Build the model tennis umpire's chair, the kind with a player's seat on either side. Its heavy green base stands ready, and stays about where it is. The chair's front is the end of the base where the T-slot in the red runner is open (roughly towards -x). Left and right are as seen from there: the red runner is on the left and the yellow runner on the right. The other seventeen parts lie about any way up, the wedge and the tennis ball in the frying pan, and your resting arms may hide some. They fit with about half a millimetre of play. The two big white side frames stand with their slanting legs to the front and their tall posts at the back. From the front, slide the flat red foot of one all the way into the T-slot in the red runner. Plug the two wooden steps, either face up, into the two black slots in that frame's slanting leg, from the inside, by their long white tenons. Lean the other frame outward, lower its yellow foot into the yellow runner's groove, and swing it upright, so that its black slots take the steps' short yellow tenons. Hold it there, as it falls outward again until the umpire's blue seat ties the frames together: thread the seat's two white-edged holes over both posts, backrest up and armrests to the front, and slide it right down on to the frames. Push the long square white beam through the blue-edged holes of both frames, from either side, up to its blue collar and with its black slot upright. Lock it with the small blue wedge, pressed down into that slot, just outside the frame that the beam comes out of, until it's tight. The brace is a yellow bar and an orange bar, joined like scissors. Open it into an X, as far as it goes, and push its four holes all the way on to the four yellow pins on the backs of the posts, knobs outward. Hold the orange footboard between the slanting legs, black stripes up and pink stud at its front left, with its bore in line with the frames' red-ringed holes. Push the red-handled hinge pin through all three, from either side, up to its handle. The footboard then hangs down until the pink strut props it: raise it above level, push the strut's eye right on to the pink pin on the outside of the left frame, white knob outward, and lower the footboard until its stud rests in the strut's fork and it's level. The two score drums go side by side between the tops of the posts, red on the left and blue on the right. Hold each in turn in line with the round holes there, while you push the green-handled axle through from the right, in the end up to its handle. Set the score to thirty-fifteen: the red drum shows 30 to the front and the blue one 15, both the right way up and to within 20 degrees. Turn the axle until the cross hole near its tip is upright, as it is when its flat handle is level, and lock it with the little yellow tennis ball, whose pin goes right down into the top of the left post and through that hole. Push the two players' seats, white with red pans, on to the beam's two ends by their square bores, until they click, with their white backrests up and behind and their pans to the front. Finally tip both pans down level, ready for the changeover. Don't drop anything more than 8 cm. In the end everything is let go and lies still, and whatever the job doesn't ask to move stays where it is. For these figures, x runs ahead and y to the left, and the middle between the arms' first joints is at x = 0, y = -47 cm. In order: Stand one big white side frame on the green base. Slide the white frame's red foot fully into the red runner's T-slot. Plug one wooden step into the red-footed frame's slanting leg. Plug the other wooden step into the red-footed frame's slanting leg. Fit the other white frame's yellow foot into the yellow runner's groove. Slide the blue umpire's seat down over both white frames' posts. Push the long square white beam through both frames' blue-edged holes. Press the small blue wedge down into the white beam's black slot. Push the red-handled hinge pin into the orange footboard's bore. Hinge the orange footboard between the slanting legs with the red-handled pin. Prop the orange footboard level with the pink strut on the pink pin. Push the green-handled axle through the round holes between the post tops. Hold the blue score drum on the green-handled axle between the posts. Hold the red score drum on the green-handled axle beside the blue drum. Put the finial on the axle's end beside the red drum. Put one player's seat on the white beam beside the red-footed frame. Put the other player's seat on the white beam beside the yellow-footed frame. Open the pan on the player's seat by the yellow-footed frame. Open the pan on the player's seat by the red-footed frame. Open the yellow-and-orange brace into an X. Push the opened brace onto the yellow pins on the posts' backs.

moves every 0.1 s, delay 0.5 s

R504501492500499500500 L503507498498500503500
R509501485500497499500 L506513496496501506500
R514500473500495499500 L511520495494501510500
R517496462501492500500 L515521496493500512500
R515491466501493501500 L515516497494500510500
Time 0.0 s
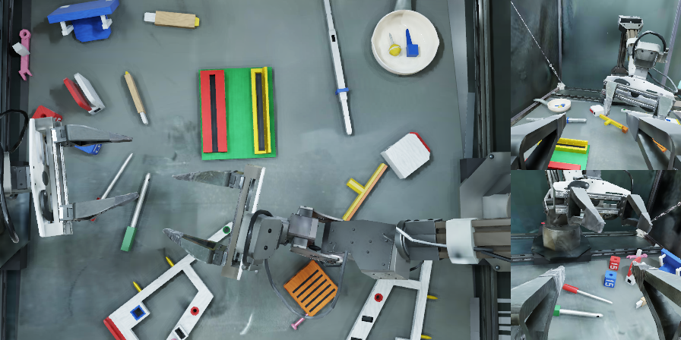C585 R477663251402503522521488597067 L467655263599497513487506599068

R516490466501492501500 L515514498494500509500
R518490465501491500500 L516514498493499510500
R519492462501491500500 L516515497493499511500
R520493460501490500500 L515515495493499511500
R522494460501489500500 L514514495493499511500
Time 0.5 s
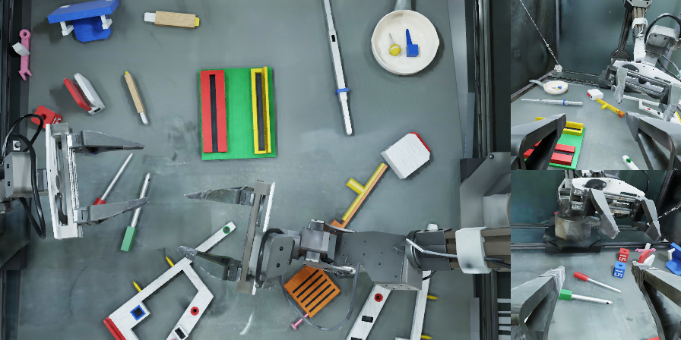C585 R483666241401507515514485598067 L471663261598513512487512598068

R523493462501489500500 L514515494493499511500
R524495463501489499500 L513513494493499511469
R526496463501489499500 L512513493493499512469
R525496464501489499500 L511512492494499511482
R527497464501489499500 L511512490494499511500
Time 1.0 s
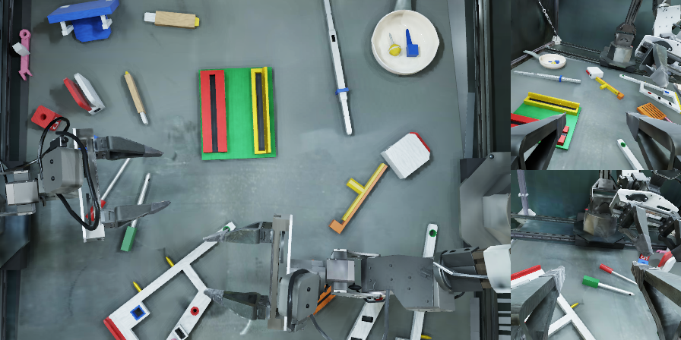C585 R491666227400509502500482598067 L476672260594531511482520596068

R529499466502489499500 L509512489493499512500
R529498467502489499500 L508511489493499512500
R530500467502488499500 L507510488494499511500
R531502469502488499500 L507509488494499511500
R531501470501488499500 L506510487494499511500
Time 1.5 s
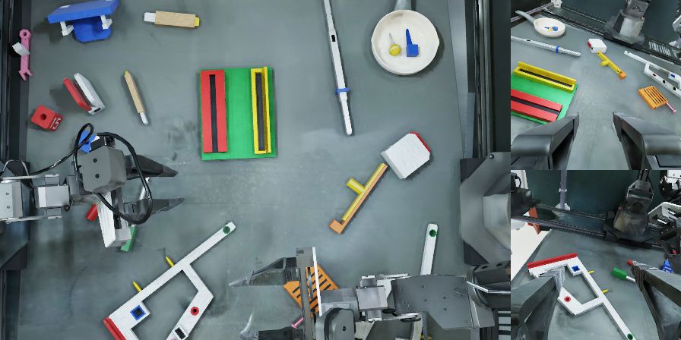C585 R502667212402512486484480597067 L479681257586551508476526593037

R532501471501488499500 L505509486494499512500
R534502472502488499500 L504508485494499512500
R535504473502488498500 L504507485494499512500
R535505475502488498500 L503505484495499511500
R536508476503488498500 L502505482495498511500
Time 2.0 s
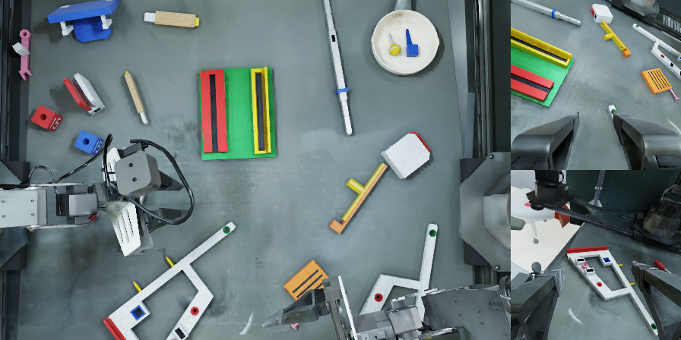C585 R515668199406516470467476591067 L480688252573568504468530590037

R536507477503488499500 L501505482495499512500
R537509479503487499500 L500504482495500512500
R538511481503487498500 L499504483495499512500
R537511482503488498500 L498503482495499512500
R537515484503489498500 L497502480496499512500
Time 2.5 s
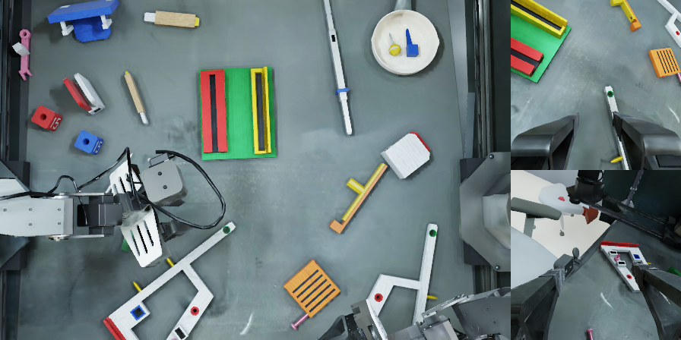C585 R530671188413520455451473583067 L480694245558582499458530586037

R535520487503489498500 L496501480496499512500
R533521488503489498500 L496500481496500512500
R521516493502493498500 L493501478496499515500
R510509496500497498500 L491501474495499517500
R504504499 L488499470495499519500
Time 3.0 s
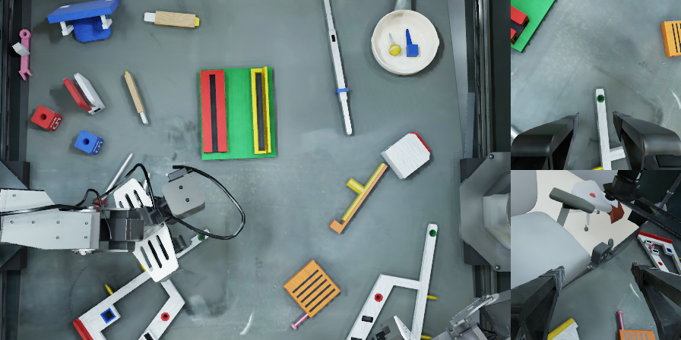C585 R546677180423525441436469570067 L477699238539592494450527583037

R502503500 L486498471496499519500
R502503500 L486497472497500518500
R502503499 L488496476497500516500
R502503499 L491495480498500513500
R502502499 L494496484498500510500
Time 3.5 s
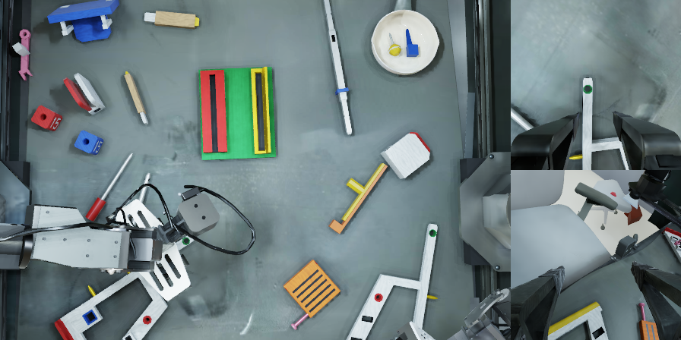C585 R553681178429527435429468563067 L472702228513598488443518580037

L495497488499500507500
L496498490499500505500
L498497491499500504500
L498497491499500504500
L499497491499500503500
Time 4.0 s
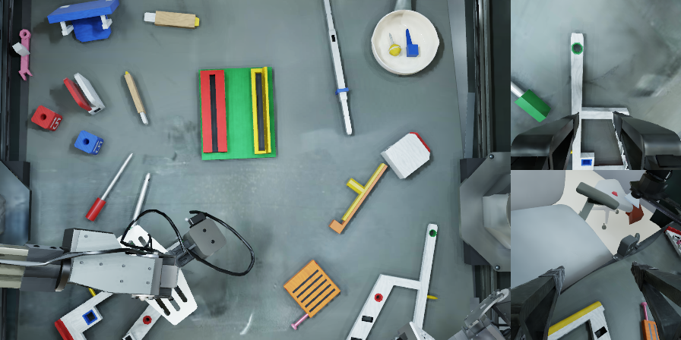C585 R554682177430528434429469563067 L465703219488598485440505580037

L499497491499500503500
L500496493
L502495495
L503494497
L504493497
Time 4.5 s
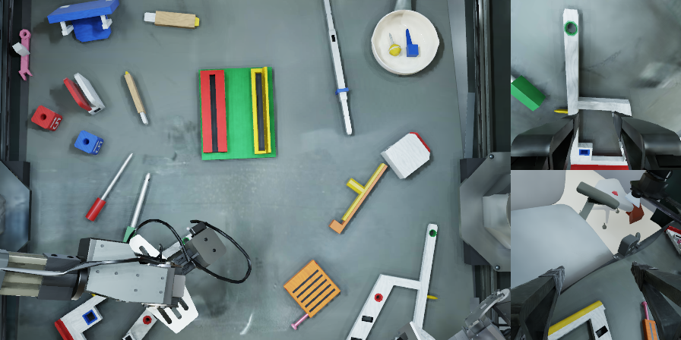C585 R554682178430528434429469563067 L462705216479596484439500580037

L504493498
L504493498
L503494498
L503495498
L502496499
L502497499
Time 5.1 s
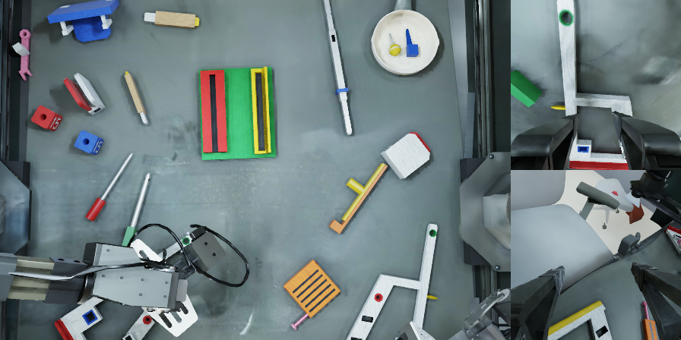C585 R554682178430528434429469563067 L462705215477596484440499580037

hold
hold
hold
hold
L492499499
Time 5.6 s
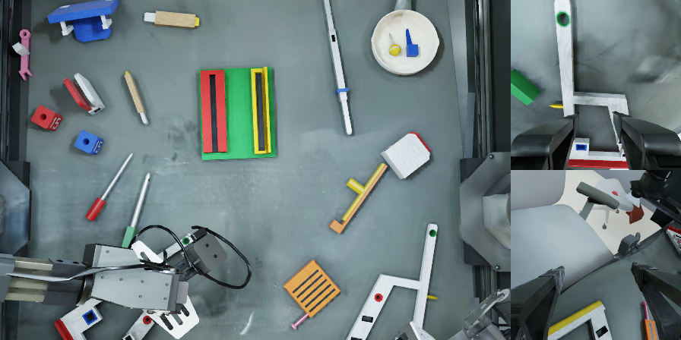C585 R554682178430528434429469563067 L462704214478596483440500580037

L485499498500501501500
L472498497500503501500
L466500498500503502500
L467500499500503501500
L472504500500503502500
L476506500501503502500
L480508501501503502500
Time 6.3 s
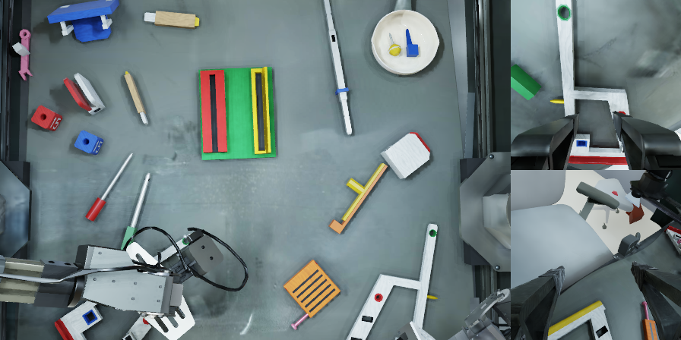C585 R554682178430528434429469563067 L459703213478596483440500580037

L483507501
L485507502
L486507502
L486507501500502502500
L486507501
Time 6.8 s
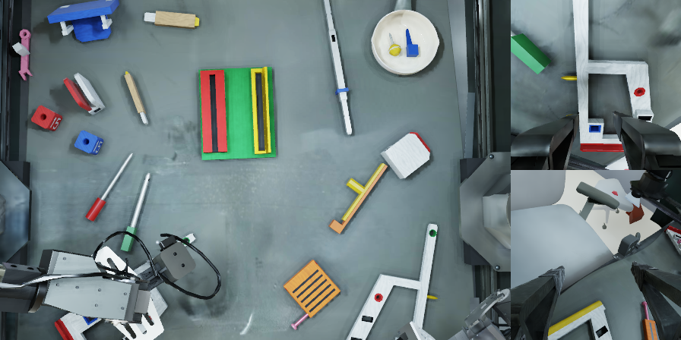C585 R554682178430528434429469563067 L449702212477596484443500583037

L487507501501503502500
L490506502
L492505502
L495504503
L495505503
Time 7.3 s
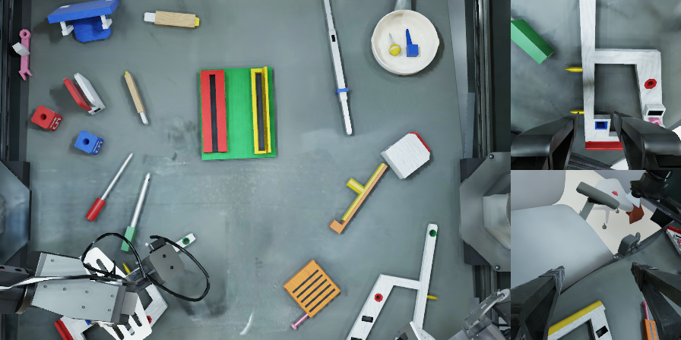C585 R554682178430528434429469563067 L445704212477596484444500583037

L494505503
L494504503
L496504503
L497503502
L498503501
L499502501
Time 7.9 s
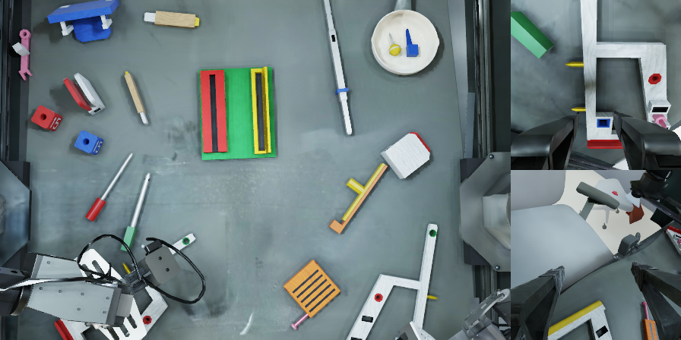C585 R554682178430528434429469563067 L444704211476596485445500584037

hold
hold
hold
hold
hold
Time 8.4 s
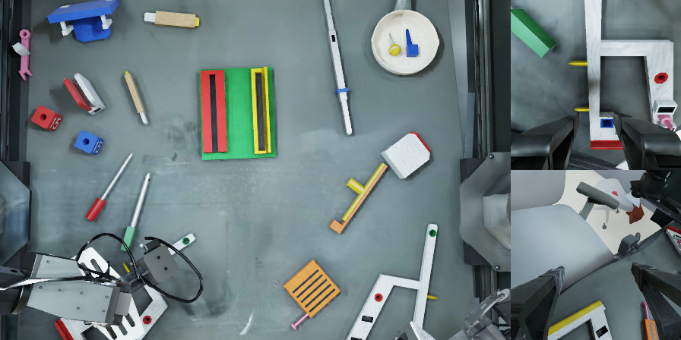C585 R554682178430528434429469563067 L443705212475596485446499584037

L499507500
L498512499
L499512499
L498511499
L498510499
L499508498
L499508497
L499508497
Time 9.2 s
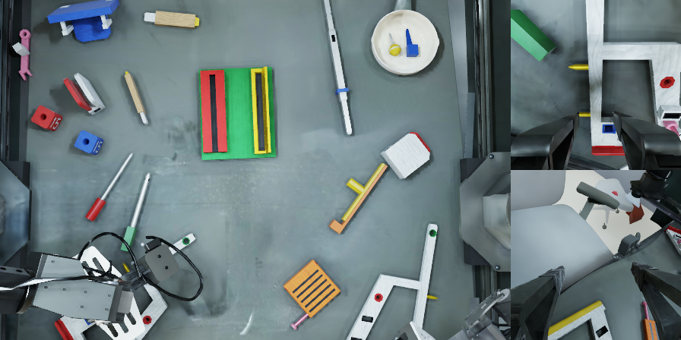C585 R554682178430528434429469563067 L442708212475596486446498584037

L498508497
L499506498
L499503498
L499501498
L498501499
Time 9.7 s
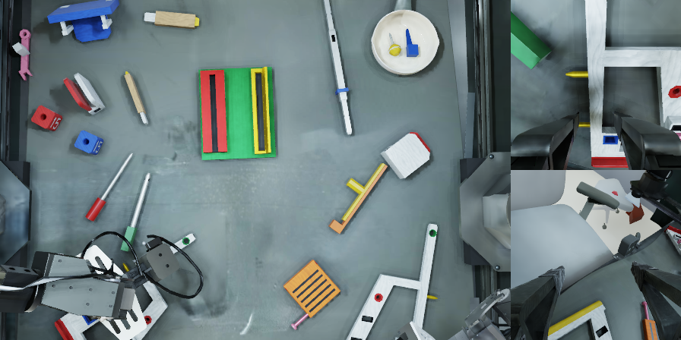C585 R554682178430528434429469563067 L442712212475596486446499584037

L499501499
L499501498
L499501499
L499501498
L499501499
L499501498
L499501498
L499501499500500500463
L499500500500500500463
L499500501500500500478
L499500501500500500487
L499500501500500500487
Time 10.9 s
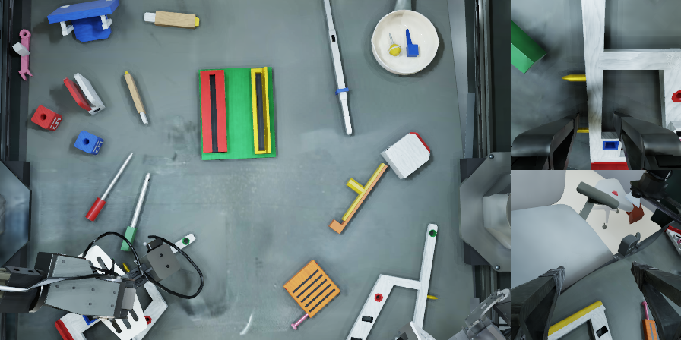C585 R554682178430528434429469563067 L442713212475596486446499584037

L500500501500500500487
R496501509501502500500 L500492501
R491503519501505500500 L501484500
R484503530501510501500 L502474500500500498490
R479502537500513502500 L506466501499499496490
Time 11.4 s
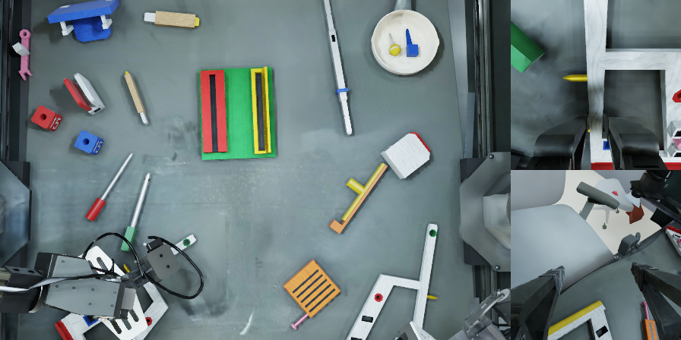C585 R554682178430528434429469563067 L442713211476596485446499584014

R479501535500513502500 L510465500499498495490
R480502537501513502500 L517470504499498491490
R481504539502514501500 L522473508498499487490
R480504542502516501500 L527474511498499484490
R487504529502511501500 L521480508499499488490
R489504529502511501500 L521486508499499488490
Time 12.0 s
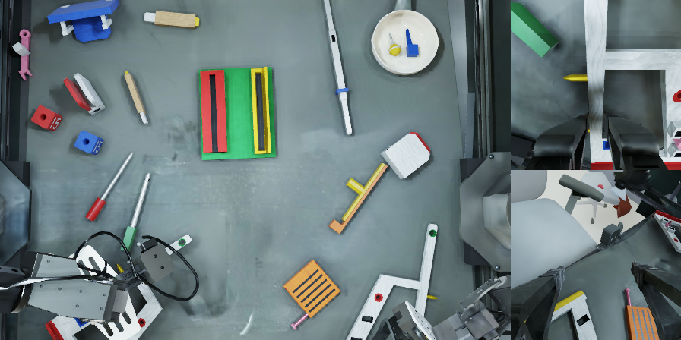C585 R548683188422527444438468571067 L441705213476596486447499585014

R487505535503513501500 L526489510499500485490
R486505540503515501500 L528489513499499483490
R487506543503516500500 L527492515500499483490
R489506544503516500500 L528493515501500482490
R490506543504516500500 L527493515501501483490
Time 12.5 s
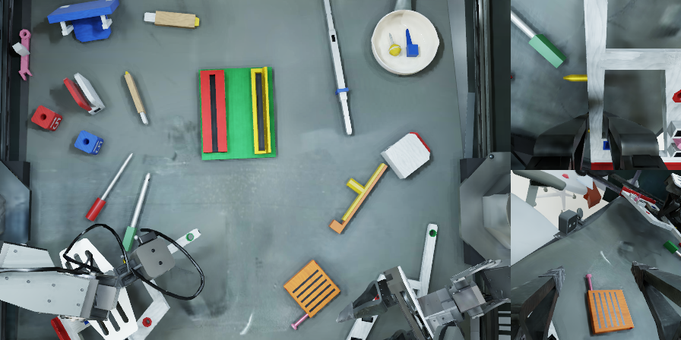C585 R541684202413526459452465580067 L447697216491599485448508585014

R492507543504516500500 L527492516501501483490
R495507544504517500500 L528493517502500483490
R496507542504516500500 L527493516502500483490
R499508543504516499500 L527492517502501483490
R500510545505516499500 L526491518503501483490
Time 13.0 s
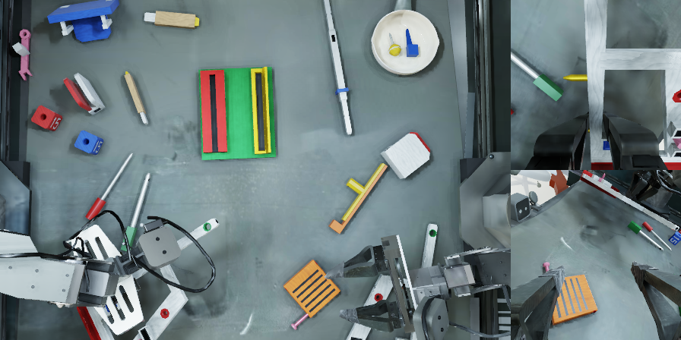C585 R535685219405526481472461588067 L458695222515598486453519586014

R501510542505515499500 L526491518503501483490
R503514540505515498500 L525490518504501483490
R505518540505515497500 L524490518504501484490
R505519537505515497500 L523489517504502484490
R504512525503510498500 L524488520505502482490
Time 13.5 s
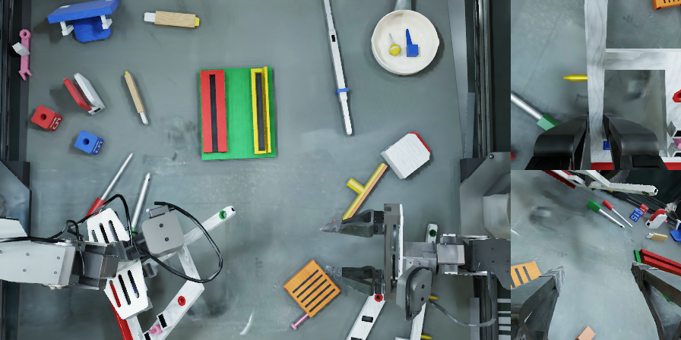C585 R533688236404526505493456590067 L468694229536593489460526588014

R502505512501504500500 L526486522506502480490
R500501504 L527484525507503478490
R500501503 L526483527508503477490
R500500502 L524483527509503477490
R500501503 L522483527509502478490
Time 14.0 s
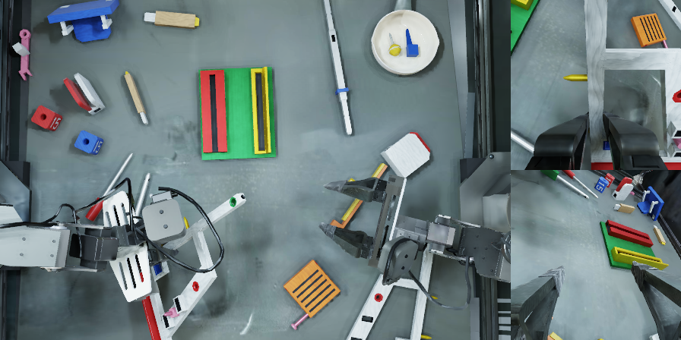C585 R535695251408529526509450586067 L476692235556583493470528591014

R500501503 L518485527510503479490
L516485526511503479490
L513486526512503479490
L511487527512503479490
L508493527510502482490
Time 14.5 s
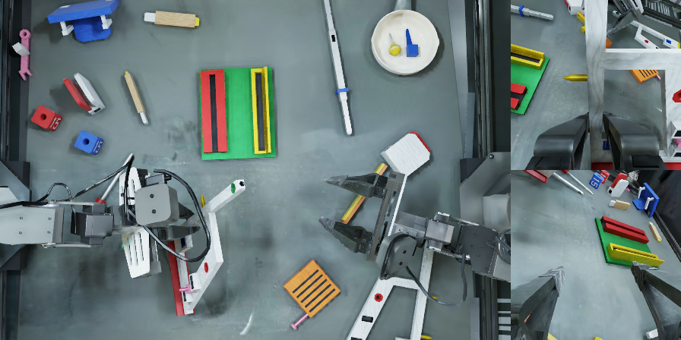C585 R535695252408528527510450586067 L486687246579562499484522596014

L505497525509502485490
L503499521507501488490
L502501516504500492490
L502502512502500495490
L501503509501500497490
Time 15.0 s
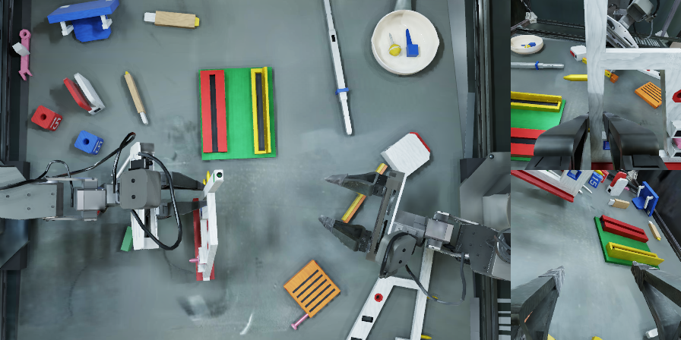C585 R535695252408528527510450586067 L490684257593537502494508600014

L501503510
L501502510501499498490
L501503509
L502501509501499497490
L501500506
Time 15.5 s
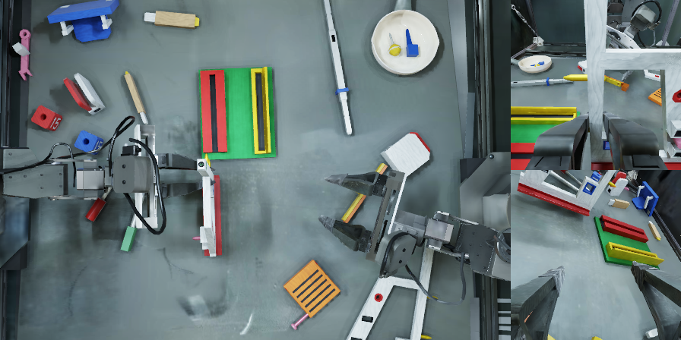C585 R535695252408528527510450586067 L491686262596528502497501600014

L502497506
L502496504
L501496504
L502496504
L502496504
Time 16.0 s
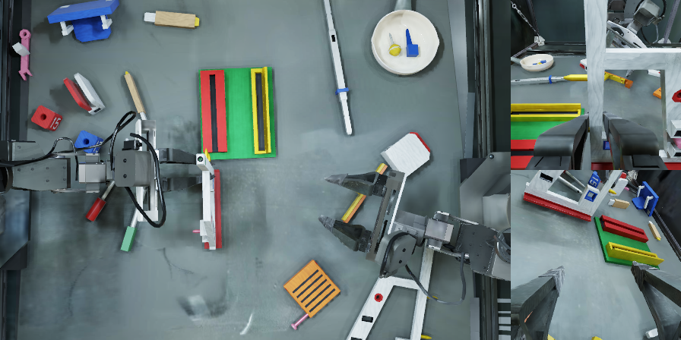C585 R535695252408528527510450586067 L491688265596527503497500600014

L502496504
L502497503
L501498501
L501498501
hold
hold
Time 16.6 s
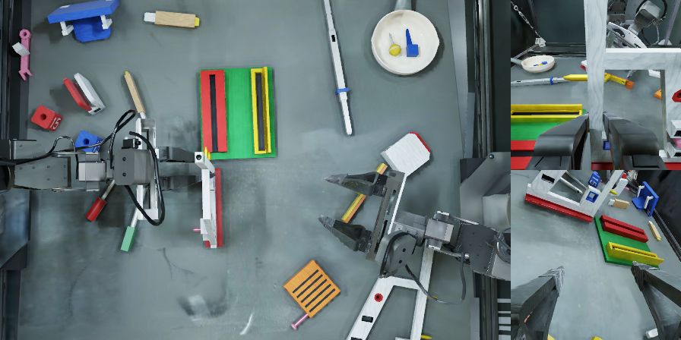C585 R535695252408528527510450586067 L491688265597526503497500600014

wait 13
L501500504
L502500508
L501501509
L501502508
L501503507
L502502507
L502502508500499501490
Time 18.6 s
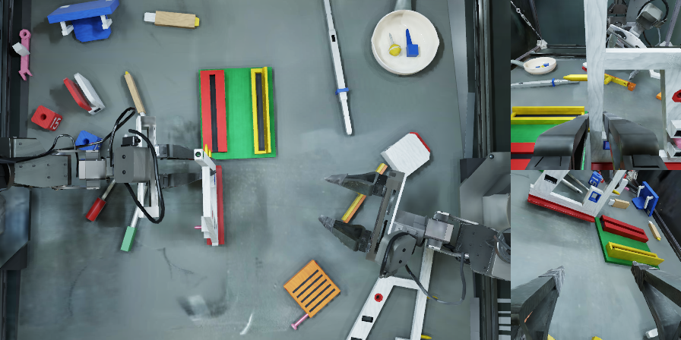C585 R535695252408528527510450586067 L491687267597525503497499600014

L502501506
L501503502
L500503501
L500503500
L501503500
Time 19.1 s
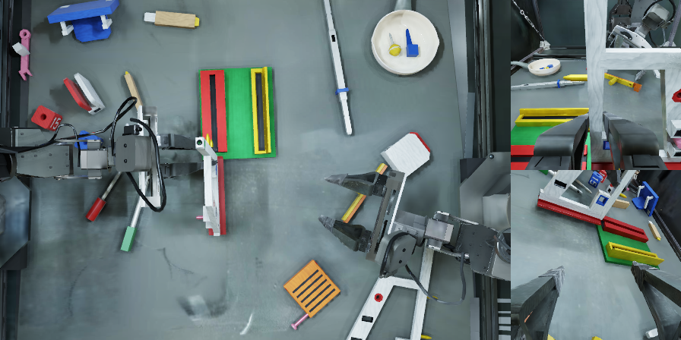C585 R535695252408528527510450586067 L492687271597524504496499600014

L500503500
hold
hold
hold
L500500502
L499500506
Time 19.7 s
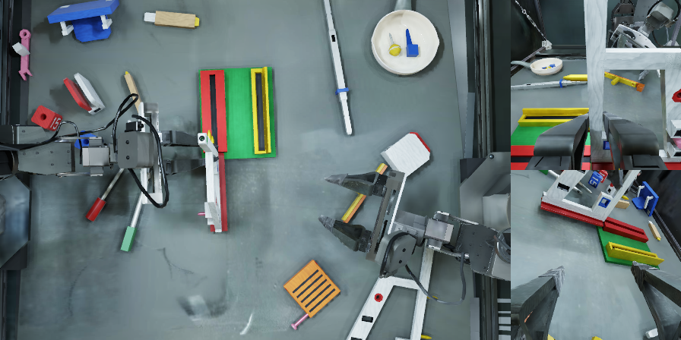C585 R535695252408528527510450586067 L492688271597525505496499600014

L499500507
L500500508
L500500509
L500500508
L500500507
L499500508
L499501507
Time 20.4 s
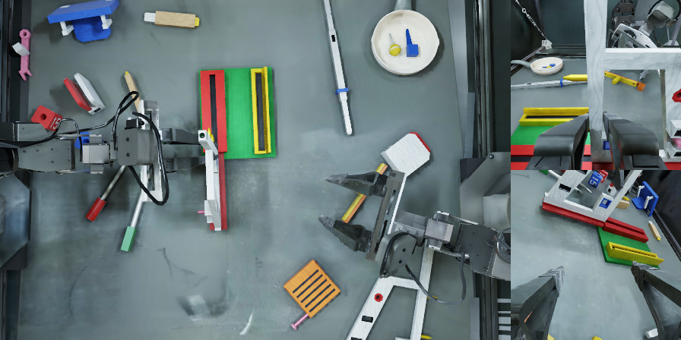C585 R535695252408528527510450586067 L492688273597525504496499600014

L499500506
L499500508
L499501506
L499500507
L500500508
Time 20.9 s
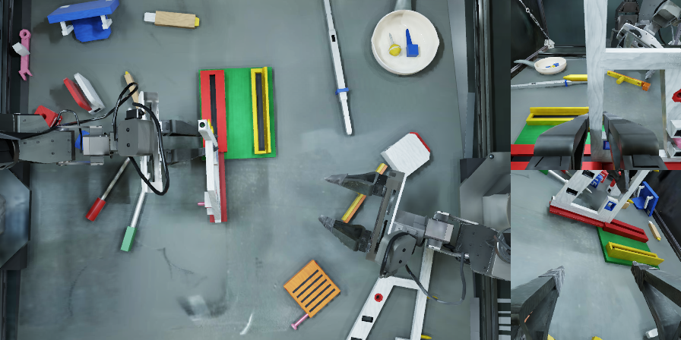C585 R535695252408528527510450586067 L492688276597526505496499600014

L499501506
L499501505
L499501504
L499500502
hold
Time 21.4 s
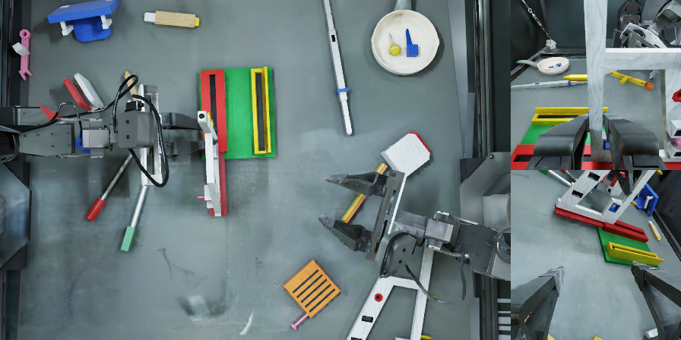C585 R535695252408528527510450586067 L492688279597525504496499600014

hold
hold
hold
L500500500500500500514
L500500499500500500507
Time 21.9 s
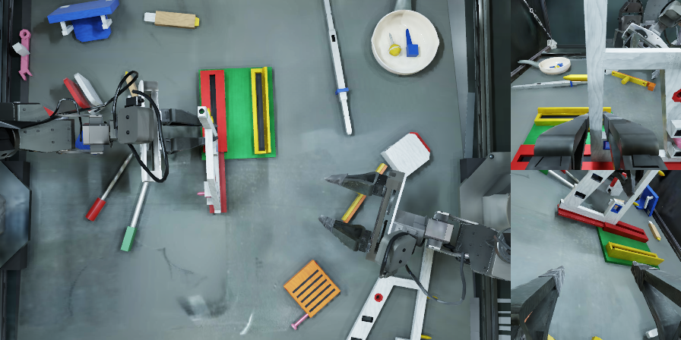C585 R535695252408528527510450586067 L492688280597525505496499600014

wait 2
L500500506
L500500512
L499501521
L500499525
L500500527
L500500527
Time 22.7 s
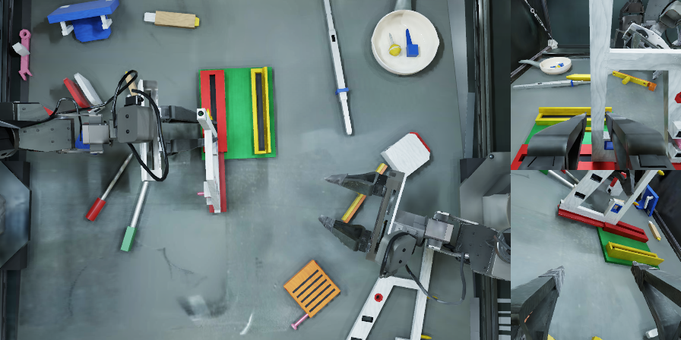C585 R535695252408528527510450586067 L492688280597525504496499600020

L500499525500501499500
L500499526
L500500526
L500500524
L501500517
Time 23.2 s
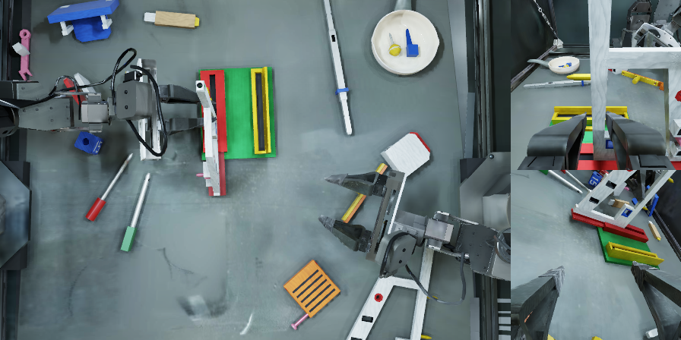C585 R535695252408528527510450586067 L491688290597526505495499600020

L501500513
L501500512
L501499510
L500499510
L500499509
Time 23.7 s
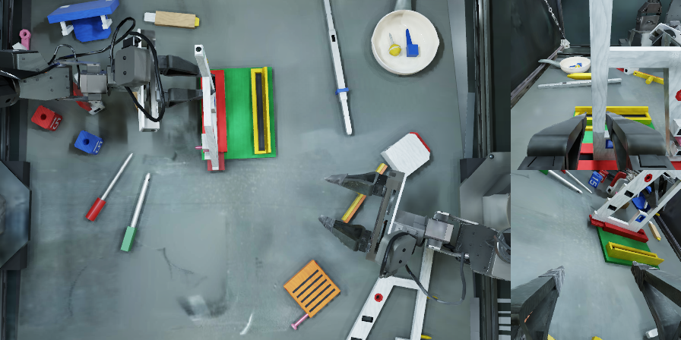C585 R535695252408528527510450586067 L491688301597525505495499600020

L501499508
L501499509
L501499509
L500499508
L501499505
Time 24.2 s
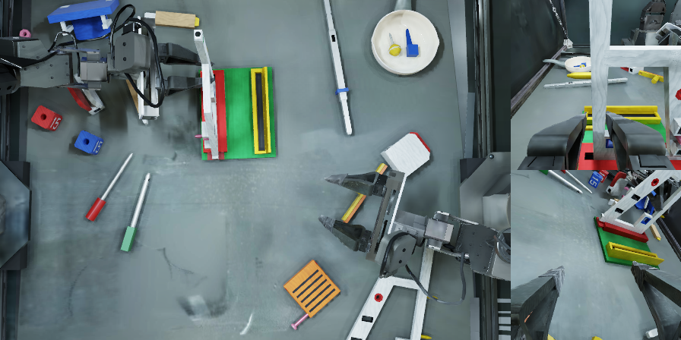C585 R535695252408528527510450586067 L491688304597525504496499600020

L501498503
L501498503
L501498502
L501499502
L501499502
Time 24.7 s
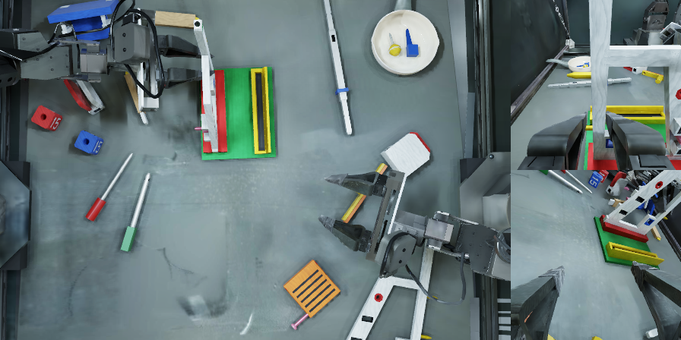C585 R535695252408528527510450586067 L490688307597525504496499600020

L500499502
L500499502
L500499502
hold
L500499502
hold
L500499502
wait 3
L500499502
R500496491500498501500 L500500501500500500509
R501494481499495501500 L500500500500500500509
R500488469498491502500 L500502498500501500505
R500484462498488504500 L500502496
R501487467499489503500 L500502495
R502487467499488503500 L494501496
R503485464498487503500 L489500495
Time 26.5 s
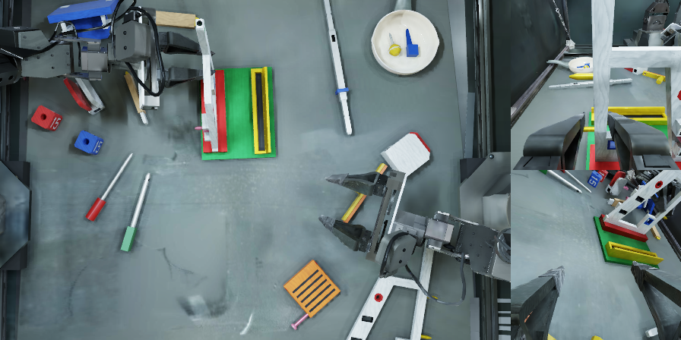C585 R535695251407528526509450586067 L491688308597525505496499600029

R504485463498486504500 L486499495
R505484462498485504500 L478496494
R507483461498484504500 L471493494501500501500
R507485464499485504500 L471492494
R509485464499485504500 L471491493505498503500
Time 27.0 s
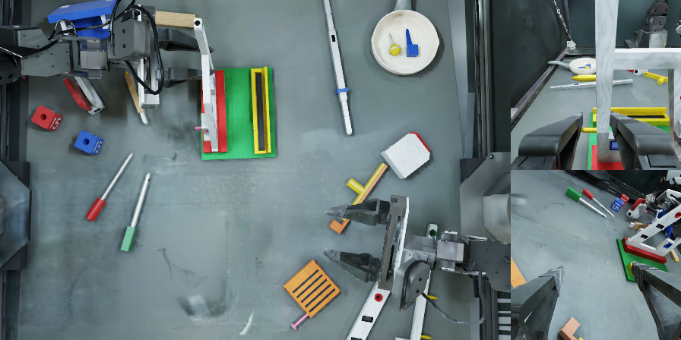C585 R535688236403523509497453588067 L490688308597524504496499600029

R511484462499484505500 L470488491508496505500
R511485466499486504500 L473490491509496506500
R513484465499485505500 L477494499511495507500
R516484463499484505500 L480499506511494509500
R515486468499486504500 L484500508509494508500
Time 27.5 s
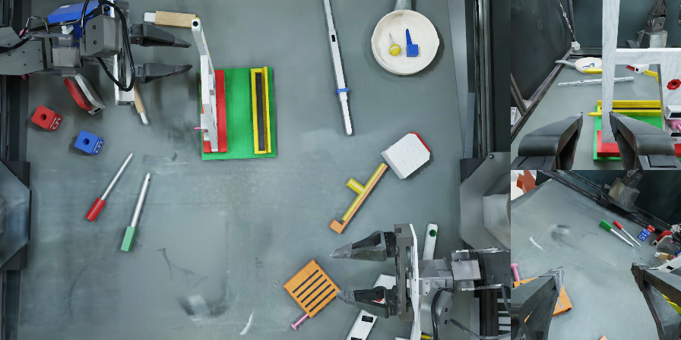C585 R537681221402517488481455588067 L479684309597525508493497600029

R517486467499485505500 L485502511509493509500
R519487467499484505500 L486503515510492510500
R518489470500486504500 L488504513508493509500
R520494470499485504500 L488504516508492509500
R524499467500484504500 L488503521509491511500
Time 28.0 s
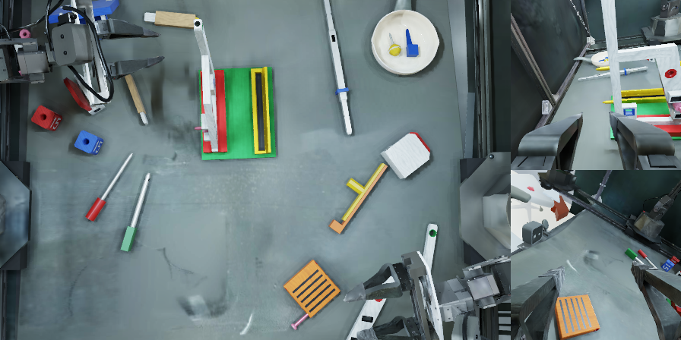C585 R543675206406510467466456583067 L470679313592531523483479596029

R521502473500487503500 L492503517506493509500
R513502483500492501500 L493500520506493511519
R505502493500497500500 L492499526508491514519
R502503498 L491500530508490517510
R502501498 L491501530505489517500
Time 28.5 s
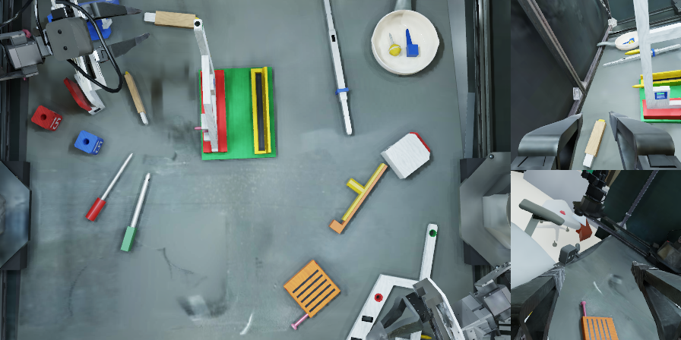C585 R550671194415504448452453574067 L463680323583539541473463589029

R503503498 L492503527502490518500
R502502498 L494506524500491519500
R502501499 L498509518497493519500
L500510514495494518500
L504512507492496517500
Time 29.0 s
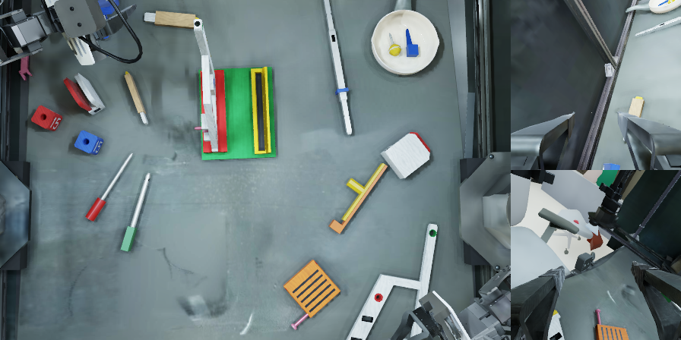C585 R553671190418503443449453571067 L457679337565549559468448579048

L507512503490497516500
L511514497488499514500
L514513493488501514500
L516513489487503513500
L518513486487504512500
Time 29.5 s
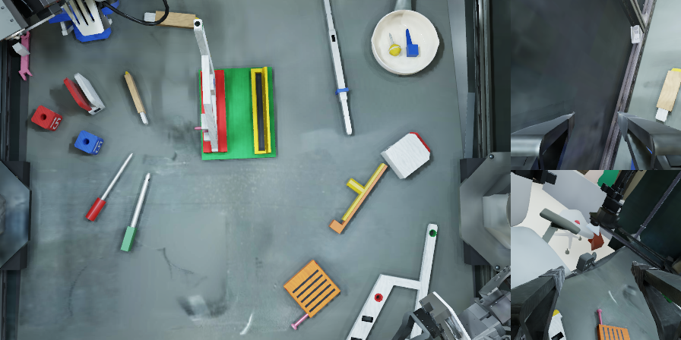C585 R554671190419503442448453571067 L453681348540566564472442577048

L521515482485506512500
L523515480484507512500
L526516478482509511500
L528516475482510511500
L526517476483511510500
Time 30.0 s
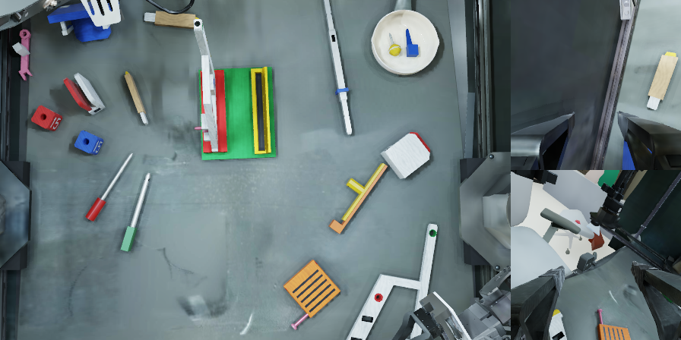C585 R554671190419503442448453571067 L456687347524584550480454587048

L524515478485510509500
L519512482488509507500
L515510487491507506500
L512509491494506505500
L510510492495506504500
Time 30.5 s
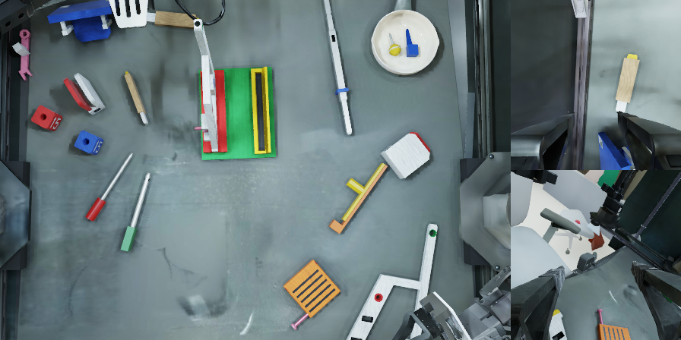C585 R554672190419503442448453571067 L465694340513596523496477597048

L510507493497506503500
L509506494497505503500
L509505493497505503500
L509505493497505503500
L508505493497505503500
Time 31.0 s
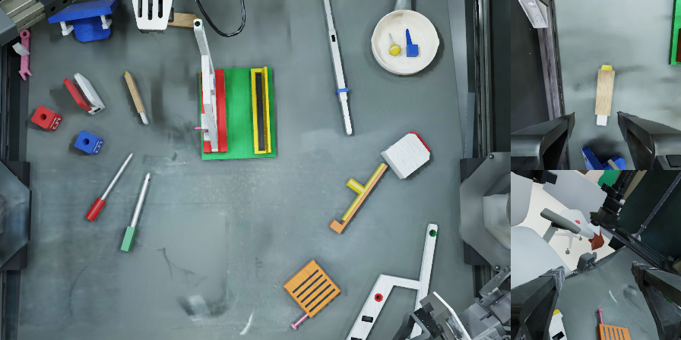C585 R554672190419503442448453571067 L470700336506600507503493600048

L506502494499504502500
L506500494500504502500
L506497495501504501500
L505497495501504501500
L504497495501503501500
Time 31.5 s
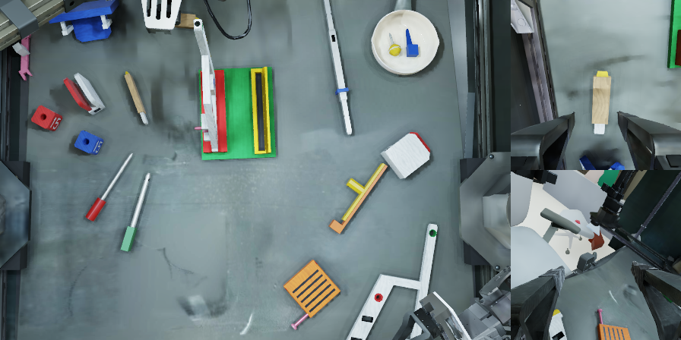C585 R554672190419503442448453571067 L471704336503600501506499600048

L504497495501503501500
L504498496
L502497498
L501497499
hold
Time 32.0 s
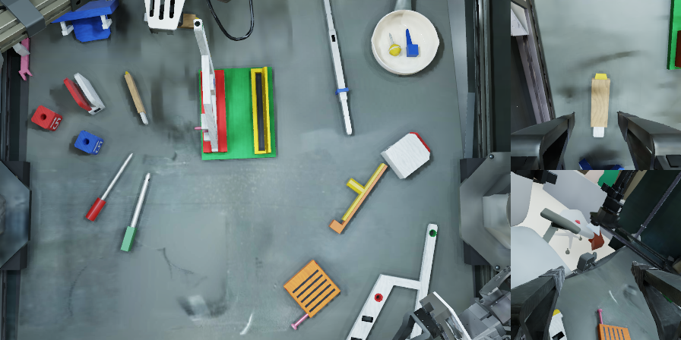C585 R554672190419503442448453571067 L472704335502600500507499600048

hold
L500498501
hold
L500506499
L501511499
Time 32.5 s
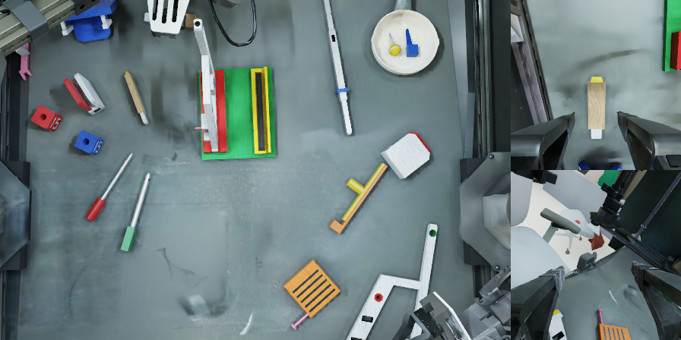C585 R554672190419503442448453571067 L473704334501600501509499600048

L500513498
L499517497
L497517497
L498518496
L497518497
L496520496
L497518497
L496516497
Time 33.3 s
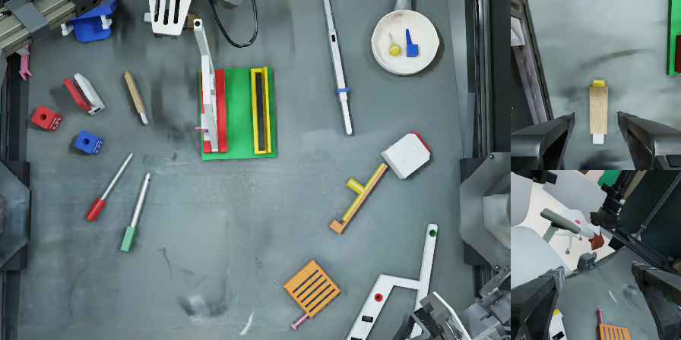C585 R554672190419503442448453571067 L474706335503600502510497600048

L496514497
L496511496
L496510496
L496509497
L497510497
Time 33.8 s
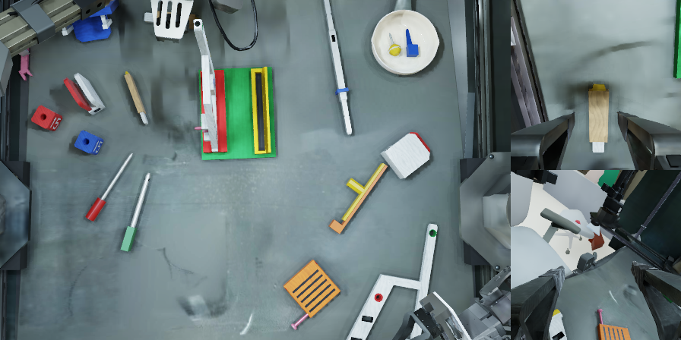C585 R554672190419503442448453571067 L474710335503600502510497599048

L497510497
L497507497
L498503499
hold
L500501500500500500460
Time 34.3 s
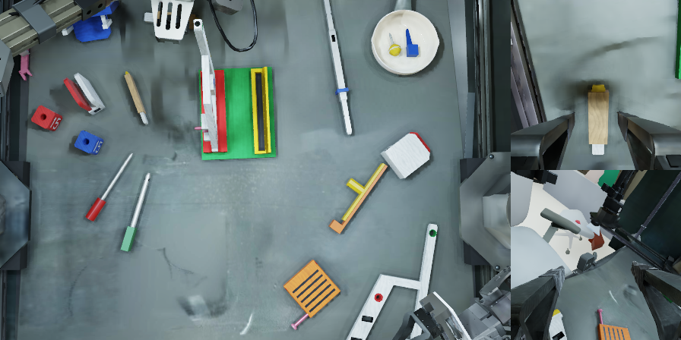C585 R554672190419503442448453571067 L474711334503600502510498600048

L501500500500500500460
L500500499500500500466
L501499499500500500478
L501499500500500500478
L500500500500500500478
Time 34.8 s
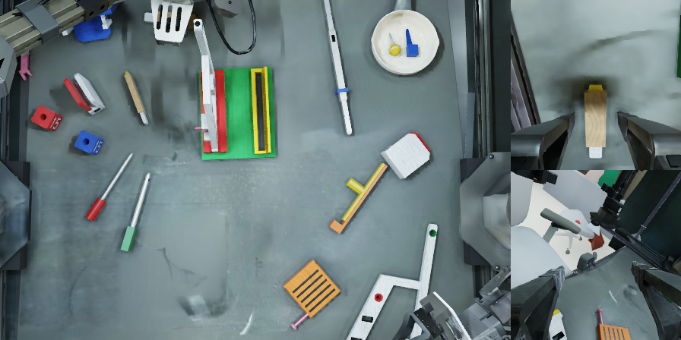C585 R554672190419503442448453571067 L473713334502600501510499600034

R494502508500502499500 L500493499
R489505516499505498500 L500485500
R480506528498511497500 L498472499
R475508534497514496500 L497460499500499500490
R479507528497512496500 L499459502
R480506529496513496500 L497457501
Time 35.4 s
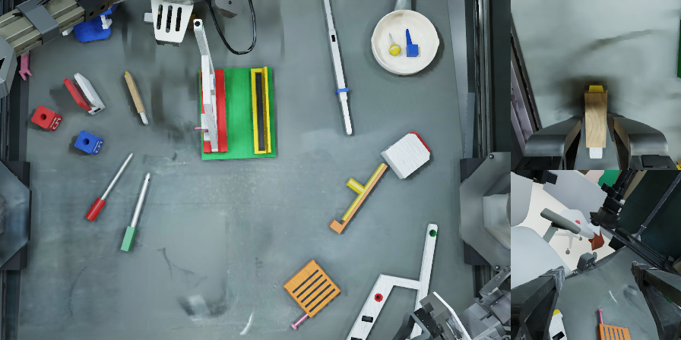C585 R554672189419503441447453571067 L473713334502600501510499600023

R478506531495514496500 L494454498501499499490
R478506531496514496500 L493456497
R477504531495515497500 L492456496501499500490
R477503531494515497500 L492453495501499500490
R478503530494515498500 L493454495
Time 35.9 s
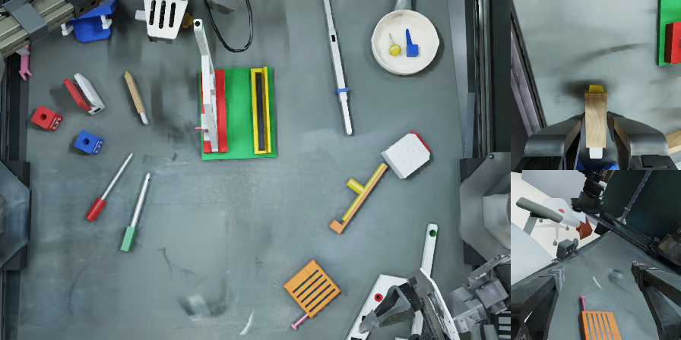C585 R546675201411506455457459580067 L471703332499600498510502600023

R480503530495514498500 L494453494502499499490
R481503530494514498500 L495451492502499499490
R482504532494515498500 L495450490501499500490
R482505535494516498500 L497451489
R482505537493517498500 L498451488
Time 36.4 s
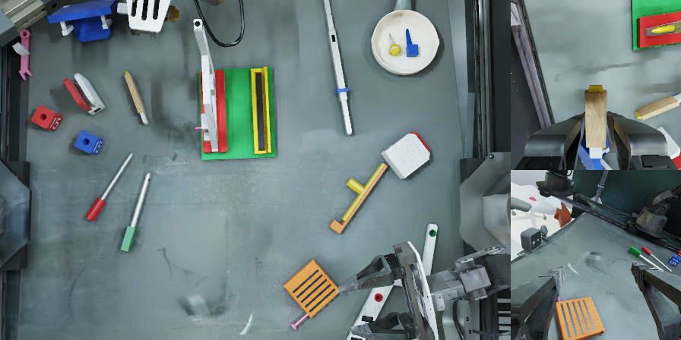C585 R538678214404510474472467590067 L466687328496600497509503600023

R485505533494514498500 L498458491
R487505532494514499500 L500458490503499498490
R487505533494515500500 L502455488503499498490
R488506532494514499500 L503455487503499498490
R490504533494514500500 L506456485503500497490
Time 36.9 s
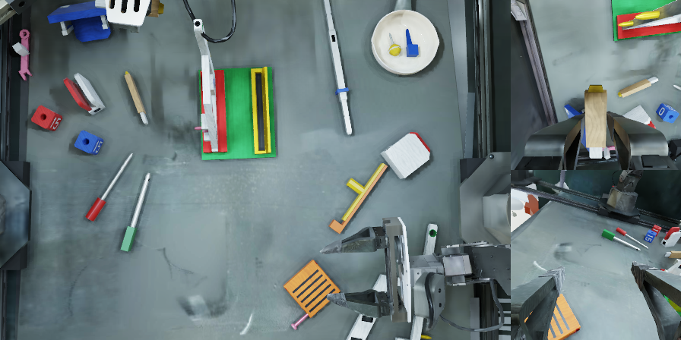C585 R531680227401513494492476597067 L463670323494600496508504600023

R491506534494515500500 L508456485504499496490
R492507534494515500500 L511456484504499496490
R493503523496510500500 L507468490503500496490
R494504523496510501500 L512471488503500496490
R495507527495512501500 L518470486503499494490
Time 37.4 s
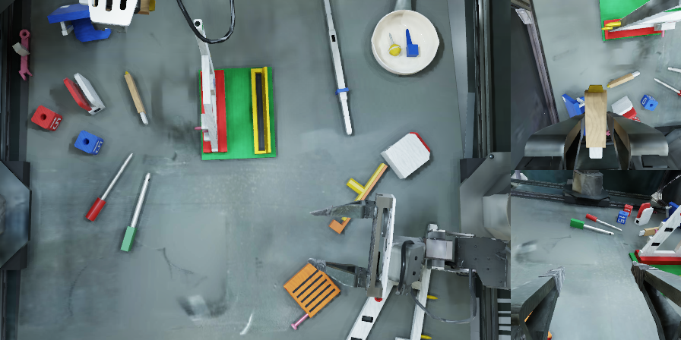C585 R527683240402516513510484598067 L464655317495600498507502600023

R495509533494514501500 L524468481504500494490
R496512533495514501500 L531476479503501494490
R497516532495514501500 L534483480503500494490
R497518529496513501500 L535487481502500494490
R498510520498509501500 L537493482502500494490
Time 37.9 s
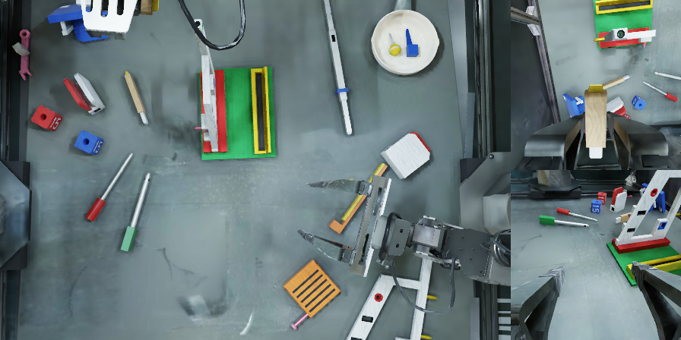C585 R525687251406519528527491596067 L469641312500600502506498600023

R497503511499504501500 L538499483502499494490
R497498505 L537503483501500494490
R497497504 L536506484501500494490
R497497503 L537511484501500494490
R498497504 L530509488501500495490
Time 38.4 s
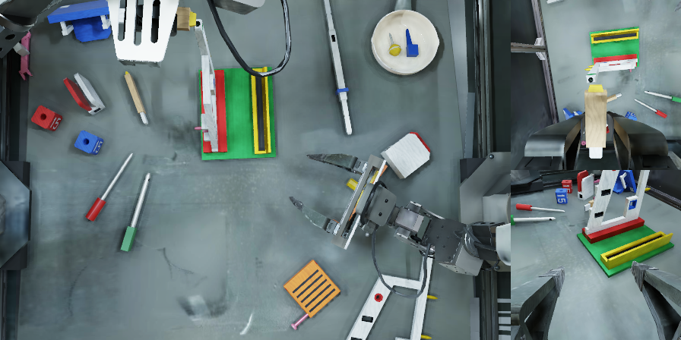C585 R525695263413523543544497590067 L483634303508599506506493600023

R498498502 L528511488500499496490
R498498501 L529516487500499496490
R498498500 L530519487500499496490
L529522485499499497490
L527527485
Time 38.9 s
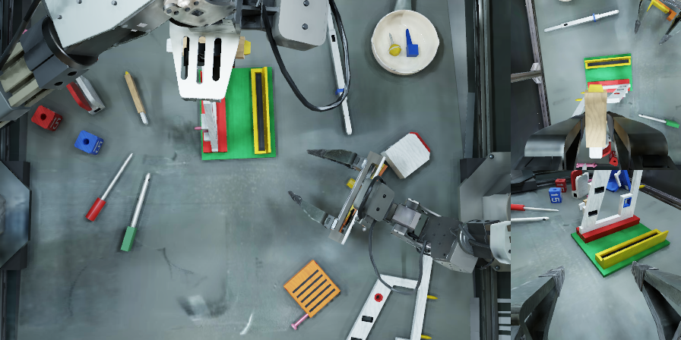C585 R524695264413522544545498590067 L498638295514599507506492599023

L526527486499499498490
L523530488499499499490
L520532488499498499490
L517537490498498501490
L511523493
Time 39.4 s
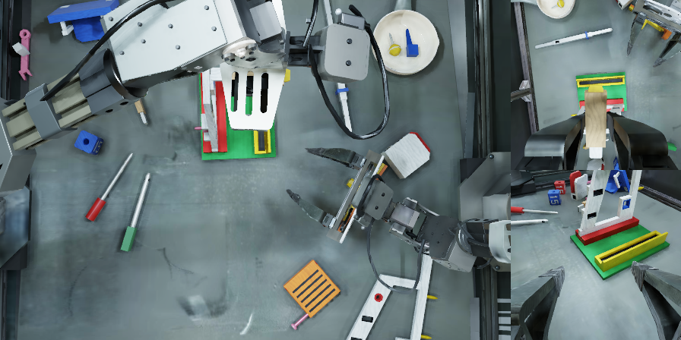C585 R524694264413522544545498589067 L510648289517598507504493600023

L507525494499499501490
L505530495499498502490
L505538493499498502490
L504524495
L499525496499498502490
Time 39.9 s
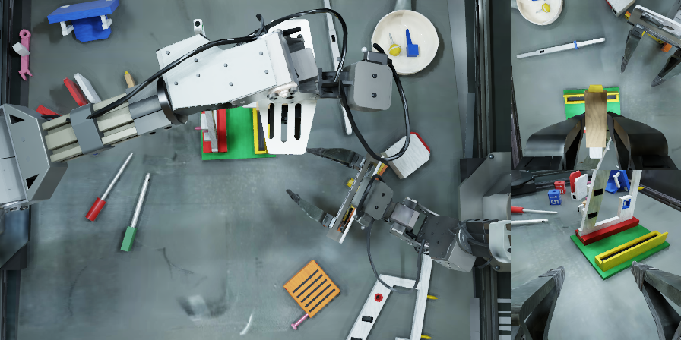C585 R524694264413522544545498589067 L518662285516599505503495600023

L496530497499498503490
L494537497499498504490
L496524498499498502490
L492523499499498503490
L489523499499498503490
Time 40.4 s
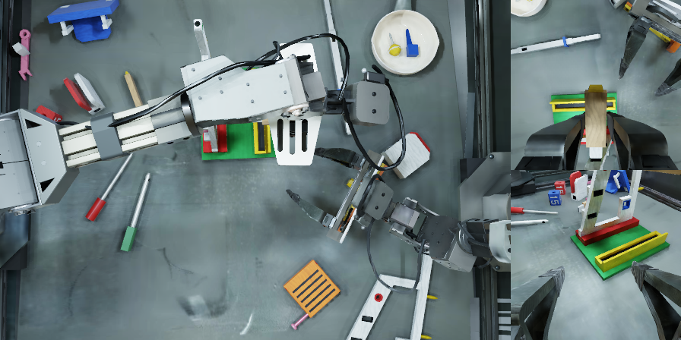C585 R524694264413522544545498589067 L520675282513599504501496600023

L489523500499498503490
L491517501
L494508502500498500490
L495503502500498500490
L495500503
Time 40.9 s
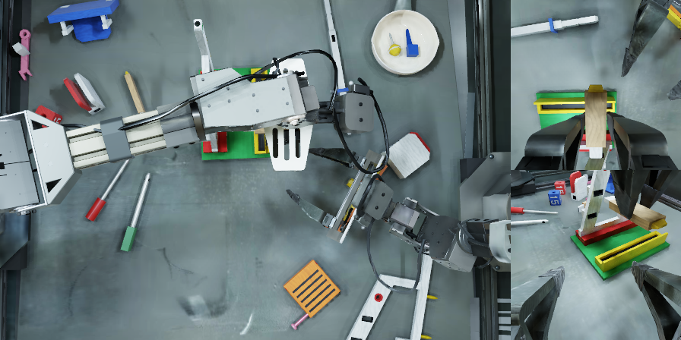C585 R524694264413522544545498589067 L516689281506600502499498600023

L495500503500499500490
L496499503
L496497504501499499490
L496497504500498499490
L496496504
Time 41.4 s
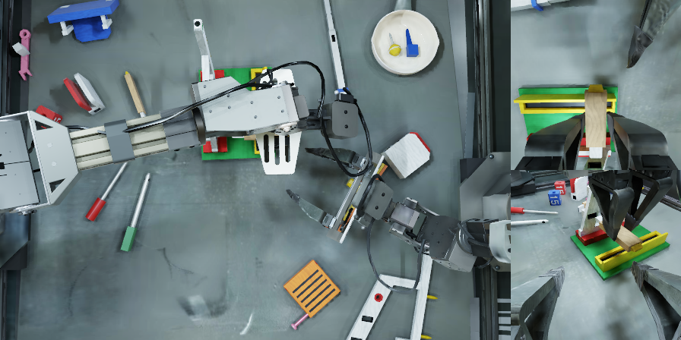C585 R524694264413522544545498589067 L512697280502600501498499600023

L497495504
L499492505
L500490505
L501490505
L501490505
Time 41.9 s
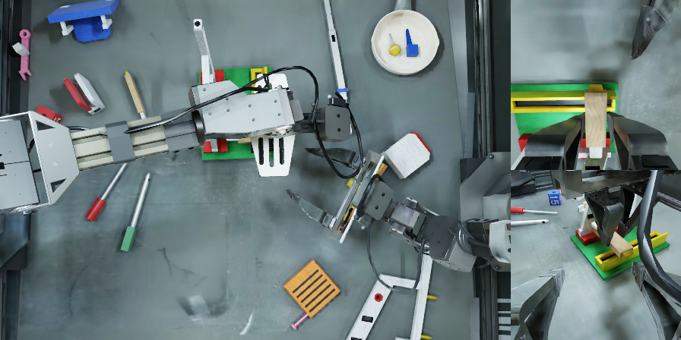C585 R524694264413522544545498589067 L510701279500600500498500600023

L501489506
L501489505
L501493505
L501495504
L501498501
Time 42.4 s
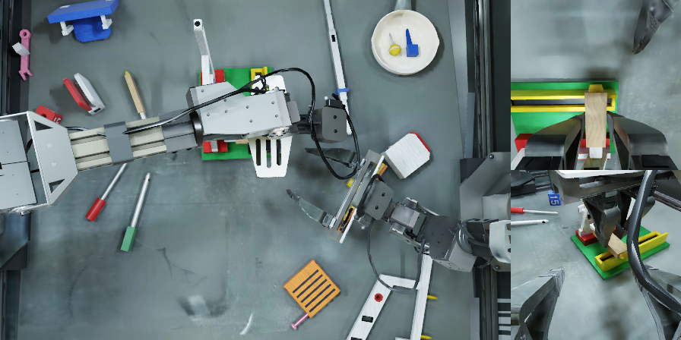C585 R524694264413522544545498589067 L509702279500600500498500600023

L501498500
L501498500
hold
hold
hold
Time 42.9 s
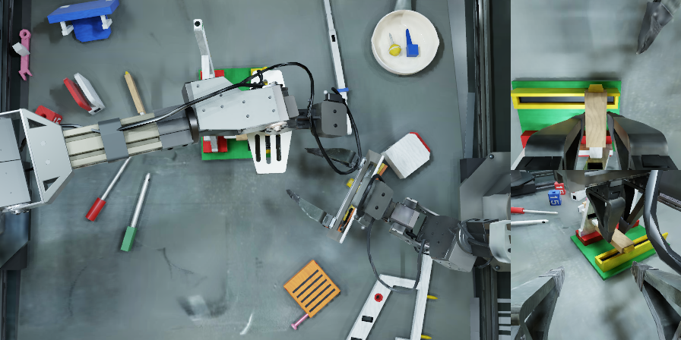C585 R524694264413522544545498589067 L510699281502600500496500600023

L498499500
L495499500501500500490
L491500500
L491502500
L493502500
L495503501
L497504501
L497503501
L497503501
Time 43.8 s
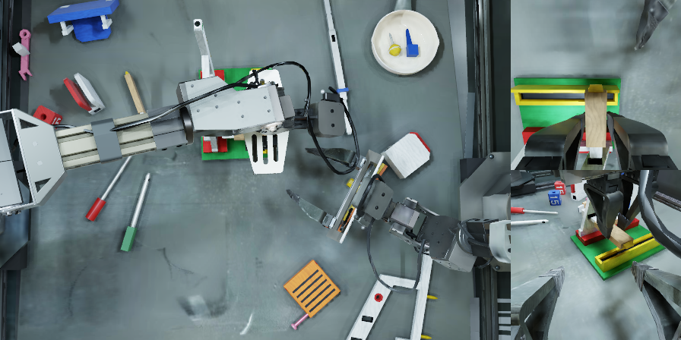C585 R524694264413522544545498589067 L508698281503600501496499600023

L497503501
L498503501
L499502501
hold
hold
hold
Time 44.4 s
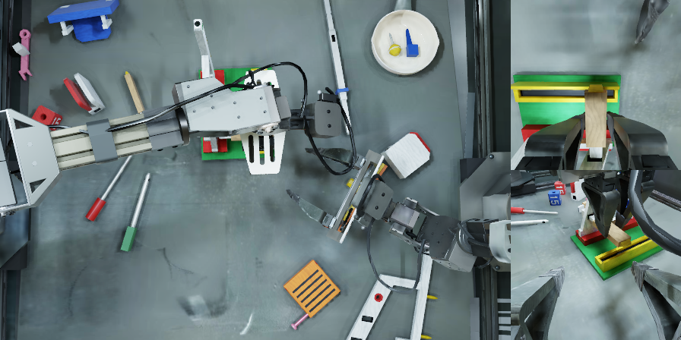C585 R524694264413522544545498589067 L507698281502600501496499600023

hold
L500502499
hold
hold
L499502499
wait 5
L497500500
L495499500
L493499500
L492496500
L491496500
L500500500
L500500500500500500490
hold
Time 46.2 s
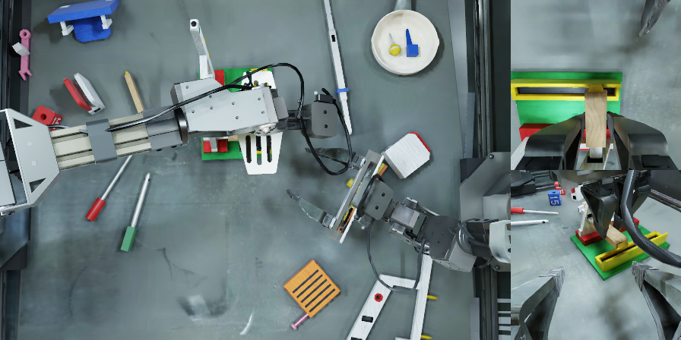C585 R524694264413522544545498589067 L506700281502600501496499600023

hold
hold
L502499500
L504499499
L506499500
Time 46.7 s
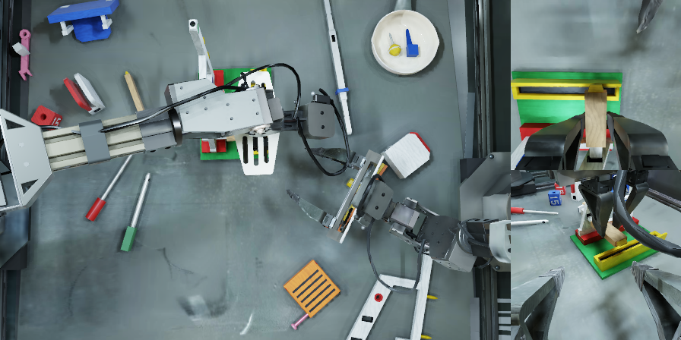C585 R524694264413522544545498589067 L506700280503600501496499600023

L509499500500501500490
L510498500
L509498499500502500490
L507499498
L505499499
L504500499
L505500499
L505499499
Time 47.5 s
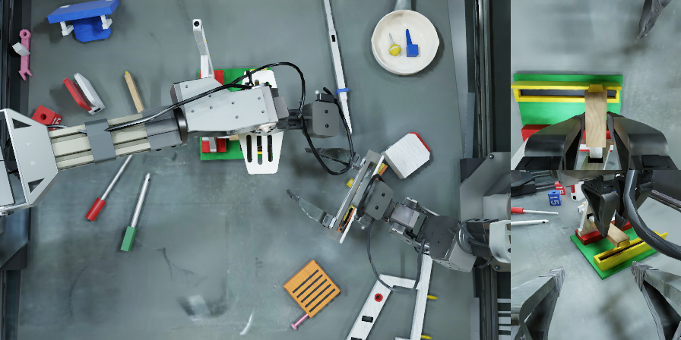C585 R524694264413522544545498589067 L507699281502600501496499600023

L503500499
L502500499
L501500498
L501500498
hold
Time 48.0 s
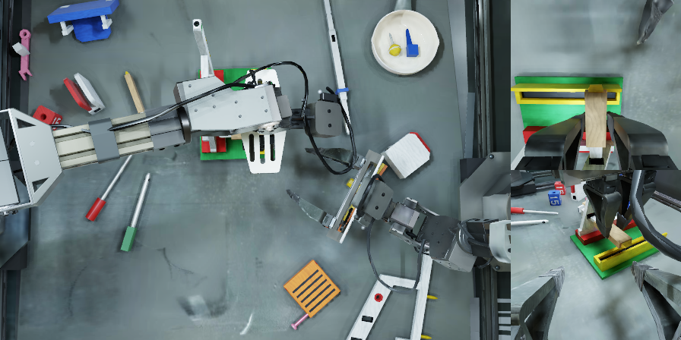C585 R524694264413522544545498589067 L508699281502600501497499600023

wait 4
L497500499
L494500499501500500490
L492500499
L494497499
L496494499
L498494499
L498494500
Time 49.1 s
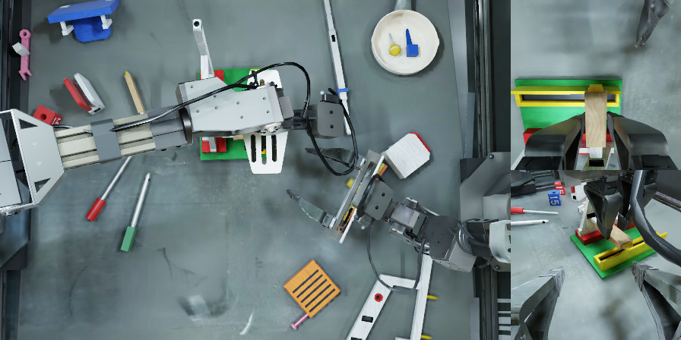C585 R524694264413522544545498589067 L508700281502600502498498600023

L499494500
L498494500
L499496500
L499498501
hold
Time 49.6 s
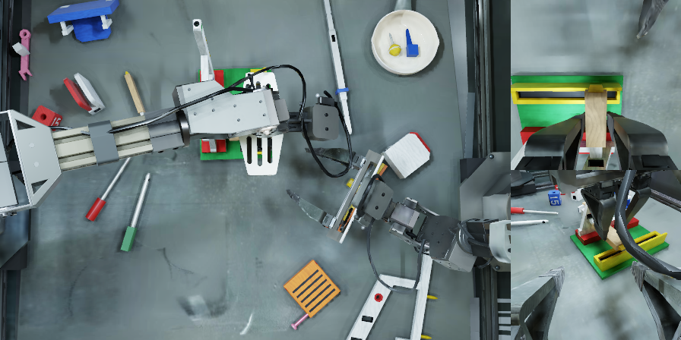C585 R524694264413522544545498589067 L507700281502600502498498600023

hold
hold
hold
L497499500
L494500501
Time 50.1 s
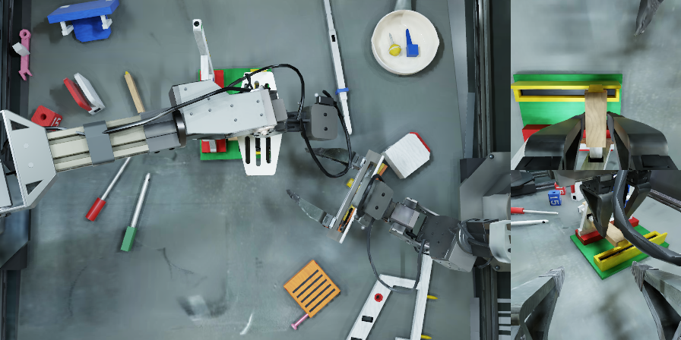C585 R524694264413522544545498589067 L506699281502600502498498600023

L493499501
L493500502
L491500501
L492500501
L492500502
L490500502
L489500503
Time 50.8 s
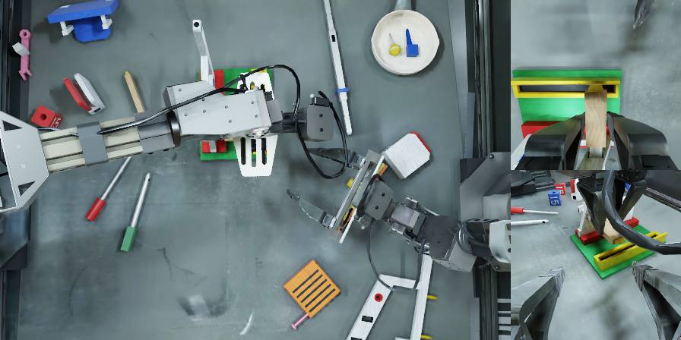C585 R524694264413522544545498589067 L504699280503600502498498600023

L500500500500500500490
L500500500
hold
hold
L497501501499499501490
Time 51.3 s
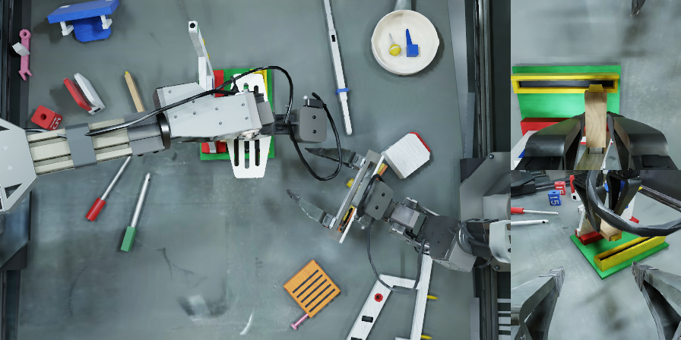C585 R524694264413522544545498589067 L502698280504600503499497600023

L496501502499499502490
L494502502
L491502501
L491501501
L493501502
L494501502
L495501502
L496501502
L496501502
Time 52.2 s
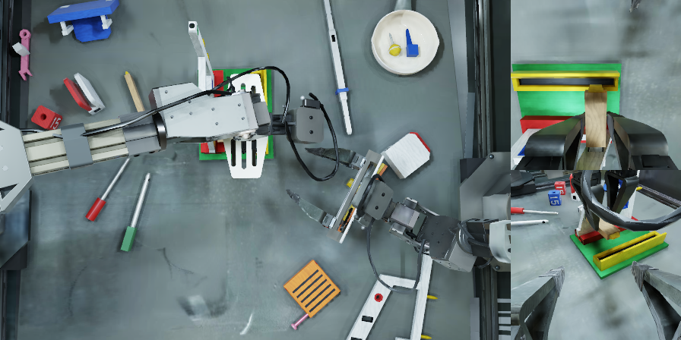C585 R524694264413522544545498589067 L502698280504600503499497600023

L496500502
L497501501
L498500501
L498501501
L498501501
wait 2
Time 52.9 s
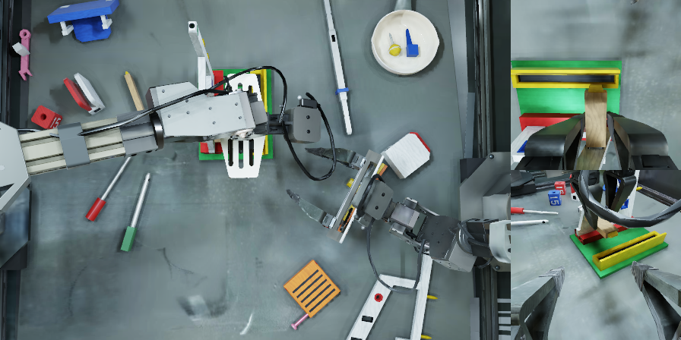C585 R524694264413522544545498589067 L501699280504600502499498600023

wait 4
L499500501500500500518
R499500499 L499501501500500501518
R502494507500501501500 L499502501500500501514
R505490514500503502500 L503501500
R510484525500506503500 L503502498
R514481531500508503500 L504502497
R514483528501507503500 L503501497
R515483528501507503500 L502496497
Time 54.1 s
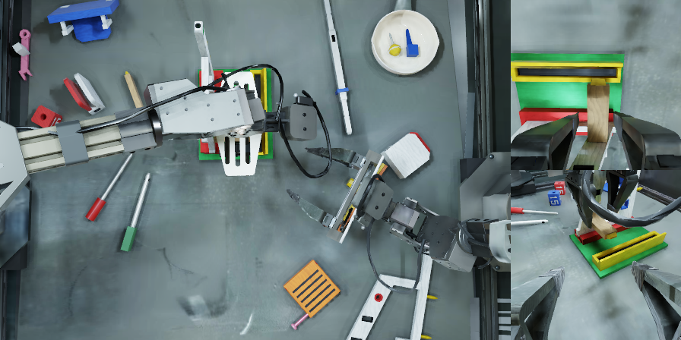C585 R524694264413522544545499589067 L498699281501600502498498600039

R516482529501508503500 L501490499
R517480533500510504500 L502486498
R513488521500506502500 L503488498
R517484526501509503500 L504476496
R523478535501512505500 L505464494499500497500
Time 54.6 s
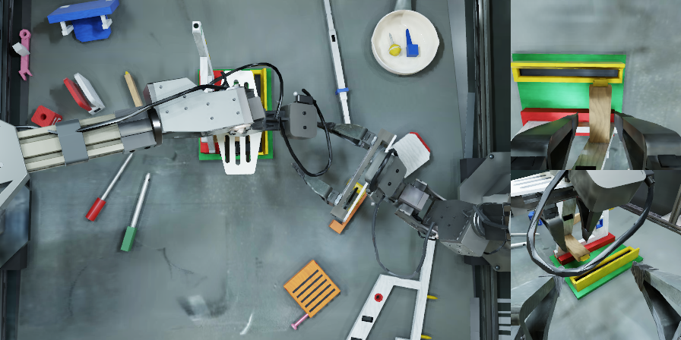C585 R527685276417515553554502584067 L499699281501600502498498600039

R527476540501514506500 L505460487498500496500
R527480536501513505500 L506463482496499495500
R522484527501510504500 L506470481496498495500
R523486525501510504500 L504471480496497495500
R525486526501511505500 L501471480496495495500
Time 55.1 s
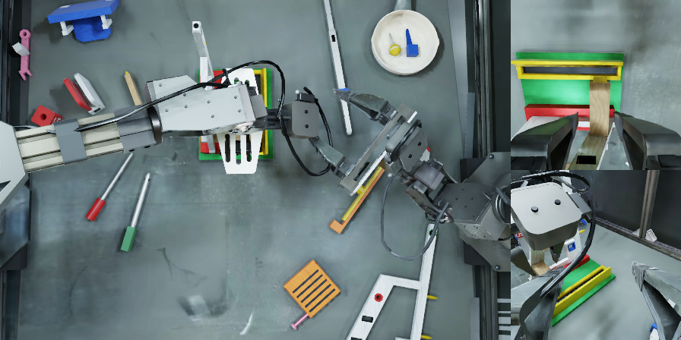C585 R533675289424509565565506576067 L499693280500600502498498600039

R526486526501511504500 L500469480496495495500
R530492527501512504500 L495466479495492496500
R532497527501513505500 L490465478494489497500
R531502525500512504500 L488466479494489497500
R519504514500507501500 L482469482494486498500
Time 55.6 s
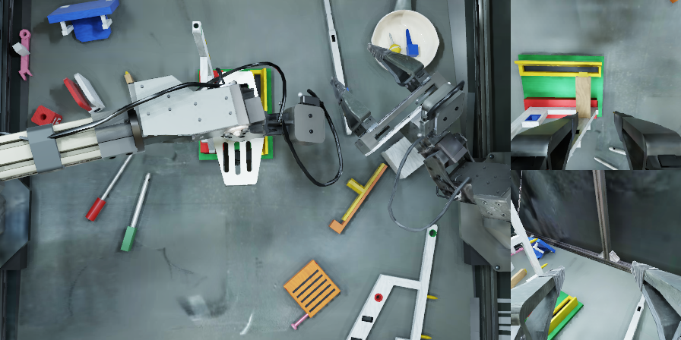C585 R543666304437501578577511563067 L500681274506600496495504600039

R508506505 L477473485494482500500
R502507500 L474477489494479502495
R501506499 L474482493495478503495
R501506499 L474489497496478503500
R501506499 L475493501496478503500
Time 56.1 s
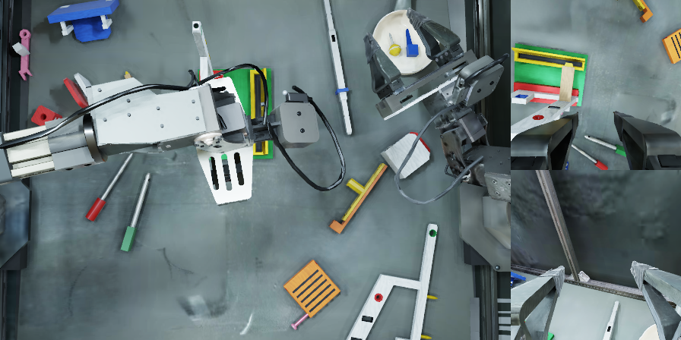C585 R554662315452495587586517548067 L496667266513599491479512597039

R500506498 L476498506497478504500
R500503499 L476501508497477505500
L478504509498477505500
L479507510498477505500
L480510511498478505500
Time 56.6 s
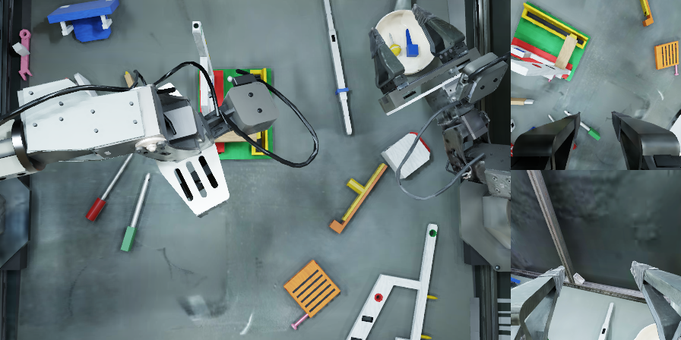C585 R555663315452495588586517548067 L485659263514598489449517584035

L480512514499478505500
L481515515499477505500
L482516516500477505500
L483518515500479505500
L485518515500481505500
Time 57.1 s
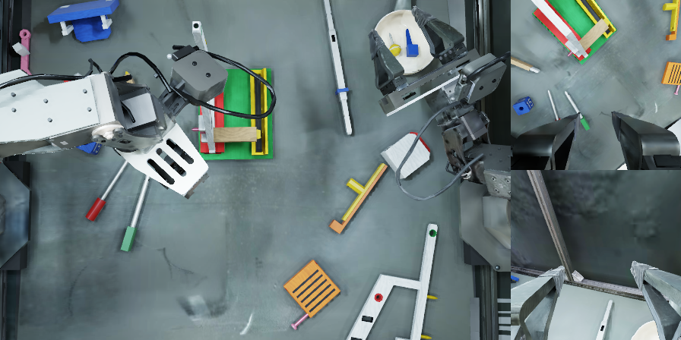C585 R555664315452496588586516548067 L476659266512599490422516561035

L486519516500482505500
L486520517500482505500
L485525519500481505500
L484528522501479505500
L483533524501479505500
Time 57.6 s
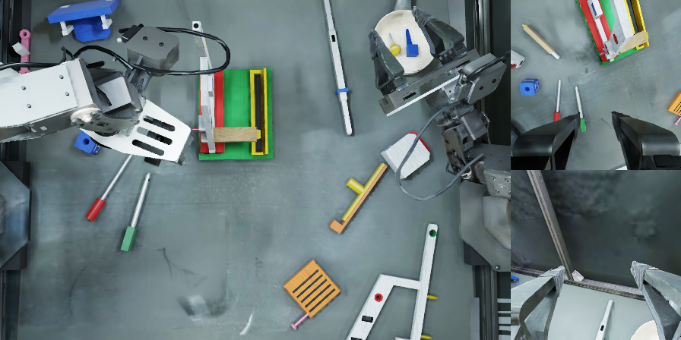C585 R555664315452496588586516548067 L469664271510599493406512533035

L483535525501479506500
L487529520500485505500
L487531519500487505500
L487535521500486505500
L484539523500485505500
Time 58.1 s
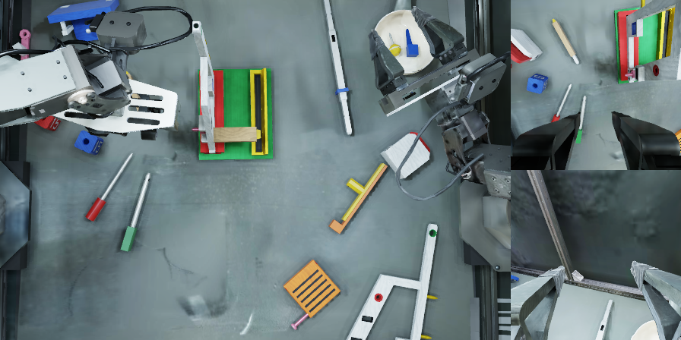C585 R555664315452496588586516548067 L464673280507600497400507504035

L484540524500486505500
L486538522500488504500
L487535518499491504500
L488530514499492504500
L489525511499494504500
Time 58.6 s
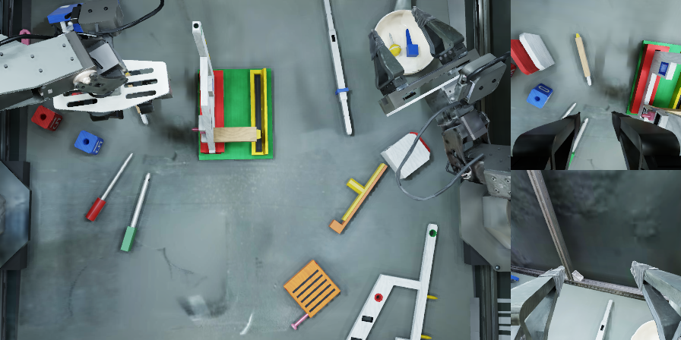C585 R555664315452496588586516548067 L460685289504600500402504482035

L490522508499496503500
L491519506499497503500
L492517505499497503500
L492516504499497503500
L492515503499497503500
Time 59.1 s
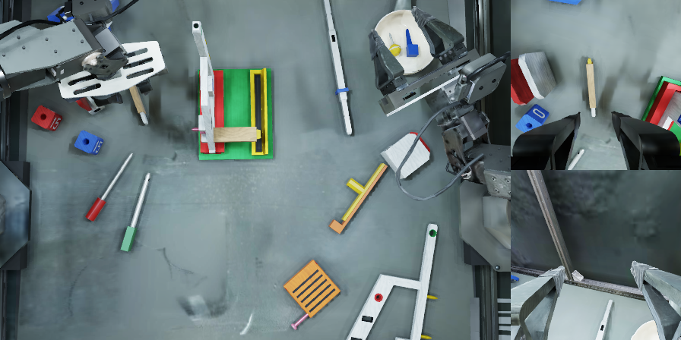C585 R555664315452496588586516548067 L456696297502600501405502470035

L491515503499497502500
L492515503499497502500
L492512503499497503500
L493510500498498503500
L494508499498498503500
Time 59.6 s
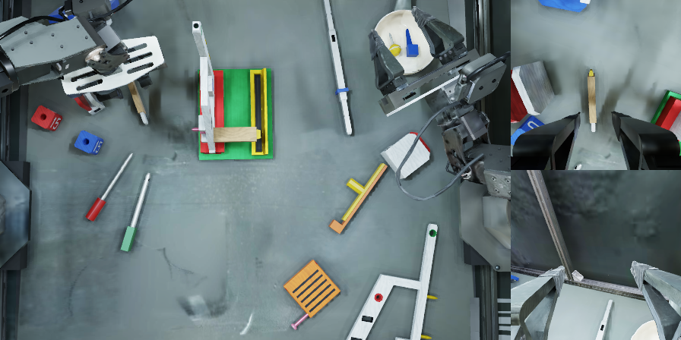C585 R555664315452496588586516548067 L455700300501600502405501467035

L494508499498498502500
L494507499498499502500
L495506499
L495506498
L497504499
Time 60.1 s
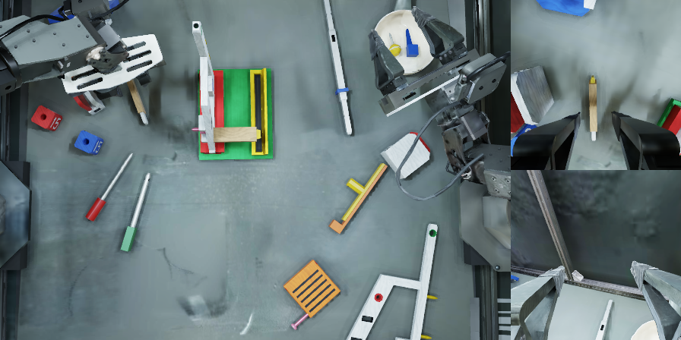C585 R555664315452496588586516548067 L454702301501600502406501466035

L498502498
hold
hold
hold
hold
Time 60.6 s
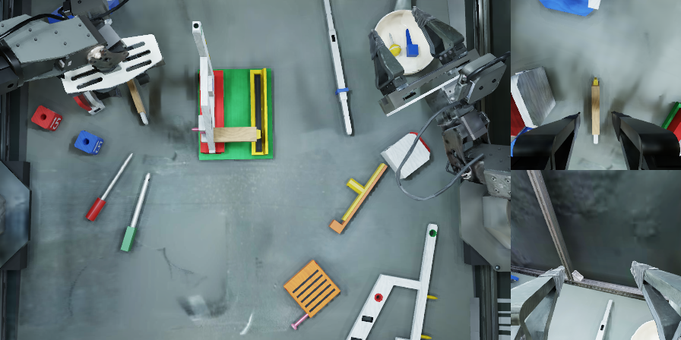C585 R555664315452496588586516548067 L453704301499600501406500465035

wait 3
L502506501
L502512501
L502512500
L500511500
L501510500
L500511499
L501509500
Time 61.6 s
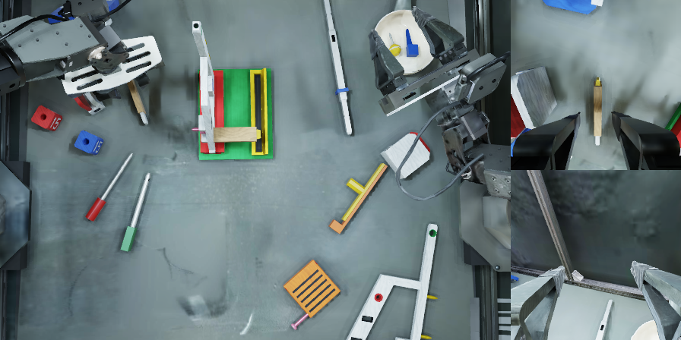C585 R555664315452496588586516548067 L453706301499600500406499465035

L500509500
L500509500
L500508500
L500504500
L500502500
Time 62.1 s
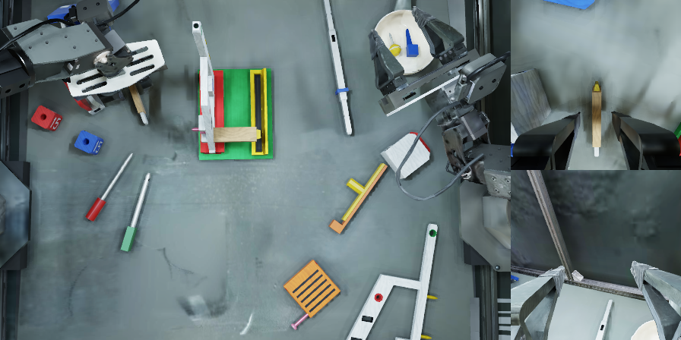C585 R555664315452496588586516548067 L453710301499600500406499465035

hold
hold
L500500500501500500465
L499500500500500500465
L499499500500500500480
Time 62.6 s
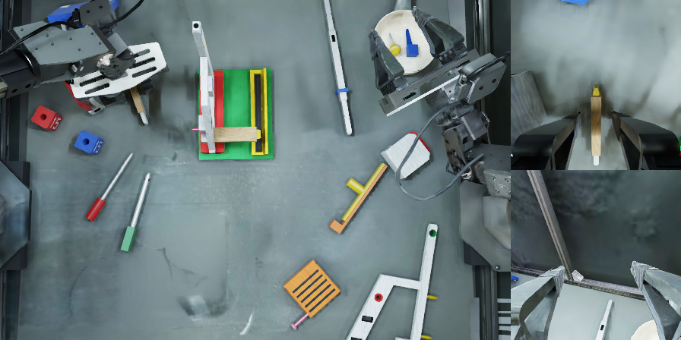C585 R555664315452496588586516548067 L453713301499600500406499465035

L500499500500500500492
L500499500500500500492
L500499500500500500492
hold
hold
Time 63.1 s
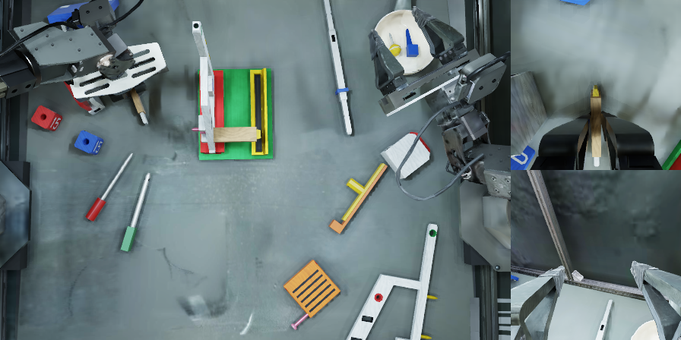C585 R555664315452496588586516548067 L453713301499600501406499465009

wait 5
L500492501
L500485501
L498472500501501501492
L496462500502502501492
L497467501502503501492
L495466498503505503492
L491464497504506504492
L491463495505507504492
L490463495505508505492
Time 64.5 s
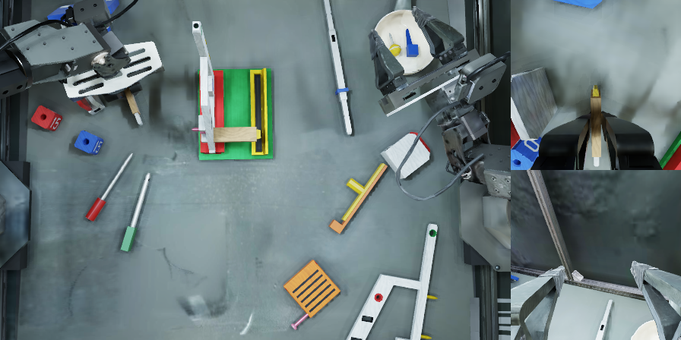C585 R555664315452496588586516548067 L451706300496600500406497466009

L489462496506508506492
L488462496506508506492
L488461498506509506492
L487460499507509507492
L487459499508509508492
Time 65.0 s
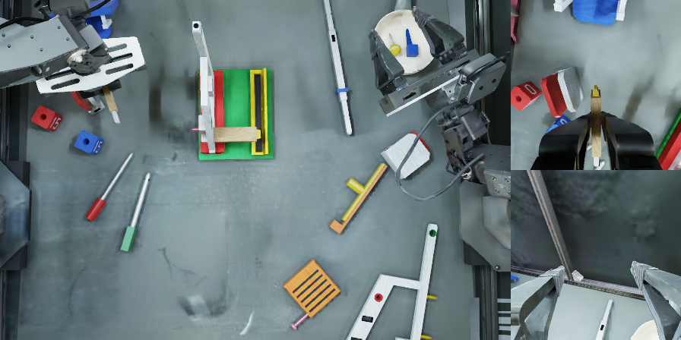C585 R555664315452496588586516548067 L445691298490599505405491471009

L493471500506507505492
L495470501506507506492
L493465503508508507492
L492459502509509509492
L496457504510510510492
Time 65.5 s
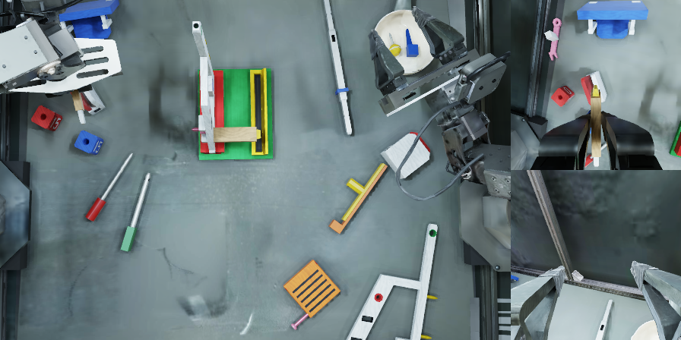C585 R555664315452496588586516548067 L437675296479597515404482480009

L499456506511510511492
L502462506510509509492
L509462506511509509492
L514460508512510510492
L515470506510509509492
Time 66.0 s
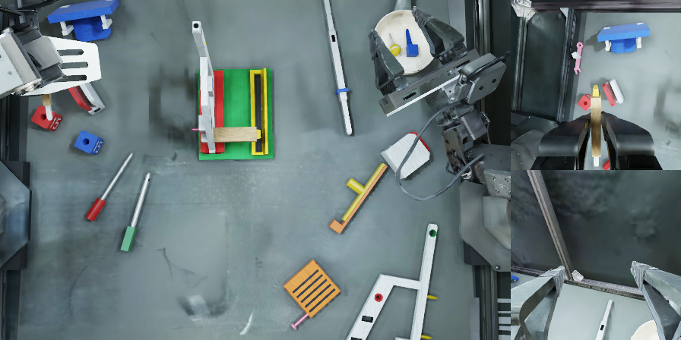C585 R555664315452496588586516548067 L432660296470591527405472488009

L522474505510510509492
L529474506511510510492
L527478505509509508492
L532483503509509508492
L537484503510510509492
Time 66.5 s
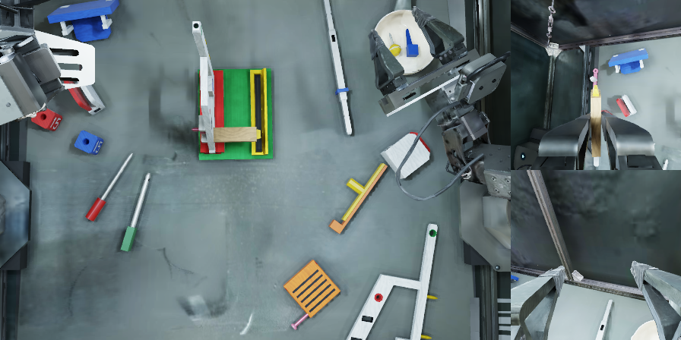C585 R555664315452496588586516548067 L434645298462581544409459496009

L536486501509510508492
L539490498509510508492
L541493497509510508492
L542496496509510508492
L543498494509511508492
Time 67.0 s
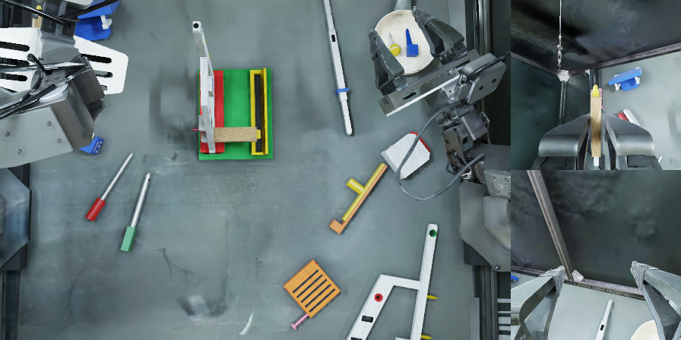C585 R555664315452496588586516548067 L445636300458569559415447501009

L543501493509511508492
L544503491509511508492
L543507489509511508492
L543509488509511508492
L541509488508510507492
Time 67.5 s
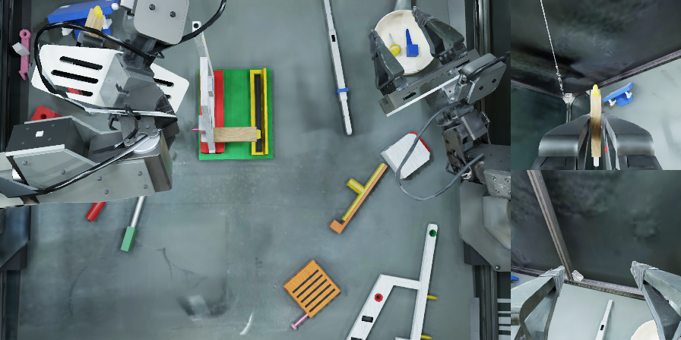C585 R555664315452496588586516548067 L461635299459556572424436507009

L540512487508510507492
L539514486508511507492
L537514485507511507492
L536516485507511507492
L535518485508510507492
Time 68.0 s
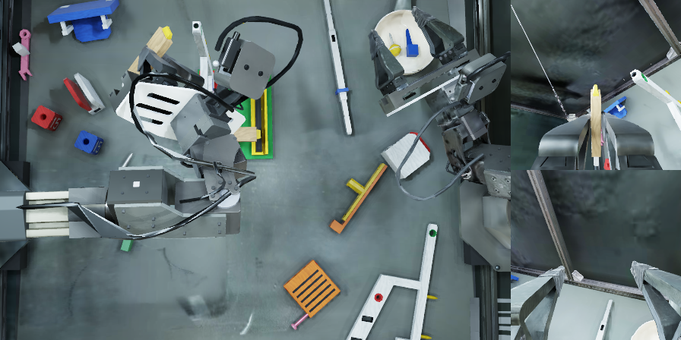C585 R555664315452496588586516548067 L478639296464542583435425510009

L535521484508511507492
L524512487505508504492
R497500494499499500500 L522513488505508504492
R494502488499497500500 L524517487506508506492
R492501485498496501500 L525519486506509507492
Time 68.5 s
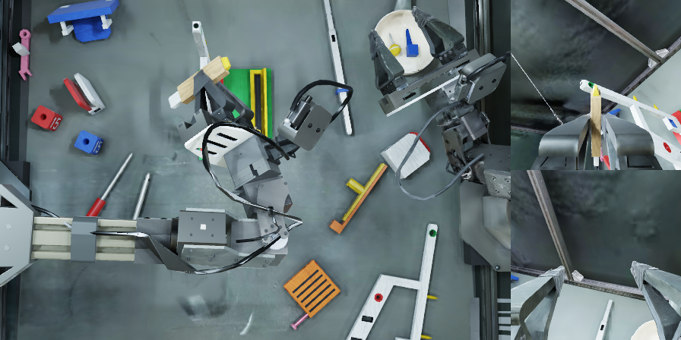C585 R555664315452496588586516548067 L493648291471529591448415510009

R488502478496494502500 L524522485507510507492
R483502471493491503500 L524524484507510507492
R485503475494492502500 L518518487505508506492
R486503474493491502500 L515520490505508507492
R485504471492489502500 L516525490506509508492
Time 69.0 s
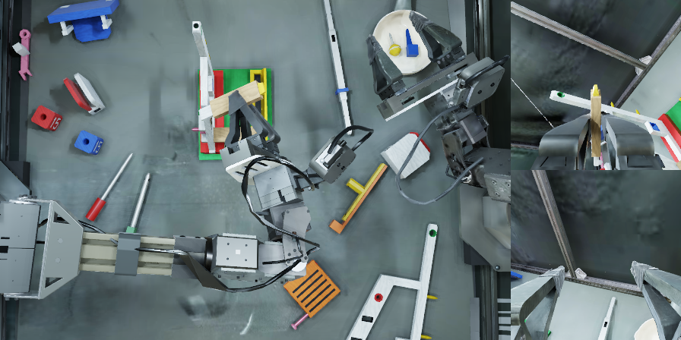C585 R553664312450497586585517550067 L502658287479519596460409509009

R485503473492489502500 L513524491506508508492
R485503471492488502500 L508528493506508510492
R487503469491488502500 L504531497506508512492
R488504472492489501500 L502528499505507511492
R488504469491488501500 L495524504505505510492
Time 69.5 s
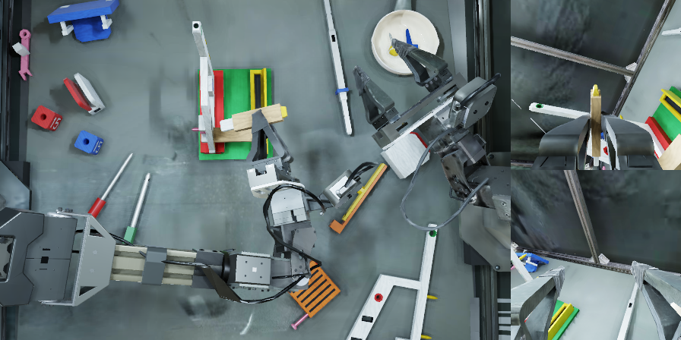C585 R547665300438503579577525559067 L510670283488510599473404507009

R487505465489486501500 L489522509505504510492
R490504471492489500500 L491515507503502507492
R492505471493489500500 L496505505502501502492
R493506470492489500500 L500499503
R493507470492489499500 L501498502
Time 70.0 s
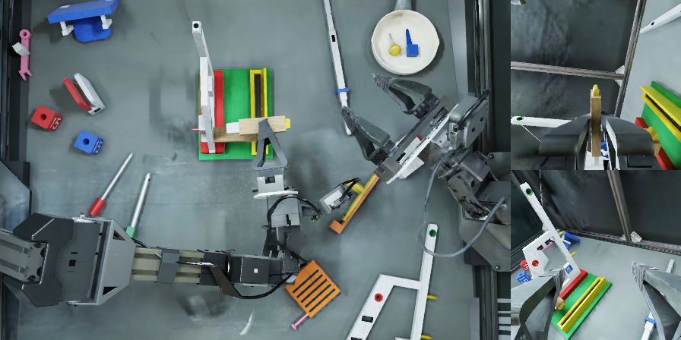C585 R542666288426510566565534568067 L510684283496502600491400501009

R494508475493491499500 L501498500
R496510481495493498500 L501497501
R497510484496494498500 L501497500
R498509487497495498500 L501498500
R498508489498496498500
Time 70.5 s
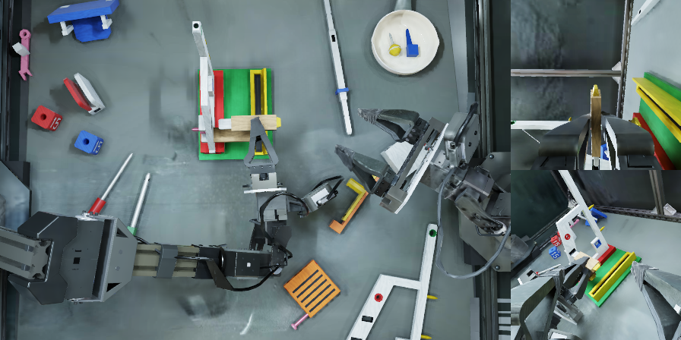C585 R538668274415517550552543574067 L508688285498499600499400499009

R499508491498497498500
R498508490498497499500
R498508490498497498500
R498508491498497498500
R499506495
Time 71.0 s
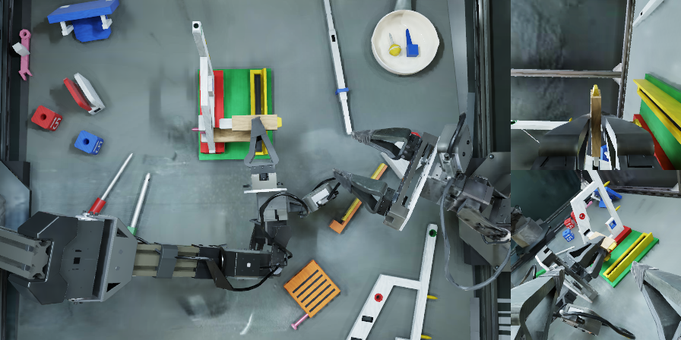C585 R538671268412521542547546575067 L508688285499499600497400499009

R499505497
R500504498
R499503498
R499503498
R499503498
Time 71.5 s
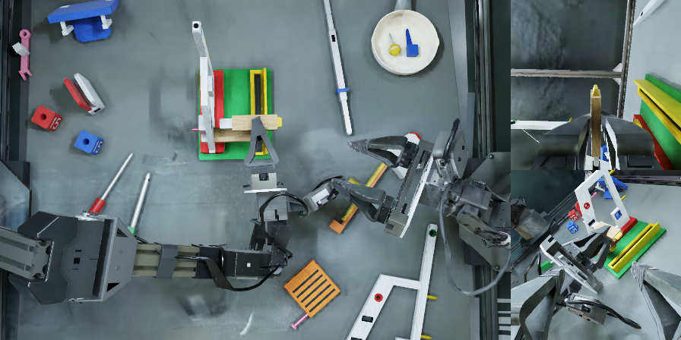C585 R537673265411523539545548575067 L508688285499498600497400498009

R499502499
hold
hold
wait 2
L498500500499500501492
L495502501
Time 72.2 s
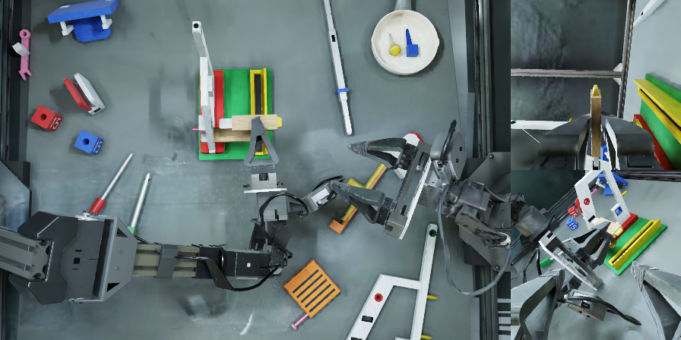C585 R537674265411525538545548575067 L508688285499498600497400498009

L493502500498501501492
L492499500498501501492
L495496499
L498496499
L499497498
L500496498
L500496498
L500496499
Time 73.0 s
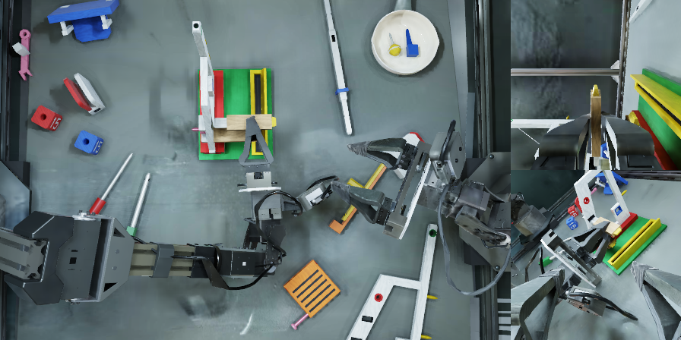C585 R537674265411525538545548575067 L506689286499500600500400500009

L500497498
L500499498
hold
hold
hold
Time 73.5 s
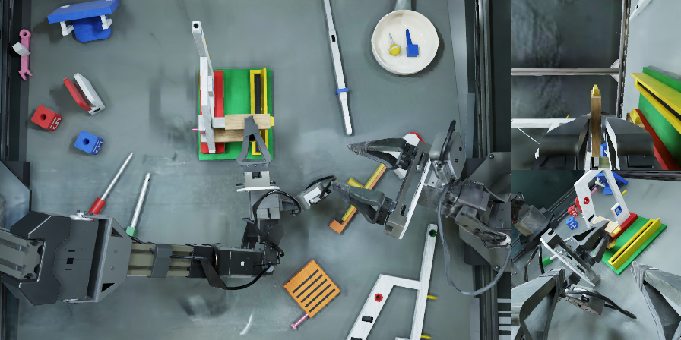C585 R537674265411525538545548575067 L505689286499500600500400500009

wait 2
L498500499
L495499499
L494499499
L493500499
L492500500
L493500499
L493499499
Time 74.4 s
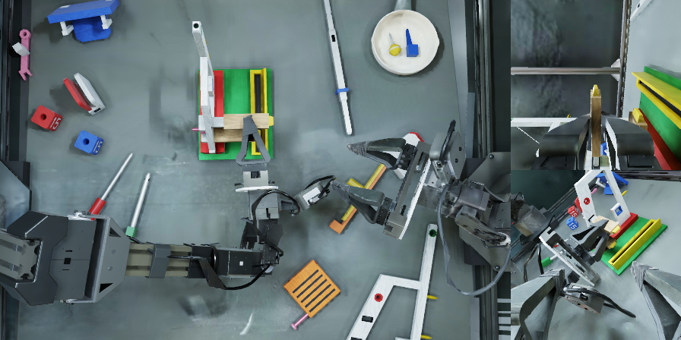C585 R537674265411525538545548575067 L504688286499500600499400500009

L493500499
L494500499
L497500498
L499499499
hold
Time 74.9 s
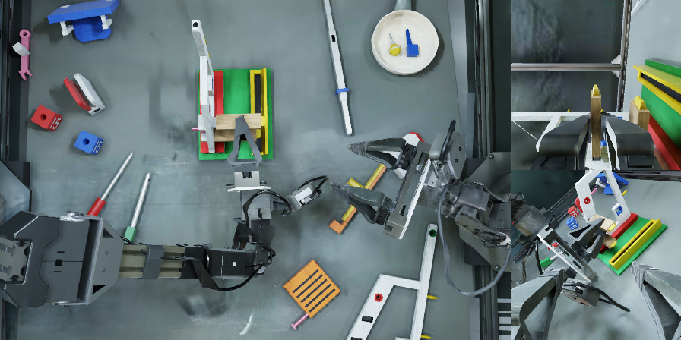C585 R537674265411525538545548575067 L501688285499500600499400500009

hold
hold
L500500500500500500518
L500499500500500500518
L500499499500500500513
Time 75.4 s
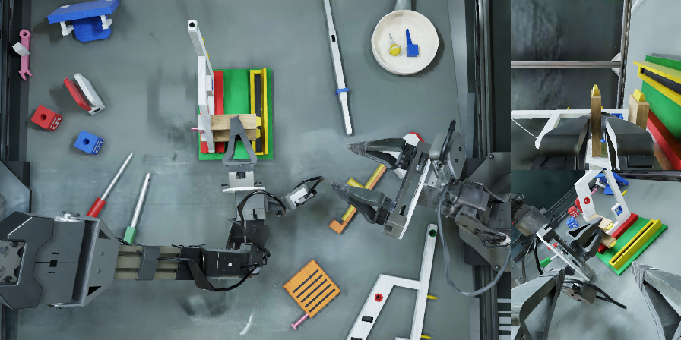C585 R537674265411525538545548575067 L500688285499500600499400500009

hold
L500501493
L500501487
R499503493497499500500 L502500474
R498507486494497500500 L502500465
R496509478490495500500 L497495461498501500500
R495510475488494499500 L492491462497501501500
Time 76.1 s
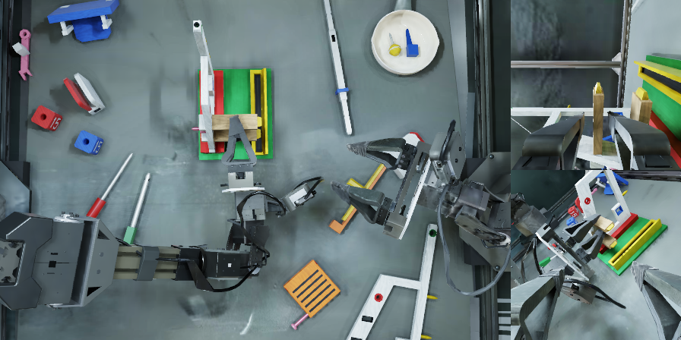C585 R537674265411525538545548575067 L499688285499500600499400500025

R496509477489495499500 L491487469497501501500
R496508477489495498500 L486483473496501500500
R495507477488495498500 L481482476495501501500
R495508476487495498500 L479479474494502501500
R495507476487495498500 L476480474494502502500
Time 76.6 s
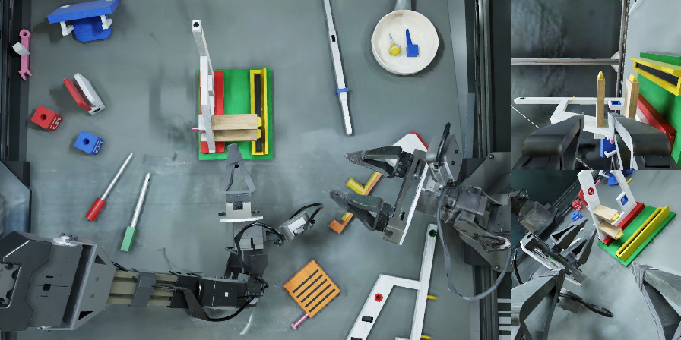C585 R536676259410528532543556571067 L498686271500502600498400502025

R496507475487495498500 L474481475494502502500
R496507475487495497500 L472481477494502502500
R497508475487496496500 L470483480493502502500
R498507475487496496500 L468485481493503503500
R499507475487496496500 L467485483493503503500
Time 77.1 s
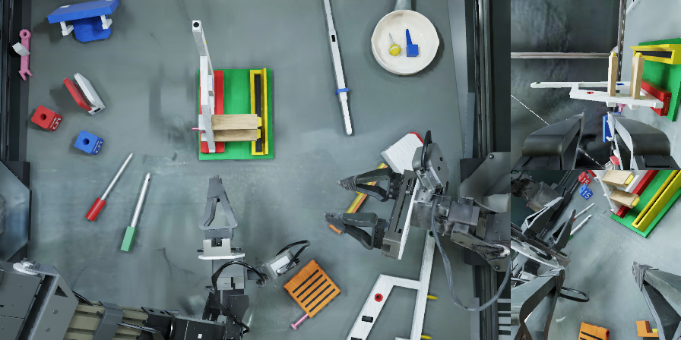C585 R535679250409536521541568561067 L490677258502510599498401510025

R499507476487496495500 L466488485493503504500
R500507476487497495500 L464490487493503504500
R501507476487497494500 L463492488493503505500
R501506476488497494483 L462494491493503505500
R502507477488497493483 L461496494493504506500
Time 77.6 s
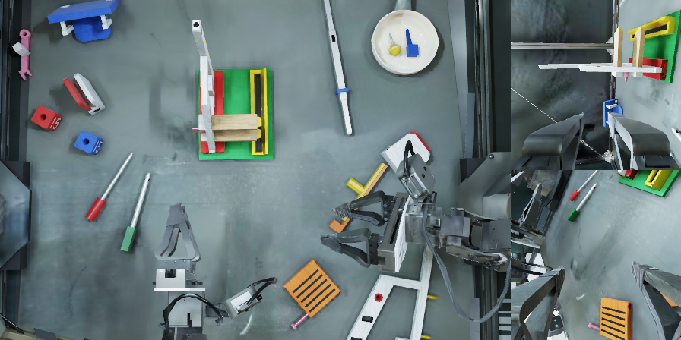C585 R534682241410544508542578547067 L477669249506521598500402521025

R502505477488497494490 L461498495494504506500
R503505477488497493500 L460502497494504506500
R504506478489498492500 L460506500493504507500
R504506478489498492500 L460507502493504507500
R505506478489499492500 L462515503494504506500
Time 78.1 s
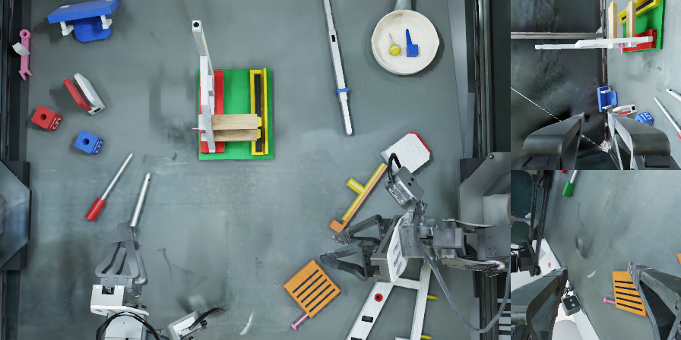C585 R534685232415552496549582530052 L460663244509533594506406532025

R506506479490499491500 L464522504495505507500
R506506479490499491500 L468524505495504506500
R509506478488501488500 L480517504497502505500
R511508476487501486500 L492510501500501503500
R513508476487502484500 L499506500
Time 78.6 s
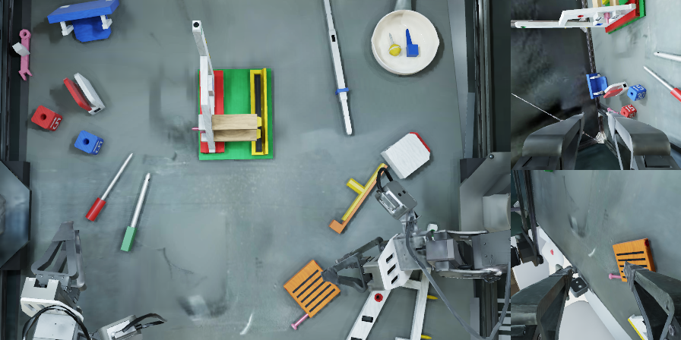C585 R536688224422560485558580515051 L441664244512545589514411543025

R514508477487503484500 L501505499
R516509480489505482500 L501505499
R516509480490505482500 L501504499
R517509484493504482500 L501504499
R518508486494505482500 L501502499
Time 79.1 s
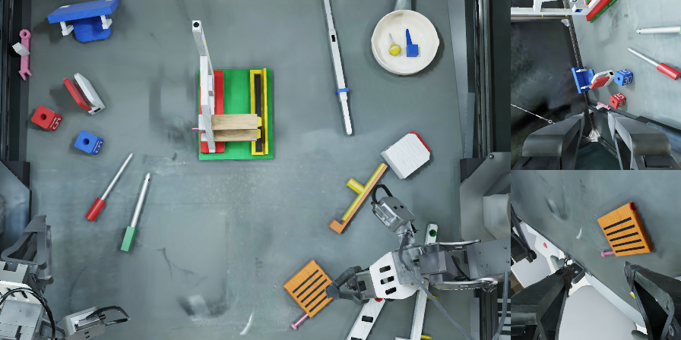C585 R539691215434571475573568499051 L433669246514551585520414548025

R519508488495507481500
R519508489497507481500
R519508492498508482500
R519508494499508482500
R518508497500509483500
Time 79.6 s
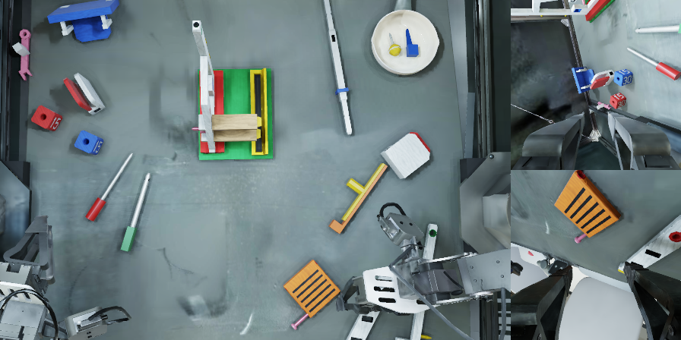C585 R546695208452582469588543480051 L433670245513550586521414546025

R517508498501509484500
R512505498502506489500
R510506498502504491500
R508507498502503493500
R507507499501504494500
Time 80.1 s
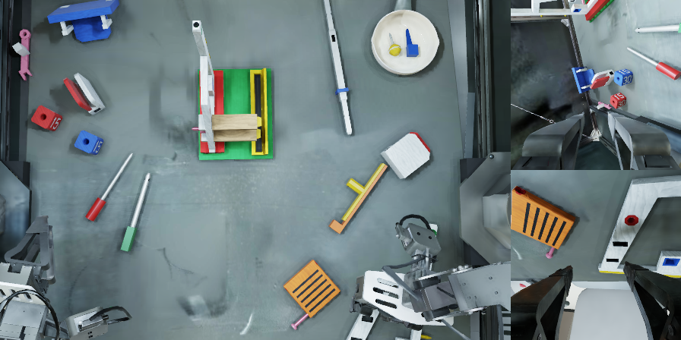C585 R553699206472592471592517464051 L433670245513549586521414546025

R507506499501504494500
R508506499501503494500
R507506499501503495500
R505503498501501497500
R503501498
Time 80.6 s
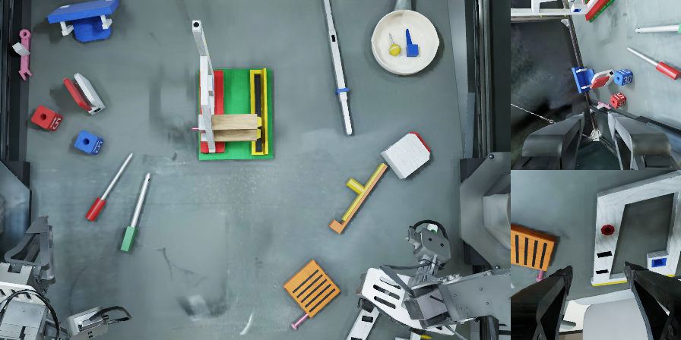C585 R557702206482595476589506455051 L433670245513549586521414546025

R502500498
R503500498
R503500498
R503500498
R502500499
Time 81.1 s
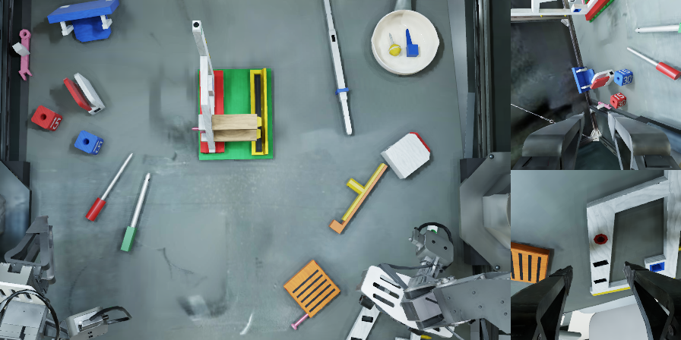C585 R558704207486597478587502451051 L433670245513549586521414546025

hold
hold
hold
R499506499
R500512498
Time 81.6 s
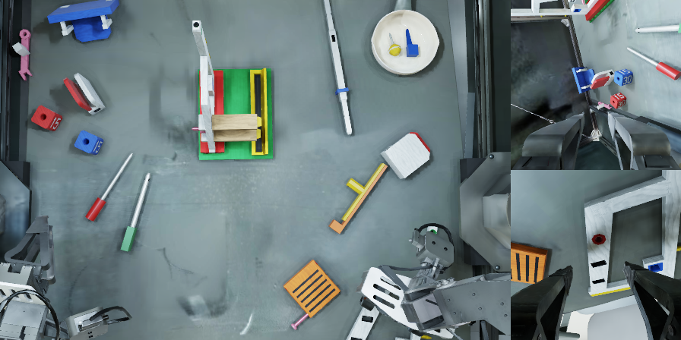C585 R558705206487597478588501452051 L433670245513549586521414546025

R499511499
R500511499
R502512501
R503512501
R504512502
R504512502
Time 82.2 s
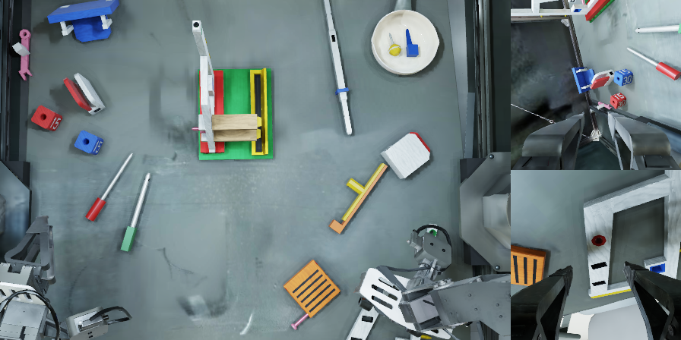C585 R558707205486597478587501451051 L433670245513549586521414546025

R504512502
R505509502
R506507503
R506505503
R506504503
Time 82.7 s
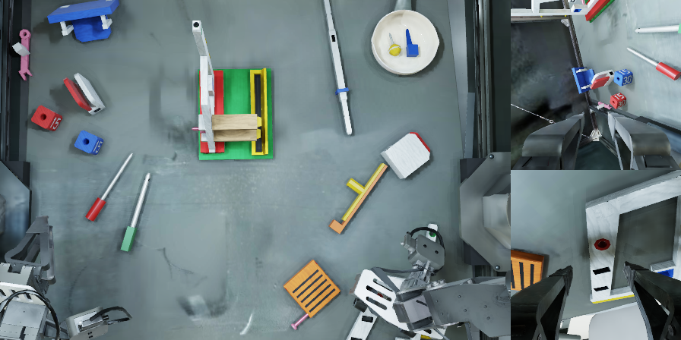C585 R556710204486596477587501451051 L433670245513549586521414546025

R507504503
R506504504
R504503503
R502502502
hold
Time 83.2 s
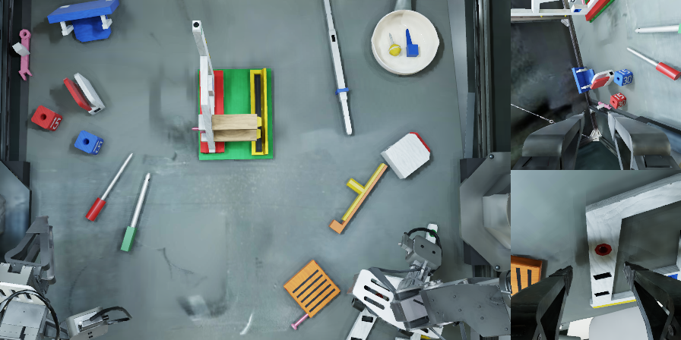C585 R556712204486596477587501451051 L433670245513549586521414546025

hold
R500500500500500500460
R499500500500500500460
R499500500500500500462
R500500500500500500474
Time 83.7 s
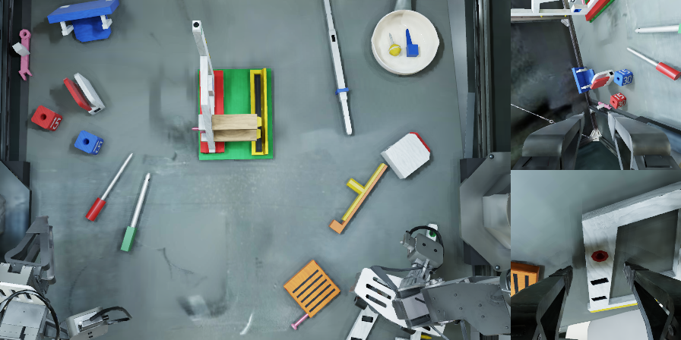C585 R558712205487597478588501452051 L433670245513549586521414546025

R500500500500500500474
R500500500500500500474
R499492500
R500485500
R499470503500498502490
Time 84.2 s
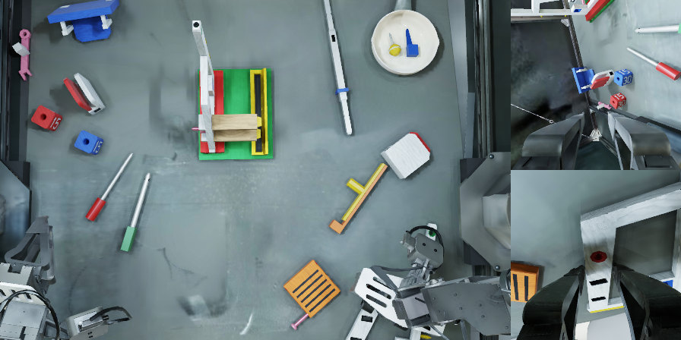C585 R558713205487597478588501452026 L433670245513549586521414546025

R494456504500497505490
R487446515502495511490
R481442526504494516490
R475448536507494519490
R471455540509494521490
R470465538509495520490
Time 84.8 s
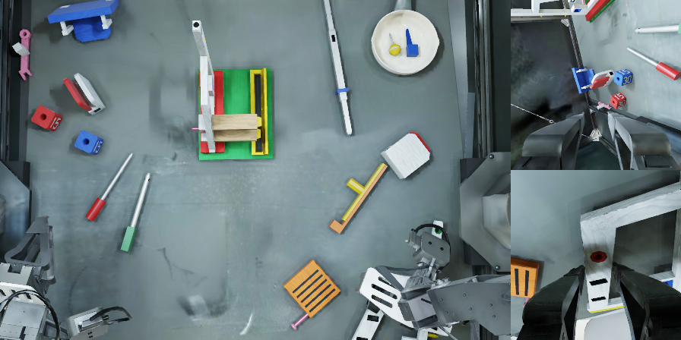C585 R560706206488597479589501455026 L433670245513549586521414546025

R470470535509496519490
R475477528507497516490
R477479529508497515490
R477480532510496516490
R481484528509497513490
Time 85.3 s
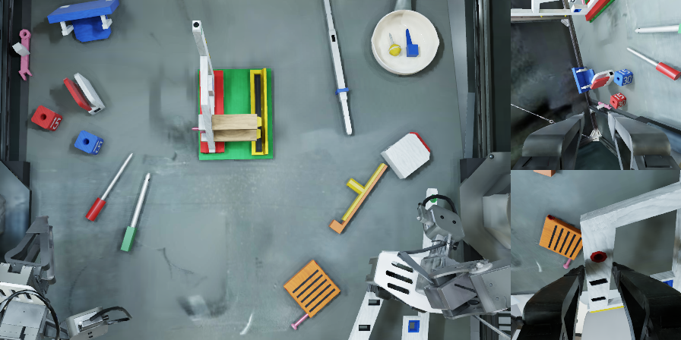C585 R552687220467593487590527465026 L433670245513549586521414546025

R480484529510497514490
R479484531511496515490
R483486526509497512490
R483486528511496512490
R482485531514494513490
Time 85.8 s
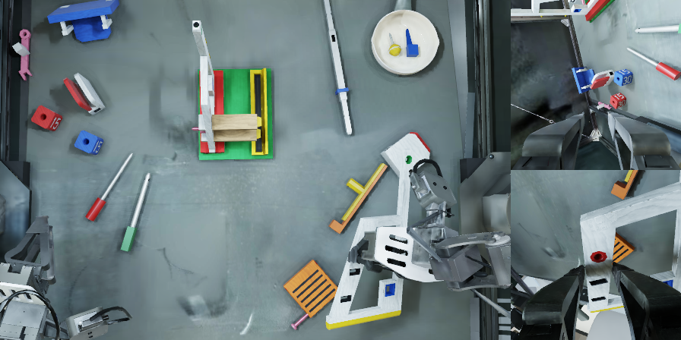C585 R543679233448585496583550475026 L433670245513549586521414546025

R485487525510496511490
R486487525511496511490
R484485528514494512490
R483485532518493513490
R484486533518493513490
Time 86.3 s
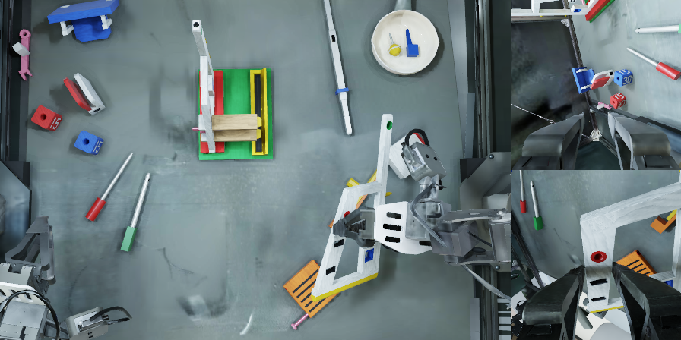C585 R536675244434575504574566491026 L433670245513549586521414546025

R486488530519491512490
R487489528519490511490
R488489526519490511490
R489491524519490510490
R491492522519490510490
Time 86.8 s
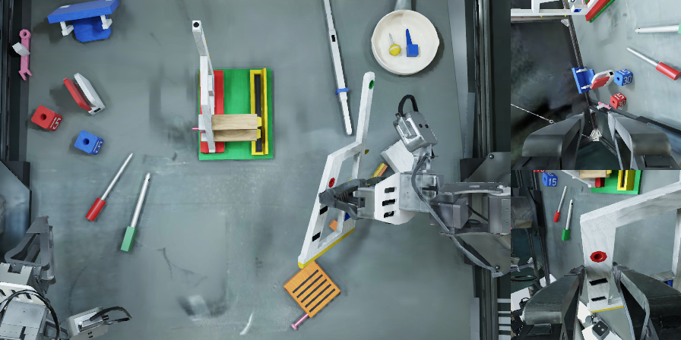C585 R530671256422561512562577512026 L433670245513549586521414546025

R492492521518490510490
R493494519518490510490
R495494517518489510490
R496495514518489510490
R497496513518489510490
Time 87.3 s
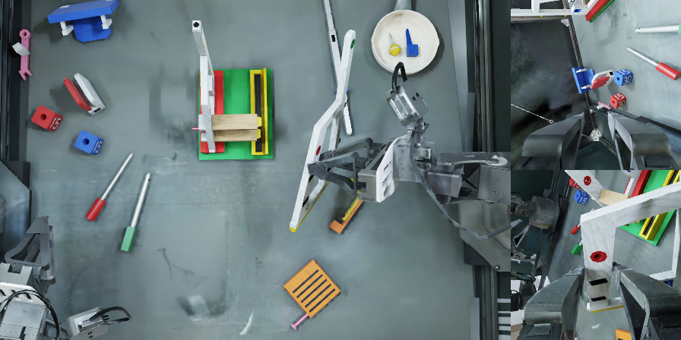C585 R526668267412545515546577544026 L433670245513549586521414546025

R498497512517488511490
R499497511516488512490
R501498513516490513490
R501498512516490514490
R500502513515491514490
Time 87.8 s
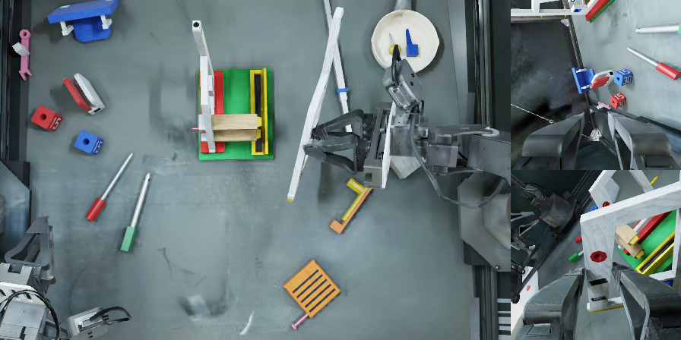C585 R524668274405529509527565571026 L433670245513549586521414546025

R499501516515492515490
R494502517513494514490
R492503517509496511490
R491503513507497509490
R493501511505499507490
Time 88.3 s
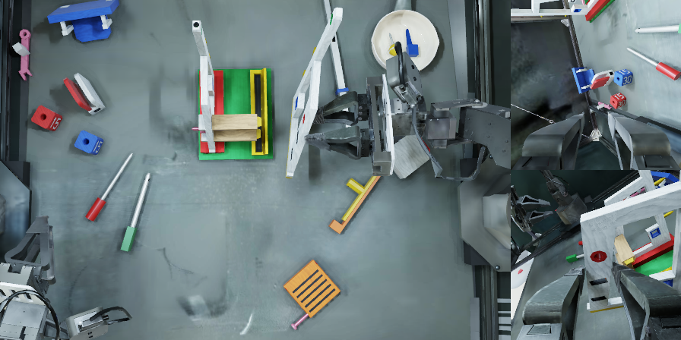C585 R525671278401512497503547588026 L433670245513549586521414546025

R493500509504500505490
R493499508503500503490
R493499507503500503490
R493498506503500503490
R493498505504500503490
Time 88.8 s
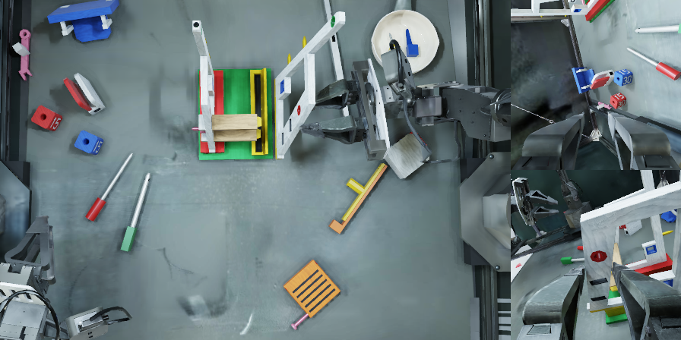C585 R522675282400500490491535593026 L433670245513549586521414546025

R493497506503500504490
R494496504502499503490
R496494502502499503490
R497492502502500503490
R498492502501500503490
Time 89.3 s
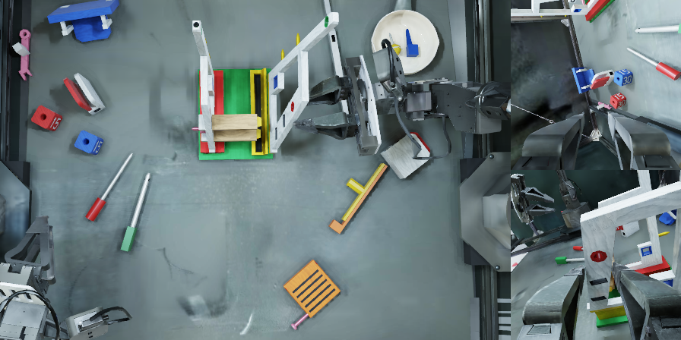C585 R520678285400500490491532594026 L433670245513549586521414546025

R498492502
R497492502
R498494501
R498495501
R499497500
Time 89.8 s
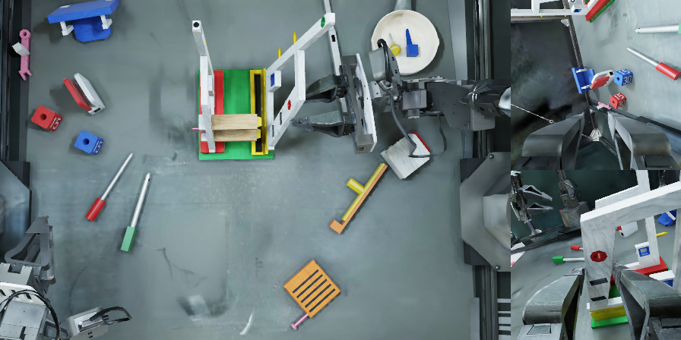C585 R520679285401499490490531595026 L433670245513549586521414546025

R499497500
R499498500
R500499499
R500498499
hold
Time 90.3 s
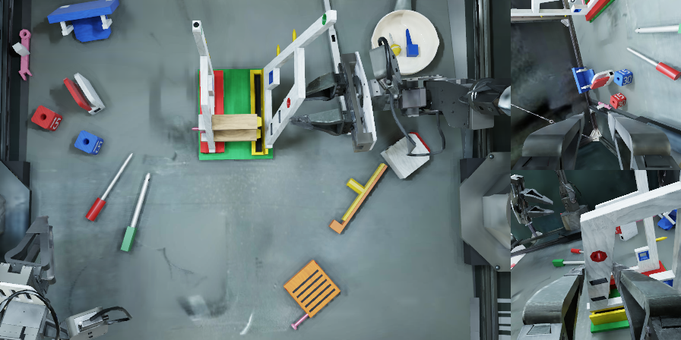C585 R519678286401498490490530595026 L433670245513549586521414546025

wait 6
R499503499
R498506499
R497509499
R497511499
R498509501
R499506500
R499505502
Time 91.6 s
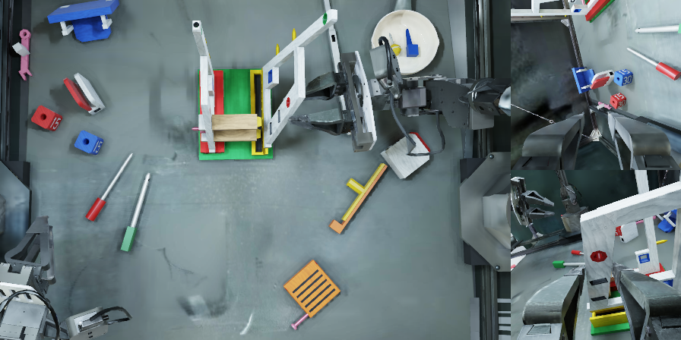C585 R519677285401497490489530595026 L433670245513549586521414546025

R499505501
R499505501
R499506501
R499503500
R500502500
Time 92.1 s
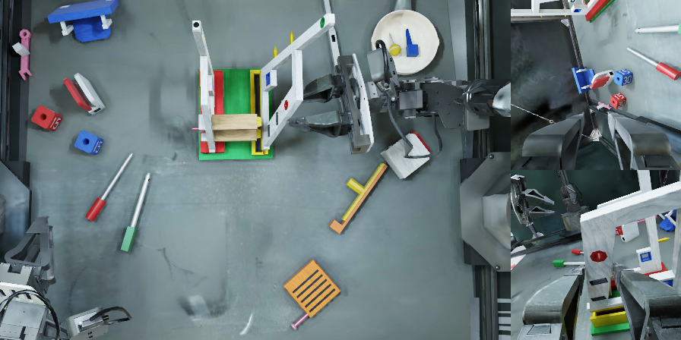C585 R518679285401496490489530595026 L433670245513549586521414546025

hold
hold
hold
hold
R499503500
R498506500
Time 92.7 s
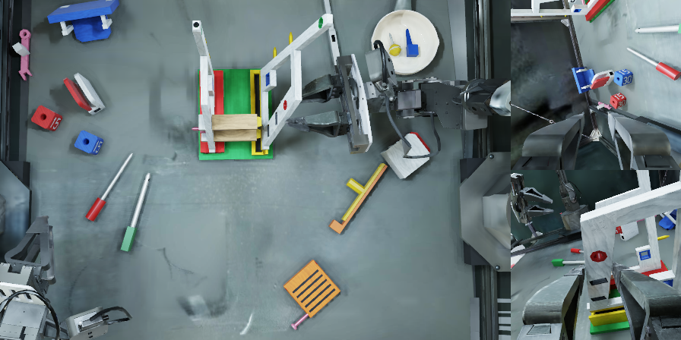C585 R518680285401497490489530595026 L433670245513549586521414546025

R498506499
R498505499
R498507500
R498506500
R498506500
R498507500
R499507501
R500504500
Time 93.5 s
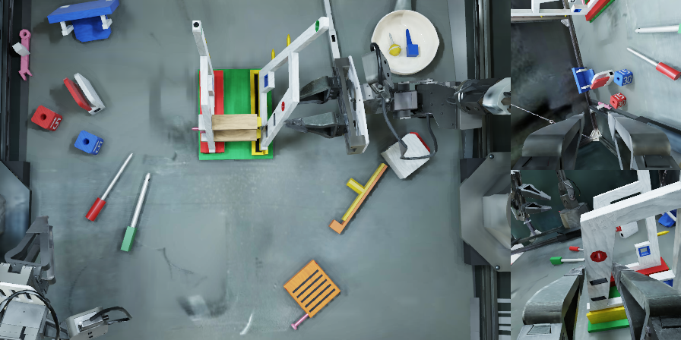C585 R517683285401497490489530595026 L433670245513549586521414546025

hold
hold
hold
L501502508500499500500
L502503515499498501500
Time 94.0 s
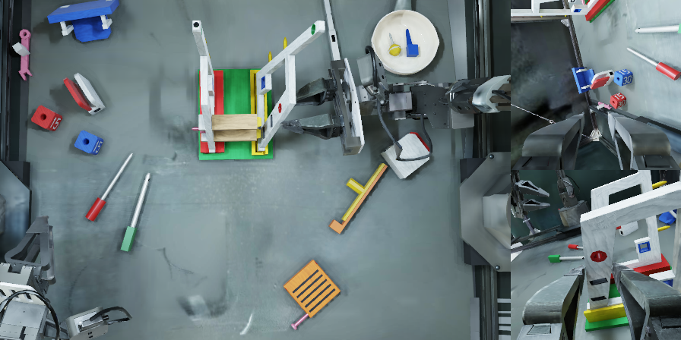C585 R516685285401497490489530595026 L433670245513549586521414546025

L506507528497495503500
L507510537495492505500
L505507530497493504500
L506507529495492504500
L509508532492490505500
L508507531493489504500
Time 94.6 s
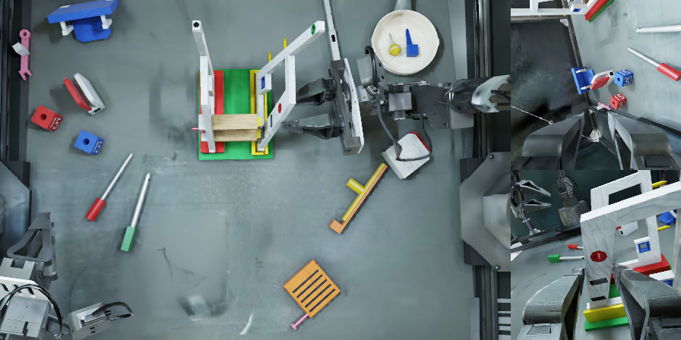C585 R516685285401497490489530595026 L434671249511551585522415548025

L511505531492489502511
L513505532491490503511
L513504532492490502506
L511504534492489501500
L512504536492490500500
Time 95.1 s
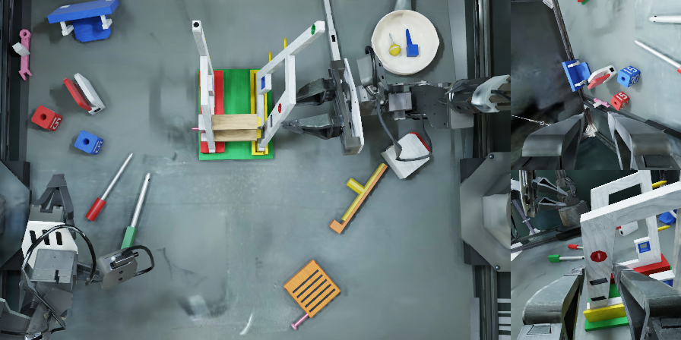C585 R516685285401497490489530595026 L437675263494559581521422559025

L511504539492490499500
L508504540492490498500
L506503540493491498500
L506503540494491498500
L504503540494492497500
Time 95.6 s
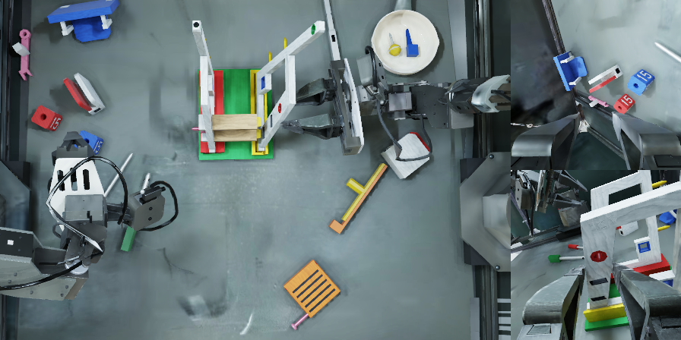C585 R516685285401497490489530595026 L442677277480567571515430570036

L502504541495493497500
L501503536496494497500
L499504536497494497500
L498504538497494496500
L498502529498495497500
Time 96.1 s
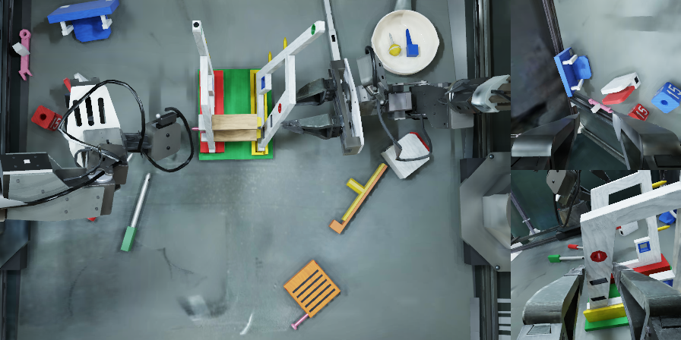C585 R516685285401497490489530595026 L443679295471574560504438578036

L495504530498495497500
L495506533498496497500
L495506530499496496500
L492507528499496497500
L495508525500498497500
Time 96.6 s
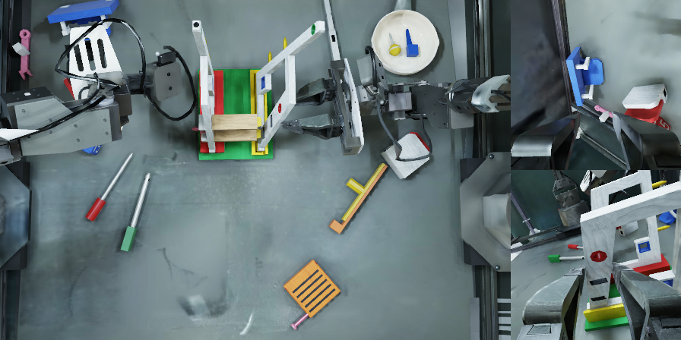C585 R516685285401497490489530595026 L441681310467578553495442581036

L495508523500498498500
L495506520500498498500
L498503515
L498502512
L499503510501499498500
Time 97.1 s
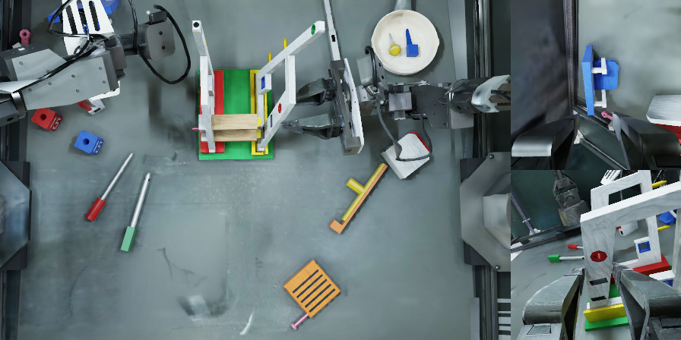C585 R516685285401497490489530595026 L438685321466580550490445583036

L498504509
L498504509
L498504509
L498504508
L498503507
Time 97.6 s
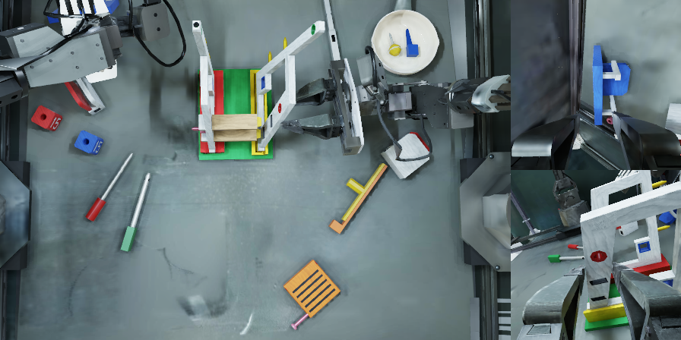C585 R516685285401497490489530595026 L436688326466581548488445583036

L499501505
L499500503
L500499502
L499499502
L498499502
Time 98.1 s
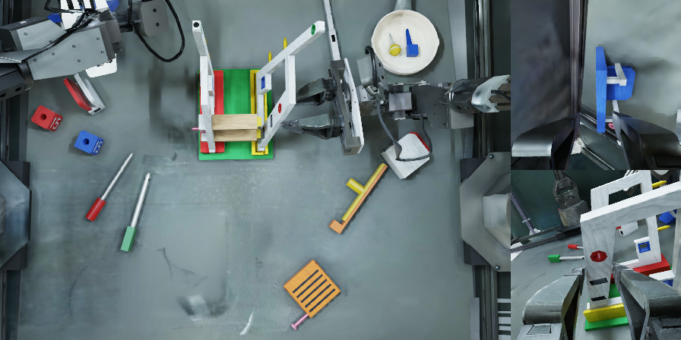C585 R516685285401497490489530595026 L435690329466581549488445583036

L499499502
hold
L499498501
hold
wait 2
L499506501
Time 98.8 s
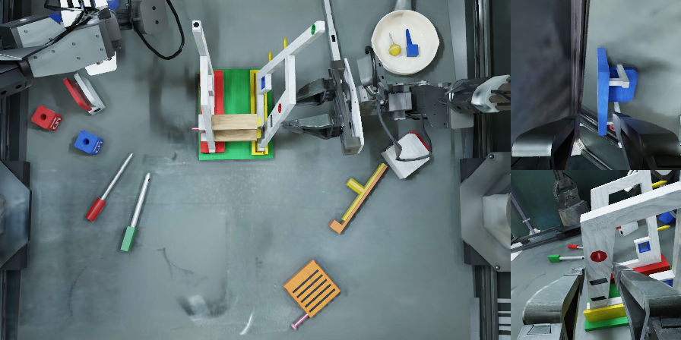C585 R516685285401497490489530595026 L435691330466581549487445583036

L498511503
L497512503
L496514502
L496513501
L497513501
L497513501
L497513501
L497513501
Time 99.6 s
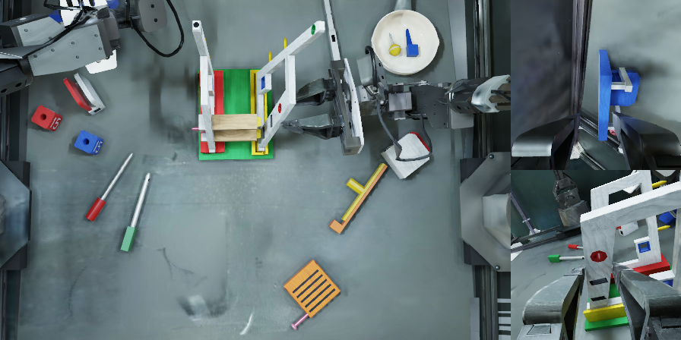C585 R516685285401497490489530595026 L435693331468581550486444582036

L497511500
L497508499
L498505499
L499505498
L498504498
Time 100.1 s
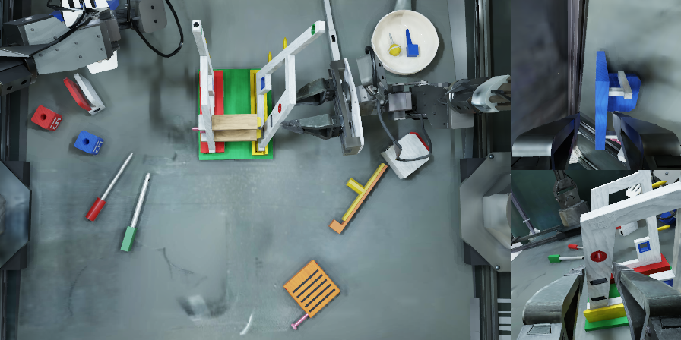C585 R516685285401497490489530595026 L434697332468581550486444582036

L498504498
L499503499
L499503499
hold
hold
L500500500500500500464
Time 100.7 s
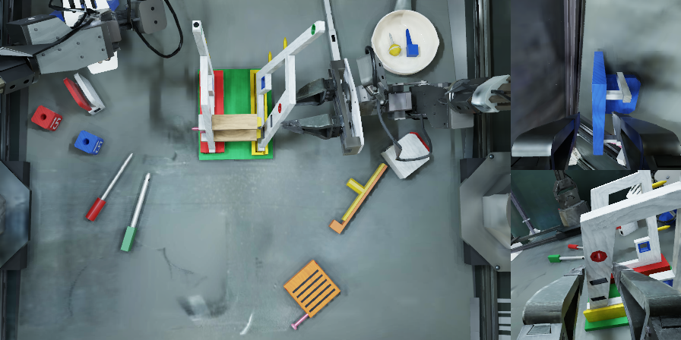C585 R516685285401497490489530595026 L434698332467581549487444582036

L500500500500500500464
L500500500500500500478
L500500500500500500489
L499500500500500500489
L500499500500500500489
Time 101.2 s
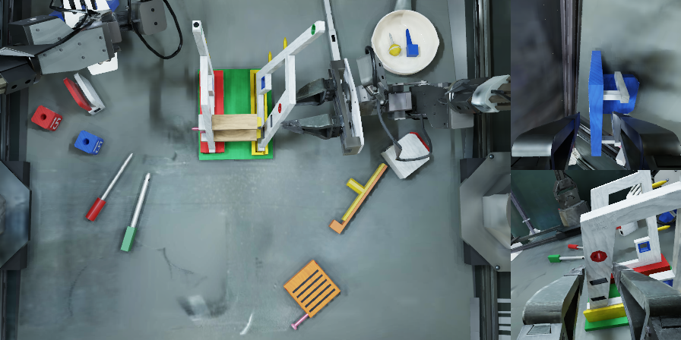C585 R516685285401497490489530595026 L434699332467581549487445582021

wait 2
L501492500
L500486499
L502472497499503502490
L505460496500506503490
L509455491500511505490
L510455486499516508490
L512457484498519510490
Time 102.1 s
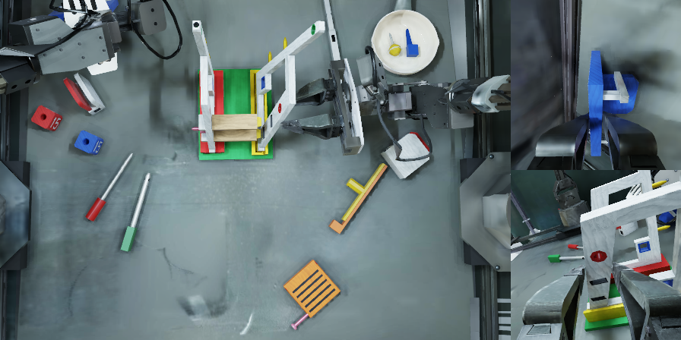C585 R516685285401497490489530595026 L433698331466581548487445583012

L512460485498518510490
L511464486498518510490
L510465488499519511490
L510467489499519511490
L511468489499519511490
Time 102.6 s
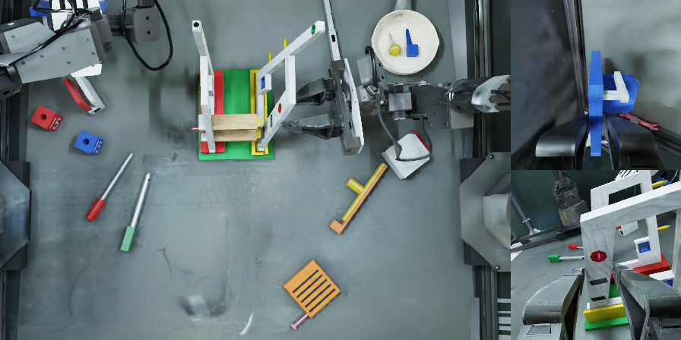C585 R516685285401497490489530595026 L433683327463578550508449586012

L511470491500519512490
L512470491500519512490
L512471492500518512490
L512473492501518512490
L512474493501518512490
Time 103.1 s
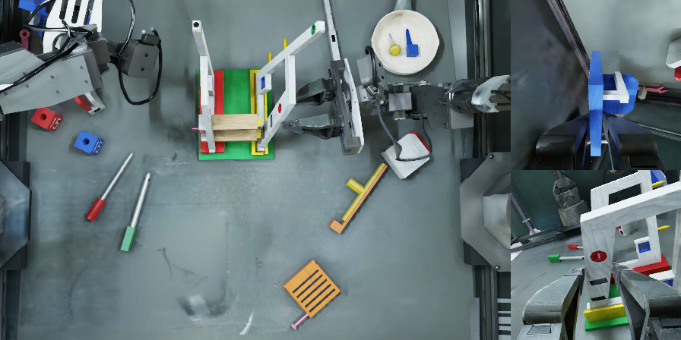C585 R516685285401497490489530595026 L435671321463574556541458581012

L512474493501518513490
L513475493501518513490
L514475493501518513490
L515476494502517513490
L516476494502517513490
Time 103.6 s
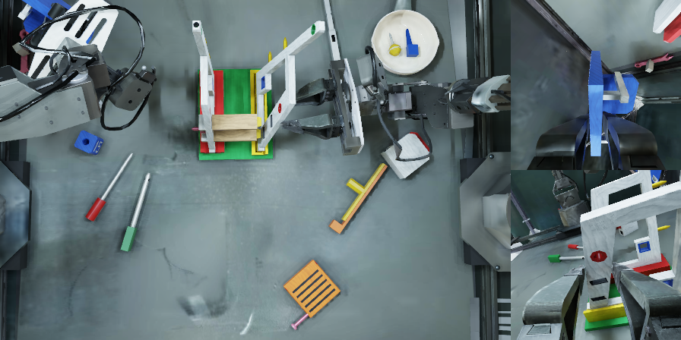C585 R516685285401497490489530595026 L438662317464567565569472567012

L516477494502517514490
L516476494503517514490
L517477493503517515490
L517477493503517515490
L517478493504516515490
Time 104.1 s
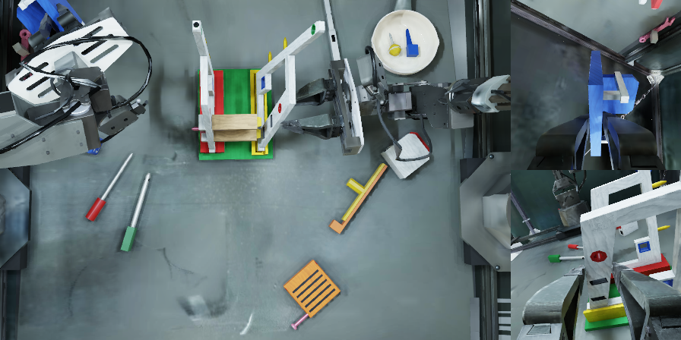C585 R516685285401497490489530595026 L442655314467559573588491547012

L518478493504516515490
L520479492504516515490
L520479492505515516490
L521480491505515516490
L521482491505515516490
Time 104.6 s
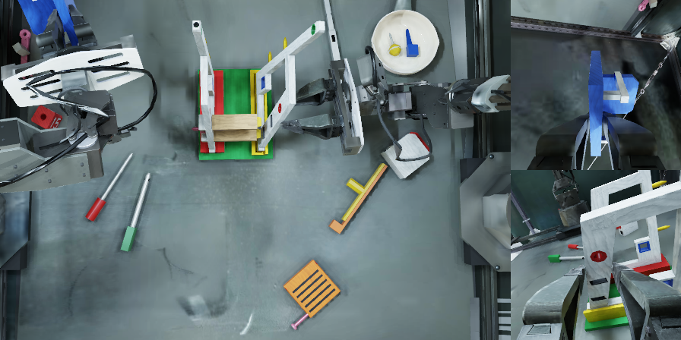C585 R516685285401497490489530595026 L447648312472550582596514524012

L523483491505515517490
L523483491506514517490
L524484490507514517490
L525484489507514518490
L526484488507514518490
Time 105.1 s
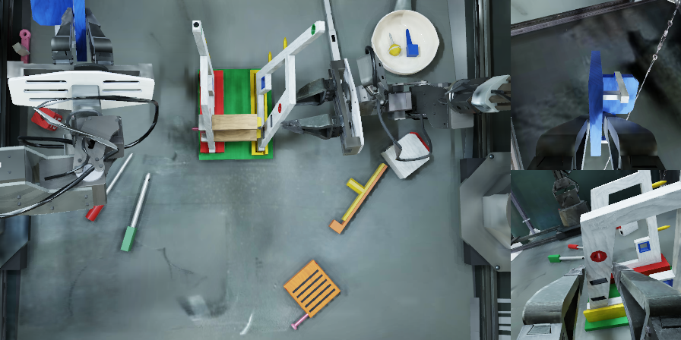C585 R516685285401497490489530595026 L454641309480540589593537505012

L526485487508513517490
L527486487508513518490
L527487486508512518490
L528487486509512518490
L528489485509512518490
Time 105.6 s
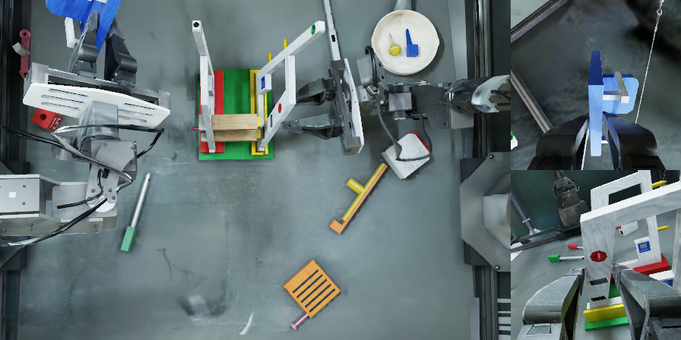C585 R516685285401497490489530595026 L463636305489528595579561491012

L529491485509512518490
L531491484509512518490
L531493484509512518490
L532494484510511518490
L532498485510510518490
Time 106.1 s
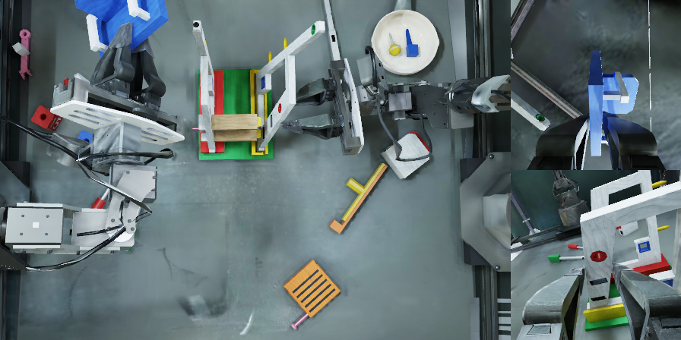C585 R516685285401497490489530595026 L473633300499516599556582487012

L532499485509510518490
L521498490506507512490
L519499491505506509490
L519500493505505509490
L520502493505505510490
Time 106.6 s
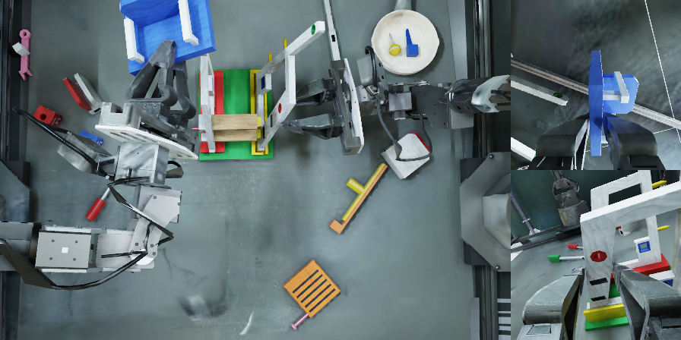C585 R516685285401497490489530595026 L485632295512505599529595491012

L515498493504504507490
L512499495503503505490
L511499496503503505490
L511500497503503505490
L510500498503502505490
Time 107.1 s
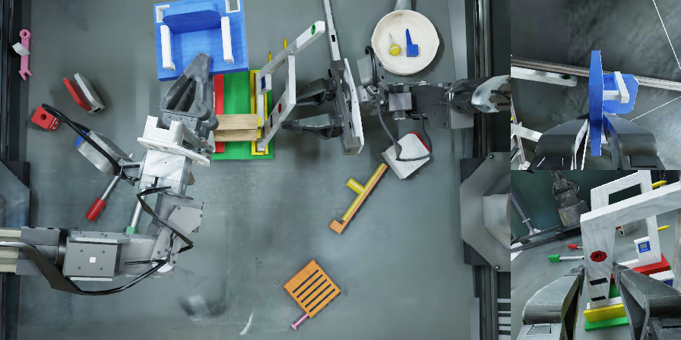C585 R516685285401497490489530595026 L493635293519502598512599496012

L510499499502502505490
L510499499502502505490
L508497499502501503490
L504495500
L503494500
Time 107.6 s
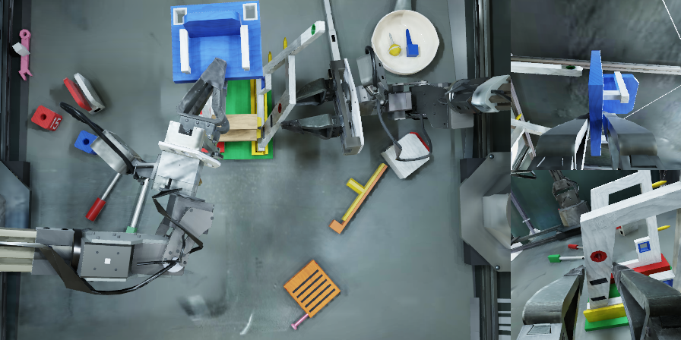C585 R516685285401497490489530595026 L496638293522501598505600498012

L502493501
L502493501
L501493501
L501494500
L500496500
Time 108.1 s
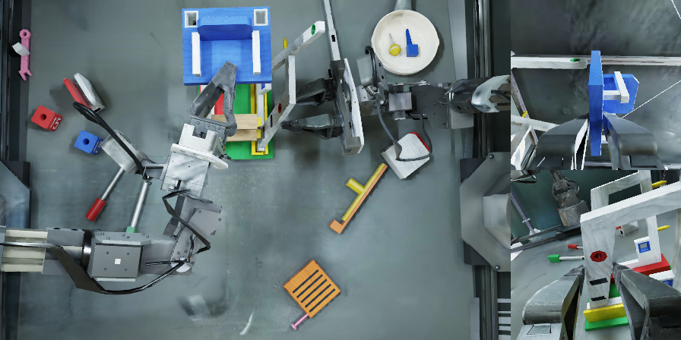C585 R516685285401497490489530595026 L498639292523501597502600498012

hold
hold
hold
R498500501
R498500501500500498490
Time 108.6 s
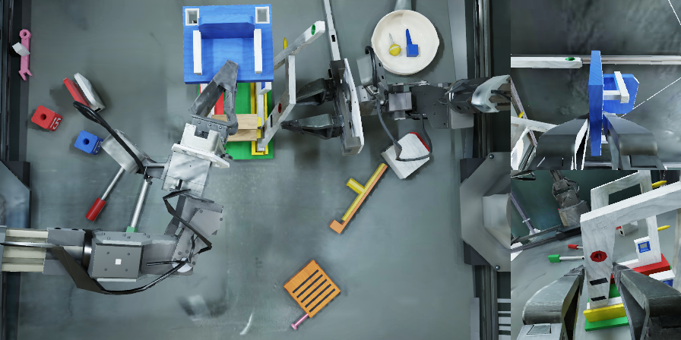C585 R516685285401497490489530595026 L499638292523500597501600500012

R497500500500500496490
R496499500500500496490
R495499501500500496490
R495498501501500496490
R495498501501500496490
R495498500500500496490
R495498501500500496490
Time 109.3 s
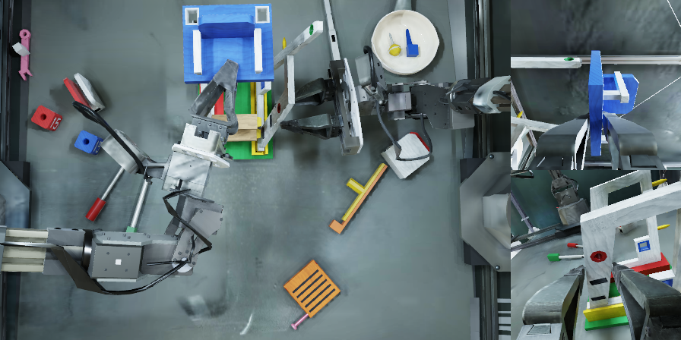C585 R516685285401500490490530595026 L499638292523500597501600500012

R495499501501500496490
R494498502501500496490
R494498502501500496490
R495499502500500496490
R495499502500500496490
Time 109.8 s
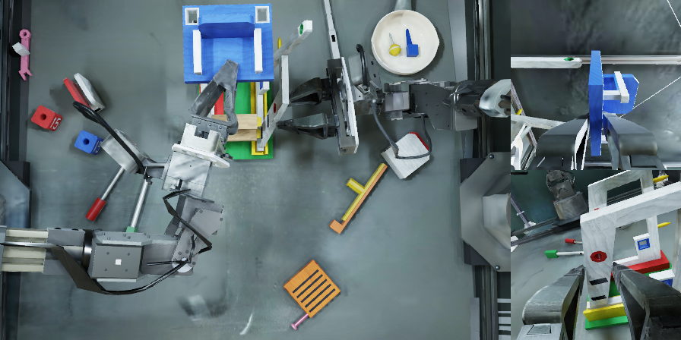C585 R514685285401506490492531595026 L499638292523500597501600500012

R494499501501500496490
R495498502501500496490
R495499501501500496490
R495499502501500496490
R495499501501500496490
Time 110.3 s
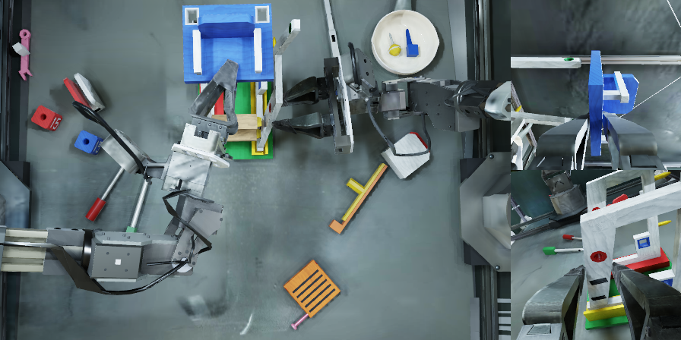C585 R513685285401511490494531595026 L499637292523500597501600500012

R494499501501500496490
R495499502501500496490
R495500501501500496490
R494500501501500496490
R494500501501500496490
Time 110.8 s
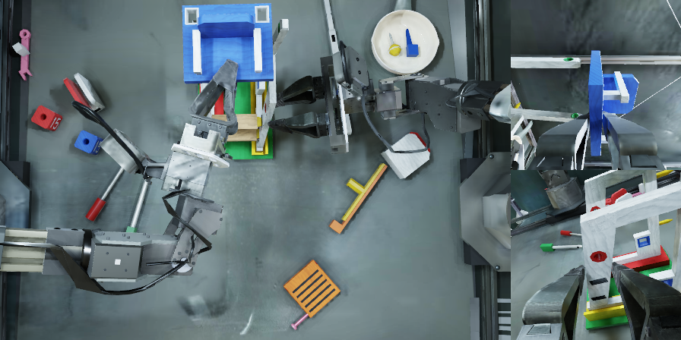C585 R512684285402517490496532595026 L499637292523500597501600500012

R494499502501500496490
R494500501501500496490
R495499501
R496500501
R500500500500500500490
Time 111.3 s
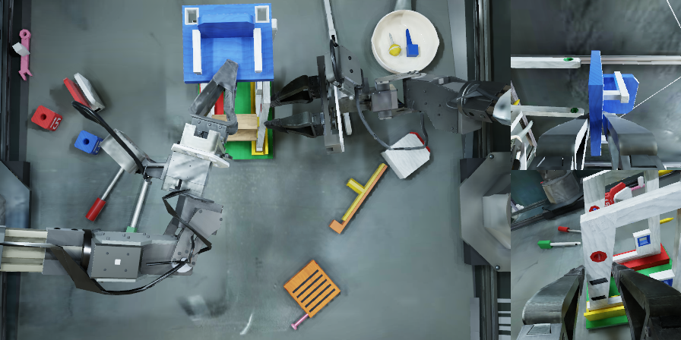C585 R510684285403522490497532595026 L499637292523500597501600500012

R500500500
hold
hold
L501503500499501501490
L501506500498501501490
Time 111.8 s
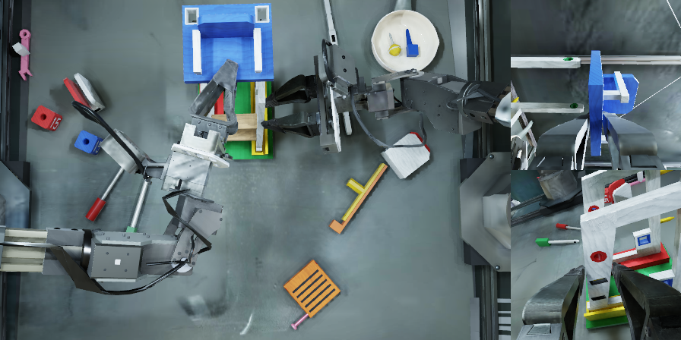C585 R509684285404525490499532595026 L499637292523500597501600500012

L501509500497501501490
L501509500497500501490
L499507500
L499505500
L500504500
L500504500
L500504500
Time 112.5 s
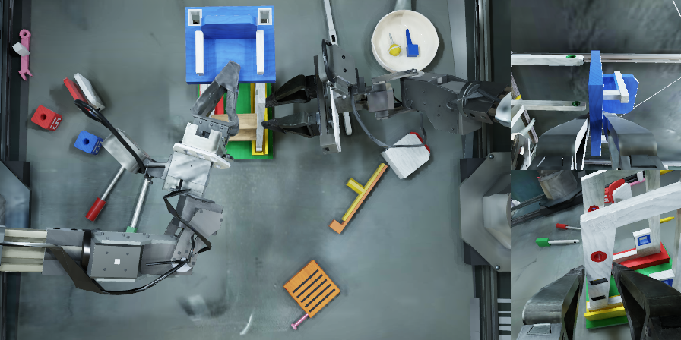C585 R509684285404525490499532595026 L499639292524502597501600498012

L500504500
L500503500
L500503501
L500502500
hold
hold
L500503500
L501502500
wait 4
L500503500
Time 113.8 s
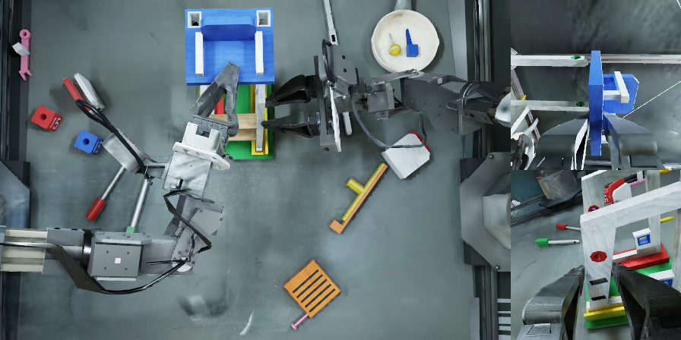C585 R509684285404525490499532595026 L499640292524503597500600497012

L500506500
L500506500
L500506500
L500507500
L500507500
L500508500
L500509500
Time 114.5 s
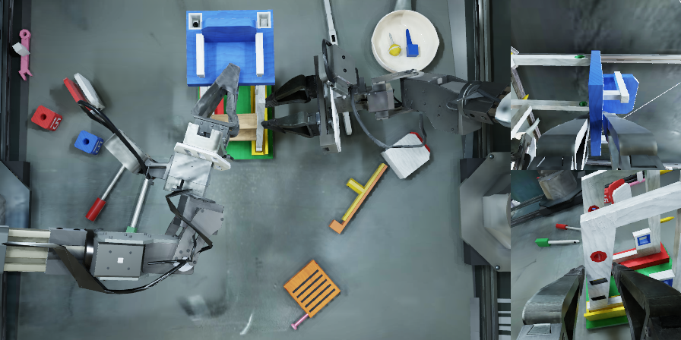C585 R509684285404525490499532595026 L499641292523504597500600496012

L500507500
L500503500
L500502500
hold
hold
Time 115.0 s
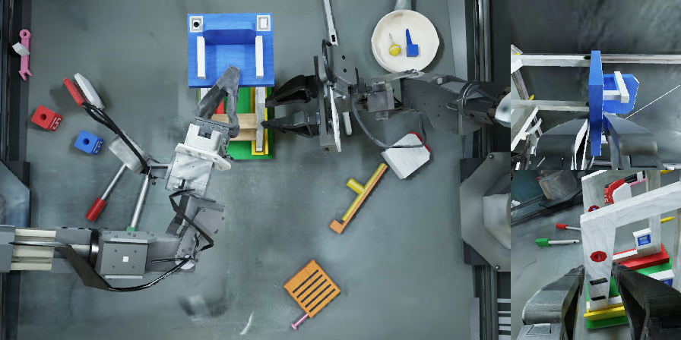C585 R509684285404525490499532595026 L499644292524503597500600496012

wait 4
R500500500500500500517 L500503500
R499500500500500500517 L500506500
R500499501500500500514 L500505500
L499506500
R499497501 L499507500
R499497500 L499507500
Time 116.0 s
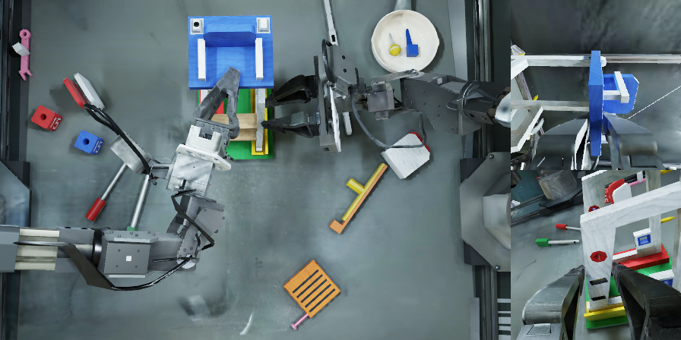C585 R509684285404525490499532595028 L499646292524503597500600496012

R499497501 L500506500
R499498501 L500507500
R499497501 L500506500
R499498500 L500506500
L499507500
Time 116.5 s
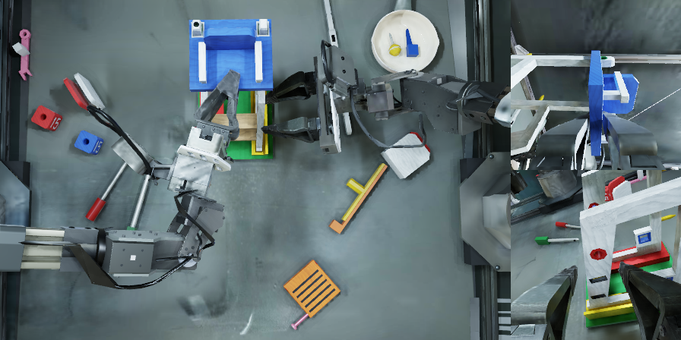C585 R509685285404526490499531595042 L499649292524504597500600496012

L499507499
L499506500
L500506499
L500507500
L500507500
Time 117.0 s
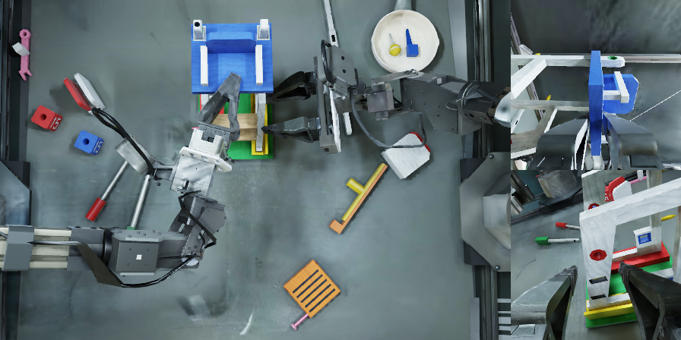C585 R509685285404526490499532595042 L499652292524504597500600496012

L499507500
L499506500
L499506500
L499506500
L500505499
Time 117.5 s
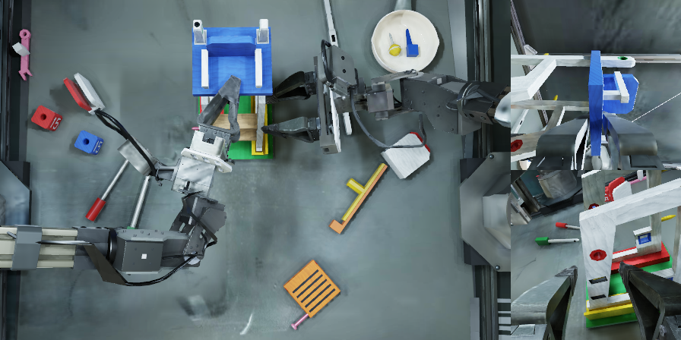C585 R509685285404526490499532595042 L499656292524504597500600496012

L500506499
L500507500
L499506500
L499506500
L499506500
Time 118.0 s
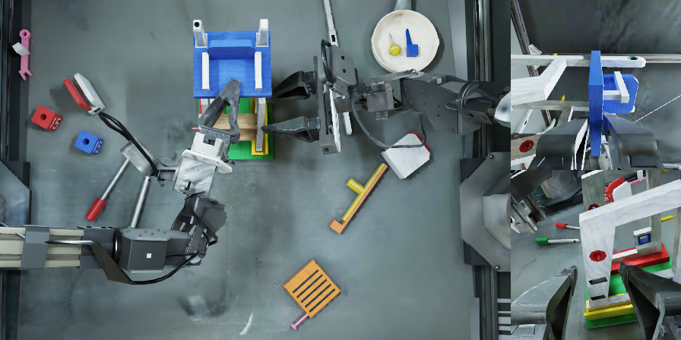C585 R509685285404526490499532595042 L499659292524504597500600496012

L500506500
L500506500
L499506500
L499506499
L499506500
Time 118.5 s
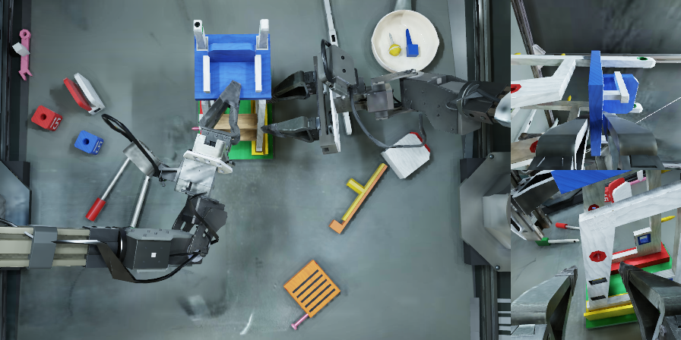C585 R509685285404526490499532595042 L499662292524503597500600496012

L499507500
L499506500
L499504500
hold
hold
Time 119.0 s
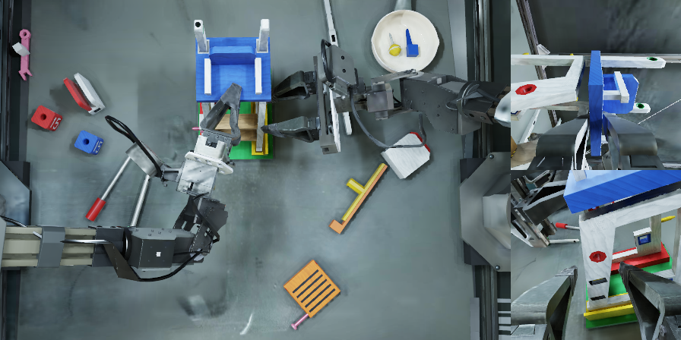C585 R509685285404526490499532595042 L499665292524503597500600496012

hold
hold
hold
hold
L500500500500500500517
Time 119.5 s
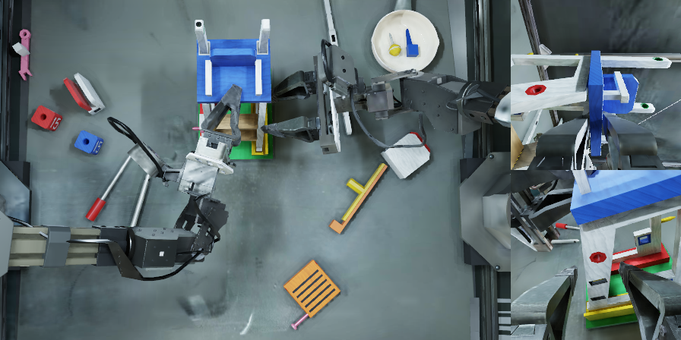C585 R509684285404526490499532595042 L500667292524503597500600497012

R499499500 L500500500500500500517
L500500500500500500513
hold
L499499492
L497499483
R507498502 L493498472
R514495502 L493497463
R528493504 L481492469500502502500
R539494506500502499500 L471486479500502503500
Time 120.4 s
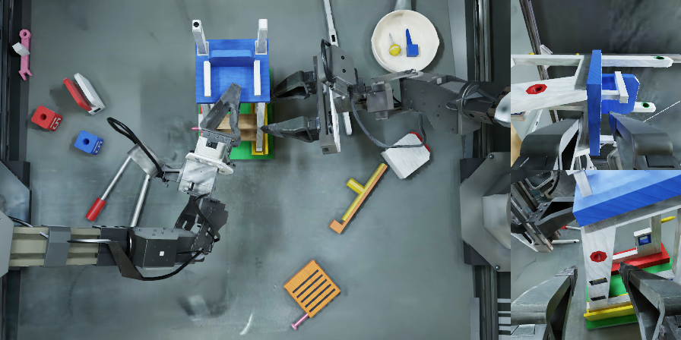C585 R509684285404526490499532595042 L499667292523503597500600497027

R537500507506502496500 L463483493500502505500
R531505507512502494500 L461484502500501506500
R520509504510501494500 L471488504500501505500
R514511503511500494500 L472492506500501505500
R512513505513500493500 L468495508500502506500
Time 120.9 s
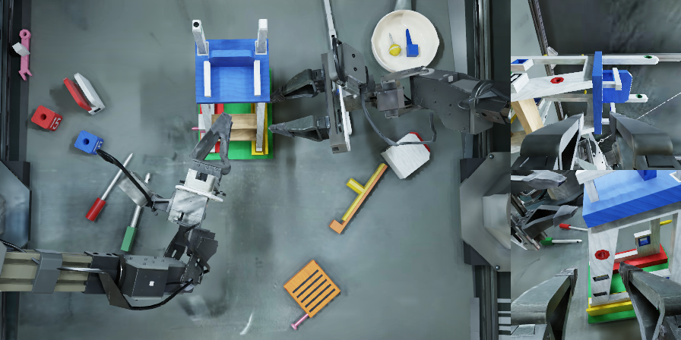C585 R515681286404525490497530595042 L493666281525504597498600496027

R510512504511501493500 L470495507500502506500
R509512504510501493500 L469498508500502506500
R508512505511501493500 L465501511500501506500
R507512503511500493500 L462503512501502507500
R506511500506500495500 L474502508501501506500
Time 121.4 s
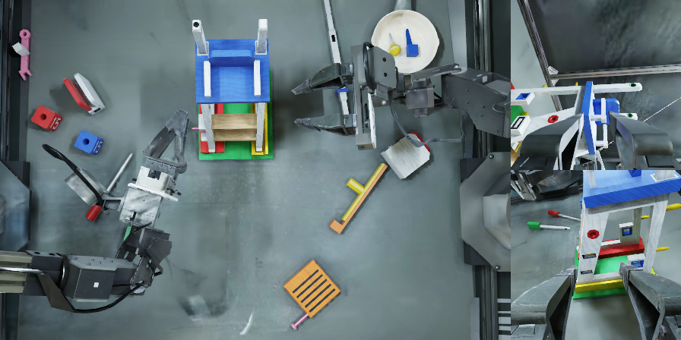C585 R523681288405532496499511599042 L478662283525506597490599496027

R505510501507499494500 L474505509500501506500
R506511501509499493500 L469509511500501507500
R506512502511499492500 L463511513500501508500
R504510500507499495500 L474509510500501506500
R505510501506499494500 L477515508500501506500
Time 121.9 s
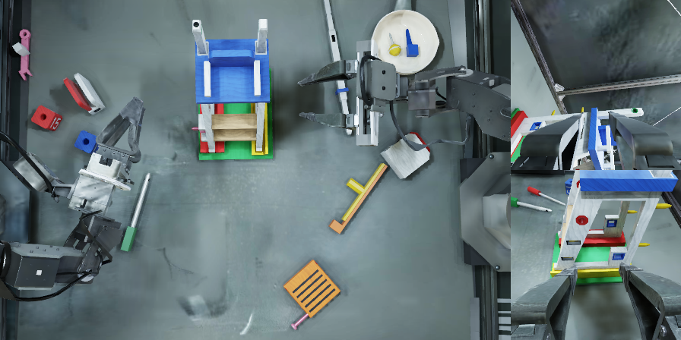C585 R525683291408539503500493600042 L464662287526508596482598497027

R506511502508499493500 L474522508500501507500
R505511503511499492500 L469525510499501507500
R503508501507499495500 L479517507500500505500
R504509502509499493500 L490509504
R506511504513498490500 L497504501
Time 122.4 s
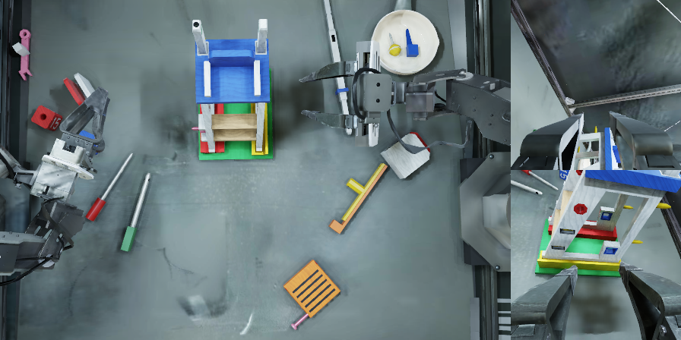C585 R526685293411545508497478598042 L452666291527511596475597496027

R507512505515497488491 L498502501
R506511504516496487491 L498502501
R506510506516496487495 L498502501
R506508506516496487500 L499502501
R506508505515495487500
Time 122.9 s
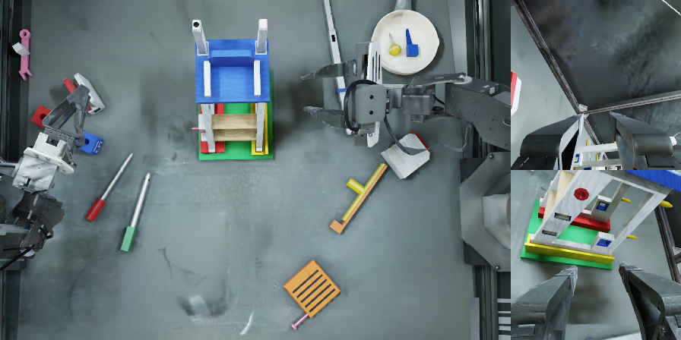C585 R527687295416552514492461592042 L444672293527513595470595495027

R506508505515495486500
R506507505515494486500
R507507503514494485500
R507506502514494485500
R507506502514493485500
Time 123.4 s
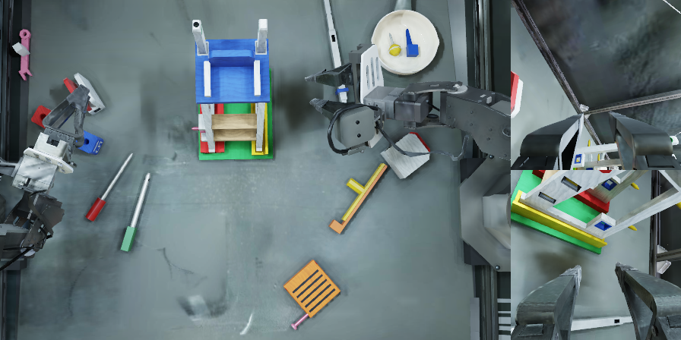C585 R530691297425562523475441577034 L444673293527513595469595496027

R507505502513492484500
R509507501513492483500
R510506500512492483500
R510505499510492483500
R510506498509493483500
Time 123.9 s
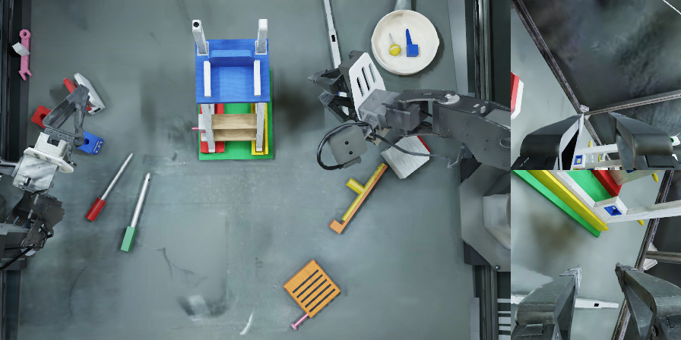C585 R533692298437571532455433559034 L444673293527513595469595496027

R510506497509492483500
R510506496509491482500
R510505497508490482500
R511506496507490482500
R512507495507490482500
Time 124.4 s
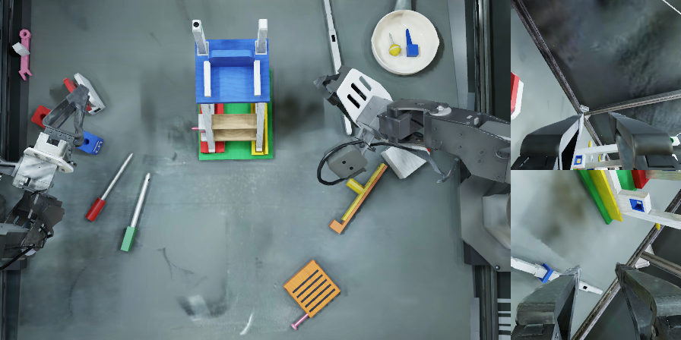C585 R537694298451578539431438537034 L444673293527513595469595496027

R512507494506490482500
R512507494506489481500
R512509494505489480500
R512510494505489480500
R513513494504489480500
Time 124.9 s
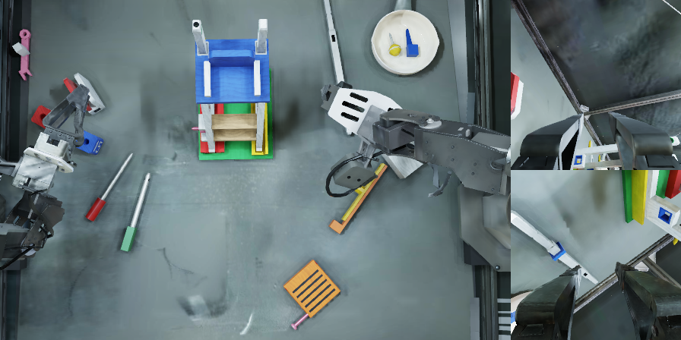C585 R541695296465583543413454518034 L444673293527513595469595496027

R513514495504489480500
R510512497502493485500
R507512499501495489500
R505513501501497492500
R506514501501497492500
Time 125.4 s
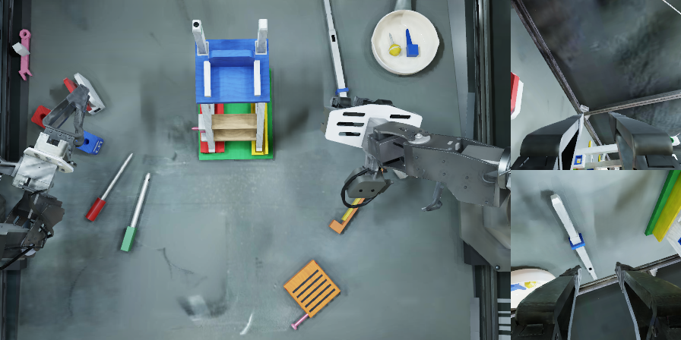C585 R545696293480587546402479498034 L444673293527513595469595496027

R505513501501496492500
R505513502501496492500
R505514502501496492500
R504511502501497493500
R504508501501498495500
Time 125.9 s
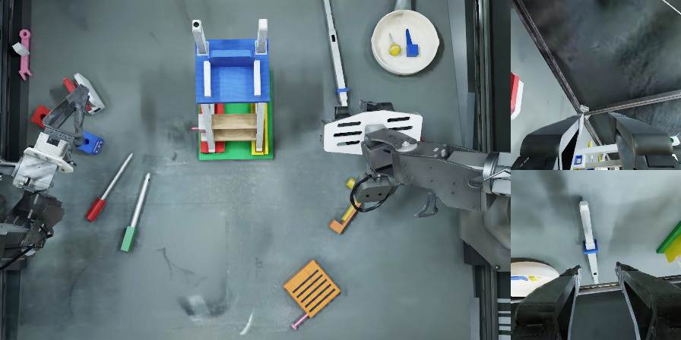C585 R547699292489588546401492491034 L444673293527513595469595496027

R503507500501498496500
R503506501501498497500
R503506500500499497500
R505506501500499496500
R504504501
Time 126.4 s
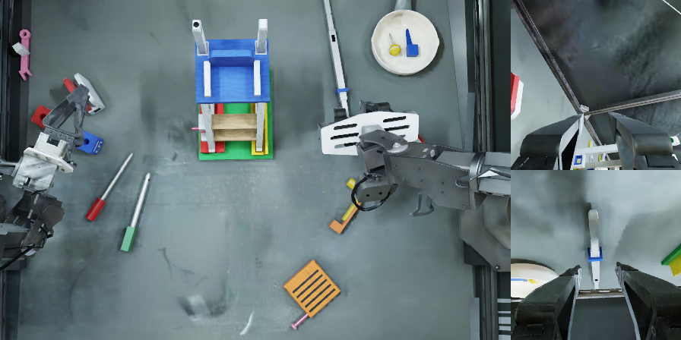C585 R548702292492588547401498487034 L444673293527513595469595496027

R503502501
R502501501
R501501501
hold
hold
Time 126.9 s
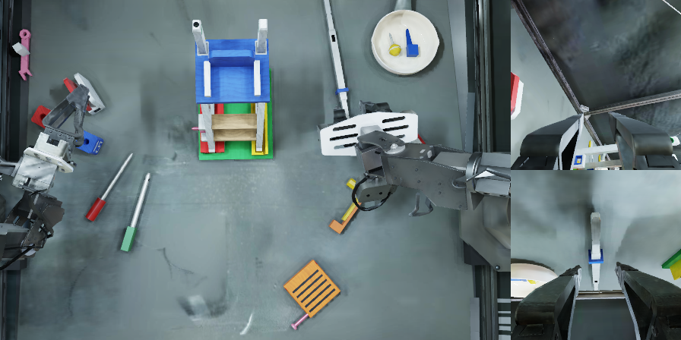C585 R548703292494588547401501485034 L444673293527513595469595496027

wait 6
R500506502500501501500
R499512503
R500511504
R502511503
R503510503
R503510503
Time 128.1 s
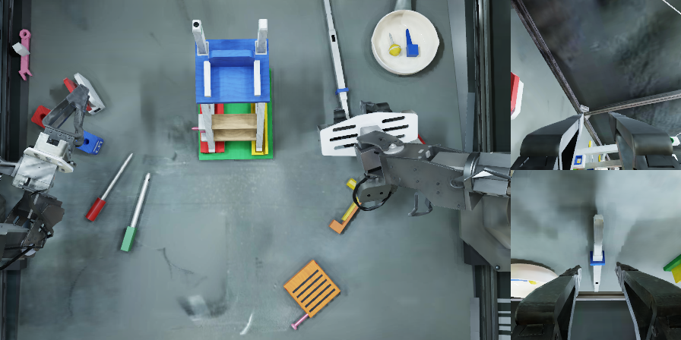C585 R548704292494588547401502485034 L444673293527513595469595496027

R504510503
R504510503
R504511501
R504508501
R505506501
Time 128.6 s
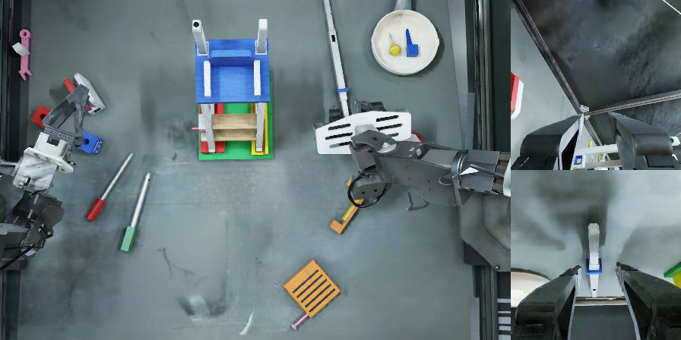C585 R547708294493588547401500485034 L444673293527513595469595496027

R505504500
R505503500
R504502500
R504502500
R504502500
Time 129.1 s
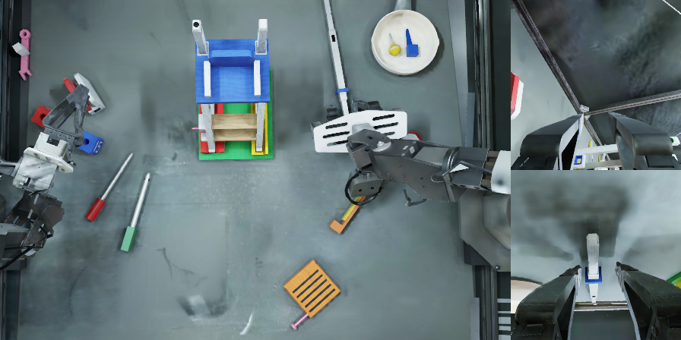C585 R547711295493588547401500484034 L444673293527513595469595496027

R502501499
hold
hold
R500500500500500500466
R500500500500500500466
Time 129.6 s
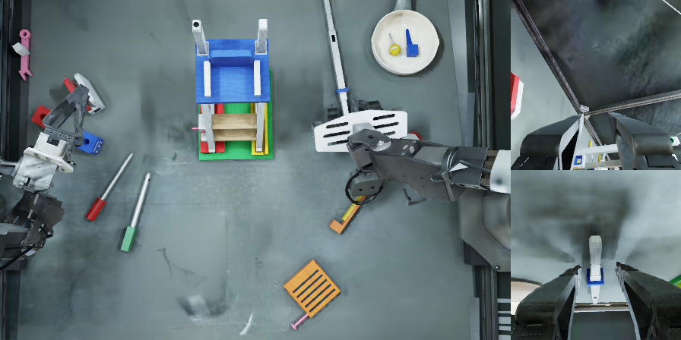C585 R548712295494588547401501485034 L444673293527513595469595496027

R499499501500501501480
R499499501500500500491
R500499501500500500491
R500499501500500500491
hold
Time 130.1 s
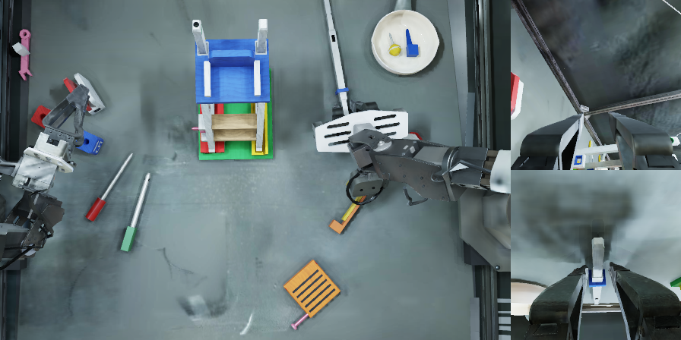C585 R548712295494588547401501485009 L444673293527513595469595496027

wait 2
R500492500
R499484500
R500476503500504503491
R498470505501506506491
R498473510501509508491
R499478511501511509491
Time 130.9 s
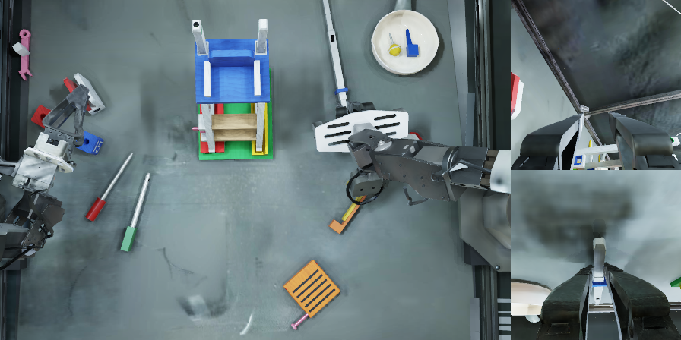C585 R548712295494588547401501485009 L444673293527513595469595496027

R500481512501513510491
R500482512501513511491
R500482513501514512491
R502481514500515513491
R503481513500516514491
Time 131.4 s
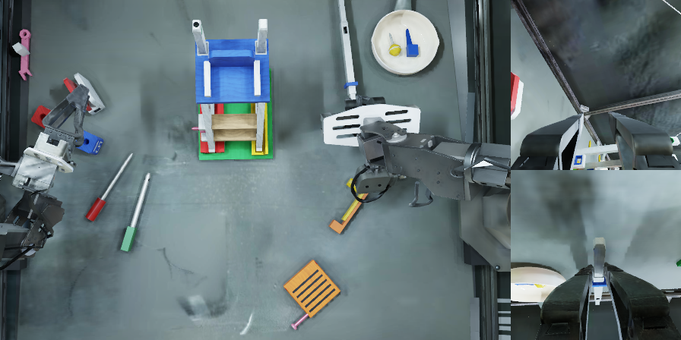C585 R551704297495588547400497495009 L444673293527513595469595496027

R504480514500516515491
R504480512499517516491
R505481512499517516491
R505481511499517516491
R505482511499516516491
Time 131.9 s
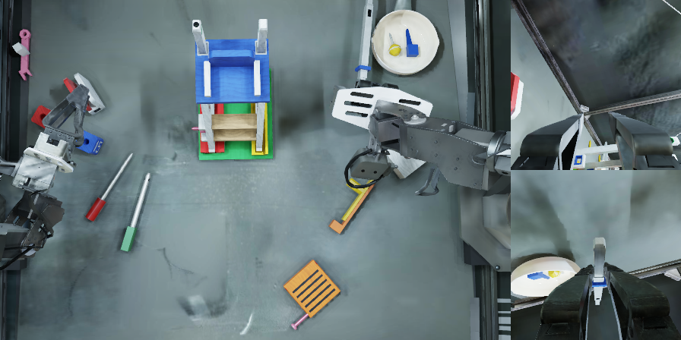C585 R553697302491587548404480518009 L444673293527513595469595496027

R505480511500516516491
R505480511500516516491
R505479511500516517491
R506479511499516517491
R506478511499516517491
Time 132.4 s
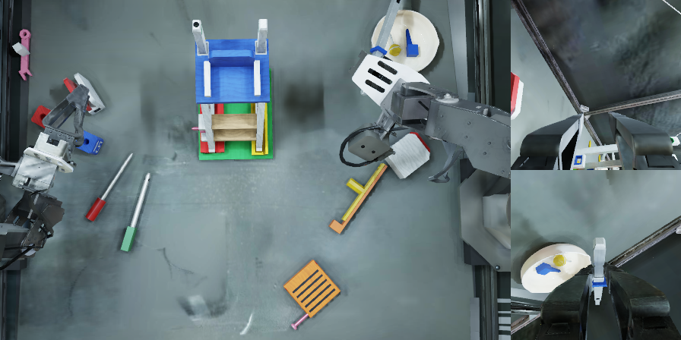C585 R556690308484585550419460542009 L444673293527513595469595496027

R507479511500516517491
R507479511500516517491
R507478510500515518491
R508477510500515518491
R509477510500516518491
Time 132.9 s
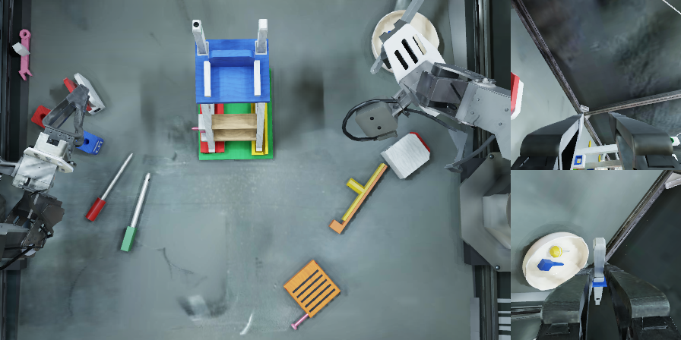C585 R560682313478582553443445561009 L444673293527513595469595496027

R509477510500516518491
R508477509501515518491
R509477509501514518491
R509477509501514518491
R508478507500514519491
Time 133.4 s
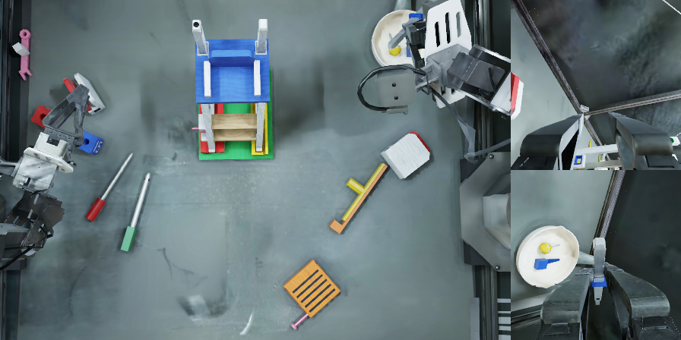C585 R565674317472576559475435572009 L444673293527513595469595496027

R506478506500514519491
R504479505499513520491
R503481504499513520491
R502482504498513521491
R500483503498512520491
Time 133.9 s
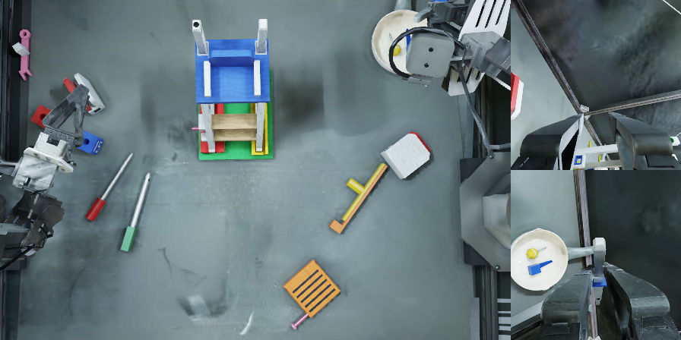C585 R571665321468568566510433574009 L444673293527513595469595496027

R499484502497511520491
R498484502497511521491
R499485502496511521492
R498486503496511521491
R498488502496510520491
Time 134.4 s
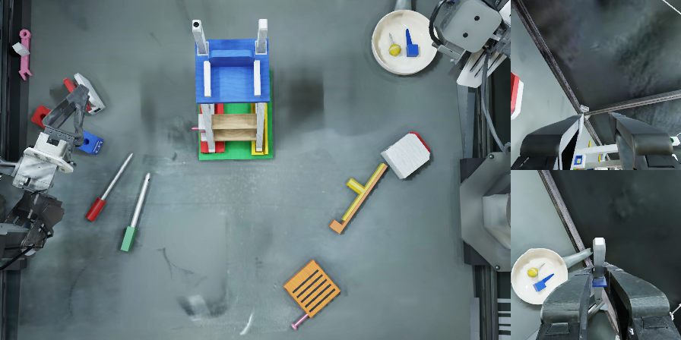C585 R574658322464560571543443570009 L444673293527513595469595496027

R497489502495510519491
R497490503495509518491
R497491502495509518491
R498492502494510519491
R498494503493510519491
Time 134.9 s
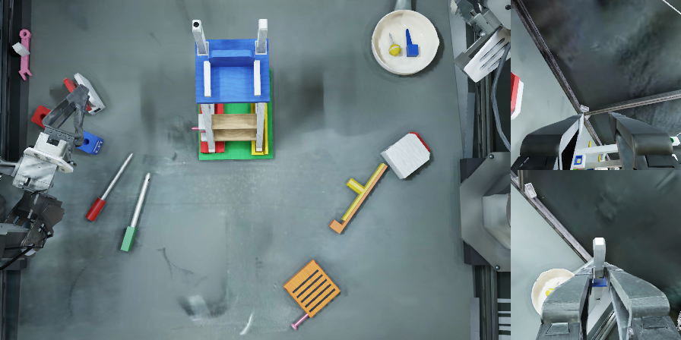C585 R574654322459554574568464564009 L444673293527513595469595496027

R498497503492510518491
R498498503492510518491
R497501502491510516491
R497503502491509515491
R497505502491508513491
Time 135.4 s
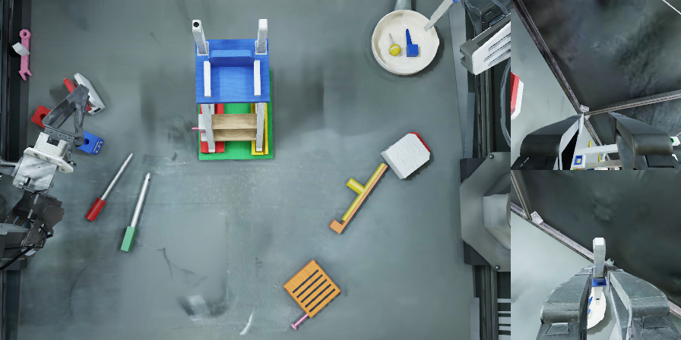C585 R574652323457551575583491555009 L444673293527513595469595496027

R498506503491508512491
R497507502491507510491
R497506502492507510491
R498507502492507509491
R498507502492506508491
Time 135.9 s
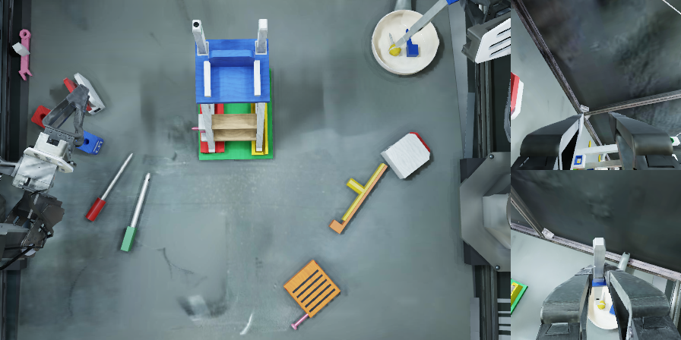C585 R574653323456551574590518541009 L444673293527513595469595496027

R497508502492506508491
R497509501491507508491
R497512500490507509491
R497514500489507509491
R498517499487509509491
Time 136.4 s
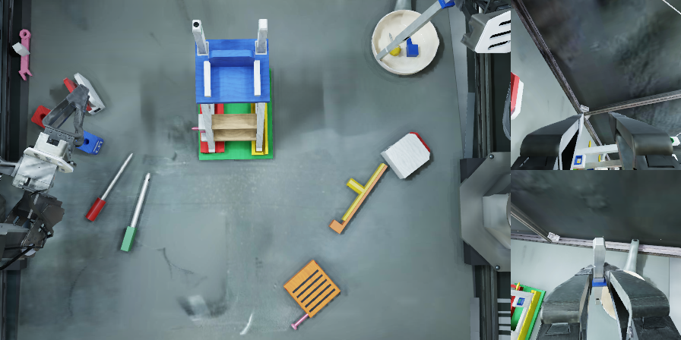C585 R574656323457555572590535528009 L444673293527513595469595496027

R497519498485510510491
R496521497484510510491
R497522496483511510491
R497521495483511510492
R496521495483511509492
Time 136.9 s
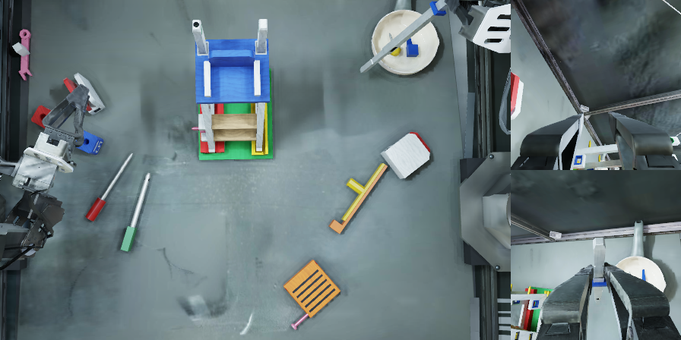C585 R574661322457561567586549510009 L444673293527513595469595496027

R496521494483511509492
R496522493483511508492
R496514496489508506492
R497513496490507505492
R497512495490507505492
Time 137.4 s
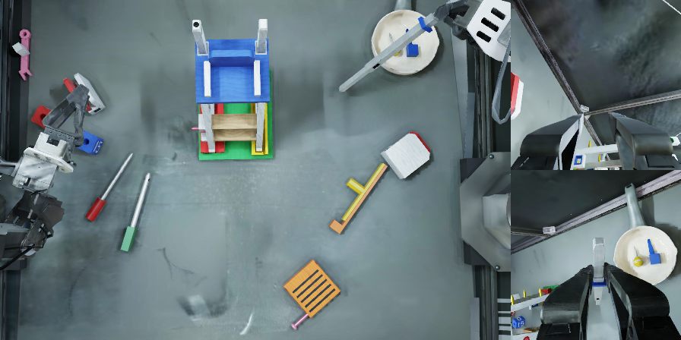C585 R574671320458571557577561482009 L444673293527513595469595496027

R497512496489507505492
R497509498493505503492
R497507498494504503492
R497507498494504503492
R498508497493505503492
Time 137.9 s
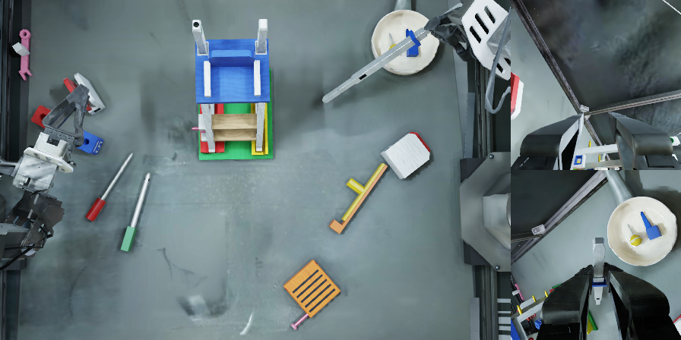C585 R573677317458577548567562459009 L444673293527513595469595496027

R497508497493505503492
R497508497493505503492
R498506498495503502492
R498503500
hold
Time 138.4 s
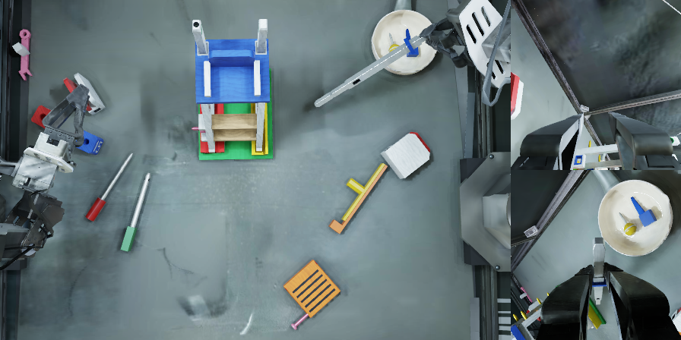C585 R572681316458580543561560448009 L444673293527513595469595496027

hold
R498500502
R499501502
R499499501
R498498502
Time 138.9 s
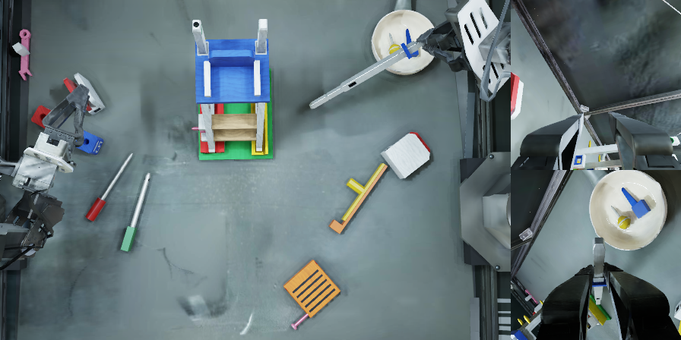C585 R572683315457582539557558442009 L444673293527513595469595496027

R499498502
R499498502
R499498501
R499498501
R499498502
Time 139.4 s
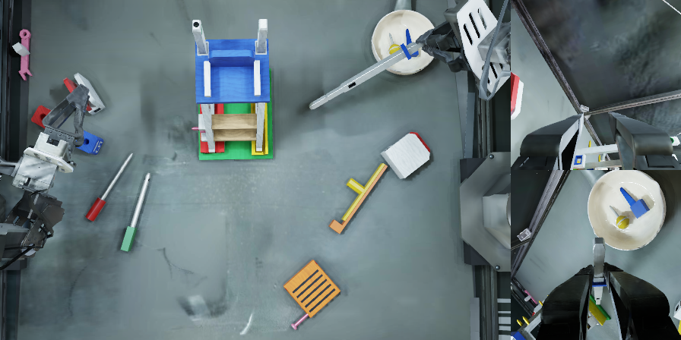C585 R572683315458582538557557441009 L444673293527513595469595496027

R499498501
hold
R498506496494505502492
R497512492488509504492
R496517488484511505492
R496517488483512506492
R495516488483512506492
R496517486482513506492
R497516487483513506492
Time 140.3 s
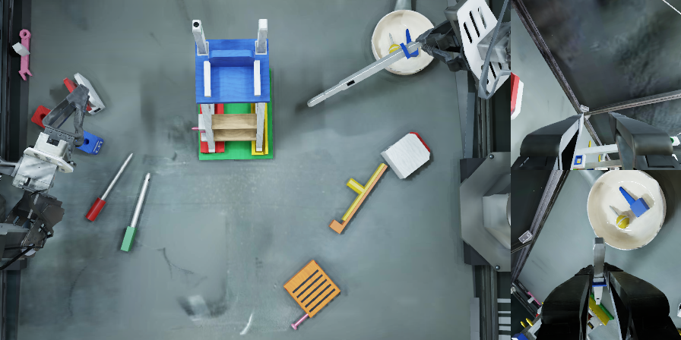C585 R572685314458583536552555435009 L444673293527513595469595496027

R497515487482513506492
R497515487482513505492
R497515486482512504491
R496513488484511504491
R495511490485510504491
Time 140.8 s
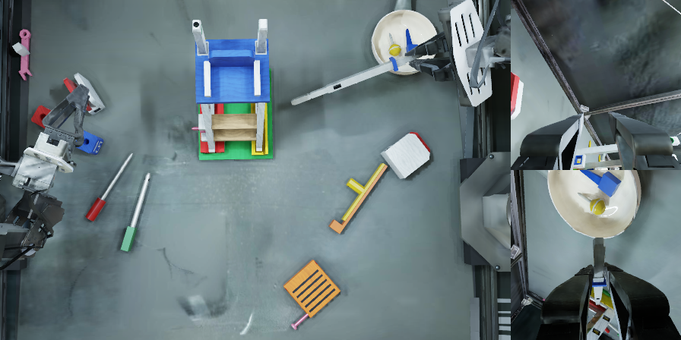C585 R569691310455586523533540414009 L444673293527513595469595496027

R497507493490508502491
R497505494491506502491
R496505494491506502492
R496506494491505502492
R495505494491506502492
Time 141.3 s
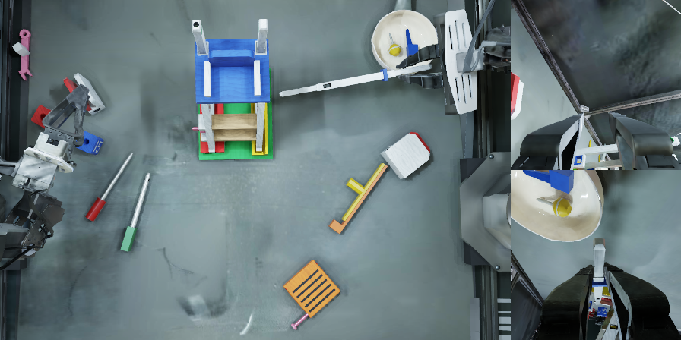C585 R567697305452587510514519403009 L444673293527513595469595496027

R495506493490506502492
R497504494493504502491
R498502495496501501491
R500501497
R500501496
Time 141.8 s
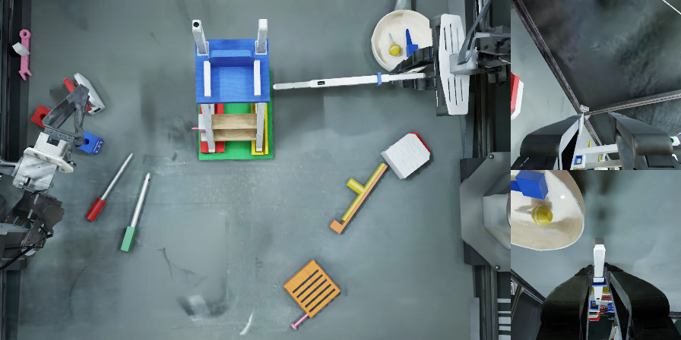C585 R565699304451587504505507400009 L444673293527513595469595496027

R500500497
R500500497
R501501498
hold
hold
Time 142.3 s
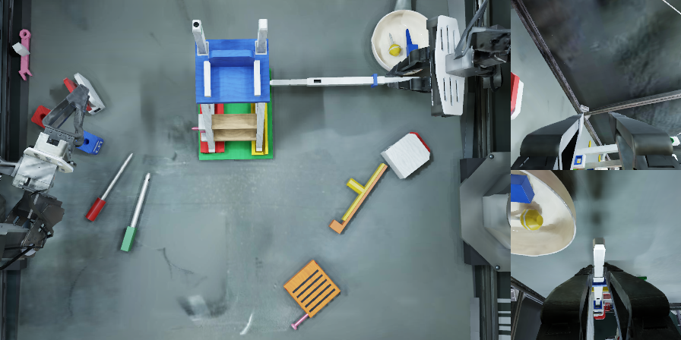C585 R564700303450586501501502400009 L444673293527513595469595496027

hold
R498500499501501500491
R495499499
R492499498502501500491
R490498497
R493498497
R496499497
R498499498
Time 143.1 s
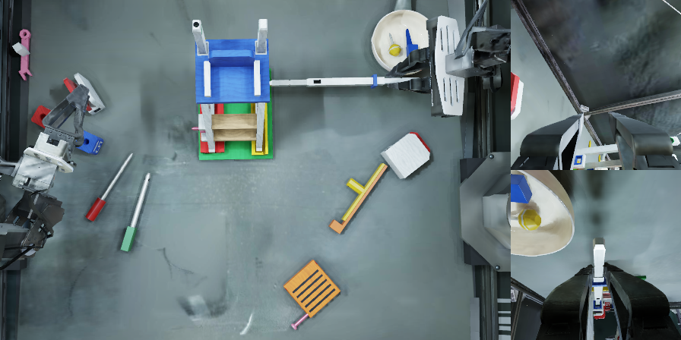C585 R564700304450586501500502400009 L444673293527513595469595496027

R498498498
R498498498
R498498498
R498499498
R499499498
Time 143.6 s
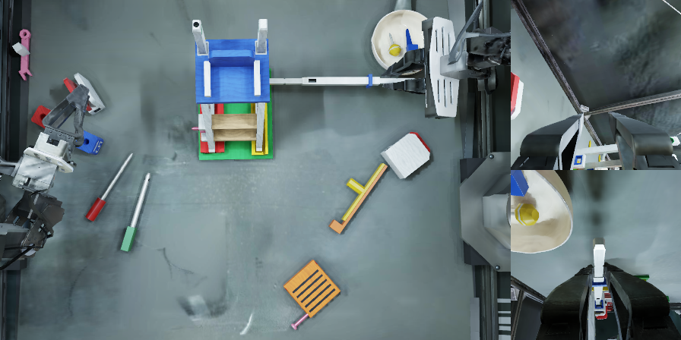C585 R562700303450586503500503400009 L444673293527513595469595496027

hold
hold
hold
hold
hold
R497501500
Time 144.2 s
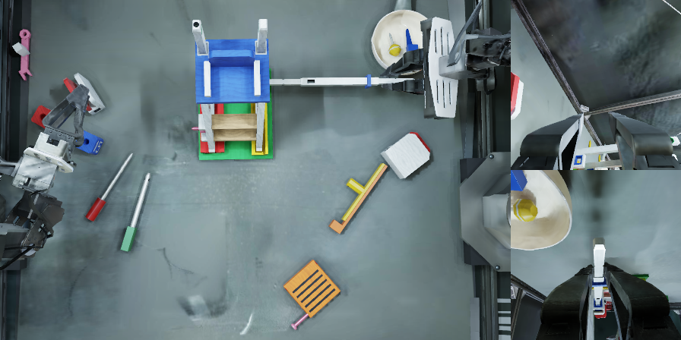C585 R562699303449586503500503400009 L444673293527513595469595496027

R494501500
R493501500
R492500501
R491500503
R491500503
R490499503
R490500503
R490500502501499499491
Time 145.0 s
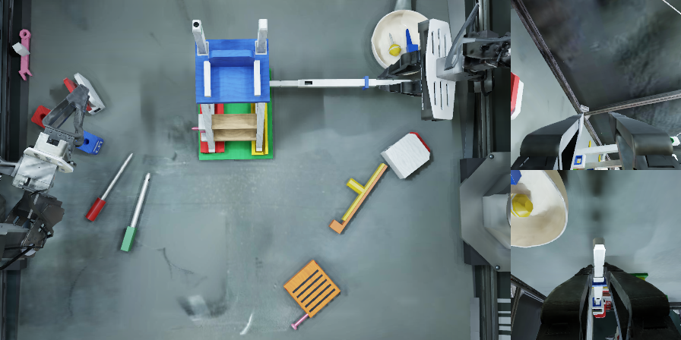C585 R560699302449586503500503400009 L444673293527513595469595496027

R489499503
R489499504
R490500503
R490500503
R489500504
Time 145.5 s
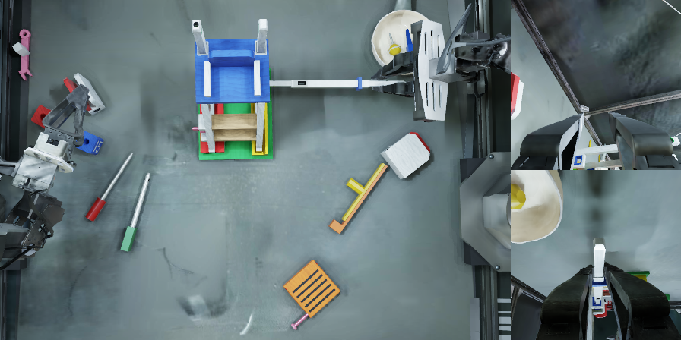C585 R557699302450586503499503400009 L444673293527513595469595496027

R489500503
R490500503
R490500503
R490499503
R489499504
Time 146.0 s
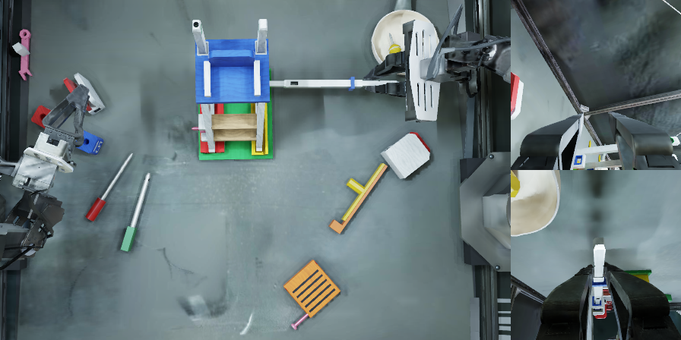C585 R554699302450587503500503400009 L444673293527513595469595496027

R489500503
R489499504
R489499503
R489500503
R489499504
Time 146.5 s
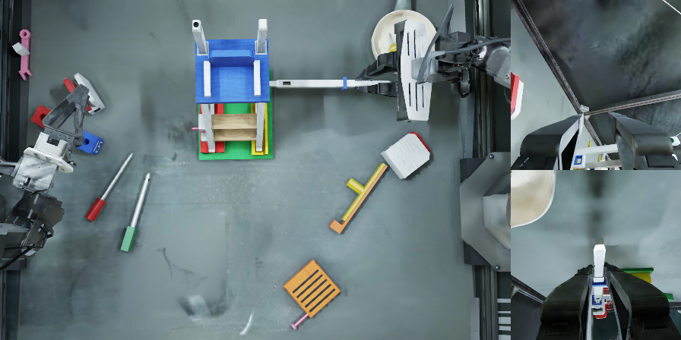C585 R551699302450587503499503400009 L444673293527513595469595496027

R489499504
R488499503
R489499503
R490500503
R489499504
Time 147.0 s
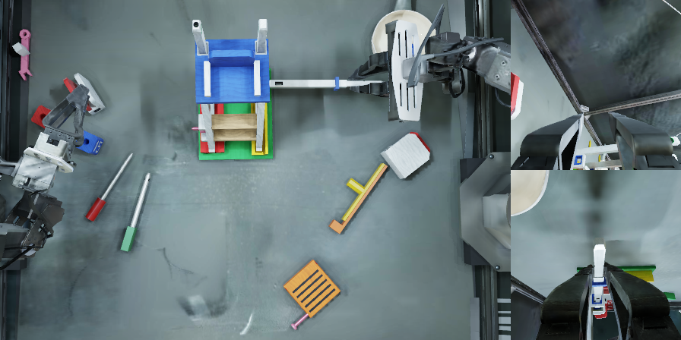C585 R548699302450587503500503400009 L444673293527513595469595496027

R489499503
R487499502
R500500500500500500491
R500500500
hold
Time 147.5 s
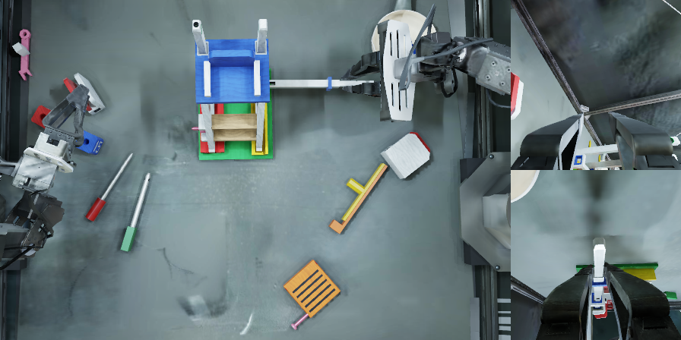C585 R545699302451587503500503400009 L444673293527513595469595496027

hold
hold
R499498503
R498497505501498500491
R496498504
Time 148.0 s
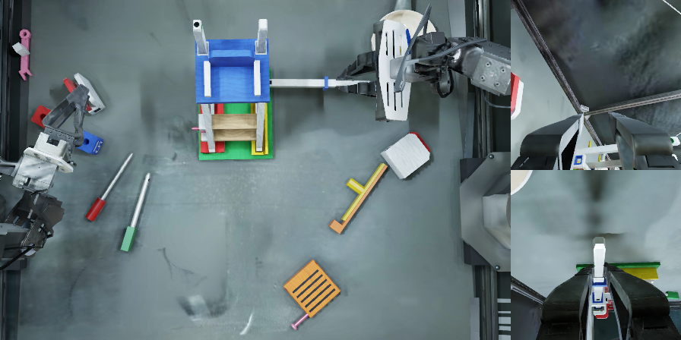C585 R544699302451587503499503400009 L444673293527513595469595496027

R492498503
R492499503
R492498502
R494499501
R495499501
R495499502
R495499501
R495499501
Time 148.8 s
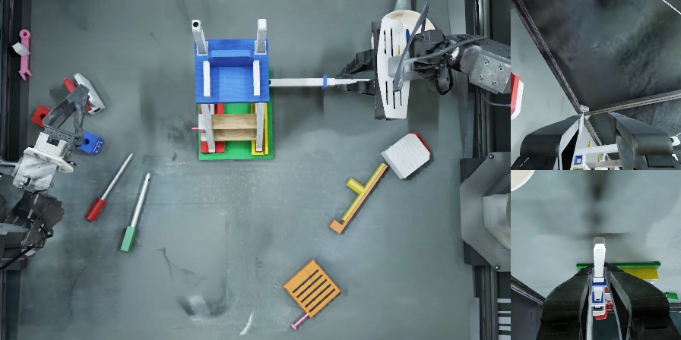C585 R543699303451587503501504400009 L444673293527513595469595496027

R497499501
R498499501
hold
hold
hold
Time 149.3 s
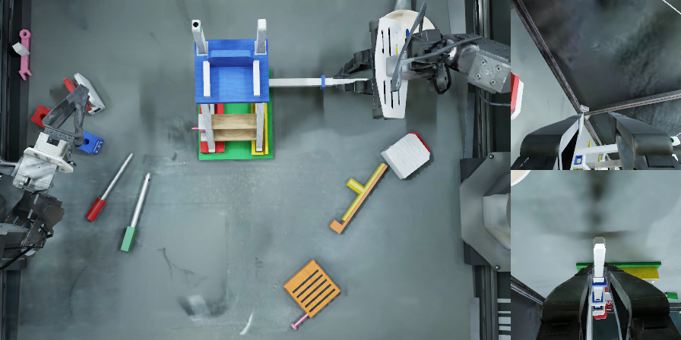C585 R542699303451587503501504400009 L444673293527513595469595496027

R497499501
R494499500
R494499501
R494499501
R494500501
R494500501
R493500501
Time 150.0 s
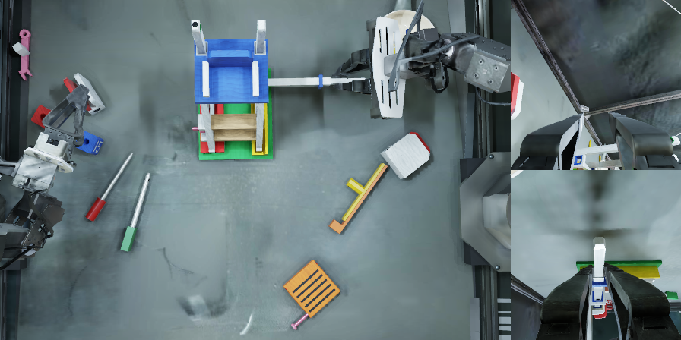C585 R541699303451587503501504400009 L444673293527513595469595496027

R493500502
R493499502
R493500501
R493500501
R494500501
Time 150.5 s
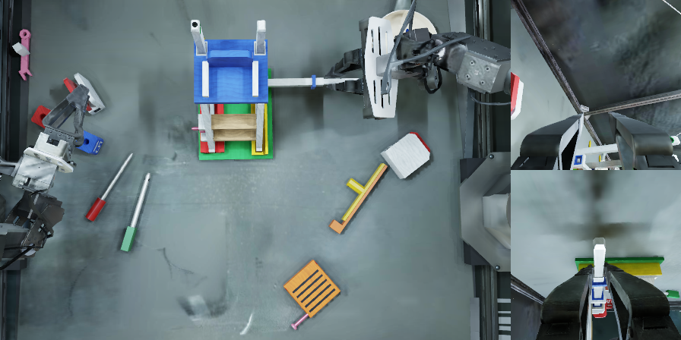C585 R538699303451587502501504400009 L444673293527513595469595496027

R493499501
R493499502
R493500501
R492499501
R493499501
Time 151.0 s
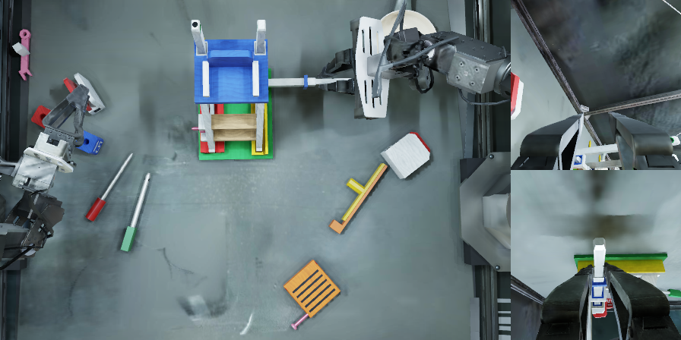C585 R534699303451587502501503400009 L444673293527513595469595496027

R493499502
R493500501
R492499501
R493499501
R492498502
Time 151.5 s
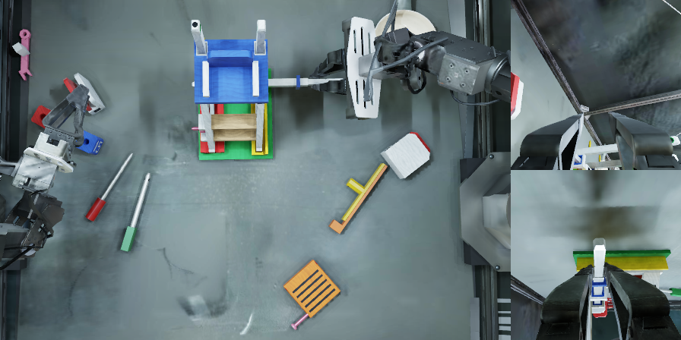C585 R531699302451587502501503400009 L444673293527513595469595496027

R492499502
R493499501
R493499501
R492499501
R492499502
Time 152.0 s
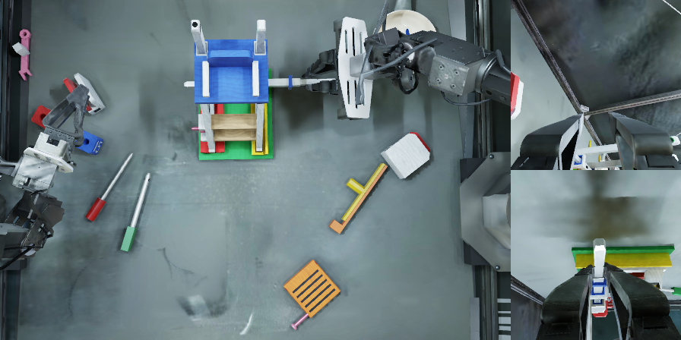C585 R528699302451587502501503400009 L444673293527513595469595496027

R492498502
R492498501
R492499501
R492499501
R493499501
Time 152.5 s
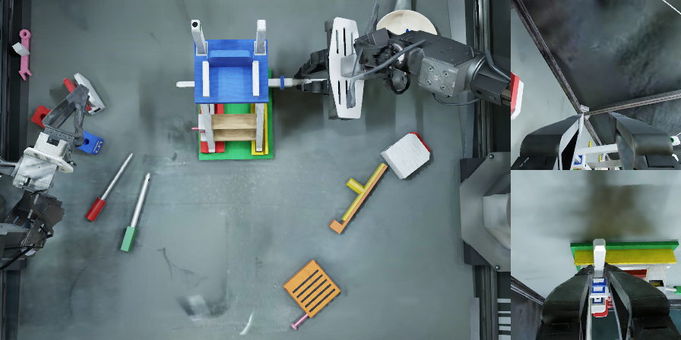C585 R525699302451587502501503400009 L444673293527513595469595496027

R493499501
R493498502
R493499501
R493499501
R493499501
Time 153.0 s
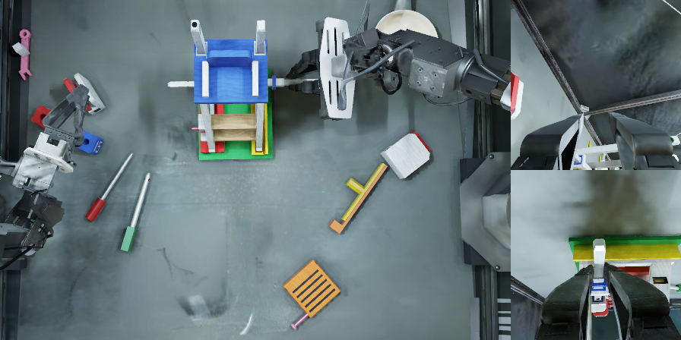C585 R521699302451587502501503400009 L444673293527513595469595496027

R492498501
R493498502
R496498502
R500500500
hold
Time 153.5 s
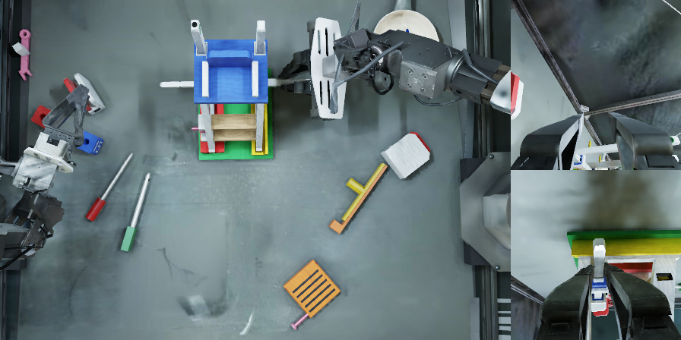C585 R518699302451587502501503400009 L444673293527513595469595496027

hold
hold
R500500500500500500517
R500500500500500500517
R500500500500500500513
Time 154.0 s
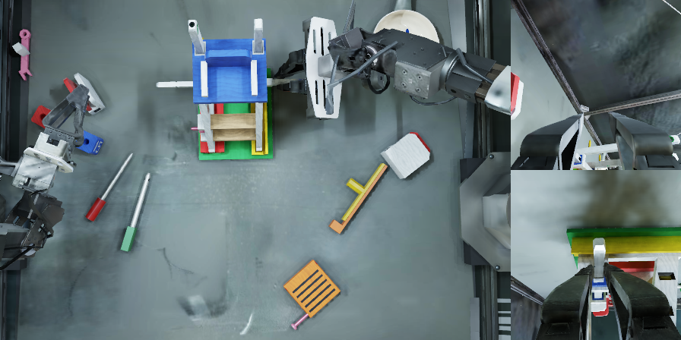C585 R517699302451587502501503400009 L444673293527513595469595496027

hold
R501500502
R502501501
R502501501
R502501501
hold
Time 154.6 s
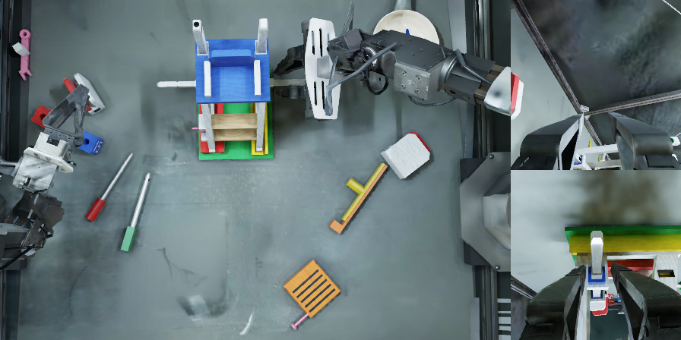C585 R516698302451587502502503400024 L444673293527513595469595496027

R506495502
R508489501
R514476502
R519466503
R524471505504495499500
R527480508506489497500
R528490512508485495500
R527495513508484494500
R525497513508482494500
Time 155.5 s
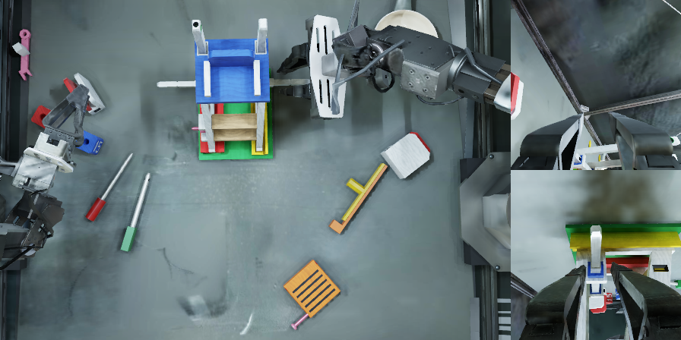C585 R519693302451587502503503400024 L444673293527513595469595496027

R523498514509482494500
R522497516509482495500
R522497516508482495500
R523498516507481495500
R523500516507481494500
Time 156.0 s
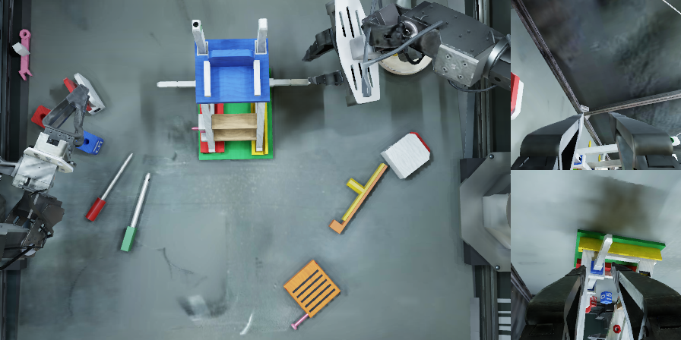C585 R530689306458591500526512404024 L444673293527513595469595496027

R524502515506481494500
R524505514505481494500
R524505515505482494500
R525505515504481494500
R526505514503481494500
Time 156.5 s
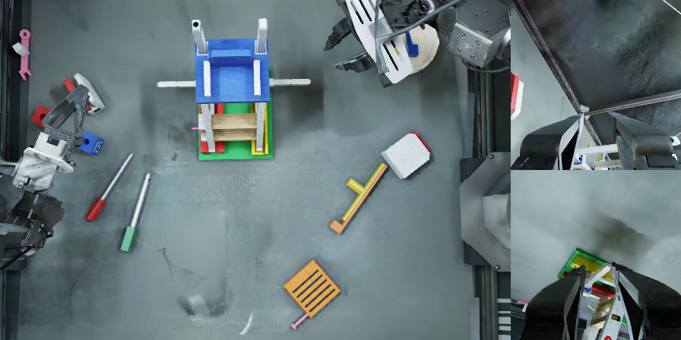C585 R540690312467594499555519419024 L444673293527513595469595496027

R527506514503481494500
R527505514503481494500
R527506514502480494500
R528506514501480494500
R528506513501481495500
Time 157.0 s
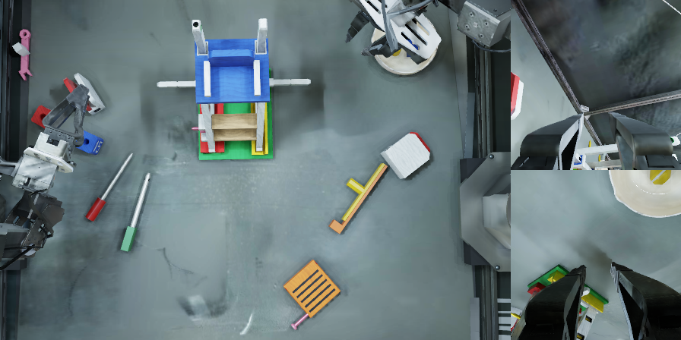C585 R550692317476597497579517441024 L444673293527513595469595496027

R528507512500481495500
R529508512500481495500
R527508511499482496500
R523508509499485496500
R520507508499488497500
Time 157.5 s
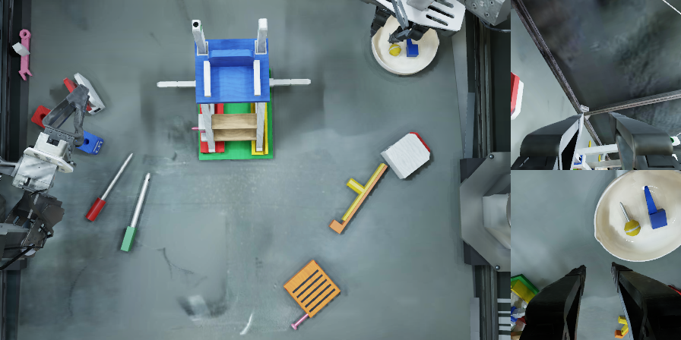C585 R562695321487599493595510471024 L444673293527513595469595496027

R515507507499491498500
R511506505500493499500
R508506504500495499500
R508506503500496499500
R508506503500496499500
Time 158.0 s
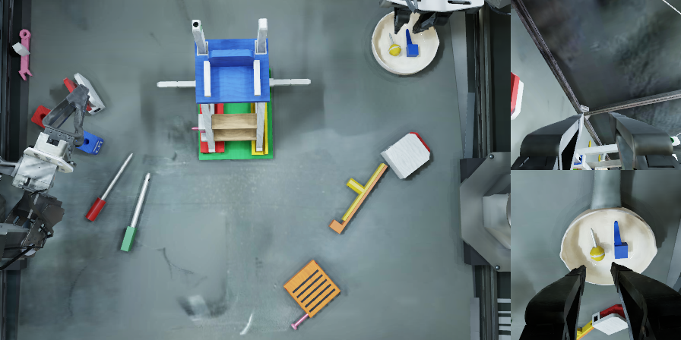C585 R572699325496599489600504498024 L444673293527513595469595496027

R508506503499496500500
R508507502499496500500
R506504502
R504502501
R502500501
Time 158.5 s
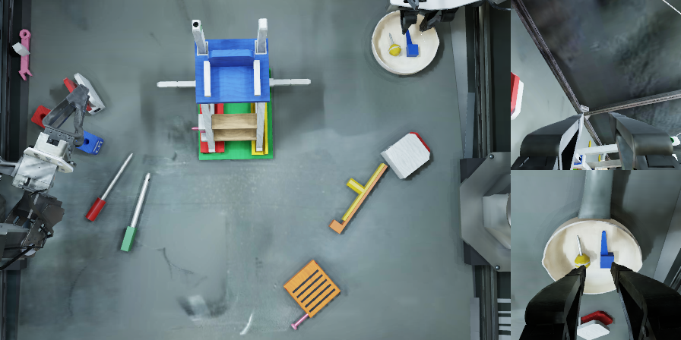C585 R576702326499599488600502507024 L444673293527513595469595496027

R502501500
R502500501
R502501500
R502501500
hold
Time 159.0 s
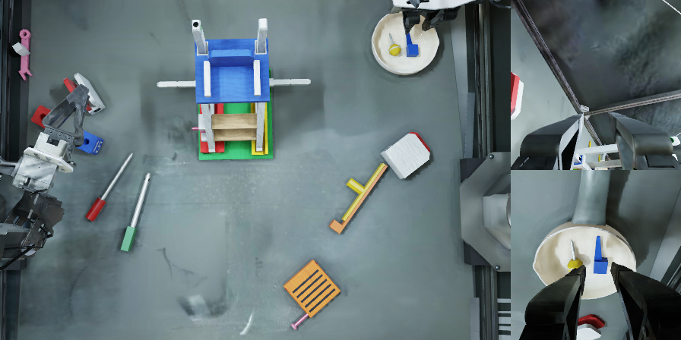C585 R577703326500599487599502510024 L444673293527513595469595496027

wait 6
R500507499500501499500
R499512498
R498511499500501498500
R498511499
R498511498
R498510499
R497509497
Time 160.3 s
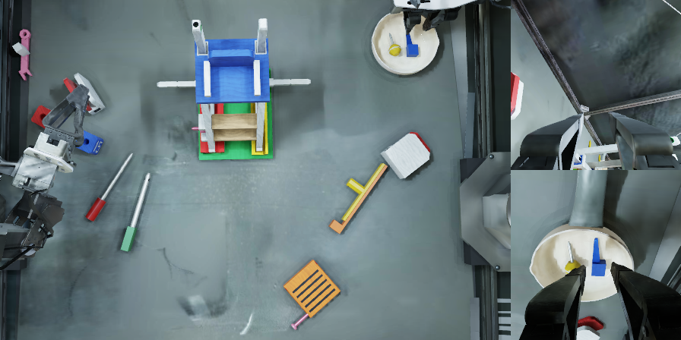C585 R578705327500599487599501510024 L444673293527513595469595496027

R497508498
R497509497
R497507498
R497504498
R496501498
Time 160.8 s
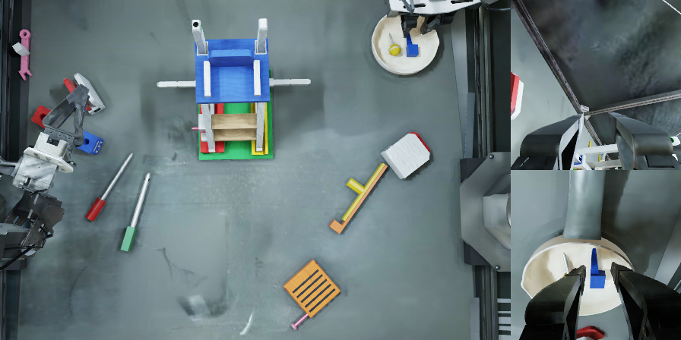C585 R578710327501599487600500509024 L444673293527513595469595496027

R496500499
R496500499
R498501499
R499500499
hold
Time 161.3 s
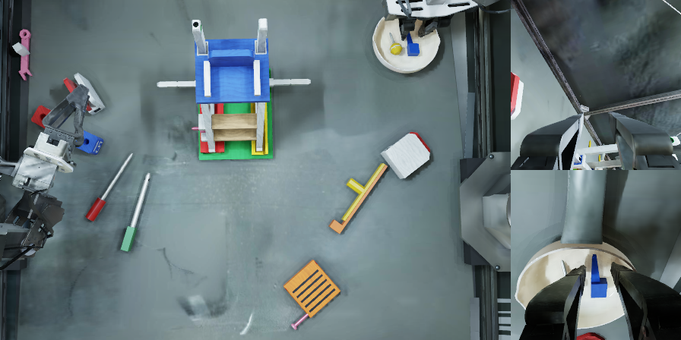C585 R578712327501599487600500509024 L444673293527513595469595496027

R500499500500500500475
R501500499500501500475
R501500500500501500488
R501500499500500500493
R501500500500500500493
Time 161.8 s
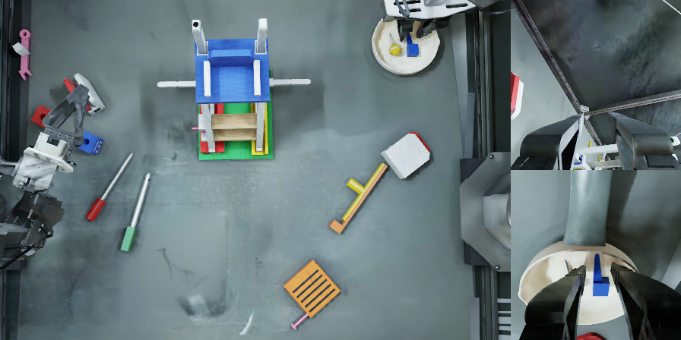C585 R578712326501599487600500509024 L444673293527513595469595496027

R502500500500500500493
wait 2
R500493500 L505500497498499497500
R500485500 L510500494496498494500
R497475497499502500493 L514500491493496488500
R494467496499503501493 L517500490491494484500
R484470490497506503493 L517501490490493483500
R475476483495508504493 L517501490489492481500
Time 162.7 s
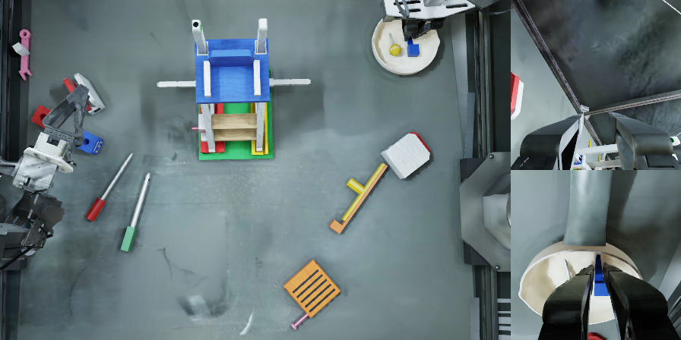C585 R578712326501599487600500509007 L444673293527513595469595495027

R469482477493510504493 L515502491489492481500
R467484474491510504493 L515502490489492481500
R477488484495507503493 L511501493492495487500
R477488483494507503493 L511501493492494487500
R475488478492510503493 L512501492491493485500
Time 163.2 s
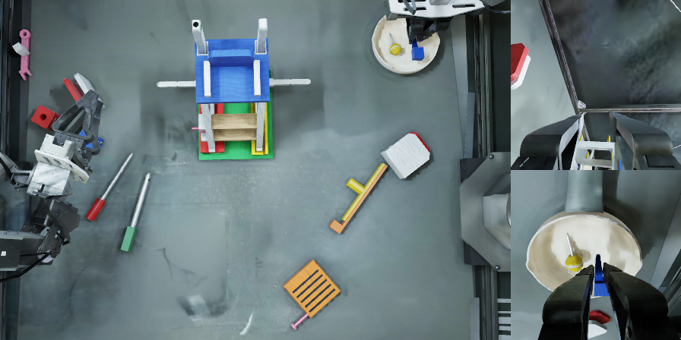C585 R575704320500598480600500501007 L449674290521520596491598481027

R479490482494507502493 L511500493493495488500
R479489479493506502493 L511499492493495488500
R477489474490508502493 L512500491492494485500
R479490476491507501493 L511500492493494487500
R479490474490508501493 L511501492493494487500
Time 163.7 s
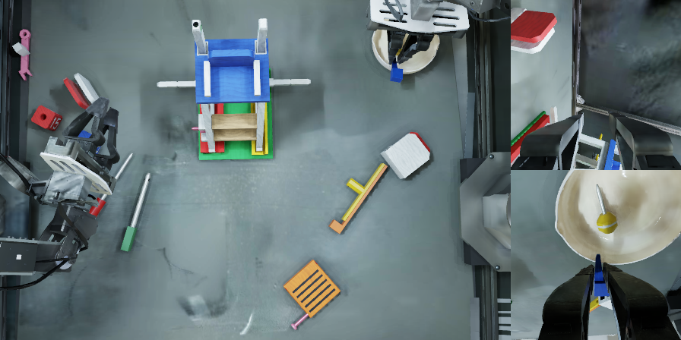C585 R565701310493594467599502486007 L453675288516528595516594469027

R477490469488509500493 L512501491492494486500
R480491472489508500493 L512500491492495487500
R479491470488507499493 L512500491492494486500
R478490467486508498493 L512500490491493485500
R481491470488507498493 L512499491493494487500
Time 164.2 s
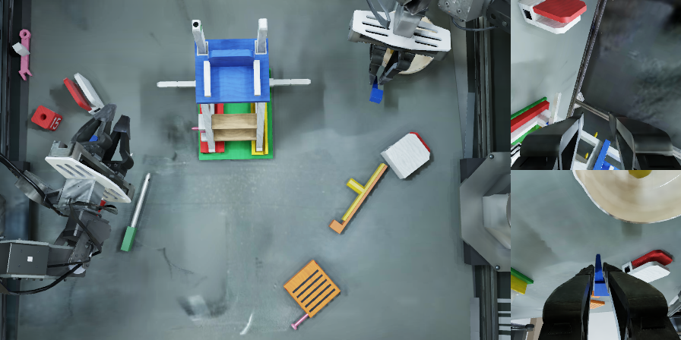C585 R556699300488589457597501474007 L456676285513535593534586463027

R481492468487507498493 L512499491493493487505
R481491466485508497493 L514499489491492485505
R484492470486506497493 L512499490492493487500
R485491469486505496493 L513499489492493486500
R483490466484507495493 L514500489491492484500
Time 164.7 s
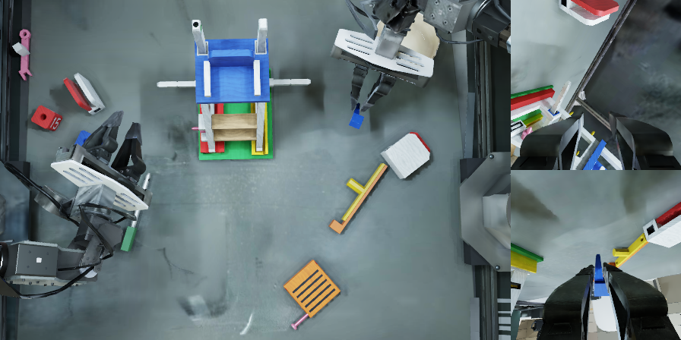C585 R547695287483581444592493462007 L460677283511542590553574459027

R486492471487505496493 L512499490493494487500
R486491470485505495493 L513499490492493486500
R484489467483506494493 L515498488491491484500
R488491473487505495493 L513498490492493487500
R488490470486504494493 L514497489492492487500
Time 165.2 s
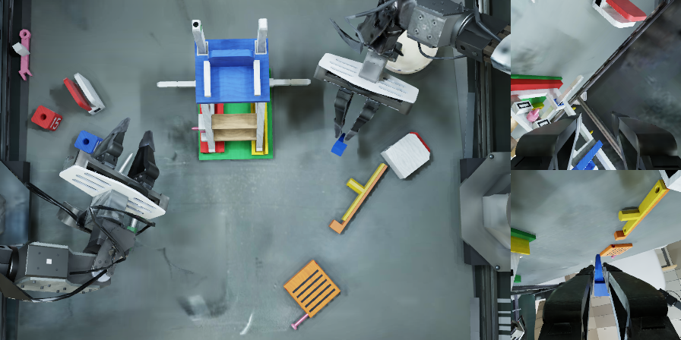C585 R540691275480569431587480454007 L463678280509550586571558459032

R486488468483506492493 L515498488491490484500
R489490474487504494493 L513497490493493487500
R489490473486504494493 L513497490492493487500
R487488469483505492493 L515497488490490484500
R487487463481504490493 L519496486488488481500
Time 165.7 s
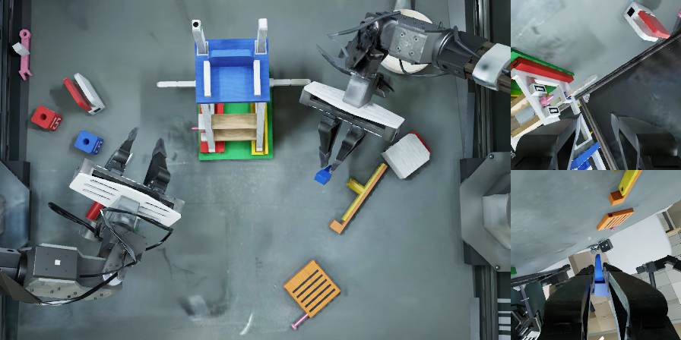C585 R534687263478557421581465453007 L467679276508557582584541463032

R487488461480504489493 L519496485488487481500
R487492460481503489493 L520495484488487481500
R487496460482504488493 L520495484488487482500
R491499471487502492493 L515495489491491487500
R496499485493501496493 L515494489491491487500
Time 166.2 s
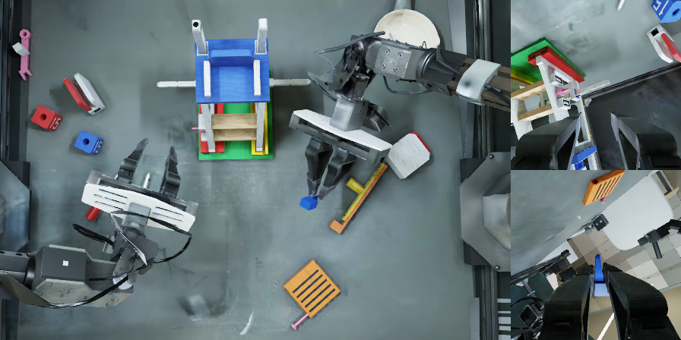C585 R528683250478541412571445456007 L472679272509565576594519473032

R499499496496501498493 L518493487490488484500
R500499499497501498493 L520493485488486482500
L521492485487486482500
L522491485487485482500
L522491485487485482500
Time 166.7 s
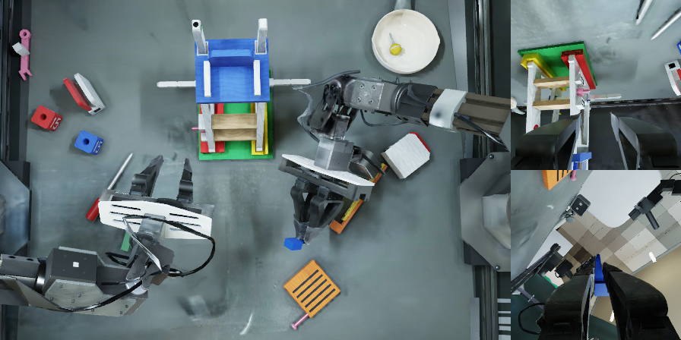C585 R524682236478526406562429466007 L477679266511572568599497487032

L522490484487485482500
L522489484486485482500
L523488484486484483500
L524487484486484483500
L524486484485484483500
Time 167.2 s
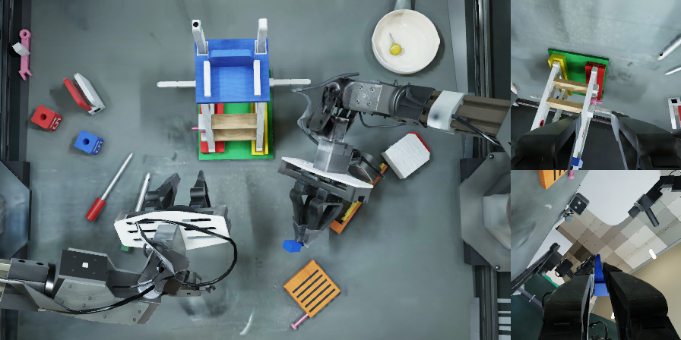C585 R524681236478525406561428467007 L484679260515580558596475510032

L524485484485484483500
L524484483485484483500
L524484483485484484500
L524483483484484484500
L525482483484484484500
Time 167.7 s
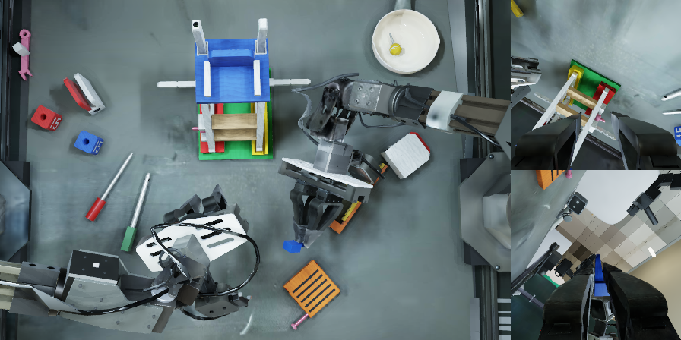C585 R524681236478524405561427468007 L491677253520586547584460537032

L526481483484484484500
L526480482484484485500
L527479484483484485500
L527479483483484485500
L520481490488489489500
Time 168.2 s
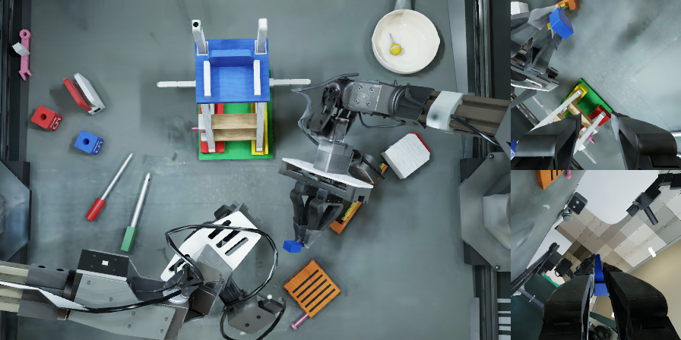C585 R524681236478524405560427468007 L499675246528590535564456563032

L518481491490491490500
L519481490489490490500
L519480490489490489500
L518482492490491491500
L517483494492493491500
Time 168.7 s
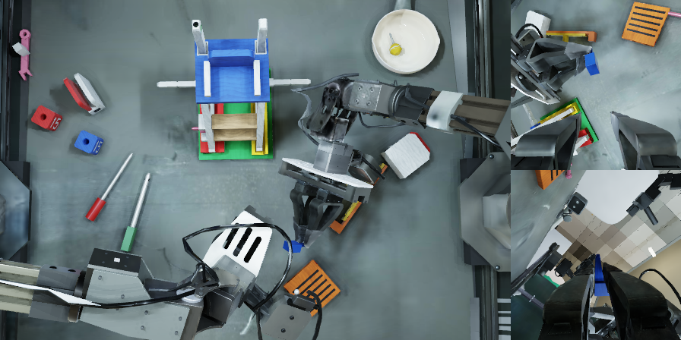C585 R524681236478524405560427468007 L507672239535591523543463582032

L515485496493494492500
L515485496493494492500
L515485495493494492500
L515484496493494492500
L512484497494495493500
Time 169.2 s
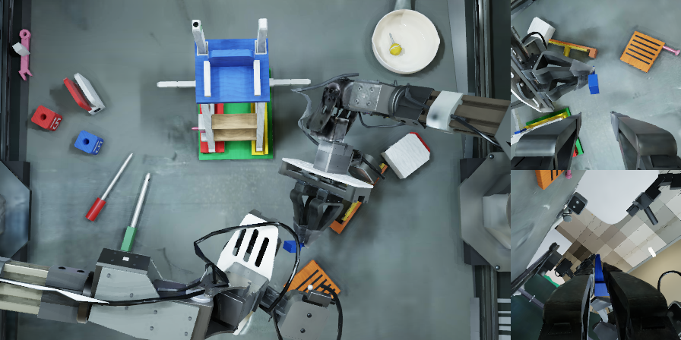C585 R524681236478524405560427468007 L512671236539591517531470590032

L509484499496497494500
L508484501497498495500
L508484500497498495500
L507484501498498495500
L507484501498498495500
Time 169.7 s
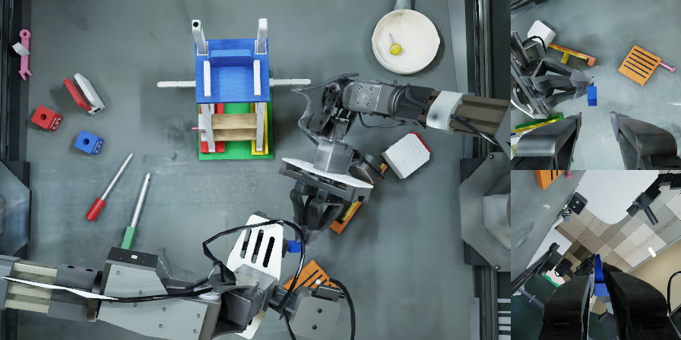C585 R524681236478524405560427468007 L515671234541590514524475594032

L505486501498499496500
L504489500499499497500
L502491499
L501493499
L499496499
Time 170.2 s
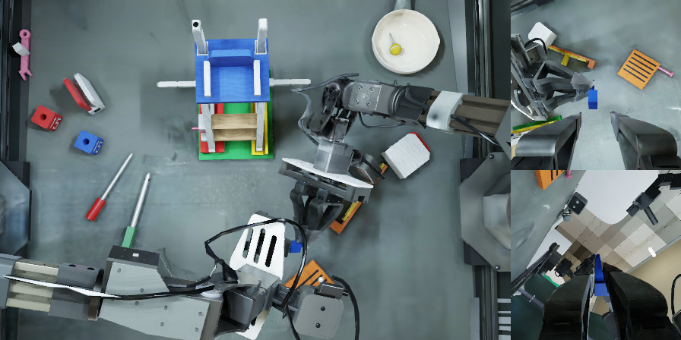C585 R524681236478524405560427468007 L516670234543590513522476594032

hold
hold
hold
hold
L501505500
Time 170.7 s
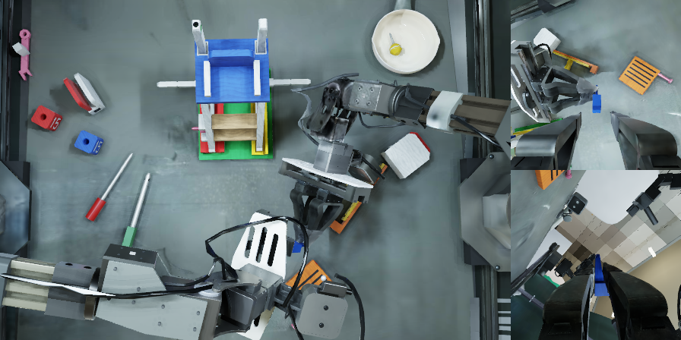C585 R524681236478524405560427468007 L517667234545589512521476595032

L503509501
L506514500501500502500
L505518500
L505521501
L504515500
L504513501
L504515501
L505515502
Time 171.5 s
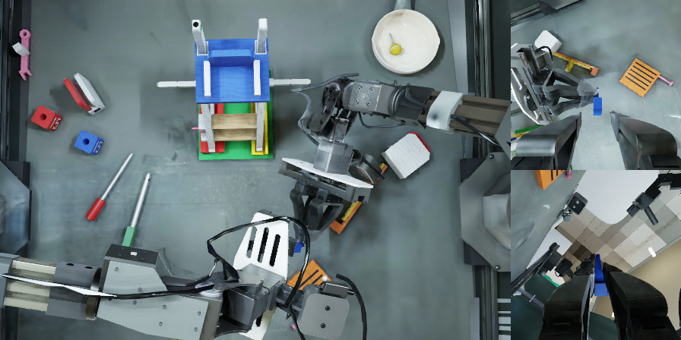C585 R524681236478524405560427468007 L518669234545588513521476595032

L504515502
L504516504
L503513504
L502511504
L501508503
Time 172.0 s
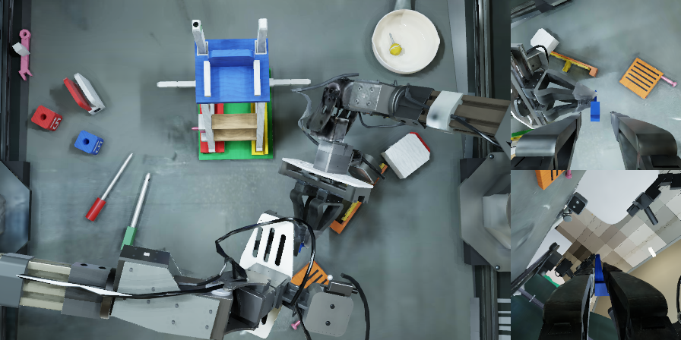C585 R524681236478524405560427468007 L520672234545589513521476595032

L500509503
L500508503
L501508503
L500506502
L500503502
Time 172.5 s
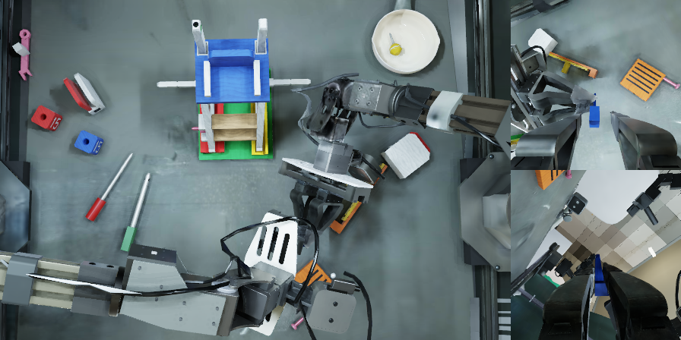C585 R524681236478524405560427468007 L521674234545588513521476595032

L499503501
L500502499
hold
hold
L500500500500500500468
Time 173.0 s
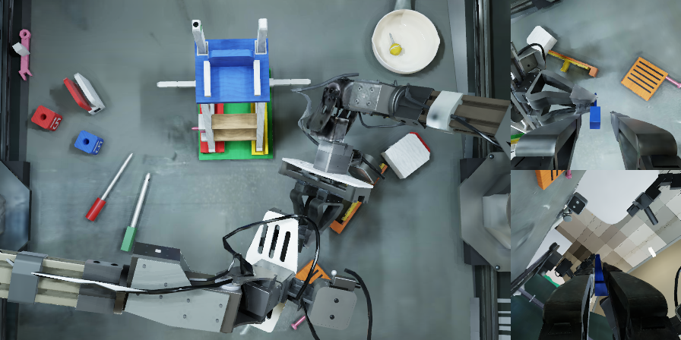C585 R524681236478524405560427468007 L521675235544589513521476595032

L500498499500500500468
L500498499500500500482
L500498499500500500490
L500498499500500500490
L500498499500500500490
hold
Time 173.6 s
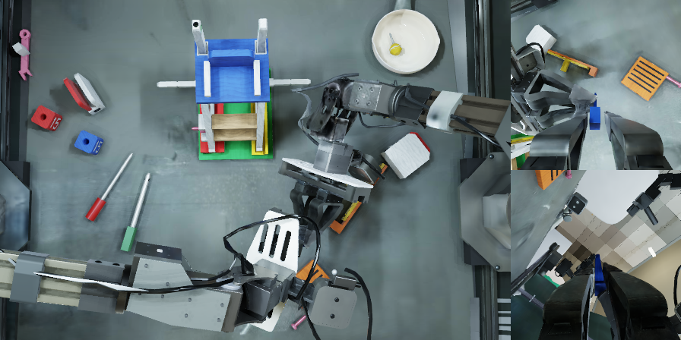C585 R524681236478524405560427468007 L521676235544589514521475595011

L500499498
hold
hold
R499500500500500500520
R499500501500500500520 L500499500
R500499500500500500515 L497496501498499500490
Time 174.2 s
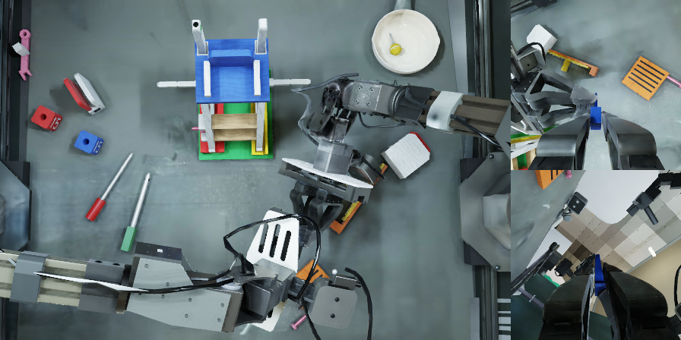C585 R524681236478524405560427468007 L521676235543589514521475595011

L493495502497497500490
R501498508 L488491503496496500490
R502496514 L485487505496494500490
R506493526 L476483510493490501490
R508490534 L469479513491487502490
R505492526 L476484512493491501490
R513490516505495500500 L475486513494491501490
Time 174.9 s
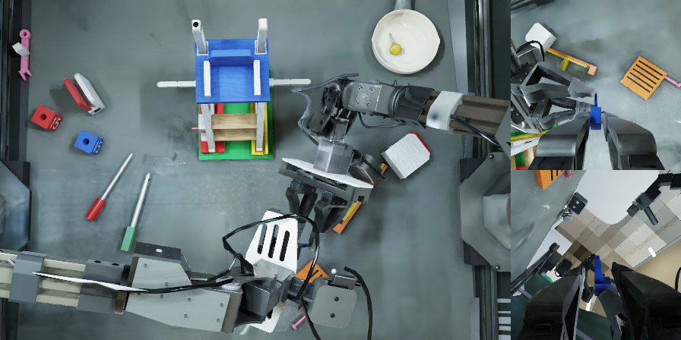C585 R524681236479524405560427468026 L520675234543589512519478596011

R523488508508489499500 L470486515492488502490
R523486507508489500500 L470485515492488502490
R522489506509489500500 L468486518492487503490
R523492505511488499500 L465488518492487504490
R520494503510489500500 L468490516493488503490
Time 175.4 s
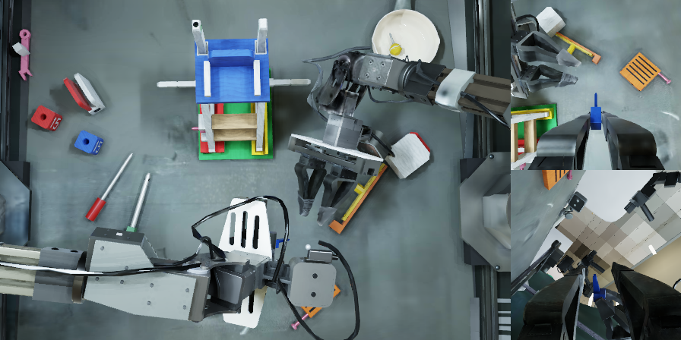C585 R529680246480525405559426468026 L511668238541591509505488599011

R519495502510488500500 L467491517493487503490
R519498502512487500500 L464492517492486504490
R516498501511488500500 L469493516493488504490
R514499500511487501500 L468494518493487504490
R515501501512486500500 L464496518492486505490
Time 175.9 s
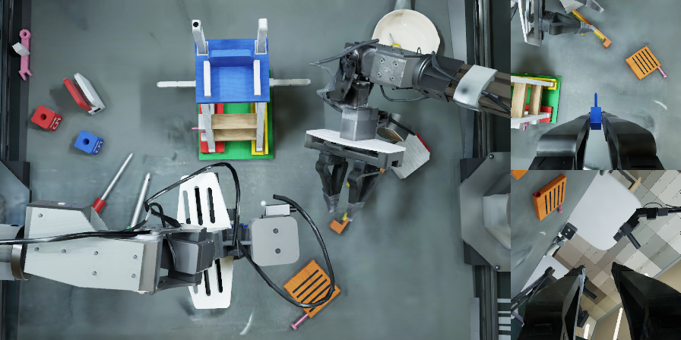C585 R540677247498536407562427470026 L498660244537593506485499599011

R512500501510488501500 L470496514493488504490
R511500502511487502500 L468498515493487504490
R512502504513485502500 L465498514492485505490
R509501502510488502500 L471500512493488504490
R509502504511487502500 L470501513493487505490
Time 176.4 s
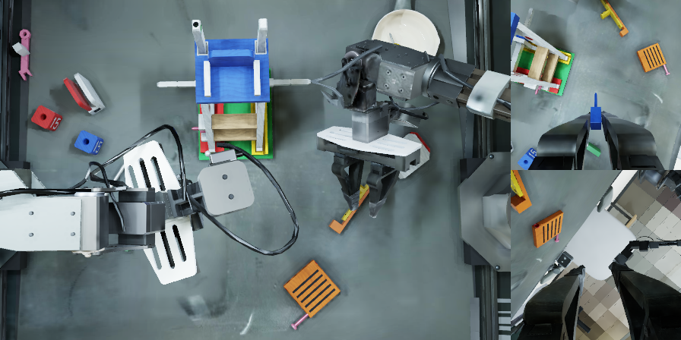C585 R548678248516549414565429471026 L484655251532595503465509593011

R509503506513484502500 L466501513491484505490
R506501504510488503500 L474502510493488504490
R504502506510487503540 L474503510493487504490
R505503509512485503540 L470504509492485505490
R504504511515481504528 L466503511490482505490
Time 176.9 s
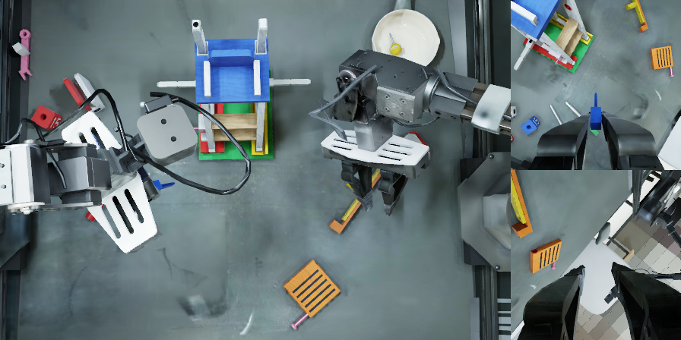C585 R554680248530560426569432473026 L472652257529596499447517583011

R502504511515480505509 L466504511490481505490
R499504513515480505500 L469505509490480505490
R497503514515481505500 L472505507490480505490
R494502515515481505500 L475506507489480505490
R493501515515481505500 L478507507489480505490
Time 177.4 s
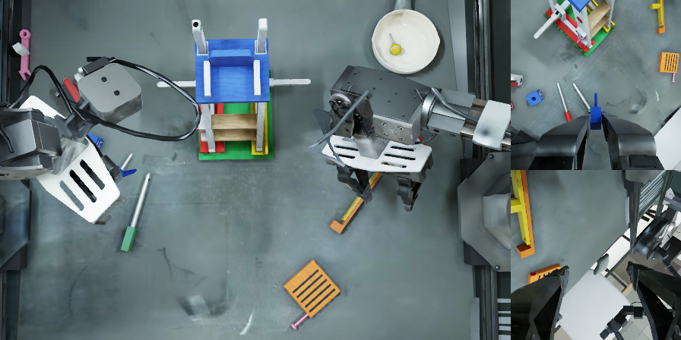C585 R558682251544571445574436478065 L459649262526596495428523566011

R490500515514480506500 L481509507489480504490
R486500516514480507500 L483509506490480504490
R483498516514480507500 L487509506490480504490
R480498516515480507500 L490510506490480503490
R478497516514480507500 L494511507490480503490
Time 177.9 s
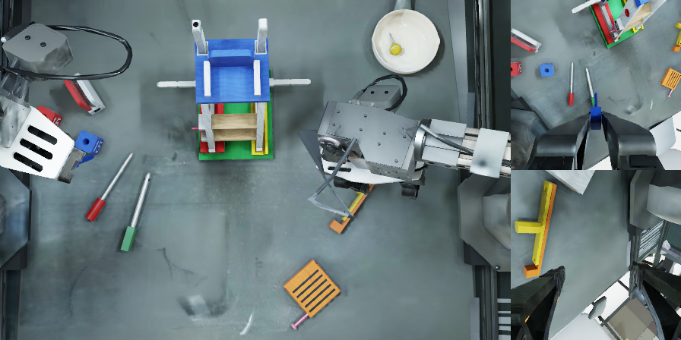C585 R558685256553580474581442487067 L447648266525596490411527536011

R476496515514480507500 L495511508490480503490
R473496514514480506500 L499512509490480502490
R470496513514480506500 L502513510490480502490
R467495512514479506500 L505514511490480502490
R465495512514479507500 L506516513490480502490
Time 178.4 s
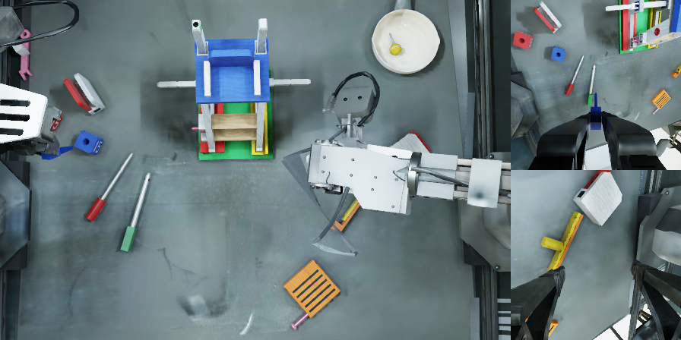C585 R554686262551586506586449500067 L442649269527595487404528502011

R463494509514479507500 L509517514490479501490
R461492508513480507500 L510517514490479501490
R458491507514480507500 L513518516490479501490
R455490506514480507500 L515520516490479501490
R453489504514480507500 L516521517490480501490
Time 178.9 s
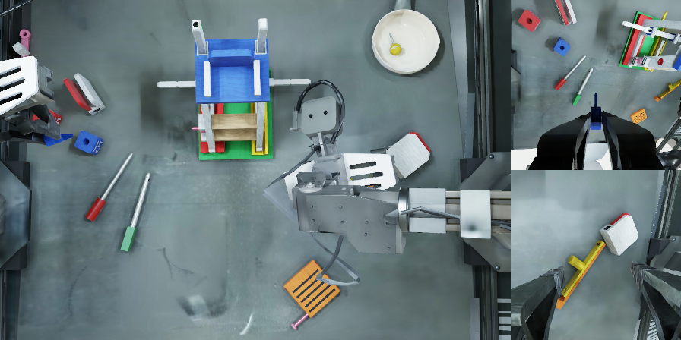C585 R543685266539585535587454515067 L443651274532594486409526469011

R451488504514481508500 L518522517491480501490
R449487503514482509500 L519523517491480501490
R449487502515482509500 L520523517491480500490
R461488500511487507500 L514520511493487500490
R462489500510488507500 L514521509493488501490
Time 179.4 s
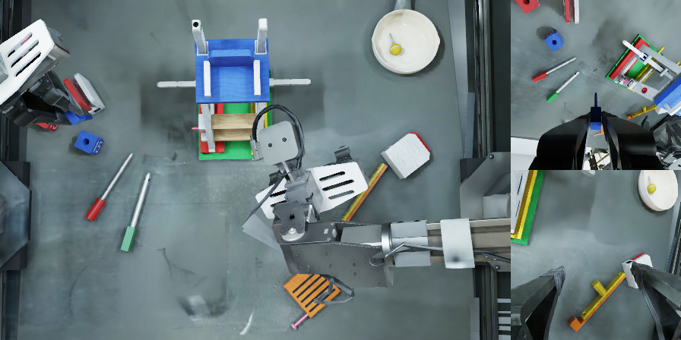C585 R528683269520578559585456530067 L449655282538591487425522438011

R456487501511487508500 L516522512493485501490
R460488501510489507500 L516521509493488501490
R458489502511489508500 L517522508494488500490
R455488505512490509500 L520522507494487500490
R455488506512490509500 L519522508494488500490
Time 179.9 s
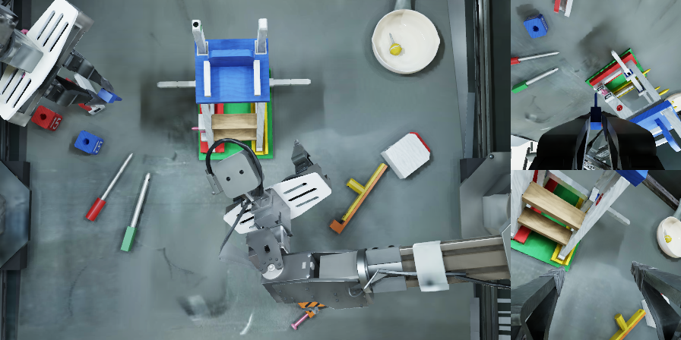C585 R513680270500567574581456539067 L457661289543590490444517419011

R470489502507493507500 L522526508493486500490
R483490499504496505500 L526529510493483499490
R489490499502498504500 L521522506495488499490
R491490498501498503500 L519522504495490500490
R492490498501498503500 L518522503495490500490
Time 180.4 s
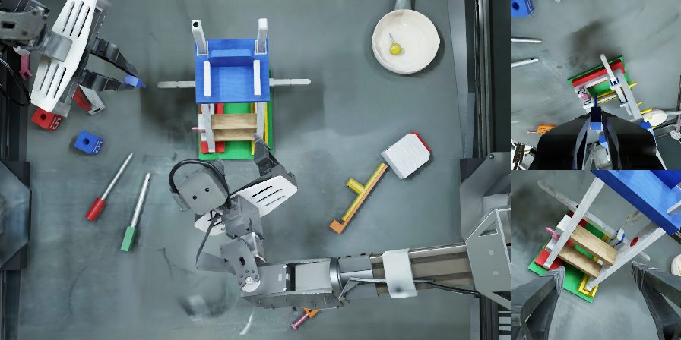C585 R497679273484554583579456544067 L465667295546589493464511407011

R492490498501498503500 L518521504495490499490
R495492498 L512514501497494499490
R496494498 L510514500497495500490
R497495499 L510514499497495500490
R499497499 L509514500497495500490
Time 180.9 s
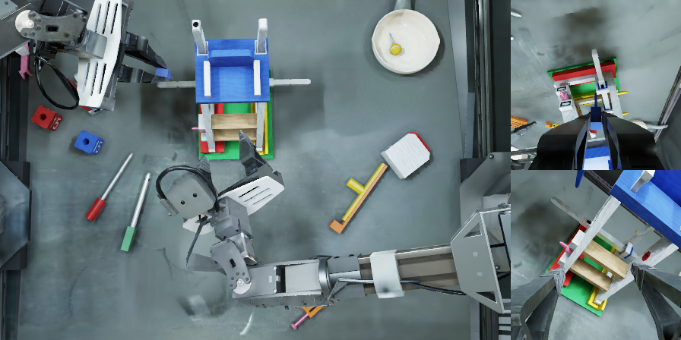C585 R494679273481552584579457544067 L474676299548587497485505401011

R500498499 L507511498498497500490
L506510499498497500490
L506510498498497500490
L507511498498497500490
L507512498497497500490
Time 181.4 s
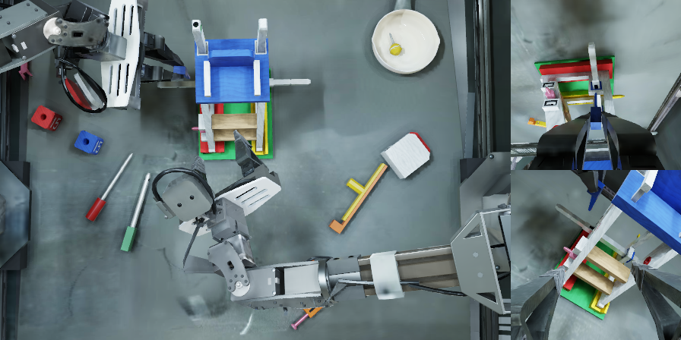C585 R492677273479551584579458545067 L479680301550587500495503400011

R501498501 L506511497497498501490
R500498500 L504507497
L502506496
L500505497
L500505497
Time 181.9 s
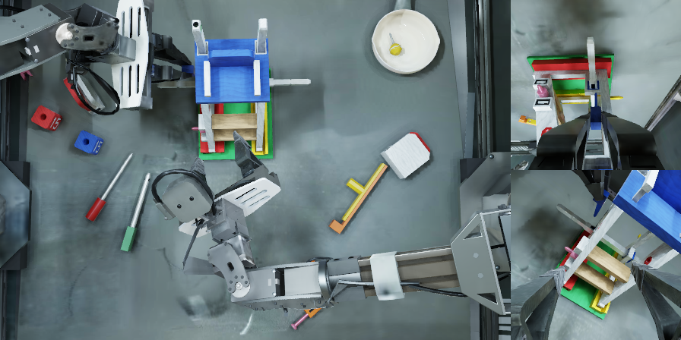C585 R492677272479551584579458545067 L481682302551586501500502400011

L500505497
L500504497
L500503497
L500502498
L499503498
L499502500
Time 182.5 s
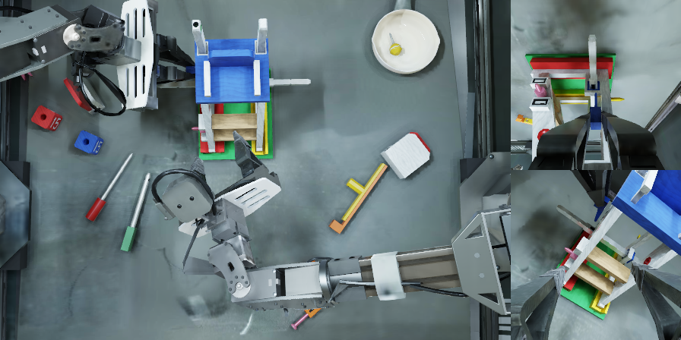C585 R492677272479551584579458545067 L482683302551586501501500400011

hold
L499502500
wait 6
L500503499
L502506501
L503507501
L503506500501501501490
L502503500
hold
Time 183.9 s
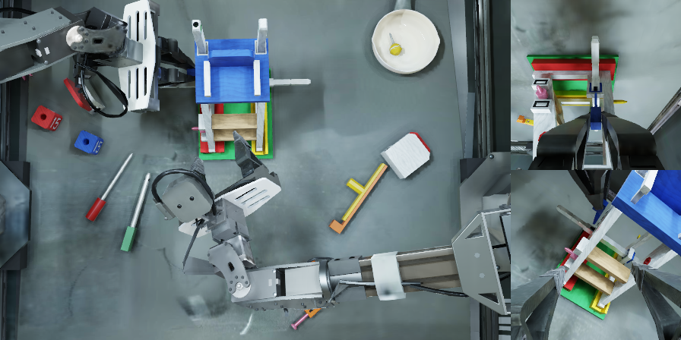C585 R492677272479551584579458545067 L482684301550586500501499400011

L502498501
L502498501
L502498501
hold
L501498502
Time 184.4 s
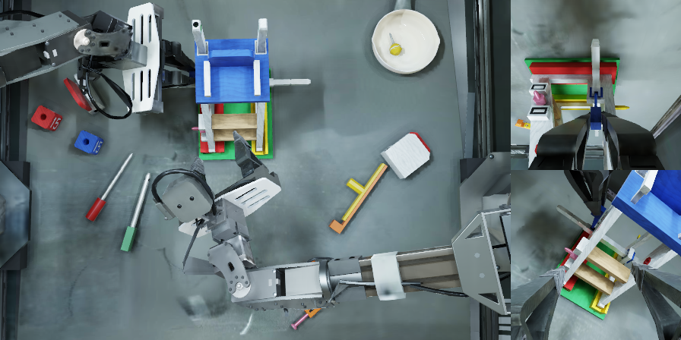C585 R492677272479551584579458545067 L483687301549587500500499400011

L502498501
L501498502
L501499501
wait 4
L501502500
L501506500
L501506500
L500507499
L500508499
L499509499
L499510500
L500511500
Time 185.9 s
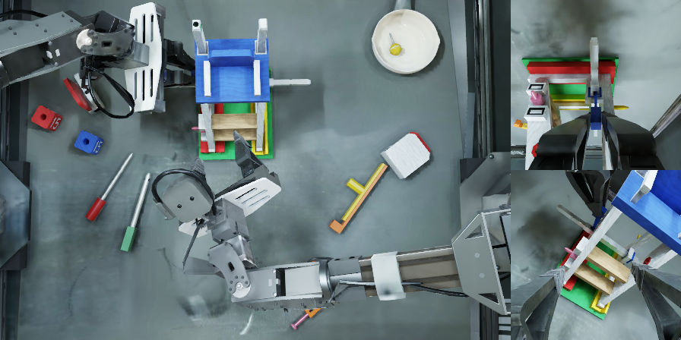C585 R492677272479551584579458545067 L484688301550587500501500400011

L499509500
L499509499
L500500500
hold
hold
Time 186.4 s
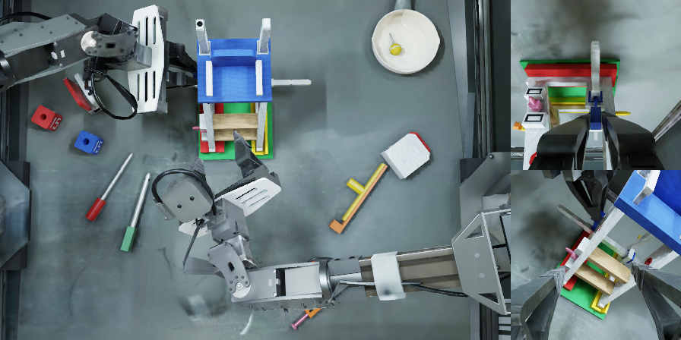C585 R492677272479551584579458545067 L484690301549587500500500400011

hold
hold
L500502499
L501502500500500501490
L501505500
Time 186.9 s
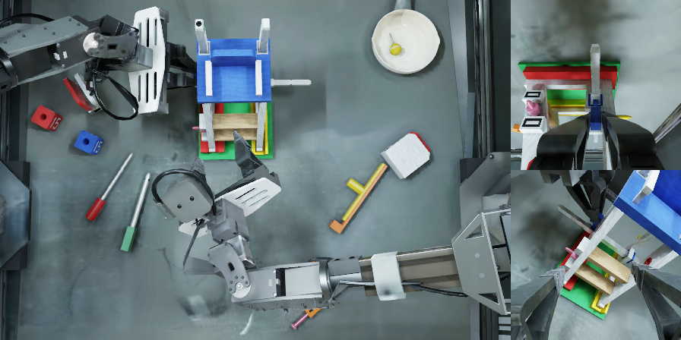C585 R492677272479551584579458545067 L484691301549587500500500400011

L502507500
L502506500
L501504499
L501503499
L502503499
L501503499
L501503499
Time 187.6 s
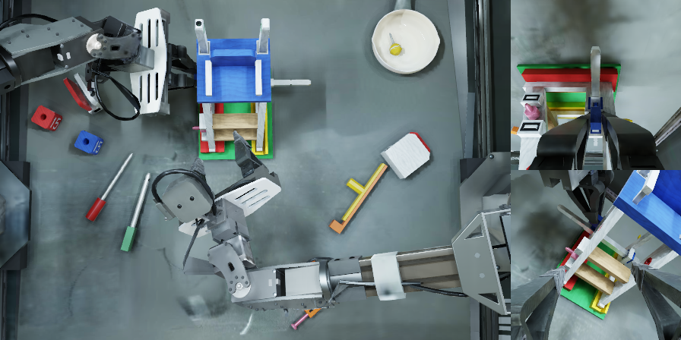C585 R492677272479551584579458545067 L484692301548588500501500400011

L501502500
L501503499
L501502500
L501501500500500500516
L500501500500501500516
L500500499500501500512
hold
L500495500
L500490500
L500481499
L500473500
L500479499
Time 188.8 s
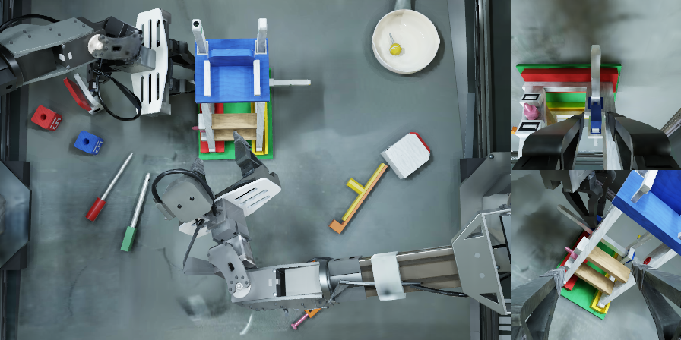C585 R492677272479551584579458545067 L485693301548588500501500400025

L500488499
L500494500501501500474
L499495501501500500474
L499496500500500500488
L499497500
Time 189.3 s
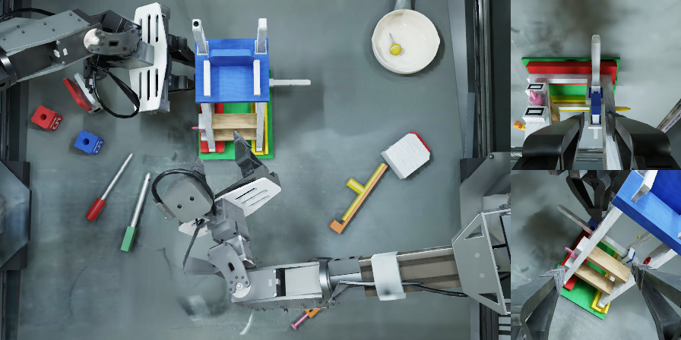C585 R492677272479551584579458545067 L485686301548588499500499400025

L500496500
L500498501
hold
hold
L500502501
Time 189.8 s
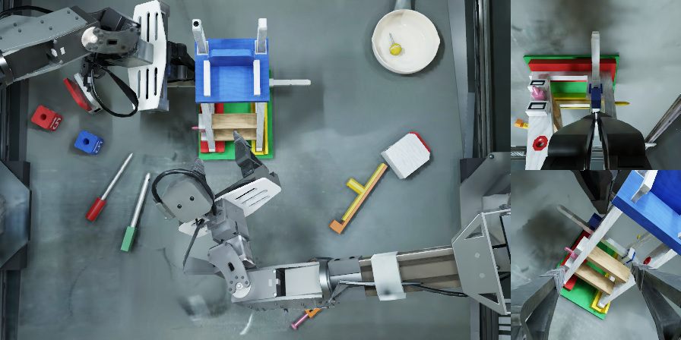C585 R492677272479551584579458545067 L485686301547588499500499400000

L500504501
L500507500
L500510499
L498510499
L497511498
L497510497
L497510498
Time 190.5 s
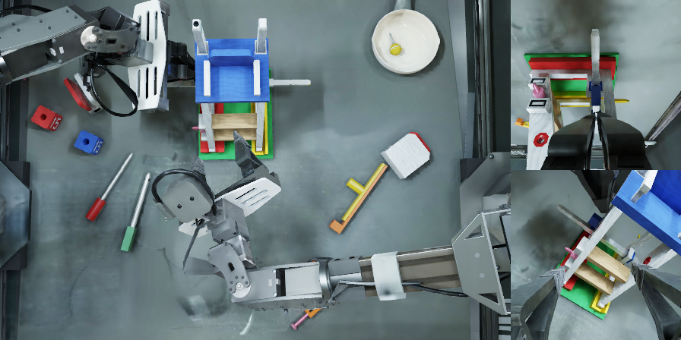C585 R492677272479551584579458545067 L485685302548588500500500400000

L497510497
L496510498
L497507498
L499504498
L500502499
hold
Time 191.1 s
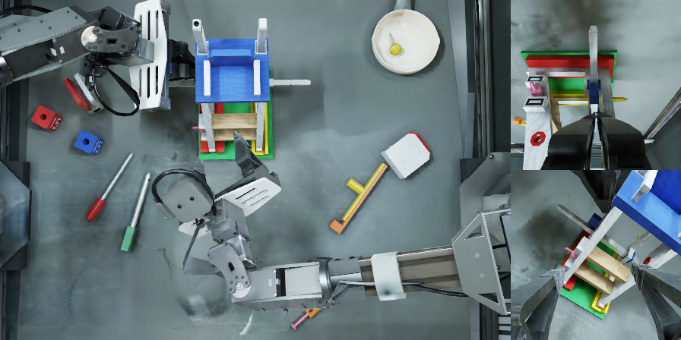C585 R492677272479551584579458545067 L486686302549587500500500400000

hold
L500503500
L501505500
L501506500
L500508500
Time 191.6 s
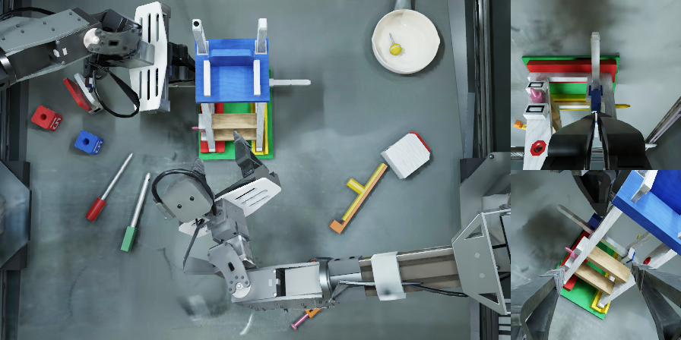C585 R492677272479551584579458545067 L485687301548588499500499400000

L500508500
L500510500
L499509499
L499507498
L500500500500500500500
L500500500
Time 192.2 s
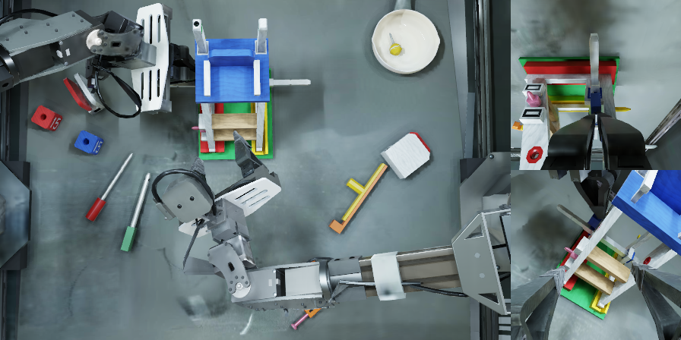C585 R492677272479551584579458545067 L486689302549587500500500400000

hold
L500502499
R505498493 L498495500
R510495485499499500500 L496488501
R516491474497498500500 L492484500501502500500
R520487468496497501500 L490479502503503500500
R519488471496497500500 L490480503504503500500
R520488470496497500500 L488484501504505500500
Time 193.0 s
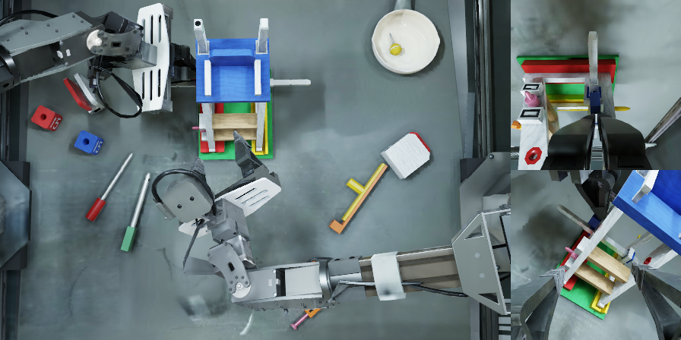C585 R493677272479551584579458545067 L486689302549587500500500400000

R523488471495497500500 L486484499504506501500
R525487468495496500500 L485484498504506501500
R517491478497497500500 L489489499503504501500
R518492479496497499500 L487489496504506501500
R523492477495497499500 L484488492505508502500
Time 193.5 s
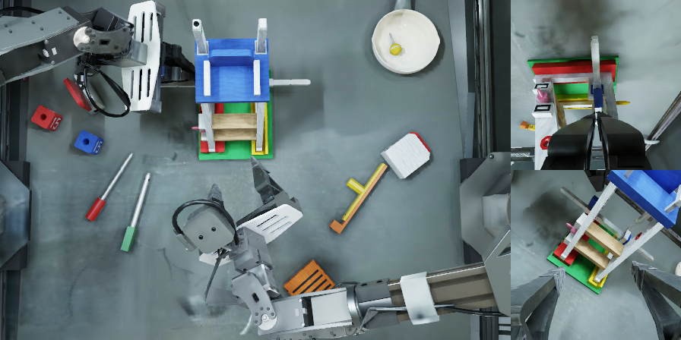C585 R500674260476555580576459550067 L482684300548588499494502400000

R527490471495496498500 L480486489505510502500
R518494478497496499500 L487489493504507501500
R520495480496496498500 L487491492504508502500
R526495479495496497500 L486493488505510503500
R531494473495495497500 L484492484505513503500
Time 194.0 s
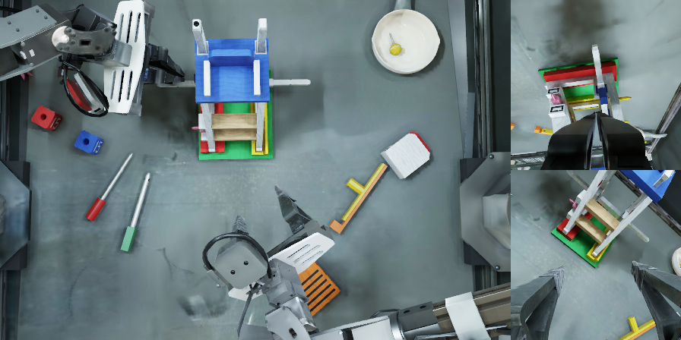C585 R509670249473560575573462557067 L477679298546589499484507402000

R521496481497496498500 L490494489504509502500
R522498483496496497500 L491496487503510502500
R528498482495495497500 L490497485504512503500
R533497477494493496500 L487498481504513504500
R523499482496495497500 L492498487503509502500
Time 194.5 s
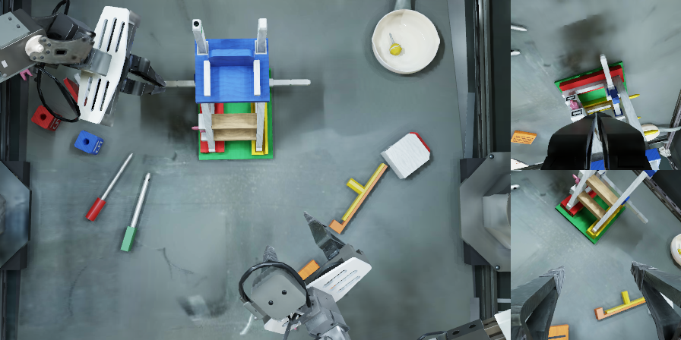C585 R520667239470566569568465564067 L470676293542591498469512406000

R524501485497495497500 L492499487503510502500
R530502484496494496500 L490500486504512503500
R536502480495493495500 L490500482504514503500
R525502486497495496500 L493501487503509502500
R525505489496495495500 L493501488503509502540
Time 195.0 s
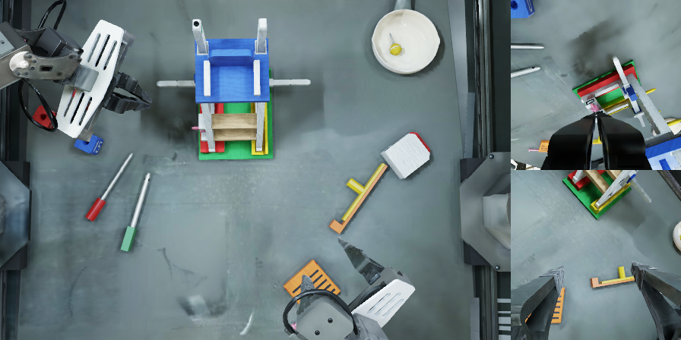C585 R531665230467572561562468572067 L466675287538592496455515412000

R531507488496494494500 L492502485504512503540
R538508484495491494500 L490503482504514503529
R526506488497494496500 L493502488502510502509
R524512491497494495500 L493503488502510502500
R528519492497494494500 L492504487503512503500
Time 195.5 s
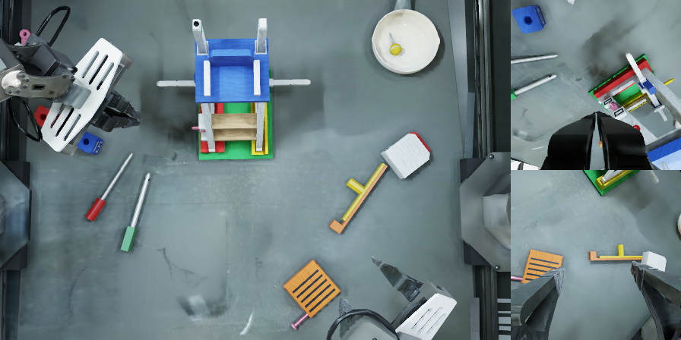C585 R543665224466577554555470578067 L462675282535594495442517421011

R533523491496493494500 L491504483504514503500
R522516493498495496500 L489506480504517504500
R510509497500498497500 L487508478504519504500
R503505499 L486510477505521504500
R501504500 L485512477505522505500
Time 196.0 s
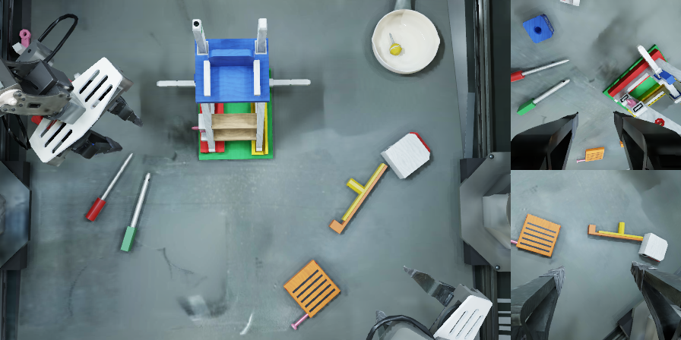C585 R556668220466583545545472585067 L459677275531595493428518433039

R500504500 L486512478504522505500
R500504500 L486512480504522505500
R500504500 L486512481504522504500
R500503500 L485513481504522504500
R500502500 L485514482504522504500
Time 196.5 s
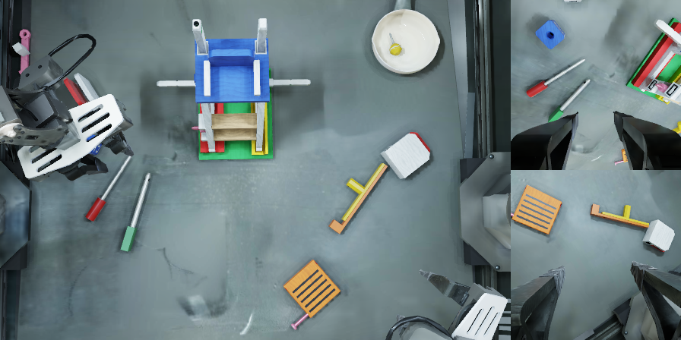C585 R561671218467585541540473588067 L454680266523597491411518458039

L485515483504522504500
L486516484504522504500
L486516486504522504500
L486517487504522504500
L487519488503522504500
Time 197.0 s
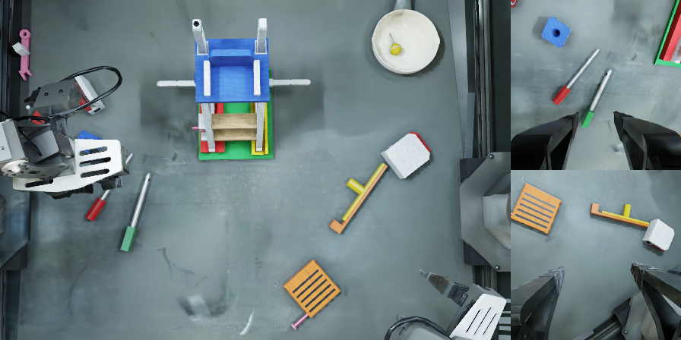C585 R561672218468585542540472587067 L448686257514598490401513491039

L487521490503522505500
L488521493503520504500
L491516496503514503500
L494514500502510503500
L495514502502508503500
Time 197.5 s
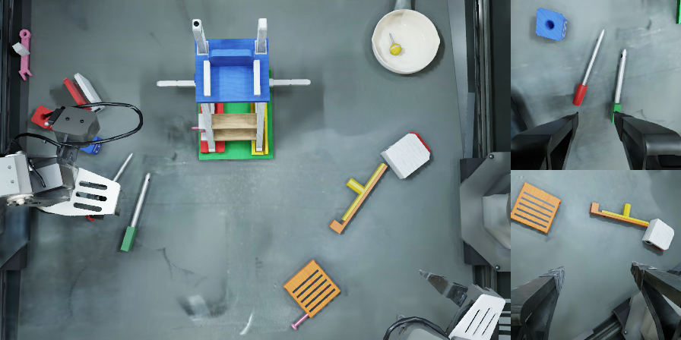C585 R561672218468585542540472587067 L442692250506599491403508525039

L495513503502507502500
L496511502502506502500
L498510502502505502500
L497511502501505502500
L497510502501505501500
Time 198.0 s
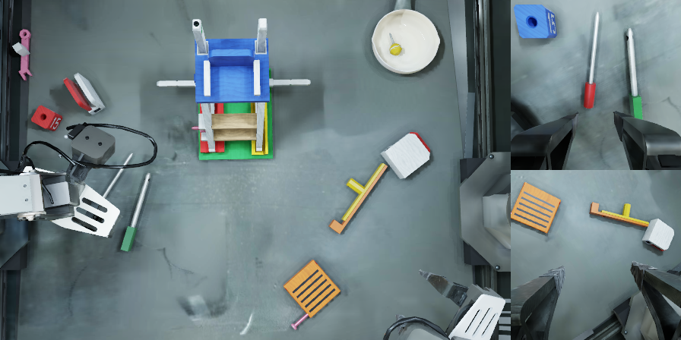C585 R561672218468585542540472587067 L439699248500600493411503545039

L497509502501504502500
L498506502501503502500
L498503501
hold
hold
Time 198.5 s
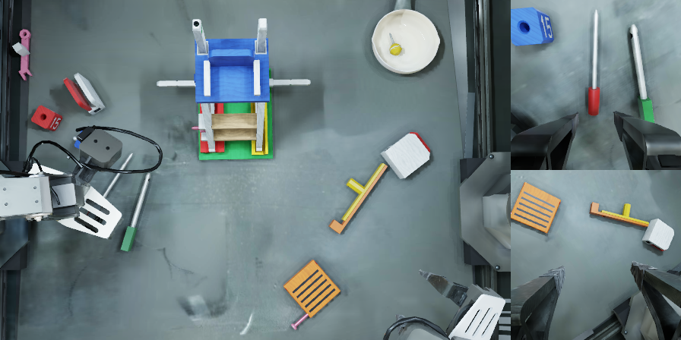C585 R561672218468585542540472587067 L438703249498600495414501551039

hold
L499508501501500500500
L499514501
L499513501
L499511501
L499510500
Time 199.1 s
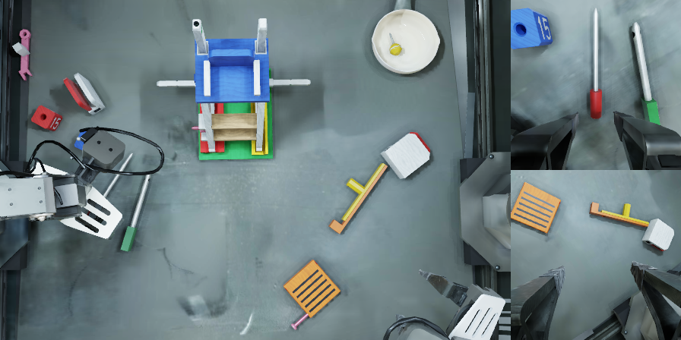C585 R561672218468585542540472587067 L437704249497600495415500553039

L499510500
L500509500
L499509500
L499509500
L499507500
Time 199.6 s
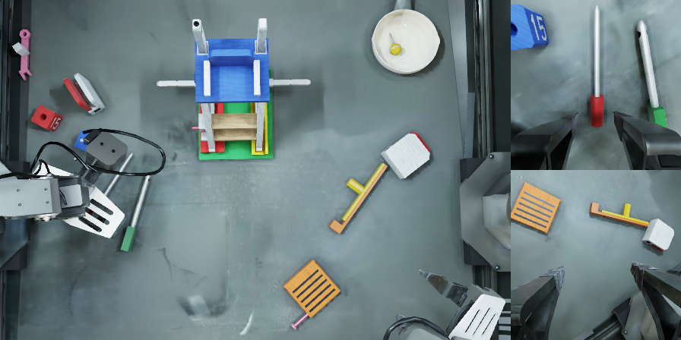C585 R561672218468585542540472587067 L437709250497600496415500553039

L500504500
L500502499
hold
hold
hold
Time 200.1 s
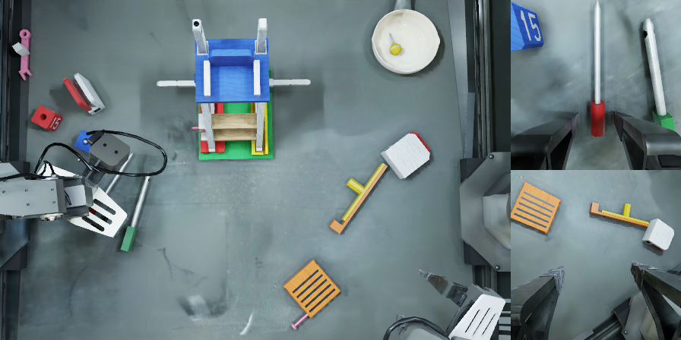C585 R561672218468585542540472587067 L437713250497600496415500553039

L499501500500500500460
L500500500500500500460
L499500501500500500475
L499501500500500501485
L500500501500500500485
L499500501500500500485
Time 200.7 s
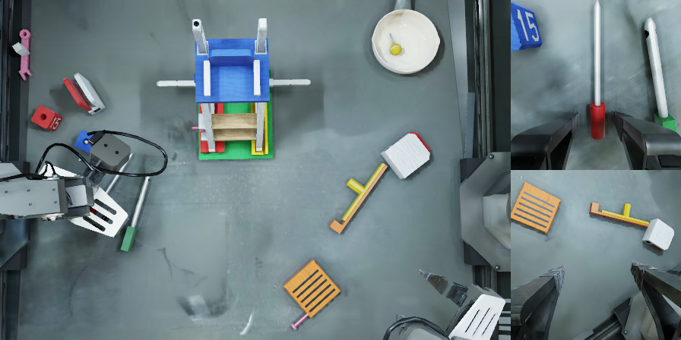C585 R561672218468585542540472587067 L437713250497600496415500553025

L499493500
L501486500
L504475499500502500490
L511465499500504498490
L524465497501511498490
L534468496501517498490
L540475494501521498490
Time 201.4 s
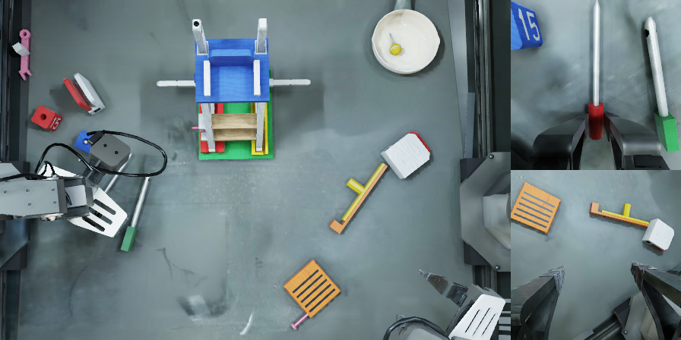C585 R561672218468585542540472587067 L436712250496600496416499554015

L541479493500522497490
L541484491500522497490
L542486490500521497490
L542489489501521498490
L542490487501521498490
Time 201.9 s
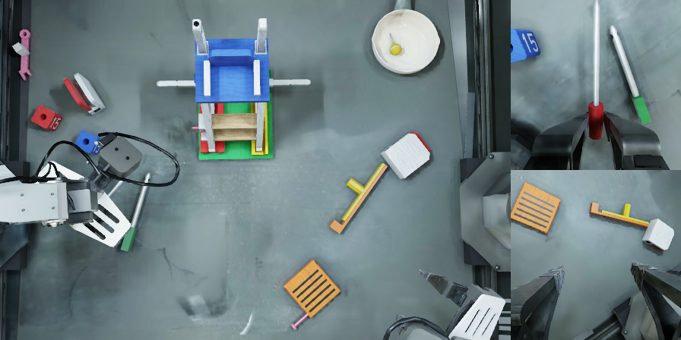C585 R561672218468585542540472587067 L444700248495600497427499568015

L542493485500522498490
L542495485500522497490
L541497484500521497490
L541498482500521497490
L540501480500522497490
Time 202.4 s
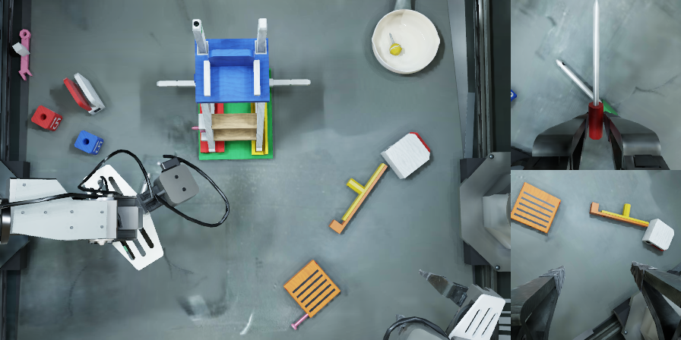C585 R561672218468585542540472587067 L460696244495600498453499588015

L539503479500521497490
L536505479500520497490
L532506481500517497490
L528504484500514497490
L520500490500508497490
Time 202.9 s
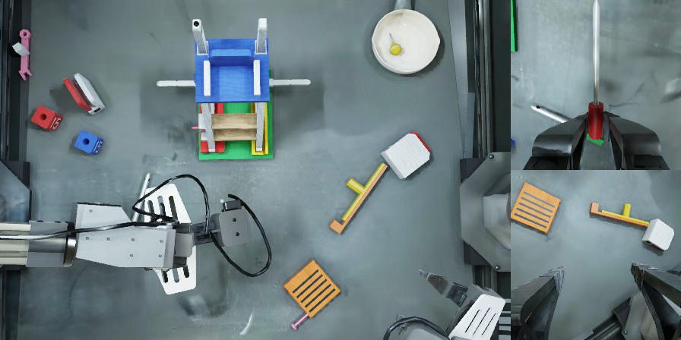C585 R561672218468585542540472587067 L476698237494600500486500599015

L516499492500506497490
L514500493499505497490
L514500493499505497490
L514499493499504496490
L514497493499504496490
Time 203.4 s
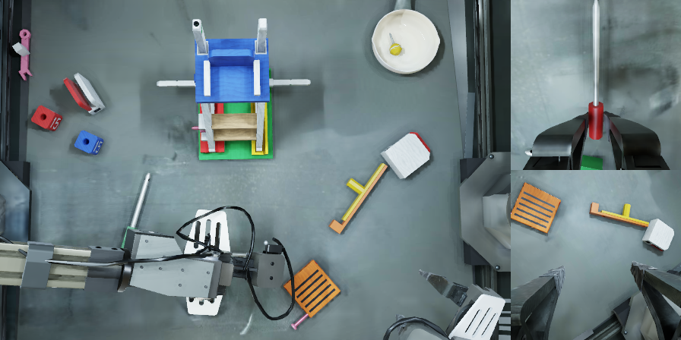C585 R561672218468585542540472587067 L486704230493600501511499599015

L513497492499504496490
L513498493499504496490
L513497493500503496490
L511495494499502496490
L510492495499501496490
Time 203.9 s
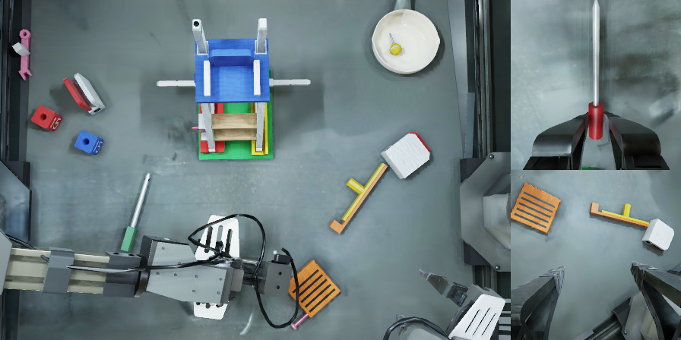C585 R561672218468585542540472587067 L488708228492600502517500599015

L509491497499501497490
L509490497499501497490
L509490498499501496490
L508490497499500496490
L507491497500500497490
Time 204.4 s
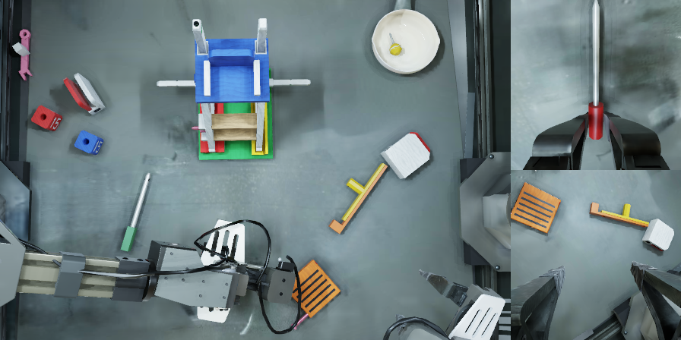C585 R561672218468585542540472587067 L489710227493600502521500598015

L505492498
L504493499
L502495500
L501497501
hold
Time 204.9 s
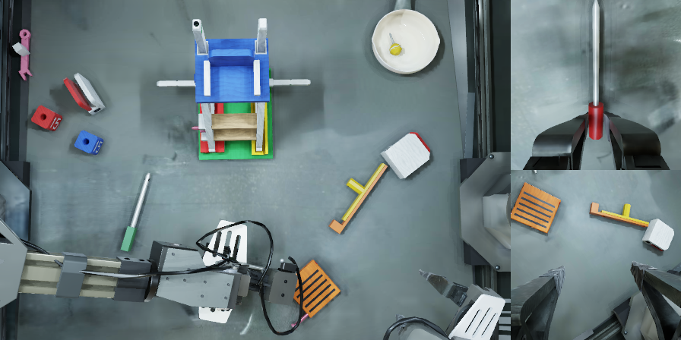C585 R561672218468585542540472587067 L491709227494600502521500598015

hold
hold
hold
hold
hold
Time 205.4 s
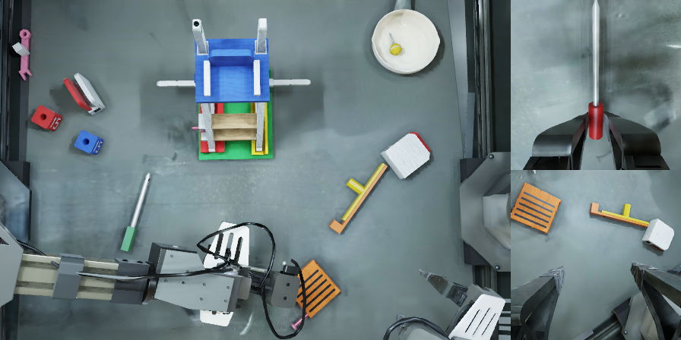C585 R561672218468585542540472587067 L492708226495600502522500598015

hold
L500506500
L499511501
L499515502
L497519503500499502490
L495518502500499503521
L494515502500500503521
L494511503500500503517
L493511503500499503500
L493511502500500503500
L494510502500500503500
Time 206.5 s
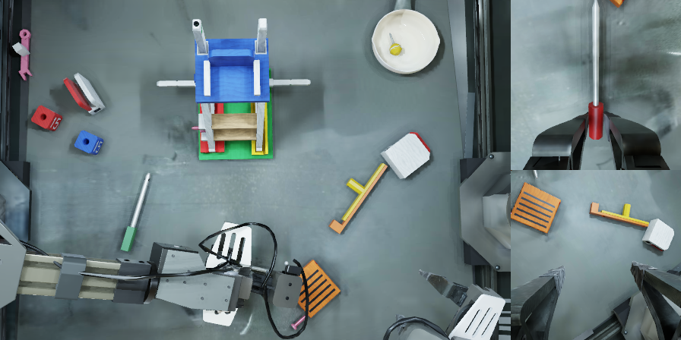C585 R561672218468585542540472587067 L493710226498600501521499598019

L496508503
L498504502
L498503501
L499496502
L500490501
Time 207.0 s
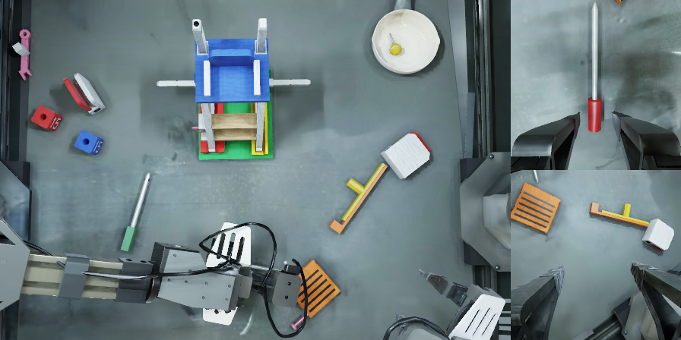C585 R561672218468585542540472587067 L492711226496600501521500598035

L500478499
L504467499
L507457498
L507454498
L507466498500500497500
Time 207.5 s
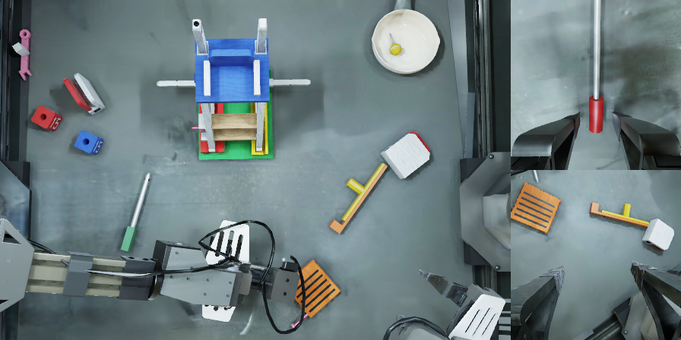C585 R561672218468585542540472587067 L491712227494600501521500598035

L506479498
L505487498
L505489498
L506489497499500497500
L504492498
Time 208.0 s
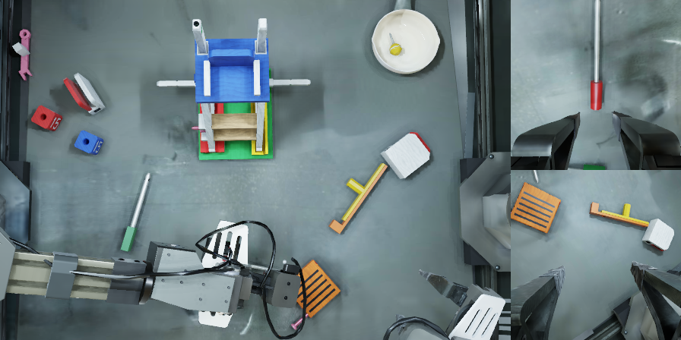C585 R561672218468585542540472587067 L491701227492600502521500598035

L503495499
L501498499
hold
hold
hold
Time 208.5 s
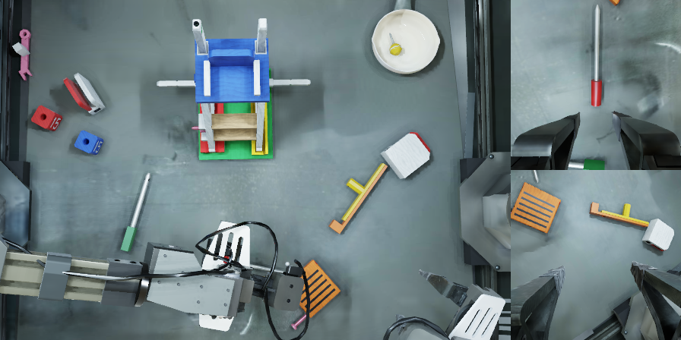C585 R561672218468585542540472587067 L492698227494600501521500598035

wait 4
L498504501500501497500
L496509503499501494500
L494510503499501496500
L493510503498502493505
L491511503497503490505
L493509503498502491500
L493510505499502493500
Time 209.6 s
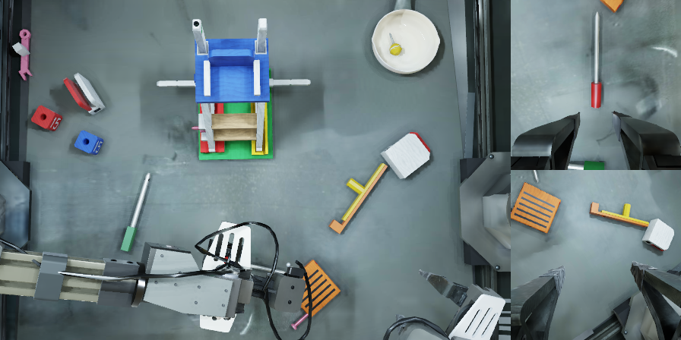C585 R561672218468585542540472587067 L492698226499600500521500598035

L492512505499502493500
L494512505498502492500
L494512505499501493500
L494510505500500496500
L495508505
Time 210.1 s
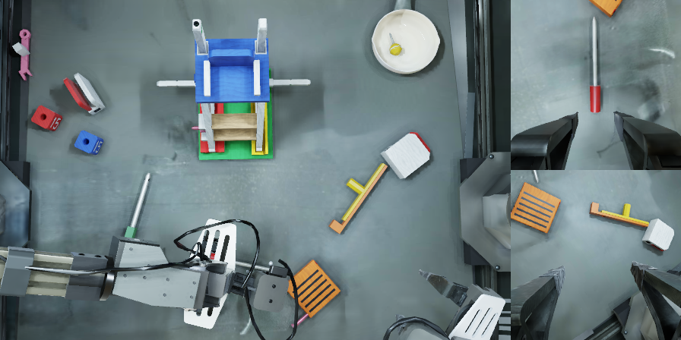C585 R561672218468585542540472587067 L491700226513599497523500597040

L495506504
L495506503
L495507503
L495507504
L496505503
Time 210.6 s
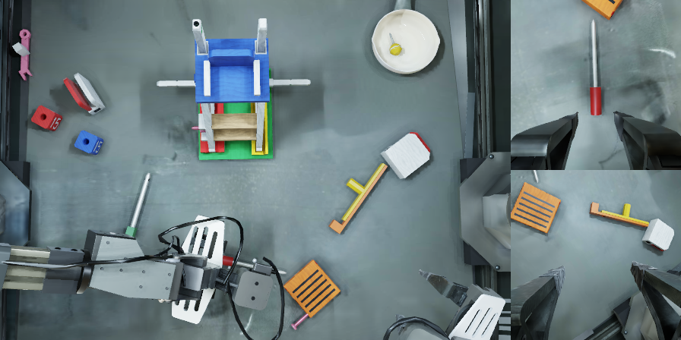C585 R561672218468585542540472587067 L490702227523597495525500597040

L498504502
L499503502
L499503501
L499502501
L499503500
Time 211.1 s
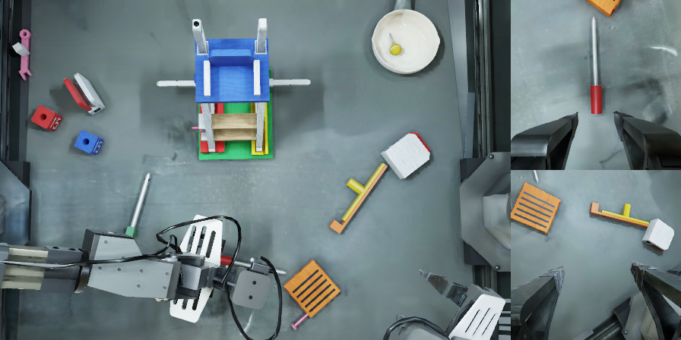C585 R561672218468585542540472587067 L489703227523597495525499597040

L499503500
hold
hold
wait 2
L502506500
L502512499
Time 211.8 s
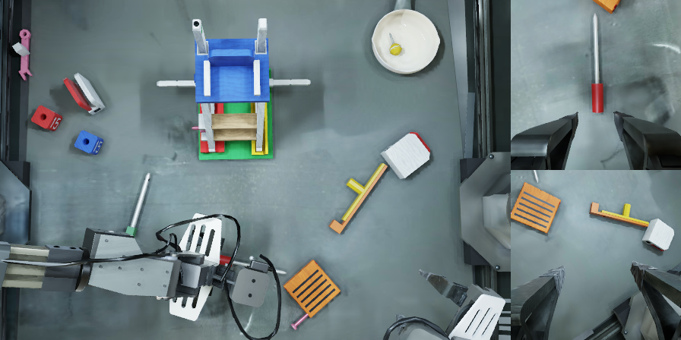C585 R561672218468585542540472587067 L489704228522597495525499597040

L501512500
L501511500
L500511499
L500510499
L500509500
L500508499
L500509500
L499507500
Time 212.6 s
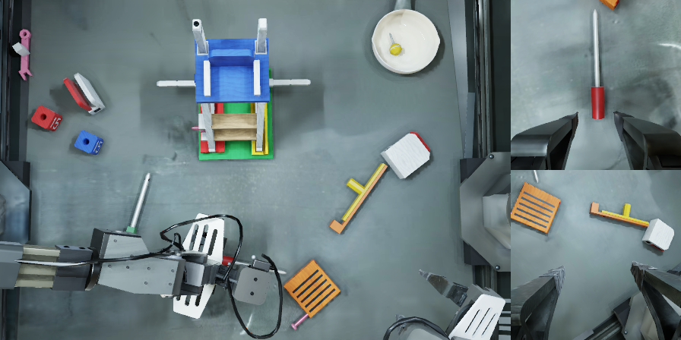C585 R561672218468585542540472587067 L490709227522597495525499597040

L500504500
L500502499
hold
hold
L500500500500500500460
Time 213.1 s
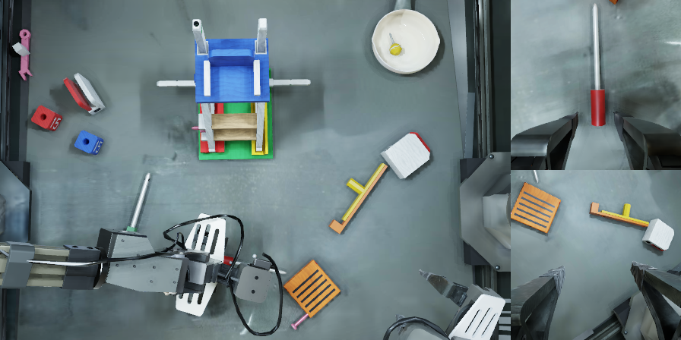C585 R561672218468585542540472587067 L490712227522597495525499597040

L499501500500500500460
L499501500500500501475
L500500499500501500485
L499501499500501500485
L499501500500501501485
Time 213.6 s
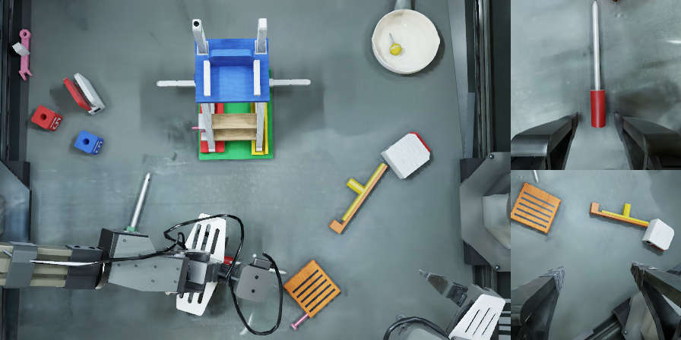C585 R561672218468585542540472587067 L490713227522597495525499597025

hold
hold
R495506497499498498500 L500494499
R491511493499496496500 L501486500
R487517490498492493500 L500473501
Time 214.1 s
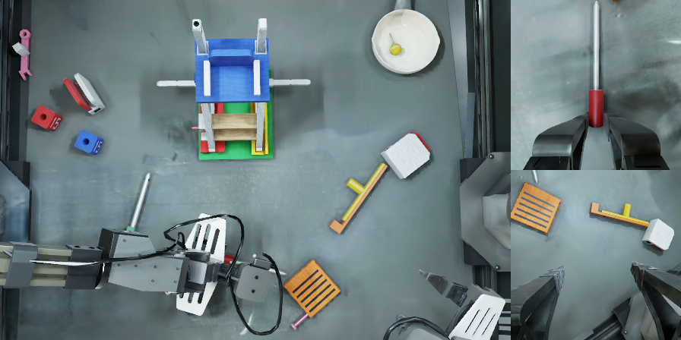C585 R561672218468585542540472587067 L490713227522597495525499597015

R486519488497489490500 L503460502
R487517488496489490500 L504452509499499496490
R489515489496489490500 L502452515499498496490
R490513489496490492500 L501455518499498496490
R490512490495490492463 L499459522499497497490
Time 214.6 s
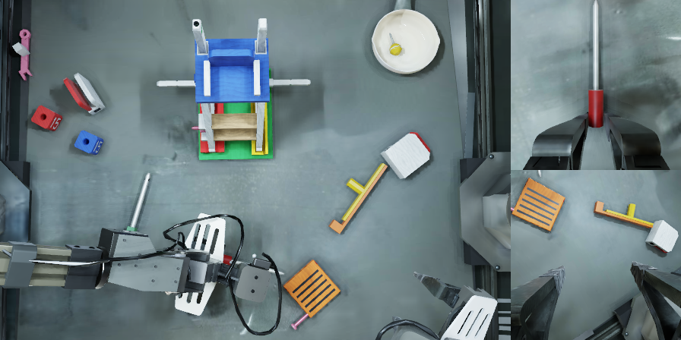C585 R560676216470587540533471590067 L488711228518598496525500597015

R489511489494489493463 L496462525499497497490
R489510490494490493476 L494465527500497498490
R489510490494490494494 L491466529500497498490
R488509490494489495500 L488469530499497498490
R488509490494489495500 L487472531499497498490
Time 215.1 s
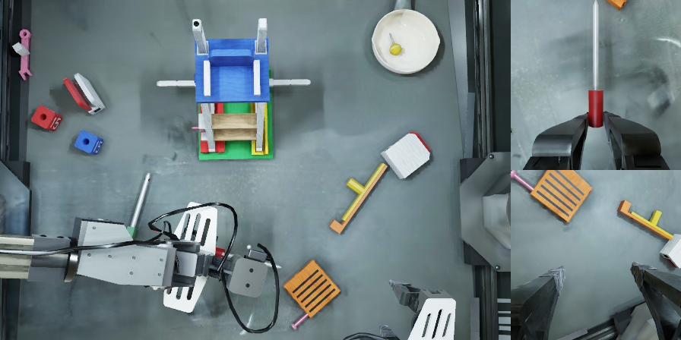C585 R555683211477592531511471595054 L486695234519598495524500597015

R487508490493489496500 L483476532499496499490
R486508490493489496500 L480478531499496499490
R485508490493489497500 L479480530499496499490
R484508491493489498500 L477483530499496499490
R483508490492489499500 L475485530499496500490
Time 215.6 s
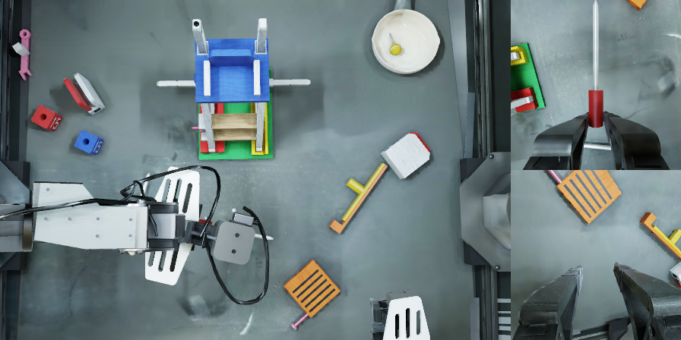C585 R551688208482596520490478597030 L481683246520598496520500598015

R483507491492489499500 L475485529499496500490
R482506491492489500500 L473488528498496499490
R480507492492489500500 L471490527498496499490
R480507491492489501500 L471491527498495499490
R478507493492489502500 L471494526498495499490
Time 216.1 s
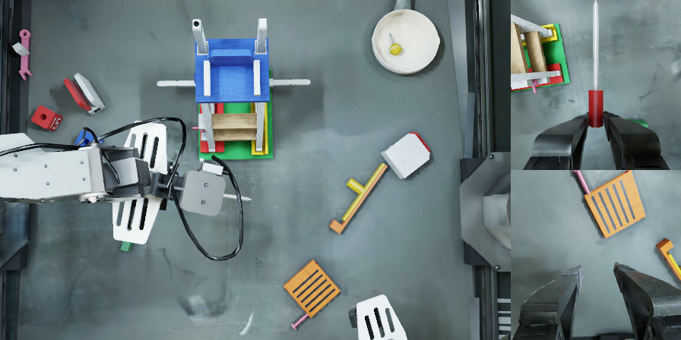C585 R546692204485599509470487594030 L472676260520598496514502599015

R477507493492489503500 L469496525498495499490
R477508494492489504500 L469498524498495499490
R475512495493490505500 L477505525497494498490
R474514495494491505500 L484511524497494497490
R477515497495493505500 L490513520497494497490
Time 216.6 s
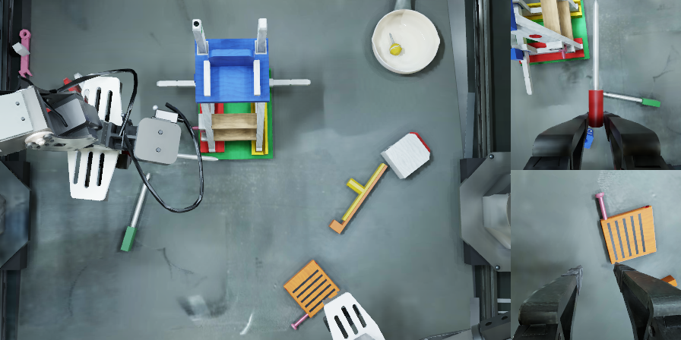C585 R539696202486599496451497587030 L459672272521598495509504600015

R482511497495495504500 L494511515498496498490
R488504498496498503500 L501512508498498499490
R493499498 L507511505
R495497498 L509510502
R496496498 L509508501
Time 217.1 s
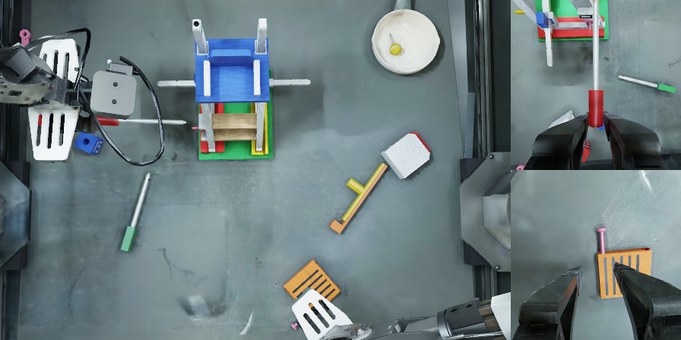C585 R530703200483598486436500577030 L449674283524597493501506600015

R497497499 L510506501
R496497498 L510506500
R497497499 L510505500500500498490
R498498499 L510504500
R499498500 L507502500
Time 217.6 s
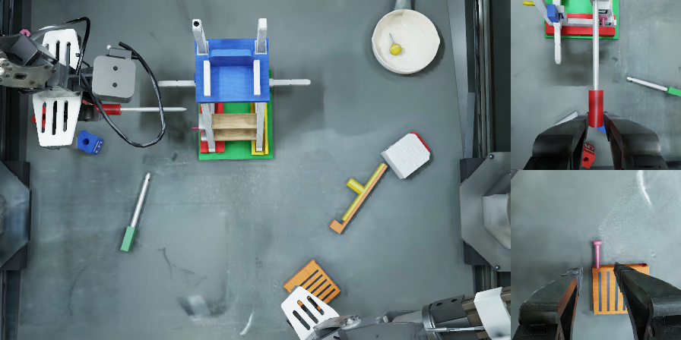C585 R528705200482597483434501575030 L450678286525597493499508600015

R499498500 L505501498
L504500498
L504501498
L504501498
L503501498
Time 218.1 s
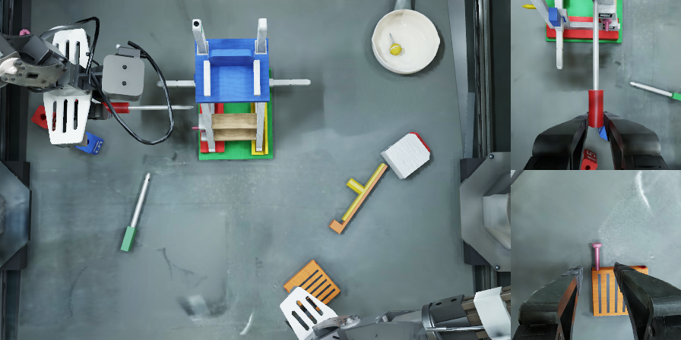C585 R528705200481597482434501575030 L452680287526596493499508600015

L503500499
L502500499
hold
hold
hold
hold
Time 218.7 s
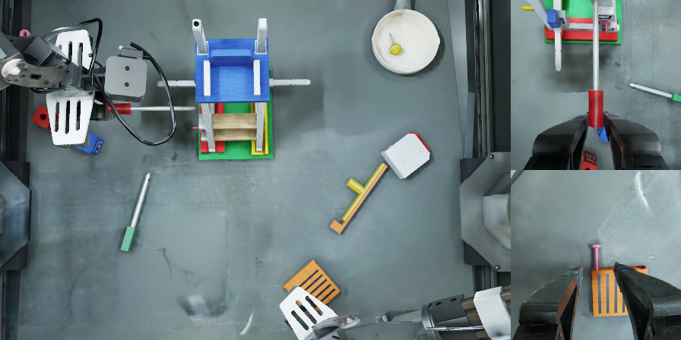C585 R527705200481597482435501576030 L453680287526596493499508600015

R499507500
R499512499
R499513500
R501517500
R502517501
R503518501
R504517501
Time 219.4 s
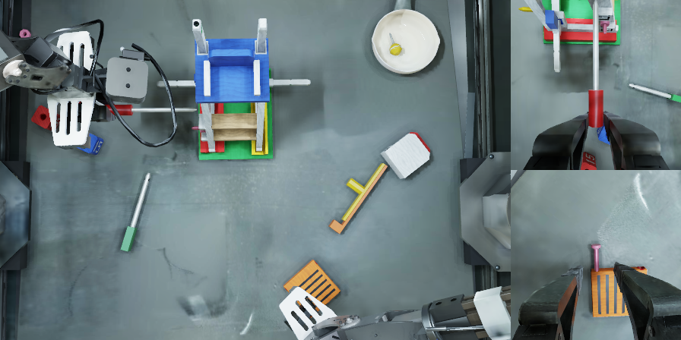C585 R526705199480596482434501576030 L453680286526596492499508600015

R504518501
R505518501501500497500
R505516501501499497500
R505513501
R505510502
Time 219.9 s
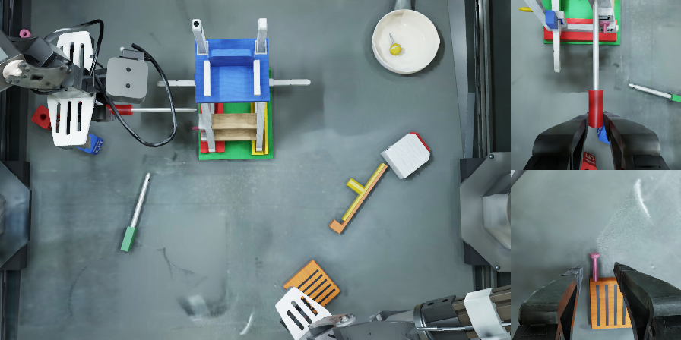C585 R525708199479596481435500576030 L453680286526596492499508600015

R505509502
R504508502
R505508502
R505508502
R504505502
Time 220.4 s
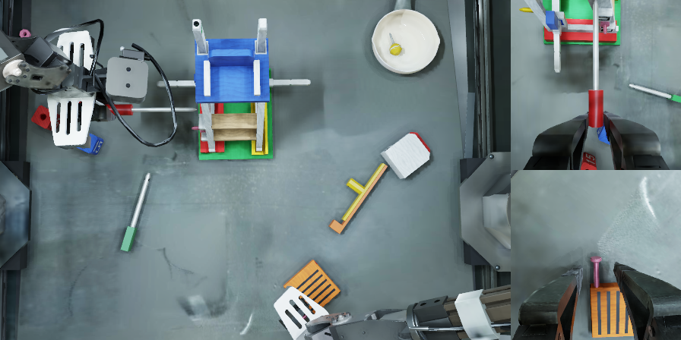C585 R525711198480596481434501575030 L453680286526596492499508600015

R503503501
R502502501
hold
R500500500500500500469
R499499501500500500469
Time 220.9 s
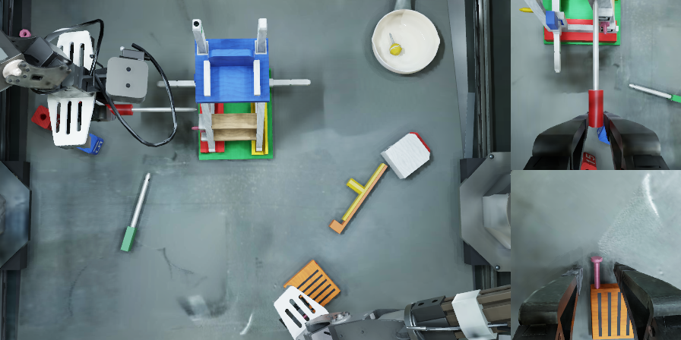C585 R526712199481596482434501575030 L453680286526596492499508600015

R500500500500500500483
R499499500500500500495
R499499500500500500495
R499499500500500500495
R499498500
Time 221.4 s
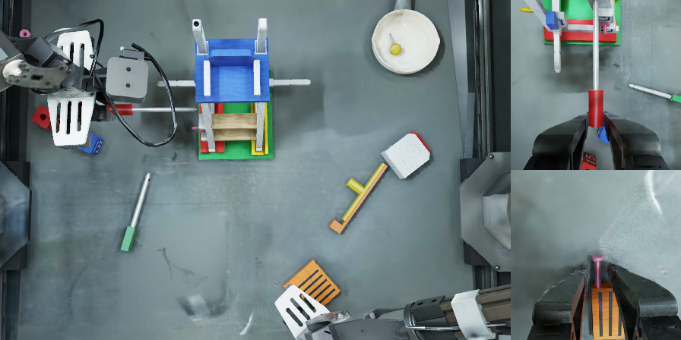C585 R526713199482597482434502575005 L453680286526596492499508600015

R499499499
hold
R499492500
R500485500
R496473502501501501495
R491462504
R480464512505504502495
R473471522508508502495
R470477525509508502495
R471485527510509502495
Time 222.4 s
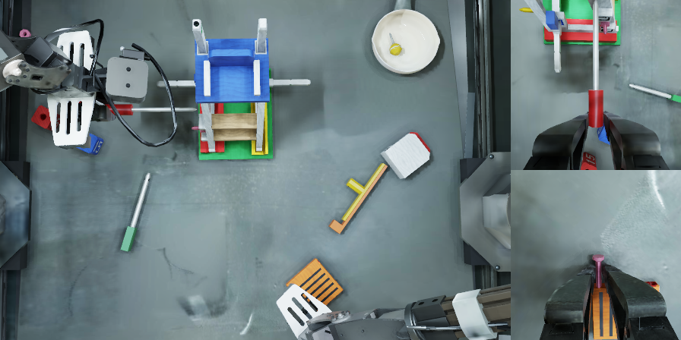C585 R528711200484597483434502575005 L453680286526596493499508600015

R471489529511510502495
R474491527511509502495
R473490529511509502495
R472491531511510503495
R475491529510510503495
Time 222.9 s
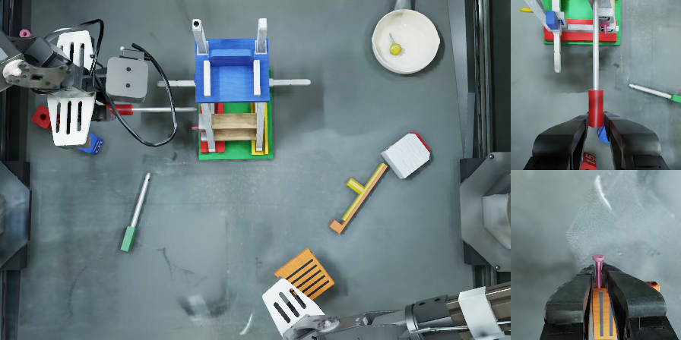C585 R518700208482598496442493581005 L453680286526596493499508600015

R476491530510510504495
R476491532511510504495
R477490528510509504495
R478489531510510505495
R477488533511511506495
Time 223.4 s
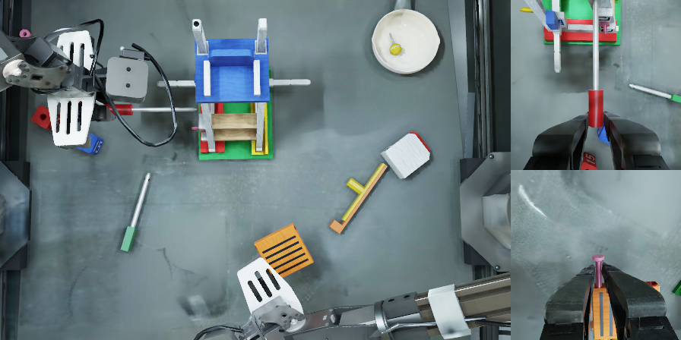C585 R508698221481597515455478586005 L453680286526596493499508600015

R479489529509510505495
R480489531510510505495
R480487534511511507495
R482488529509510506495
R482487532510510507495
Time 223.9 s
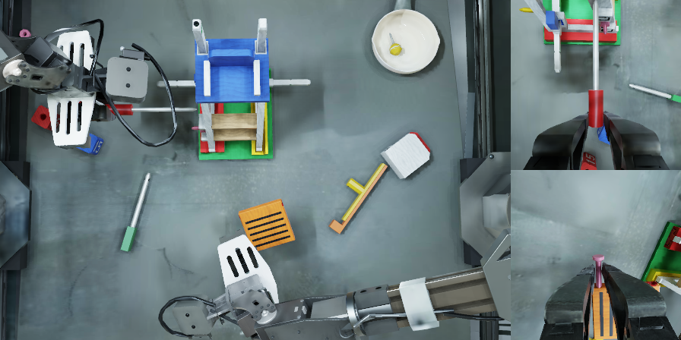C585 R499695234480592533470462588005 L453680286526596493499508600015

R481486535511511508495
R484487531509510507495
R486488530508509506495
R488488527508507506495
R489489525507507506495
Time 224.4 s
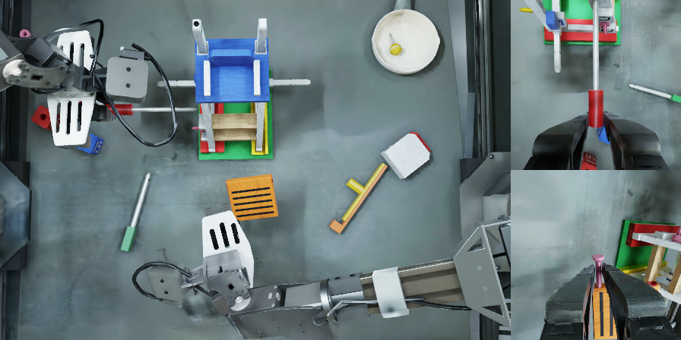C585 R492693248480585548486449585005 L453680286526596493499508600015

R489489520506506506495
R493491513504504504495
R494492511503502504495
R495492510503502504495
R494492511503503504495
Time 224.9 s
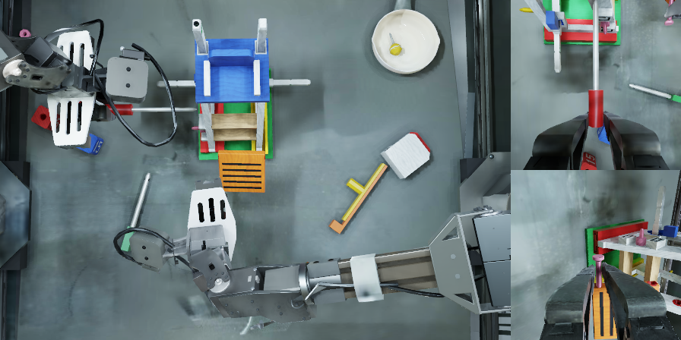C585 R487691260482578560500439579005 L453680286526596493499508600015

R494493511503502503495
R495493510502502503495
R495493510502502504495
R495493510502502504495
R496493508502502503495
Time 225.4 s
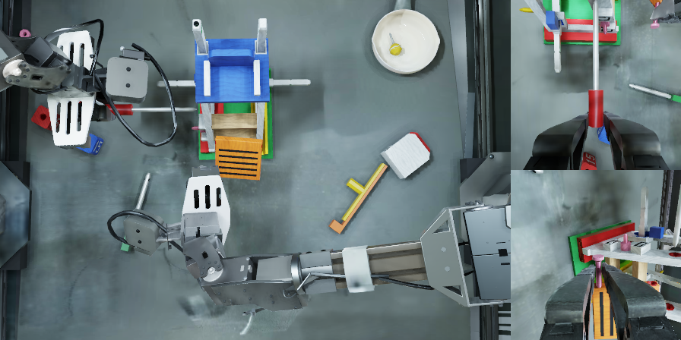C585 R486690265483575564505435576005 L453680286526596493499508600015

R496493503502501503495
R496492502501501503495
R495492500501500503495
R495492500501500503495
R496492500
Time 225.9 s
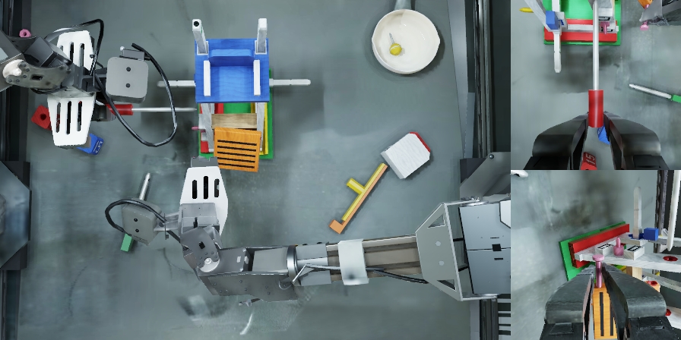C585 R485691268483573566507434575005 L453680286526596493499508600015

R497493500
R498495500
R498496499
R499497499
R500497500
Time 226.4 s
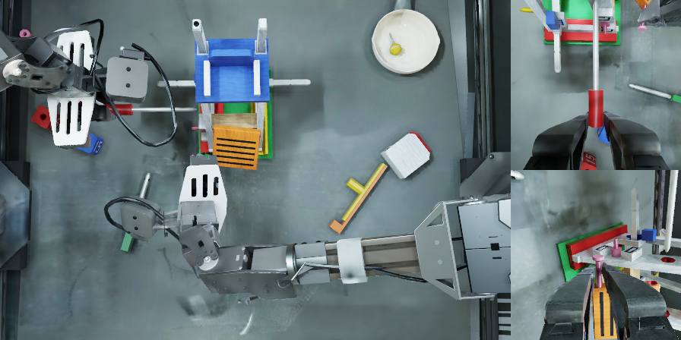C585 R485690269483572567508433574005 L453680286526596493499508600015

R499498499
R500498500
hold
R500497500
R500498500
hold
R500498500
hold
R500498500
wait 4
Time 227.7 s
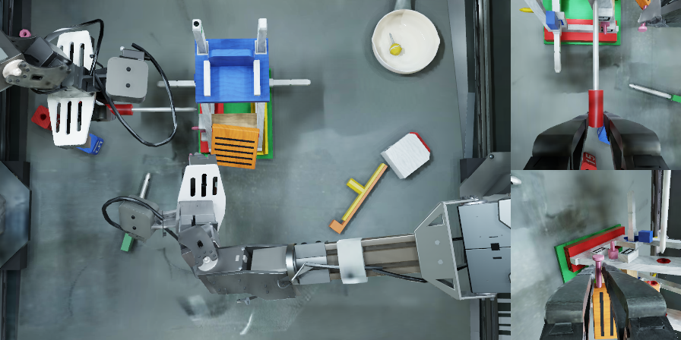C585 R484689269482572567509433574005 L453680286526596493499508600015

hold
R500501503
R499501506500501500495
R499500507
R498500510501502500495
R498500509
R499501505
R500505503
R500505502
R500505502
R500505502
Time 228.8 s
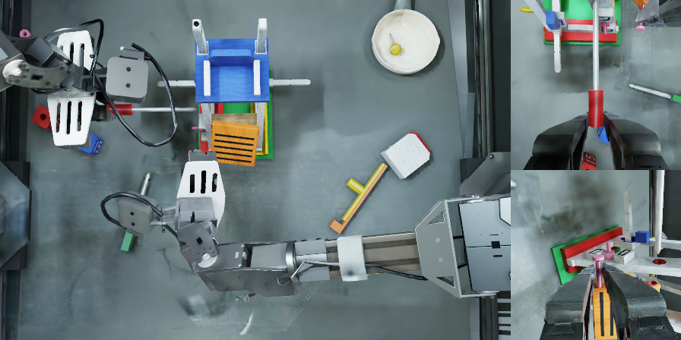C585 R484688271482571568511433574005 L453680286526596493499508600015

R500505501
R500505502
R500503502
R500504500
hold
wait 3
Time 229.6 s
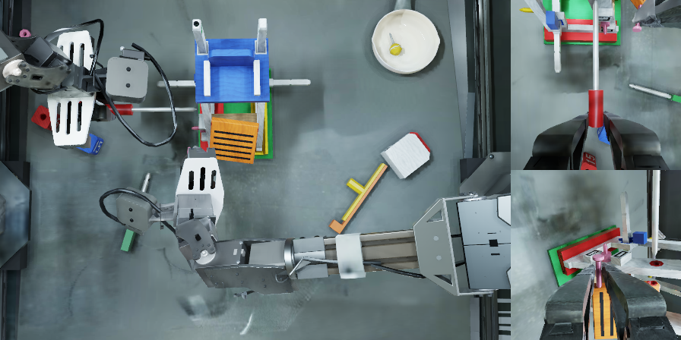C585 R484688272483571568511433573005 L453680286526596493499508600015

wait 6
R499500500500498500495
R497500502
R499501501500497500495
R501500502500497500495
R502500502500496500495
R503499502500496500495
R502495501500496501495
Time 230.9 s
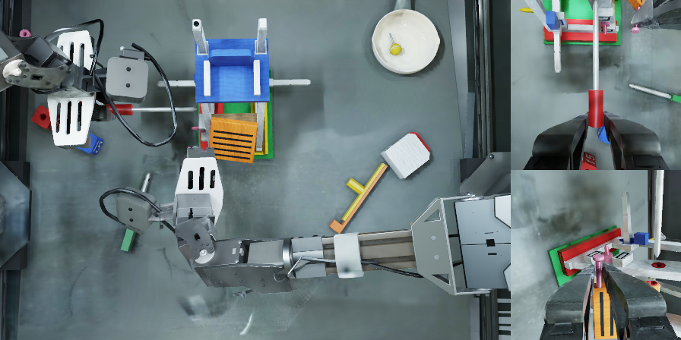C585 R483689272482571568510433573005 L453680286526596493499508600015

R503495503500496501495
R503495502500496501495
R503495503500496501495
R504495503500496501495
R503495504500496501495
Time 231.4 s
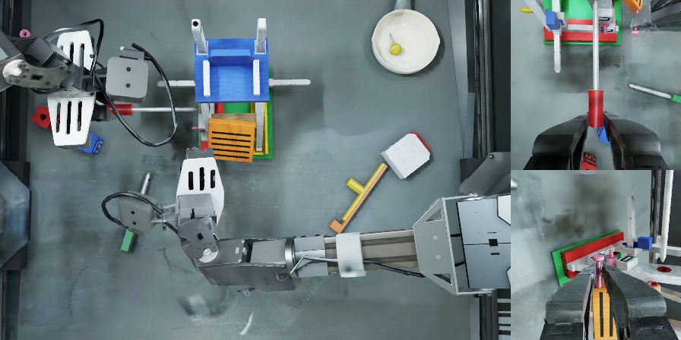C585 R483690271479571567506433574005 L453680286526596493499508600015

R504495508500496500495
R504495511500497501495
R504495514
R503495518
R503495518
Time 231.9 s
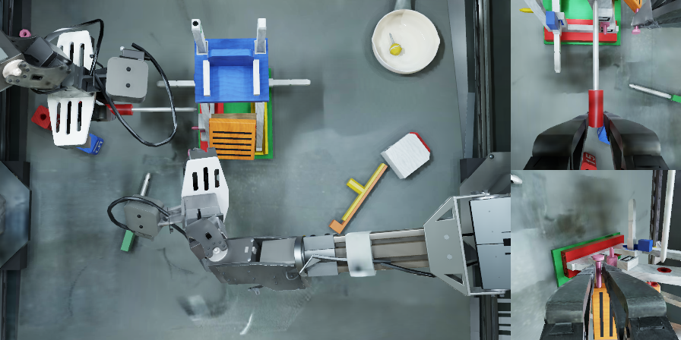C585 R484690271475571565502433574005 L453680286526596493499508600015

R504494517
R503493515
R504493515
R504493515
R504493515
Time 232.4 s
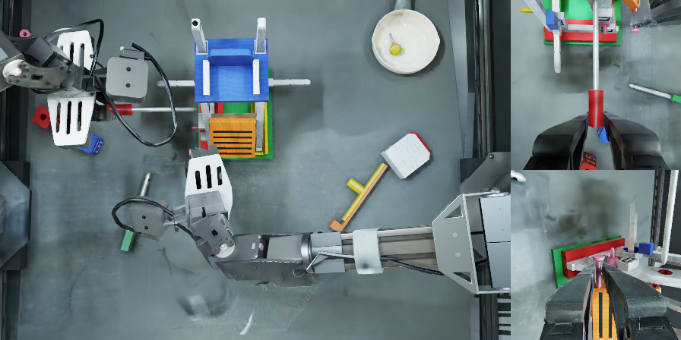C585 R484691272472572564499433574005 L453680286526596493499508600015

R503493512
R501497500
R501498498
R500499498
R500499498
hold
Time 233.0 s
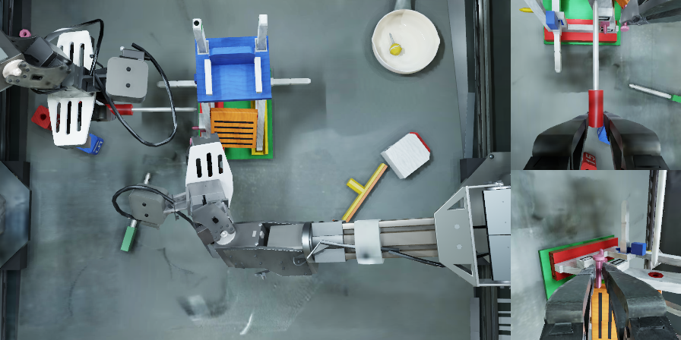C585 R485690276473571565500433574005 L453680286526596493499508600015

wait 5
R500501499499499500495 L503500500
L506499499
R499501499498498500495 L509499499
R500502500 L509500499500500499490
R500501500497498500495 L506501500
R500502500497498501495 L504500501
R501502500496498501495 L502500501
R501501500496498500495 L502501499
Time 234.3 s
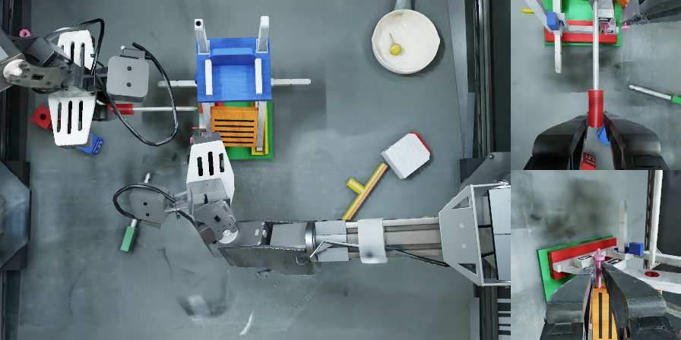C585 R485689276472571564500433574005 L454680286527596493499508600015

L502501500
L502501500
hold
R500502499 L502499500
hold
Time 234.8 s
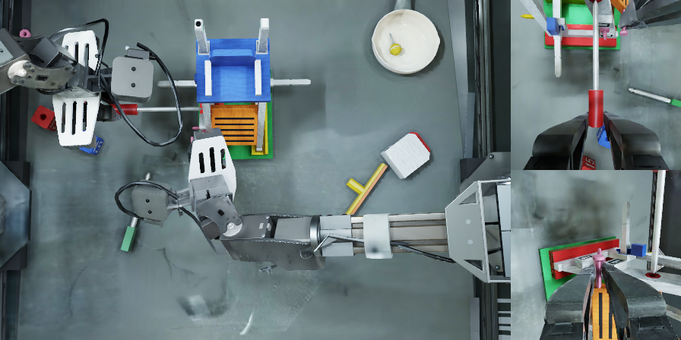C585 R485689276470574560498436577005 L455680286527596493499508600015

hold
hold
hold
L502501500
L505500500
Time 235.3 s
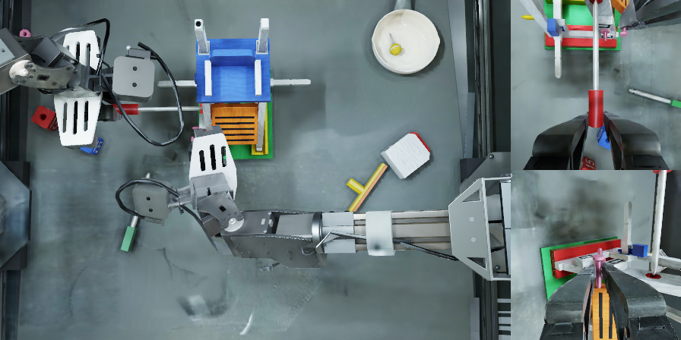C585 R485689276470575559498437578005 L456680286527596493499508600015

L507499500
L508499500
L508499501
L507499501
L507498501501500500490
L508499501
L508499502
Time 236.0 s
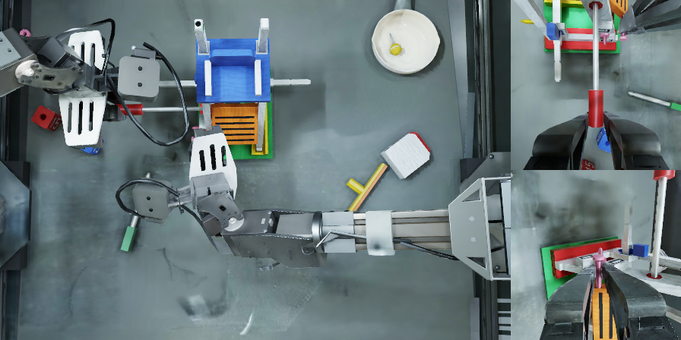C585 R485689276470575559498437578005 L458680286527596492499508600015

L509498502
R499498498 L510499501
L509498501
R499498499 L508499501
L509499502
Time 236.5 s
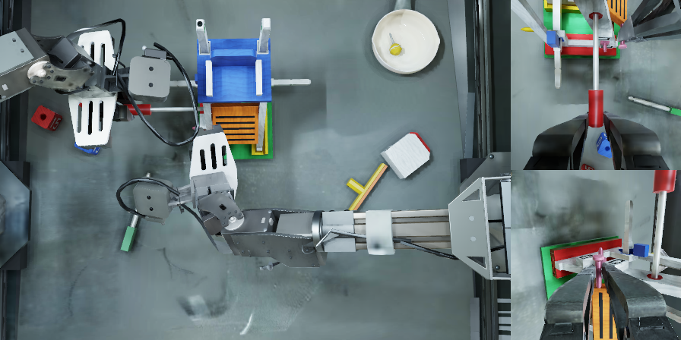C585 R486690276470575559498438578005 L461680286527596493499508600015

L509498501
L508499501
L509498501
L508499502
R500499501500500501514 L509498501
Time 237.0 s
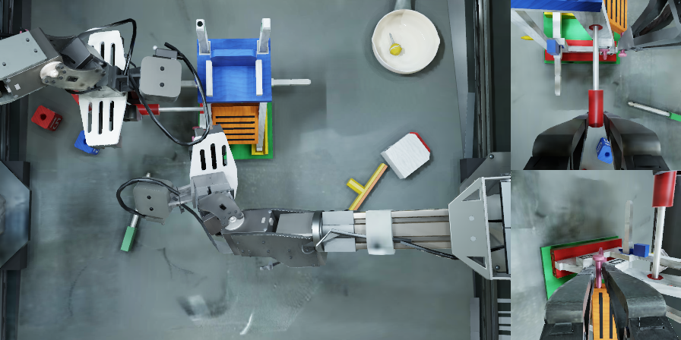C585 R486690276470575559498438578005 L464680286526596493499508600015

R499499500500500500506 L509498502
L509498501
R500502499 L509498501
L509498502
R499502500 L508498502
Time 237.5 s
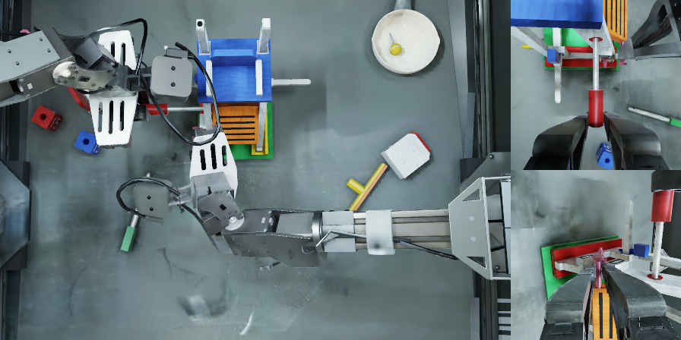C585 R485690276470575559498437578008 L467680286526596492499508600015

R499502499 L508498502
L508498502
L507498501
L507498501
R500502499 L508498502
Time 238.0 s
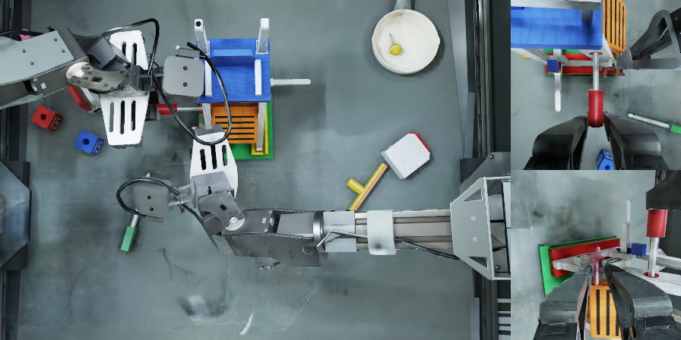C585 R486689277470575559497437578011 L471680286527596493499508600015

L506498502
L507497502
L507498502
L507498502
L507497502
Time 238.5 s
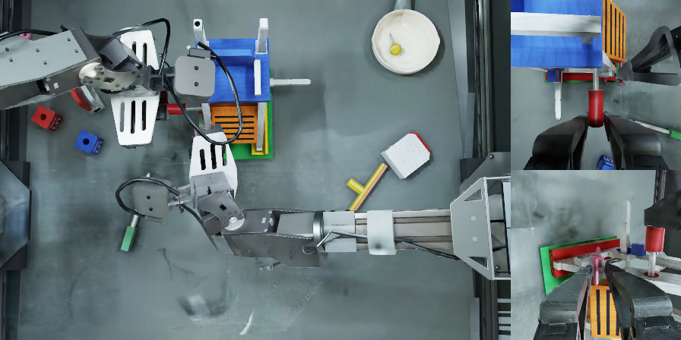C585 R485689276470575559498437578011 L474680286527596493499508600015

L507498501
L507497501
L507498502
L509498501
L508497502
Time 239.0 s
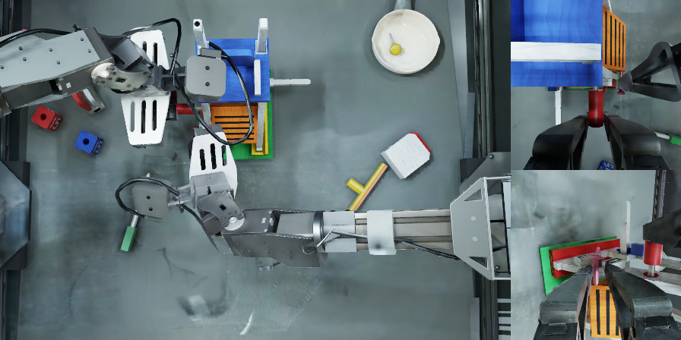C585 R485689276470575559498437578011 L477680287527596493499508600015

L504497502
L502498501
L502498501
L502498502
L503497502
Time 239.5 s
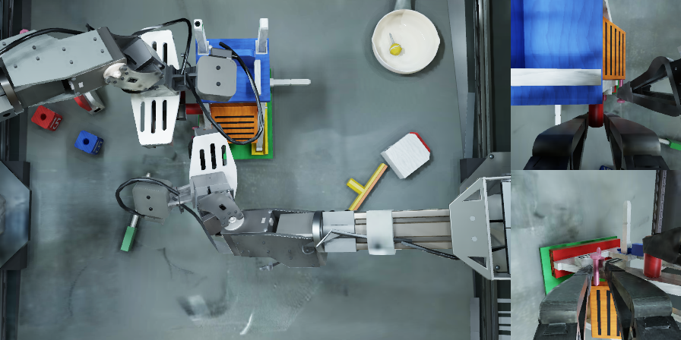C585 R485689276470575559498437578011 L480680287526596493499508600015

L503497502
L502497502
L502498501
R500501500500500500505 L501499501501500499518
R499499499500500500505 L501500501500500500518
L500501501500500500514
hold
R501494495 L498490502
R503489489 L495484503
R507477481 L491470505
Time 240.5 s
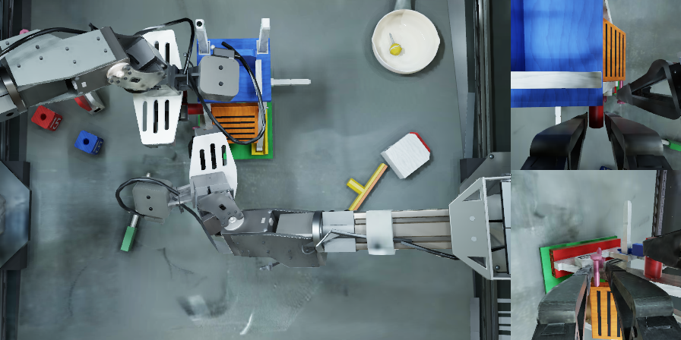C585 R486689276471575559498437578015 L481680287526596492498508600030

R509466474 L489459506
R513457480499500503500 L483463513502497500500
R517455489499502503500 L478470519502495501500
R520458499498504503500 L477477520502495502500
R522461504498505503500 L475483523502494503500
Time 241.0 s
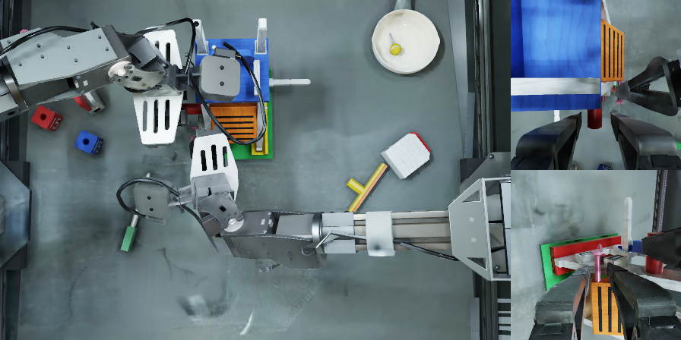C585 R487688275472575560498437578015 L480678286525596491499510600032

R524463509497506503500 L472488524502493504500
R525464512497507503500 L470491525502493504500
R525466517497507503500 L467495527503492505491
R526469518497508503500 L465499527502491506491
R527470518497508503500 L462503527502491507494
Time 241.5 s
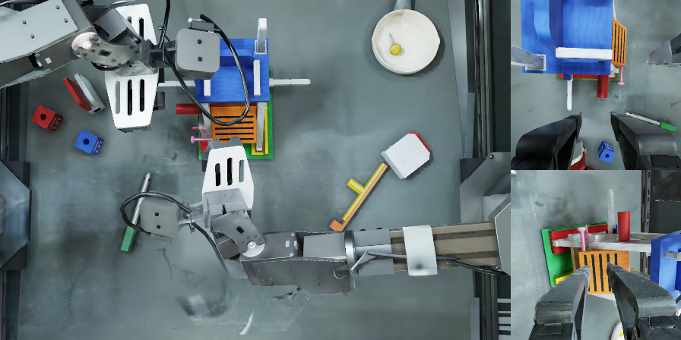C585 R493672270472575559504439579015 L472667291522597493495508599032

R519480512498505502500 L472503518501494505500
R520481513498505502500 L471505516501494505500
R524480513497505502500 L467508517500493506500
R528475517497507502500 L460510521500491508500
R521482513498505501500 L469507515500493506500
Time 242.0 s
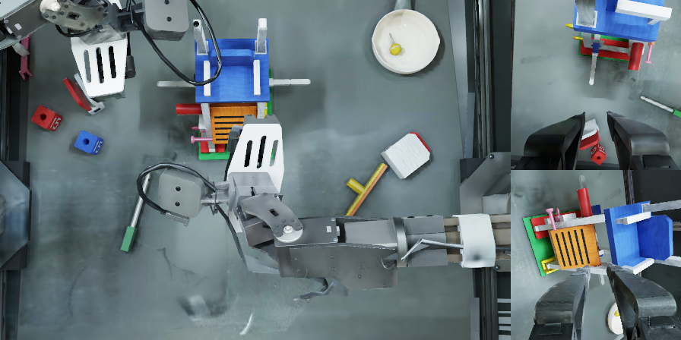C585 R502658276474577559516443581015 L460667302514599497483505598023

R523483513498505502500 L470509513500494506500
R527480513497506503500 L466513513499493507500
R533476517497508503500 L459517516498491508500
R524484513498506501500 L468513512499493506500
R525486511497505502500 L469514510499494507500
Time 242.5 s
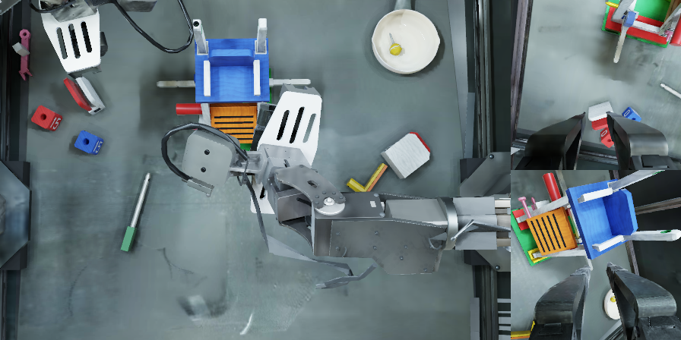C585 R510650281477578558525447581015 L448670310506600498473503596023

R529485511497506502500 L466517509498494508500
R536481515496508503500 L460520511498492508500
R526488511497505502500 L468515509499493506500
R527489510497505502500 L469517506498494506500
R531489509497506502500 L466520505497494507500
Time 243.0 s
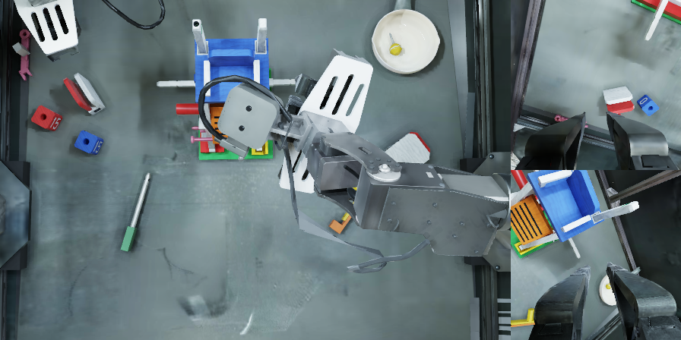C585 R520642286479580557535452581015 L437674315498600498464502593023

R538485511497508503500 L459524505497492508500
R528491509497506502500 L469517504498494505500
R528493507497506502500 L471519502498495505500
R533493506497507503500 L469524500497495506500
R540492507496508503500 L463529500496494507500
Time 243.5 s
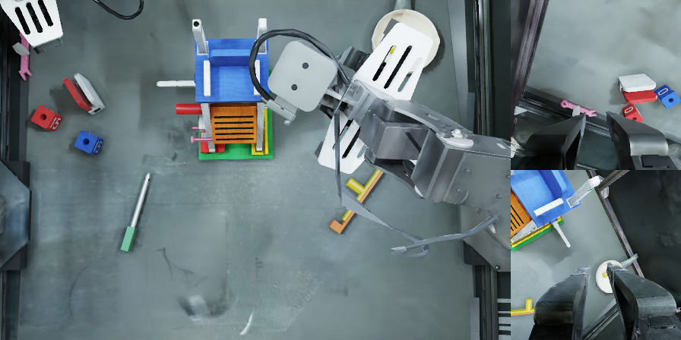C585 R532634290479581555545458579015 L425681319490599494456500590023

R528495506497506502500 L472520499497495505500
R528499504497506502500 L478520497498497504500
R532502502497506503500 L482524495498497503500
R537502503496508503500 L481526496498497503500
R529503502497506502500 L483520496498497503500
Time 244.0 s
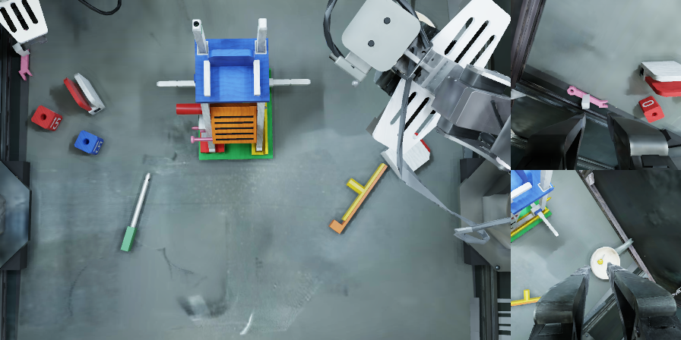C585 R546628294480582553556465575015 L413691321483598490449500586023

R522510501497505501500 L487511496
R517515500497504501500 L491505497
R514517500498503500500 L492503496
R511516501498503500500 L493502496
R509515500498502499500 L493501496
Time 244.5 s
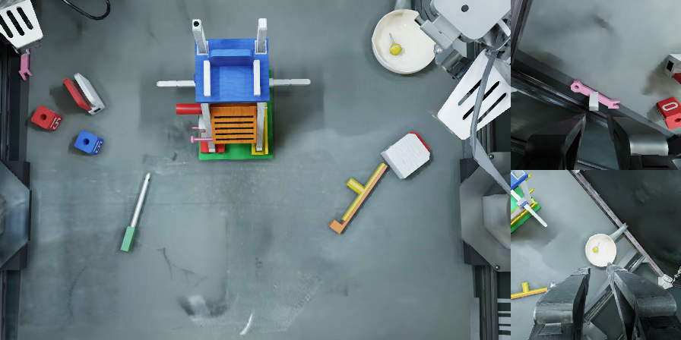C585 R559625295480583552566472570015 L407700321480597487445500584023

R507513501498502499500 L493501497
R506513500 L495500497
R506513501498502500500 L497500498
R507513501
R505512501
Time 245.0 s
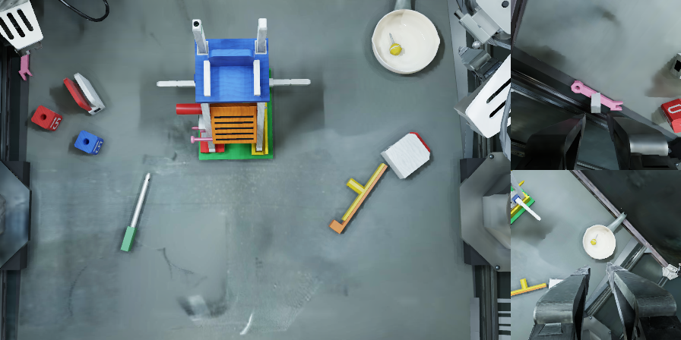C585 R565629295480583551570475567015 L406701320479597487445500584023

R502510501
R501508501
R500507501
R500507501
R500506501
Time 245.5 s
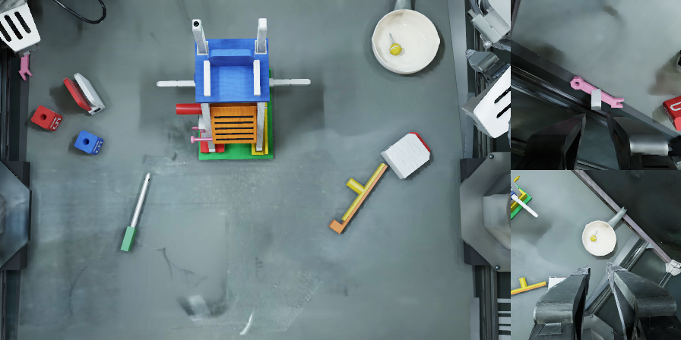C585 R568631295480584551571477566015 L405701320478597486445500583023

R499504501
R499503501
R499503500
hold
hold
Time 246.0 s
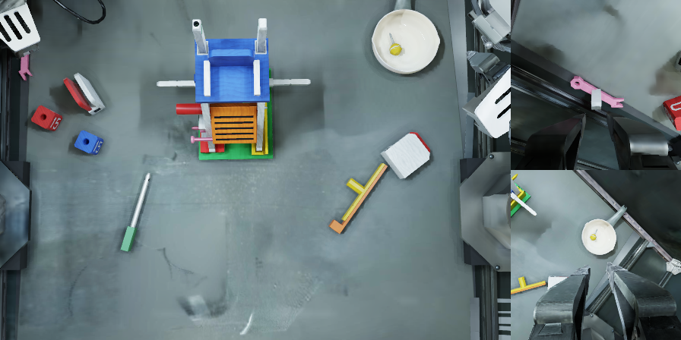C585 R568632295480584550572477566016 L405701320478597486445500583023

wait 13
L499506499
L498512499
L498513498
L498514499
L498514498
L498513498
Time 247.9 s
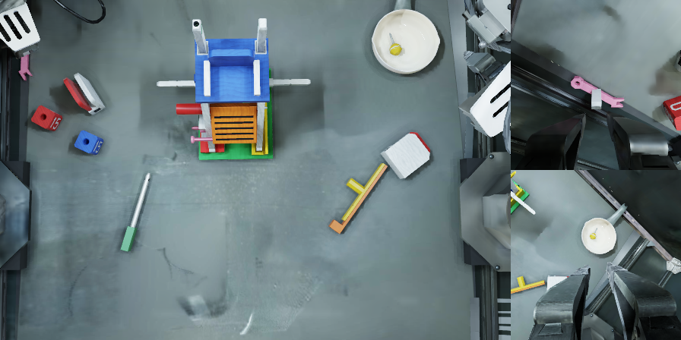C585 R568633295481584550571477566016 L405701320479597486445500583023

L498512498
L498512498
L497512498
L498511498
L498508498
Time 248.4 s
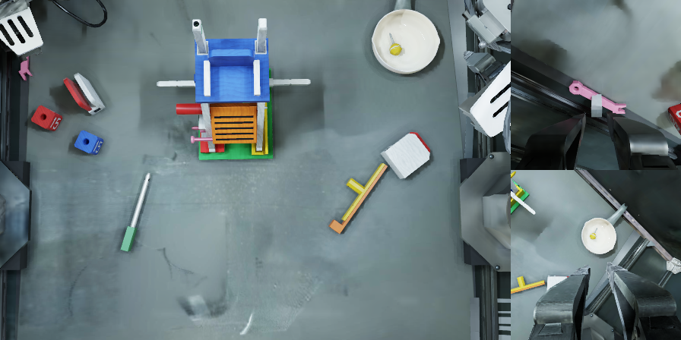C585 R568633295481584550571477566016 L404706320479597487445499583023

L498506498
L499504498
L499504498
L498504498
L498504499
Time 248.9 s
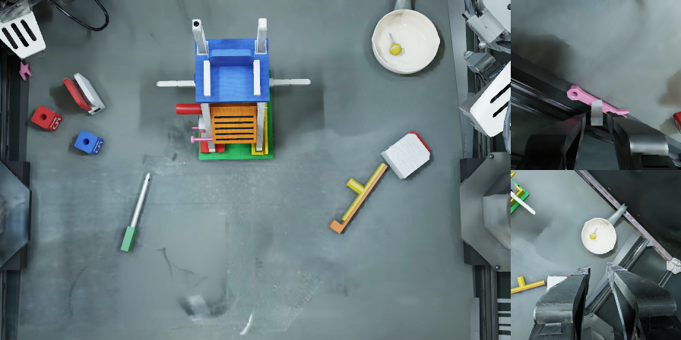C585 R568633295481584550571477566016 L404709320479597487445499583023

L499503499
hold
hold
hold
hold
hold
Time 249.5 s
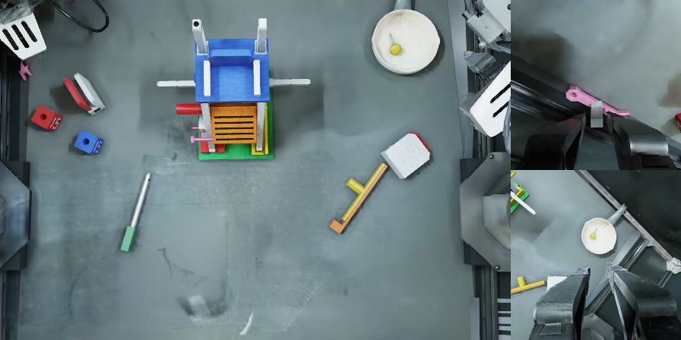C585 R568633295481584550571477566016 L404709319479597486445500583023

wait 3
L500500500500500500477
L500500500500500500477
L500500500500500500489
L500500500500500500489
L500500500500500500489
hold
L500493500
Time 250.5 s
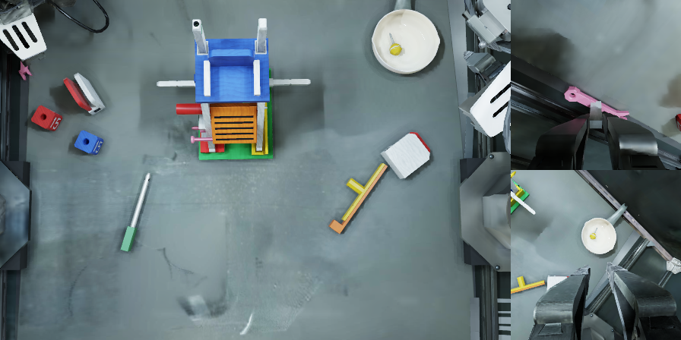C585 R568633295481584550571477566016 L404710319479597486445500583012

L500486500
L501477502
L503469505
L513472512503495499490
L521477518503491499490
L525487520502489499490
L525496517501490499490
L522499515501492499490
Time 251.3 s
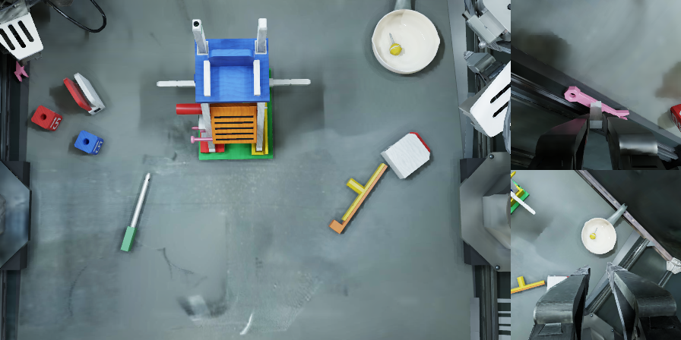C585 R568633295481584550571477566016 L403705318477596484444500583012

L517499511501495499490
L514501508501497499490
L512503508501497499490
L512502508502497499490
L511502507502498499490
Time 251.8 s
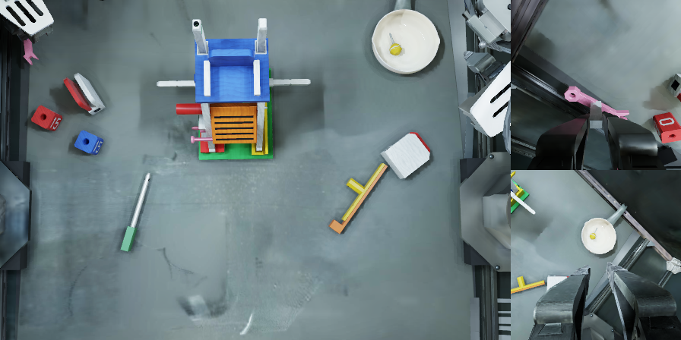C585 R568633295481584550571477566016 L410701324480596482431499572012

L511502507501498499490
L511502508502498499490
L511502507502498499490
L510500505
L507498505
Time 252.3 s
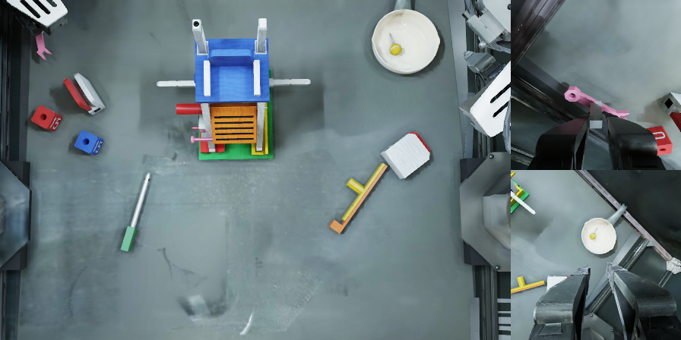C585 R568633295481584550571477566016 L413703326481596481427500568012

L506496504
L506496505
L506496505
L506496504
L504497503
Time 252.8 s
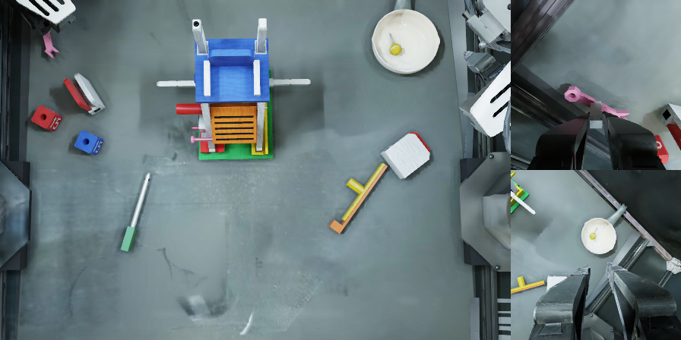C585 R568633295481584550571477566016 L415705327482596480425500566012

L502498501
L501498501
L501498501
hold
hold
hold
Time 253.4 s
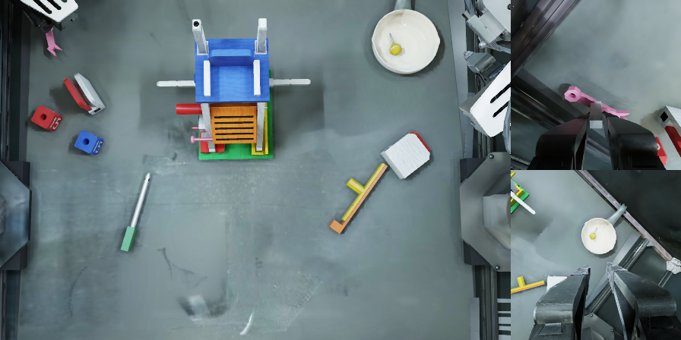C585 R568633295481584550571477566016 L416704328483597481425500566012

L500504501
L500509501
L499514500
L498518498
L497515496497499500522
L497510495497500501522
L496508494497500501516
L496506495
L495506495
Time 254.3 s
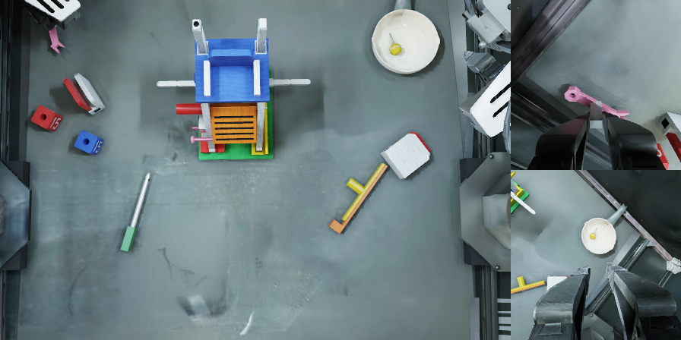C585 R568633295481584550571477566016 L417706330484597484425499566012

L496506495
L497505496
L498502498
L498502499
L499495500
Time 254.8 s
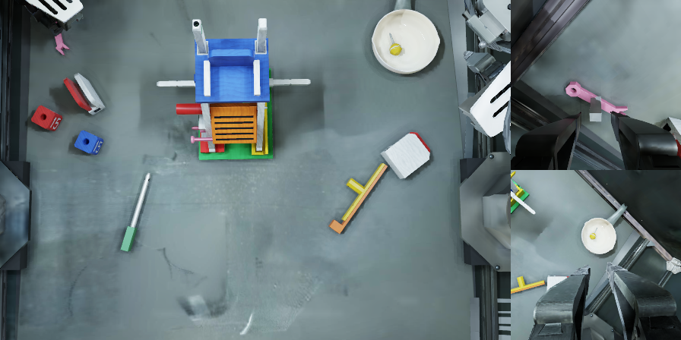C585 R568633295481584550571477566016 L417708329484597483425499566032

L500489501
L501478502
L504469506
L506460509503501499500
L506457508503501499500
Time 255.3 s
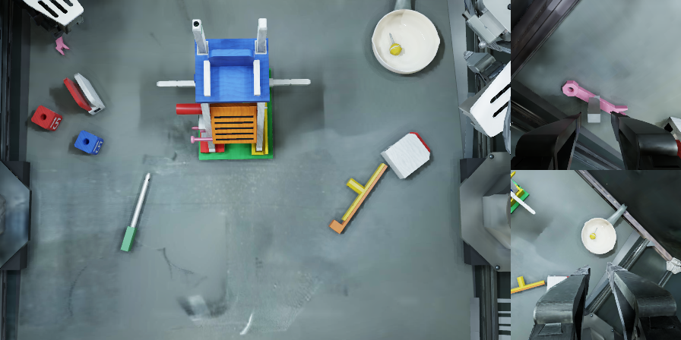C585 R568633295481584550571477566016 L417709328483597481425500566032

L505468507503501499500
L504482506
L504490505
L504491505503501498500
L504492504
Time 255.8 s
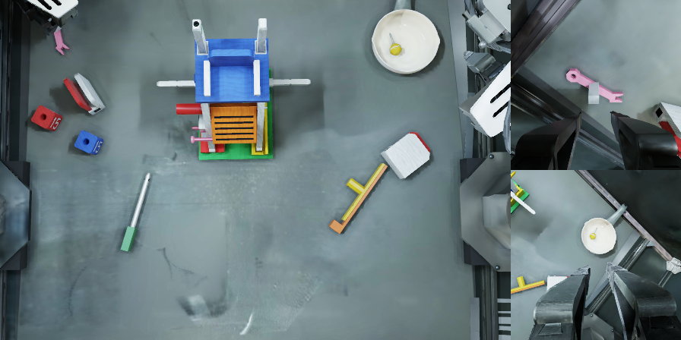C585 R568633295481584550571477566016 L417699328482596479425500566032

L504492505
L503494503
L502496502
L502498500
hold
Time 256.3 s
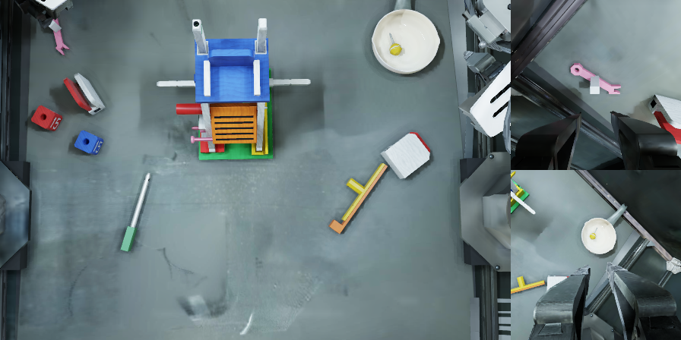C585 R568633295481584550571477566016 L417696329483596480425500566032

hold
hold
hold
hold
L499496496499502500500
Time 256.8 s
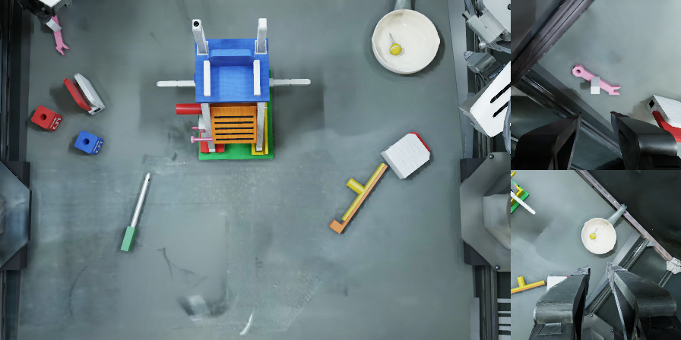C585 R568633295481584550571477566016 L418694330484597481425500566032

L499494491498504500500
L498491484497507501500
L497490479496508501500
L496489472495512501500
L494487468495515501500
L492487467496518501500
L491489468496520501500
L490493472497521501500
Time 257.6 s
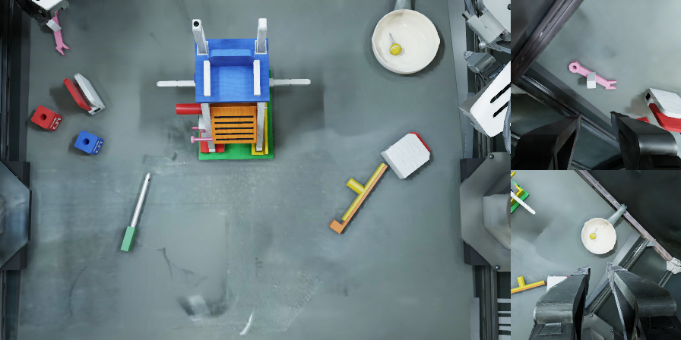C585 R568633295481584550571477566016 L418691326483597481430502571032

L490496476497522501500
L489500481498522501500
L490502485499521500500
L491505490499521500500
L492507494499522501500
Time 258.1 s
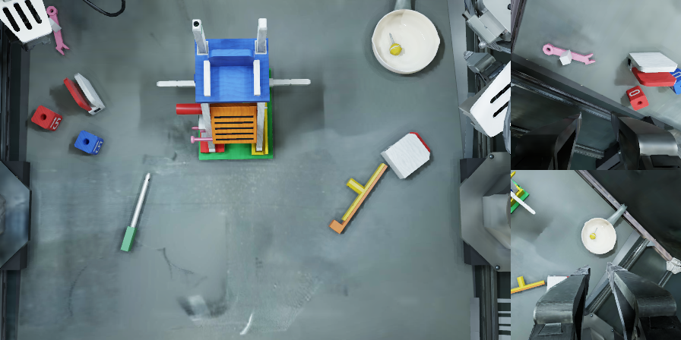C585 R568633295481584550571477566016 L416684314479596483454505588032

L494509497500522501500
L495511500500522501500
L496512503500521501500
L497513506501521501500
L499516509501521501500
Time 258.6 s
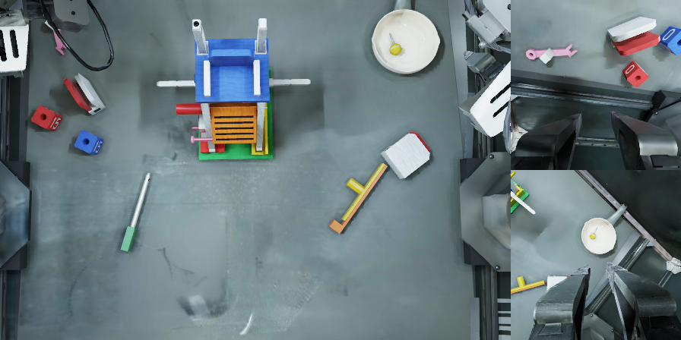C585 R568633295481584550571477566016 L413682309475597492487505599032

L501517511501522502500
L502520514500522502500
L503522517499521502500
L505526520499520501500
L505527520499517501500
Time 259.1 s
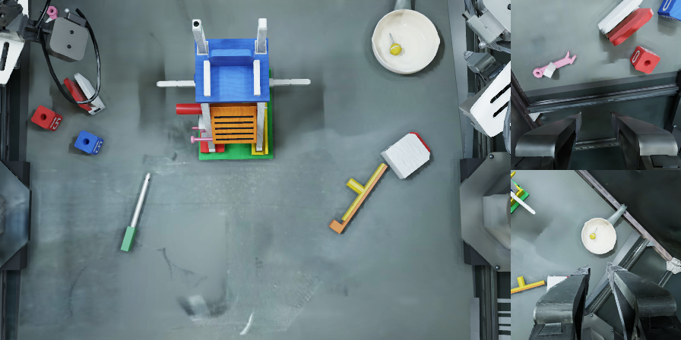C585 R568633295481584550571477566016 L413685312476597504521501598032

L502525517498513501500
L500523514498509502500
L500519513498506501500
L500517511498504501500
L499514510499503501500
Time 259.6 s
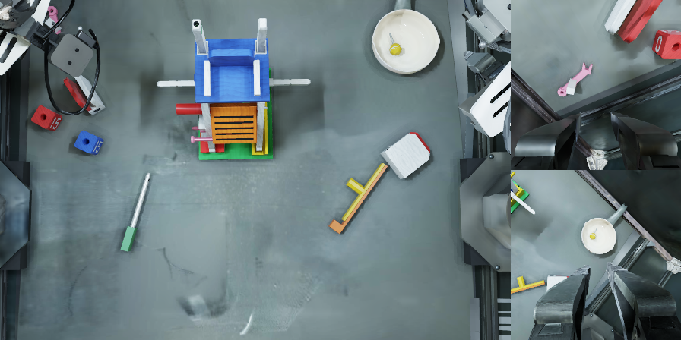C585 R568633295481584550571477566016 L417691321479597515553498585032

L498513508
L499512507499502501500
L498513507
L498513506498502501500
L497512505
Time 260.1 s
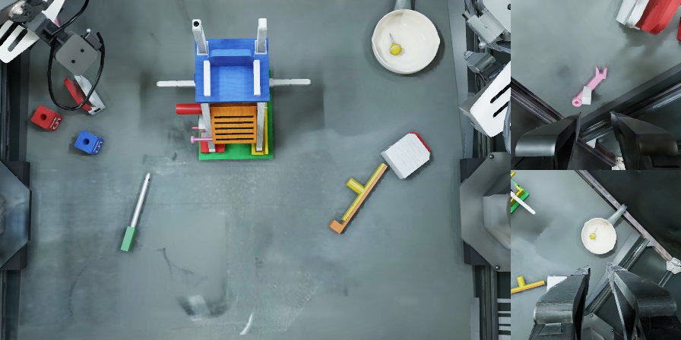C585 R568633295481584550571477566016 L418697326481597517563498578032

L496509503
L496507501
L496507500
L496507500
L496507500
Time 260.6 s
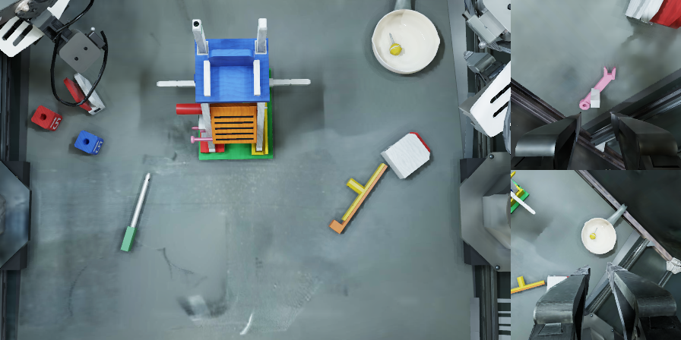C585 R568633295481584550571477566016 L419699329482597518566498575032

L496505500
L498503501
hold
hold
hold
hold
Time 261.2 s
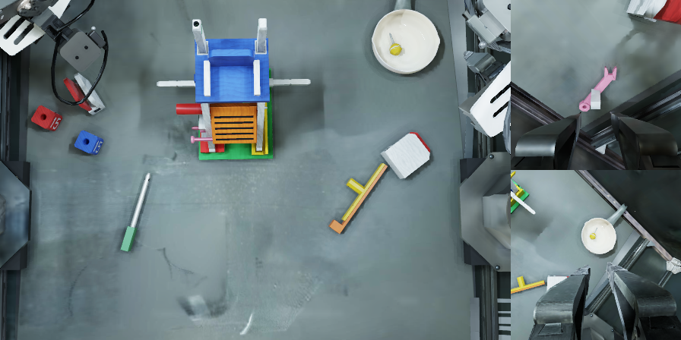C585 R568633295481584550571477566016 L419701329481597517566500576032

L499507501
L499512501
L498512500
L497511499
L496512497
L495512497
L495512495
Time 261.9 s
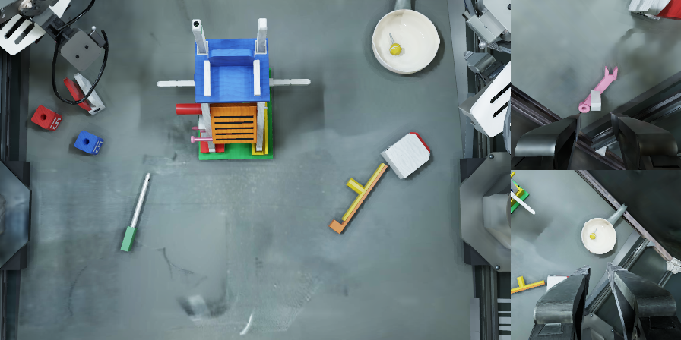C585 R568633295481584550571477566016 L419703330481597517566499575032

L496511496
L496512496
L496510495
L497507496
L497504495
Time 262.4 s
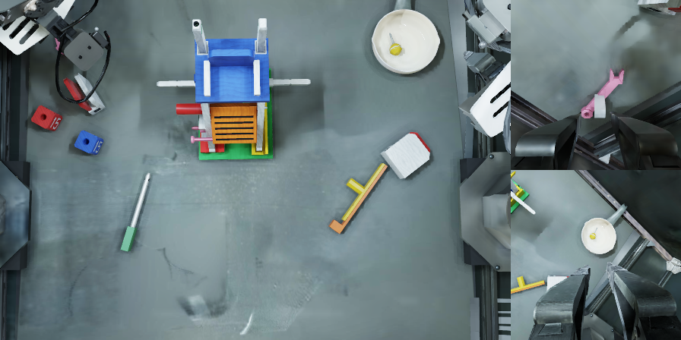C585 R568633295481584550571477566016 L418706331482597518566499575032

L497503496
L497503495
L497503495
L498502496
L499501498
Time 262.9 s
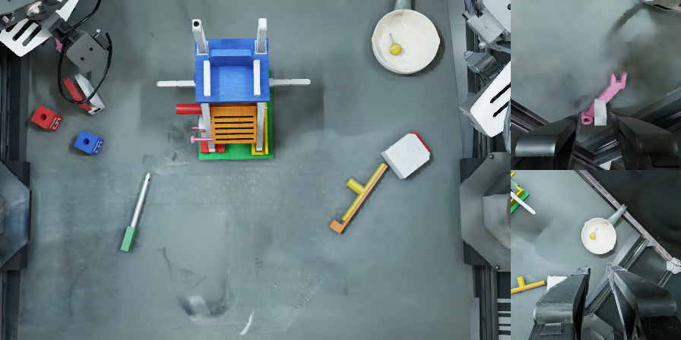C585 R568633295481584550571477566016 L418709332482597518566499575032

hold
hold
hold
hold
hold
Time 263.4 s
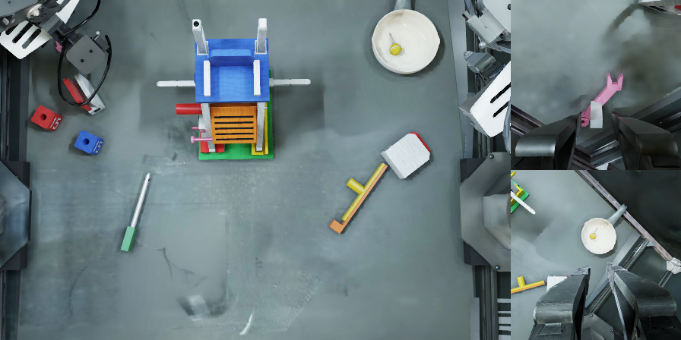C585 R568633295481584550571477566016 L418710331481597517566500575032

L500500500500500500467
L501500501500500500468
L500500501500500500482
L501499500500500500489
L500500500500500500489
L501499501500500500489
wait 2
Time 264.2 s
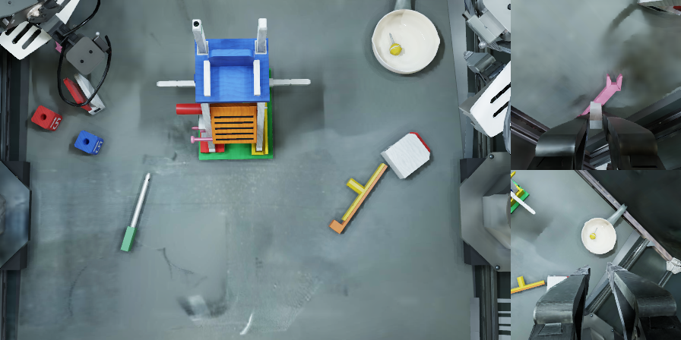C585 R568633295481584550571477566016 L417710330481597517566500575012

hold
hold
hold
hold
hold
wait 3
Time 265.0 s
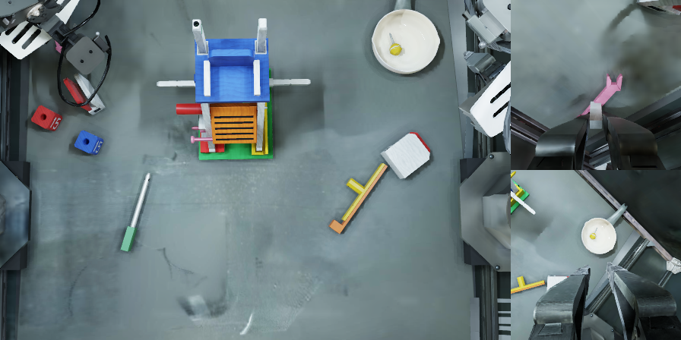C585 R568633295481584550571477566016 L417710330481597516566500576012

R496496499502499500500 L501492500
R491491499505497500500 L501485500
R477491497509494496500 L503475494502501498490
R466494497511493493500 L505469488505503496490
R459503495511493491500 L508474486508502493490
R459509496511495490500 L508484484509500492490
R462511496510495490500 L507489486510498491490
R464513494510495491484 L507492489510497491490
R465516492511495491484 L506494491510497490490
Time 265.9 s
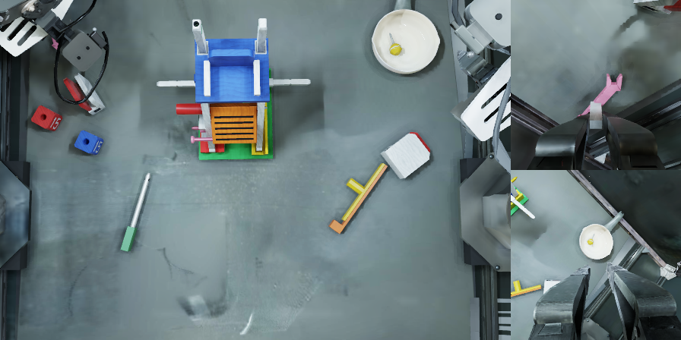C585 R562632295482581556566468568016 L418703330482597519565497576012

R464517491511495491494 L506494493510497490490
R466519490511495492500 L507495494509496489490
R467518489511495493500 L508496494507496489490
R468519488511494493500 L508496495507496489490
R469519486511493493500 L508497494506496489490
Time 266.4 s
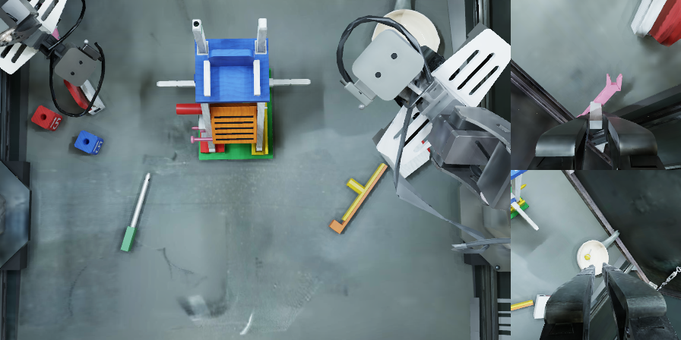C585 R546639292489574567554448566000 L421697326494594533561477576012

R470521485511493494500 L509497495505497489490
R470521484511493494500 L508498495505497490490
R471522484511493495500 L508499494504497490490
R473522484510492495500 L509499493503498490490
R473522484510492496500 L509498493503498490490
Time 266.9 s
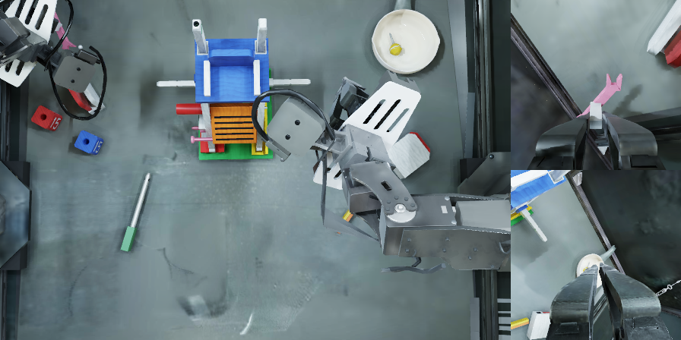C585 R532650288493564577539431561000 L424694325507589546550457576012

R474523483510492496500 L510497493503498488490
R476523483510491496500 L512498493503498487490
R477523484509492496500 L512498493502497487490
R478525484509491496500 L513498491501498487490
R480525485509491496500 L514497489501498486490
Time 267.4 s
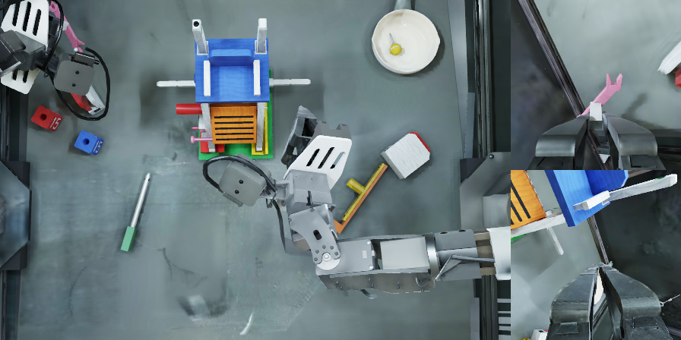C585 R520662281490552585524419553000 L428692324518583552538445574012

R479525485508491496500 L514497489501498485490
R480527487508491496500 L516497486499499483490
R481528490507491496500 L519497484498500481490
R487518492505494498500 L514499487498500486490
R489514496504495499500 L516498485496500485490
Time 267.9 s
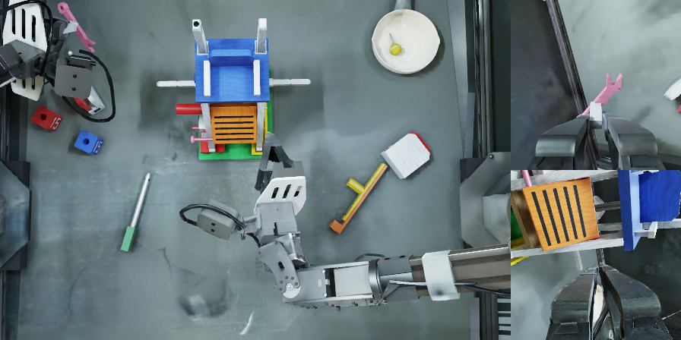C585 R510676274483542589509411544000 L433689322532576557522435573012

R489514499504496499500 L518498481494500482490
R489515503503496498500 L522497476493502479490
R489513505502497499500 L523496474492504479490
R493505506 L522497472491504480490
R496497506 L522497471490504480490
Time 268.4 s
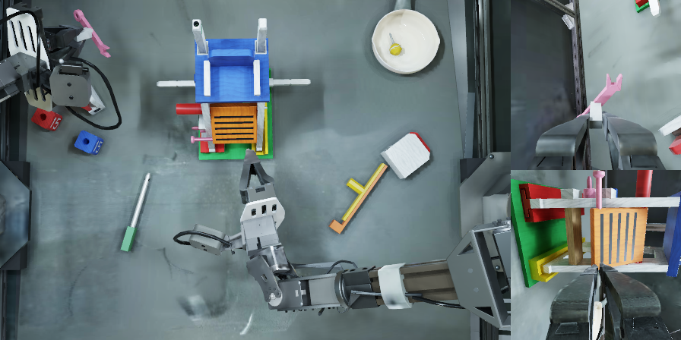C585 R504690271477536590496407536000 L440687318548566558505432573012

R498493503 L522499468488505481490
R498492502 L522498468486506481490
R499492502 L520500467485507483490
R498492502 L519500466484508484490
R499492502 L519501464484508486490
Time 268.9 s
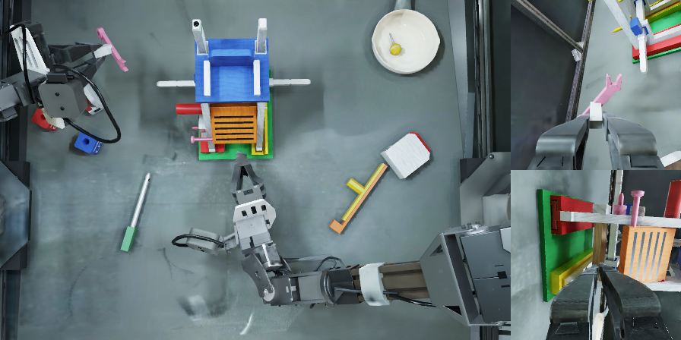C585 R501697272474535590490406534000 L450683309569553550486442580012

R499493502 L518503462483509487490
R500495501 L518504462482510487490
R499495500 L518504464482510488490
R499495500 L517507467484509490490
R499497500 L516508471486509493490
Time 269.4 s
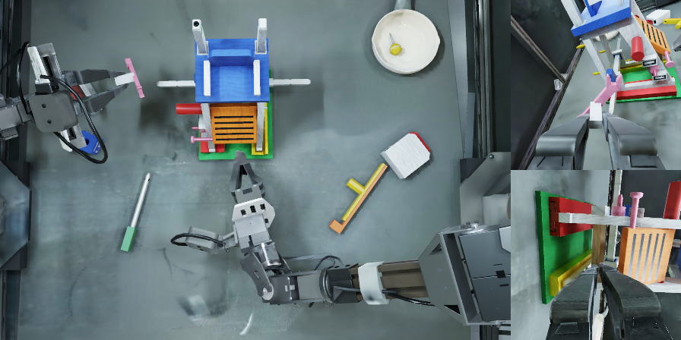C585 R501697272474535590490406533000 L459681297585540534481465591012

L512509476488507495490
L510509484492505497490
L509508489495504498490
L508508492497503498490
L507507493498503499490
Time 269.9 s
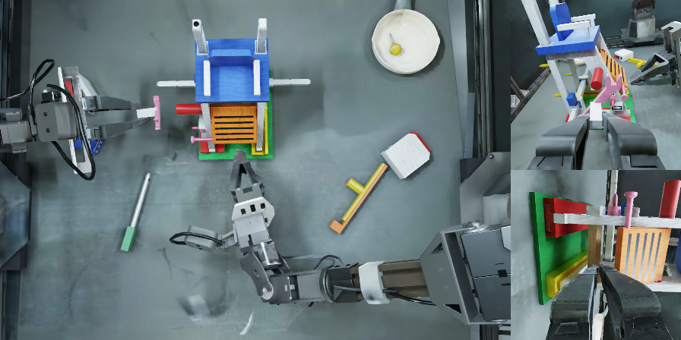C585 R501696272474534590492406533000 L468682283595530513490489599012

L506506494498502499490
L506506494
L506506493499502499490
L505506493499503499490
L503504496
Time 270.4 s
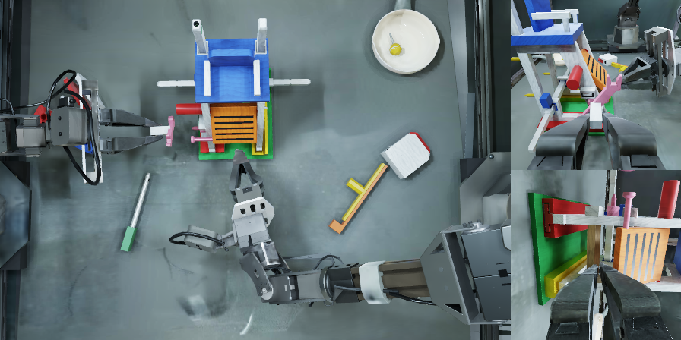C585 R500696272474534590492406533000 L471685279596528505496498600012

L502502498
L500501497
L500500497
L500500497
L500501497
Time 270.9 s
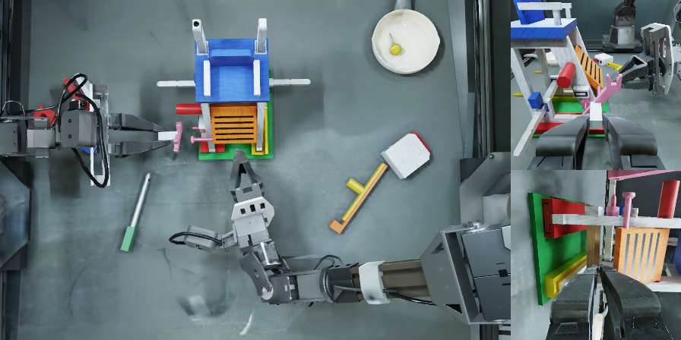C585 R500696272474534590492406533000 L474687277596527502498499600012

L500500498
hold
hold
hold
hold
hold
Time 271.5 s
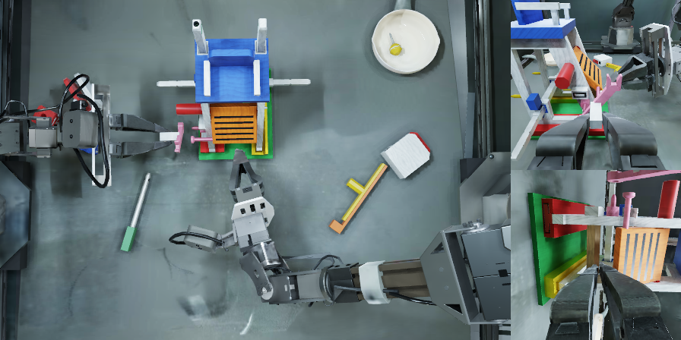C585 R500696272474534590492406533000 L474687277596526502498499600012

L499501499
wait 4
R500500505
R499501508
R499500513
R500501514500500498500
R501500513
R501499511
R501493504
R501489498
R501481493
R500474489
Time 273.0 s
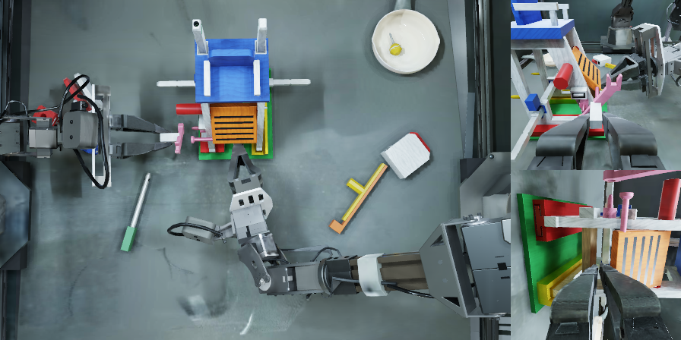C585 R500695277474534590492406534000 L474687277596526501499499600012

R500467492
R500465495
R500465502
R500466507
R500478507
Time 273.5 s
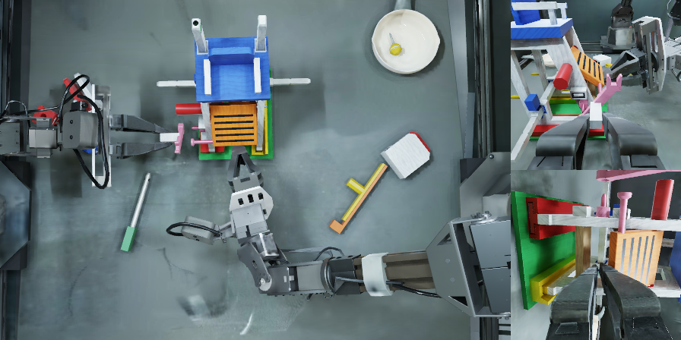C585 R500691274474535590490407534000 L474687277596526501499499600012

R500490505
R500498502
hold
hold
hold
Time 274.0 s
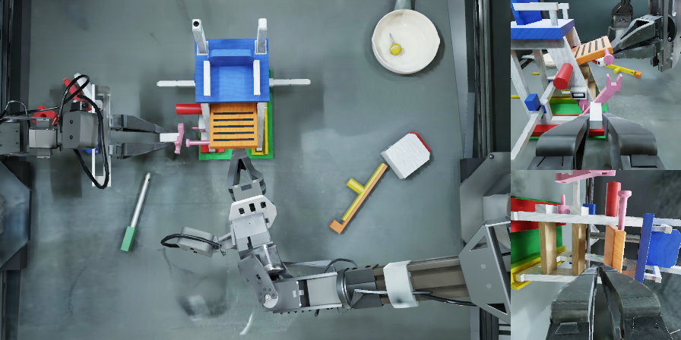C585 R500677273474534590491406533000 L474687277596526501499499600012

L503500500
L506501500
L508501500501500499490
L510499501
L508497502
L506496502
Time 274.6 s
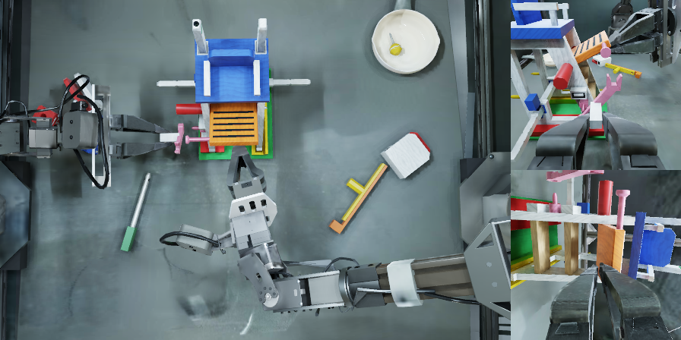C585 R500677274474535590491406533000 L474687277596526502498499600012

L504496501
L504496501
L504496501
L504496502
L503497500
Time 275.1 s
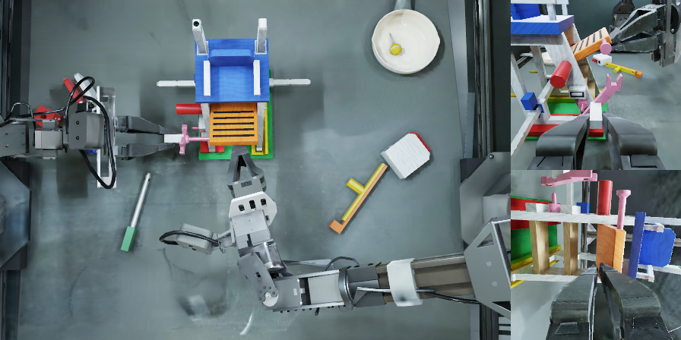C585 R500677274475535590491406533000 L475688277596527502498500600012

L501498500
L501499500
hold
hold
L504499500
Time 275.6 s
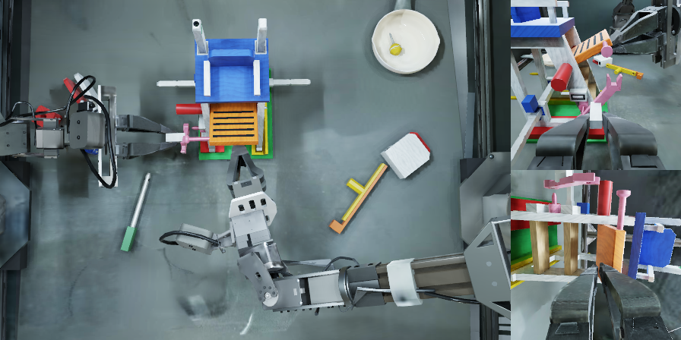C585 R500677274474535590491406533000 L476688277597526502498499600012

L506499501
L508499500
L508501500
L506501500500500500490
L506501501
L508500500
L506500500501500500490
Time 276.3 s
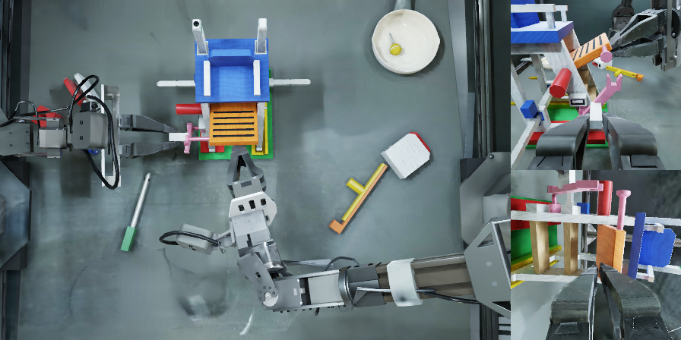C585 R500677274474535590491406533000 L478687277597525502498498600012

L504501499
hold
hold
hold
hold
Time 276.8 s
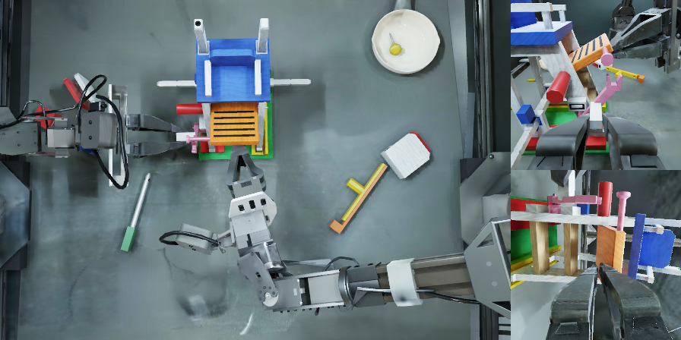C585 R500677274474535590491406533000 L481687277597525502499498600012

R500506499
R500511498
R500515498
R500520498
R500518497
R501518498
R501518498
R501518497
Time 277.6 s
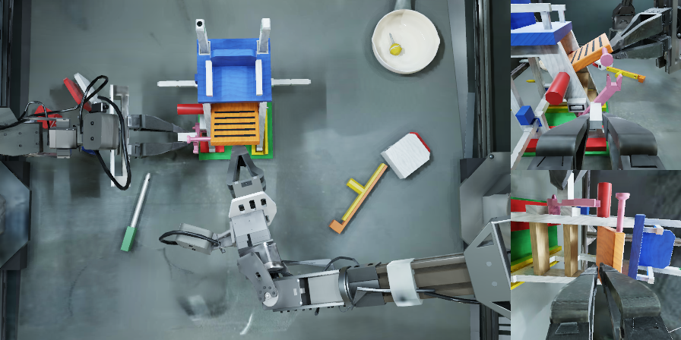C585 R500677274474534590492406534000 L481687277597525502498497600012

R502516498
R503516498
R503517498
R503518498
R503518498
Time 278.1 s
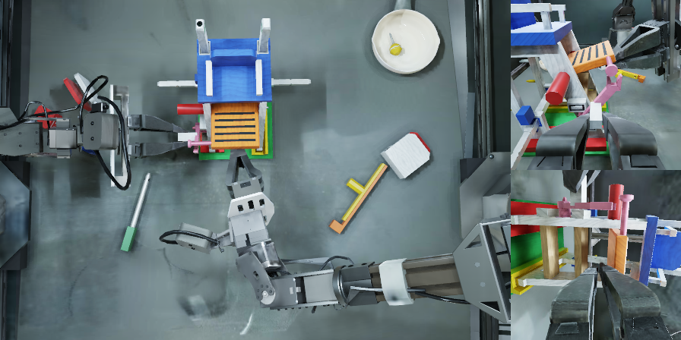C585 R500681274474534590493406534000 L481687277597525502498497600012

R504515498
R504512498
R504511498
R504511498
R504511499
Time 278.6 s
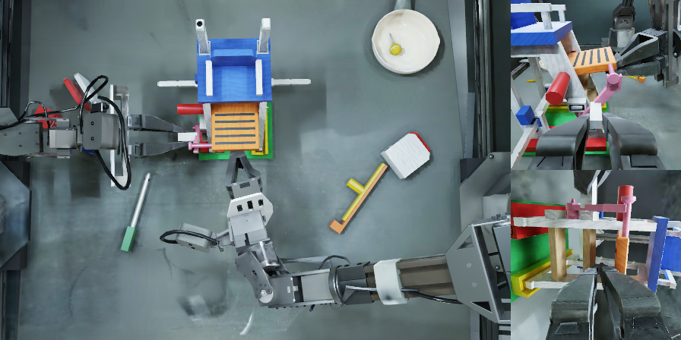C585 R499684274474534590493406534000 L481687277597525502498498600012

R503510498
R503508499
R501505498
R500503498
R501502498
hold
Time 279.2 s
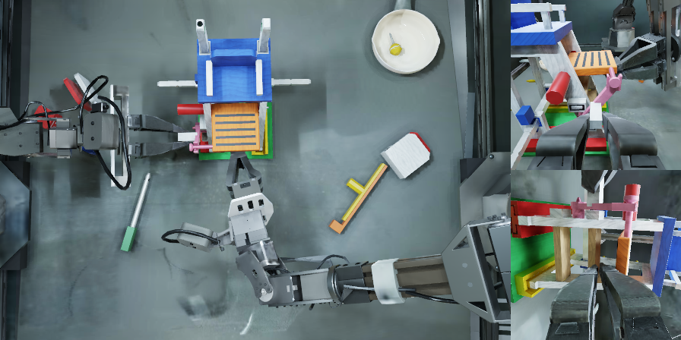C585 R500686274475534590492406533000 L481687277597525502498498600012

hold
hold
hold
hold
R500500493 L501500500500501500518
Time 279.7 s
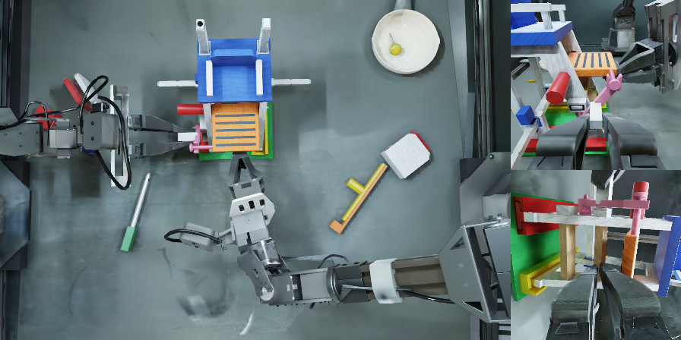C585 R500687273475534590491406533000 L481687277597525502498498600012

R500501486 L500500500500500500518
R500502477 L499500500500500500513
R499502472 L498501499
R502495466498499503500 L491499500
R505488463496499504500 L484498500
R505488474496500503500 L484497501
R509481476495500503500 L478496502
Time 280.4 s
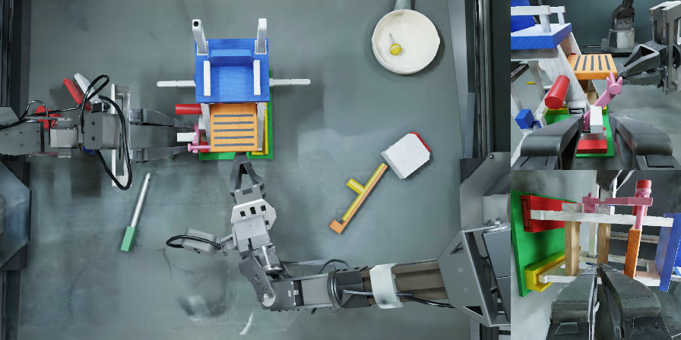C585 R501688270475534590490406533000 L481687277597525502499497600028

R512475475493500504500 L471496500
R515473472492499504500 L468495501499498501500
R519474471492498503500 L468499506498494505500
R523475472492498502500 L469505508497491508500
R523476474492498501500 L471509510496490509500
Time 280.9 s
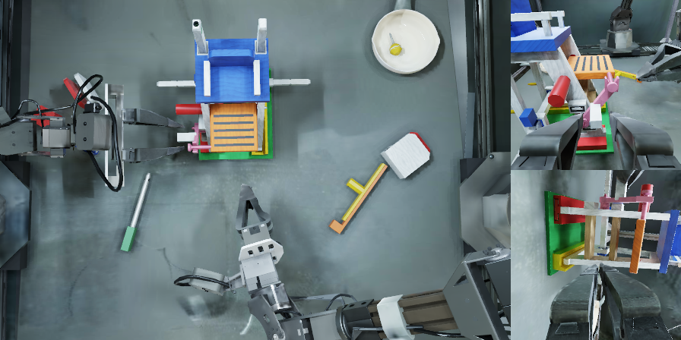C585 R504688256473537589490407536000 L478685277597525501500496600028

R525477476491497501500 L477510514496488510500
R528479476490497501500 L483512516495487511500
R527480478490497501500 L487513516495488511500
R530481479490497500500 L489513516494488510500
R532483480490497499500 L493509517494487509500
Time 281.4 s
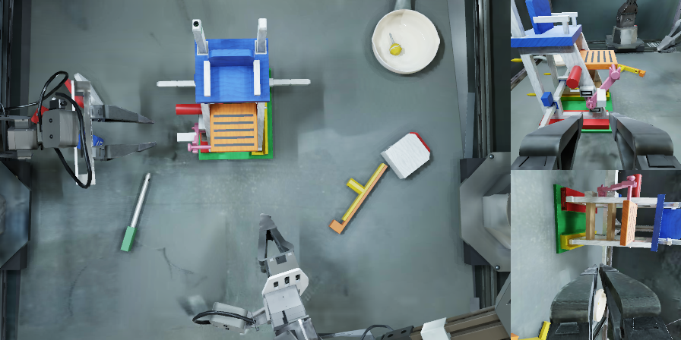C585 R512678244469546583492411546000 L466684279595530508493497600028

R531483480490496500500 L495506518495487508500
R533487481489495499500 L496505516495488507500
R536489483489495498500 L496505516494487507500
R535490485489495498500 L496504515494487507500
R536493485489495498500 L497503512493487506500
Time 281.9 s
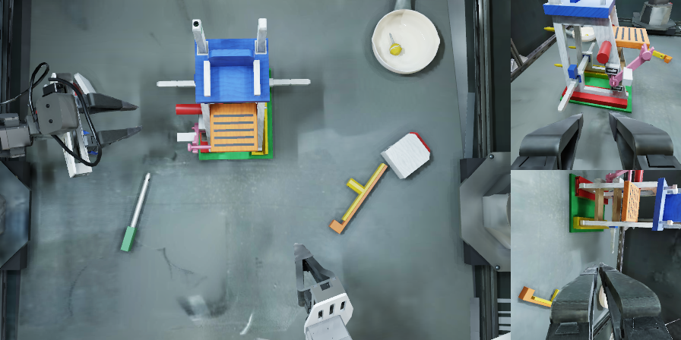C585 R525671234465557575490419558000 L461689287586545523474501597028

R538496487488494497500 L498502511493487506500
R537498487489494497500 L498502510493488506500
R536506488489494497500 L498501507492488506500
R536513490489494496500 L498501505491486505500
R532516492490495496500 L499501503493488505500
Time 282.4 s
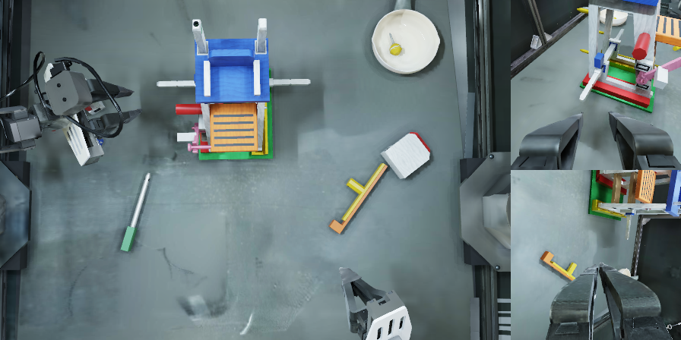C585 R540666226462568562485429569000 L459690293576556534456505590028

R519510495494497497500 L499501499491487506500
R508505497497499499500 L499501496488485507500
R502503499 L500501489487484507500
R500502498 L501501485486484508500
R501502498 L500501480486486509500
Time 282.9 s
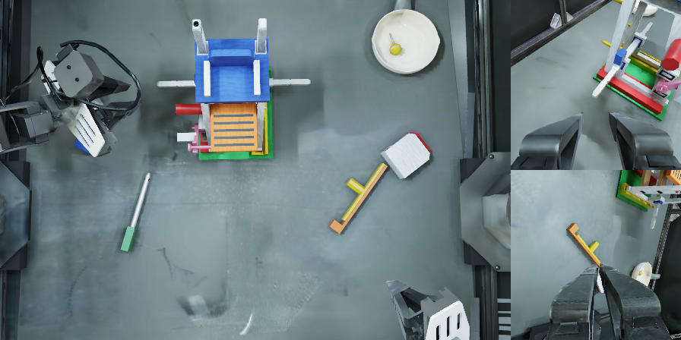C585 R556668222461579547475442577000 L459691296564566539440511579028

R500501498 L498503475484486510500
L498504469484487510500
L498504465483488511500
L498503462484489511500
L496503460484490512500
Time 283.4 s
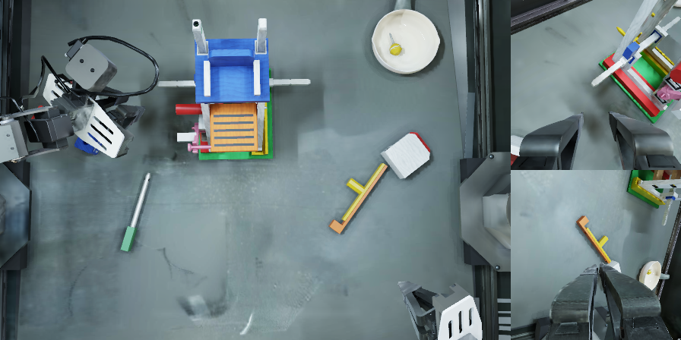C585 R558670222461580545474444579000 L459692290547580537422518560028

L496502471489493509500
L496502471490494509500
L495503467490494510500
L494504467490495510500
L495505467491496510500
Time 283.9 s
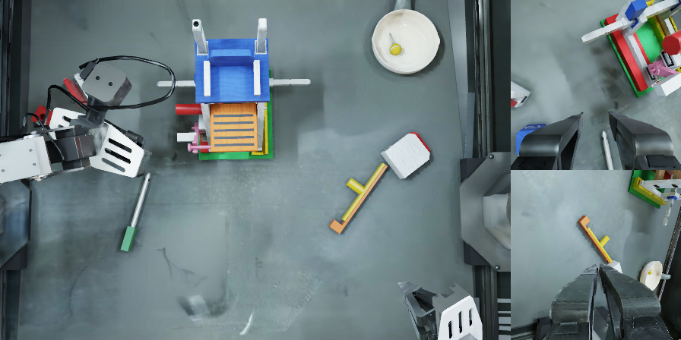C585 R558670221461581544474444579000 L459694274528594521410518541028

L494507468491496511500
L494508469491497510500
L495506478494497507500
L495509486496497506500
L496511490498498505500
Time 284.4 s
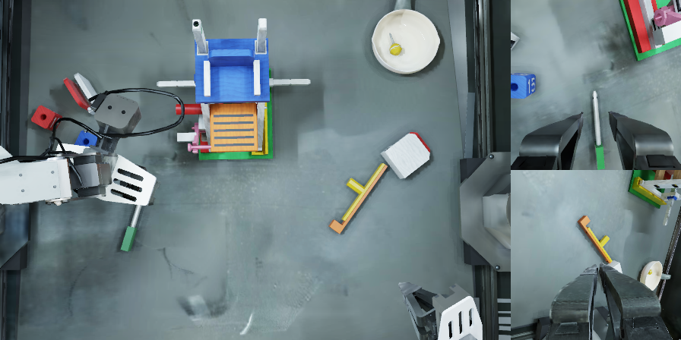C585 R558670221461581544474444579000 L457695260514599507406511531028

L496512491498498504500
L497510493498498503500
L497509495499498503500
L495509496499498503500
L495508496499499503500
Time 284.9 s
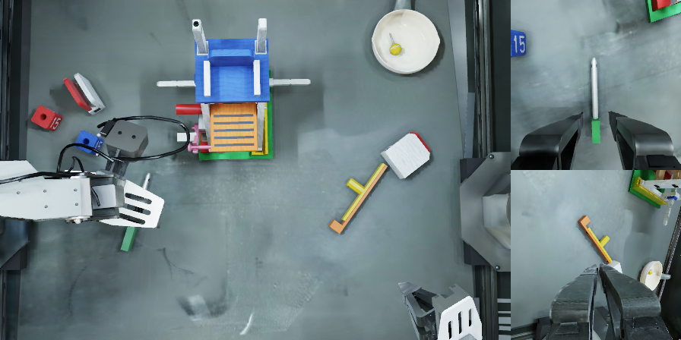C585 R558670221461581544474444579000 L455699249503600498404504528028

L495508496499499504500
L494509497499499504500
L495506498
L496503500
L496502501
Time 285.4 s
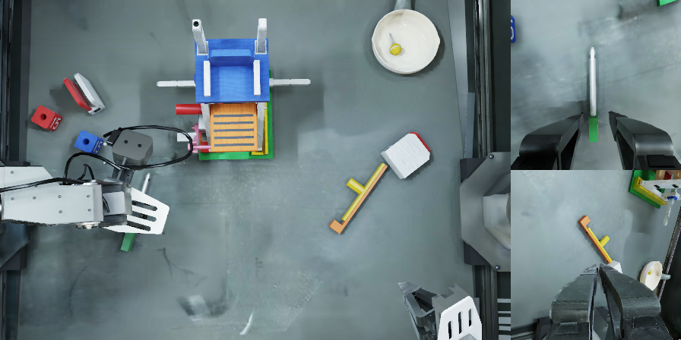C585 R558670221461581544474444579000 L456702246501600495404503527028

L496501501
L496501501
L495502501
L496501501
L496501501
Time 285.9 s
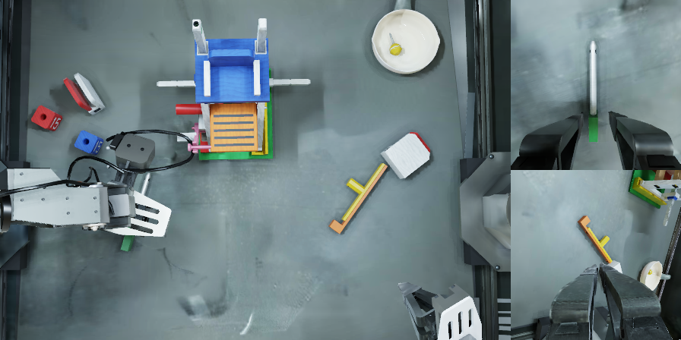C585 R558670221461581544474444579000 L456704245499600494404501527028

L497501501
L498501500
hold
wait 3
L500507500
L500512500500499500500
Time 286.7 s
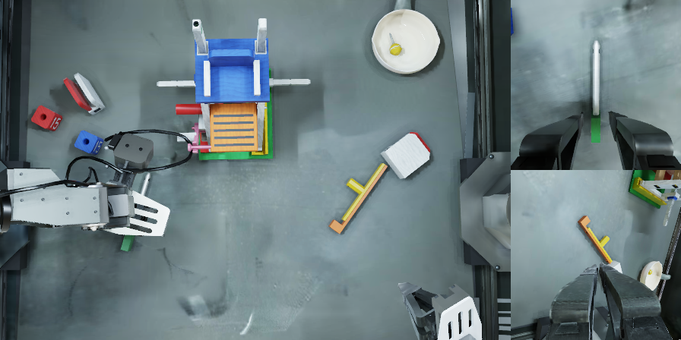C585 R558670221461581544474444579000 L454704245498600494404500526028

L500511500
L500510500
L500510500
L500510499
L501509499
L500509499
L500509499
L500507499
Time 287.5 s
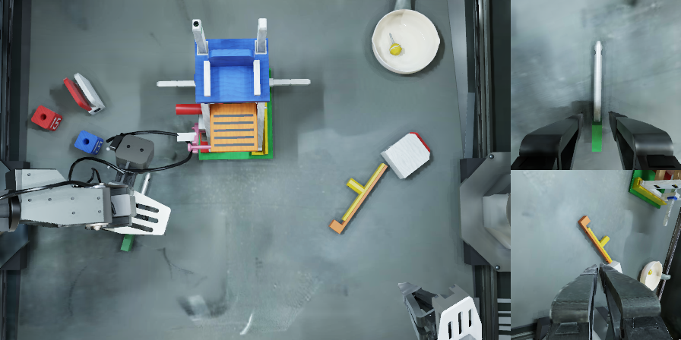C585 R558670221461581544474444579000 L454709245498600494403499526028

L500504499
L501502499
hold
hold
L500500500500500500472
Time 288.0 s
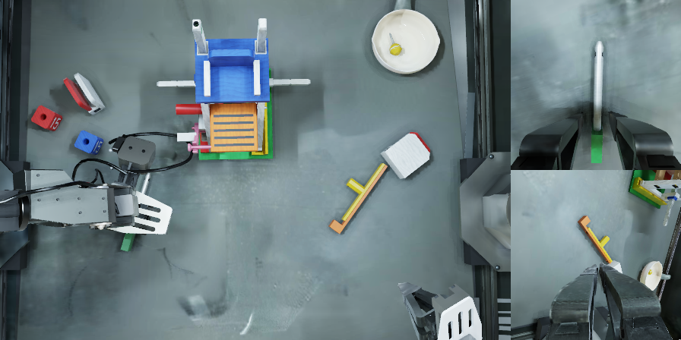C585 R558670221461581544474444579000 L454712245498600494403499525028

L499500501500500500472
L499500501501500500485
L499500501500500500493
L500500501500500500493
L500500501500500500493
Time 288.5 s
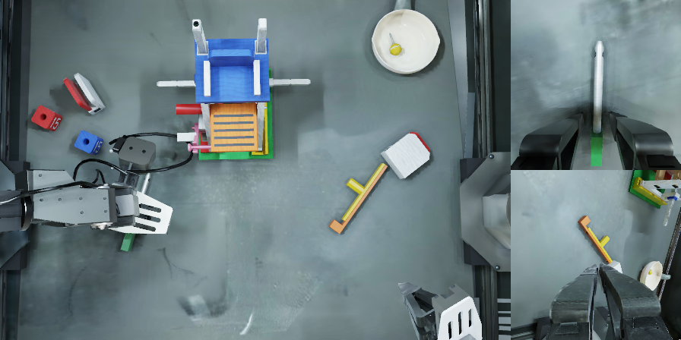C585 R558670221461581544474444579000 L454713245498600494403499525015

R491500501 L500492501
R483500501500499501500 L499485500
R470498501501498503500 L501474500499498500493
R462497501502498504500 L504467499498496499493
R467497501502498504500 L508470500498496498493
R466497501503498504540 L511474498496492498493
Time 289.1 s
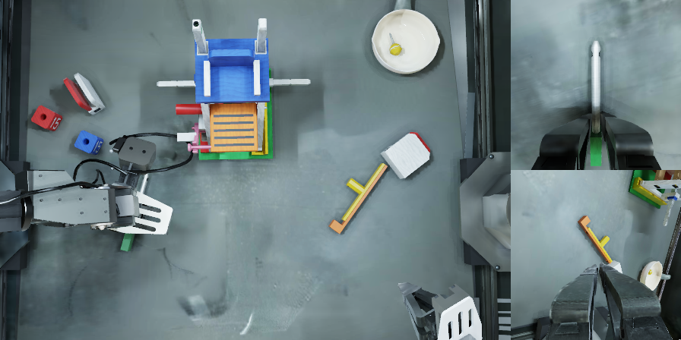C585 R558670221461581544473444579000 L454713245498600494403499525008

R462497501504496505540 L513477497494488498493
R459496502504496505532 L515477497493486498493
R458496503503496505512 L516478497493486498493
R457496504504496505500 L517479497492486498493
R458496503504496506500 L517481497492486498493
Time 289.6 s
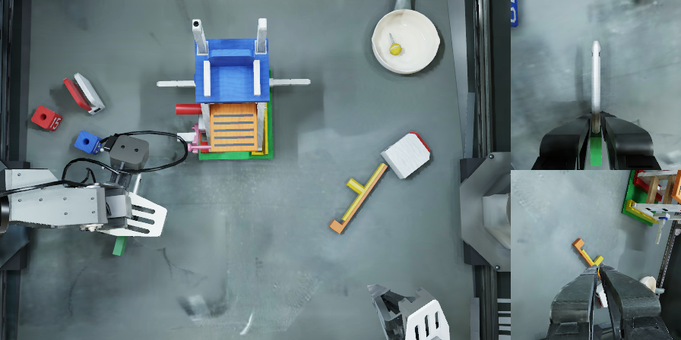C585 R545669221455578545474441576010 L454703244497600492402499522008

R458496504505495506500 L517481497491486498493
R457497505505495505500 L518481497491486497493
R458497506505495505500 L518481497491486497493
R458498508505495505500 L520481497491486497493
R458499509505495505500 L521480498490486498493
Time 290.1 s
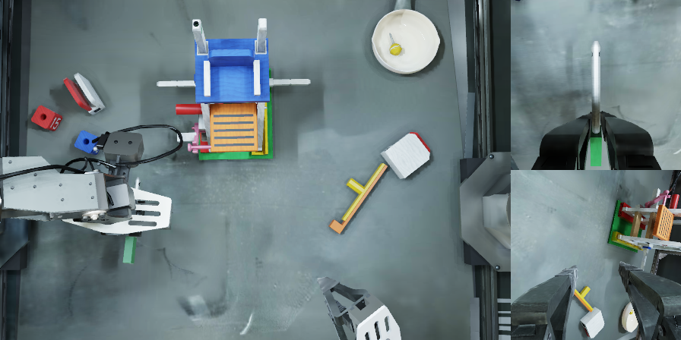C585 R527668221447571546473434571041 L458696242500598480400500502008

R461499509505496504500 L521481498491487498493
R461501510505496504500 L523481498489485498493
R463502511504496503500 L523482498488484498493
R473501511503497503500 L520485500491487498493
R479500510502498502500 L520486500490488499493
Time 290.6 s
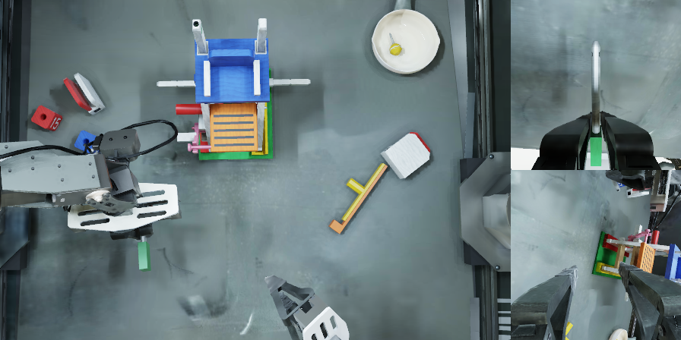C585 R509668223439563547472427563041 L464690239507594468401501483008

R483502509 L521485500490488499493
R485501508501500502500 L522485501490488498493
R490499507 L516488502494492498493
R495497504 L515492501495493498493
R498496503 L515495501495493499493
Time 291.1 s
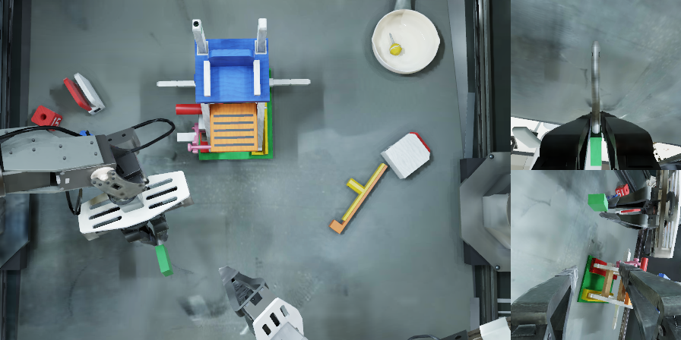C585 R495671226434559547472422556041 L471684237515589456407498465008

R498495502 L515496501495493499493
R499496502 L515496502495493499493
R499496502 L514497502495494498493
R500497502 L514497502495494498493
R500497500 L513496502496495499493
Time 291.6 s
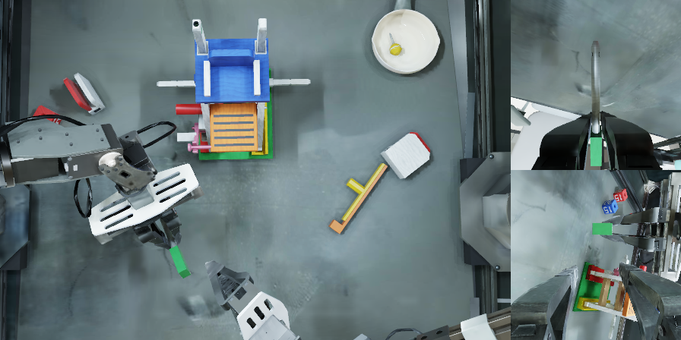C585 R492672227433557548471421555041 L476682236520584449411494455008

R500497500 L510496503497496499493
L508495504499497498493
L506495504499498498493
L505495504
R500497500 L505495504
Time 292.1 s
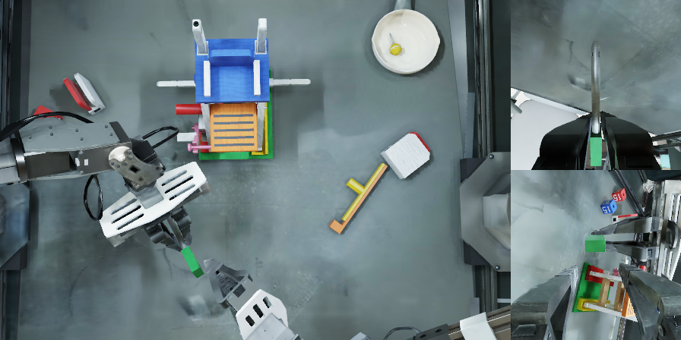C585 R492672228433557548472421555041 L480683235524581446414491449008

R500498500 L505495504
L505496502
L502498501
hold
hold
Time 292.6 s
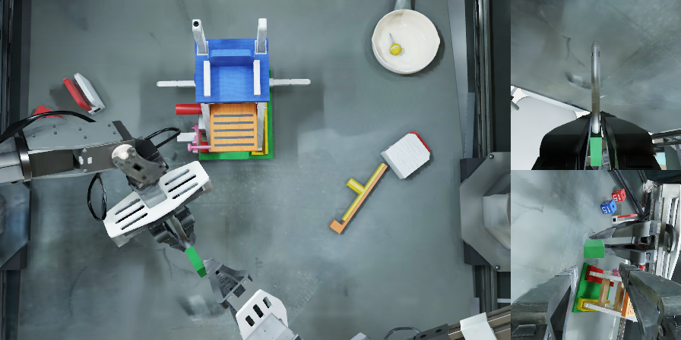C585 R491672228433557548472421555041 L481683236525580445415491448008

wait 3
R497503502
R494506504
R489509506
R488513507
R490516506501499498500
R494514503
R494512503
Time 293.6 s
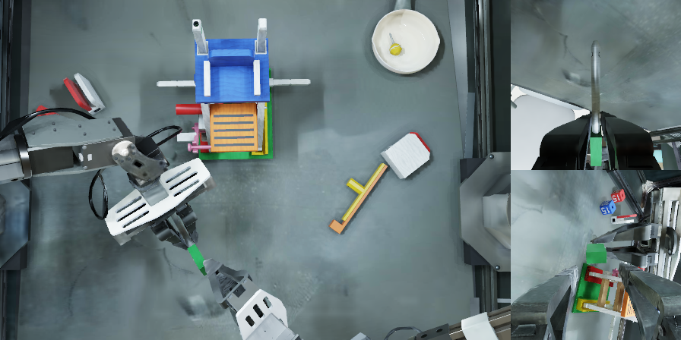C585 R491671228433557548473421556041 L482682236526579445416491447008

R494512503
R493513503
R493514504
R493513505
R495511504
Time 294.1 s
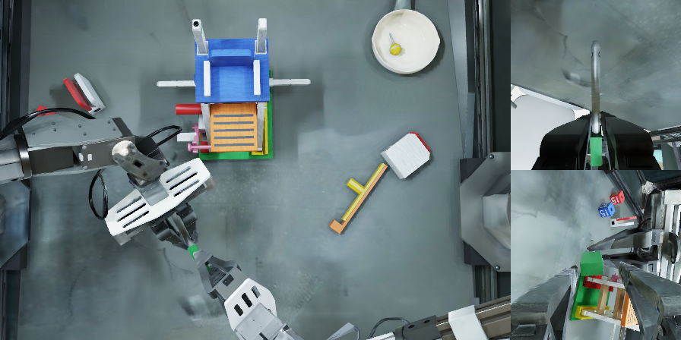C585 R487673231432557547473422556041 L482682236526579445416491447008

R498511502
R499510499
R499509500
R499509499
R499509499
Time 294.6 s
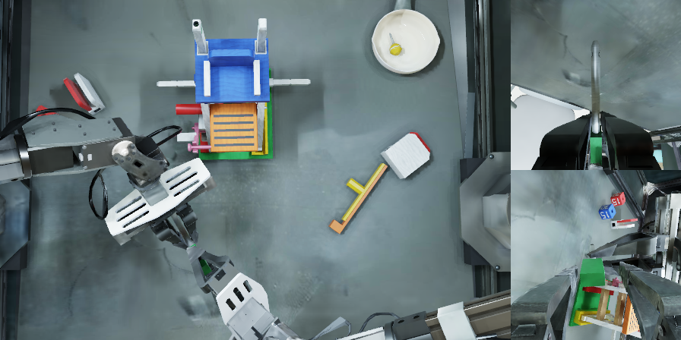C585 R485675233433557547473422556041 L482682236526579445416491447008

R500506500
R500504500
R500502499
hold
hold
hold
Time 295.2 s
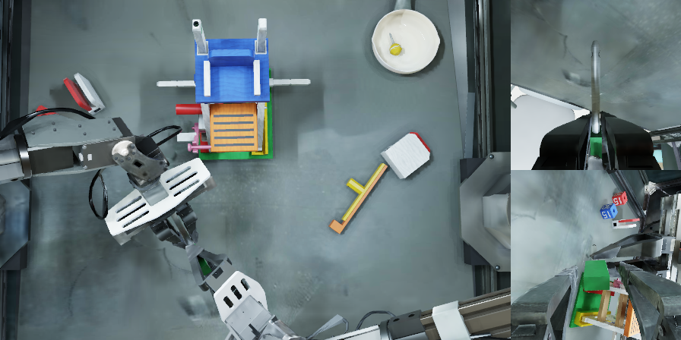C585 R485677233433557547472421555041 L482682236526579445416491447008

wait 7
R500500500500500500460
R500500499500500500460
R500501499500500500472
R500500501500500500479
R500501499500500500479
R500500500500500500479
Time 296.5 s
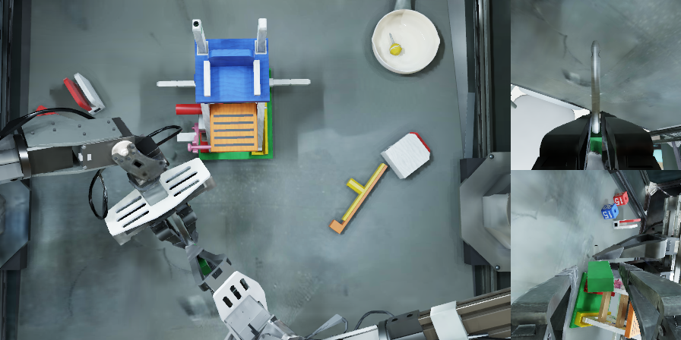C585 R485677232433557547472421555027 L482681236526579445416491447008

L500500500500500500521
L499500500500500500521
R503497496499499500490 L499500499500500500515
R507492493498498501490
R511488491497497501490 L497495503
R513481490497496503490 L495489507
R523476488494495503490 L492480516
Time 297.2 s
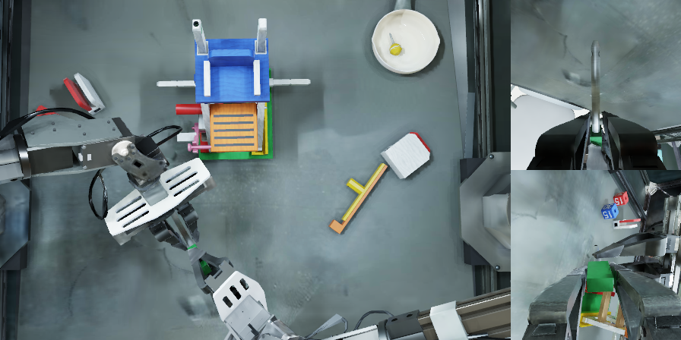C585 R485677233433557548472421555021 L482681236526579445416491447026

R532471486492493504490 L491472522501500500500
R538474493489493504490 L486481526505503499500
R541480502488493503490 L481492526509506498500
R536487507489494502490 L482499522509507498500
R533497516490496501490 L482505519509508498500
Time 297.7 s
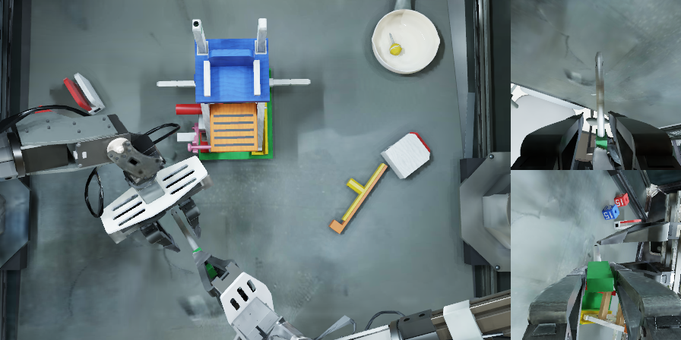C585 R488674231431558543471423557021 L480678238526579445415492448027

R532505524489498501490 L480510518510509499500
R533510529489498501490 L479513518510509499500
R531513529488499501490 L479514517510509499529
R529517529488500501490 L479514517510509500529
R528519530488501501490 L479515516510510500516
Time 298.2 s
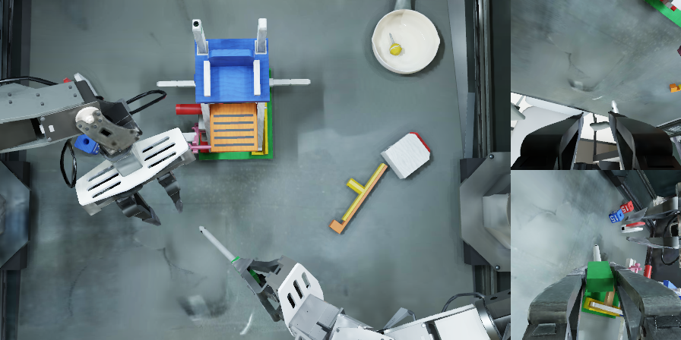C585 R503665230425561526468432565021 L474673248525584452411501454027

R519514520493500500490 L485511511507506501500
R519515519492501501490 L485511511507506501500
R523519521490502501490 L483514512508508501500
R526522528488503502490 L480515515509510501500
R519517520492503501490 L486511511506506501500
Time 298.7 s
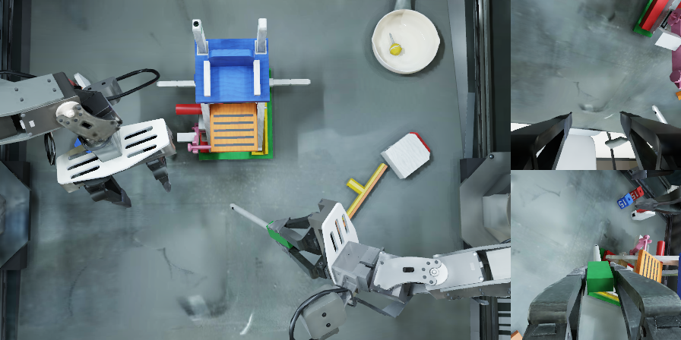C585 R515670244423562515468443576021 L466677255521590462405509470056

R520516519491504502490 L484512511506507501500
R523517520488504504490 L482514514508510501500
R524517524487505505490 L480515514508511502500
R524515524487507506490 L477518516510513502500
R524513522487507507490 L474520518511515502500
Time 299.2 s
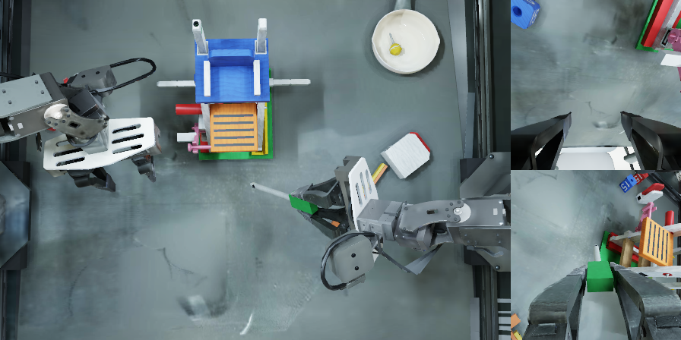C585 R523676254422561510473452583021 L460681260518594470402512482056

R522510520487507508490 L472521520512516503500
R521507520488507509490 L471521520512517504500
R520504519488508510490 L471522519511518504500
R520501520488508512490 L472523518511519504500
R520496522488509514490 L473524517510518505500
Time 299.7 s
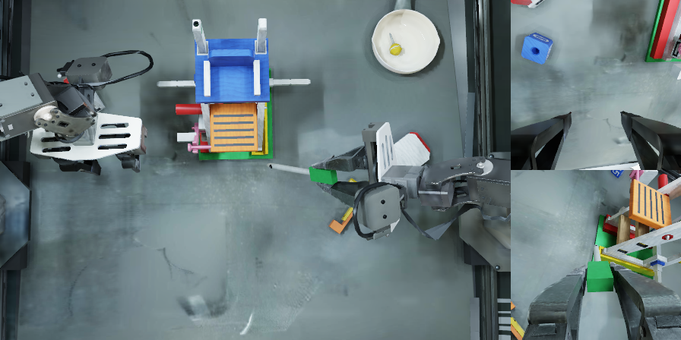C585 R531680264417555505482464592021 L452687266513597480401513502056

R520494523488510516490 L475523515508517505500
R519490525489510517490 L479524512506514504500
R517486525489509518490 L481527509505511504500
R516481526491508518490 L487520504503506504500
R515479527492508519490 L492512502501503503500
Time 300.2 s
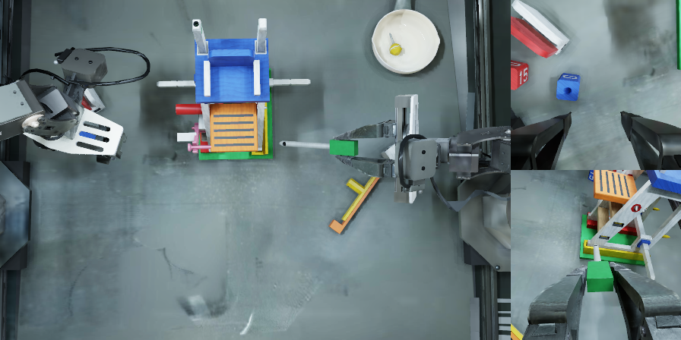C585 R539679274409540507498478598021 L441695274505600495405507531056

R511487517494505513490 L494507500
R509485518495504513490 L496506500
R508480522495503515490 L495505500
R508480524496503514490 L495505500
R505477525498500515490 L496504500
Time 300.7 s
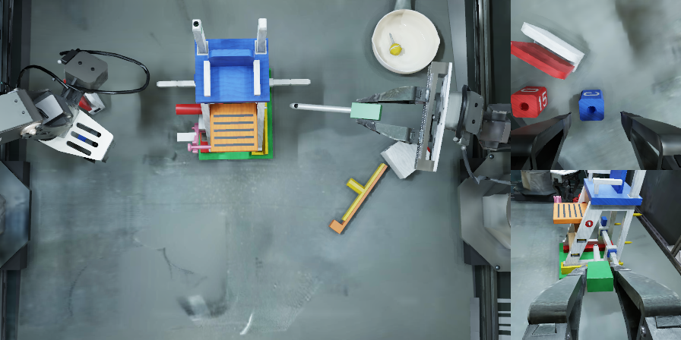C585 R545670287402515516515491599021 L436701278502600501411501545056

R502475526499497515490 L498503499
R502476524499497514490
R497480520499495512490
R493483516500493510490
R492486513500493508490
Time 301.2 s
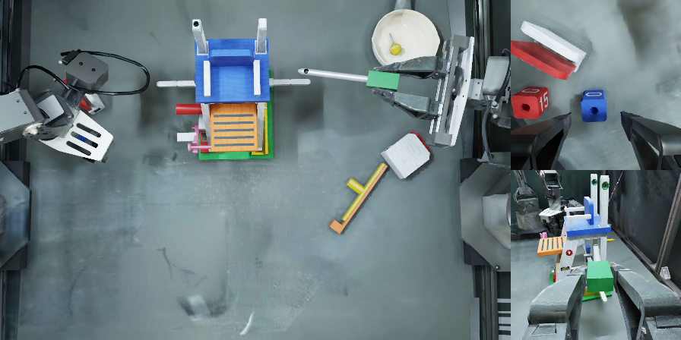C585 R548661295402496518518499598021 L435703278501600501411500545056

R493489510500494507490
R496494507499497504490
R495496505499497504490
R494497504499497503490
R493497501499496503490
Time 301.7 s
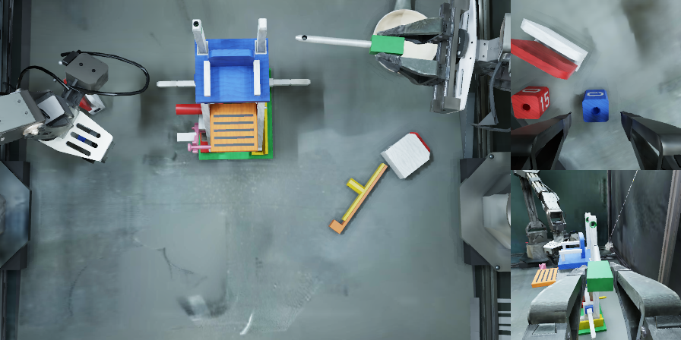C585 R546652304402480508509500600021 L435703278500600501411500545056

R492497500499495502490
R492497500499495502490
R492497501499495502490
R494498500499497502490
R496499499
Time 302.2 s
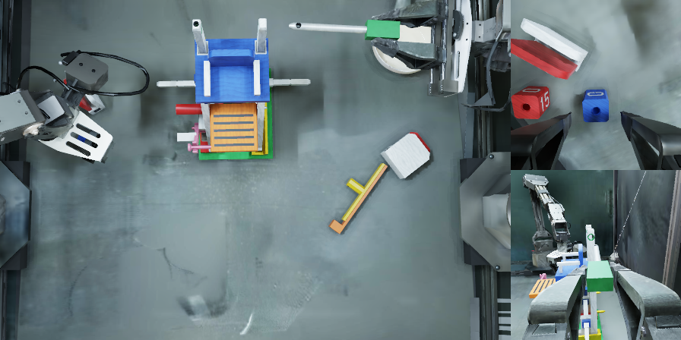C585 R544649306403475503504499600021 L435703278500600501411500545056

R498501498
R499501499
R499501499
R499501499
hold
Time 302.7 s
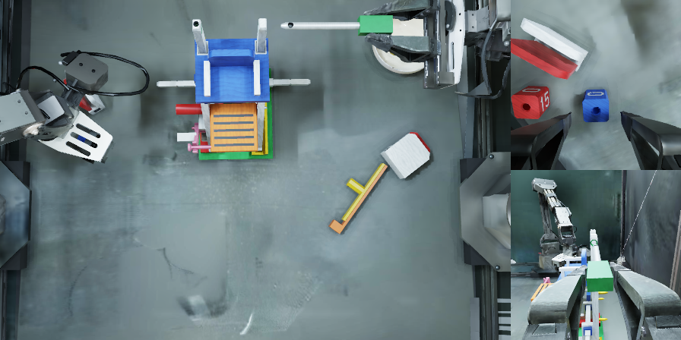C585 R541648307404474498498498600021 L435703278500600501411500545056

hold
hold
L500506501
L500512501
L500512500
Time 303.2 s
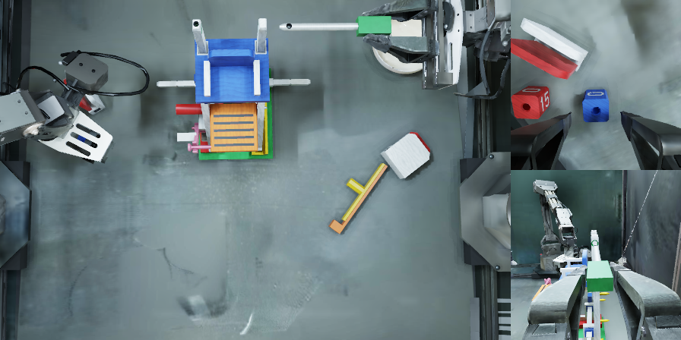C585 R541648307404473498498499600021 L435703278500600501411500545056

L498511499
L499511499
L499510500
L499510499
L498509499
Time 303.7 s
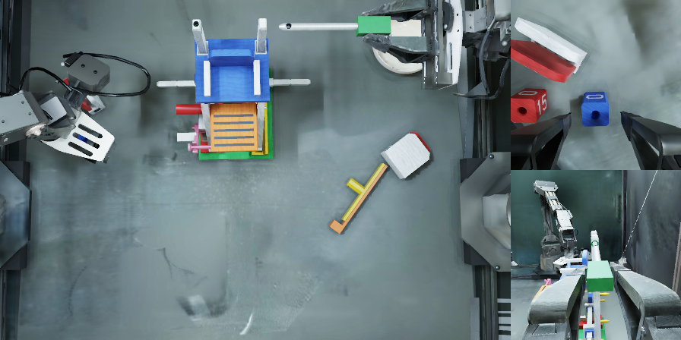C585 R541648307404473498498499600021 L435706278501600501411500545056

L498509499
L499507500
L499505499
L499502500
L498501499
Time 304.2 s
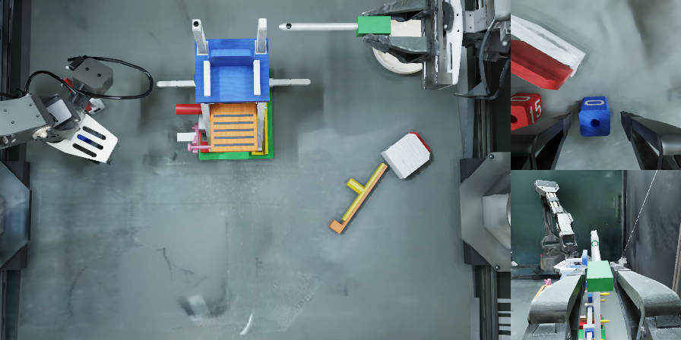C585 R541648307404473498498499600021 L435710278501600501411500545056

L498501499
L498501499
L498501499
hold
hold
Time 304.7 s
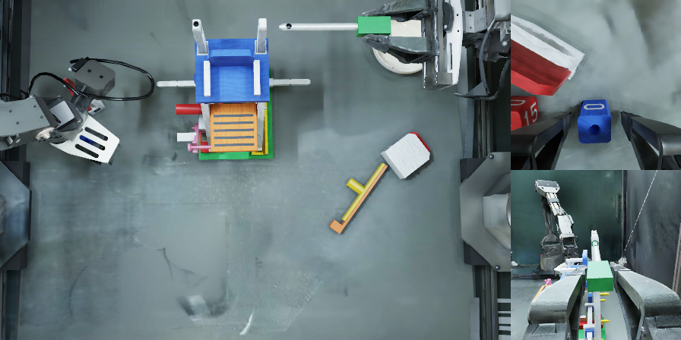C585 R541648307404473498498499600021 L435712278501600501411500545056

hold
L500500501500500500460
L499500499500500500460
L500499500500500500460
L500499500500500500469
L499500500500500500469
L500499500500500500469
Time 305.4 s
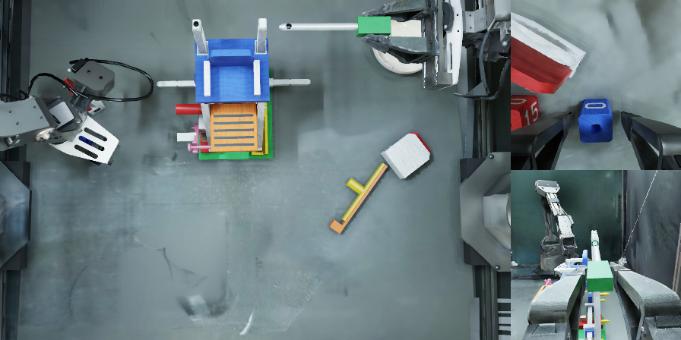C585 R541648307404473498498499600021 L435712278500600501411500545042

L499500500
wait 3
L500492500
L500485500
L498472499502500499490
L497462499504501498490
L498456505509500494490
L498456509514499491490
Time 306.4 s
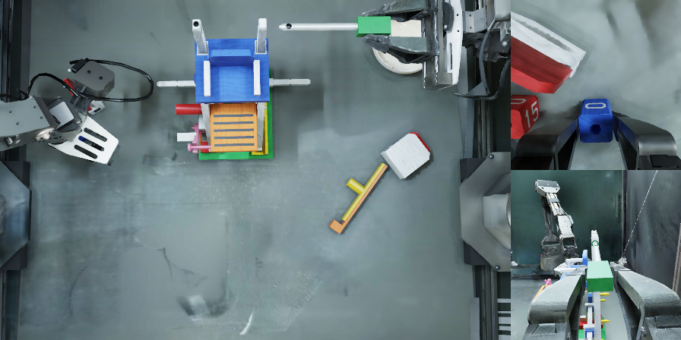C585 R541648307404473498498499600021 L434711278500600501411500546031

L502463515515499490490
L505471518515500490490
L509475523515499490490
L513475526516499489490
L517472529517499487490
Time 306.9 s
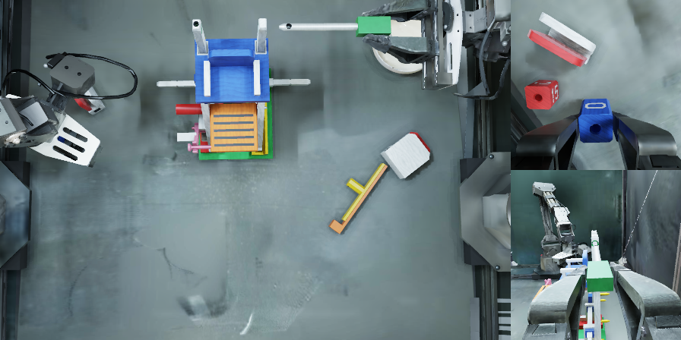C585 R541648307404473498498499600021 L431696278505599510411500545031

L521468532518500486490
L524465532518501486490
L526462534518501485490
L529458534518501484490
L530456533518502484490
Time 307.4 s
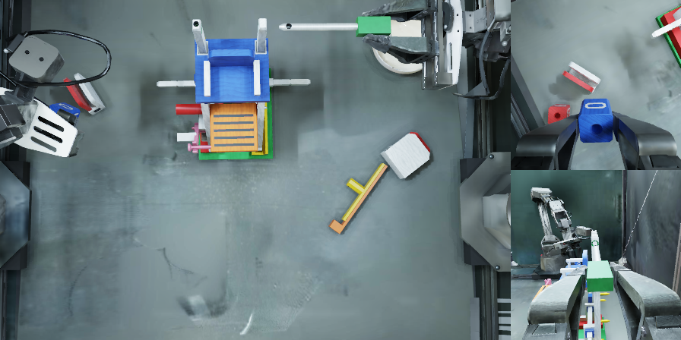C585 R541648307404473498498499600021 L434684288521592533410504544031

L532454531518504484490
L533453529518506484490
L535451526518507484490
L536451523517508485490
L538453518516510485490
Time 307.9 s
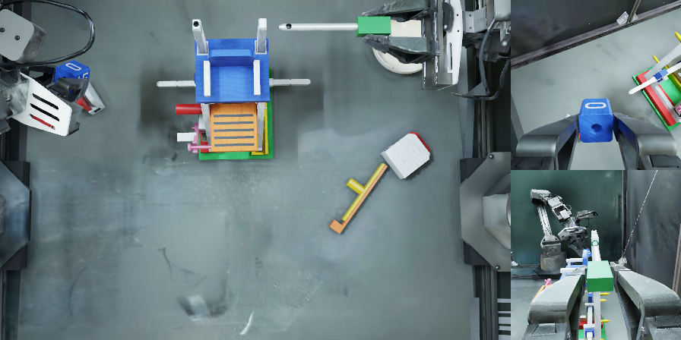C585 R541648307404473498498499600021 L444670301539574554413511548031

L538453516516512486490
L538455512515513487490
L539456508515514487490
L540460504514516488490
L540463501514517489490
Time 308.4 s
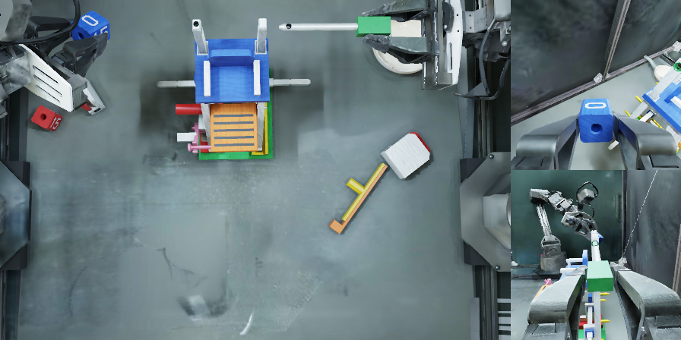C585 R541648307404473498498499600022 L457651310559548565422516560031

L539468498512518490490
L539471495511519491490
L537478492510520492490
L536483490509521493490
L535489489508521494490
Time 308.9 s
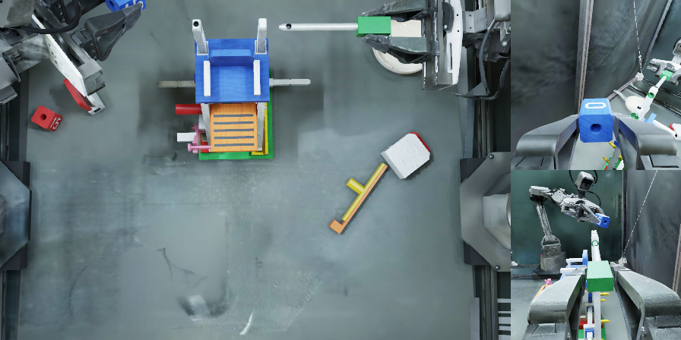C585 R541648307404473498498499600022 L473636313579523557440513579031

L533493489507522494490
L522495493504514495490
L518497495503512496490
L518499496503512496490
L518501497503512496490
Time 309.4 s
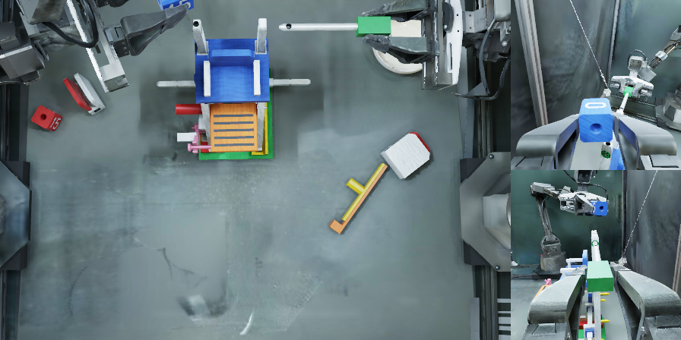C585 R541648307404473498498499600022 L488629309594508532467504594031

L513498499502508496490
L510498500502505497490
L509498503502504497490
L508498503502504497490
L508498503501503497490
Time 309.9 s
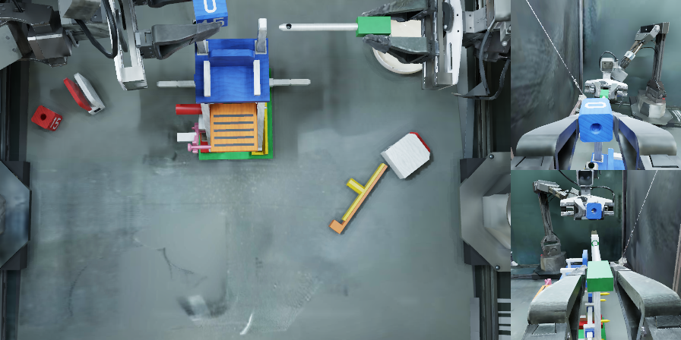C585 R541648307404473498498499600022 L497632306599504512488502599031

L508497503501503497490
L508497502501503497490
L507496502501503497490
L505494503501502497490
L503493503
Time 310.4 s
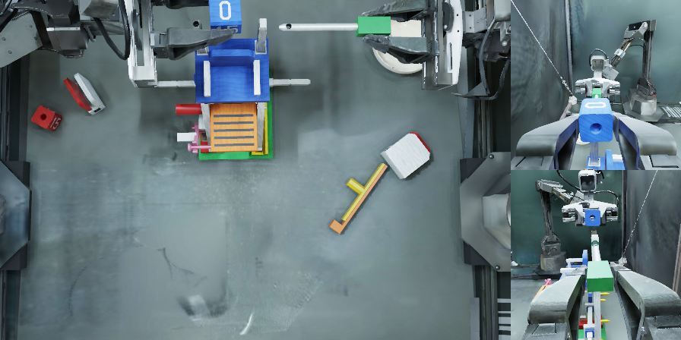C585 R541648307404473498498499600022 L500636305600503505495500600031

L502492503
L501492502
L501492503
L502491503
L501494502
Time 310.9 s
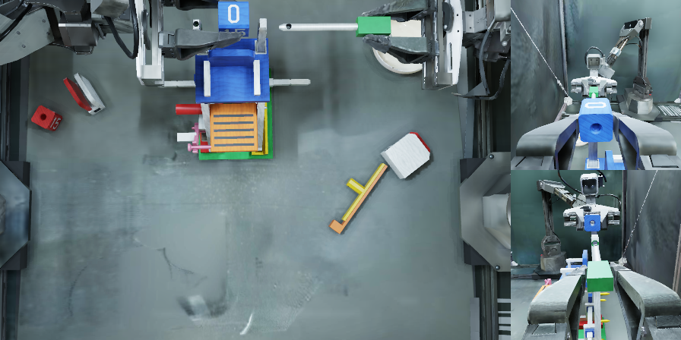C585 R541648307404473498498499600022 L502637305600502501499500600031

L501495501
L501498500
hold
hold
hold
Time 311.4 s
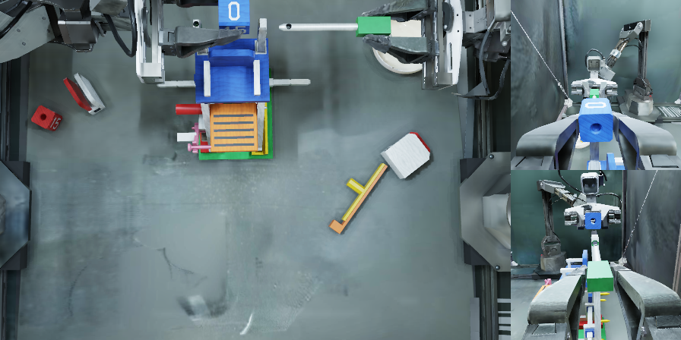C585 R541648307404473498498499600022 L502636306600500501499500600031

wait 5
R493499500 L499505500
R487498499500500498490 L499511500502500500490
R488499499 L499518499
R494496500 L498523499501500501490
R498494502 L498518499
R499494502 L499516499
R499493502 L500516498
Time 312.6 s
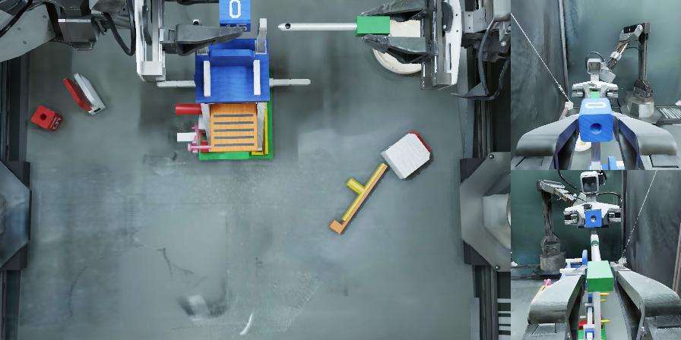C585 R539648306404474498498500600022 L503636306600499501499497600031

R499493502 L501516497
R499495502 L501513497
R500497500 L503510496
R500499500 L505510495
L506510496
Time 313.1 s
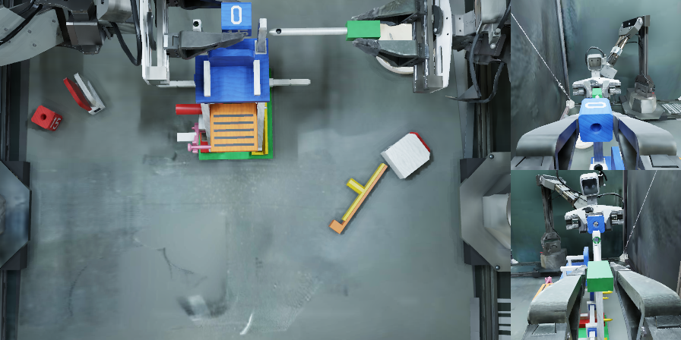C585 R538649306403475498498501600022 L503641307600499501499495600031

L508509494
L507505494
L505503495
L503501496
L502501496
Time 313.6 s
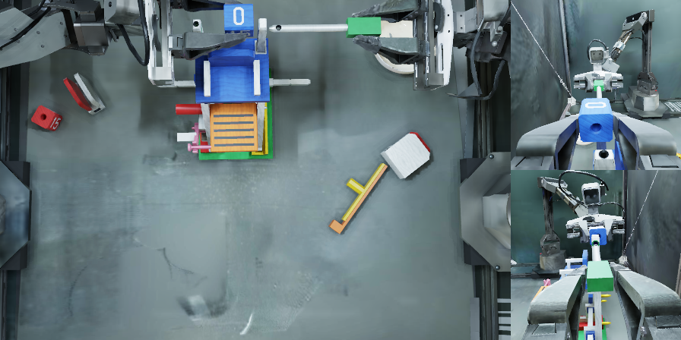C585 R538648306403475498498500600022 L504645307600499502498496600031

L502501495
L502501496
L502501496
L501501497
L501500498
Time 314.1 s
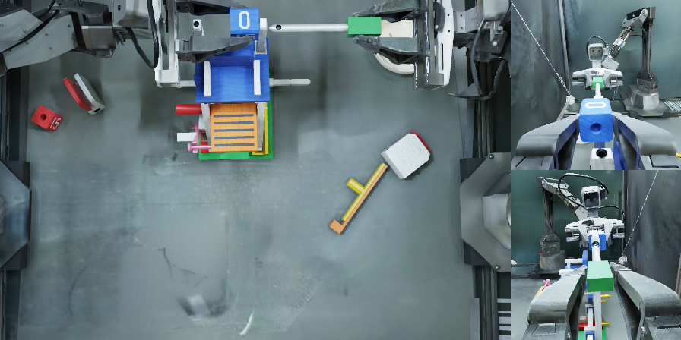C585 R538647306403475498498500600022 L505646307600500502498497600031

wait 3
R497499500 L500501499
R494499501
R493501500
R493501501
R492502501
R492502500
R491501500
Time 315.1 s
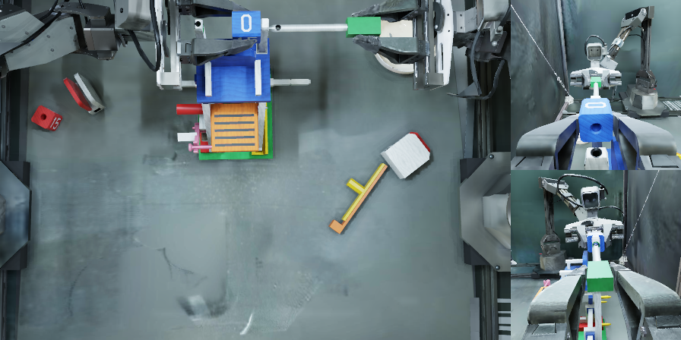C585 R537647306403474498498499600022 L506647306600500501499497600031

R491501501
R492502500
R491503500
R491502501
R492502501
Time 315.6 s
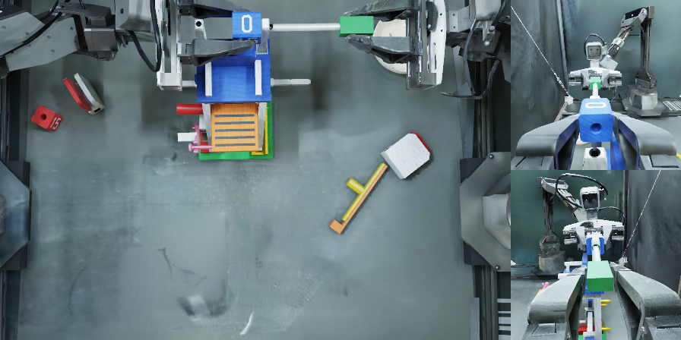C585 R534647306403475498498499600022 L506647306600500501499497600031

R491502501
R490503501
R492501500
R492502500
R491501501
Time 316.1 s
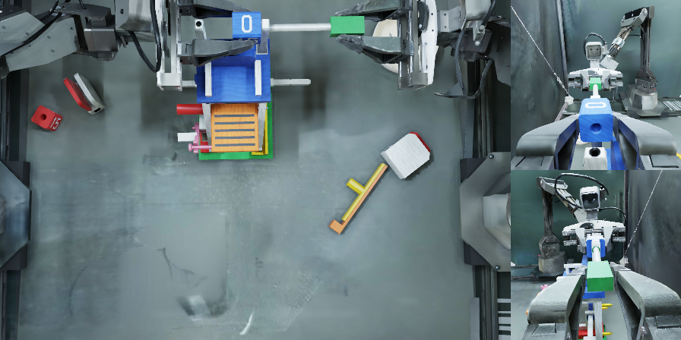C585 R532646306403474498498499600022 L506647306600500501499497600031

R492502501
R495502501
R497502501
R497502501
R498502501
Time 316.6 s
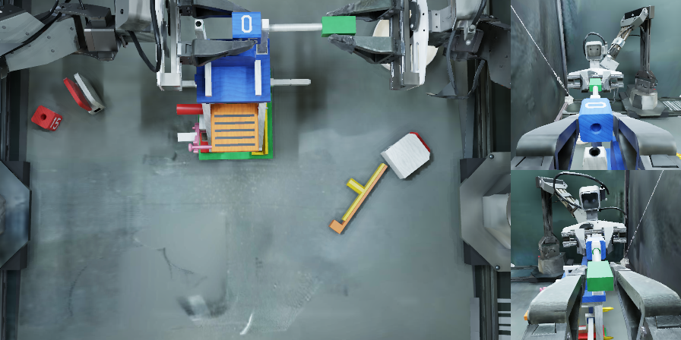C585 R529646306403475498498500600022 L506647306600500501499497600031

R498501501
R498502501
R499502500
hold
hold
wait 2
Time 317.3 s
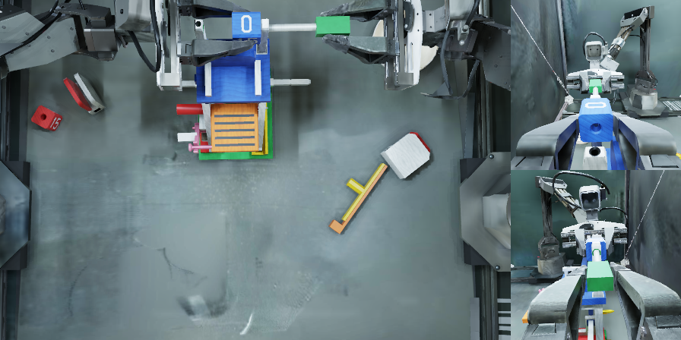C585 R527646306403474498498500600022 L506647306600500501499497600031

hold
L500500500500500500518
L499499499500500500518
L499500499500500500515
hold
L499499502
L499498501
L492498502
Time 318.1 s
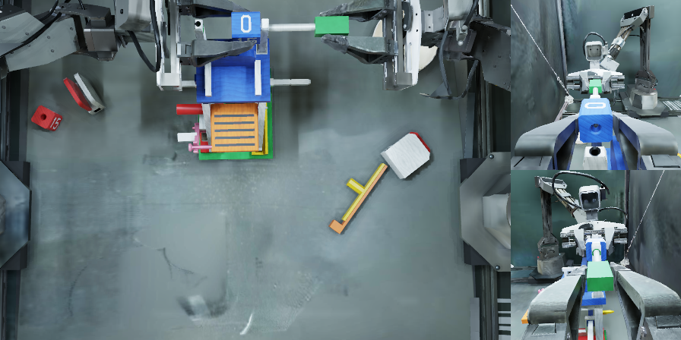C585 R527647306403474498498500600022 L506647306600500501499497600046

L484498502
L473498504
L465498505
L462497506
L463497506
L462496502500500502500
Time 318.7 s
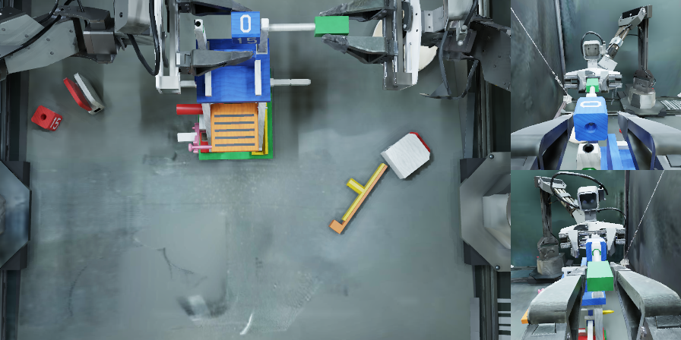C585 R527647306403474498498500600022 L504647304600500500500497600048

L460497500
L459499495501501503500
L458501492501502504500
L466502492501502504500
L468506489501503505500
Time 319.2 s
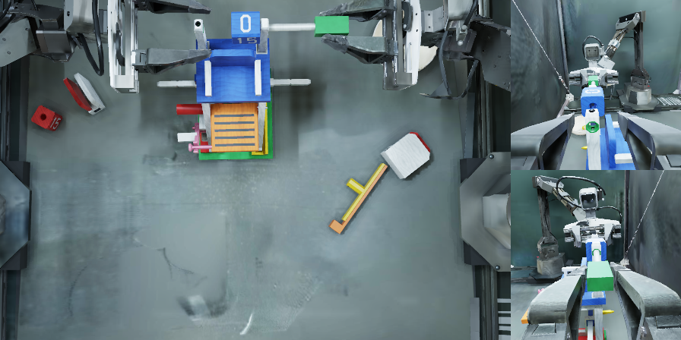C585 R527647306403474498498500600022 L489645305600500500500496600048

L467508484502504506500
L465509481502505507500
L466512481503505509500
L467517478503506511500
L469518478503506511500
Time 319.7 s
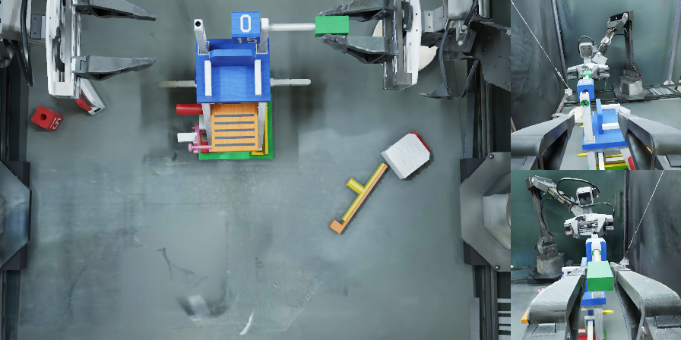C585 R527647306403474498498500600022 L473644300600505496504492600048

L469522479503506512508
L470525481503506514508
L475523485502505512500
L475524486502505513500
L473528487502505515500
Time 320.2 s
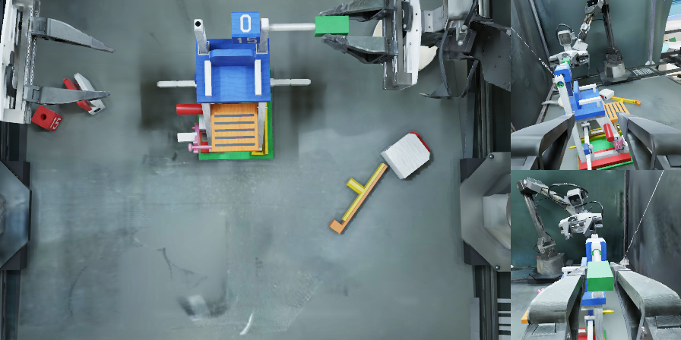C585 R527647306403474498498500600022 L459648290598519488515485598048

L477524492501504513500
L477526495501504514500
L474530494501504516500
L478524498500502512500
L477526501500502513500
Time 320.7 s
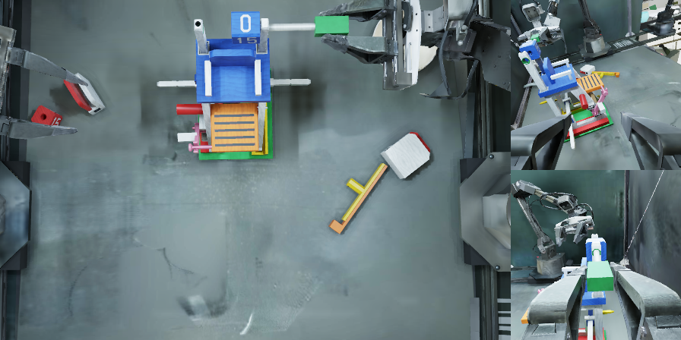C585 R527647306403474498498500600022 L447657281590538481528480594056

L474530503501503515500
L478526503501502513500
L478528507500502513500
L476532510500502514500
L476532511500502514500
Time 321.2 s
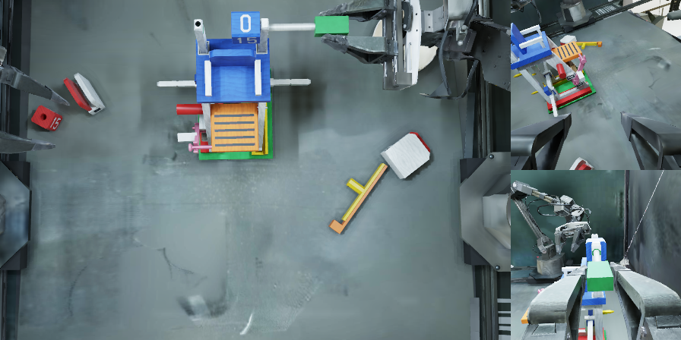C585 R527647306403474498498500600022 L438667278579557477538482591056

L477533513500501513500
L478535515500501512500
L478536516500501512500
L480535514499500511500
L484531513498500508500
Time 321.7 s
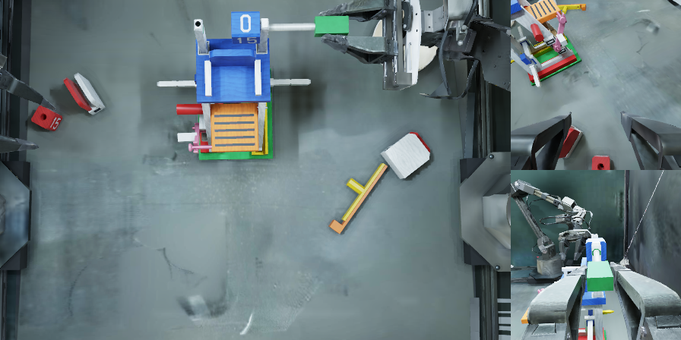C585 R527647306403474498498500600022 L428678280564573476547487588056

L486527510498499507500
L488523509498499505500
L492515506499499503500
L493513505499499503500
L494513503498499503500
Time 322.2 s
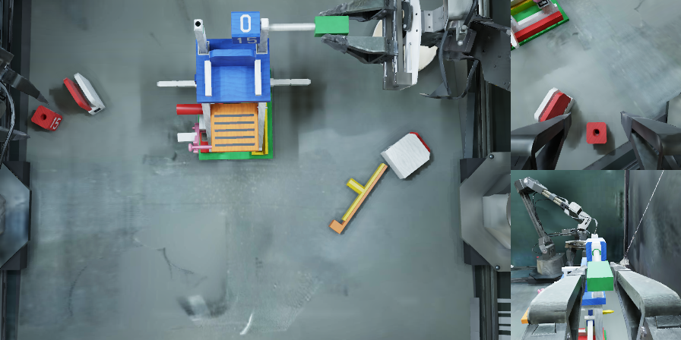C585 R527647306403474498498500600022 L420692285551582476551494586056

L494513502498499503500
L495512502498499502500
L495511502
L495512501498499502500
L494512501498498503500
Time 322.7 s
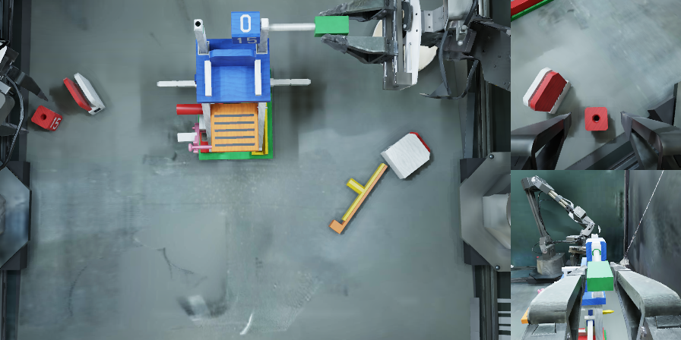C585 R527647306403474498498500600022 L417698288547585475551497586056

L496509499498499502500
L497507499497499501500
L498505499497499501500
L498504498
L498504499
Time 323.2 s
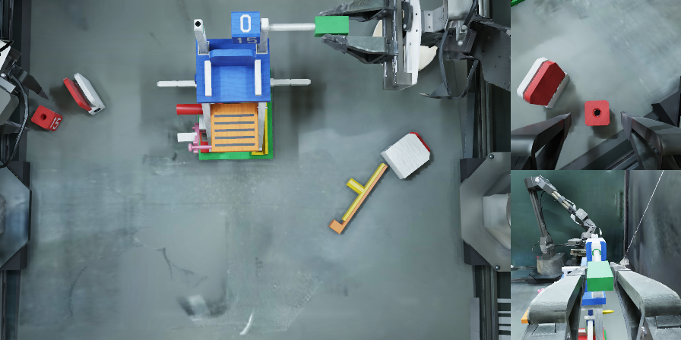C585 R527647306403474498498500600022 L416701289544586476551498586056

L498504499
L498502500
hold
hold
hold
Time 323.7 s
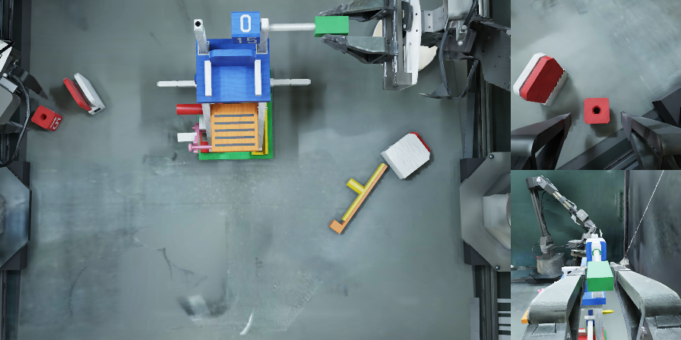C585 R527647306403474498498500600022 L415702289544586475551499586056

hold
L502507499
L504512498
L504511497
L504510496
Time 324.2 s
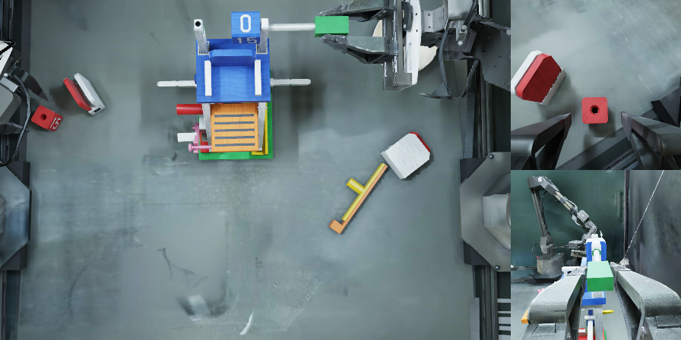C585 R527647306403474498498500600022 L415703289544586474551500586056

L504510496
L504510495
L504510495
L505509495
L504508495
L504507495
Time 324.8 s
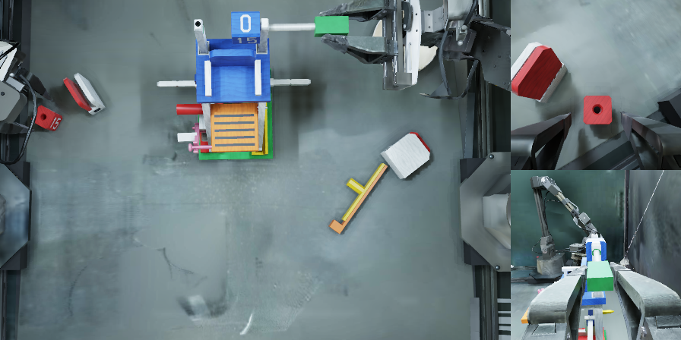C585 R527647306403474498498500600022 L415707290544586475549501587056

L503505495
L502503495
L502501496
L502500497
L502500497
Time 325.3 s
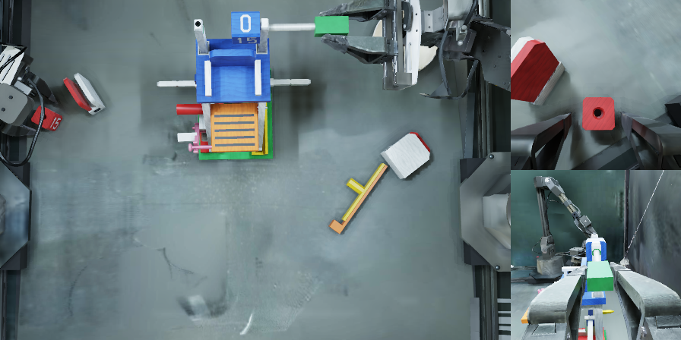C585 R527647306403474498498500600022 L416711289544586475549501587056

L502500496
L501500497
L500500498
hold
hold
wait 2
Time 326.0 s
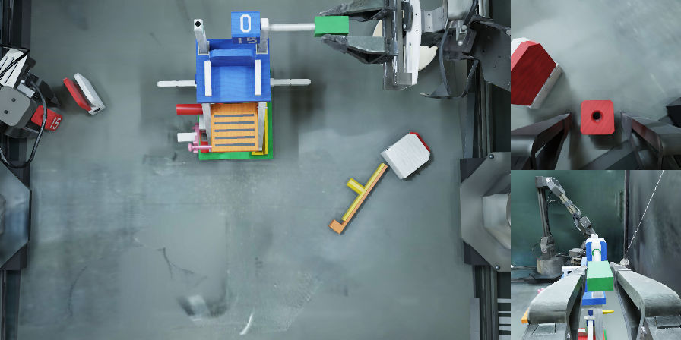C585 R527647306403474498498500600022 L417711288544586474550501587056

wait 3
L500500500500500500460
L499499501500500500460
L499499500500500500460
L500500501500500500469
L500500501500500500469
L499500501501500500469
hold
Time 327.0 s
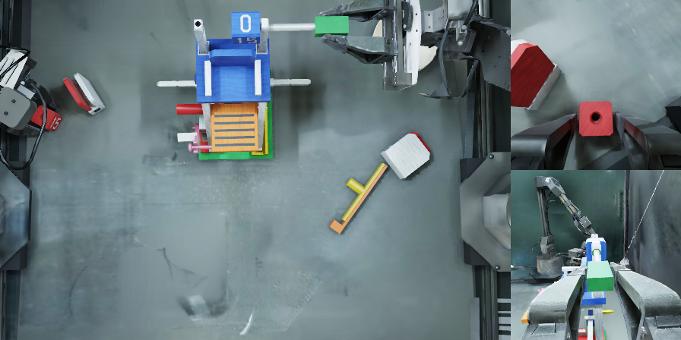C585 R527647306403474498498500600022 L417711288544586474550500586031

hold
hold
hold
L500493500
L499486500
L501473499
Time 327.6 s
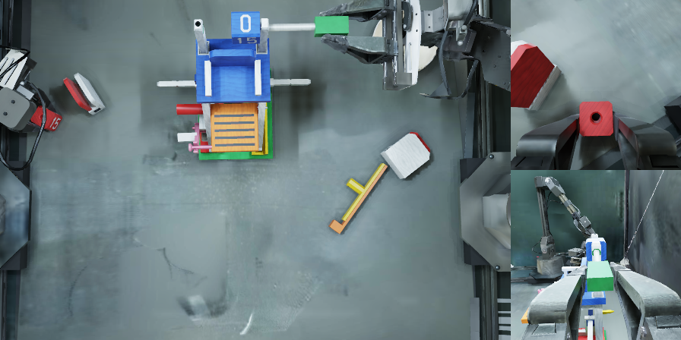C585 R527647306403474498498500600022 L417711288544586474551500586031

L502464502500499499490
L513455506501499495490
L522451508502498492490
L530453510502497489490
L534457509502498487490
L539457509501497485490
L544455508501497482490
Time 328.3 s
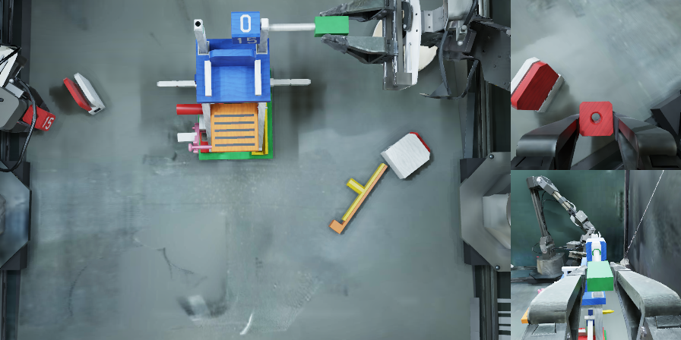C585 R527647306403474498498500600022 L418700287546585474550499586031

L548453507500498480490
L549451508500498479490
L549451507499498479490
L549450506498498478490
L548449505498498477490
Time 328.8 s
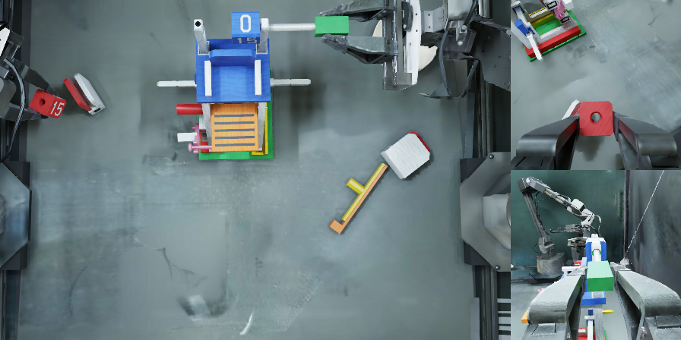C585 R527647306403474498498500600022 L432681290562575478546488588031

L547449505497498477490
L544450506496498478490
L543450506495498478490
L540451506494498478490
L539452507494497478490
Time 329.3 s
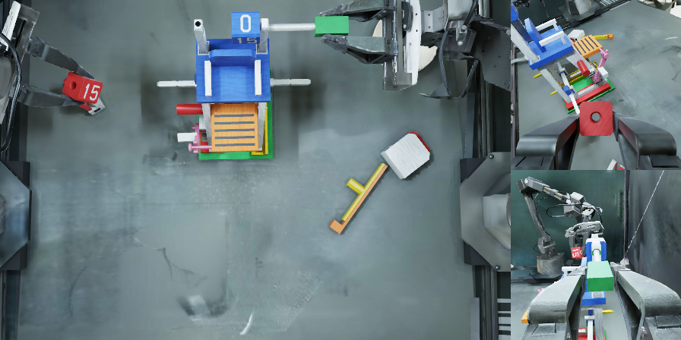C585 R527647306403474498498500600022 L452662291583552479538475589031

L536454509493496478490
L535456509492496478490
L533459511491496479490
L532461513490495480490
L531468516489495481490
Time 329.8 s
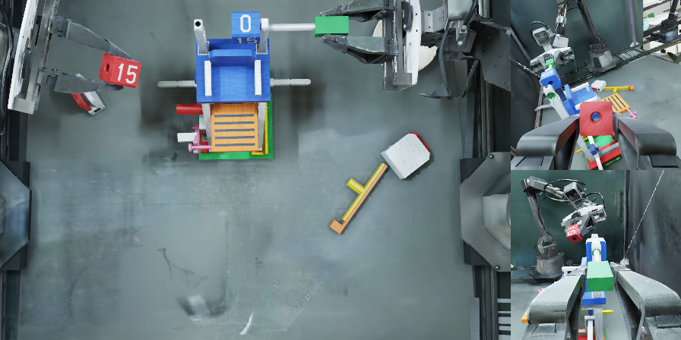C585 R527647306403474498498500600022 L469643292595521478527472592031

L530473517488494481490
L529484519487493483490
L528493520487493485490
L519497515491495490490
L513502510494497493490
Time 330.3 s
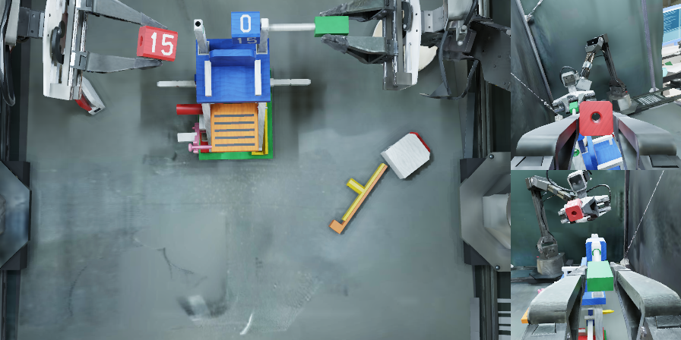C585 R527647306403474498498500600022 L483628296598489484514480597031

L510504510496497494490
L509507508497497495490
L508505505498498496490
L505502502498499497490
L504501500
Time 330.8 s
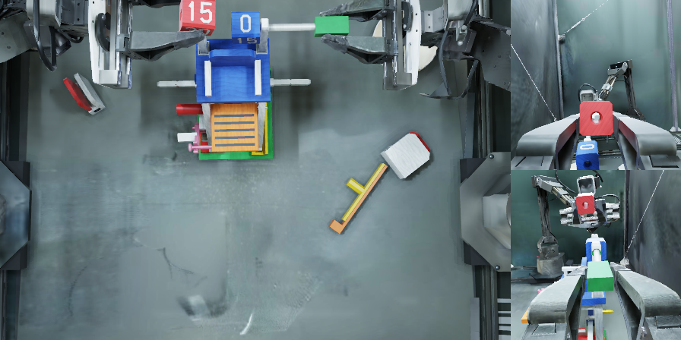C585 R527647306403474498498500600022 L492628303595470496502495600031

L503503499
L502504499
L502506499
L502504500
L502505500
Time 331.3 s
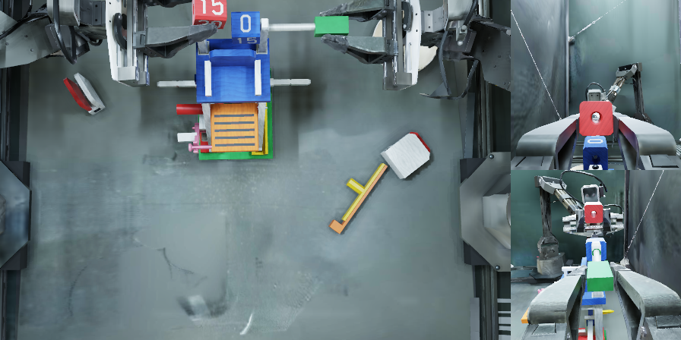C585 R527647306403474498498500600022 L495631306594467501499499600031

hold
L501498499
L501497498
L501497499
L501497498
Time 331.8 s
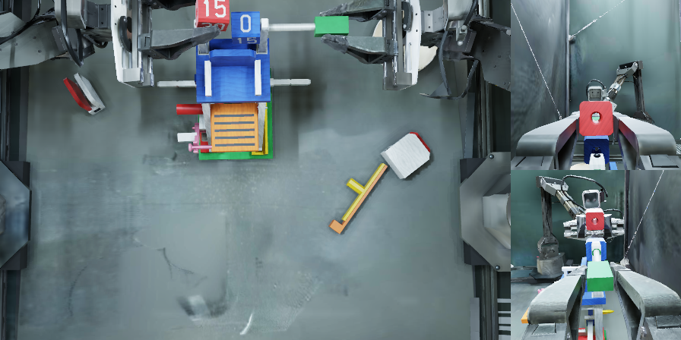C585 R527647306403474498498500600022 L495635306594466501499499600031

L501498499
L501498499
hold
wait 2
L500502500
L501505501
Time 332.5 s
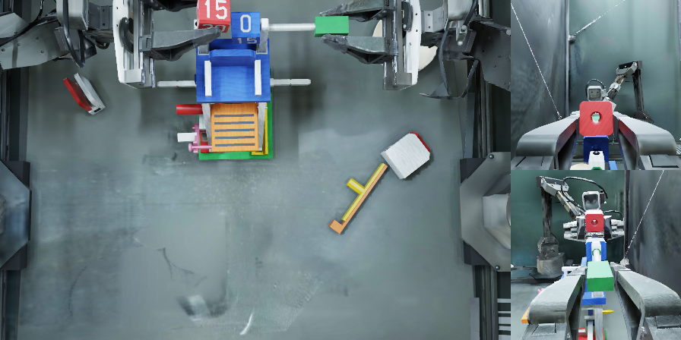C585 R527647306403474498498500600022 L496635306594466500499499600031

L501507501
L501509501
L501508500
L500505500
L500503500
L500502500
hold
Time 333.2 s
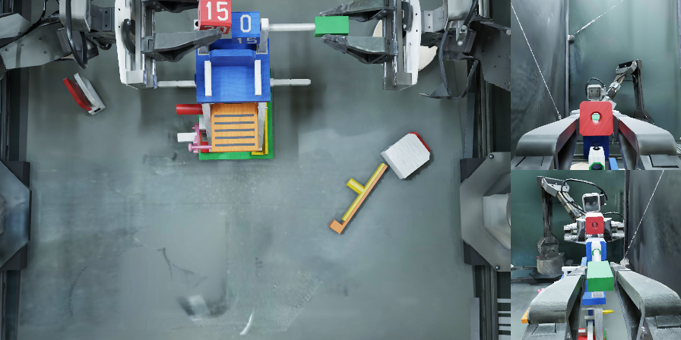C585 R527647306403474498498500600022 L496637306594466500499498600031

L500502500
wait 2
L501503499501500499490
L502506499501500498490
L502506499
L501504500500500497490
L500502500500500497490
L500502501500500497490
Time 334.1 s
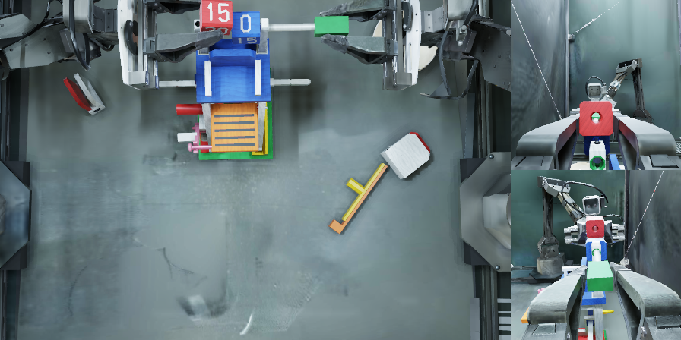C585 R527647306403474498498500600022 L496638306594465500499498600031

L500503500500500497490
L500503500500500496490
L500503500500500496490
L500501499500501496490
L500502500500500496490
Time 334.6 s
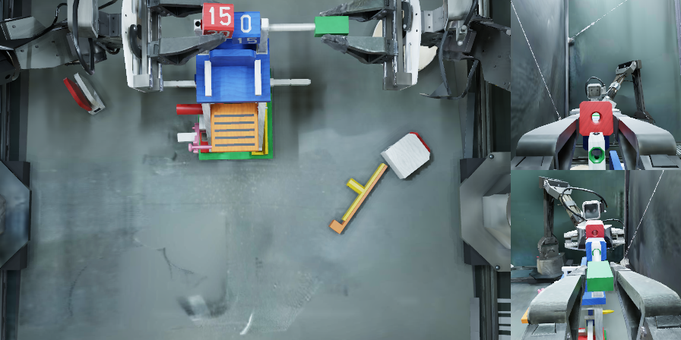C585 R527647306403474498498500600022 L497640306592461500499497600031

L500502499500500496490
L500503500500500496490
L500503501501500496490
L500503500501501496490
L500503501501500497490
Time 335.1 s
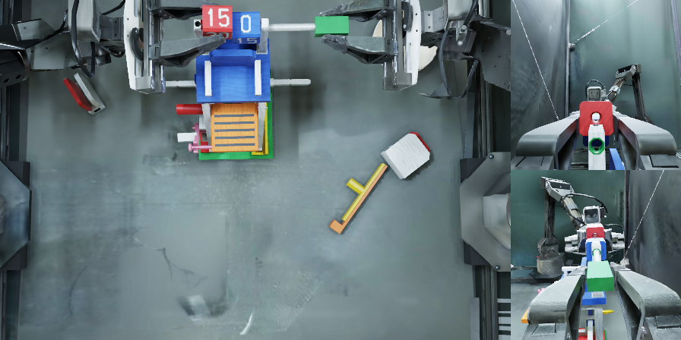C585 R527647306403474498498500600022 L496641306590456500499498600031

L500504500500500497490
L500505500
L500506500
L500505501
hold
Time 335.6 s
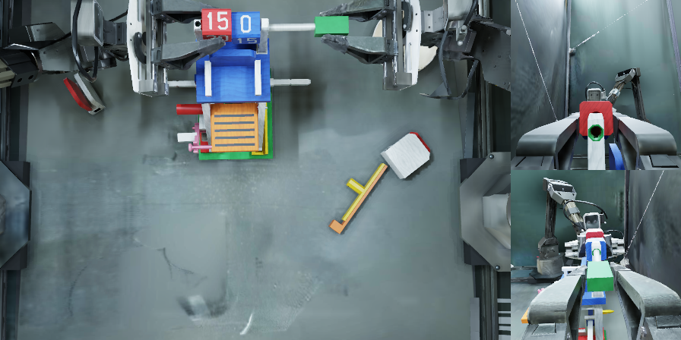C585 R527647306403474498498500600022 L496644306588452500499498600031

hold
hold
hold
hold
hold
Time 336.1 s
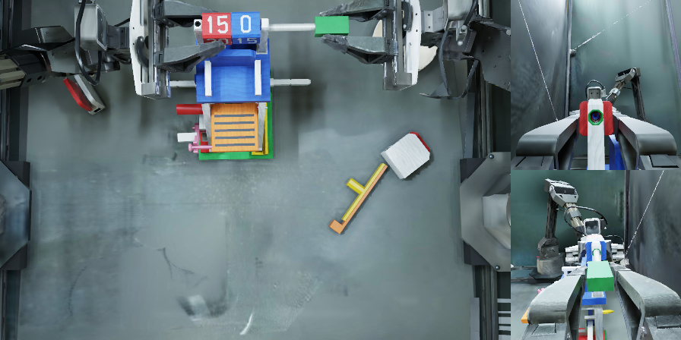C585 R527647306403474498498500600022 L496646306587450500499498600031

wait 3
R497500500
R493500499 L499500502
R492500500 L499499501500500501490
R490500499
R489500499501499501490
R489499499
R489499499
R488499499
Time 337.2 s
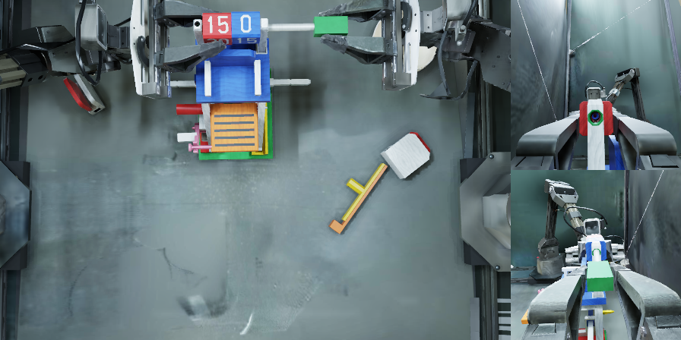C585 R527647306403474498498500600022 L496646306587450499499498600031

R489499498
R488498498
R488498498
R489498498
R489497499
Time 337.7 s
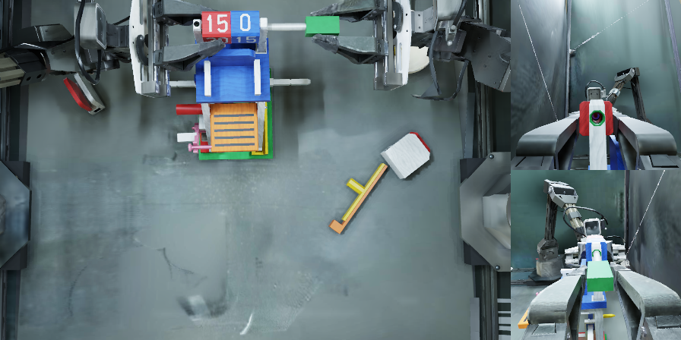C585 R524647307404473498498500600022 L496646306587450500499497600031

R488498499
R489498498
R489498499 L500501500500500500514
R488498498 L500501499500500500505
R489498499
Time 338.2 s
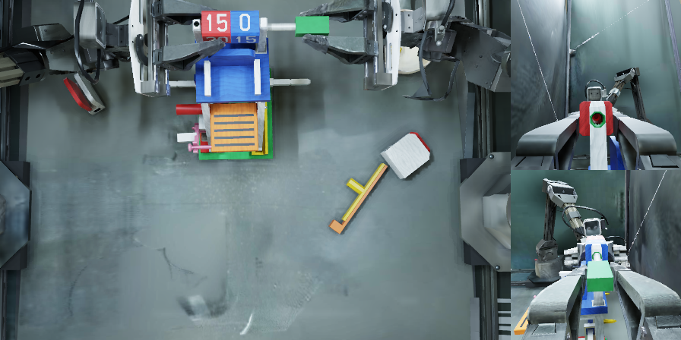C585 R521647306404473498498500600022 L496646306587451500499497600031

R489498499
R488499499
R489498499
R489498498
R489498499
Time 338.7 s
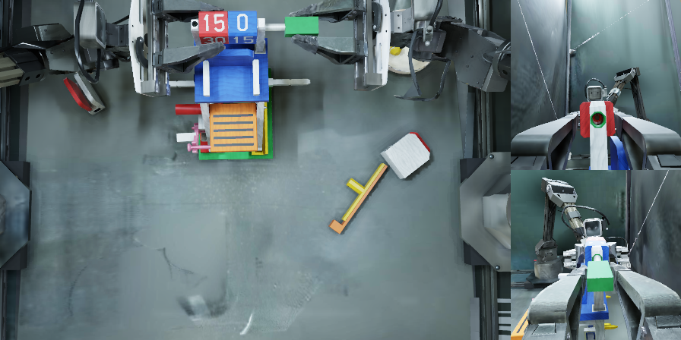C585 R517647306404473498498500600022 L496646306587451500499497600036

R489498499
R492498499
R493499498
R493499498
R495499498
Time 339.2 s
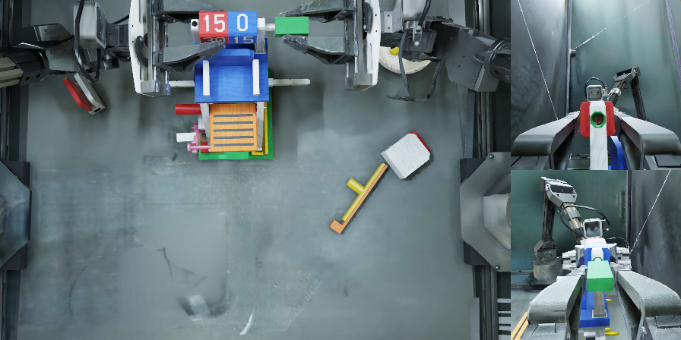C585 R514647306404473498498500600022 L496646306587451500499497600036

R495499498
R496499498
R497498498
R498499499
hold
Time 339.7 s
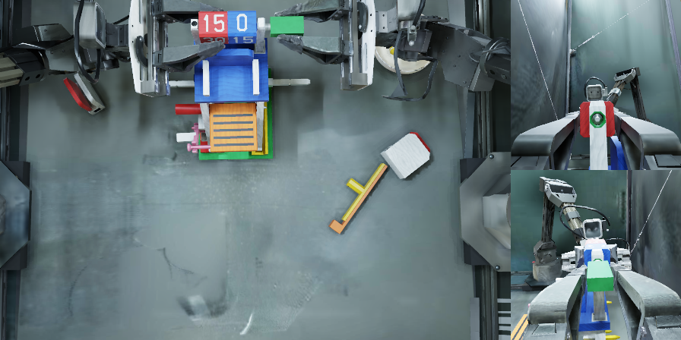C585 R513647306404473498498500600022 L496646306587451500499497600036

hold
hold
hold
R498498500
R496499500
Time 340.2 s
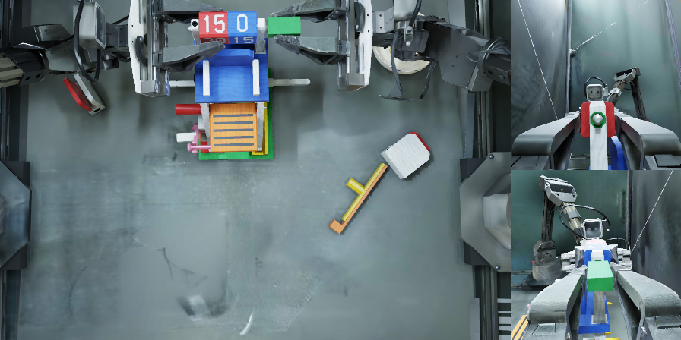C585 R512647306404473498498500600022 L496646306587451500499498600036

R496499500
R498498500
R498498499
hold
R498499499
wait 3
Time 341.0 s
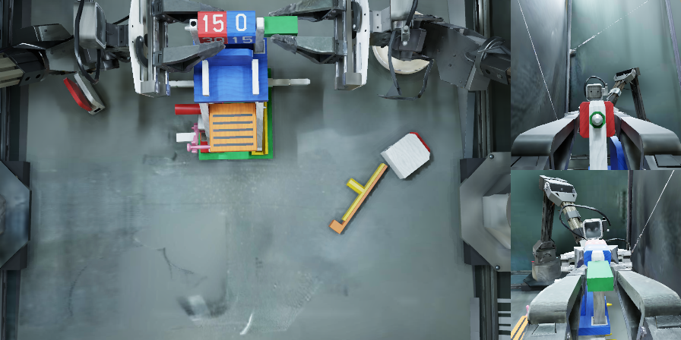C585 R511647306404473498498499600022 L496646306587451500499498600036

hold
R499499499
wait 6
R500500499500500500517 L500500500500500500512
R500499500500500500517 L500500500500500500512
R500499501500500500514 L500500500500500500507
R502499504
R511501505
R518504506
R529507506 L493503501
R536510506 L487507500
R533509507502504499500 L478511501
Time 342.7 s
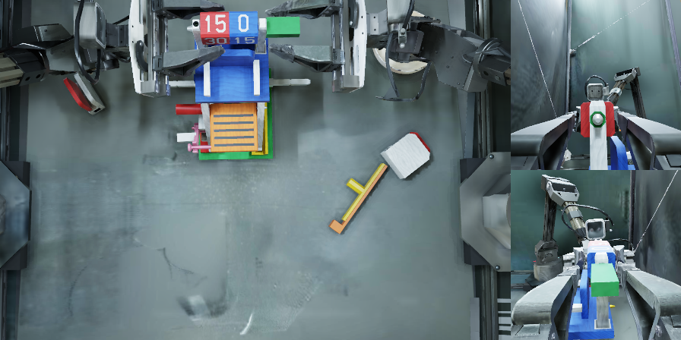C585 R510647305404474497497499600037 L496646306587451500499498600048

R528507507504506498500 L471514504
R521506509507508497500 L469508505500497499500
R517506511509508496500 L471502504500496499500
R515507513510510494500 L473489501500494499500
R514508515511511493500 L472476500500492497500
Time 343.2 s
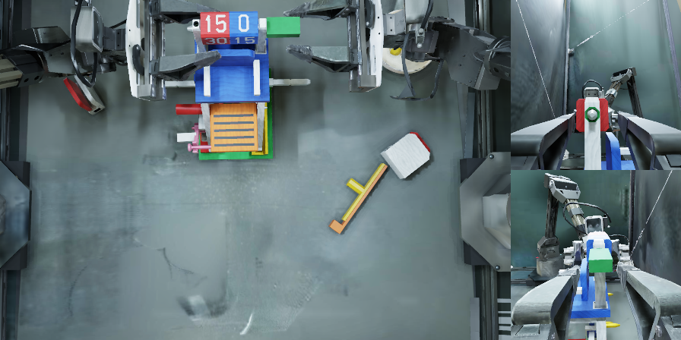C585 R519651306403474497497499600037 L493648305587451499500498600048

R513507515511511493500 L470468499500490496500
R512507515510510493500 L470465498500489496500
R511506514509509494500 L473469499499490497500
R511506515509509494500 L471473498498489496500
R511506515510509494500 L469474496496489495500
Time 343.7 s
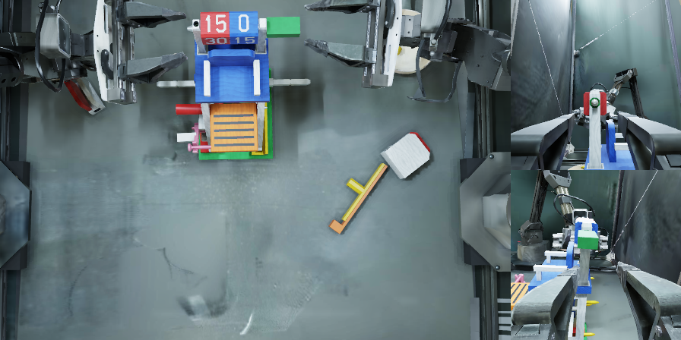C585 R523654310402481504508484598037 L481648305586450504494499600048

R512507514509510493500 L468474494496489495500
R512507515510510492500 L465485492495489495500
R512507516511510491500 L463496491494489495500
R512506514508509492500 L468503492494490496500
R512507515509509491500 L482502496497494498500
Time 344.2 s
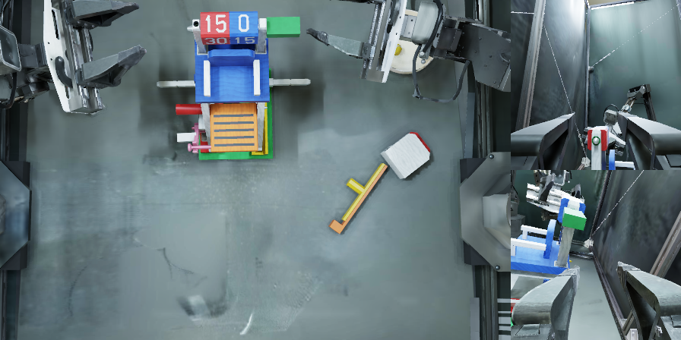C585 R525658316401489513516466593037 L469634303581444519478501598048

R513508518512510489500 L494503498
R515510519514511487500
R516510519513511486500
R517510518513510486500
R517509517513509486500
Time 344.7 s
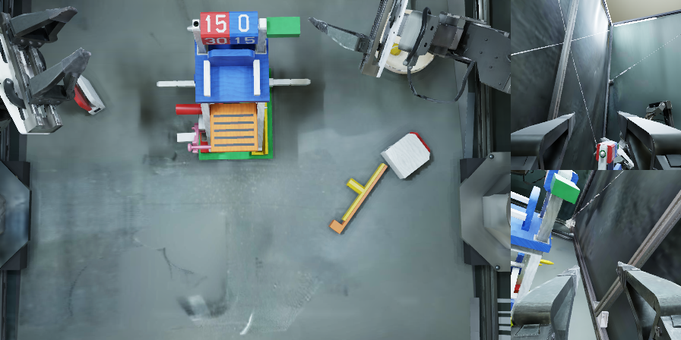C585 R527661321403498523521448583037 L455631299573441534465510593048

R517511516512509485492
R518510516512509484492
R519511515511508483495
R519510514511507483500
R518510512511506483500
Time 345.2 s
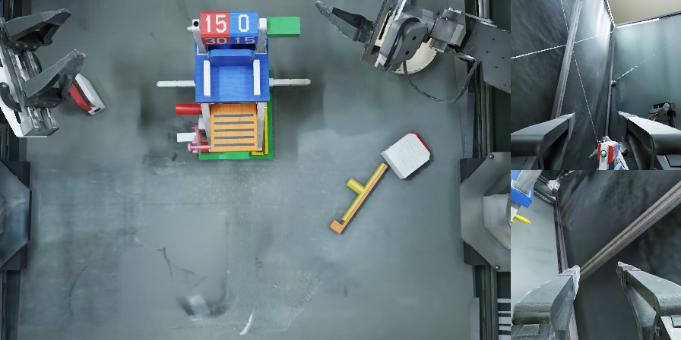C585 R530666328408512537517426565037 L455631299573441535464510593048

R518509512510506483500
R518509510509505482500
R518508508509504482500
R518507507509503481500
R518508507508503481500
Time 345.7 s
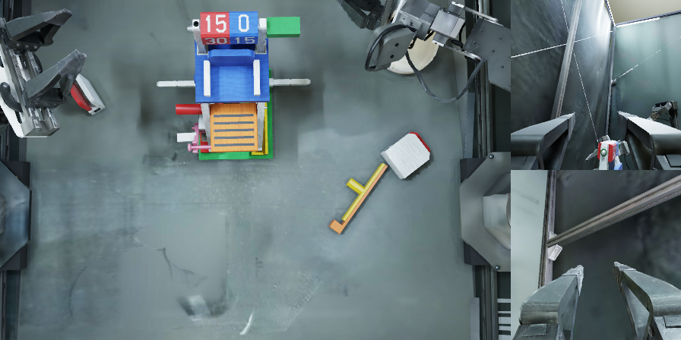C585 R537671335417526550500412547030 L455631300573441535464510593048

R518508505507502481500
R519507505507501481500
R519506503506500481500
R519506503505499480500
R518505500504498480500
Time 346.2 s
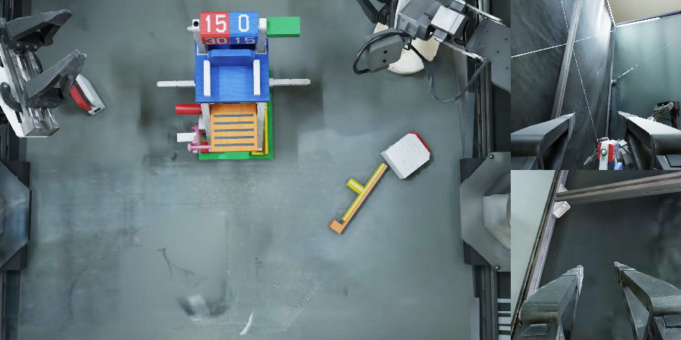C585 R544677339430542558474410534030 L455631300573441535464510593048

R518505500504497480500
R518506497503496480500
R518508496502495479500
R517507494502494479500
R517507493501493480500
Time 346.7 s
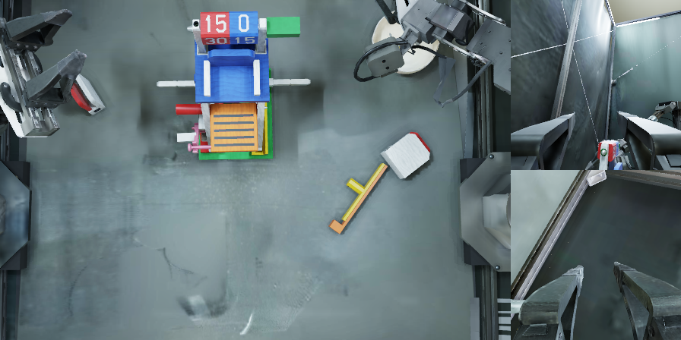C585 R551682339445557561445420525030 L455631300573441535464510593048

R517507491499492481500
R516507490497492482500
R515508487495492483500
R515508486495491483500
R515508485495490484500
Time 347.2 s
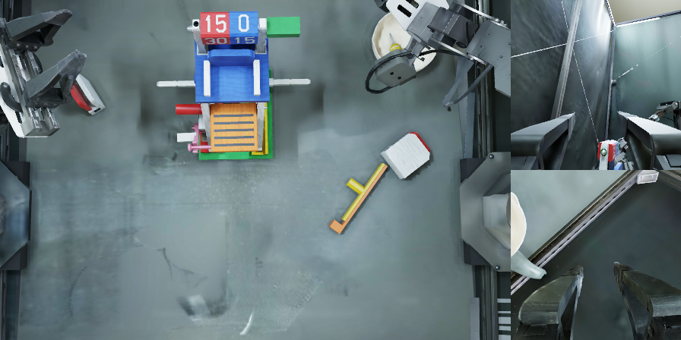C585 R558687337461571559419443515030 L455631300573441535464510593048

R514508485495490484500
R513509483494488484500
R513509482494487484500
R512511483493488486500
R510511485493489488500
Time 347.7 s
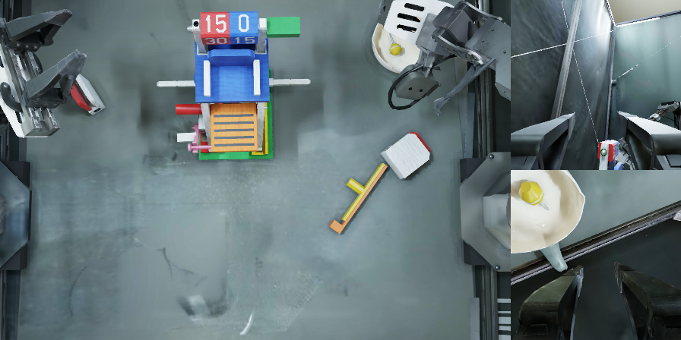C585 R565692331475584549405470504030 L455631300573441535464510593048

R509510489495491491500
R507511492496494493500
R507512494496496495500
R507512495497497495500
R506511496497497496500
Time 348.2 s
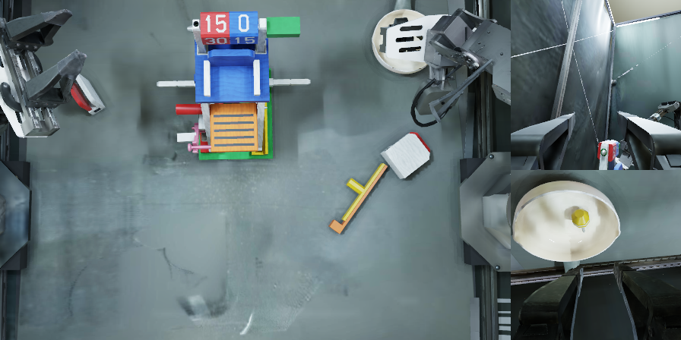C585 R569696323487592536401491486030 L455631300573441535464510593048

R506511496497497496500
R507511496497497496500
R507511496498497496500
R507508497498498497500
R506506497
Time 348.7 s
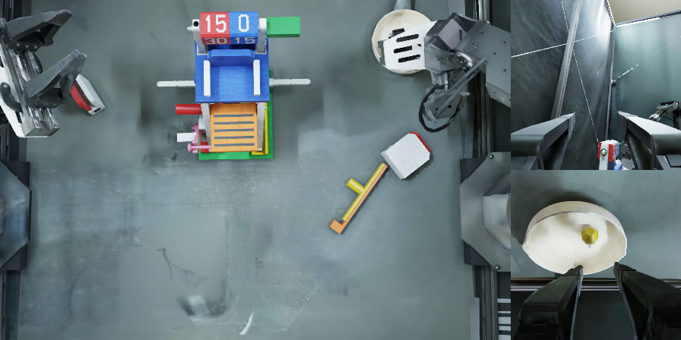C585 R570700321490594531402497479030 L455631300573441535464510593048

R506505498
R506505498
R506504498
R507504498
R506503499
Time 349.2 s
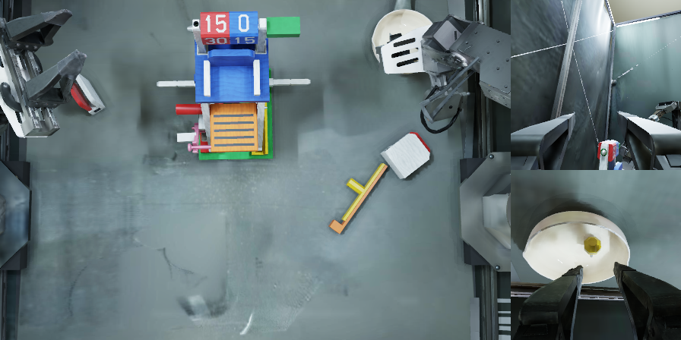C585 R570702320492595529403499475030 L455631300573441535464510593048

R505503499
R504502499
R503501500
R502500501
hold
hold
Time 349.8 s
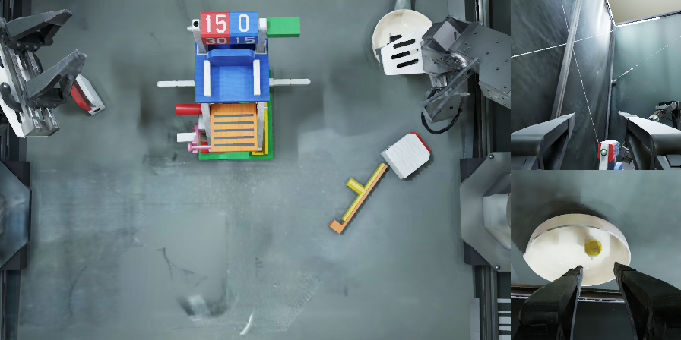C585 R571703319493596528403500475030 L455631300573441535464510593048

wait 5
R500503500500502500500
R499505501499503500500
R499510501499504500500
R499512502499505500500
R498508502500504500500
R498507503
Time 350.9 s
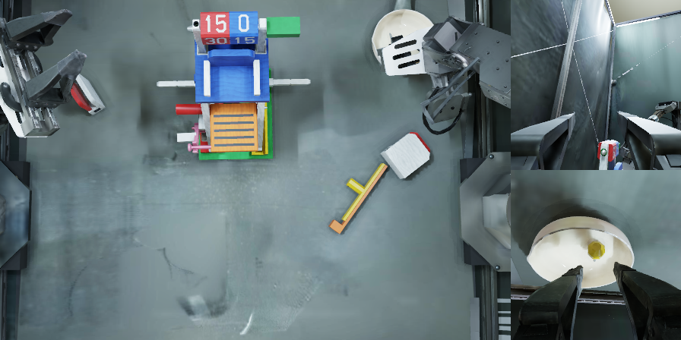C585 R572703319493596528403500476030 L455631300573441535464510593048

R497506503
R497507503
R497507502
R497508502
R499507501
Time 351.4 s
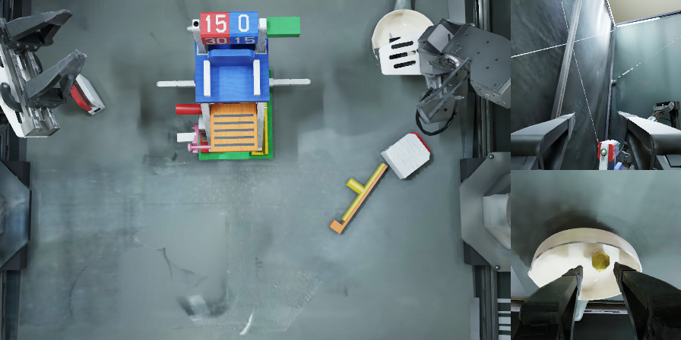C585 R573708319496596527402501481030 L455631300573441535464510593048

R498504501
R500502500
hold
hold
hold
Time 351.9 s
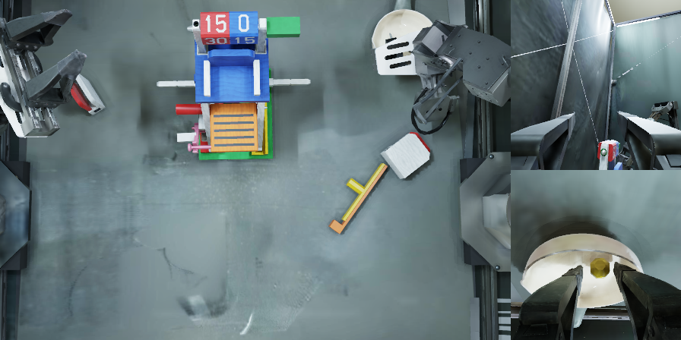C585 R572711320496596527402501481030 L455631300573441535464510593048

R499500500500500500470
R499500499500500500470
R499500499500500500481
R500501499500500500481
R499500499500499500481
hold
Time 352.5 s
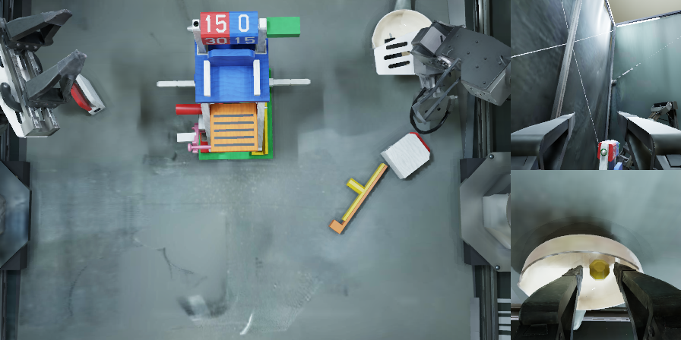C585 R572711321496596527402501481019 L455631300573441535464510593048

R499493500
R499486501
R498472498500502501490
R493459497500504503490
R485447493500509507490
R479441486499513510490
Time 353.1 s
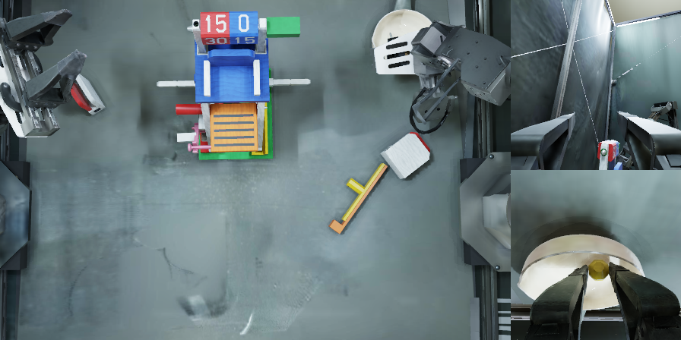C585 R572711320496596527402501481019 L455631300573441535464510593048

R475441481497515512490
R474442481495515513490
R472445481494515515490
R472448481493515515490
R470449482493515516490
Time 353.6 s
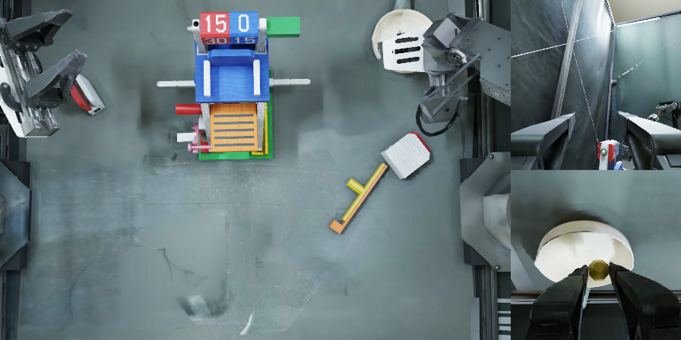C585 R571696316495597524400496493019 L455631300573441535464510593048

R469451482492514516490
R469452482492513516490
R468451483491513516490
R467452484490512516490
R466453485489512516490
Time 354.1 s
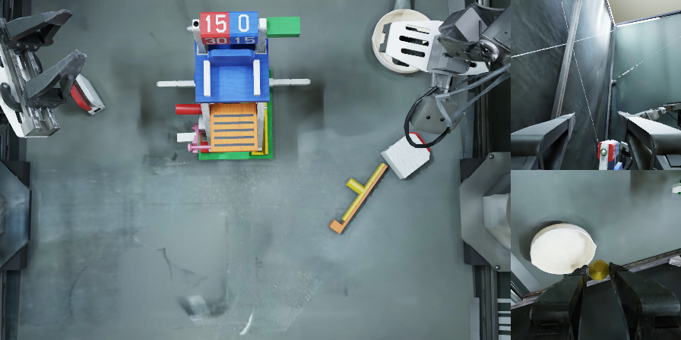C585 R561676307481597517404478519019 L455631300573441535464510593048

R466454485489512516490
R465453485488511516490
R464455486488511515490
R463456487487510515490
R462459489486510514490
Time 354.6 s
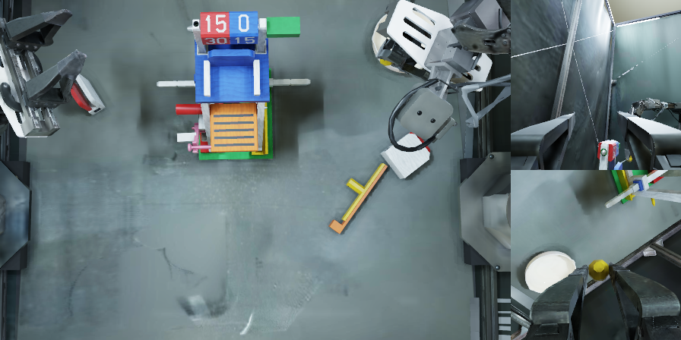C585 R550659300464593508418465544019 L455631300573441535464510593048

R462459491485510514490
R461460493484509514490
R460461494484509514490
R459465496484509513490
R458466498484509513490
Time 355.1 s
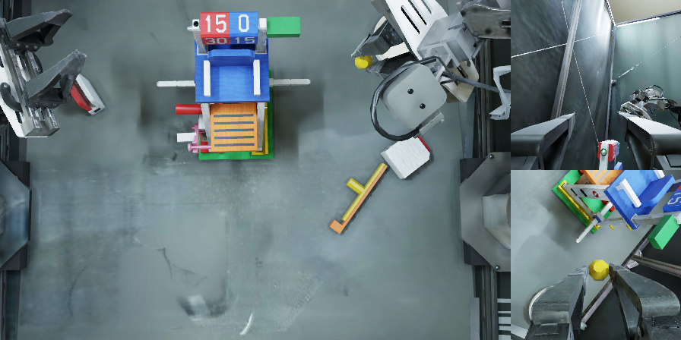C585 R537643294447585499436461566019 L455631300573441535464510593048

R456470501484509513490
R456472504484509513490
R469478503489506509490
R468482506490505509490
R463485508488506509490
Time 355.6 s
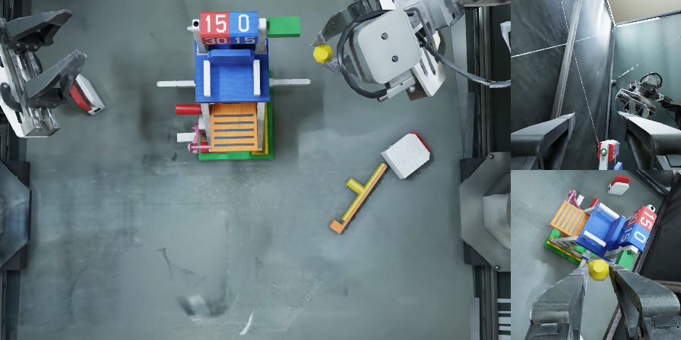C585 R521630293433573489454471584019 L455631300573441535464510593048

R466486507490506509490
R467492508491505508490
R468495511492505507490
R469497511492505506490
R474494508494504506490
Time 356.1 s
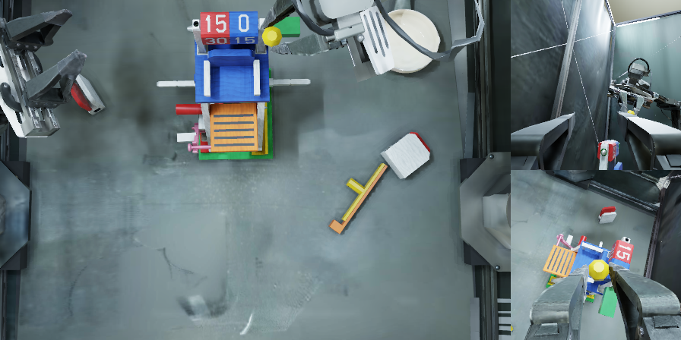C585 R506626297424562483468485594019 L455631300573441535464510593048

R479494505496503506490
R483494503497502505490
R486493502498502504490
R488492502499501504490
R489490500500501504490
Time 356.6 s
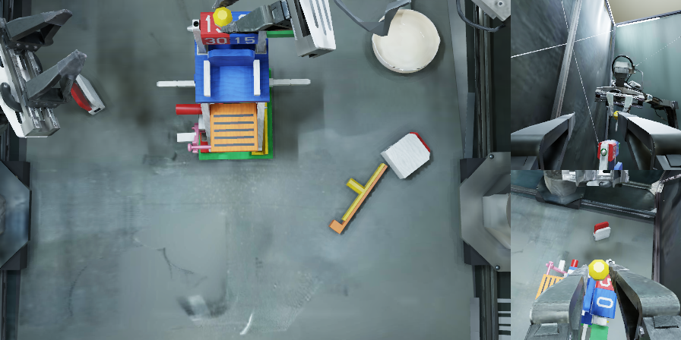C585 R494629303419556483477496597019 L455631300573441535464510593048

R490490500500501504490
R490490500499501504490
R490490500499501504490
R491488499500500504490
R494487498500500504490
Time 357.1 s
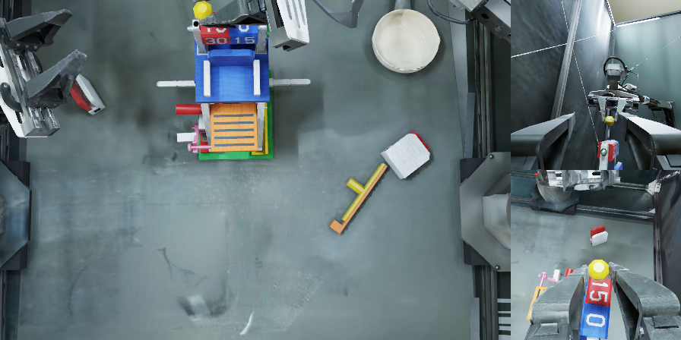C585 R490633305418555483480500598019 L455631300573441535464510593048

R495486497500500504490
R495484496501500504490
R497486497501500503490
R497485496501499504490
R496486496501499503490
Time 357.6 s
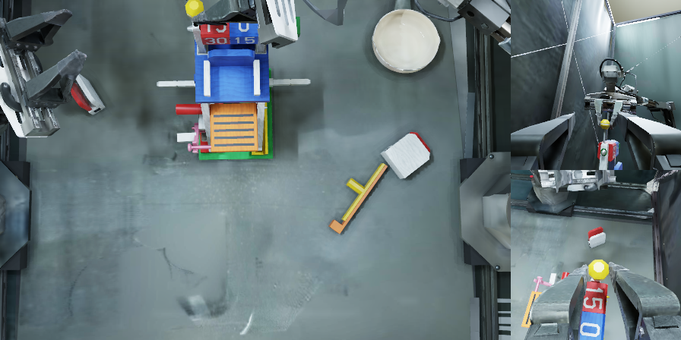C585 R488635307417554484481501598019 L455631300573441535464510593048

R497488497501500503490
R498492497
R500493499
R500494499
R501494500
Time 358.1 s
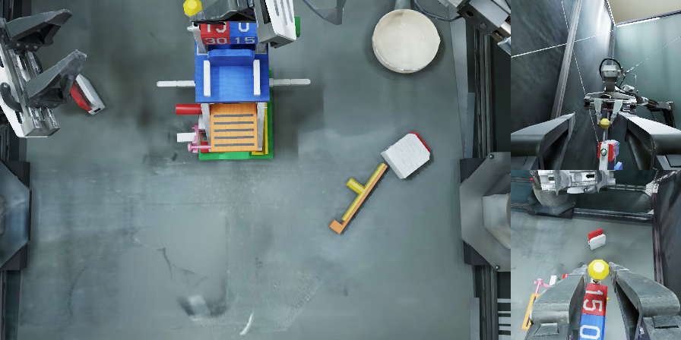C585 R487633306416552484481501598019 L455631300573441535464510593048

R501494499
R501497499
hold
hold
hold
hold
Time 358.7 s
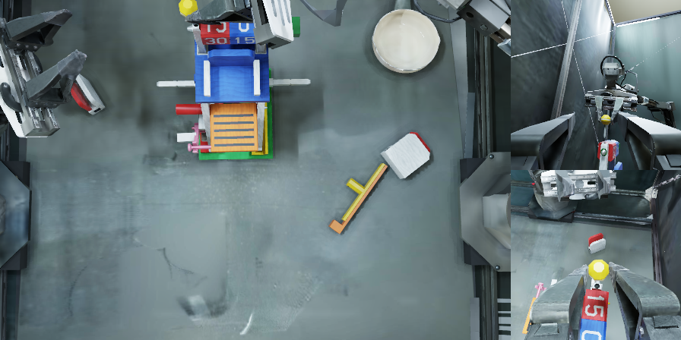C585 R486632306416551484481500598019 L455631300573441535464510593048

hold
R501503500499499499490
R501507501498499498490
R502508501497499497490
R501511503496499497490
R500512505496499497490
R500513506497500497490
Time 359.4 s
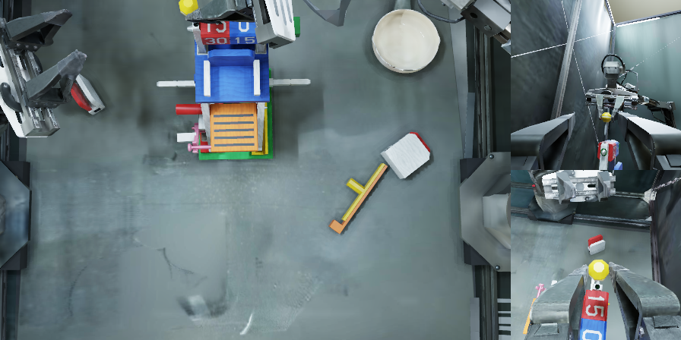C585 R487631306415551484481500598019 L455631300573441535464510593048

R500510506498501498490
R500508507
R500509507
R500509507
R500509507
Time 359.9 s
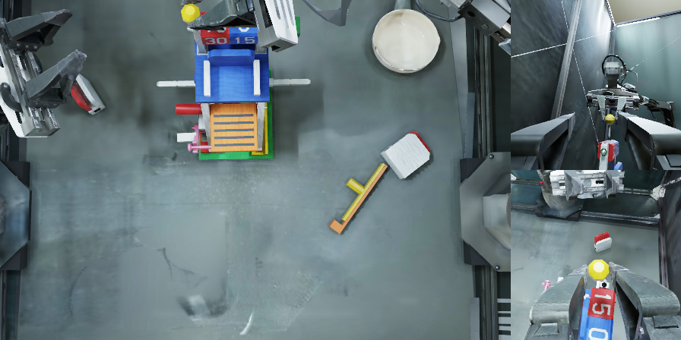C585 R487632304417553480478503597019 L455631300573441535464510593048

R500507506
R500503505
R501501503
hold
hold
hold
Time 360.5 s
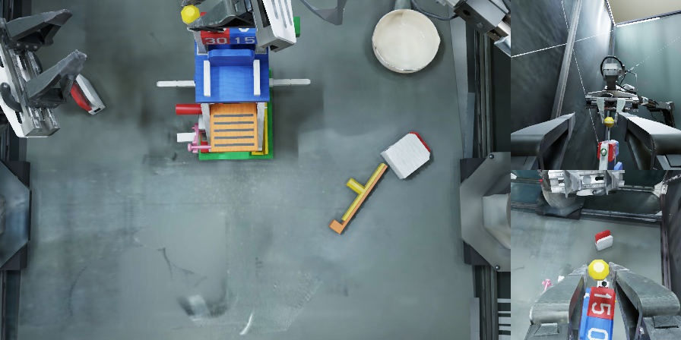C585 R487634305418553480479505598019 L455631300573441535464510593048

R500503499
R500506501500499500490
R500507500
R501509500500498499490
R501511499
R501512499
R502515499500498498490
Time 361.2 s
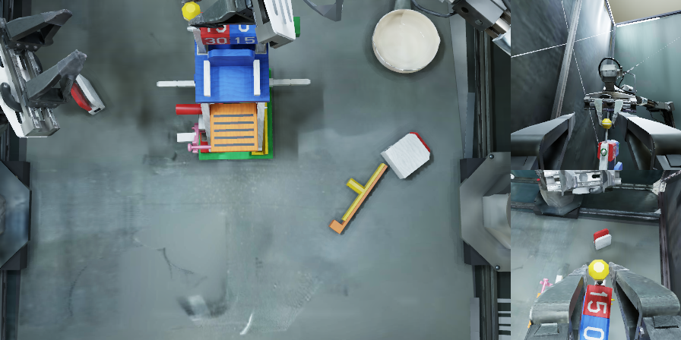C585 R487634305418553480479505598019 L455631300573441535464510593048

R502517498500497498490
R502518498499497497490
R502521500499498496490
R500500500500500500490
hold
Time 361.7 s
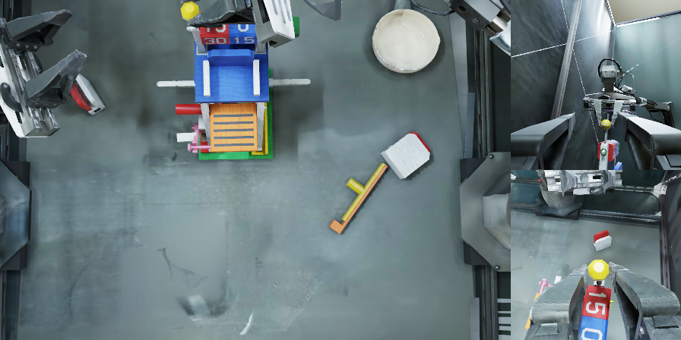C585 R487635306417552479477504597019 L455631300573441535464510593048

hold
R500502500
R501500499500498498490
R501498499500497498490
R501496499501497498490
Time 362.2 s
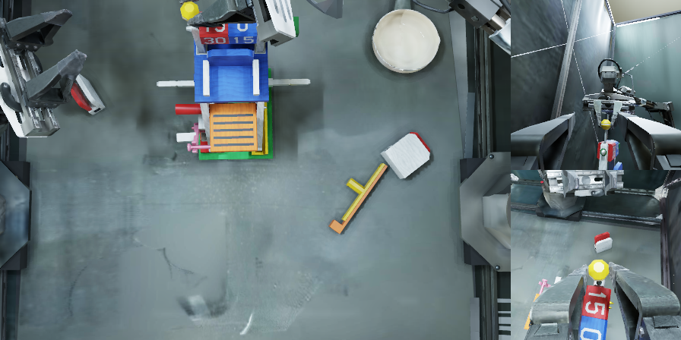C585 R487635306417551478476504597019 L455631300573441535464510593048

R501493500501497498490
R501491500501497498490
R501491499501497498490
R501493500
R501495500
R501497500
R501498500
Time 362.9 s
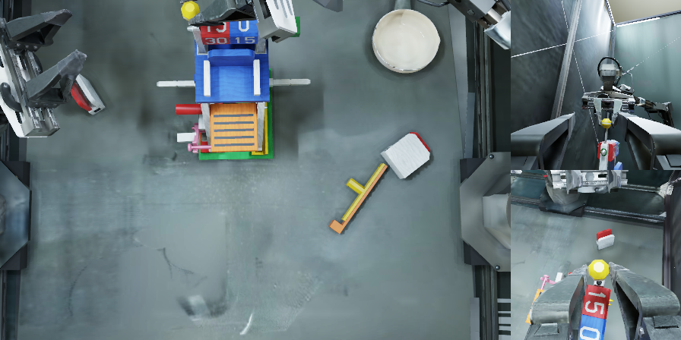C585 R487633305420554475472504596019 L455631300573441535464510593048

R500497500
R500497500
R500498499
R500498499
hold
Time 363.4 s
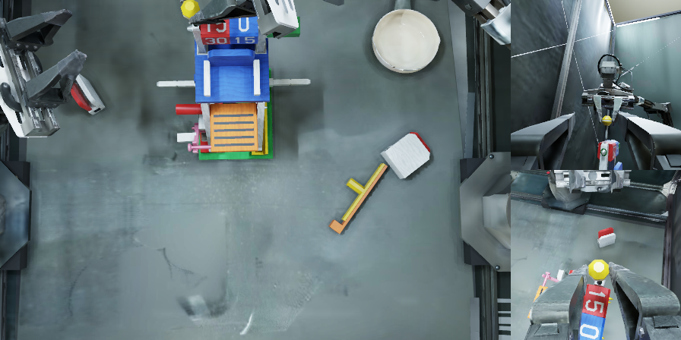C585 R487632306421555474471504596019 L455631300573441535464510593048

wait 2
R500498501
hold
R501502500
R501506500500500501490
R502507499500499502490
R502505499
R502501499
R502500498
R502499499
R503500498
R502499498
R502498499
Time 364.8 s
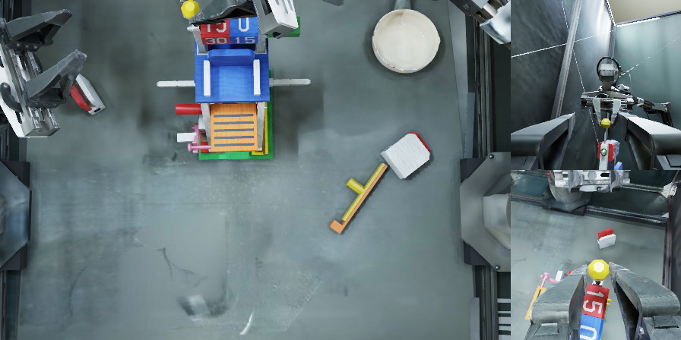C585 R487634306420554473470504595019 L455631300573441535464510593048

hold
hold
hold
hold
hold
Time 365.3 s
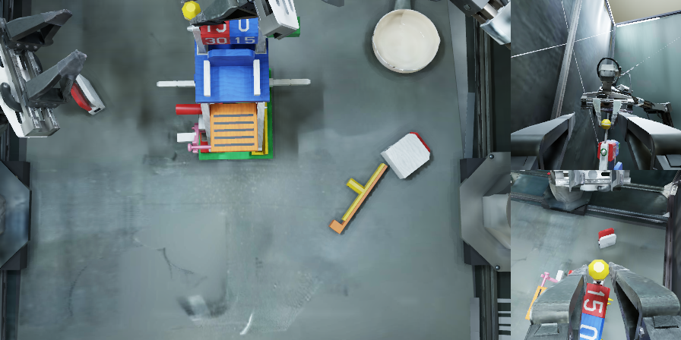C585 R487634306420554473470504595019 L455631300573441535464510593048

R500503500
R500506501
R500507501
R500507501
R500508500500499499490
R500507499
R500509499
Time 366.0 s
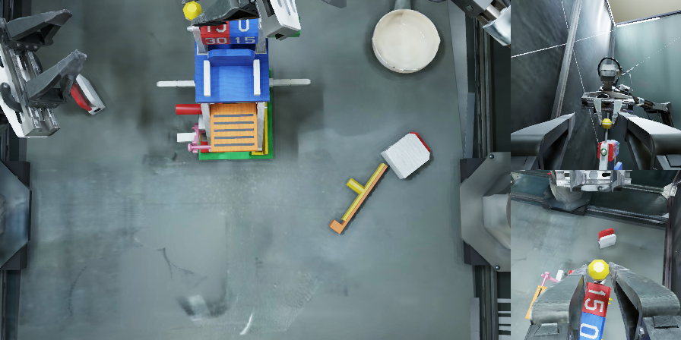C585 R488635306420554473470503595019 L455631300573441535464510593048

R500511499
R499511499499499499490
R499511499
R499511500
R499513499499499499490
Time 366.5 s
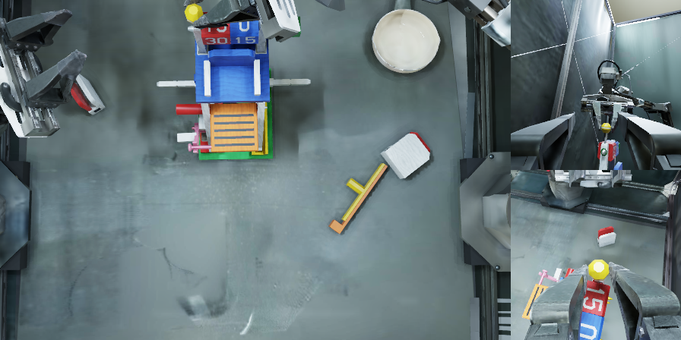C585 R488637306420554473469503595019 L455631300573441535464510593048

R499510500
R498508499
R499508499
R499507500
R498507499
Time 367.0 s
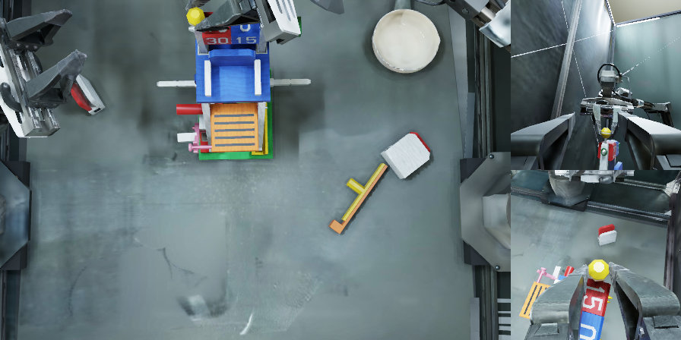C585 R488639306421554472468502595019 L455631300573441535464510593048

R498507500
R498506499
R499505499
R499504499
R499503499
R499502500
hold
R500502500
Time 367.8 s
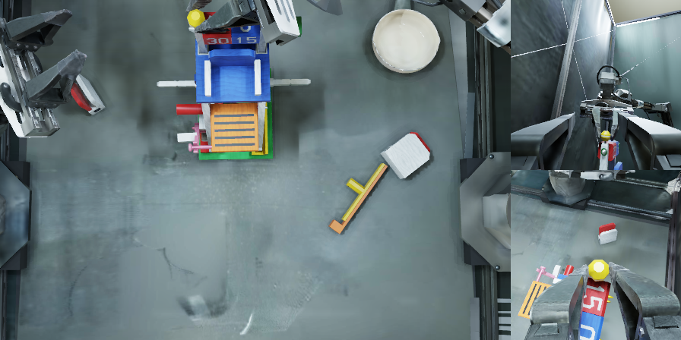C585 R488641306421554472468503595019 L455631300573441535464510593048

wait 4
R500502501
hold
hold
R500500500500500500517
R500499499500500500517
R500499499500500500514
R500497499
R503491499
R507483502
R514470503
R520457508
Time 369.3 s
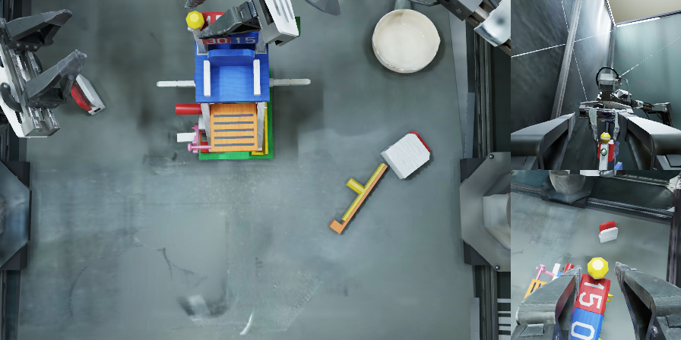C585 R488642306422555472468503595035 L455631300573441535464510593048

R528455501503501500500
R534459493505500498500
R534465486505499496500
R534482480504499493500
R534496477504499491500
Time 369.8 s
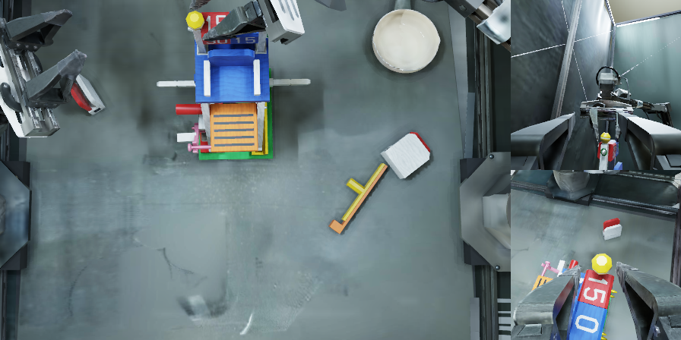C585 R491639306423556469467506594035 L455631300573441535464510593048

R534502473504499490500
R524500479503499493500
R521505477503498493532
R524511475504498491532
R528516472504498490520
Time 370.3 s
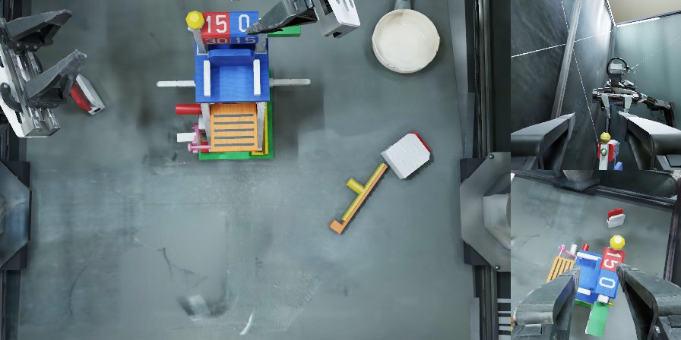C585 R505630302429565473467504594035 L455631300573441535464510593048

R519510479503498493500
R519511481503498493500
R523518481503498492500
R527521476504497491500
R519515483503498494500
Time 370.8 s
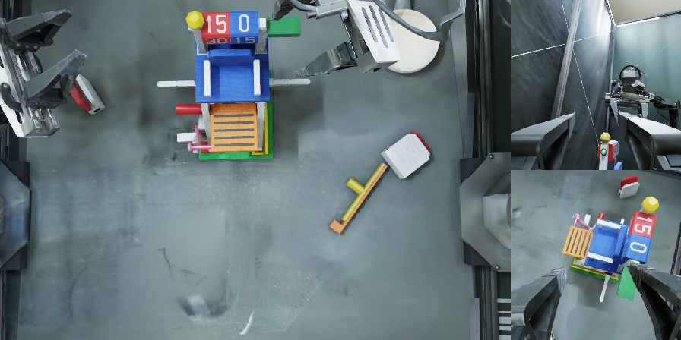C585 R517635293440576475466504594066 L455631300573441535464510593048

R518516484504498494500
R522521483504498492500
R526524481505497491500
R518518486503498493500
R518519487503498494500
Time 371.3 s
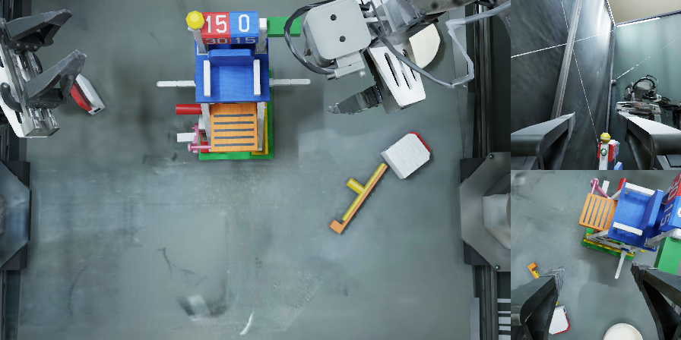C585 R527643286451584477463504593067 L455631300573441535464510593048

R522524486504497493500
R525528485505496492500
R518520488503497494500
R518522489503497494500
R523526490504497493500
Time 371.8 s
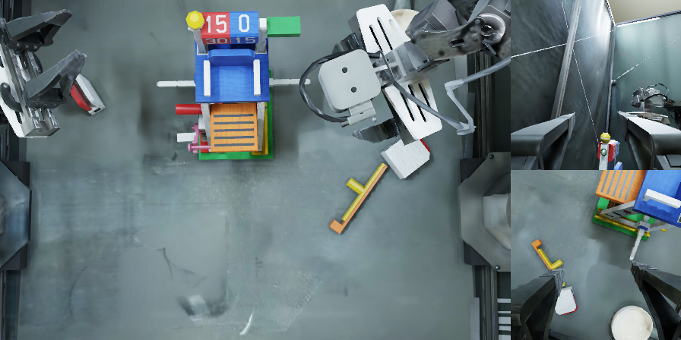C585 R536652281461590481461503592067 L455631300573441535464510593048

R526530488505495492500
R518521490504496494500
R518522492504496494500
R521528491504496493500
R524532490505495493500
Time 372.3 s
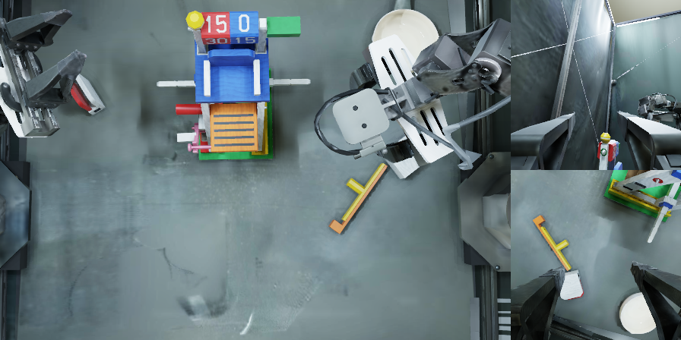C585 R546662276472595485457502590067 L455631300573441535464510593048

R517523493504496495500
R517524493503496495500
R521529494503496494500
R524535492504495493500
R517525494503495495500
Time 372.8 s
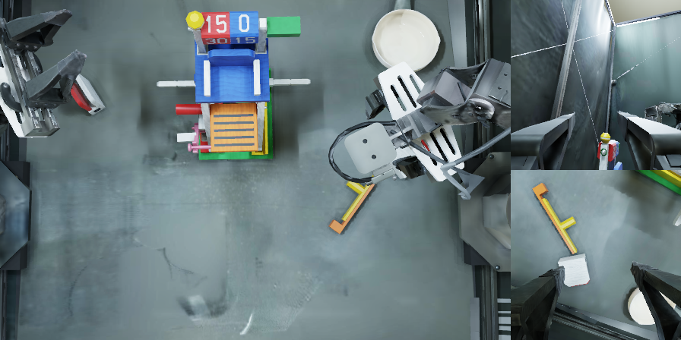C585 R555674273483598490452501588067 L455631300573441535464510593048

R515526494503495495500
R516529496503495495500
R516531495503495495500
R514528495502496495500
R510519496501497496500
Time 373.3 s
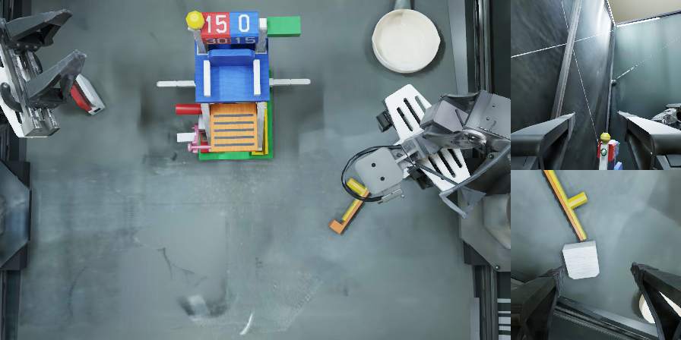C585 R563685271491599494447500585067 L455631300573441535464510593048

R507517497500498497500
R506517497
R506517497500498498500
R506515497500498498500
R506514497500498497500
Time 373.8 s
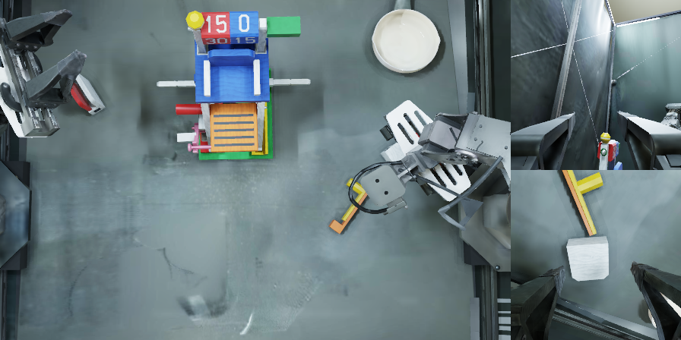C585 R568695270496600498442499582067 L455631300573441535464510593048

R506513497500498497500
R505512497500498497500
R505512497500498498500
R505510497
R504507497
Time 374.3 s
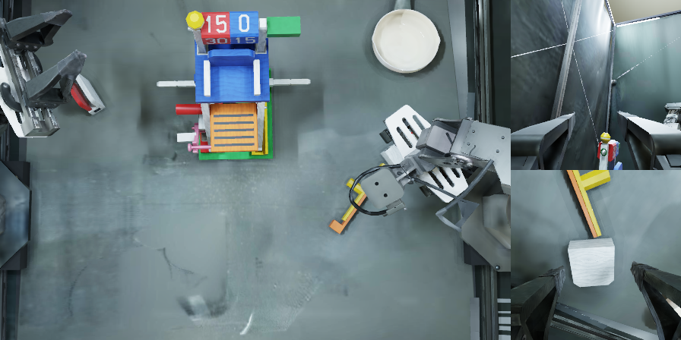C585 R570700269497600499442499581067 L455631300573441535464510593048

R504505497
R503505498
R503505498
R502503498
R502502499
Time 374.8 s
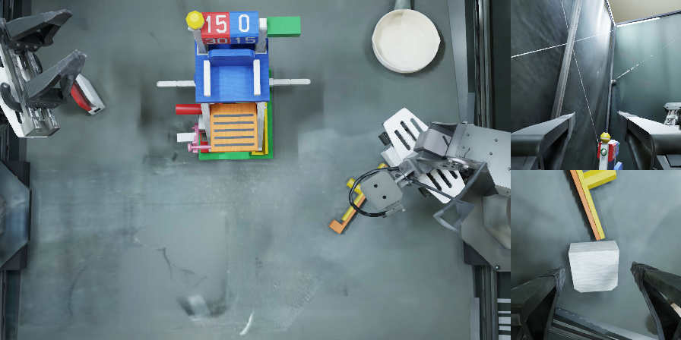C585 R570703269497600499441499581067 L455631300573441535464510593048

hold
hold
hold
R499506500
R500512500
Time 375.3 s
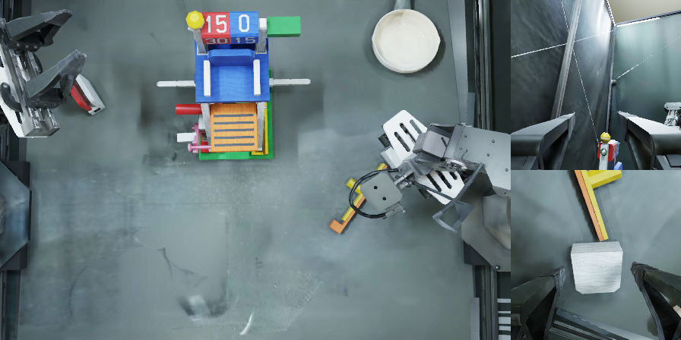C585 R571704268498600499441500580067 L455631300573441535464510593048

R500511500
R500510500
R500509500
R500509500
R500509500
R501509500
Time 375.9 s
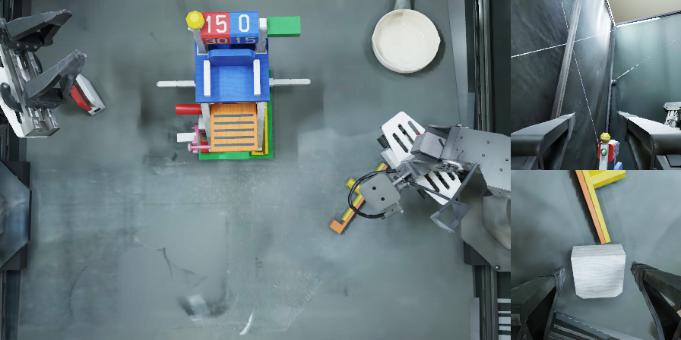C585 R571707268499600499441500580067 L455631300573441535464510593048

R501508500
R500507500
R500504500
hold
hold
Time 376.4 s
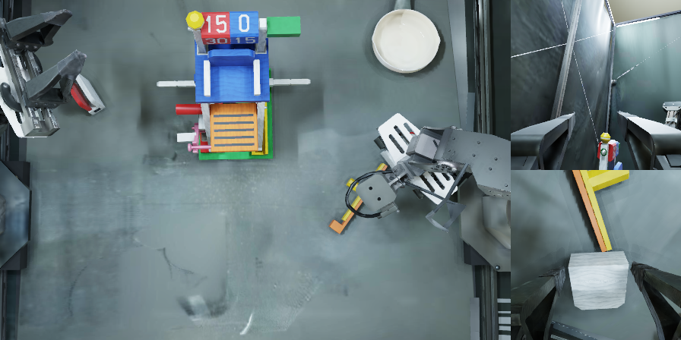C585 R571711269498600499441500580067 L455631300573441535464510593048

hold
R500500500500500500460
R499499500500500500460
R499499500500500500460
R500499500500500500460
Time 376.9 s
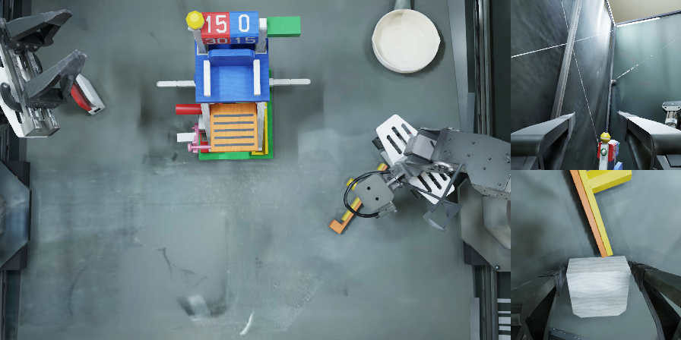C585 R571713269498600499441500580067 L455631300573441535464510593048

R500499500500500500460
hold
hold
hold
hold
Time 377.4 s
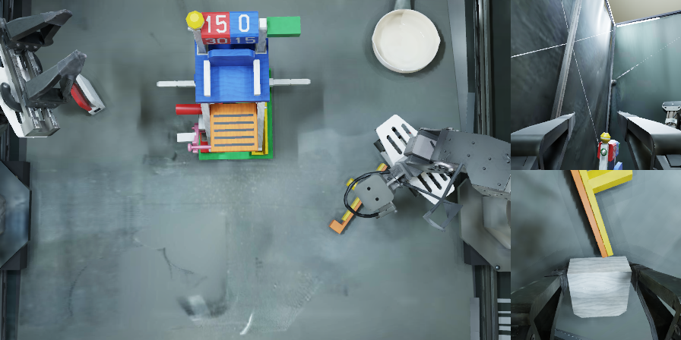C585 R571713268498600499440500580058 L455631300573441535464510593048

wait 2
R500492500 L503500496498500502500
R499485500 L507499491496501503500
R497476500501497501490 L511500490491501506500
R492468502502495502490 L513501493488501508500
R488470502503489502490 L512502496485501510500
R485474502505484503490 L511503499483501511500
R483479502506481503490 L508503500482501510500
R482480502507480503490 L506502501482500510500
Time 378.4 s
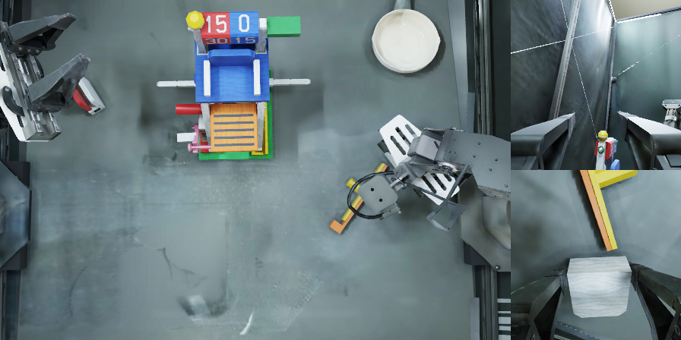C585 R572709268500600498440501580058 L457631297575446537464513592048

R481482501507479504490 L504501501482500509500
R481482501507479504490 L502500499482500509500
R481483500507479504490 L500500497481499508500
R480483500507479503490 L498500495481499508500
R479482499507479503490 L496499493480499508500
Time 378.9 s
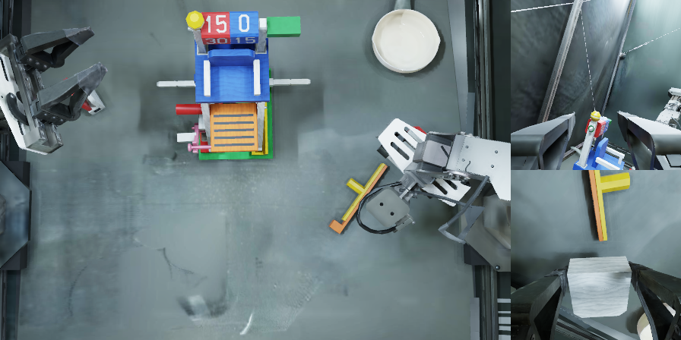C585 R568699268498600504423496564058 L461634296583471547461531587048

R479482499508480503490 L494498491480499508500
R479482498508479504490 L492498488480499507500
R479482497508479504490 L491498486480500507500
R479481497508480504490 L490497483480500507500
R479481496508480503490 L490495481480500507500
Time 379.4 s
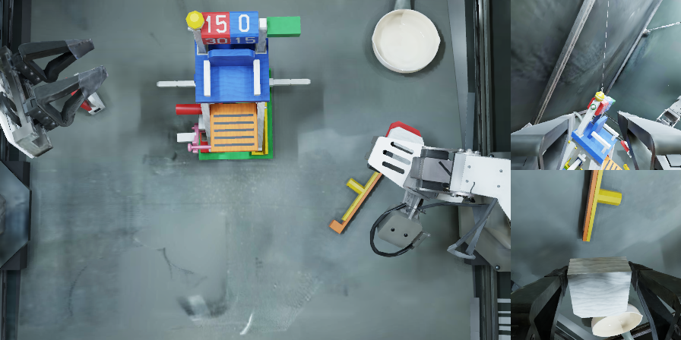C585 R562693267492599512407488534058 L459637294585499553454550573048

R479482494508479503490 L489494479481500508500
R478481494508479503490 L489494477482501509500
R479481493508480504490 L489491475482501509500
R478480493509480504490 L490490473481502510500
R478480492509480504490 L494487470482503510500
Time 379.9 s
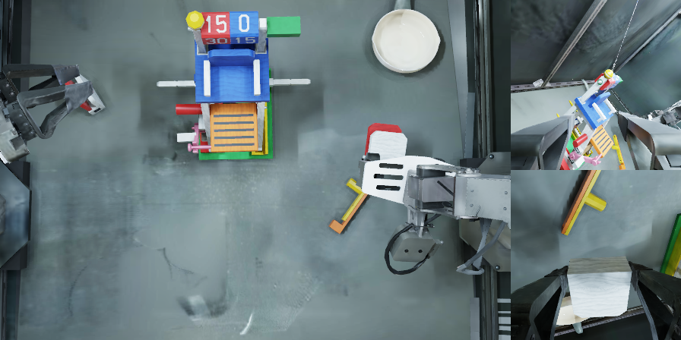C585 R556687266484597520401484501058 L454640288582527550447566552048

R478480491509480504490 L497486469482504510500
R478479490509480504490 L507484467482507510500
R479479489509480504490 L514483467482508511500
R480480490508482504490 L525484470485508509500
R482482490508484504490 L533485473488508506500
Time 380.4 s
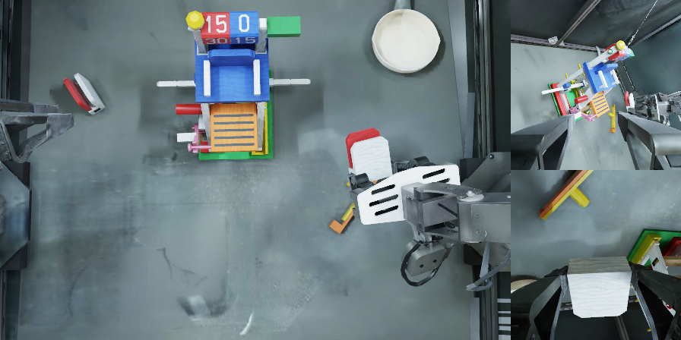C585 R549681262475594525407484468058 L449639276577553537437571532048

R483483491507486504490 L535486477490508505500
R483483490507486504490 L537489481492507503500
R483483490506487504490 L539491483493506502500
R484483491506487504490 L541492484494507501500
R487485493504491503490 L529492489496505500500
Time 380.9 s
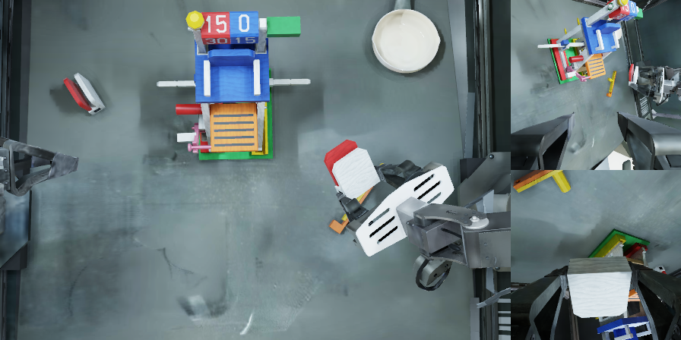C585 R543676258465589528420488441058 L455635262570570513429567521048

R487486492505491503490 L530494490498504499500
R487485491506489503490 L535496489498504498500
R486485489507487503490 L541498486497505498500
R488486492504491503490 L529496491498503498500
R488486492505491504490 L529497491498503497500
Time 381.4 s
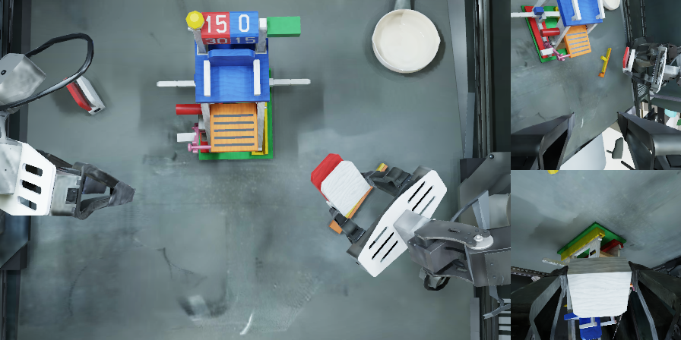C585 R539671254458586529433492426058 L470634255566575498427565520048

R487485490506489504490 L533498490498504497500
R485483488507487504490 L539501487498504497500
R488486491505491504490 L528497490499503497500
R488486491505492504490 L528499491499503497500
R487485489506489504490 L533501490499503496500
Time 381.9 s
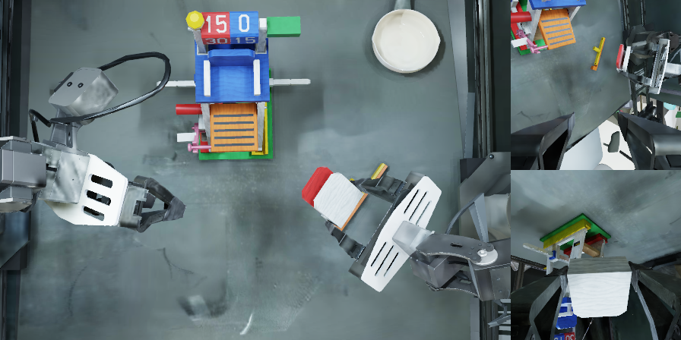C585 R536668251453583529444498417058 L483636251565575492427565521048

R485483486507487504490 L537505488499503496500
R485483485508486504490 L538506486499503496500
R485483484508485504490 L537507486499503496500
R485485485507487504490 L532505488499503496500
R484488485508487504490 L527502490500503496500
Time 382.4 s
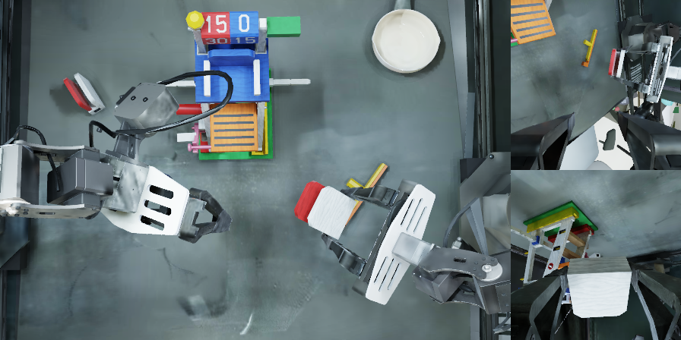C585 R533665247446580528458504409058 L496641247565575486428566521048

R483491484508487504490 L524500492500502496500
R484494485508487504490 L521498492500502495500
R488494490505492503490 L514493495500501495500
R492495494503496502490 L512493496500501496500
R494495497 L512491496501501496500
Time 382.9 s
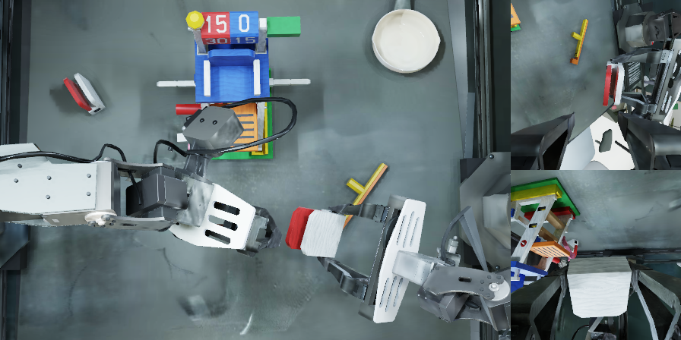C585 R529661241439575525476513404058 L510649241565574482429567522048

R494495498 L512494497501501496500
R493494499 L512494497500501496500
R493493500 L511496497500501497500
R493493500 L512497497500501497500
R493492500 L511499497501501497500
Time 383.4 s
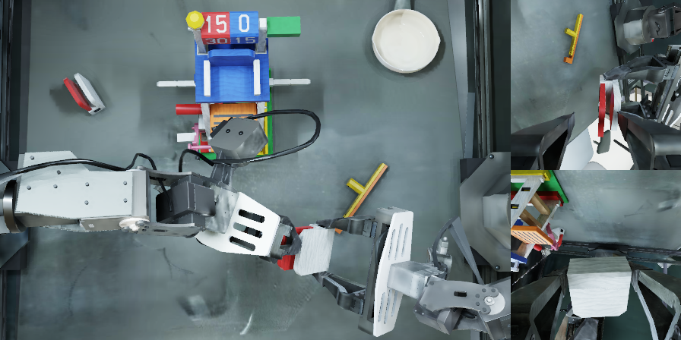C585 R526661237435572524486519403058 L515652239565573480430568522048

R493492500501499503490 L509499498
R493492500501499503490 L506500499
R493491501501498503490 L504499499
R493492500501498503490 L502500499
R493491500501499503490 L502498499
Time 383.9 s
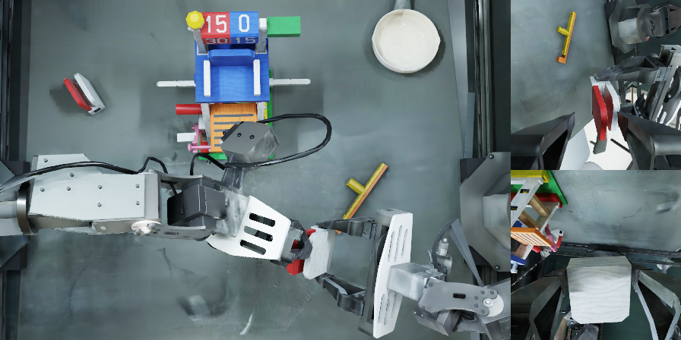C585 R526661237436573523486519403058 L519652238567571480432570521048

R492491500502498503490 L503498499
R493491502502499503490 L502498500
R493491501501499503490 L502499500
R493491500501499503490 L503498500
R493491501501499503490 L503498499
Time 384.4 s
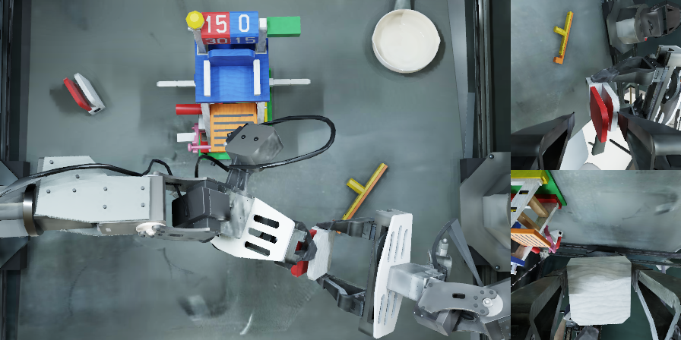C585 R526662237436573523486519403058 L519652238568571480433571521048

R493491500501499503490 L502498500
R493491500501499503490 L502499500
R493491501501499503490 L502499499
R493490500501499503490 L502498499
R494491501501499503490 L502498500
R493491500501499503490 L502499500
R493491501501499503490 L503498500
R493491500501499503490 L502499500
R493491500501499503490 L497494501
R493491501501499503490 L492489502501500500500
R493490500500499503490 L492488501501500502500
R495493500 L493486501501499504500
R498495499 L498487500502499506500
R499499500 L501489499502499507500
L504489498503500507500
L505490498503500507500
L505490498502499507500
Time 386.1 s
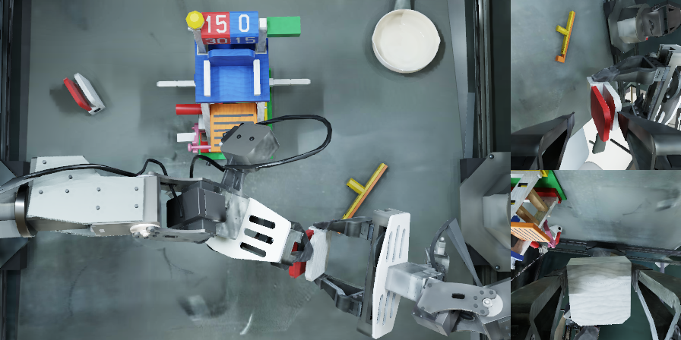C585 R525660237434571523487520403058 L517650238566573480430569521048

L505490498502499507500
L505490498502499507500
L504489498502499507500
R502502501 L504489497502500504500
R502501501 L506490497501500502500
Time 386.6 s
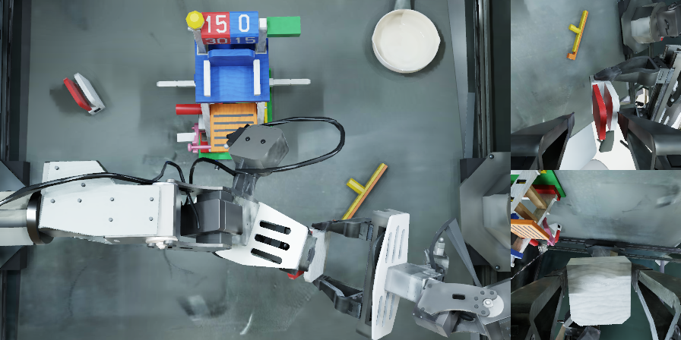C585 R525659237433571523487519403058 L518649237555581483421558521048

R502502501 L506491498501500500500
R501502501 L504490498
L502488499
L502486499
L501486499
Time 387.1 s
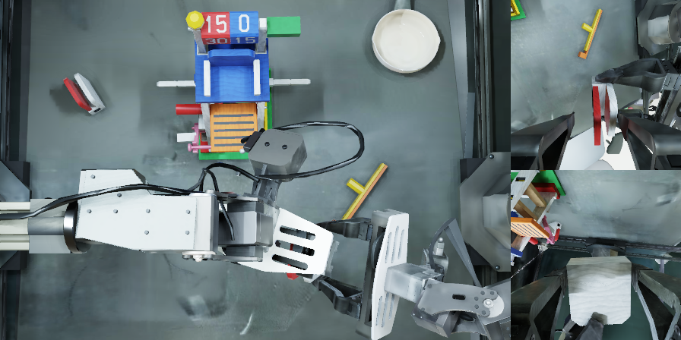C585 R524659237433571523487519403058 L520650236544588485414547521048

L501487499
L501487499
L501488499
L500490500
L499492500
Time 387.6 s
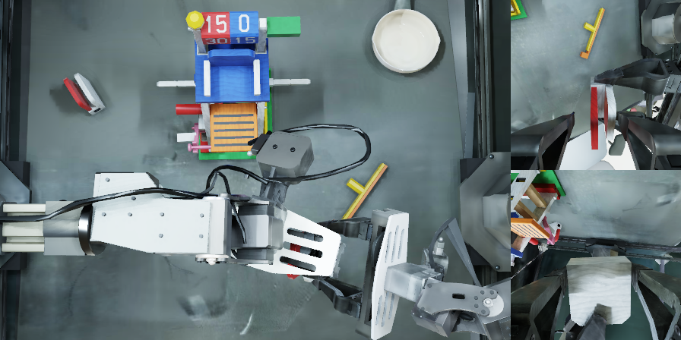C585 R524659237433571523487519403058 L520651236543589485413545521048

L499493500
L500496500
hold
hold
hold
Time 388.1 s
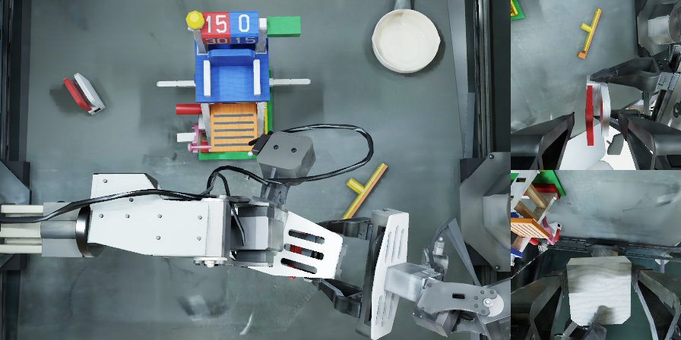C585 R524659237433571523487519403058 L521649236545588486414547521048

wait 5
L502506499500499501500
L504512498500499502500
L507517496501499503500
L508522496501499503500
L508522496501500503500
L506517498
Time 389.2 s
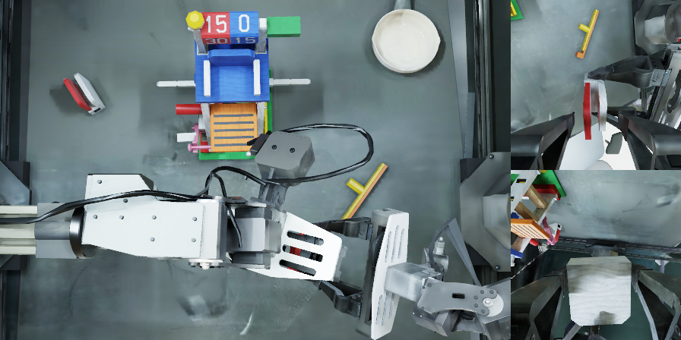C585 R524659237433571523487519403058 L521647235545588486414548520048

L505516500
L506515499
L506516499
L506517499
L505517499
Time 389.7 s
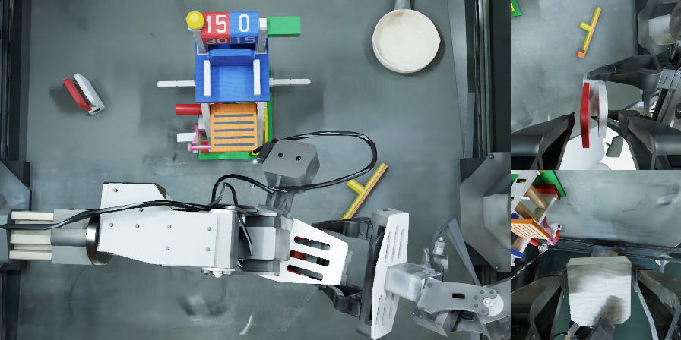C585 R524659237433571523487519403058 L523652234544589487413546520048

L504517498
L503515498
L501512499
L500511501
L501512501
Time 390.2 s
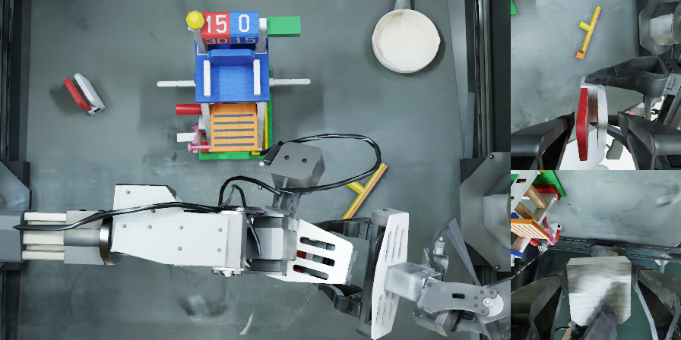C585 R524659237433571523487519403058 L525654234544589487414546520048

L500511501
L501511500
L500508501
L499508501
L500504501
L500502500
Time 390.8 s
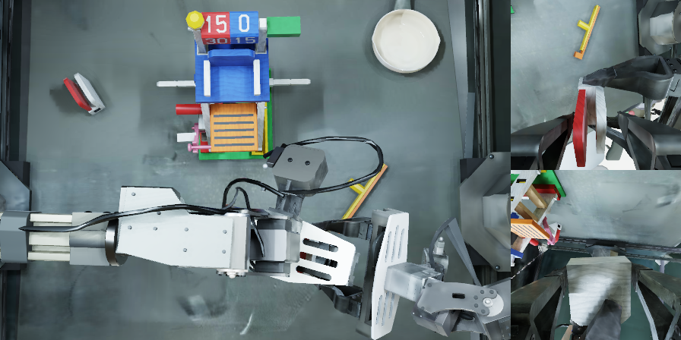C585 R524659237433571523487519403058 L525655233544589487414546520048

hold
hold
hold
hold
hold
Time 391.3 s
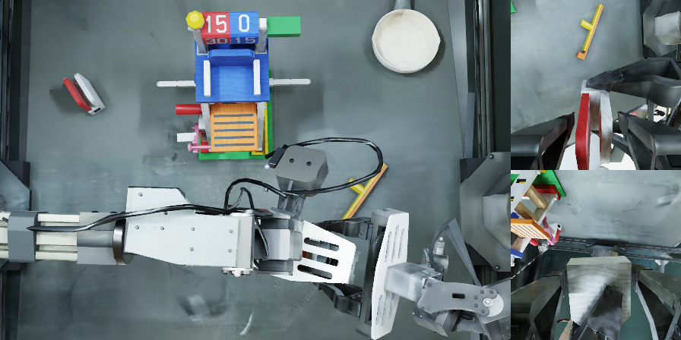C585 R524659237433571523487519403058 L525658233543589487413545520048

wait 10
L500500500500500500460
L499500499500500500460
L500499499500500500466
L499500499500500500475
L500500500500500500475
L500500499500500500475
hold
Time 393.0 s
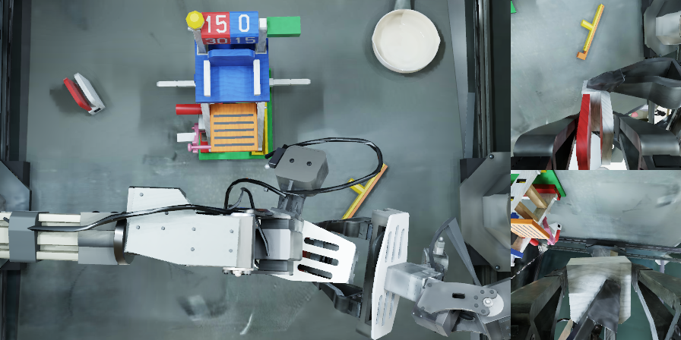C585 R524659237433571523487519403058 L525658233543590487413544520025

hold
hold
R500500500500500500514
R500499500500500500510 L500501500
R500499500500500500509
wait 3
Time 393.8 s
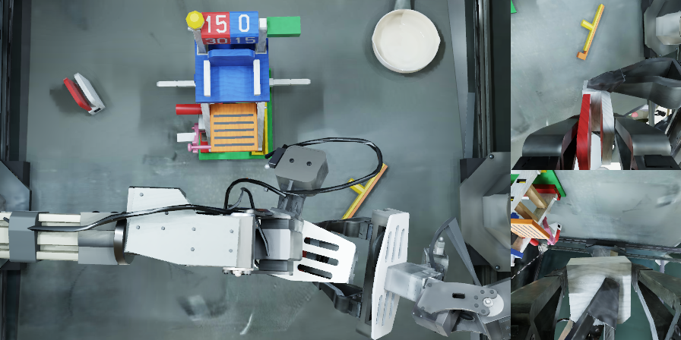C585 R524659237433571523487519403058 L525658233543590487413544520025

R505494498
R509489496
R517481494
R521475489
R523475494499501500500
R523478501499503499500
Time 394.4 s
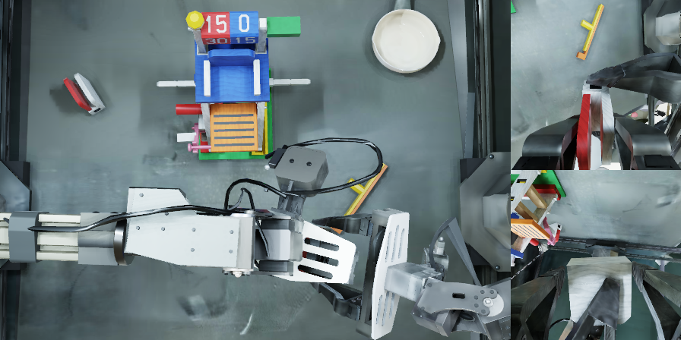C585 R525659237433571523487519403067 L525658233543589487413545520025

R524478508497506498500 L496498497499499501490
R526474511495509498500 L493497493
R518481507496507499500 L494496493499499501490
R515480507494509500500 L491491490498498501490
R516477510491513500500 L487488488498497502490
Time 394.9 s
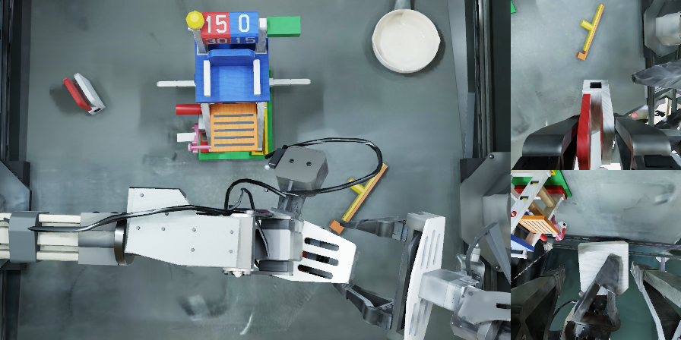C585 R534651237435572525484519403067 L525658233543589487413545520025

R515475512490515501500 L478485482497495503490
R513477512490515501500 L471484478496494504490
R508483508492512501500 L475485481497495503490
R506484507493512501500 L472486486497493504490
R506484507492513501500 L467486489497490506490
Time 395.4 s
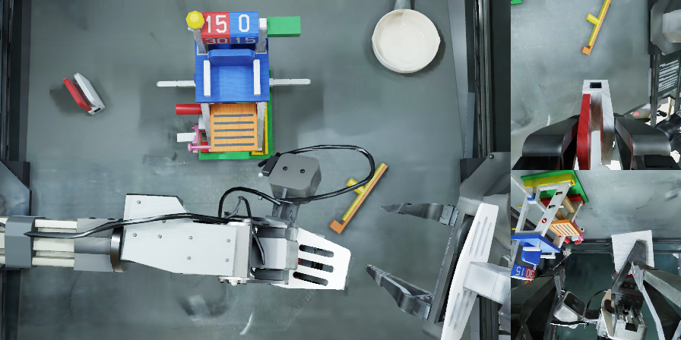C585 R543641242440575528470512405067 L522658230540591486411542516025

R505487507493511501500 L471488490497492505490
R505485507492512502500 L469489494498491505490
R505482508490514502500 L465490497498488506490
R503485507492511502500 L473493499499491504490
R503486507492512502500 L471494502499490504490
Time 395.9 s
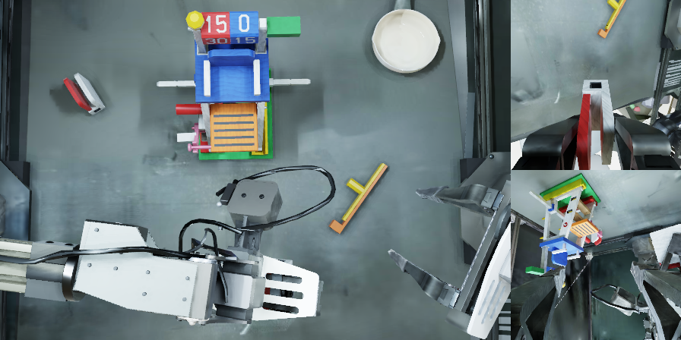C585 R548633247445578530452500412067 L510652222535593485407536503025

R503485506490514502500 L466496505499486506490
R502488504492512502500 L472497505499489505490
R501487506492513502500 L472498507500489505490
R501485505490515503500 L470500511500486506490
R500482507489518503500 L465502517501482507490
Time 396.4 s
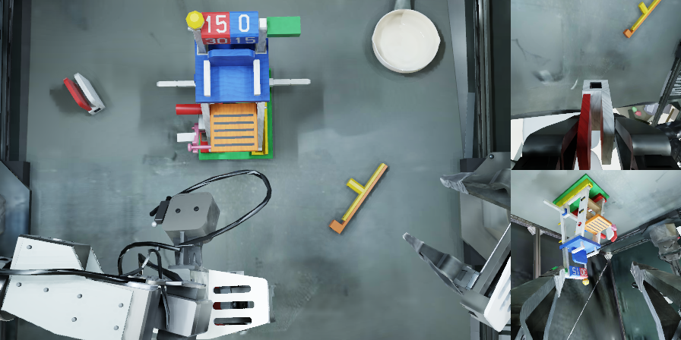C585 R551627251447579530437488423067 L497649220531594487405529488025

R500483507488519503500 L464504521501481506490
R499490504492512502500 L476505515501487504490
R498490504492512502500 L477506517501487504490
R497488504491515503500 L473510521501483506490
R496491503493512503500 L479508519501486505490
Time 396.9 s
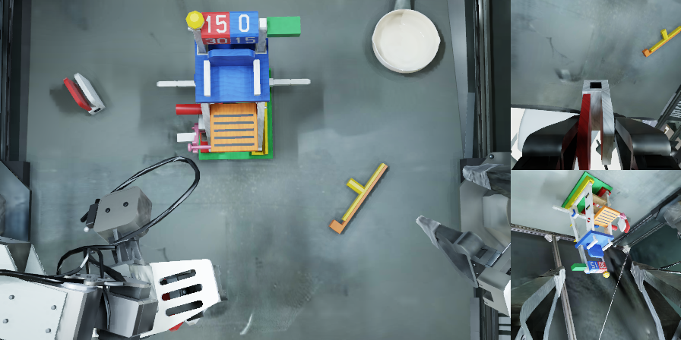C585 R554619254450581530423475442067 L483647224526596491409521466025

R496491504492512503500 L479510521502486505490
R496488505490515504500 L476513525502482505490
R496492504493512502500 L482511521502486504490
R495492503493512502500 L482513522501485504490
R494491503491514504500 L478516526501482505490
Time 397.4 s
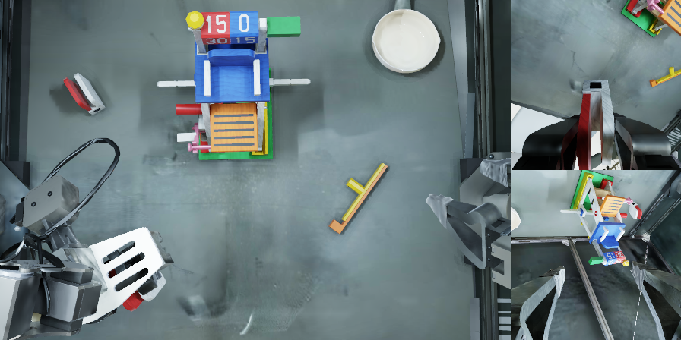C585 R554614257453583530414465463067 L471647230522597497417517447025

R494493504493511503500 L483514521501486504490
R493493504492512503500 L483516523502485504490
R491491504491515504500 L481519526502483504490
R493493504493512503500 L486516522501486504490
R492494504493512503500 L486518524501485504490
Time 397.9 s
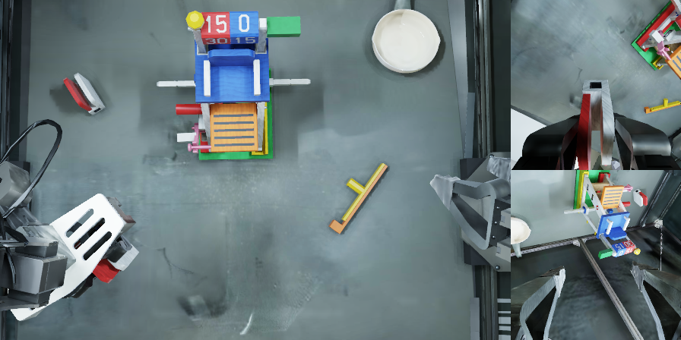C585 R554609259454584529411457485067 L461651239519598502431515429025

R490493505491515504500 L483522526501482505490
R491494504493512504500 L486519521501486504490
R490494505493512504500 L487522524500485504490
R489494505492514505500 L486526527499483504490
R490496505493512503500 L488523524499485504490
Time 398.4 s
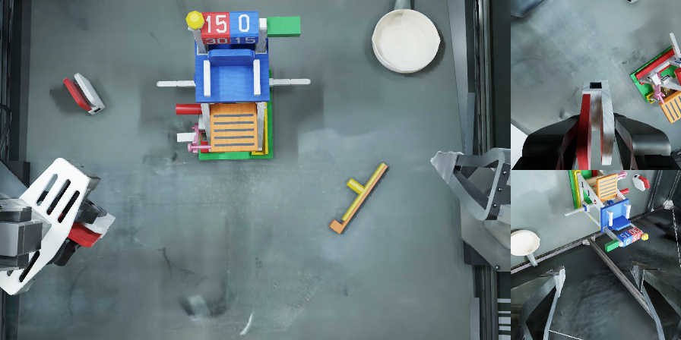C585 R552606261455585529413452505067 L453656247515599507447514417025

R489497504493512503500 L491525524498486504490
R487497505493513504500 L494529526497485503490
R488497505493513504500 L494531527497485503490
R487497506493512504500 L499532529496487503490
R487498506493512504500 L504532529494488501490
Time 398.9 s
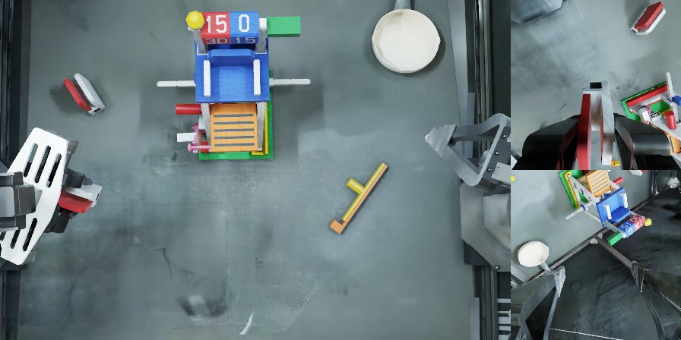C585 R549603264456585529419448528067 L447663257511599510467513406025

R486498507493513505500 L506534532494489501490
R484498507493513505500 L509533532494491499490
R483499507493513505500 L510532532494493498490
R482500507493513505500 L512531532494494498490
R481501508492513505500 L512529533495494497490
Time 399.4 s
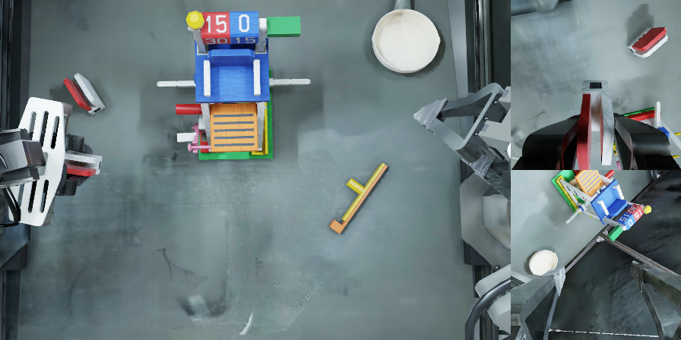C585 R545601267456585529429447547067 L446673268510599507485509401025

R480502509492514506500 L513528535496495496490
R481502508493513505500 L513523532497495496490
R478503510493515506500 L512522533498496496490
R474504512491517507500 L512522535499496495490
R480505509494512505500 L507516525499497497490
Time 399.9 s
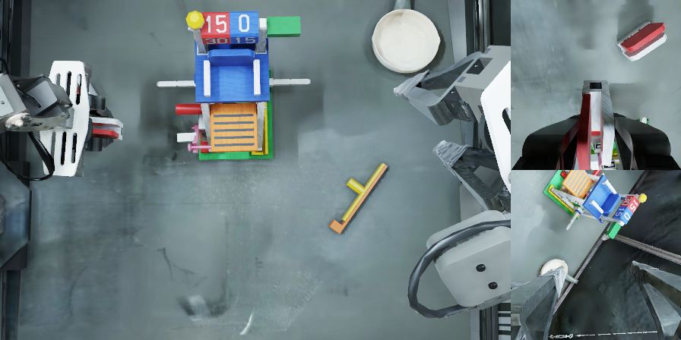C585 R539601270457585529443449565067 L451686282515599501495502400025

R479506510494512505500 L506515524499497497490
R473508511492515507500 L507516525499498497490
R466513515491518508500 L504513521500497498490
R465516517491519508500 L502508512
R475511510494512506500 L501504505
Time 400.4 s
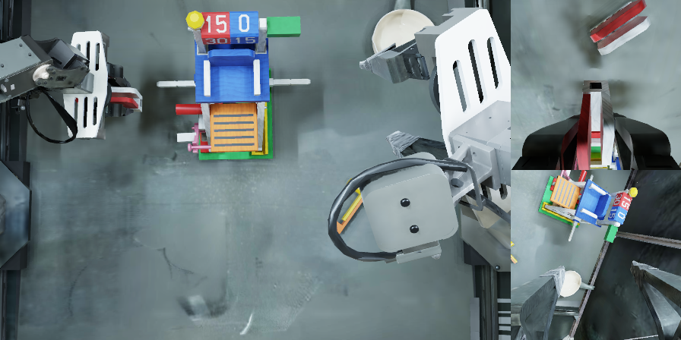C585 R531603275457585530463453580067 L456694294522598500499500400025

R475512509494511505500 L501503504
R472515510493513506500 L501504503
R473515510494512506500 L501504503
R473517509494512506500 L500502502
R470519509494512506500 L500501502
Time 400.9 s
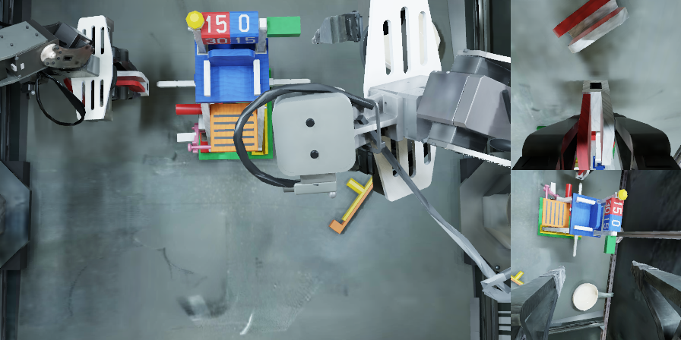C585 R519609280458585531487461591067 L457697300525597501501501400025

R473518508495511505500 L499500502
R474520507495510505500
R473522506495510506500
R473521506495510506500
R474525503495509505500
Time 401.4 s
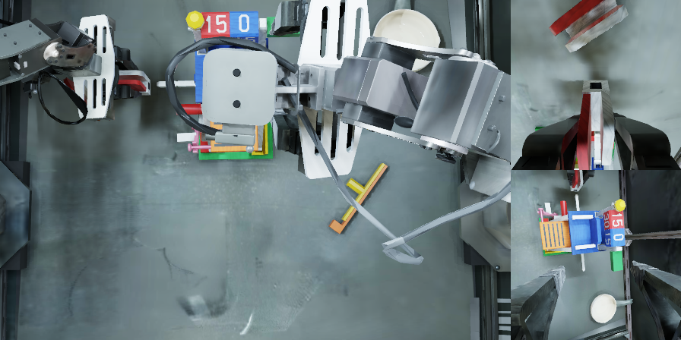C585 R507618284459586531506469595067 L458698300524597500501500400025

R473527502496508504500
R474528501496507504500
R475530498496507504500
R478528497496506504500
R480527496497505503500
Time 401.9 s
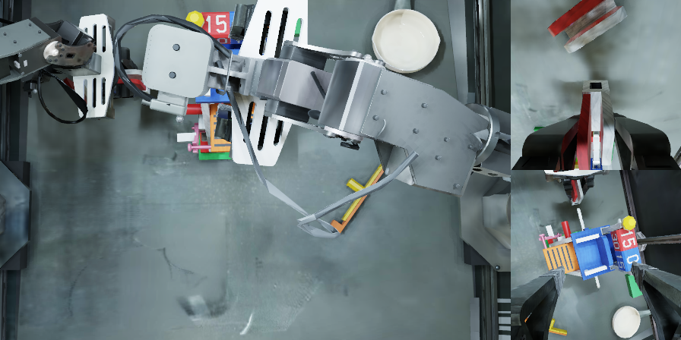C585 R496629287459586531522476595067 L457698301524597501501500400025

R486518495498503502500
R489514493498502502500
R490513491498502502500
R490512491
R491510491
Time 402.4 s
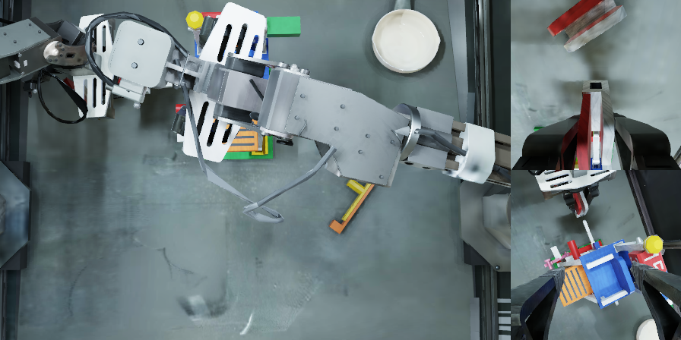C585 R486643289459586531533482593067 L457698301525597501501500400025

R493508491499501501500
R493507492
R494505492498501502500
R493506492
R493504493
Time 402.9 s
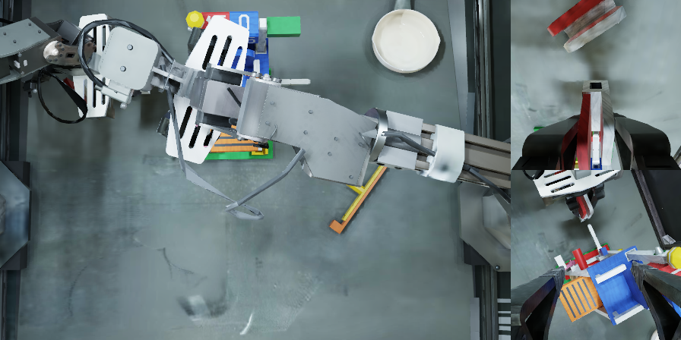C585 R483649288459586531536484592067 L457698301525597501501500400025

R495503492
R497502492
R498499492
R498498492
R498497493
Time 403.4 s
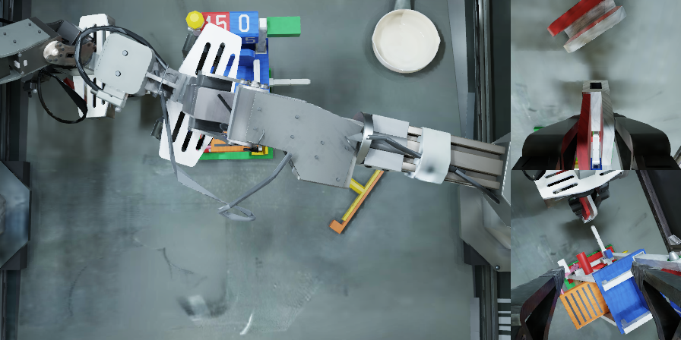C585 R481652288459586531537485592067 L457698301525597501501500400025

R498497492
R498496494
R499497496
R500496500
R500497500
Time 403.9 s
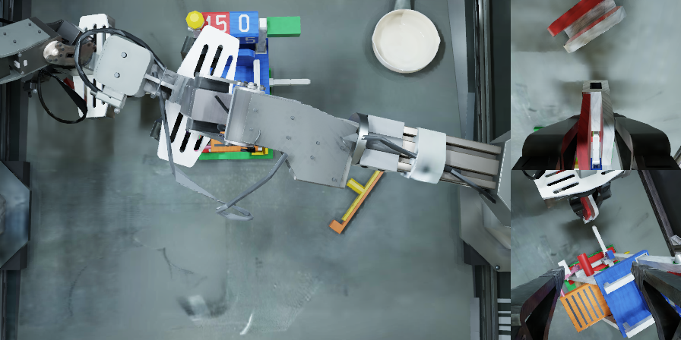C585 R480653287459586530538485592067 L457698301524597501501500400025

R500497500
R501497501
R500497500
R500497500
R501496500
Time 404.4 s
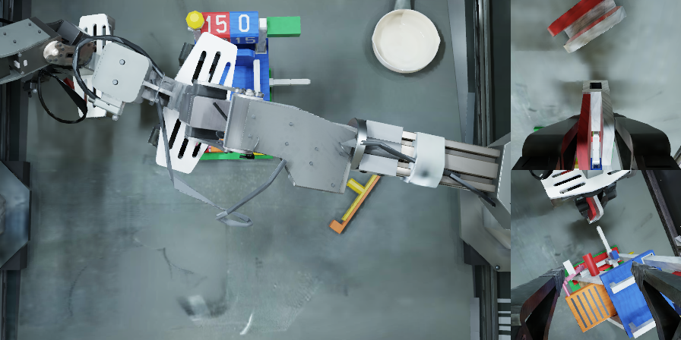C585 R480653286459586530537486592067 L457698301524597501501500400025

R500497500
R501497501
hold
hold
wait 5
L503500500
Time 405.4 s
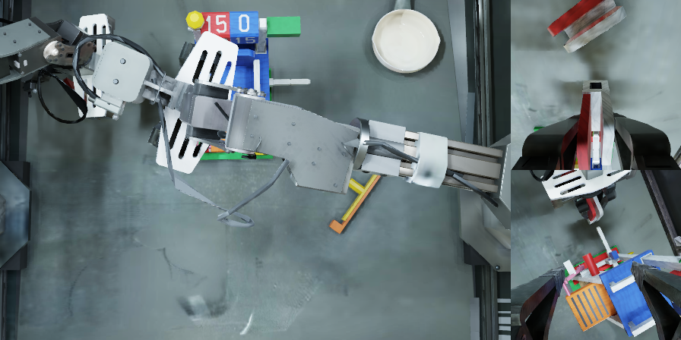C585 R480653286458586530537486592067 L457698301524597501501500400025

L506500500
L509499499
L510500499
L508500498
L505501499
L504501499
L504501499
L503500499
L503501499
L502501499
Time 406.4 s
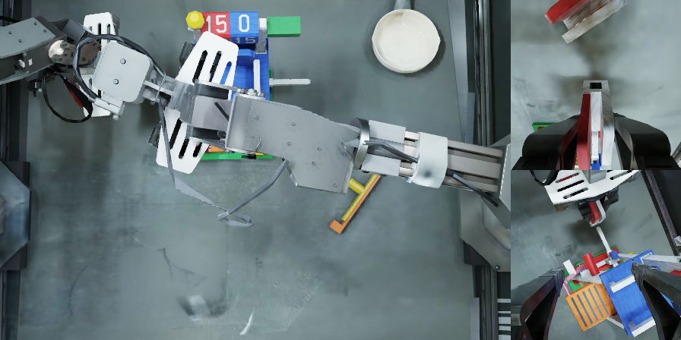C585 R480653286458586530537486592067 L460697301525597501502500400025

hold
hold
hold
hold
L503500500
L506500499
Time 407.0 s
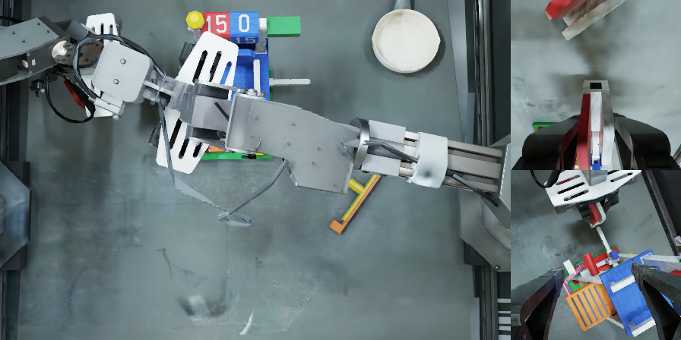C585 R480653286458586530537486592067 L460698301525597501502500400025

L506500500
L506500500
L506500500
L507500499
L507500500
L508499500
L506500500
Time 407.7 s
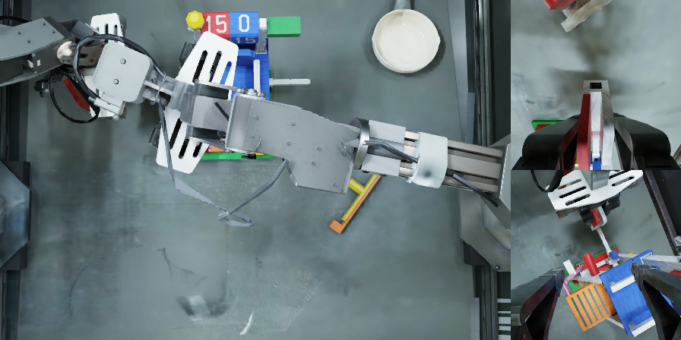C585 R480653286458586530537486592067 L462698301525597501502500400025

L507499501
L508499500
L507500500
L507499499
L507500500
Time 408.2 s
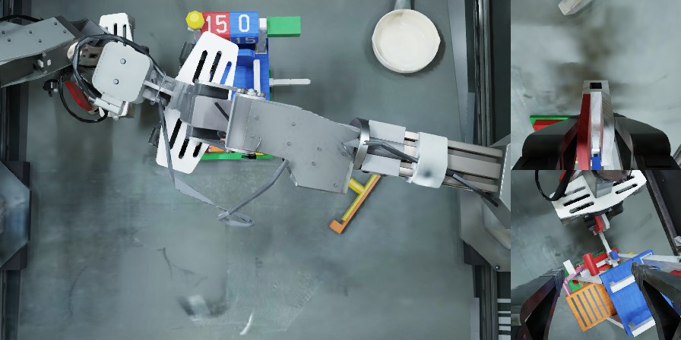C585 R480653286458586530537486592067 L466698301525597501502500400025

L507499500
L506500500
L508500500
L509499499
L508500499
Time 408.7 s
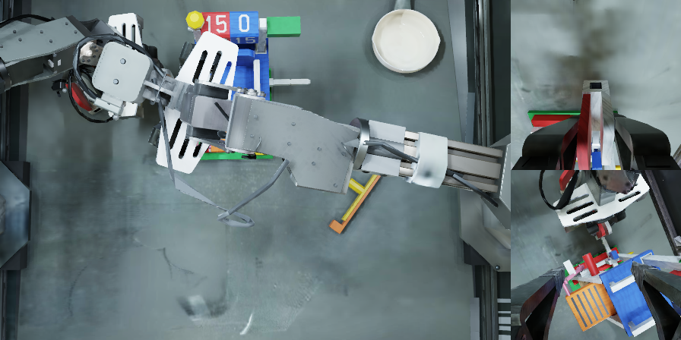C585 R480653286458586530537486592067 L469698301525597501502500400025

L500500500
L500500500500500500490
hold
hold
L502498500
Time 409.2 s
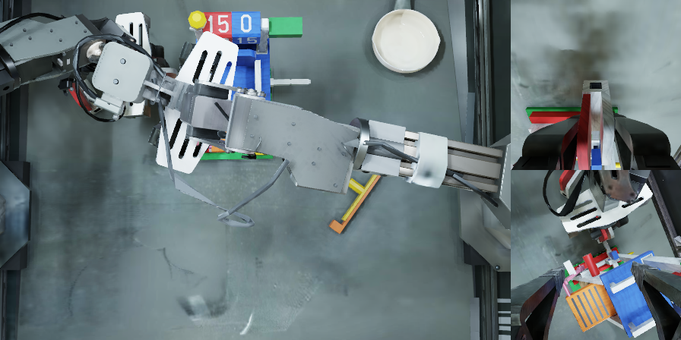C585 R480653286458586530537486592067 L471697301523597500501500400025

L503496499500500499490
L506496499
L509498499
L508498499
L505499500
L503498501
L502498500
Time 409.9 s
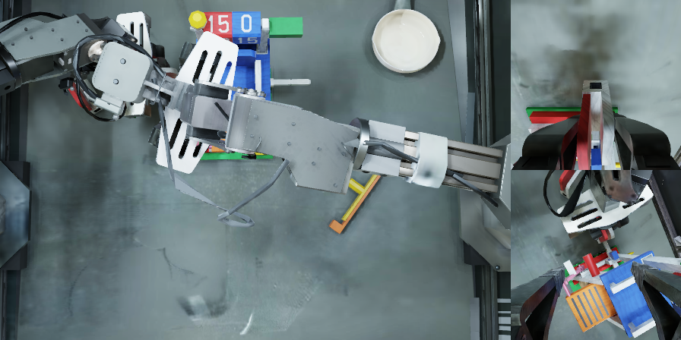C585 R480653286458586530537486592067 L471697301523597500501500400025

L502498500
L502498500
L502498501
L502499500
hold
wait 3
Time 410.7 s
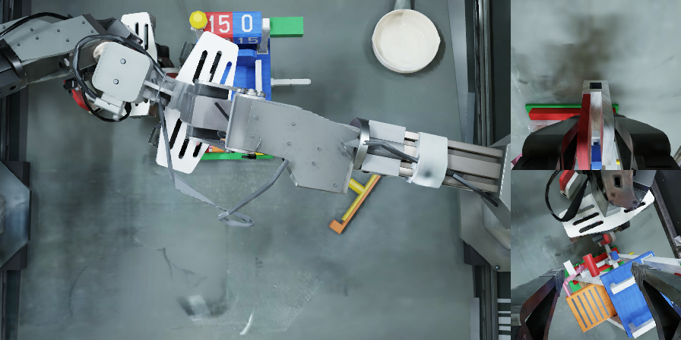C585 R480653286458586530537486592067 L473697301524597500501500400025

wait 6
L503500500
L506501500
L507502500
L508501500
L508500500
L506501500
L506501500
L507500500
L506500500
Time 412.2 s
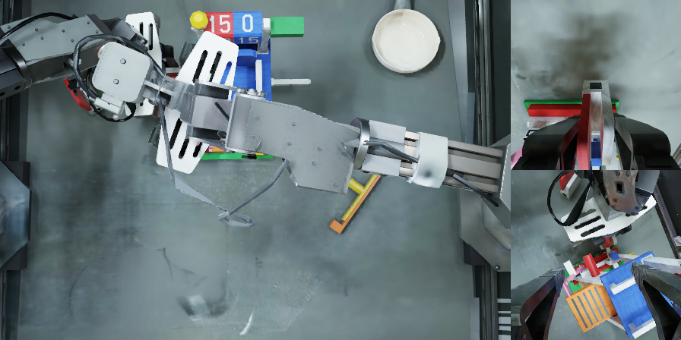C585 R480653286458586530537486592067 L475697301524597501501500400025

L504500500
L500500500
L500500500
hold
hold
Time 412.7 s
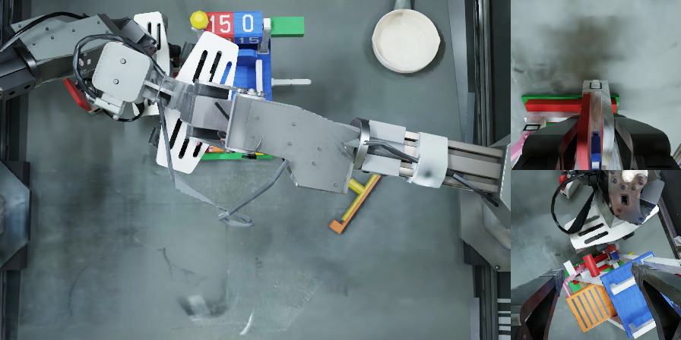C585 R480653286458586530537486592067 L477697301524597500501500400025

R507496502 L501500500500500500514
R515495500499501499500 L501500500500500500511
R525486502 L500501500500500500509
R532483504499502499500 L498502500
R524488506 L497502499
R525488507499503500500 L497502499
R529487505 L497502500
R523488505 L498502500
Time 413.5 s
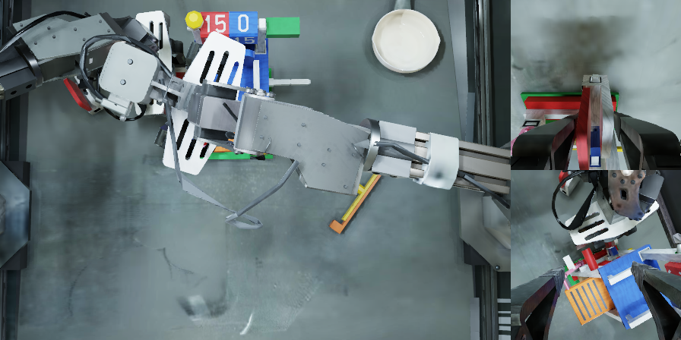C585 R484650285459586529537487592067 L478697301525597501501500400036

R525487506499503500500 L496496500
R529488504499503500500 L495489500
R527488504 L495487501
R535484505499503500500 L494477502
R544481504498505501500 L492468504
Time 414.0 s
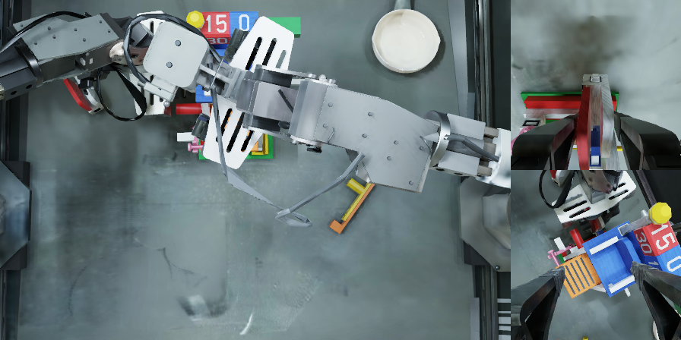C585 R496642287458586530541488591067 L478697301525597501501500400036

R546481504498505501500 L490469504
R542485503498504501500 L488476505502500499500
R537490502498504501500 L488482504
R523497503 L491489504
R524499501499503499500 L489490502502501500500
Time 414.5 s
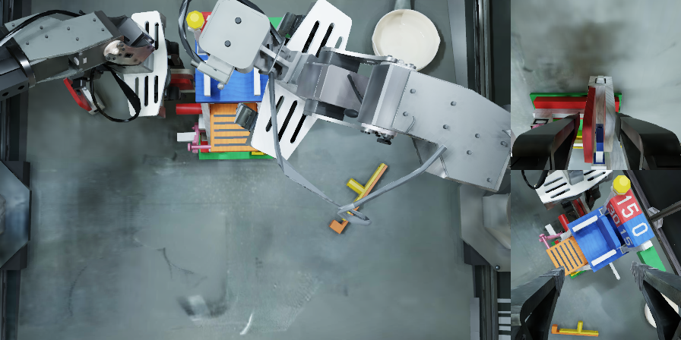C585 R510633288457585531545491589067 L476691300523597499500499400036

R529500500498503500500 L485491500
R536497500498504501500 L483487500502502501500
R523500501499503500500 L487492500
R523505499499502499500 L483491499501503501500
R528510498498503499500 L479488497502504501500
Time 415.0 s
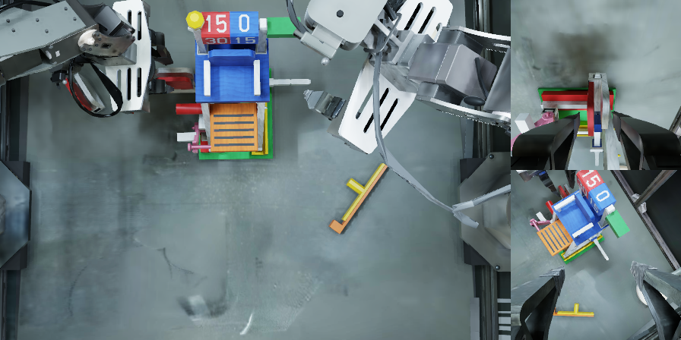C585 R526625288455584532550494586067 L472684300524597501501501400036

R536508498498504500500 L474485496503504502500
R532520499498504500500 L470483492504508503500
R526533498497504500500 L465483488504511504500
R519540499497503499500 L464484486504511505500
R509530500498502498500 L463487485505513506514
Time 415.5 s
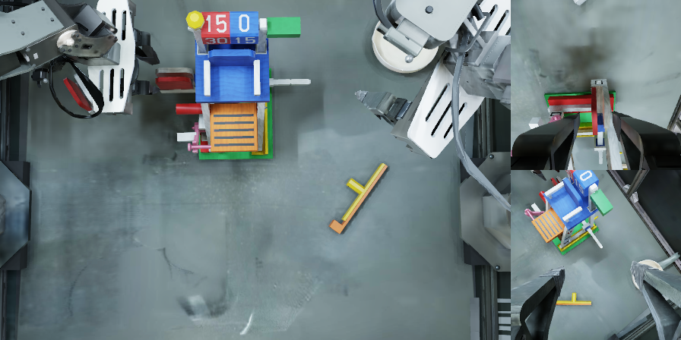C585 R540621286453582533554497584067 L466680299523597502497503400036

R502519502498501497500 L462491483506517508514
R497513503498501497500 L474496488505512506508
R496512503498501497500 L477500490505513507500
R496511503498501497500 L476503490505517509500
R496511503498500497500 L474508491506519511500
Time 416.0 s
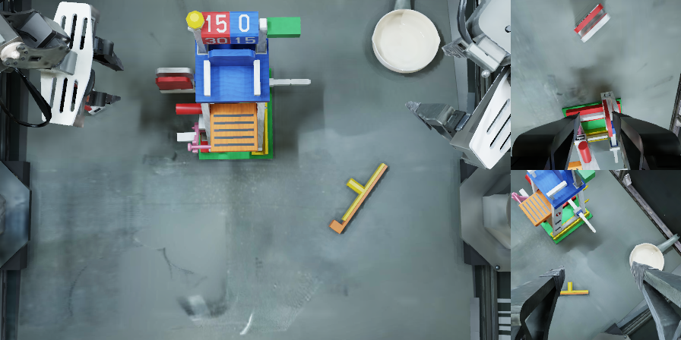C585 R553629285451580534558501581067 L453672293518598505481509402042

R496509504499500497500 L475511495506519511500
R497506502 L480516500506520512500
R499504501 L482520504506520512500
L486528510506519513500
L489533514506519513500
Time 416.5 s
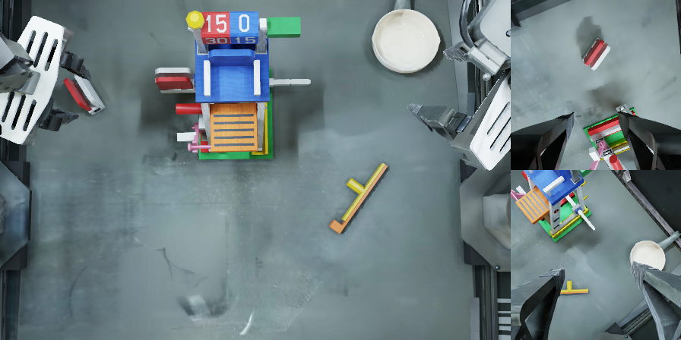C585 R553630285452581534559501581067 L441670289509599511458514410050

L492538517504517512500
L494539519503516511500
L495531515502511509500
L494529514501508507500
L493529513500507506500
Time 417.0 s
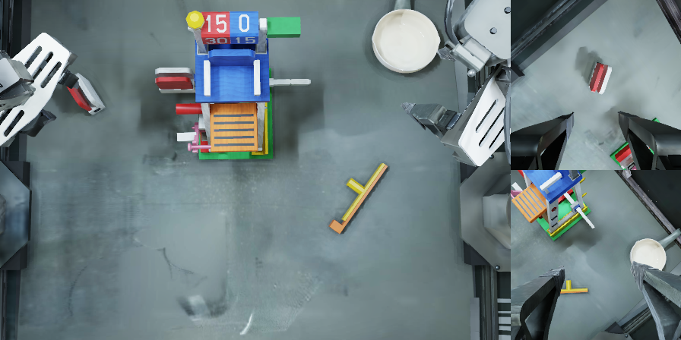C585 R552632285454582533559500581067 L434679291497598519433512427050

L494524511500505505500
L494521509500504505500
L494519507499504504500
L494518506499504504500
L494513505499502503500
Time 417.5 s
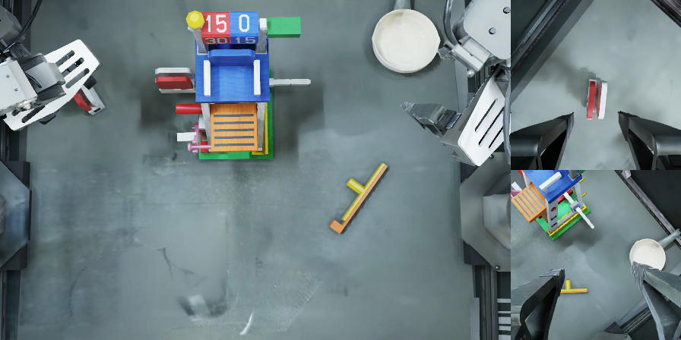C585 R553632285454582534559500581067 L434692297490597523420506440050

L494511503499502503500
L494511503
L493511504
L494511503499502502500
L494511504500502502500
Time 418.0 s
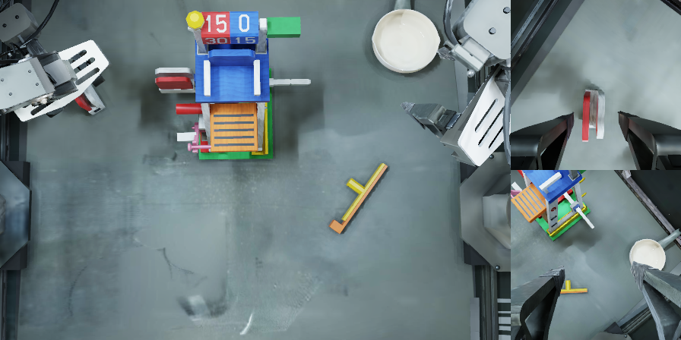C585 R552632285454582534559500581067 L433698300487596524417503444050

L494510503500502503500
L495508502499502503500
L495505502
L495504501
L497502502
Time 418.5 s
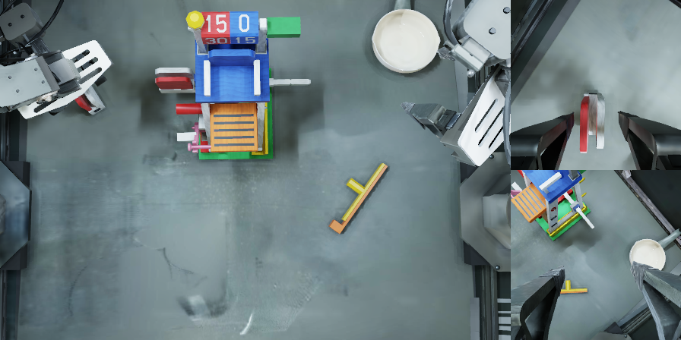C585 R552632285454582534559500581067 L433702301487596523416502445050

L496502501
L496503501
L497502501
L498501500
hold
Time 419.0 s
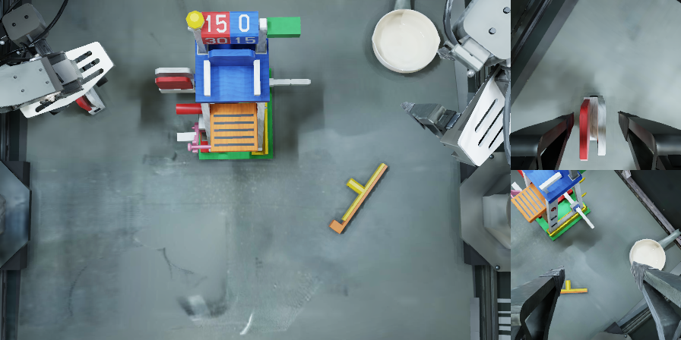C585 R552632285454582534559500581067 L432703302486596523416500446050

hold
hold
hold
L498507501
L498513502
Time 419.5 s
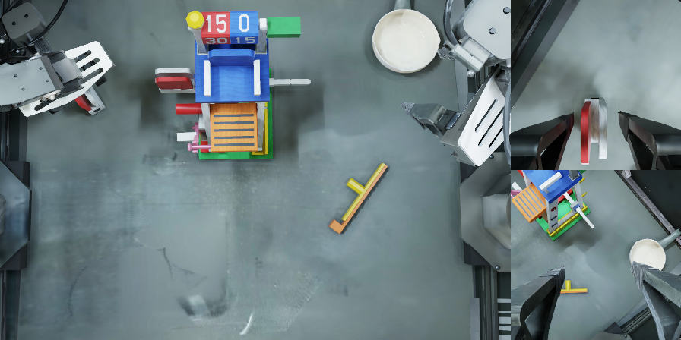C585 R552632285454582534559500581067 L432704302485596523415499447050

L498512502
L499511501
L500510501
L499510501
L499509501
L499509501
L500509500
L500507501
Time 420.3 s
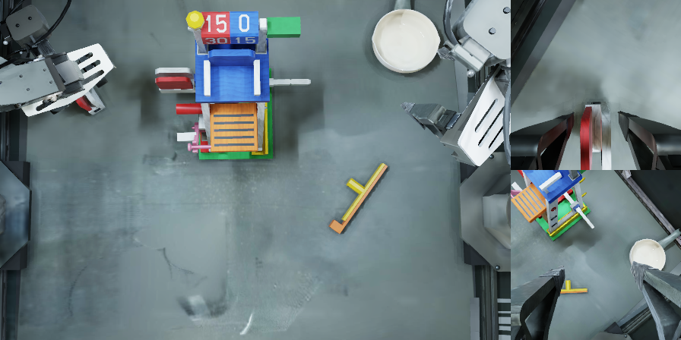C585 R552632285454582534559500581067 L431708303485596523415499448050

L500504500
hold
hold
hold
hold
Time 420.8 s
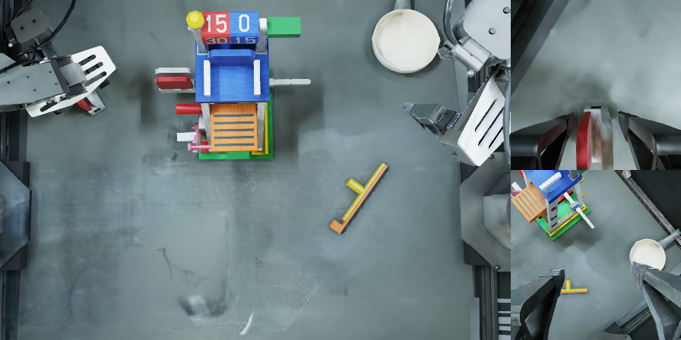C585 R552632285454582534559500581067 L431712303485596523415499448050

hold
hold
L500500500500500499460
L499501500500500500460
L500500501500499500464
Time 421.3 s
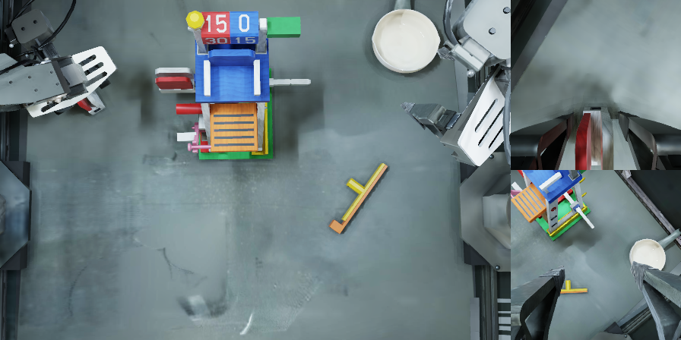C585 R552632285454582534559500581067 L431712303485596523415499447050

L500500500500500500476
L500500501500500500475
L500500500500500500475
R492502496499500500500 L500493500
R485504491498499499500 L500486501
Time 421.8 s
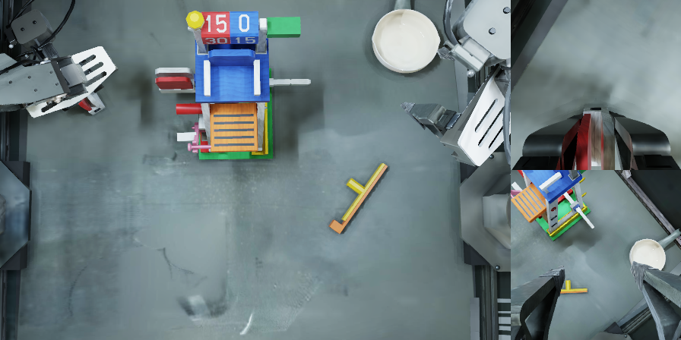C585 R552632285454582534559500581067 L431712303485596523415500447025

R474505485497499499500 L504476498500500498490
R465503482496499499500 L511468496500500496490
R470499485 L511473496500500496490
R471499484498499500500 L521479488497500493490
R468499483497500500500 L529484479495500490490
R465500480497499499500 L535484474494500488490
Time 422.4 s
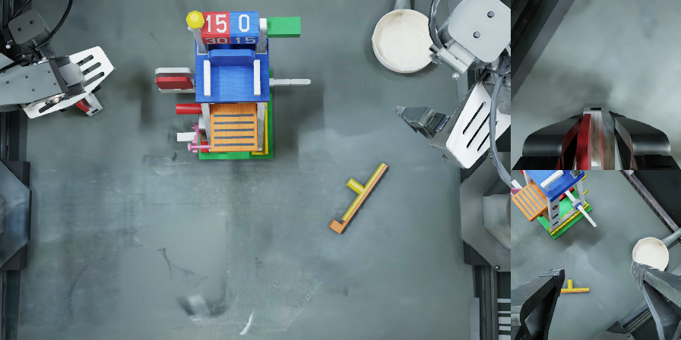C585 R549634283456584531559501581067 L430710302484596522416498446025

R465501479497499499479 L535486471493500488490
R466502478497500499479 L536487470492500488490
R466502477497500499487 L536487469492500488490
R478498485 L526490480495500492490
R479499484499500500500 L525490479495500491490
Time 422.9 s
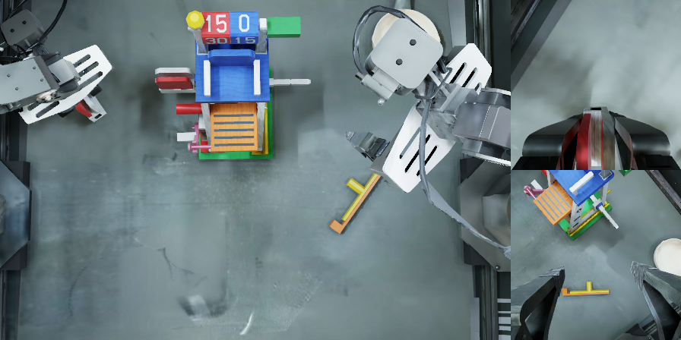C585 R535637276458587526559504581067 L436702296493599515418503443025

R476502481499501500500 L528489475493499490490
R470504475499500499500 L533487469492500488490
R480499481 L525489479495501491490
R481500482499500500500 L526488479495501491490
R478502480499501500500 L528487474493500490490
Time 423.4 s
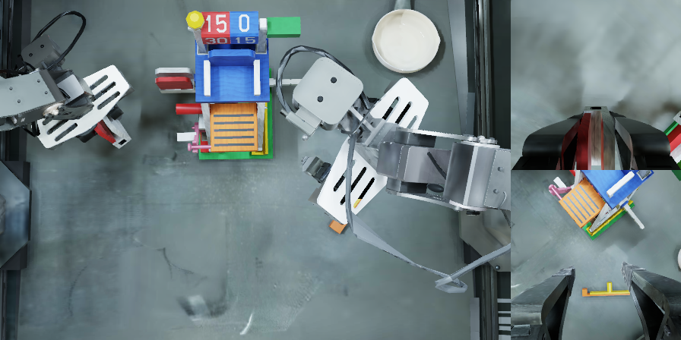C585 R523641268462590523560505580046 L447700284505600503421506439025

R474505474499501500500 L533485467492499489490
R474507470499500500500 L533484465491499489490
R475509470499501500500 L532483465490499488490
R476508470499501500500 L531483466490498489490
R477509471499501500500 L531482465489498489490
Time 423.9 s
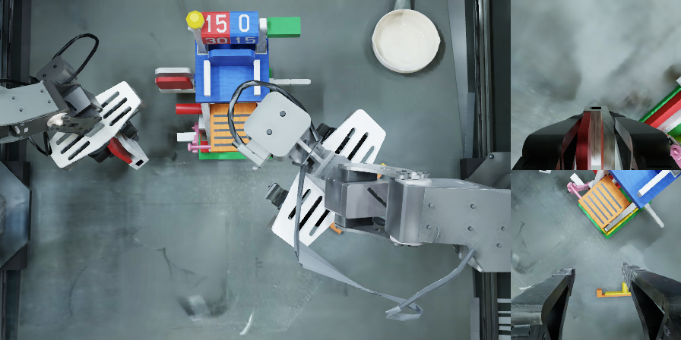C585 R513646260466592521561504579046 L456697273517598492424508436025

R479510471499501500500 L531481464489498489490
R480510471500500500500 L529482464489497490490
R481512470500500500500 L528482465489497490490
R482511471500500500500 L527484467489498491490
R484510474 L523487469490498493490
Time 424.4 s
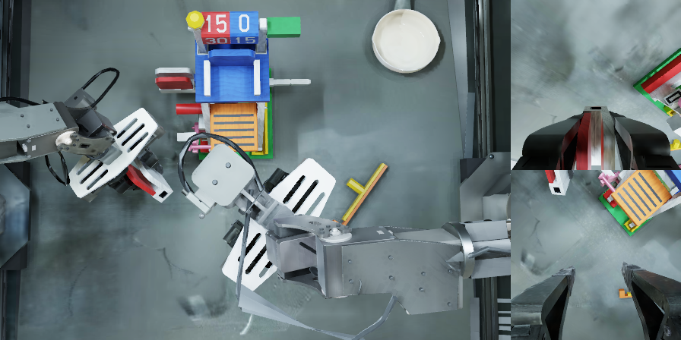C585 R503654248470593520563503578046 L467693259530593478427508432025

R488504482500501501500 L518488478493498494490
R490501486 L516492480495499495490
R492499489 L515495483495499496490
R493499490 L514496483496500496490
R493497491 L513496485496499497490
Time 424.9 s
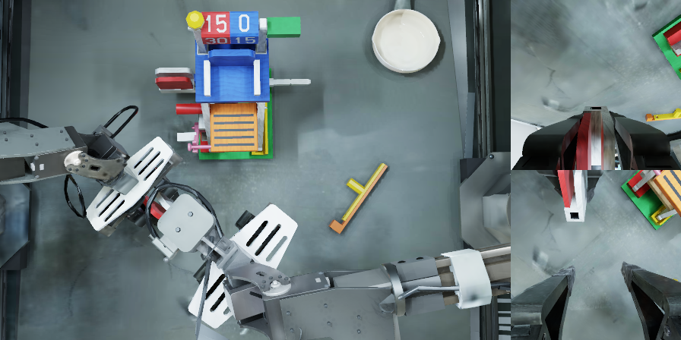C585 R495664236475595520564501577046 L477688245542584465432504427025

R494496492500500502500 L511496487497500497490
R494494493 L510495488498500497490
R495494493 L510494489498500496490
R495494493 L510495488497500497490
R495493494 L509496489497500497490
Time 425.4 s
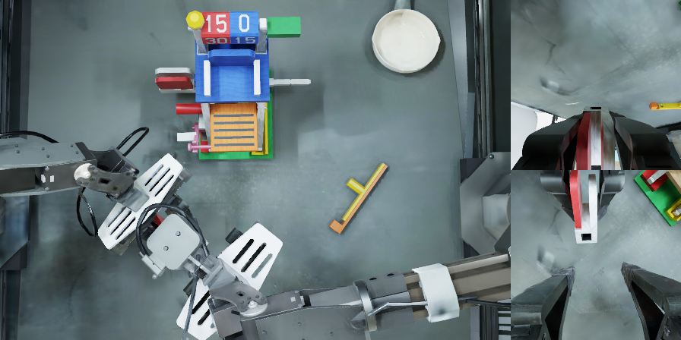C585 R492670232476595520565500576046 L481688239546580461434501425025

R495491494500500503500 L508496492499501497490
R496489495500500503500 L507495494
R497488497500500503500 L505495496
R497487497500500503500 L505495496
R498486497500500503500 L504495496
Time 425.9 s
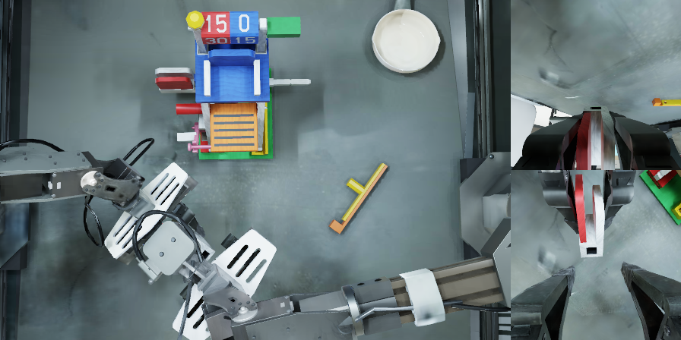C585 R491673230477595521565499576046 L484688235548577458435499424025

R498486497500500504500 L504495496
R498489497499499503500 L504495497
R499490498 L503496498
R500490499 L502498499
R500493500
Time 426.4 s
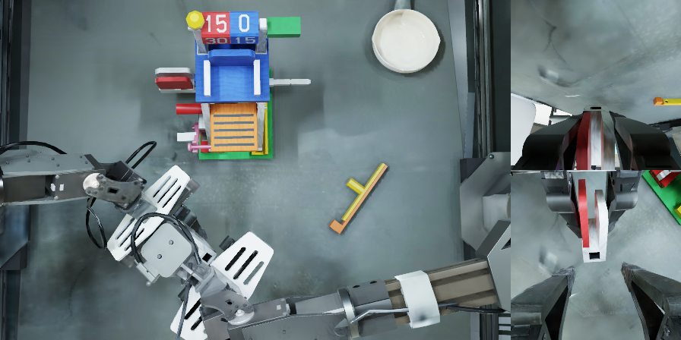C585 R491673230477595521565499576046 L484688235548577458435499424025

R500495501
hold
hold
hold
hold
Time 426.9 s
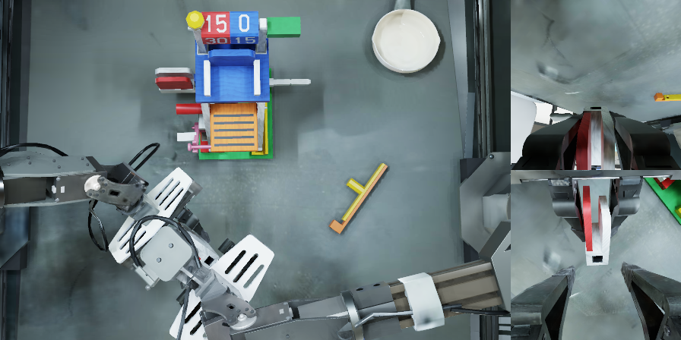C585 R490671229475595520565501576046 L485687234549576458435500424025

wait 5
R498505502
R497509504
R496514505
R496519505
R498523506501501498500
R500521506501501497500
R501522505501501497500
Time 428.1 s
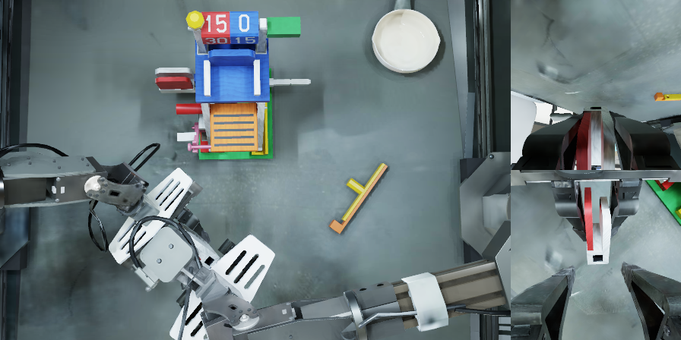C585 R490670229474594520564502576046 L485687234549576458435500424025

R501522506502501497500
R500524507501501497500
R500524506501501497500
R500524507501502497500
R501521506501502497500
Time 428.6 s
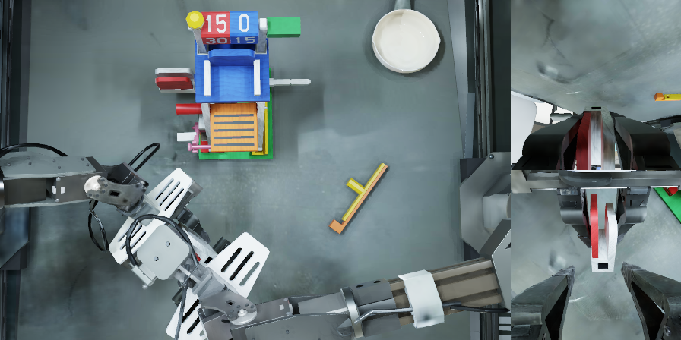C585 R488672229471594519564504577046 L485687234549576458435500424025

R502518504501501497500
R503516504501501496500
R503516504501501496500
R504515504501501496500
R503514503501501497500
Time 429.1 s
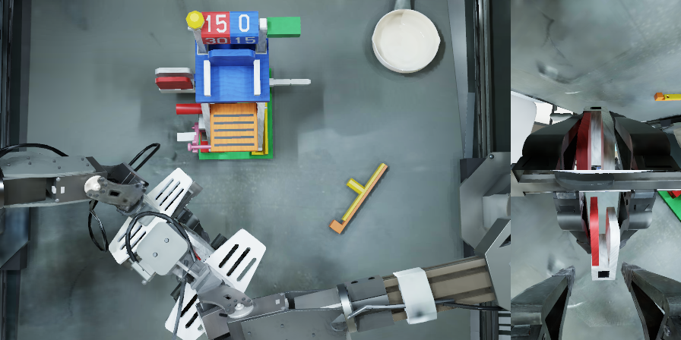C585 R487676230471594519564504577046 L485687234549576458435500424025

R503511505
R501507503
R501503501
hold
hold
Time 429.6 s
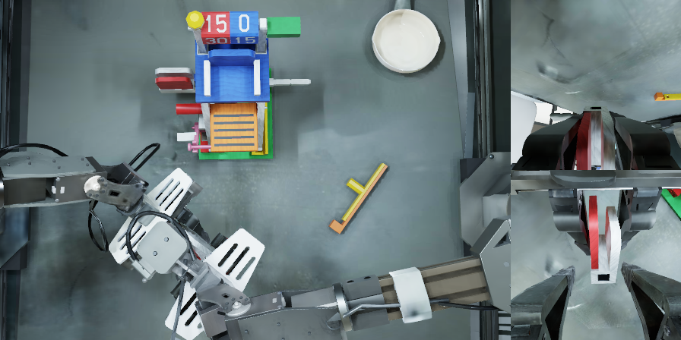C585 R487678231473594520564502577046 L485687234549576458435500424025

hold
hold
R500500500500500500460
R500500500500500500460
R500499501500500500468
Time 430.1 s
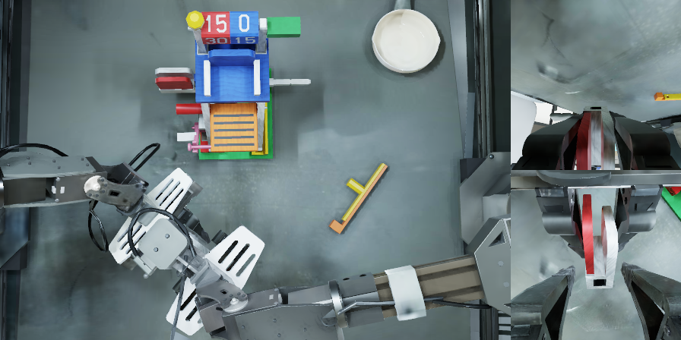C585 R487680231474594521565501576046 L485687234549576458435500424025

R500499500500500500475
R499499500500500500475
R499499500500500500475
hold
hold
hold
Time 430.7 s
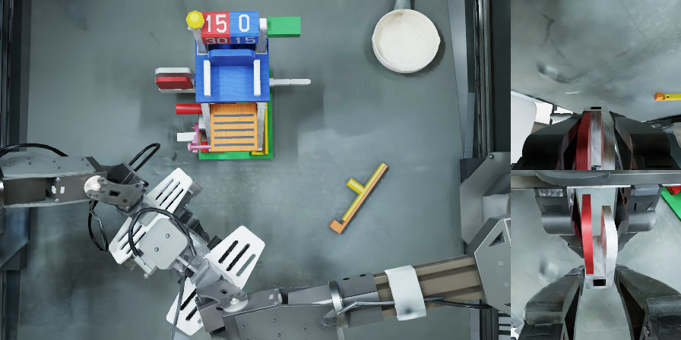C585 R488680231474594521565501576026 L485687234549576458435500424025

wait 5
R500500500 L500500500500500500522
L500500501500500500522
L500500500500500500517
hold
hold
hold
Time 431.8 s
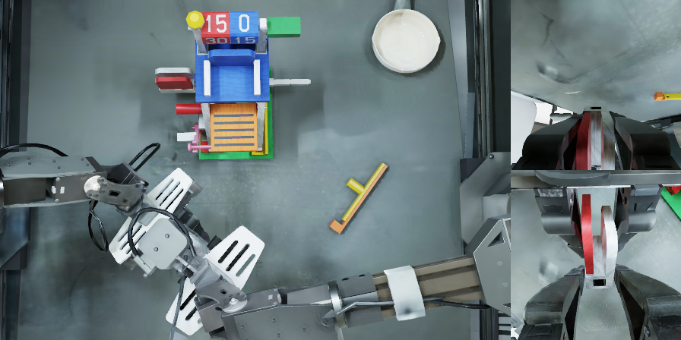C585 R488680231475594521565501576026 L485687234549576458435500424028

L496494505
L492489509
L486480513
L483475517
L481474515500500500500
L481475511500501499500
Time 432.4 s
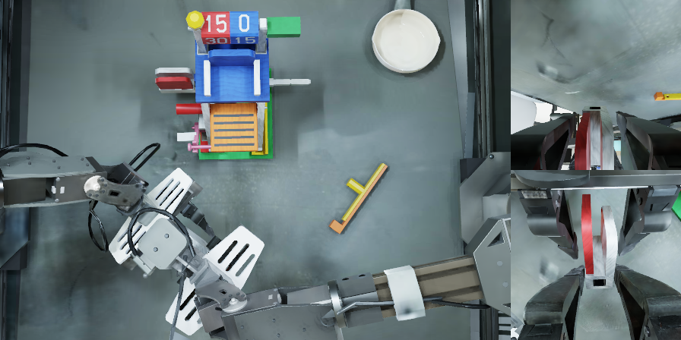C585 R487680231474594521565501576026 L485686234549576458434501425046

L480475509501502498500
L478475510502502498500
L473476510502502499500
L470477510503502500500
L471481509503501501500
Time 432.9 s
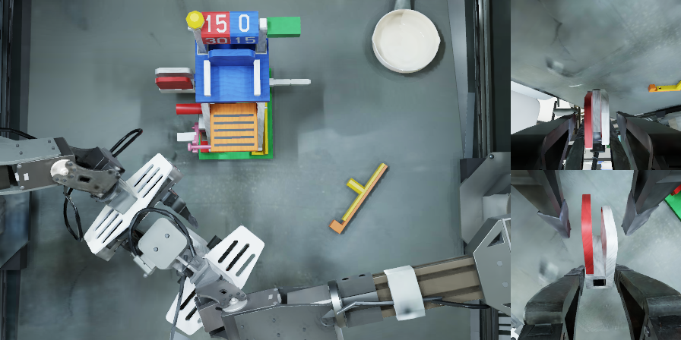C585 R487680231474594521565501576026 L478675239550575457433502425046

R503496502 L469483508503501501500
R506495503499501499490 L466484508504501502500
R507492503 L464485508504501502500
R505492502 L475492506503500502500
R507491503 L473495505503499503500
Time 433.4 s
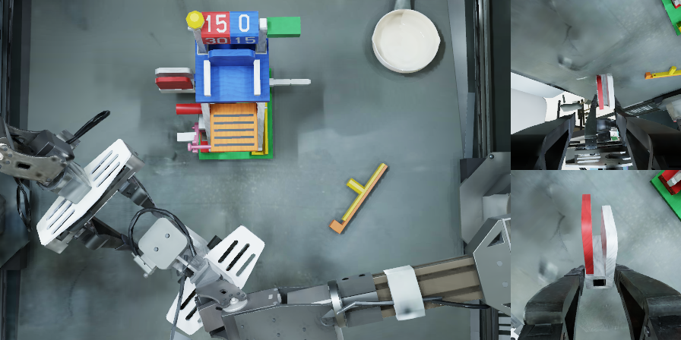C585 R488680232475594521565501576026 L468662242552575459431508428046

R509491503499501500490 L468496505505499504500
R510489504 L461495504505499505500
R507492503 L473499504503499505500
R514491507498502501490 L472502503504498505500
R521487511497502501490 L467502502505498506500
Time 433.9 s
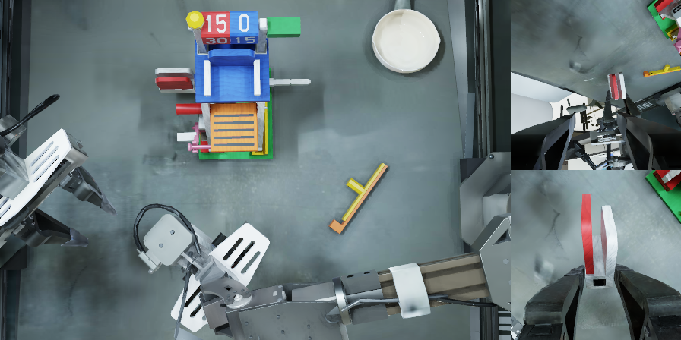C585 R490680233476595521566500576026 L455654244552577463429514431046

R525485514497503501490 L460501502506497507500
R518490512 L472504502503497506500
R519492514499502501490 L471506502503496506500
R524491518499502502490 L466509501504496508500
R529490523499503502490 L460509500506495509500
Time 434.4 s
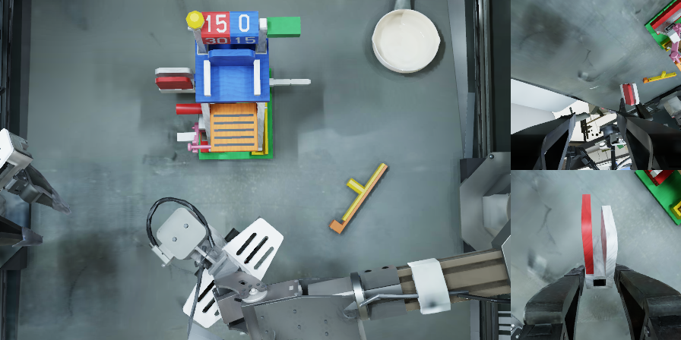C585 R496677235477595520567501574026 L440649245550582471430519431046

R521493518 L472509500503496507500
R519496519500502502490 L472512500504495507500
R522498521501502502490 L468516501505494509500
R525497528502503503490 L462519500506494510500
R517498520501502502490 L474515500503496508500
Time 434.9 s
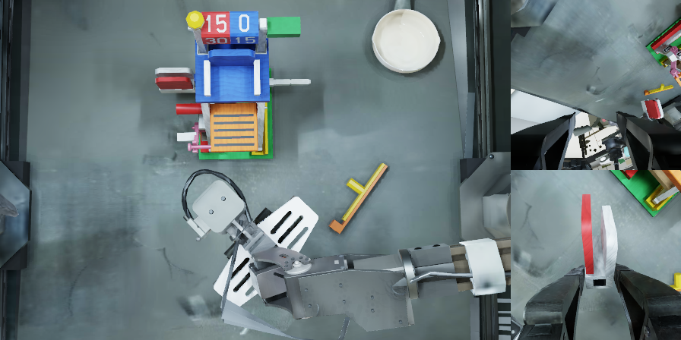C585 R506672243476595519570503572026 L425649244546587482432521430046

R517501520502501502490 L499520505500502506500
R519503524503501503490 L519526508499509505500
R520502526503501504490 L526528507498513504500
R519503526504501504490 L531526504497511504500
R518504526504501503490 L535526502495509503500
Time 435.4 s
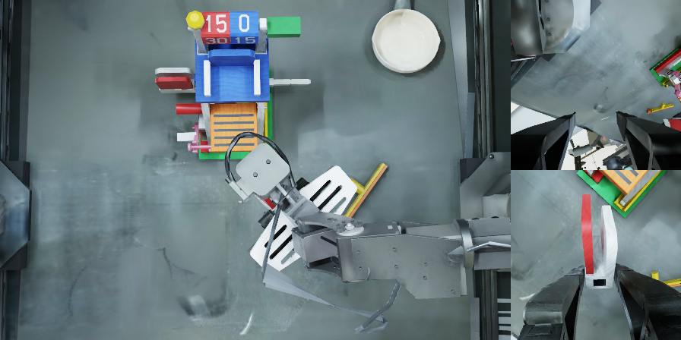C585 R516670252473594521573505569026 L411653243541591493436523427046

R518505526504501503490 L537526497495511503500
R512505518503500502490 L525520498496507503500
R513505519504500502490 L524522495496506503500
R515507522505499503490 L527526493496507503500
R519508528506500503490 L532530490496509503500
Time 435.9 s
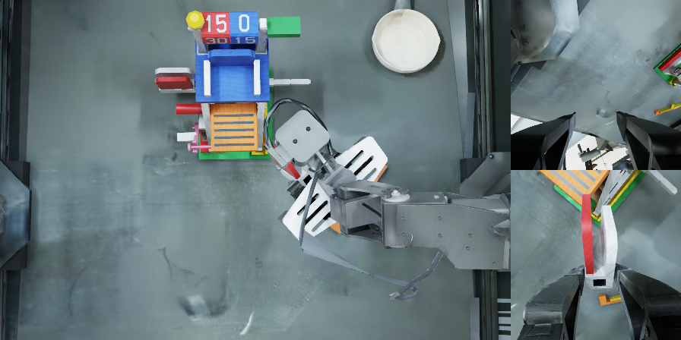C585 R524670263468591527573506568026 L422660245539591486426523437046

R513506521504500502490 L522523492497506503500
R514508521505499502490 L520526492497505504500
R517509525507498503490 L522530492498505505500
R523511532509498504490 L526535490498506505500
R515509523506498502490 L517527492499505504500
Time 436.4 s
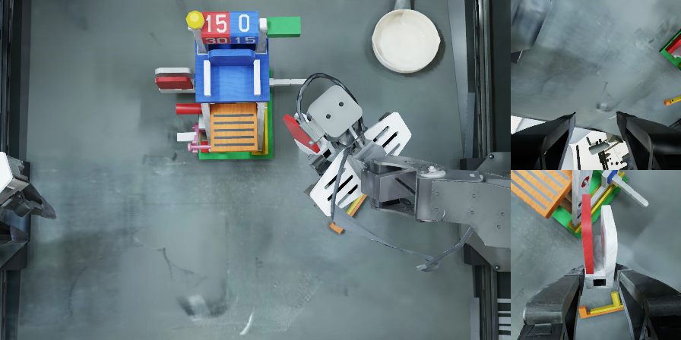C585 R531672273463587533573506568026 L436668243538590478419521445046

R516511522507497502490 L506517496499502504500
R519513524510494503490 L499510499500501503500
R523513529511494504490 L497509499
R525516528512491503490 L497508499
R526518526514488503490 L497508499
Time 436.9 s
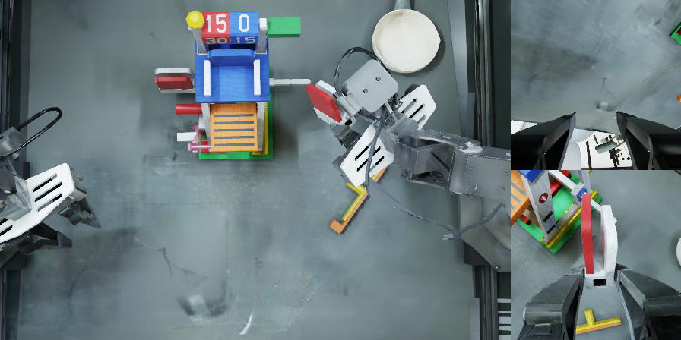C585 R539673284457581541572503569026 L447676240534590472415517450046

R518515516509492501490 L497506499
R514516509508490501490 L498504499
R514520504509485500490
R514523500508481501490
R512524496507481501490
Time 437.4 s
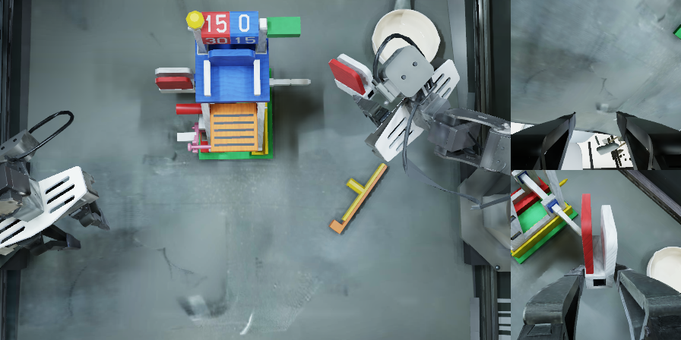C585 R549677296447569549563494577026 L447678240533590472415516450046

R507524487504479502490
R503525482500479502490
R499522480497479504490
R497520479496479506490
R494516480493481509490
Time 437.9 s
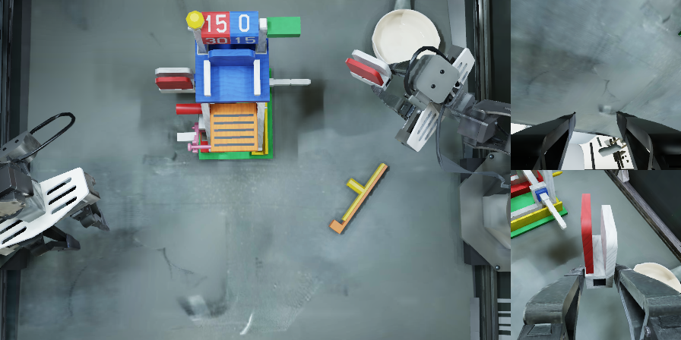C585 R555683299434559546545482588026 L446679239532590472414515451046

R492513484491483511490
R488510493490485513490
R484507503490487516490
R484509516492492516490
R485511522493496514490
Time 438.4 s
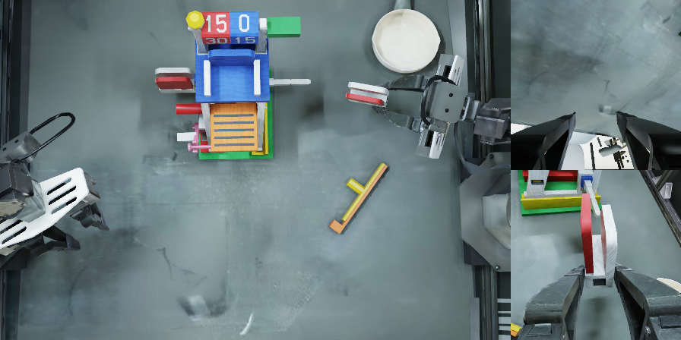C585 R555690291418553522515483597026 L446679239532591472414515451046

R487512523494499511490
R491510517495500508490
R493511514496501505490
R494510513496502504490
R495510512497502503490
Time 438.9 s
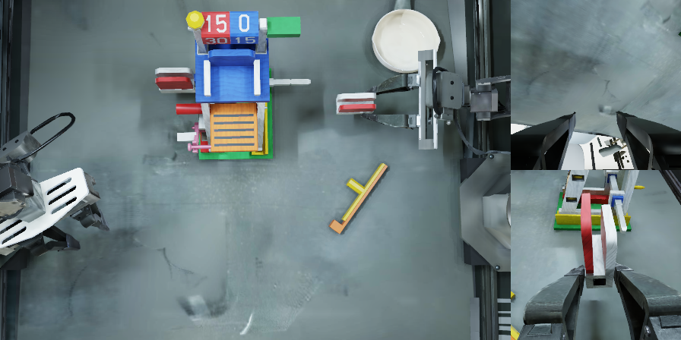C585 R549693292407536500497494600026 L446679239532591472414515451046

R496509509497501503490
R497509509498502502490
R497509509498502502490
R497509508497502502490
R497508508497502502490
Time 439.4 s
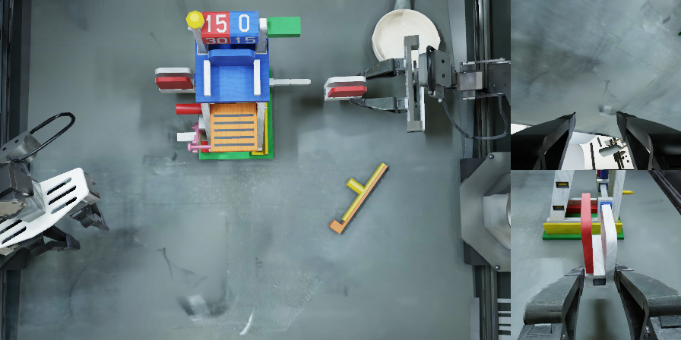C585 R546696298404528498497498600026 L446679239532591472414515451046

R499507505
R500506503
R500505503
R500504503
R500504502
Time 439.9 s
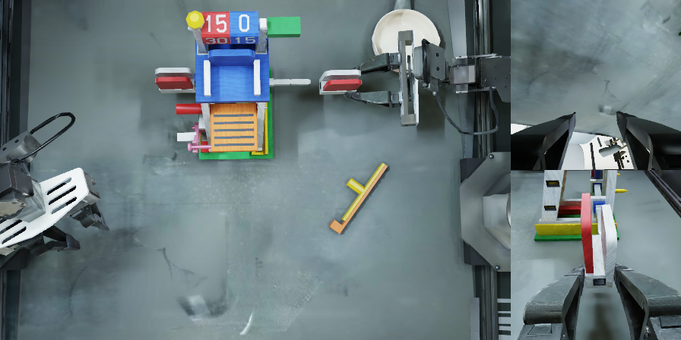C585 R544698300403525498497499600026 L446679239532591472414515451046

R500504503
R500503502
R500502501
hold
hold
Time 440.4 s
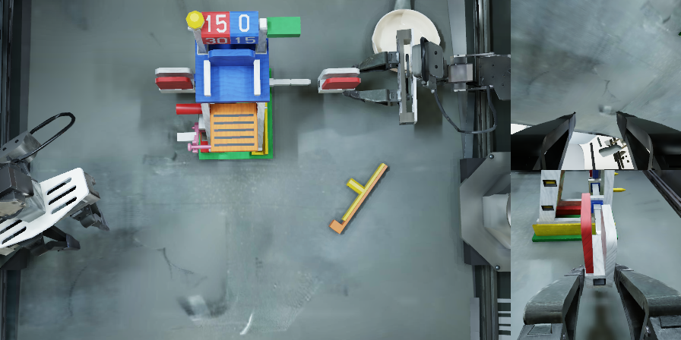C585 R544699301403525498498499600026 L446679239532591472414515451046

hold
hold
R497499501
R494499501
R492500500
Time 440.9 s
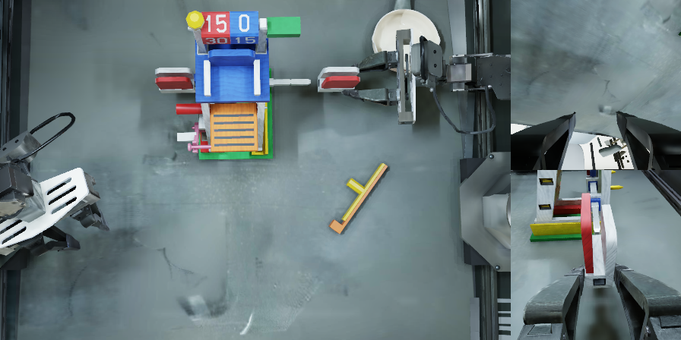C585 R544700301403525499499501600026 L446679239532591472414515451046

R490500498
R492500496
R495500496
R497501497
R498501497
R498501496
R498501496
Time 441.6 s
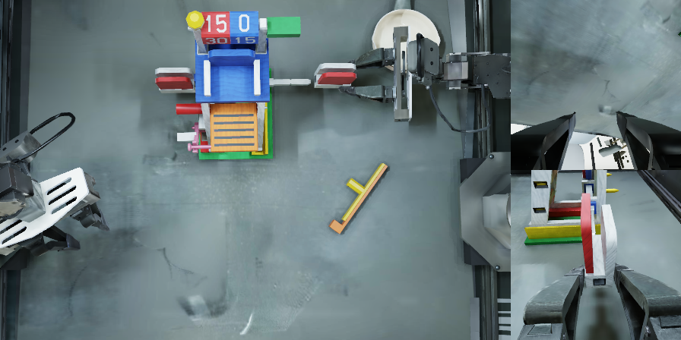C585 R542699303403524500500499600026 L446679240532591472414515451046

R498500497
R499500498
R499500499
hold
hold
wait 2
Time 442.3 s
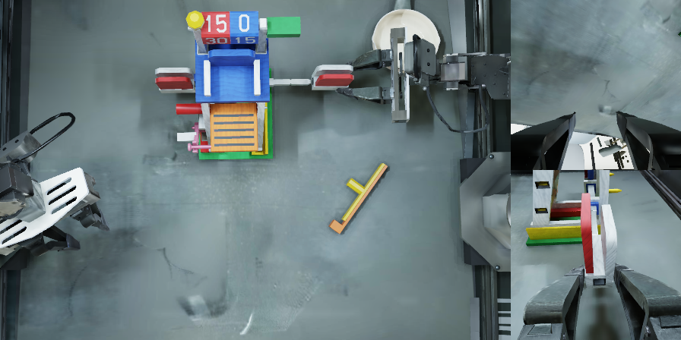C585 R542700302403525499499500600026 L446679240532591472414515451046

R497499499
R494499500
R494500500
R493500500
R493499500
R493499500
R493500500
R492499500
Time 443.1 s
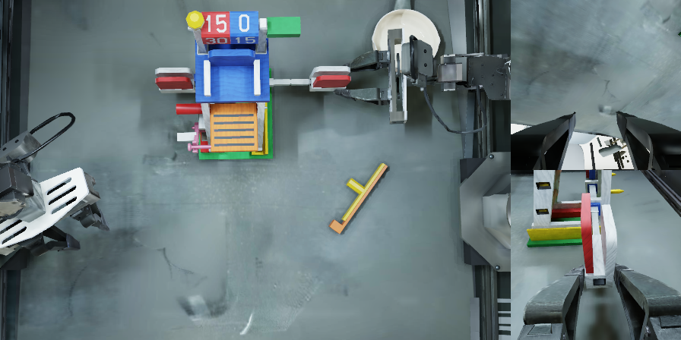C585 R540699301403525499499500600026 L446679240532591472414515451046

R493499501501500499490
R493500500
R492499501
R492499500
R492499501
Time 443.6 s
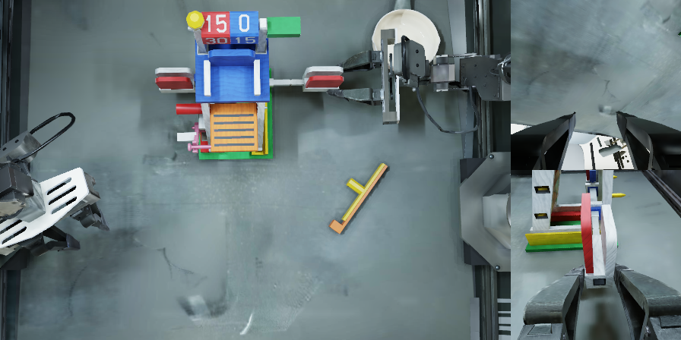C585 R537699301403525499499500600026 L446679240532591472414515451046

R492499500
R493499500
R493499500
R491499500
R491499501
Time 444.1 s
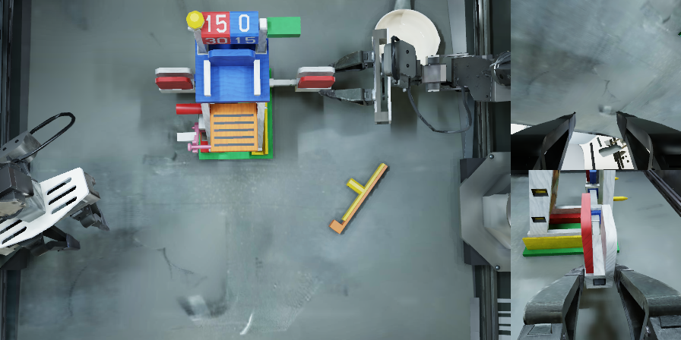C585 R534699301403526499499500600026 L446679240532591472414515451046

R492500500
R491500501
R492500501
R491501500
R491500500
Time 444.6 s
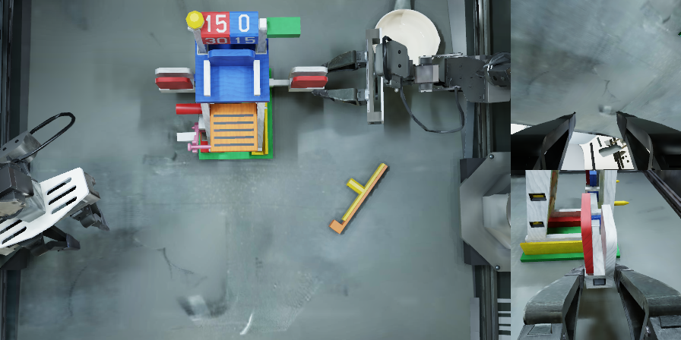C585 R531699301403526499499500600026 L446679240532591472414515451046

R492500500
R492501501
R491500501
R491499500
R494499501
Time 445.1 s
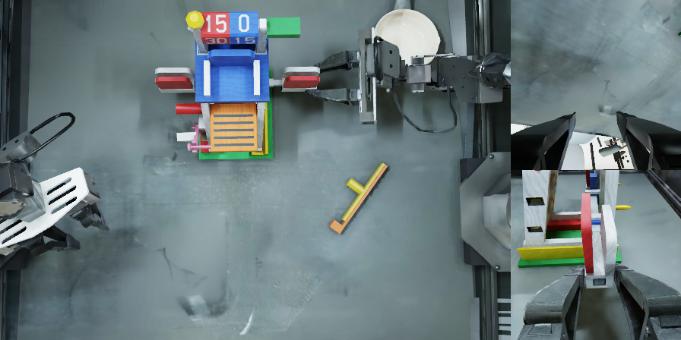C585 R528699301403526499499499600026 L446679240532591472414515451046

R497500501
hold
R498500501
R498500500
R498500500
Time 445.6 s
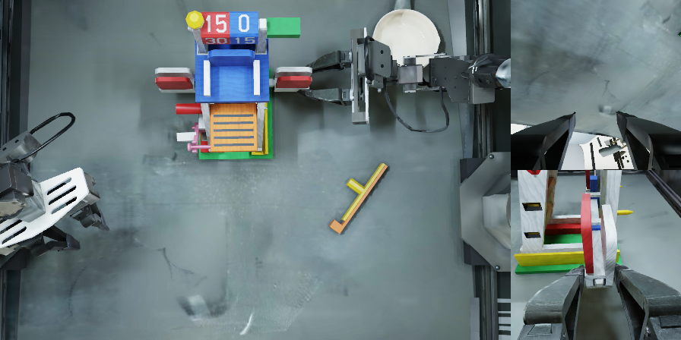C585 R525699301403526499499500600026 L446679240532591472414515451046

hold
R498499501
R500500500
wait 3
R499500500500500500517 L504500509500498500500
R499500500500500500517 L507500516500497500500
R500500500500500500514 L513498529499493499500
L517496537498489498500
L516495535498489497500
L517494535496486496500
L518493537495484496500
L515494534496486496500
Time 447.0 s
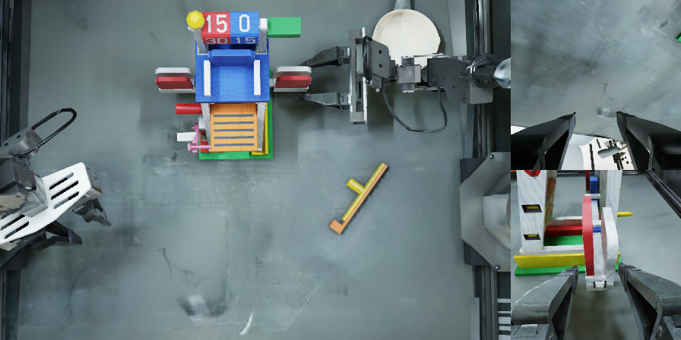C585 R525699301403526499499500600041 L448680244532591473415515449046

R508499501 L514493536496484495460
R514498501 L515492539496482494460
R513497502 L511493530497486495469
R522494502 L511492532497485495489
R531490500 L513492536495482494500
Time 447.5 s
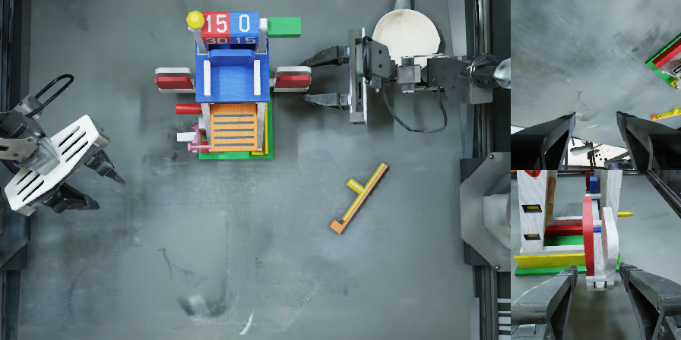C585 R525699301403526499499500600041 L453679258540588474428513432046

R529478502500501500460 L513491545494478493500
R521467505500501500460 L512491547494477492500
R503465504500500499472 L511493546494477492500
R491468503501500499492 L512493547494477492500
R484474503 L512495547494477492500
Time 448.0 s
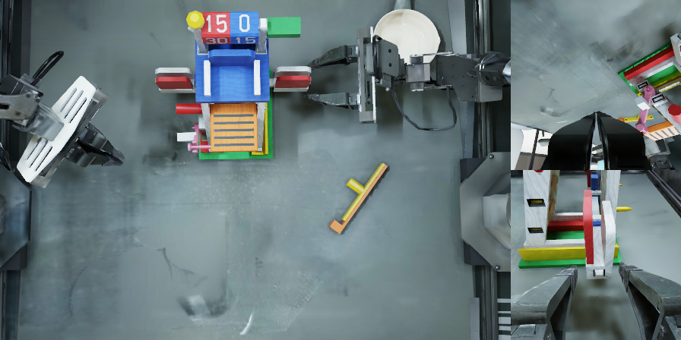C585 R531698301403526498498499600041 L458678270550584478446511417000

R482479503 L511497544495479493500
R486486502 L509497533496484494500
R487489503 L509500526497488496500
R487491502 L510501524498490496500
R487492502 L509501522498491497500
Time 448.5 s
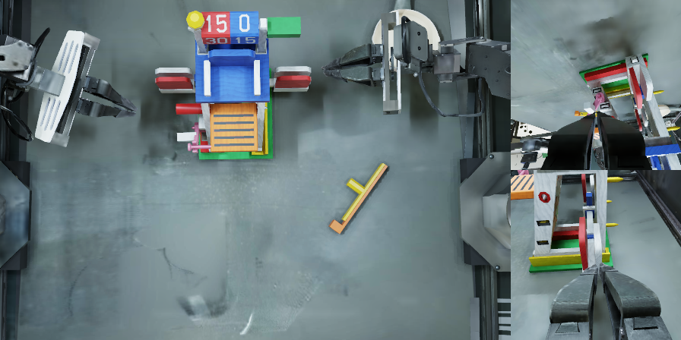C585 R533686303404527499499501600000 L462677289564576489476506403000

R488492503 L508499520499492497500
R492493503 L508499516500494497500
R495495502 L507499512500495498500
R498497501 L507500509500497498500
R498496502 L507499508501497498500
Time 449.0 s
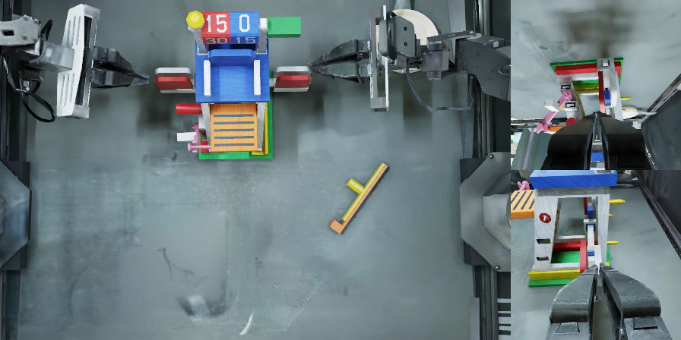C585 R528683303404527498498500600000 L466679299569573496493501400000

R498497501 L508500506
R498497501 L508499506
R498497501 L507498505
R499497502 L504495504
R499498500 L503494503
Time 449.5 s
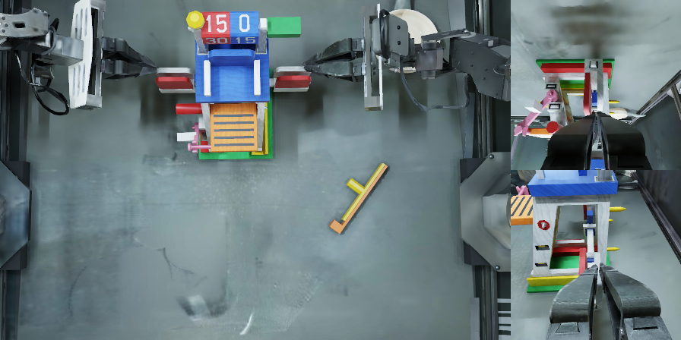C585 R526682304404527499498500600000 L469681302570572499499499400000

L503493503
L503493503
L502494504
L502495502
L501496501
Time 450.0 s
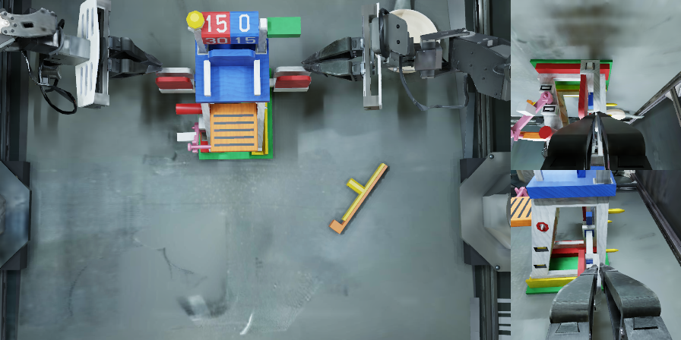C585 R526682304404527499499500600000 L470683303570572499500499400000

L501497501
L501498500
hold
hold
hold
hold
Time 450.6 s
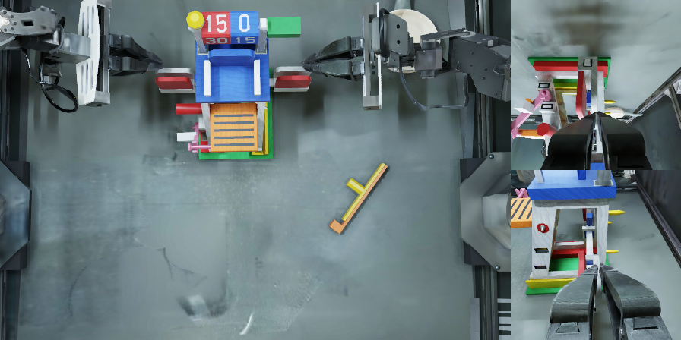C585 R526681304404526499499500600000 L471682304570571500500500400000

hold
hold
R500503500 L501503499
R499506499499499500500 L503505497
R500506499 L503506496
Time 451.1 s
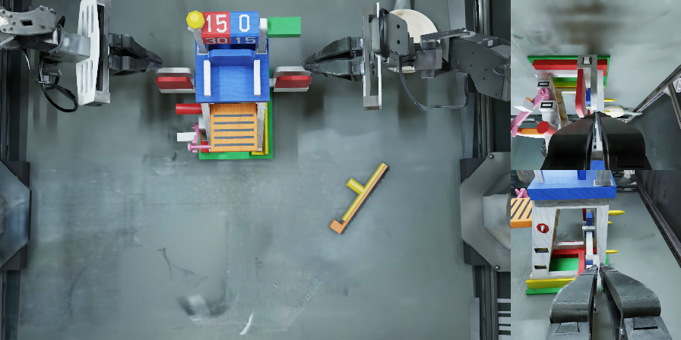C585 R526681304404526499499500600000 L471681304571571501500500400000

R500506495 L501507493
R500506493 L498508491
R500506491 L497507491497499502500
R501507489 L497506490
R502506488 L497506489
R502505489 L497506489
R503506489 L497506489
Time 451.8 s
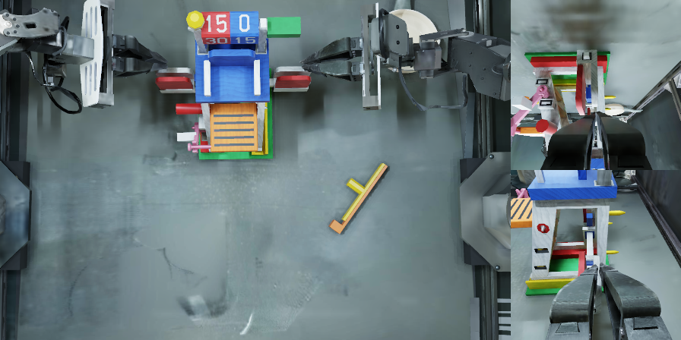C585 R525681304403526499498499600000 L472681303572570501500502400000

R503505489 L497506489
R502505490 L496507490
R502505489 L497507490
R503506489 L497509488
R503507489 L497508490
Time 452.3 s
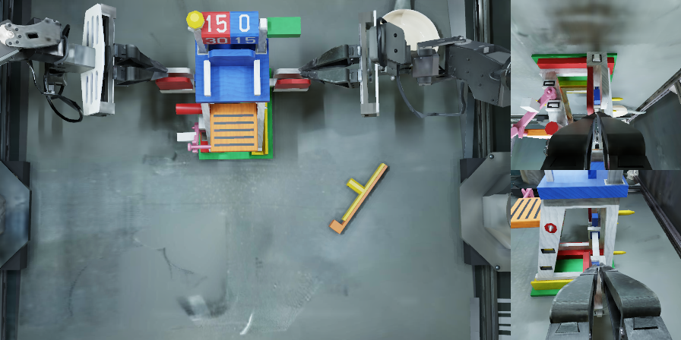C585 R525682301403525498498499600000 L472682300571570501500501400000

R503507489 L496510490
R502508489 L497510489
R502507489 L496510490
R502508489 L496510491
R503509489 L497510491
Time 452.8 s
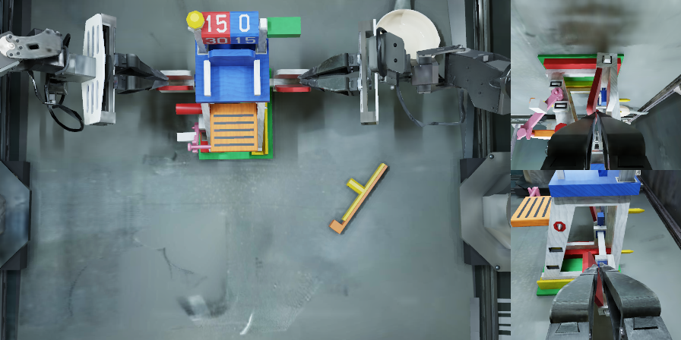C585 R525683298403525498498499600000 L473683297571570501501501400000

R503510490 L496511491
R503512489 L496511491
R503513490 L496512491
R503513490 L497511491
R504515489497500498500 L496512491
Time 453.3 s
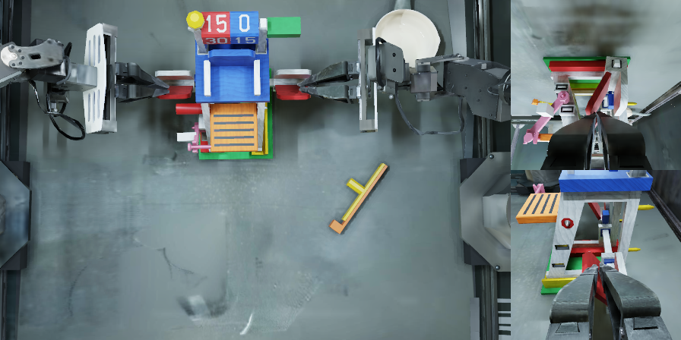C585 R524684295403525499498499600000 L473684294571570501501501400000

R504515489497500498500 L496514491
R504514490 L496512492
R503514491 L496514492
R504516491 L495515492
R504516491 L495514494
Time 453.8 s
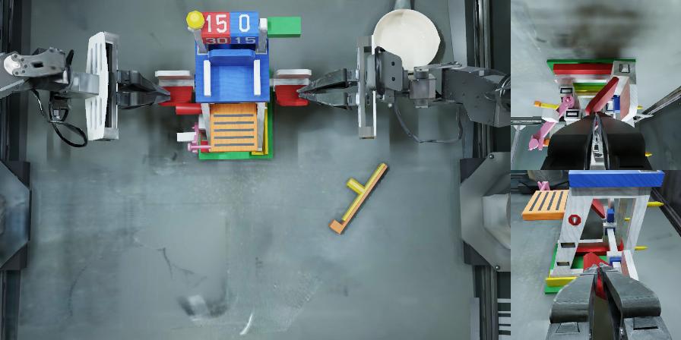C585 R524685293403525499498498600000 L473686292572570501501501400000

R504515492 L496514494498500502500
R504515491 L496515493498500502500
R504515491 L496514493498500502500
R504515492 L496514494498500502500
R504517491 L495515494498500503500
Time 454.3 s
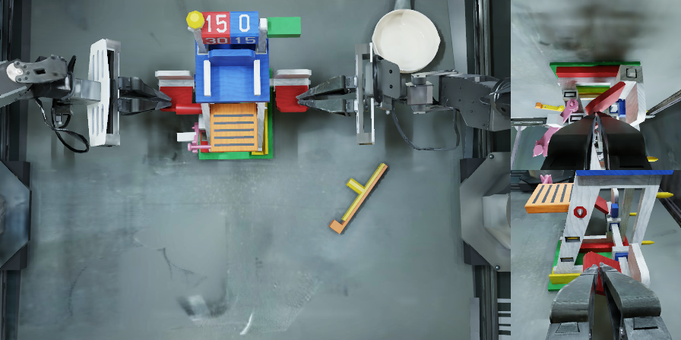C585 R524688291403525499499499600000 L473688290572569502501501400000

R504515492 L495513495498500503500
R505512493 L495514494497500502500
R505511493 L495515494498500502500
R505510494 L495514495497499502500
R504508494 L495511495497500502500
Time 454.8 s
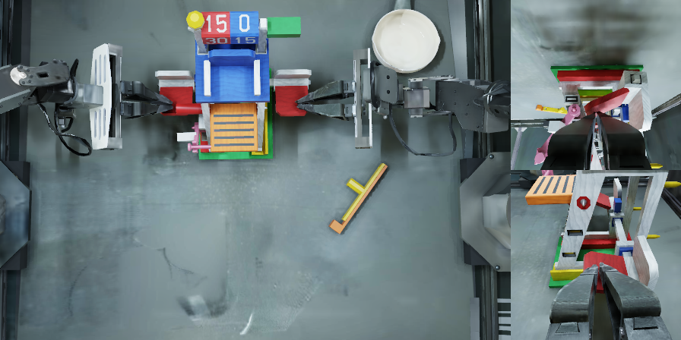C585 R524691290403524499499499600000 L473690290572569502501502400000

R505508495 L495509496498500502500
R505508495 L495509496498500502500
R503507495 L495509496
R502504497 L495508496498500502500
R501502499 L495507497
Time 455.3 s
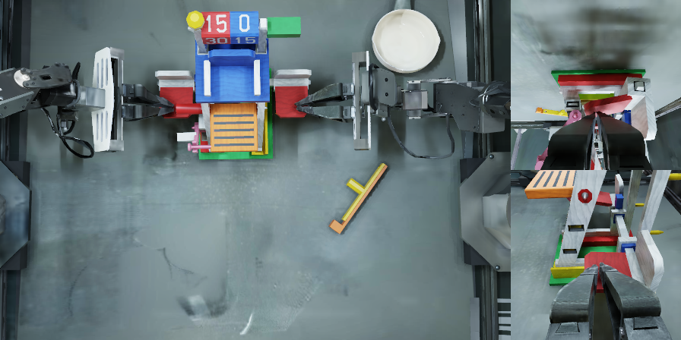C585 R524692290403524499498499600000 L473692289572569502501501400000

L497504498
L498503499
hold
hold
hold
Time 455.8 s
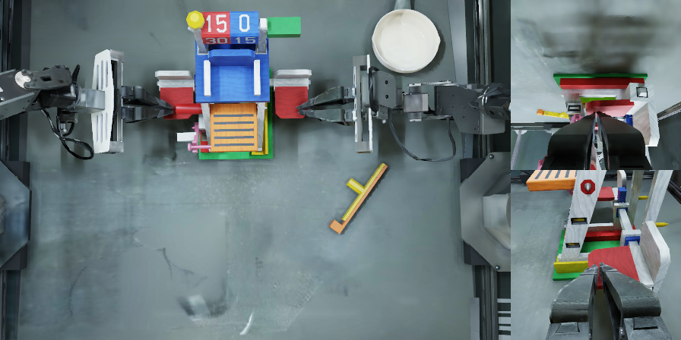C585 R525694289403526498498501600000 L472694288571570501501500400000

hold
R506496500 L497496501
R512491502 L494490502
R523484502 L488481502
R530478505 L485473503
R528473497505502499500 L479469503502498499500
R524472486510502497500 L475469504503497498500
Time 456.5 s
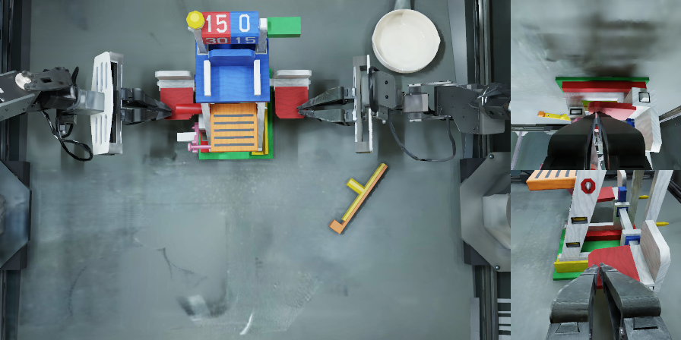C585 R525694288403526498498501600000 L472695288570571500500500400000

R516478485514502495500 L467481507507491499500
R510487489516503492500 L461494509509487500500
R504493495511502494500 L472499508507489500500
R501495500512503493500 L487500506503494500500
R500497504514504491500 L496500504
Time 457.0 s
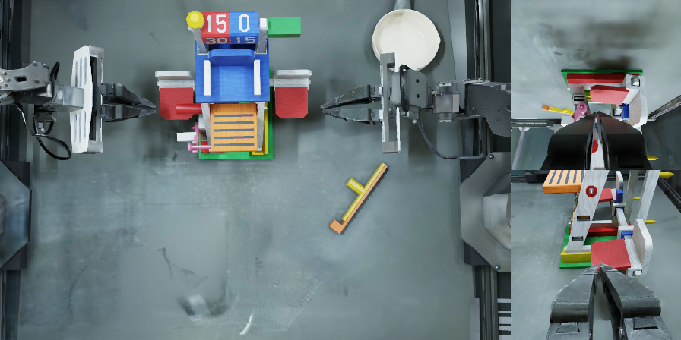C585 R536686286404529500499496600000 L465684288571570502502501400000

R497497505516504488500 L499499503
R496499505516504487500 L499499503
R494498505515503486540 L499499503
R491496505513503486540 L499500502
R491497500511501484535
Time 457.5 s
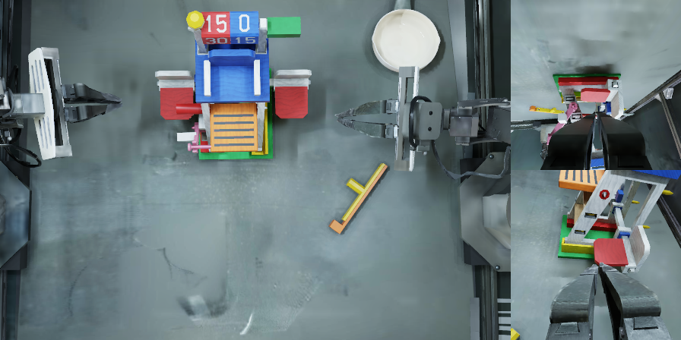C585 R539684284409539511500474597000 L455683289570570515512509401000

R490497496509500483516
R491498489508497483505
R490499485506495483500
R492500480504494482500
R493502476501493482500
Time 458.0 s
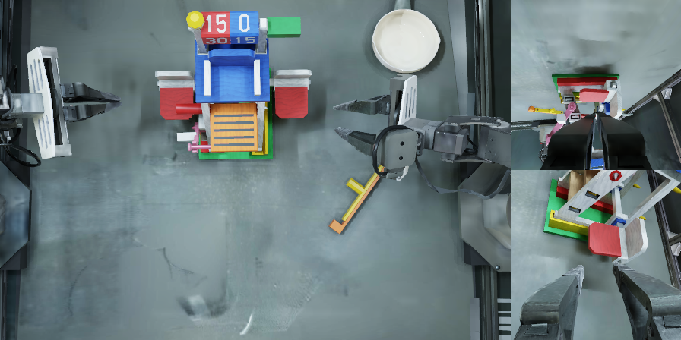C585 R539687284421557523493454589040 L455683290570570516513509401000

R495504471497494483500
R496504468497493483500
R497504466497491483500
R498503466497490484500
R500504466497489484500
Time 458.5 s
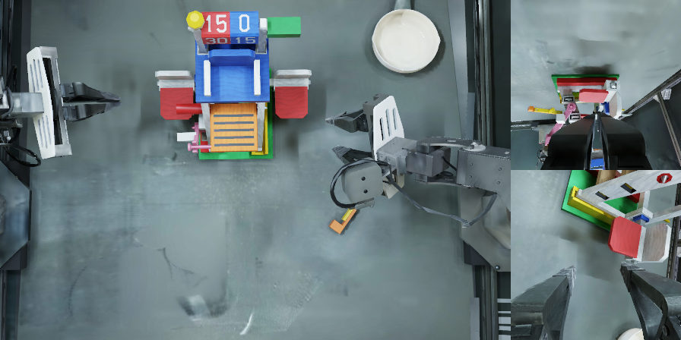C585 R538690276440576524469450581045 L455683290570570516514509401000

R500504465497489484500
R501504465496489484500
R502505465496488484500
R499501478497493491500
R499501481497494492500
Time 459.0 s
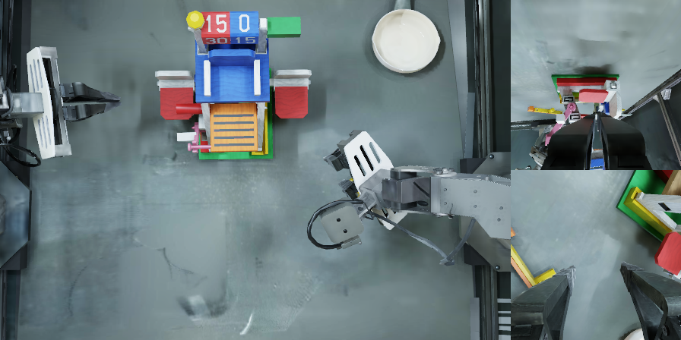C585 R540694261462591514445466576045 L454683290570570516514509401000

R499503481497494492500
R499504480497493491500
R496500486498495495500
R495501490499497497500
R495502492499498497500
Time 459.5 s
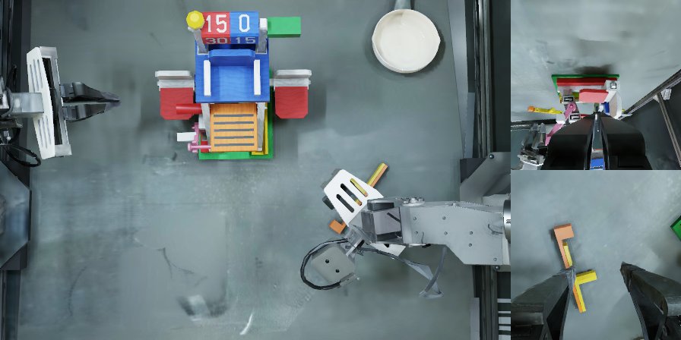C585 R543698249482598505428483568045 L454683290570570516514509401000

R496503492499497496500
R495502493499497497500
R496502493499498497500
R495501493499498498500
R495501493499497497500
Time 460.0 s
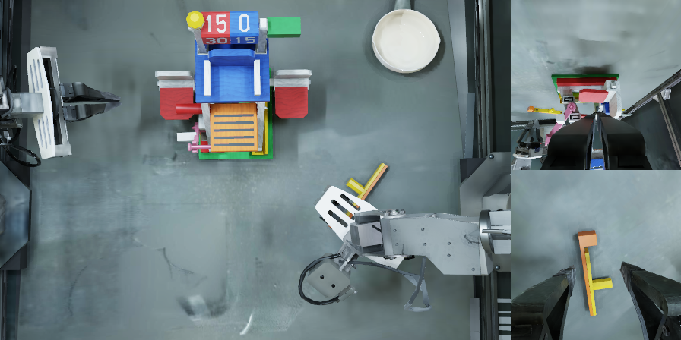C585 R545702243493600502422494563045 L454683290570570516514509401000

R494500494
R494498496
R494496497
R494495497
R493495498
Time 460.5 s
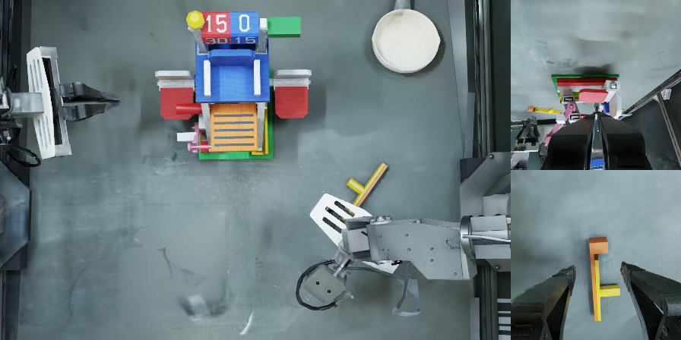C585 R546705241500600501420500560045 L454683290570570516514509401000

R494495498
R493495498
R495496499
R497497499
R498498500
R498498499
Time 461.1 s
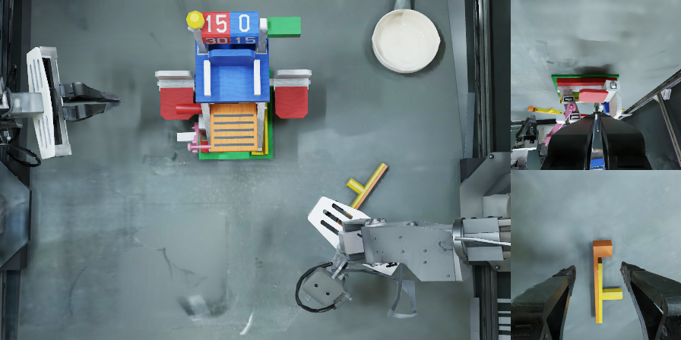C585 R546705241502600501419501559045 L454683290570570516514509401000

hold
hold
hold
R499507500
R498512500
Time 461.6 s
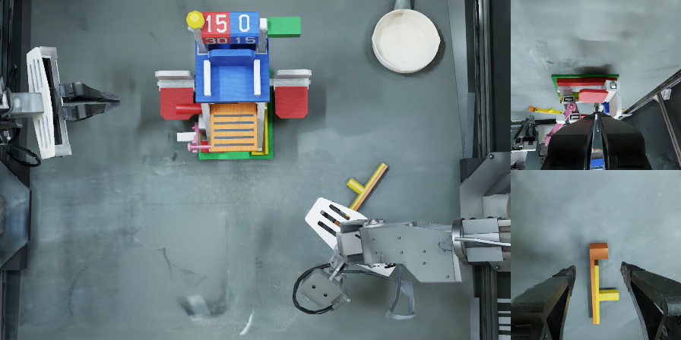C585 R544704240501600500419500559045 L454683290570570516514509401000

R499513500
R502514501
R505514501
R505514501
R506515502
R507515502
R508514502
R507512502
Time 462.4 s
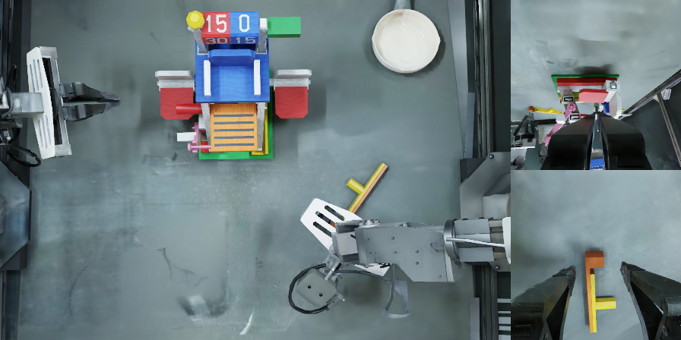C585 R542707240498600500419499559045 L454683290570570516514509401000

R508510502
R507507501
R508506502
R508506502
R505504502
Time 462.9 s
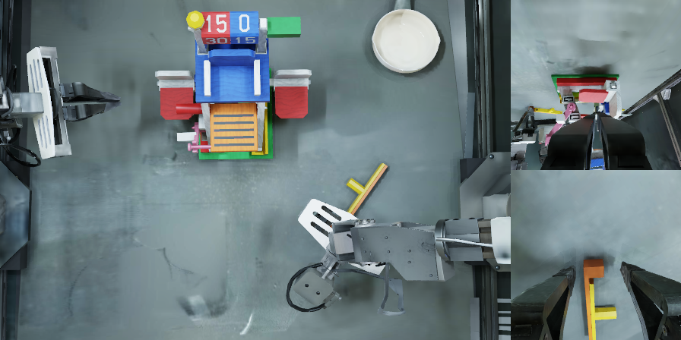C585 R542711240498600500419499559045 L454683290570570516514509401000

R503502501
R502502501
R501501501
hold
hold
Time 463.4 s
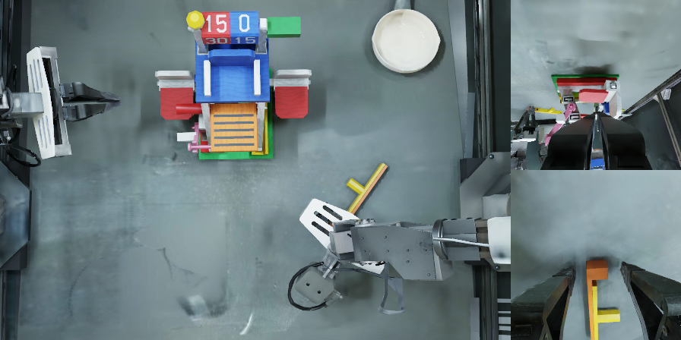C585 R543712240500600500419500559045 L454683290570570516514509401000

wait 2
R501500500500500500460
R499499499500500501460
R500499500500500500468
R500499500500500500479
R499499500500499501479
R499499499500500501479
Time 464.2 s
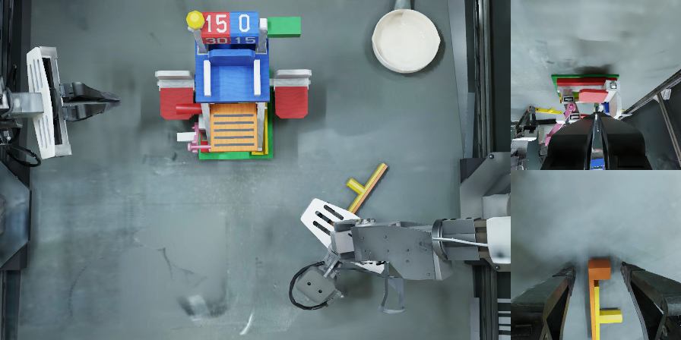C585 R544713240500600500419500559032 L454683290570570516514509401000

hold
R498498500
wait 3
R500492500 L504499494
R501485501 L506497488499500499500
R499475499500498499490 L512494475496502497500
R496468498501496500490 L514494465494503496500
R493474498500497501490 L511496473496502497500
R489479494501492501490 L510496471493502496500
R485480492502487500490 L510495467489501496500
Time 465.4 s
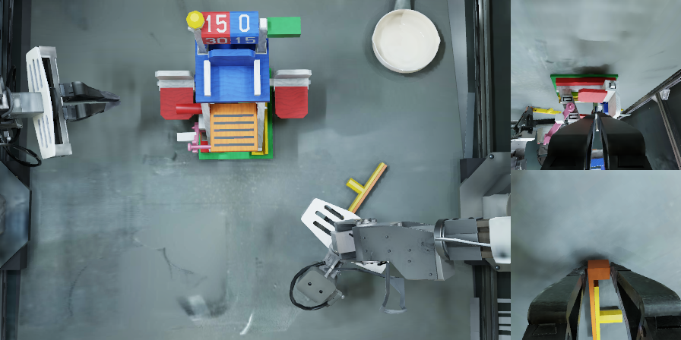C585 R544711240500600500419500559021 L455682289570569516515508401000

R484479490502486500490 L510495464487501496500
R482479490503484500490 L511494460485502496500
R479478488503482500490 L510494459482502496500
R484485490503486500490 L507496470487502497500
R485486490503486499490 L507496470485501499535
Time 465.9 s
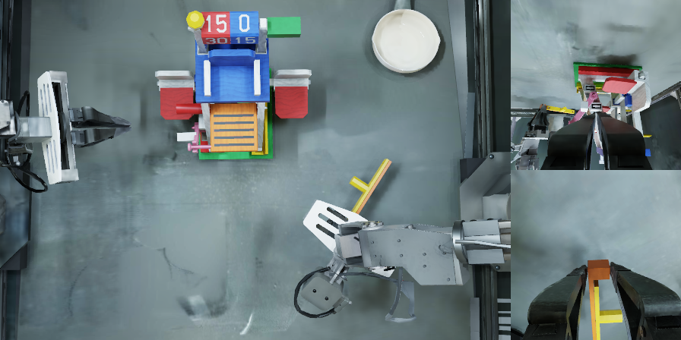C585 R543701240501600502414500551021 L460679277575566508514497401000

R482484488504482499490 L507494467481501499535
R480481485505479499490 L509492462479502499525
R480481484506479498490 L510490463478502499506
R480482483506479498490 L511488464478502499500
R480482482506479498490 L511487467478501500500
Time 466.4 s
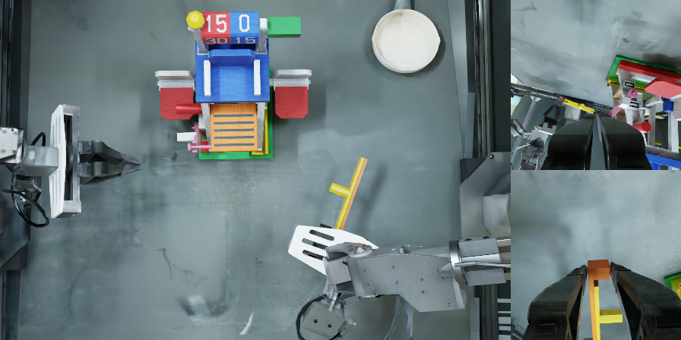C585 R537693236500600507405498531021 L464677263578562493512475404010

R481482481506479498490 L513485467478502500500
R481482481506479498490 L514483468478502500500
R482482480506479498490 L516483469478503501500
R482482480506479498490 L518482468477503501500
R483482479507479498490 L521481468477503501500
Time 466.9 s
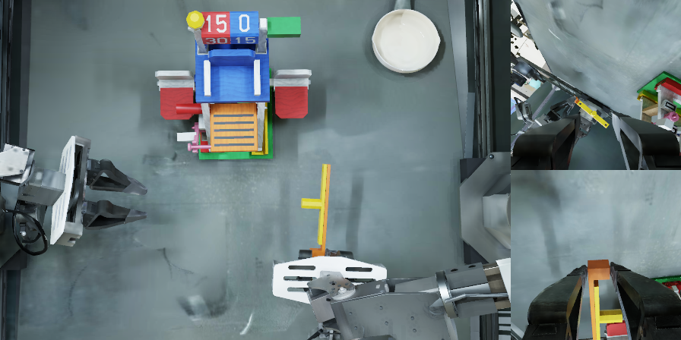C585 R529685230500599515400500500021 L467673248578556472510445417035

R484482477507480497490 L524481467477503502500
R486484477507480497490 L527483468480503502500
R487486479507482498490 L526486471484503501500
R490489484505487499490 L521490479489502500500
R491491485505488498490 L518492483492501500500
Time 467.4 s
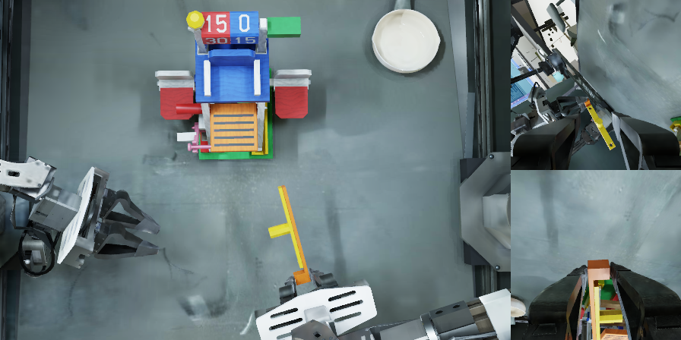C585 R523678223497597524405505468021 L474668235576545453509421439035

R492491485505487498490 L516494484494501500500
R492492485504488498490 L515495485495501500500
R494493487503491499490 L512495488496501500500
R494497489503492499490 L510495491
R494499490503492499490 L509495491
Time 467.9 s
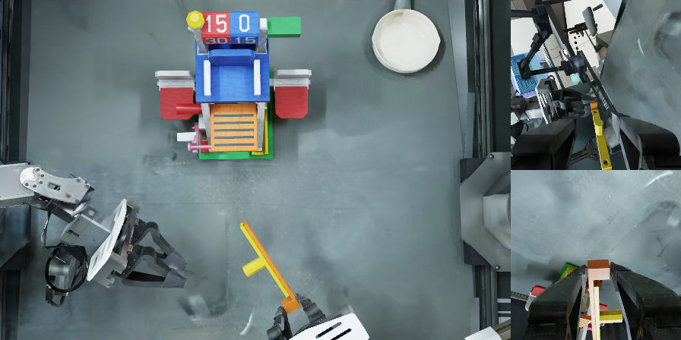C585 R519673215494595532416512447021 L483664225573536442510410457035

R495501489503492499490 L508496491
R495501490503493499490 L508496491
R495500490503493499490 L508496492498501499500
R495499491503493499490 L507495492
R496498493502496500490 L505494493
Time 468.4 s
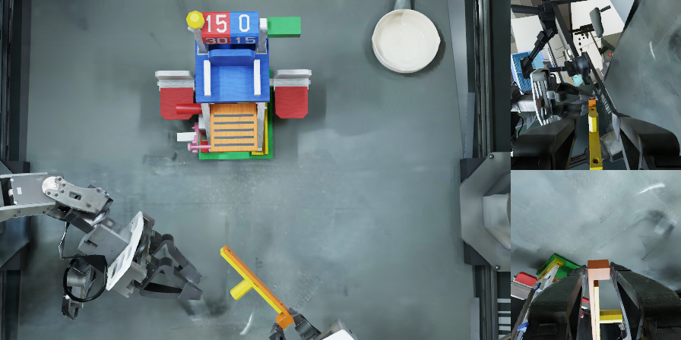C585 R517672211492593536425518436021 L488665221572535440511409460035

R497498496 L503494495
R498498497 L502494496
R498497497 L502494497
R498498497 L502494496
R498498498 L502494497
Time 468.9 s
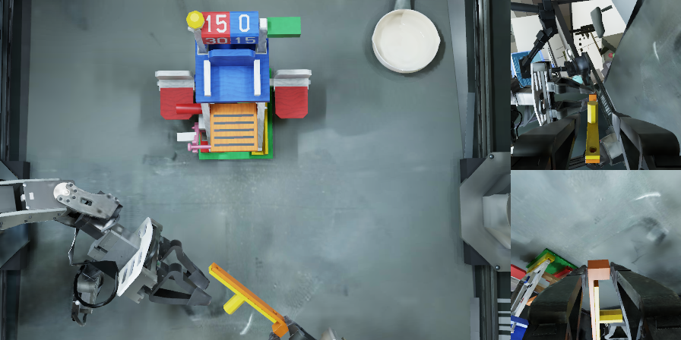C585 R515673208490592538431522431021 L490665219572534440511409461035

R499498498 L501495496
L501497498
L500498498
hold
hold
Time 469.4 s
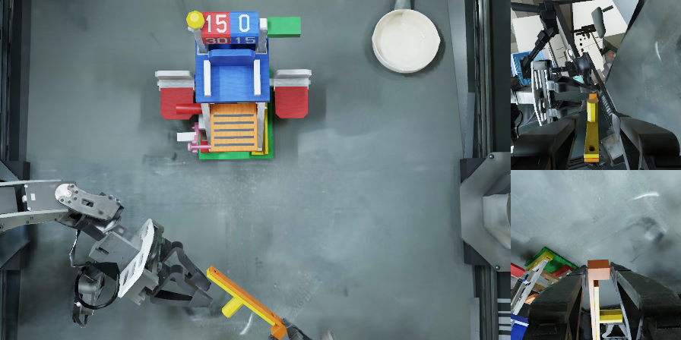C585 R515672207490592539431522431021 L490665219572534440511408462035

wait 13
L504501497
L508501494
L511505492
L512506491
L511506492
L507504496
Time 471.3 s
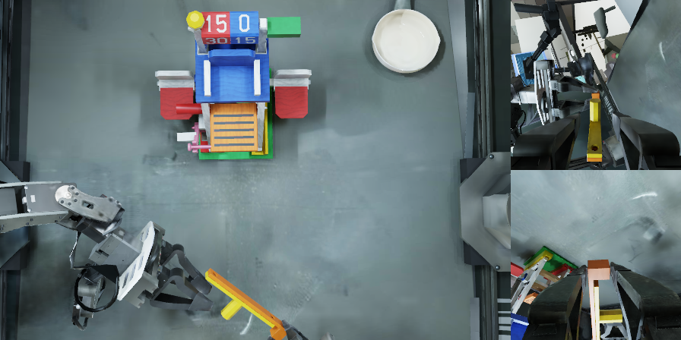C585 R515672207490592539431522431021 L491664218572533439510408462035

L506505497
L507505498
L507505496
L507505495
L507506495
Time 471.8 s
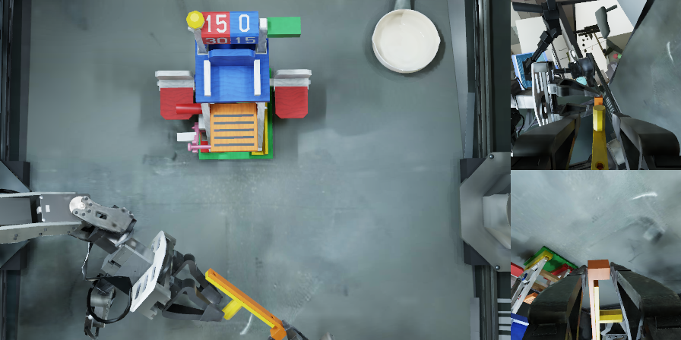C585 R515672207490592539431522431021 L494664214572532439509408462035

L505505497
L503503499
L502502500
L501503501
L501503501
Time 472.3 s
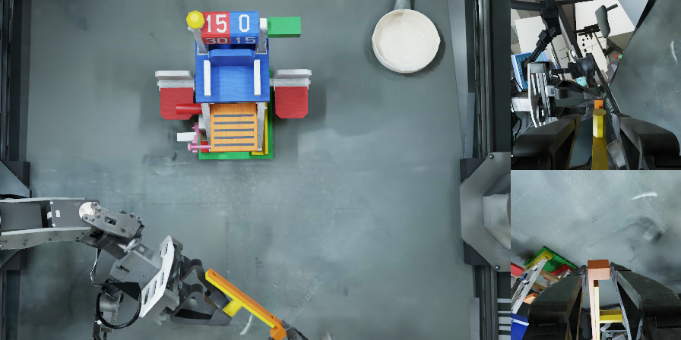C585 R515672207490592539431522431021 L497666212572532439509408462035

L501503501
L501502500
hold
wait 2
L500499500500500500465
L500501501500500500465
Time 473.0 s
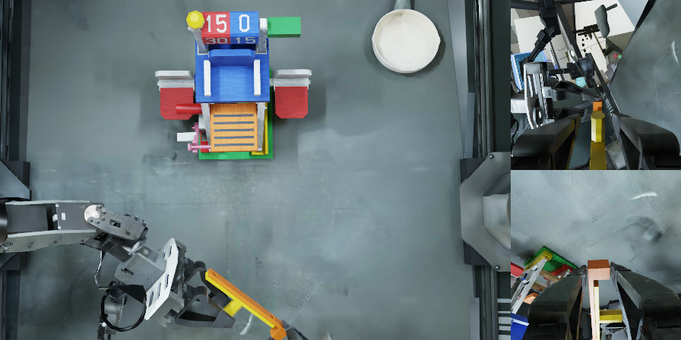C585 R515672207490592539431522431021 L498666212572533439510408462035

L500500501500500500480
L500499501500500500487
L500500501500500500487
L500500501500500500487
hold
hold
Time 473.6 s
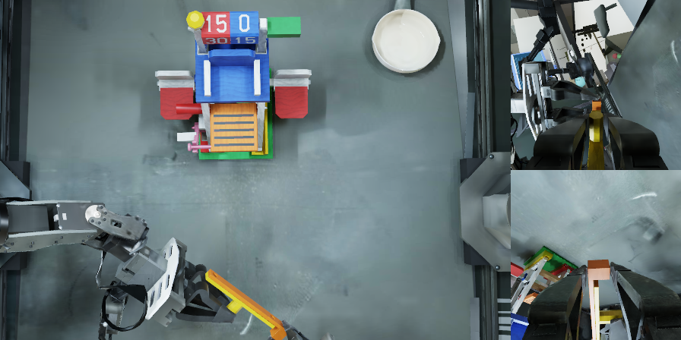C585 R515672207490592539431522431021 L498667212572533439510408462014

hold
R500502501501499501490 L500499501498500498490
R499502501503499503490 L501499502497500497490
R499504504505498505490 L501499502495500495490
R499505505505498505490 L501500503494500495490
R499504505505498506490 L500500505494500495490
R499504505506497505490 L500500504494500495490
R499504504506497505490 L500499504494500495490
R499504505505498505490 L500499504494500495490
R499505505505497505490 L500499504494500495490
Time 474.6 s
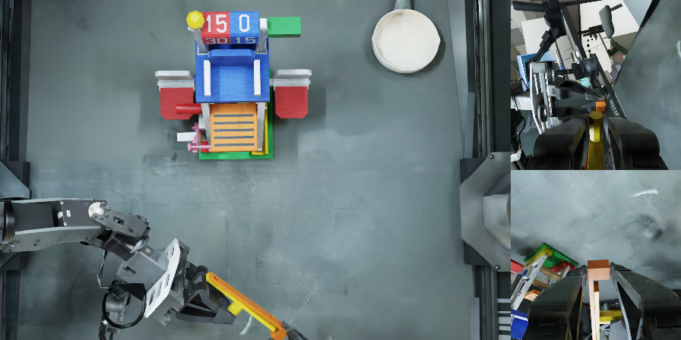C585 R515673207485589543431522431021 L498666211572527436504406466014

R498504505505497506490 L500500504494500494490
R498504506506497506490 L500499504494500494490
R498504506506497506490 L500500503494500495490
R498504506506497505490 L500499504494500494490
R498503506505497505490 L500499504494500494490
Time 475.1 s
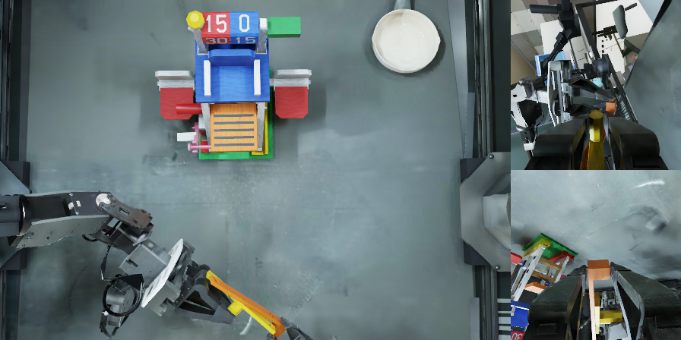C585 R514675208477584549431522431021 L498666211572516433496404473014

R498503505505497505490 L500499505494500495490
R498503505506497506490 L499500504494500495490
R498503506506497506490 L499499504494500494490
R498504506506498505490 L500500504494500495490
R498504505506498505490 L500500504495500495490
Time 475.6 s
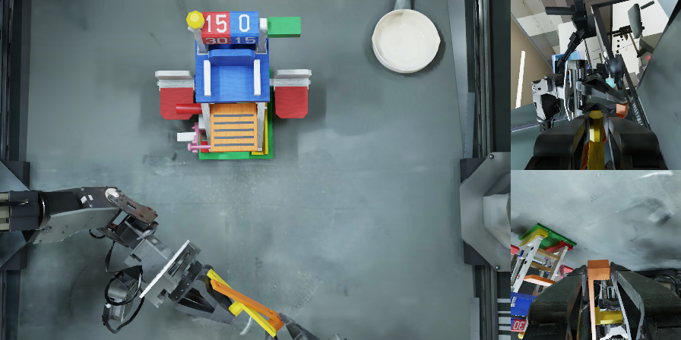C585 R514677209469577555431522431021 L498666211571503430487403482014

R498504505506498505490 L500501503495500495490
R498505505507497506490 L500502503495500495490
R498504506507497506490 L500502503495500495490
R498505506507498505490 L501501504495500495490
R497504505507498505490 L500501503495501495490
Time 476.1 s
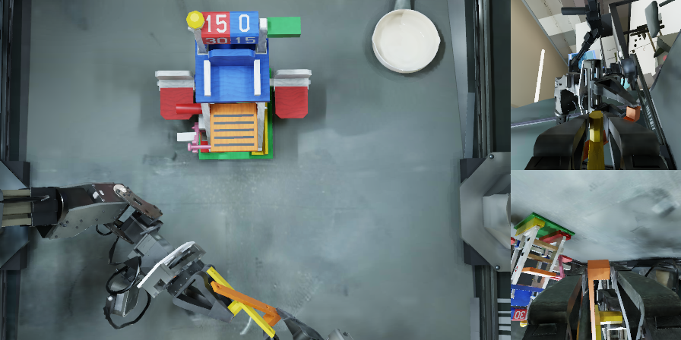C585 R512678211461570560431521431021 L498665211569491428478403491014

R497505505507498505490 L500502503495501495490
R497504506507497505490 L500501503495500495490
R497504506507497505490 L500502502496500495490
R497504505507497505490 L500501502495500495490
R497504505508497505490 L500501501495501495490
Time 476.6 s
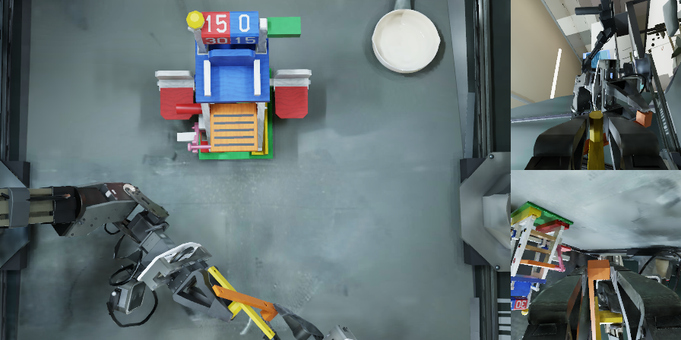C585 R511680212454561564431520431021 L498665211566479428470405500014

R497503505508497505490 L500501501495501495490
R497504505508497505490 L500501502495500495490
R497503505507497505490 L500501501495500495490
R498502504506497503490 L500500501497500497490
R500501502505498501490
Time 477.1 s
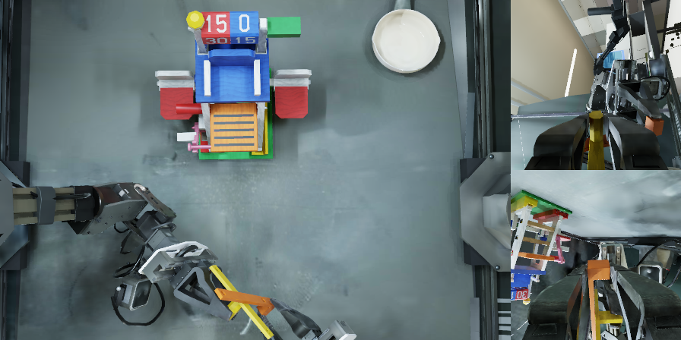C585 R510681214448552568431520431021 L498665212562468428462408509014

R500499502503498501490
R500500501503498500490
R499501502503498500490
hold
hold
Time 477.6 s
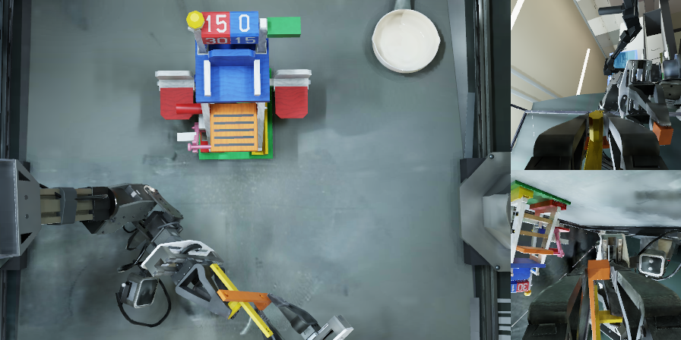C585 R509682215444545570430520431021 L498665212559460430457411515014

hold
hold
hold
hold
R500500500499500500523
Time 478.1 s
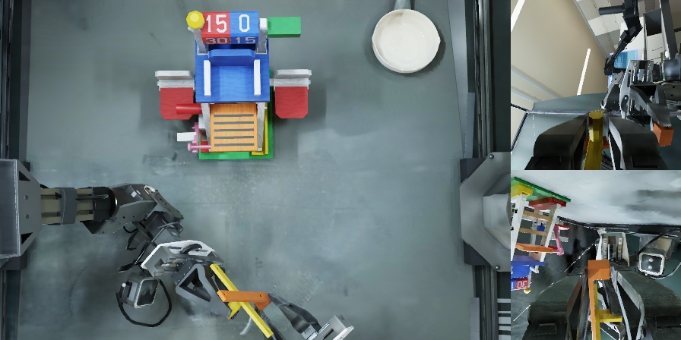C585 R509682215443543570431521431021 L498665212559460430457411515014

R500499500498501500523
R500499500499501500519
hold
R505496496
R510494491
R517487481
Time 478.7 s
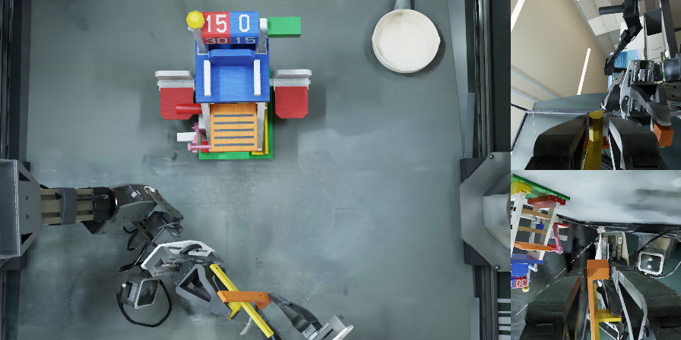C585 R509682215442542569432521430040 L498665212559460430457411515014

R523480473497501501500
R527470477495502504500 L498496504502500500490
R528464484493504506500 L498492508504498499490
R527464491492505507500 L498491513505497499490
R524466498490508508500 L496483520509495495490
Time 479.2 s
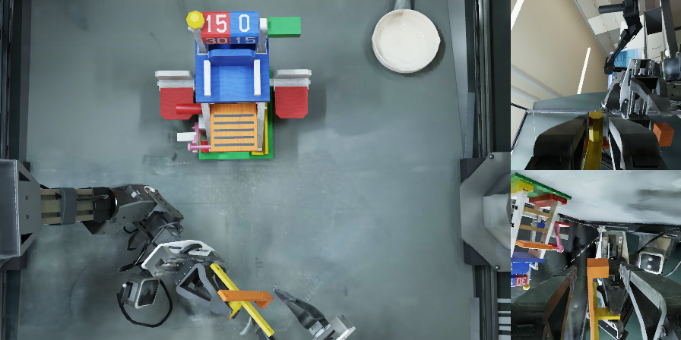C585 R511681214443542570432523431043 L498665212559460430457411515014

R523467504488510510500 L493476526513493492490
R518470509486512511500 L490474530516492490490
R514474512486513510500 L489474531518491489490
R510479512486513509500 L487477528518492489490
R507480514485513510500 L487480528519492490490
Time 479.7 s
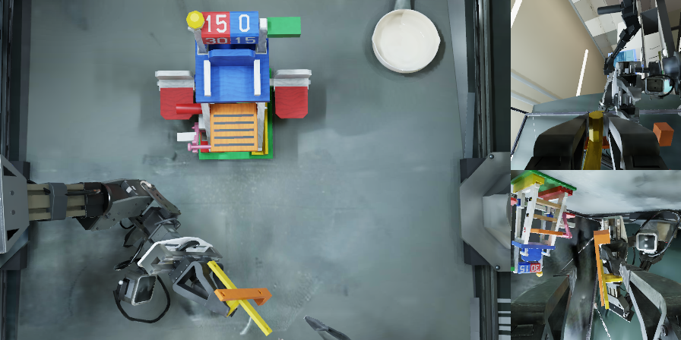C585 R521669207442542570428513432043 L497661215559463428455411508014

R504481514485513510500 L487484526519492490490
R501482515485514510500 L487486525519492490490
R500483516485514510500 L488489524519492491490
R499484515485514511500 L488491524520492491490
R498483517484516512500 L488492523520492492490
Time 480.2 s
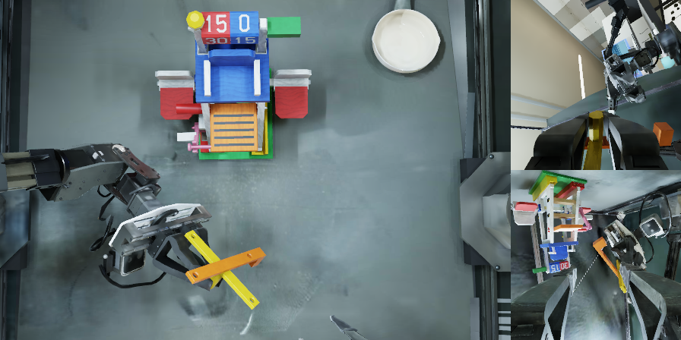C585 R527659212447545571418491444043 L491650227563472427442421480014

R498484517484516512500 L488494523520492492490
R497484518484516513524 L488496523520492493490
R496484518484516513524 L489498523520492493490
R496485519484516513514 L490499523520492494490
R495485519484516514500 L490500523521492494490
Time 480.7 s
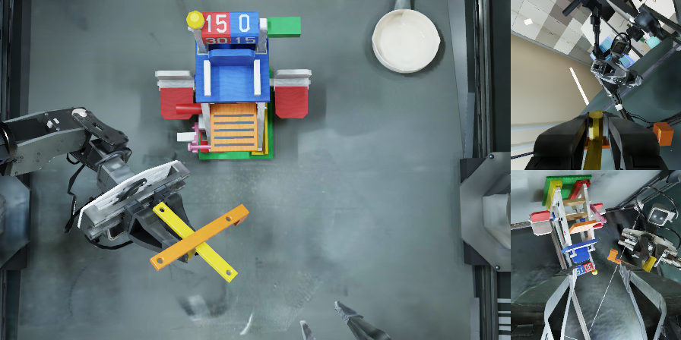C585 R526653218453551572412470464043 L485644236568485428436440452014

R495486519484517514500 L490502523521492495490
R495486519484517514500 L490502524521492495490
R494486519484516514500 L491503524521492496490
R494486520485516514500 L491504525521492496490
R494486520485516515500 L491505526521492497490
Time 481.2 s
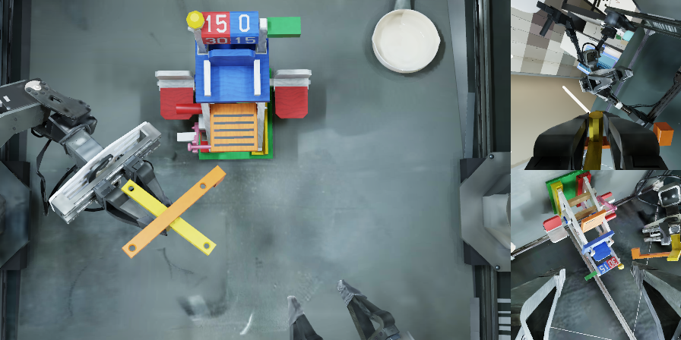C585 R524648227459556572414450491067 L480642245574499433437466430014

R494486520485516516500 L492504527521492497490
R494487520485516516500 L492505527522493498490
R493487521485517516500 L491505528522493499490
R493487522486517516500 L492503530523493499490
R493488522486517516500 L492501532523493499490
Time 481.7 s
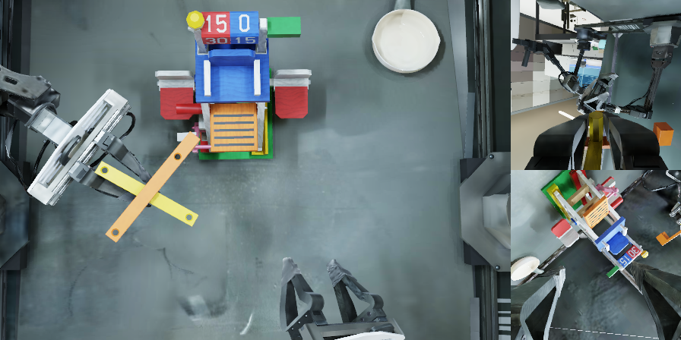C585 R522644236465562570426436520067 L475643254582514444444495417014

R494487521486516517500 L493501533523493499490
R494487522487516517500 L492501533523494500490
R494488521487516517500 L492500534523494500490
R494488522487516517500 L492500535524494501490
R494487523487516518500 L491500537524494502490
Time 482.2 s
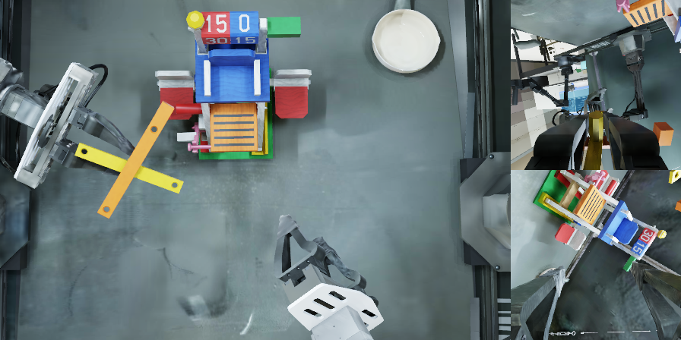C585 R519641246468566568448428546067 L470645264587529460453524415014

R494488524488517518500 L491499538524495503490
R495488524488517518500 L491499539523495503490
R495488524489516518500 L491498541523496504490
R496489524488516518500 L491498543524496505490
R496490524489516518500 L492498543524497506490
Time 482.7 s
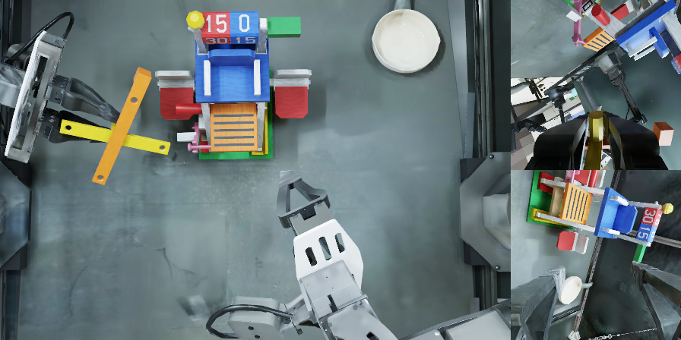C585 R516638256469569565477428565067 L465646276589541479459550424014

R496490525489516519500 L493498546524497506490
R496492525489516519500 L495498547524498507490
R497495524489516519500 L498500550523500508490
R498498524490515518500 L502501551522501508490
R499498516492510513500 L503501538515501506490
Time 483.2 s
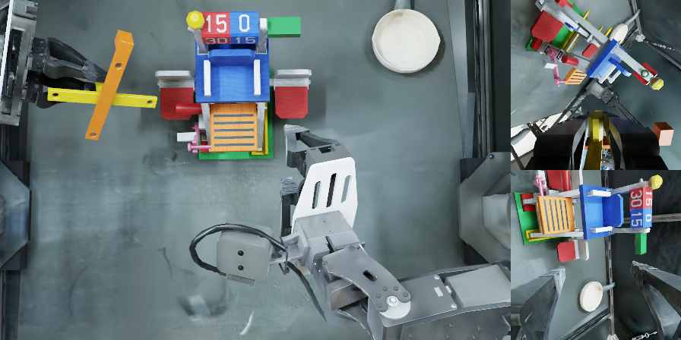C585 R515637268469570564509435576067 L460646291586551499458570442014

R499502513493509511500 L509504536513502506490
R500505514492510512500 L515507538514505507490
R500506515492510513500 L517509538514506507490
R503513515491511513500 L523512533512507506490
R503520513491510513500 L528515529510507505490
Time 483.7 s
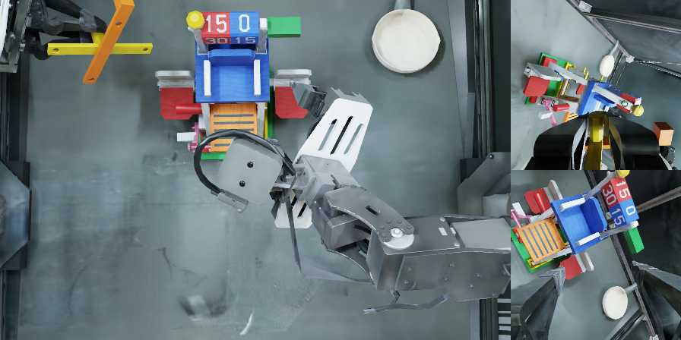C585 R513636279466570563538449577067 L459647307580558515450579465014

R503523511491509512500 L529517526508507505490
R502513506494506509500 L531520521506507505490
R501503501496503506500 L532521518506508504490
R500498499497502504500 L534523515506509504490
R500496499497502503500 L535524512505508503490
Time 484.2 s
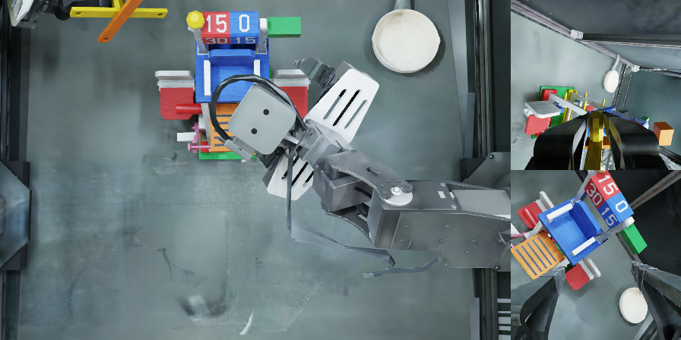C585 R513642285464570562555463575067 L465653321576563519440578480014

R500497499497502503500 L535525509504508503490
R500496499497502503500 L532524507503507503490
R499496499498501503500 L532524505503507502490
R499496500 L531524503503507502490
R499497500 L526519502503506501490
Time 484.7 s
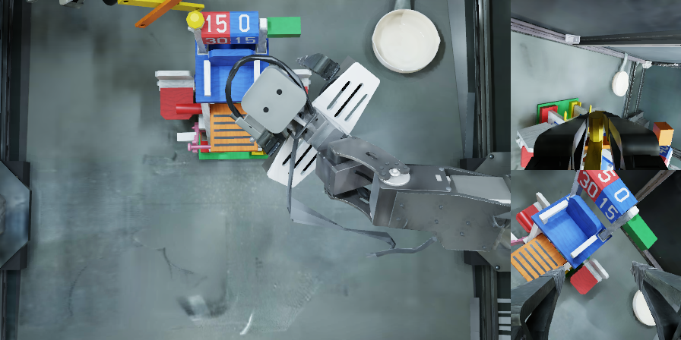C585 R514646287463571561559468574067 L478663327573567514434574489014

L523516500503506501490
R499498499 L521513501502505500490
L519513501502504500490
L515506502503503499490
L513504502503503499490
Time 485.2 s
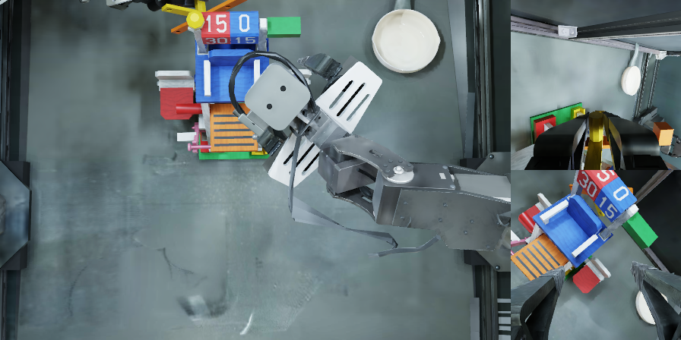C585 R514646287463571559561471574067 L490675327570571506430571494014

L512503502503503500490
L512503502503503500490
L512503501503503499490
L511503501503502499490
L510501502503502499490
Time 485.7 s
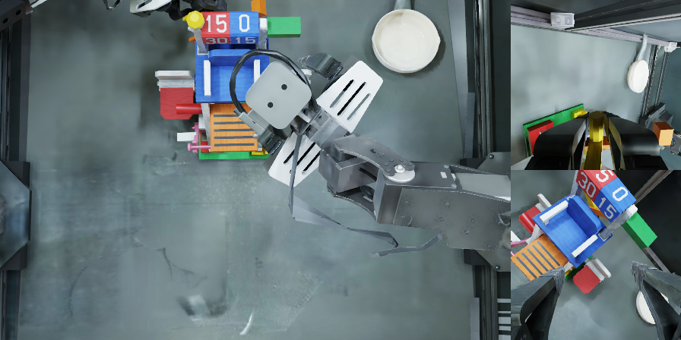C585 R514646287462571559561471574067 L495682326570572503428570496014

L511501502503503499490
L509500503503502499490
L507498503503502499490
L507495503504502499490
L506497503503502499490
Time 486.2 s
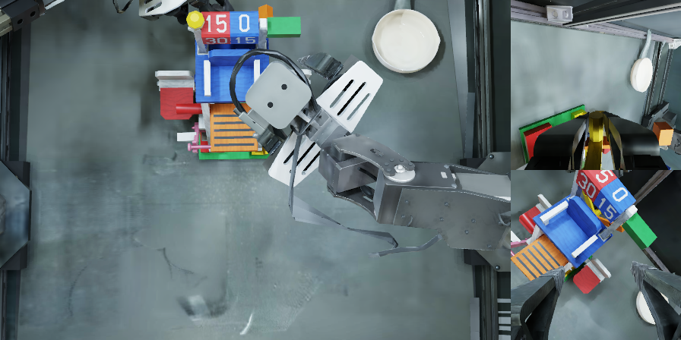C585 R514646287462571559561471574067 L497685325569573501428569497014

L505496504503502499490
L505496503503501499490
L504497502503501499490
L503498502
L501498501
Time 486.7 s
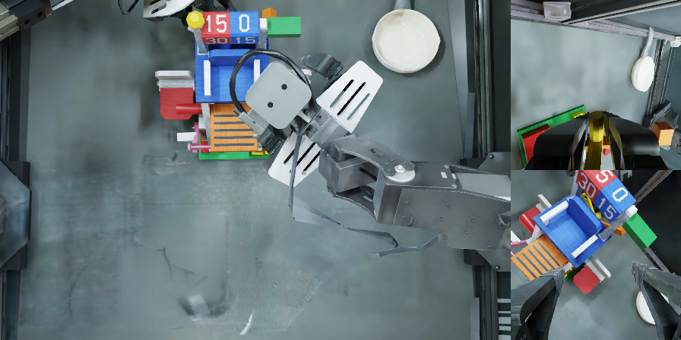C585 R514646287462571559561471574067 L498686325569573501427569498014

L501499501
hold
hold
hold
hold
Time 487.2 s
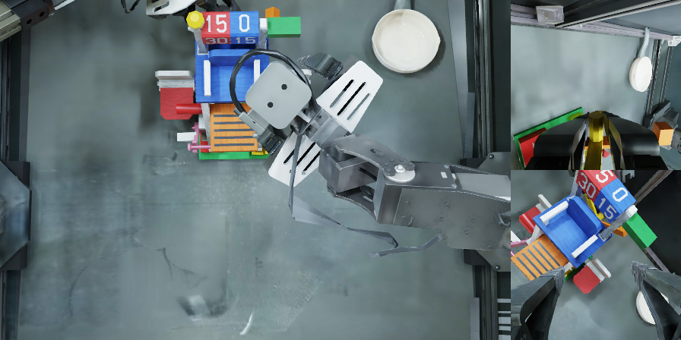C585 R514646287462571559561471574067 L500685325569572502428569501014

hold
L499501497
L499501494
L499500492499501500490
L498500489
L497500493
L498498495
L498497497
L497497497
L498497497
L498496498
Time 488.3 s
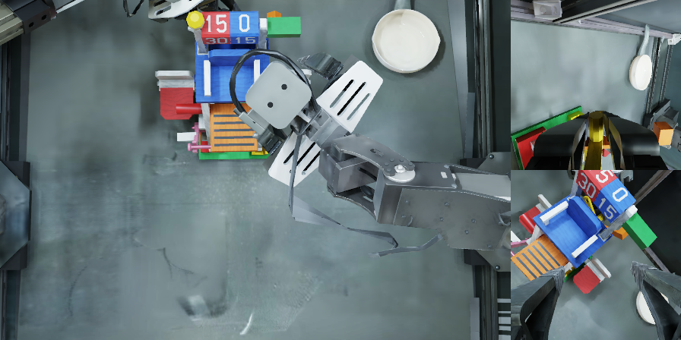C585 R514645287462571559561471574067 L500686323569572501428569501014

L498497498
L499498498
hold
hold
hold
hold
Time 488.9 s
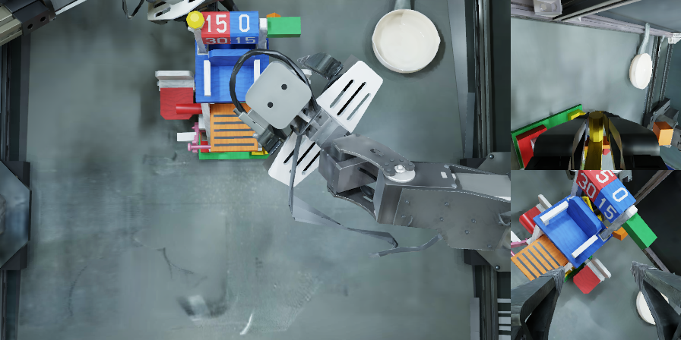C585 R514645287462571559561471574067 L500685323570572501428570501014

L500500497
L500501493
L500499495
L500500495
L500499494
L500499495
L500500494
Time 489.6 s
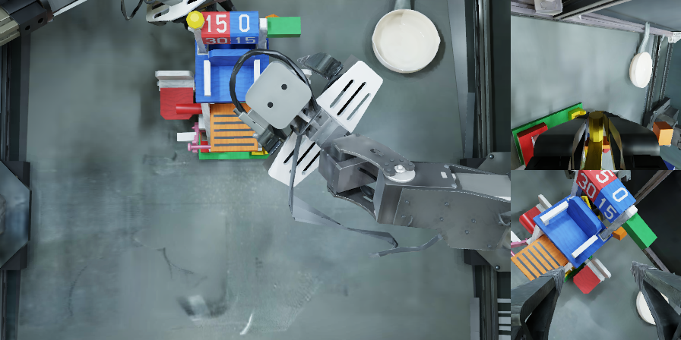C585 R514645287462571559561471574067 L500685322569572500428569501014

L500500493
L500501495
L500500496
L500501494
L500499495
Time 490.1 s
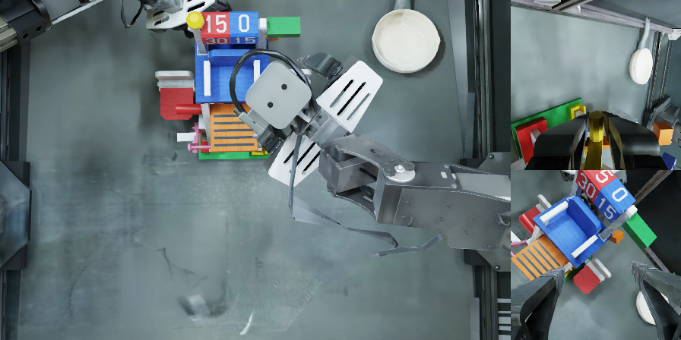C585 R514645287462571559561471574067 L500685319569572500428569501014

L500501497
hold
L500500498
L500501498
L501500498
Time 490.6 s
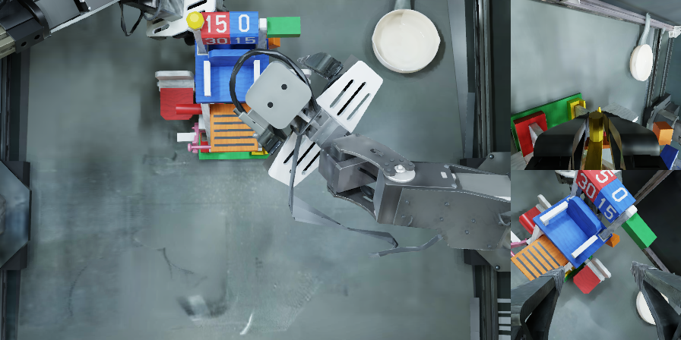C585 R514645287462571559561471574067 L500685317570572501428570501014

L500501498
L500501498
hold
hold
L500501498
hold
L500500500
L500500500
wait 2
R508498503499501500500 L500501500500500500518
R516493505499502500500 L500500499500500500518
R528491510497506500500 L500500500500500500514
R537492512496509500500 L499499505
R534495512496508499500 L499499505
R534495510495508500500 L495496506
R536496510494510500500 L492492505
R539494510493511500500 L490490504
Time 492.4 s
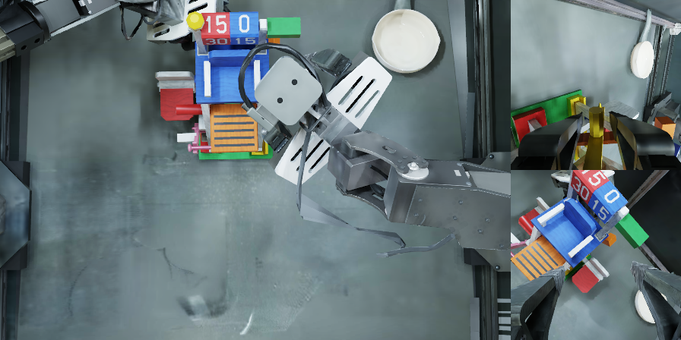C585 R518642288462571559563473573067 L500685315569572500428569501030

R542494509492512500500 L486487504
R542496506491511500500 L483485504
R541497505491511500500 L481485505
R541498502491511501500 L481489505
R541501500491512501500 L481493506
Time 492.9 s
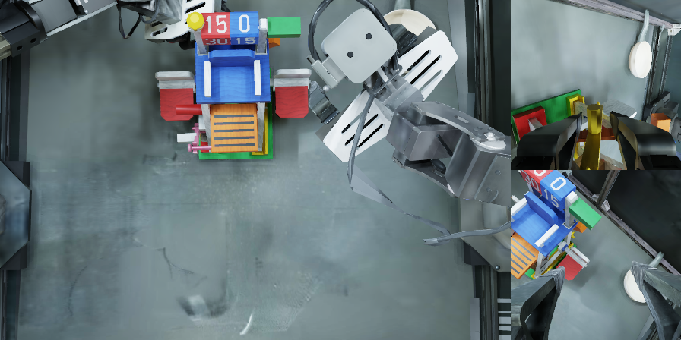C585 R533635293468574559574481564067 L499683315570572500428570502031

R540501498490511501500 L482496507499498502500
R540511495489511501500 L481496507
R539519493489512501500 L481496505
R532521494490510500500 L483497505
R518518496493506498500 L480496504500500502500
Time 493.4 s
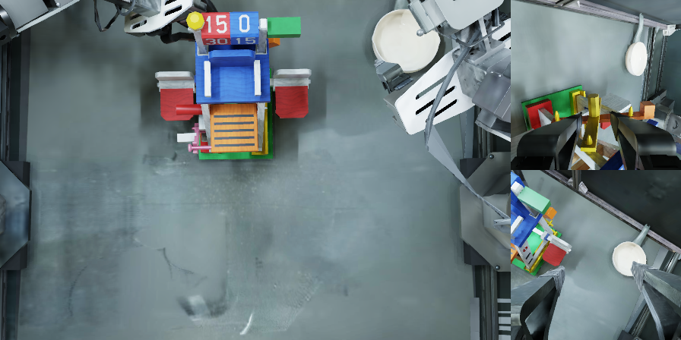C585 R551629295473579555585492553067 L492677315570572500428570501031

R507514498496503498500 L476493502500501503500
R501513499497500497500 L469489499500501504500
R500512500498500497500 L464487496500501504500
R499511501498500497500 L464485490500502505500
R499511500498500497500 L465486485500503506500
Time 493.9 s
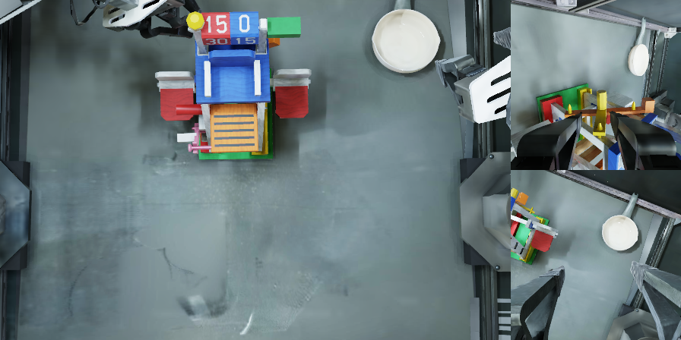C585 R566631293477584549592502540067 L485674316569573500427569501031

R499509500 L467487483500504506500
R499506501 L469490479501505507500
R499503501 L470492477501505508500
R499502500 L471493474502506509500
L472502473503506510500
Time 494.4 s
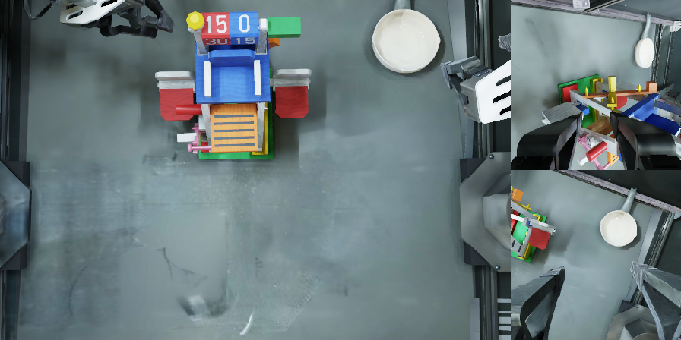C585 R566632293478585547592502540067 L471667312564577498423564506031

L473511473504507511500
L477515474503507511500
L486512484501505508500
L492518493500502506500
L495523499499501504500
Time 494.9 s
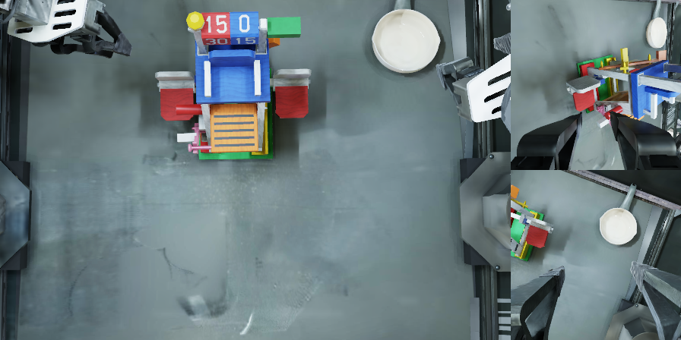C585 R566634293479586547592501539067 L458661301555583497418555517031

L496525500499500504500
L497522501499500504500
L498521501499501504500
L498519501499501503500
L498517500
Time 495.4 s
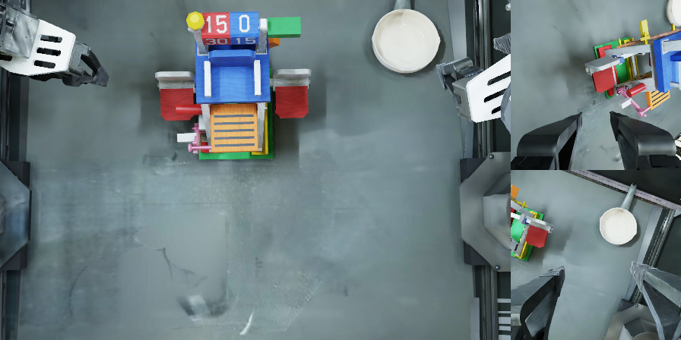C585 R566634293479586547592501539067 L452666294547588498415546525031

L499516501
L498517501499500503500
L499517501499500503500
L499513500499500503500
L500511500498501503500
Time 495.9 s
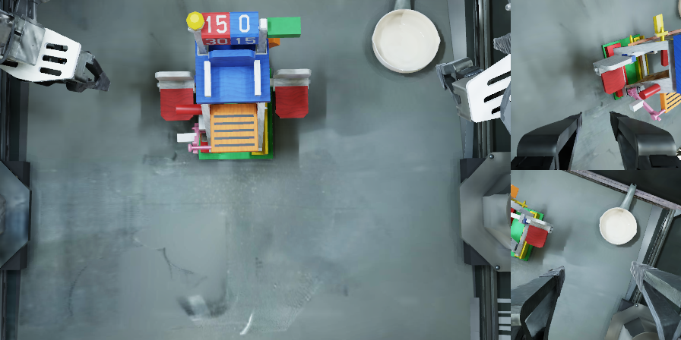C585 R566634293479586547592501539067 L450671294545589498414544526031

L500509500498500502500
L500509500
L500508501
L500507501
L500506501
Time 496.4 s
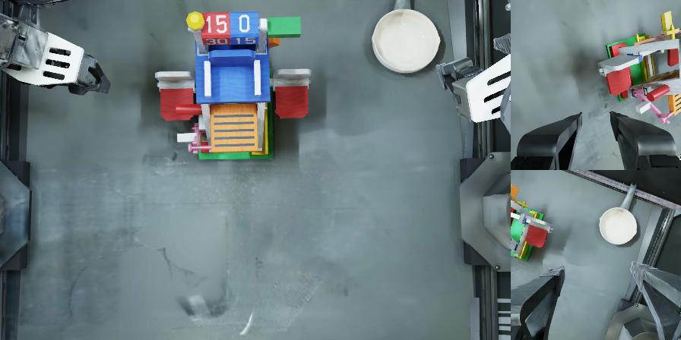C585 R566634293479586547592501539067 L450674294544590499413543526031

L500503501
L500502500
hold
hold
hold
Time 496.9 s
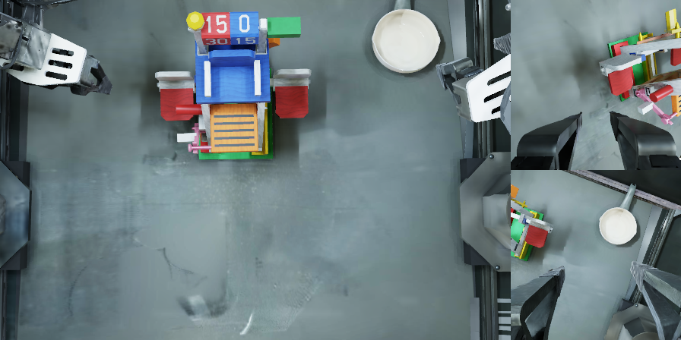C585 R566634293479586547592501539067 L450675294543590498413542526031

hold
hold
hold
hold
hold
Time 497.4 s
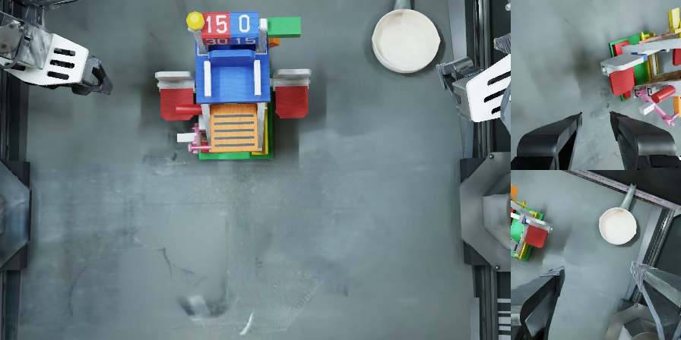C585 R566634293479586547592501539067 L450676295543590498413542526031

hold
hold
hold
hold
hold
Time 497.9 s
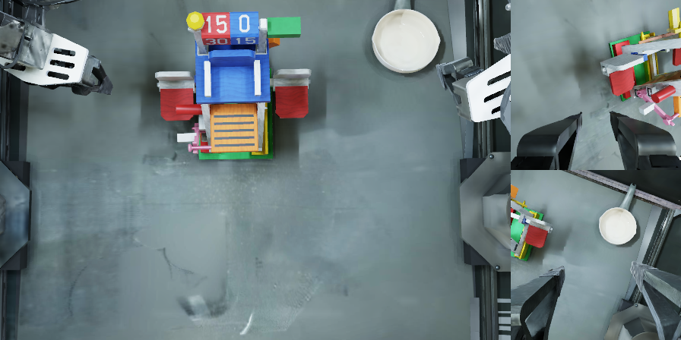C585 R566634293479586547592501539067 L450676295543590498413542526031

hold
hold
hold
hold
hold
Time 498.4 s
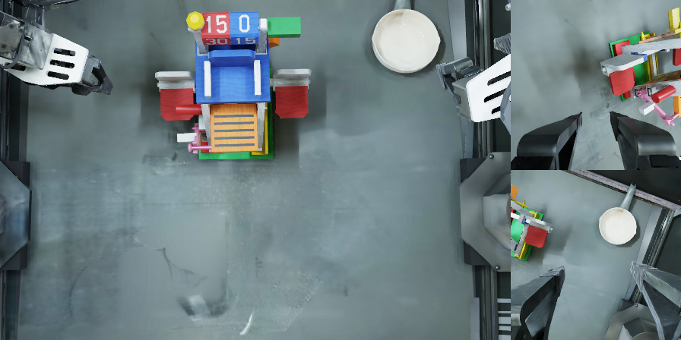C585 R566634293479586547592501539067 L450676295543590498413542526031

done
